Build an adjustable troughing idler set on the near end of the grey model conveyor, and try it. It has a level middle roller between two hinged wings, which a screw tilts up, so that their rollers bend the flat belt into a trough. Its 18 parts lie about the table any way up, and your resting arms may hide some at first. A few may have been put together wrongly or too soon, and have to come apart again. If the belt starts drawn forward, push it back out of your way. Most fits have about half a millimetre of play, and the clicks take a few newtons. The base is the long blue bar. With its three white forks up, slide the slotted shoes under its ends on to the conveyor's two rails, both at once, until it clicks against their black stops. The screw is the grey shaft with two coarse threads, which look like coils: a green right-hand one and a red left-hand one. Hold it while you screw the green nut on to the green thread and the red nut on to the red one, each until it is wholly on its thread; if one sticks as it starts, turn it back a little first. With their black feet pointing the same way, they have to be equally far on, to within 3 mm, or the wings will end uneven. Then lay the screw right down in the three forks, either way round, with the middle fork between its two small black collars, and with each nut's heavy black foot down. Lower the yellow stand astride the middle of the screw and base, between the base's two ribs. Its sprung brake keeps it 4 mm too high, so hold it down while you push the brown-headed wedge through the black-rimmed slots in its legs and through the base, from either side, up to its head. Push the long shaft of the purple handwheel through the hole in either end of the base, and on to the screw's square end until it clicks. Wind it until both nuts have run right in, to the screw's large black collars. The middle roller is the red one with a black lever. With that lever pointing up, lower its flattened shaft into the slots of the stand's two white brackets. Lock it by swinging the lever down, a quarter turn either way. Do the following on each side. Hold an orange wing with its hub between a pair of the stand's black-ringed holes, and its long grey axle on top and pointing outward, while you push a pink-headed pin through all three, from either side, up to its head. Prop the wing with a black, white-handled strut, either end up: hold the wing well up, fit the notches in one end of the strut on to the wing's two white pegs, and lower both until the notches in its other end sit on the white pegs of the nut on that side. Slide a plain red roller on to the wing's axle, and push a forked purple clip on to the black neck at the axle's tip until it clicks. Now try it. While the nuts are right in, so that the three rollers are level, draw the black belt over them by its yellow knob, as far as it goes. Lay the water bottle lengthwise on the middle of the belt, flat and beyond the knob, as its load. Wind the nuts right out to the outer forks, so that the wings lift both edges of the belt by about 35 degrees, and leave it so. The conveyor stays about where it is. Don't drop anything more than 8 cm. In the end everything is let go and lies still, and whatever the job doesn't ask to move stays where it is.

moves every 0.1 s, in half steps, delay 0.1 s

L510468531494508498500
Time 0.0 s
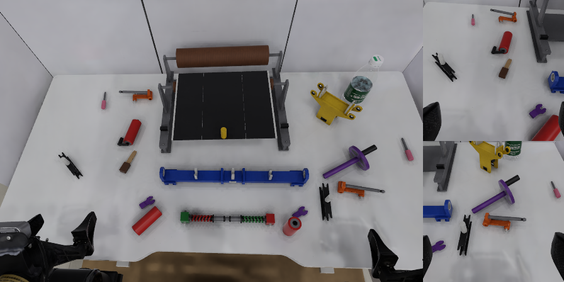C561 R578626272503550587600498497100 L424627282502554584600495501100

L518436565488516497500
L531428580488520497500
L539436582492518498500
L540450576492516498500
L550460573492516498483
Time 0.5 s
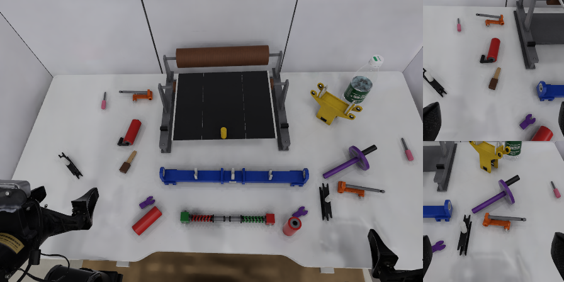C561 R578626272503550587600498497100 L428617293510562578600494492100

L558466571492518498483
L564470570494516500491
L564476568496512502485
L568480564496512502486
L572484562496514500493
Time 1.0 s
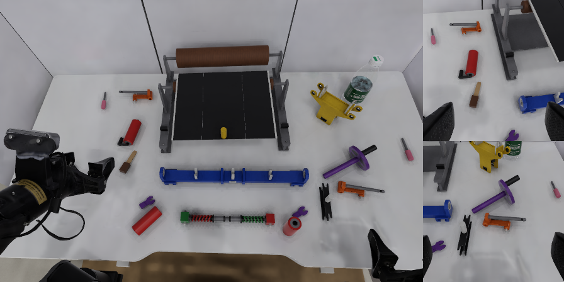C561 R578626272503550587600498497100 L439612307518567572598494481074

L579490555496514500485
L583494551498514500486
L585496547496514500493
L587500543498514502485
L588504539498514502485
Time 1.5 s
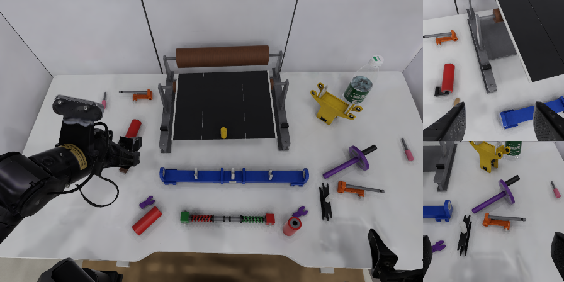C561 R578626272503550587600498497100 L454612317523571567596495471053

L588508535498514502492
L590510529498514502495
L594514525498514502500
L591516521498514502500
L591516517498514500500
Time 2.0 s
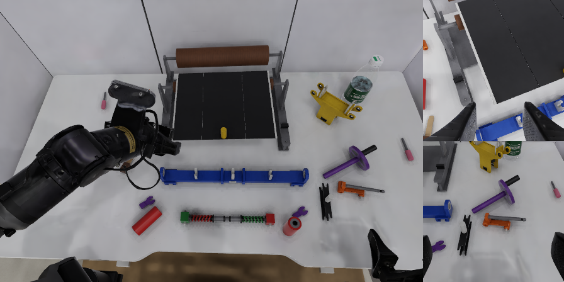C561 R578626272503550587600498497100 L471616323526575561593498462038

L591518513500514500500
L587518509500512500500
L564512506500510500500
L554510503500508500500
L548510499500508500500
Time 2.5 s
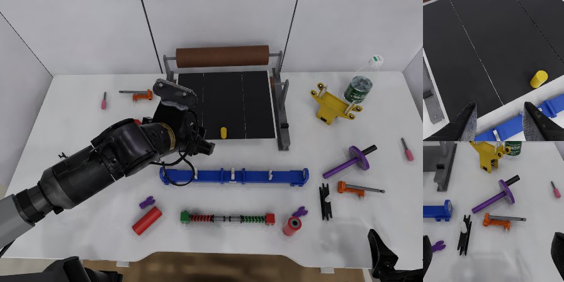C561 R578626272503550587600498497100 L486621325530576557589499455038

L548510499500506500500
L544508499
L538506500502504498500
L532504500502504498500
L530502500502506498500
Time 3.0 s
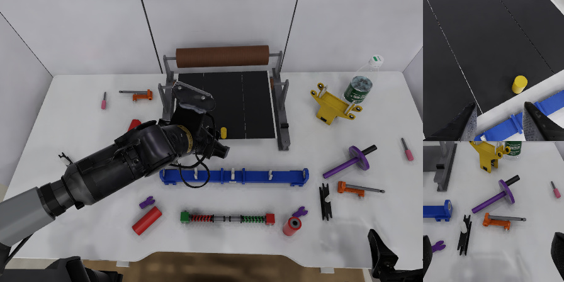C561 R578626272503550587600498497100 L492623324530577556588500452038

L530502500
L530502500
L528502500500504500500
L522500501
L516498499
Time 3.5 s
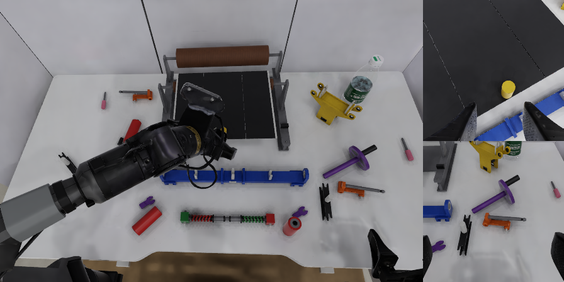C561 R578626272503550587600498497100 L496624325531577555587501450038

L512500499
L510500499
L510500499
L510498499
L508500498
L504500498
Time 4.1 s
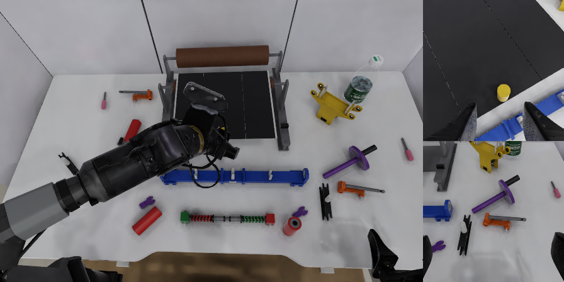C561 R578626272503550587600498497100 L497624325532577555587500450038

hold
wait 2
L501518510500500500491
L503532518498498500491
L501538524
L497532518
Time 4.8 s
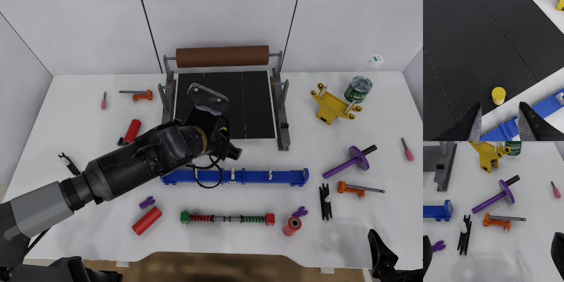C561 R578626272503550587600498497100 L499626326532577555586500449030

L497528516
L501524516
L503524516
L501522514
L499516512
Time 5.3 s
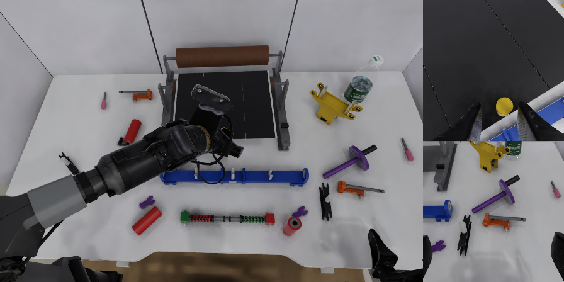C561 R578626272503550587600498497100 L500631329532578555586500449030

L500510508
L504504508502498498500
L508498508
L506496506
L504496502
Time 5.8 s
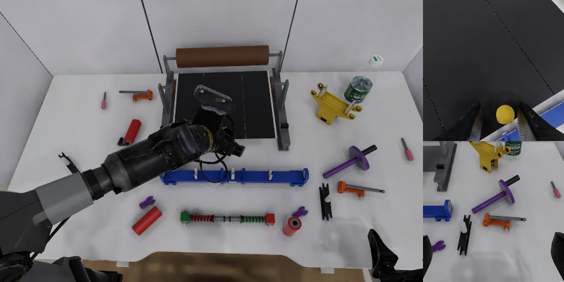C561 R578626272503550587600498497100 L501633330531577555587500450030

L502496500
L502496500
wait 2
L502498502502502498477
L502498502502502498477
L500498500500502500489
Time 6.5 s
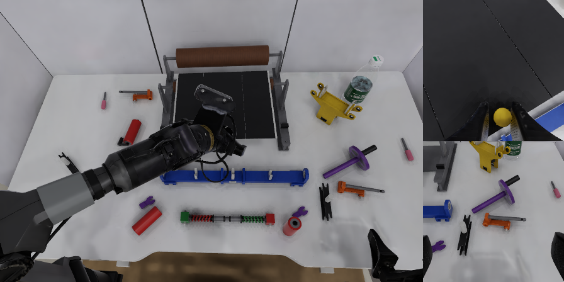C561 R578626272503550587600498497100 L501632330532577555587500450015

L498500502500500500494
L498500502500500500494
L498500500500500500494
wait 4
L502500506
L505500510498502498490
L504500528
L505498546
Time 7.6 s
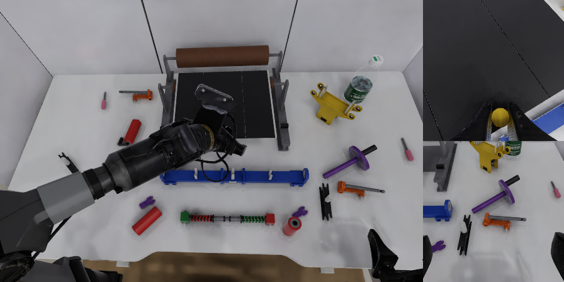C561 R578626272503550587600498497100 L501632331533577555586500449013

L505498558
L503498560
L501500558
L499502556498500502490
L499502558
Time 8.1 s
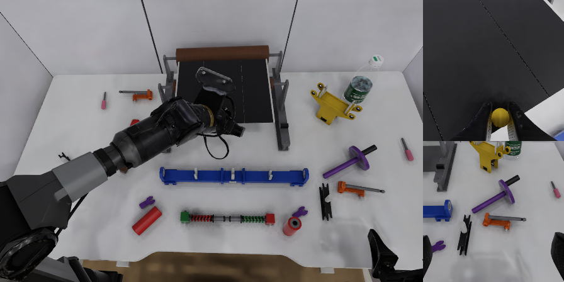C561 R578626272503550587600498497100 L502632342533577554586499449013

L499502560
L500502538
L500502534
L500502534
L500502534
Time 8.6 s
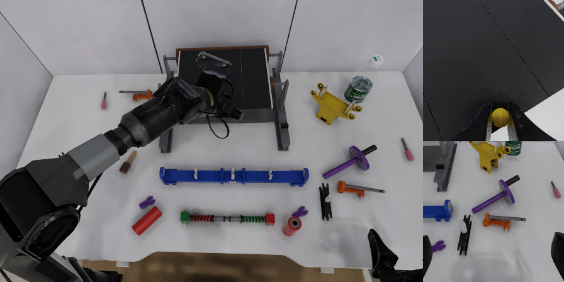C561 R578626272503550587600498497100 L502632352533577554586499449013

L499502522
L499502518
L501502516
L501502514
L501502512498498500490
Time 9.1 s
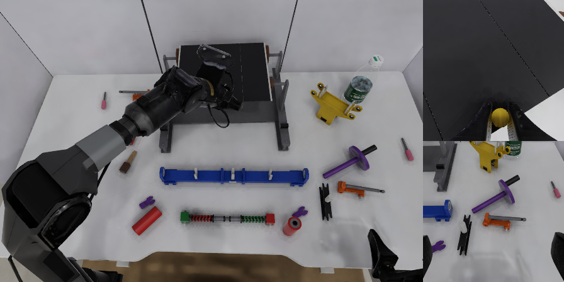C561 R578626272503550587600498497100 L502632357533577554586500449013

L501500514500498500490
L501498516
L501496518502498498490
L501498514
L502498508
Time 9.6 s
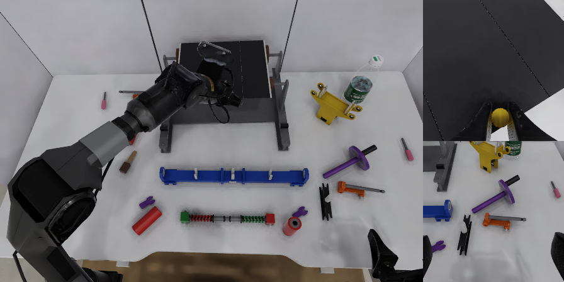C561 R578626272503550587600498497100 L502632359533577554586500449013

L502498508
L500498508
L502498508
L502498508
L502498508
L502498506
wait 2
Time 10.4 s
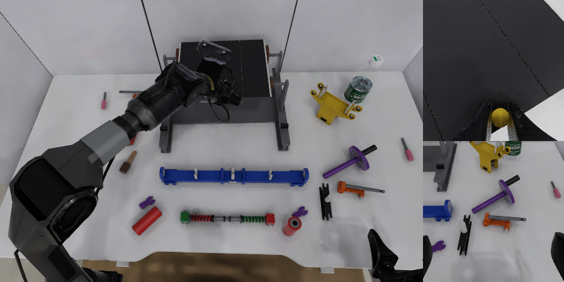C561 R578626272503550587600498497100 L502632360533577555586500449013

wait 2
L500498500500500498514
L500498500500500498514
L500498500500500500511
L498504494
L497508490
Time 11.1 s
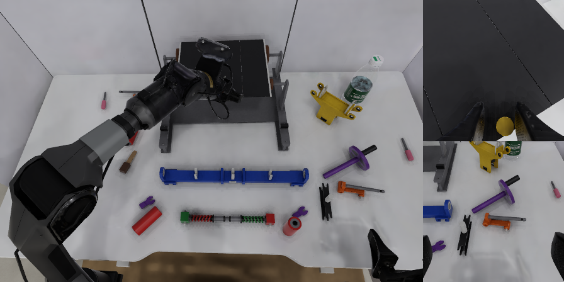C561 R578626272503550587600498497100 L502631362534575557586499450026

L497510490
L498508492
L500506492
L502504494
L502502496
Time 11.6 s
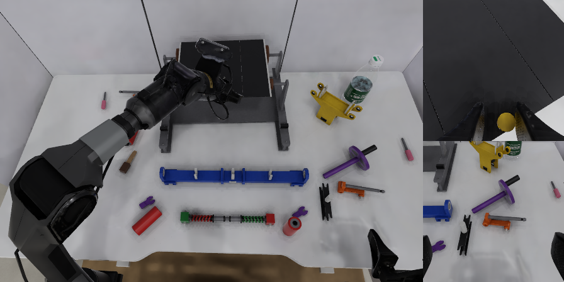C561 R578626272503550587600498497100 L501632361533576556586500450026

hold
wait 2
L495484476
L487466453500498500500
L482466429498492500500
L477468419498486500500
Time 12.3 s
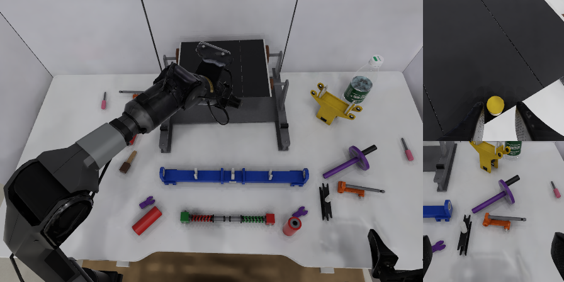C561 R578626272503550587600498497100 L501631356532578554586499450026

L481480443500488500500
L481494443498486500500
L480504435496482500500
L480506427496480500500
L482512425496478500500
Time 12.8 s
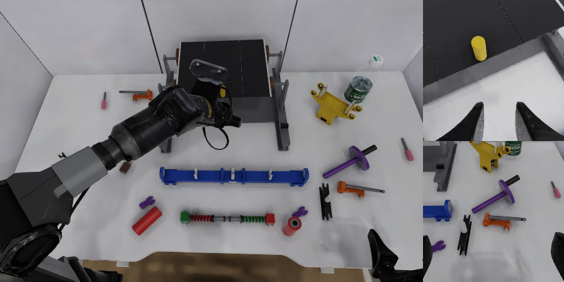C561 R578626272503550587600498497100 L498630341527580554591498458026

L482518427496476500500
L484518437496478500500
L495530446494478500505
L505544454494476502505
L510548459494478502500
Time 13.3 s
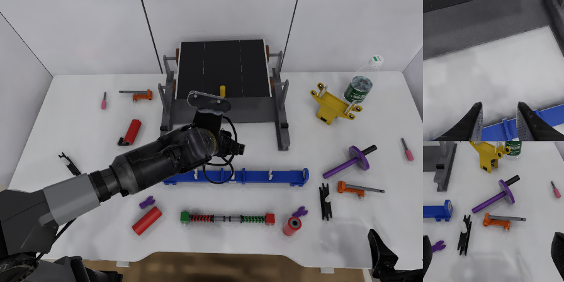C561 R578626272503550587600498497100 L497635326518583554596498471029

L516562465494478504500
L520570469494478504500
L522568473494478504500
L513546483496484502500
L509538487498488502500
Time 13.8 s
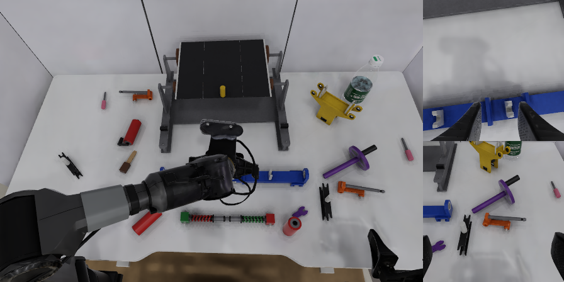C561 R578626272503550587600498497100 L502647318510585551599497485030

L507532490500490502500
L509534489500490504500
L508532492498490504500
L506526494498492504500
L504518496500494502500
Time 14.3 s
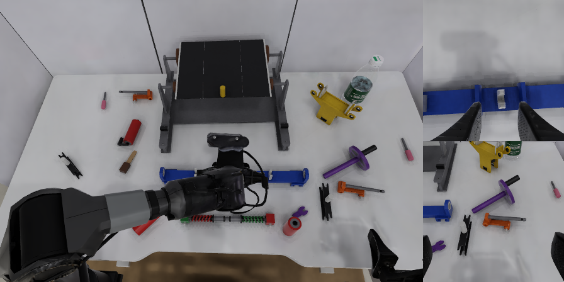C561 R578626272503550587600498497100 L505654315506586550600498492030

L506512498
L506512498502494500500
L506514500
L506512500500494502500
L504506502
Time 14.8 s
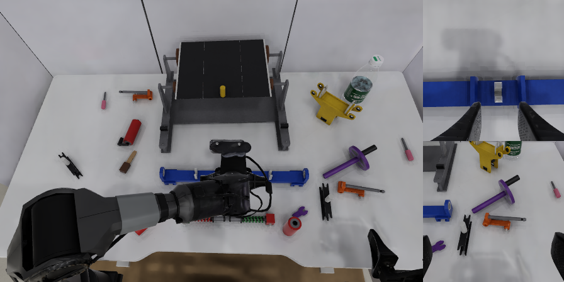C561 R578626272503550587600498497100 L506658313504587549600498495030

L502502504
hold
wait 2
L498498504
hold
L497514512
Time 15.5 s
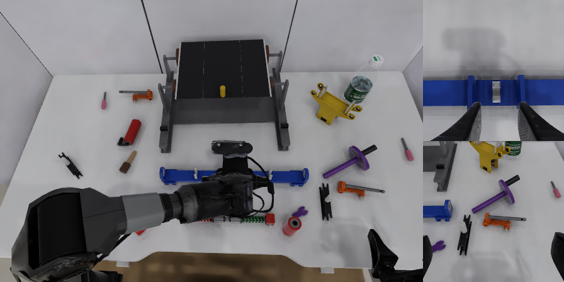C561 R578626272503550587600498497100 L506658313503587549600499496030

L493528520
L493534524
L491534523
L493530518
L497524514
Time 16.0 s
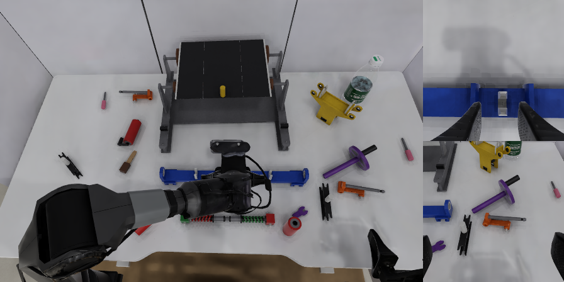C561 R578626272503550587600498497100 L505663316501587550600500498030

L499522512
L497520512
L497520512
L497516510
L500512508
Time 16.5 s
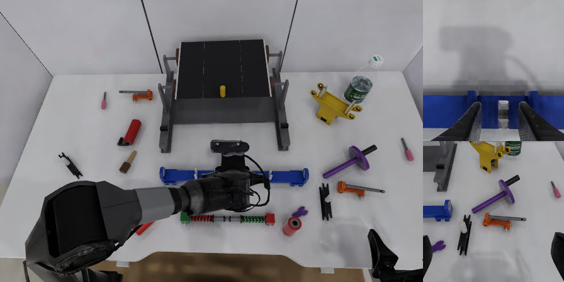C561 R578626272503550587600498497100 L505666318501587550600500497030

L502506506
L502504506
L502500506
L502500506
L502500506
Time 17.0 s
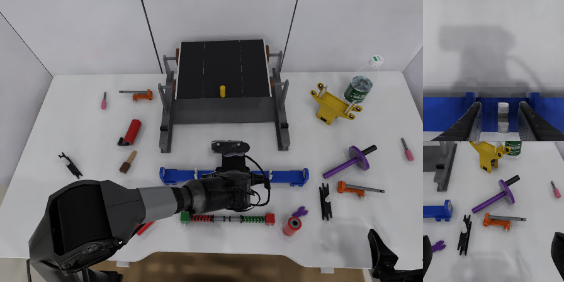C561 R578626272503550587600498497100 L505667319501587549600501497030

L502498506
L502498506
L502500504
hold
hold
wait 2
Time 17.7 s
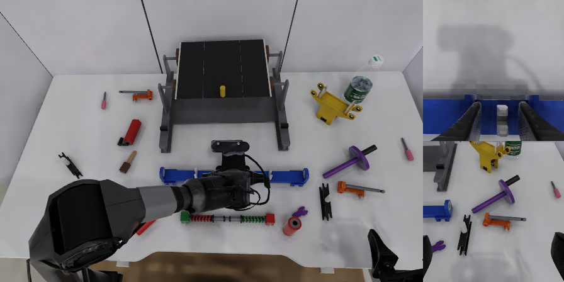C561 R578626272503550587600498497100 L506667319502587549600500497030

hold
L500500500502500500469
L500500500502500500469
L498500500500500500484
L498502498500500500493
L498502498500500500493
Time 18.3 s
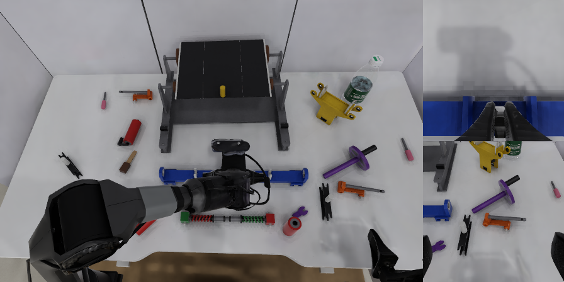C561 R578626272503550587600498497100 L506667320502586550600500497008

L498500498500498500493
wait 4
L492476502
L484452507
L477442523502496500493
L470434540
L479448545506496500493
L488462539
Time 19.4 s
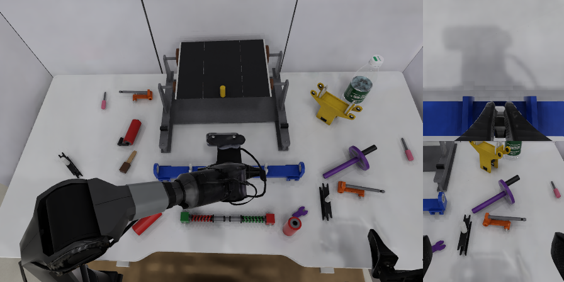C561 R578626272503550587600498497100 L502663322500587550600501499008

L496472530
L500474526
L500476526
L500478526
L501482522504502498493
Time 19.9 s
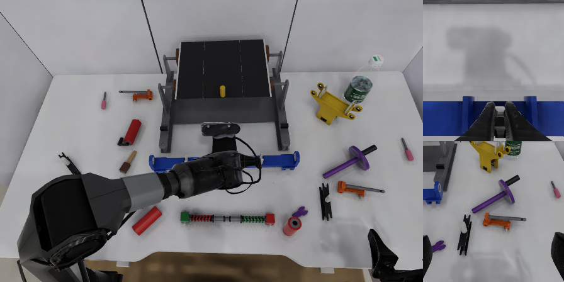C561 R578626272503550587600498497100 L500660327499586551600501501008

L503482516
L507484512
L507484510
L505484510
L507484510
L507484510
L504486508
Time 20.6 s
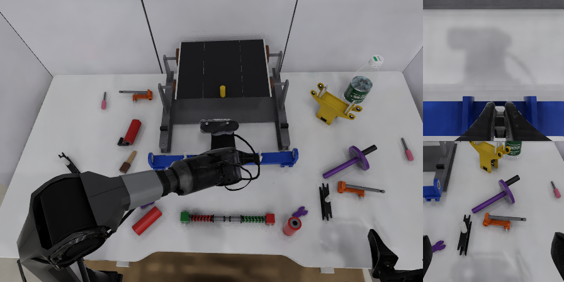C561 R578626272503550587600498497100 L500660329499586551600501501008

L502490504
L500494502
L500496502
L500496502
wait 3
L502496504
L504496508498502498493
L503498512
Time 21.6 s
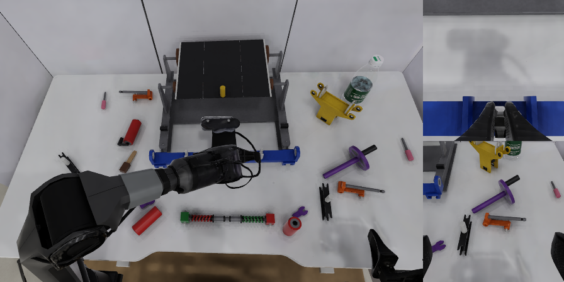C561 R578626272503550587600498497100 L500658330500585552600500500008

L501502512
L500506506
L502508502
L502508498
L502510496
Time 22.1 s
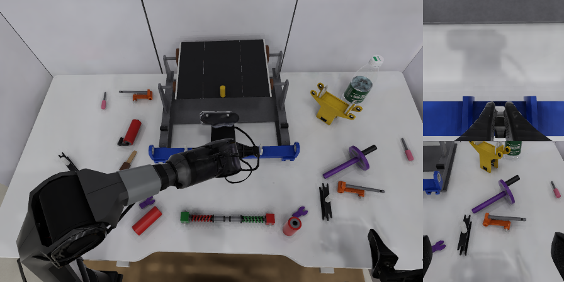C561 R578626272503550587600498497100 L500657332500585552600500499008

L502510496
L502510496
L502510498
L502508498
L502504500
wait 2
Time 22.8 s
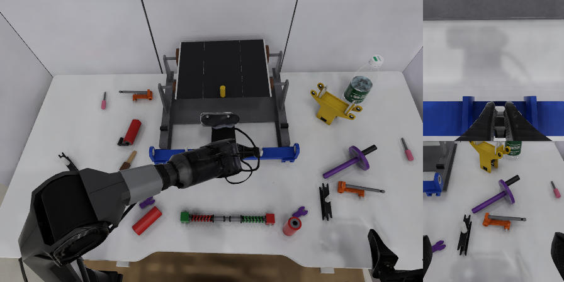C561 R578626272503550587600498497100 L500658332500586551600500500008

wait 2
L502500504
L500500506
L500500508
L498500508
L500500508
L500500508
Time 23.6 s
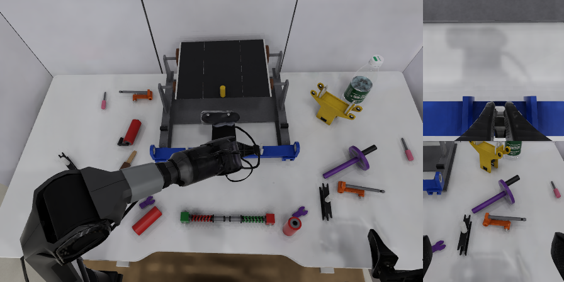C561 R578626272503550587600498497100 L500658333500586551600500500008

L500500508
L500500508
L498500508
L500498508
L500498508
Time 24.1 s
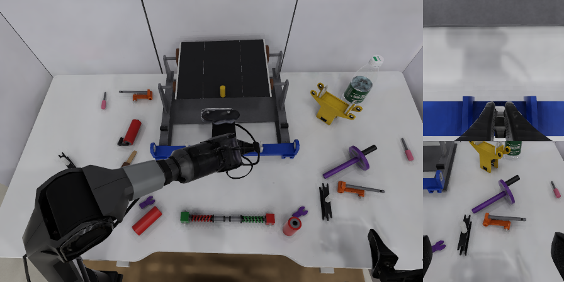C561 R578626272503550587600498497100 L501658335500586551600500499008

L500500508
L500500508
L501498510
L501498516
L501498518
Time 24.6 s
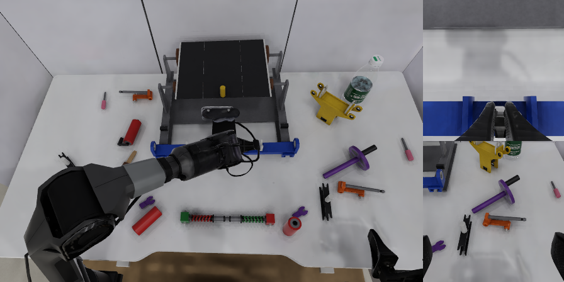C561 R578626272503550587600498497100 L501658336500586550600500499008

L501498520
L502498526
L501498524
L501498524
L501498522
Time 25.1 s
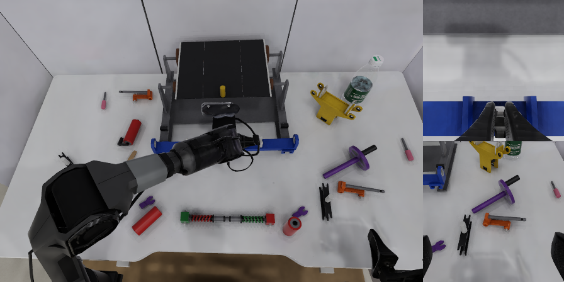C561 R578626272503550587600498497100 L501658338500587550600500500008

L501498520
L499498518
L495500518502500502493
L495500518
L495500520
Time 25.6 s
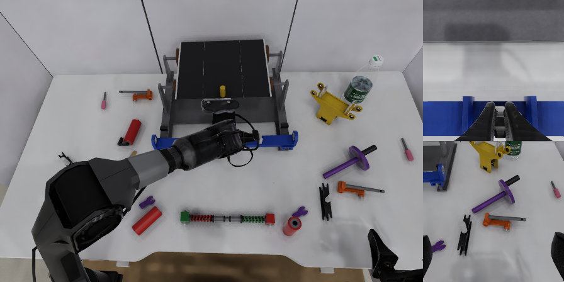C561 R578626272503550587600498497100 L501658341500587550600500500008

L495500522
L495500520
L495500520
L495500520
L495500518
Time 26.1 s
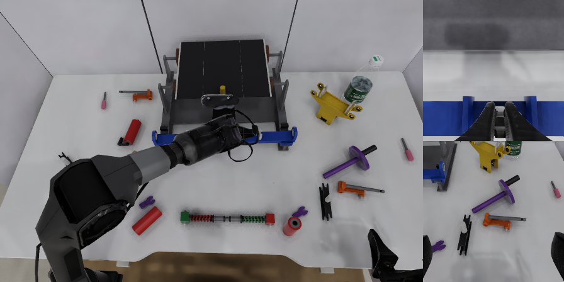C561 R578626272503550587600498497100 L501658344500586550600500500008

L495498516
L493498516
L493496516
L493494516
L495494518
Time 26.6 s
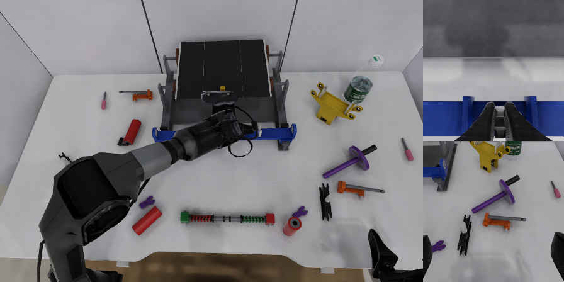C561 R578626272503550587600498497100 L501658347500586550600500499008

L497492518502500500493
L497492518
L497492516
L497492516
L497492516
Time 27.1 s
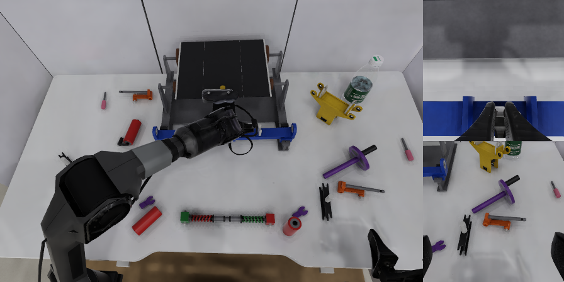C561 R578626272503550587600498497100 L501658347500587549600500499008

L497492516
L497492516
L497492516
L497492516
L497492516
L499494510
L498496506502500500493
L498498500
L498498498
L498498498502500500514
L496498500502500500509
L496498500502500500506
L496500498
L494500498
L494500498
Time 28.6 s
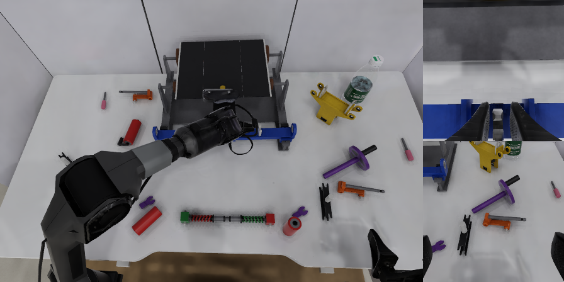C561 R578626272503550587600498497100 L501658348501587550600500498017

L494500498
L496502498
L496502498
hold
hold
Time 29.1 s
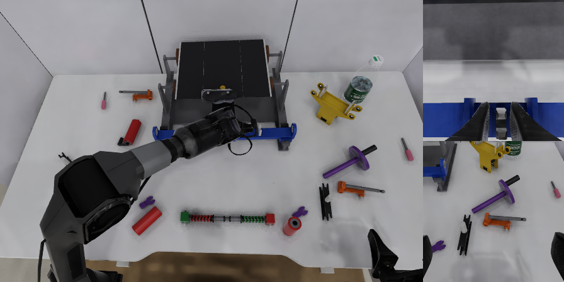C561 R578626272503550587600498497100 L501658348500587550600500499017

hold
hold
R487490515492486496500 L499480484498498500500
R474480528483472491500 L498460470
R464476538477464487500 L491452448494490494500
R460476542477462485500 L488456433489484491500
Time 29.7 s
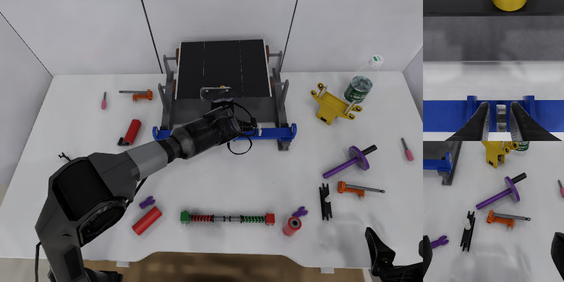C561 R576625274498556583600496505100 L500654346501586551600499500017

R457480545477462485500 L479470419481476487500
R455484545477460485500 L475480411477470483500
R468488532485472491500 L480490433481476489500
R464492532487472491487 L480492431481476487500
R460494538485470487487 L478492423479472485500
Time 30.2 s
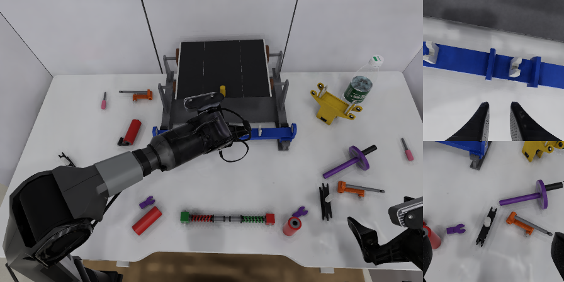C561 R568623281484570570595491531097 L496647333502590543598490517017

R470496534489478489493 L482494435481478489500
R462498534487474487489 L482494433479474487507
R454502539485470485490 L476496425477470485507
R440508544483464483485 L472504426475464479511
R434514544483460481489 L470512436473462478507
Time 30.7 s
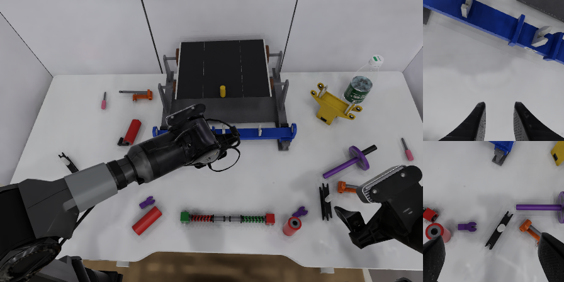C561 R560624288478580556586488550075 L491644321506594534591481537025

R426520540483460481485 L473522449473462478510
R422522537483458481490 L474528459473462476507
R420528531483460483486 L476530465475462475511
R422532529483460483490 L478528467477464475508
R443524519489472489495 L487520475483474483500
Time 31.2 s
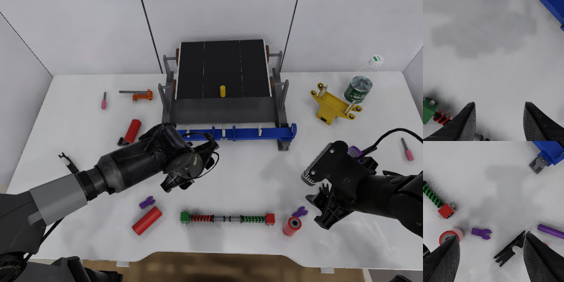C561 R545630295477590537566487574050 L484648311513597520574477563041

R443526513489472489490 L487520475483476483507
R434534510489470489490 L485522475481474483507
R440528509491474490495 L487520477483476485500
R440536505489474489500 L487522477483476483508
R434540502487472487500 L485522475481476483507
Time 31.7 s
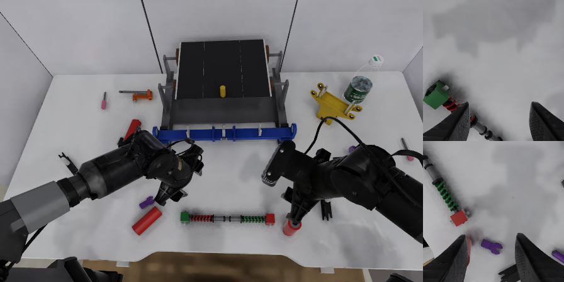C561 R534637297480595523550489586038 L480652306521597513559477578052

R442536501489474489500 L489520477483480485500
R444542495489474489500 L489520475483478485500
R441548491489472487500 L486522473483476483500
R443544491489474489500 L487520475483478485500
R443548487489472489500 L487520475483478483500
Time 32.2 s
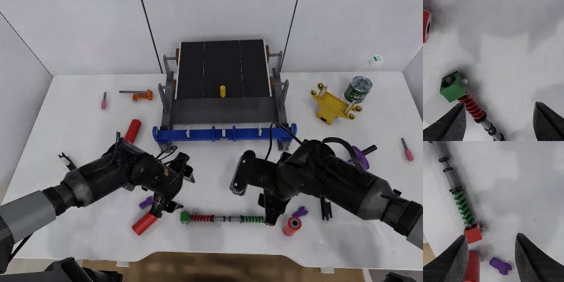C561 R523647297487599511532493594038 L476656301529595507541481589056

R441554483489472487500 L484520473481476483500
R445552483491472488500 L487520475483478485500
R451550481491474488500 L489518477483480485500
R457544482491478490500 L491516479485482487500
R463540482494480492500 L493512480487484487500
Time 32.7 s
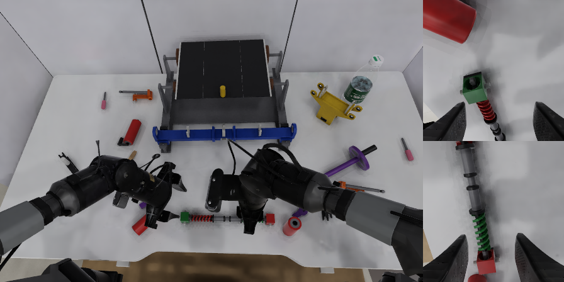C561 R513658293496600502514499599038 L472660296538593502524488596056

R469534484494484494500 L495510484489486489500
R473528488496486494500 L497508488491490490500
R479518491496490496500 L499506490494494494500
R486508495498494498500 L497508490492492492500
R492502498 L497510488492490492500
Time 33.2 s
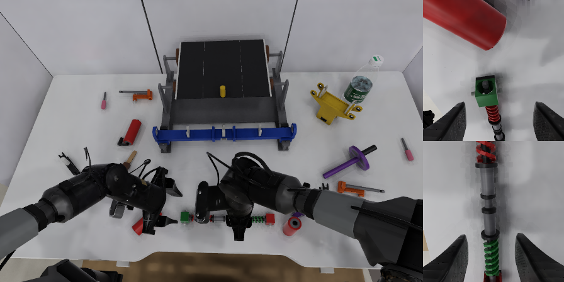C561 R508664291500600498505502600038 L470662294543590500515493599056

R494500498 L495510486489488491500
R496502498 L495510486489488491500
R498502498 L495510486489488491500
L497508486491490490500
L501504490494494492500
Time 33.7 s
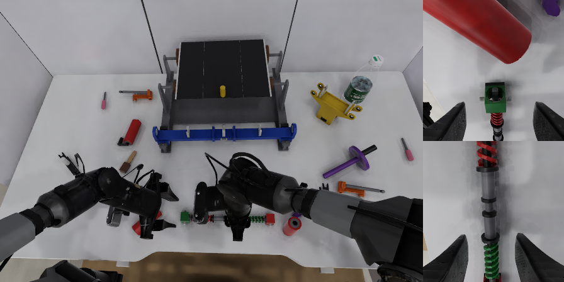C561 R507664291500600498504502600038 L469664292547588499506498600056

L504502494
L504500498
L504500498
L504500496
L504500496
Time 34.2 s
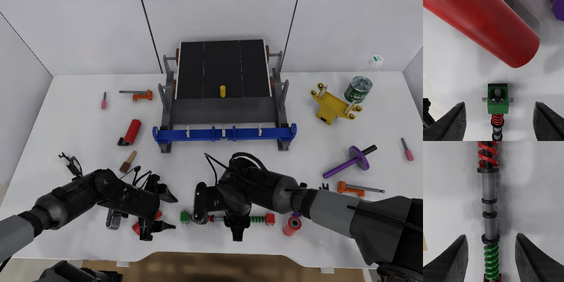C561 R507664290500600498504502600038 L468664291549587499503499600056

L504500498
L502502498
hold
hold
hold
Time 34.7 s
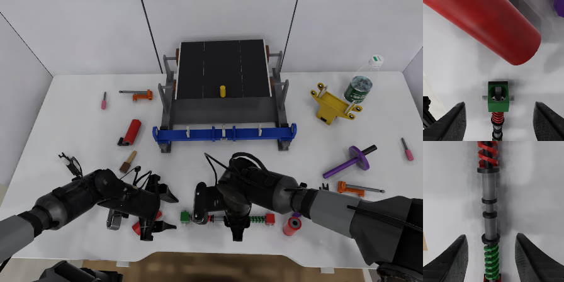C561 R507664290500600498504502600038 L469664291550587499503499600056

hold
R506516500502500500494 L510518495498500502500
R510530499504500498494 L518532493496502502500
R514540497506500496500 L521538491
R514534497504500496500 L518528493496502502500
R510530499 L514522495
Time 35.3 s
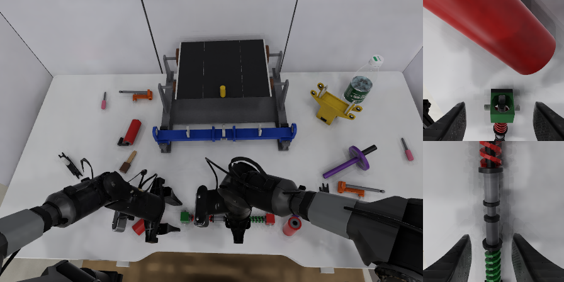C561 R507668290500600499503501600033 L471668290549587498503501600056

R508526502500504498500 L514520495
R508524502 L514520495
R510522501500506500500 L512520495
R508520500500506500500 L510516495
R502516500500502500500 L506510500500502498500
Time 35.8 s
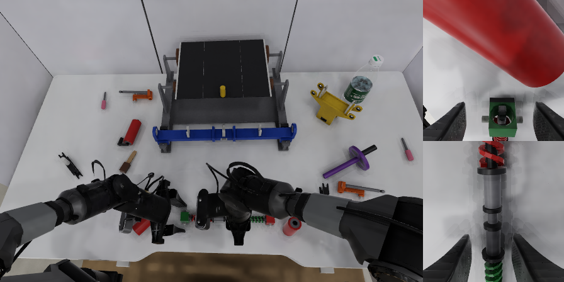C561 R508672290500600499503501600033 L473672290549587497503501600056

R496510500500500500500 L504506502502500498500
R496508500500498502500 L504504502
R496504500
hold
hold
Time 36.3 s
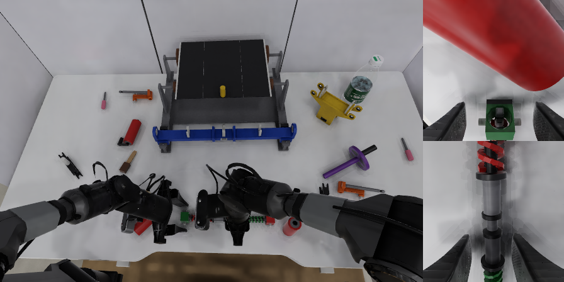C561 R507673290500600499503501600033 L474673291550587499503500600056

hold
hold
hold
hold
hold
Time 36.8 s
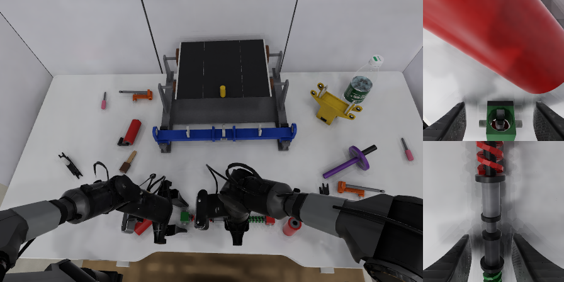C561 R507673290499600500503500600033 L474673290550587498503500600056

R504502500500500498468 L500500500500500500464
R504502500500500498468 L500500500500500500464
R504502498500500498484 L500500500500500500478
R502502500500500498490 L500498500500500500487
R502502500500500498490 L500500500500500500487
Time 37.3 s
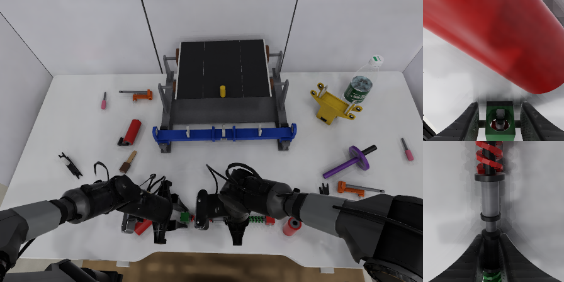C561 R507673290499600500503500600011 L474673290550587498503501600034

R504502500500500498490 L500500500500500500487
R502502498
R502502498
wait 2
L492496500
L486492499502502500490
L476492499
L468492498
L464494500
L464494500
L474472504
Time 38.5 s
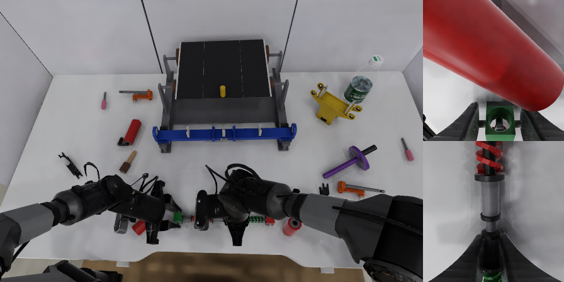C561 R506673290499600500502500600011 L469673290549587498503501600034

L484450507502500498490
L490440503
L492440498500500500490
L496458498
L498476500
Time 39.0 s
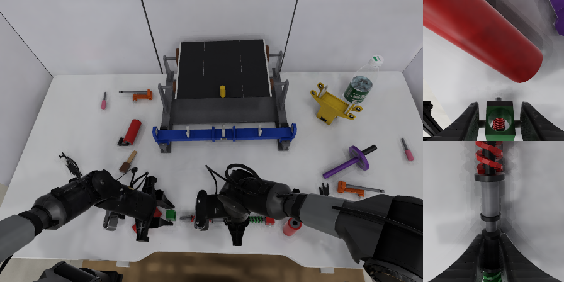C561 R506673290499600500502500600011 L466665290549587498504500600034

L498486502
L498488504
L498488506
L500490506
L500492504
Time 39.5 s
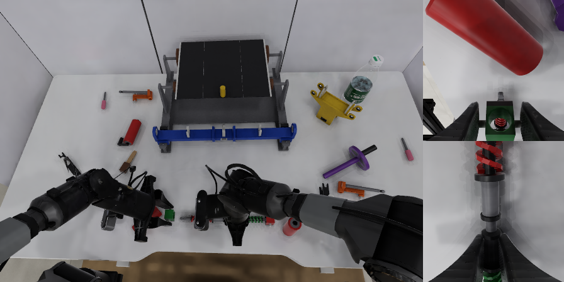C561 R506673290499600500502500600011 L466664290549587497504501600034

L500494502
hold
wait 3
R500486504502500502490
R498474508504498502490
R492480506504500500490
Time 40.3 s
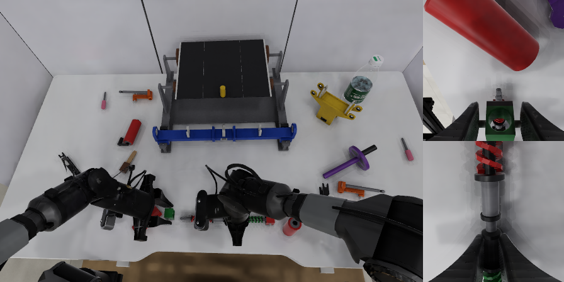C561 R507673290499600500502500600011 L466663290549587498504500600034

R486486505502502498490
R475486509
R467486510
R468486508
R470488506502498504490
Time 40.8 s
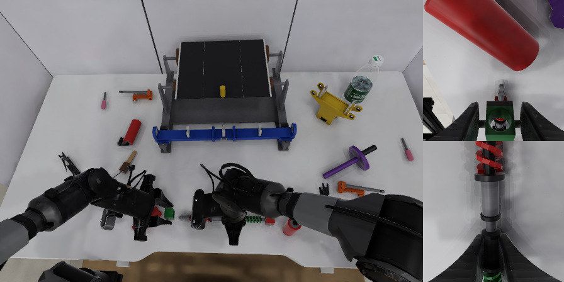C561 R505673290502600500504500600011 L466663290549587498504500600034

R472490504502496506490
R472492502502496506490
R470492500500496506490
R474492500500496506490
R480492501
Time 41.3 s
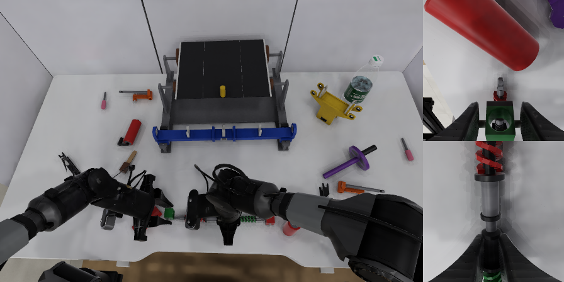C561 R502673290501600500503500600011 L466663290549587498504500600034

R484492501
R484492501
R484492501
R486492501
R490492501
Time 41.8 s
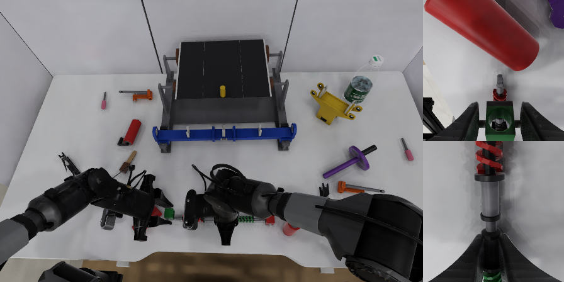C561 R501673290501600500503500600011 L466663290549587498504500600034

R494492502
R496494502
R498494502
R498496502
R500496502
R500496502
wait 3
R499470488502504502490
R499442478502504506490
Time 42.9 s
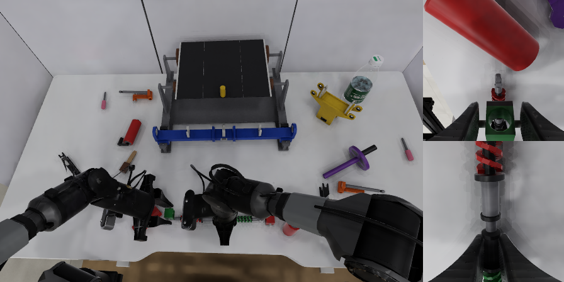C561 R500673290500600500502500600011 L466663290549587498504500600034

R501450478500504504490
R512464459498510500490
R520476439496514498490
R522480433496516500490
R522482433496524502490 L507514512512508501490
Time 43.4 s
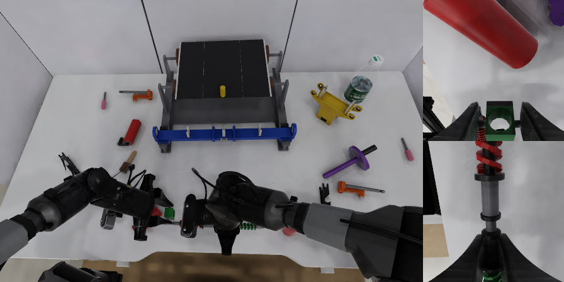C561 R501664283498600500506500600011 L466663291550587498504500600034

R520486437496532506490 L515522525524514503490
R518484467496542506490 L522522537536520504490
R512482497496550504490 L527518543540522504490
R505484520496552504490 L527512543542524504490
R506486532496554504490 L525508543542524506490
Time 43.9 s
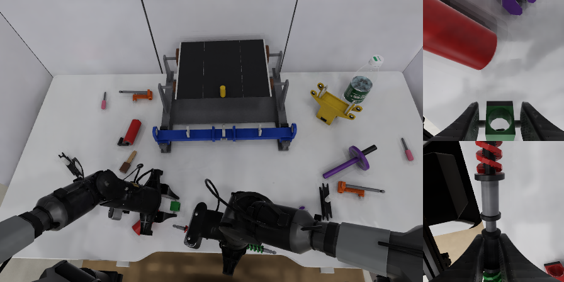C561 R504659275494600499528502596011 L469665297549587510515480597034

R502484538496554506490 L522506541543522508490
R502484540496554506490 L520506541543522510490
R502482540494554506490 L520504541543520512490
R502482538494554506490 L518502541543520514490
R504482540494554506490 L516500539543520516490
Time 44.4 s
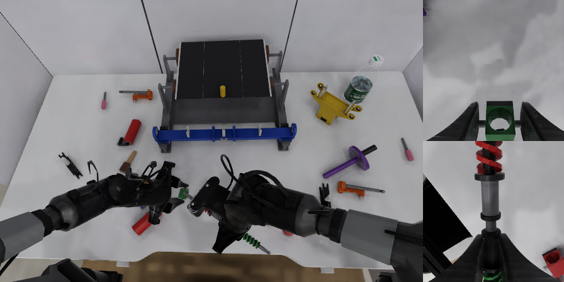C561 R504656282489599500560506580011 L474664306548583529531453583034

R504484540494554508490 L514500537543520518490
R506484540494554508490 L512498535543520520490
R508482540494554506490 L508498536543520522490
R508480540494554506490 L504502532544518526490
R508480542494554508490 L502504528542518530490
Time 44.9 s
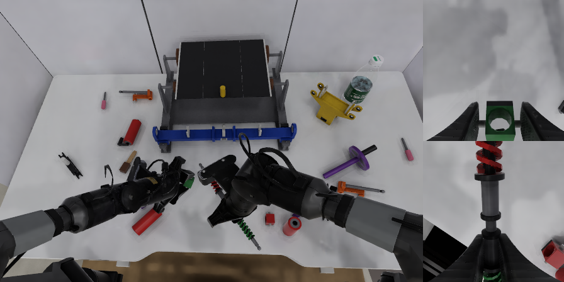C561 R505653290485599502584512553011 L477663314545576546546436561034

R510482539494554508490 L495512522538516534490
R510480537494554508490 L489518521534514538490
R506478536495554510490 L485522517532514540490
R504474534497554514490 L483522513533516542490
R506474530495554514490 L479520511531516542490
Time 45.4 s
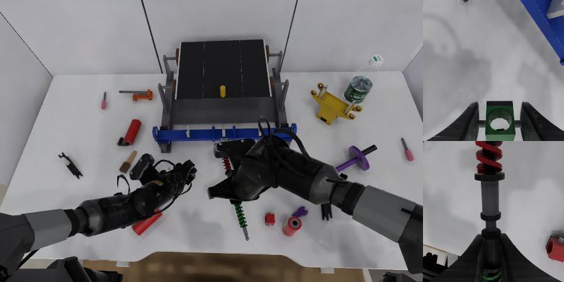C561 R507649298481598505596518520011 L477664318535572560566435538034

R508474528495552514490 L479518511531514544490
R508474528495552514490 L477516509529514544490
R507474526495552514490 L474514507529514544490
R507472526495554514490 L474510506527514547490
R507472526495554516490 L474506506527514547490
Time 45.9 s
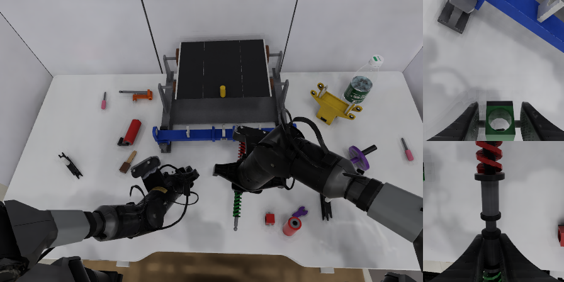C561 R509644302475596509595526485011 L473667320523567571585451519034

R507472526493552516490 L474502506527512547490
R509472525493552516490 L474500506527512547490
R509472525493552516490 L476496503527512547490
R511472523493552516490 L476494503525510545490
R509474521491552517490 L476494503525508543490
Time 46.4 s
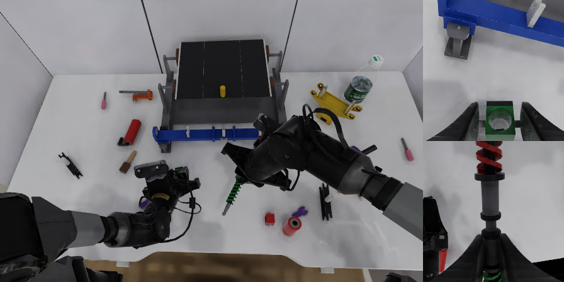C561 R511639306471595514582533452011 L470666322512559580597475504034

R509476521491550517490 L476496501523508543490
R509478520489550517490 L480508501518506535490
R509480518489546515490 L486518501514506527490
R507486514493536510490 L490518501509504518490
R505486512493534510490 L494510500507502510490
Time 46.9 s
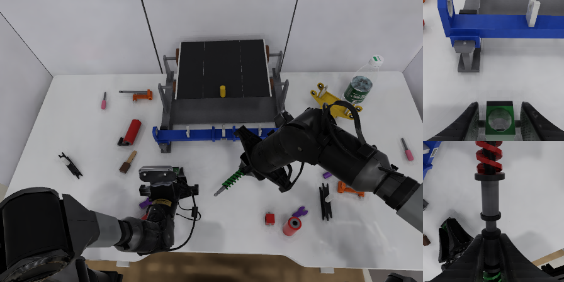C561 R513634308467593518559535427011 L467667322504551586600497497034

R507486512491534511490 L498502498504502506490
R507486512493532510490 L498500498504502504490
R509486512491534511490
R509486510489536513490 L496500498
R507488510491532511490
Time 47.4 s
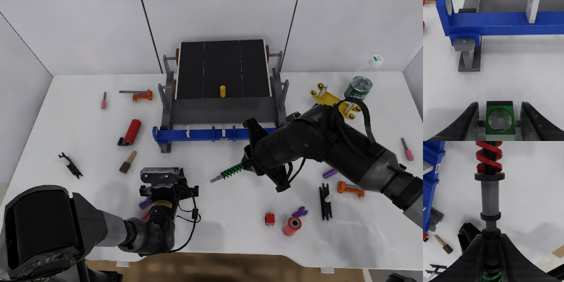C561 R514632310465592520540534415011 L467668322503550587600499497034

R504492506494522506490
R502496504496512502490
R502498504498506502490
R504498504
R504500504
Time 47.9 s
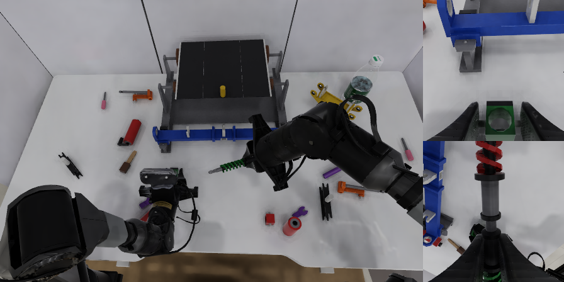C561 R514631311464591521529532410011 L466668322503549587600500496034

hold
hold
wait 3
L500506502
L500512502
L498512502
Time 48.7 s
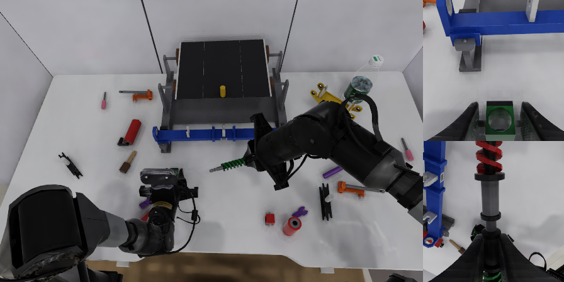C561 R514631311464591521528532410011 L467669322504549587600500496034

L498512502
L496514504
L496512504
L494508504
L494504504
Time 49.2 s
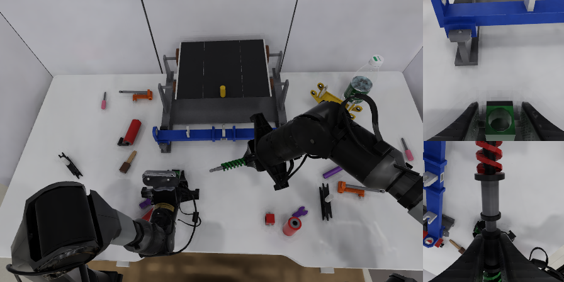C561 R514631311464591521528532410011 L467671322504549587600500495034

L494504502
L494504500
L494504500
L494504500
L496502500
L496502500
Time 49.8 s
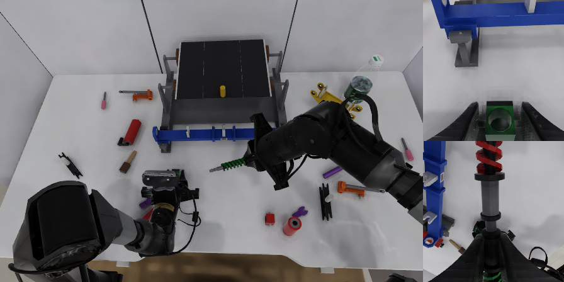C561 R514631311464591521528532410011 L467671322504548588600500495034

hold
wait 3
L500502498498500500514
L500502498498500500512
L502502500500500500508
hold
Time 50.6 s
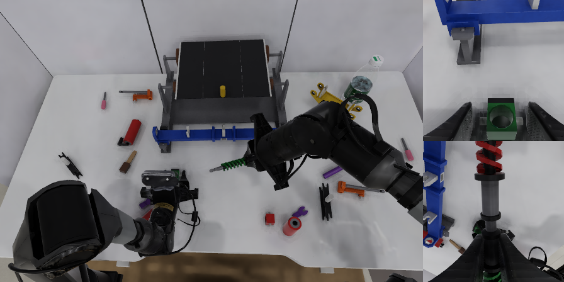C561 R514631311464591521528532410011 L466672322504549587600500496045

L502496502
L502496502
L502496502
L502496502
L502496502
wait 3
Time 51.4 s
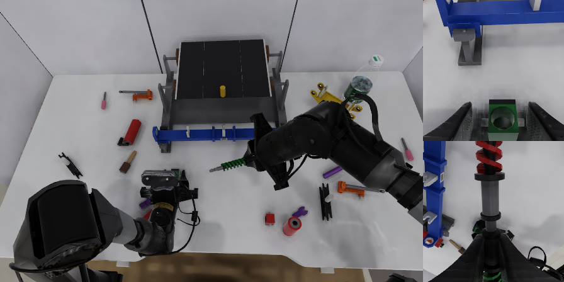C561 R514631311464591521528532410011 L466672322503549587600500496045

hold
L507488478496502496500
L511476455494504494500
L502472460487502487500
L487476475481498483500
L476474499475502475500
L473468518472506470500
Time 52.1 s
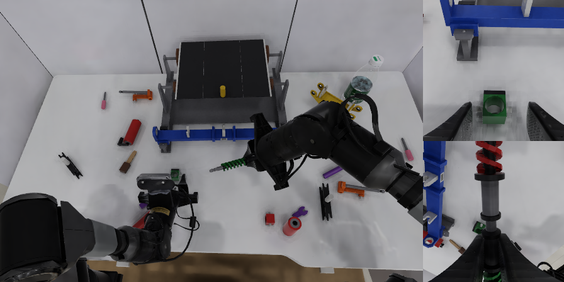C561 R514631311464591521528532410011 L467667318508553584600492496045

L475454523476516469500
L485440523482526473500
L508456508485536487500
L530474496486544499500
L553496487484548507500
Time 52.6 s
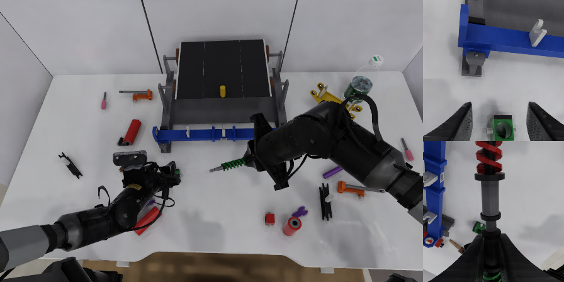C561 R514631311464591521528532410011 L463658322526562574596473489045

L561512482483548513500
L563522478481548515500
L559530477479548519500
L551530475479548519500
L545526475483548521500
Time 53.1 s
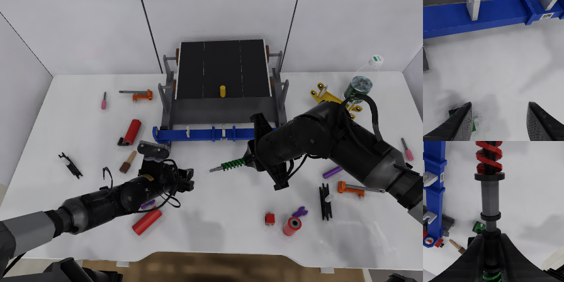C561 R514631311464591521528532410011 L475661319542573554590477462045

L535520478487548523500
L529516480489548523500
L519512485493546522500
L515508487495546522500
L509508489497546524505
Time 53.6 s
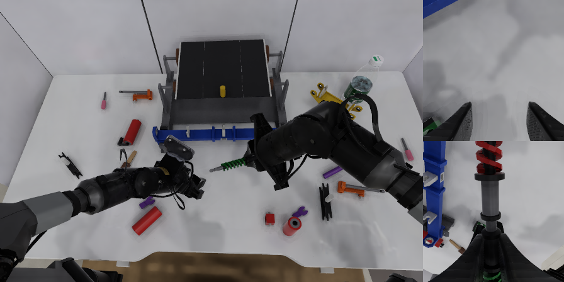C561 R514631311464591521528532410011 L482665315545583534576485436045

L506508492497548524505
L498508492496548526500
L494506492496546526500
L488506493496546526500
L484508495498546528500
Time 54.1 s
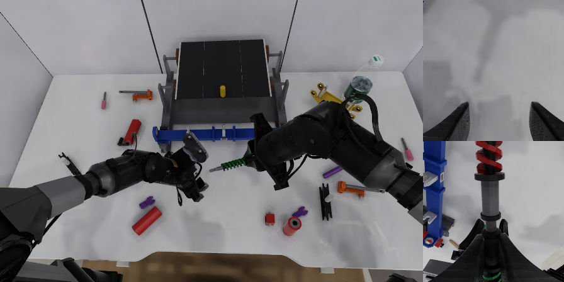C561 R514631311464591521528532410011 L484666315540590519553495415050

L478508497496546528500
L474508498496544528500
L466504500496544530500
L460502504494542530500
L449494513494540532500
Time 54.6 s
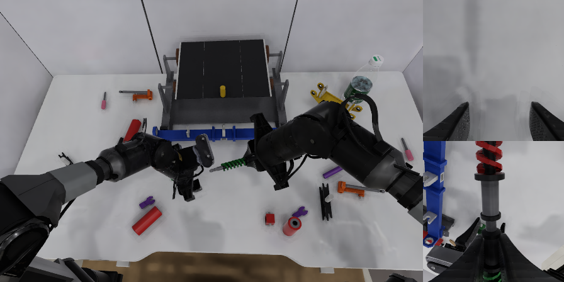C561 R514631311464591521528532410011 L481667315527596508525501403050

L445490515494536532500
L453490511494526526500
L456490509493520522500
L460490508495514518500
L462488508495512516500
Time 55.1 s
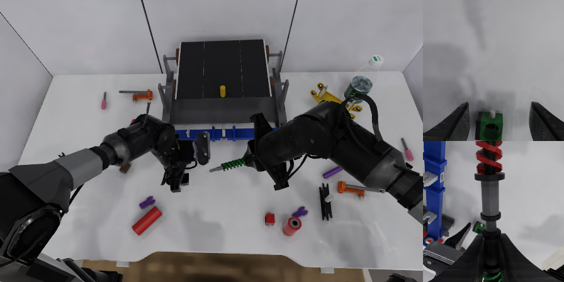C561 R514631311464591521528532410011 L474665319512599502504501400050

L466490506495508514500
L468490506495508512500
L470492504495506512500
L472492504497506512500
L472492504497506512500
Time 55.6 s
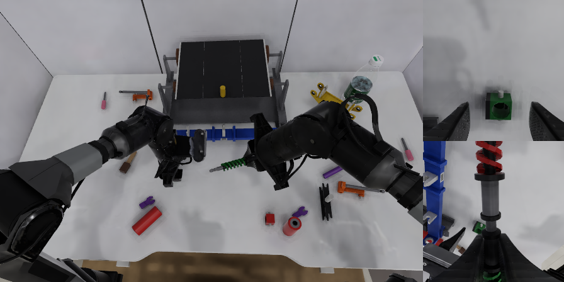C561 R514631311464591521528532410011 L470664321505600500499500400050

L476492503497506510500
L480494501496504506500
L484496497496502504500
L486498497496500504500
L488498497496500504500
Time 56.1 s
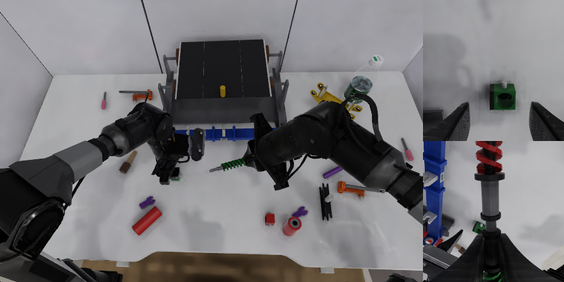C561 R514631311464591521528532410011 L468663322502600500496500400050

L488498497496500504500
L490498497
L494498498
hold
hold
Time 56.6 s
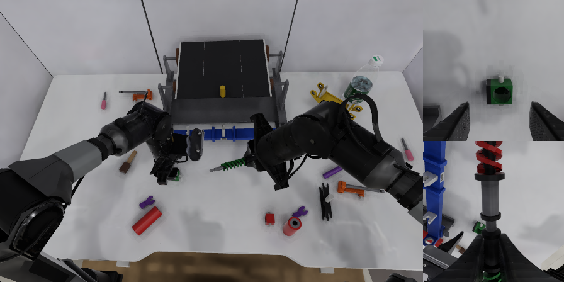C561 R514631311464591521528532410011 L467663321501600498496498400050

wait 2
L504518498
L506532496
L508540494502498500500
L508540494
L506534496
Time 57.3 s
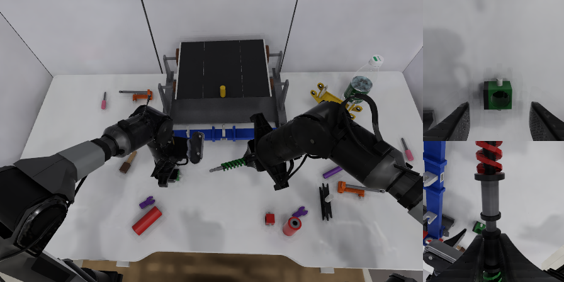C561 R514631311464591521528532410012 L467666321500600498495498400050

L504528498
L502526498502498500500
L500524498
L498524498502496500500
L500522500
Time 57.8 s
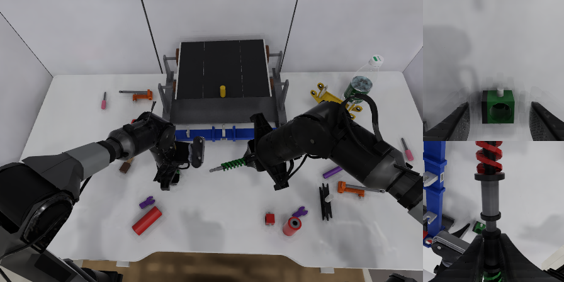C561 R514631311464591521528532410012 L467671320500600499496499400050

L500518500500498500500
L502512502500500500500
L500510500
L500506500
L502506500
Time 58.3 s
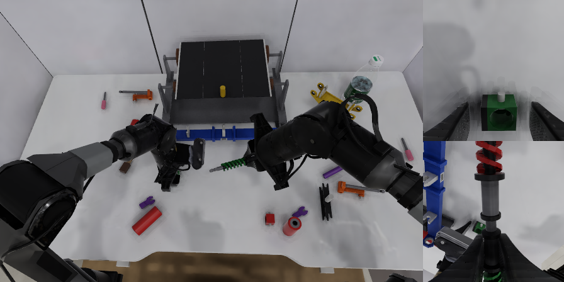C561 R514630311464591521528532410012 L467673321499600498496498400050

L502504500
L500504500
L500504498
L500504498
hold
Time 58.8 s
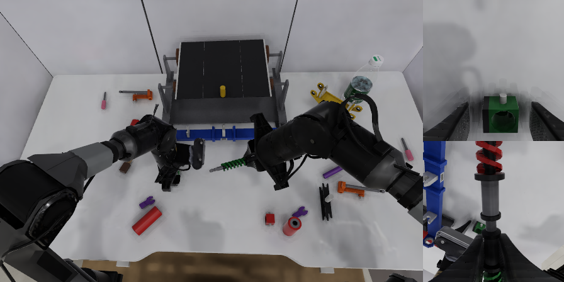C561 R514631311464591521528532410012 L467673321500600499496499400050

hold
hold
hold
L500500500498500500463
L500500500498500500463
L500498500500500500477
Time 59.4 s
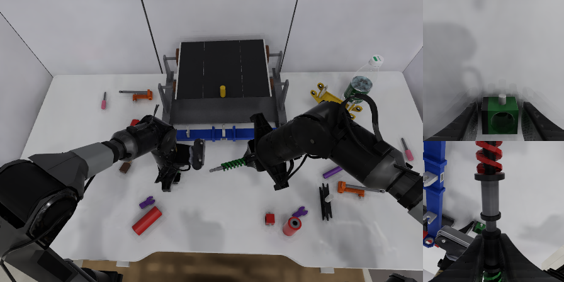C561 R514631311464591521528532410012 L467674321500600499496499400032

L500498500500500498487
L500498502500500498486
L500498500500500500486
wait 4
L506468502506502498490
L510440501512502497490
L510440501512502497490
L510440503522502495490
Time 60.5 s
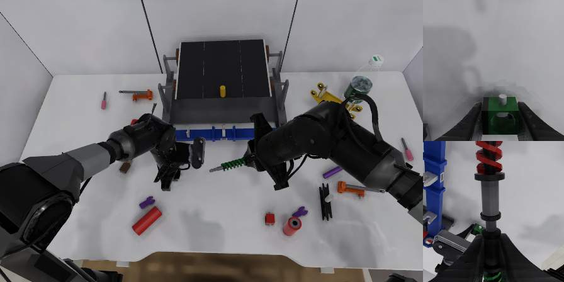C561 R514630311464591521528532410012 L467670321501600501496501400027

L506444504530502494490
R500500500498500498490 L508440506539502490490
R500502500 L512436507545502485490
L516432507547504481490
R498504502 L520428505547504479490
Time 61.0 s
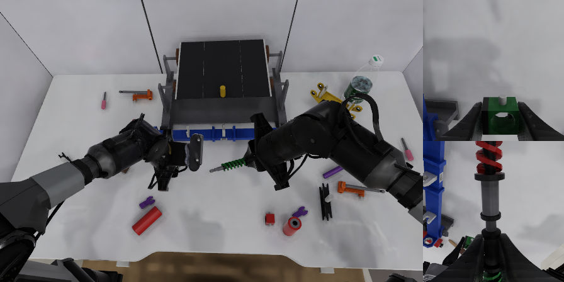C561 R515630311464591520528531409012 L469658321507597522495523403027

R498504502 L522426501547506475490
L524424497547506473490
L526424493544508469490
L528424492542508467490
L522426505540506466490
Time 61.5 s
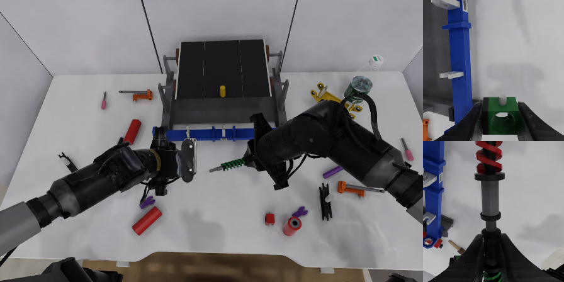C561 R514631311464591520528531409012 L472645321523584550498552414027

L517426517540502464490
L515426523538502462490
L516424527536502458490
L521424519534506456490
L525424509532510456490
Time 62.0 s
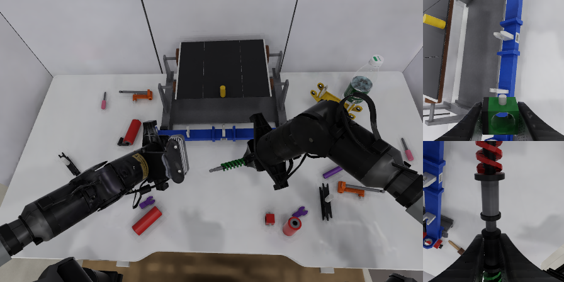C561 R514631311464591520528531409012 L475632324541561568512570430027

L529428490526518456490
L533432476522524457490
L535442456514530459490
L537452442508536461490
L538470424498542466490
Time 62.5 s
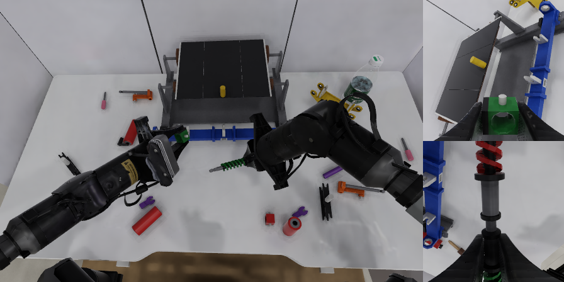C561 R514631311464591520528531409012 L480621322563536569525575438027

L535484416492542472490
L526488434491532480490
L521496443491526486490
L515500449491522490490
L513504451490520493490
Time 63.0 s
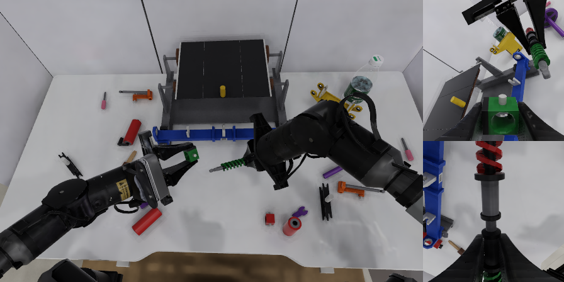C561 R514631311464591520528531409012 L486619310581528551520569430027

L512502457492518492490
L510500469494514494490
L511500477496510496490
L513500481496508496490
L513504483494508496490
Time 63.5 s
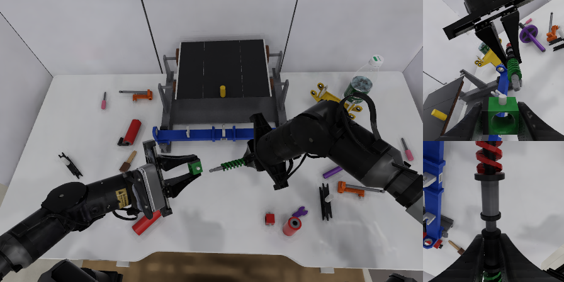C561 R514631311464591520528531409012 L487620304586528543516565426027

L517506483494508496490
L519506483494510496490
L519506483494508498490
L513504487496506498490
L510502491496504498490
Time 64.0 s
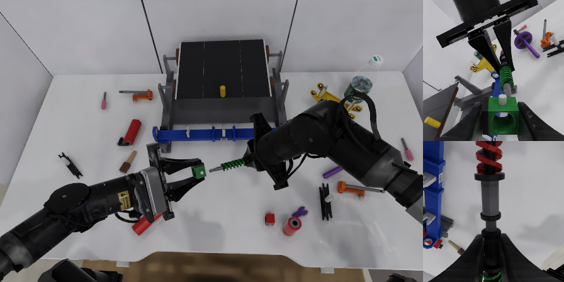C561 R514631311464591520528531409012 L489620302588527539514564424027

L506502496
L506502496
L506502496
L506502496
L504502496
L502500496
hold
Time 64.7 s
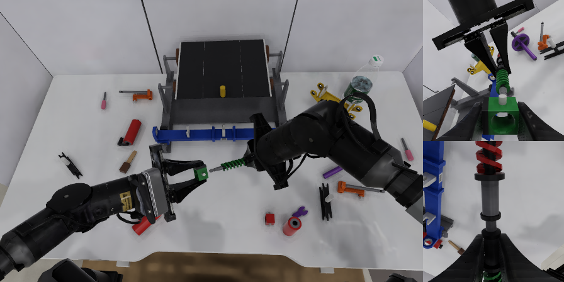C561 R514631311464591520528531409012 L490621301588527538513563423027

hold
L508498506
L515494511500504500490
L517496517502502500490
L517496519504500500490
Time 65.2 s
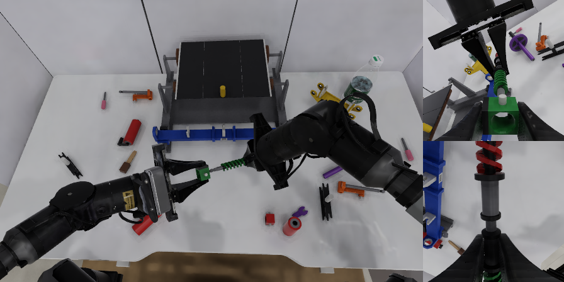C561 R514631311464591520528531409012 L492621302589528536512561422027

L513500515
L513500511
L513500509502498500490
L514500507
L514502507502500502490
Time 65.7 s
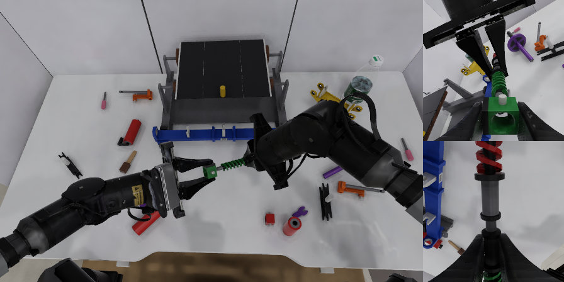C561 R514631311464591520528531409012 L495624303589529535512560421027

L512500507
L508500508
L504498506
L500498506
L500498506
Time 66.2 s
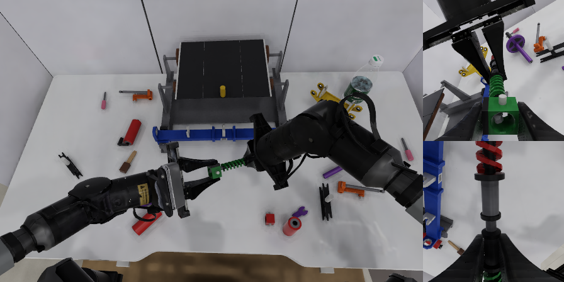C561 R514631311465591520528531409012 L497624303589529535511560421027

L500496506
L500496506
L498496504
L500496502
hold
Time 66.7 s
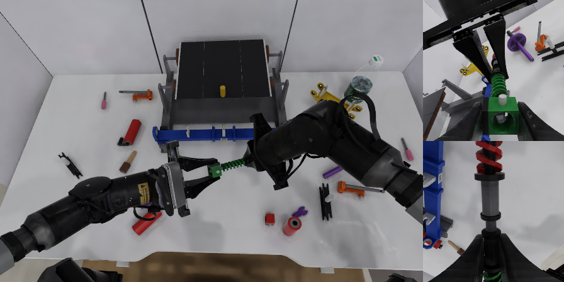C561 R514631311465591520528531409012 L497624304589530535511560421027

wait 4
L502498500
L504496500502500498490
L504496500
hold
hold
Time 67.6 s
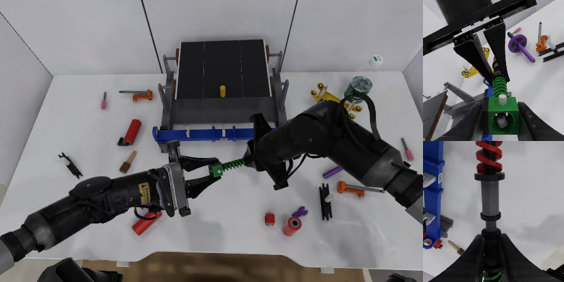C561 R514631311465591520528531409012 L497624304589529535511562423027

hold
hold
L506504504
L512506505
L514506507
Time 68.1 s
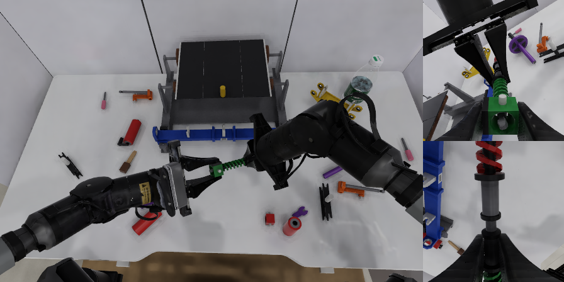C561 R514631311465591520528531409012 L498624304589529536511562422027

L517504509
L512502507
L512504505
L512504505
L510504505
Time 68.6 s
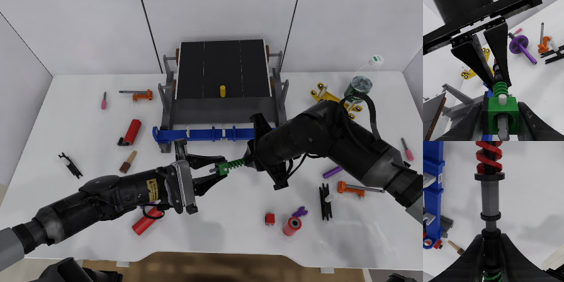C561 R515631311465591520528531409012 L501625305589529536512562422027

L508502504
L506502502
R496498496 L504502500
R496498496
R496498496 L504502500
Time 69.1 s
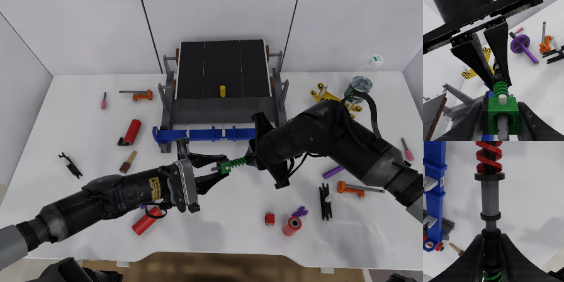C561 R515631312466592521528531409012 L501625306589529536512562422027

R496498496
R496498498
R496498496
R496498496
R496498498
R496498498 L502500500527508510506
R496498498 L504500500553516521500
R496498498 L504500498574522530500
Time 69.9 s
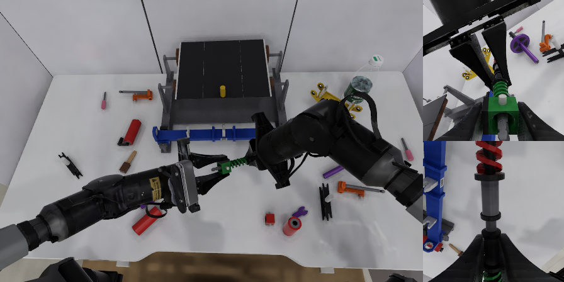C561 R516631312466592521528531409012 L502625306589529536508567426027

R496498498 L504500500580524531500
R496498498 L504500500580524531500
R496498498 L504500498582524533500
R496498498 L504500498582524533500
R496498498 L504500500582524533500
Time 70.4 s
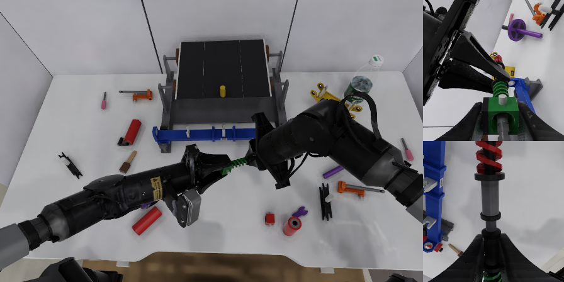C561 R516631312466592520528531409012 L502625306589528536480595475027

L504500500580524533500
L504500498580524533500
L504502500580524531500
L504502500582524533500
L502502500582524533500
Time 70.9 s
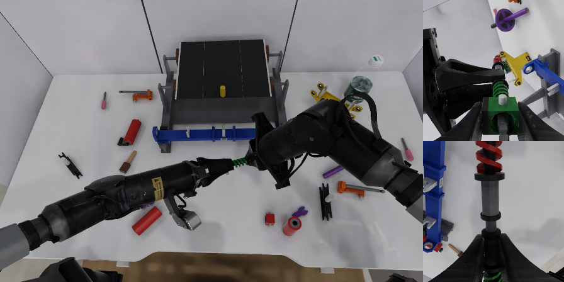C561 R516631312466592520528531409012 L503625306589529537459585533027

L504502498582524533500
L504502498582524533500
L502502500580524533500
L502502500553518521500
L502502500529510510500
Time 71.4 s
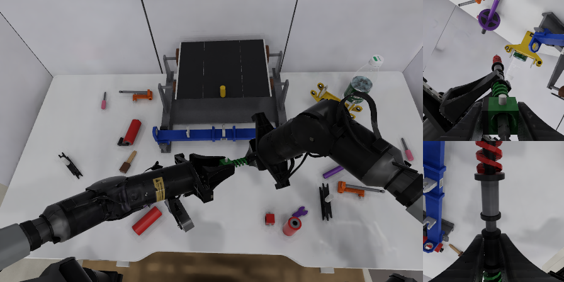C561 R516631312466592520527530409012 L503625305588529537454543578027

L502500498510504503500
hold
hold
hold
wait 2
L502502500500502500521
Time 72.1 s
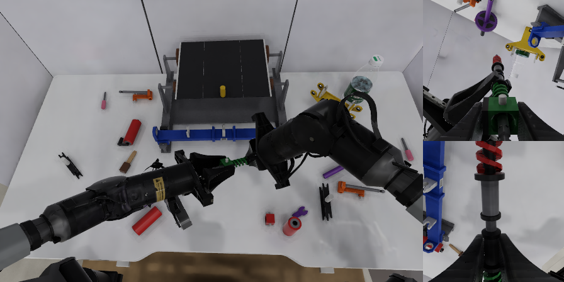C561 R516631312466592520527530409012 L503625305588528537455535582027

L502502498500502500521
L500500498500502500512
R515504511
R515504511
R513504509
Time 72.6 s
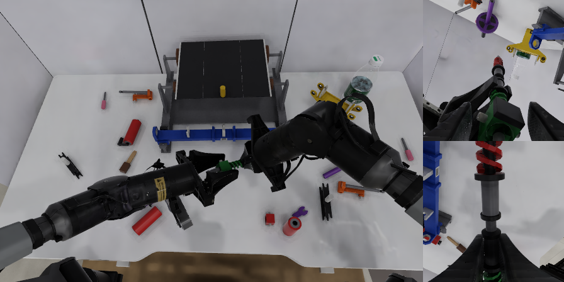C561 R513630310463591519528530409012 L504626305589529536455535582047

R510504507
R508504506 L498498502461486484500
R506502502 L498498502420476467500
R504502500 L498498502391466456500
L498498502379464451500
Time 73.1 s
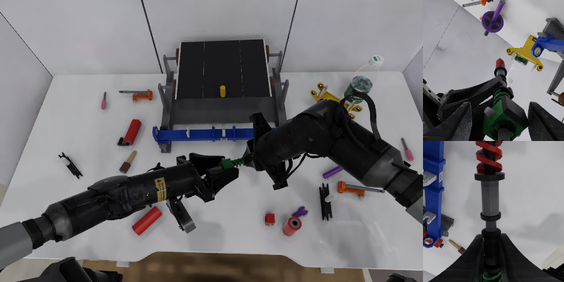C561 R514630311464591520528531409012 L504626305589529535455558567047

L498500502377462451500
L496500502375462449500
L498500502375462449500
L498502502373462449500
L496502502373462449500
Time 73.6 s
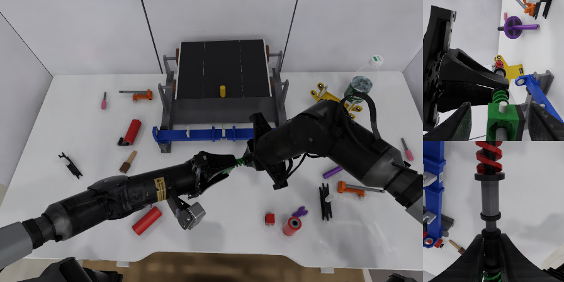C561 R514630311464591520528531409012 L504625305589528535475596486047

L496504500373462449500
L498504500373462449500
L498506500373462451500
L496506500371462451500
L496506500371464451500
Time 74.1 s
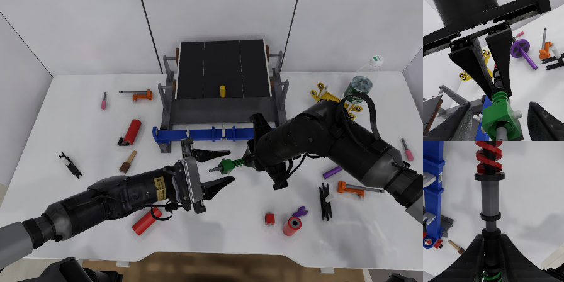C561 R514631311464591520528531409012 L504625306589528536519550415047

L496506500373464451500
L496506500375462451500
L498504500416474467500
L496506500455486483500
L498506498486494495500
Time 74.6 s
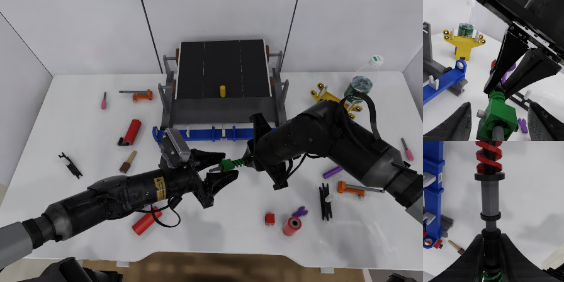C561 R514631311464591520528531409012 L504625306589528536544469415047

L498506498
L498506498
L498508496
L498506496
L500504498
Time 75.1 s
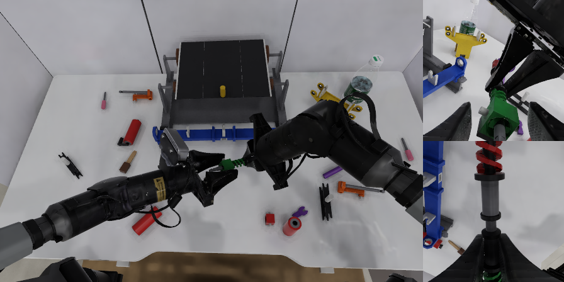C561 R514631311464591520528531409012 L503625306589528536545465418047

hold
hold
hold
hold
L474492494
L451480487504500502500
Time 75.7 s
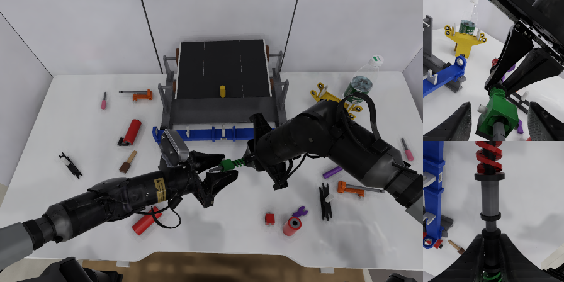C561 R514631311464591520528531409012 L503625306589528536545465418047

L439480480
L442484473504502502500
L468508464504510502500
L493528454504518502500
L517546451510524503500
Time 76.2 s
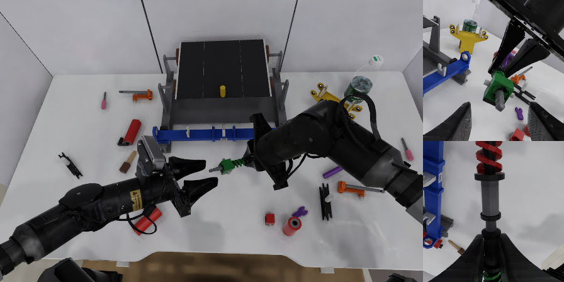C561 R514631311464591520528531409012 L494624301589529536544468416047

L533552452514526501500
L538550460514524501500
L540554464514522501506
L544558463514522503506
L546556461516522501500
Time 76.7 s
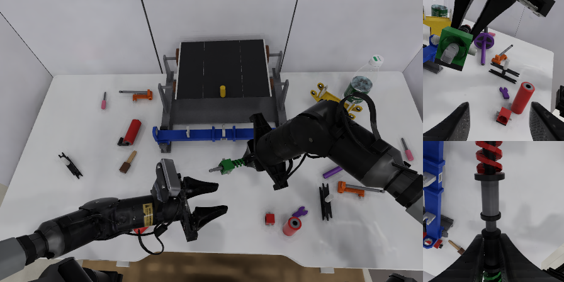C561 R514631311464591520528531409012 L500636291593529522530477407051

L548558467518522501505
L550560471518522501505
L547552477518520501500
L546556491516520501500
L546556503516522499500
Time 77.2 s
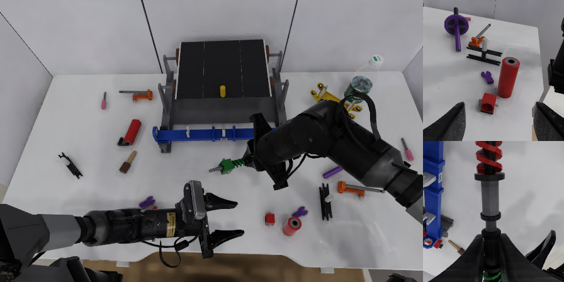C561 R514631311464591520528531409012 L509650285594532510515488402057

L547554509516520499500
L531532508512514497500
L525526513508512498500
L521524515506510498500
L521526515506510498500
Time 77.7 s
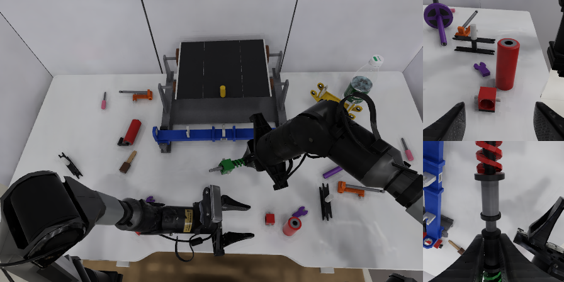C561 R514631311464591520528531409012 L515660286594534502504495400057

L517522513506510498500
L515518511504508498500
L513514511504508496500
L513512509502506496500
L511510509502506496500
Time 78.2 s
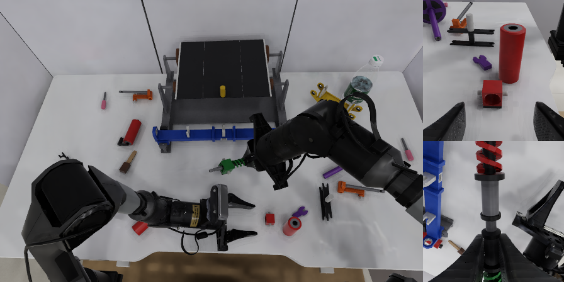C561 R514631311464591520528531409012 L518666288594534498499498400057

L511508509502504498500
L511508509502504498500
L508504506
L504502504
L502500504
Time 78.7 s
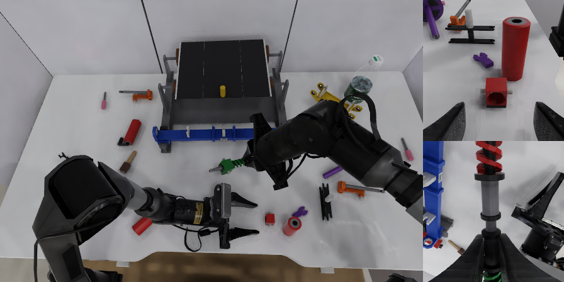C561 R514631311464591520528531409012 L519668289594535497497499400057

L502498504
L502498504
L502498504
L502498504
hold
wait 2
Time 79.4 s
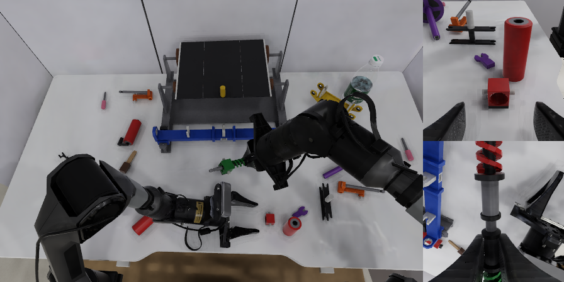C561 R514631311464591520528531409012 L520668289594534496496499400057

hold
hold
L516508499
L528514498498498504500
L536516496498498504500
L528514496498496506500
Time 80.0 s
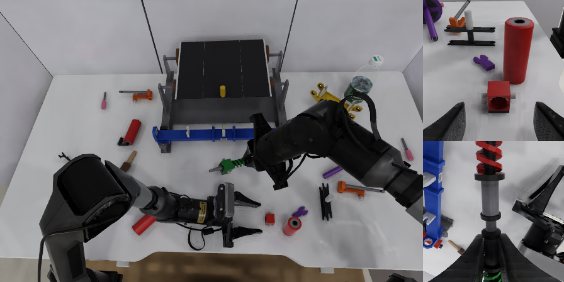C561 R514631311464591520528531409012 L522669289594533496496499400057

L522514499498496506500
L518512499
L518512499
L518512497
L518512497
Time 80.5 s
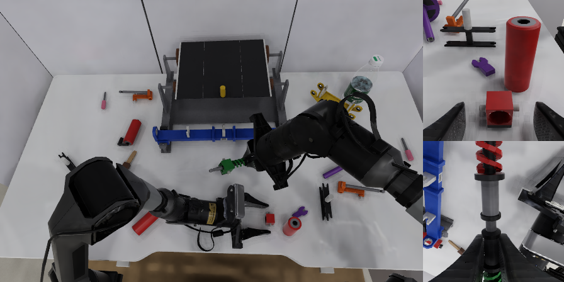C561 R514631311464591520528531409012 L527670289594535497497500400057

L512510497
L510506499498500500500
L508502500500502498500
L506500500
L504498498
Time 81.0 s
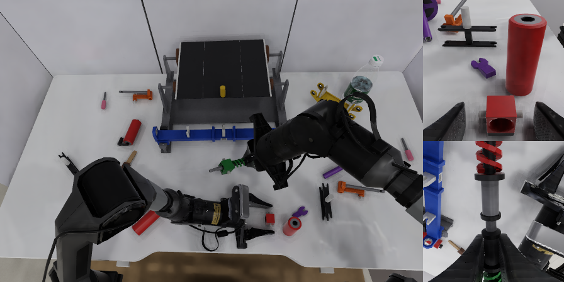C561 R514631311464591520528531409012 L529672289594535497496500400057

hold
hold
hold
L502500498500500500464
L502500498500500500464
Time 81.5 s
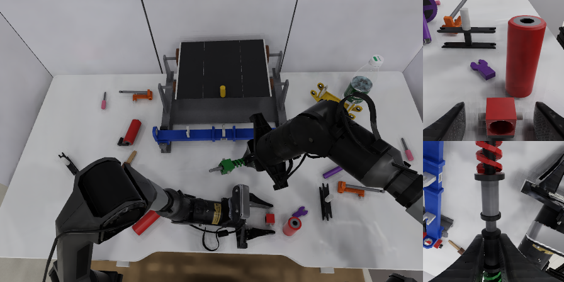C561 R514631311464591520528531409012 L530671289594534496496500400050

L500500498500500500477
L500500498500500500487
L500500500500500500487
L500500498500500500487
hold
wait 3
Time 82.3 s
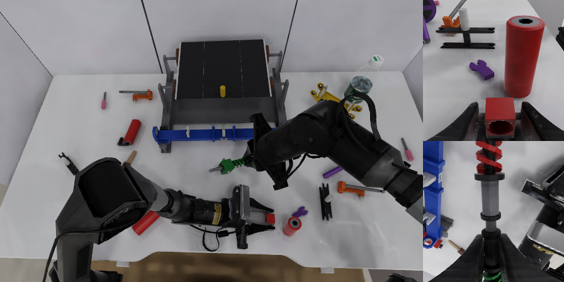C561 R514631311464591520528531409012 L530671289594534496496500400034

hold
R498498502506484496490
R498494504514470493490
R496492506520458491490
R496488508523456491490
R494486508525454491490
R495484510525454491490
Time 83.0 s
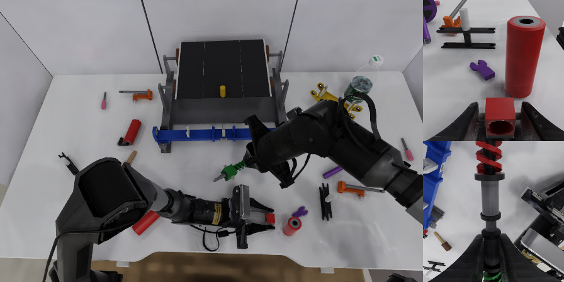C561 R515631311465592520549536420012 L530671289594534496496500400034

R493482510527454490490
R491478511527454490490
R490478509527454490490
R491478511528454492490
R488478509528454492490
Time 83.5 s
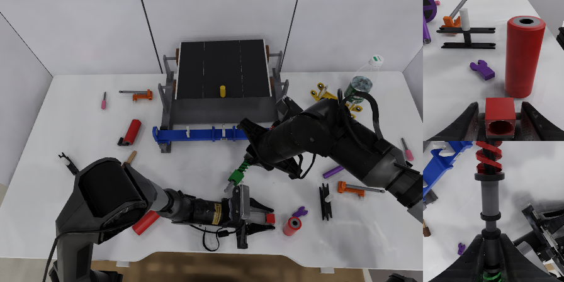C561 R515629312465591522573541446012 L530671289594534496496500400034

R488478509527454490490
R489478511527454490490
R489476511529454490490
R488478509529454490490
R486476509529454490490
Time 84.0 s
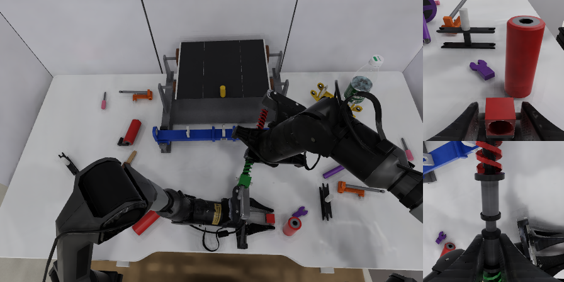C561 R515628313465591524589540478012 L530671289594534496496500400034

R487476511530454492490
R487476511530454492490
R487474511529454490490
R487474511529454490490
R487474511529454490490 L496472506502496500490
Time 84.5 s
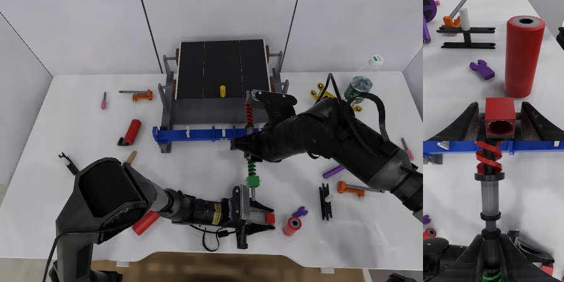C561 R514626313465590527594533513012 L530671289594534496496500400034

R487476511529454490490 L493446512506492502490
R487476511529454490490 L486430533510482503490
R487474511529456490490 L483426551512474503490
R486476509524468495490 L486450543510478503490
R486476509522472495490 L479456547508474504490
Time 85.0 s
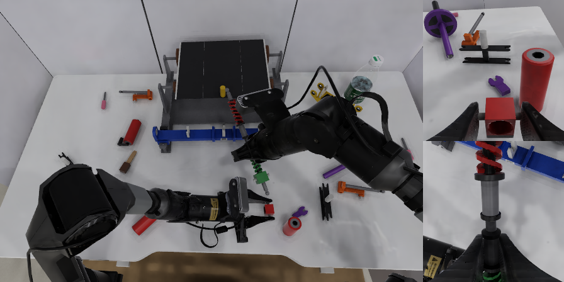C561 R514624314464589529587521545012 L528661294594535506505505400034

R486476509524470495490 L471452554508470506490
R488476509522472495490 L471452552510470505490
R488476509522470495490 L463448550508468506490
R486476509524470495490 L455446549504466506490
R486478509522470495490 L454448543502468506490
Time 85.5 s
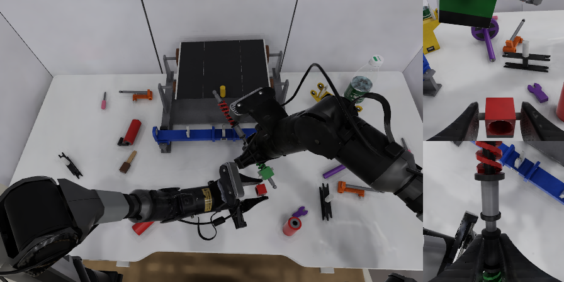C561 R514623314464588531577510563012 L522652303589536527524511404034

R486476509524470495490 L446448537498468504490
R489476511524468493490 L438448532494466504490
R489476511522470495490 L439452526494470504490
R486476509524470495490 L435454514488470503490
R486476509524470493490 L430454500482472501490
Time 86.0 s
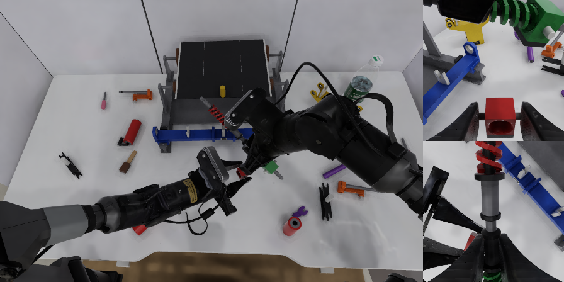C561 R513622315463587532562497578012 L511642310580539546546510412034

R486476509522472495490 L434458494482476499490
R488476509524470493490 L435462480476480497490
R488476509524468493490 L436466464472484494490
R486476509522472495490 L444472461474490494490
R486474509524470495490 L453472449471496492490
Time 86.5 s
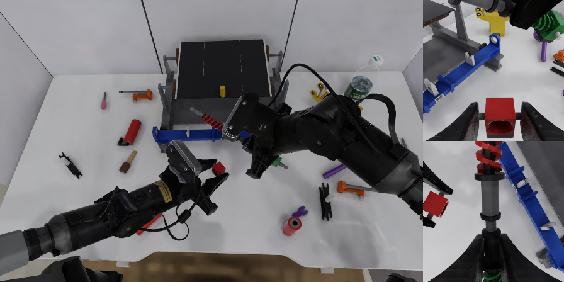C561 R513621315463587534544484588012 L498634307573545552560496420034

R486474509524470495490 L456472436469500490490
R486474509524472495490 L462474438471502488490
R486474509524470493490 L466476432469506486490
R486474509526468493490 L470472426469510484490
R486474509522472495490 L476474433475512485490
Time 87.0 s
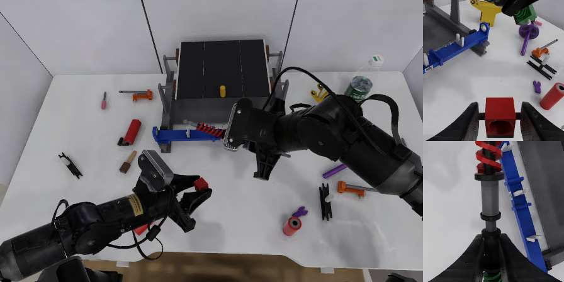C561 R513619316463586536524472593012 L490628295576548543559475423034

R486474507524468493490 L476476435473512484490
R486474507527464490490 L474478435471510482490
R486472507529460486490 L473482451467504482490
R486472509531458486490 L474488471465496484490
R486470509531458486490 L478486495463490482490
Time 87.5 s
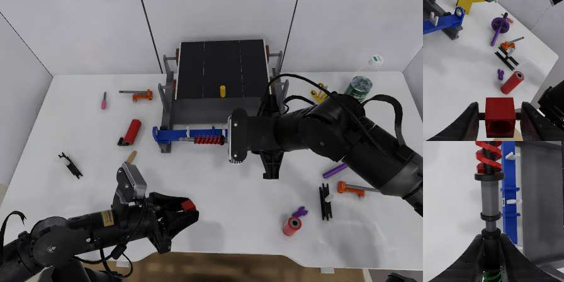C561 R513617316462584538498459591012 L484624284584545531551452429034

R486470507533458486490 L480480507463488478490
R486468507533458486490 L485468513468488472490
R486466509533458486490 L489454515472488468490
R486472509529462488490 L493448514482490467490
R486474507525468491490 L497448512490494471490
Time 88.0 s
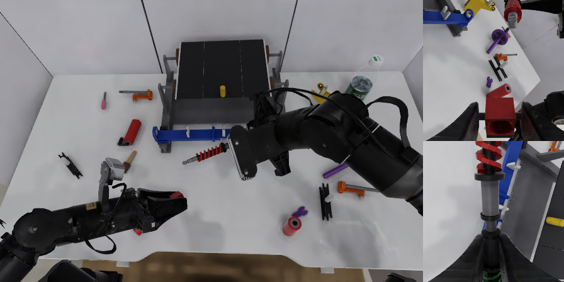C561 R512615316461583541466446577012 L480620288587538532550429450034

R488478507520476493490 L501452510497498476490
R488478507516480495490 L502458506499500480490
R488480507512488499490 L506466508501502484490
R490482505508494502490 L508470508501502488490
R490486505506498504490 L511474509501502490490
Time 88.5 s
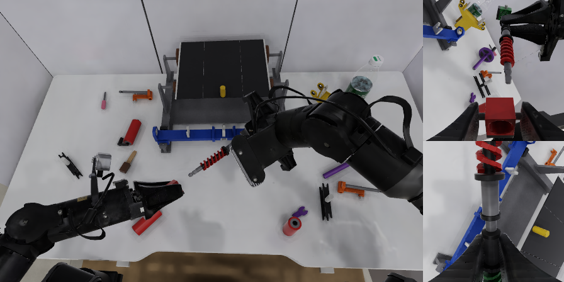C561 R512614317461582542452443566012 L479614291590527536541420456034

R490486505504498506490 L511476509502502492490
R490486503504498506490 L511476511502500492490
R488486503504500506490 L511478509502502494490
R490488503504500504490 L508482506504502496490
R492490502 L506484502
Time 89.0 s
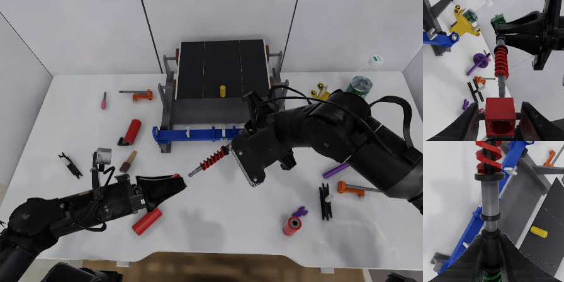C561 R511613317460581542451442565012 L481612293590523537539418457034

R496494502 L506486498
L504488498
L504488498
L504488498
L504490498
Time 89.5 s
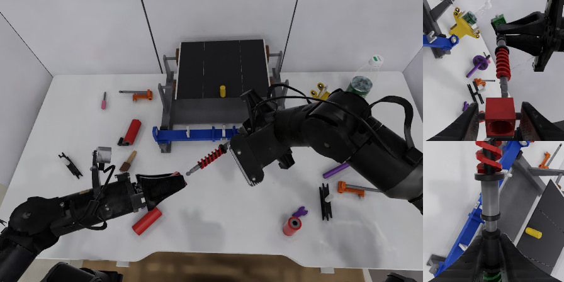C561 R511612317459580543452441564012 L481611294590523537538418457034

L504492498
L502496498
hold
hold
hold
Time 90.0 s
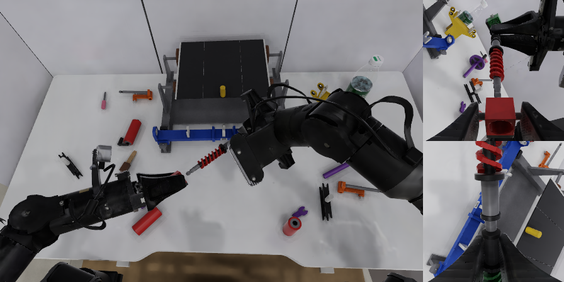C561 R511612317459580544452440564012 L481610293591522535537419455034

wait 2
L510502505
L517504509498498500490
L515504511
L513502515
L513500515
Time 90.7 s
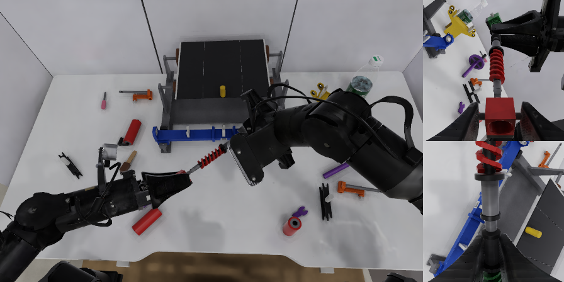C561 R511612317459580544452440564012 L484610294591522535537418456034

L515500511
L515500511
L513500513
L511500511
L506500508
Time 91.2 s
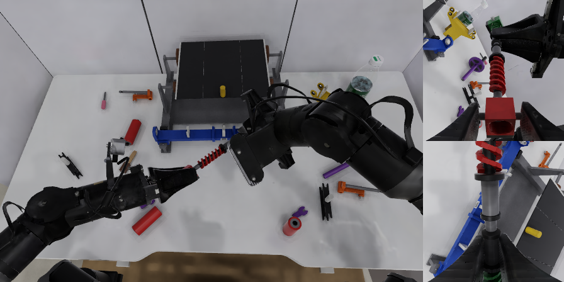C561 R511612317459580544452440564012 L486610297591522536537418457034

hold
hold
hold
hold
L504500504
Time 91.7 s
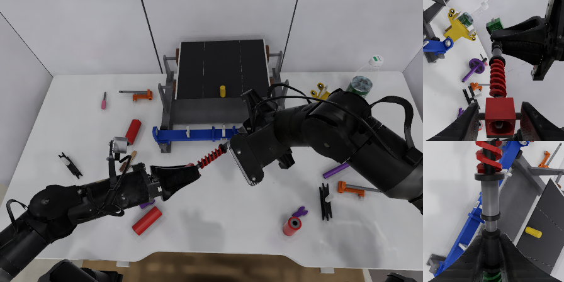C561 R511612317459580544452440564012 L487610297591522536537418457034

L510502507
L508502508
L508500508
L510500507
L510500505
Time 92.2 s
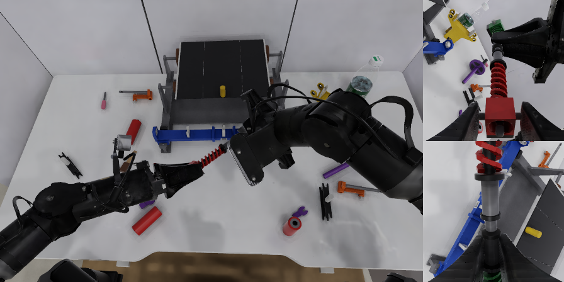C561 R511612317459580544452440564012 L489610298591522536537418457034

L510500507
L513498509
L510498507
R496500496 L506496504
R494500494 L504494500
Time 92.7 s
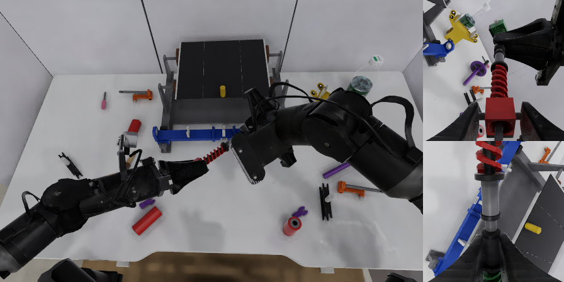C561 R511612318460580545452440564012 L491611300590523537538418457034

L502496500
hold
hold
L502498500500502498514
L502498500500502498514
L500498498500502498510
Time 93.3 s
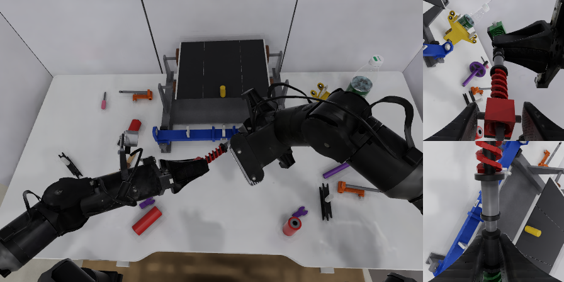C561 R511612318459580544452440564012 L491610300590522537538418457042

hold
L498504498
L498504498
L498504500
L498504500
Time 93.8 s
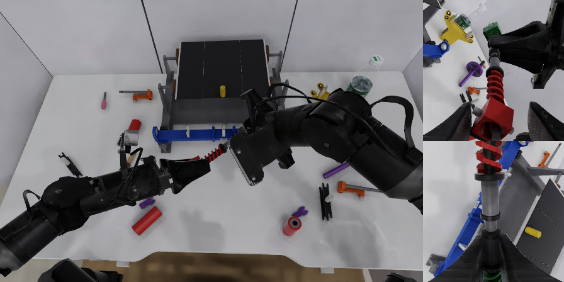C561 R511612317459580544452440564012 L491610300591521536536418456047

L500504498
L500504498
L500504500
hold
hold
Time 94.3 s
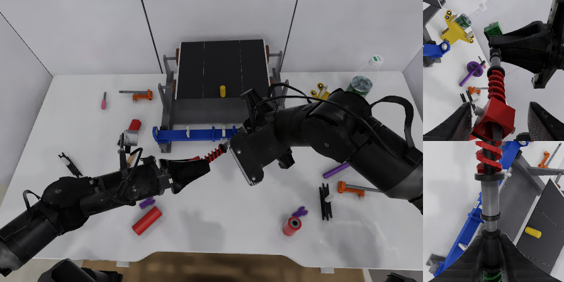C561 R511612317459580544452440564012 L491610300591521536536418456047

hold
L494506508497490510500
L491510517495478520500
L486494531499466516500
L480470543508460508500
L478458543516458495500
L476458541517458489500
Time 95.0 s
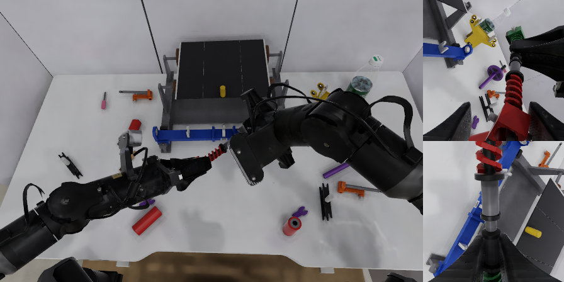C561 R511612318459580544452440564012 L490612303582531547551422464047

L482474527517464487500
L489486511515478483500
L494498498517486477500
L503492484517496475500
L509488475515504477500
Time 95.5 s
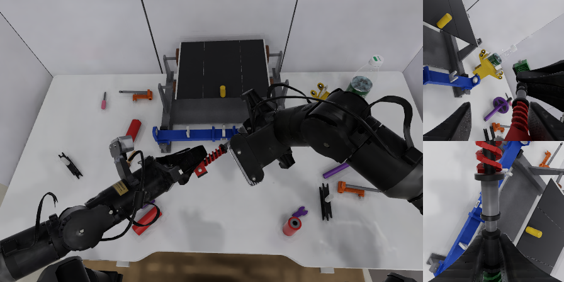C561 R511612317460581543451441564012 L488611307574520565551421467047

L510490473511508481500
R498496500 L511492475507508484500
R498496500 L511492477509508487500
R498496502 L509490479507506488500
L507488482507506488500
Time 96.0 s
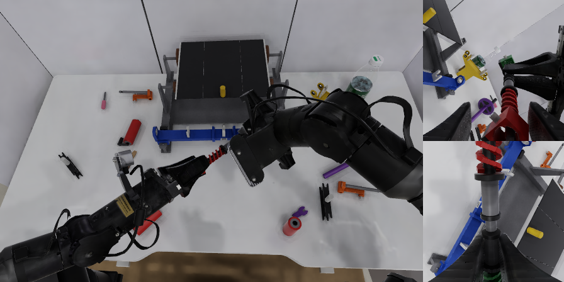C561 R511612317460581543451441564012 L490612303577510563542418461047

L507486484507504488500
L505484490543504520500
L502484494581504549500
L500486498606504572500
L500486498615504579500
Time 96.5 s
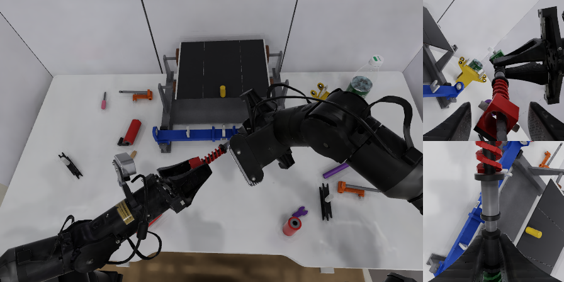C561 R511612317459580543452441564012 L490611300579505561550437441047

L500486498619504583500
L500486500619504585500
L498486502613504580500
L498486502606502574500
L500488500569502546500
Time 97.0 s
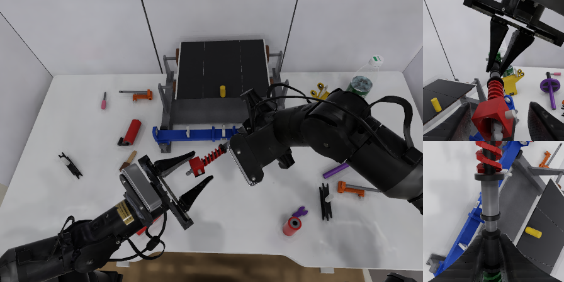C561 R511612317459580544452441564012 L491611300579505561556531424047

L500490500537500522500
L500490500514500503500
L500488500506500498500
L500488500
L500488502
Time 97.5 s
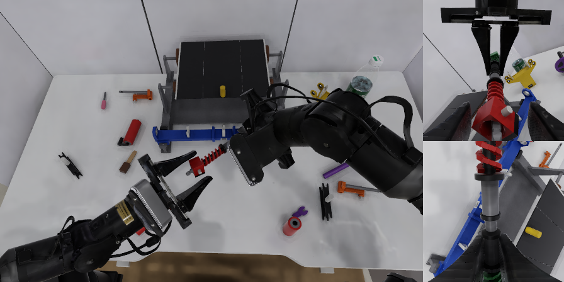C561 R511612317459580544452441564012 L491611300579505561548556433047

L500488502
L500488500
L500492502
L498494502
L498496502
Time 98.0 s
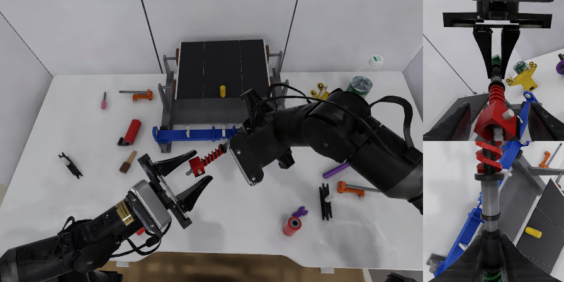C561 R511612317459580544452441564012 L491610300580503560548557433047

hold
hold
L500498500462498472500
L500498500427498442500
L500498500399498422500
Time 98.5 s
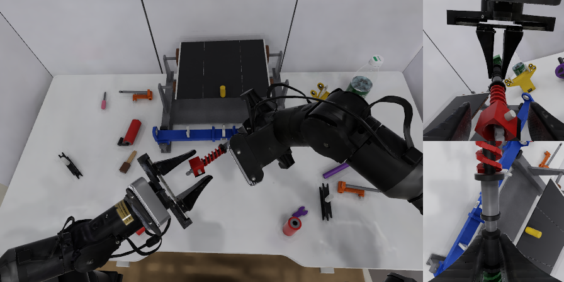C561 R511612317459580544452441564012 L491610300579503561553546429047

L502498498391498414500
L498500498425500442500
L494500498462500470500
L494502498487500491495
L498506498496502500495
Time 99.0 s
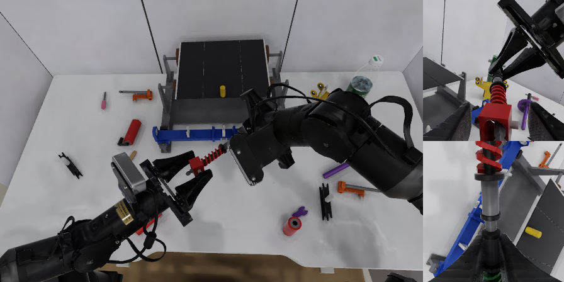C561 R511612317459580544452441564012 L490609301579502561560480423047

L498508498498502502492
L500508498498502504492
L500508496500502504492
L500508496500500504492
L500506496500500502492
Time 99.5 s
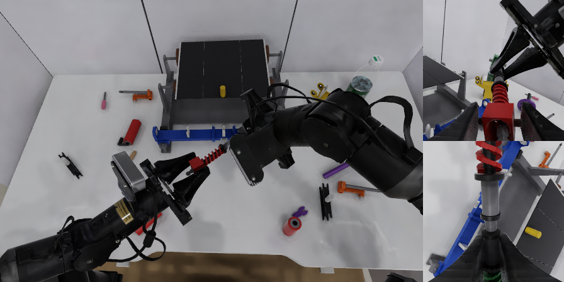C561 R511612317459580544451441564012 L490610301579502561560479423035

L500506496500500502495
L500504498498500502495
L498504498523502519506
L498504498546502537500
L498504498561502551500
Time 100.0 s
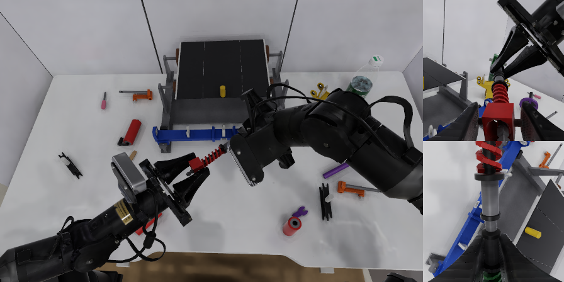C561 R511612317459580543451441564012 L490610301579503561561487422035

L500504498569502556500
L498504498569500556500
L498504498569500556500
L498504500571500556500
L498506500569500556500
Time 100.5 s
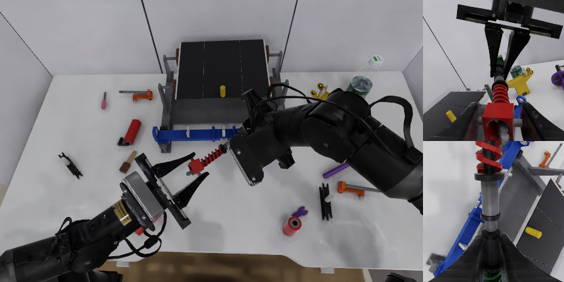C561 R511612317459580543452441564012 L490609300579502561553548430035

L498506500546500537500
L498506502523500521500
L498506502504500508500
L498508500
L498506502
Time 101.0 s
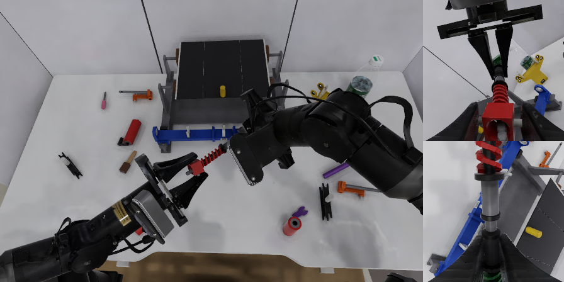C561 R511612317459580544452441565012 L490609300580502561540573444035

L498506502
L500506502
L500506502
L500504502
L500504502
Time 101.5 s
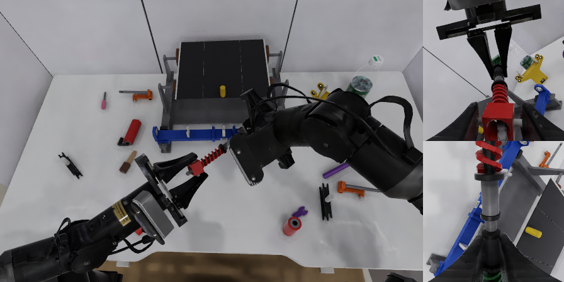C561 R511612317459580543452441564012 L490609300580503560539573445035

L500504500
hold
hold
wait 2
L496500496
L493502490496500498500
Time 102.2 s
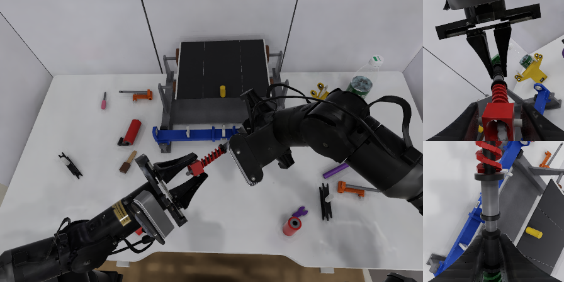C561 R511612318459580543451441564012 L490610300580503561539573445035

L493502490
L490502493500500500500
L488500493504500502500
L490500495
L494498496
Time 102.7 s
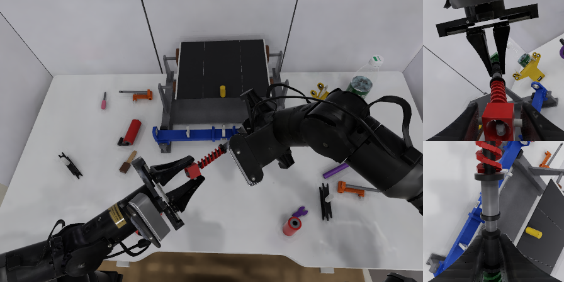C561 R511612318459580543451441564012 L488610298580504560539573444035

L496498498
hold
hold
hold
L504500504512490493500
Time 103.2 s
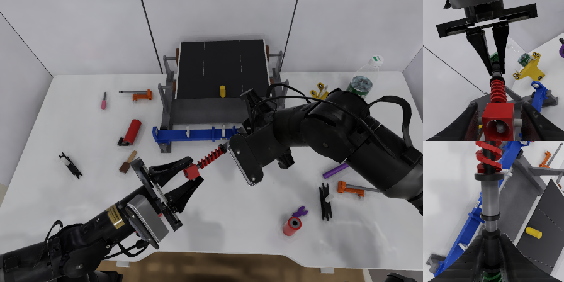C561 R511612318459580543451441564012 L488610298580504560539573444035

L509502510523480489500
L509494516525478485500
L509492518519480485500
L513484519513488487500
L515476521509492489500
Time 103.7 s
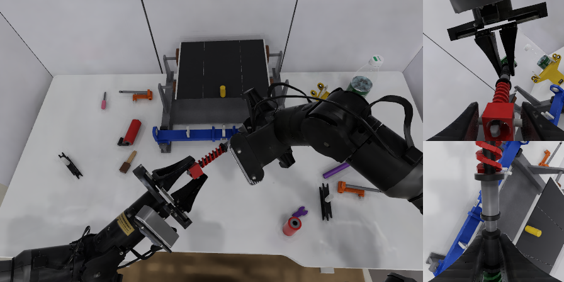C561 R511612318460580544452440564012 L489610299574491567548576457035

R496502496 L517484515504496494500
R494502494 L515492513500498498500
R496502494 L510494507
R498502496 L508494506
L508494506
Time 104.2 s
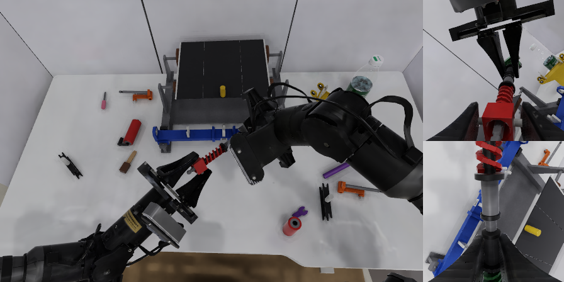C561 R511612318460580544452440564012 L491609301572489568550576459035

L506494506
L506494506
L506494506
L504494504
L502494502
L502496502
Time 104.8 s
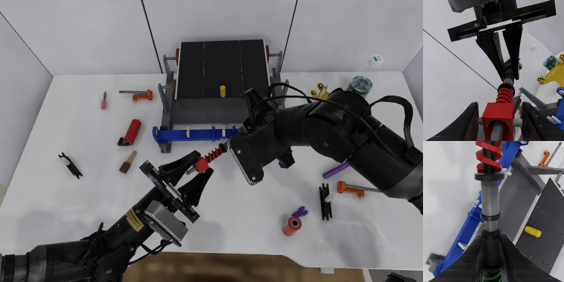C561 R511612318459580544452440564012 L492609301572489568550576459035

L500496502
L500496500
hold
hold
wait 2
L500496500502500500514
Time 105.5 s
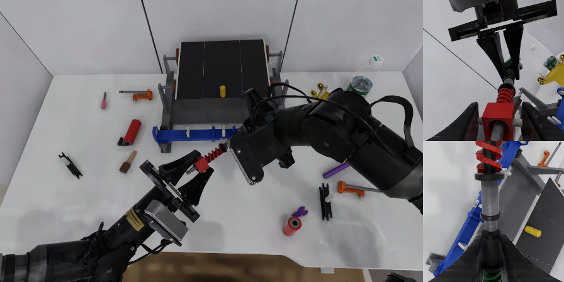C561 R511612318459580544452440564012 L492609301572489568551576459035

L500498500502500500513
L500498500502502500508
R502504504 L500496498
R502506504 L502496498
R502504504 L502500496
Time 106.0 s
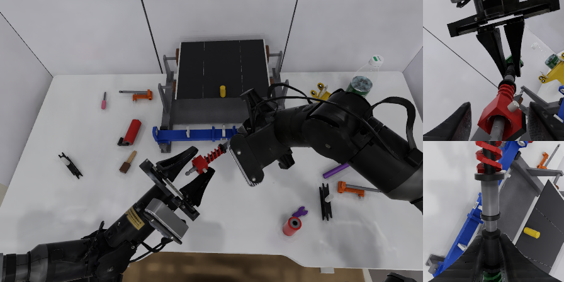C561 R510611317459580544452440564012 L491609302572489569551576459047

R502504504 L502500498
R502504504 L502502498
R500504502 L502502498
hold
hold
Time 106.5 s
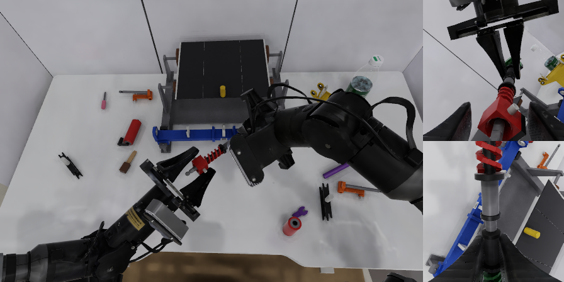C561 R510611317459580544452440564012 L492609302572489568550576459047

hold
hold
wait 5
L498500498496504506500
L498500498493510512500
L494498494491514517500
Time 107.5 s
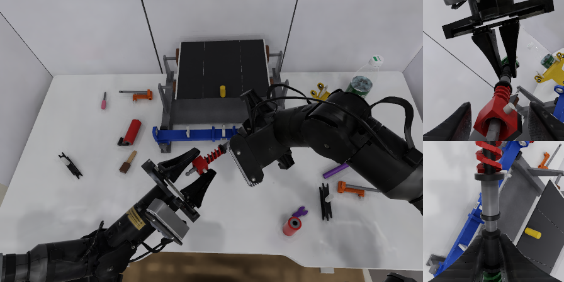C561 R510612317459580543452440564012 L492611302573493568547577457047

L490492493491516519500
L492492492486512505500
L498492494484508493500
L500490494487504489500
L498486496495502490500
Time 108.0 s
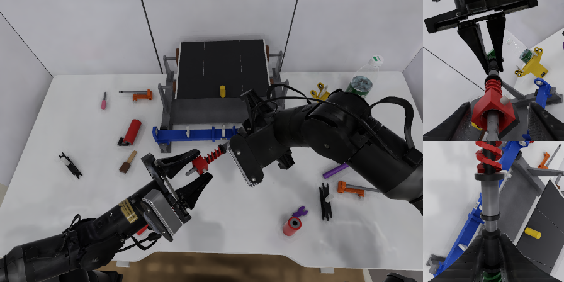C561 R510612317459580543452440564012 L491612301579505562538575446047

L496486498500500494500
L496486498
L496486498
L496486500
L496488500
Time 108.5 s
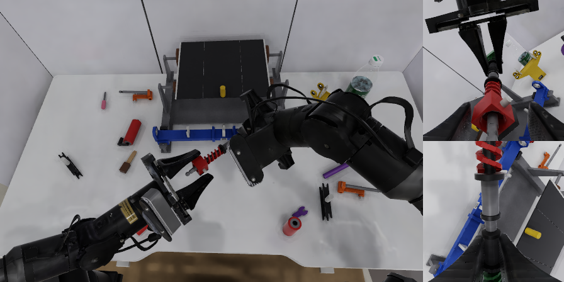C561 R510612317459580543452440564012 L491612301579504561539573444047

L498492500
L498496500
hold
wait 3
L500500500462500470500
L500500500424500440500
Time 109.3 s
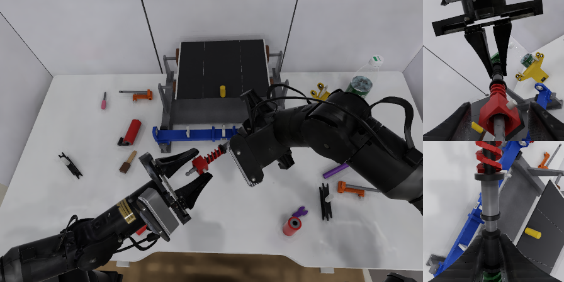C561 R510612317459580544452440564012 L491610301579503561541571443047

L500500500399500420500
L500500500391500414500
L502500500427500442500
L504500500462500470500
L504500500490500493495
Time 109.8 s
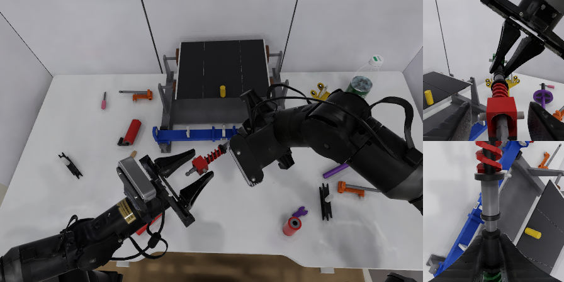C561 R510612317459580544452440564012 L491610301579503561561503421047

L504500502498500498495
L504500500500500500492
L504502500500500500492
L504504500500500502492
L504502500500500502492
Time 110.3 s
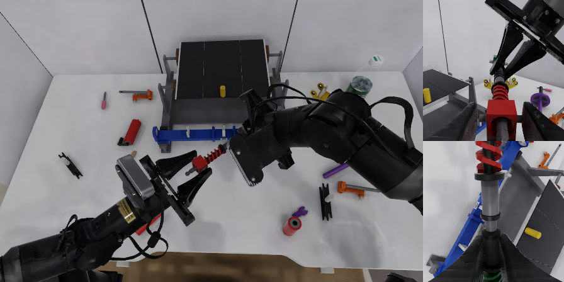C561 R510612317459580544452440564012 L491610301579503561561500421036

L502502500500500502492
L502502500502500500495
L502502500502500500495
L500500500531500522506
L498498498561500547500
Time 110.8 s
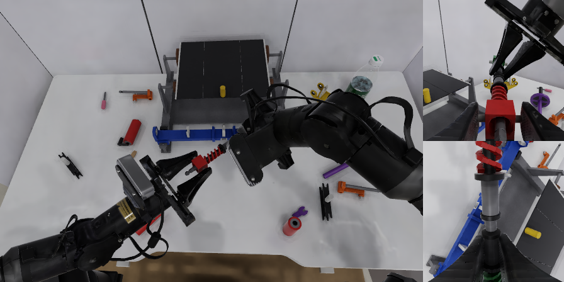C561 R510612317459580544452440564012 L491610301579502562562501421035

L498498498582502563500
L498498498590502569500
L498502498590500571500
L498502498592500573500
L496502498592500573500
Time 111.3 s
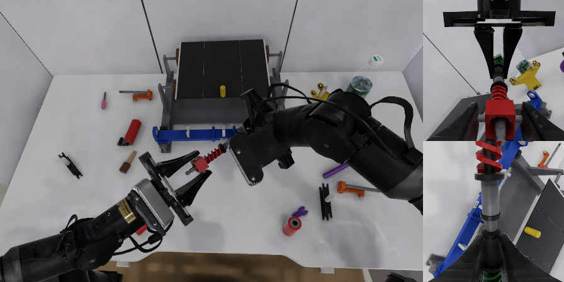C561 R511612318459580544452440564012 L491610301579503562545566440035

L496502498590502571500
L496502498590502571500
L496502496590500571500
L496502496563500548500
L496500498532500526500
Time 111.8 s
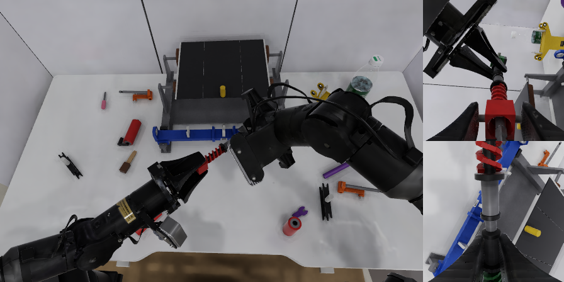C561 R511612318459580544452440564012 L491610301579503561500600495035

L496500498508500508500
L496500498
L496500498
L496500498
hold
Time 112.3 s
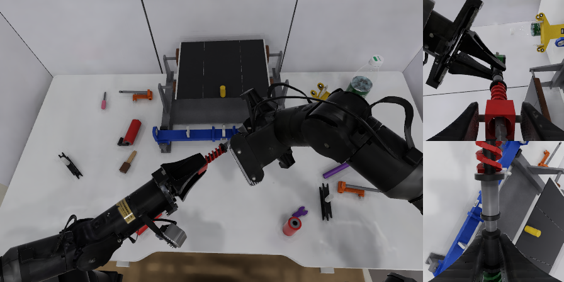C561 R511612318459580544452440564012 L491610301579503561492600504035

hold
hold
hold
hold
L500500500500500500514
L500500500500500500513
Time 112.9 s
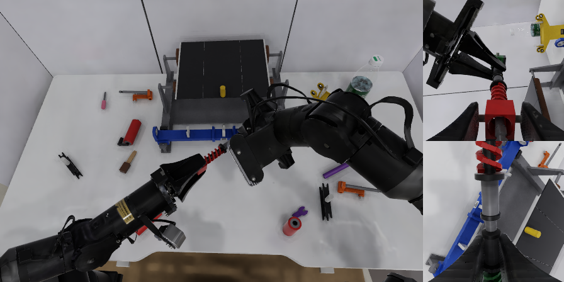C561 R511612317459580544452440564012 L491610300579503561493600504037

L500500500500500500508
hold
hold
hold
L500500500464500472500
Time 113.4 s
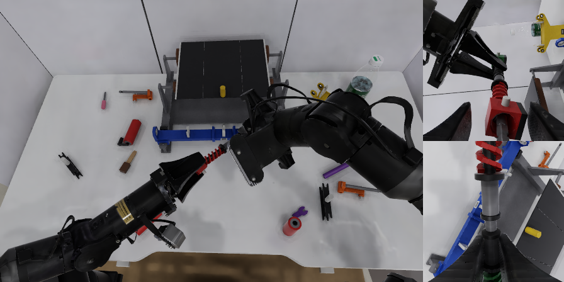C561 R511612317459580544452440564012 L491610300579503561493600504047

L500502500429500444500
L500502500403500423500
L500502500395500418500
L502502500393500416500
L502502500393500416500
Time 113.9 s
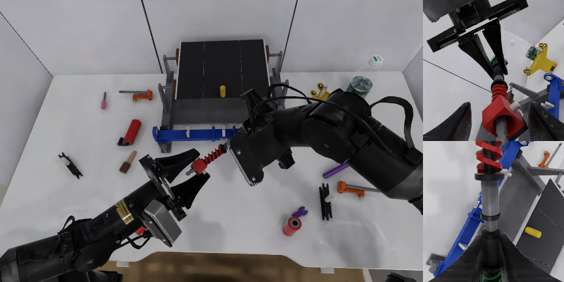C561 R511612317459580544452440564012 L491610300579503561533582453047

L502502500393500416500
L502504500393500418500
L502504500393500418500
L502504500393500418500
L502504498391500416500
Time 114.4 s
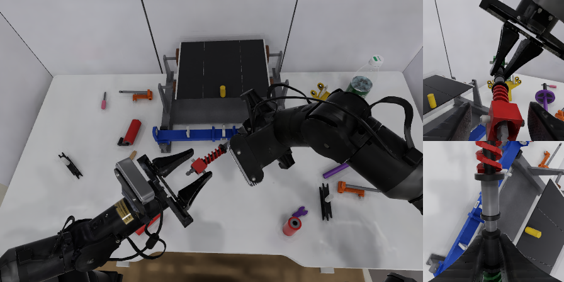C561 R511612317459580544452440564012 L490609301579502562562499421047

L504504498391500416500
L504504498391500416500
L504504498393500416500
L504502498393500416500
L504502498393500416500
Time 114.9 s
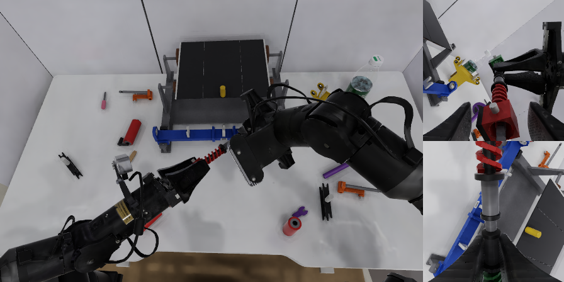C561 R511612317459580544452440564012 L490610301578503562535415460047

L504502498429502444500
L504500498464502472500
L504500498492502492500
L504502498
L504502498
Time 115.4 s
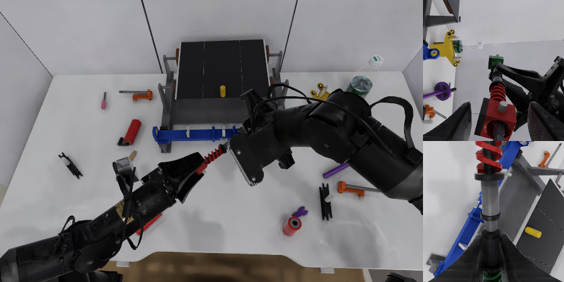C561 R511612317459580544452440564012 L490610301579503562505400498047

L504502498
L504502498
hold
hold
hold
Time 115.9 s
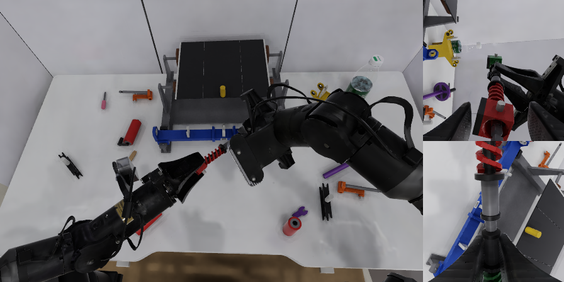C561 R511612317459580544452440564012 L490610301579502562505400497047

hold
hold
hold
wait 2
L498500502521500517500
L498500500542500536500
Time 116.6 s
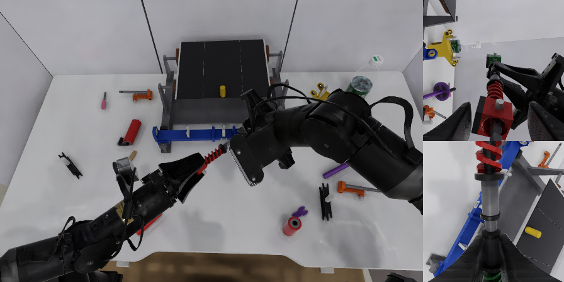C561 R511612317459580544452440564012 L490610300579502561506400495047

L500508502538500532500
L502514504521500519500
L502516504504500508500
L500508504502500502495
L500506504500500502495
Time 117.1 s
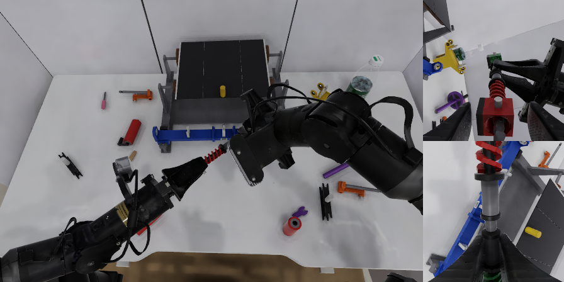C561 R511612317459580544452440564012 L490610300579502561519405477046

L500504504500500500492
L500504504498500500492
L500504504498500500492
L500506504498500502492
L500506502498500502492
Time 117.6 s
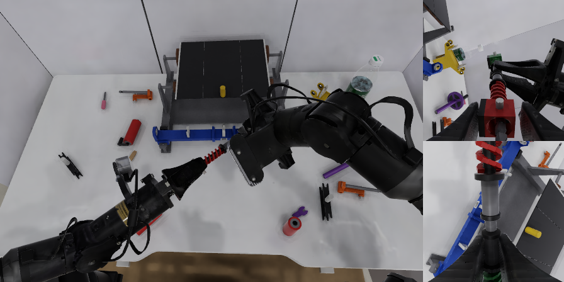C561 R511612317459580544452440564012 L490610301579501561519405477033

L500504500498500502492
L502502500500500500492
L500500500500500500492
L500500500500500500495
L500500500500500500495
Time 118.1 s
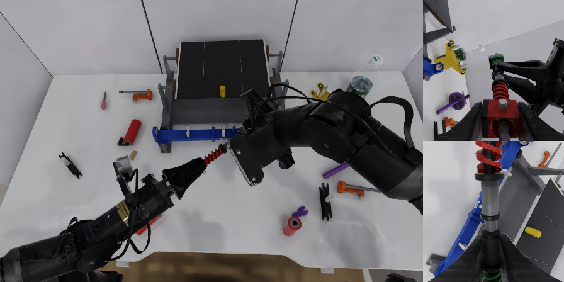C561 R511612317459580544452440564012 L490611301579502561520405477027

L502500500487500491506
L502500502475500481500
L504500502466500474500
L504500502462500472500
L504498502462500470500
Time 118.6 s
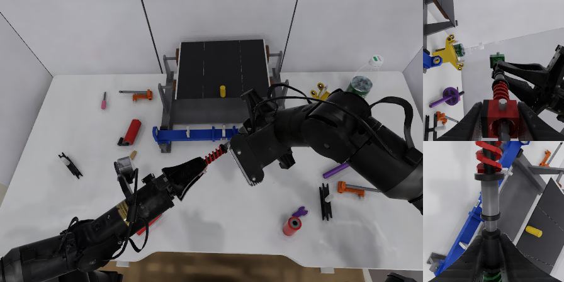C561 R511612318460580544452441564012 L491611301579502561511401489027

L504498502462498470500
L504498502464498470500
L504496502464500470500
L504496502462500470500
L504498502460500470500
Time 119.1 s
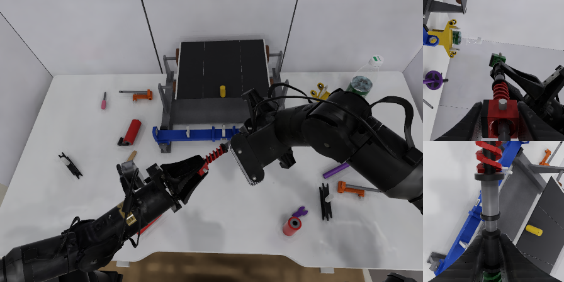C561 R511612318460580544452441564012 L491611301579502561491402515027

L504498502475500481500
L504498502487500491500
L504498500
L504498500
L502498502
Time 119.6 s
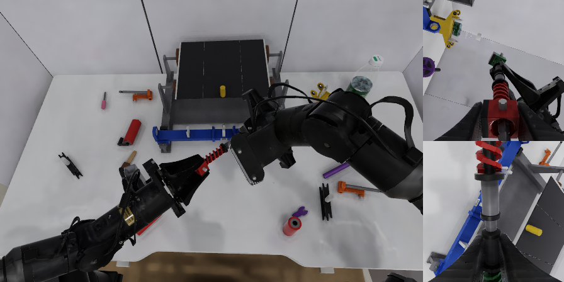C561 R511612318460580544452441564012 L491611301579502561481406528027

L504498502
L502498502
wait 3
L502498500498500498521
L502498500498500498521
L500498500500500498512
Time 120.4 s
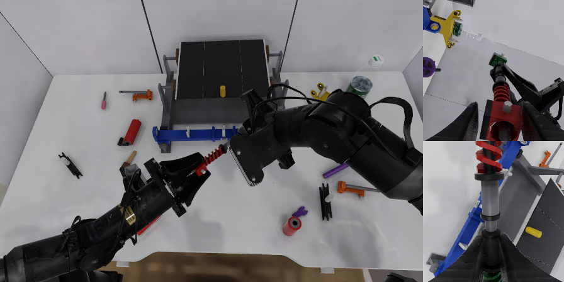C561 R510612317459580543452440564012 L491612301579502561481406528041

R508500508
R508500508
R508500508
R506500506
R506500506 L498498500536500528500
R504500504 L498498500571500556500
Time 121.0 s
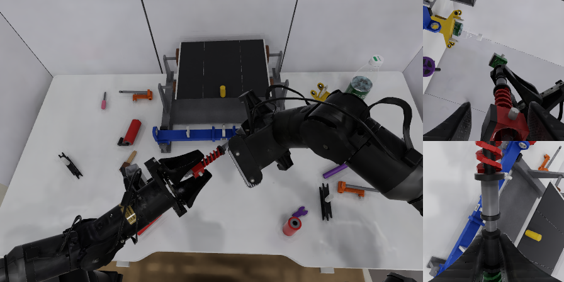C561 R510612317458580543452440564012 L492612301579503561482405527047

R504500504 L500498500599502576500
L500500498607502582500
L500500498609502584500
L500500498611502586500
L500500498613502586500
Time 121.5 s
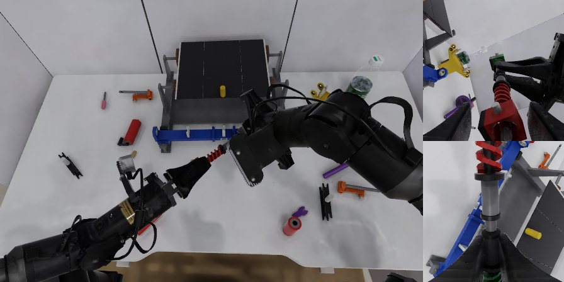C561 R510612317459580543452440564012 L491611301579503561531412464047

L500500498613502586500
L498500500613502586500
L498502500611500588500
L498504500611500586500
L498504500609500586500
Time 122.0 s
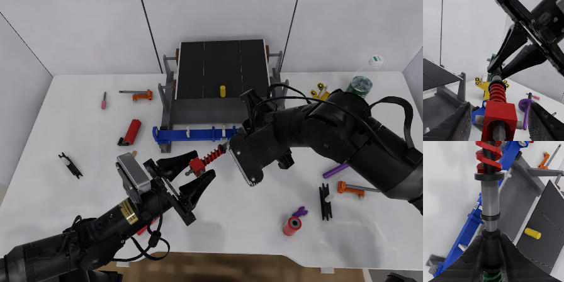C561 R510612317459580543452440564012 L492610301579502561561493421047

L498502500609500586500
L498504500609500586500
L498504500609502586500
L498504500607502584500
L498504500571500556500
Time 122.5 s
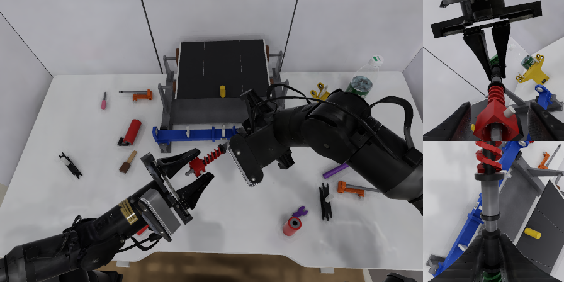C561 R510612317459580544452440564012 L492610301579502561536580451047

L498504500538500530500
L498504500511500511500
L498504500
L498504500
L498504500
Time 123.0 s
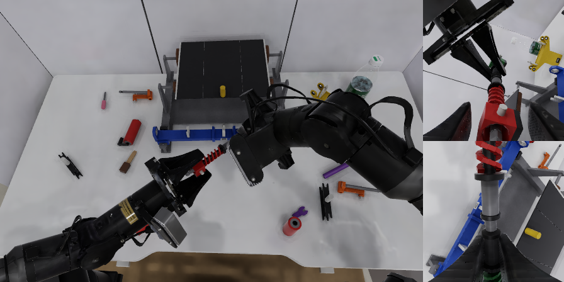C561 R510612317459580543452440564012 L492611301579502561519594472047

L500504500
hold
hold
hold
L500502500527500520500
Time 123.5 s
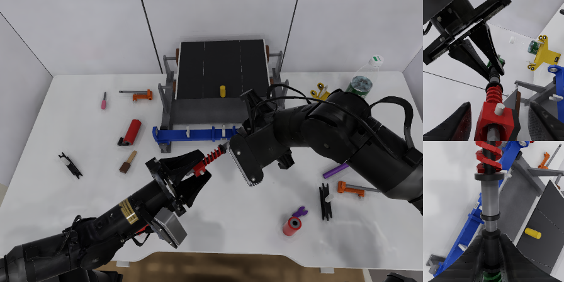C561 R510612317459580543452440564012 L492611301579503561518594472047

L500502500555500543500
L492496496548500537500
L486492493527498522500
L490494493506498508500
L494494494502500500495
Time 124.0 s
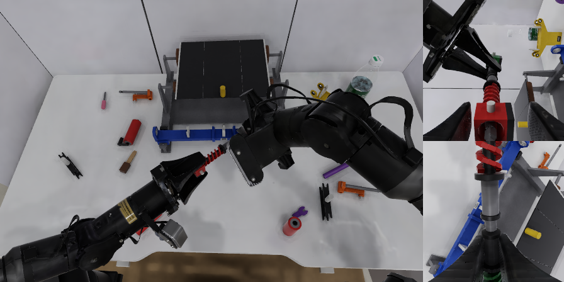C561 R510612317459580543452440564012 L491612301579505562498600495047

L498494496500500498495
L498492496502502496492
L498492496502502498492
L498492496500502498492
L498494496500500498492
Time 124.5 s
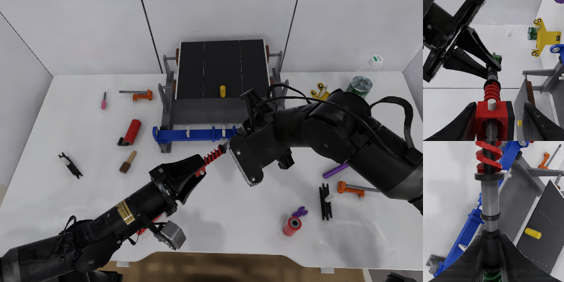C561 R510612317459580543452440564012 L491611300579505561498600495036

L498496498500500498492
L500498500502500500492
L500498500500500500492
L500500502500500498492
L500500502500500498495
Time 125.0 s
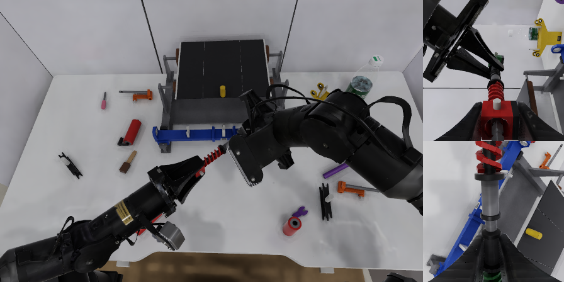C561 R510612317459580543451441564012 L490611300579504561499600495027

L500500500500500500495
L502500500487500491506
L502500502475498479500
L504500504464498472500
L504500504460498468500
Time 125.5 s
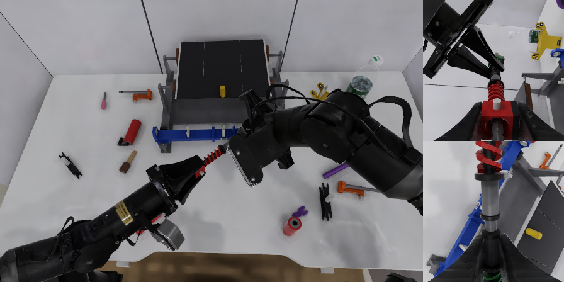C561 R510612317459580543451441564012 L490611300579504561505599487027

L504498502458498466500
L504496502458498464500
L504496502458498464500
L504494502458498464500
L504494502460498466500
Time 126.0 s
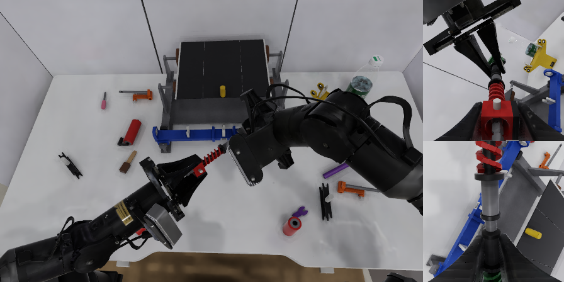C561 R510612317459580543452441564012 L490611300579504561527588461027

L504496502460498466500
L504494502460498464500
L506494502458498464500
L506496504458498466500
L506496504458500466500
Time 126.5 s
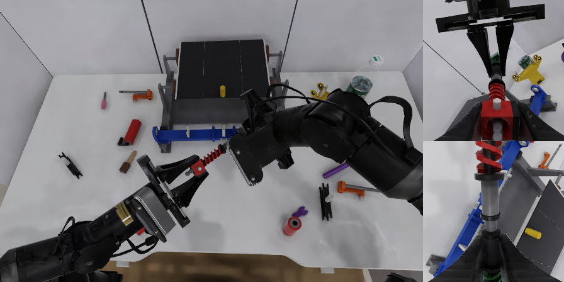C561 R510612317459580543452440564012 L490610300579503562545565439027

L506494504458500466500
L506496504458498466500
L506496502460498468500
L506496504460498468500
L506496504460498466500
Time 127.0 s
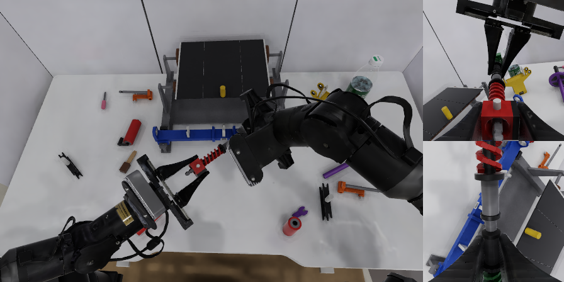C561 R510612317459580543452440564012 L490610300579503562557534425027

L506494504458500466500
L506496504458500466500
L506496504458498466500
L506496504460500468500
L506496504460498468500
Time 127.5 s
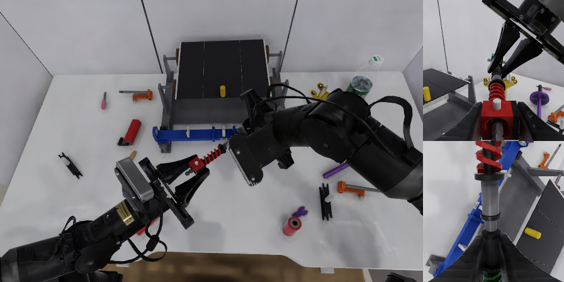C561 R510612317459580543452440564012 L491610300579503561562497421027

L506496504458498466500
L506496506460498468500
L506496504458500466500
L506496504460500466500
L506496504460498468500
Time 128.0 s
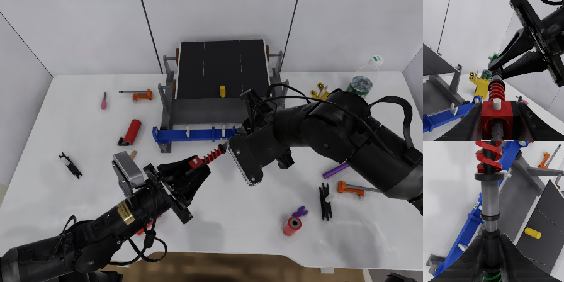C561 R510612317459580543452440564012 L491610301579503561557460428027

L506496504460500468500
L504496506460498468500
L506496504458498468500
L506496504462500470500
L506498504460500470500
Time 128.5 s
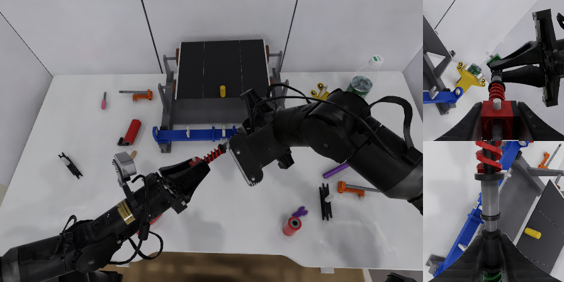C561 R510612317459580544452440564012 L491610301579503562546430445027

L506498504458500468500
L506498504460500468500
L506498504462500470500
L506498504462500470500
L506496504462500470500
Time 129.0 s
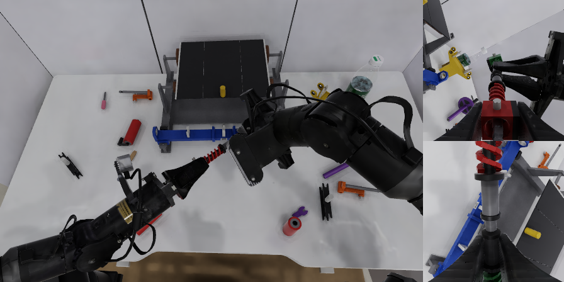C561 R510612317459580544452440564012 L491610301579503562527409469027

L506496504462500470500
L506496504458498466500
L506498504458498468500
L504496506460498468500
L504496506460498468500
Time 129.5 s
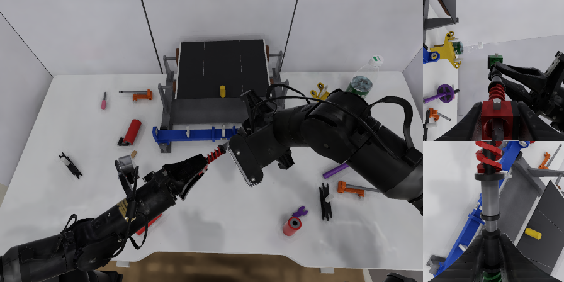C561 R510612317459580543452441564012 L491610301579503561507400496027

L504496504460500468500
L504498504458500466500
L504498504458500466500
L504498504460500468500
L504498504462498470500
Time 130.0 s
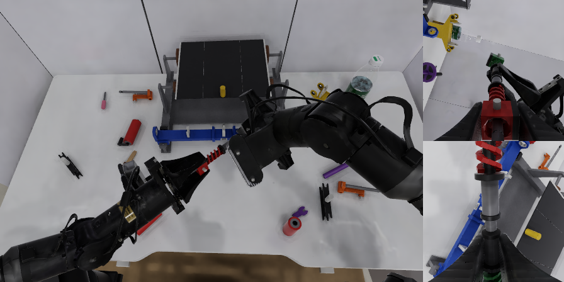C561 R510612317459580543452440564012 L491610301579503561483405526027

L504498504462498470500
L504498504462498470500
L504498506460498468500
L504498504460500468500
L504498504460500468500
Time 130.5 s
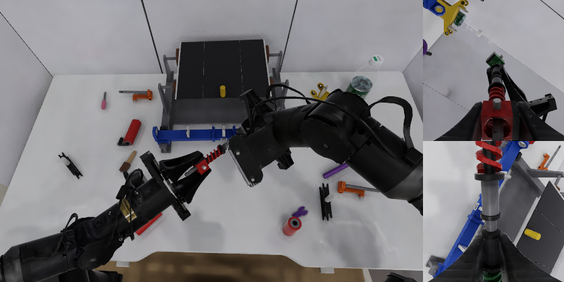C561 R510612317458580543452440564012 L491610302579503562464421550027

L506498504473500480500
L504498504487500491500
L504498502
L504498502
L504498502
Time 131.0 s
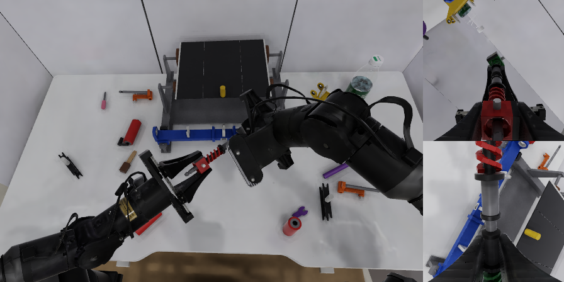C561 R510612317458580543452440564012 L492610302579503562455435561027

L504498502
L504498502
L504498502
hold
hold
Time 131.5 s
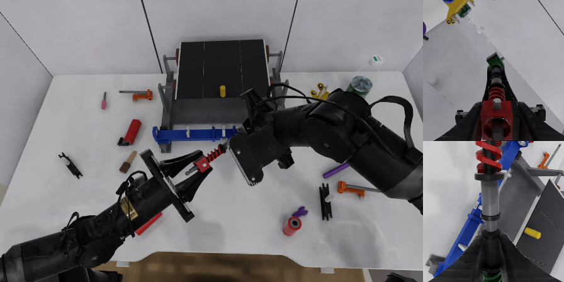C561 R510612317459580544452440564012 L492610302579503562455435561027

hold
hold
L500498500502500500521
L500498500500500500521
L500500500500500500512
hold
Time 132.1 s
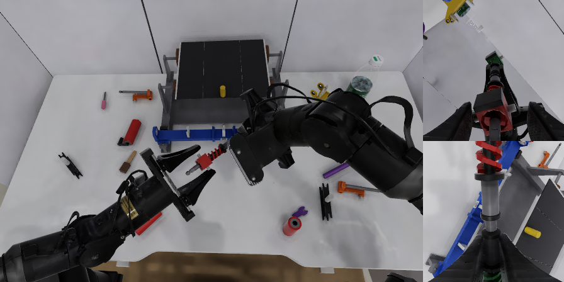C561 R511612318459580544452440564012 L492609302579503562455434560047

hold
hold
hold
L498502500536500528500
L498502500571502556500
L498502500597502577500
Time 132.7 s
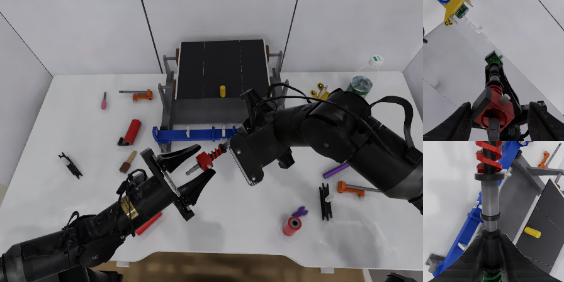C561 R511612318459580544452440564012 L492609302579503562461425554047

L500504498605502582500
L500504500607502586500
L498502500609500584500
L498502500609502584500
L498502500607502584500
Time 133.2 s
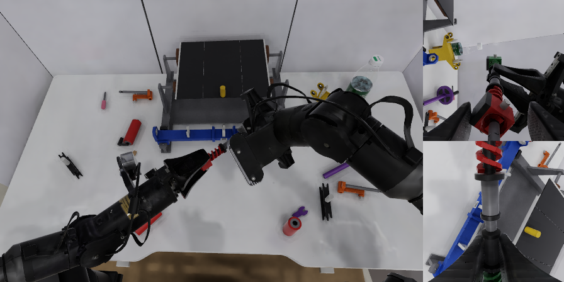C561 R511612318459580544452440564012 L492609302579503561515402485047

L500504500607502586500
L500504500609502586500
L500504500609502586500
L500504500607502586500
L498506500609502586500
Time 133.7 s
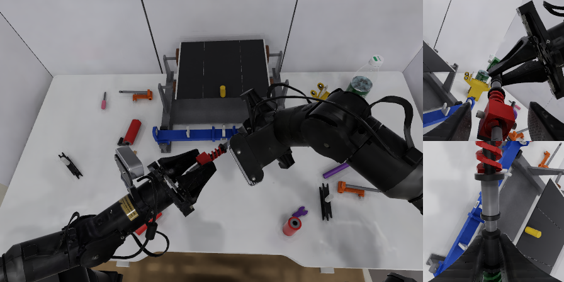C561 R511612318459580544452440564012 L492609302579502561558463427047

L498506500609502586500
L498506500607502586500
L500506500607500586500
L498506500571500558500
L498506500536500530500
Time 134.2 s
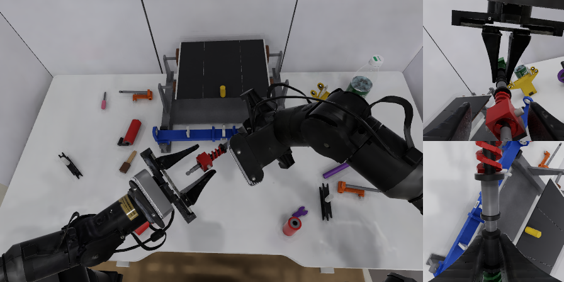C561 R511612318459580544452440564012 L492608302579502561550557434047

L498506500506500508500
L498506500
L498506500
L500506500
L500506500
L500506500
L500504500
hold
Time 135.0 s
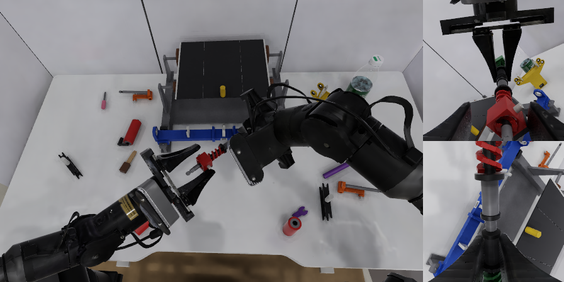C561 R511612318459580544452440564012 L492609302579502561544567440047

hold
hold
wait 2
R497522518496512498490 L485498485
R492546539492524496490 L470496468500502500500
R491554545490530497490 L468500464
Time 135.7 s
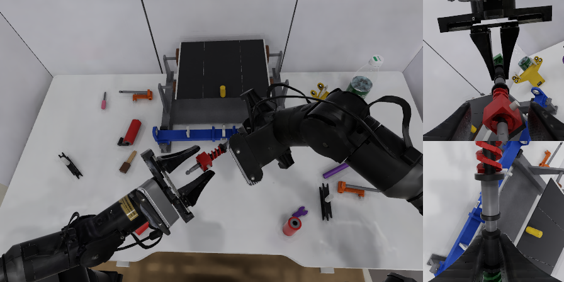C561 R511613318461581544453442566012 L491610301579504561544566439047

R489560553490534497490 L462492464
R489558555490536499490 L460492466
R489546551494532500490 L464492472
R495544554494534498490 L461498480494500498500
R499546560494538496490 L455502487490496497500
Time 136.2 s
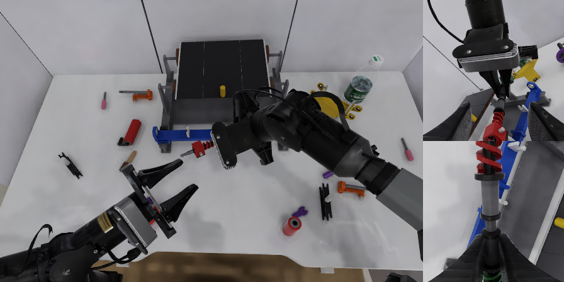C561 R509627328474586543467450580011 L484610295579504561544566439047

R501536550494532496490 L465504490490496497500
R499542550494534496490 L460502506484490493500
R497546556494538496490 L453502521477486489500
R499536546496530498490 L463498518483488491500
R501540546496530496490 L463502518479488491500
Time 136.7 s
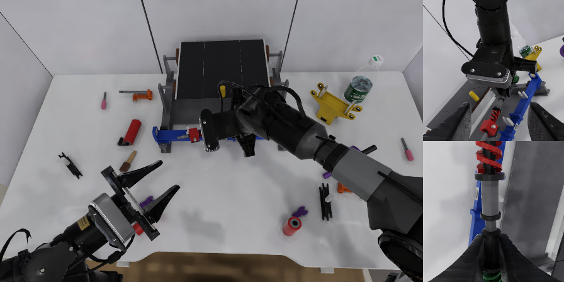C561 R507638337486589543484455588011 L475611297574508566551557435047

R499544550494532496490 L459506520475486489500
R497548546496530498490 L453506527471482488500
R500550538498524498490 L455504525471484488500
R503530524500516498490 L456508529469484488500
R503508518502510500490 L456514531465484488500
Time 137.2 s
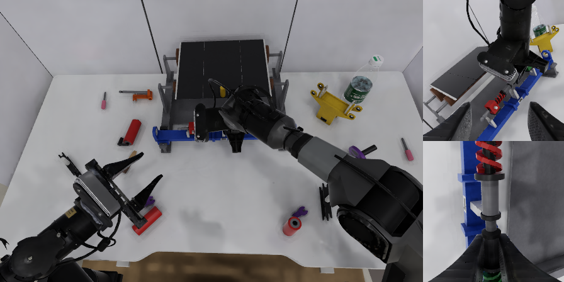C561 R506649344496591541498459591012 L465615303564519574564540435047

R501494514504506502490 L458516529465484488500
R503490512 L456520529463484488500
R505490510 L456520529465482488500
R503492510 L459516526469484490500
R502492508 L471512520475490491500
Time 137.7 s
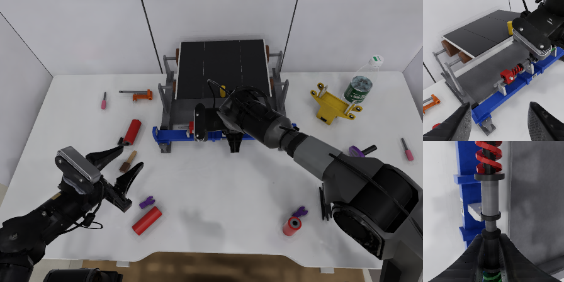C561 R506650345497591541500459591012 L453620311553534578577518439047

R502494506 L483504511486494495500
L486502509488496497500
L486502509490496497500
L487502511490496497500
L488502509492496496500
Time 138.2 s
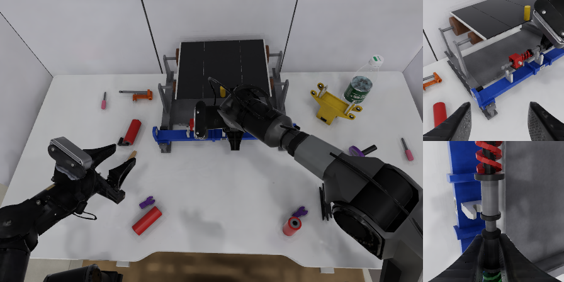C561 R507649346497591542501458591012 L448623313549542576582507443047

L488500509492496496500
L488500509492496496500
L488500509492496496500
L492498506494498498500
L498496504
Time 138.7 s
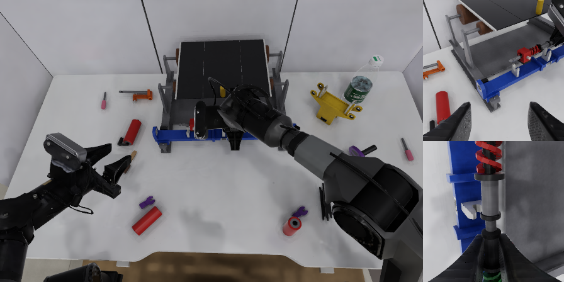C561 R507649346497591542501458591012 L445625315547546576585501447047

L500494502
L502494502
L502494502
L504492502
L504494502
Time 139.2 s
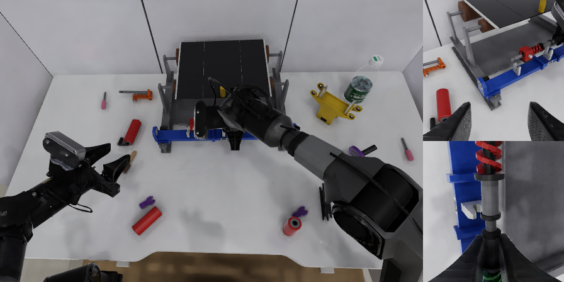C561 R507649346497591542501458591012 L445625315546547575585500447047

L502496502
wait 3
R498502494502498500490
R493504490
R493506488502496500490
R497508490
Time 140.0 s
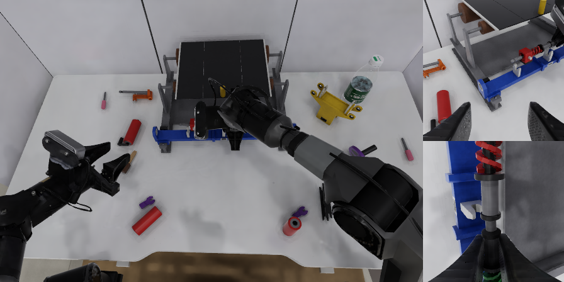C561 R507650346497590543501457590012 L445624316546547575585501447047

R500510492
R502512496500500500490
R504512500
R506512500500502498490
R502514498
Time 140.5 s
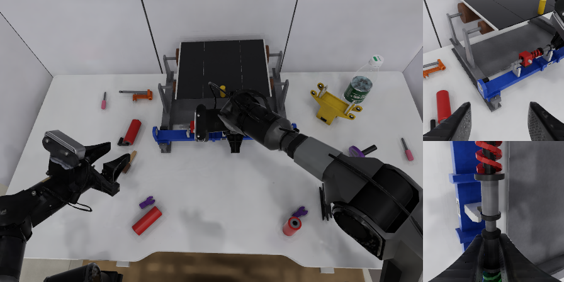C561 R507651346497590543501457590012 L445624316547547575585501447047

R502514496
R502518496
R502520494
R500520494
R500520496
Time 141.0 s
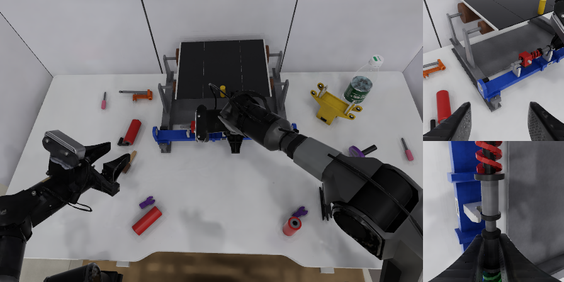C561 R507652346498590543501457590012 L445624316547547575585501447047

R500518496
R500518496
R502520494
R502520494
R502522494
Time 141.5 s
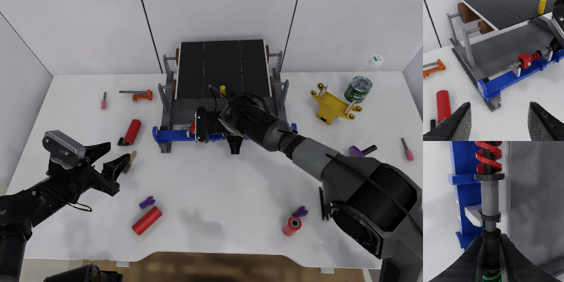C561 R507654346497590544501456590012 L445624316547547575585501447047

R502522494
R500522498498498500490
R498520500
R498518500
R500514500
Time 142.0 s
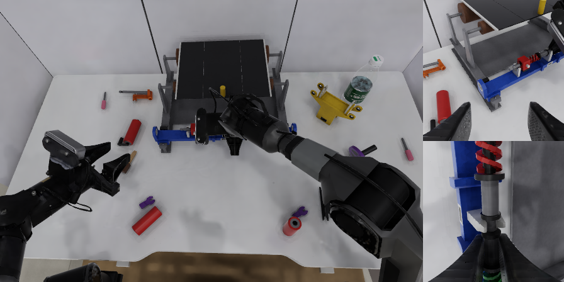C561 R506655346497590544501456590012 L445624316547547575585501447047

R500512500
R500510500
R500510500
R500510500
R500510500
R500506500
hold
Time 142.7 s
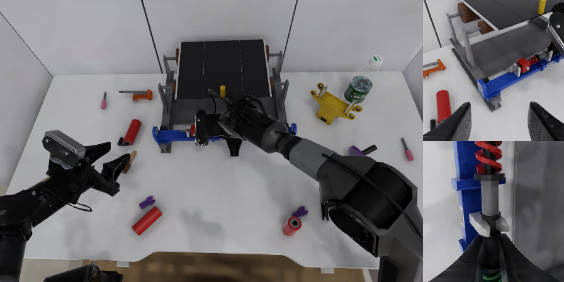C561 R506657346497590543501457590012 L445624316547547575585501447047

hold
hold
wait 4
R500500500502500500514
R502500500502500500507
hold
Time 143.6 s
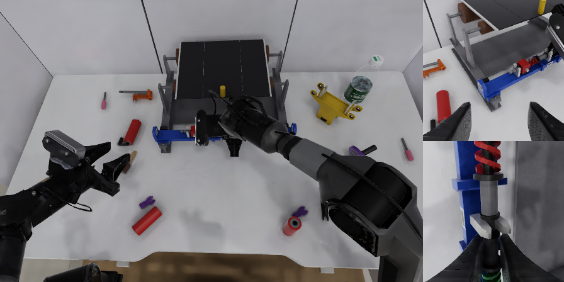C561 R506657347496590543501457590017 L445624316547547575585501447047

R504500496
R504498496
R504498496
R502498496
R502500496
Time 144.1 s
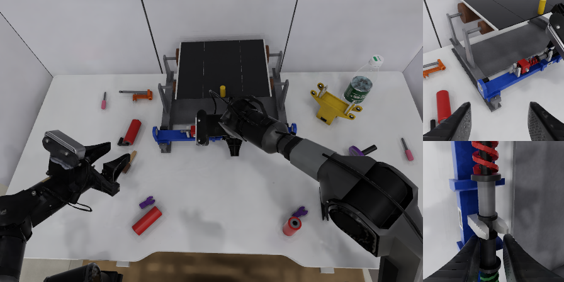C561 R506657347496590544500456590018 L445624316547547575585501447047

R500502496
R500502496
hold
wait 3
R503478488500498498500 L480522503492490504500
R507456476500494496500 L458546506484482509500
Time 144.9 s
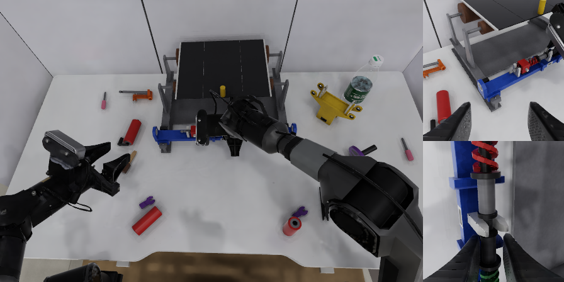C561 R507657347497590544501456590018 L445624316546547575585501447047

R506450472502492496500 L452554507480478509500
R525458481501490488500 L442564505479474513500
R543470489499488482500 L434570502477470515500
R548480495499490480500 L440562501481472513500
R562484498498486474504 L434560500481472515500
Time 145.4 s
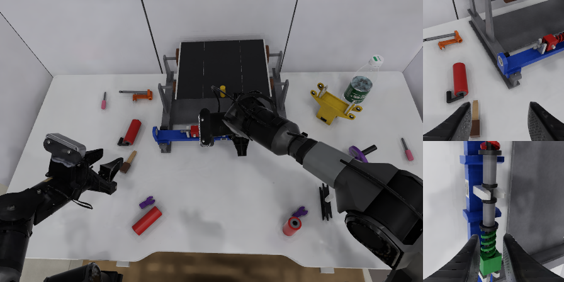C561 R511648343500590544495456590018 L436634317533559574591502458047

R576486502500484466500 L428560498481470517500
R568490502500484470500 L438550498485474515500
R572490504498484468522 L432548494485472517500
R578488503498482466522 L424550494485470519500
R568490504498484470510 L432542494489474517500
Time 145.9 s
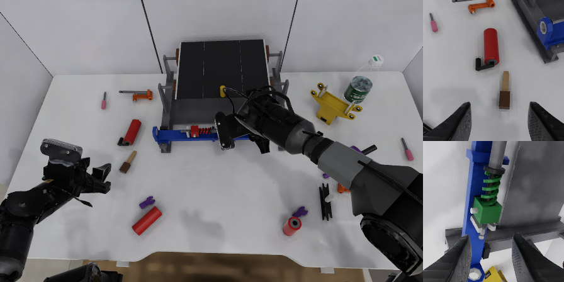C561 R524645342513589544478459589038 L425644317514569571596507474047

R574490502498484468522 L428540494491474521500
R580490503498482464522 L421540493491472525500
R570490502498484468510 L429534492493474522500
R574490506498482466522 L424532496498476526500
R579490507498482464521 L418530499500476528500
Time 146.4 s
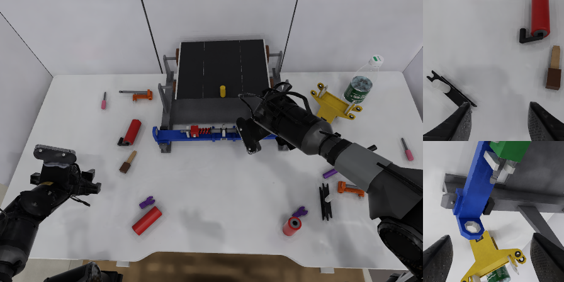C561 R539643343527585546460467586070 L411651316492574566597520489047

R566494506498484470510 L428524500501480524500
R569494516498482468515 L438518510509488523500
R574496528498480466515 L447516519515494525500
R564496528500482470507 L457512517515496521500
R562500538498482472500 L483508521517506513495
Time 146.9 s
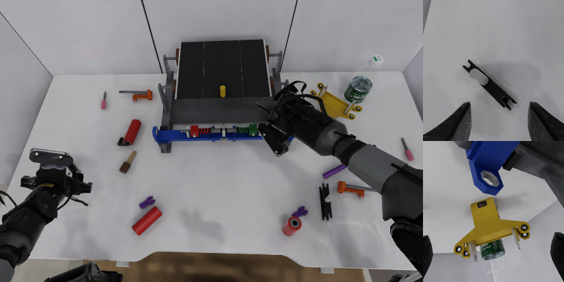C561 R553641345541578548446479581099 L399656318474570567594535499047

R563502546498482472500 L507510524518516503495
R565506552498482470500 L522512527520520497500
R567512556496482466500 L541516524517526489500
R567514558494482466500 L553516517515526485500
R570512560494480466500 L559516513513524479500
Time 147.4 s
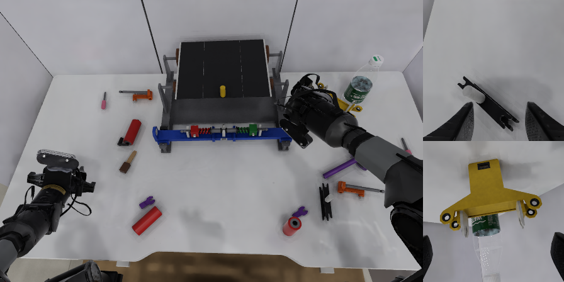C561 R567641354550569552435490575099 L401660323480563576592537493043

R547508543497486478500 L570518506508528473500
R522504529499490488500 L580520501506530470500
R503504516500494496500 L562514496505522476500
R497506510 L560512491501520476500
R496506508 L555512487499518476500
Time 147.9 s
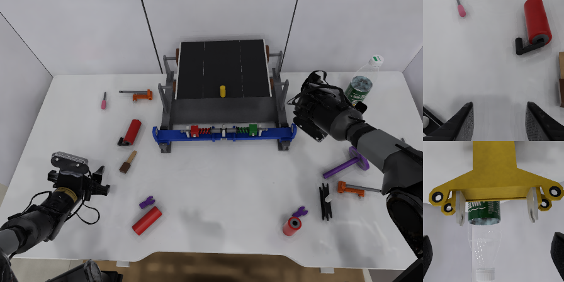C561 R575641359554564555430498571099 L413663325503560580595523478043

R496506508 L555512485499518476500
R496504508 L541510486499514482500
R498500506 L535506486499510484500
R500500504 L533506486497508484500
L533506484497508484500
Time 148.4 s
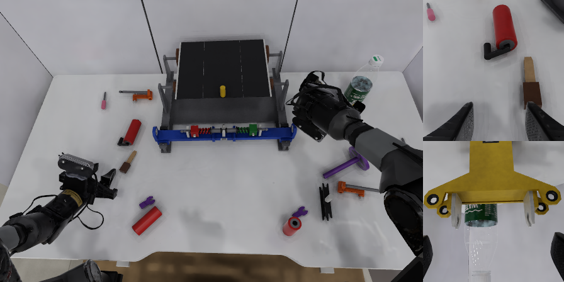C561 R574642360554564555429499570099 L421665323518560578594512469043

L529506484497508486500
L527504486497508486500
L527504486497508486500
L525504487497506488500
L523504487497506488500
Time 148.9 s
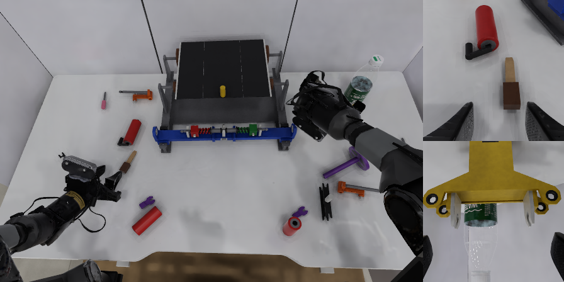C561 R574642360554564555429499570099 L425665322525560576594505465043

L517504489499504490500
L513502489500504492500
L512500491
L510500491
L510500491
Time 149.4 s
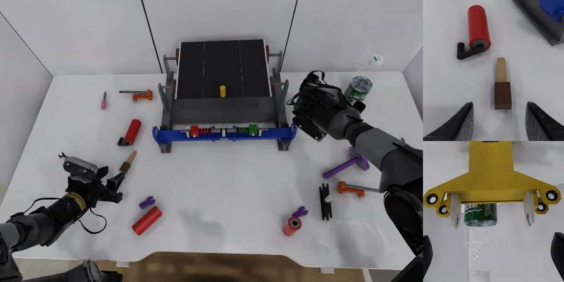C561 R574642360554564555429499570099 L427666321529559575593502463043

L508500494
L506500494
L504500496
hold
hold
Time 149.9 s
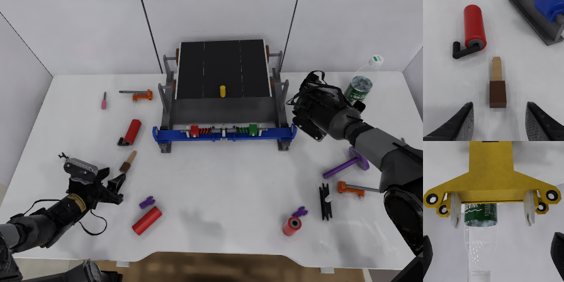C561 R574642360554564555429499570099 L428666320530559575593500463043

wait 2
R509512510 L503506520502498502495
R515520517 L506510534506498502495
R517524521 L504512542508498504500
R511518515 L500504538508498504500
R509514514 L500504534506500504500
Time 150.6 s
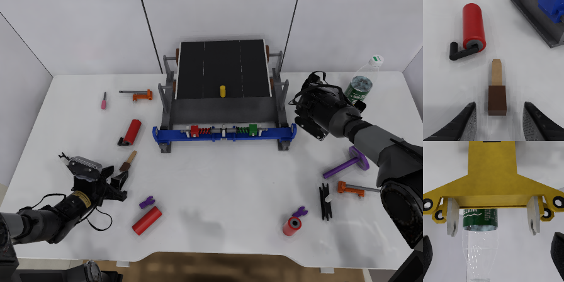C561 R577645363554564555428500570099 L429668324530558576593500464038

R511512513 L504506528
R511512513 L506508526
R511512511 L505506524
R509510510 L503504524
R506508508 L503506516502500502500
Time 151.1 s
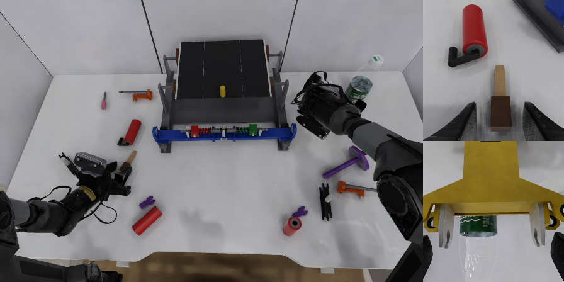C561 R579648365554564555428500570099 L430670327529558576593500464038

R506506506500500500500 L504508508500500500500
R504504504 L504506504
L502504504
L502502504
hold
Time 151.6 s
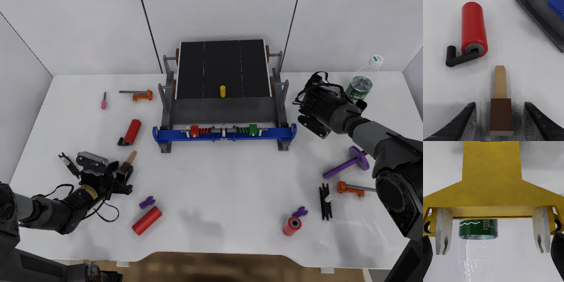C561 R580649366554564555428501570099 L430672328529558576593499464038

hold
hold
hold
hold
hold
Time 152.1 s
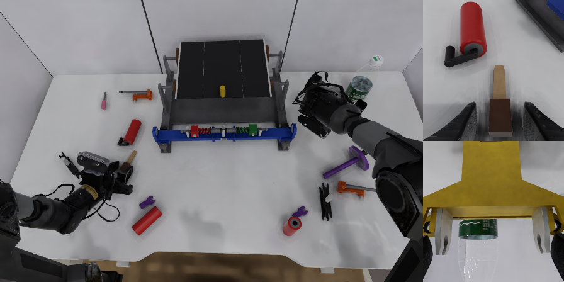C561 R580649366554564555428501570099 L430672328529558576593500464038

hold
R500500502500500500472 L500498502500500500469
R500500500500500500472 L500498502500500500469
R500500500500500500485 L500498502500500500482
R500500500500500500487 L498498502500500500490
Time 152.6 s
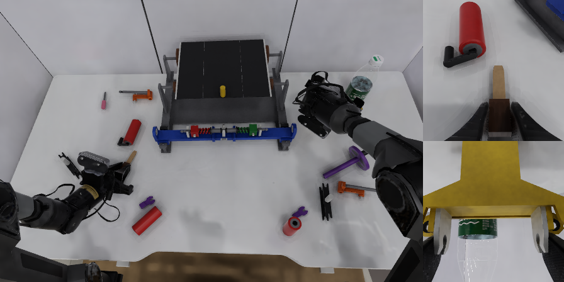C561 R580649366554564555428500570085 L431672328530558576593500464017

R500500500500500500487 L498500500500500500490
R500500500500500500487 L498500500500500500490
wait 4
R487468491 L492470502500498504490
R475436479500498502490 L484440503502496508490
R454412469500494500490 L470412508509490514490
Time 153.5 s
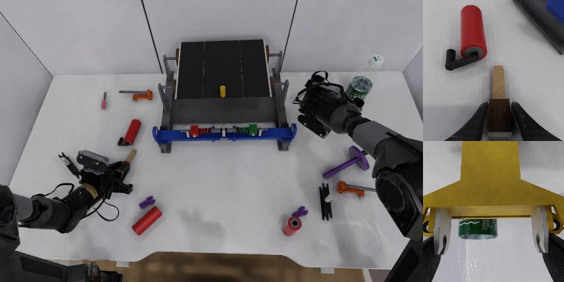C561 R579648366554564555428501570085 L430669329529558576593501464017

R436396462502490500490 L461400510515488519490
R419398455500484500490 L451390515519484523490
R409406449498480502490 L445382519523482525490
R411424451498478502490 L451390517521482523490
R417440457500478500490 L459402514519484521490
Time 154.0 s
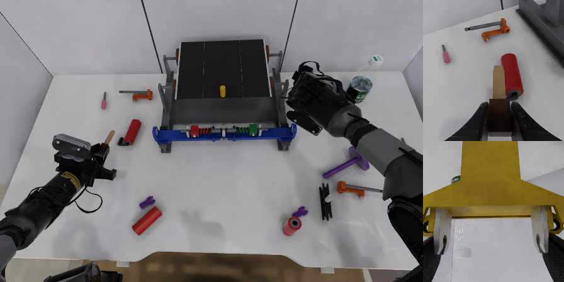C561 R565631359548565560422500563085 L422648333514550585594520473017

R424450460500478500490 L465412512517486519490
R424456462500476500490 L476442507513492511490
R420458465500474502490 L490470503506496506490
R418460465500474502490 L498488500
R444470473500482502490 L498492500
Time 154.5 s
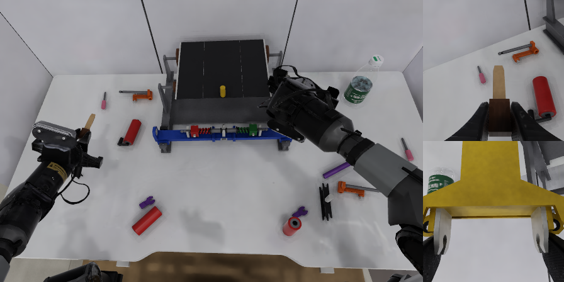C561 R548623353537565567412500548085 L416636335504544590593531481017

R444470473500482500490 L498490500
R438468472500478500490 L498492500
R426464466500474500490 L498492500
R444470473500480502490 L500496500
R442476473500482502490
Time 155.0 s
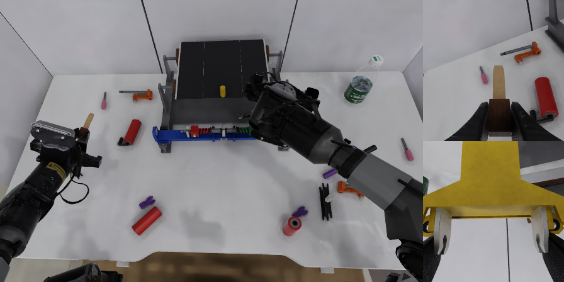C561 R534620348526565571406500535085 L416635335503543590593531482018

R434478474498480500490
R422480470498474498490
R410488475498470498490
R407496481500470500490
R415500489500472500490
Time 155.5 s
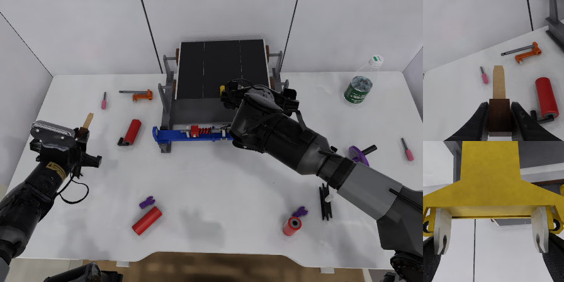C561 R520617344516565574402501520085 L416635335503543590593531482018

R420514501502474502490
R426526508502478502490
R436528510502482502490
R452530509502486502490
R464526506502488502490
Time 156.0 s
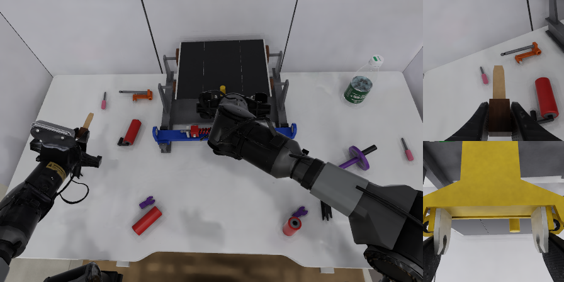C561 R506623345505566575400501506085 L416635335503543590593531482018

R474522506502490502490
R480524503502492500490
R488518501
R492516498
R494514498
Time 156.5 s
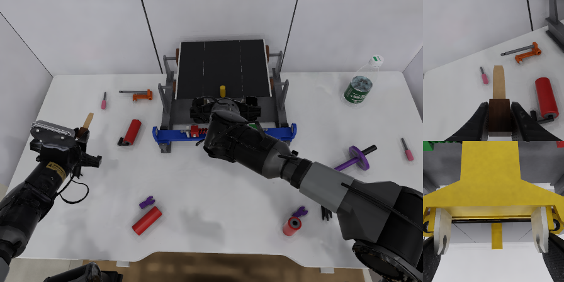C561 R502628346502565576400500502085 L416635335503543590593531482018

R496514498
R496516498
R496518498
R496514498
R496508498
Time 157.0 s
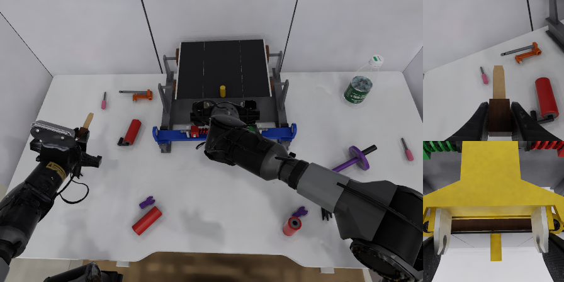C561 R502631347501565576400500501085 L416635335503543590593531482018

R496502496
R498498496
R498498496
R498498496
hold
R498498498
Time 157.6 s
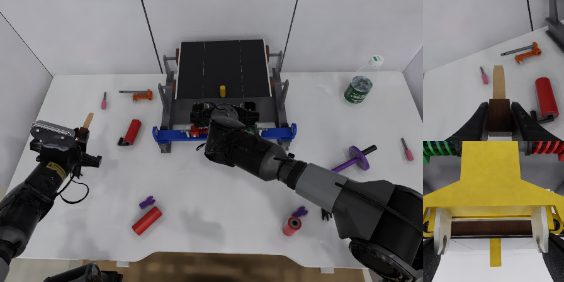C561 R502632347501565576400501501085 L416635335503543590593531482018

R498496498
R498496498
R498496498
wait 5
R500502500
R498510498
R496512498502498500490
R498512498
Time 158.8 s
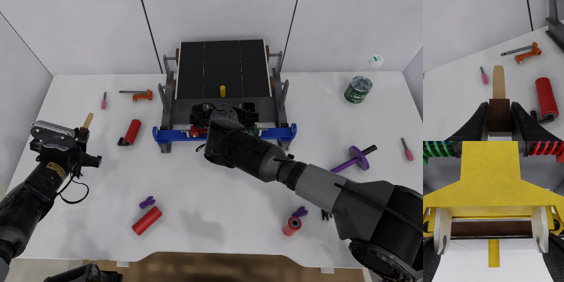C561 R501632346501565576400501501085 L416635335503543590593531482018

R498512500
R500510500
R500510500
R500510500
R500512500
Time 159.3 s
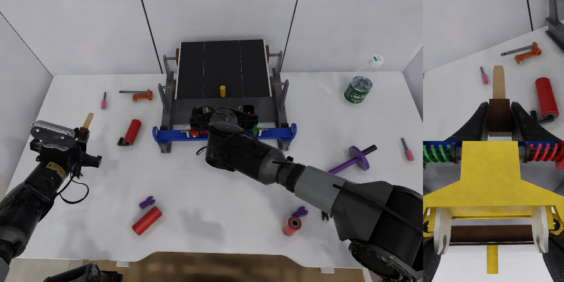C561 R501634346500564577400500500085 L416635335503543590593531482018

R500512500
R500514500
R500518500
R500522500
R500520500
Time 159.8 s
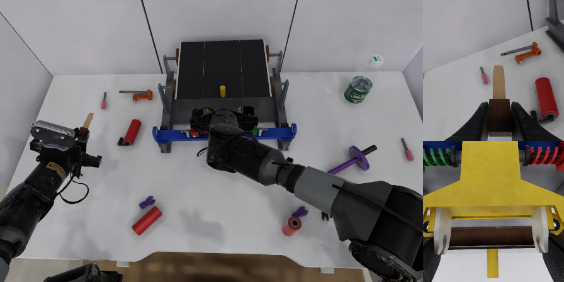C561 R501635346500564577400500500085 L416635335503543590593531482018

R500516500
R500512500
R500512500
R500512500
R500510500
R500508500
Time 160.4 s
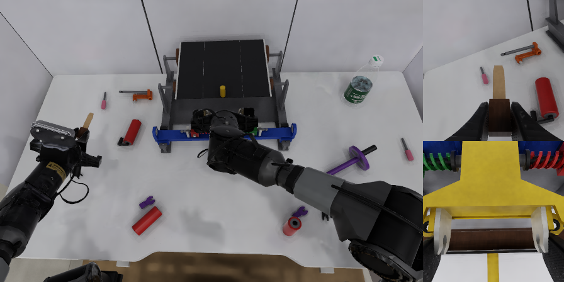C561 R501636346500564577400500500085 L416635335503543590593531482018

R500506500
R500504500
hold
hold
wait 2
R500500500500502500514
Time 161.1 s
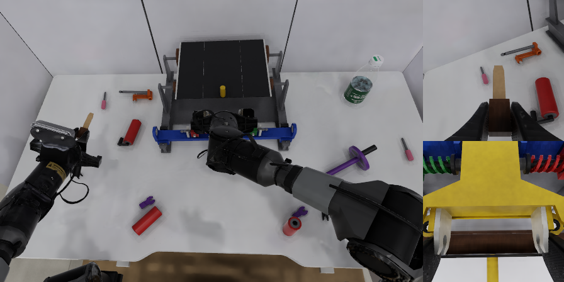C561 R501637346500564577400500500085 L416635335503543590593531482018

R500500500500500500509
R500500500500500500505
hold
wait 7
R507480480498504502500
R512460459498508506500
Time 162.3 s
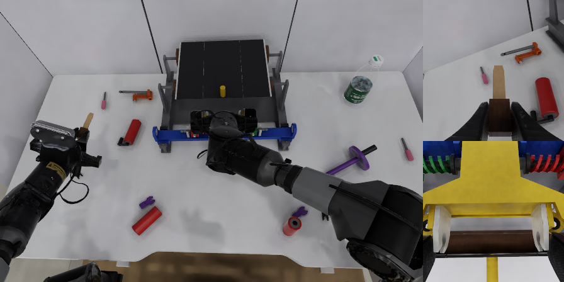C561 R501637346500564577400500500094 L416635335503543590593531482018

R510452457497514514500
R508452465497518522500
R509478485494526528500
R510496501492532533500
R510500507490536537500
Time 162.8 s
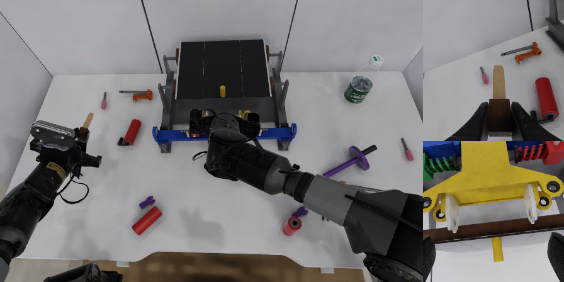C561 R501631340500565576401490509094 L416635335503543590593531482018

R508500508490538539500
R509502510490538539500 L527510490500500496490
R506502508490538539500 L551516483500498494490
R506502506494526528500 L543520481
R506502504497516516500 L519518487
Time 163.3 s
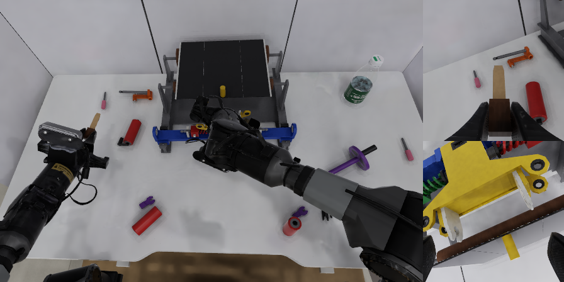C561 R502630341500569572411467532094 L421635334505542591594530481018

R504502506495520518500 L517518487496496496490
R506502508494528526500 L529520484496498496490
R506500508492534537495 L533516484
R506500508490538539495 L531510486500496498490
R504498508490538541490 L533516488498496498490
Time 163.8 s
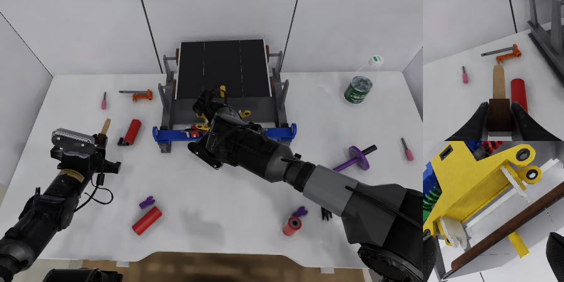C561 R502631342500571570424454546090 L427637331505543590595527482017

R502498508490538541492 L537524486496494498490
R502500508490538539489 L547528481496492496490
R502500508490538537492 L555534477494488496490
R502500508494528526500 L539530480494488500490
R502500506493524524492 L541530478492488500490
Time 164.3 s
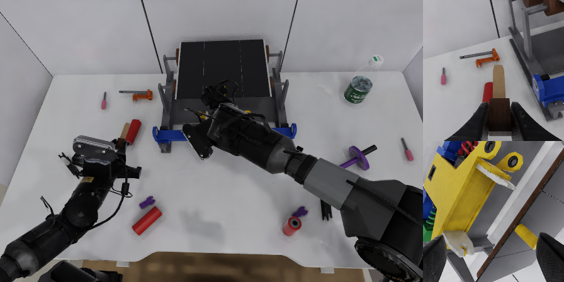C561 R502630343499575567451442564075 L440639328507542590596521483017

R502498506493524524492 L551528477494488498490
R502498506494526526500 L567526474494488496490
R502498506495520518500 L545516485498490496490
R502500506495520518492 L545514483500490496490
R502500506493522520492 L557518479500492496490
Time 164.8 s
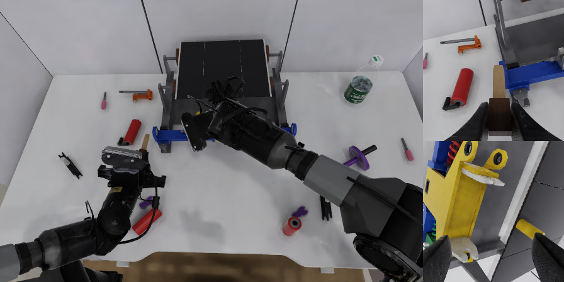C561 R502630344497576565468438572065 L451644323503546588598518487017

R502498506493524524500 L573518474500492494490
R502498504493520520500 L553516481500492496490
R502498506493520520492 L553516485502492496490
R500496506493522520492 L561520484502492496490
R500496506493524522500 L575522482502492494490
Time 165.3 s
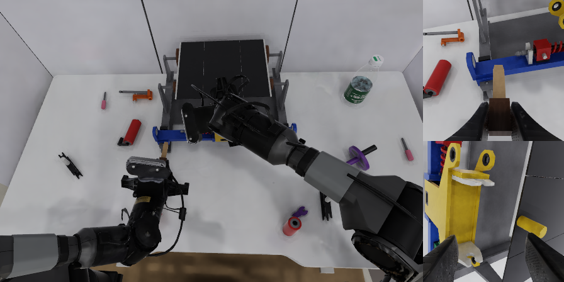C561 R502630345496578563486437577054 L465647319502547588599513491017

R500498504495520518500 L557516487502494496490
R502498506495520520492 L556520497502494494490
R500498506493522522492 L562524504500494494490
R500496508493526524500 L575528508500494492490
R500496506495520520500 L558522507500496496490
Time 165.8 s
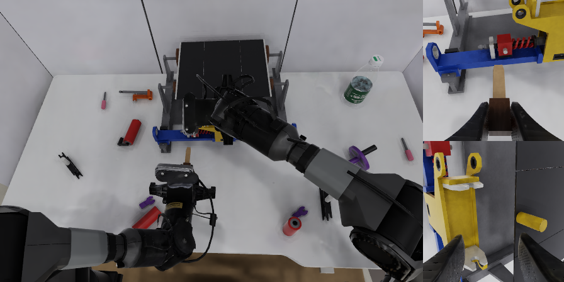C561 R502630345495579561504439579044 L479652317501548588600508494017

R500496504493520518493 L557526513500496496490
R500498506493522520493 L561530520500496494490
R500498506491526525500 L572536526500496492490
R502498504493520518500 L551528521500496496490
R502500504491524523492 L550526529500498496490
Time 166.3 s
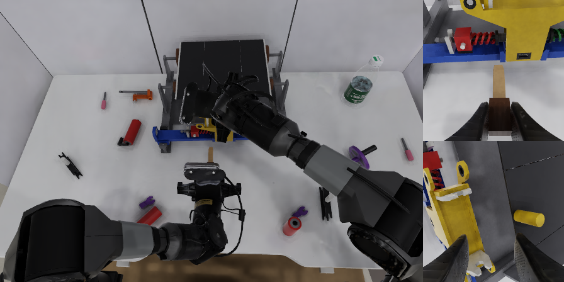C561 R502630346493580559522443579038 L493657320501549587600502497018

R502502504490528527492 L550524537500498496490
R500502504491526523500 L540522532
R502504504489530525492 L521516521
R502506504488534527492 L507510512
R502508504486538531489 L502508508
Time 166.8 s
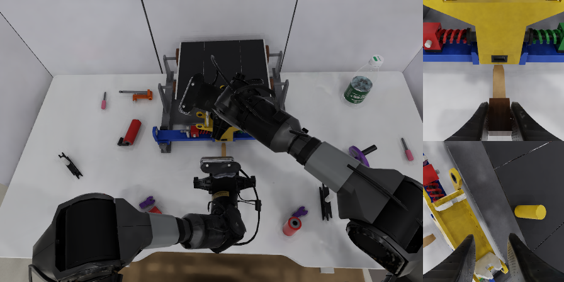C561 R502630346491582556543452577024 L500660324501550587600498499018

R502508504484540533492 L500506506
R502508504484542533490 L500506504
R502508502484542533494 L500504502
R502508502484542533490
R502508502484542533493
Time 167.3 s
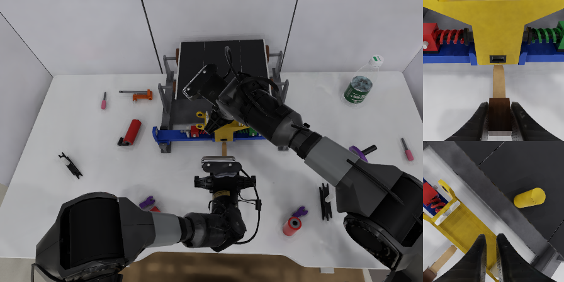C561 R502633346489585551570471565004 L501661325501549587600500498018

R500508504482542533500
R500508504482544531500
R500506504482544531500
R500506502482544529500
R500504502482542529500
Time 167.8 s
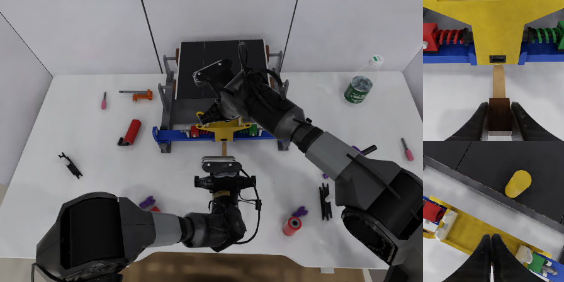C561 R502635346486588545590493543000 L501661325501549587600500498018

R500504502482542529500
R500504502482542529500
R498504502482544529500
R498504502482544529500
R496504502482542527500
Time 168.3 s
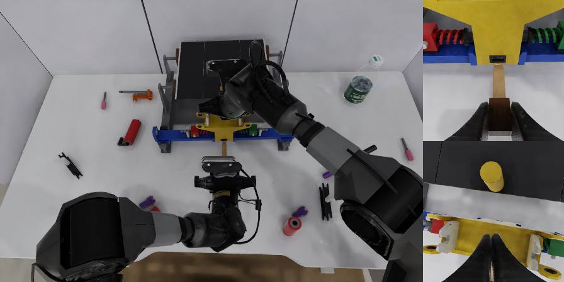C561 R502636346482590539598514514000 L501661325501549587600500498018

R496506502482542527500
R496506502482542527500
R496506504483540525500
R496508504483540525500
R496510506487530519500
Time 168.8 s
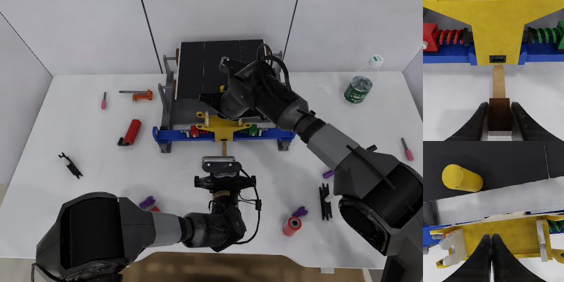C561 R501638346478591535594529484000 L501661325501549587600500498018

R496512506493520514500
R496516504495512510500
R498518504496510508500
R498518502496508506500
R500514502496506504500
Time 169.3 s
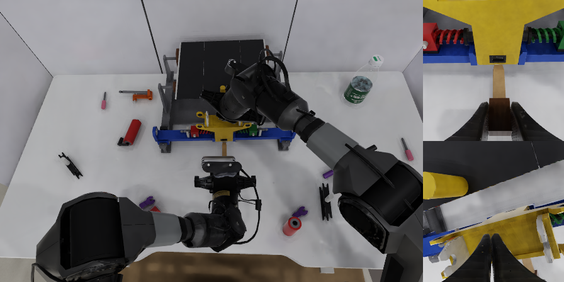C561 R501641346476591533589535471000 L501661325501549587600500498018

R500508504
R500504504
R502504504
hold
hold
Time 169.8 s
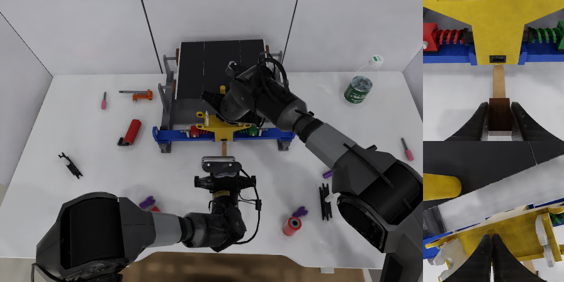C561 R501642346476591533589535469000 L501661325501549587600500498018

hold
hold
hold
hold
hold
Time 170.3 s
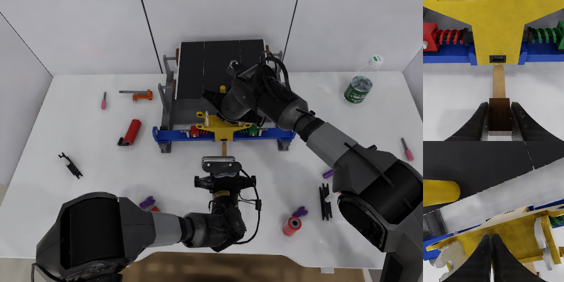C561 R501642347475591533588536468000 L501661325501549587600500498018

R500508500
R500514500
R500516500
R500518500
R500518500
R500518500
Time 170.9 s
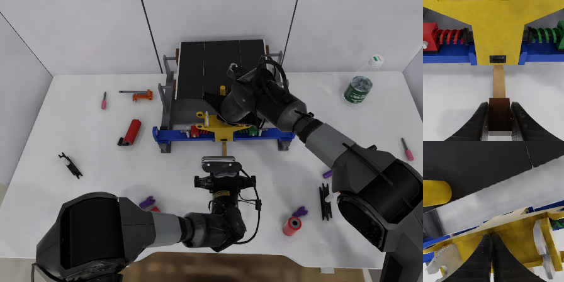C561 R501644347475591533588536468000 L501661325501549587600500498018

R500516496
R500512494
R500510494
R502510494
R502510492
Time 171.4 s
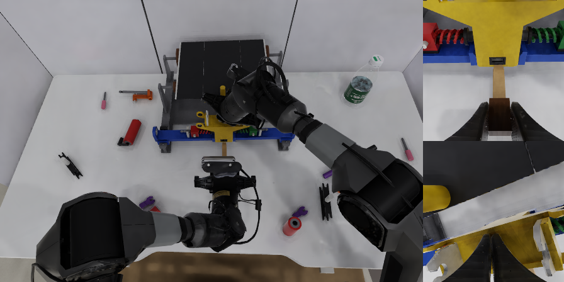C561 R501645348474590534587537469000 L501661325501549587600500498018

R502510492
R502510494
R502508494
R502508494
R502508494
R502508496 L502498504
R502508496 L502498508502502500490
R504506496 L503498510
R502506498 L505498510
R502506498 L505500510
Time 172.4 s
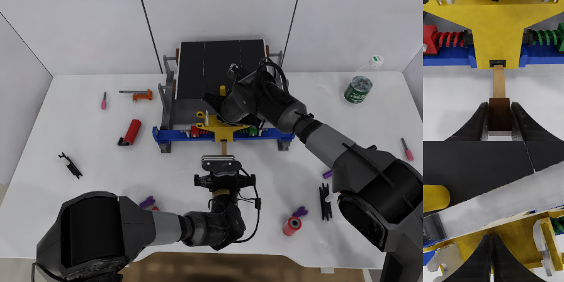C561 R501645348474590534587537469000 L501661326502549587600500498018

R502506498 L505500510
R500506498 L505498510
R500506498 L505496510
R502504498 L507494510
R502504498 L507494510
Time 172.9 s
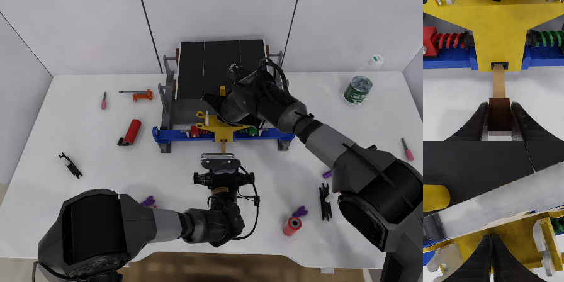C561 R501645348474590534587537469000 L500661327501549587600501498018

R502506498 L507496512
R502506498 L507496512
R500506498 L507496514
R500506498 L507496518
R500504498 L507496516
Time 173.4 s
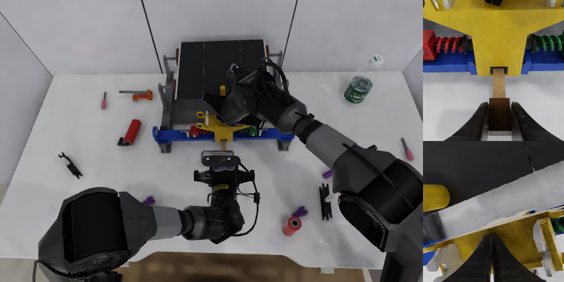C561 R501645348474590534587537469000 L500661329502549587600500498018

R500504498 L507496518
R502506498 L505496520
R502506498 L507496520
R500504500 L505496524
R500504500 L505496524
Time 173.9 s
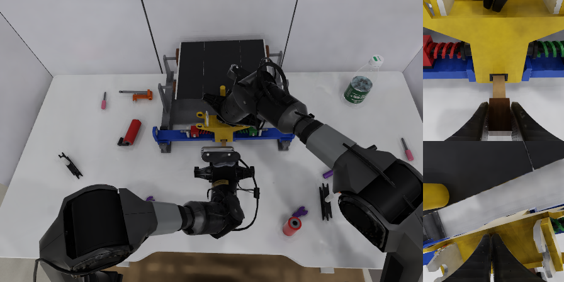C561 R501645347474590534587537468000 L501661332502549587600500498018

R500504500 L505496518
R500504500 L507496516
R502506500 L507496514
R502504500 L505496514
R500504500 L505496514
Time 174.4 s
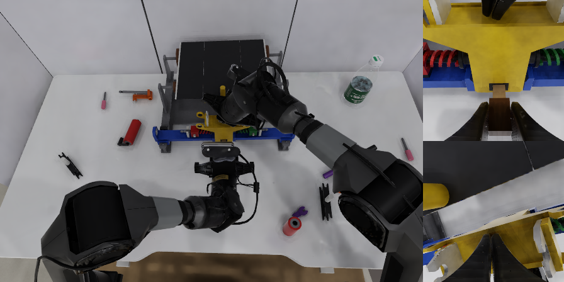C561 R501645347474590534587537468000 L501661334502549587600500498018

R500504500 L505496514
R500504500 L505496514
R500504500 L507496514
R500504500 L507496516
R502504500 L505496516
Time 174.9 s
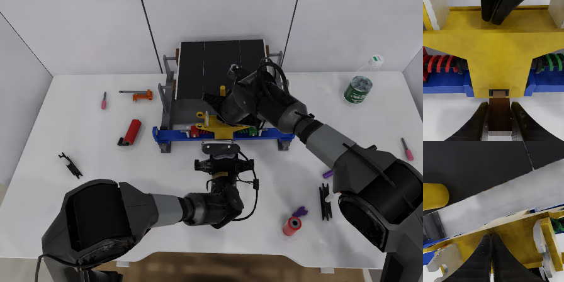C561 R501645347474590534587537468000 L501661336502549587600500498018

R502506500 L505496518
R500504500 L503496516
R500504500 L499496514500498498490
R500504500 L501496512
R500504500 L501496510
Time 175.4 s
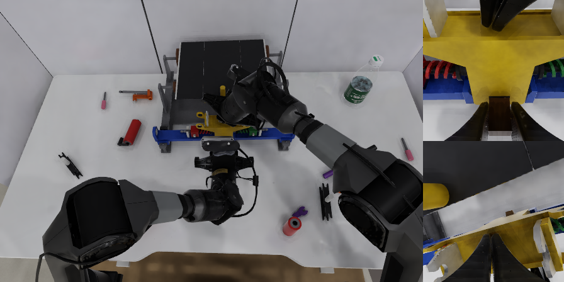C561 R501645347474590534587537468000 L501661338502549587600499498018

R500506500 L501496510
R500504500 L501496510
R502504500 L501496510
R502504500 L501496510
R500506500 L500496506
R500504500 L500496506
R502504500 L500498502
R500506500 L500500496
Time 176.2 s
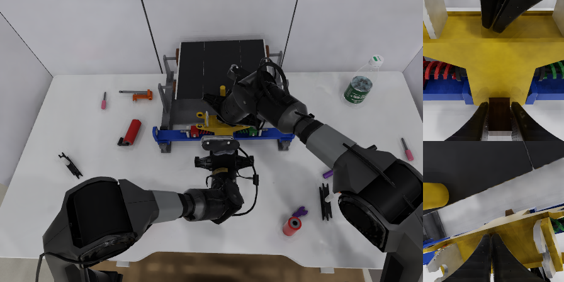C561 R501645347474590534587537468000 L501661338502550587600499498018

R500506500 L500498498500500500514
R500504500 L500500498500500500509
R502504500 L500500498500500500505
R500504500 L502500496
R500504500 L506498494
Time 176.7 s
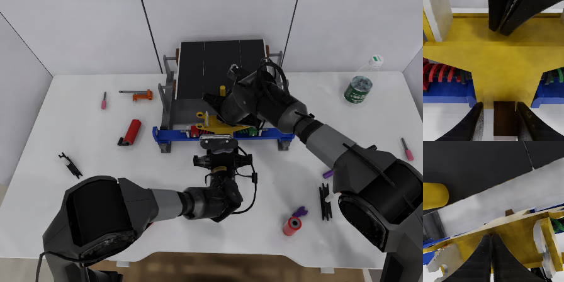C561 R501645347474590534587537468000 L500661339501550587600499500026

R500504500 L506498494
R502504500 L506498494
R500504500 L504498494
R500504500 L504500494
R500504500 L502500496
R502504500
R502506500
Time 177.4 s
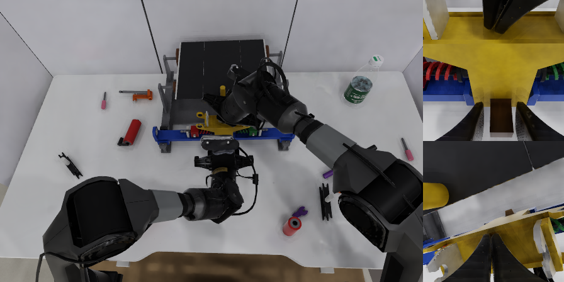C561 R501645347474590534587537468000 L500661338502550587600499499026

R500504500
R500504500
R504474502502502502500 L497488486
R506446506 L494476472498502498500
R508430506504502504500 L492470468
R521408525512506507500 L479456483494510492500
R533390550521512515500 L464446498489516487500
R550388561525516515500 L454440507487522483500
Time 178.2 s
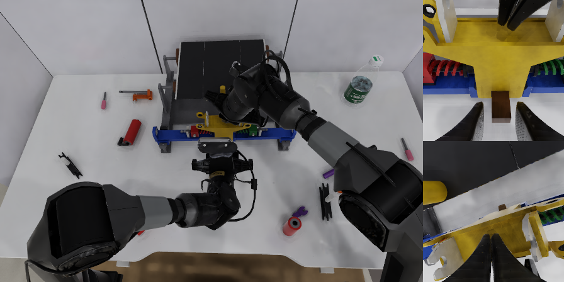C561 R503641347476592531587534466000 L499656334506552585600496495026

R562398561525518511500 L449438513489526483500
R567408556523518509500 L451438511493528484500
R546426541518512507500 L468460506495522490500
R554446531514514503516 L464462504500520492500
R568460524510516501516 L452460505502522492500
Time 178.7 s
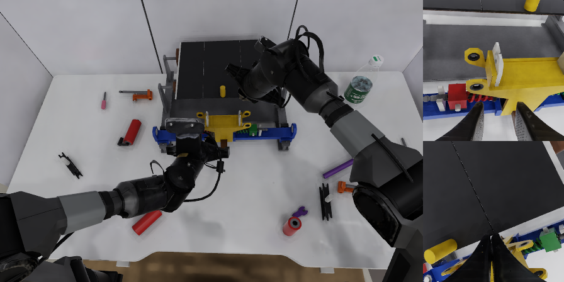C561 R514632356477589539582540459003 L490645336524556580597484482026

R583470521508518500511 L438452506502524492500
R565470518508514500500 L456464505502518494500
R565472516506514498520 L454466501504516496500
R571474512506514498520 L442466499506516498500
R583480509504518498509 L426460502508516498500
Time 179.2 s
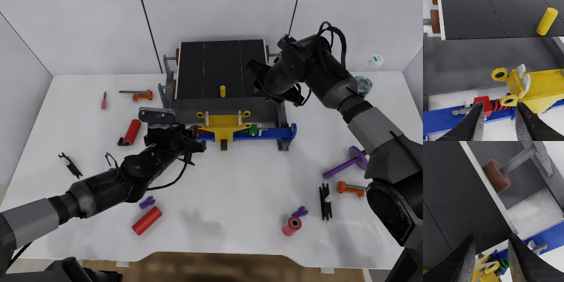C561 R527633357483591539578536450031 L479637337535553577594479472026

R571476510506514498500 L444468499506514500500
R570476506506514498520 L445470487506514502500
R574478502504516498520 L441470477508514504500
R586482499504518496509 L428466474510514503500
R570478502506516498500 L445474477508514504500
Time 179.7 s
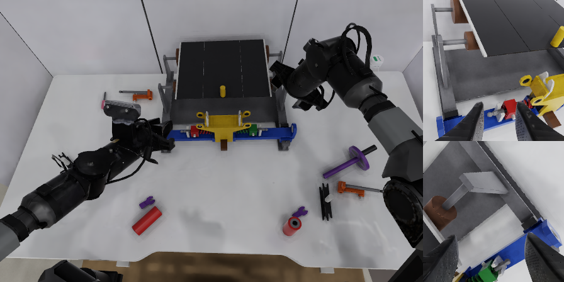C561 R542636356489593535573531439055 L465630336541549577591480464026

R570480498504514498520 L450480465508516508500
R574482494504516498520 L449480453510516507500
R584484489502518496509 L443480443511516509500
R566480494504514498500 L457486452509514510500
R566482492504516498520 L467494442507514512500
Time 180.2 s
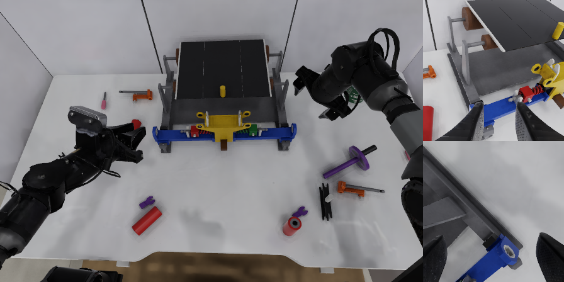C561 R557640353495595530566526429075 L452625329545546577589487455026

R571486486504516498520 L468500430507514516500
R579490481502520496509 L465504420507516520500
R564484490504514496500 L478506437505514516500
R559488487502514498500 L494504462502510508500
R563496476500516498500 L503502482502506502500
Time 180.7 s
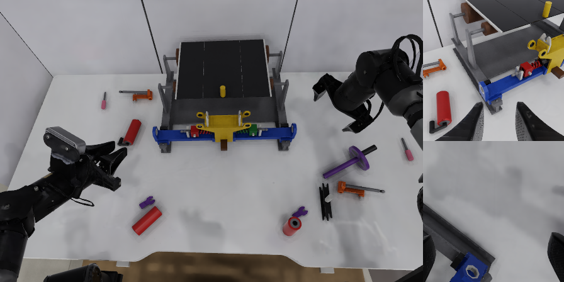C561 R570643347499597524558520421094 L445624317546547575585499448026

R570504468498518498500 L502500492
R551494481500514498500 L502500494
R543500479500512498500 L502498496
R540508472496510498500 L504498496
R546518463492512498500
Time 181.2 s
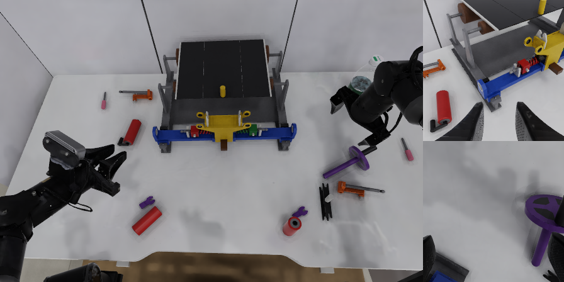C561 R580649339502599515550512414094 L445625316547546575585501447026

R537510476496510498500
R529504480498508498500
R523500483500506498500
R523500485500506498500
R521496489502506498500
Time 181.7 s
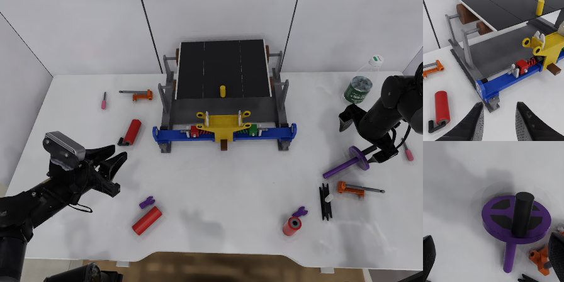C561 R586656330502600504544503410094 L445624315547546575585500447026

R520492495504504498500
R516490499506504498500
R514488503508502498500
R514488505508502498500
R514486505508502498500
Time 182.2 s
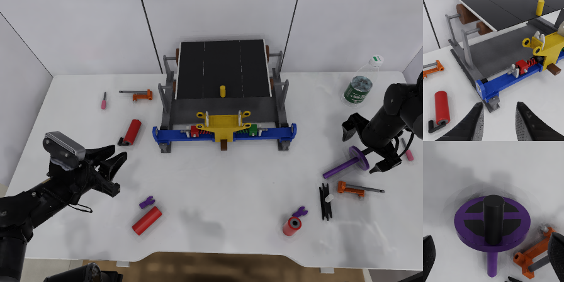C561 R587659326501600498542498409094 L445624315547546575585500447026

R514486505508502498500
R513484509508502498500
R511482515510502497500
R509480518512500497500
R509480520512500497500
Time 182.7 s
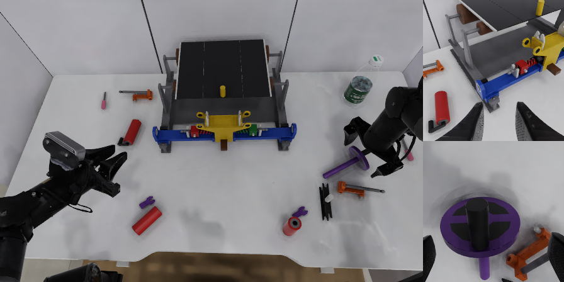C561 R588661324501600496540496409094 L445624315547546575585500447026

R509480520512500497500
R509478520512500497500
R507480520510500497500
R505484518508500498500
R505490512506500498500
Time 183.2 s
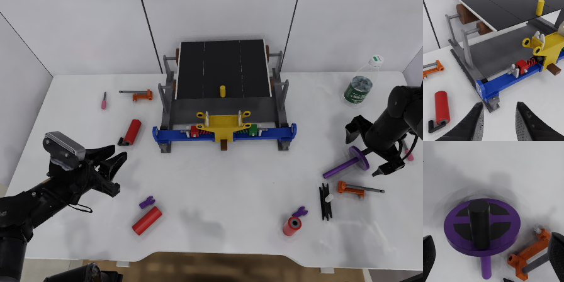C561 R589659325501600498540498408094 L445624315547546575585500447026

R504494506
R502498502
hold
hold
hold
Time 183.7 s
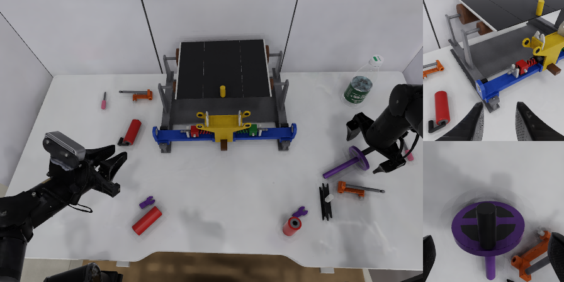C561 R589658326502600500540500408094 L445624315547546575585500447026

hold
R498518506
R497532510502498500500
R495542512
R492546504
R496546496
R498540492494500500500
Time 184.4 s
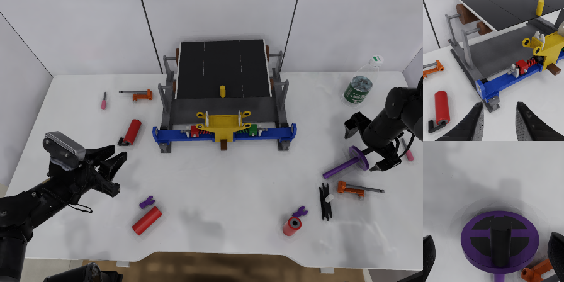C561 R590662329503600504540503408094 L445624315547546575585500447026

R499536490494500500500
R499534490494500500500
R501534490494502500500
R499530490494502500500
R499522486494502500500
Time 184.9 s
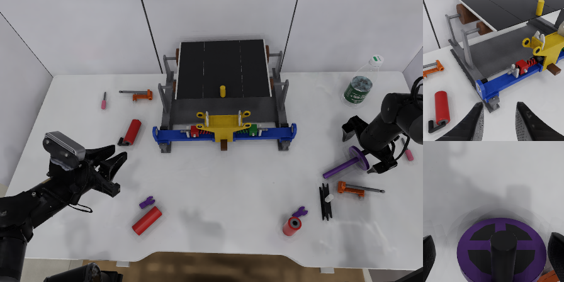C561 R590666329503600504540503409094 L445624315547546575585500447026

R497514482494502500500
R497512484494500502500
R497512486494500502500
R497510488
R497510488
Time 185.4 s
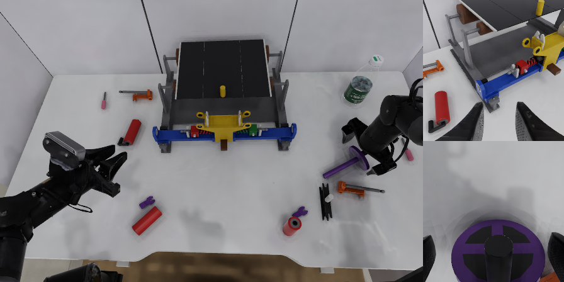C561 R590667328503600503540502408094 L445624315547546575585500447026

R497510488
R497510488
R497508490
R496506492
R498504496
R498504498
hold
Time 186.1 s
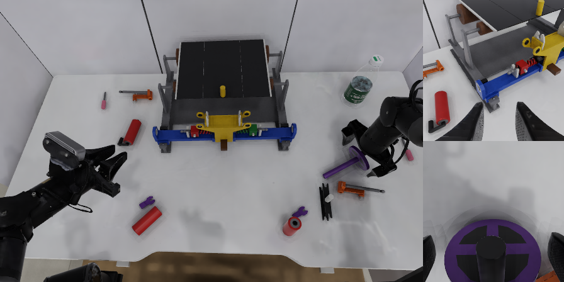C561 R590668327503600502540501408094 L445624315547546575585500447026

hold
R500502500498500500464
R500502500500500500464
R500500500500500500479
R500500502500500500488
R500500500500500500488
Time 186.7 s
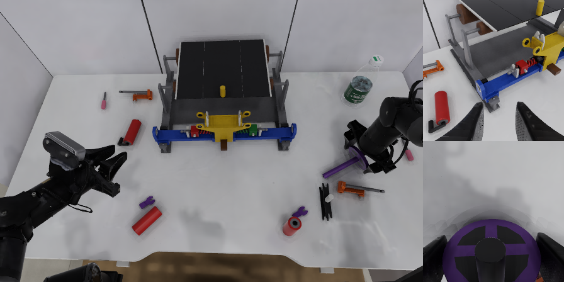C561 R590668327502600502540501408071 L445624315547546575585500447026

R500500500500500500488
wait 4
R492472508506502504490
R487444515511504509490
R480438533521510515490
R477442547531516520490
R473462550531520524490
R473476550532524526490
R471480552534524526490
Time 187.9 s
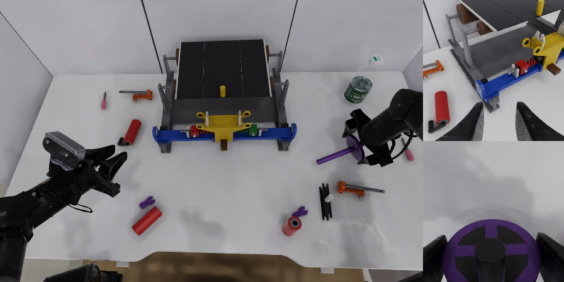C561 R585662333490599514530516406071 L445624315547546575585500447026

R473482550534524526490
R482482537525518519490
R484482535523516515490
R486482533521514513490
R486482531521514513490
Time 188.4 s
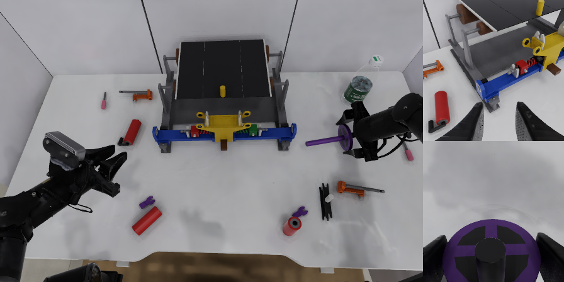C561 R580661340479593531512534407071 L445624315547546575585500447026

R490482527517512511490
R489484521514508507490
R489484517512508505490
R487486515512506505490
R485486515512506505490
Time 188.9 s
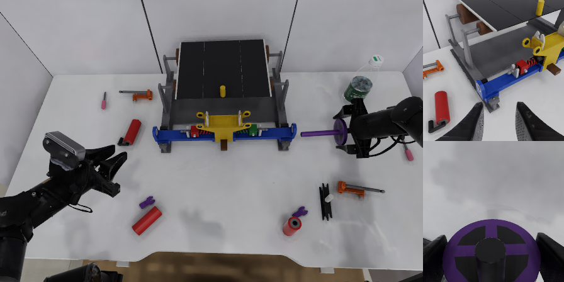C561 R578661344475588540502541409071 L445624315547546575585500447026

R485484515510506503490
R489484513508504502490
R492484508508502500490
R494484506506502500490
R496486504
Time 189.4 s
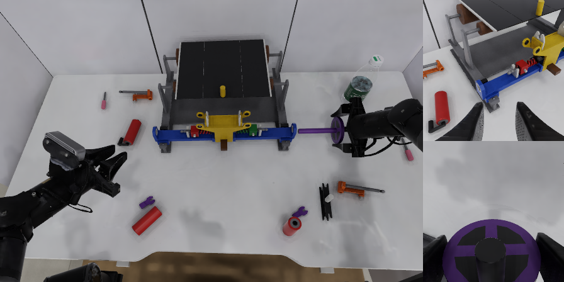C561 R577661345474587543499544410071 L445624315547546575585500447026

R496486504
R496486504
R496488504
R498492502
R500496502
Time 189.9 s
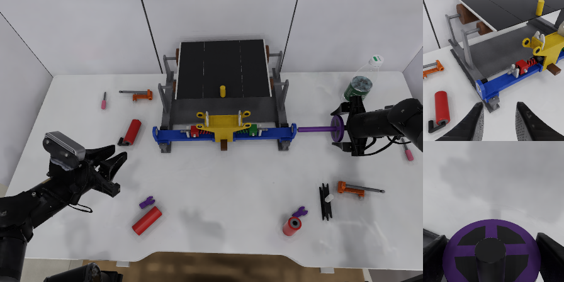C561 R576659346475586545499546411071 L445624315547546575585500447026

hold
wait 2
R498498502
R496498502502500502490
hold
hold
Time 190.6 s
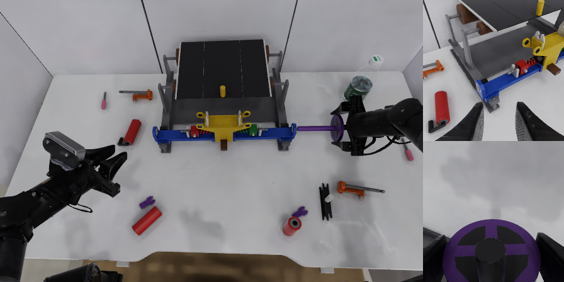C561 R576659346474585545498546411071 L445624315547546575585500447026

hold
hold
hold
hold
hold
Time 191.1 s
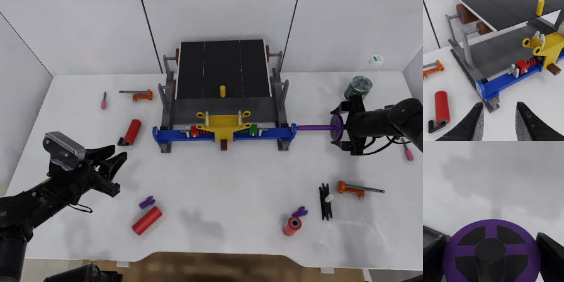C561 R576659346474585546498547412071 L445624315547546575585500447026

hold
hold
R500500498
R498500498500498498490
hold
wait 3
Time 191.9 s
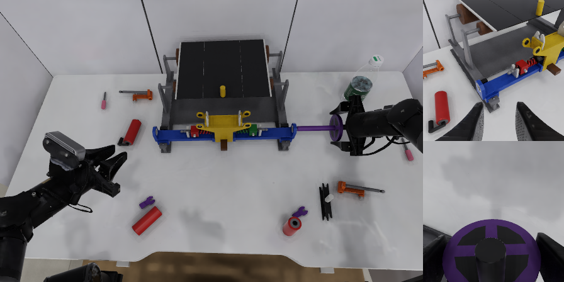C561 R575658346474585545499547412071 L445624315547546575585500447026

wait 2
R500500500500502500490
R496500500
R494500500
R494500498
R492502498
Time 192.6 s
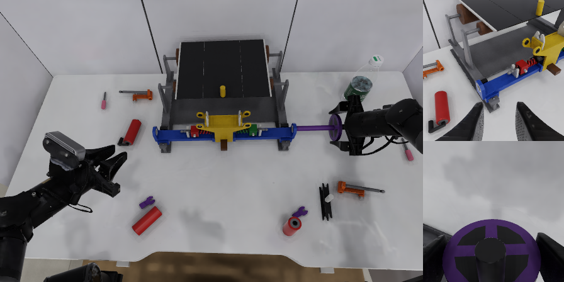C561 R574658346474585546499547412071 L445624315547546575585500447026

R492502498
R492502498
R492500498
R492500498
R490502499
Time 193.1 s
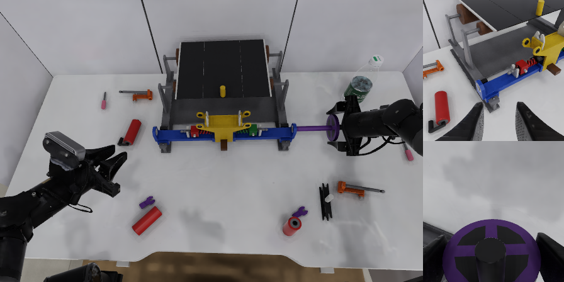C561 R573658346474585546499547412071 L445624315547546575585500447026

R486502499
R486502499
R486502499
R486502499
R488502499
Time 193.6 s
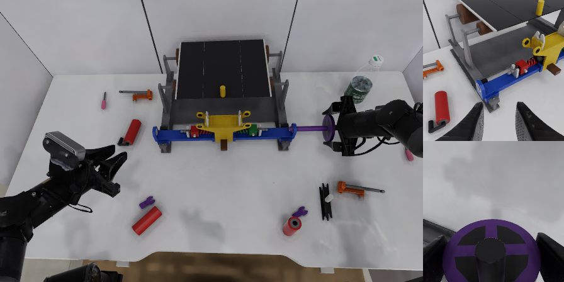C561 R570659346474585546499547412071 L445624315547546575585500447026

R486500499
R486500499
R488500499
R486502499
R486502499
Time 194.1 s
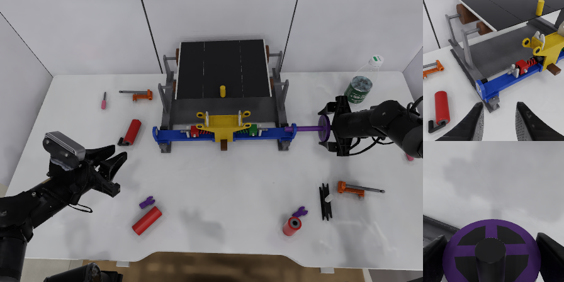C561 R567658346474585546499547412071 L445624315547546575585500447026

R488502501
R486502499
R486502499
R488502499
R486502499
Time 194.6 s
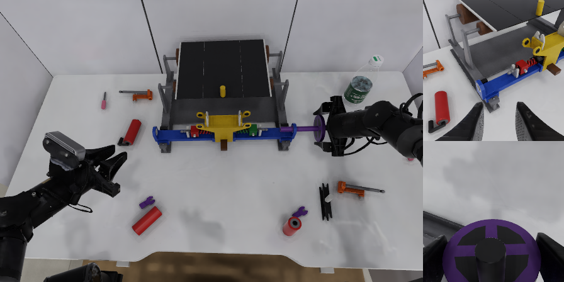C561 R564658346475585546499547412071 L445624315547546575585500447026

R486502499
R488502499
R488502503
R486504507
R486504509
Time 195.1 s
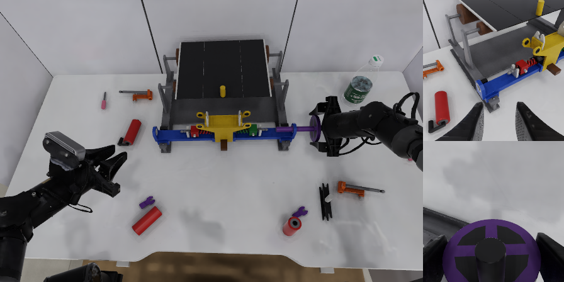C561 R561659346475585546499547412071 L445624315547546575585500447026

R484504509
R484504507
R486504507
R486504507
R486504509
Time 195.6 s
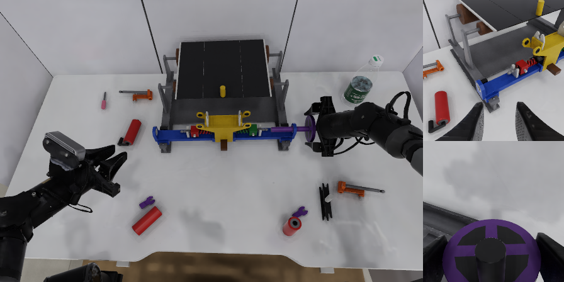C561 R558658346475585546499547412071 L445624315547546575585500447026

R488504509
R490504507
R492504506
R492504506
R492504506
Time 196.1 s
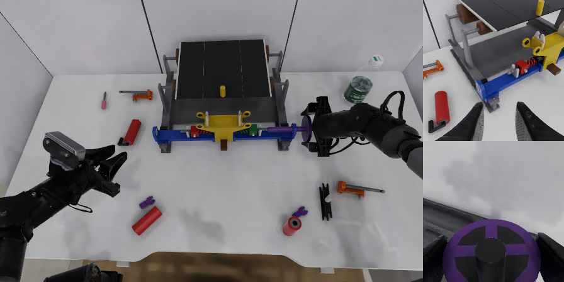C561 R556659346475585546499547412071 L445624315547546575585500447026

R492504508
R492504508
R488504507
R482506507
R480506507
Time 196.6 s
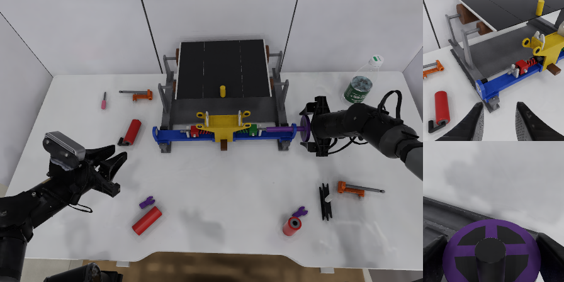C561 R555658346475585546499547412071 L445624315547546575585500447026

R500500500
hold
hold
hold
R498502500500500500514
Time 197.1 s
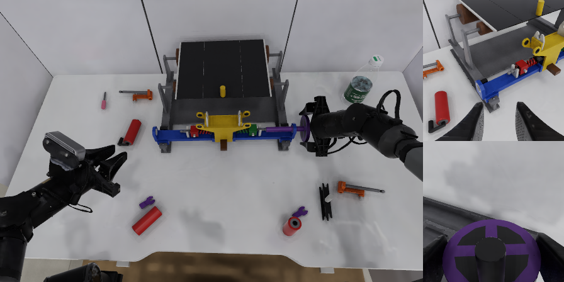C561 R555658346476586546499547412071 L445624315547546575585500447026

R498502500500500500507
hold
hold
hold
hold
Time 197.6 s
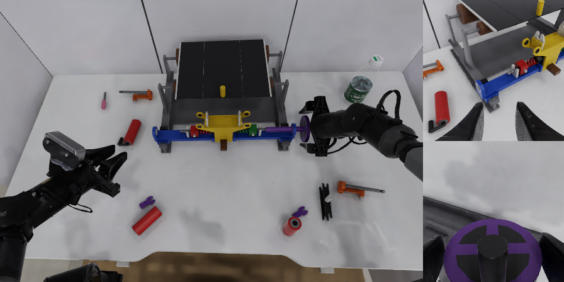C561 R555658346475585546499547412078 L445624315547546575585500447026

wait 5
R507478488
R515454475498500500500
R524442467488500501491
R532440466480500499491
R545442473466502498463
R551444479458502498467
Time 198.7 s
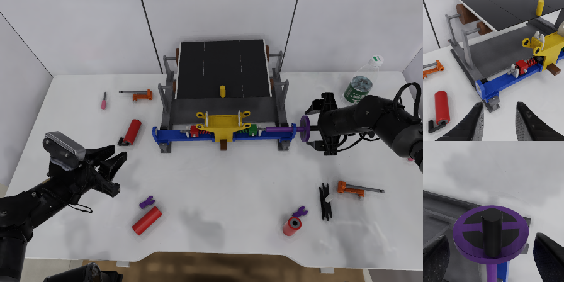C561 R557650342475588540500542409063 L445624315547546575585500447026

R539464484468502498482
R523488487480502499500
R512502491490502499500
R508502498494502498500
R508500500
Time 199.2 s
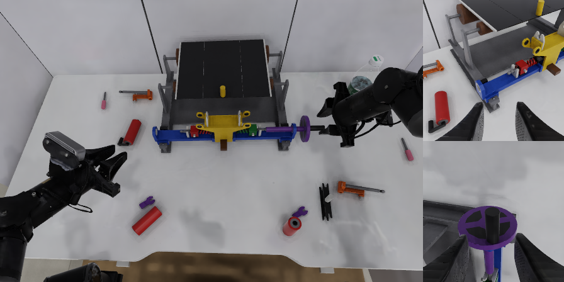C561 R562644340475593527499528404037 L445624315547546575585500447026

R508500500
R506500500
R504500500
R502500500
hold
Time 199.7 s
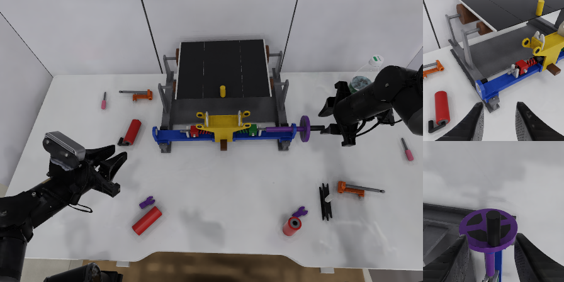C561 R563644340476593526499527404037 L445624315547546575585500447026

hold
R496514502500500500495
R494526506500500500495
R492534506
R492528504
R490524503
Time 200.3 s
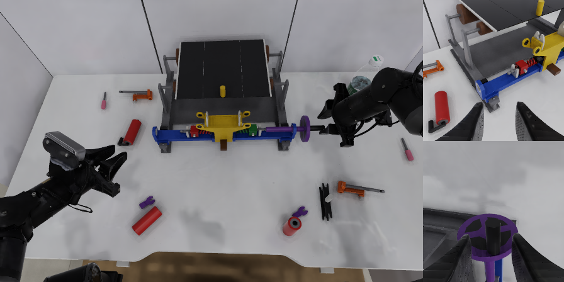C561 R563647341476594525498526403033 L445624315547546575585500447026

R490522503
R488522503
R488524503
R486524503500498502500
R486522503
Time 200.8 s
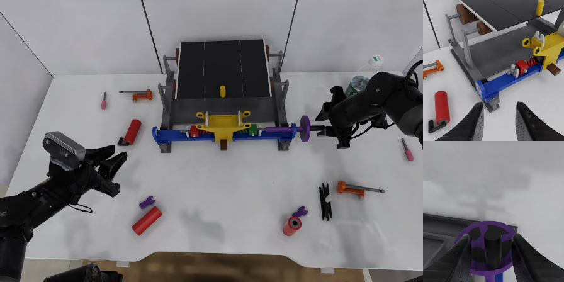C561 R563650342477594525498526403033 L445624315547546575585500447026

R488516501
R488510499
R490506497
R490506497
R490506499
R490506499
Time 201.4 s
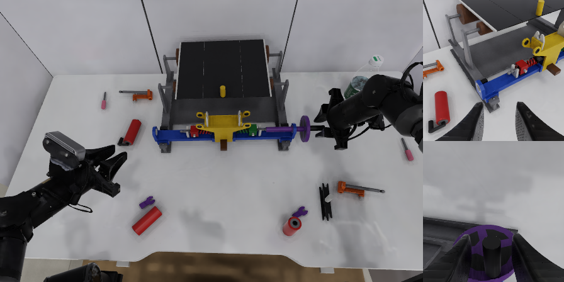C561 R562652342477594525498525403033 L445624315547546575585500447026

R492504498
R494502498
hold
hold
hold
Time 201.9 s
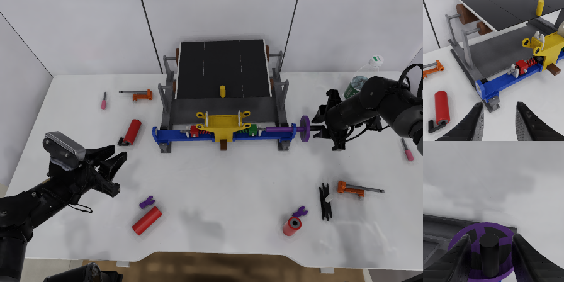C561 R561653342476594525499526403033 L445624315547546575585500447026

hold
R500500500500500500474
R500500500500500500474
R500500500500500500488
R500500500500500500494
R500500500500500500494
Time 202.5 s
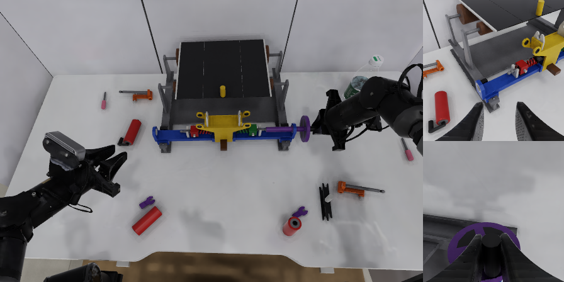C561 R561653342476594525499526403013 L445624315547546575585500447026

R500500500500500500494
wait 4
R491508486496498502490
R482516473494496502490
R484524471494498502490
R487526475
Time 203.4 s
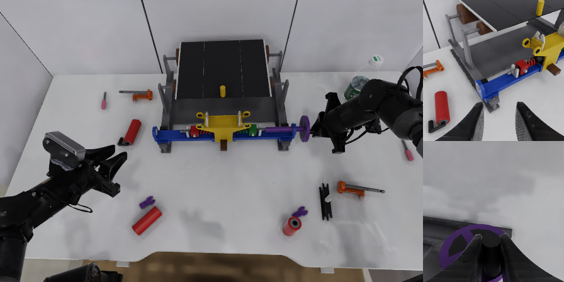C561 R561655340476594523499524403013 L445624315547546575585500447026

R489524483
R489526485
R490526493
R490528497
R490528501
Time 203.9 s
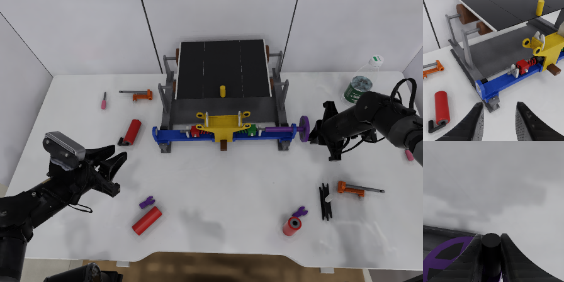C561 R561660338476594525499525403013 L445624315547546575585500447026

R492532506
R493528510498498502490
R493524516
R495518524500498500490
R498514530500500498490
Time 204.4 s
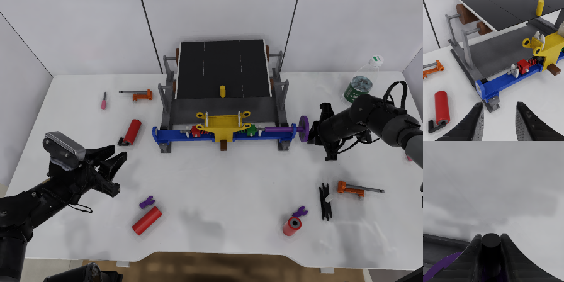C561 R560665341476594526499526403013 L445624315547546575585500447026

R492506533
R484500533500498500490
R478492531
R474486530500498502490
R471480526
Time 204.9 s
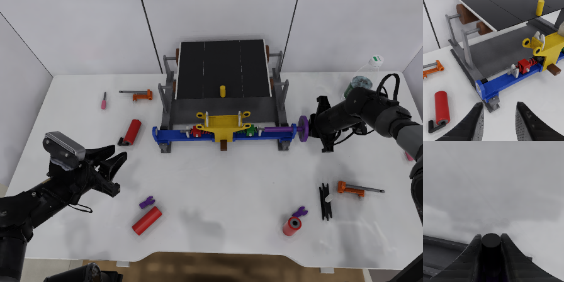C561 R560665348476593527499528404013 L445624315547546575585500447026

R467476526500498504490
R473468522
R483466519
R481462513
R480458509
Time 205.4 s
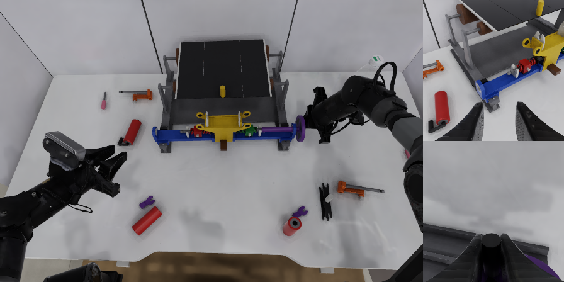C561 R558662352476593527500527404013 L445624315547546575585500447026

R480456501
R480456497
R483460491
R487462489
R489466487500500502490
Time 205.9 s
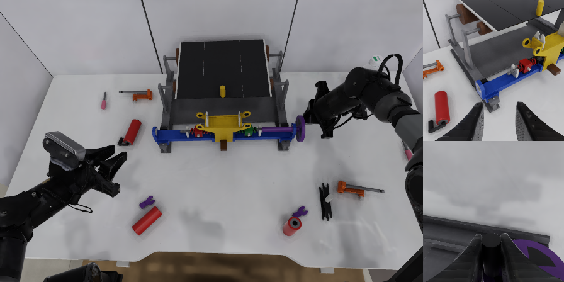C561 R558657352476593526500527404013 L445624315547546575585500447026

R493474484
R495478482
R497482480498500500490
R499486480
R499488484
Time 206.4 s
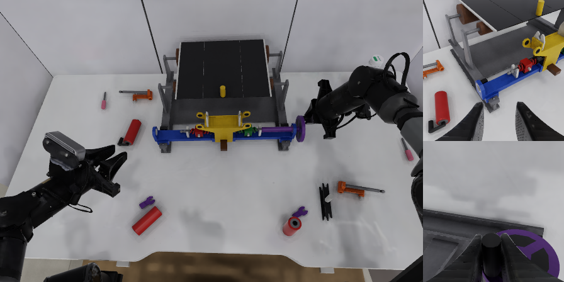C561 R558654350476593527499527404013 L445624315547546575585500447026

R499492488
R497492490
R497492490
R499494490
R497494490
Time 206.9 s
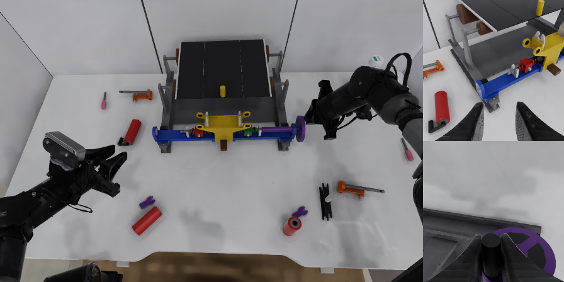C561 R558653350476593526499527404013 L445624315547546575585500447026

R498494492
R500496496
hold
hold
hold
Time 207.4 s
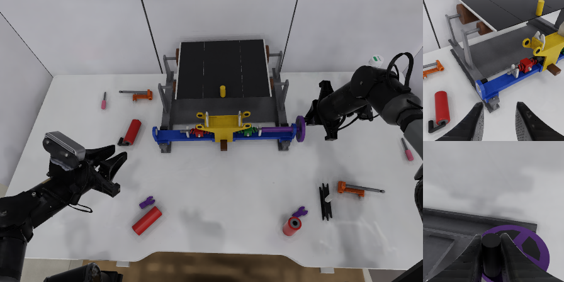C561 R558653349476594525499526403013 L445624315547546575585500447026

hold
R497496488
R497492476
R496496468498500500490
R494500468
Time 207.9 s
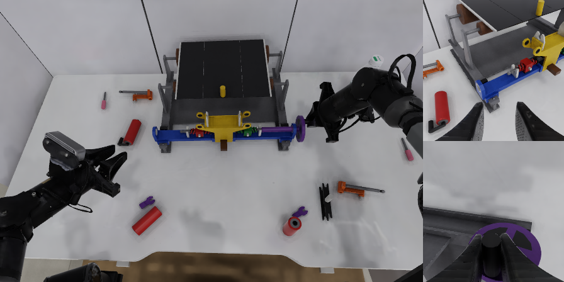C561 R558652346476594525499526403013 L445624315547546575585500447026

R496508470
R496514472500498502490
R497518476
R497522480500498502490
R497526482
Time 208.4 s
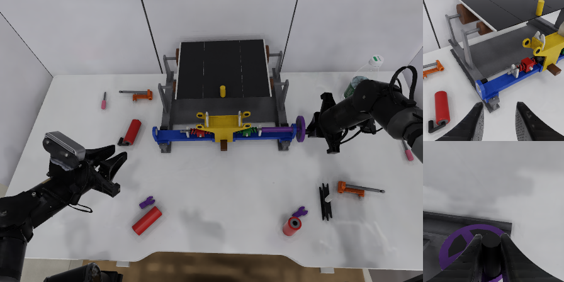C561 R558654340476594524499524403013 L445624315547546575585500447026

R499530484
R499534488
R500538492
R500538498
R500540504498500500490
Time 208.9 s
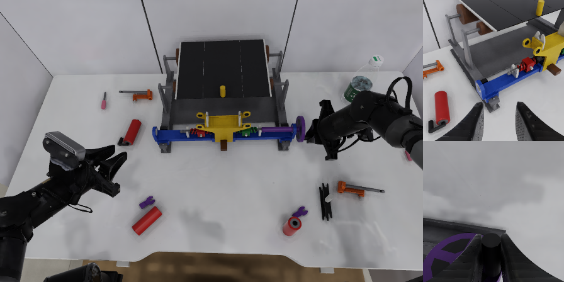C561 R558659338476594525499526403013 L445624315547546575585500447026

R501540512
R499540518
R500534526500500500490
R500526532
R500518538
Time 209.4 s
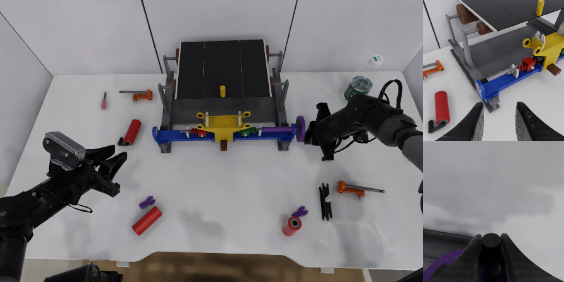C561 R558664341476594525499525403013 L445624315547546575585500447026

R500512540502500500490
R500502542
R501494544506500502490
R501484544506500502490
R501478546506502502490
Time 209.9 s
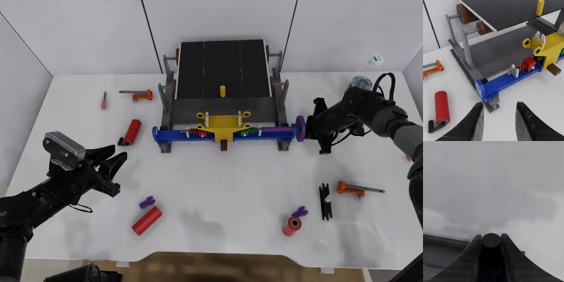C561 R558666346476594524499524403013 L445624315547546575585500447026

R500470542506502502490
R500462538506502502490
R499462524
R499464514
R500468508
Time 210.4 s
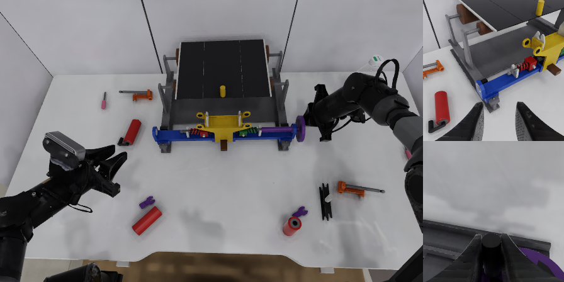C561 R558660353476593527500528404013 L445624315547546575585500447026

R498466504
R498466498
R498466492
R497470486502500502490
R497474482
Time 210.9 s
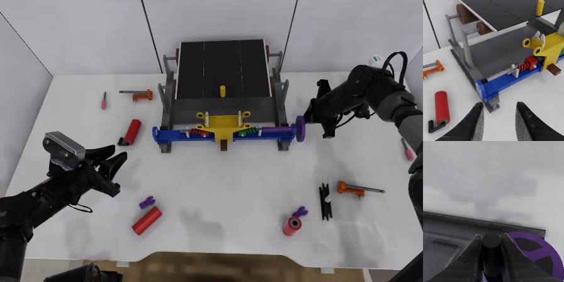C561 R558654351476594525500526403013 L445624315547546575585500447026

R497482478
R496488474500500500490
R496494472
R496498470498500502490
R496504474
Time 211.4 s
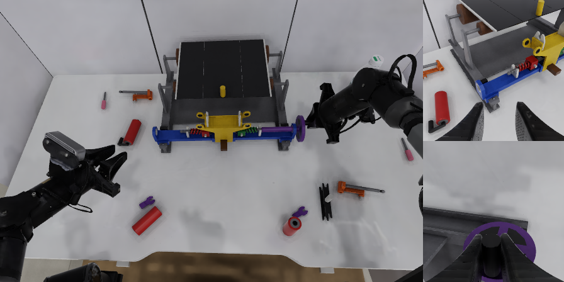C561 R558652345476594524499524403013 L445624315547546575585500447026

R497508480
R497508486
R496506492502498500490
R498506492
R498510492
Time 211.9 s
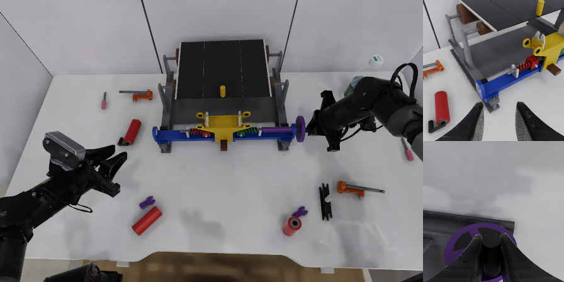C561 R558653341476594524499524403013 L445624315547546575585500447026

R497514488
R497516488
R497516488
R497516488
R497514488
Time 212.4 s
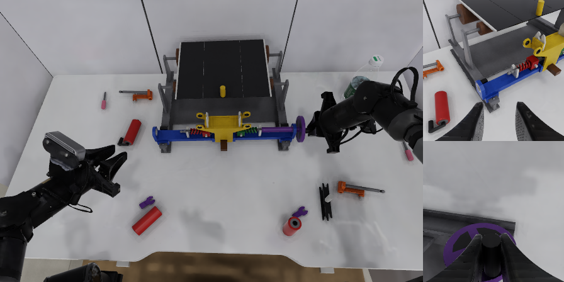C561 R558653341476593526499527404013 L445624315547546575585500447026

R497514488
R497514488494498500490
R497516488494498500490
R497514490
R497512490
R497512490
R497512490
R500504496498500500490
R502498502
R502498502498500500516
R502498500498500500516
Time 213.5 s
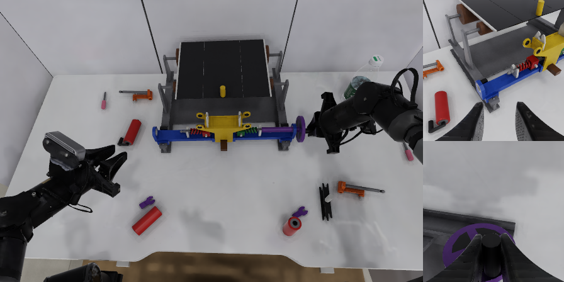C561 R558654341476593527499527404015 L445624315547546575585500447026

R502498502498500500512
R505496510
R505496512
R505496512
R505496512
R505496510
R503496510
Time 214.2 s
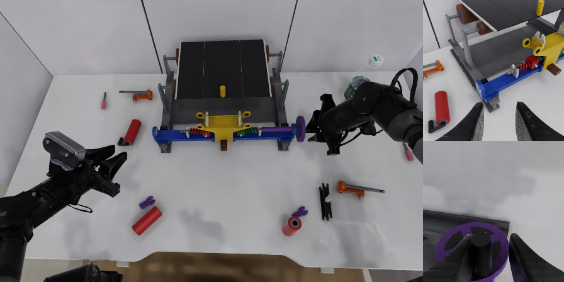C561 R558654339476594524500525403028 L445624315547546575585500447026

R502496508
R502496506
R502498502
hold
R508478492502498500500 L491512517495512512500
R513456483502494498500 L482524533489524525500
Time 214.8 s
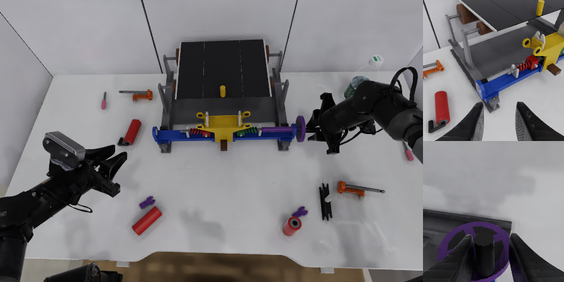C561 R558654340476594524500525403028 L445624315547546575584500446026

R510446469506486494500 L476534541486532533500
R505444456507480490500 L476542541486536537500
R503446454517474485500 L476546537486536537500
R505452452523472481500 L476548535486538537500
R503456448525468477500 L476548535484538537507
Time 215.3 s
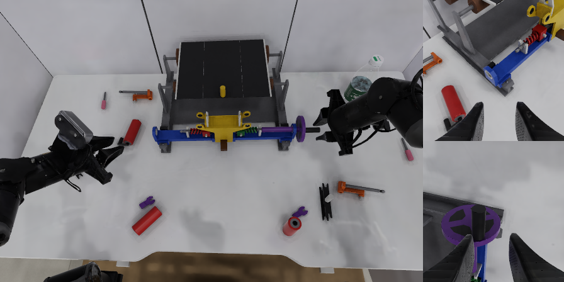C561 R559643334477593528510530405028 L440631324549563561571512430026

R503458448527466474500 L478548535484538537507
R505458448529464474500 L480548533484538537508
R505458448529464474500 L480548533484538537505
R505460452529464474500 L478548533484540537507
R503464456529464474500 L478548533484538537505
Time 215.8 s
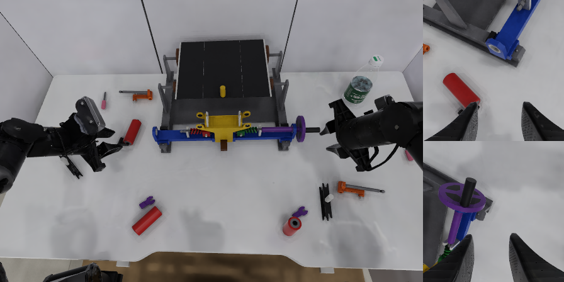C561 R559634323483591539537543417028 L435641332543580541547518414037

R504472466531464474500 L476548533484538537506
R504480474531464476500 L476548533484538537505
R505488484531464476500 L478548533482538537505
R503492488531464474500 L478548533482538537500
R502494492531464474500 L478546531482538537500
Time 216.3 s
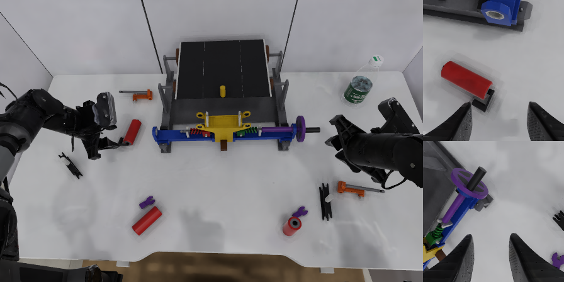C561 R559629316485584551562549438028 L430650339529593522519517403046

R502494494531464474500 L476546529484538537500
R504494496531464476500 L476546529484538537500
R504494496531466478500 L474544530484538537500
R504494496529468480500 L474540528484534535500
R502494496525472483500 L475536523486530533500
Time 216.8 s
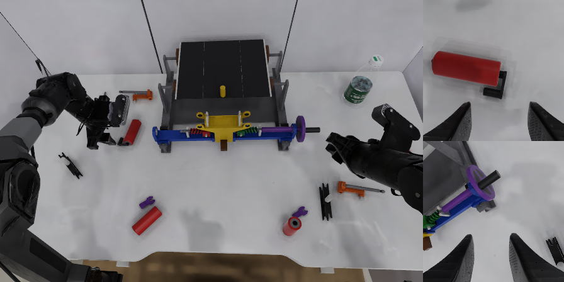C561 R560629315483576562582546465028 L425659346509599508491508401047

R502494498523476485500 L479530521488526527500
R502494500516486491500 L487520513491518519500
R502494498519482489500 L492510504495510510500
R502494496523476485500 L498506500496506504500
R502494494529470480500
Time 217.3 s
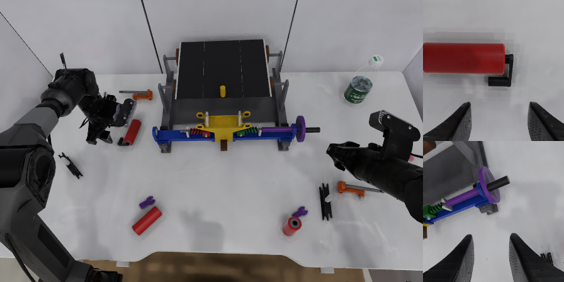C561 R560628314480571568590541484028 L422663350497600502479501402047

R504494494531468478500
R504492494531466476500
R504492494531466476500
R502492492531466476500
R501494490529466476500
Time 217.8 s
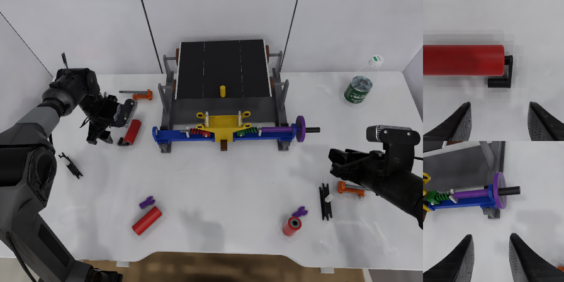C561 R560627312472561574595528513028 L422663350496600501478500403047

R499494490529466476500
R497494490529466476500
R497492490531466476500
R497490490531466478500
R498492492523476485500
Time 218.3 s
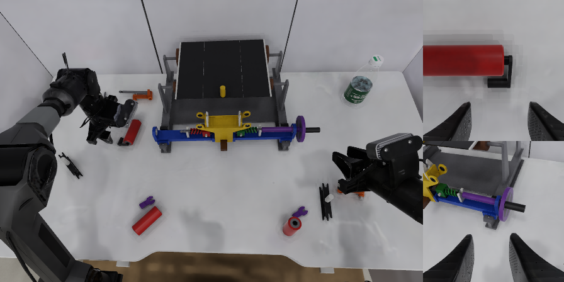C561 R561625312463551578592508539028 L422663350496600501477500403047

R496496494512486493500
R496502494504494500500
R496504496
R496504496
R498506496
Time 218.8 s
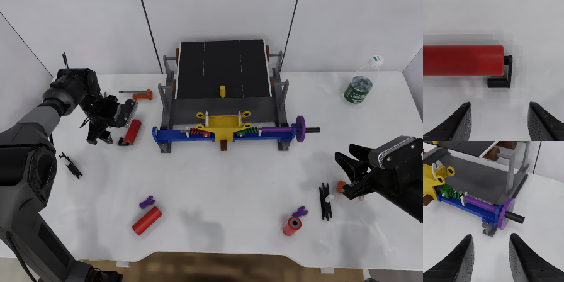C561 R561624311459546579589499546028 L422663350496600501477500403047

R498506496
R498504498
hold
hold
hold
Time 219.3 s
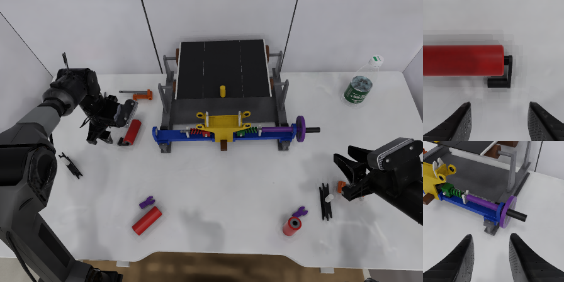C561 R561625311459547578589500547028 L422664350496600501477500403047

L500518500
L498534500502498502500
L498544502
L500538502
L498532502
L496526500502496500500
L494524500
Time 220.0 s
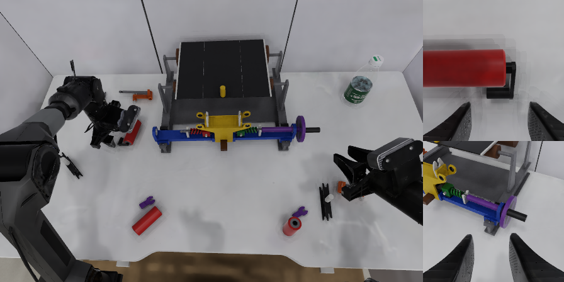C561 R561625311459547578589501547028 L422670350495600501476500403047

L492524500
L490522501502494500500
L490518501502494500500
L496512500502498500500
L502508500500502500500
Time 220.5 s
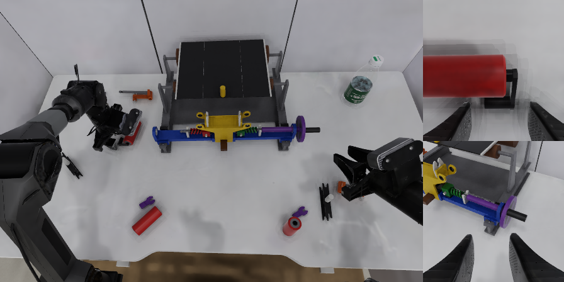C561 R561625311459547578589501547028 L422673350495600501477500403047

L502506500
L498506500
L498504502
L498504502
L498502502
hold
L498502502502498500463
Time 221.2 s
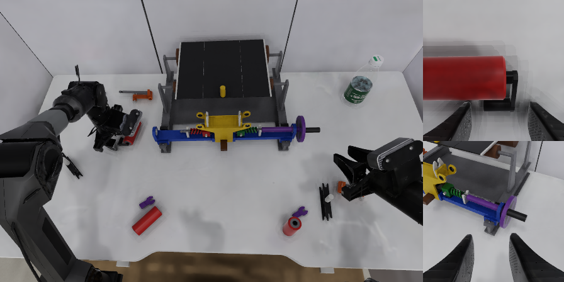C561 R561625311459547578589501547028 L422674349495600500476499403047

L498502500500498500463
L500502498500498500477
L500502498500500500487
L498502498500500500487
L498502498500500500487
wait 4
L509474485498496498490
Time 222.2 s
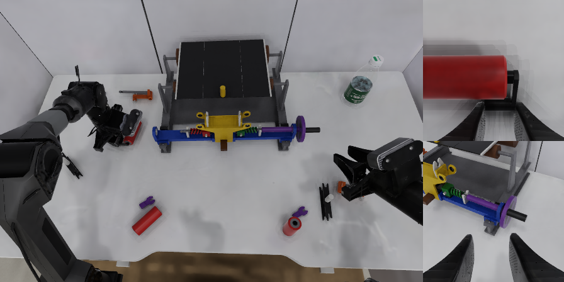C561 R561625311459547578589501547028 L422674350495600501476500403024

L518448471498492496490
L531438452500490496490
L541434440502490496490
L539450450502494496490
L539460446500494498490
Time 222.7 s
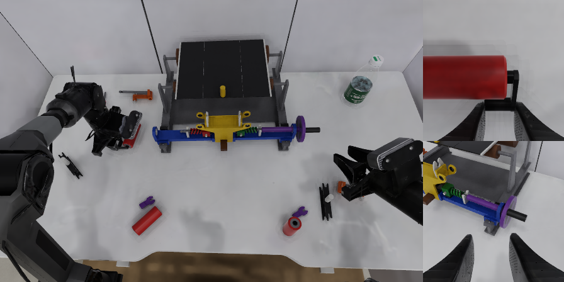C561 R561625311459547578589501547028 L425667342496600501480500402024

L540462438502494498490
L540462434502494500490
L542464431502494500490
L546466431502492500490
L544468433502492498490
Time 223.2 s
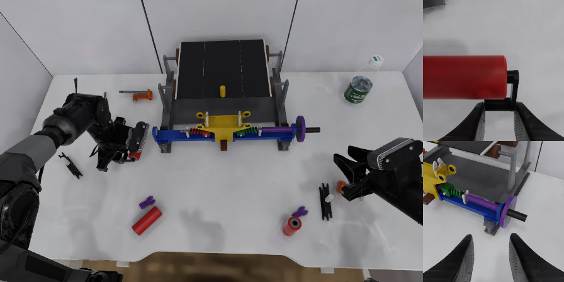C561 R561625311459547578589501547028 L433662329496600500483500401024

L555474439504492498490
L563482444504490498490
L558488457504492498490
L560500464504490498490
L566508470504490498490
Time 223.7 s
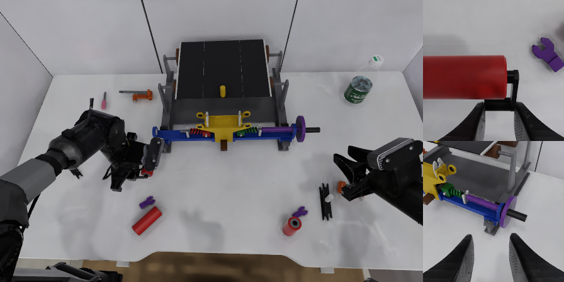C561 R561625311459547578589501547028 L443660316496600500488499401024

L570514472502490498490
L571516478502492496490
L563518482502492498490
L555518485502492498490
L547514487502494498490
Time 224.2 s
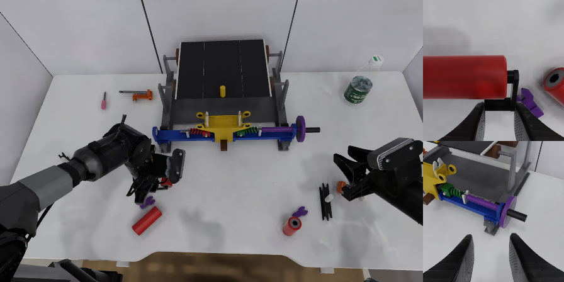C561 R561625311459547578589501547028 L456664310496600500493499400024

L534508494
L526508498
L522510499
L520512499
L520512499502498498490
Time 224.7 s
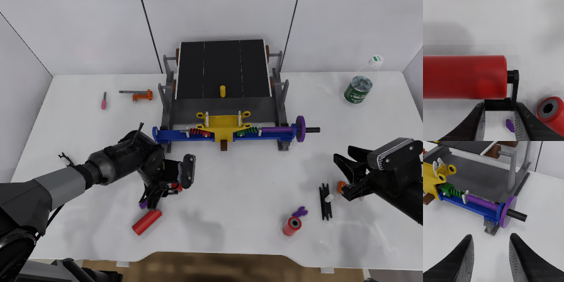C561 R561625311459547578589501547028 L461667308496600500495500400024

L518510499
L520508499
L520508499
L516504501
L512500503
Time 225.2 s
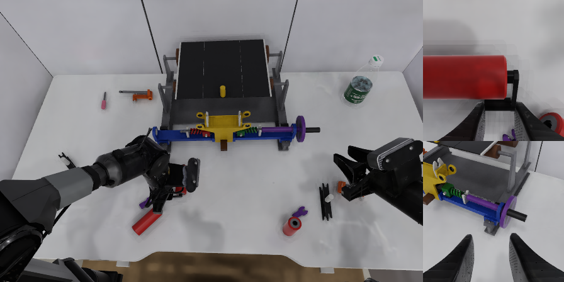C561 R561625311459547578589501547028 L463670307497600500496500400024

L508498504
L508496504
L508496504
L508496504
L506496504
L506496504
L504496504
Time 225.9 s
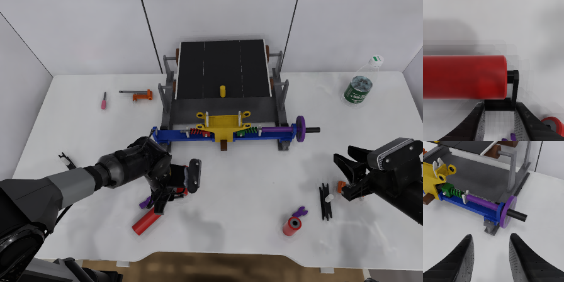C561 R561625311459547578589501547028 L464671307497600500496500400024

L504496504
L502498504
hold
hold
hold
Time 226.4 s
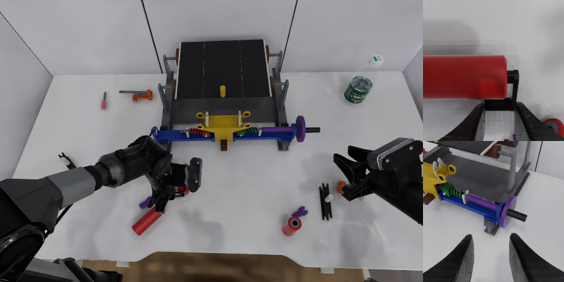C561 R561625311459547578589501547028 L464670307497600500496500400024

L500506500
L500512500
L500514500
L498518498
L496520496
L496520496
L496514496
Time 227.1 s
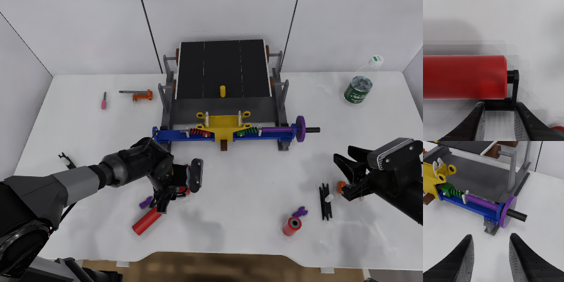C561 R561625311459547578589501547028 L465673308497600501495501400024

L496510496
L494506496
L494506494
L494506494
L494506494
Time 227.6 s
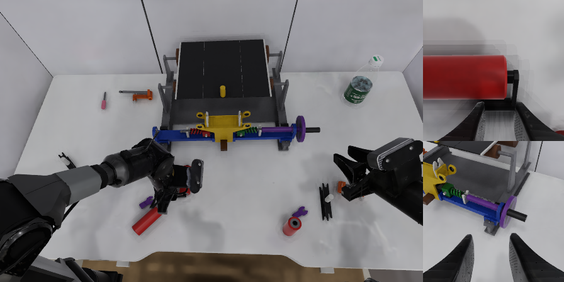C561 R561625311459547578589501547028 L465674308498600501495501400024

L496504496
L496504496
L496504496498498500514
L496502496500498500512
L496502498500498500508
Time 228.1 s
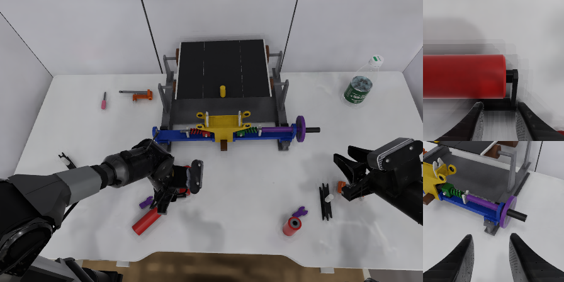C561 R561625311459547578589501547028 L465674307497600501495501400031

hold
L500498502
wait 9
L508466498500498498500
L514434493498496496500
L508430496496486494500
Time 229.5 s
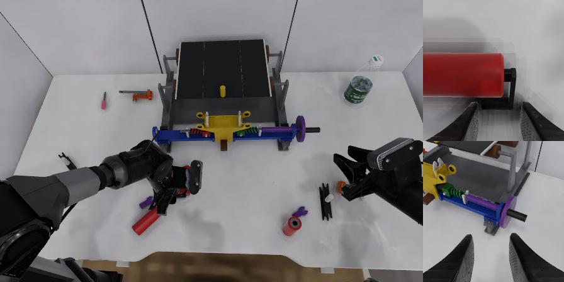C561 R561625311459547578589501547028 L465673308498600502497502400035

L502442492492476492500
L495468486488466493500
L491484482486458493500
L493488486485454491500
L495490488485452489500
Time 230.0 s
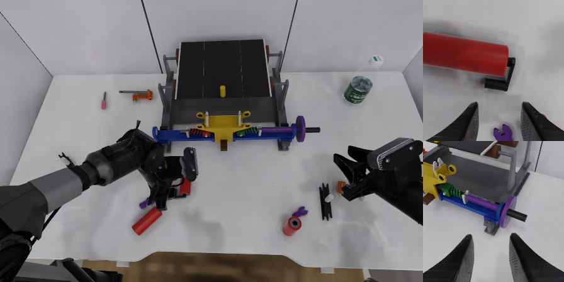C561 R561625311459547578589501547028 L464664307503600498516498401035

L497490488483450489500
L499490488483450489500
L501490490483450489500
L501488490483452489500
L502488492483452489500
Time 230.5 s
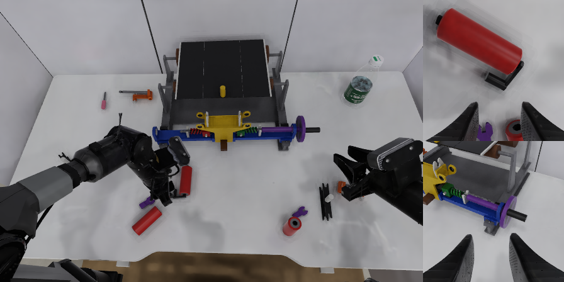C561 R561625311459547578589501547028 L464663307513599493549488414035

L502486492483452489500
L504486494483452489500
L504486494483452487500
L506484496481452487500
L506484496481452487500
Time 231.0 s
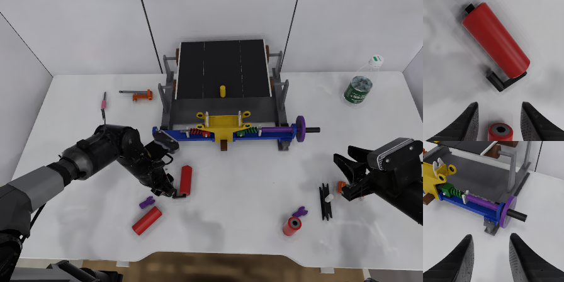C561 R561625311459547578589501547028 L464661307523597491574477437035

L506482498481452487505
L506480500481454485505
L506480500481454485505
L506480500481454485500
L506484496479454485500
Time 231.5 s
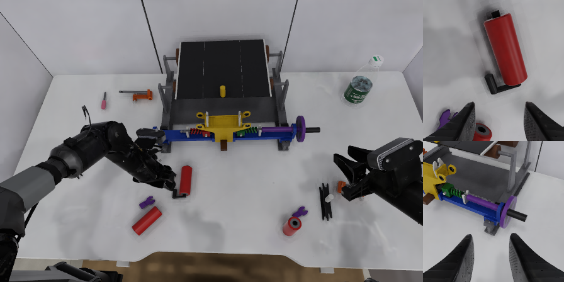C561 R561625311459547578589501547028 L464658309534594491588465469041

L504488496477456485500
L503498490473458488500
L503504488469458490500
L501508486467460490500
L501512484465460490500
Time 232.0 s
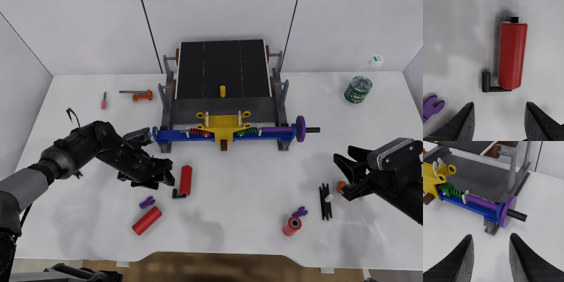C561 R561625311459547578589501547028 L463658309543590491590457504041

L503514484463460490505
L503516484463460490505
L503514486463460488500
L503512486465460488500
L505510488465460488500
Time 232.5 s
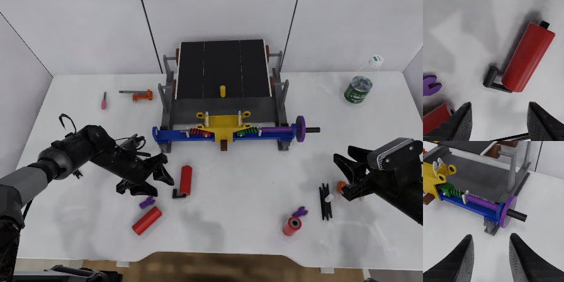C561 R561625311459547578589501547028 L462661307551585488581456539046

L505508488463460488500
L505508490463460488500
L503508490463460488500
L506506492463460488500
L506504492463460488500
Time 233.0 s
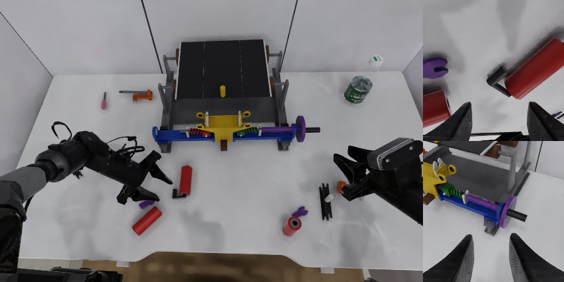C561 R561625311459547578589501547028 L462663306560579488562464570046

L504504494465462488500
L504504494465462486500
L502504496465462486500
L502504496465460486500
L502504498465460486500
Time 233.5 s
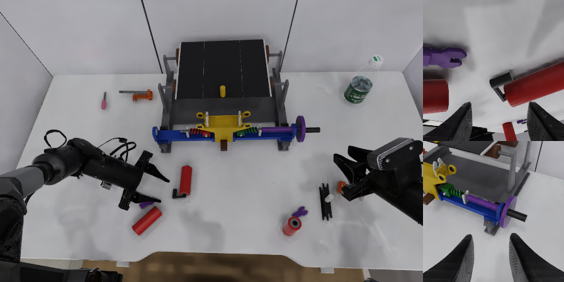C561 R561625311459547578589501547028 L461664306567574491536478591046

L502504498467462486500
L500502500467462486500
L500502502467462486500
L504500500475474489500
L506498498485488491500
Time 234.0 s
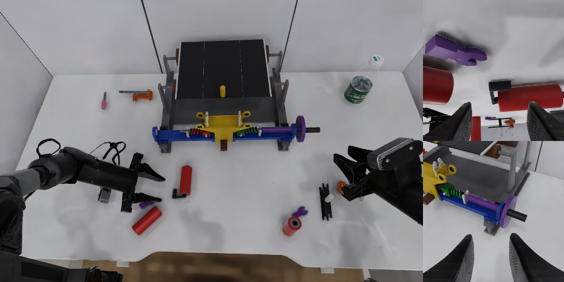C561 R561625311459547578589501547028 L459665307573568497508495600046

L508498498492496494500
L508498496494500494500
L508498496494500494500
L508498496496500494500
L506496496496500494500
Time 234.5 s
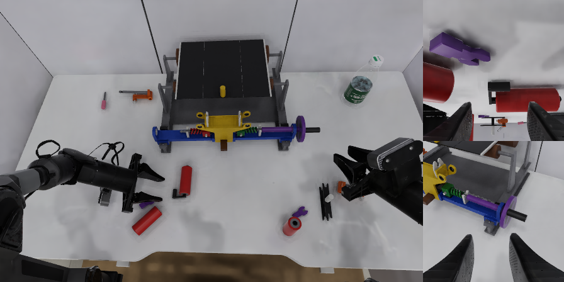C561 R561625311459547578589501547028 L459666307574568498504499600046

L504496498
L504498498
hold
hold
hold
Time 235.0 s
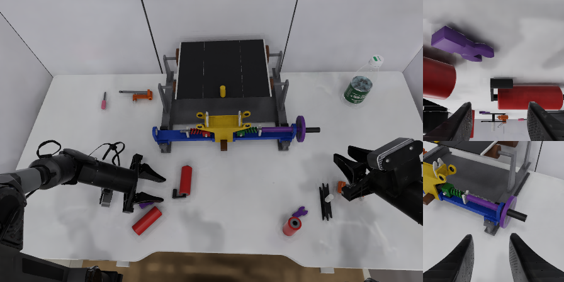C561 R561625311459547578589501547028 L460665307575566496504501600046

L512512503504502502500
L522524505506504504500
L522524505506504504500
L520526503504502504500
L520522503
L518522501
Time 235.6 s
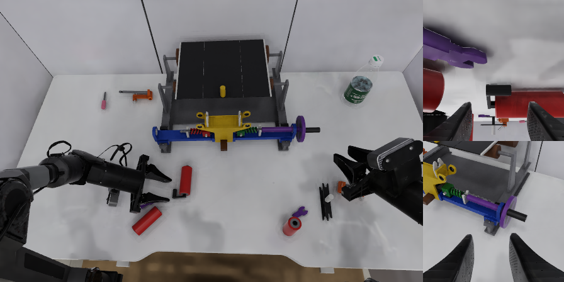C561 R561625311459547578589501547028 L464668307575566496505500600046

L514518501
L512516499
L512516499
L512516499
L508514500
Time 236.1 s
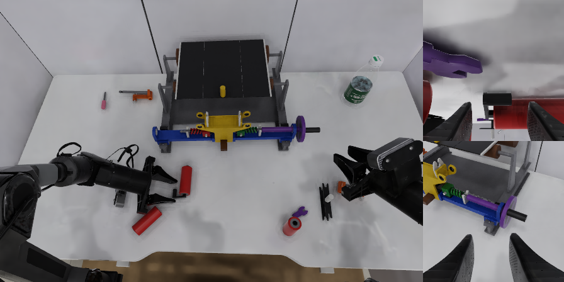C561 R561625311459547578589501547028 L467671308575566497505500600046

L506510498500500502500
L506506496498498500500
L504506496
L502504498
L502504498
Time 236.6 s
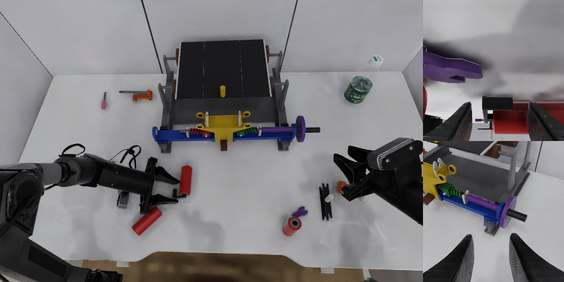C561 R561625311459547578589501547028 L468672308576565497503501600046

L502504498
L500504498
L500504498
hold
hold
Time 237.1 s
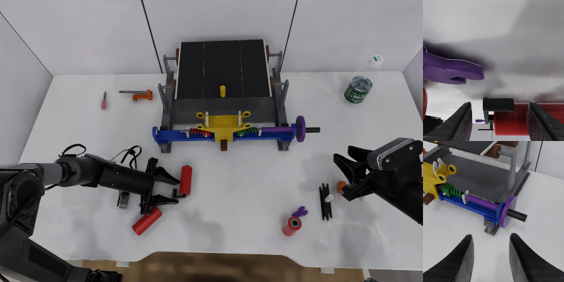C561 R561625311459547578589501547028 L469672307575566497504501600046

hold
hold
hold
L500500500500500500464
L500500500500500500464
L500500500500500500477
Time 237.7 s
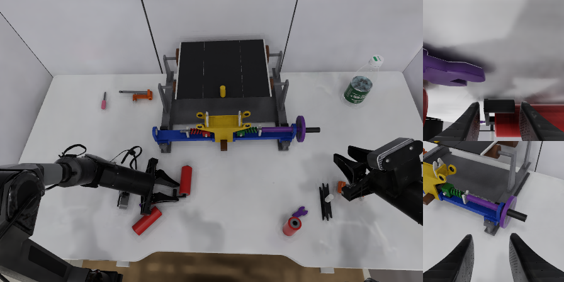C561 R561625311459547578589501547028 L469673307575566497504501600028

L500500500500500500487
L500500500500500500487
L500500500500500500487
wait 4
L502468504506504504490
L506438508510508505490
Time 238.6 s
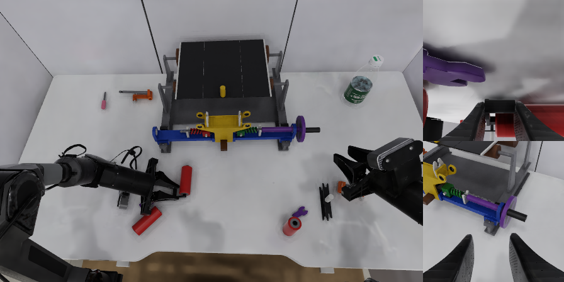C561 R561625311459547578589501547028 L469672307575566497504500600024

L507426520521512515490
L508428528527514522490
L512432529532518528490
L512434533534518532490
L512432535538518532490
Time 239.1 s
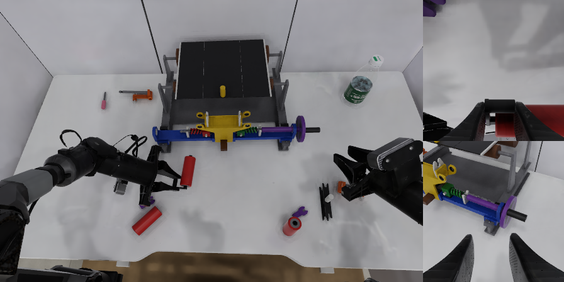C561 R561625311459547578589501547028 L471661310565576499516487598024

L512430537538516532490
L512430533538518532490
L512430529536518532490
L512430531538518532490
L510428535538518532490
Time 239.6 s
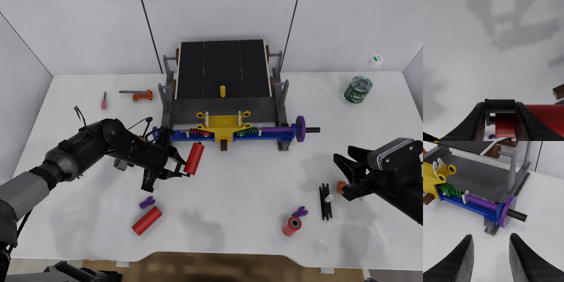C561 R561625311459547578589501547028 L474650316547588509536471589024

L510432537538518532490
L510438537536518532490
L510438537536516532490
L510436539538516532490
L510440539538516534490
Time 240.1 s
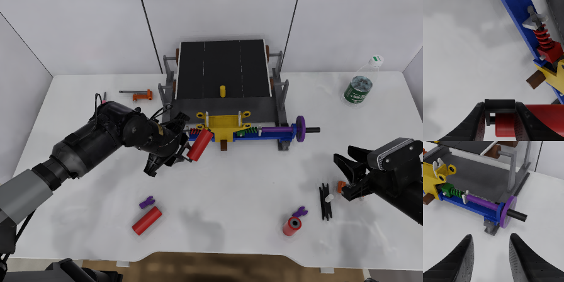C561 R561625311459547578589501547028 L478638322529593524556463574024

L508446542538516534490
L510456541538518532490
L510462541540518532490
L512466539540518530490
L514466541540518530490
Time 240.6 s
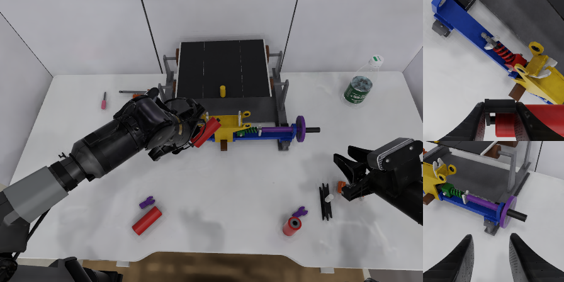C561 R561625311459547578589501547028 L481631328513589543575463554024

L519464543540518530490
L521462543542520528490
L520464541542520528490
L518468539540520530490
L520470539540522530490
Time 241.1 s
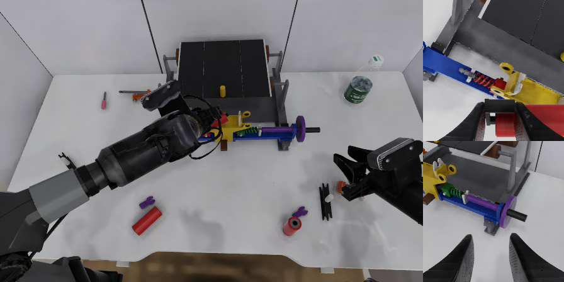C561 R561625311459547578589501547028 L484628334502578562590471533024

L522472537540522530490
L522472535538524528490
L524472535538522528490
L517474525527516518490
L515476523525514517490
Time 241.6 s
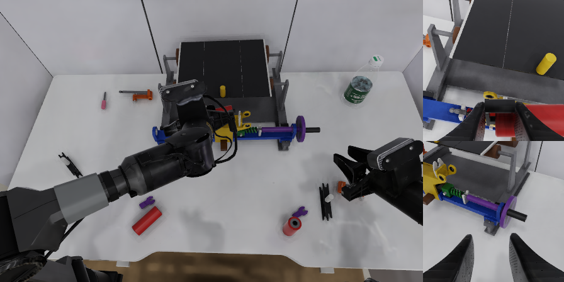C561 R561625311459547578589501547028 L488626340498562578598488513024

L515478521525514515490
L515482521523512515490
L513488517519510509490
L511494513514508505490
L509498512512506503490
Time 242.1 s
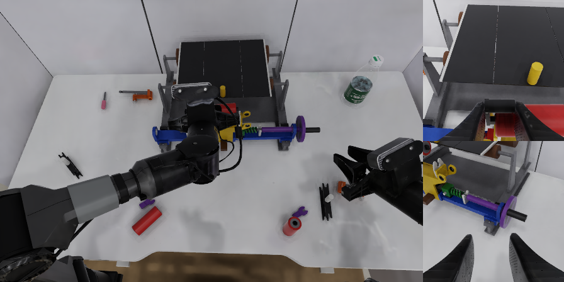C561 R561625311459547578589501547028 L490625343498553585600498503024

L509500510510506503490
L508494508510504501490
L504490506508502500490
L504486506506502498490
L504484506506502496490
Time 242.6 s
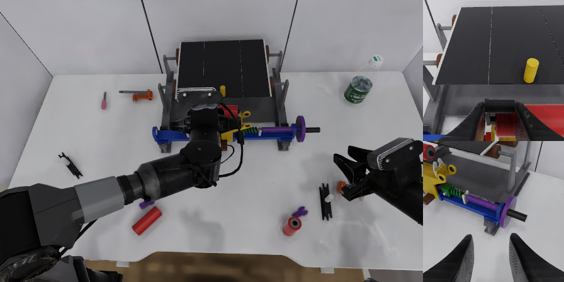C561 R561625311459547578589501547028 L491627344500550587600501500024

L504484506506500496490
L502484506
L500486504
L500490502
L500492502
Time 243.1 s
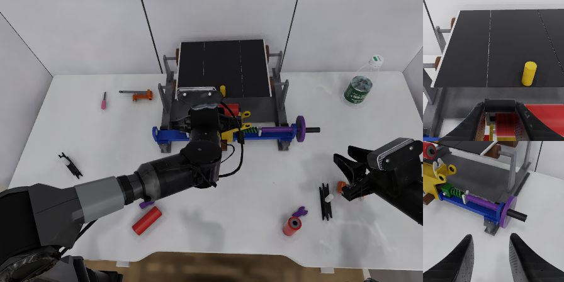C561 R561625311459547578589501547028 L492626345500549587600500500024

L500494502
L500494500
L500494500
L500496500
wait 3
L498498504498500500490
L497500510494498498490
L498506506496500500490
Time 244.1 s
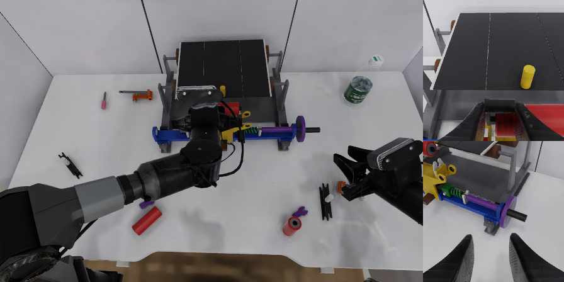C561 R561625311459547578589501547028 L492625345501548588600499500024

L500514500
L502518498498502502490
L500520498
L502522498
L502522498
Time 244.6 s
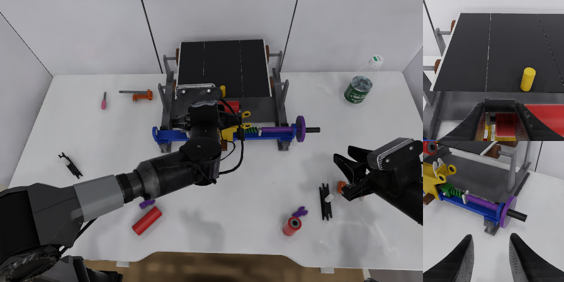C561 R561625311459547578589501547028 L492625345501549587600498500024

L502522498
L496524502
L492526504496500504490
L494524504
L494524504
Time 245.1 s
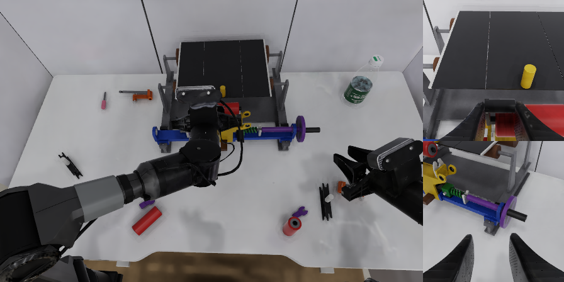C561 R561625311459547578589501547028 L492626345501549587600498500024

L494526504
L496526502
L496526502
L496528502
L496528502
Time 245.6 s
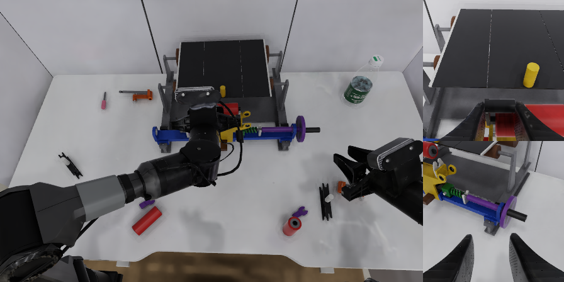C561 R561625311459547578589501547028 L492628346501549587600498500024

L496532502
L496534504
L494532504
L494532502
L494532502
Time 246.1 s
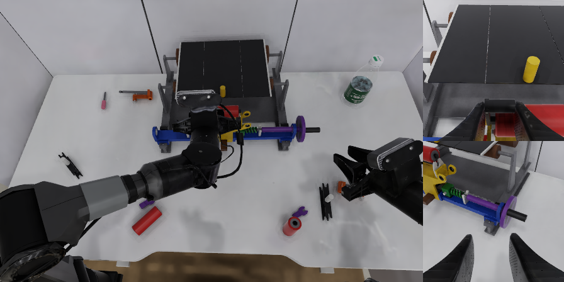C561 R561625311459547578589501547028 L492630346501549587600498500024

L498528498
L502526496498502504490
L502524496498502506490
L502524496496502506490
L500522498496502506490
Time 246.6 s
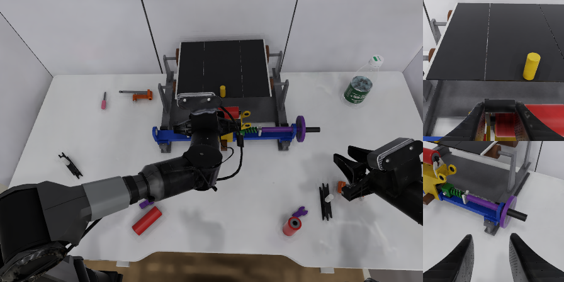C561 R561625311459547578589501547028 L492631345502548588600497500024

L500522498496500504490
L500522498496500504490
L500522498496500504490
L500518498
L500512498
L500504498
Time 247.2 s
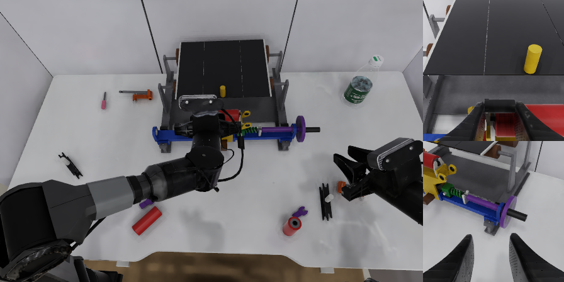C561 R561625311459547578589501547028 L492634345501549587600499499024

hold
hold
L500500498500500500514
L500500498500500500506
hold
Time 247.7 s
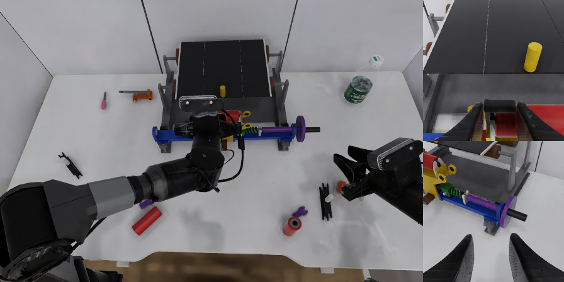C561 R561625311459547578589501547028 L492634345501549587600500499030

hold
hold
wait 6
L494472492494498498500
L489446485488494497500
L487438489478496499479
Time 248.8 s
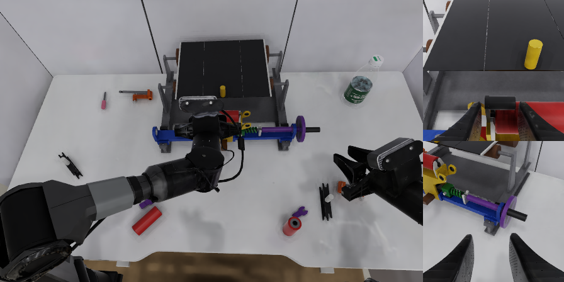C561 R561625311459547578589501547029 L492633344500551586600499500030

L488442495472496500479
L494472498474500502481
L498494500478502501490
L502506502482504501500
L506508504484506501500
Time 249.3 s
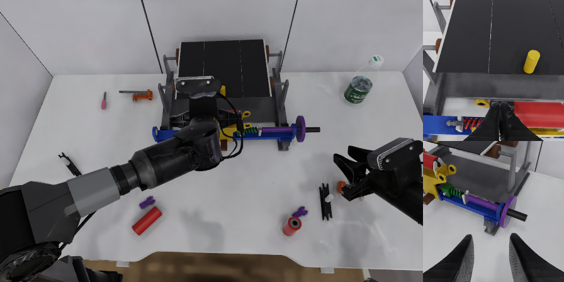C561 R561625311459547578589501547029 L492626342500565576600498502000

L508512506486506501500
L506514506488504501500
L504508506492502502500
L502504508
L500500508
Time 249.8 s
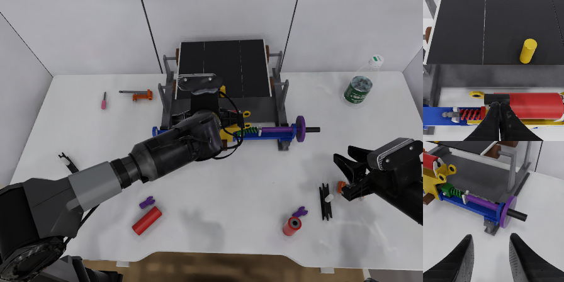C561 R561625311459547578589501547029 L493628342502571570600499499000

L498500508
L498500508
L498500508
L498500506
hold
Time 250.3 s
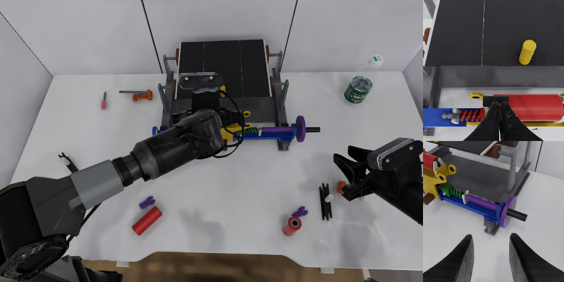C561 R561625311459547578589501547029 L493629343501571570600499499000

hold
hold
hold
L502510508
L503518514502502500500
L507514522502502498500
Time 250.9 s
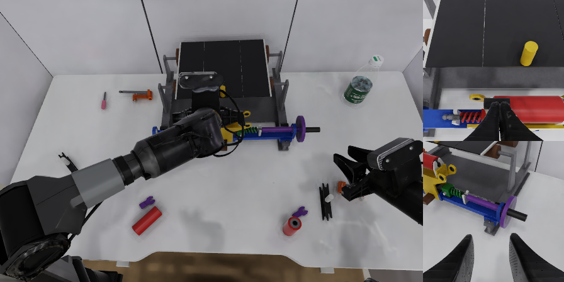C561 R561625311459547578589501547029 L493629343501572570600500499000

L511506525502504496500
L510504527502504496500
L510504527502504496500
L508506528504502496500
L506510528
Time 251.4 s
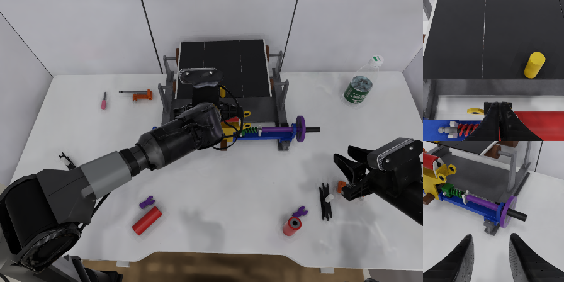C561 R561625311459547578589501547029 L493632349501572570600499500000

L507512526
L507510522
L507508518
L505508514
L503508512502502500500
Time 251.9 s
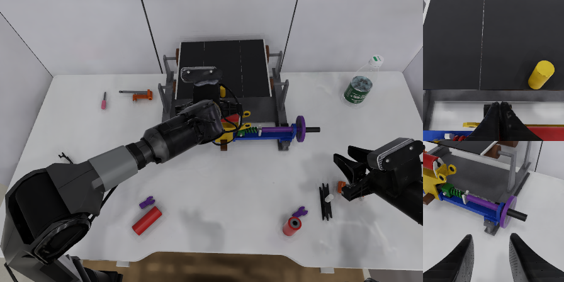C561 R561625311459547578589501547029 L493635352501572570600499500000

L501510510
L500512508500500502500
L502506506
L502502504
L502498502
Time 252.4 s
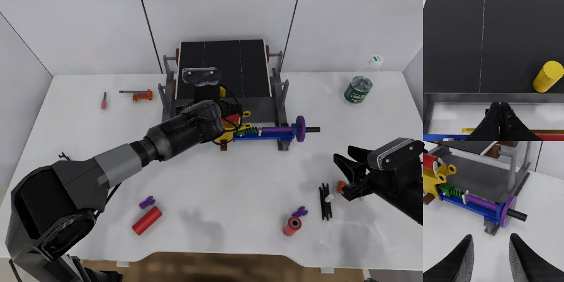C561 R561625311459547578589501547029 L492638354500572569600500500000

L502498502
L502496502
L502496502
L502498502
hold
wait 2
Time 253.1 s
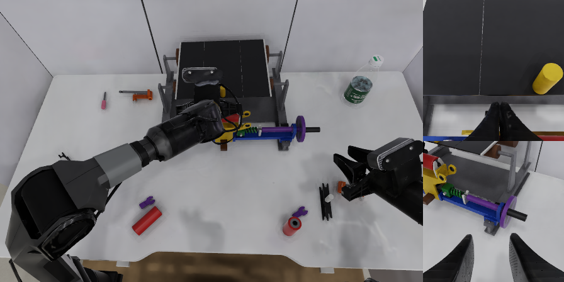C561 R561625311459547578589501547029 L492637354500572570600500500000

hold
hold
R527510508490506497500 L493492482496500498500
R553522517479512491500 L486482467494498498500
R563524520475514489500 L484478459494498498500
R572532524471514492500 L472476470491494490500
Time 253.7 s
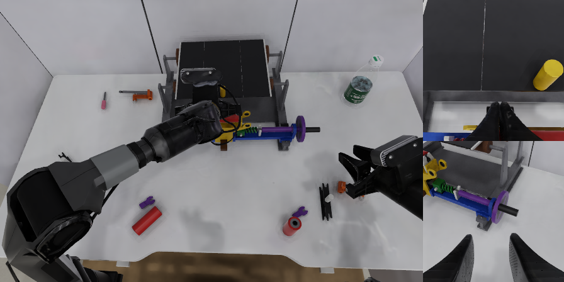C561 R565626312463551578590500543029 L492636352501572569600498500000

R575538522470514494500 L463484482489490485500
R569538520470514496500 L459488492489488483500
R571538520472514494500 L452494499489484481500
R575536522471516492500 L452496501489484477500
R577536524473518492500 L452498501489484475500
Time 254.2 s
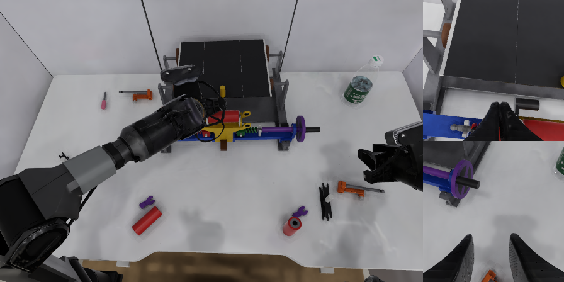C561 R579634317473568569594503534029 L484634350502576564599489510000

R579540523471518492505 L450498503488484473514
R583540523469518492505 L448498503486482473507
R577536522471518492500 L454496503489484475500
R577538520470518494500 L452496503486484473500
R579544519468516494500 L448498503486484471500
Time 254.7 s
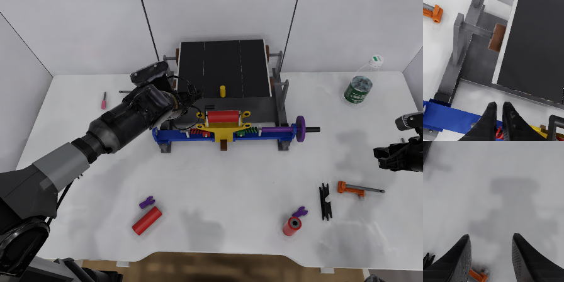C561 R593642321482582555597505523033 L473635352507581558593473525005

R567540514470514496500 L456496503489486475505
R567540512470514496500 L458496502491486475509
R571542514470514494500 L456496503491484475508
R571538514472514494500 L458494502491486475500
R573540516470516494500 L458500508488484473506
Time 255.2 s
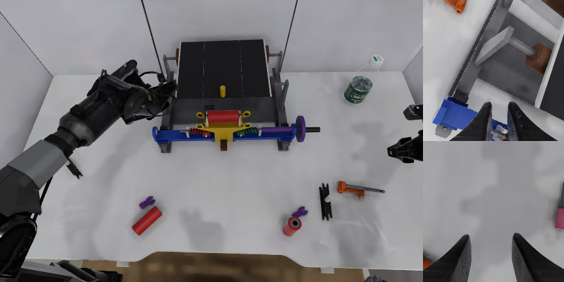C561 R607651324490592538599506513033 L462636353514584552583461540013

R577542516468518494500 L457504513486484473505
R571538514472516494500 L463506512487486475500
R573542512469516492500 L463512518487486475506
R575542512467516492500 L463520526484486473506
R571540510469516492500 L470520528487486475500
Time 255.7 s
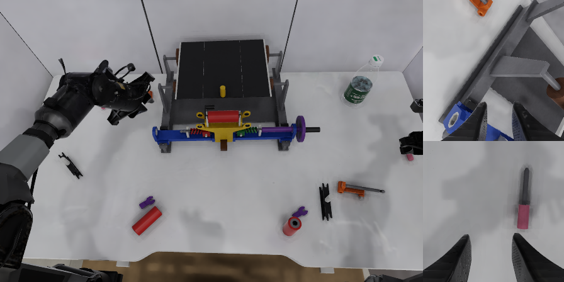C561 R620659329496598520600503502033 L452637356522585547568452555022

R548526501480512495500 L464524536486484473506
R526512496490506497500 L459528544486482469506
R514502497 L470522538489488475500
R512500497 L468524540489486475500
R510500497 L465524544488484473500
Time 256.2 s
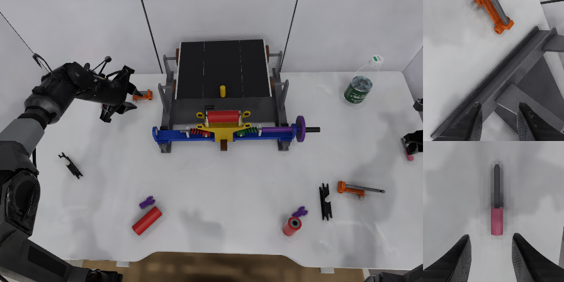C561 R626663330499600510600501497033 L442643364531585543550447568029

R510500497 L472520538489486475500
R508500498 L464524540488484473500
R506502500 L461526544486482471500
L470522538491486475500
L466524538489484475500
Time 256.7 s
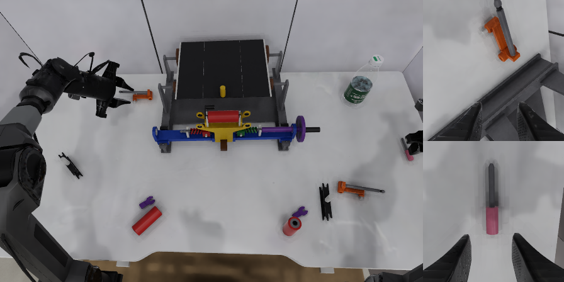C561 R628664330500600509600500497033 L433650373539582541530446579029

L466522538489484475500
L470518538491486475500
L483512523493492480500
L487508519495494482500
L489506519495494484500
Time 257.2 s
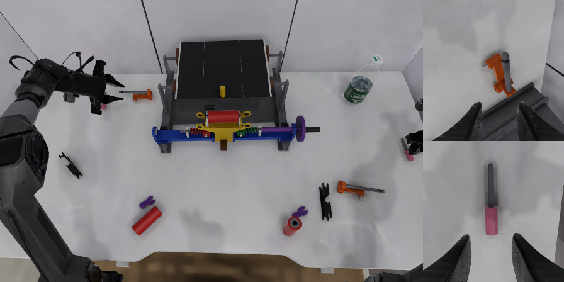C561 R628664330500600509600500497033 L425655381545579541514448584029

L491506519495494484500
L491506515495494486500
L493504512495496488500
L495502510495496488500
L497500510497496488500
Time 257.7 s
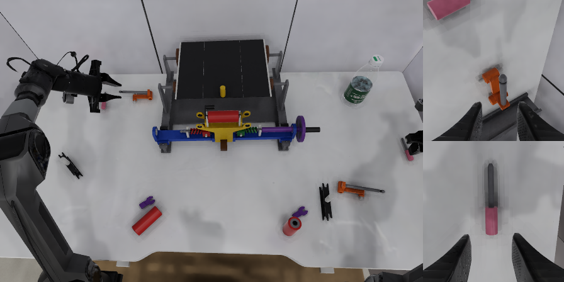C561 R628664330500600509600500497033 L422658384548578541507450586029

L497500510497496488500
L499500510497498490500
L502498506498500492500
L506496502500500494500
L508494500500502494500
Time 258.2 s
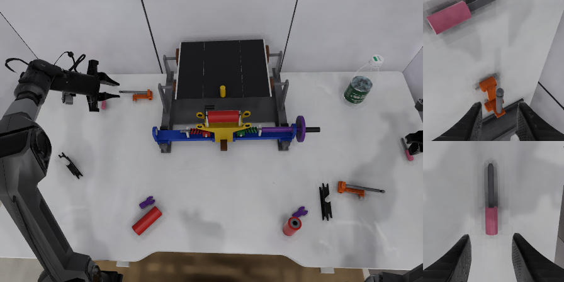C561 R628664330500600509600500497033 L420659386549577541502452588029

L508494500
L508492500
L506492500
L506494500
L504496500
hold
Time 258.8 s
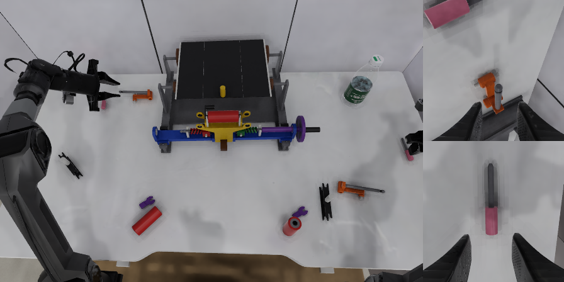C561 R628664330500600509600500497033 L421659386551576541501452588029

hold
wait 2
R496518504 L511514511
R492534506 L519524519502500502500
R488544507 L521528523
R490536505 L521520519
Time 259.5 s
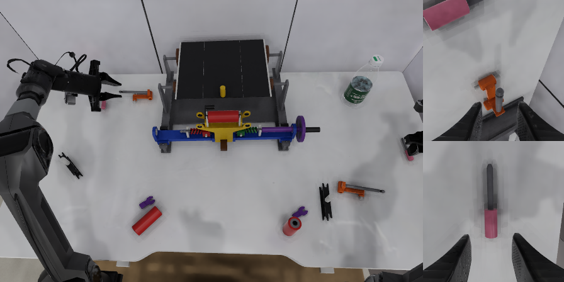C561 R628666330500600509600500496033 L422661387552576540501453588029

R488532505 L519516517
R488528505500496502500 L517514517
R488528505 L515514515
R488528505 L515514515
R488522503 L513510511
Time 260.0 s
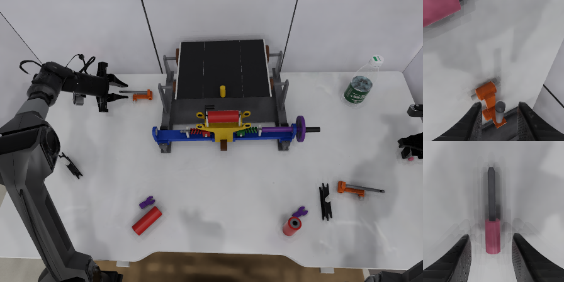C561 R627671330500600508600501496033 L425665389552576540502453588029

R494516500 L508506508
R502512496500500500500 L504506506
R506508496 L502506504500500500500
R502508496 L502506502
R500506496 L504504502
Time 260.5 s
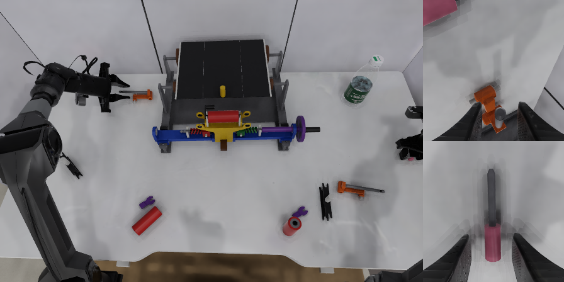C561 R628673331500600508600501496033 L425666390552576540501453588029

R498506498
R498506498
R498506498
R498506498
R498504498
R498504498
hold
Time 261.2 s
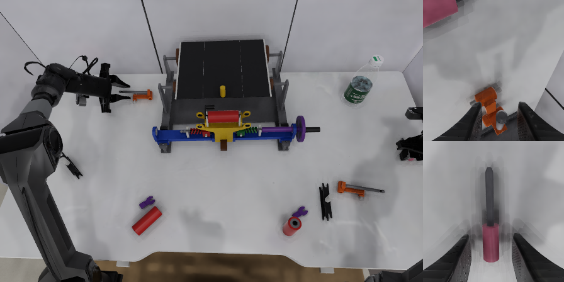C561 R628674330500600508600500496033 L426667390552576540501453588029

hold
hold
hold
hold
R500500500500502500467 L498500500500498500471
R500500500500502500467 L498500500500498500471
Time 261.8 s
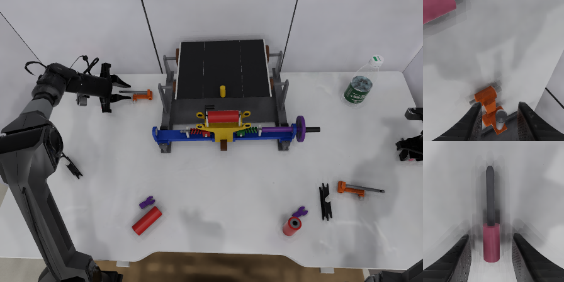C561 R628674330500600508600500496026 L426667390552576540502453588022

R500500500500502500482 L500500500500500500485
R500500500500502500489 L500500498500500500493
R500500500500502500489 L500500498500500500493
R500500500500500500489 L500500498500500500493
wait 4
R478472497500500502490 L507474482496502502493
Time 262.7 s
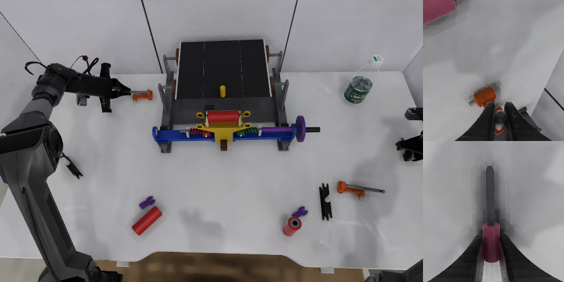C561 R628674330500600508600500496012 L426667390552576540501452588007

R458444494502500506490 L514448465494506502493
R435438486502500508490 L523434449492506504493
R419444481503498510490 L531430440494506504493
R423460478501498510490 L531444446494504504493
R421468477503498510490 L531452442494502504493
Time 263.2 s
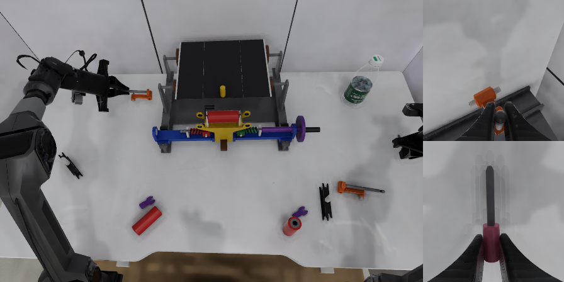C561 R619666328497599510600504496012 L429657383550578538504455589007

R419470479504500508490 L528456438494500506493
R415470479506500508490 L528456434494500506493
R415472477505500510490 L528460434496502506493
R416472475503500510490 L526464432496502506493
R416474473501498510490 L526468432494502506493
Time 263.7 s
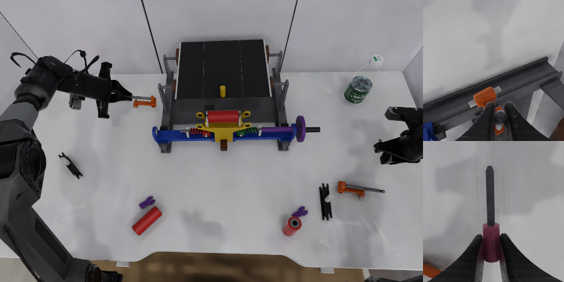C561 R603662323490599511599510496012 L435649369548581533506459591007

R432478476500498508490 L519476449496502506493
R431478478500500508490 L525476454498502508493
R423478478501500510490 L533476450499504510493
R411476477501500510490 L539472446499504510493
R435480484500498508490 L526478464498502508493
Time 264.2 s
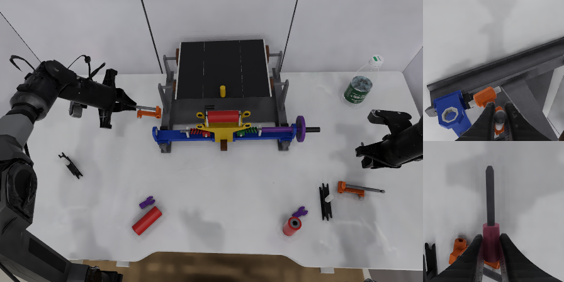C561 R588658319485598512599515497012 L442644357545584530510462592007

R435480492502500508490 L533474474503504510493
R428480496505500510490 L545470475505506514493
R414478499507500510490 L558464471505508516493
R408476503507500512490 L559460477509506516493
R408472509507500512490 L557458481511504515493
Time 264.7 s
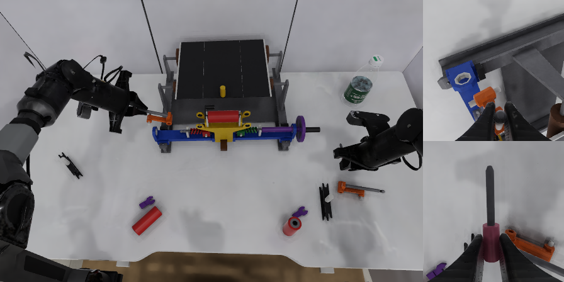C561 R573656317480597513598521497012 L452638350539587528518462591007

R409470511507500512490 L555454487513504513493
R434474510506500508490 L538462496513502509493
R433474512506500508490 L532468498512500507493
R425478512507500510490 L532474500510500505493
R411478513505500512490 L540474498510500503493
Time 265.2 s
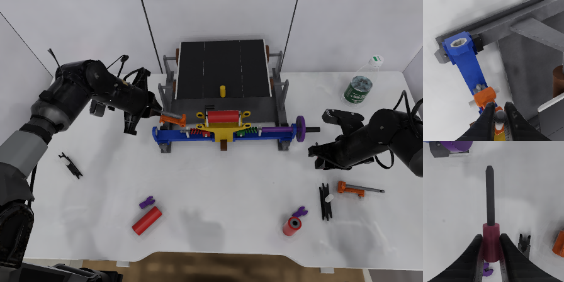C561 R558653317474596513596526498012 L462633346533589531524460588007

R433482512505502510490 L528478502510500501493
R432482510504502508490 L514482505508500502493
R424480510505500510490 L502484508508500502493
R410478511505500510490 L500486508506500502493
R432482510502500508490 L500484508
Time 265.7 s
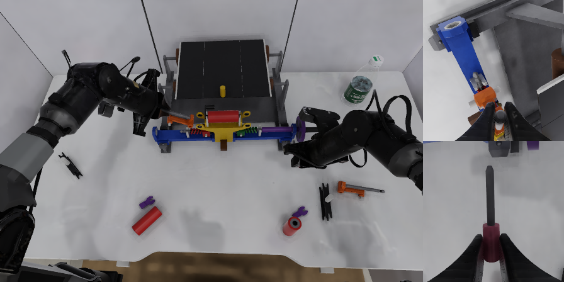C561 R543651318469594515595532498012 L466632345532589533525458587007

R432480510503500510490 L498486508
R424480508505500510490 L498488508
R410476509505500512490 L500492504
R430480508505500510490 L500496502
R428480508505500510490 L500498502
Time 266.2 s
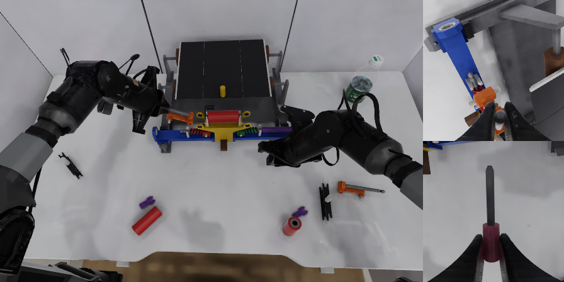C561 R528649318464592515593537498012 L466631346532588535525457586007

R420480509505500510490
R408478509505500512490
R404478510505500512490
R404478510505498510490
R406478509505498510490
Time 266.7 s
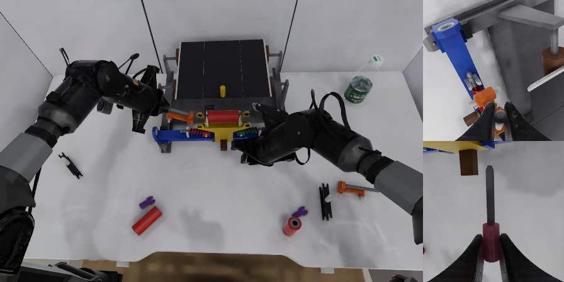C561 R512647319459590516591542498012 L466630346532588535525456586007

R410478509505500510490
R418480509507500510490
R428480510506500508490
R440482509506500508490
R460484508504498506490
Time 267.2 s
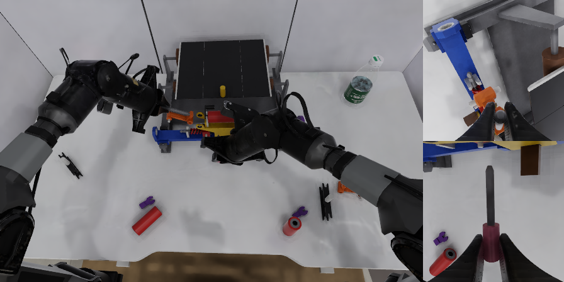C561 R496646320454587517588547497012 L466630346532588535525456586007

R467486510504498504490
R469484510504498504490
R469486510504498504490
R472486508
R474486507
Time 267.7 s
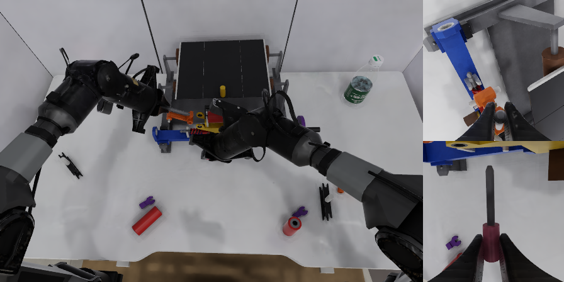C561 R490645322452586517587549497012 L466630346532588535525456586007

R474486506504498504490
R476488505
R478488505
R484488505
R488486503
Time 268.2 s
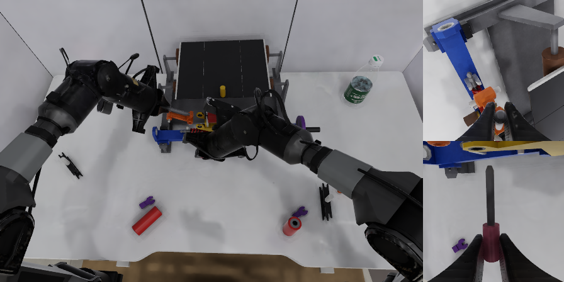C561 R486645323451585517586550497012 L466630346532588535525456586007

R492488502
R492488502
R492488500
R492488500
R494490500
R498494500
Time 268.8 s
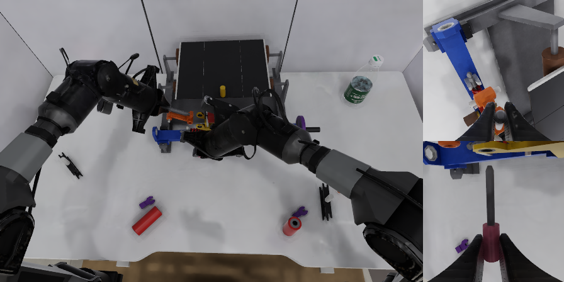C561 R485644323450585518586551498012 L466630346532588535525456586007

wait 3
R504500502 L502504500
R506500504 L506510502498500500493
R508502506498500498490 L508516502
R508502506 L508520502494500500493
R508502508 L506522500494500502493
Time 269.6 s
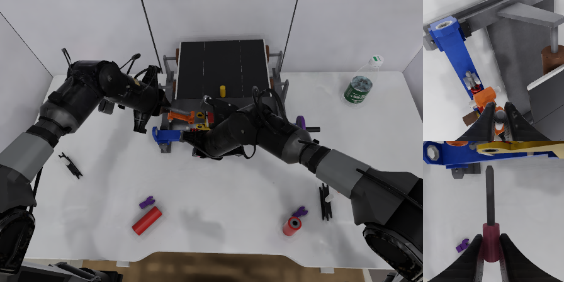C561 R485644323451585518586550499012 L467631347532588535525456586007

R506504508500498498490 L504524496492500502493
R504504508 L504520492494500502493
R504506508 L504518494
R506506508500498496490 L506518494
R500504506500500498490 L506516496
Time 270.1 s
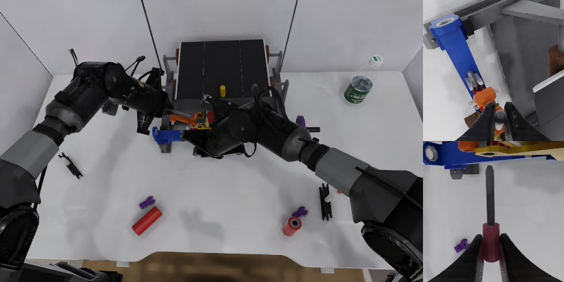C561 R486644324451586517587550499012 L468633347532589534526458587007

R496502504 L506518496
R496502502 L510520495
L512522495
L510520495
L508520496
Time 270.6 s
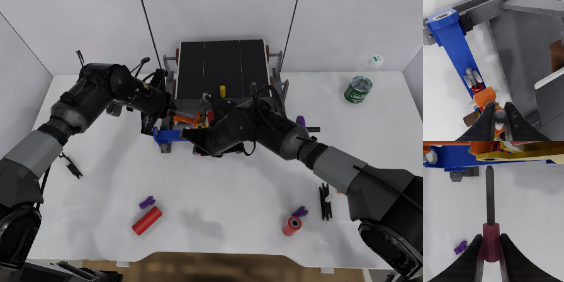C561 R485644324452586517587549499012 L470634347532589534526458587007

L508520496
L506512496
L504504498500498500493
L504498500
L504492500502500498493
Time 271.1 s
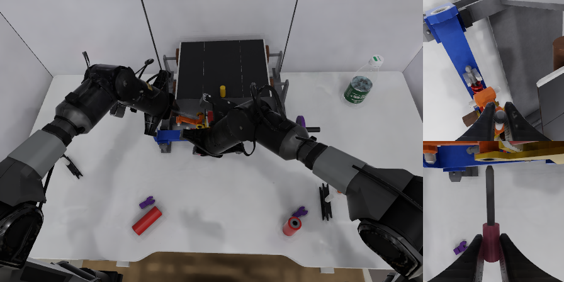C561 R485644324452586517587549499012 L472635346532589534525458587007

L502492500
L502494500
L500494500
L500496500
L500496500
L500496500
L500496500
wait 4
L500496498
L500494498
L500494498
L500496498
hold
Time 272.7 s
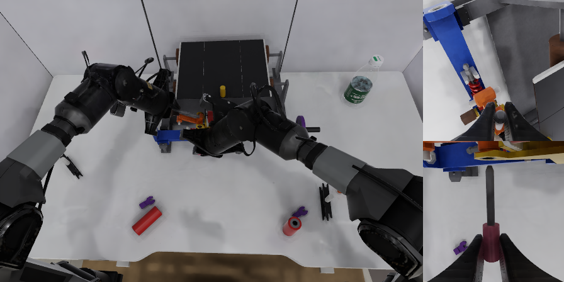C561 R485644324452586517587549499012 L472634347532588535525457587007

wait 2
R500498500498500502490
hold
R498498502
R498498504
R498498506
R500500506
R503498512
R503496516504498500490
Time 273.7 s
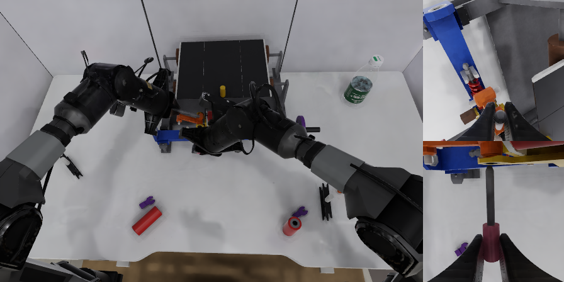C561 R485644325452586517587549499012 L472633347532588535525457587007

R505496516
R505496512504500500490 L500500500
R503494514506500502490 L500498500
R505496510504500500490 L502500504502500500493
R507498510502500498490 L507502510
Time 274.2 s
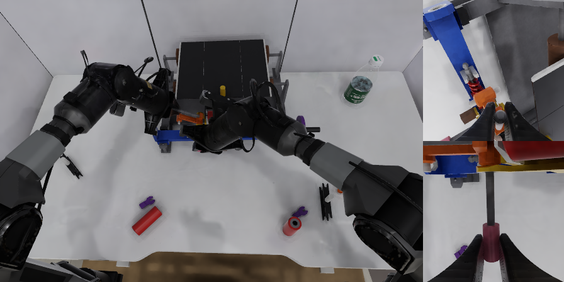C561 R485644327452586518587549499012 L472633347532588535525457587007

R503496512500500500490 L502504506
R501494514498500502490 L498506504500500500493
R503494514 L498506502
R503496516 L500504502
R503496514 L500504500
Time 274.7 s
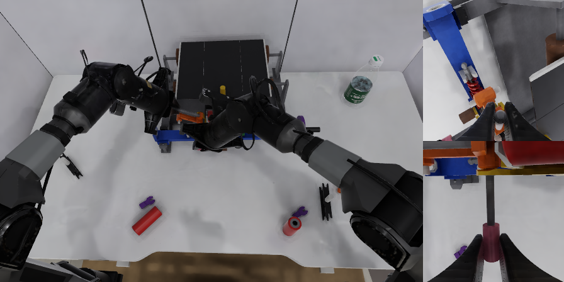C561 R485644327452586516587549499012 L472633347532588535525456586007

R503498514 L500504502
R503498514 L500504502
R503498514 L500504500
R503498514 L500504500
R503498514 L500504500
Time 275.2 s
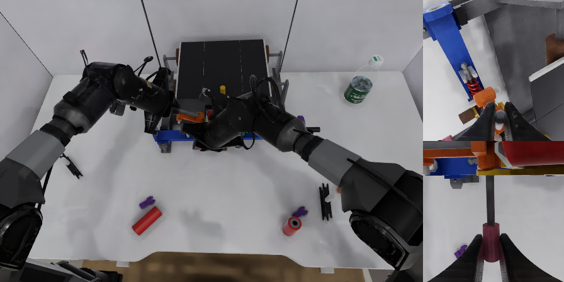C561 R485644328452586516587549499012 L472633347532588535525456586007

R503498512 L500504500
R503498510 L500504500
R502498508
R500498506
hold
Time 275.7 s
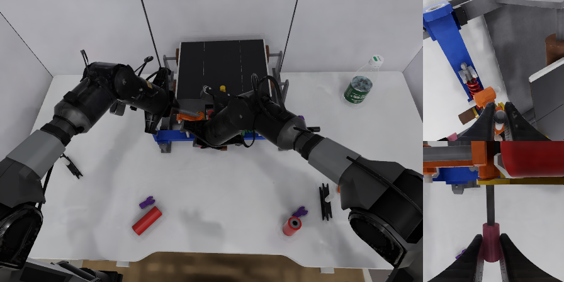C561 R485644330451585517587550499012 L472633347532588535525456586007

R502498494
R502498494
R502498494
R502498494
R502498494
R500498494
R500498494
R500500496
R500500496
R500498496
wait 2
R500496502498502500490 L496502504
R500494508496506502490 L492504506500498502493
R501494510496506502490 L492504506
R501496516500504502490 L496502508
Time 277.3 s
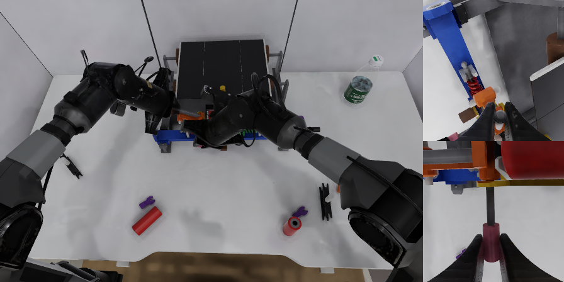C561 R485644329452586516587549497012 L472633347533588535525457587007

R503496524504502502490 L502502508502500500493
R504494528508502502490 L505500510
R504494530510502501490 L505502510
R504496528506502502490 L498500506504500500493
R502496526502502504490 L494500502
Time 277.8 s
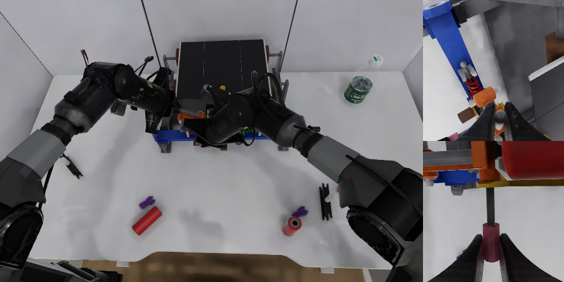C561 R486643330452586516587549497012 L472633347533588535524456587007

R502496528 L494496502
R502496528 L492490502
R502496528 L496496502500500502493
R504498526 L500504502
R503498524 L500504502498500504493
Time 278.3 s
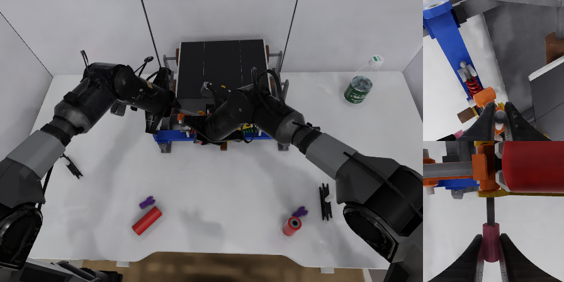C561 R486643332452586516587549497012 L472633347533588535524456586007

R502498526 L500508502
R502498528 L500514502
R502496528 L498508504502500500493
R502496530 L494502504
R502498530504504504490 L494500502502500498493
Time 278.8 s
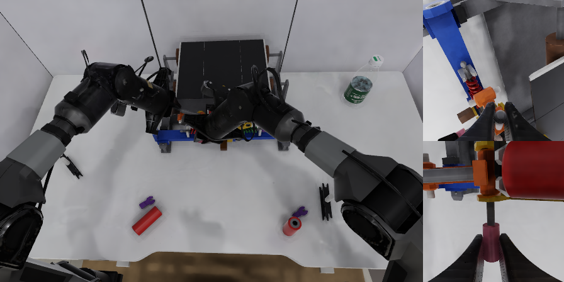C561 R486643332452587515587549497012 L472633347533588535524456587007

R502496534506504504490 L494494502
R502496538506504504490 L494490502
R502498540506504506490 L498496502502502502493
R503498544506506506490 L500502500500504504493
R503498546508508506490 L500504502
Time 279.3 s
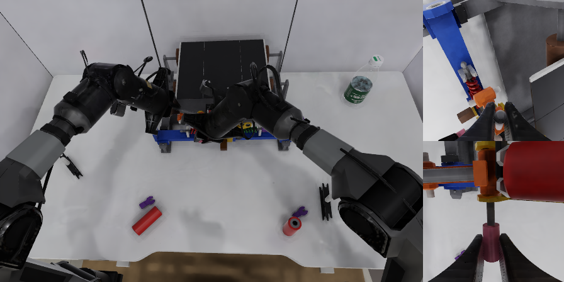C561 R486643332453587513588548498012 L472633347533588535523456587007

R503498548508508506490 L500502502
R500500500500500500490 L500500500500500500493
hold
R500500506
R500500506
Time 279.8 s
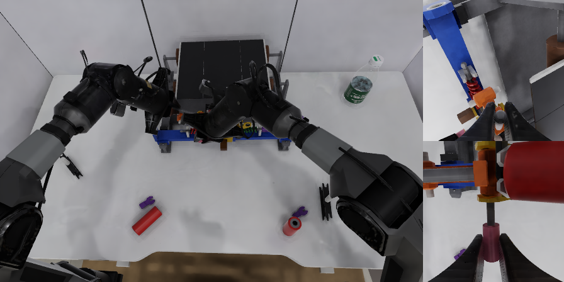C561 R486643332453588512588547499012 L472633347533588535523457587007

R501496510504506506490 L500500502496502504493
R503492516507510510490 L502498504494506508493
R503490520507514512490 L504498504493506510493
R501494524506512508490 L504504504494504506493
R504498528506510506490 L506508502
R506500530506506504490 L506512500496500500493
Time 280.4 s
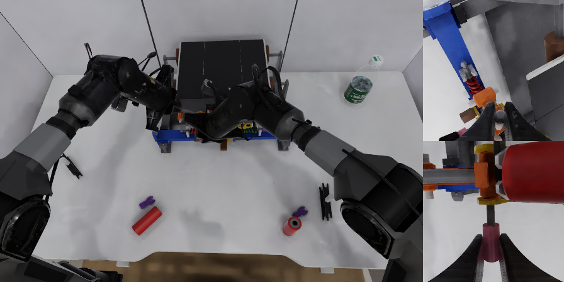C561 R486643333452586515587549496012 L473632348531590532527460587007

R506502528506504502490 L502506500498500498493
R507502526506502500490 L496502502500500500493
R507502526506502500490 L492500502502500500493
R507502526506502500490 L492500502
R507502526 L492494502
R508502528 L492488500
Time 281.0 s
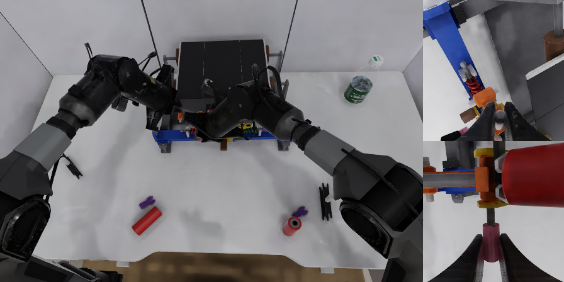C561 R486643333452586515587549496012 L473632348531590532528460587007

R505500524 L494496500500500502493
R503500518502502502490 L496502500498500504493
R501500514 L498506500
R503500516 L500510500496498500493
R503500518 L504512500
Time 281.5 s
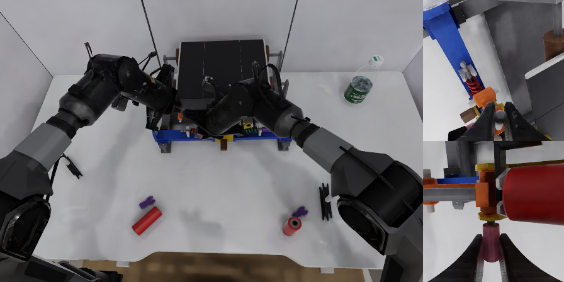C561 R486643336452586516587549497012 L473632348531590532528460587007

R503500518 L506512500
R503500520 L500508500498498498493
R503500522 L496504500
R503498524 L492500502502498498493
R503500522 L492500502
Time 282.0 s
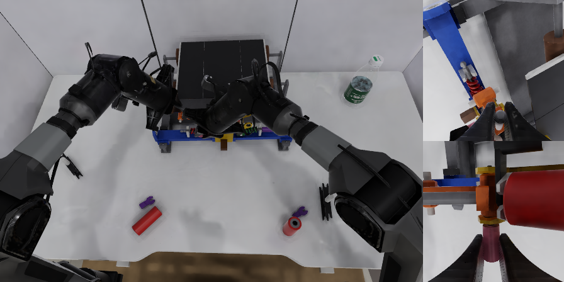C561 R486643336452586515587549497012 L473632348531590532528460587007

R503500522 L494496500
R503500524 L494490500500496498493
R503498524 L496496502498498500493
R502496526502504504490 L496504502
R502496526504504504490 L496504502
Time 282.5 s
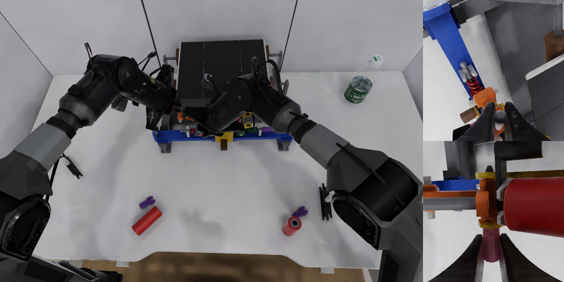C561 R486643337452587514587549497012 L473632348531590532528460587007

R502498526506506506490 L496502502
R502498526506506506490 L496502502
R504498526506506506490 L496502502
R504498526506506506490 L496502502
R502498526506506506490 L496502502
R502498526506506504490
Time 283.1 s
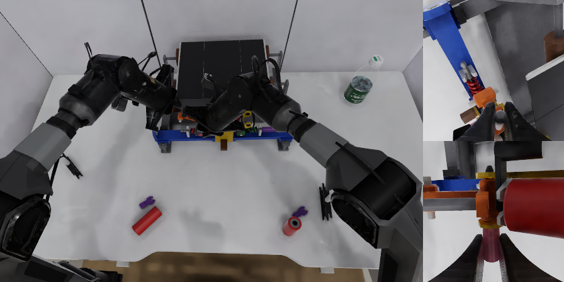C561 R486643337452587513587549497012 L473632348531590531528460587007

R504498526506506504490
R504498526506506504490
R501498520504504504490
R501498512
R500500508502502502490
R500502502
R500500502502502500514
R500500504502502500508
hold
R493502490 L504498502
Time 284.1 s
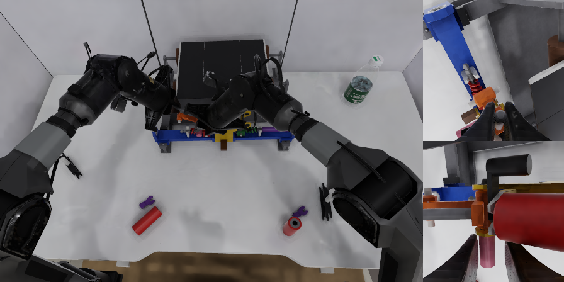C561 R487643339452586516587549496021 L472633348531590530526461588007

R493502488 L504498500
R493502488 L504498500
R493502488 L504498500
R493502488
R495502490
R498502492
R498502494
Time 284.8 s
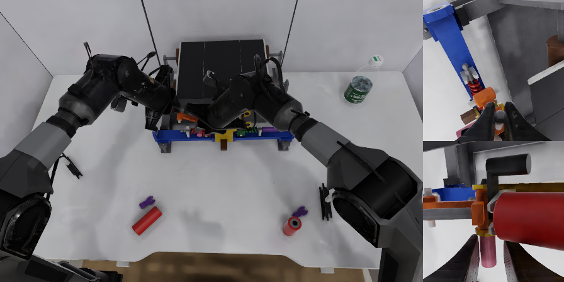C561 R487643339452586516587549496020 L472633348531590531526461588007

R498502494
R498502494
R500502496
R502502496
hold
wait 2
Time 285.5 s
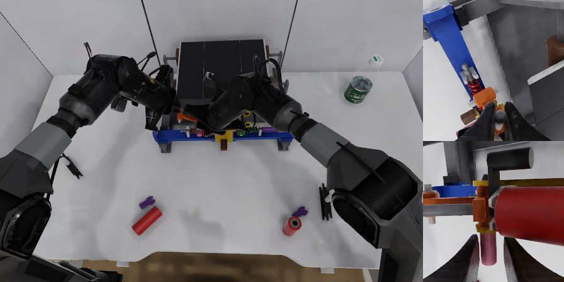C561 R487643338452586516587549496020 L472633348531590531526461588007

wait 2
R520482503500502500500
R541464508502508500500
R546458501498516504500
R548462499495526510500
R551486489489536513500
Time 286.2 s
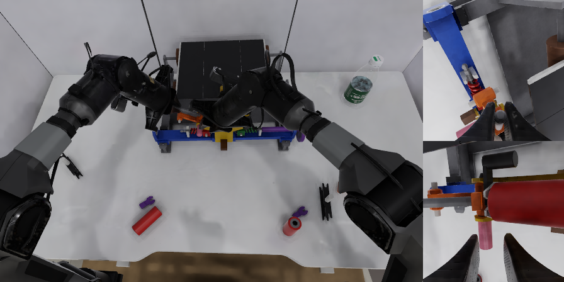C561 R491638338452586518586550493020 L472633348531590531526461588007

R553502483485542515500
R553510481483548517500
R555512481483550517500
R555510481483550517500
R555510481483550519500
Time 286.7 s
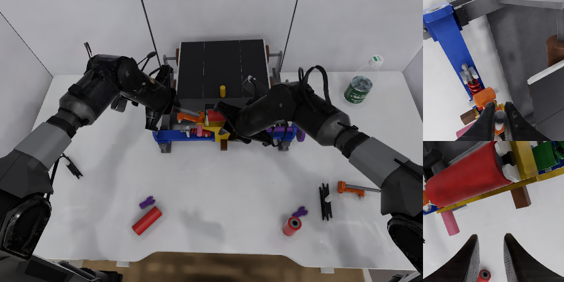C561 R503639332451585522576553464020 L472633348531590531526461588007

R555512481481550519500
R555512481481550519500
R555512481481552517505
R557512479483552517505
R557514479483552517505
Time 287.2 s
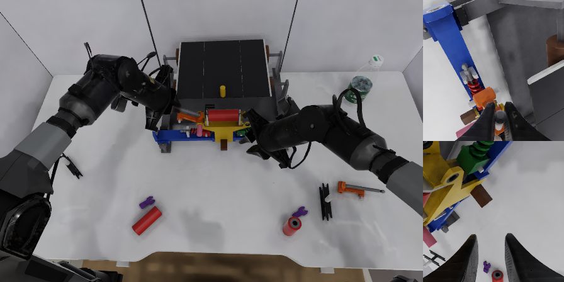C561 R515642325451583527554553435023 L472633348531590531526461588007

R557514479483550517500
R557514481481550517500
R557514481481550517500
R557514479481552517505
R557516479481552517505
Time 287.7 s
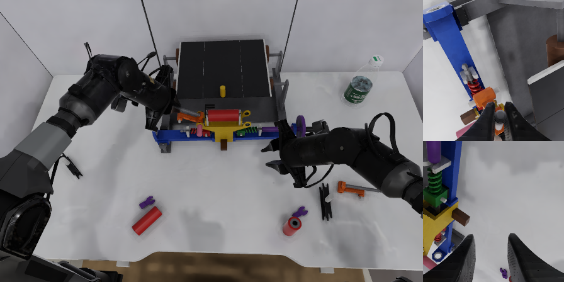C561 R527645319454582533525547415027 L472633348531590531526461588007

R559516479481552517505
R559516479483550517500
R557516473481550517500
R556518469477548517500
R556518469477550517500
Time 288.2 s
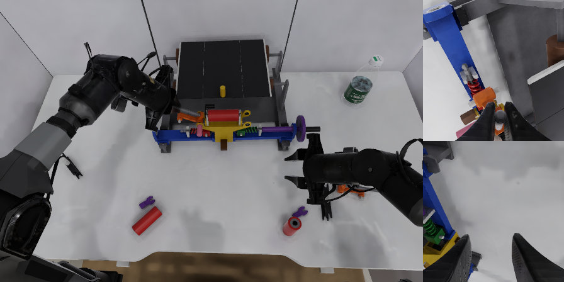C561 R539648312457582537491537408033 L472633348531590531526461588007

R556520469477548517500
R554520469479548515500
R554520469479548515500
R554520467477548515500
R554520467477548517500
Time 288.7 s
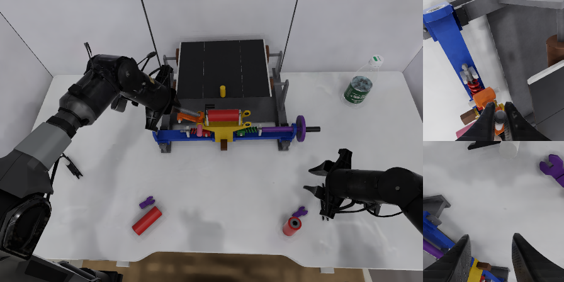C561 R551651306462584540458523412033 L472633348531590531526461588007

R535514476483532513500
R529512478485530511500
R529512480487528511500
R531512480487530511500
R521510485488520509500
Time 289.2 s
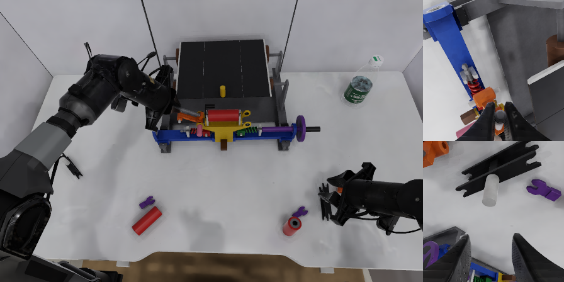C561 R560653301466585541437512423033 L472633348531590531526461588007

R517508487490518509500
R515508489490518509500
R513508487490518509500
R513508489490516509500
R513506489490516509500
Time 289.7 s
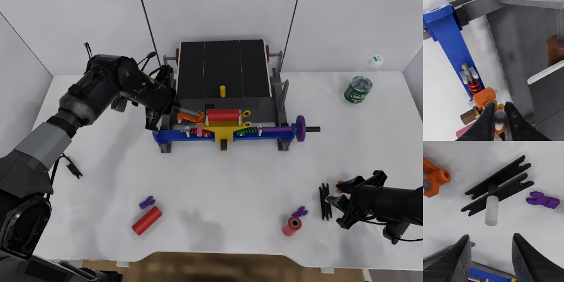C561 R564655299468586540429507430033 L472633348531590531526461588007

R511506489492516508500
R509506489492514508500
R506506492494510506500
R502504496494508504500
R498502498496506504500
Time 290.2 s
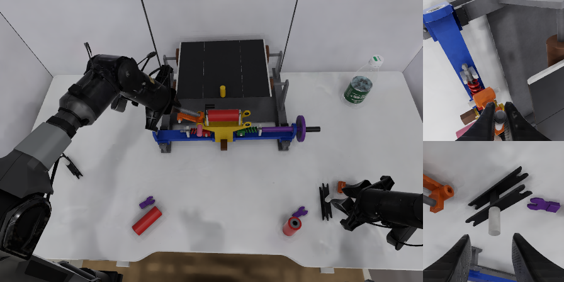C561 R567656297469586540424503435033 L472633348531590531526461588007

R498502498496504504500
hold
hold
R492516504
R489528511494500502500
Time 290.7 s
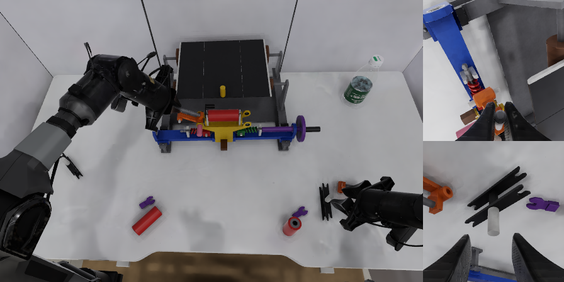C561 R566656297469586540424502436033 L472633348531590531526461588007

R487534513494500502500
R491530515
R493526512
R493522512
R495520512
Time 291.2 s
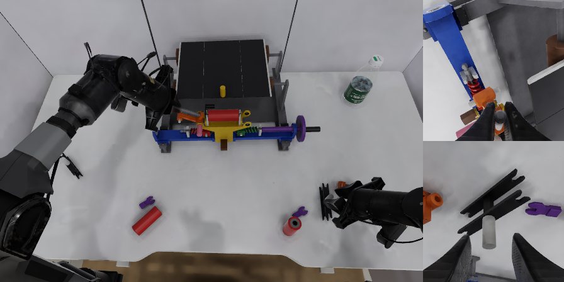C561 R564660298467587538423499436033 L472633348531590531527461588007

R495520510
R495520510
R496516508
R498510506500500500500
R498506504500502502500
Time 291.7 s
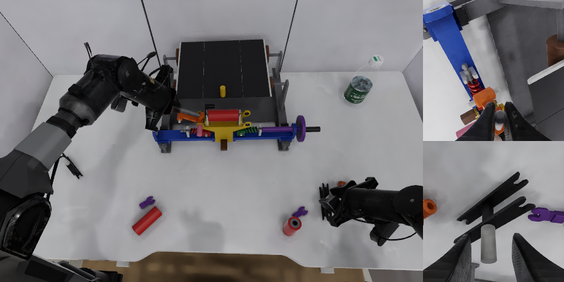C561 R563664300467587537423498436033 L472633348531590531527461588007

R498506502
R498506502
R500506502
R500504502
hold
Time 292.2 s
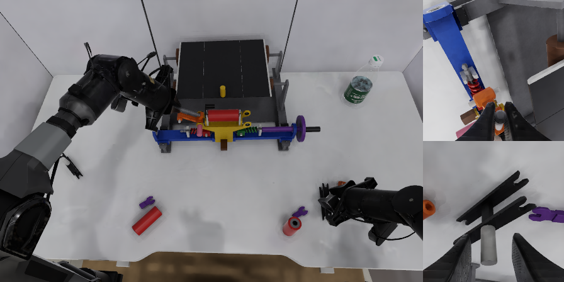C561 R563664300467587537422497437033 L472633348531590531527461588007

hold
hold
hold
R500500498500500500467
R500500498500500500467
R500500500500500500482
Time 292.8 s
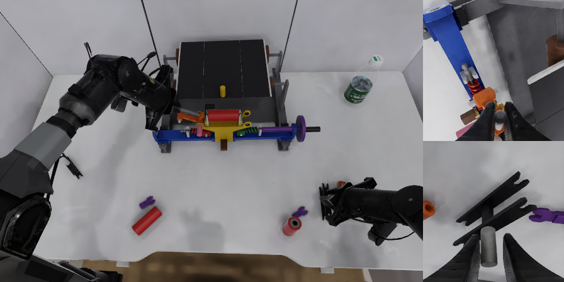C561 R562665300467587537422497437015 L472633348531590531527461588007

R500500500500500500490
R500500500500500500490
R500500500500500500490
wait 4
R494472506506496500490
R489442511510492499490
R481430523522488495490
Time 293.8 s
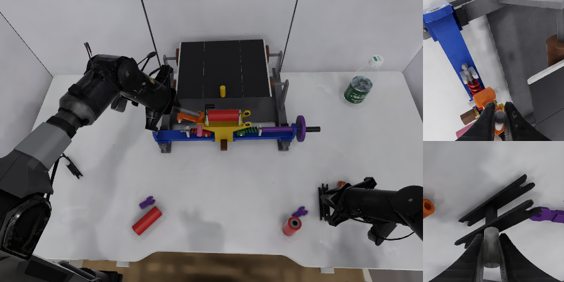C561 R562663300466586538423498436011 L472633348531590531527461588007

R476432531529484490490
R470440532535478490490
R466440534541476490490
R460436534545474487490
R456432533547474489490
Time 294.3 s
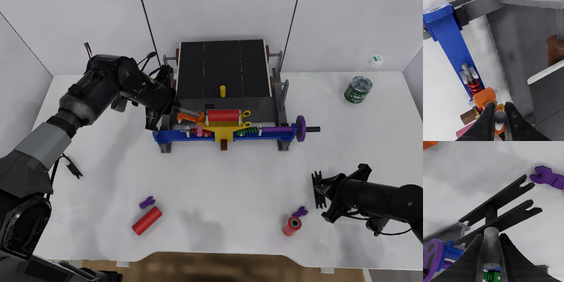C561 R556653304464580548434515426011 L472633348531590531527461588007

R452426529548474491490
R451422525548474493490
R447420523548474495490
R445418523548474495490
R438426532546474493490
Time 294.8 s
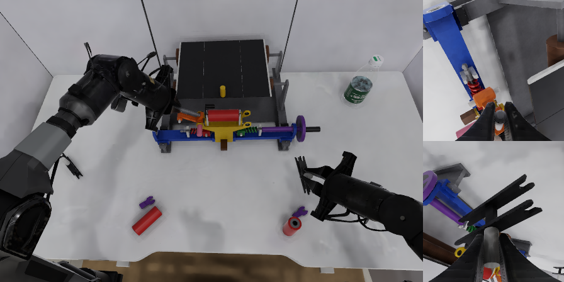C561 R545643308458567561451540422011 L472633348531590531527461588007

R430436540544474491490
R452452535532484492490
R450462537527486490490
R440468540527484490490
R436466540529484490490
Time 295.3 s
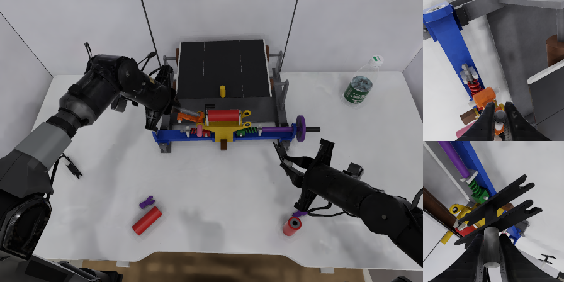C561 R533635313451556566467558426011 L472633348531590531527461588007

R430468538531484488490
R424470536531484488490
R426470534529486490490
R422472529531486490490
R417474521533484488490
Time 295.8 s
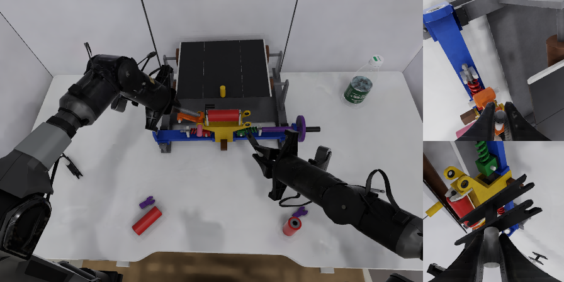C561 R518634319447550569481572433011 L472633348531590531527461588007

R417474517533484488490
R414476511535484488490
R414478507533486490490
R412478503533486490490
R414480497533488490490
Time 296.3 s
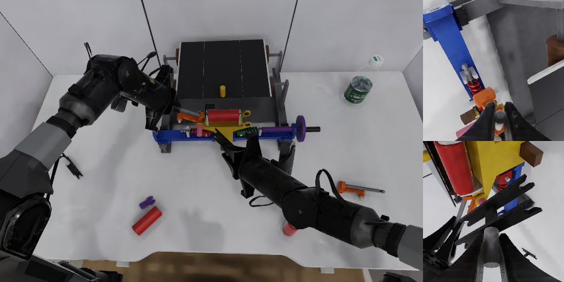C561 R500634319443542570497584446011 L472633348531590531527461588007

R413482491533488490490
R417482489533490490490
R416486501537494490490
R414490511541498488490
R441486513534502492490
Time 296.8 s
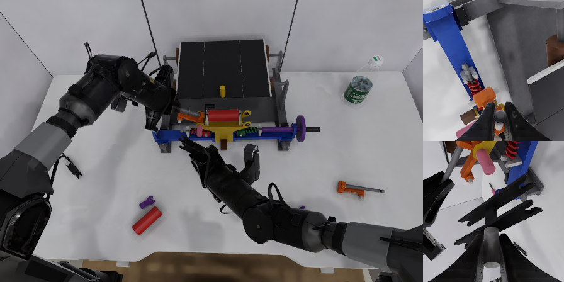C561 R482636317440534573510593465011 L472633348531590531527461588007

R454490535534510492490
R457496557538516492490
R469492548530514494490
R479496555530516492490
R486498565530518492490
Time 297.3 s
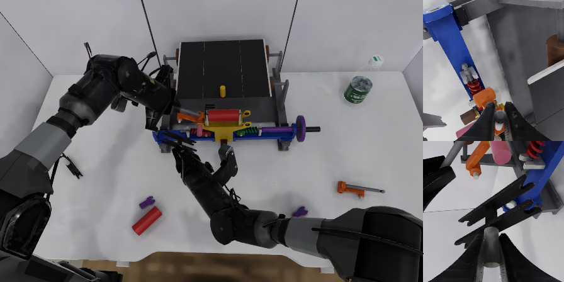C561 R473640324447524582517597483011 L472633348531590531527461588007

R489494555526516494490
R495492550520512495490
R497490552516510497490
R497488554512506497490
R499488552508502500490
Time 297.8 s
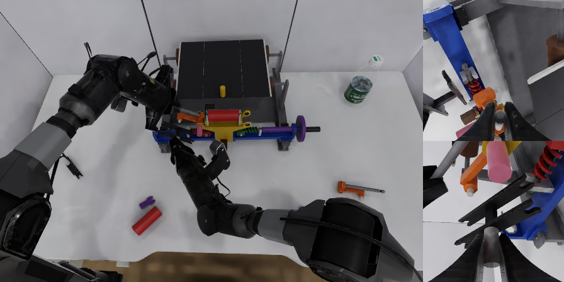C561 R471645333455518588522597492011 L472633348531590531527461588007

R498484536508500500490
R500484528506498500490
R499486524506498502490
R501486524506498502490
R503488518504498504490
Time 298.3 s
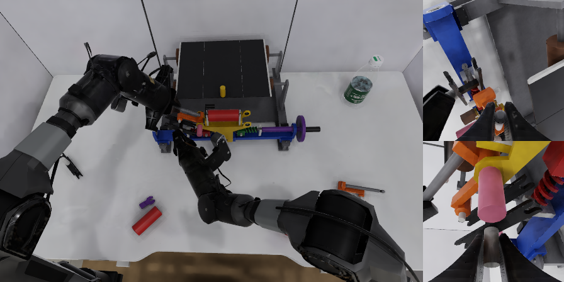C561 R472646339456517588525597494011 L472633348531590531527461588007

R505490512504498504490
R506492508
R510498507
R510498507
R508492508
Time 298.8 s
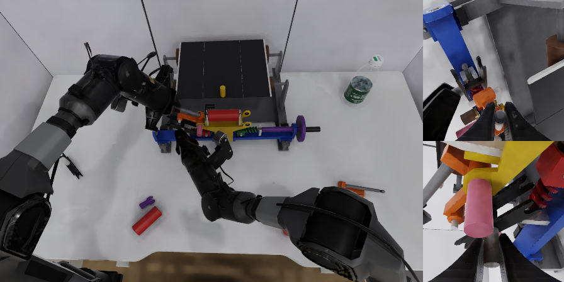C561 R473648340455517588524597494011 L472633348531590531527461588007

R504486508506500502490
R502484506506500502490
R502484506506500502490
R502484506
R502486506
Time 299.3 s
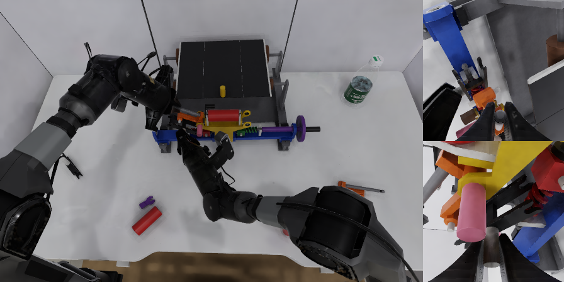C561 R474648340455516588524597494011 L472633348531590531527461588007

R502490504
R502492502
R500494500
R500496500
R500496500
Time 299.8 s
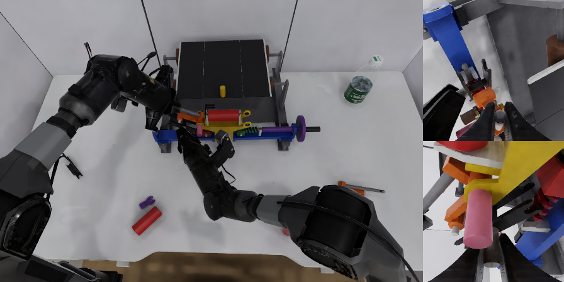C561 R474647341455515588524597496011 L472633348531590531527461588007

R500496500
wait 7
R498500496
R498500494502498500490
R498500494
R498500494
R498500496
R498500496
hold
R502504498500502496490
R506510500500504492490
R508512502501504490490
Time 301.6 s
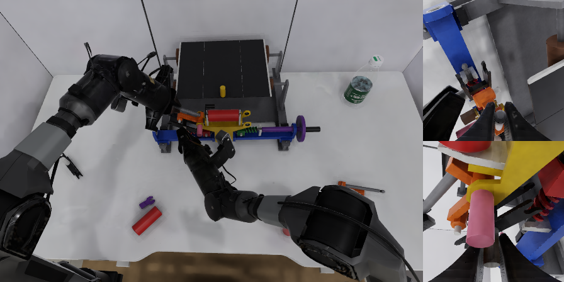C561 R474647341455514588524597497011 L472633348531590531527461588007

R508504502502502494490
R508498504
R510494505502502500490
R508488508
R508490506
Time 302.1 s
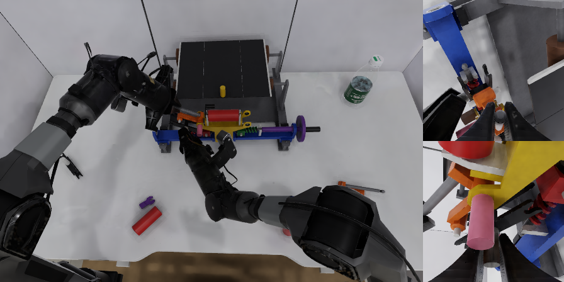C561 R475647341456514589526596498011 L472633348531590531527461588007

R508496506
R508502504
R510506503
R510506503
R510504503
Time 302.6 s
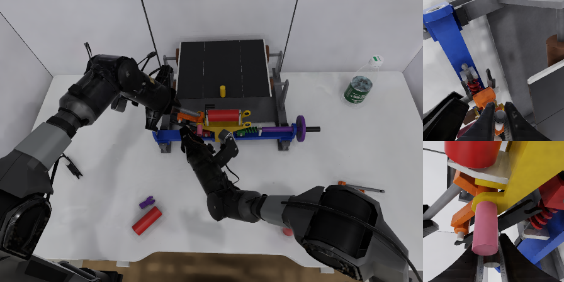C561 R476646341456514589526596498011 L472633348531590531527461588007

R510504503
R510504503
R510506505
R512508505
R514508505
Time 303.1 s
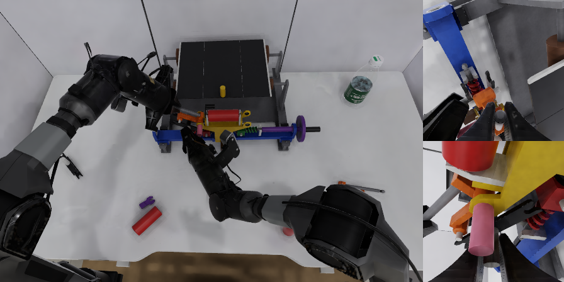C561 R477646341455513589526597499011 L472633348531590531527461588007

R516510505
R500500500500500500490
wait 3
R500506500
R496512500498500498490
R494516500496500496490
R494522500496500496490
R492526500496502494490
R490530499494502494490
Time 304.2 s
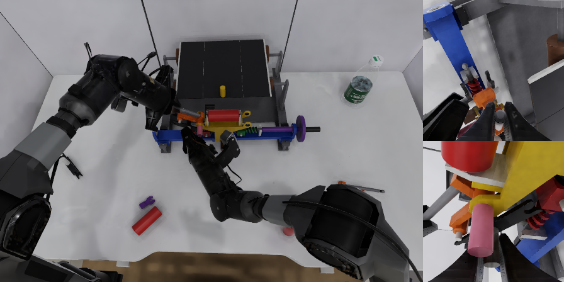C561 R477647340455513588526597499011 L472633348531590531527461588007

R490530499494500494490
R494522504496500496490
R497514510
R499512512
R498508504
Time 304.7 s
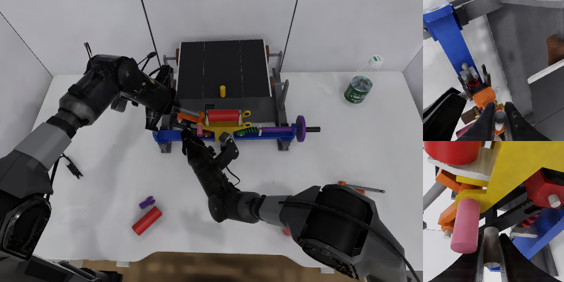C561 R477649341456515589527596497011 L472633348531590531527461588007

R498504500498500500490
R498500494
R500500494500500502490
R502500494
R502502492
R502502492
R502502492
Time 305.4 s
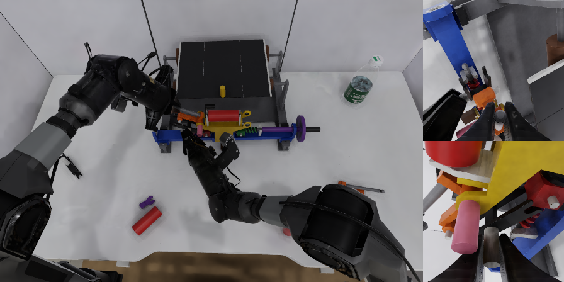C561 R477649340456514589527596498011 L472633348531590531527461588007

R500500492
R502502492
R500506496496500500490
R498510502
R496514504496500498490
R496516506
R496516506
R496516508
R500510508
R504506506498500500490
R506500504
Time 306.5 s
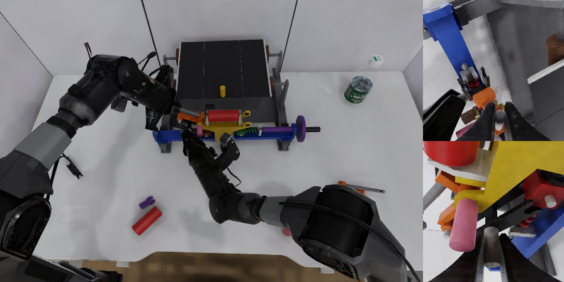C561 R477649340456515589527596497011 L472633348531590531527461588007

R506498504502500500490
R508500504
R508502504
R510504503
R510504503
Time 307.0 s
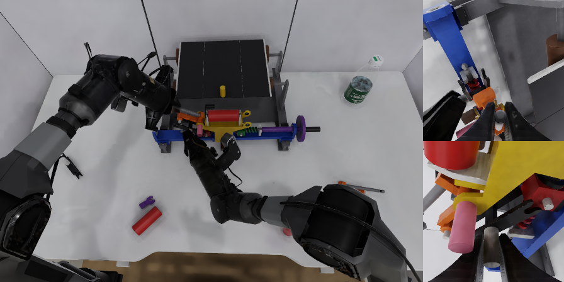C561 R478649340456514589527596498011 L472633348531590531527461588007

R510504503
R510504503
R514504503
R516506503
R514512503
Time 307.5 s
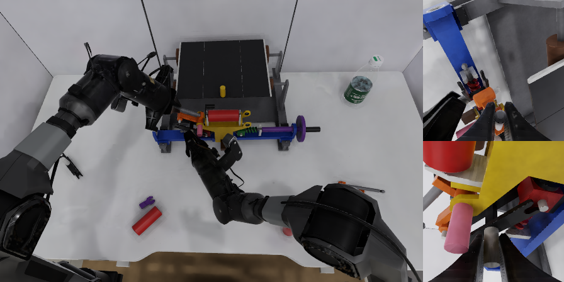C561 R479650340455514588527596499011 L472633348531590531527461588007

R514516503496502498490
R514514503
R512514503
R512514503
R512514503
R512514503
R512514503
R512514503
R512514503
R506516502
R500518500494502496490
R496518500494502496490
R492520498494502496490
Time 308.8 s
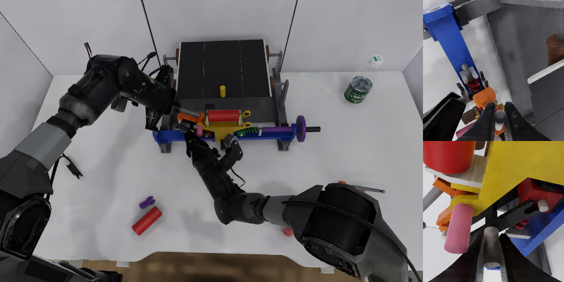C561 R479650340454513588527596499011 L472633348531590531527461588007

R496516500494502498490
R502512502
R506508502498500500490
R500500500
R500500500500500500490
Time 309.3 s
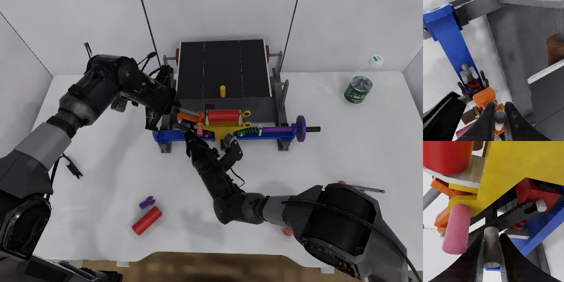C561 R479650340455514588527596498011 L472633348531590531527461588007

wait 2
R490502499
R480502499498500498490
R480502497
R478498499
R474496500
R470494498
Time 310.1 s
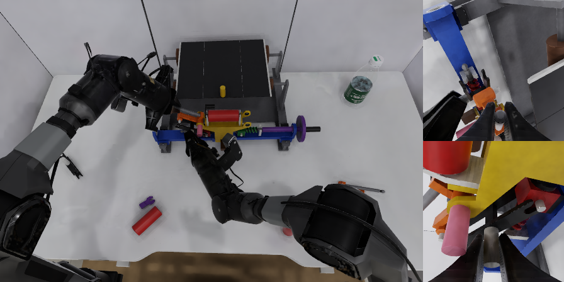C561 R478650340456516589528596496011 L472633348531590531527461588007

R470488500
R470482500
R474486500
R480490499
R482494497
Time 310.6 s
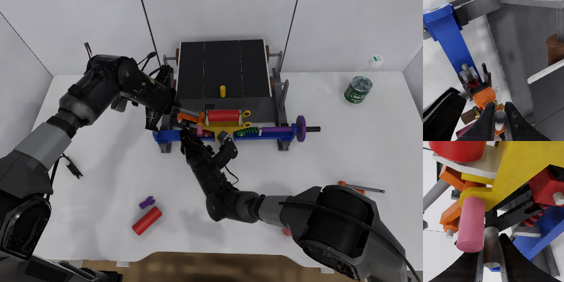C561 R476648341457516589528596496011 L472633348531590531527461588007

R482494497
R482494497
R484494497
R486498497
R492502496
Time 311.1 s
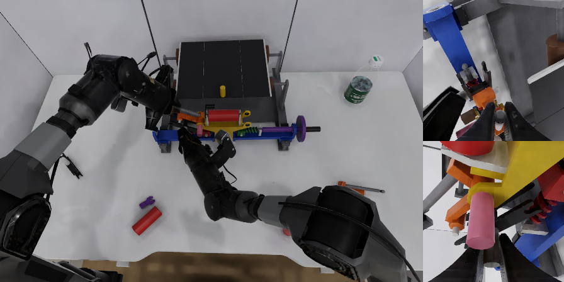C561 R474647341456515588528596497011 L472633348531590531527461588007

R496504498
hold
hold
hold
hold
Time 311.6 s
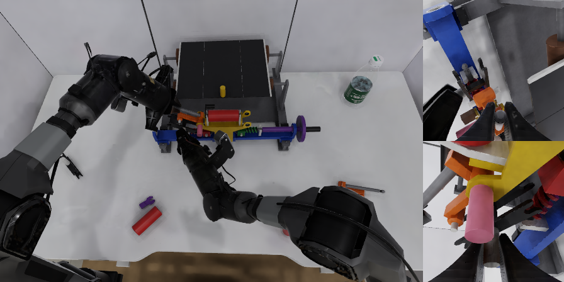C561 R474648340456516588528596497011 L472633348531590531527461588007

hold
R504500502502502502490
R510502505
R516502507506504502490
R518502507506504502490
R518496505506502502490
R516492503504502504490
R516488503
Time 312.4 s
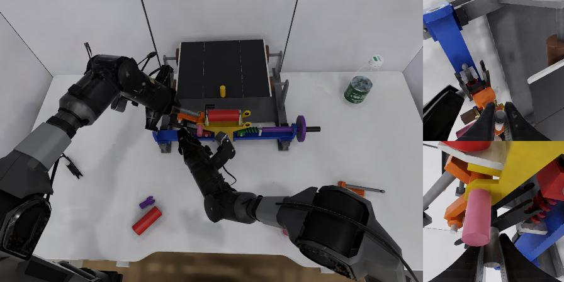C561 R475648341456513589527596499011 L472633348531590531527461588007

R514486503
R516490503
R516490503
R518492503
R518492503
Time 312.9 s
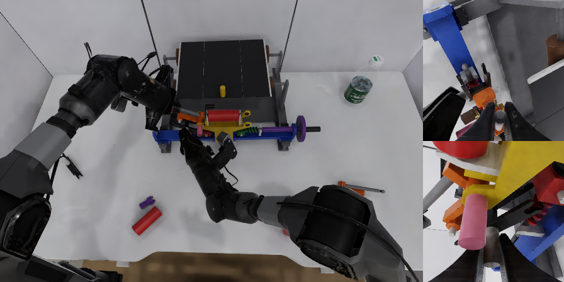C561 R476648341456513589527596499011 L472633348531590531527461588007

R518492503
R516492503
R516492503
R516492503
R518492501
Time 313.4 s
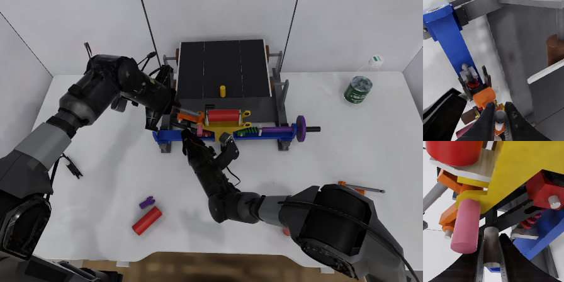C561 R477649341456513589527596499011 L472633348531590531527461588007

R518494503
R520494503
R520496505
R522498505
R522498505
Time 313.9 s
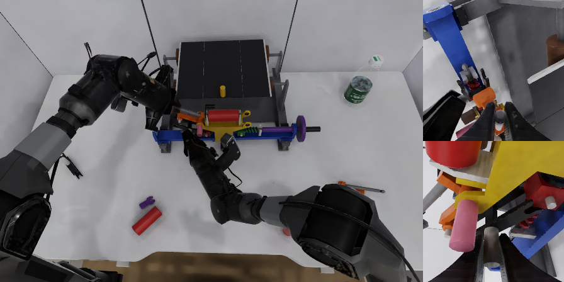C561 R477649340455513589527596500011 L472633348531590531527461588007

R524498507
R524498505
R518500503
R512502503500502502490
R510506503
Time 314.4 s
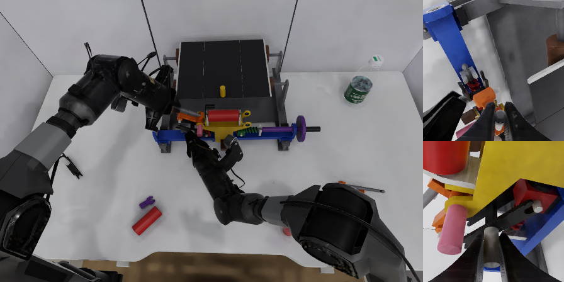C561 R479650340455513588527596499011 L472633348531590531527461588007

R508510502500502498490
R508508502
R508506504
R508506504
R508504502
R508504502
R508506504
R508504502
R508504502
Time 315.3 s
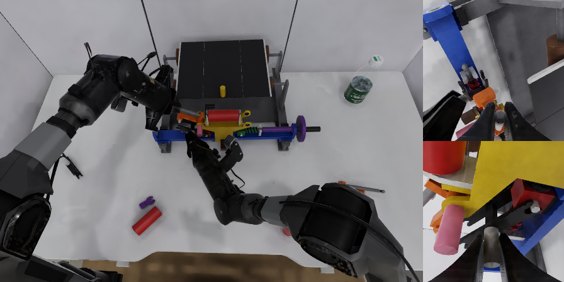C561 R479651340456513589527596499011 L472633348531590531527461588007

R506504502
R504502502
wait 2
R506498500499500510490 L496500500502500496493
R508496500497500520490 L494500500501500490493
R506492500498500528490 L494502500501500488493
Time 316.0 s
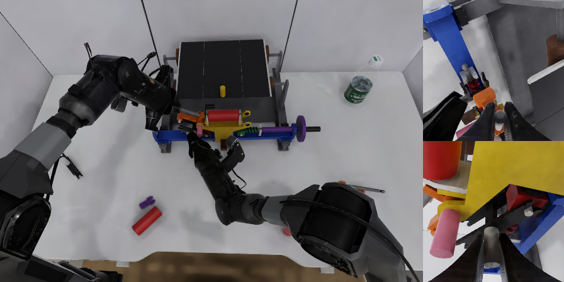C561 R480651340456513589526597499011 L472633348531590531527460588007

R506492500498500530490 L494502498501500488493
R500490500498502528490 L496502498501500490493
R494486498498504526490 L496500500501500490493
R492484496497502514490 L496502500501500488493
R490482497496500506490 L494504500501500486493
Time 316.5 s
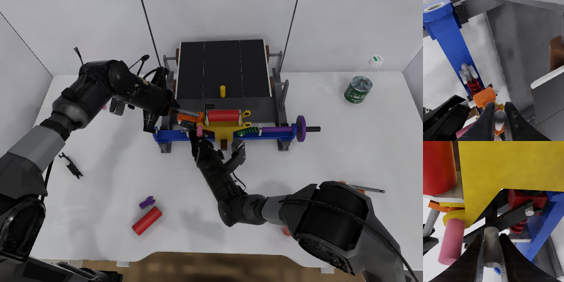C561 R481650340455506589509600497011 L472634348538587531524458588007

R490484499498500500490 L494504500501500484493
R490486499498500496490 L494504500501500484493
R490488499 L494504500501500484493
R490488497500500496490 L494504500501500484493
R490488497500498496490 L494506498501500484493
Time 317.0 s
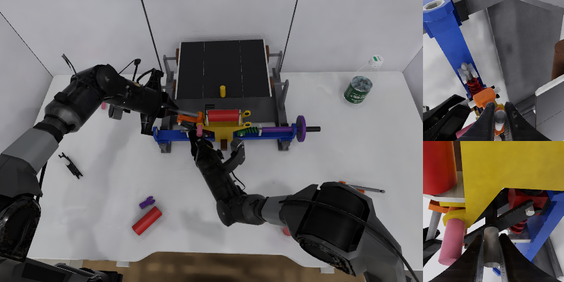C561 R481650340456508590511599496011 L471636348547583531519456588007

R490488497500498494490 L494506498501498482493
R490488497500498494490 L494514500499498480493
R488488497500498492490 L494524502497498480493
R490486497 L496518502497500486493
R490486497498500496490 L498518496495502484493
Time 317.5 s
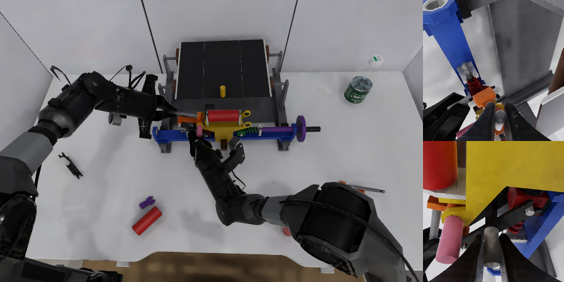C561 R481650340456511589517598496011 L470638348557576531513455588007

R490488497498500494490 L499520490493504480493
R488488497500500492490 L499524490493502476493
R488488497500498492490 L501524490494502474493
R492492498500498494490 L502518492495502478493
R496496498500500496490 L502514494497502482493
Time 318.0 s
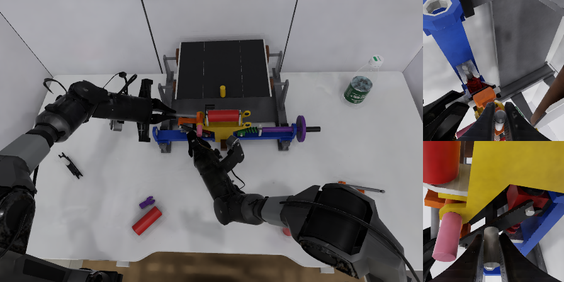C561 R480651340458514589524597496011 L469640348566568531507454588007

R496498498 L504510496497502484493
R498502500498500496490 L504508498497502486493
L504506498497502490493
L504504496498500492493
L504504496498500494493
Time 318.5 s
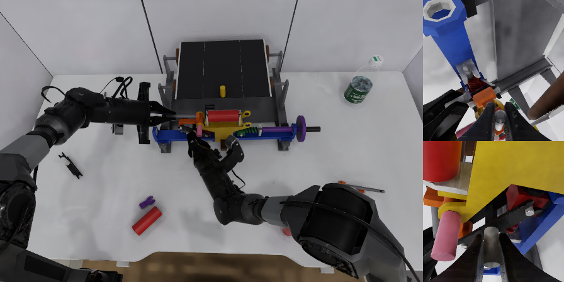C561 R480651340457515589527596497011 L469641348571563531504453588007

L504504498
L504502498
L504502496
L502502498
hold
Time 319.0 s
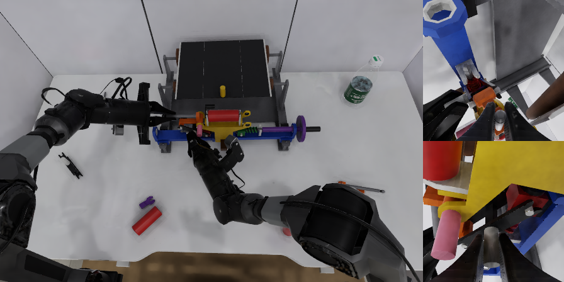C561 R480651340458516589528596496011 L469641348572562531503453588007

hold
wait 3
R500502498500500502514 L502500498498500500514
R500500498500500502509 L502500498498500500512
R500500500500500502505 L500500500498500500509
R500496500 L500500500
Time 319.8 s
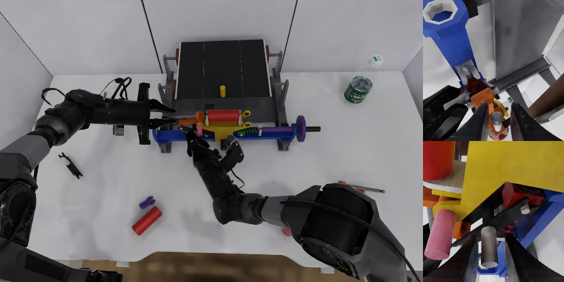C561 R480652340458517589527596494021 L469642348572562531502454589018

R500496500
R500496500
R502496502
R502496502
hold
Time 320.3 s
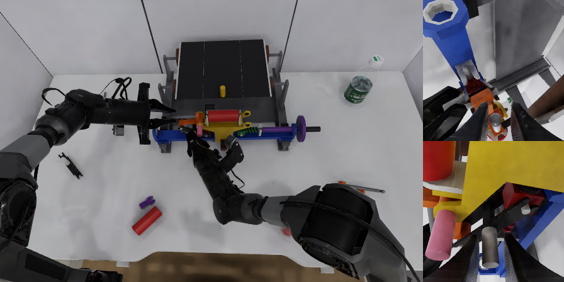C561 R480652340458517589527596494020 L469642348572562531501454589018

hold
hold
R511494477 L480478495504502504500
R521490453498498500500 L459456492506504506500
R520488459 L465460492506504506500
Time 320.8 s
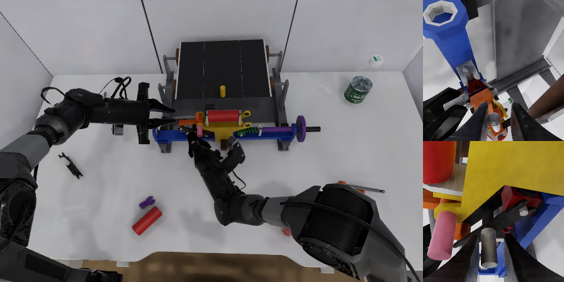C561 R481652339458516589527596496020 L468641348572563530503454589018

R510496457486492499500 L460476494509510512500
R506504458476488497500 L452498499507516520500
R507508453464482494500 L440510507510524527500
R507510453455478493500 L435518512512528533500
R509510447453476491500 L433528514512532537500
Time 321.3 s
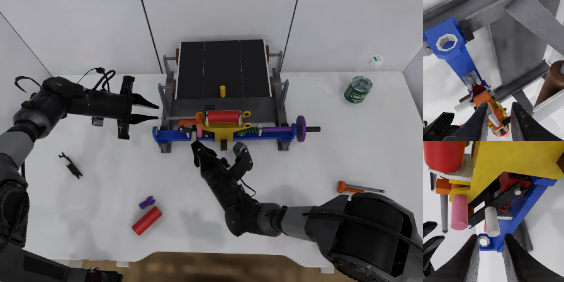C561 R484650330452526584529595487020 L457638349567569528516450585018

R513508443455474491500 L433530516512534539500
R528502456461480492500 L433530516512534539506
R542494471466488494500 L433528516512534539506
R556488503474502500500 L439526516512530535506
R565484522482510503500 L445522513512528531500
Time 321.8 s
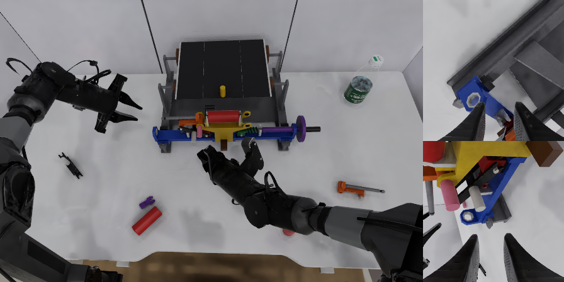C561 R489648323445547569533588467020 L443643353552583521547452574025

R566484534486516505500 L453520513510524527500
R570482536488518507500 L455518513509522525500
R570480536490518507500 L455518515509520525500
R572480536490520509500 L455516517509520525500
R551488523490514507500 L467512514507516520500
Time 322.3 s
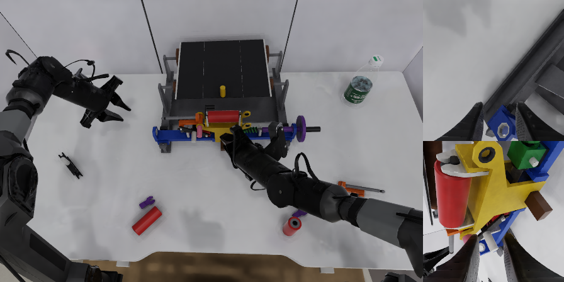C561 R503642332452548573525588459020 L434647356539590520566458562027

R553488521490516507504 L467512514509516520507
R561486520490518509500 L463514514509518520508
R574480526493520510500 L457516519509520523500
R555486517494514506500 L465512518509514520500
R555486515492514508500 L467512520509516520500
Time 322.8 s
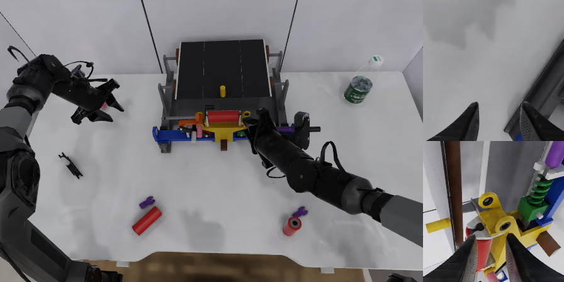C561 R517638339460547579513588454023 L427650358529594519578466552034

R563484514492514508500 L463514524509518520500
R575480518493518510500 L460518528509520523500
R557486511494514508500 L467514524509514518500
R556486507494514506500 L468516530509516518500
R562484504494516508500 L464518538509518520500
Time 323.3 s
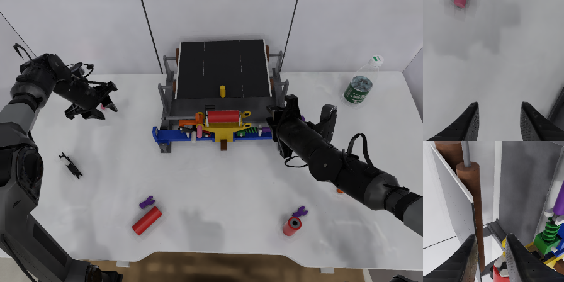C561 R530633344468545583502588453023 L420653361519596520587474541034

R575480508495518510500 L461520544509520523500
R556486503496512508500 L468516536509514520500
R556486501496512508505 L468516538509516520500
R562484498497514510505 L466518544509518520500
R574480498497518512500 L463522550509520523500
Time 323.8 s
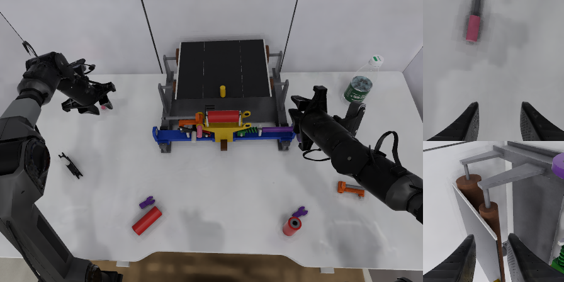C561 R544629346477543587490588453026 L414657368509597522594484530034

R556484495497514510500 L470518540509516518500
R556484493496514508500 L468518540509516518500
R561484488496514508500 L467518546509518520500
R573480488499518510500 L461520552509520523500
R553486489498512508500 L468516540507516520500
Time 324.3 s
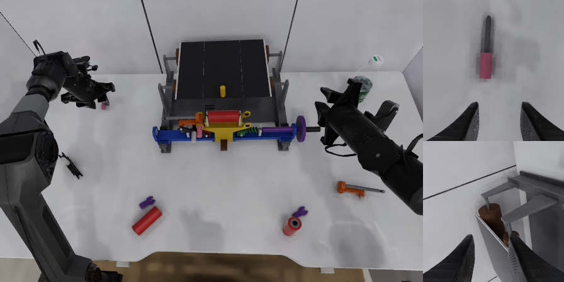C561 R559623347487541590478588457027 L408662376500597525598495519034

R555492485496512508500 L481508523507510512500
R563498480492512508500 L493500512504504506500
R561500480492510508500 L496496508
R551528477484502501500 L498496508
R543554475476494495500 L498498506
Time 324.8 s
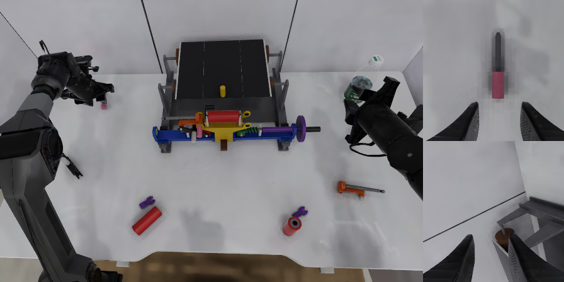C561 R574621345497542591471586459027 L405664380496596527599501514034

R529556478476490495500 L498498506
R520564473474484494505 L498498504
R516574467469478492505 L498498504
R512572469470478494500
R508572461468476498500
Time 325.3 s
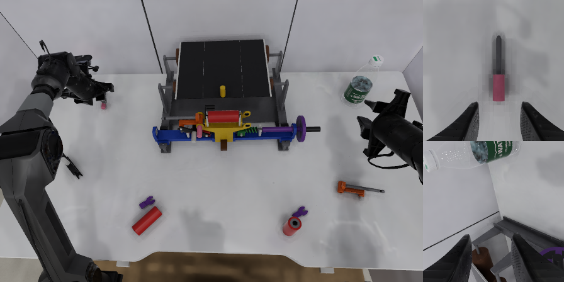C561 R583631340496555583478581445032 L405663380495596528599501513034

R509574453468474498500
R507568453470474498500
R503566446470468502500
R502566438470464506500
R497554446474468506500
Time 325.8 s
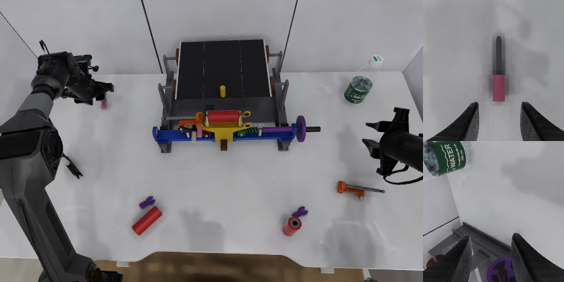C561 R588643331487570570488569429032 L405663380495596528599501513034

R494548438477468511500
R496546428479468515500
R494538436483472515500
R496534434485478519500
R504530432487484523500
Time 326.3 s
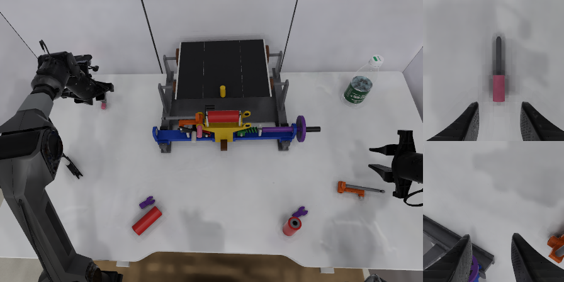C561 R591652320474578557498559419032 L404663380495596528599501513034

R508528429487488523500
R497518452491490519500
R494512458493494518500
R496510460495498518500
R496510460497500520500
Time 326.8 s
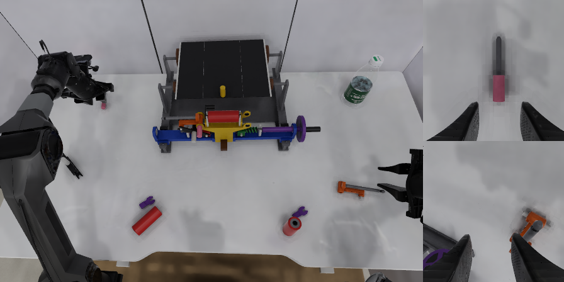C561 R595657309466579551494553415032 L404663380495596528599501513034

R494508466497500518500
R490506473499498516500
R489502477499498516500
R489502479499498516500
R489502479499498514500
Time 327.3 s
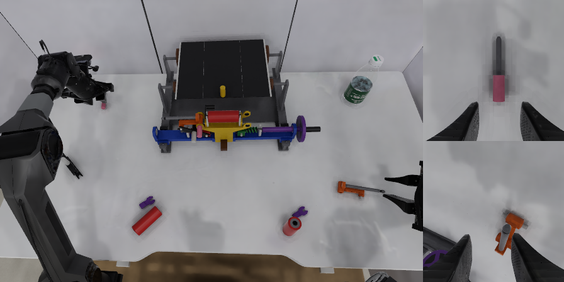C561 R597658304463577552488551415032 L404663380495596528599501513034

R487502479499496514500
R487500483501496514500
R483500489501496512500
R482498493501494512500
R482496495501494510500
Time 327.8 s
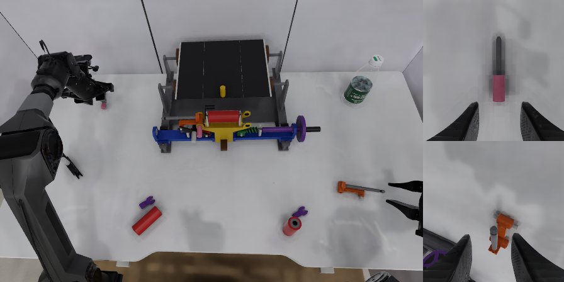C561 R599659301462577551485550415032 L404663380495596528599501513034

R482496495501494510500
R484496497501494510500
R484496497503496510500
R486496499502496508500
R492496500
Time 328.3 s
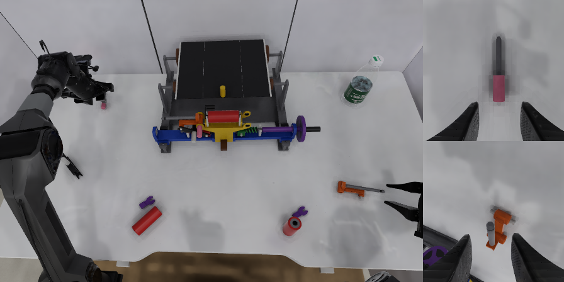C561 R597659300459576551485549414032 L404663380495596528599501513034

R494498500
hold
hold
hold
R493512516500502500500 L504518502496502496500
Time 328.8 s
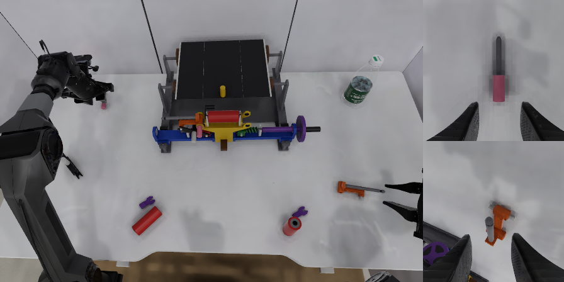C561 R596659300457575551485549414032 L404663380495596528599501513034

R488522527498502498500 L506532504490502495500
R488528531 L506538504488502495500
R491526525 L504536500490500497500
R493522518 L502530498492500498500
R495518514 L500524498
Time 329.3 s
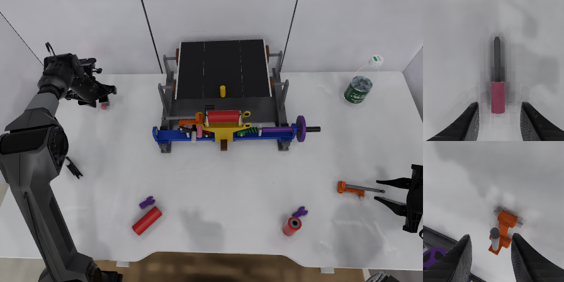C561 R594663304457575550484549414032 L405669382497597524599501512034

R497516510 L498520498
R497516510 L498518498
R496514508 L498514500
R496512504 L496510506502500502500
R496510500498500498500 L497506510504500502500
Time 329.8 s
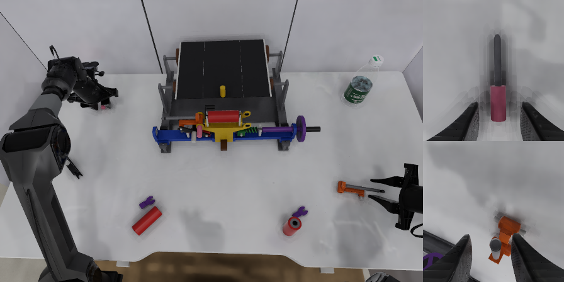C561 R592665306457575551484549414032 L404673382497597522599501512034

R496508498 L496502508
R498506500 L498500504
R500504500
R502504502
R502504502
hold
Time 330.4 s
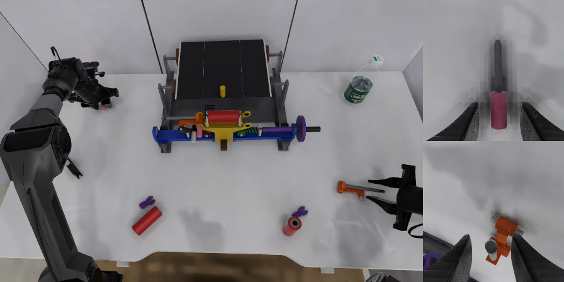C561 R591666306457575550484548414032 L404673383496597524599501512034

hold
hold
hold
hold
R500500500500500500468 L500500500500500500466
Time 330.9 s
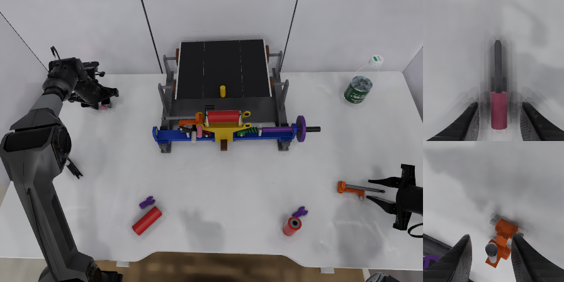C561 R592667306457576550485548414032 L404673383496597524599501512034

R500500500500500500468 L500500500500500500466
R500500500500500500483 L500500500500500500480
R500500500500500500494 L500500500500500500489
R500500500500500500494 L500500500500500500489
R500500500500500500494 L500500500500500500489
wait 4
R490470509500496498494 L517476485498500496490
R481440519500494494494 L536450468498502492490
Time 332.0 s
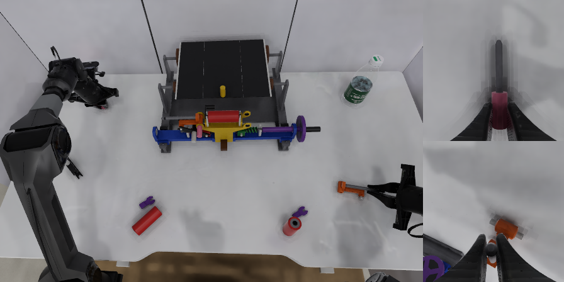C561 R591667306457576550485548414007 L404673383496597524599501512012

R468428534499492490494 L547442449500502492490
R459430544499492488494 L557442441503500490490
R460444542499494488494 L553456447503500490490
R458450542501494488494 L553466447503498490490
R457450545501494488494 L553470441504500492490
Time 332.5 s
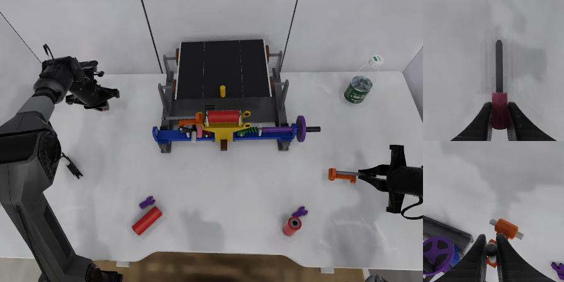C561 R583656313458579546492547412007 L411664374500597524599497511012

R451448549503494488494 L556470433504500492490
R466456540503496490494 L547476449504500492490
R464458542503496488494 L547476449504500492490
R459458546501496488494 L551476441501500490490
R449454553499494488494 L556472431501500490490
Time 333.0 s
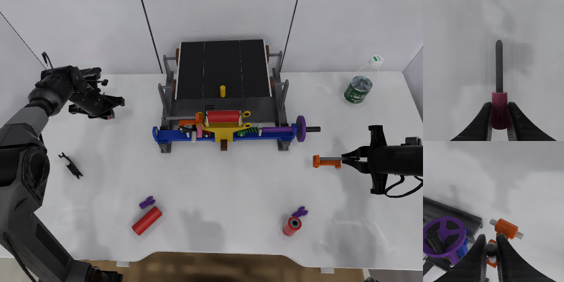C561 R572649320460581542500546411007 L419659362504597526599493510012

R466466540500498492494 L545478449502500492490
R466468538500496492494 L547478451502500492490
R458464540499494490494 L551478445501500490490
R445456547499492488494 L560476434501500490490
R460464534500494492494 L547482449502500492490
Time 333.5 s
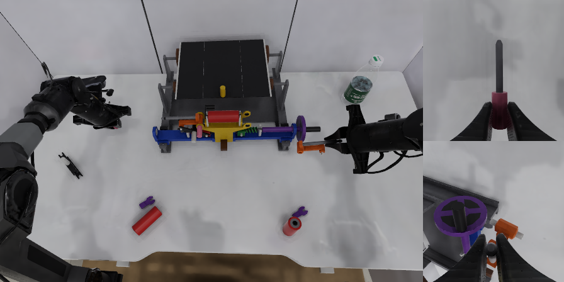C561 R562643329462584539507544410007 L427655351508596526599489509012

R462464534500494492494 L551484455501500490490
R456462539499492490494 L559484452501500490490
R447454547499492490494 L569482446501500488490
R462464538502496492494 L556486457501498490490
R462466534502496492494 L558486459501498488490
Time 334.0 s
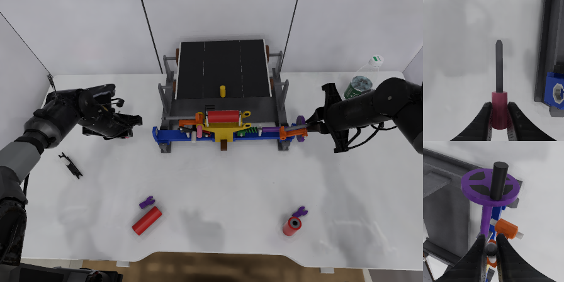C561 R551637337464587535514542410007 L438651342513595527598484508012

R456464537501494490494 L566484456501500488490
R448458543501494490494 L577482451501500486490
R466468532502496492494 L558486463501500490490
R471478524502498494494 L558488463501500490490
R469482522502498494494 L564488458501502490490
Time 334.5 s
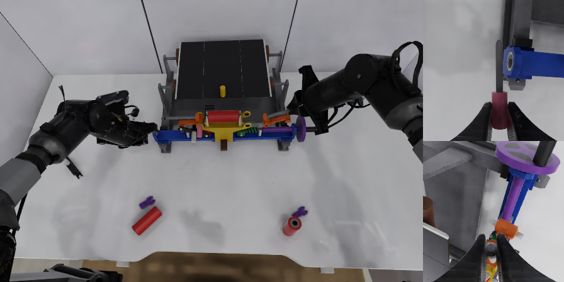C561 R541632344467589533520540411007 L450648335519594529597478507012

R465482524502498494494 L571486452501502490490
R475482515 L573484450501502490490
R490486509 L575482450501500490490
R502486506 L575484450501500490490
R506486506 L550488465502500492490
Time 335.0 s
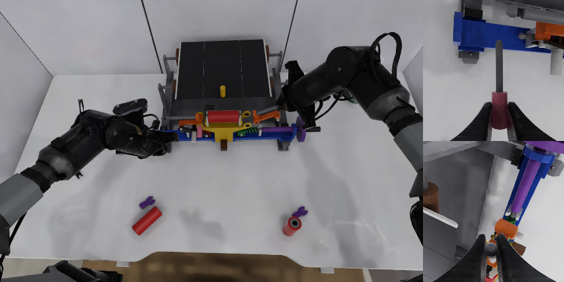C561 R535631346468590531522539410007 L465645326525592530596472506012

R506486506 L550486467501500490490
R506486506 L560480464503502490490
R506488506 L574476460503502488490
R504492502 L554478469503500490490
R502496502 L557482473503500490490
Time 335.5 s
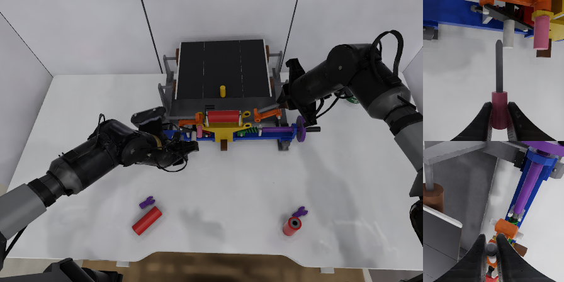C561 R536630347469590532522540411007 L477643319531590530594466504012

L566486470503500490490
L576488468501502488490
L583494479501502488490
L588498491501502488490
L582500497501502490490
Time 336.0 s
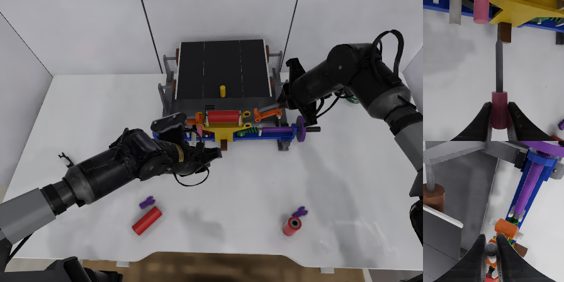C561 R536630347469590532522540411007 L491640314538587532591460503012

L581502509501502488490
L575506518501502490490
L569508520501502490490
L559506515500502492490
L547506513500500492490
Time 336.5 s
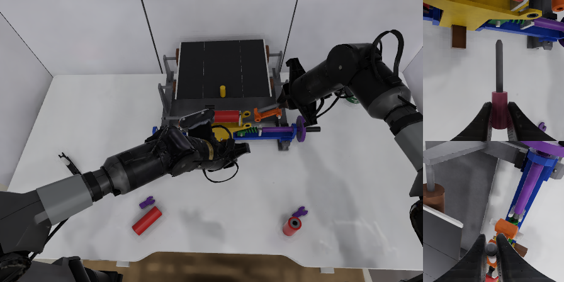C561 R536630347469590532522540411007 L506641318543584533589454500012

L537504512
L531504510
L527504508498502496490
L524504505
L522504505
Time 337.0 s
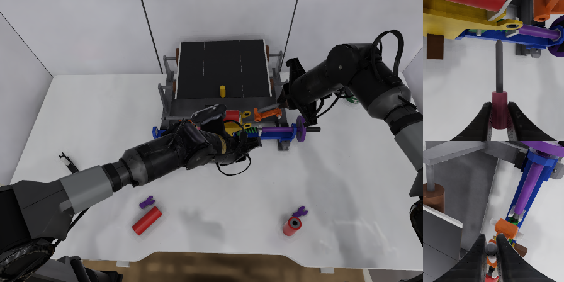C561 R536630347469590532522540411007 L512642321545583533588452500012

L518504507500502496490
L518504507
L514502505
L508502504
L506500502
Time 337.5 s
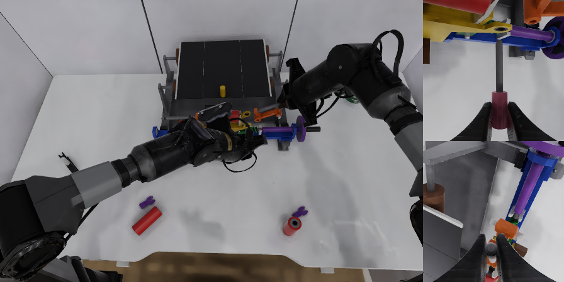C561 R536630347469590532522540411007 L515643323547582533587450500012

L504502500
hold
hold
hold
hold
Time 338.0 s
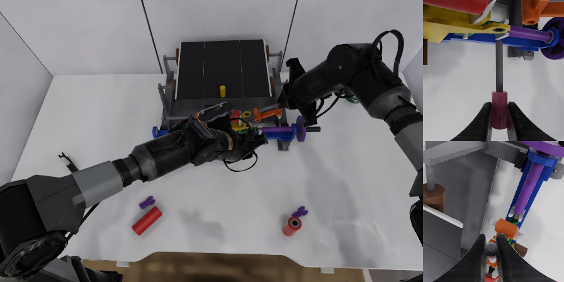C561 R536630347469590532522540411007 L515643323547582533587450500012

hold
hold
R498496496508500500494 L500502500504502502490
R496492492514502501494 L500502500506504504490
R496502494512502499494 L500504500504504504490
R494514496504500500494 L500506500502502504490
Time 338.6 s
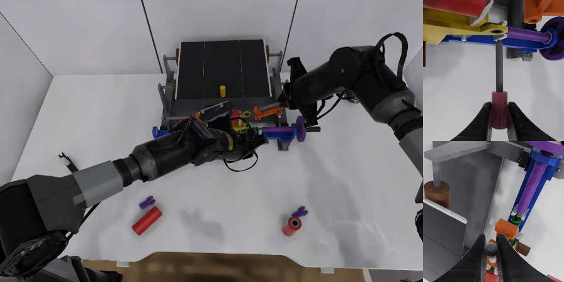C561 R536628346469588537522544413007 L516643323548581533587450499012

R496524500 L502506498
R498524500496500498494 L502504498502502504490
R494522498 L500502500500500502490
R492520498 L500500502498498500490
R492522498
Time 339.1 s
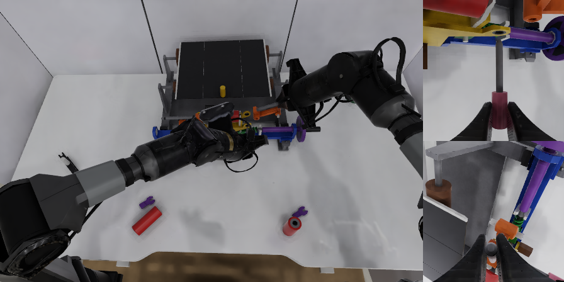C561 R535629346469587538521546414007 L516644324547582534587451498012

R492524500
R492524500
R492524500
R488526499
R486528499
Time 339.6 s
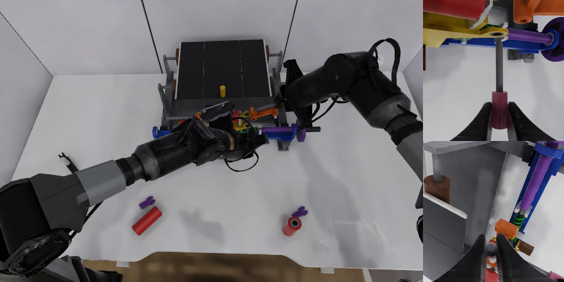C561 R533629346469587539521546414007 L516643324547582534587451498012

R488528499
R488528499
R490528499
R488526499494498498494
R486522497494498498494
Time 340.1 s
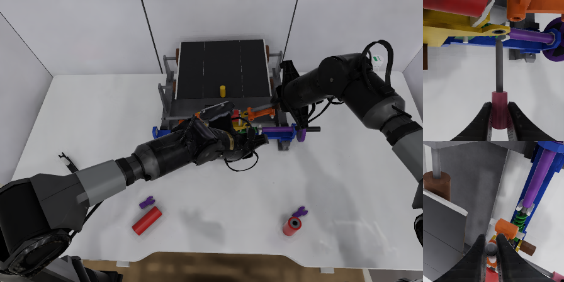C561 R532630347469587539520546414007 L516644324546582533587451498012

R488522497494498498494
R488522495494496498494
R488522495494496498494
R488522495494496498494
R488522495494496498494
R488522495494496498494
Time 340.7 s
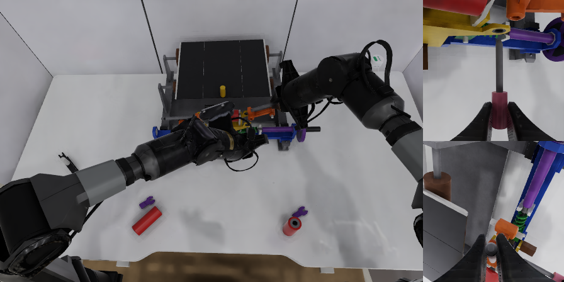C561 R532630347470587540521546414007 L516644324546582533587451498012

R500500500500500500494
R500500500
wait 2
R506500498
R512498495496498500494
R518498493
R520498493
R522498495496498500494
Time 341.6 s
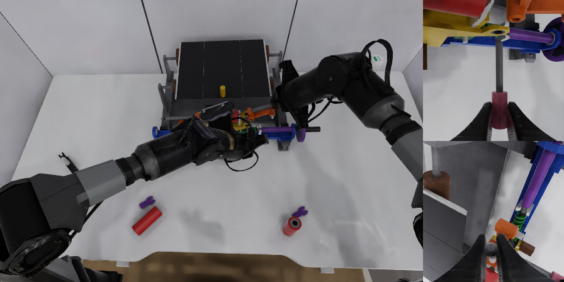C561 R532630347469587538522546414007 L516644324546582533587451498012

R526498496
R528498500
R524496501
R518496499
R516496499
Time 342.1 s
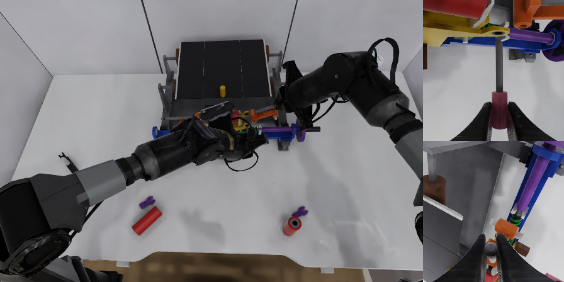C561 R534630346469588537523544413007 L516644324546582533587451498012

R514496499
R514496499
R514496499
R512496499
R508494498
R504494498
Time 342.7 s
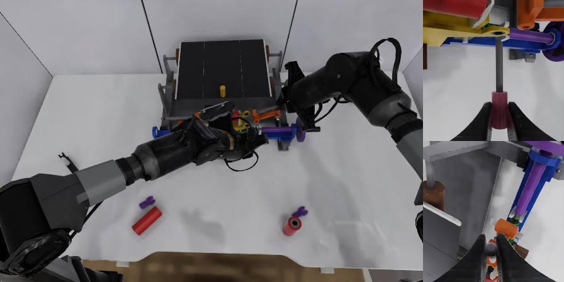C561 R535631346469588536522544413007 L516644324546582533587451498012

R502494498
R500496500
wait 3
R496504500498500498494
R492508502496500496494
R488510503496500496494
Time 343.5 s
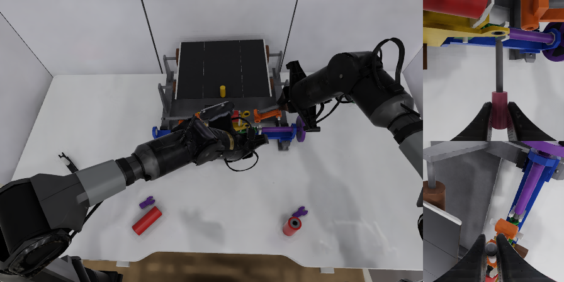C561 R536630346469588536523544413007 L516644324546582533587451498012

R486512507496500496494
R486516507
R488518509
R490516509
R490514509
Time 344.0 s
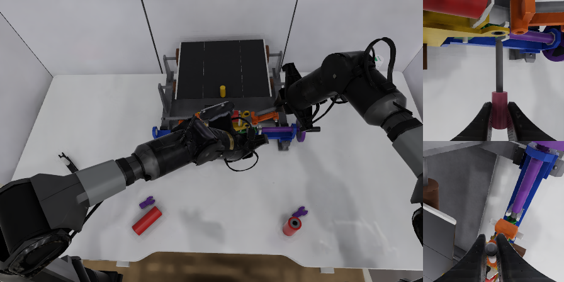C561 R534632346470589534523541412007 L516644324546582533587451498012

R490512509
R488512509
R484514507
R480516507
R480516507
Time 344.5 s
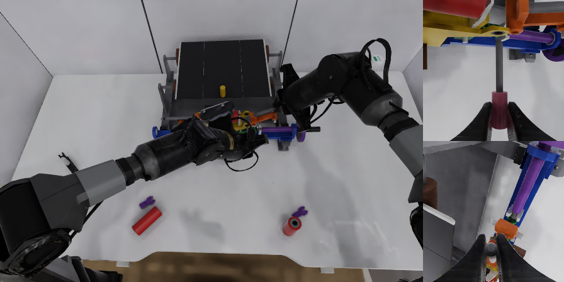C561 R533633346471589534524541412007 L516644324546582533587451498012

R478516505
R478516505
R486508503
R490502503502502502494
R494494502
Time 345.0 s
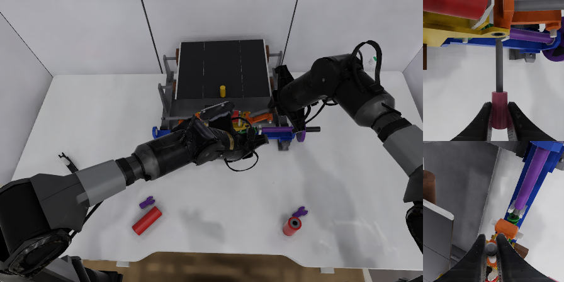C561 R531634346470589534523542412007 L516644324546582533587451498012

R494494502
R494496502
R494496502
R494496502
R494496502
R494494502
R494496502
R496496502
R498496502
R500496502
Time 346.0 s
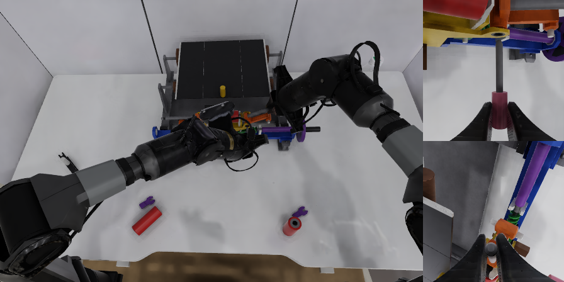C561 R530634346470589534522542412007 L516644324546582533587451498012

R500498502
R500498502
R502498502
hold
hold
hold
hold
L500502502
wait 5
L500502500498500502490
L498502500494502504490
L496502502496502504490
L496502502
L498502504
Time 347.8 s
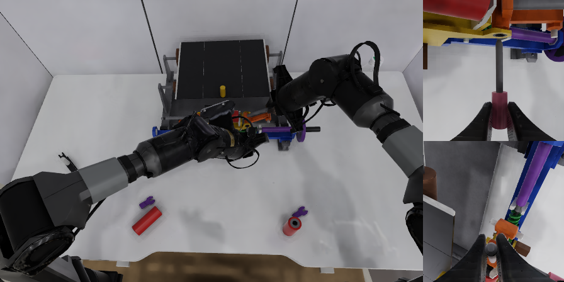C561 R530633346470589535523542412007 L516644325545583532588452500012

L498500506
L499498510502502502490
L499496512506502502490
L501494512506502502490
R500498498498498500494 L499494510
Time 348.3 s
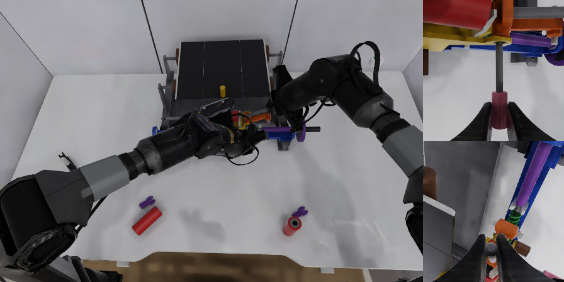C561 R530633346470589535523542412007 L516644326545583532588452500012

R500498496 L499494512506500500490
R504502496 L496496508502500500490
R508510498 L496500504
R508512498 L496500504500500500490
R506510498 L497498510
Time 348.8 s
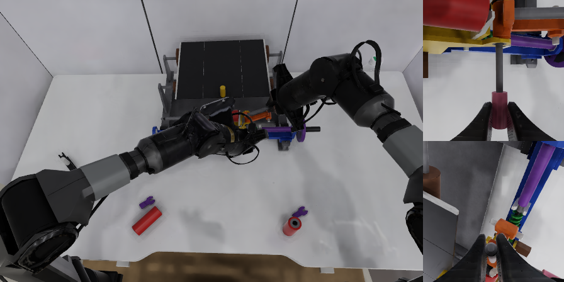C561 R530633347470588536524543413007 L516644327545583533588452499012

R498510496494500498494 L497498514
R496506496496502500494 L499498516
R494504498 L499498516504502500490
R496504498 L499498514
R496504498 L499498514
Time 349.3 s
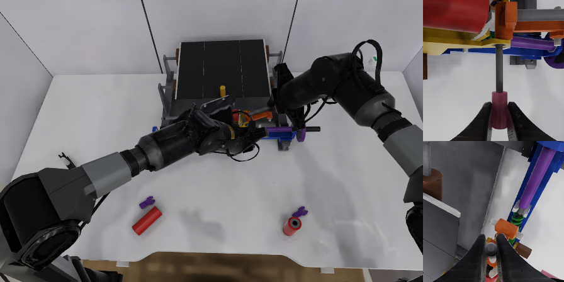C561 R530633347470588536524543413007 L516644327546583531588452500012

R496504498 L499498512
R496506498 L499498512
R496506498 L499498512
R496506496 L499498512
R496506496 L499498512
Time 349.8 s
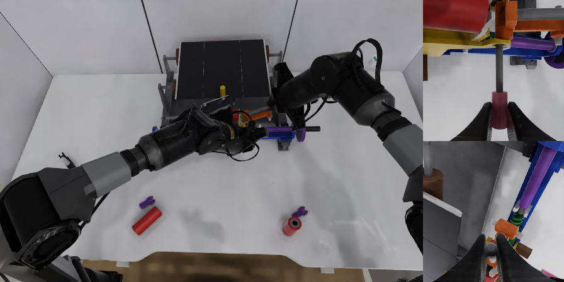C561 R530632347470589536524543413007 L516644327546583531588452499012

R500500500500500500494 L500500500500500500490
hold
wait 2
R496502500496498502494 L500498498496498502490
R490506503490498505494 L500496496492498502490
R492506502492498502494 L500496496492498502490
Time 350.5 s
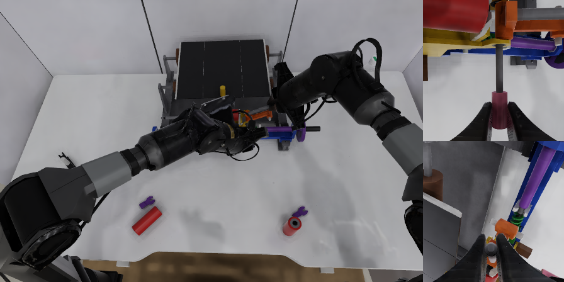C561 R530632347471589535524542412007 L516644328545584531588453499012

R494506502494498502494 L500498496494498500490
R494504500
R496504500 L500498496
R496504500
R496504500
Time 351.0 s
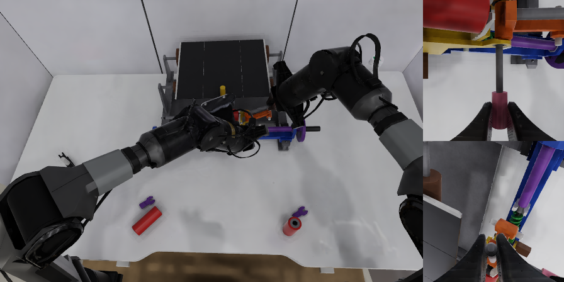C561 R530633348470590532524540411007 L516643328545584529588453501012

R496504500
L500500496
L500500496
L500500496
L500500496
L500500496
L500500496
hold
L500500492
R502500500 L499502488502502502490
L499502490
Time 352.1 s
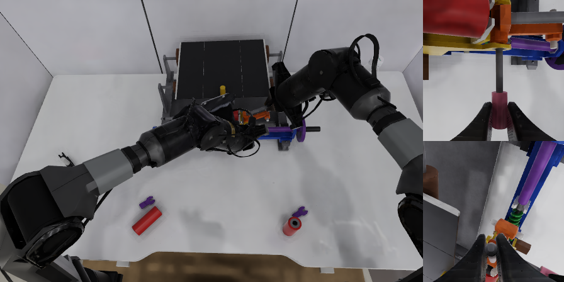C561 R529633347469590531524539411007 L516643328545585530588453502012

L501502490
L501500490
L499500490
L499500490
L500500492
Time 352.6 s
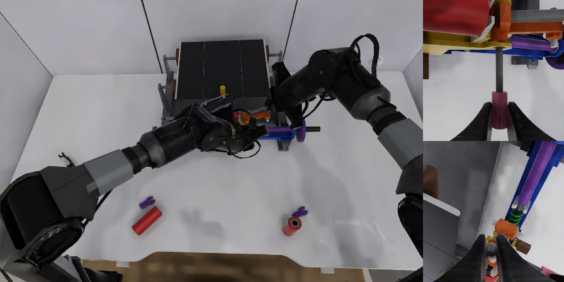C561 R529633347469590531524539411007 L516643327544585530588453501012

L502500494
hold
hold
hold
hold
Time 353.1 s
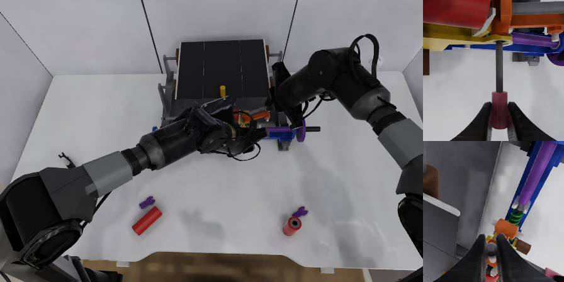C561 R529633347469590531524539411007 L516644326544585529589454501012

hold
L498498506500496496490
L497496512500494494490
L497496512500494494490
R502498498 L497492514502496496490
R504494496 L497488516
R504492494502500502494 L497486518504496496490
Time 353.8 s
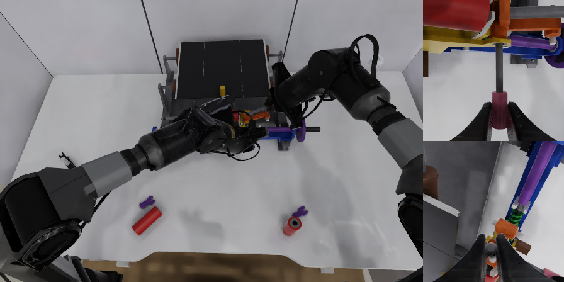C561 R529633347469590531524539411007 L516643327545584531588453501012

R504492494 L497486518504498496490
R500500498 L499490518
R498508502500500498494 L501496518502498498490
R496512504 L501500518
R496512504 L501500518
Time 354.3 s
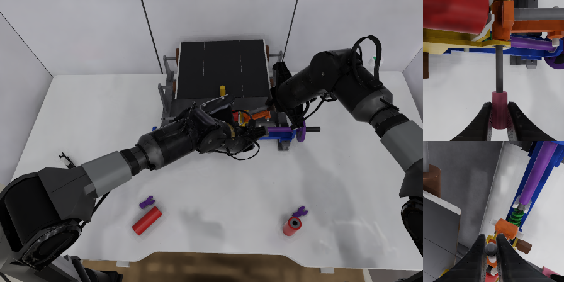C561 R529633347468589533524541412007 L516643327545584531588452501012

R496506504 L499502520500498500490
R494502504 L497504522498500502490
R498496504 L497504522
R500488504 L497504522
R502484502500500502494 L499504520
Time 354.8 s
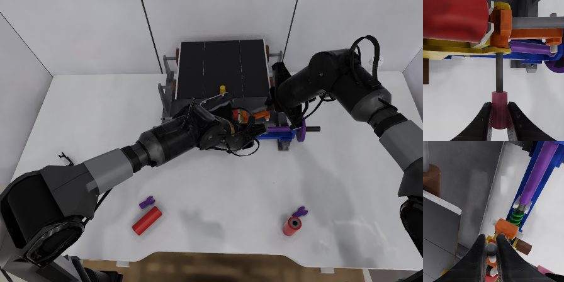C561 R529633347469589533524541412007 L516643329545584531588453501012

R502484502 L499504518
R502490502 L499506522
R504494504502502502494 L498506526
R502500504 L498504528
R498506502500502500494 L498506528
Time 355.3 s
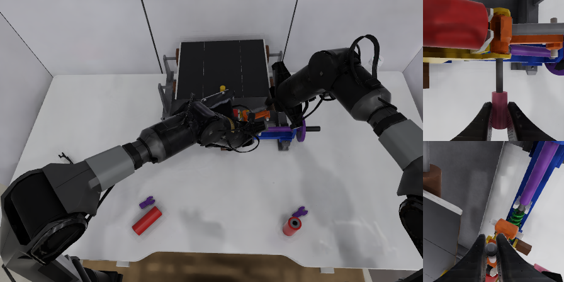C561 R529633347469589533525541412007 L516643331545584530588453501012

R498510502 L499506522
R496510502 L499504518
R496504502498502500494 L499504518
R496498502 L497504520
R498492502 L497504520
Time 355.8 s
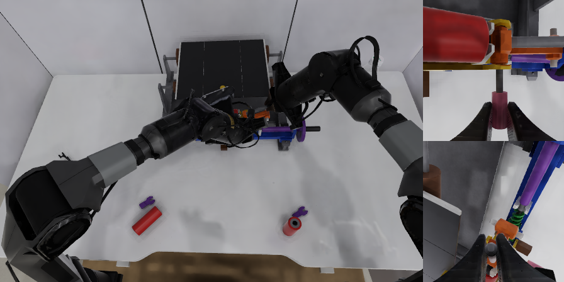C561 R529633347469589533524541412007 L516643333545584530588453501012

R500488502500500502494 L499504520
R502484504 L499504516
R502484504 L499504516
R502490504 L499506516
R504496504502502502494 L499506518
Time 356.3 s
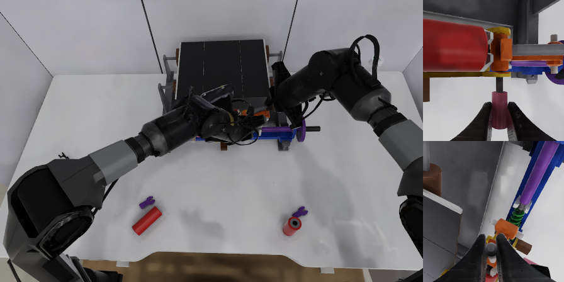C561 R529633347469589533524541412007 L516643334545584530588453501012

R502500504 L499506520
R500506504500502500494 L499506522
R498510504 L499506520
R498510504498502498494 L499504516
R496504502 L499504516
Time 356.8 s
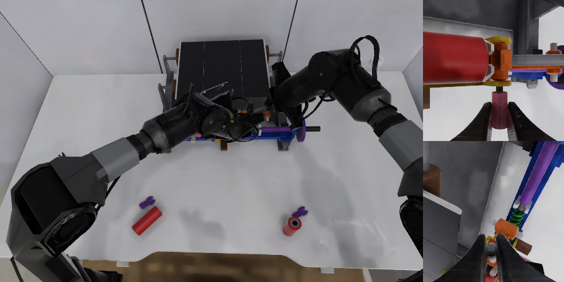C561 R529633347469589533524541412007 L516643336545584531588453501012

R496500502 L499504518
R500500502498500500494 L497504520
R504502504 L497504522
R504502504 L499500518502498498490
R502502504 L501494518
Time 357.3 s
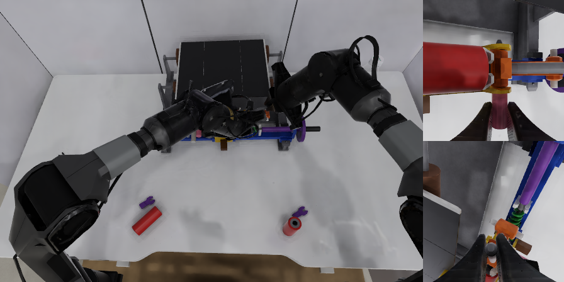C561 R529633347469589533524541412007 L516643337545584530588453501012

R502502502 L501496518
R502502502 L501496518
R500502502 L501496516
R500502502 L501496516
L501496516
L501496516
L499496514
L499496514
L499496512
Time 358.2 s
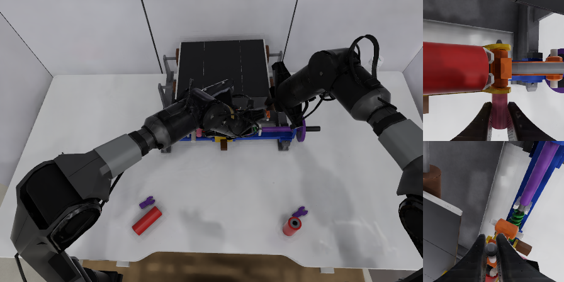C561 R529633348469589533525541412007 L516643337545585529588453502012

L499496512
L500498506
L500498500502500498490
L500498496
L500500496502500500514
L500498498502500500508
L500498498500500500505
L497504488
L497504486
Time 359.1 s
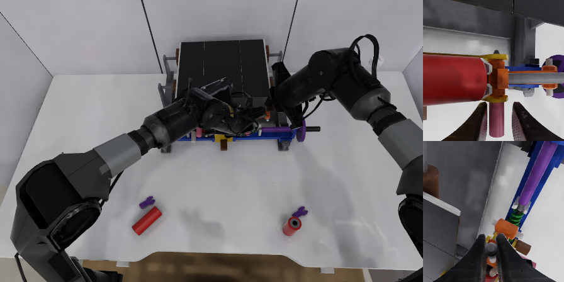C561 R529633347469590532525540412007 L516643339546583532587451502020

L499504486
L497506486
L497504488
L497504490
L498504492
L500502492
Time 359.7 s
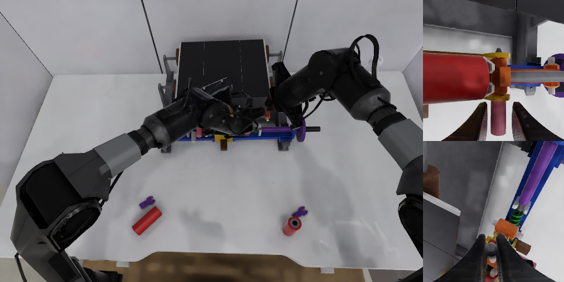C561 R529633347469590532525540412007 L516643338545584531588452502020

L500502494
L500500496
hold
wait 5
L482482497500498500500
L464464496500494498500
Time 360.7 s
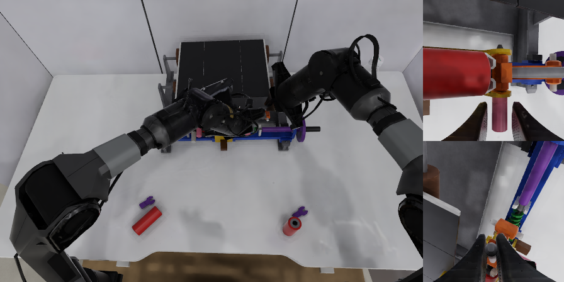C561 R529633347469590532525540412007 L515643338545584530588453502020

L446460495496486496500
L434464498492478496500
L422480503490468493500
L416492503487460489500
L412500505485456489500
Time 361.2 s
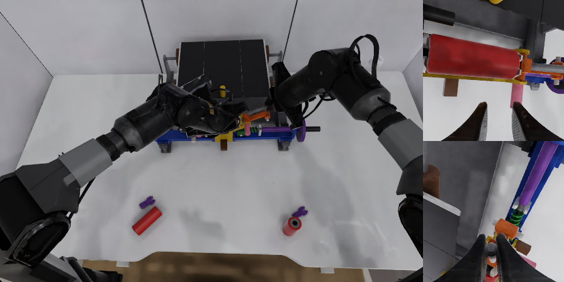C561 R529633347469590532525540412007 L504636335543584532586451514020

L414502507485454487500
L440500507489468491500
L440502503487468491500
L432506498485466491500
L442506497486470493500
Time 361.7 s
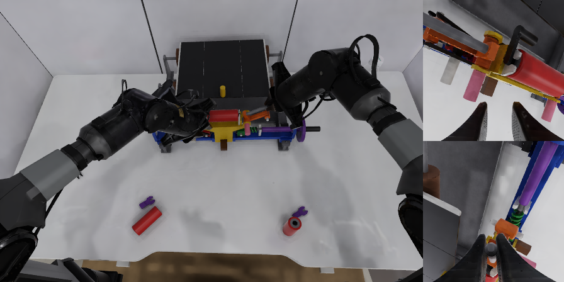C561 R529633347469589532525540412007 L488636335539585535576449540020

L434506498486468493500
L426506498484464493500
L442506497488470493500
L438508498486468493505
L430508498485464491505
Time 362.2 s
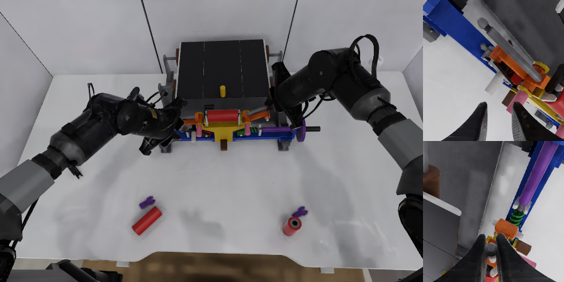C561 R529633347469589532525540412007 L475637334534587535563451560021

L442506499488470493500
L438506498488468493500
L430506496485464491500
L444506497488472493500
L438508498486468493500
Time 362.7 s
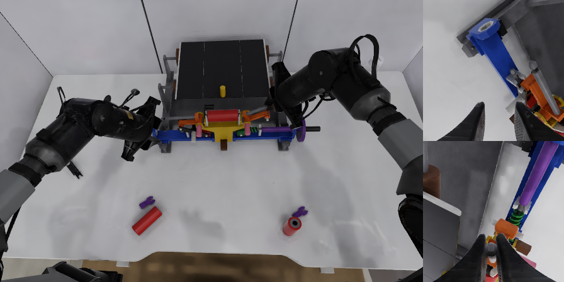C561 R529633347469589532525540412007 L461638333530588536545454576024

L430510496483464491500
L442508495486470493500
L440510495486470493506
L432516494485466491506
L444514495488472493500
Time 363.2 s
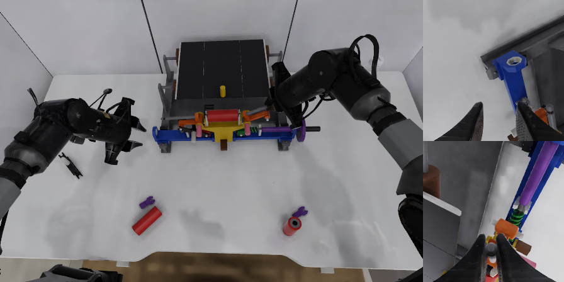C561 R529633347469589532525540412007 L449639332527590534526460588028

L440520495485470491500
L434524496483466491500
L444522497486470493500
L440526495484468493505
L432532496481464491505
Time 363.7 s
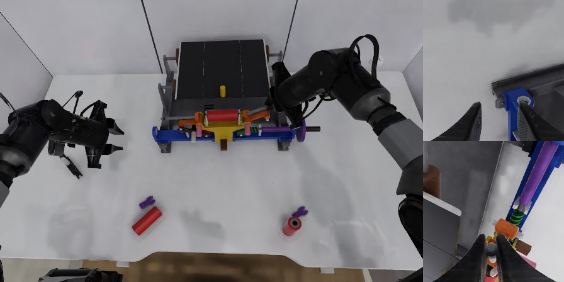C561 R529633347469589532525540412007 L436642331523592532504466594031

L442530495483470491500
L438528498483468491500
L430524502483466489500
L442520503485470491500
L438520502485468491500
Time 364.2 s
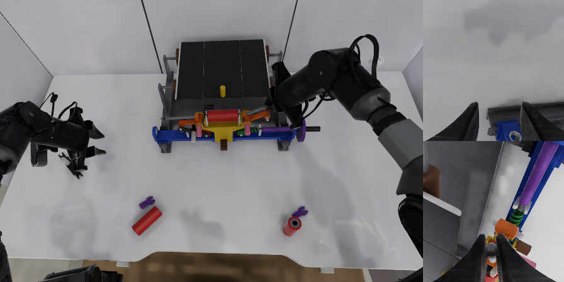C561 R529633347469589532525540412007 L422646330521593529481475595034

L430522498485464491500
L444520499487472491500
L440522497485470491500
L432524496483466491500
L442520497486472493500
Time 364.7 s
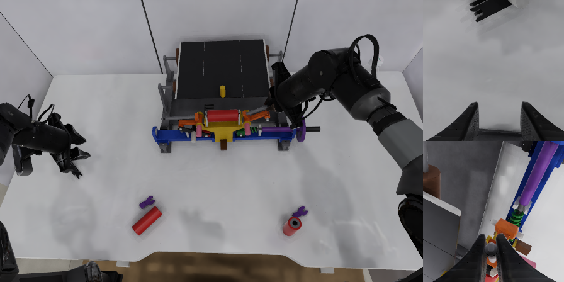C561 R529633347469589532525540412007 L410649329519595525461484591034

L442520497488472493500
L442520497488472493500
L442522497486470493500
L460518498490480493500
L466516496492484494500
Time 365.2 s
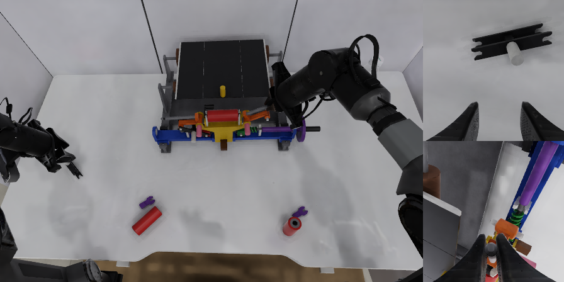C561 R529633347469589532525540412007 L399652329518596522444492582034

L468514496492484494500
L468514498492484494500
L472514500492486494500
L474512498492488496500
L476512497494488496500
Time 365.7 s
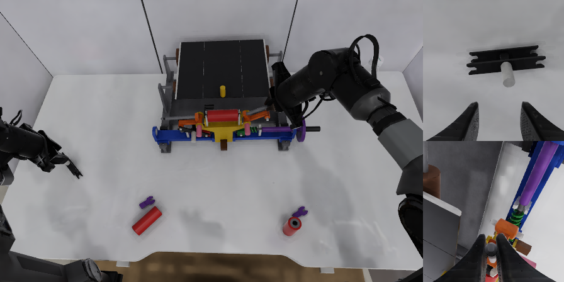C561 R529633348469589532525540412007 L394653328519596520436496577034

L476512497494488496500
L476514497494488496500
L480512499494492496500
L486510499494494496500
L492508498496496496500
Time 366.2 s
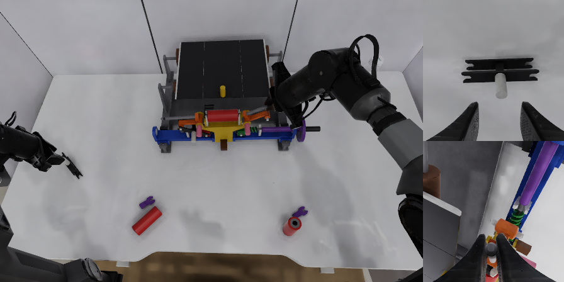C561 R529633348469589532525540412007 L391654328519596519432499573034

L492508498
L492508498
L494508498
L496506498
hold
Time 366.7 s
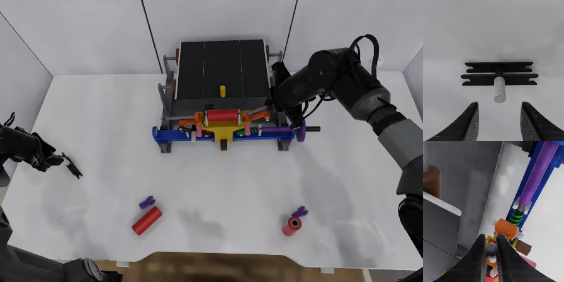C561 R529633348469589532525540412007 L390655328519596518431500572034

hold
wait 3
L508518506
L513532511502502500500
L515538513
L515534513
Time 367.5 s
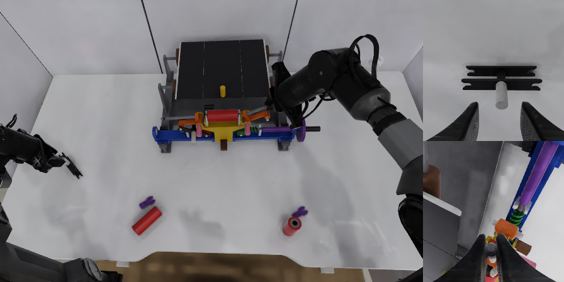C561 R529633348469589532525540412007 L391658328520596517430502572034

L513530511
L511526509
L510526507
L510524505
L510522505
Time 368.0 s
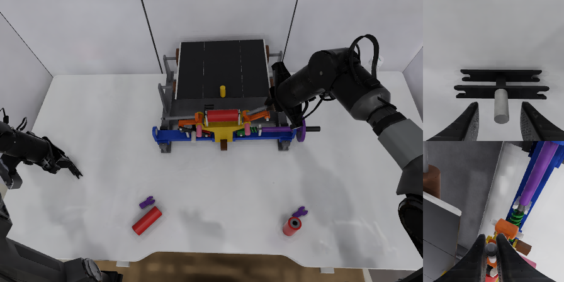C561 R529633348469589532525540412007 L392663329520596517430502571034

L504516504
L498512500500500502500
L498508500
L498506500
L500506500
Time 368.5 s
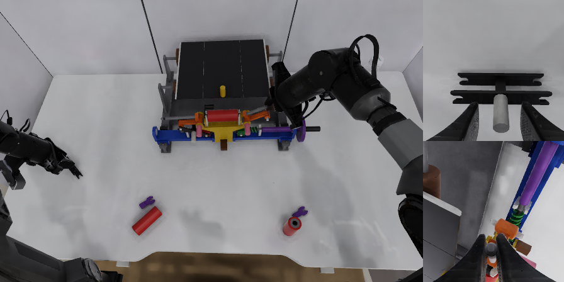C561 R529633348469589532525540412007 L392665330520596517430502571034

L500506500
L500504500
L500504500
L500504498
L500504498
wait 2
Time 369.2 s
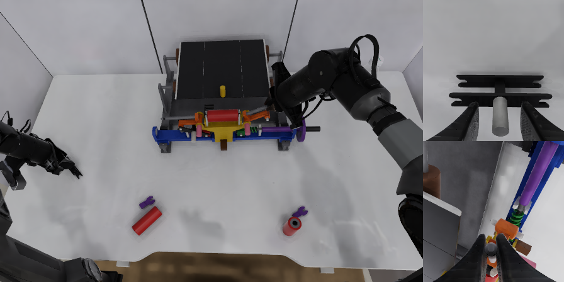C561 R529633348469589532525540412007 L392665330520596518430501571034

hold
L502500500500502500465
L502500500500502500465
L500500500500500500480
L500500500500500500489
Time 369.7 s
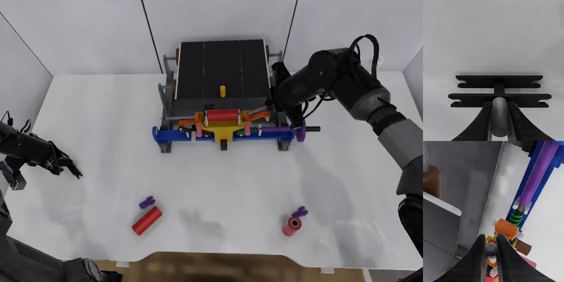C561 R529633348469589532525540412007 L392665330520596518430501571011

L502500500500500500489
L502500500500500500489
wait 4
L516470501504506500490
L530438502510512499490
L554432499516518497490
L574440496520522497490
L572458496518520495490
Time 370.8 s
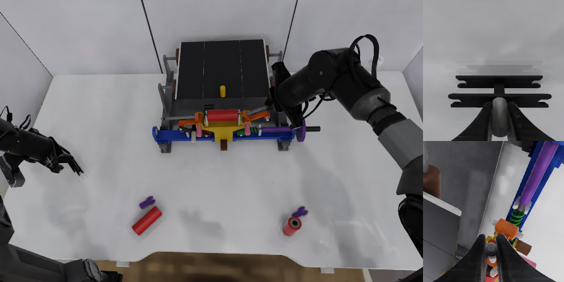C561 R529633348469589532525540412007 L397659330520596521435497576011

L574466494518522495490
L576464494520522495490
L580462491522524495490
L581464487524524495490
L581464485526526494490
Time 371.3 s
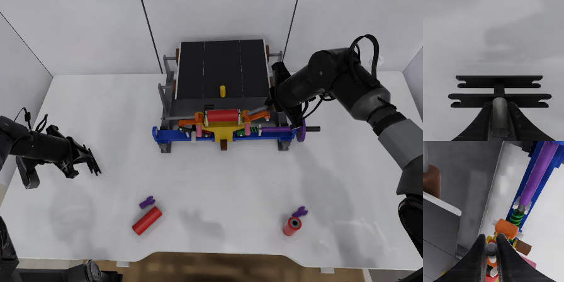C561 R529633348469589532525540412007 L413653327528592527448491585011

L577466485526524494490
L579468481528524494490
L579468479528526494490
L571472480526524494490
L573474486530524496490
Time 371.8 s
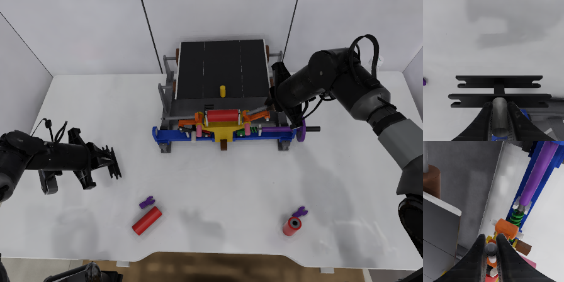C561 R529633348469589532525540412007 L430649321537586534465479591011

L580476489534526496490
L560478497528520498490
L562480504532520500490
L571482512538522500490
L581484511542524504490
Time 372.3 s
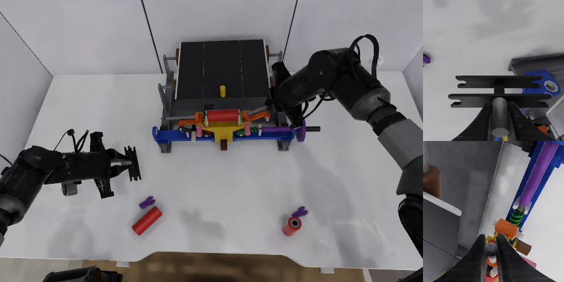C561 R529633348469589532525540412007 L444648319545579542481463591011

L583484511546524503490
L578486501547522507490
L574488494547522509490
L563492486545520513490
L553496481543518518490
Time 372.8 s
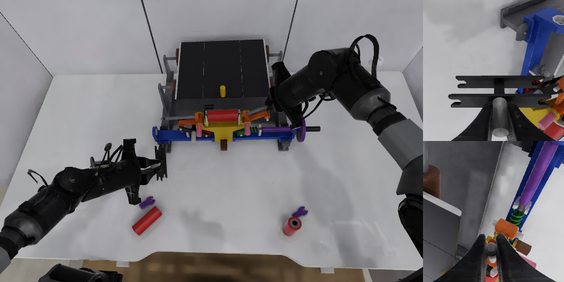C561 R529633348469589532525540412007 L462648317551568553501438579011

L549496487539516522490
L548496495538516526490
L555476513535512524490
L562466524535510520490
L562456528531508516490
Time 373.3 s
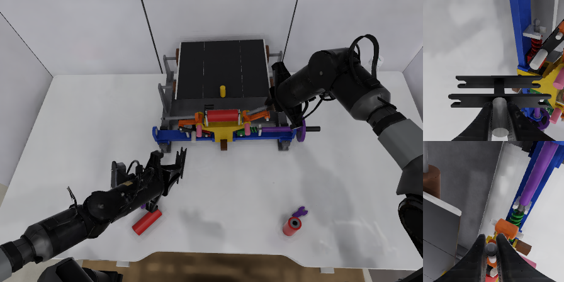C561 R529633348469589532525540412007 L474648314549561562523422559011

L567456522529508514490
L575456516529508518490
L569464510525506517490
L570468500525506519490
L572470490523506521490
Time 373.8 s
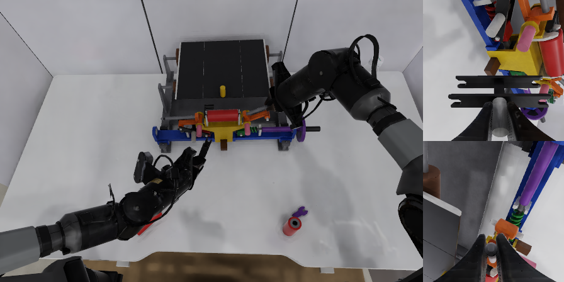C561 R529633348469589532525540412007 L488642316547555569538417541011

L569472486523506521490
L567474476521506521490
L566478468521506523490
L560480466521506521490
L565482476523502525490
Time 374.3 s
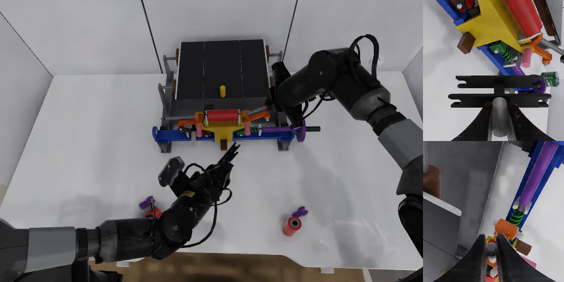C561 R529633348469589532525540412007 L503639311543551574554419525011

L573482484528500528490
L573484516530494530490
L565488544532490526490
L549492553525488521490
L546496561525488519490
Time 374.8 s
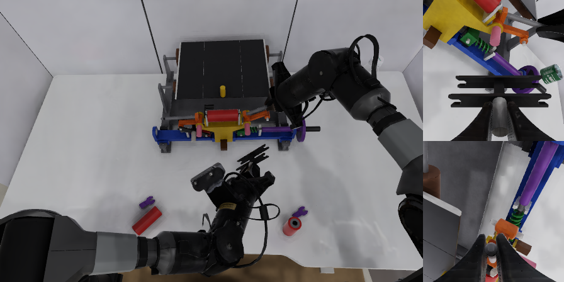C561 R529633348469589532525540412007 L517638311533545583569429511011

L546498569527488520490
L542498570527488518490
L540502572527488518490
L539504578527488518490
L528502563521490515490
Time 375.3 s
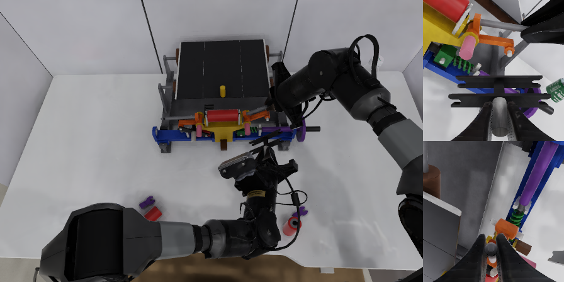C561 R529633348469589532525540412007 L527642323521534592578438505011

L519502557515494511490
L517500555510496507490
L513496543508496504490
L504492542506498502490
L500492540
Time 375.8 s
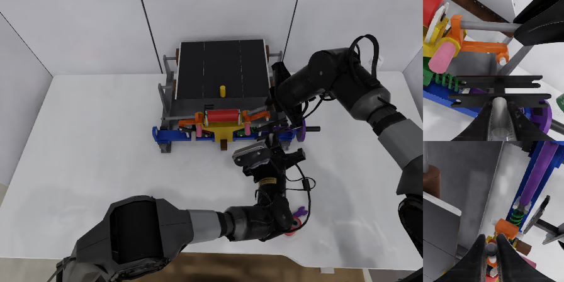C561 R529633348469589532525540412007 L531645333516528595583445503011

L500490534
L500494532502500500490
L498498528
L498498526
L493500520
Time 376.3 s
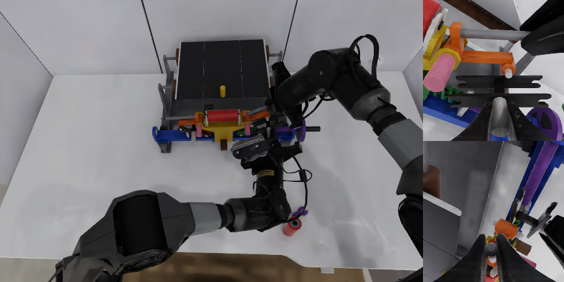C561 R529633348469589532525540412007 L530646338515528595584446503011

L491502515
L489506511
L489504511502500498490
L491500511
L495494510
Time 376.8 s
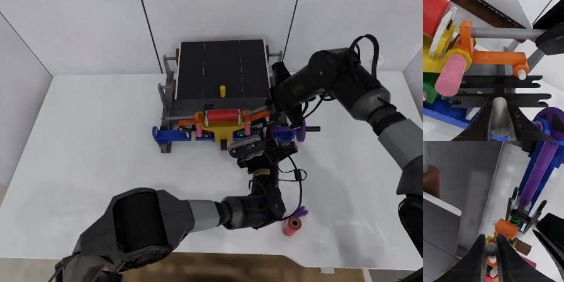C561 R529633348469589532525540412007 L528648339515527595585447502011

L497492510
L498490508
L498490508
L498490508
L498492508
L500492506
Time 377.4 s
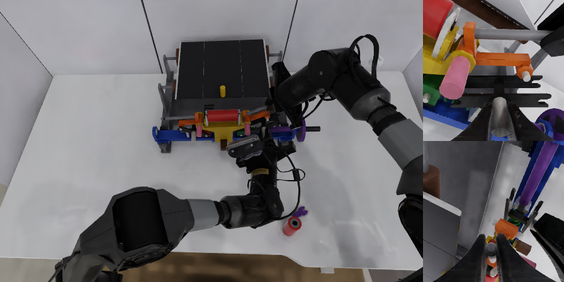C561 R529633348469589532525540412007 L527649339515527595585447502011

L502492502
L502494500
L502494500
L502494500
L502494500
L502494500
L500496500
hold
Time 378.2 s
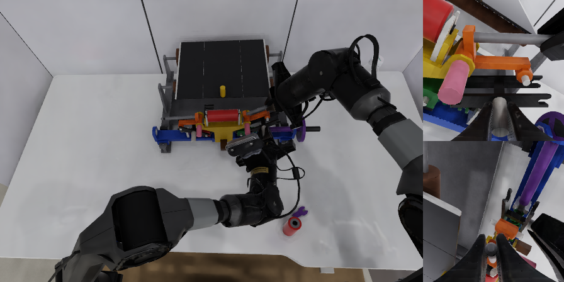C561 R529633348469589532525540412007 L527648340515527595584446502011

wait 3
L498506500502498502490
L494512500502498504490
L492516500502498506490
L490520501504496508490
L488514501504496506490
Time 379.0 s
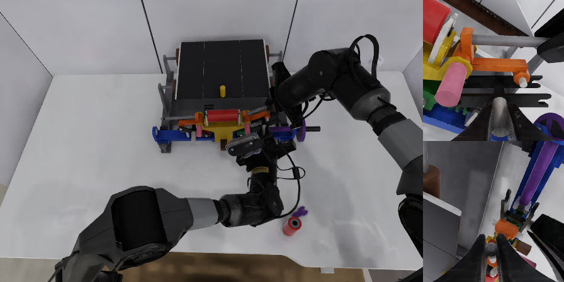C561 R529633348469589532525540412007 L527647340515526595584446501011

L486510501502496504490
L488506501
L486508501
L486508501
L484508501
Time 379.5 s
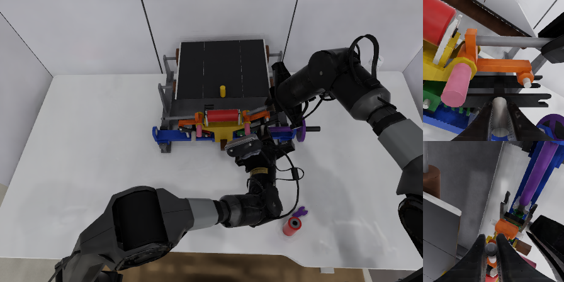C561 R529633348469589532525540412007 L526648340514525596584446501011

L484506501
L484506501
L484506501
L484506503
L484506503
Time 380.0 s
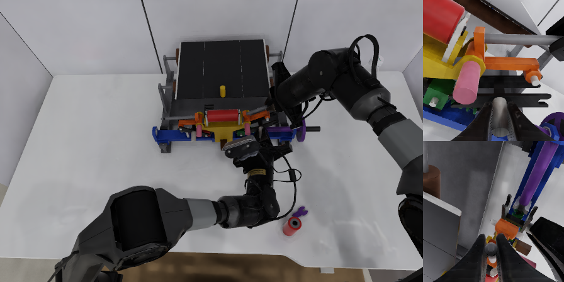C561 R529633348469589532525540412007 L525649340514525596585447501011

L484506503
L484506503
L484506503
L482506503
L482508503
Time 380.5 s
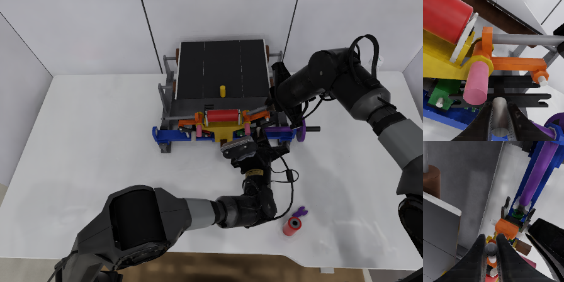C561 R529633348469589532525540412007 L524650340514525596585447502011

L482506503
L482508501
L482508501
L486510501502500502490
L488512501500500500490
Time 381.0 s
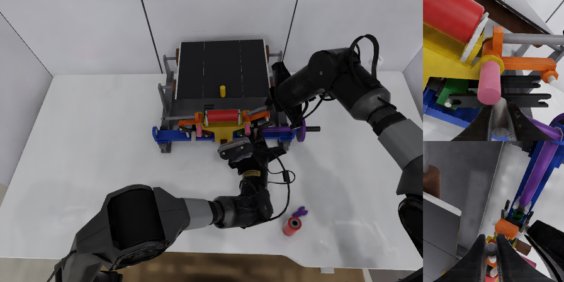C561 R529633348469589532525540412007 L522651340514525596585447501011

L490510501
L492506500
L492506500
L494506500
L492506500
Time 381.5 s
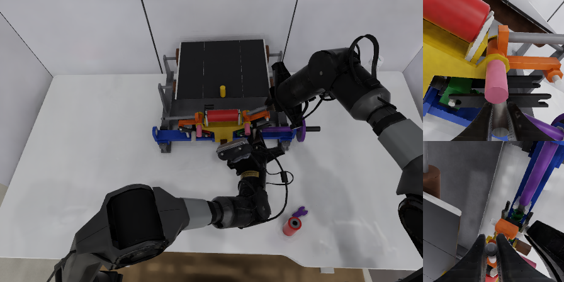C561 R529633348469589532525540412007 L522651340515525596584446501011

L494506500
L494506500
L496504500
L496504500
hold
hold
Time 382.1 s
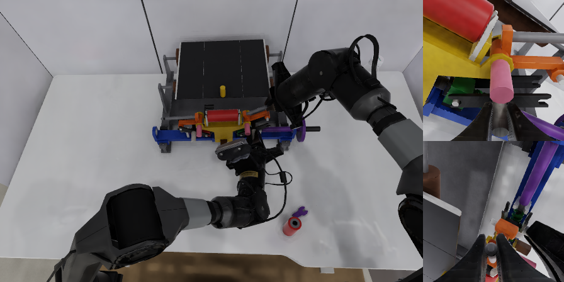C561 R529633348469589532525540412007 L521652340515525596584447501011

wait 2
R502496502502502504494 L496496500502498492490
R502490504506502506494 L490490503505496484490
R504492504507502510494 L490488503505498476490
R504494504505502510494 L490488503502498472490
R504494506505500512494 L490494501496496474490
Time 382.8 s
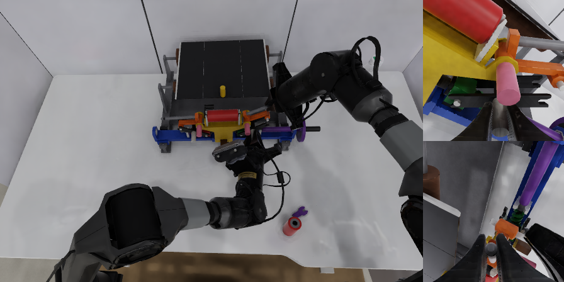C561 R529633347467589533523541412007 L520651340516523596579439501011

R504494506505500512494 L492500500493494476490
R504496506505502514494 L502506498493496488490
R506496504505502516494 L510512493496500500490
R506496504505502516494 L512512493496502506490
R506498506505502516494 L510512493496502508490
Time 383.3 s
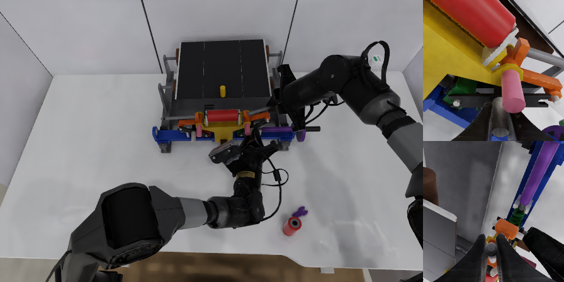C561 R530634347460586533520543412007 L520650340517522596572431503011

R506498506505502516494 L510512493497502510490
R506498506503502518494 L510514493497502510490
R506498506503502518494 L512514493497502510490
R506500506503502520494 L512514493497500512490
R506508506503502520494 L512514493497500512490
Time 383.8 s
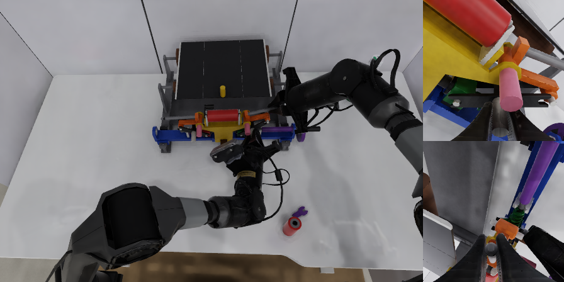C561 R531636347452581533515545412007 L520651340516524596575434503011

R506514506501502518494 L510514493499502512490
R504514506501502514494 L510512491499502510490
R504514506501502516494 L508510494499500510490
R506516506501502520494 L506508494501498512490
R504518502499500524494 L506508494501500514490
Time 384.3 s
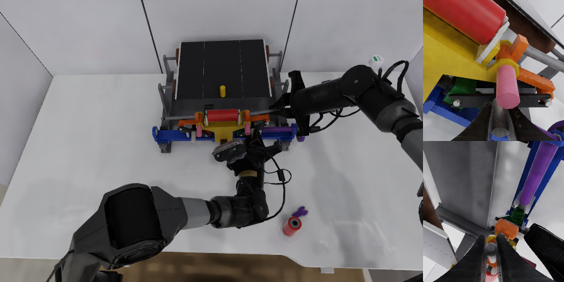C561 R532638347442575533509546412007 L520651340515525596579439504011

R502518498497500524494 L506508494501500514490
R500516496497498518494 L506508494501500510490
R500512498497498518494 L504504496498500508490
R500510500499498520494 L502502500498500508490
R500508500499498516494
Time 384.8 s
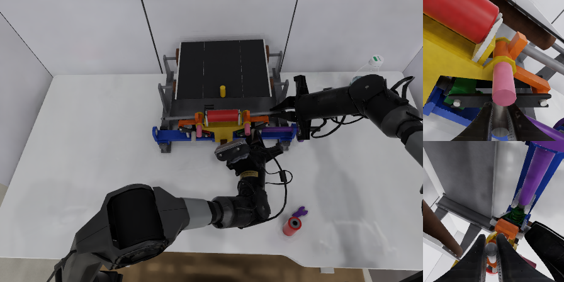C561 R532640347433566533503547412007 L521652340514525596583444503011

R498504500499500510494
hold
hold
hold
hold
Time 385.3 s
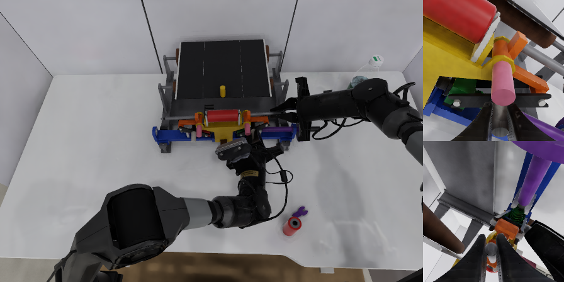C561 R532641347430563533501547412007 L521652340513526596584446503011

hold
hold
hold
hold
hold
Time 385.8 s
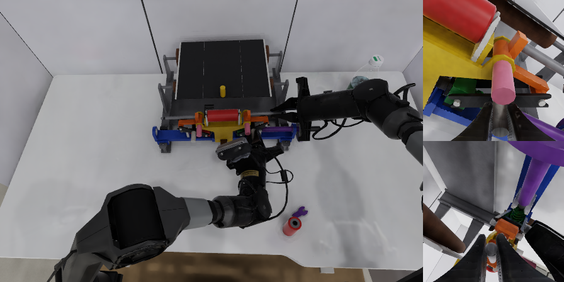C561 R532641347429563533500547412007 L521652340513526596584446504011

R498500498500500500514 L500500498500502498514
R500500498500500500512 L500500498500502498509
R500500498500500500508 L500500498500500500506
R502502496
R502502496
R502502496
R502502496
hold
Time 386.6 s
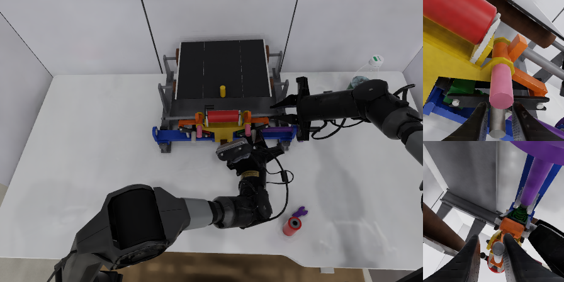C561 R532641348429562534499547412018 L521652340513526596584446504020

hold
hold
hold
hold
hold
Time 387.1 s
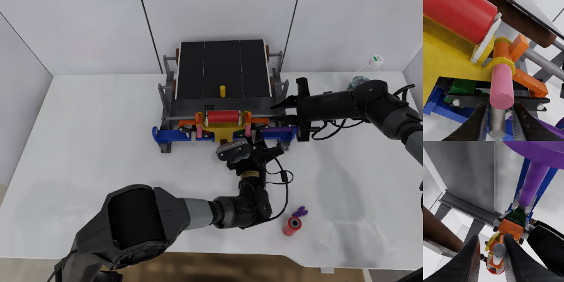C561 R532641348429562533499546411018 L521652340513526596584446504020

R517482485 L496486474502502500500
R532466470500500498500 L495472448502504498500
R530468472 L495470454
R529480454492502500500 L507458452500510494500
R528492434484504501500 L515448449498518492500
R521496441484502501500 L514456457498518492500
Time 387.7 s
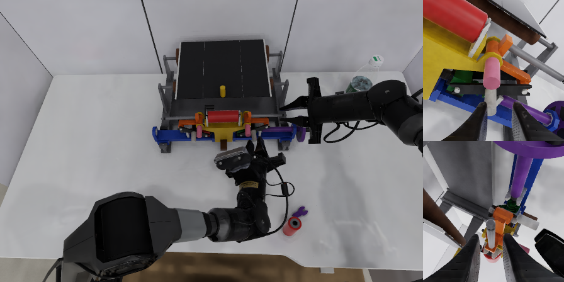C561 R537637342431564534499547412018 L521647331517525595584446499020

R516502435484504501507 L518452459498522492500
R514508425482506501507 L518446461498526492500
R515514415478506501500 L520438459500530492500
R513516413476506501513 L510440471500532496500
R513520413476506501513 L501448484502532500500
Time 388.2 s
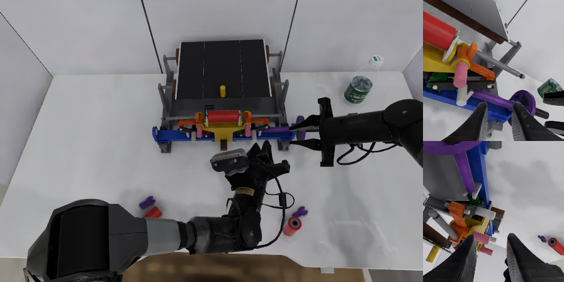C561 R541638327432568529497537407028 L523636323533525591580442488020

R511522411476508501506 L492454494502532502500
R507514440484506501500 L494468500500522502500
R505516440484506501513 L484480507500520508507
R506520432482506501513 L475486509501522512507
R507526417478508501506 L465488512501526516500
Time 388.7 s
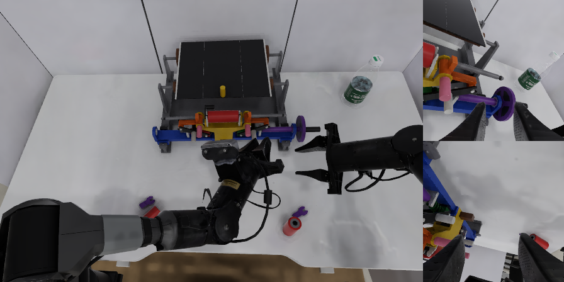C561 R543642312434571524493526404047 L521629322547526584578443474025

R505518440482506501500 L477488509501520510500
R503520440482504501500 L472494504501520512507
R502524434482506501505 L464502500501522516507
R503530420478508501505 L454506499499524520500
R503522440484506501500 L468502500501518514500
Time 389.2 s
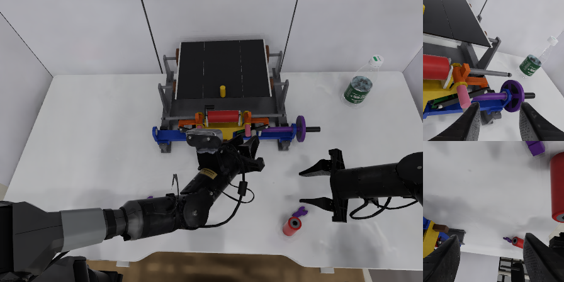C561 R544647298435574519489515402053 L513629323556531577579451462033

R501522440482506501500 L466506494499518516506
R500526434482506501500 L457512488499520518506
R501534420478508501500 L445518485499522522500
R501524442482506501500 L461512490499516516500
R498510468488504503500 L457518482499516520506
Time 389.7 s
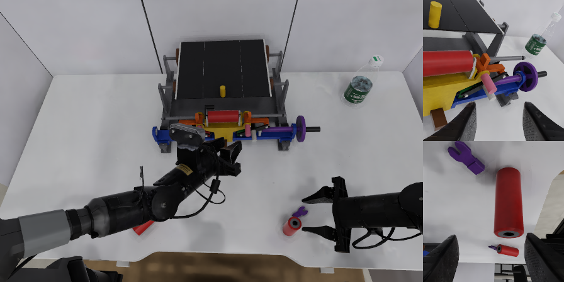C561 R544652285437576514485505401054 L504631322561539569579461453039

R499500488494502502500 L445524477497518524506
R498498494 L440528473497520524500
R498500494 L438534472495518524507
R498500494 L436538468496518526507
R498500494 L434540464494518526500
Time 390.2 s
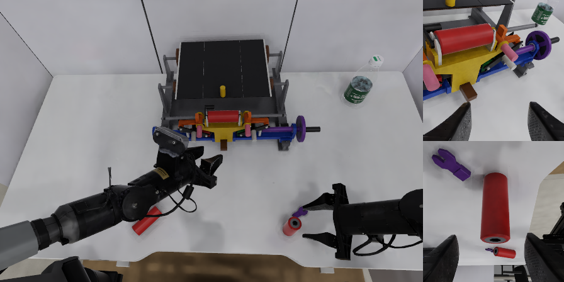C561 R545653283437577513484503401054 L492637317562550561578473443049

L432542462494516526500
L434544460494516528500
L434546460494514528500
L454530473495510518500
L454530471493508518500
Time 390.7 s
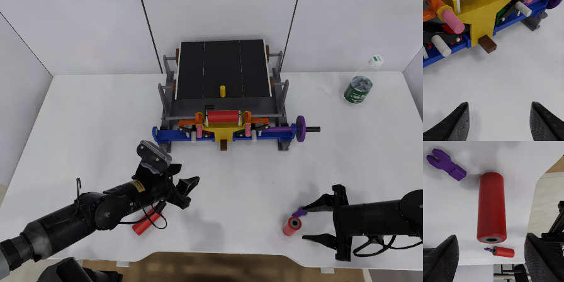C561 R544653282436576512484501401054 L479645309557563552575485435051

L448534467491506521500
L438542460489508525500
L454532471491506519500
L454532469491504517500
L448536465491506519500
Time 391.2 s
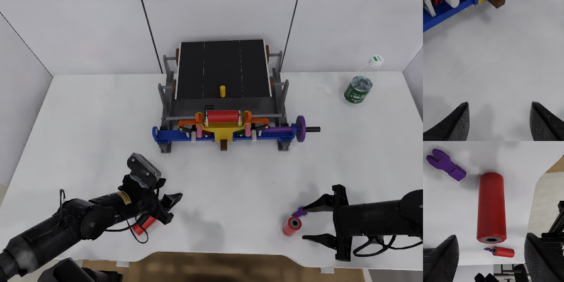C561 R544653282436576512484501401054 L469652303550573546573492432051

L442540459489506523500
L454532467491506519500
L462526470491504515500
L464522474493502512500
L469520476493502512500
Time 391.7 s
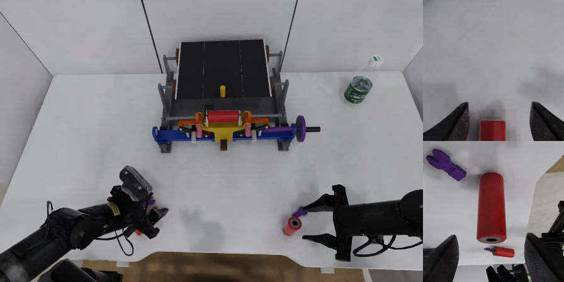C561 R544653282436576512484501401054 L459658296543581540571498429051

L473518478493502510500
L477516481494500508500
L479514485494500506500
L483510487494500506500
L483510489494500506500
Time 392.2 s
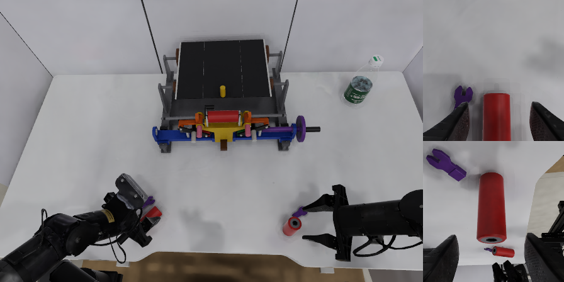C561 R544653282436576512484501401054 L455662293538585537570500428051

L485510487494500506500
L485510487496500506500
L489506491
L492504494
L496502496
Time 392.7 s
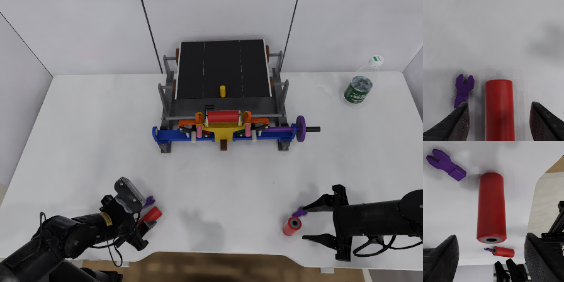C561 R544653282436576512484501401054 L452663291535586536568503427051

L498500496
L498500496
L498500496
hold
hold
hold
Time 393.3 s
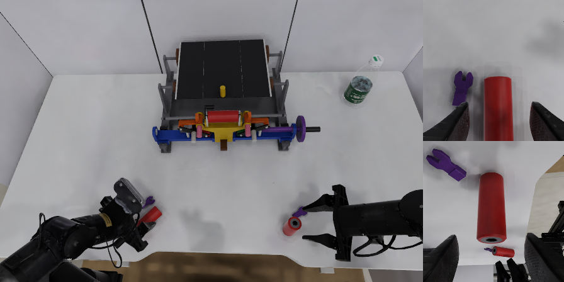C561 R544653282436576512484501401054 L452664290535587535569502428051

hold
hold
R488512505498500500500 L506514508498500498500
R478522507 L513526513
R475526511498504500500 L517530517498498498500
R481524511 L515528515
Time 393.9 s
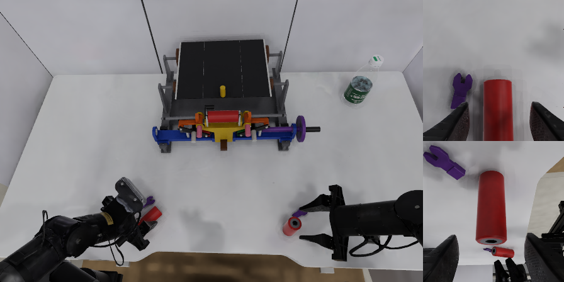C561 R542655282436576512484502401054 L453665291535587535570501428051

R485522511 L513524511
R486520507 L510522507
R488520507 L508522508
R488518505502498498500 L508522508
R488518505 L508522506
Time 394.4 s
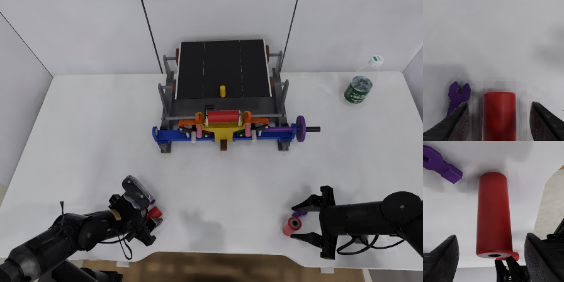C561 R539658284436576513481501402054 L455669294535587535571500429051

R490514505 L506518504
R494510502 L502514502
R496508498 L500512502502502502500
R498508498 L498510500
R498506498 L498510500
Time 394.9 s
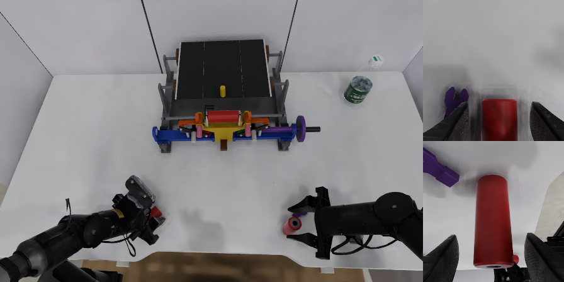C561 R538660284436576512482500402054 L456671295536586535570500429051

R500504500 L500508500
R500504502 L500508500
R500504502 L500506498
R500504502 L500506498
L500506498
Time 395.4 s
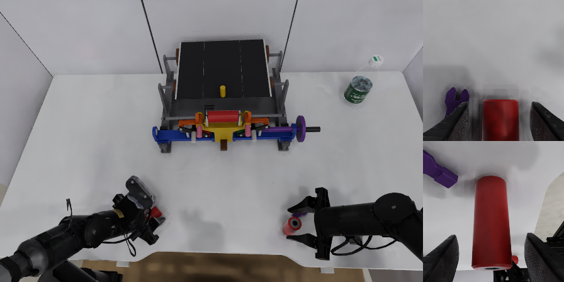C561 R538661283436576512482500402054 L456671295536586536570500429051

L500504500
hold
hold
hold
hold
R500500500500500500462 L500500500500500500465
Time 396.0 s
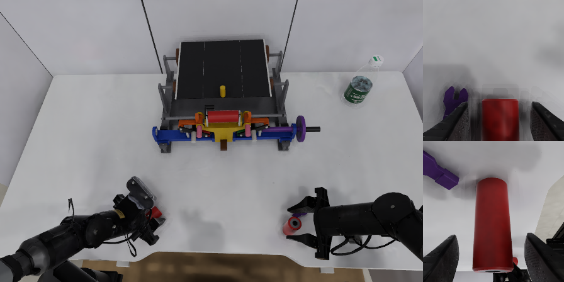C561 R538661284437577512483501402054 L456672295535587535570501429051

R500500500500500500462 L500500500500500500465
R500500500500500500477 L500500500500500500479
R500500500500500500488 L500500500500500500487
R500500500500500500488 L500500500500500500487
R500500500500500500488 L500500500500500500487
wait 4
R503472512506498500490 L501470510502502500490
R507444522514498499490 L501442522504504500490
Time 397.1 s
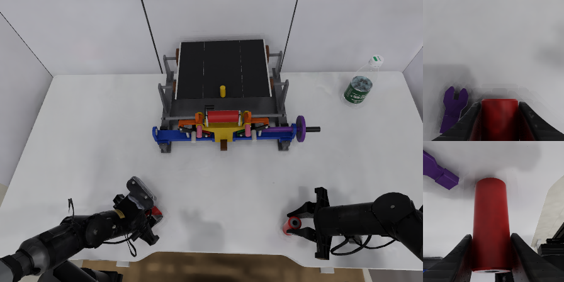C561 R538661284437576512483501401029 L456672295535587535570500429029

R519434545527498490490 L498432538504512502490
R530440560535498484490 L497430550506520504490
R534450564537498480490 L497434560510528503490
R536456564537498480490 L500436564510532501490
R531462558535500482490 L499444560510530501490
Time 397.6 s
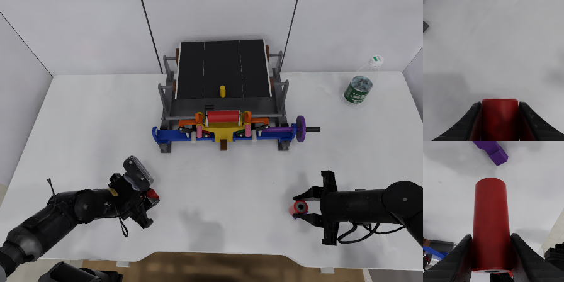C561 R541652292442578523487519403029 L456660304538586535561505421029

R533460558535500482490 L499448560510530501490
R533454558537498480490 L500448562510530501490
R533454556537498480490 L497450560510530501490
R537452558539498478490 L498454566510532501490
R542450560539498476490 L498458570510536503490
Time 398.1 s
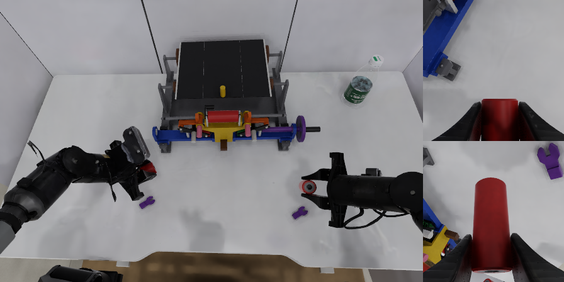C561 R546646302450578538492539408029 L455650318543584532544511411029

R539454552535498478490 L497466558510530501490
R545466553530496472490 L497470560510532501490
R551478555528496468490 L498474566510534501490
R545484547524498473490 L499478556508528502490
R553488549524496467490 L501478560510530501490
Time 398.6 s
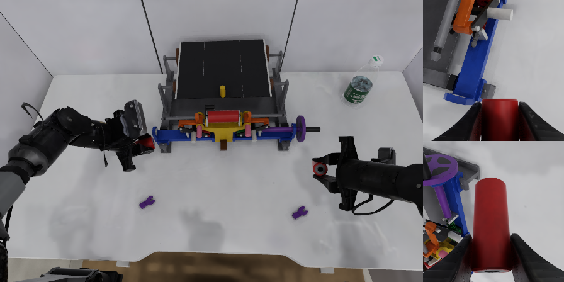C561 R553641311461577550502555417029 L455645332548583528523519405029

R561490553526494460490 L502476566510532501490
R569488558527492454490 L510478564510532501490
R572484562529490450490 L515480553510528501490
R570480562529488450490 L512486529506518500490
R568476560529488450490 L507488510502510500490
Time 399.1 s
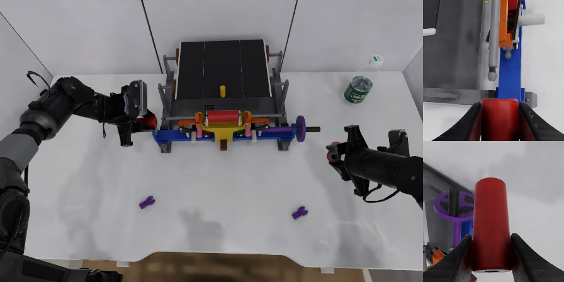C561 R564642320478578559523563426029 L456643346551582525504526404029

R565474558529486450490 L506490498
R563470558529486450490 L504490496
R559466557527484450490 L504492496
R555464557527482450490 L504492496
R553460555527482450490 L502492496
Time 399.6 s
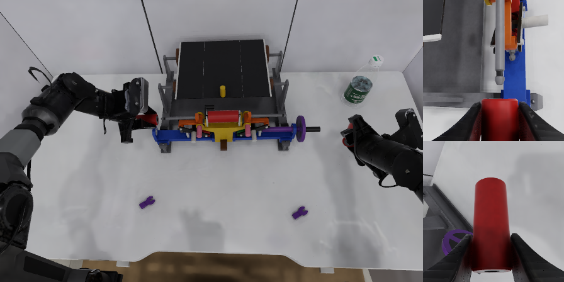C561 R575641330495572569550562439029 L456642347552582524502527404029

R549458555527480450490 L500494498
R545456555525480450490
R541454554525480450490
R537454552525478450490
R533452550525478450490
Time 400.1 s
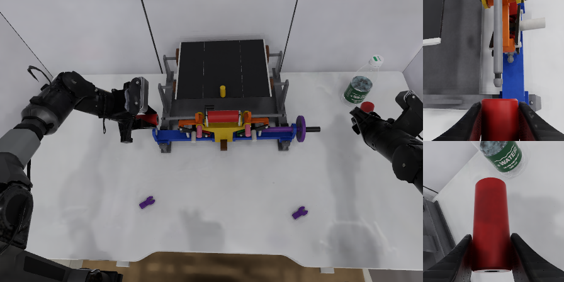C561 R583638339505563577575549455029 L457642346552582523501526403029

R529452550525476450490
R525450549525476450490
R521450549523474453490
R517450547523474453490
R511452545523472453490
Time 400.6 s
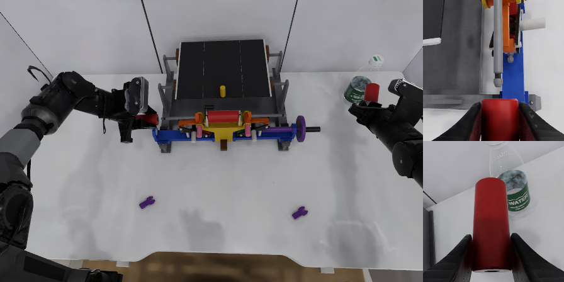C561 R588634347509552585593527474029 L457642346552582523501526403029

R506454542523470453490
R500454540523470455490
R498456538521470455490
R494456536521470455490
R490458535521468455490
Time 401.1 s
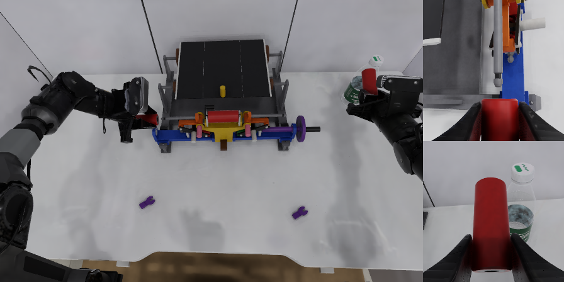C561 R588630354505541591600500495029 L457642346552582523501526403029

R486462533521468455490
R484464531522466457490
R480468527522466457490
R477468525522466459490
R473472522522464459490
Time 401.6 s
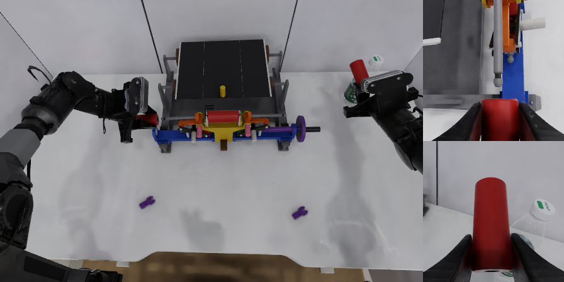C561 R585629359494533594594471516029 L457642346552582523501526403029

R471474518522464461490
R469478514520462461490
R467482512520462463490
R466486508520460465490
R466490502520460465490
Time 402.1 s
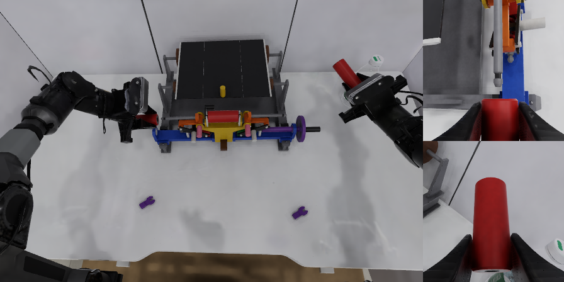C561 R579629362477527593577447535029 L457642346552582523501526403029

R464494498520458465490
R464496494520458467490
R463498490520458469490
R463502486518456471490
R461506480518456471490
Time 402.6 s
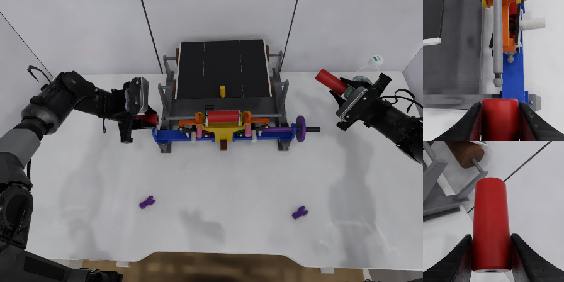C561 R571632361457526586551429548029 L457642346552582523501526403029

R460512474516454473490
R462514466517452475490
R464516464517452477490
R476506473513468485490
R481504475511472489490
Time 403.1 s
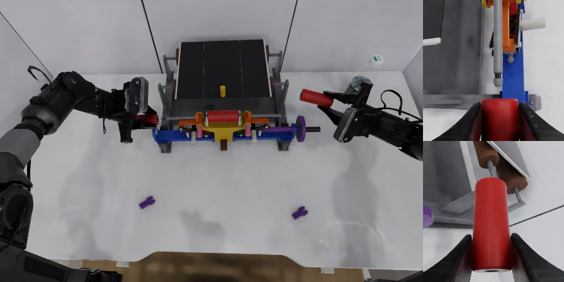C561 R563638355436529571522418553029 L457642346552582523501526403029

R483502477510474491490
R483504475510474491490
R489500481508478494490
R489496485508484496490
R489494489506488496490
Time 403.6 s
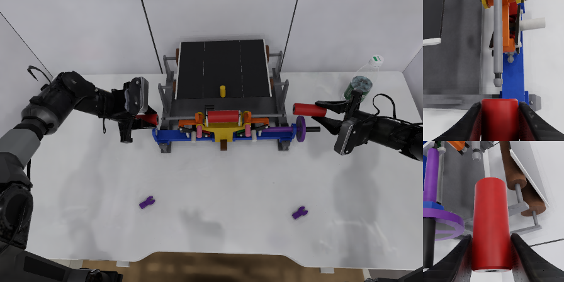C561 R559641350427530561509415552029 L457642346552582523501526403029

R489494491506490498490
R487496489504488498490
R485496489504488498490
R485496489504488498490
R488494493504492498490
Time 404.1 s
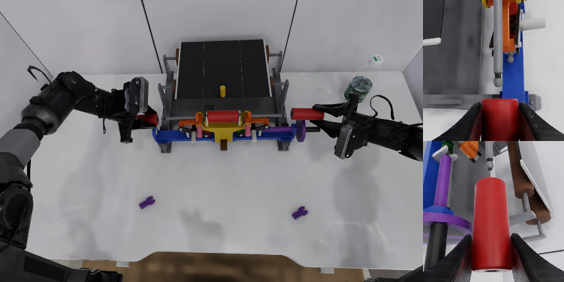C561 R557642348424531557504414551029 L457642346552582523501526403029

R492492494504494500490
R496490496
R498490496
R498490498
R498492498
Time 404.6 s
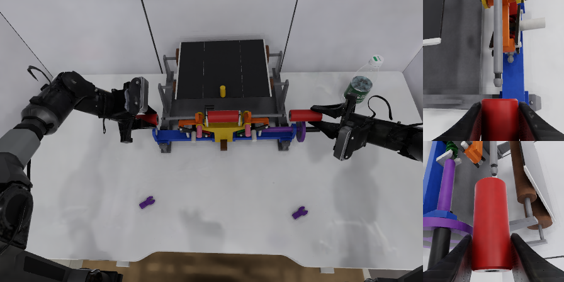C561 R556642347423530556502414550029 L457642346552582523501526403029

R498492498
R500494500
R500494500
R500494502
R500496502
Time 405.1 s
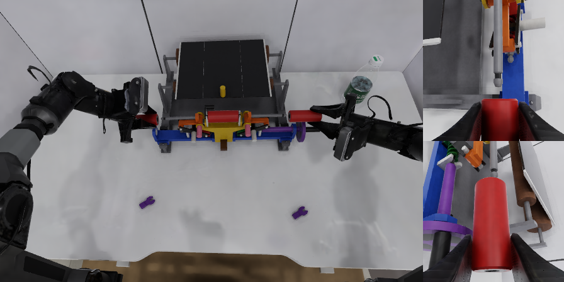C561 R556642347422530555502413550029 L457642346552582523501526403029

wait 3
R498496500500504500490 L506500500
R498492500502508500490 L510498499496498498490
R496494500500508500490 L510496505498496500490
R494500500500506500490 L511496509502496500490
R494506500 L512502507
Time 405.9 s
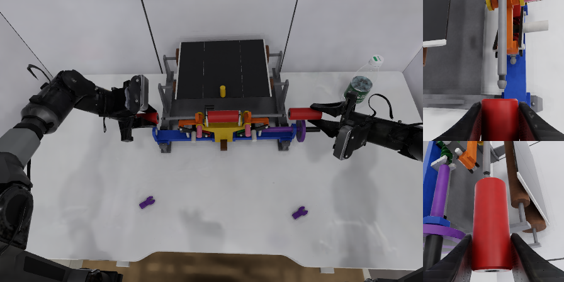C561 R555640347423529557503413549029 L457641347552582523502526403029

R494506500 L510504505
R494506500 L512504503
R494506500 L512504503
R494506498 L512504503
R494506498 L512504503
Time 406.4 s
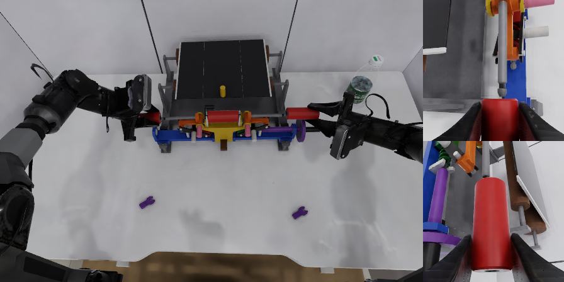C561 R554640347423529557503413549029 L459641347552582523502526403029

R490508499 L514508501
R488510497 L514512499498500500490
R484510497 L516514497
R482510495 L514516495
R480510493 L516512499
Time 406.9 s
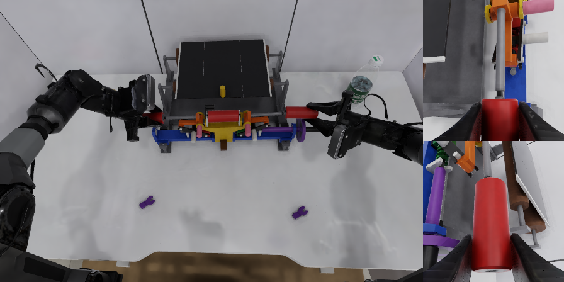C561 R552640348424529558503413548029 L461641347552582523502526404029

R488508497 L516510503
R490506499 L516506505
R492506500 L514504507500498500490
R490506501 L516506507
R488506499 L520510505
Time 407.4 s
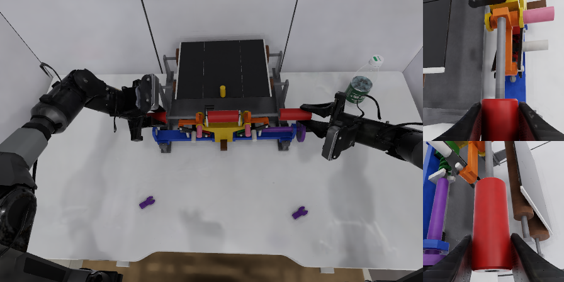C561 R549640347423529557503413549029 L463640346552582523502526403029

R490504499 L518510505
R490504499 L522508505
R488504499 L526508504
R488504499 L528508502
R486504499 L532510502
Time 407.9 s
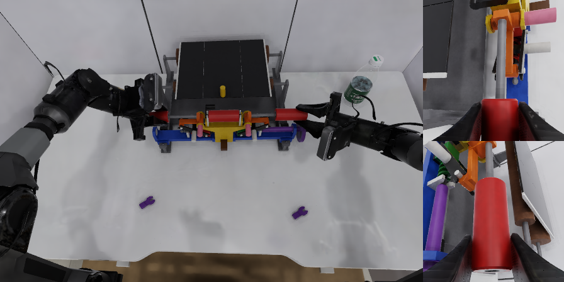C561 R546641347423529557503413549029 L464640347551583525503527404029

R486504499 L536510502
R488504499 L536510500
R500500500500500500490 L500500500500500500490
R500500500
L504502500
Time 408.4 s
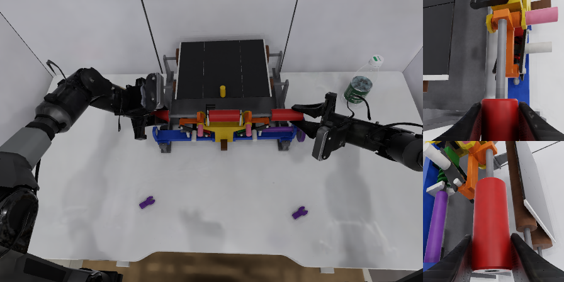C561 R544641347423529557503413549029 L464640347550583525502528404029

L504502502
L504502502
L504506498498502498490
L502512494496502498490
L500516492494502496490
L499520490492502496490
L500518492494504496490
L500514494496504498490
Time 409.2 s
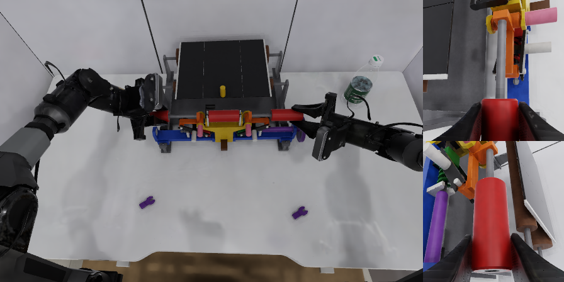C561 R544641347423530557503413549029 L464640347551582525502527404029

L500512494
L500512494
L500512494
L500512496
L500512496
L500512496
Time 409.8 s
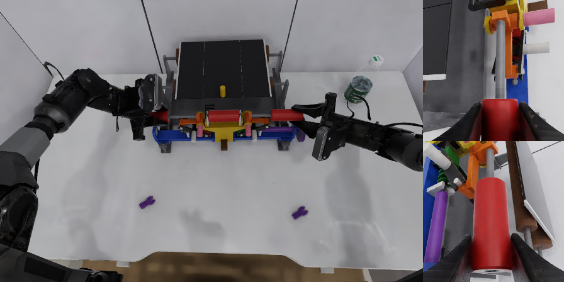C561 R544641347423529557503413549029 L464640347552582524501527404029

L500510496
L498506498
L498504498
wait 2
L504500500506500500490
L510494501512500499490
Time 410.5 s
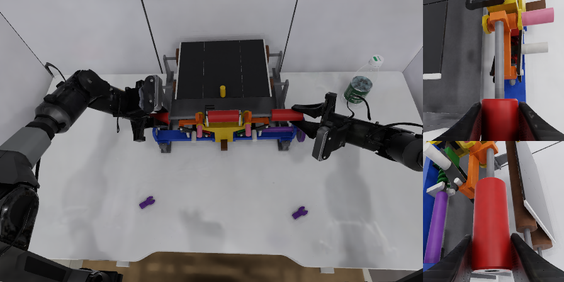C561 R544641347423529557503413549029 L464641347552582523501526403029

L514490503518500499490
L518486501520500501490
L522484503522502501490
L524484503518502499490
L524486503516500499490
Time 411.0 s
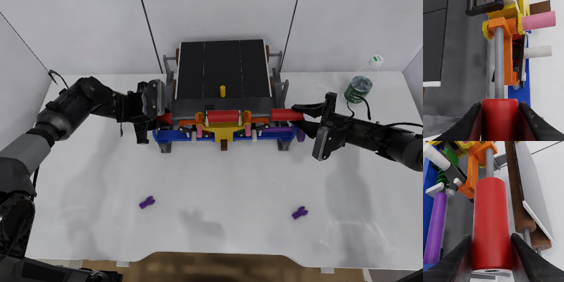C561 R544640347423529557503413549029 L466641347552580530501534406029

L520486501512500499490
R496506500 L516488501502500500490
R492510498498500500490 L514490501490502501490
R490514499496500498490 L516492501482502501490
R486518499 L516496501478502501490
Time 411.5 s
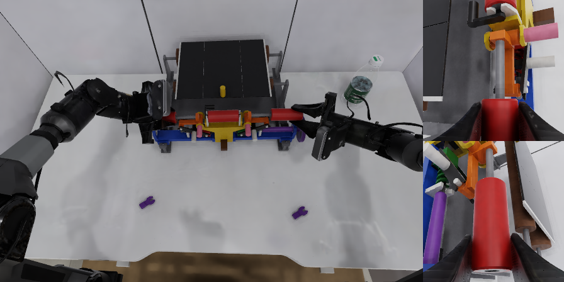C561 R544640347423529557503413548029 L469641347552580530501535406029

R490518499 L512496501486500503490
R490512499 L512496499486500503490
R490508497 L514496497484502501490
R488504497500500500490 L516496497478502501490
R490502497 L514496497482502501490
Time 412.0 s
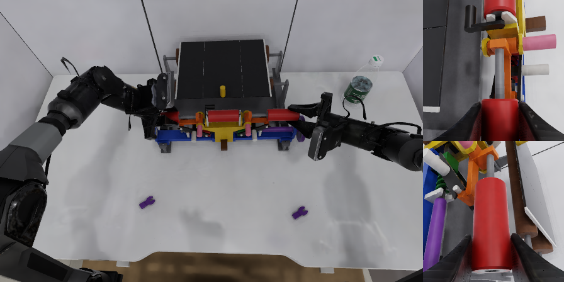C561 R542641347423529556503413549029 L471641347552583519500522402029

R488502497 L514492499498500500490
R488502497 L516490501516500499490
R486502497 L520486503528498498490
R488504497 L518486503526500498490
R486504497 L520486503530500498490
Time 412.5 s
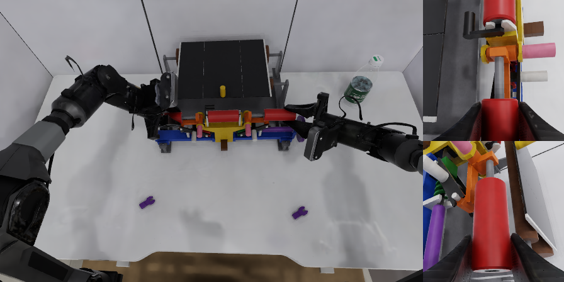C561 R540640347423529557503413549029 L473641346552583520501523403029

R484504497 L522486503534500498490
R486504497 L520486503532500498490
R484504497 L520490503510502499490
R484504497 L520494503488502501490
R484502497 L520496501478502501490
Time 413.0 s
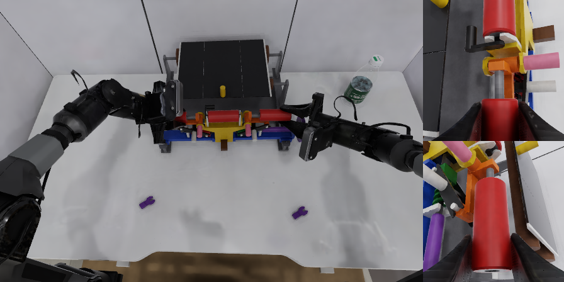C561 R537640347423529557503413549029 L476641347553579531501536407029

R486502497 L518494499472502502490
R484502497 L520494497470500502490
R486502497 L518494497474500502490
R488498501 L518492499496500500490
R490494503502500498490 L518488501516500499490
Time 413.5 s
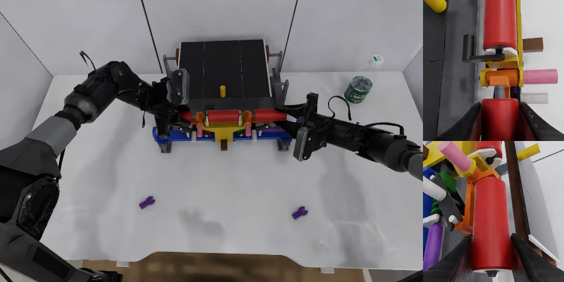C561 R534640347423529557503413549029 L479641346552584515500517401029

R490490505 L520486501528500496490
R490494501 L520488501534500498490
R490500499 L518490501536498498490
R492500496498500500490 L516490501530498498490
R494502496 L510494499504500500490
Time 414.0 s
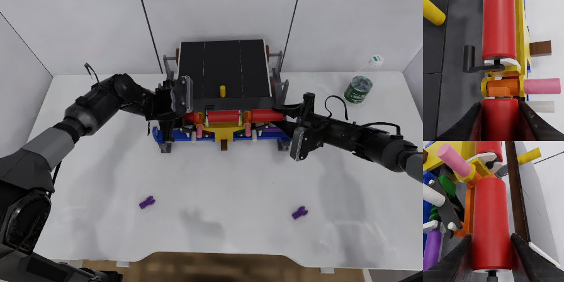C561 R532640347423530557502413549029 L481641346552580528501533405029

R496502498 L506498500480502499490
R496502498 L506496500480502499490
R496500496 L506498498486500499490
R496500496 L506498498
R496500498 L506498500
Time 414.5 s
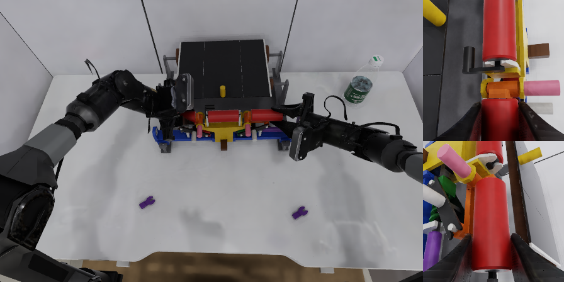C561 R532640347423530557502413549029 L481641346553582523501527404029

R496500498 L506496502
R496500498 L506498502
R496500498 L504496502
R496502498 L504496502
R496500498 L504498500
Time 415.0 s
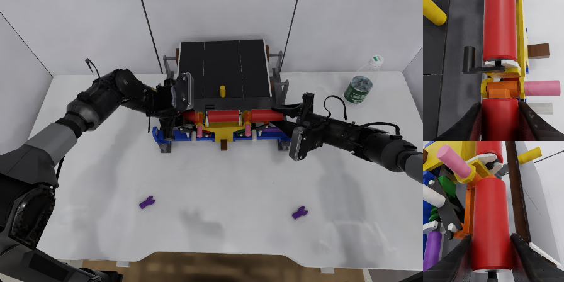C561 R532640347424530557502413549029 L481641346552582523501526403029

R496500498 L504498500
L504498500
L504498498
L504498498
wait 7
R500500498
R502498500
R502498500500500500514 L502500500500500500514
R502498500500500500512 L502500500500500500512
R502498500500500500507 L500500500500500500508
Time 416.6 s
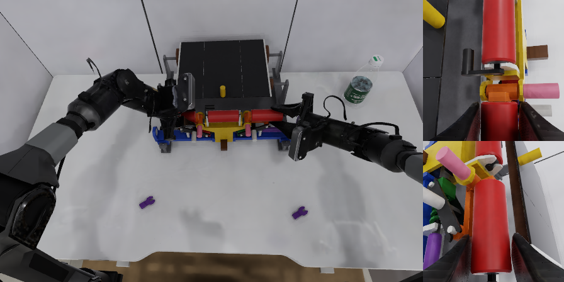C561 R531640347423530556502413550037 L483641346553582522500526403036

R510498503 L486500507
R512500503 L484500509
R512500503 L486500509
R510500503 L490500507
R508500502 L492500504
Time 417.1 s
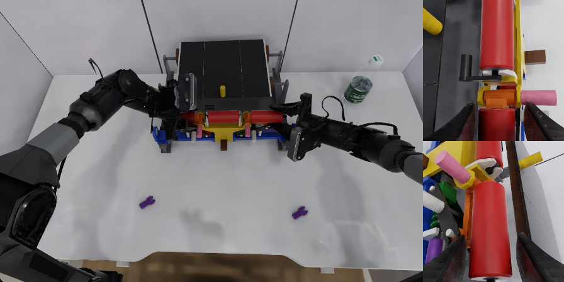C561 R530640347423530556503413550040 L483641346553582522501525403040

R508500502 L496500502
R506500502
R504500502
hold
hold
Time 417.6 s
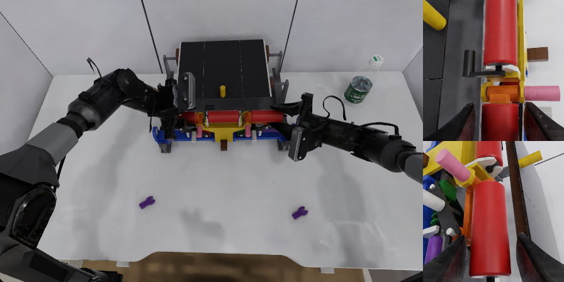C561 R531640347423530556502413550040 L482641346553582522501526403040

hold
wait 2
R519492487500500502500 L487476491502500500500
R537484474502502504500 L475450481504498500500
R534484472 L477446479
R541482478502510500500 L468448464498492504500
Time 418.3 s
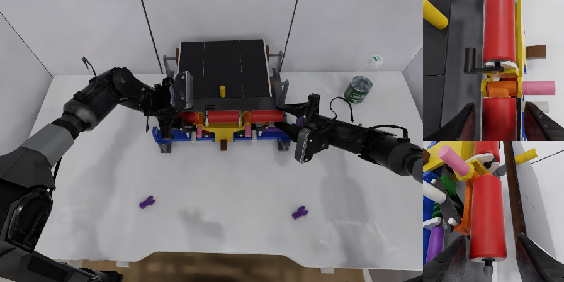C561 R535638345423529557503413549040 L480638345552582523501527404040

R549482481502518498500 L459456448490484509500
R541488488502516498500 L465468454490486507500
R547488489504524498500 L463488444486482509500
R556482491506532496500 L460504432483476513500
R552482495506530498500 L464506440485478511500
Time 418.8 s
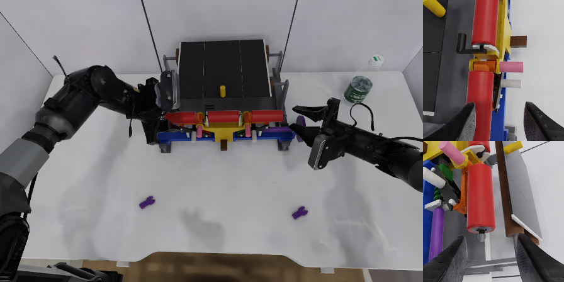C561 R543634340430528566507411545040 L473631337546586523508522403040

R558484493504534498500 L464518440487476513500
R563486488504538498500 L460530438487472513500
R557490487504534498500 L465532446489474511500
R558492491504534498500 L463534448489474511500
R562492490502536498500 L461536448489472511500
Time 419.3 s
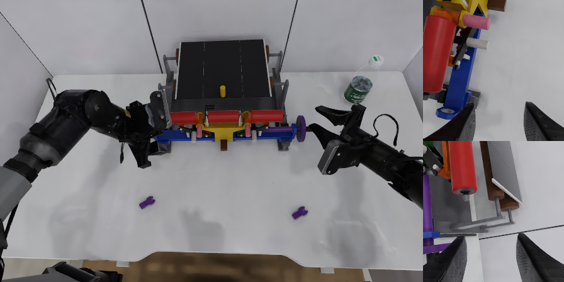C561 R554630337447525581514409538040 L464636325533592520523513403040

R562494490502536498500 L461536446489474511500
R566494500500536500500 L459540444489472513500
R567494508498536502500 L459542442489472513500
R565494512498536502500 L461542446489474513500
R565492516498536504500 L463548452489476511500
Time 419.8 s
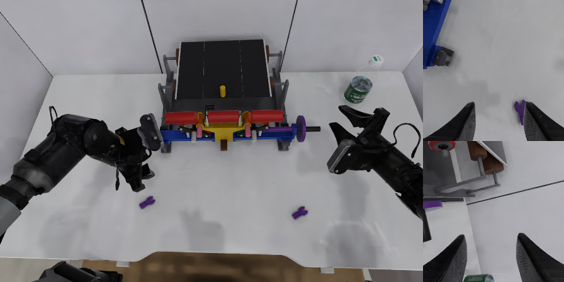C561 R566628337467524591521408532040 L455644313520597515539506408040

R569488520496536504500 L465556454491476511500
R567486522496536504500 L467560456491478511500
R565484518496534506500 L472564462492480508500
R563486514496534508500 L474568463494482508500
R559490513494532508500 L476572465494484508500
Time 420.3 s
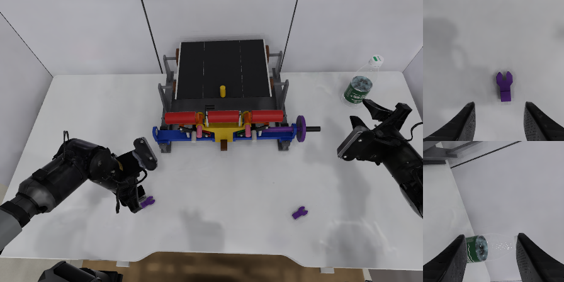C561 R579627340488526596530409528040 L448656303509599508553502415040

R543492510494524506500 L483552477498488504500
R548496505491528511500 L493528488
R558500503489534515500 L500512496
R560506497483538521500 L500506498
R556510491481538525500 L500506498
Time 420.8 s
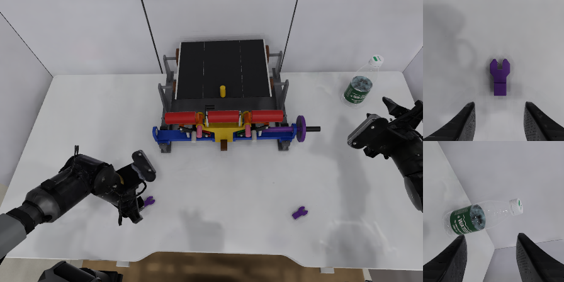C561 R589627340507532594542413527040 L445663300506600507558502418040

R545516479480534531500 L500506498
R534520470478532533500 L500506498
R519526455478528537500 L500504498
R509532443476526541500
R492532436479522545500
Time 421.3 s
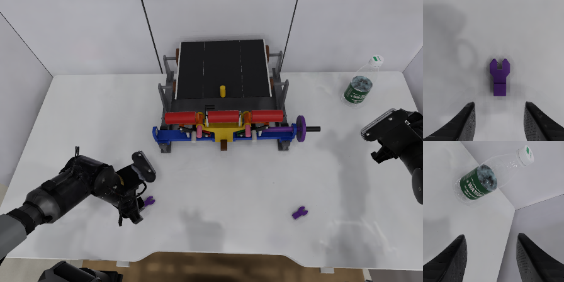C561 R597632334519549585564428527040 L445664300507600507558502419040

R478536433479516549500
R456532436483506551500
R443524443487500553500
R429510452491494553500
R419500459495490550500
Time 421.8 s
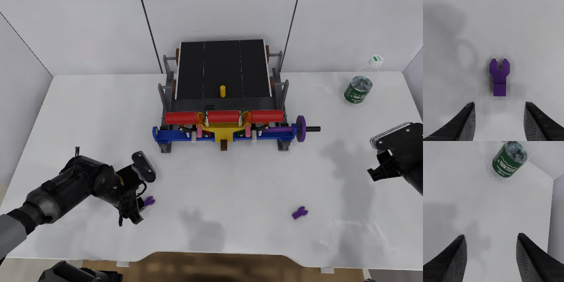C561 R591636321509563577585455527040 L445664300507600507558502419040

R412490465501486548500
R408484469503482548500
R433486480502486534500
R435480484504484530500
R437476486506484528500
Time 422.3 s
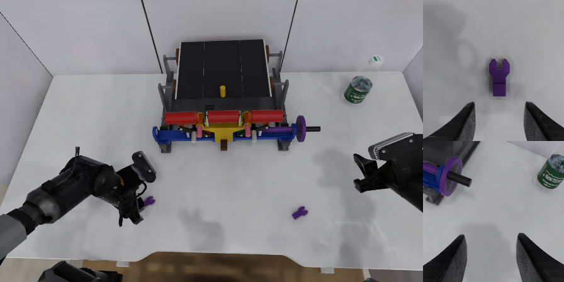C561 R577633315484561578593481533040 L445664300507600507558502419040

R435474484508482528500
R453482489505486520500
R459484490505486518500
R463484490505488516500
R463482490505488516500
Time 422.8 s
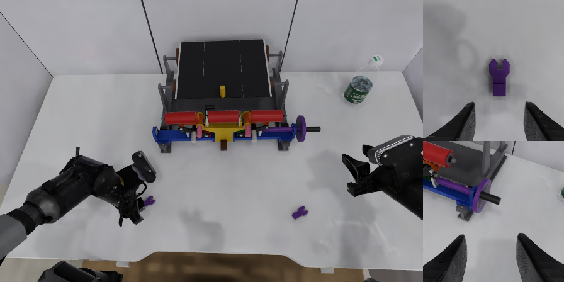C561 R568629313471554579592492539040 L445664300507600507558502419040

R467484490503490514500
R471486492503490512500
R473488492503490510500
R474488494503490510500
R476490493503492510500
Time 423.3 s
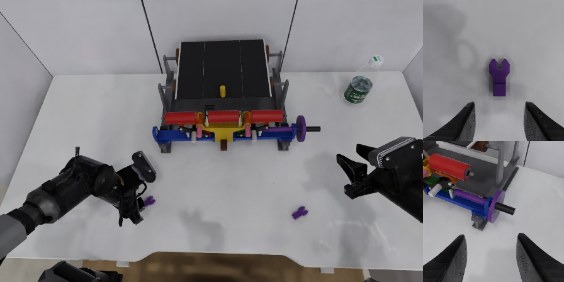C561 R564626312464549579590496543040 L445664300507600507558502419040

R476490493503492510500
R480492493502492508500
R484496495500494506500
R486498495500494504500
R488498497498496504500
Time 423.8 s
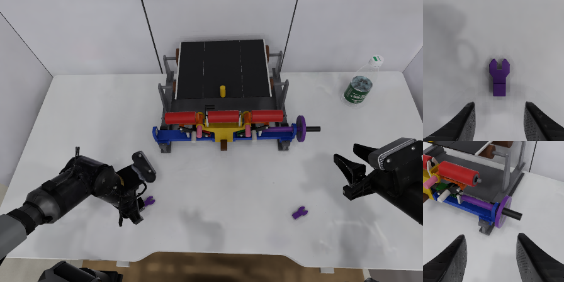C561 R562625311461547580589498545040 L445664300507600507558502419040

R490500497498496504500
R490500497498496504500
R492500498
R494498498
R496498500
hold
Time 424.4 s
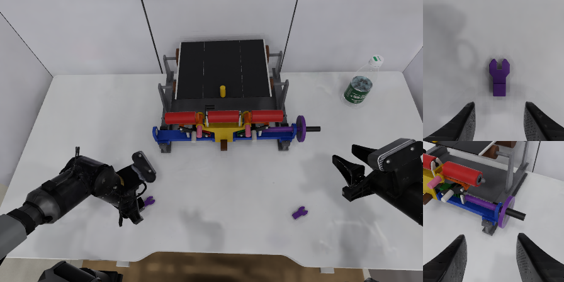C561 R561625311460546579589499546040 L445664300507600507558502419040

hold
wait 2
L502518502496500500493
L504532502494500498493
L504538502494498496500
L504526502
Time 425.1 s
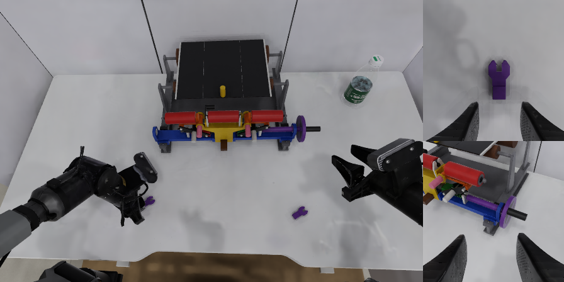C561 R561625311459546579589500546040 L445667300506600506558501419034

L504522502
L504522502498500498500
L504522502
L504522502
L504520502500502500500
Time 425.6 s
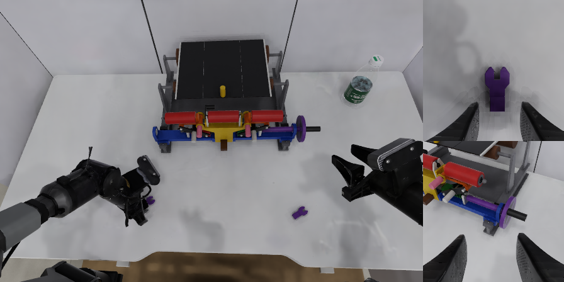C561 R561624311459546579589500546040 L446671300507600504558499419034

L504514502
L502512502
L498512502500500502500
L498510500
L498508500
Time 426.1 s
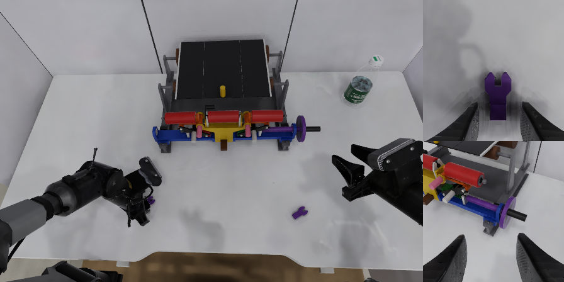C561 R561624311459546579589499546040 L446674300507600505558500419034

L498504500
L498504500
hold
hold
hold
hold
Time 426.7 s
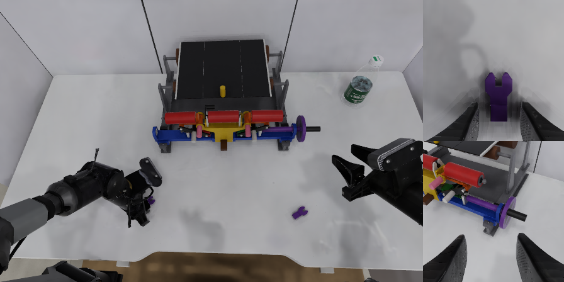C561 R561624311459546579589499546040 L446674300507600505558500419034

hold
hold
L500500500500500500466
L500500500500500500466
L500500500500500500481
L500500500500500500488
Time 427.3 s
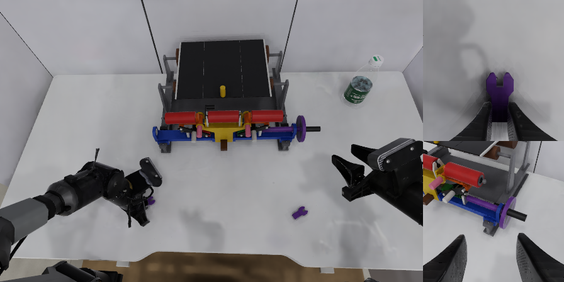C561 R561624311459546579589499546040 L446674300507600505558500419013

L500500500500500500488
L500500500500500500488
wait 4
L512476505500494500490
L525450511502490498490
L549452515500478500490
L567462512498468500490
L581476513498460500490
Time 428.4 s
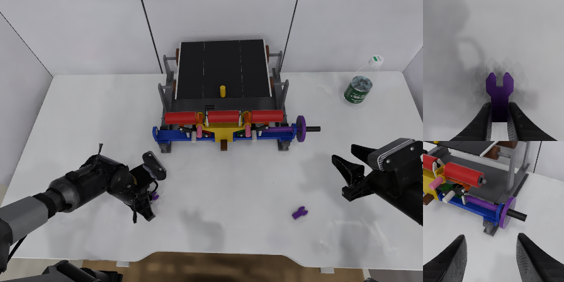C561 R561624311459546579589499546040 L451670302506600506564500423013

L585486513498458500490
L569490510498466500490
L569490510498464500490
L575490512500462500490
L567490510500466500490
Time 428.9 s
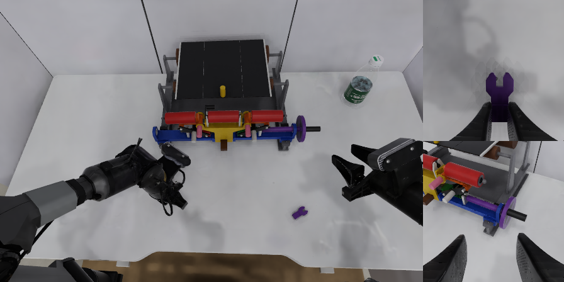C561 R561624311459546579589499546040 L466668305505600506581500441013

L571490510500466500490
L575490510500462500490
L567492508500466500490
L569492510500466500490
L573492510500464500490
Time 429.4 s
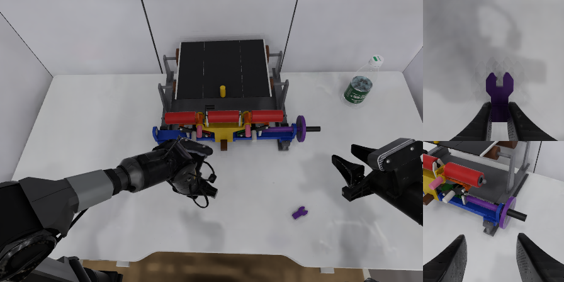C561 R561624311459546579589499546040 L481668307503600507593500462013

L567490508500468500490
L560492507500470498490
L552494505500474500490
L546496505500476500490
L540496504500480500490
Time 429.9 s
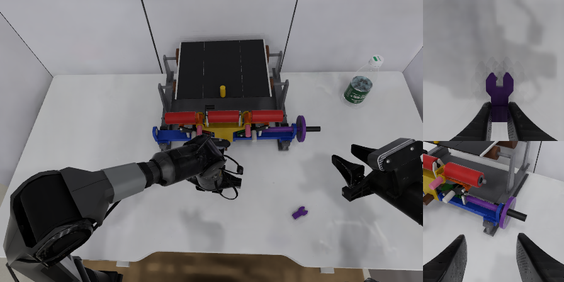C561 R561624311459546579589499546040 L493668310501600508599500483013

L526494500500488500490
L520496499500492500490
L516500499500492500490
L518502501500492500490
L518504501500494500490
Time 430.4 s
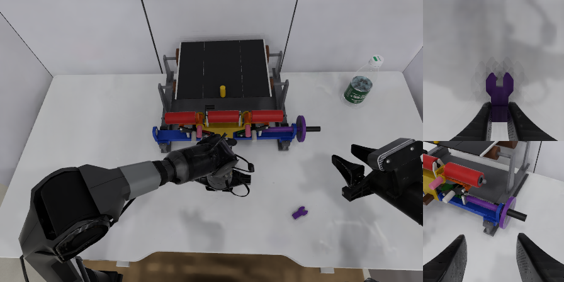C561 R561624311459546579589499546040 L498670310500600507600500491013

L518504501502494500490
L518502499502494500490
L516498499
L512494499
L510492501
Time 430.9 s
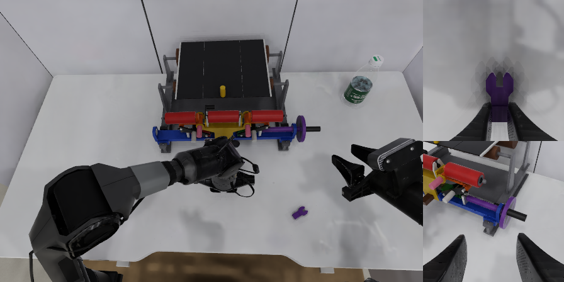C561 R561624311459546579589499546040 L500672310499600507600501495013

L508490502
L508490500
L508490500
L506492500
L504494500
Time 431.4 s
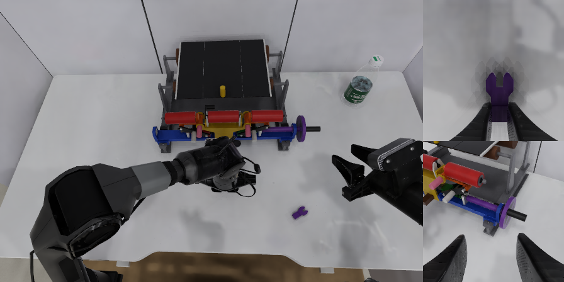C561 R561624311459546579589499546040 L501672310500600508600501495013

L500496500
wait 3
L500504500
L500510500
L500512502
L500518502
L498524500
L498524500500500498490
L498520500
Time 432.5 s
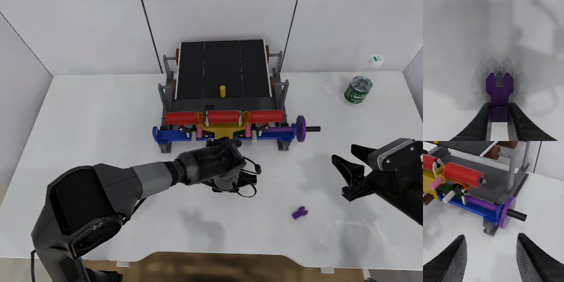C561 R561624311459546579589499546040 L501672310500600508600501495013

L498516500
L498512500
L496510500
L496510500
L498508500
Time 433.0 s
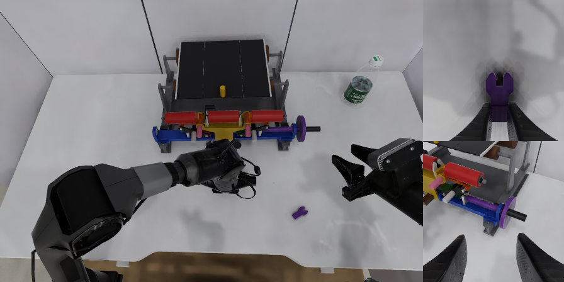C561 R561624311459546579589499546040 L501674310500600508600500495013

L498506502
L498504502
hold
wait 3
L500502498500500500514
L500500498500500500512
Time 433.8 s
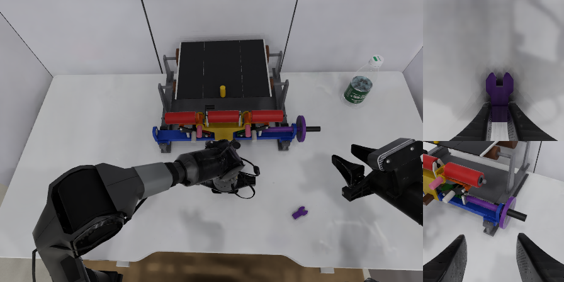C561 R561624311459546579589499546040 L501674310500600508600500495014

L500500498500500502509
L500500500
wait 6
L508466496500502498500
L513432489502504496500
L529430482501512488500
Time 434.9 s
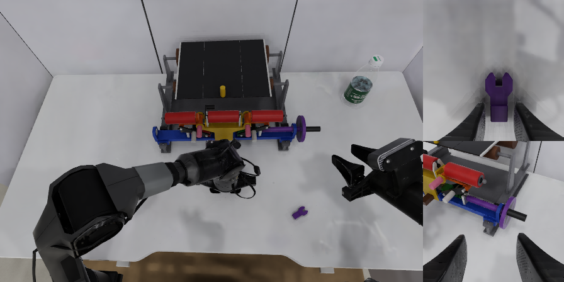C561 R561624311459546579589499546040 L501673310500600508600500496024

L543436477503518480500
L556462467502528474500
L564480456500534470500
L573486454504538466500
L577486453506538464500
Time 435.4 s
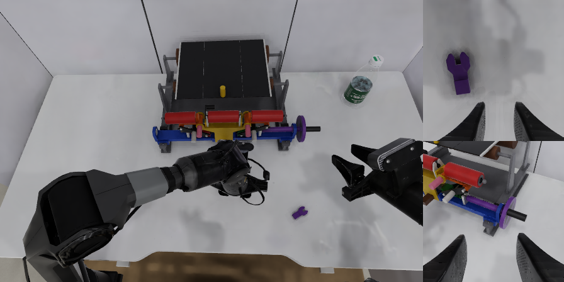C561 R561624311459546579589499546040 L510667305513599508597489480024

L580480457510538459500
L580474457512538459500
L578468459516536457507
L578464459518534457507
L574460462522530459506
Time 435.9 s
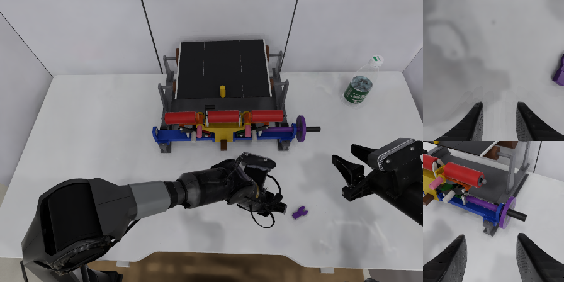C561 R561624311459546579589499546040 L525667296538592506584469455028

L570458464524528459500
L562468466528528460500
L556480469530526464500
L537484482523516475500
L529488486527514478505
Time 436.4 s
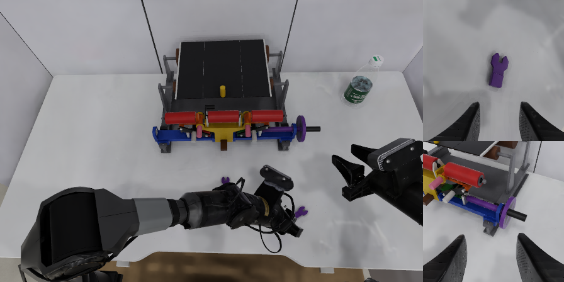C561 R561624311459546579589499546040 L538664288560579509564460434032

L525498487531512478505
L519504489541512480500
L512506493547512481500
L500504504551508487500
L493502512550502491500
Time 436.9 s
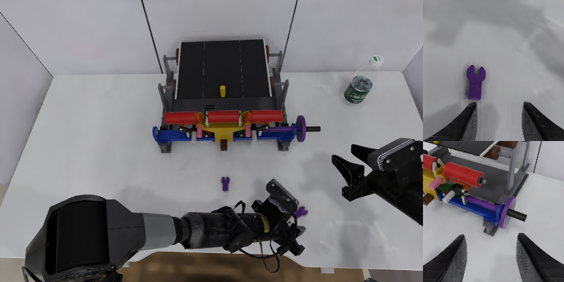C561 R561624311459546579589499546040 L542665285571568520551470420037

L491498515538498496500
L489496515530498498500
L485496515526498500500
L483498515528496500500
L481500513528496500500
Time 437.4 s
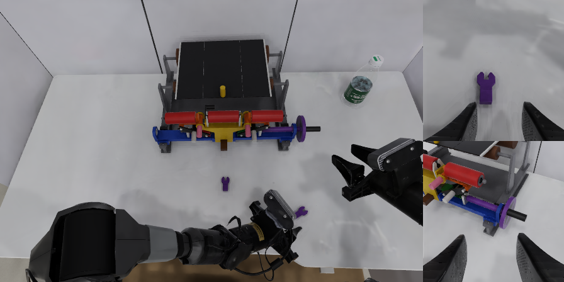C561 R561624311459546579589499546040 L540666286573560534549489414037

L487498511520496501500
L490496509512498499500
L494494506506498500500
L494494506
L496494504
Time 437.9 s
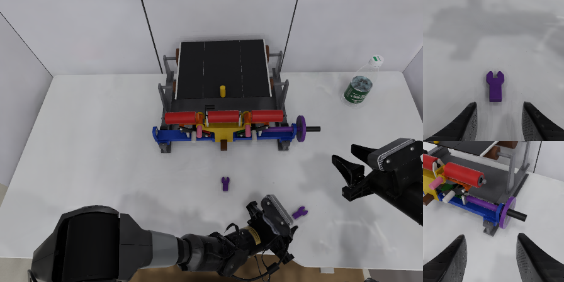C561 R561624311459546579589499546040 L539667287572557540550497413037

L496494504
L496494504
L498494502
L500494502
L500494502
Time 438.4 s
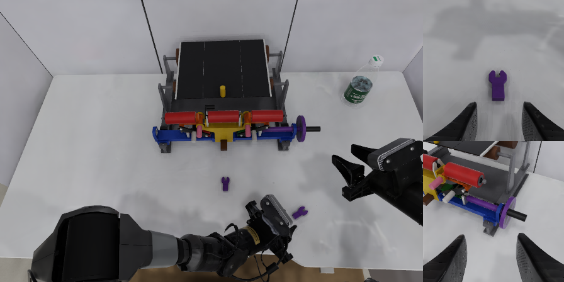C561 R561624311459546579589499546040 L538667288571557541550498414037

L500494500
L500494500
L500494500
L500496500
hold
hold
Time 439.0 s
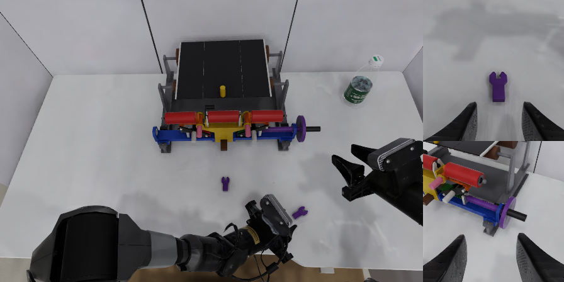C561 R561624311459546579589499546040 L538667288572557541550498414037

hold
L517504511504500498500
L529508520506500498500
L536510526508500498500
L529512522
L523518519
L519520515500500502500
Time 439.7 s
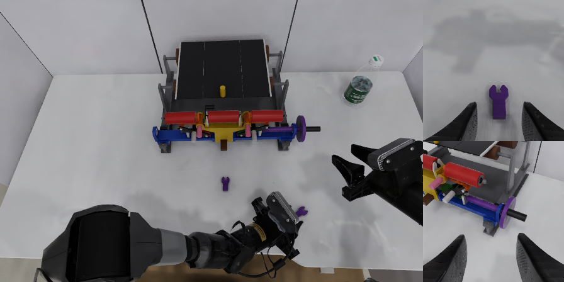C561 R561624311459546579589499546040 L543667290573554542551500414037

L519522513
L517522513498500502500
L515522511
L511520509496500502500
L506522504
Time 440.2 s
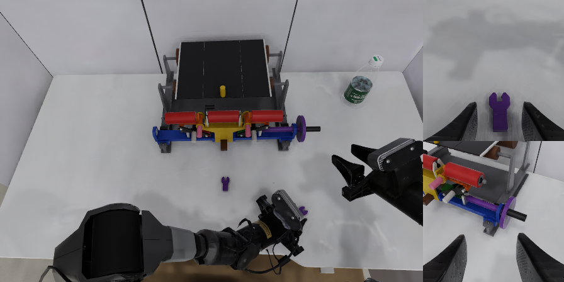C561 R561624311459546579589499546040 L546669292573554543551500414037

L504526502498500504500
L502522502
L502516502
L504512502
L504510502
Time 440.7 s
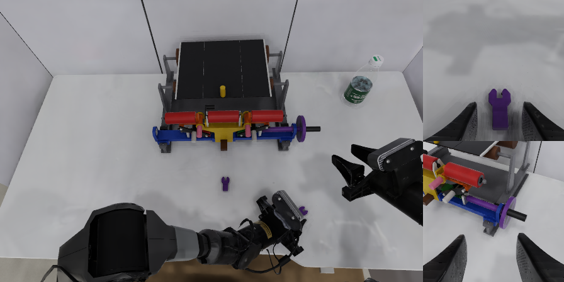C561 R561624311459546579589499546040 L546671292572555543551500414037

L504510502
L504510502
L502508502
L502506502
hold
hold
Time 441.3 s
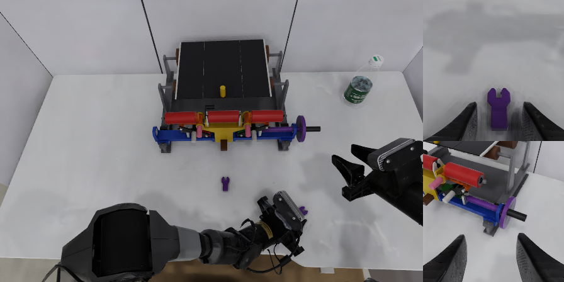C561 R561624311459546579589499546040 L546672292572555542551500414037

hold
hold
L498500502500500500463
L498500500500500500463
L500502500500500502478
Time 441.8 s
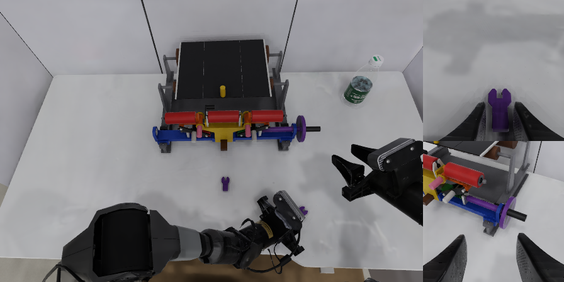C561 R561624311459546579589499546040 L546672293572555543551500414013

L498504498
hold
hold
hold
hold
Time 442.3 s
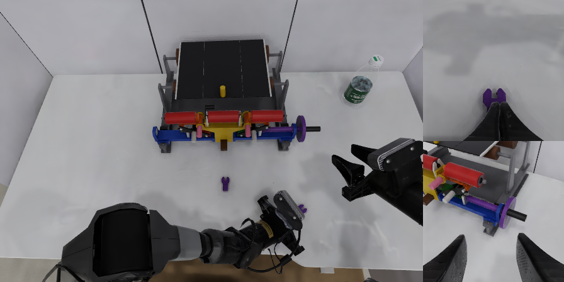C561 R561624311459546579589499546040 L546672293572555543551501414000

hold
hold
hold
L500502498500500500534
L500500498500500500534
L500502498500500500523
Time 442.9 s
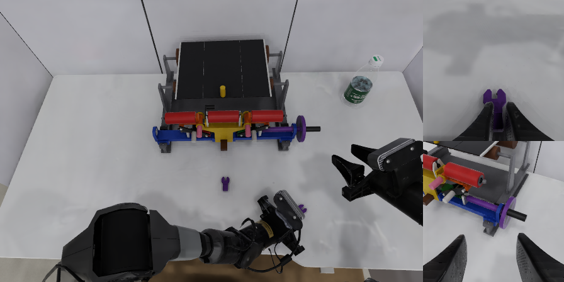C561 R561624311459546579589499546040 L546672293571555543551501414019

L500502500500500500505
L500500500
hold
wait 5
L481482487
L464466474
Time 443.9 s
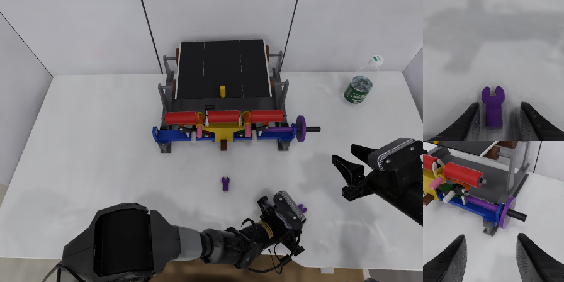C561 R561624311459546579589499546040 L546673292571556542551501414033

L467464476500500498505
L477464487500498496505
L486472497
L486476497
L486476497
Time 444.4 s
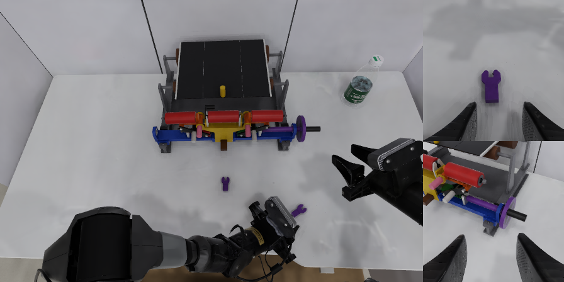C561 R561624311459546579589499546040 L540670288571557542551501414037

L490478499
L496480500
L500484502
L502484502
L502484502
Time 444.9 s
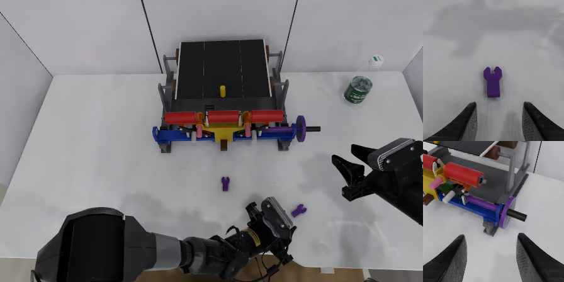C561 R561624311459546579589499546040 L538668288570557542551501414037

L502484502
L502488502
L500492502
hold
hold
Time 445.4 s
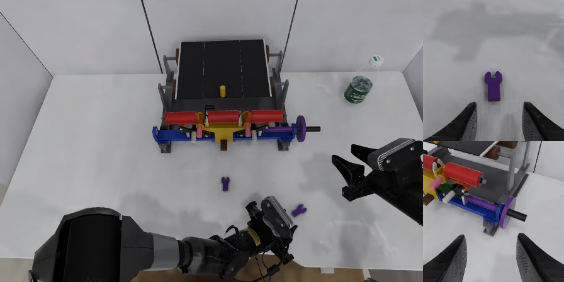C561 R561624311459546579589499546040 L539667288571556543551500414037

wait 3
L511512513500496500500
L519520525500492500500
L524526533500490500500
L522526533500490502500
L519526525
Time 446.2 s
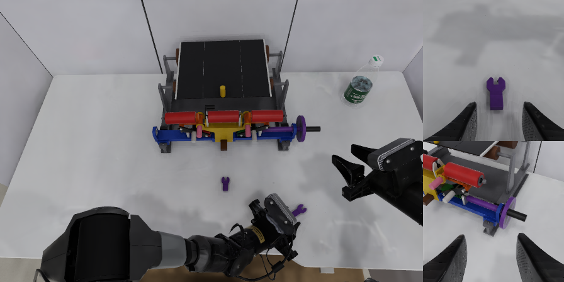C561 R561624311459546579589499546040 L541668290570555545554500416037

L517524517500498502500
L517522513
L517520513498500500500
L517518511
L515518509496502500500
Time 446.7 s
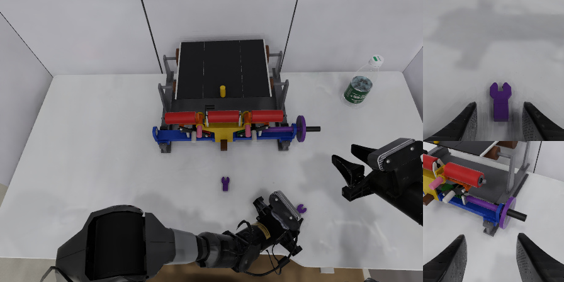C561 R561624311459546579589499546040 L544671293569556546555501417037

L510512505498502502500
L508506504500500502500
L506506502
L504508502
L504510500
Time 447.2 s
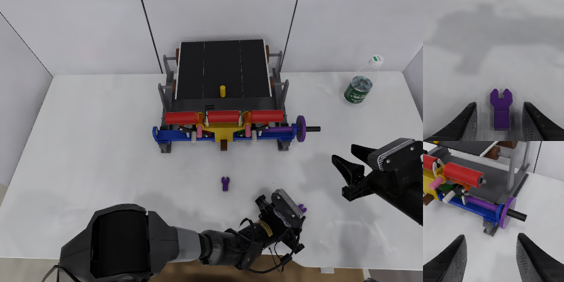C561 R561624311459546579589499546040 L545671294569555546555500417037

L504510498
L504510498
L504510498
L504508498
L502506498
hold
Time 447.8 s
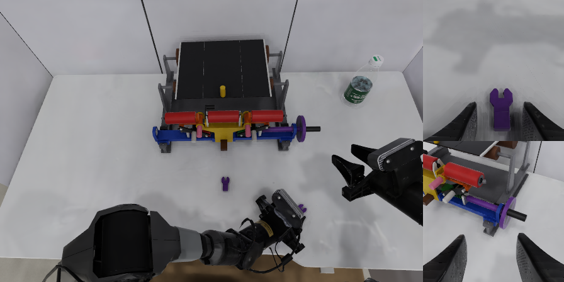C561 R561624311459546579589499546040 L546672294569555546555501417037

hold
hold
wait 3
L500500500500500500462
L500500500500500500462
L500500500500500500477
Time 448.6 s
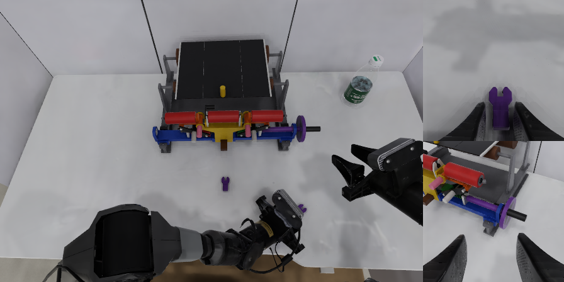C561 R561624311459546579589499546040 L546672294569556546555501416018

L500500500500500500488
L500500500500500498488
L500500502500500500488
hold
hold
hold
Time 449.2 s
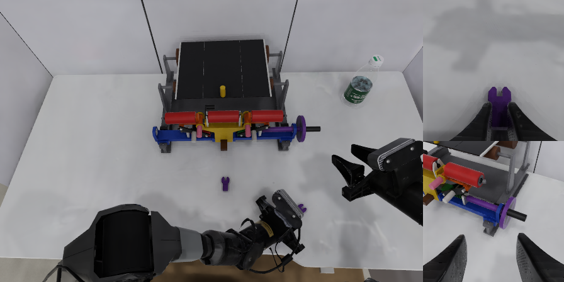C561 R561624311459546579589499546040 L546672294569556546555500416013

hold
L494478502498498496490
L488456505494494492490
L487444517491488480490
L490438531488482469490
L490448539484478461490
L490454543483476455490
L488464543483474455490
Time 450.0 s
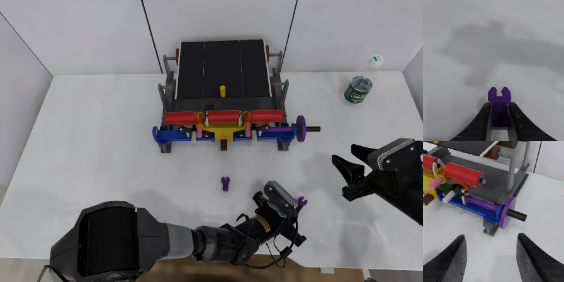C561 R561624311459546579589499546040 L545665297573549548561485423013

L488472541481476457490
L490472541481476457490
L488474541481476457490
L488474541481476457490
L488472541481476457490
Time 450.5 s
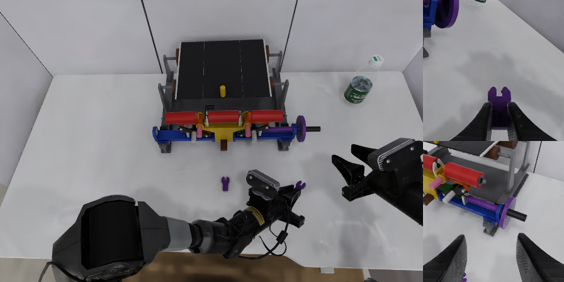C561 R561624311459546579589499546040 L544659305576534556565456438013

L486472541481476457490
L486470541481476457490
L486470543481476457490
L488468543481474457490
L489466545481474455490
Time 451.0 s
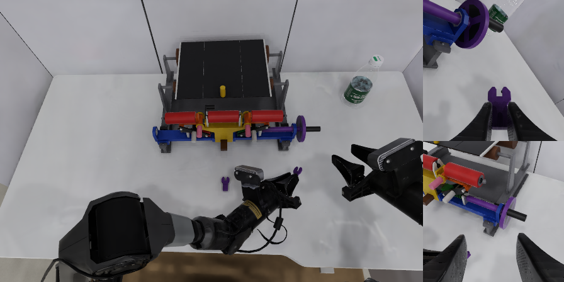C561 R561624311459546579589499546040 L542655312574521564557431456012

L487466547481474455490
L487466547481474455490
L487466545483472457490
L487466545483472457490
L485466545481472457490
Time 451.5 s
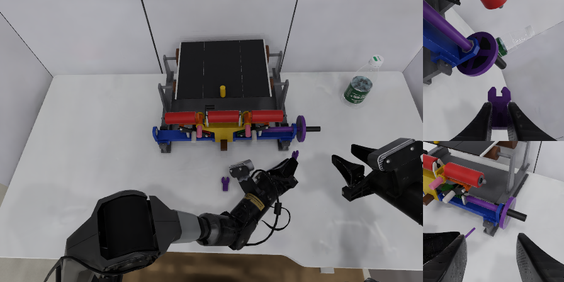C561 R561624311459546579589499546040 L541649319566510574540412476012

L484468543481474455490
L484468543481474455490
L485466547483474457490
L487464549484474459490
L488474541488482471490
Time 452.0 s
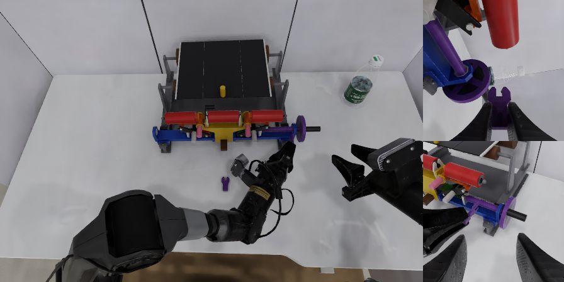C561 R561624311459546579589499546040 L540643327554503584514401495012

L488484533495488482490
L488492527497492490490
L489494525498494492490
L491492525500494492490
L493494518500496494490
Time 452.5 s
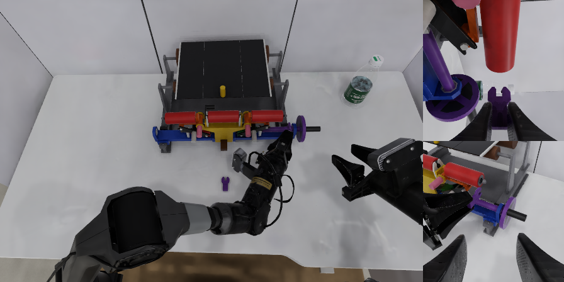C561 R561624311459546579589499546040 L539641333548501588503400500012

L495496512
L494498508
L496498506
L496498506
L496498506
L496498504
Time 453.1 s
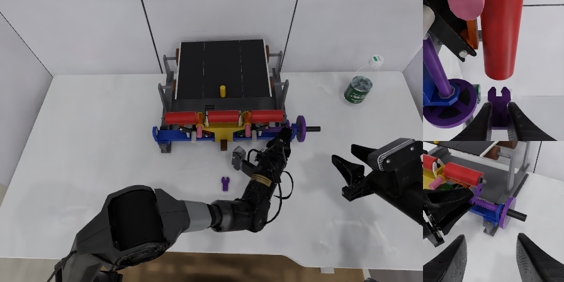C561 R561624311459546579589499546040 L539640334547501588501400500012

L498498502
hold
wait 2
L496498504502502502490
L492498508502506504490
L490500509502506504490
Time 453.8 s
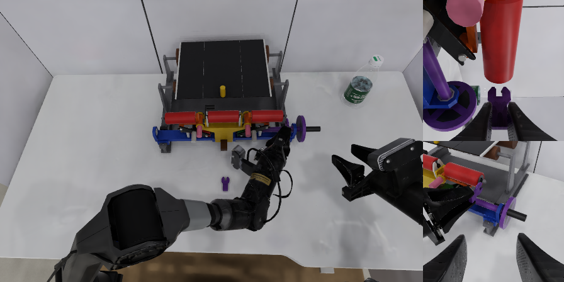C561 R561624311459546579589499546040 L538640335547500588501400500013

L492502504
L496496500
L500494496
L500494496
L500494496
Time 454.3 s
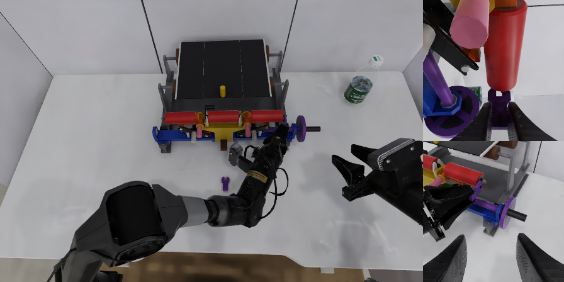C561 R561624311459546579589499546040 L537641336549501587503400499013

L500496498
hold
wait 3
L502504504
L506508506
L506508506
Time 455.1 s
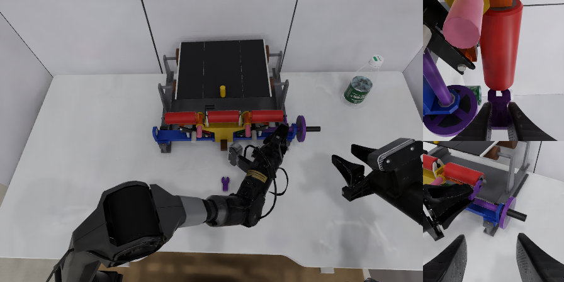C561 R561624311459546579589499546040 L537640336549501587503400499013

L504506508
L503508512
L503510512
L501510514
L499506510
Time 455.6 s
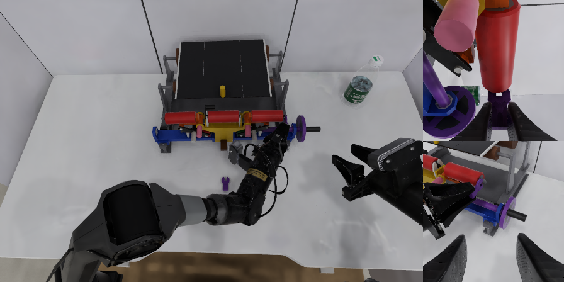C561 R561624311459546579589499546040 L537640337550500587503400499013

L494502508500498498490
L490498507
L488496507502498498490
L488496507
L490494507
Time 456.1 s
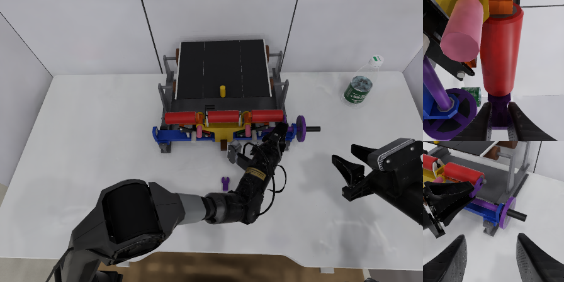C561 R561624311459546579589499546040 L537640337550501587503400499013

L490494507
L490494507
L494498508
L499504512500498500490
L501508512
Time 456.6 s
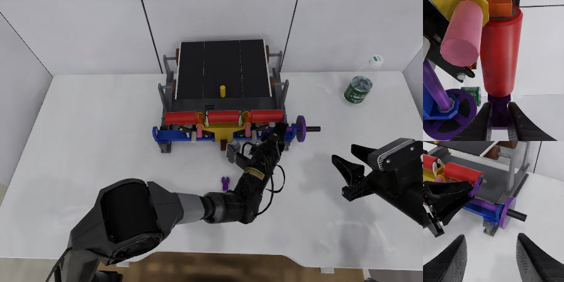C561 R561624311459546579589499546040 L536640337550501586502400499013

L503508512
L505508514
L505510516500498504490
L507510516
L507510516
L505510516
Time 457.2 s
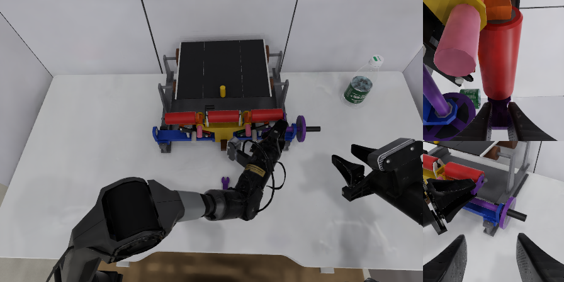C561 R561624311459546579589499546040 L537640339550501587503400499013

L505510514500500500490
L503510514498498500490
L501512518498496502490
L497508516500496500490
L493502514500494498490
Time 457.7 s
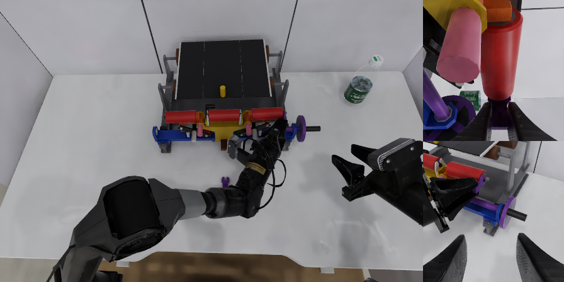C561 R561624311459546579589499546040 L537640341549501587503400499013

L489500515500494498490
L487496513502494496490
L491502515500494498490
L495508516500496500490
L499512516
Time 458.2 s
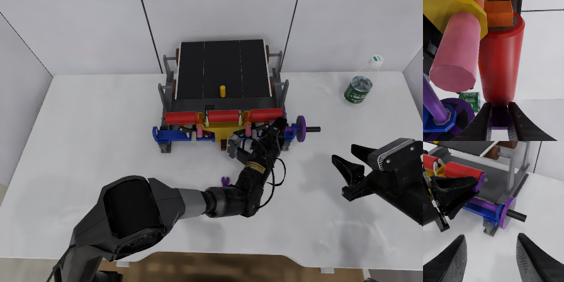C561 R561624311459546579589499546040 L537640341549501587502400500013

L499512516498496502490
L501510514500498502490
L501508514500500500490
L503512510
L504516504498500502490
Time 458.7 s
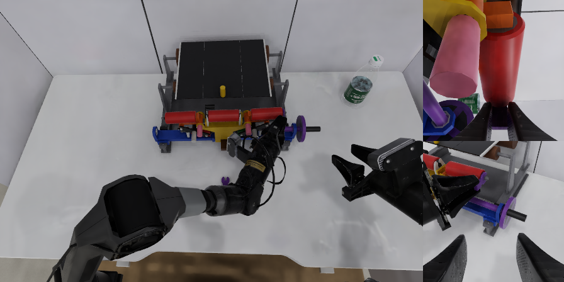C561 R561624311459546579589499546040 L537640342549500587502400499013

L504520498498502504490
L504520500
L504514500
L504508498
L504502496500502504490
L504500496
L502502498500500502490
L500504502500500500490
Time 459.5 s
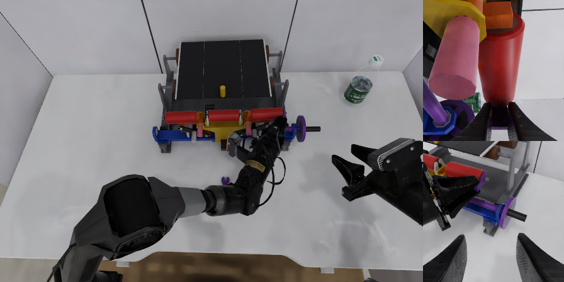C561 R561624311459546579589499546040 L537640342550501587503400499013

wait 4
L500502502500500500514
L500502502500500500508
L500502502500500500505
hold
hold
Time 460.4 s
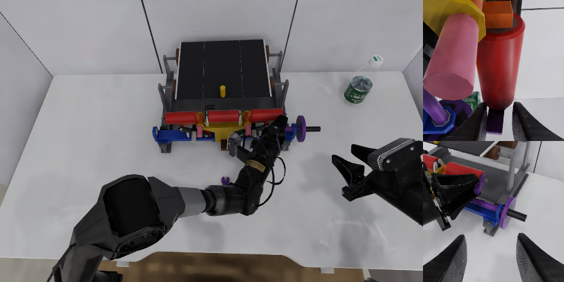C561 R561624311459546579589499546040 L537640342550501587502400499021

hold
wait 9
L500500500500500500511
L500500500500500500511
L500500500500500500506
hold
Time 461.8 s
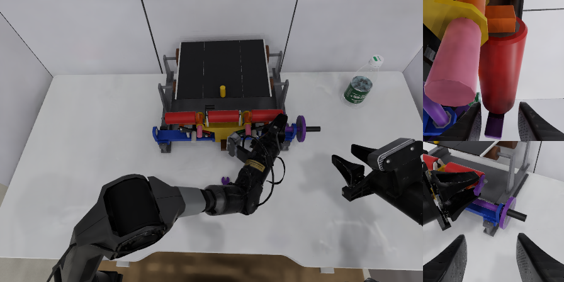C561 R561624311459546579589499546040 L537640342550501587503400499031

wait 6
R488512499503490486500 L485494481
R478524499504482472500 L470488462502498500500
R472532500506476460500 L459476452503502510500
R472538500507474453500 L455456453503506518500
R474538500506476458500 L446442465506508526500
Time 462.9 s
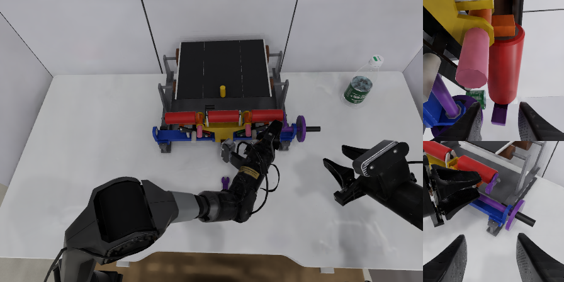C561 R556626310457549576582486555040 L532640337550503586507400500031

R476536499506478462500 L438438476506510534500
R484530499504484472500 L451452483506508528500
R482524501506484470500 L449456481508510532500
R476520503508480467500 L440456475508514536500
R482518503506484474500 L451466477508512530500
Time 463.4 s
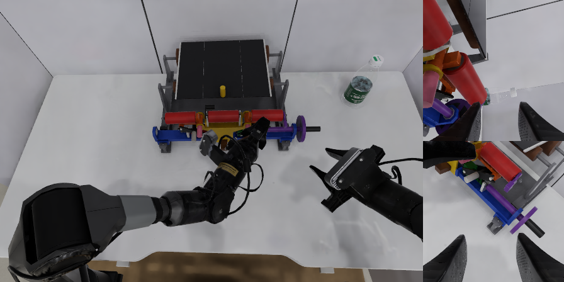C561 R550630310457554572567465566040 L522629332555510583525403495031

R480518505506484472500 L445468479508512532500
R474518504508482467500 L433472480510514535500
R480514505506486474500 L447480483510510529500
R482512505509486475500 L442490501510506529500
R478514505509484475500 L435496514510502531500
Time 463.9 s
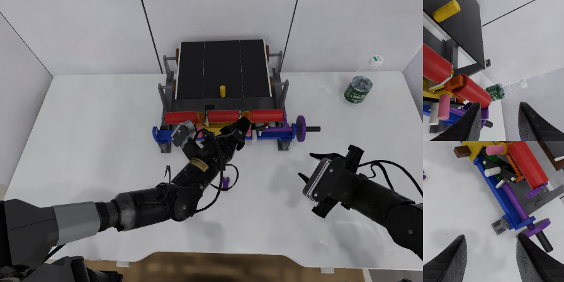C561 R545634309459560568548451573040 L510623329558518579544411488031

R476512505509486477500 L435500518508502530500
R476512505509484475500 L431500522508500532500
R476510505509484475500 L427502524506500534500
R474510506509482475500 L425504524506500534500
R474514504508482473500 L419506521506498534500
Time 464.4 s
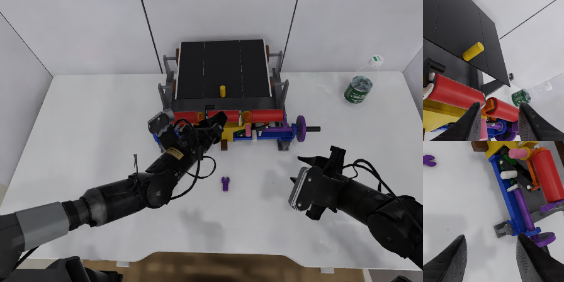C561 R540637308461564566530441575040 L497623334553526580562423484031

R476518501508482471500 L415508519506498534500
R478520501506484474500 L419508515506500534500
R480520501506484472500 L416508509504500534500
R478520501506482472500 L416508505504502536500
R478516501506484474500 L420508501504502534500
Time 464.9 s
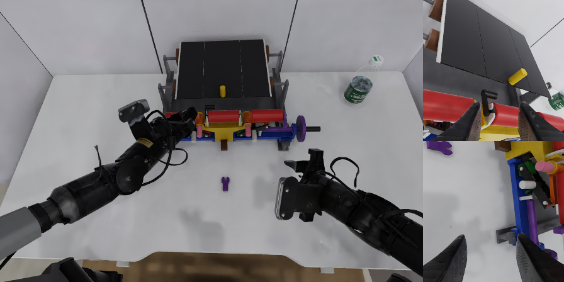C561 R535641308465569563508435575040 L479624339545535582578440483031

R476516501508482471500 L420510495502504534500
R474516502508482471500 L415510489502504536500
R476516503508482473500 L425510486502506532500
R476516503508482473500 L427510480502508534500
R476518501508482471500 L422512474500508536500
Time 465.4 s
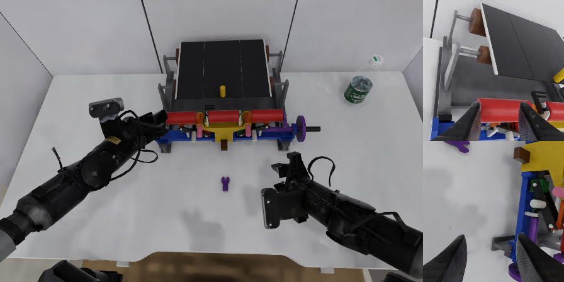C561 R530644308470572563485432571040 L462626339537544582589459482031

R478516501506484474500 L430512474500508534500
R478518501508482471500 L432512468500510534500
R474518502508480469500 L430514462500512536500
R478516501508482471500 L442512463500510532500
R478516501510480469500 L443514455498512532500
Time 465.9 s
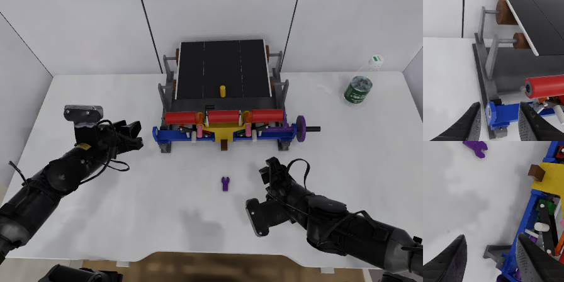C561 R524647307475574562463433565040 L447628334529552580596482477031

R476518501510478465500 L441516449496512532500
R478516501508480471500 L451516453498512530500
R476518501510478467500 L476510469499508518500
R472520502512474463500 L495504484500506506500
R468524502514472457500 L500502492
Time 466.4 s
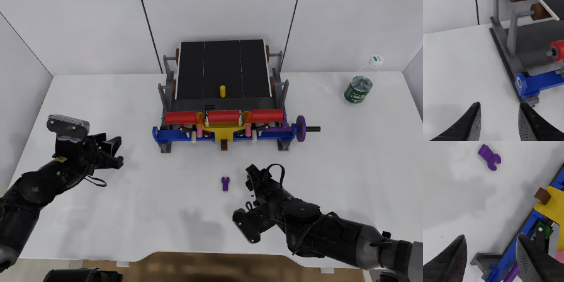C561 R518651306480575563443439555040 L437630327524558578596499471031

R466524502514470457500 L502502494
R468524502514470457500 L504500494
R468522500514470457500 L504500494
R468522500513472455500 L502500494
R470524502511472455500
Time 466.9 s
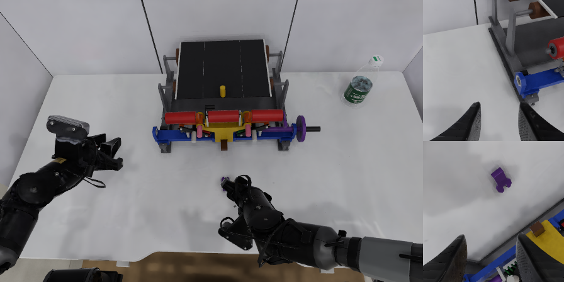C561 R511656306488575565419455537040 L437630326525558578595500470031

R472524502512472457500
R474524502512472457500
R484514503510482469500
R486512503510482471500
R486512503508484473500
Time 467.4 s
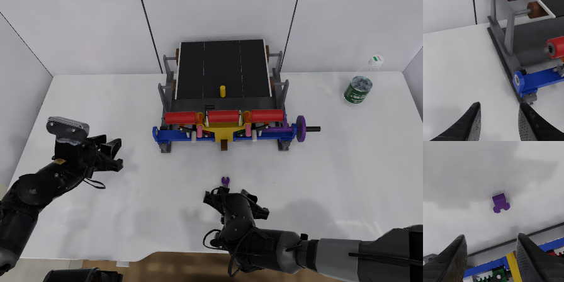C561 R505661305496574567405476521040 L437630326525558578595499470031

R484512503508482471500
R490508505507486480500
R492506504507488480500
R492508504507488480500
R490508503509486477500
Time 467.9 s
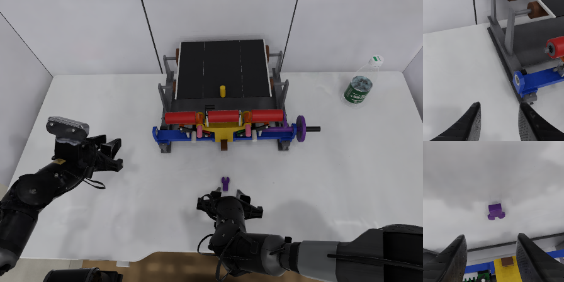C561 R502663305499572569401488512040 L437630326525558578595499470031

R488510503509486477500
R492508504507488482500
R496504504505492488500
R500500506504496492500
R500498506504498494500
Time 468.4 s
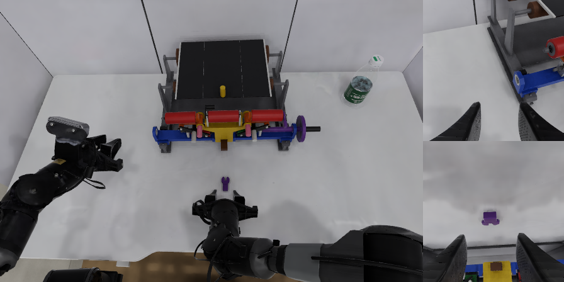C561 R500665304501571571400497505040 L437630326525558578595499470031

R500498506504498494500
R502500504504498494500
R502500504
hold
hold
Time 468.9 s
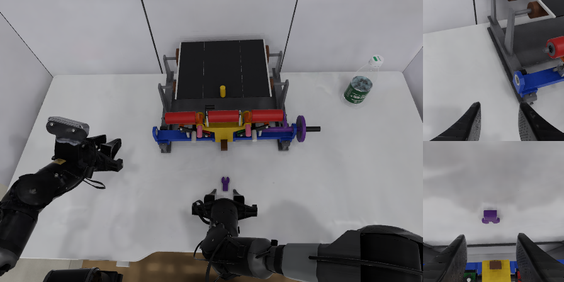C561 R500665305503570572400499504040 L437630326525558578595499470031

hold
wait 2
R505514510498500500494
R507526520498502500494
R507532522
R509532521496502502500
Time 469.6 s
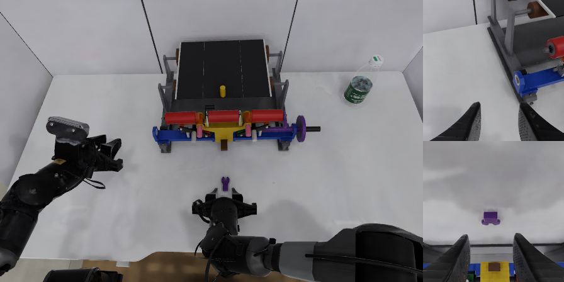C561 R501666306503569572400501503035 L437630326525558578595499470031

R507522514496502504500
R505520512496502504500
R503518512
R503518514
R501516514
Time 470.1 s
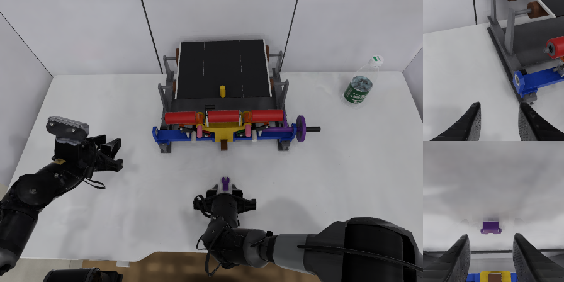C561 R501670310503570572400501503035 L437630326525558578595499470031

R497514516498502506500
R495510512498502508500
R497508510500500504500
R498506506500500500500
R500504504
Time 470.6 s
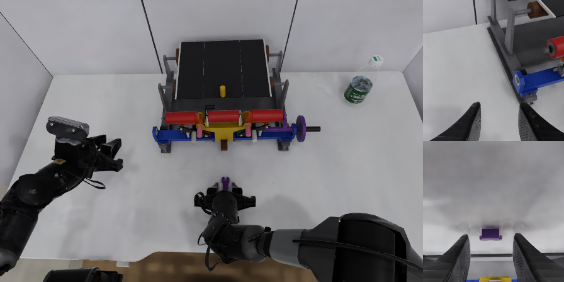C561 R501672312503570572400501503035 L437630326525558578595499470031

R500502504
R500502504
hold
R502502504
hold
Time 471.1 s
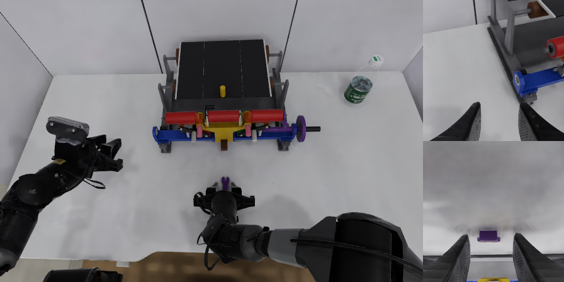C561 R500672312503569572400501503035 L437630326525558578595499470031

hold
hold
hold
hold
R500500498500500502466
R500500498500500502466
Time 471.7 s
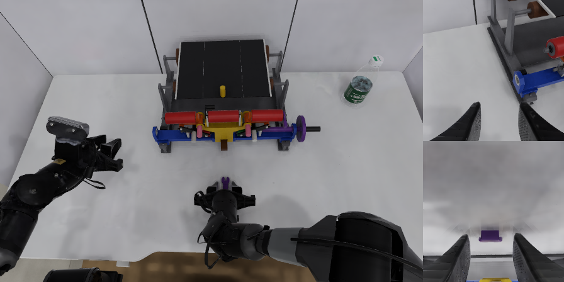C561 R501672313503570572400501503027 L437630326525558578595499470031

R500500498500500500482
R500500498500500500489
R500500500500498500489
R500500500500498500489
hold
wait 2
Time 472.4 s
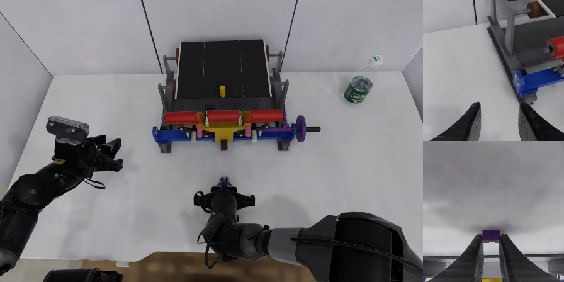C561 R500672313502570572400500503012 L437630326525558578595499470031

hold
R492470498498500506490
R484440497497500514490
R463426492493496524490
R443424491490494533490
R429434486484492539490
R423442480480488541490
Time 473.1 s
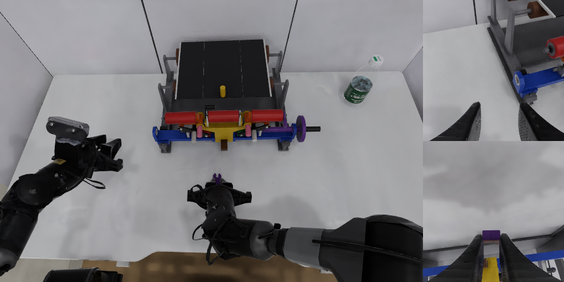C561 R494662311491572569401487501012 L437630326525558578595499470031

R422476470474486538490
R424504462470484534490
R423522456466484534490
R421528454466484536490
R419524457468484538490
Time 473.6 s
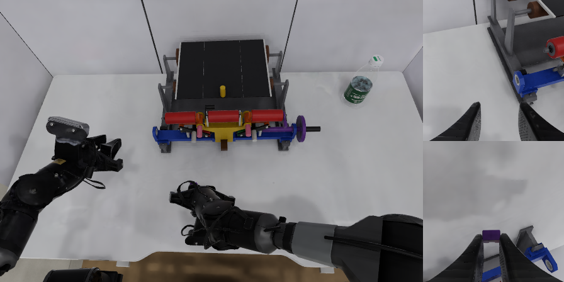C561 R480661304467579552407463497012 L437630326525558578595499470031

R418516461468486540490
R418502471472490544490
R419492479477494547490
R419478493481498551490
R422468503485502553490
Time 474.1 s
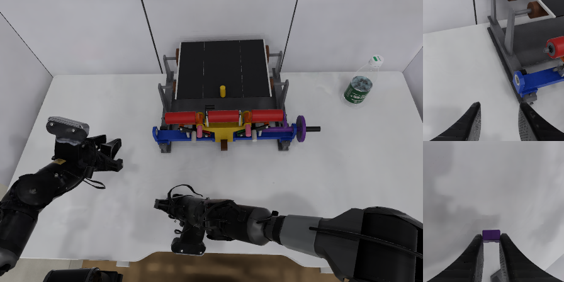C561 R466664297442575533421439500013 L437630326525558578595499470031

R431460518487508555490
R438452530493512554490
R449444545501516554490
R459442556503520552490
R474440568507524550490
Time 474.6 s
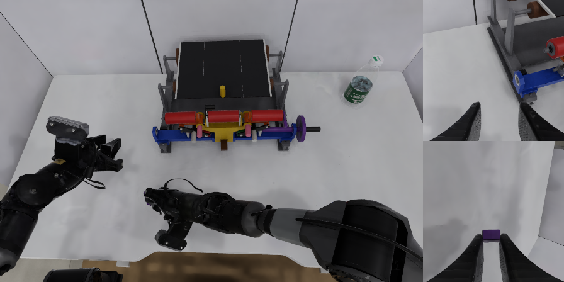C561 R454658301421553532447416508013 L437630326525558578595499470031

R484440573509528548490
R499440580513532543490
R509442586514536541490
R521446587518538537490
R531450584518540533490
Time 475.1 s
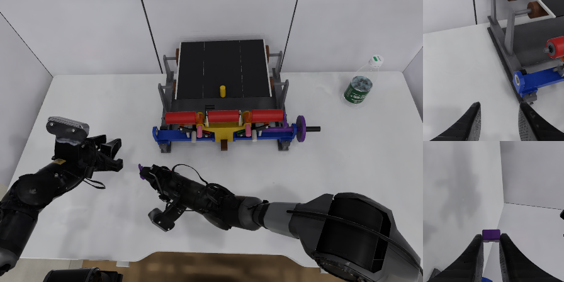C561 R453648315418526551475404509013 L437630326525558578595499470031

R526462563515530523490
R527468557513526519490
R527472551511524515490
R527474549511522513490
R525478543509520512490
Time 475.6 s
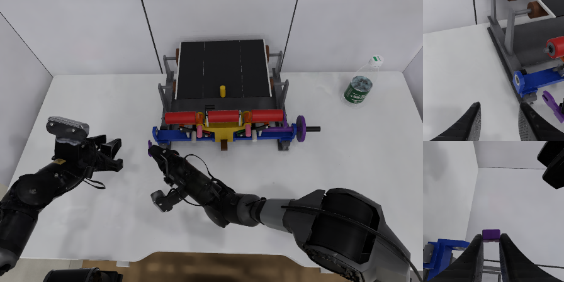C561 R458643326426510567490401504013 L437630326525558578595499470031

R518480537509516510490
R514482531506512508490
R512484527506510508490
R509484525506508508490
R509486525504508506490
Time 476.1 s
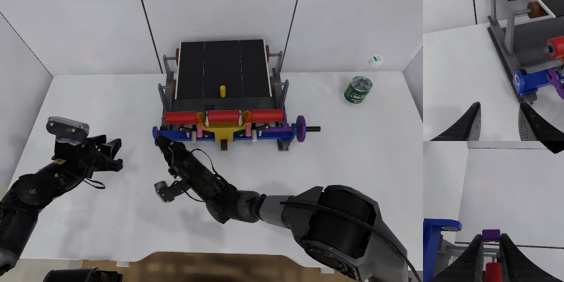C561 R462641332432505573494400501013 L437630326525558578595499470031

R509486525504508506490
R507486524504508506490
R505486520504506506490
R503488514504506504490
R501488510502504504490
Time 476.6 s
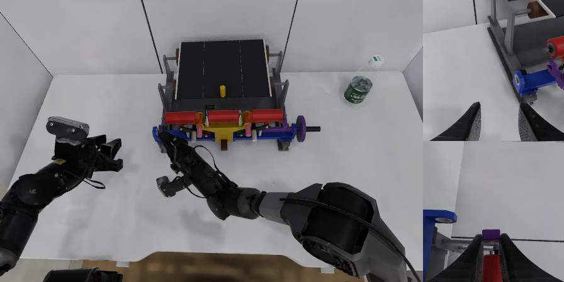C561 R463641335434503575495400500013 L437630326525558578595499470031

R501488510502504504490
R500488508
R500488508
R500492506
R500494504
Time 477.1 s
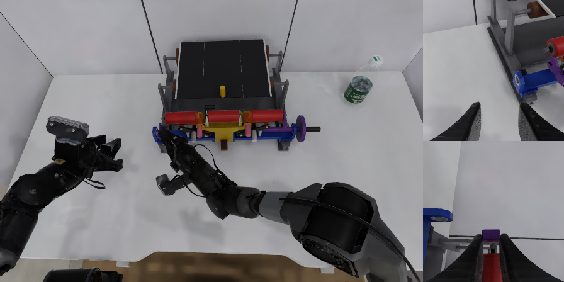C561 R463640335434502575496400499013 L437630326525558578595499470031

hold
hold
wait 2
R504502502
R510502501
R510502505
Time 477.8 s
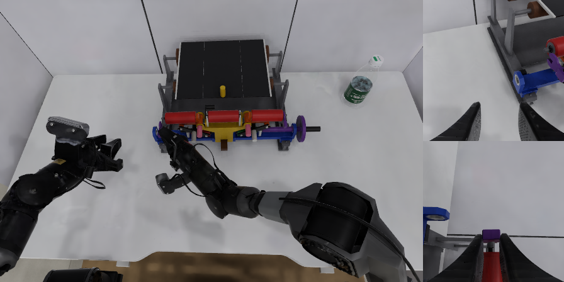C561 R464639336435501576497400499013 L437630326525558578595499470031

R508506508
R504506504
R502506500
R500506496
R500506496
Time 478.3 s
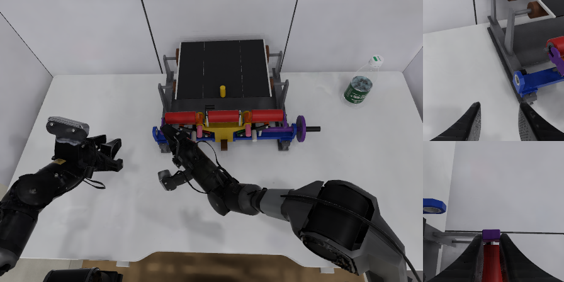C561 R465639338436500577497400498013 L437630326525558578595499470031

R500506496
R500506496
R500506496
R500506496
R500506498
R500504498
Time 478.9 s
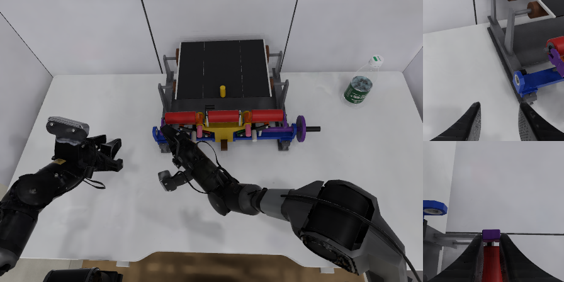C561 R465639338435501576497400498013 L437630326525558578595499470031

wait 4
R498496502502500502490
R496492506
R496490508
R499488510
R497488512
R497490512
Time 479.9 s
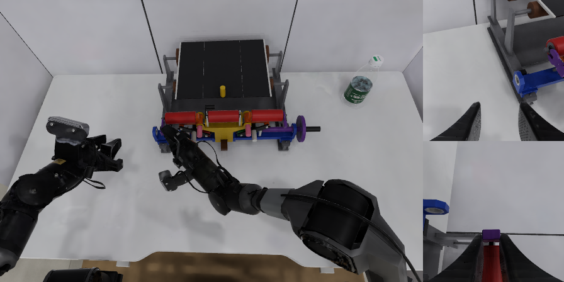C561 R465639338435501576497400498013 L437630326525558578595499470031

R499490512
R502488508502500504490
R504482508504500506490
R508478506504500506490
R508476504506502506490
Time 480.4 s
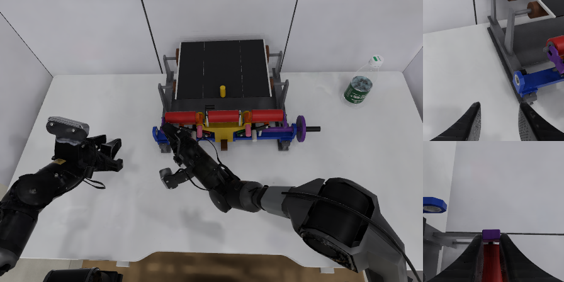C561 R465639339435501576497400498013 L437630326525558578595499470031

R508478504504502506490
R508478504504502506490
R510478503504502504490
R510478503504502504490
R506484508
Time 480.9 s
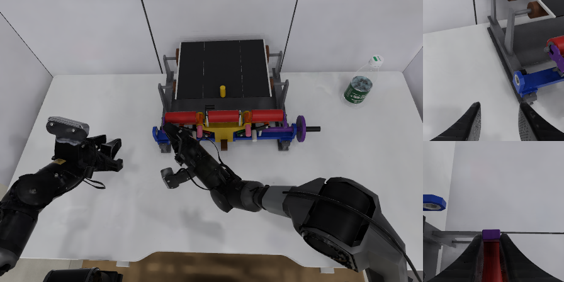C561 R466639339435500576498400498013 L437630326525558578595499470031

R503490510502500502490
R499494512
R499496512
R497494514
R497492516
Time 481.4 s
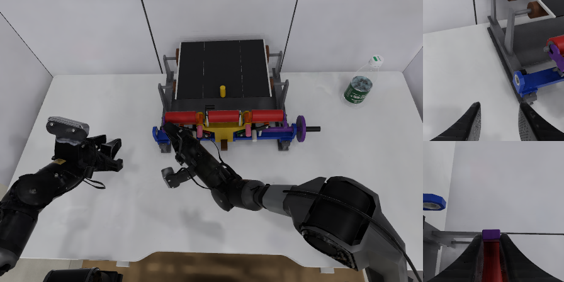C561 R466639340434500575497400498013 L437630326525558578595499470031

R495490516502502500490
R493490516
R495490516
R497490514502502502490
R499490516
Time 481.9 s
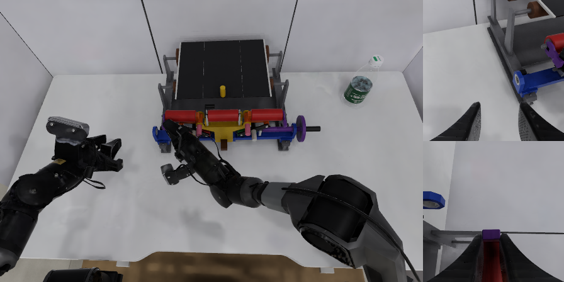C561 R466639342435500576497400498013 L437630326525558578595499470031

R499492518502504502490
R503486516
R505480510504502504490
R506476508504502506490
R508474508504502506490
R507480512504504504490
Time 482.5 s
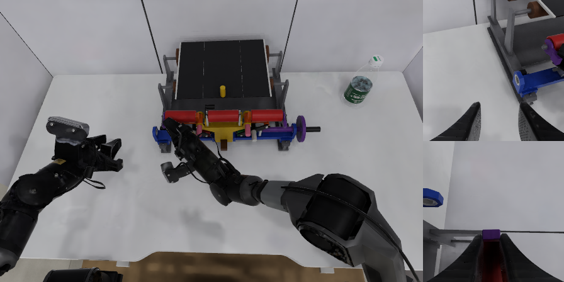C561 R466639343435500576498400498013 L437630326525558578595499470031

R505486514
R505490518502506502490
R505490520502506502490
R503490518
R503490516502502502490
R499488512
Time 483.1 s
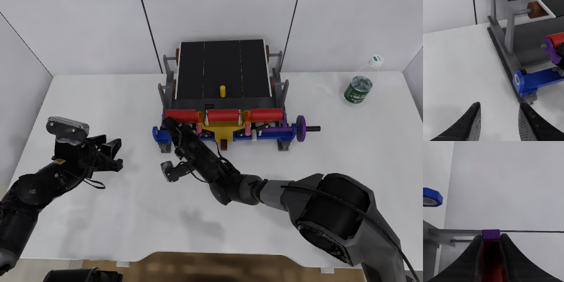C561 R466639343435500576498400498013 L437630326525558578595499470031

R496488508502500502490
R494490504
R494486500
R496482496504498500490
R496482496
R498490498
R498496500502500500490
R498500502500500500490
R500502502
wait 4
R500500502500500500518
R500500502500500500518
R500502502500500500513
hold
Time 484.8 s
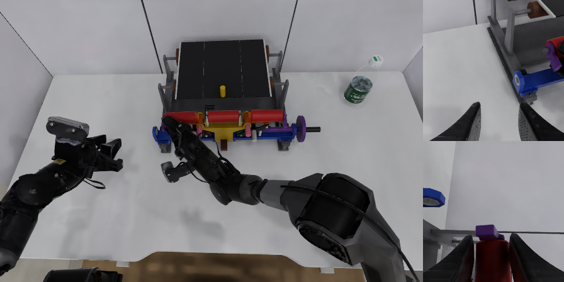C561 R465640343435501576497400498029 L437630326525558578595499470031

hold
R500496502
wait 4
R515478485502500504500
R532460468506500508500
R532440462507500510500
R522424463509496510500
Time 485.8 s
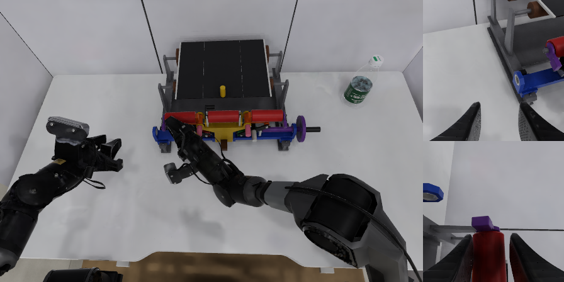C561 R468638341435499576498400498029 L437630326525558578595499470031

R511410475509496512500
R505406482509494512500
R499408486511494509500
R497426488508494508500
R497422488508494508500
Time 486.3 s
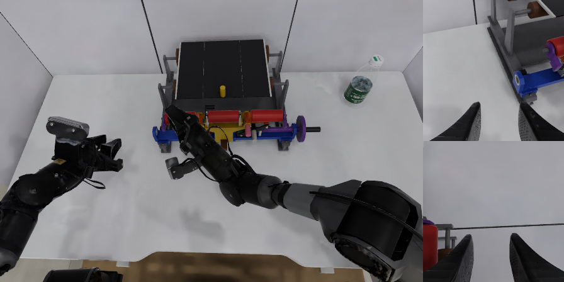C561 R471621339434490575506401491029 L437630326525558578595499470031

R501414488508496508500
R503402488511496509500
R503418488510496507500
R507420488510496507500
R509416485510496507500
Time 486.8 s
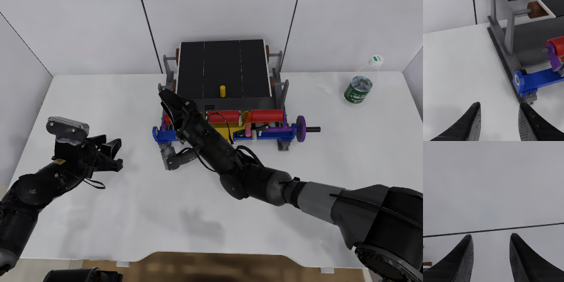C561 R471606337433482572512402486029 L437630326525558578595499470031

R511406483512496507500
R509418485510496507500
R513420483510496505500
R515416481510496505500
R519408477512496507500
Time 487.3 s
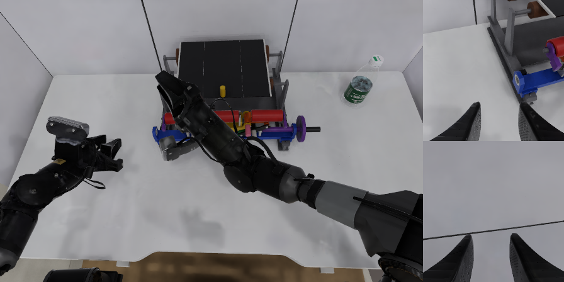C561 R473591336433474569516403480029 L437630326525558578595499470031

R515424481510498507500
R519424485510498503507
R521420489510500501507
R521426489510500499500
R517450517507504488506
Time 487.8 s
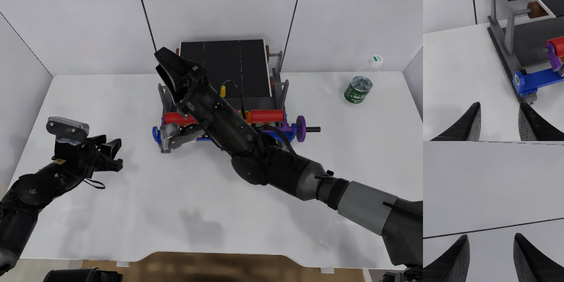C561 R476576334433468567520405474036 L437630326525558578595499470031

R513478545504506474505
R516500561500510468507 L525496517498504500500
R518514565498512466505 L550490533498510500500
R518524565496512468500 L567482546500512500500
R511520547496508474500 L550486541502510502500
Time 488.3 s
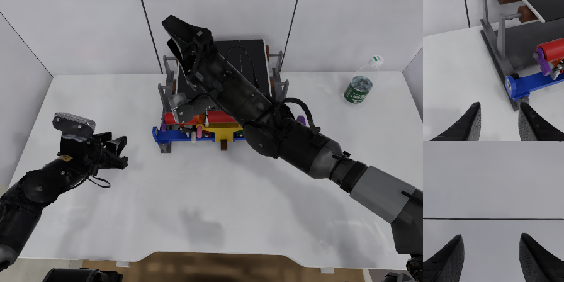C561 R480572344433477570504404472045 L442629328528558577594499466031

R519518547497510476506 L556488539502510500500
R527518553497512476506 L566488540500514502500
R534520560494514472500 L579486544500516500500
R525516545497510478500 L556488533502512502500
R531518544495512478505 L558492531500512502500
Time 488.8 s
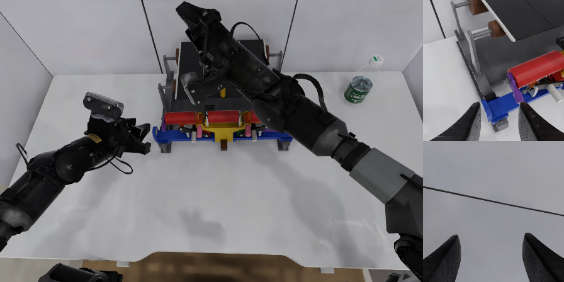C561 R486575356436490576485404475051 L455628335535560572590499457031

R541518550493514476505 L566494532498514502500
R549520557493518474500 L578496536498518502500
R560522559492520472506 L580496537498520504506
R561522557493520474506 L580496537498520504506
R565520556492520472500 L580494537498520504500
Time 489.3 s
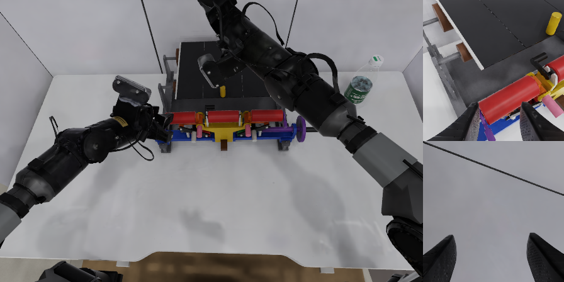C561 R496579367445503584468407483060 L468627342542561567585499447035

R544514537495514480500 L558496525498514504500
R548514533495514480505 L557498523498514504500
R554514535493516480505 L564496526498516504500
R569516542491520479500 L574496534498518502500
R554512531493516482500 L558498525498514502500
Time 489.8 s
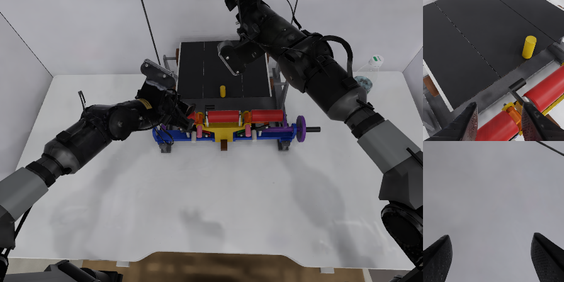C561 R508582376457514589454412492066 L481626348548563561579500439037

R556512527493516482506 L560498525498514502500
R562512526493518482506 L566498526498516502500
R576512532491520480500 L576496530498518502500
R560510525491516486500 L559500521498516502500
R561510522491518484505 L537502510498510502500
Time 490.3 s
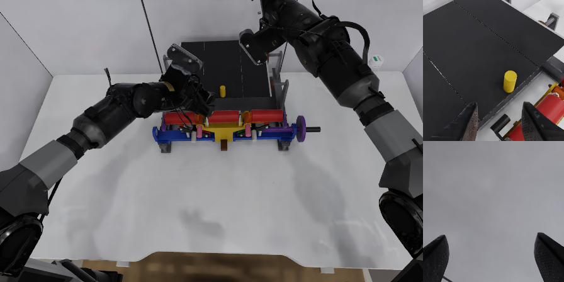C561 R522584383471523593444417503071 L493625354553564556573500431037

R567510520491518484505 L518502503
R581512521491522482500 L512502501
R565510516493518486500 L510502501
R565508514491518486506 L508502502
R571506512491520486506 L508502500
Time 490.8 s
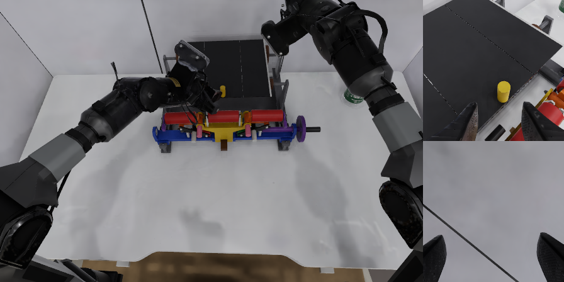C561 R537585387486530594438423516077 L496625355554565554571499429037

R583506511489524485500 L506502500
R565506508491518486500 L506502500
R566508506489518489500
R572510504489520489500
R584512503487524485500
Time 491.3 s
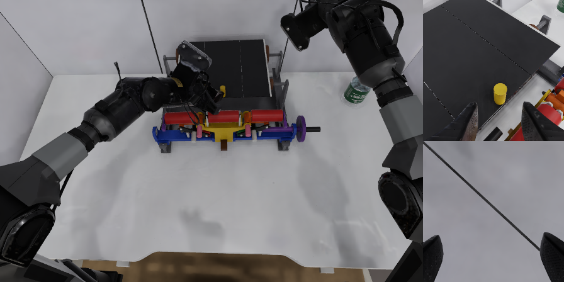C561 R551586390502536593436429529081 L497625355554565553570499429037

R562510500491518486500
R558524499487516487500
R558538499483518487500
R562544498481518487500
R556560497477516487500
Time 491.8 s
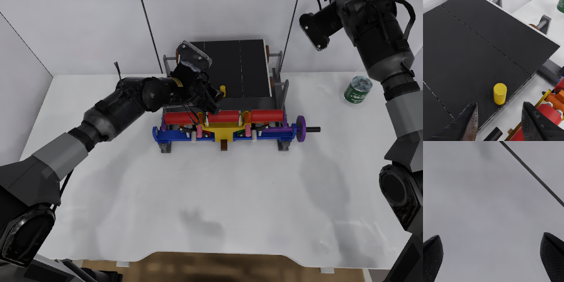C561 R566591390518543588436437544081 L497625355554565553570499429037

R546570497475514487500
R540582496471512488500
R528570496475510489500
R529574490475508489500
R531580488473508488500
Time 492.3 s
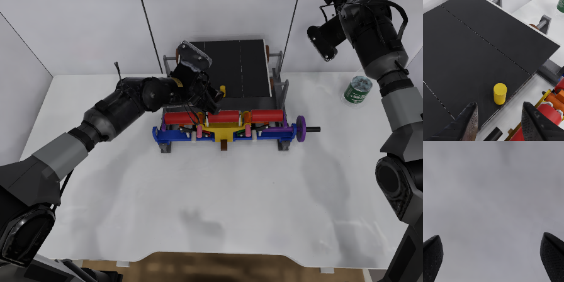C561 R574603390529554579438448558081 L497625355554565553570499429037

R535586486469510488500
R529572486475508489500
R529574482473508488500
R531578478471508488500
R537586476467510486500
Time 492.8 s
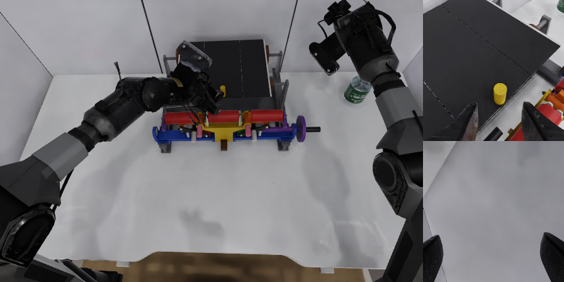C561 R580617388536564568439461569081 L497625355554565553570500429037

R529570478473508490500
R529570474473508490500
R530572470471508488500
R534576468469508486500
R528562472473506490500
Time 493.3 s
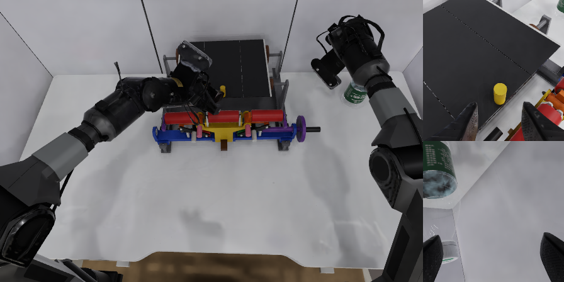C561 R586630384544571554442477578081 L497625355554565553570500429037

R524552473477506489500
R520544473479504491500
R518540473479504491500
R517536475482504493500
R515532477484504493500
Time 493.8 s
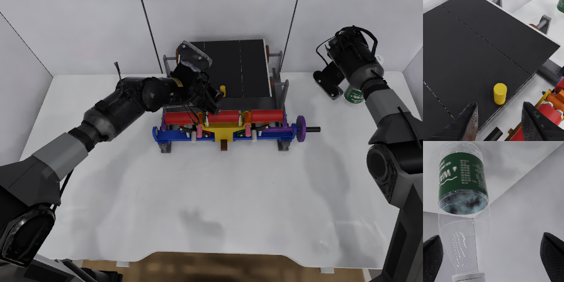C561 R591639380549575544445488582081 L497625355554565553570500429037

R515528479486502493500
R513524481486502493500
R511524483488502493500
R511524481488502495500
R511522483488502495500
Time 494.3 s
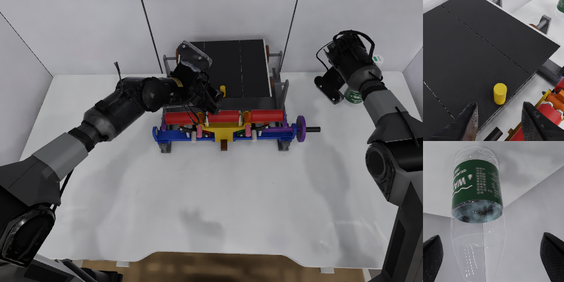C561 R593643378552576539446494584081 L497625355554565553570500429037

R507516486490500495500
R505512488492500496500
R503508488492500496500
R503508490494500496500
R501508490494500496500
R501508490494500496500
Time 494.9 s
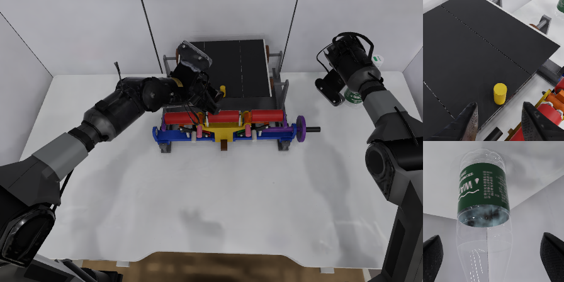C561 R594645378553576537447497585081 L497625355554565553570500429037

R502506492494500496500
R500504494
R498502498
hold
hold
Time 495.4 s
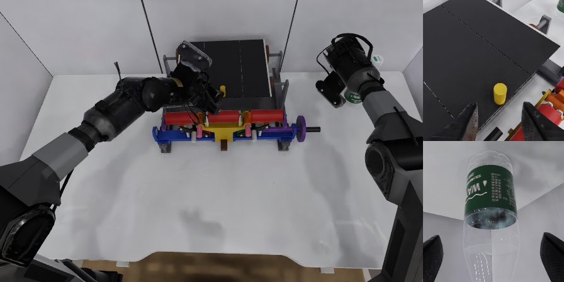C561 R595645376554577534447500585081 L497625355554565553570500429037

hold
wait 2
L509508512502498498493
L517514521504498498493
L521518525506498498500
L515514517
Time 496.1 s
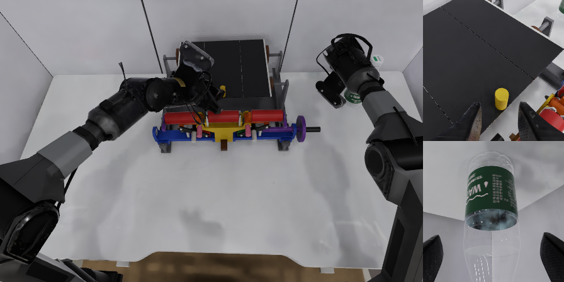C561 R595646376555577534447500585081 L498627357554564554571500429031

L513510513
L513510511
L513510511
L513512511
L511510509
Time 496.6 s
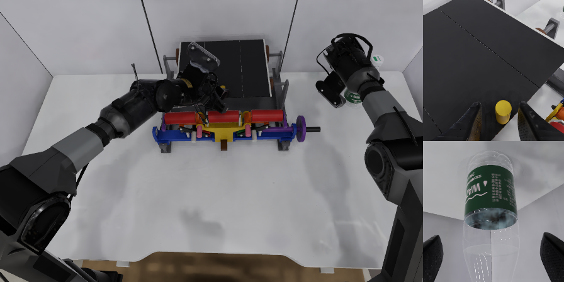C561 R595645376555577534447500585081 L501630359554563555571501429030

L510510505498502498500
L508512502496502500500
L506508500
L502506498
L502504496
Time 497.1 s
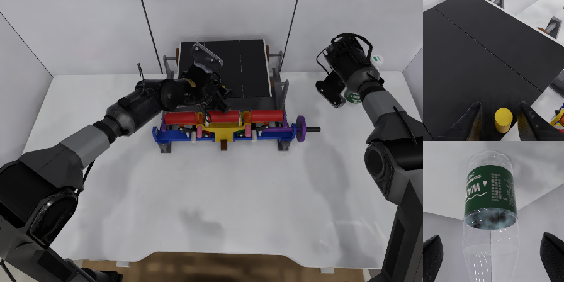C561 R595645376555577534447500585081 L502631361555563555570501429030

L502504496
L502504496
L502504496
L500504498
hold
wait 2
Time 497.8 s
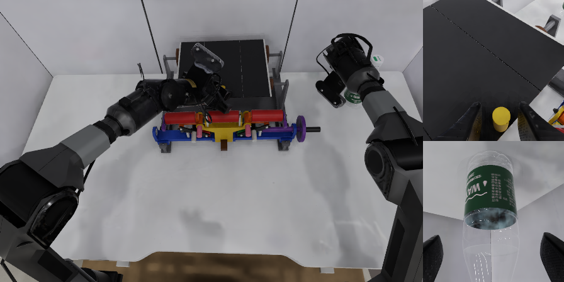C561 R595645376555577534447500585081 L502632360555564554570501428030

hold
hold
L500500500500500498476
L500500500500500498476
L500500500500500500489
L498500500500500500494
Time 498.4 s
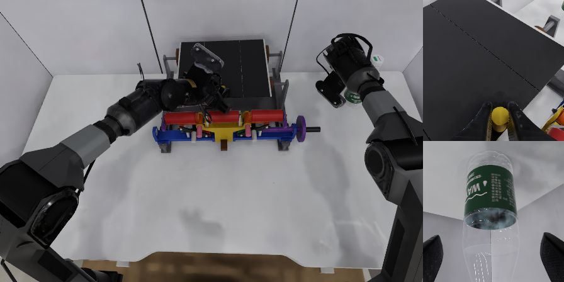C561 R595645376555577534447500585081 L503632360555564554570500428013

L498500500500500500494
L498500500500500500494
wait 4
L495498490
L495496478498498498490
L494500462
L491502450500500502490
L493500442
L492502438
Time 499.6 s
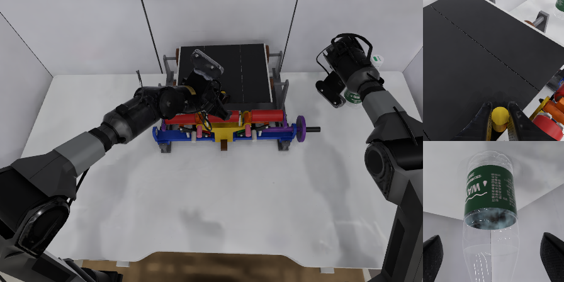C561 R595645376555577534447500585081 L503632354556564553570500428013

L492502436
L492502436
L492502436
L493502440
L492502458
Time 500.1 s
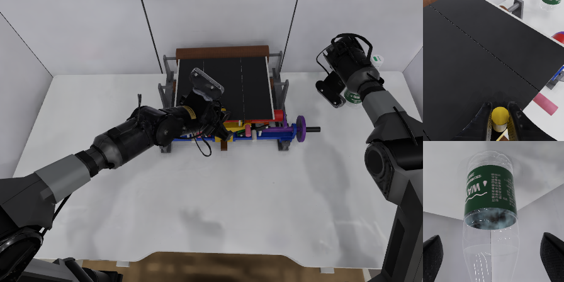C561 R595645376555577534447500585081 L502632342555564554570500428013

L492502464
L492502466
L492502464
L492502470
L493502476
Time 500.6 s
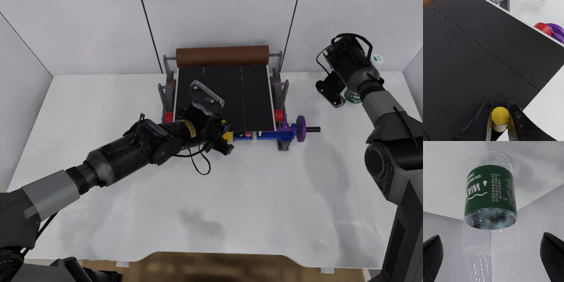C561 R595645376555577534447500585081 L502632334555564554570500428013

L493502478
L493502480
L497502482498500500490
L499504484
L499504486
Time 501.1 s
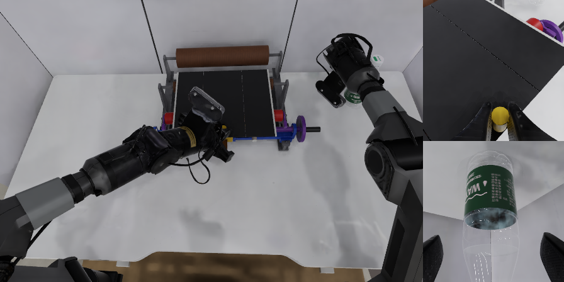C561 R595645376555577534447500585081 L502632331555564554570500429013

L499504488
L499504490
L500504492
L500502492
L500504492
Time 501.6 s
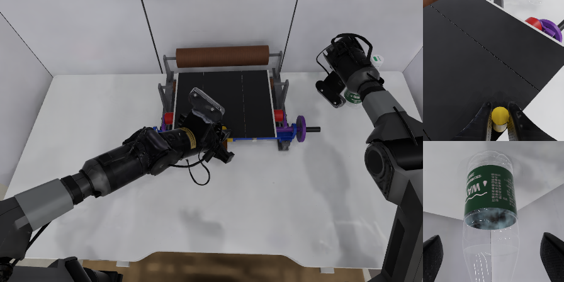C561 R595645376555577534447500585081 L502632331555564554570500429013

L500504492
L500502494
L500502496
hold
hold
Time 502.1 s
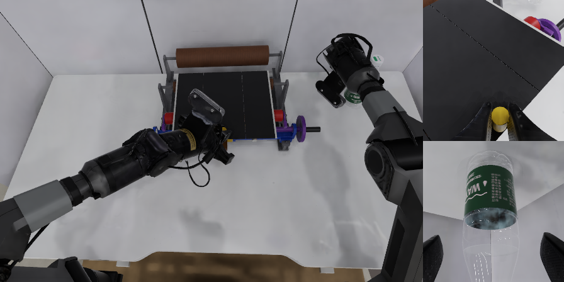C561 R594645376555577534447500585081 L502632330555564554570500429013

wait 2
L500502498500500500514
L500502498500500500514
L500502498500502502511
L500490506
L500488508
L500488508
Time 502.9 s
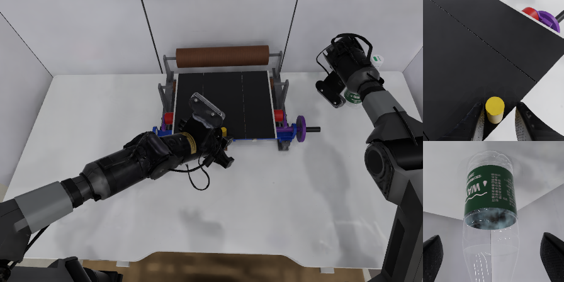C561 R594645376555577534447500585081 L502634328554566552570499428026

L500488508
L500490508
L500494506
hold
hold
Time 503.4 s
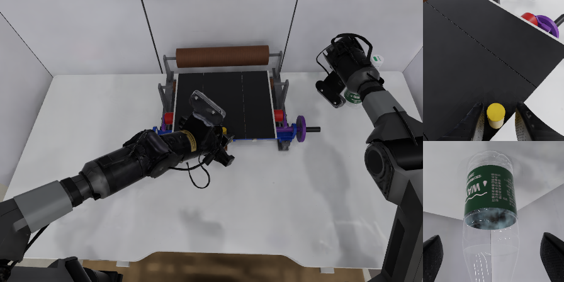C561 R594645376555577534447500585081 L502632329555565553569500428026

hold
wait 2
R509516512502500502500
R519532521506498504500
R528538530508498504500
R532536532508500504500
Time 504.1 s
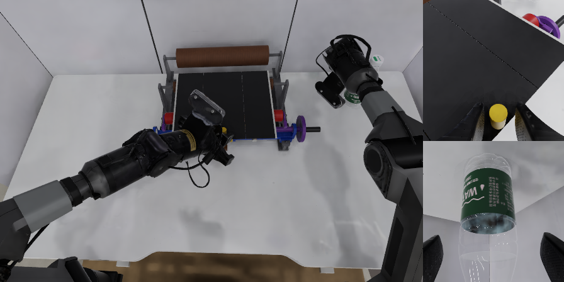C561 R595648378554577535446499584081 L502632329555565553570500428026

R527528522
R523522517
R519516515
R519514515
R519512513
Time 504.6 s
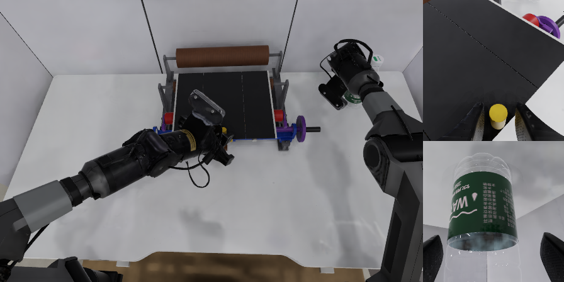C561 R599654381553577536446498584081 L502632329555564553570500428026

R516512507502500500500
R514512501500500498500
R512512497498500498500
R512516493496502498500
R510514493
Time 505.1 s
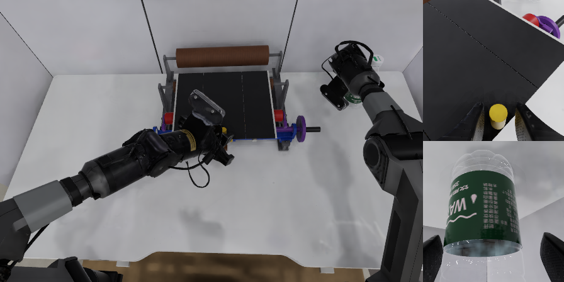C561 R601656382554576536446499584081 L502632329555564553570500428026

R510512493
R508510496
R508508496
R508508496
R508506498
R506504498
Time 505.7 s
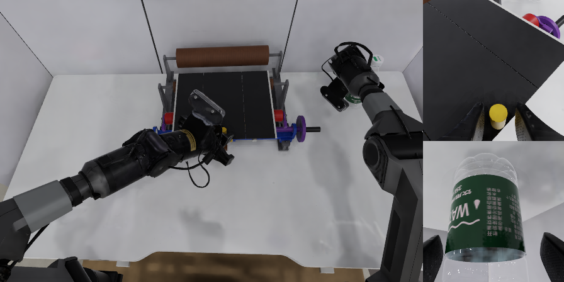C561 R602657382554576535446500584081 L502632329555564553570500428026

hold
hold
hold
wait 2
R498500500500500502464
R498500500500500500464
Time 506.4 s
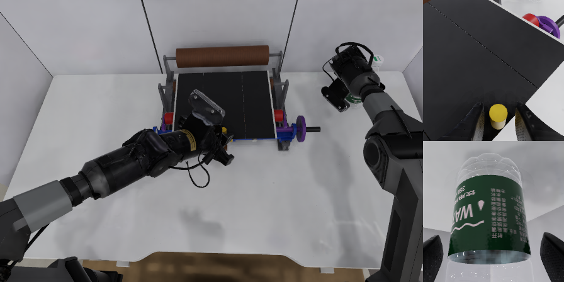C561 R602657381554577534446500584074 L502632329555564553570500428026

R500500500500500500479
R498500500500500502489
R498500500500500500489
R498500500500500500489
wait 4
R486474497504502504490 L479492489498498500500
R471448492509506510490 L457484480498496500500
R469442492511508509490 L455484477
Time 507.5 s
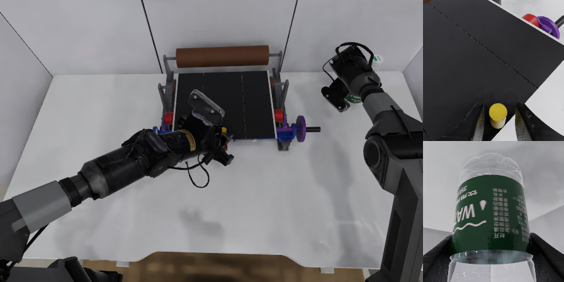C561 R602657381554577534447500585058 L501631329555564553570500428026

R457434490517512511490 L440484475500496500500
R450422493525514513490 L428484474504494498500
R456422497527514510490 L435488478504494496500
R454424497531512512490 L429494480504492496500
R454426497533512512490 L423498480506492496500
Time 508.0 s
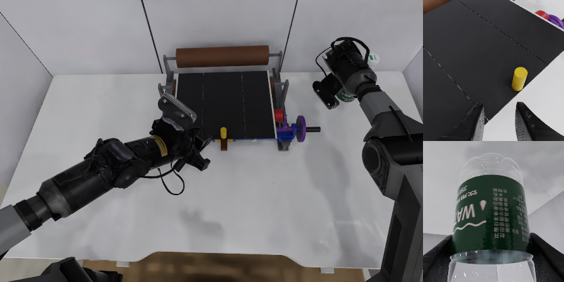C561 R594651378551579534455491589058 L489627325554562557573499431026

R452424499535514512490 L417500479506490496500
R464430506531508508490 L441500483506494496500
R464430504529508510490 L441502483504494498500
R462430498531510512490 L431504482504492498500
R456426495533512516490 L419508479504490498500
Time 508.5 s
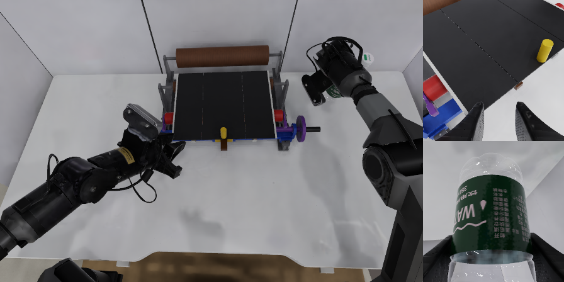C561 R585645376549578540464476590058 L474626322552559562577499436026

R464434498529510512490 L441510479
R462432498529508514490 L441510479500496498500
R458432494531510516490 L433510478502494496500
R453430493533514518490 L422510474504494496500
R446430495535514522490 L424502472508494494500
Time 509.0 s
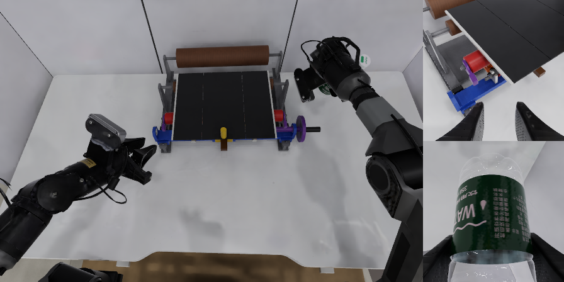C561 R578640373545577545476462589058 L458626320548555568582499443026

R442430499537516524490 L426494472512496491500
R450436501533514522490 L442490473514498491500
R442434505536516526490 L475492479510504493500
R434432506540518530490 L501498484504506496500
R426428506542520536490 L511504487500506498500
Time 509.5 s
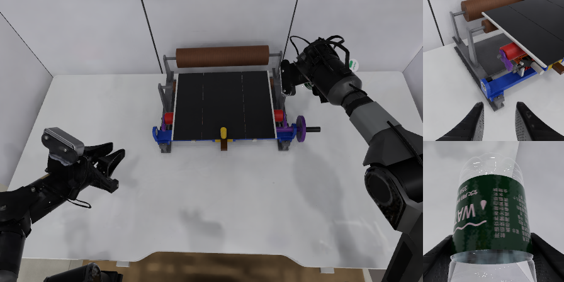C561 R566635372540576551494446584058 L444624317546548575585500448026

R422422507542520540490 L508506492
R422418507542520542490 L508508492
R420416505543522544490 L508508492
R420416501543522546490 L506506494
R408416495541518548490 L504502498
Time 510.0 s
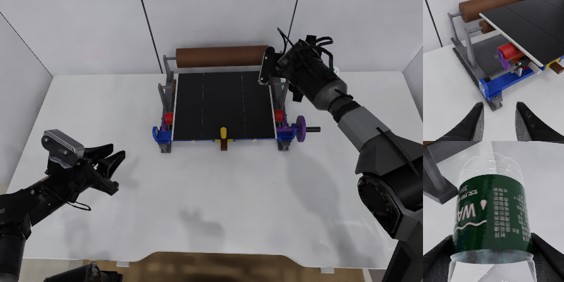C561 R553629371534573559522433571058 L444624316546547575585501447026

R401420490537516550490
R407422489537516550490
R411420489535516552490
R395418486537512554490
R381416483537506556490
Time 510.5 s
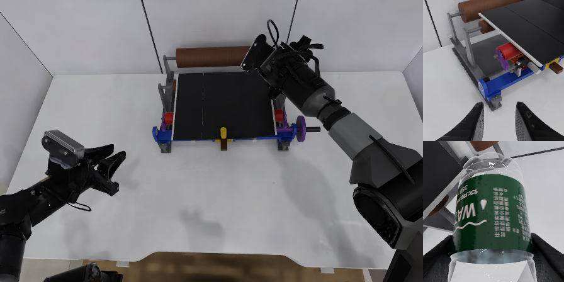C561 R543624368530571564552432552058 L444624316547547575585500447026

R367420480535502558490
R366430476531500558490
R360420472534498560490
R366418478531486548490
R371420483528476538490
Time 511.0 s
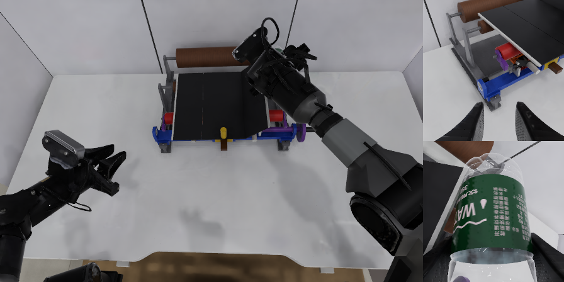C561 R536621365529569566576441529058 L445624316547547575585500447026

R375422489528468532490
R375422491528466528490
R375422491528464528490
R375422491526464529490
R375422491526464527490
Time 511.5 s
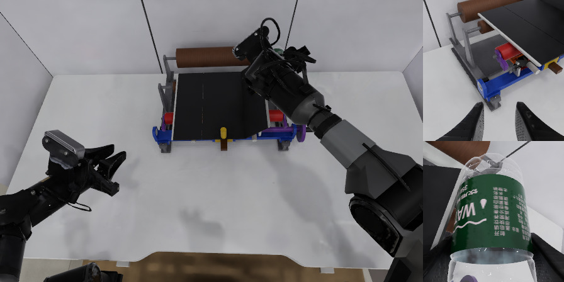C561 R536621364529569566578443525058 L445624316547547575585500447026

R375422491528464526490
R377422491528464526490
R375422491528464526490
R377422491528464526490
R375422491526464527490
R375422491526462527490
R500500500500500500490
hold
R486492499
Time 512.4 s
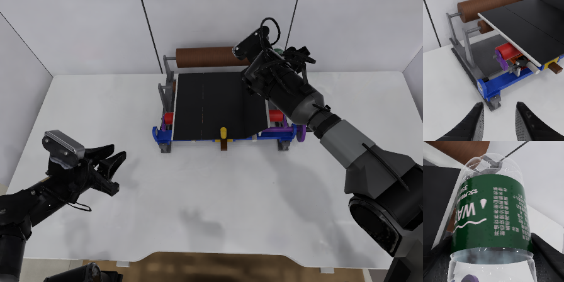C561 R536621364530570565579444524057 L445624316547547575585500447026

R486492499502494502490
R484492499502494502490
R456492499507498518490
R426492496510502531490
R426492496510502531490
R404488496514500539490
R381488493517498547490
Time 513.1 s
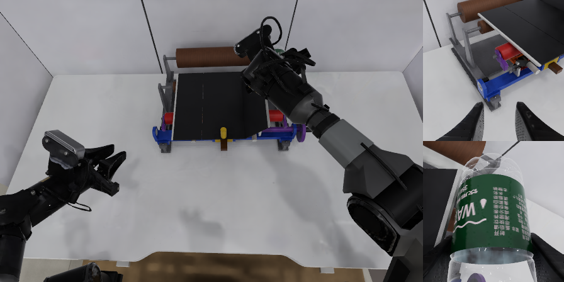C561 R536621364530570564583447518057 L445624316547547575585500447026

R359486490521500557490
R337486487524496563490
R347492489519488551490
R355496488514478539490
R339498485514474541490
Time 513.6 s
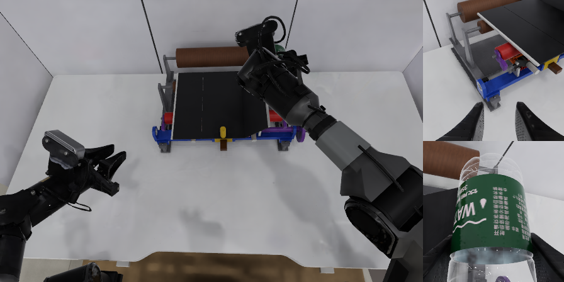C561 R531618363527568568593464499057 L445624316547547575585500447026

R339500485516476541490
R353504487512474535490
R383510485508486532490
R446490497510504529490
R482472509513514525490
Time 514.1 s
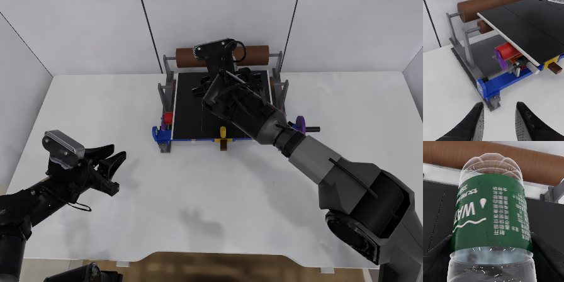C561 R503623359503569572598486510057 L445624316547547575585500447026

R486472509513512523490
R488480509513508517490
R488486509513506513490
R494484508511504509490
R501484510510504505490
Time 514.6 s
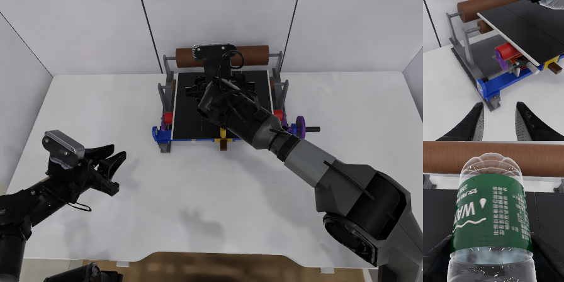C561 R499624358499567574600498503057 L445624316547547575585500447026

R507486512510502503490
R507488512510502503490
R507490512510502503490
R507482512510502505490
R507476512510502503490
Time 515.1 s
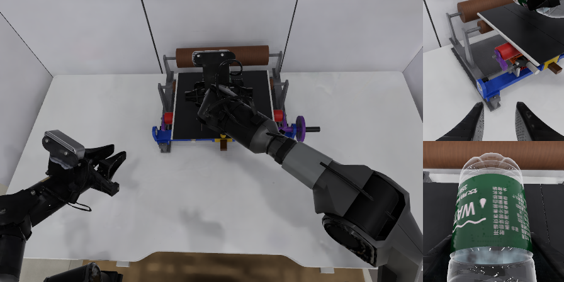C561 R499628358499567574600499502057 L445624316547547575585500447026

R509472512508502504490
R511468511508502502490
R509468512508502502490
R509468512508502502490
R509470512508502504490
R508476508506502502490
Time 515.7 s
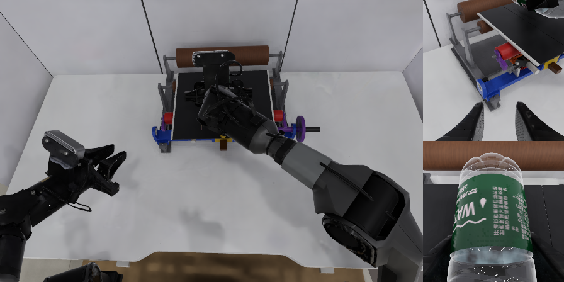C561 R499627358499566575600500502057 L445624316547547575585500447026

R504482504
R504486504
R504490502
R504496502
hold
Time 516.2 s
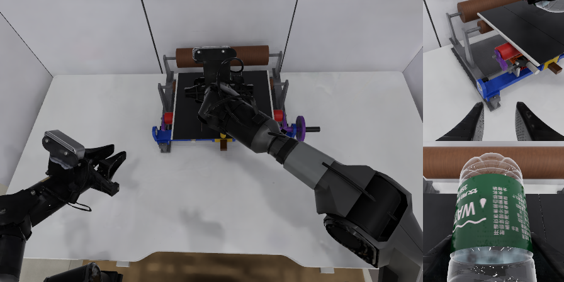C561 R499624359498564577600500502057 L445624316547547575585500447026

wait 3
R506504502
R510506505500502500490
R514508507500504500490
R514512507500506498490
R514514507
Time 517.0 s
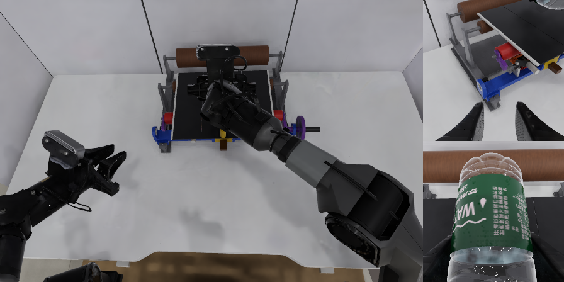C561 R501624360500564577600501500057 L445624316547547575585500447026

R512516505500504498490
R506520500
R496522496498498498490
R490522493
R488518493
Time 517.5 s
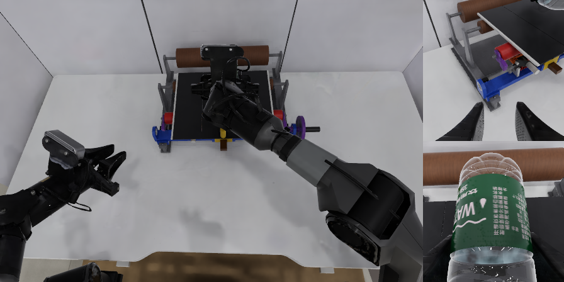C561 R503625361502563577600500497057 L445624316547547575585500447026

R490520495
R492524496
R490526497
R492524496
R492522496
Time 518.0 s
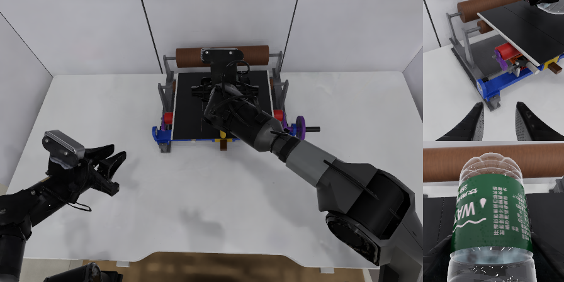C561 R503627361502564577600501497057 L445624316547547575585500447026

R492522494
R492522494
R492522494
R492522494
R492522494
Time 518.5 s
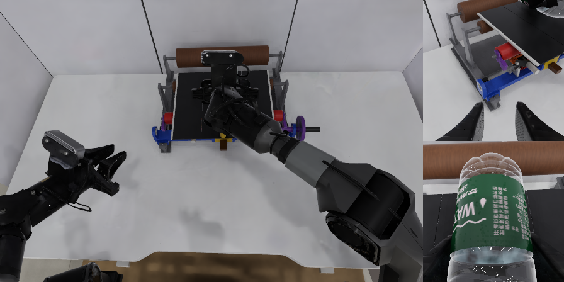C561 R503629361502563577600501497057 L445624316547547575585500447026

R492518494
R492518494
R492518494
R492518494
R492516494
R492516494
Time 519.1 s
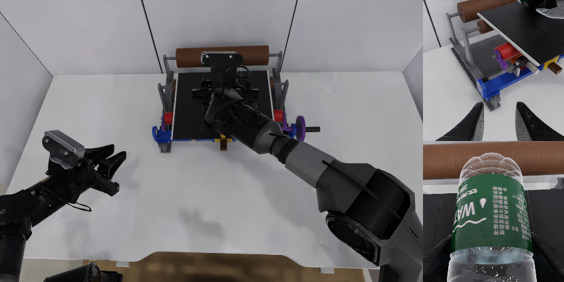C561 R503629361502563578600501497057 L445624316547547575585500447026

R492514494
R494512494
R494512494
R494512494
R494510496
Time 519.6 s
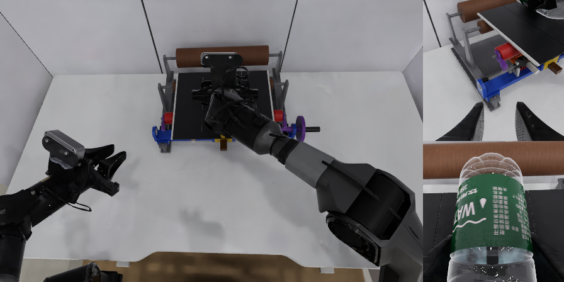C561 R503629361502563578600500498057 L445624316547547575585500447026

R496510496
R496510496
R498508498
R498508498
R500508498
R500508498
R500506498
R500500500
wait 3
R502498500
R502496502
R502496502502500500522
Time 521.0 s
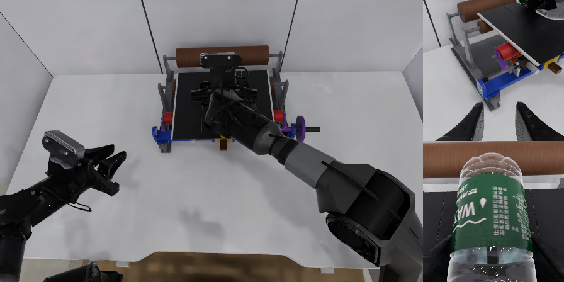C561 R502629361501563578600500499057 L445624316547547575585500447026

R504498502502500500522
R506498504502502500514
R512496507
R517494509
R515494509
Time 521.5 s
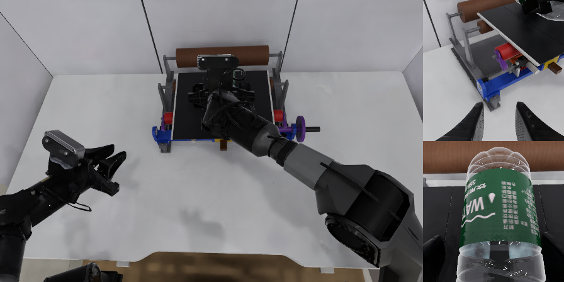C561 R500630360499564577600501500078 L445624316547547575585500447026

R512496507
R510496505
R510496505
R508498504
R504498502
R502500500
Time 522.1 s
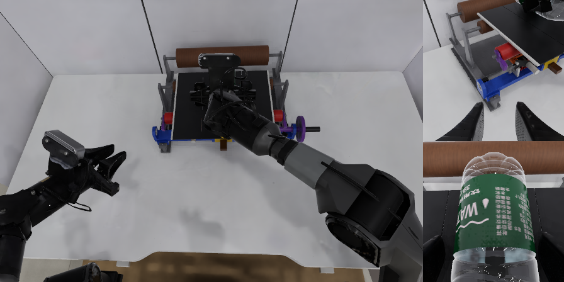C561 R501629360500563578600501499078 L445624316547547575585500447026

hold
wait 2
R499486476
R499472450498502500500
R505446444498504504500
R505422446498504508500
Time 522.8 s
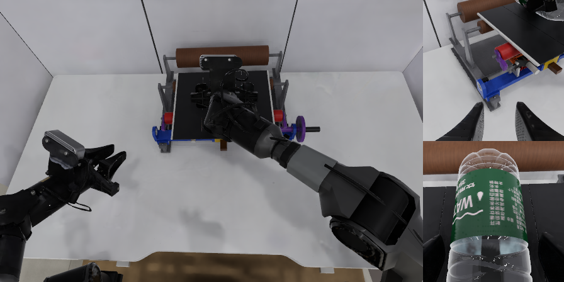C561 R502628357502563577600500498078 L445624316547547575585500447026

R526416460493514514500
R542414471487522521500
R551438477484528527500
R555464481482530531500
R553500483480530533495
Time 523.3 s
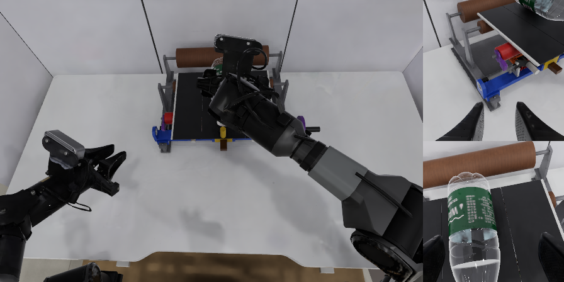C561 R509613350505568573598510483078 L445624316547547575585500447026

R549524485480532535495
R551536485480532535491
R551542483480534535493
R549538485482532535489
R549534485482532537492
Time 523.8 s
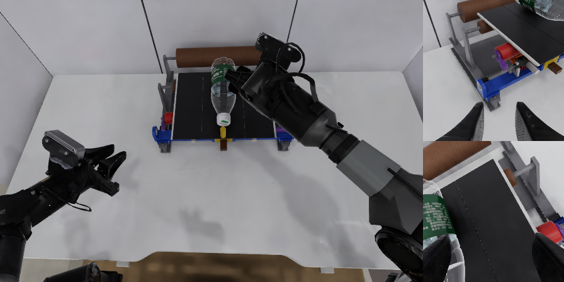C561 R522619348507579561587526457066 L445624316547547575585500447026

R547534487482532537490
R547534487482534537493
R547534487482534535490
R547534485484534535492
R547534485484532535489
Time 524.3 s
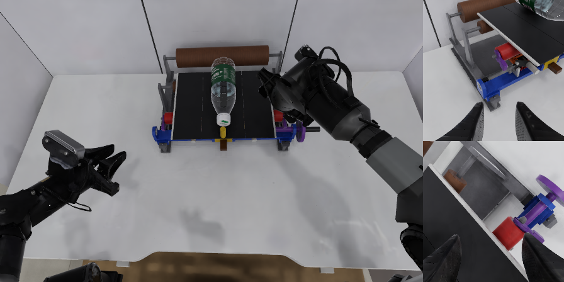C561 R534627345503588548565535433048 L445624316547547575585500447026

R545534487484532537493
R545534489484532535494
R543532489484532535500
R543532489484532535500
R543530489484532535500
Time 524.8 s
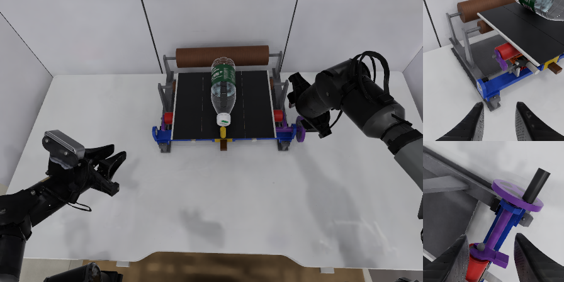C561 R547635342494593536539536415037 L445624316547547575585500447026

R526518493489520525500
R522516495491518523500
R520516495493516520500
R522518495491516521500
R514512497495512516500
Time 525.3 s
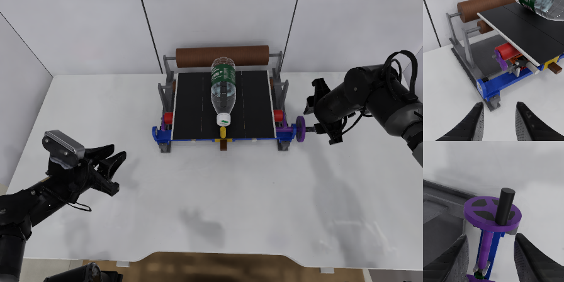C561 R555641340486595529517531406037 L445624316547547575585500447026

R510508499497510514500
R508508498497508512500
R508508500497508512500
R508508500497508512500
R508508500497508512500
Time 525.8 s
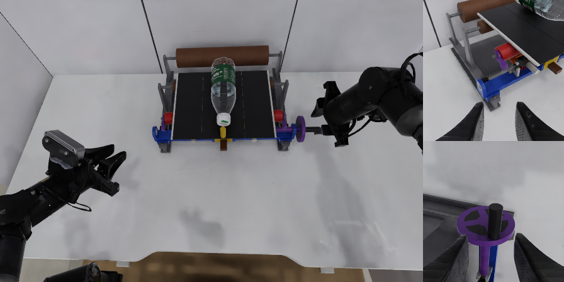C561 R558643339481595526506528404037 L445624316547547575585500447026

R508510498497508512500
R506510498497506510500
R502508498498504508500
R496504500
R494504502
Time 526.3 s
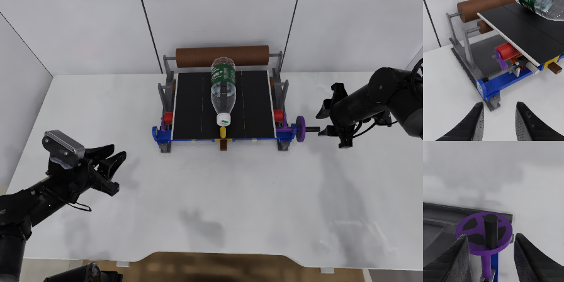C561 R561644339478594525499526403037 L445624316547547575585500447026

R494502502
R494502502
R494502502
R494500502
R496500502
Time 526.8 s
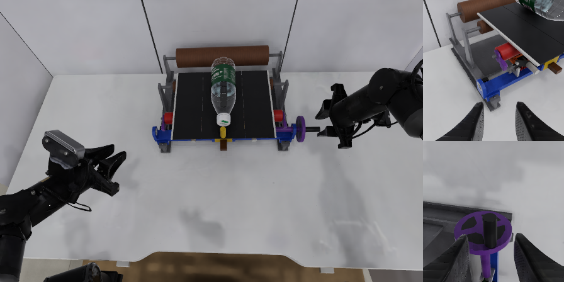C561 R560644339477594525499526403037 L445624316547547575585500447026

hold
hold
hold
R496516504
R492528508
R491534511
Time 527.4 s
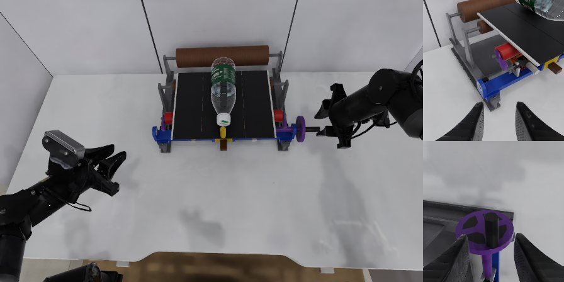C561 R560645339476594526499526404037 L445624316547547575585500447026

R490524507
R490518507500498500492
R490516505500498500492
R490518505
R488518505
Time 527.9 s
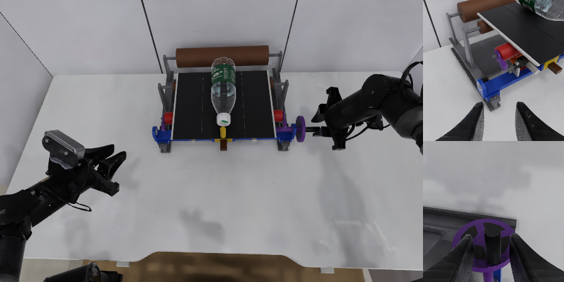C561 R560650341476594526498526404029 L445624316547547575585500447026

R488518505
R488518505
R492514502
R492508502
R494504500
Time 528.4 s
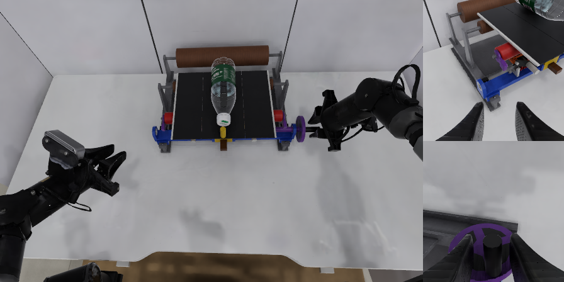C561 R559653342476594526498526404029 L445624316547547575585500447026

R494502500
R494502500
R494502500
R496500500
hold
hold
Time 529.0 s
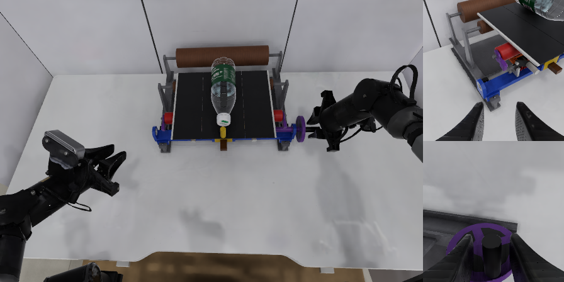C561 R558653342476594526499526403029 L445624316547547575585500447026

hold
R500500500500498500477
R500500500500498500477
R500498500500498500491
R500498500500500500494
R500498500500500500494
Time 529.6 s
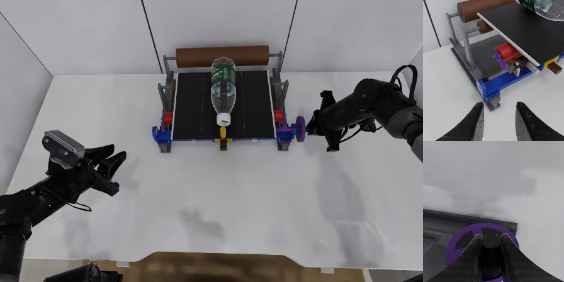C561 R558653342476594525499526403013 L445624316547547575585500447026

R500498500500500500494
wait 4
R501490512502500500490
R504480526504500500490
R504482534
R502484534
R502492534
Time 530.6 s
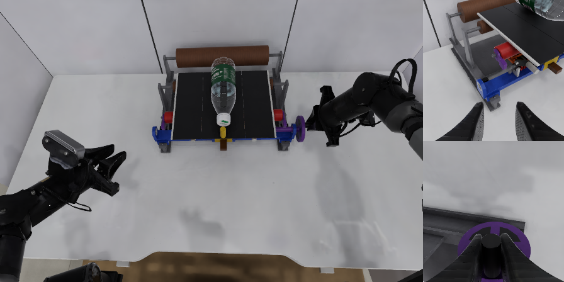C561 R558652345476594525500526403013 L445624316547547575585500447026

R502498536
R502506534
R502512534
R502520528
R502526526502500500490
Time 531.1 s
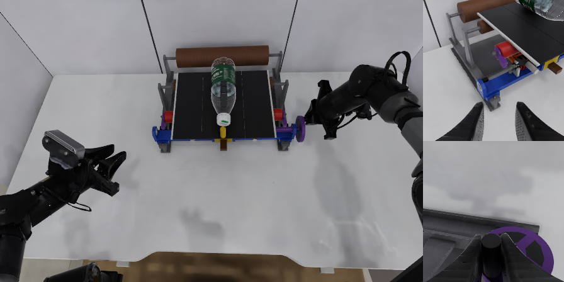C561 R558654350476594525500525403013 L445624316547547575585500447026

R501534518
R501538510
R500540502498500500490
R500544496
R499544486
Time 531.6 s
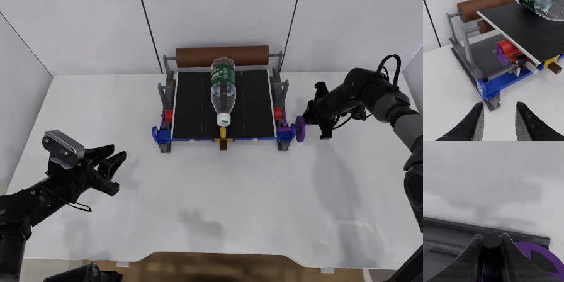C561 R558659353476594525500526403013 L445624316547547575585500447026

R501542480496500498490
R500540472
R500536466
R500530462
R500518464
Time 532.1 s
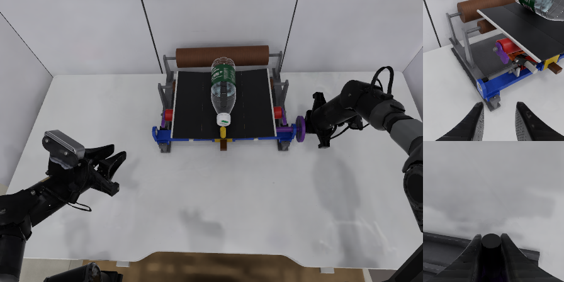C561 R558665349476594524499524403013 L445624316547547575585500447026

R500512462
R500508458
R500500460498498500490
R500494460
R500484464
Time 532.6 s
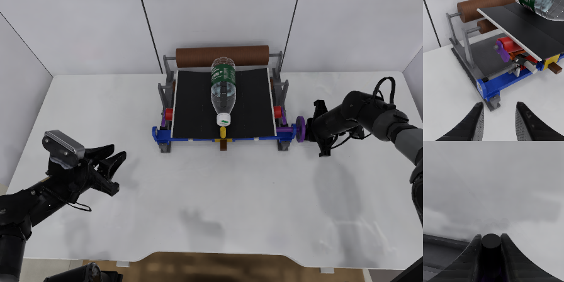C561 R558666344476594525499526403013 L445624316547547575585500447026

R500476468
R498468474502498500490
R499462480
R499458488
R500456496504500500490
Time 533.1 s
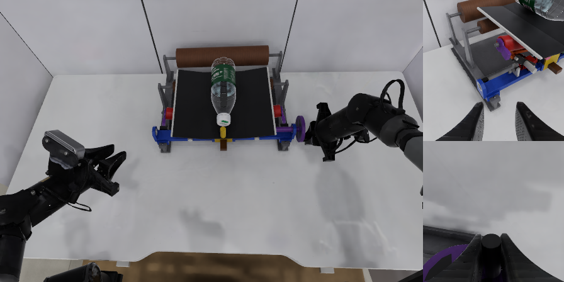C561 R558662339476594524500525403013 L445624316547547575585500447026

R500454504
R501452512506502500490
R501454520508502500490
R501454524508502500490
R502460532508502500490
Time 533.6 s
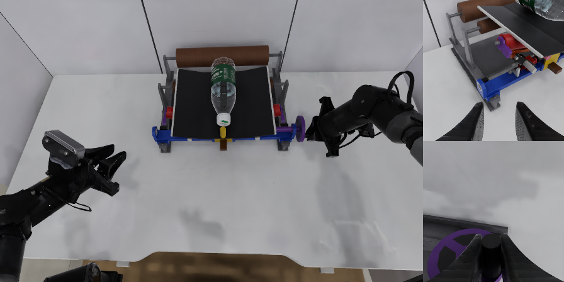C561 R558656339476594524500524403013 L445624316547547575585500447026

R502466536508502500490
R503480522
R503486520
R503486522
R504486526
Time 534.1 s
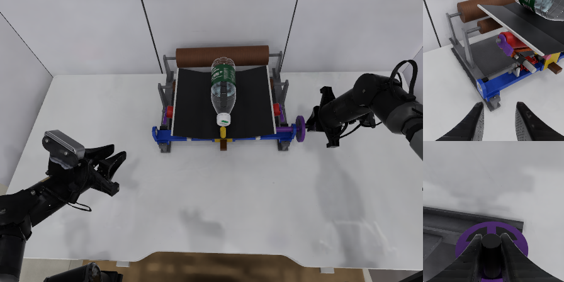C561 R558652344476594525500526403013 L445624316547547575585500447026

R502490526
R502492526
R504496526
R503496524
R503494518
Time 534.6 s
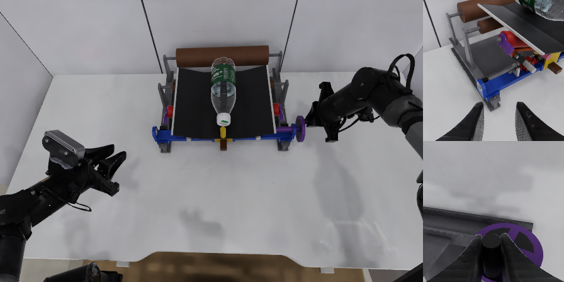C561 R558652348476594525500526403013 L445624316547547575585500447026

R503494514
R503492510
R503492510
R503492510
R503492510
R502494508
R500494508
R500494508
R500494508
R502494506
R500494506
R500494506
R500494506
R500496506
R500496506
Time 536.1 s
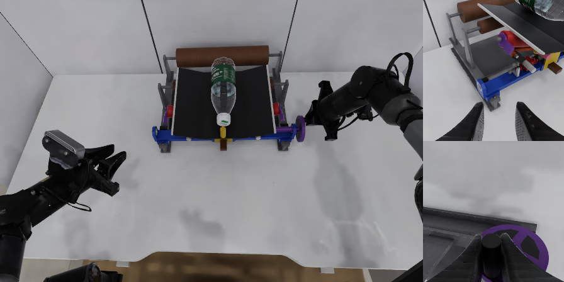C561 R558653348476594525500526403013 L445624316547547575585500447026

R500496504
R500496504
R500496504
R501504512
R501512520
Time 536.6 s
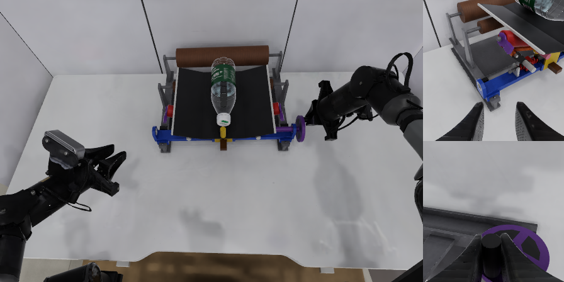C561 R558653349476594526500526404013 L445624316547547575585500447026

R499520522500500500490
R501528518
R501534512498498500490
R498540508496498500490
R498546500
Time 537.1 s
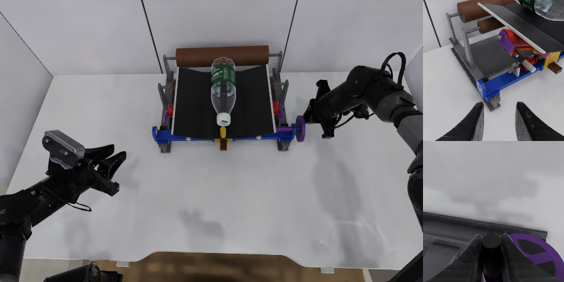C561 R558656352476594526499526404013 L445624316547547575585500447026

R498548494
R499550486494498500490
R499554478492498500490
R498556468492498500490
R498556460490498499490
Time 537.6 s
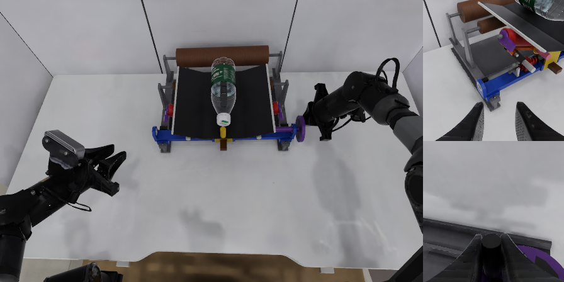C561 R558660353476593527500528404013 L445624316547547575585500447026

R497552452488498499490
R497542446488498501490
R498536438486498501490
R498534430484496501490
R496530424480496501490
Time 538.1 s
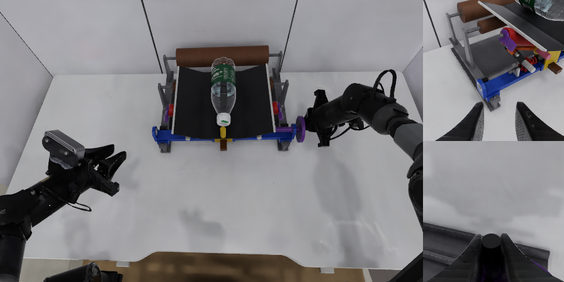C561 R558663351477591533498533406013 L445624316547547575585500447026

R495524418478494501490
R495514420478494499490
R493508416476492501490
R493500412474492502490
R493496412472492502490
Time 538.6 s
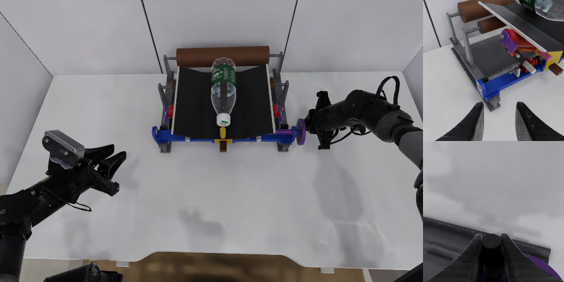C561 R558660350477589539496539408013 L445624316547547575585500447026

R493504410468492502490
R495514418466492500490
R496516434468492500490
R497510446472494500490
R498506460476494499490
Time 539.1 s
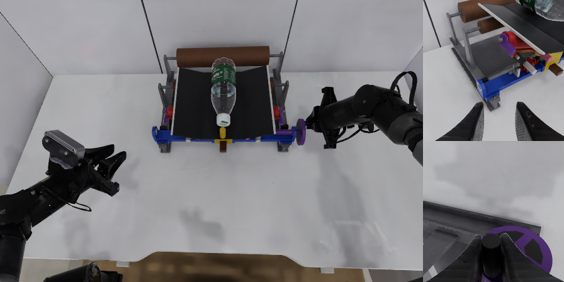C561 R558652346476590537497537407013 L445624316547547575585500447026

R498500472480496499490
R499498486484496499490
R500494496488496501490
R500494506490496501490
R501492514494496500490
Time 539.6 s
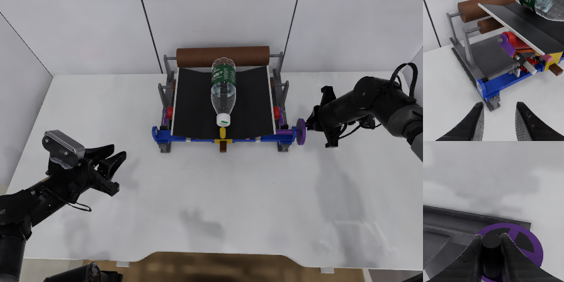C561 R558652345476593529498529404013 L445624316547547575585500447026

R499496520496496500490
R499498524
R500502528
R500506530
R501516522500498500490
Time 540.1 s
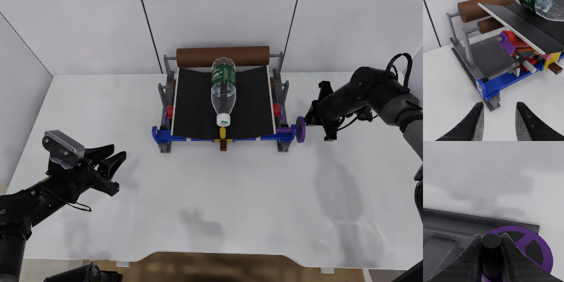C561 R558653349476594526499526403013 L445624316547547575585500447026

R499522520
R499526514500496500490
R499528510
R498530508498496500490
R498526504
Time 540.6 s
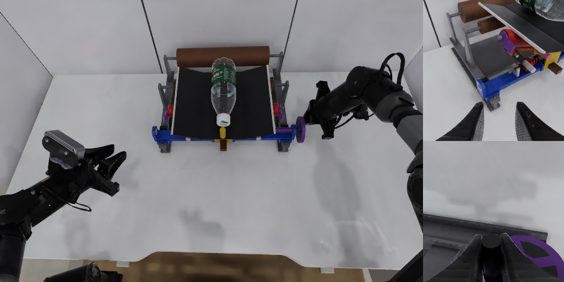C561 R558656351476594525499525403013 L445624316547547575585500447026

R498528500
R498528498
R498532496
R498536494496496500490
R498534494
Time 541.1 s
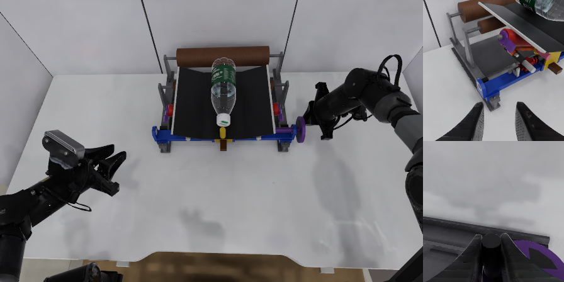C561 R558658352476594525499526403013 L445624316547547575585500447026

R498530492
R498528492
R498528492
R498528492
R498528492
R498528492
R498528492
R498528492
R498528494
R500530494498498500490
R497540488
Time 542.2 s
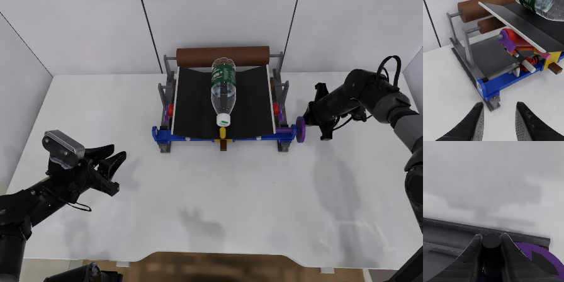C561 R558659352476594525499526403013 L445624316547547575585500447026

R497548484
R497548476494498500490
R496548468494496500490
R498544462492496500490
R497544454490498501490
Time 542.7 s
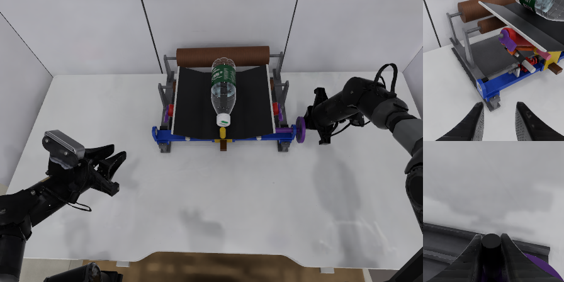C561 R558662351476593528499529404013 L445624316547547575585500447026

R497542444488498501490
R496540436484496499490
R496532430482496499490
R496526424480496501490
R495520420478496501490
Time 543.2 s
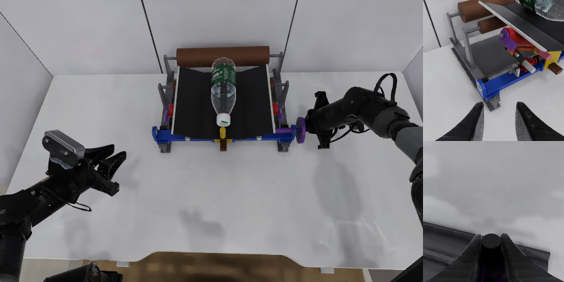C561 R558663350477591534498534406013 L445624316547547575585500447026

R495514420478494501490
R493506420478492501490
R493498416476492501490
R493494416474490502490
R493500414470490502490
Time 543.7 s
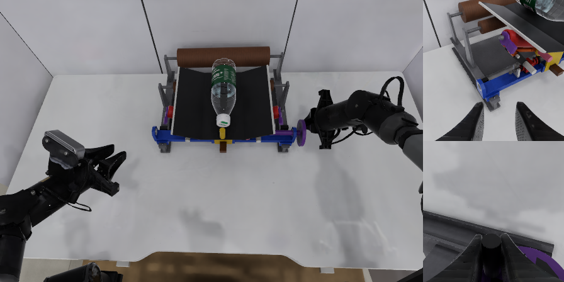C561 R558657349477588541496541409013 L445624316547547575585500447026

R495512422468492500490
R496514434470494500490
R497512448472494500490
R498506460476494499490
R498502474480494499490
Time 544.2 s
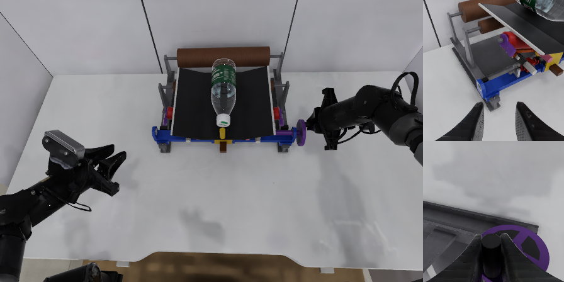C561 R558652344476590536497536407013 L445624316547547575585500447026

R499498486484494501490
R500496498488494501490
R498492506492494500490
R499494514494494498490
R499494520496494498490
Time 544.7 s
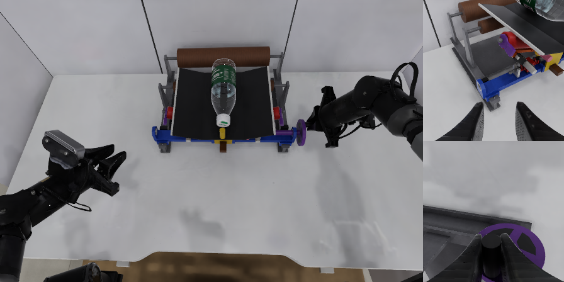C561 R558652345476593528497528404013 L445624316547547575585500447026

R499496524
R500500528
R499508524
R500512526
R501518524
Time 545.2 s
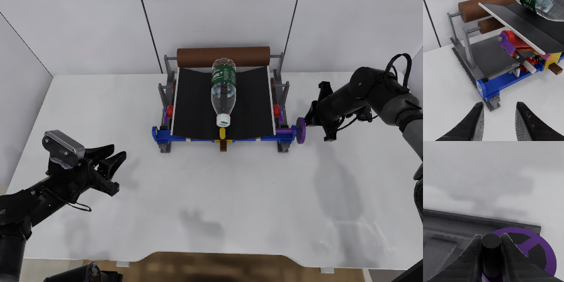C561 R558654349476594525498525403013 L445624316547547575585500447026

R499524522502496500490
R499528516
R499530512500496500490
R498528508
R498526506
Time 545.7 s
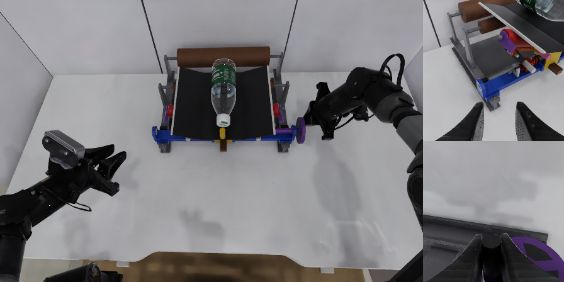C561 R558657351476594524498525403013 L445624316547547575585500447026

R498526502
R498530500
R498534498500496500490
R498536496
R498532494
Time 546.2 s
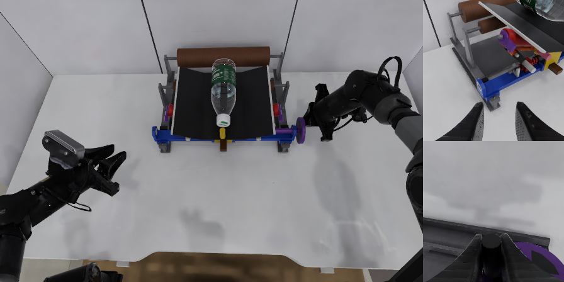C561 R558659351476594525498525403013 L445624316547547575585500447026

R498530494
R498526494
R498526494
R498526494
R498526494
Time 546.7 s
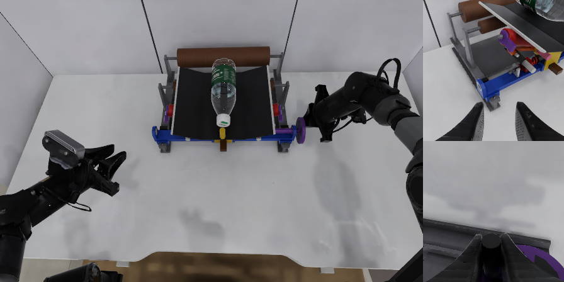C561 R558659351476594526499526403013 L445624316547547575585500447026

R498526494
R498526494496496498490
R498528492
R497530490
R499538484
R499546478
R498548472494496500490
R498546464494496500490
R497544456492496498490
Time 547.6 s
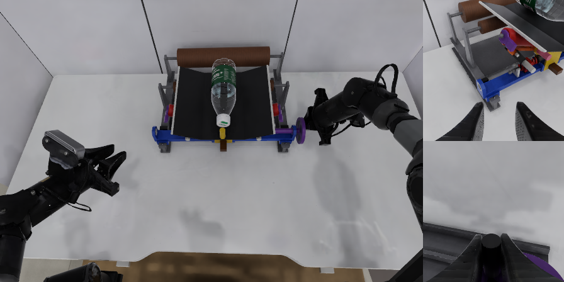C561 R558662351476593528498528404013 L445624316547547575585500447026

R497544448488496499490
R497540440486496499490
R496534432484496501490
R494528426482494501490
R493524422480494501490
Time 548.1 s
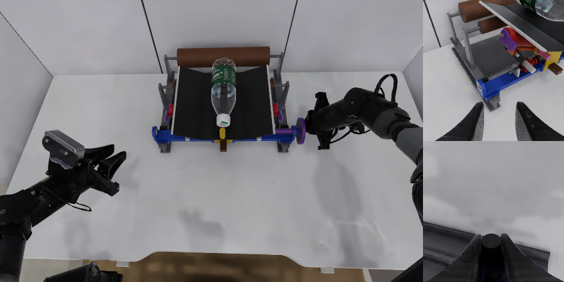C561 R558663349477591534497534406013 L445624316547547575585500447026

R493516420478492501490
R493508420478492499490
R493500418476490501490
R493496414474490502490
R493500414470490502490
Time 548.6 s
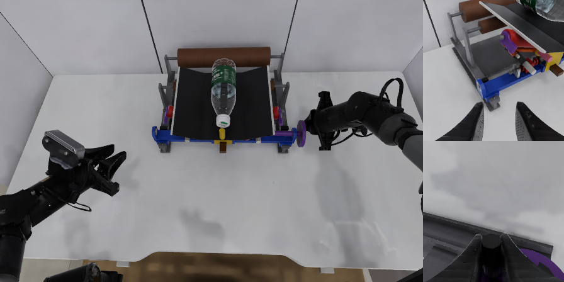C561 R558658349477589540495540409013 L445624316547547575585500447026

R493510418468490500490
R496514430468492500490
R497512440472492500490
R497508454474492500490
R498504466478494499490
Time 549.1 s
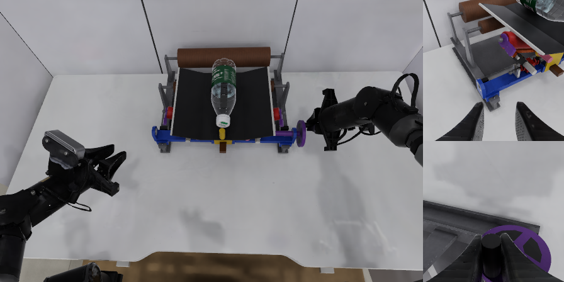C561 R558652344476590537496537407013 L445624316547547575585500447026

R497500478482494499490
R498496492488494499490
R498494502490494499490
R501492510492494498490
R499494516496494498490
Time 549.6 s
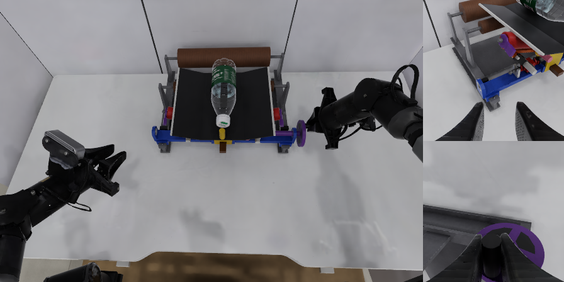C561 R558652344476593529496529404013 L445624316547547575585500447026

R499494522500494498490
R500498526502492500490
R500502530502494500490
R500510526
R499514524
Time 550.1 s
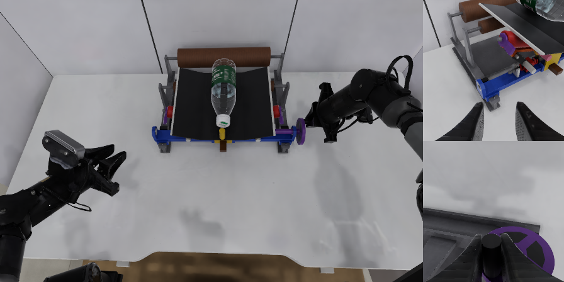C561 R558653348476594526498526403013 L445624316547547575585500447026

R499520522502496500490
R499526520
R499530514502496500490
R499530510500496500490
R498530506
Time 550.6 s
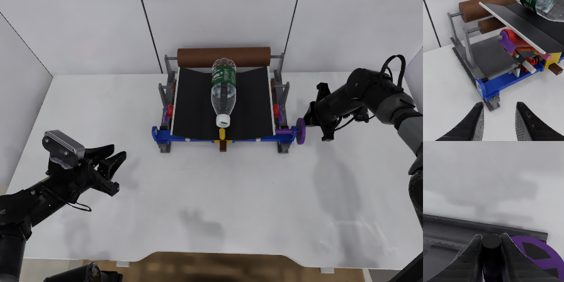C561 R558657350476594524498525403013 L445624316547547575585500447026

R498528504
R498528500
R498532498500494498490
R498534496
R498536492
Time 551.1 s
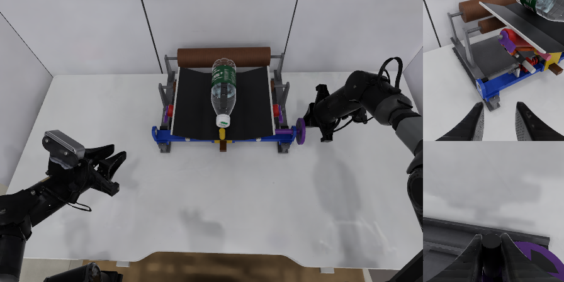C561 R558658351476594525498525403013 L445624316547547575585500447026

R500534494
R500532494
R500528494496496498490
R500528494496496498490
R500528494496496498490
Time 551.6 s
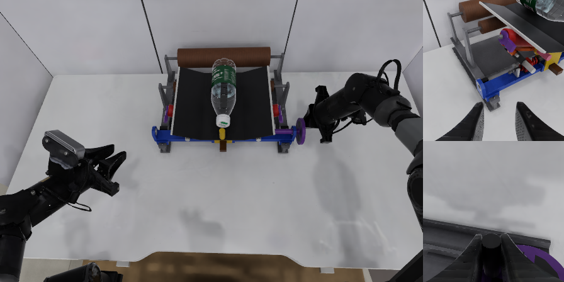C561 R558659351476594526498526403013 L445624316547547575585500447026

R500528494
R500528494496496498490
R500528494496496498490
R500528492496496498490
R499530490496496498490
R497538484496496498490
R497546478496494498490
R496550470494494498490
R496548462494494498490
R495544454492494498490
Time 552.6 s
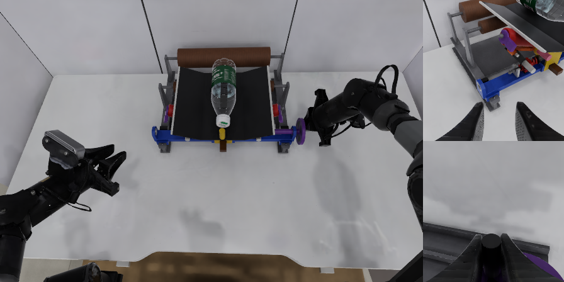C561 R558662350476593528498528404013 L445624316547547575585500447026

R495542446490494499490
R494538438486494499490
R494534432484494499490
R494528426482492499490
R493524420478492501490
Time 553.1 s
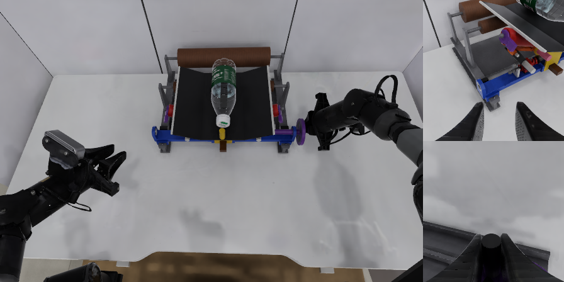C561 R558663349477591534497534406013 L445624316547547575585500447026

R493516420478492501490
R493508418478490499490
R491500416476490499490
R491498412474490502490
R491504412470488500490
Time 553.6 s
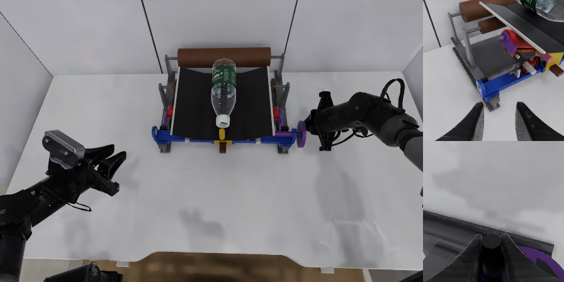C561 R558657348477588541495541409013 L445624316547547575585500447026

R493514416466490500490
R494516430468490500490
R495512442472492500490
R495508454474492500490
R498502466478492499490
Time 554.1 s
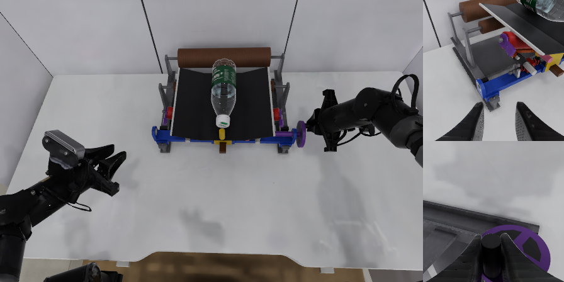C561 R558652344476590536496537407013 L445624316547547575585500447026

R499500480482492499490
R498496492488492499490
R498494500490492499490
R498492508494492498490
R499494516496492498490
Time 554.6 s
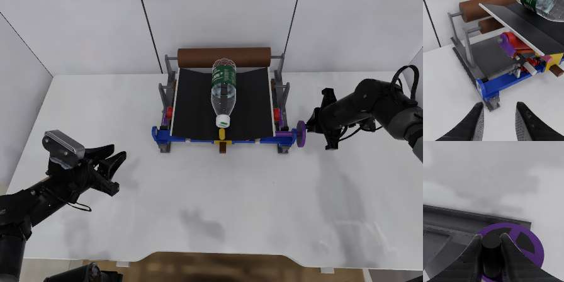C561 R558652343476593529496529404013 L445624316547547575585500447026

R499496522498492498490
R500500526502492498490
R500502530504492498490
R499510524
R499516524
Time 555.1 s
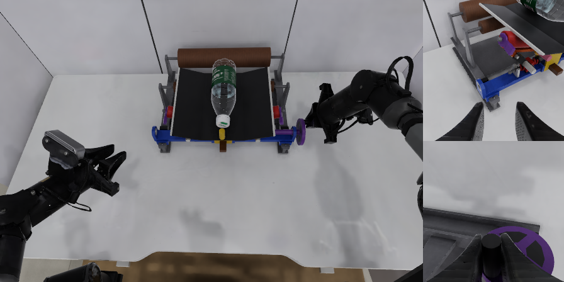C561 R558653347476594526497526403013 L445624316547547575585500447026

R499522520502494498490
R499530518500494498490
R499532514500494500490
R498532508500494498490
R498532504500494498490
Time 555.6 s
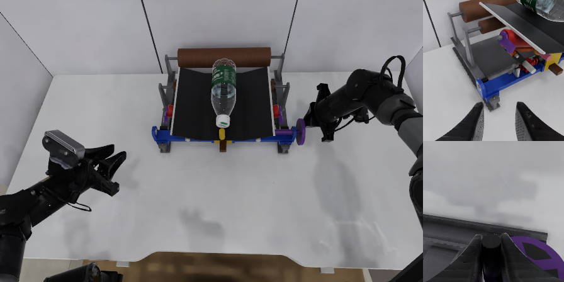C561 R558657350476594524497525403013 L445624316547547575585500447026

R498528502500494498490
R500530500500494498490
R500534496500494498490
R500536494500494498490
R498538492498494498490
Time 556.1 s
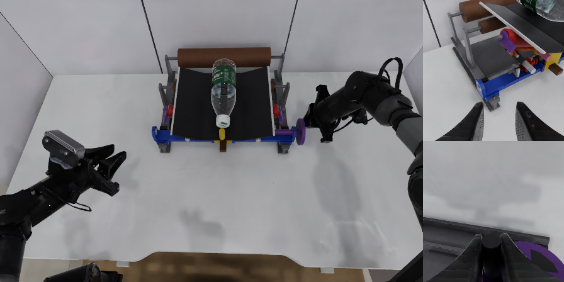C561 R558659350476594525497525403013 L445624316547547575585500447026

R498534492498494498490
R498530492496494498490
R498530492496494498490
R498528492496494498490
R498528492496494498490
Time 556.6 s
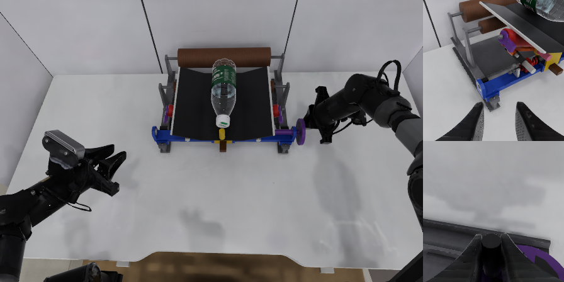C561 R558660350476594526498526403013 L445624316547547575585500447026

R498528492496494498490
R498528492496494498490
R498528492496494498490
R500514494498496500490
R500498496500500500490
R500500494500500500516
R498502494500498500516
R500504494498498500512
R499512484492498500500
R497512482492498500500
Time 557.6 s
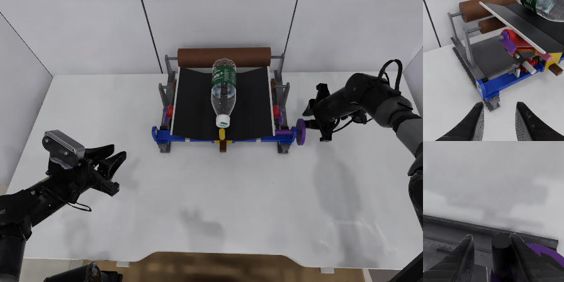C561 R558658352476593529497529404028 L445624316547547575585500447026

R497512482492498500500
R497512482492498500500
R499512484492498500500
R499512484494498500500
R499510484494498500500
R499510486494498500500
R499506490
R500504492
R500502496
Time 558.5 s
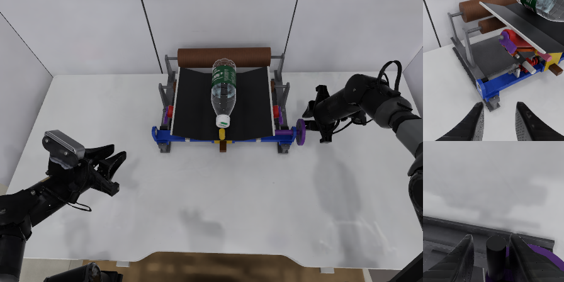C561 R558659351476593528498528404029 L445624316547547575585500447026

hold
hold
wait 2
R506480494
R511460487
R515444483
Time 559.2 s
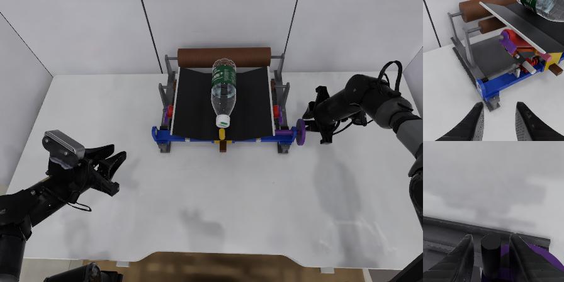C561 R558658349476593527498527404029 L445624316547547575585500447026

R519438483500500500500
R521434487
R523434487
R520456493
R514476499
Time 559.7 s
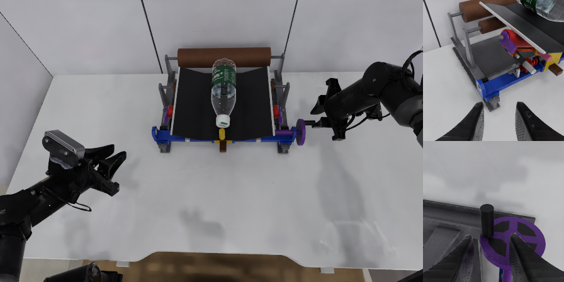C561 R560646345474593525499526403029 L445624316547547575585500447026

R510492503
R510494505
R510494505
R510494505
R508494506
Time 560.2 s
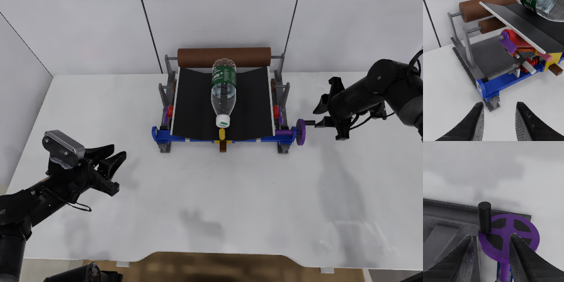C561 R561645345474593525499526403029 L445624316547547575585500447026

R504496504
R502498502
hold
hold
R496508504496500500508
R494518508494500500508
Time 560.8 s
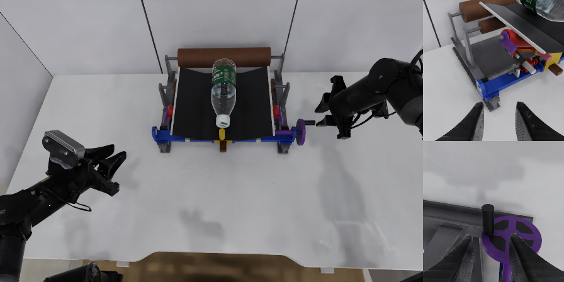C561 R561644345475593526499526404031 L445624316547547575585500447026

R492524508492500500500
R490532507492500498500
R490530505492500498500
R490528505492500498500
R488528505492498500500
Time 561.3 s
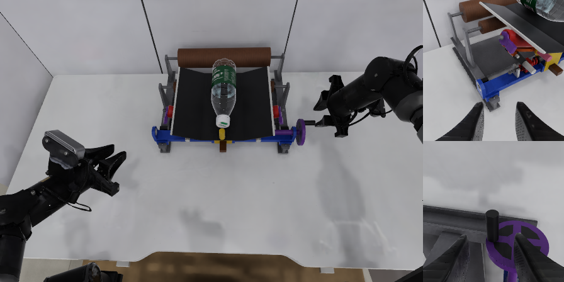C561 R561647347476594524497524403036 L445624316547547575585500447026

R488528503492498500500
R490522501494498500500
R490516499
R492512498
R492512498
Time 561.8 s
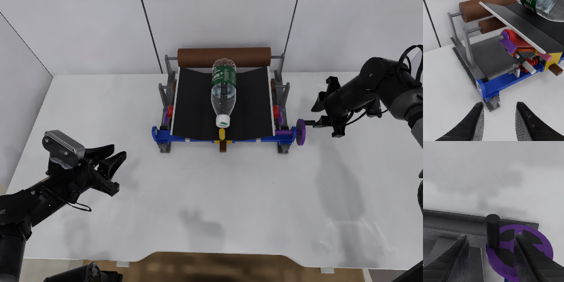C561 R561649348476594522497522403036 L445624316547547575585500447026

R492512498
R492512498
R494510498
R496506500
R498504500
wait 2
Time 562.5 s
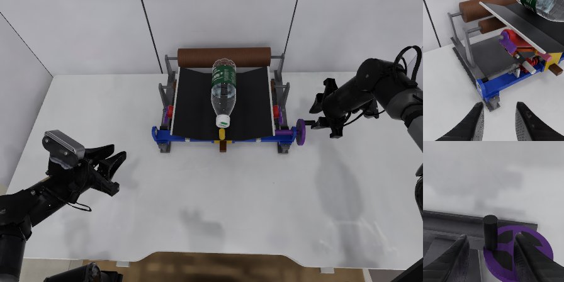C561 R560650348476595521498521402036 L445624316547547575585500447026

hold
R496512502500500500496
R492522506
R490528507
R494524506
R496522504500502500500
R496522504
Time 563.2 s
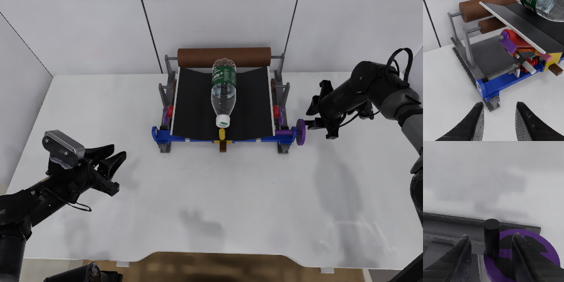C561 R559654349476595520498521402033 L445624316547547575585500447026

R496522504
R496524502
R496524502500504500500
R496518502
R498512500
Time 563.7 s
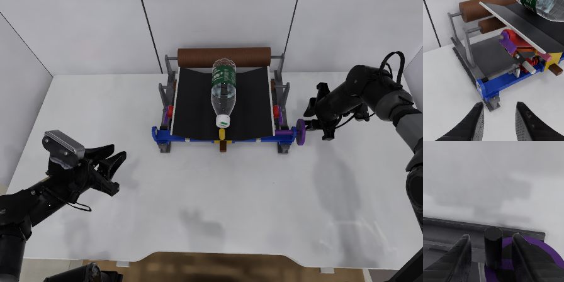C561 R558657350476595521497521402033 L445624316547547575585500447026

R500508498
R502508498
R502506498
R502506498
R500504498
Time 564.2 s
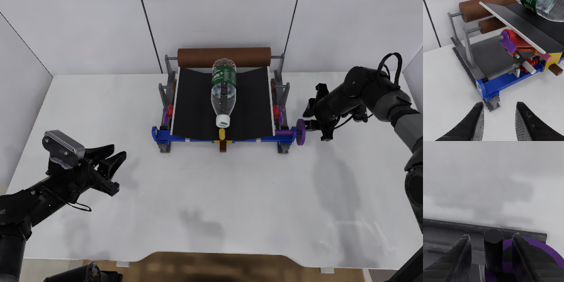C561 R558658350476595521497521402033 L445624316547547575585500447026

hold
hold
hold
hold
R500500500500500500474
R500500500500500500474
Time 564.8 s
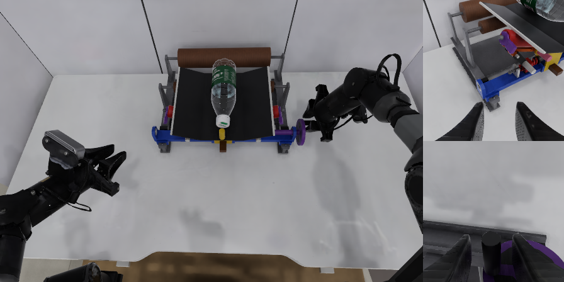C561 R558658350477595521496521402026 L445624316547547575585500447026

R500500500500500500489
R500500500500500500495
R500500500500500500495
R500500500500498500495
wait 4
R502504500
R504510500
R502516498498500500490
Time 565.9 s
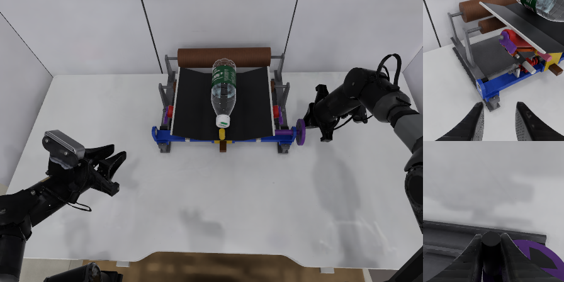C561 R558658350477595521497521402013 L445624316547547575585500447026

R500520494496500498490
R500520492494498498490
R501520490494498498490
R503522490494498498490
R503524488492498498490
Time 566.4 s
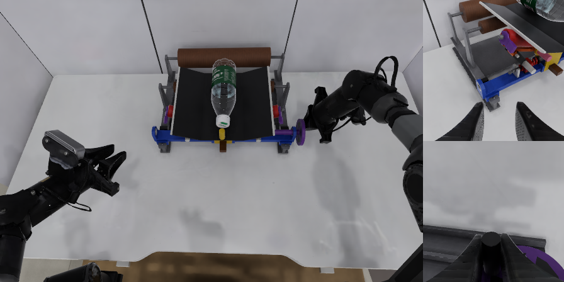C561 R558661349477595520496519402013 L445624316547547575585500447026

R501524486492498498490
R501524486492498498490
R503524484492498498490
R503524484492498498490
R503524484492498498490
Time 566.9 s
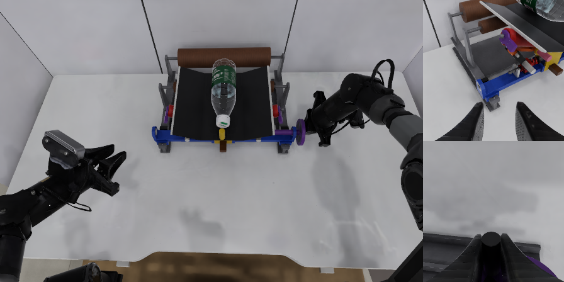C561 R558664348477596517496516401013 L445624316547547575585500447026

R501522486494496498490
R501522486494496498490
R501524484494496498490
R501522486494498498490
R503522488494498498490
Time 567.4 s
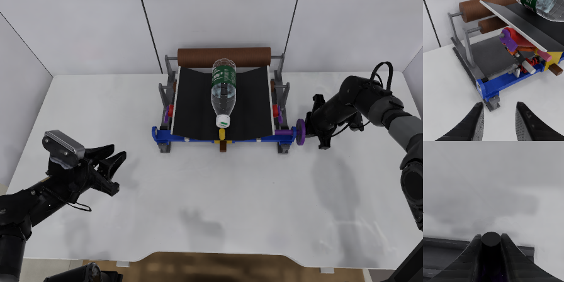C561 R558665346476596515497514401013 L445624316547547575585500447026

R504520492
R504520492
R503520490496498498490
R504520492496498498490
R504520492496498498490
R502520492496498496490
R502520492496498496490
R501518480502498498490
R498518466508500500490
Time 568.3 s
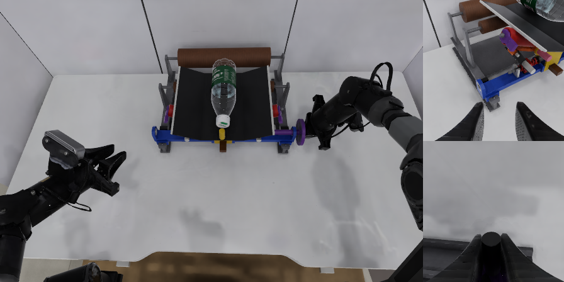C561 R558665346476596515497514401013 L445624316547547575585500447026

R498516462508498500490
R498510464
R498504468
R498500464496498500490
R498492466
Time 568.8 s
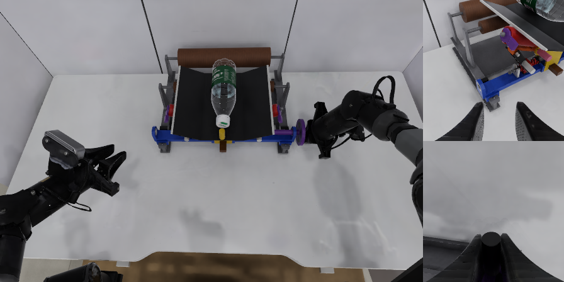C561 R558666342477595521496521402013 L445624316547547575585500447026

R498486466498498500490
R498480472
R497474476500498500490
R497468482502500500490
R497462488
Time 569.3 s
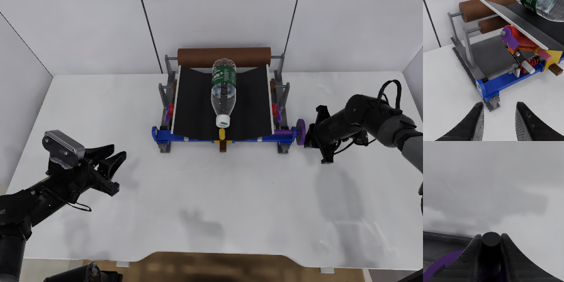C561 R557663337476595521497521402013 L445624316547547575585500447026

R498458494504500502490
R498456500
R500464504
R500472506
R498478506
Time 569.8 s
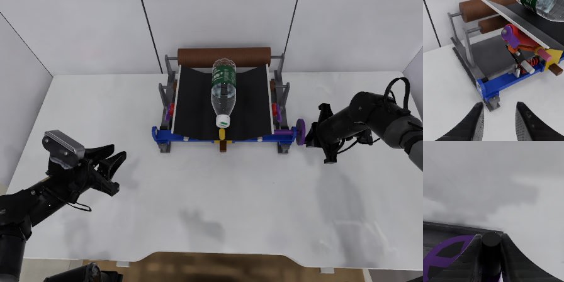C561 R557659336476595521497521402013 L445624316547547575585500447026

R498480506
R498480506
R498480506
R498482506
R500488504
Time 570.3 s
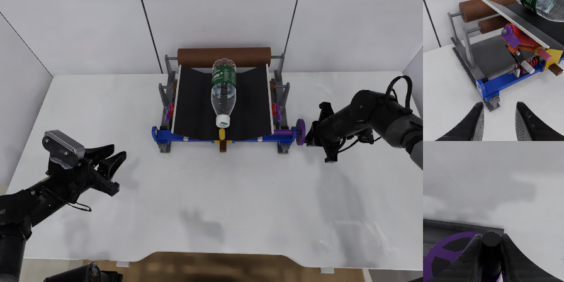C561 R557657336476595521497521402013 L445624316547547575585500447026

R500494502
hold
hold
hold
hold
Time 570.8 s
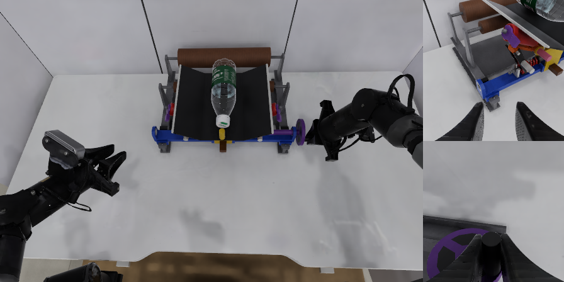C561 R557656336476595522497522403013 L445624316547547575585500447026

R501484510502502500490
R501468520504502500490
R502466526
R503474524
R503488520
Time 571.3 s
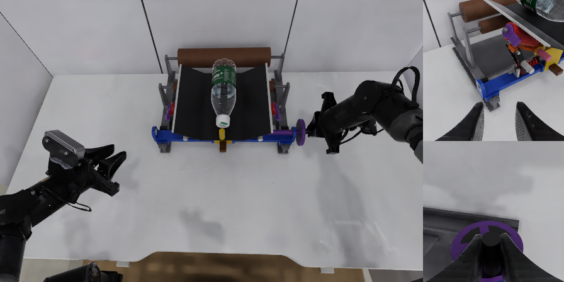C561 R557652340476594525496525403013 L445624316547547575585500447026

R503488522
R504490526
R504494530
R504498532
R504502532502502498490
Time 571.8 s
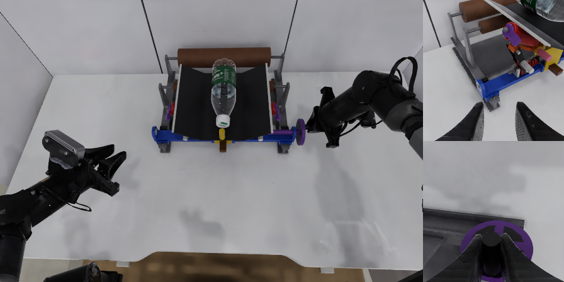C561 R558652343476595522497522402013 L445624316547547575585500447026

R504508530
R504512528
R504512526
R503516522502500500490
R503520520
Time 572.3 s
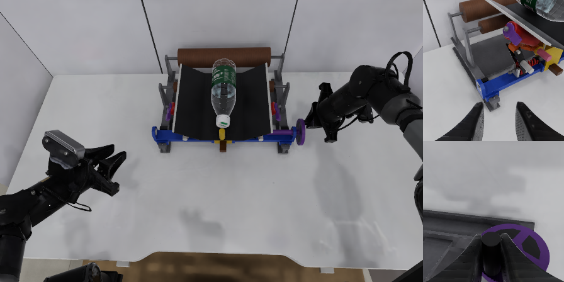C561 R558653346477595521497521402013 L445624316547547575585500447026

R503524520500500498490
R503522518
R503520514
R503516510
R504514508
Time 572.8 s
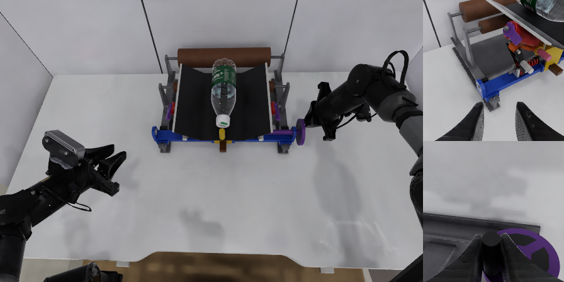C561 R558654348476595521497521402013 L445624316547547575585500447026

R504514508
R502514508
R502512506
R502508504
R502504502
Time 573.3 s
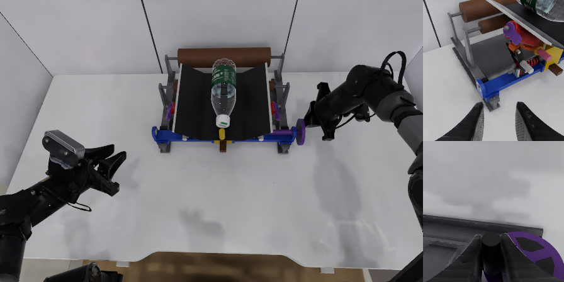C561 R558655349477595521497521402013 L445624316547547575585500447026

hold
hold
hold
hold
R502512500
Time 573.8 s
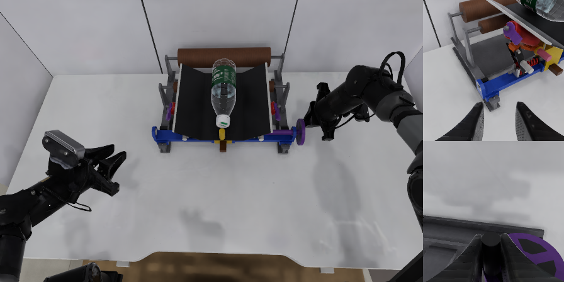C561 R558656349477595521496521402013 L445624316547547575585500447026

R502520500498500500490
R500524502
R502524500
R502524496496500500490
R500524494
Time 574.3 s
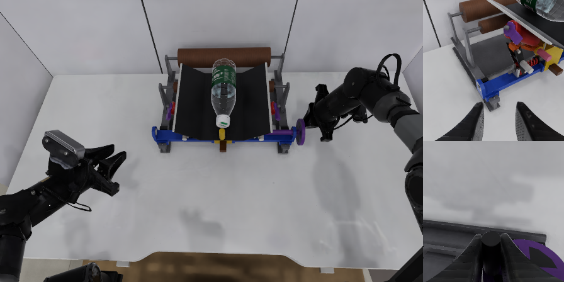C561 R558658350477595521496521402013 L445624316547547575585500447026

R500524492
R502522492
R500518492
R500514494
R500510494
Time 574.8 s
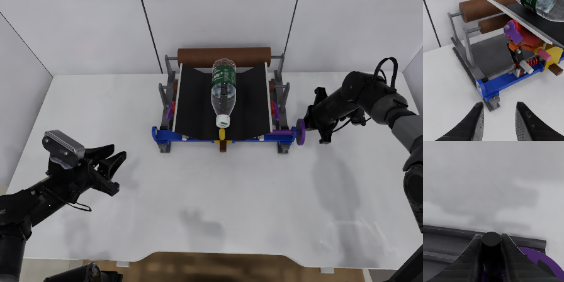C561 R558661349477595521497521402013 L445624316547547575585500447026

R500510494
R500510494
R500510494
R500508494
R502506496
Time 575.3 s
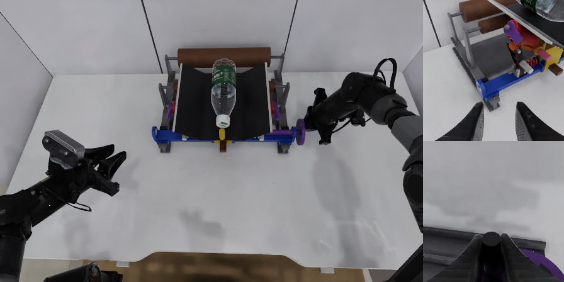C561 R558661349477595520497520402013 L445624316547547575585500447026

R502504496
R500504496
R502502498
R502502498
hold
R498506494496498500490
R493512490
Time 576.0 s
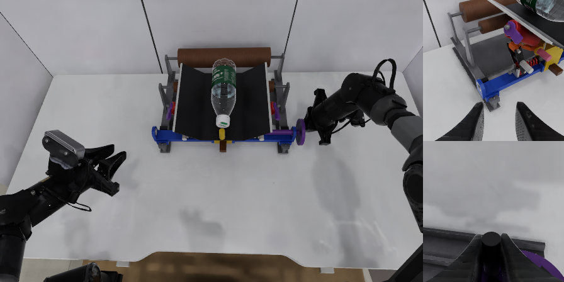C561 R558662349477595520497520402013 L445624316547547575585500447026

R491514488
R489516487494498502490
R489516487494498502490
R485518483494496502490
R485518483492496502490
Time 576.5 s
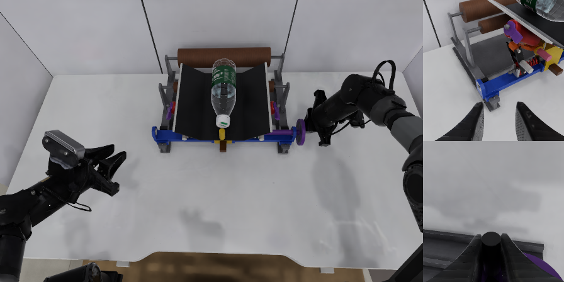C561 R558662349477595520496520402013 L445624316547547575585500447026

R483518483492496502490
R485518483492496502490
R485518483492496502490
R485518483492496502490
R485518483492496502490
R485518483492496502490
R485518483492496502490
R485518483492496502490
R485518483492496502490
R491508490496498500490
R500500500500500500490
R498502498498500500516
R498502498498500500516
R496502498498500500512
R496496498
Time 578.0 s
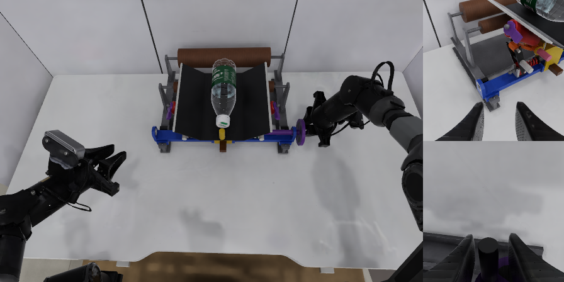C561 R558664348477595519496519402028 L445624316547547575585500447026

R496492498
R498492500
R498494500
R498494500
R498494500
R498494498
R498494500
R500496500
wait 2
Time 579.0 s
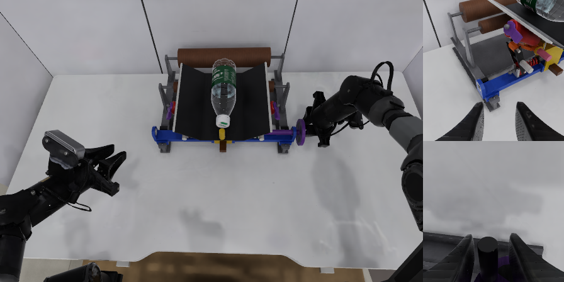C561 R558664348476595519496519402028 L445624316547547575585500447026

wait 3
R504480492498500500500
R509460481496498500500
R513444479
R517438483
R523436491
R524438495502502498500
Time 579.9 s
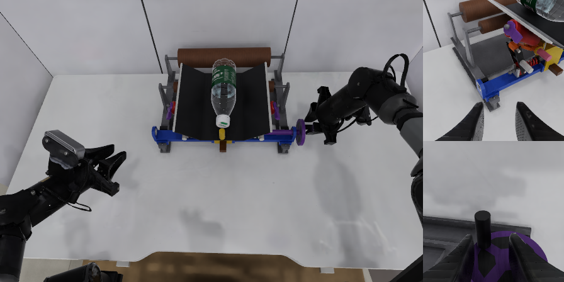C561 R558655345475595518498518402028 L445624316547547575585500447026

R518458497
R512480499
R510494501
R508498502
R508498504
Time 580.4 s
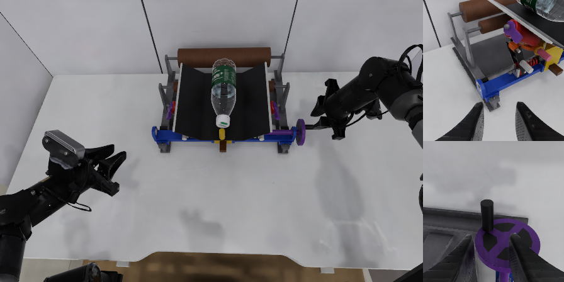C561 R560648345476595519498519402028 L445624316547547575585500447026

R508498504
R506500502
R504502502
hold
hold
hold
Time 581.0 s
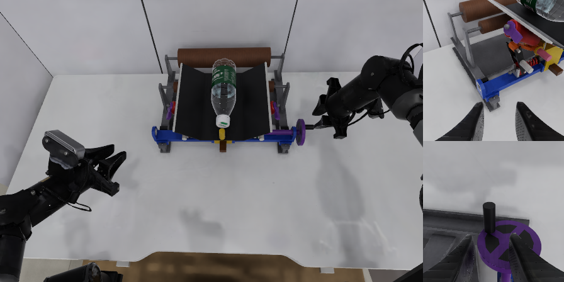C561 R561648345476595519497519402028 L445624316547547575585500447026

hold
hold
hold
hold
hold
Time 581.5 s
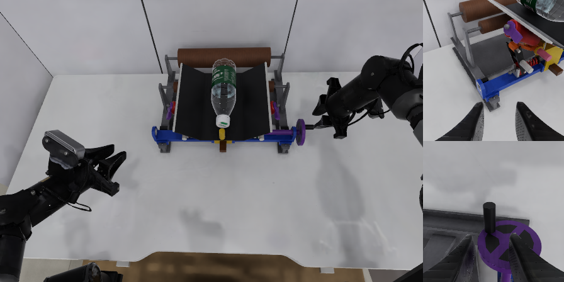C561 R561648345476595519497519402028 L445624316547547575585500447026

hold
hold
hold
hold
hold
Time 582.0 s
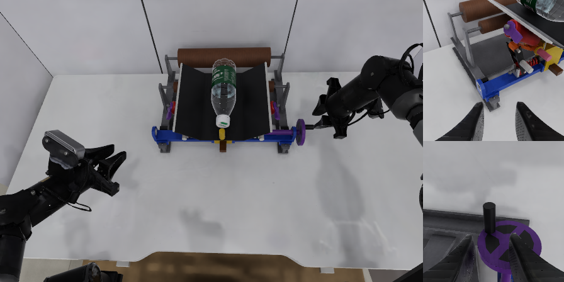C561 R561648345476595519497519402028 L445624316547547575585500447026

done
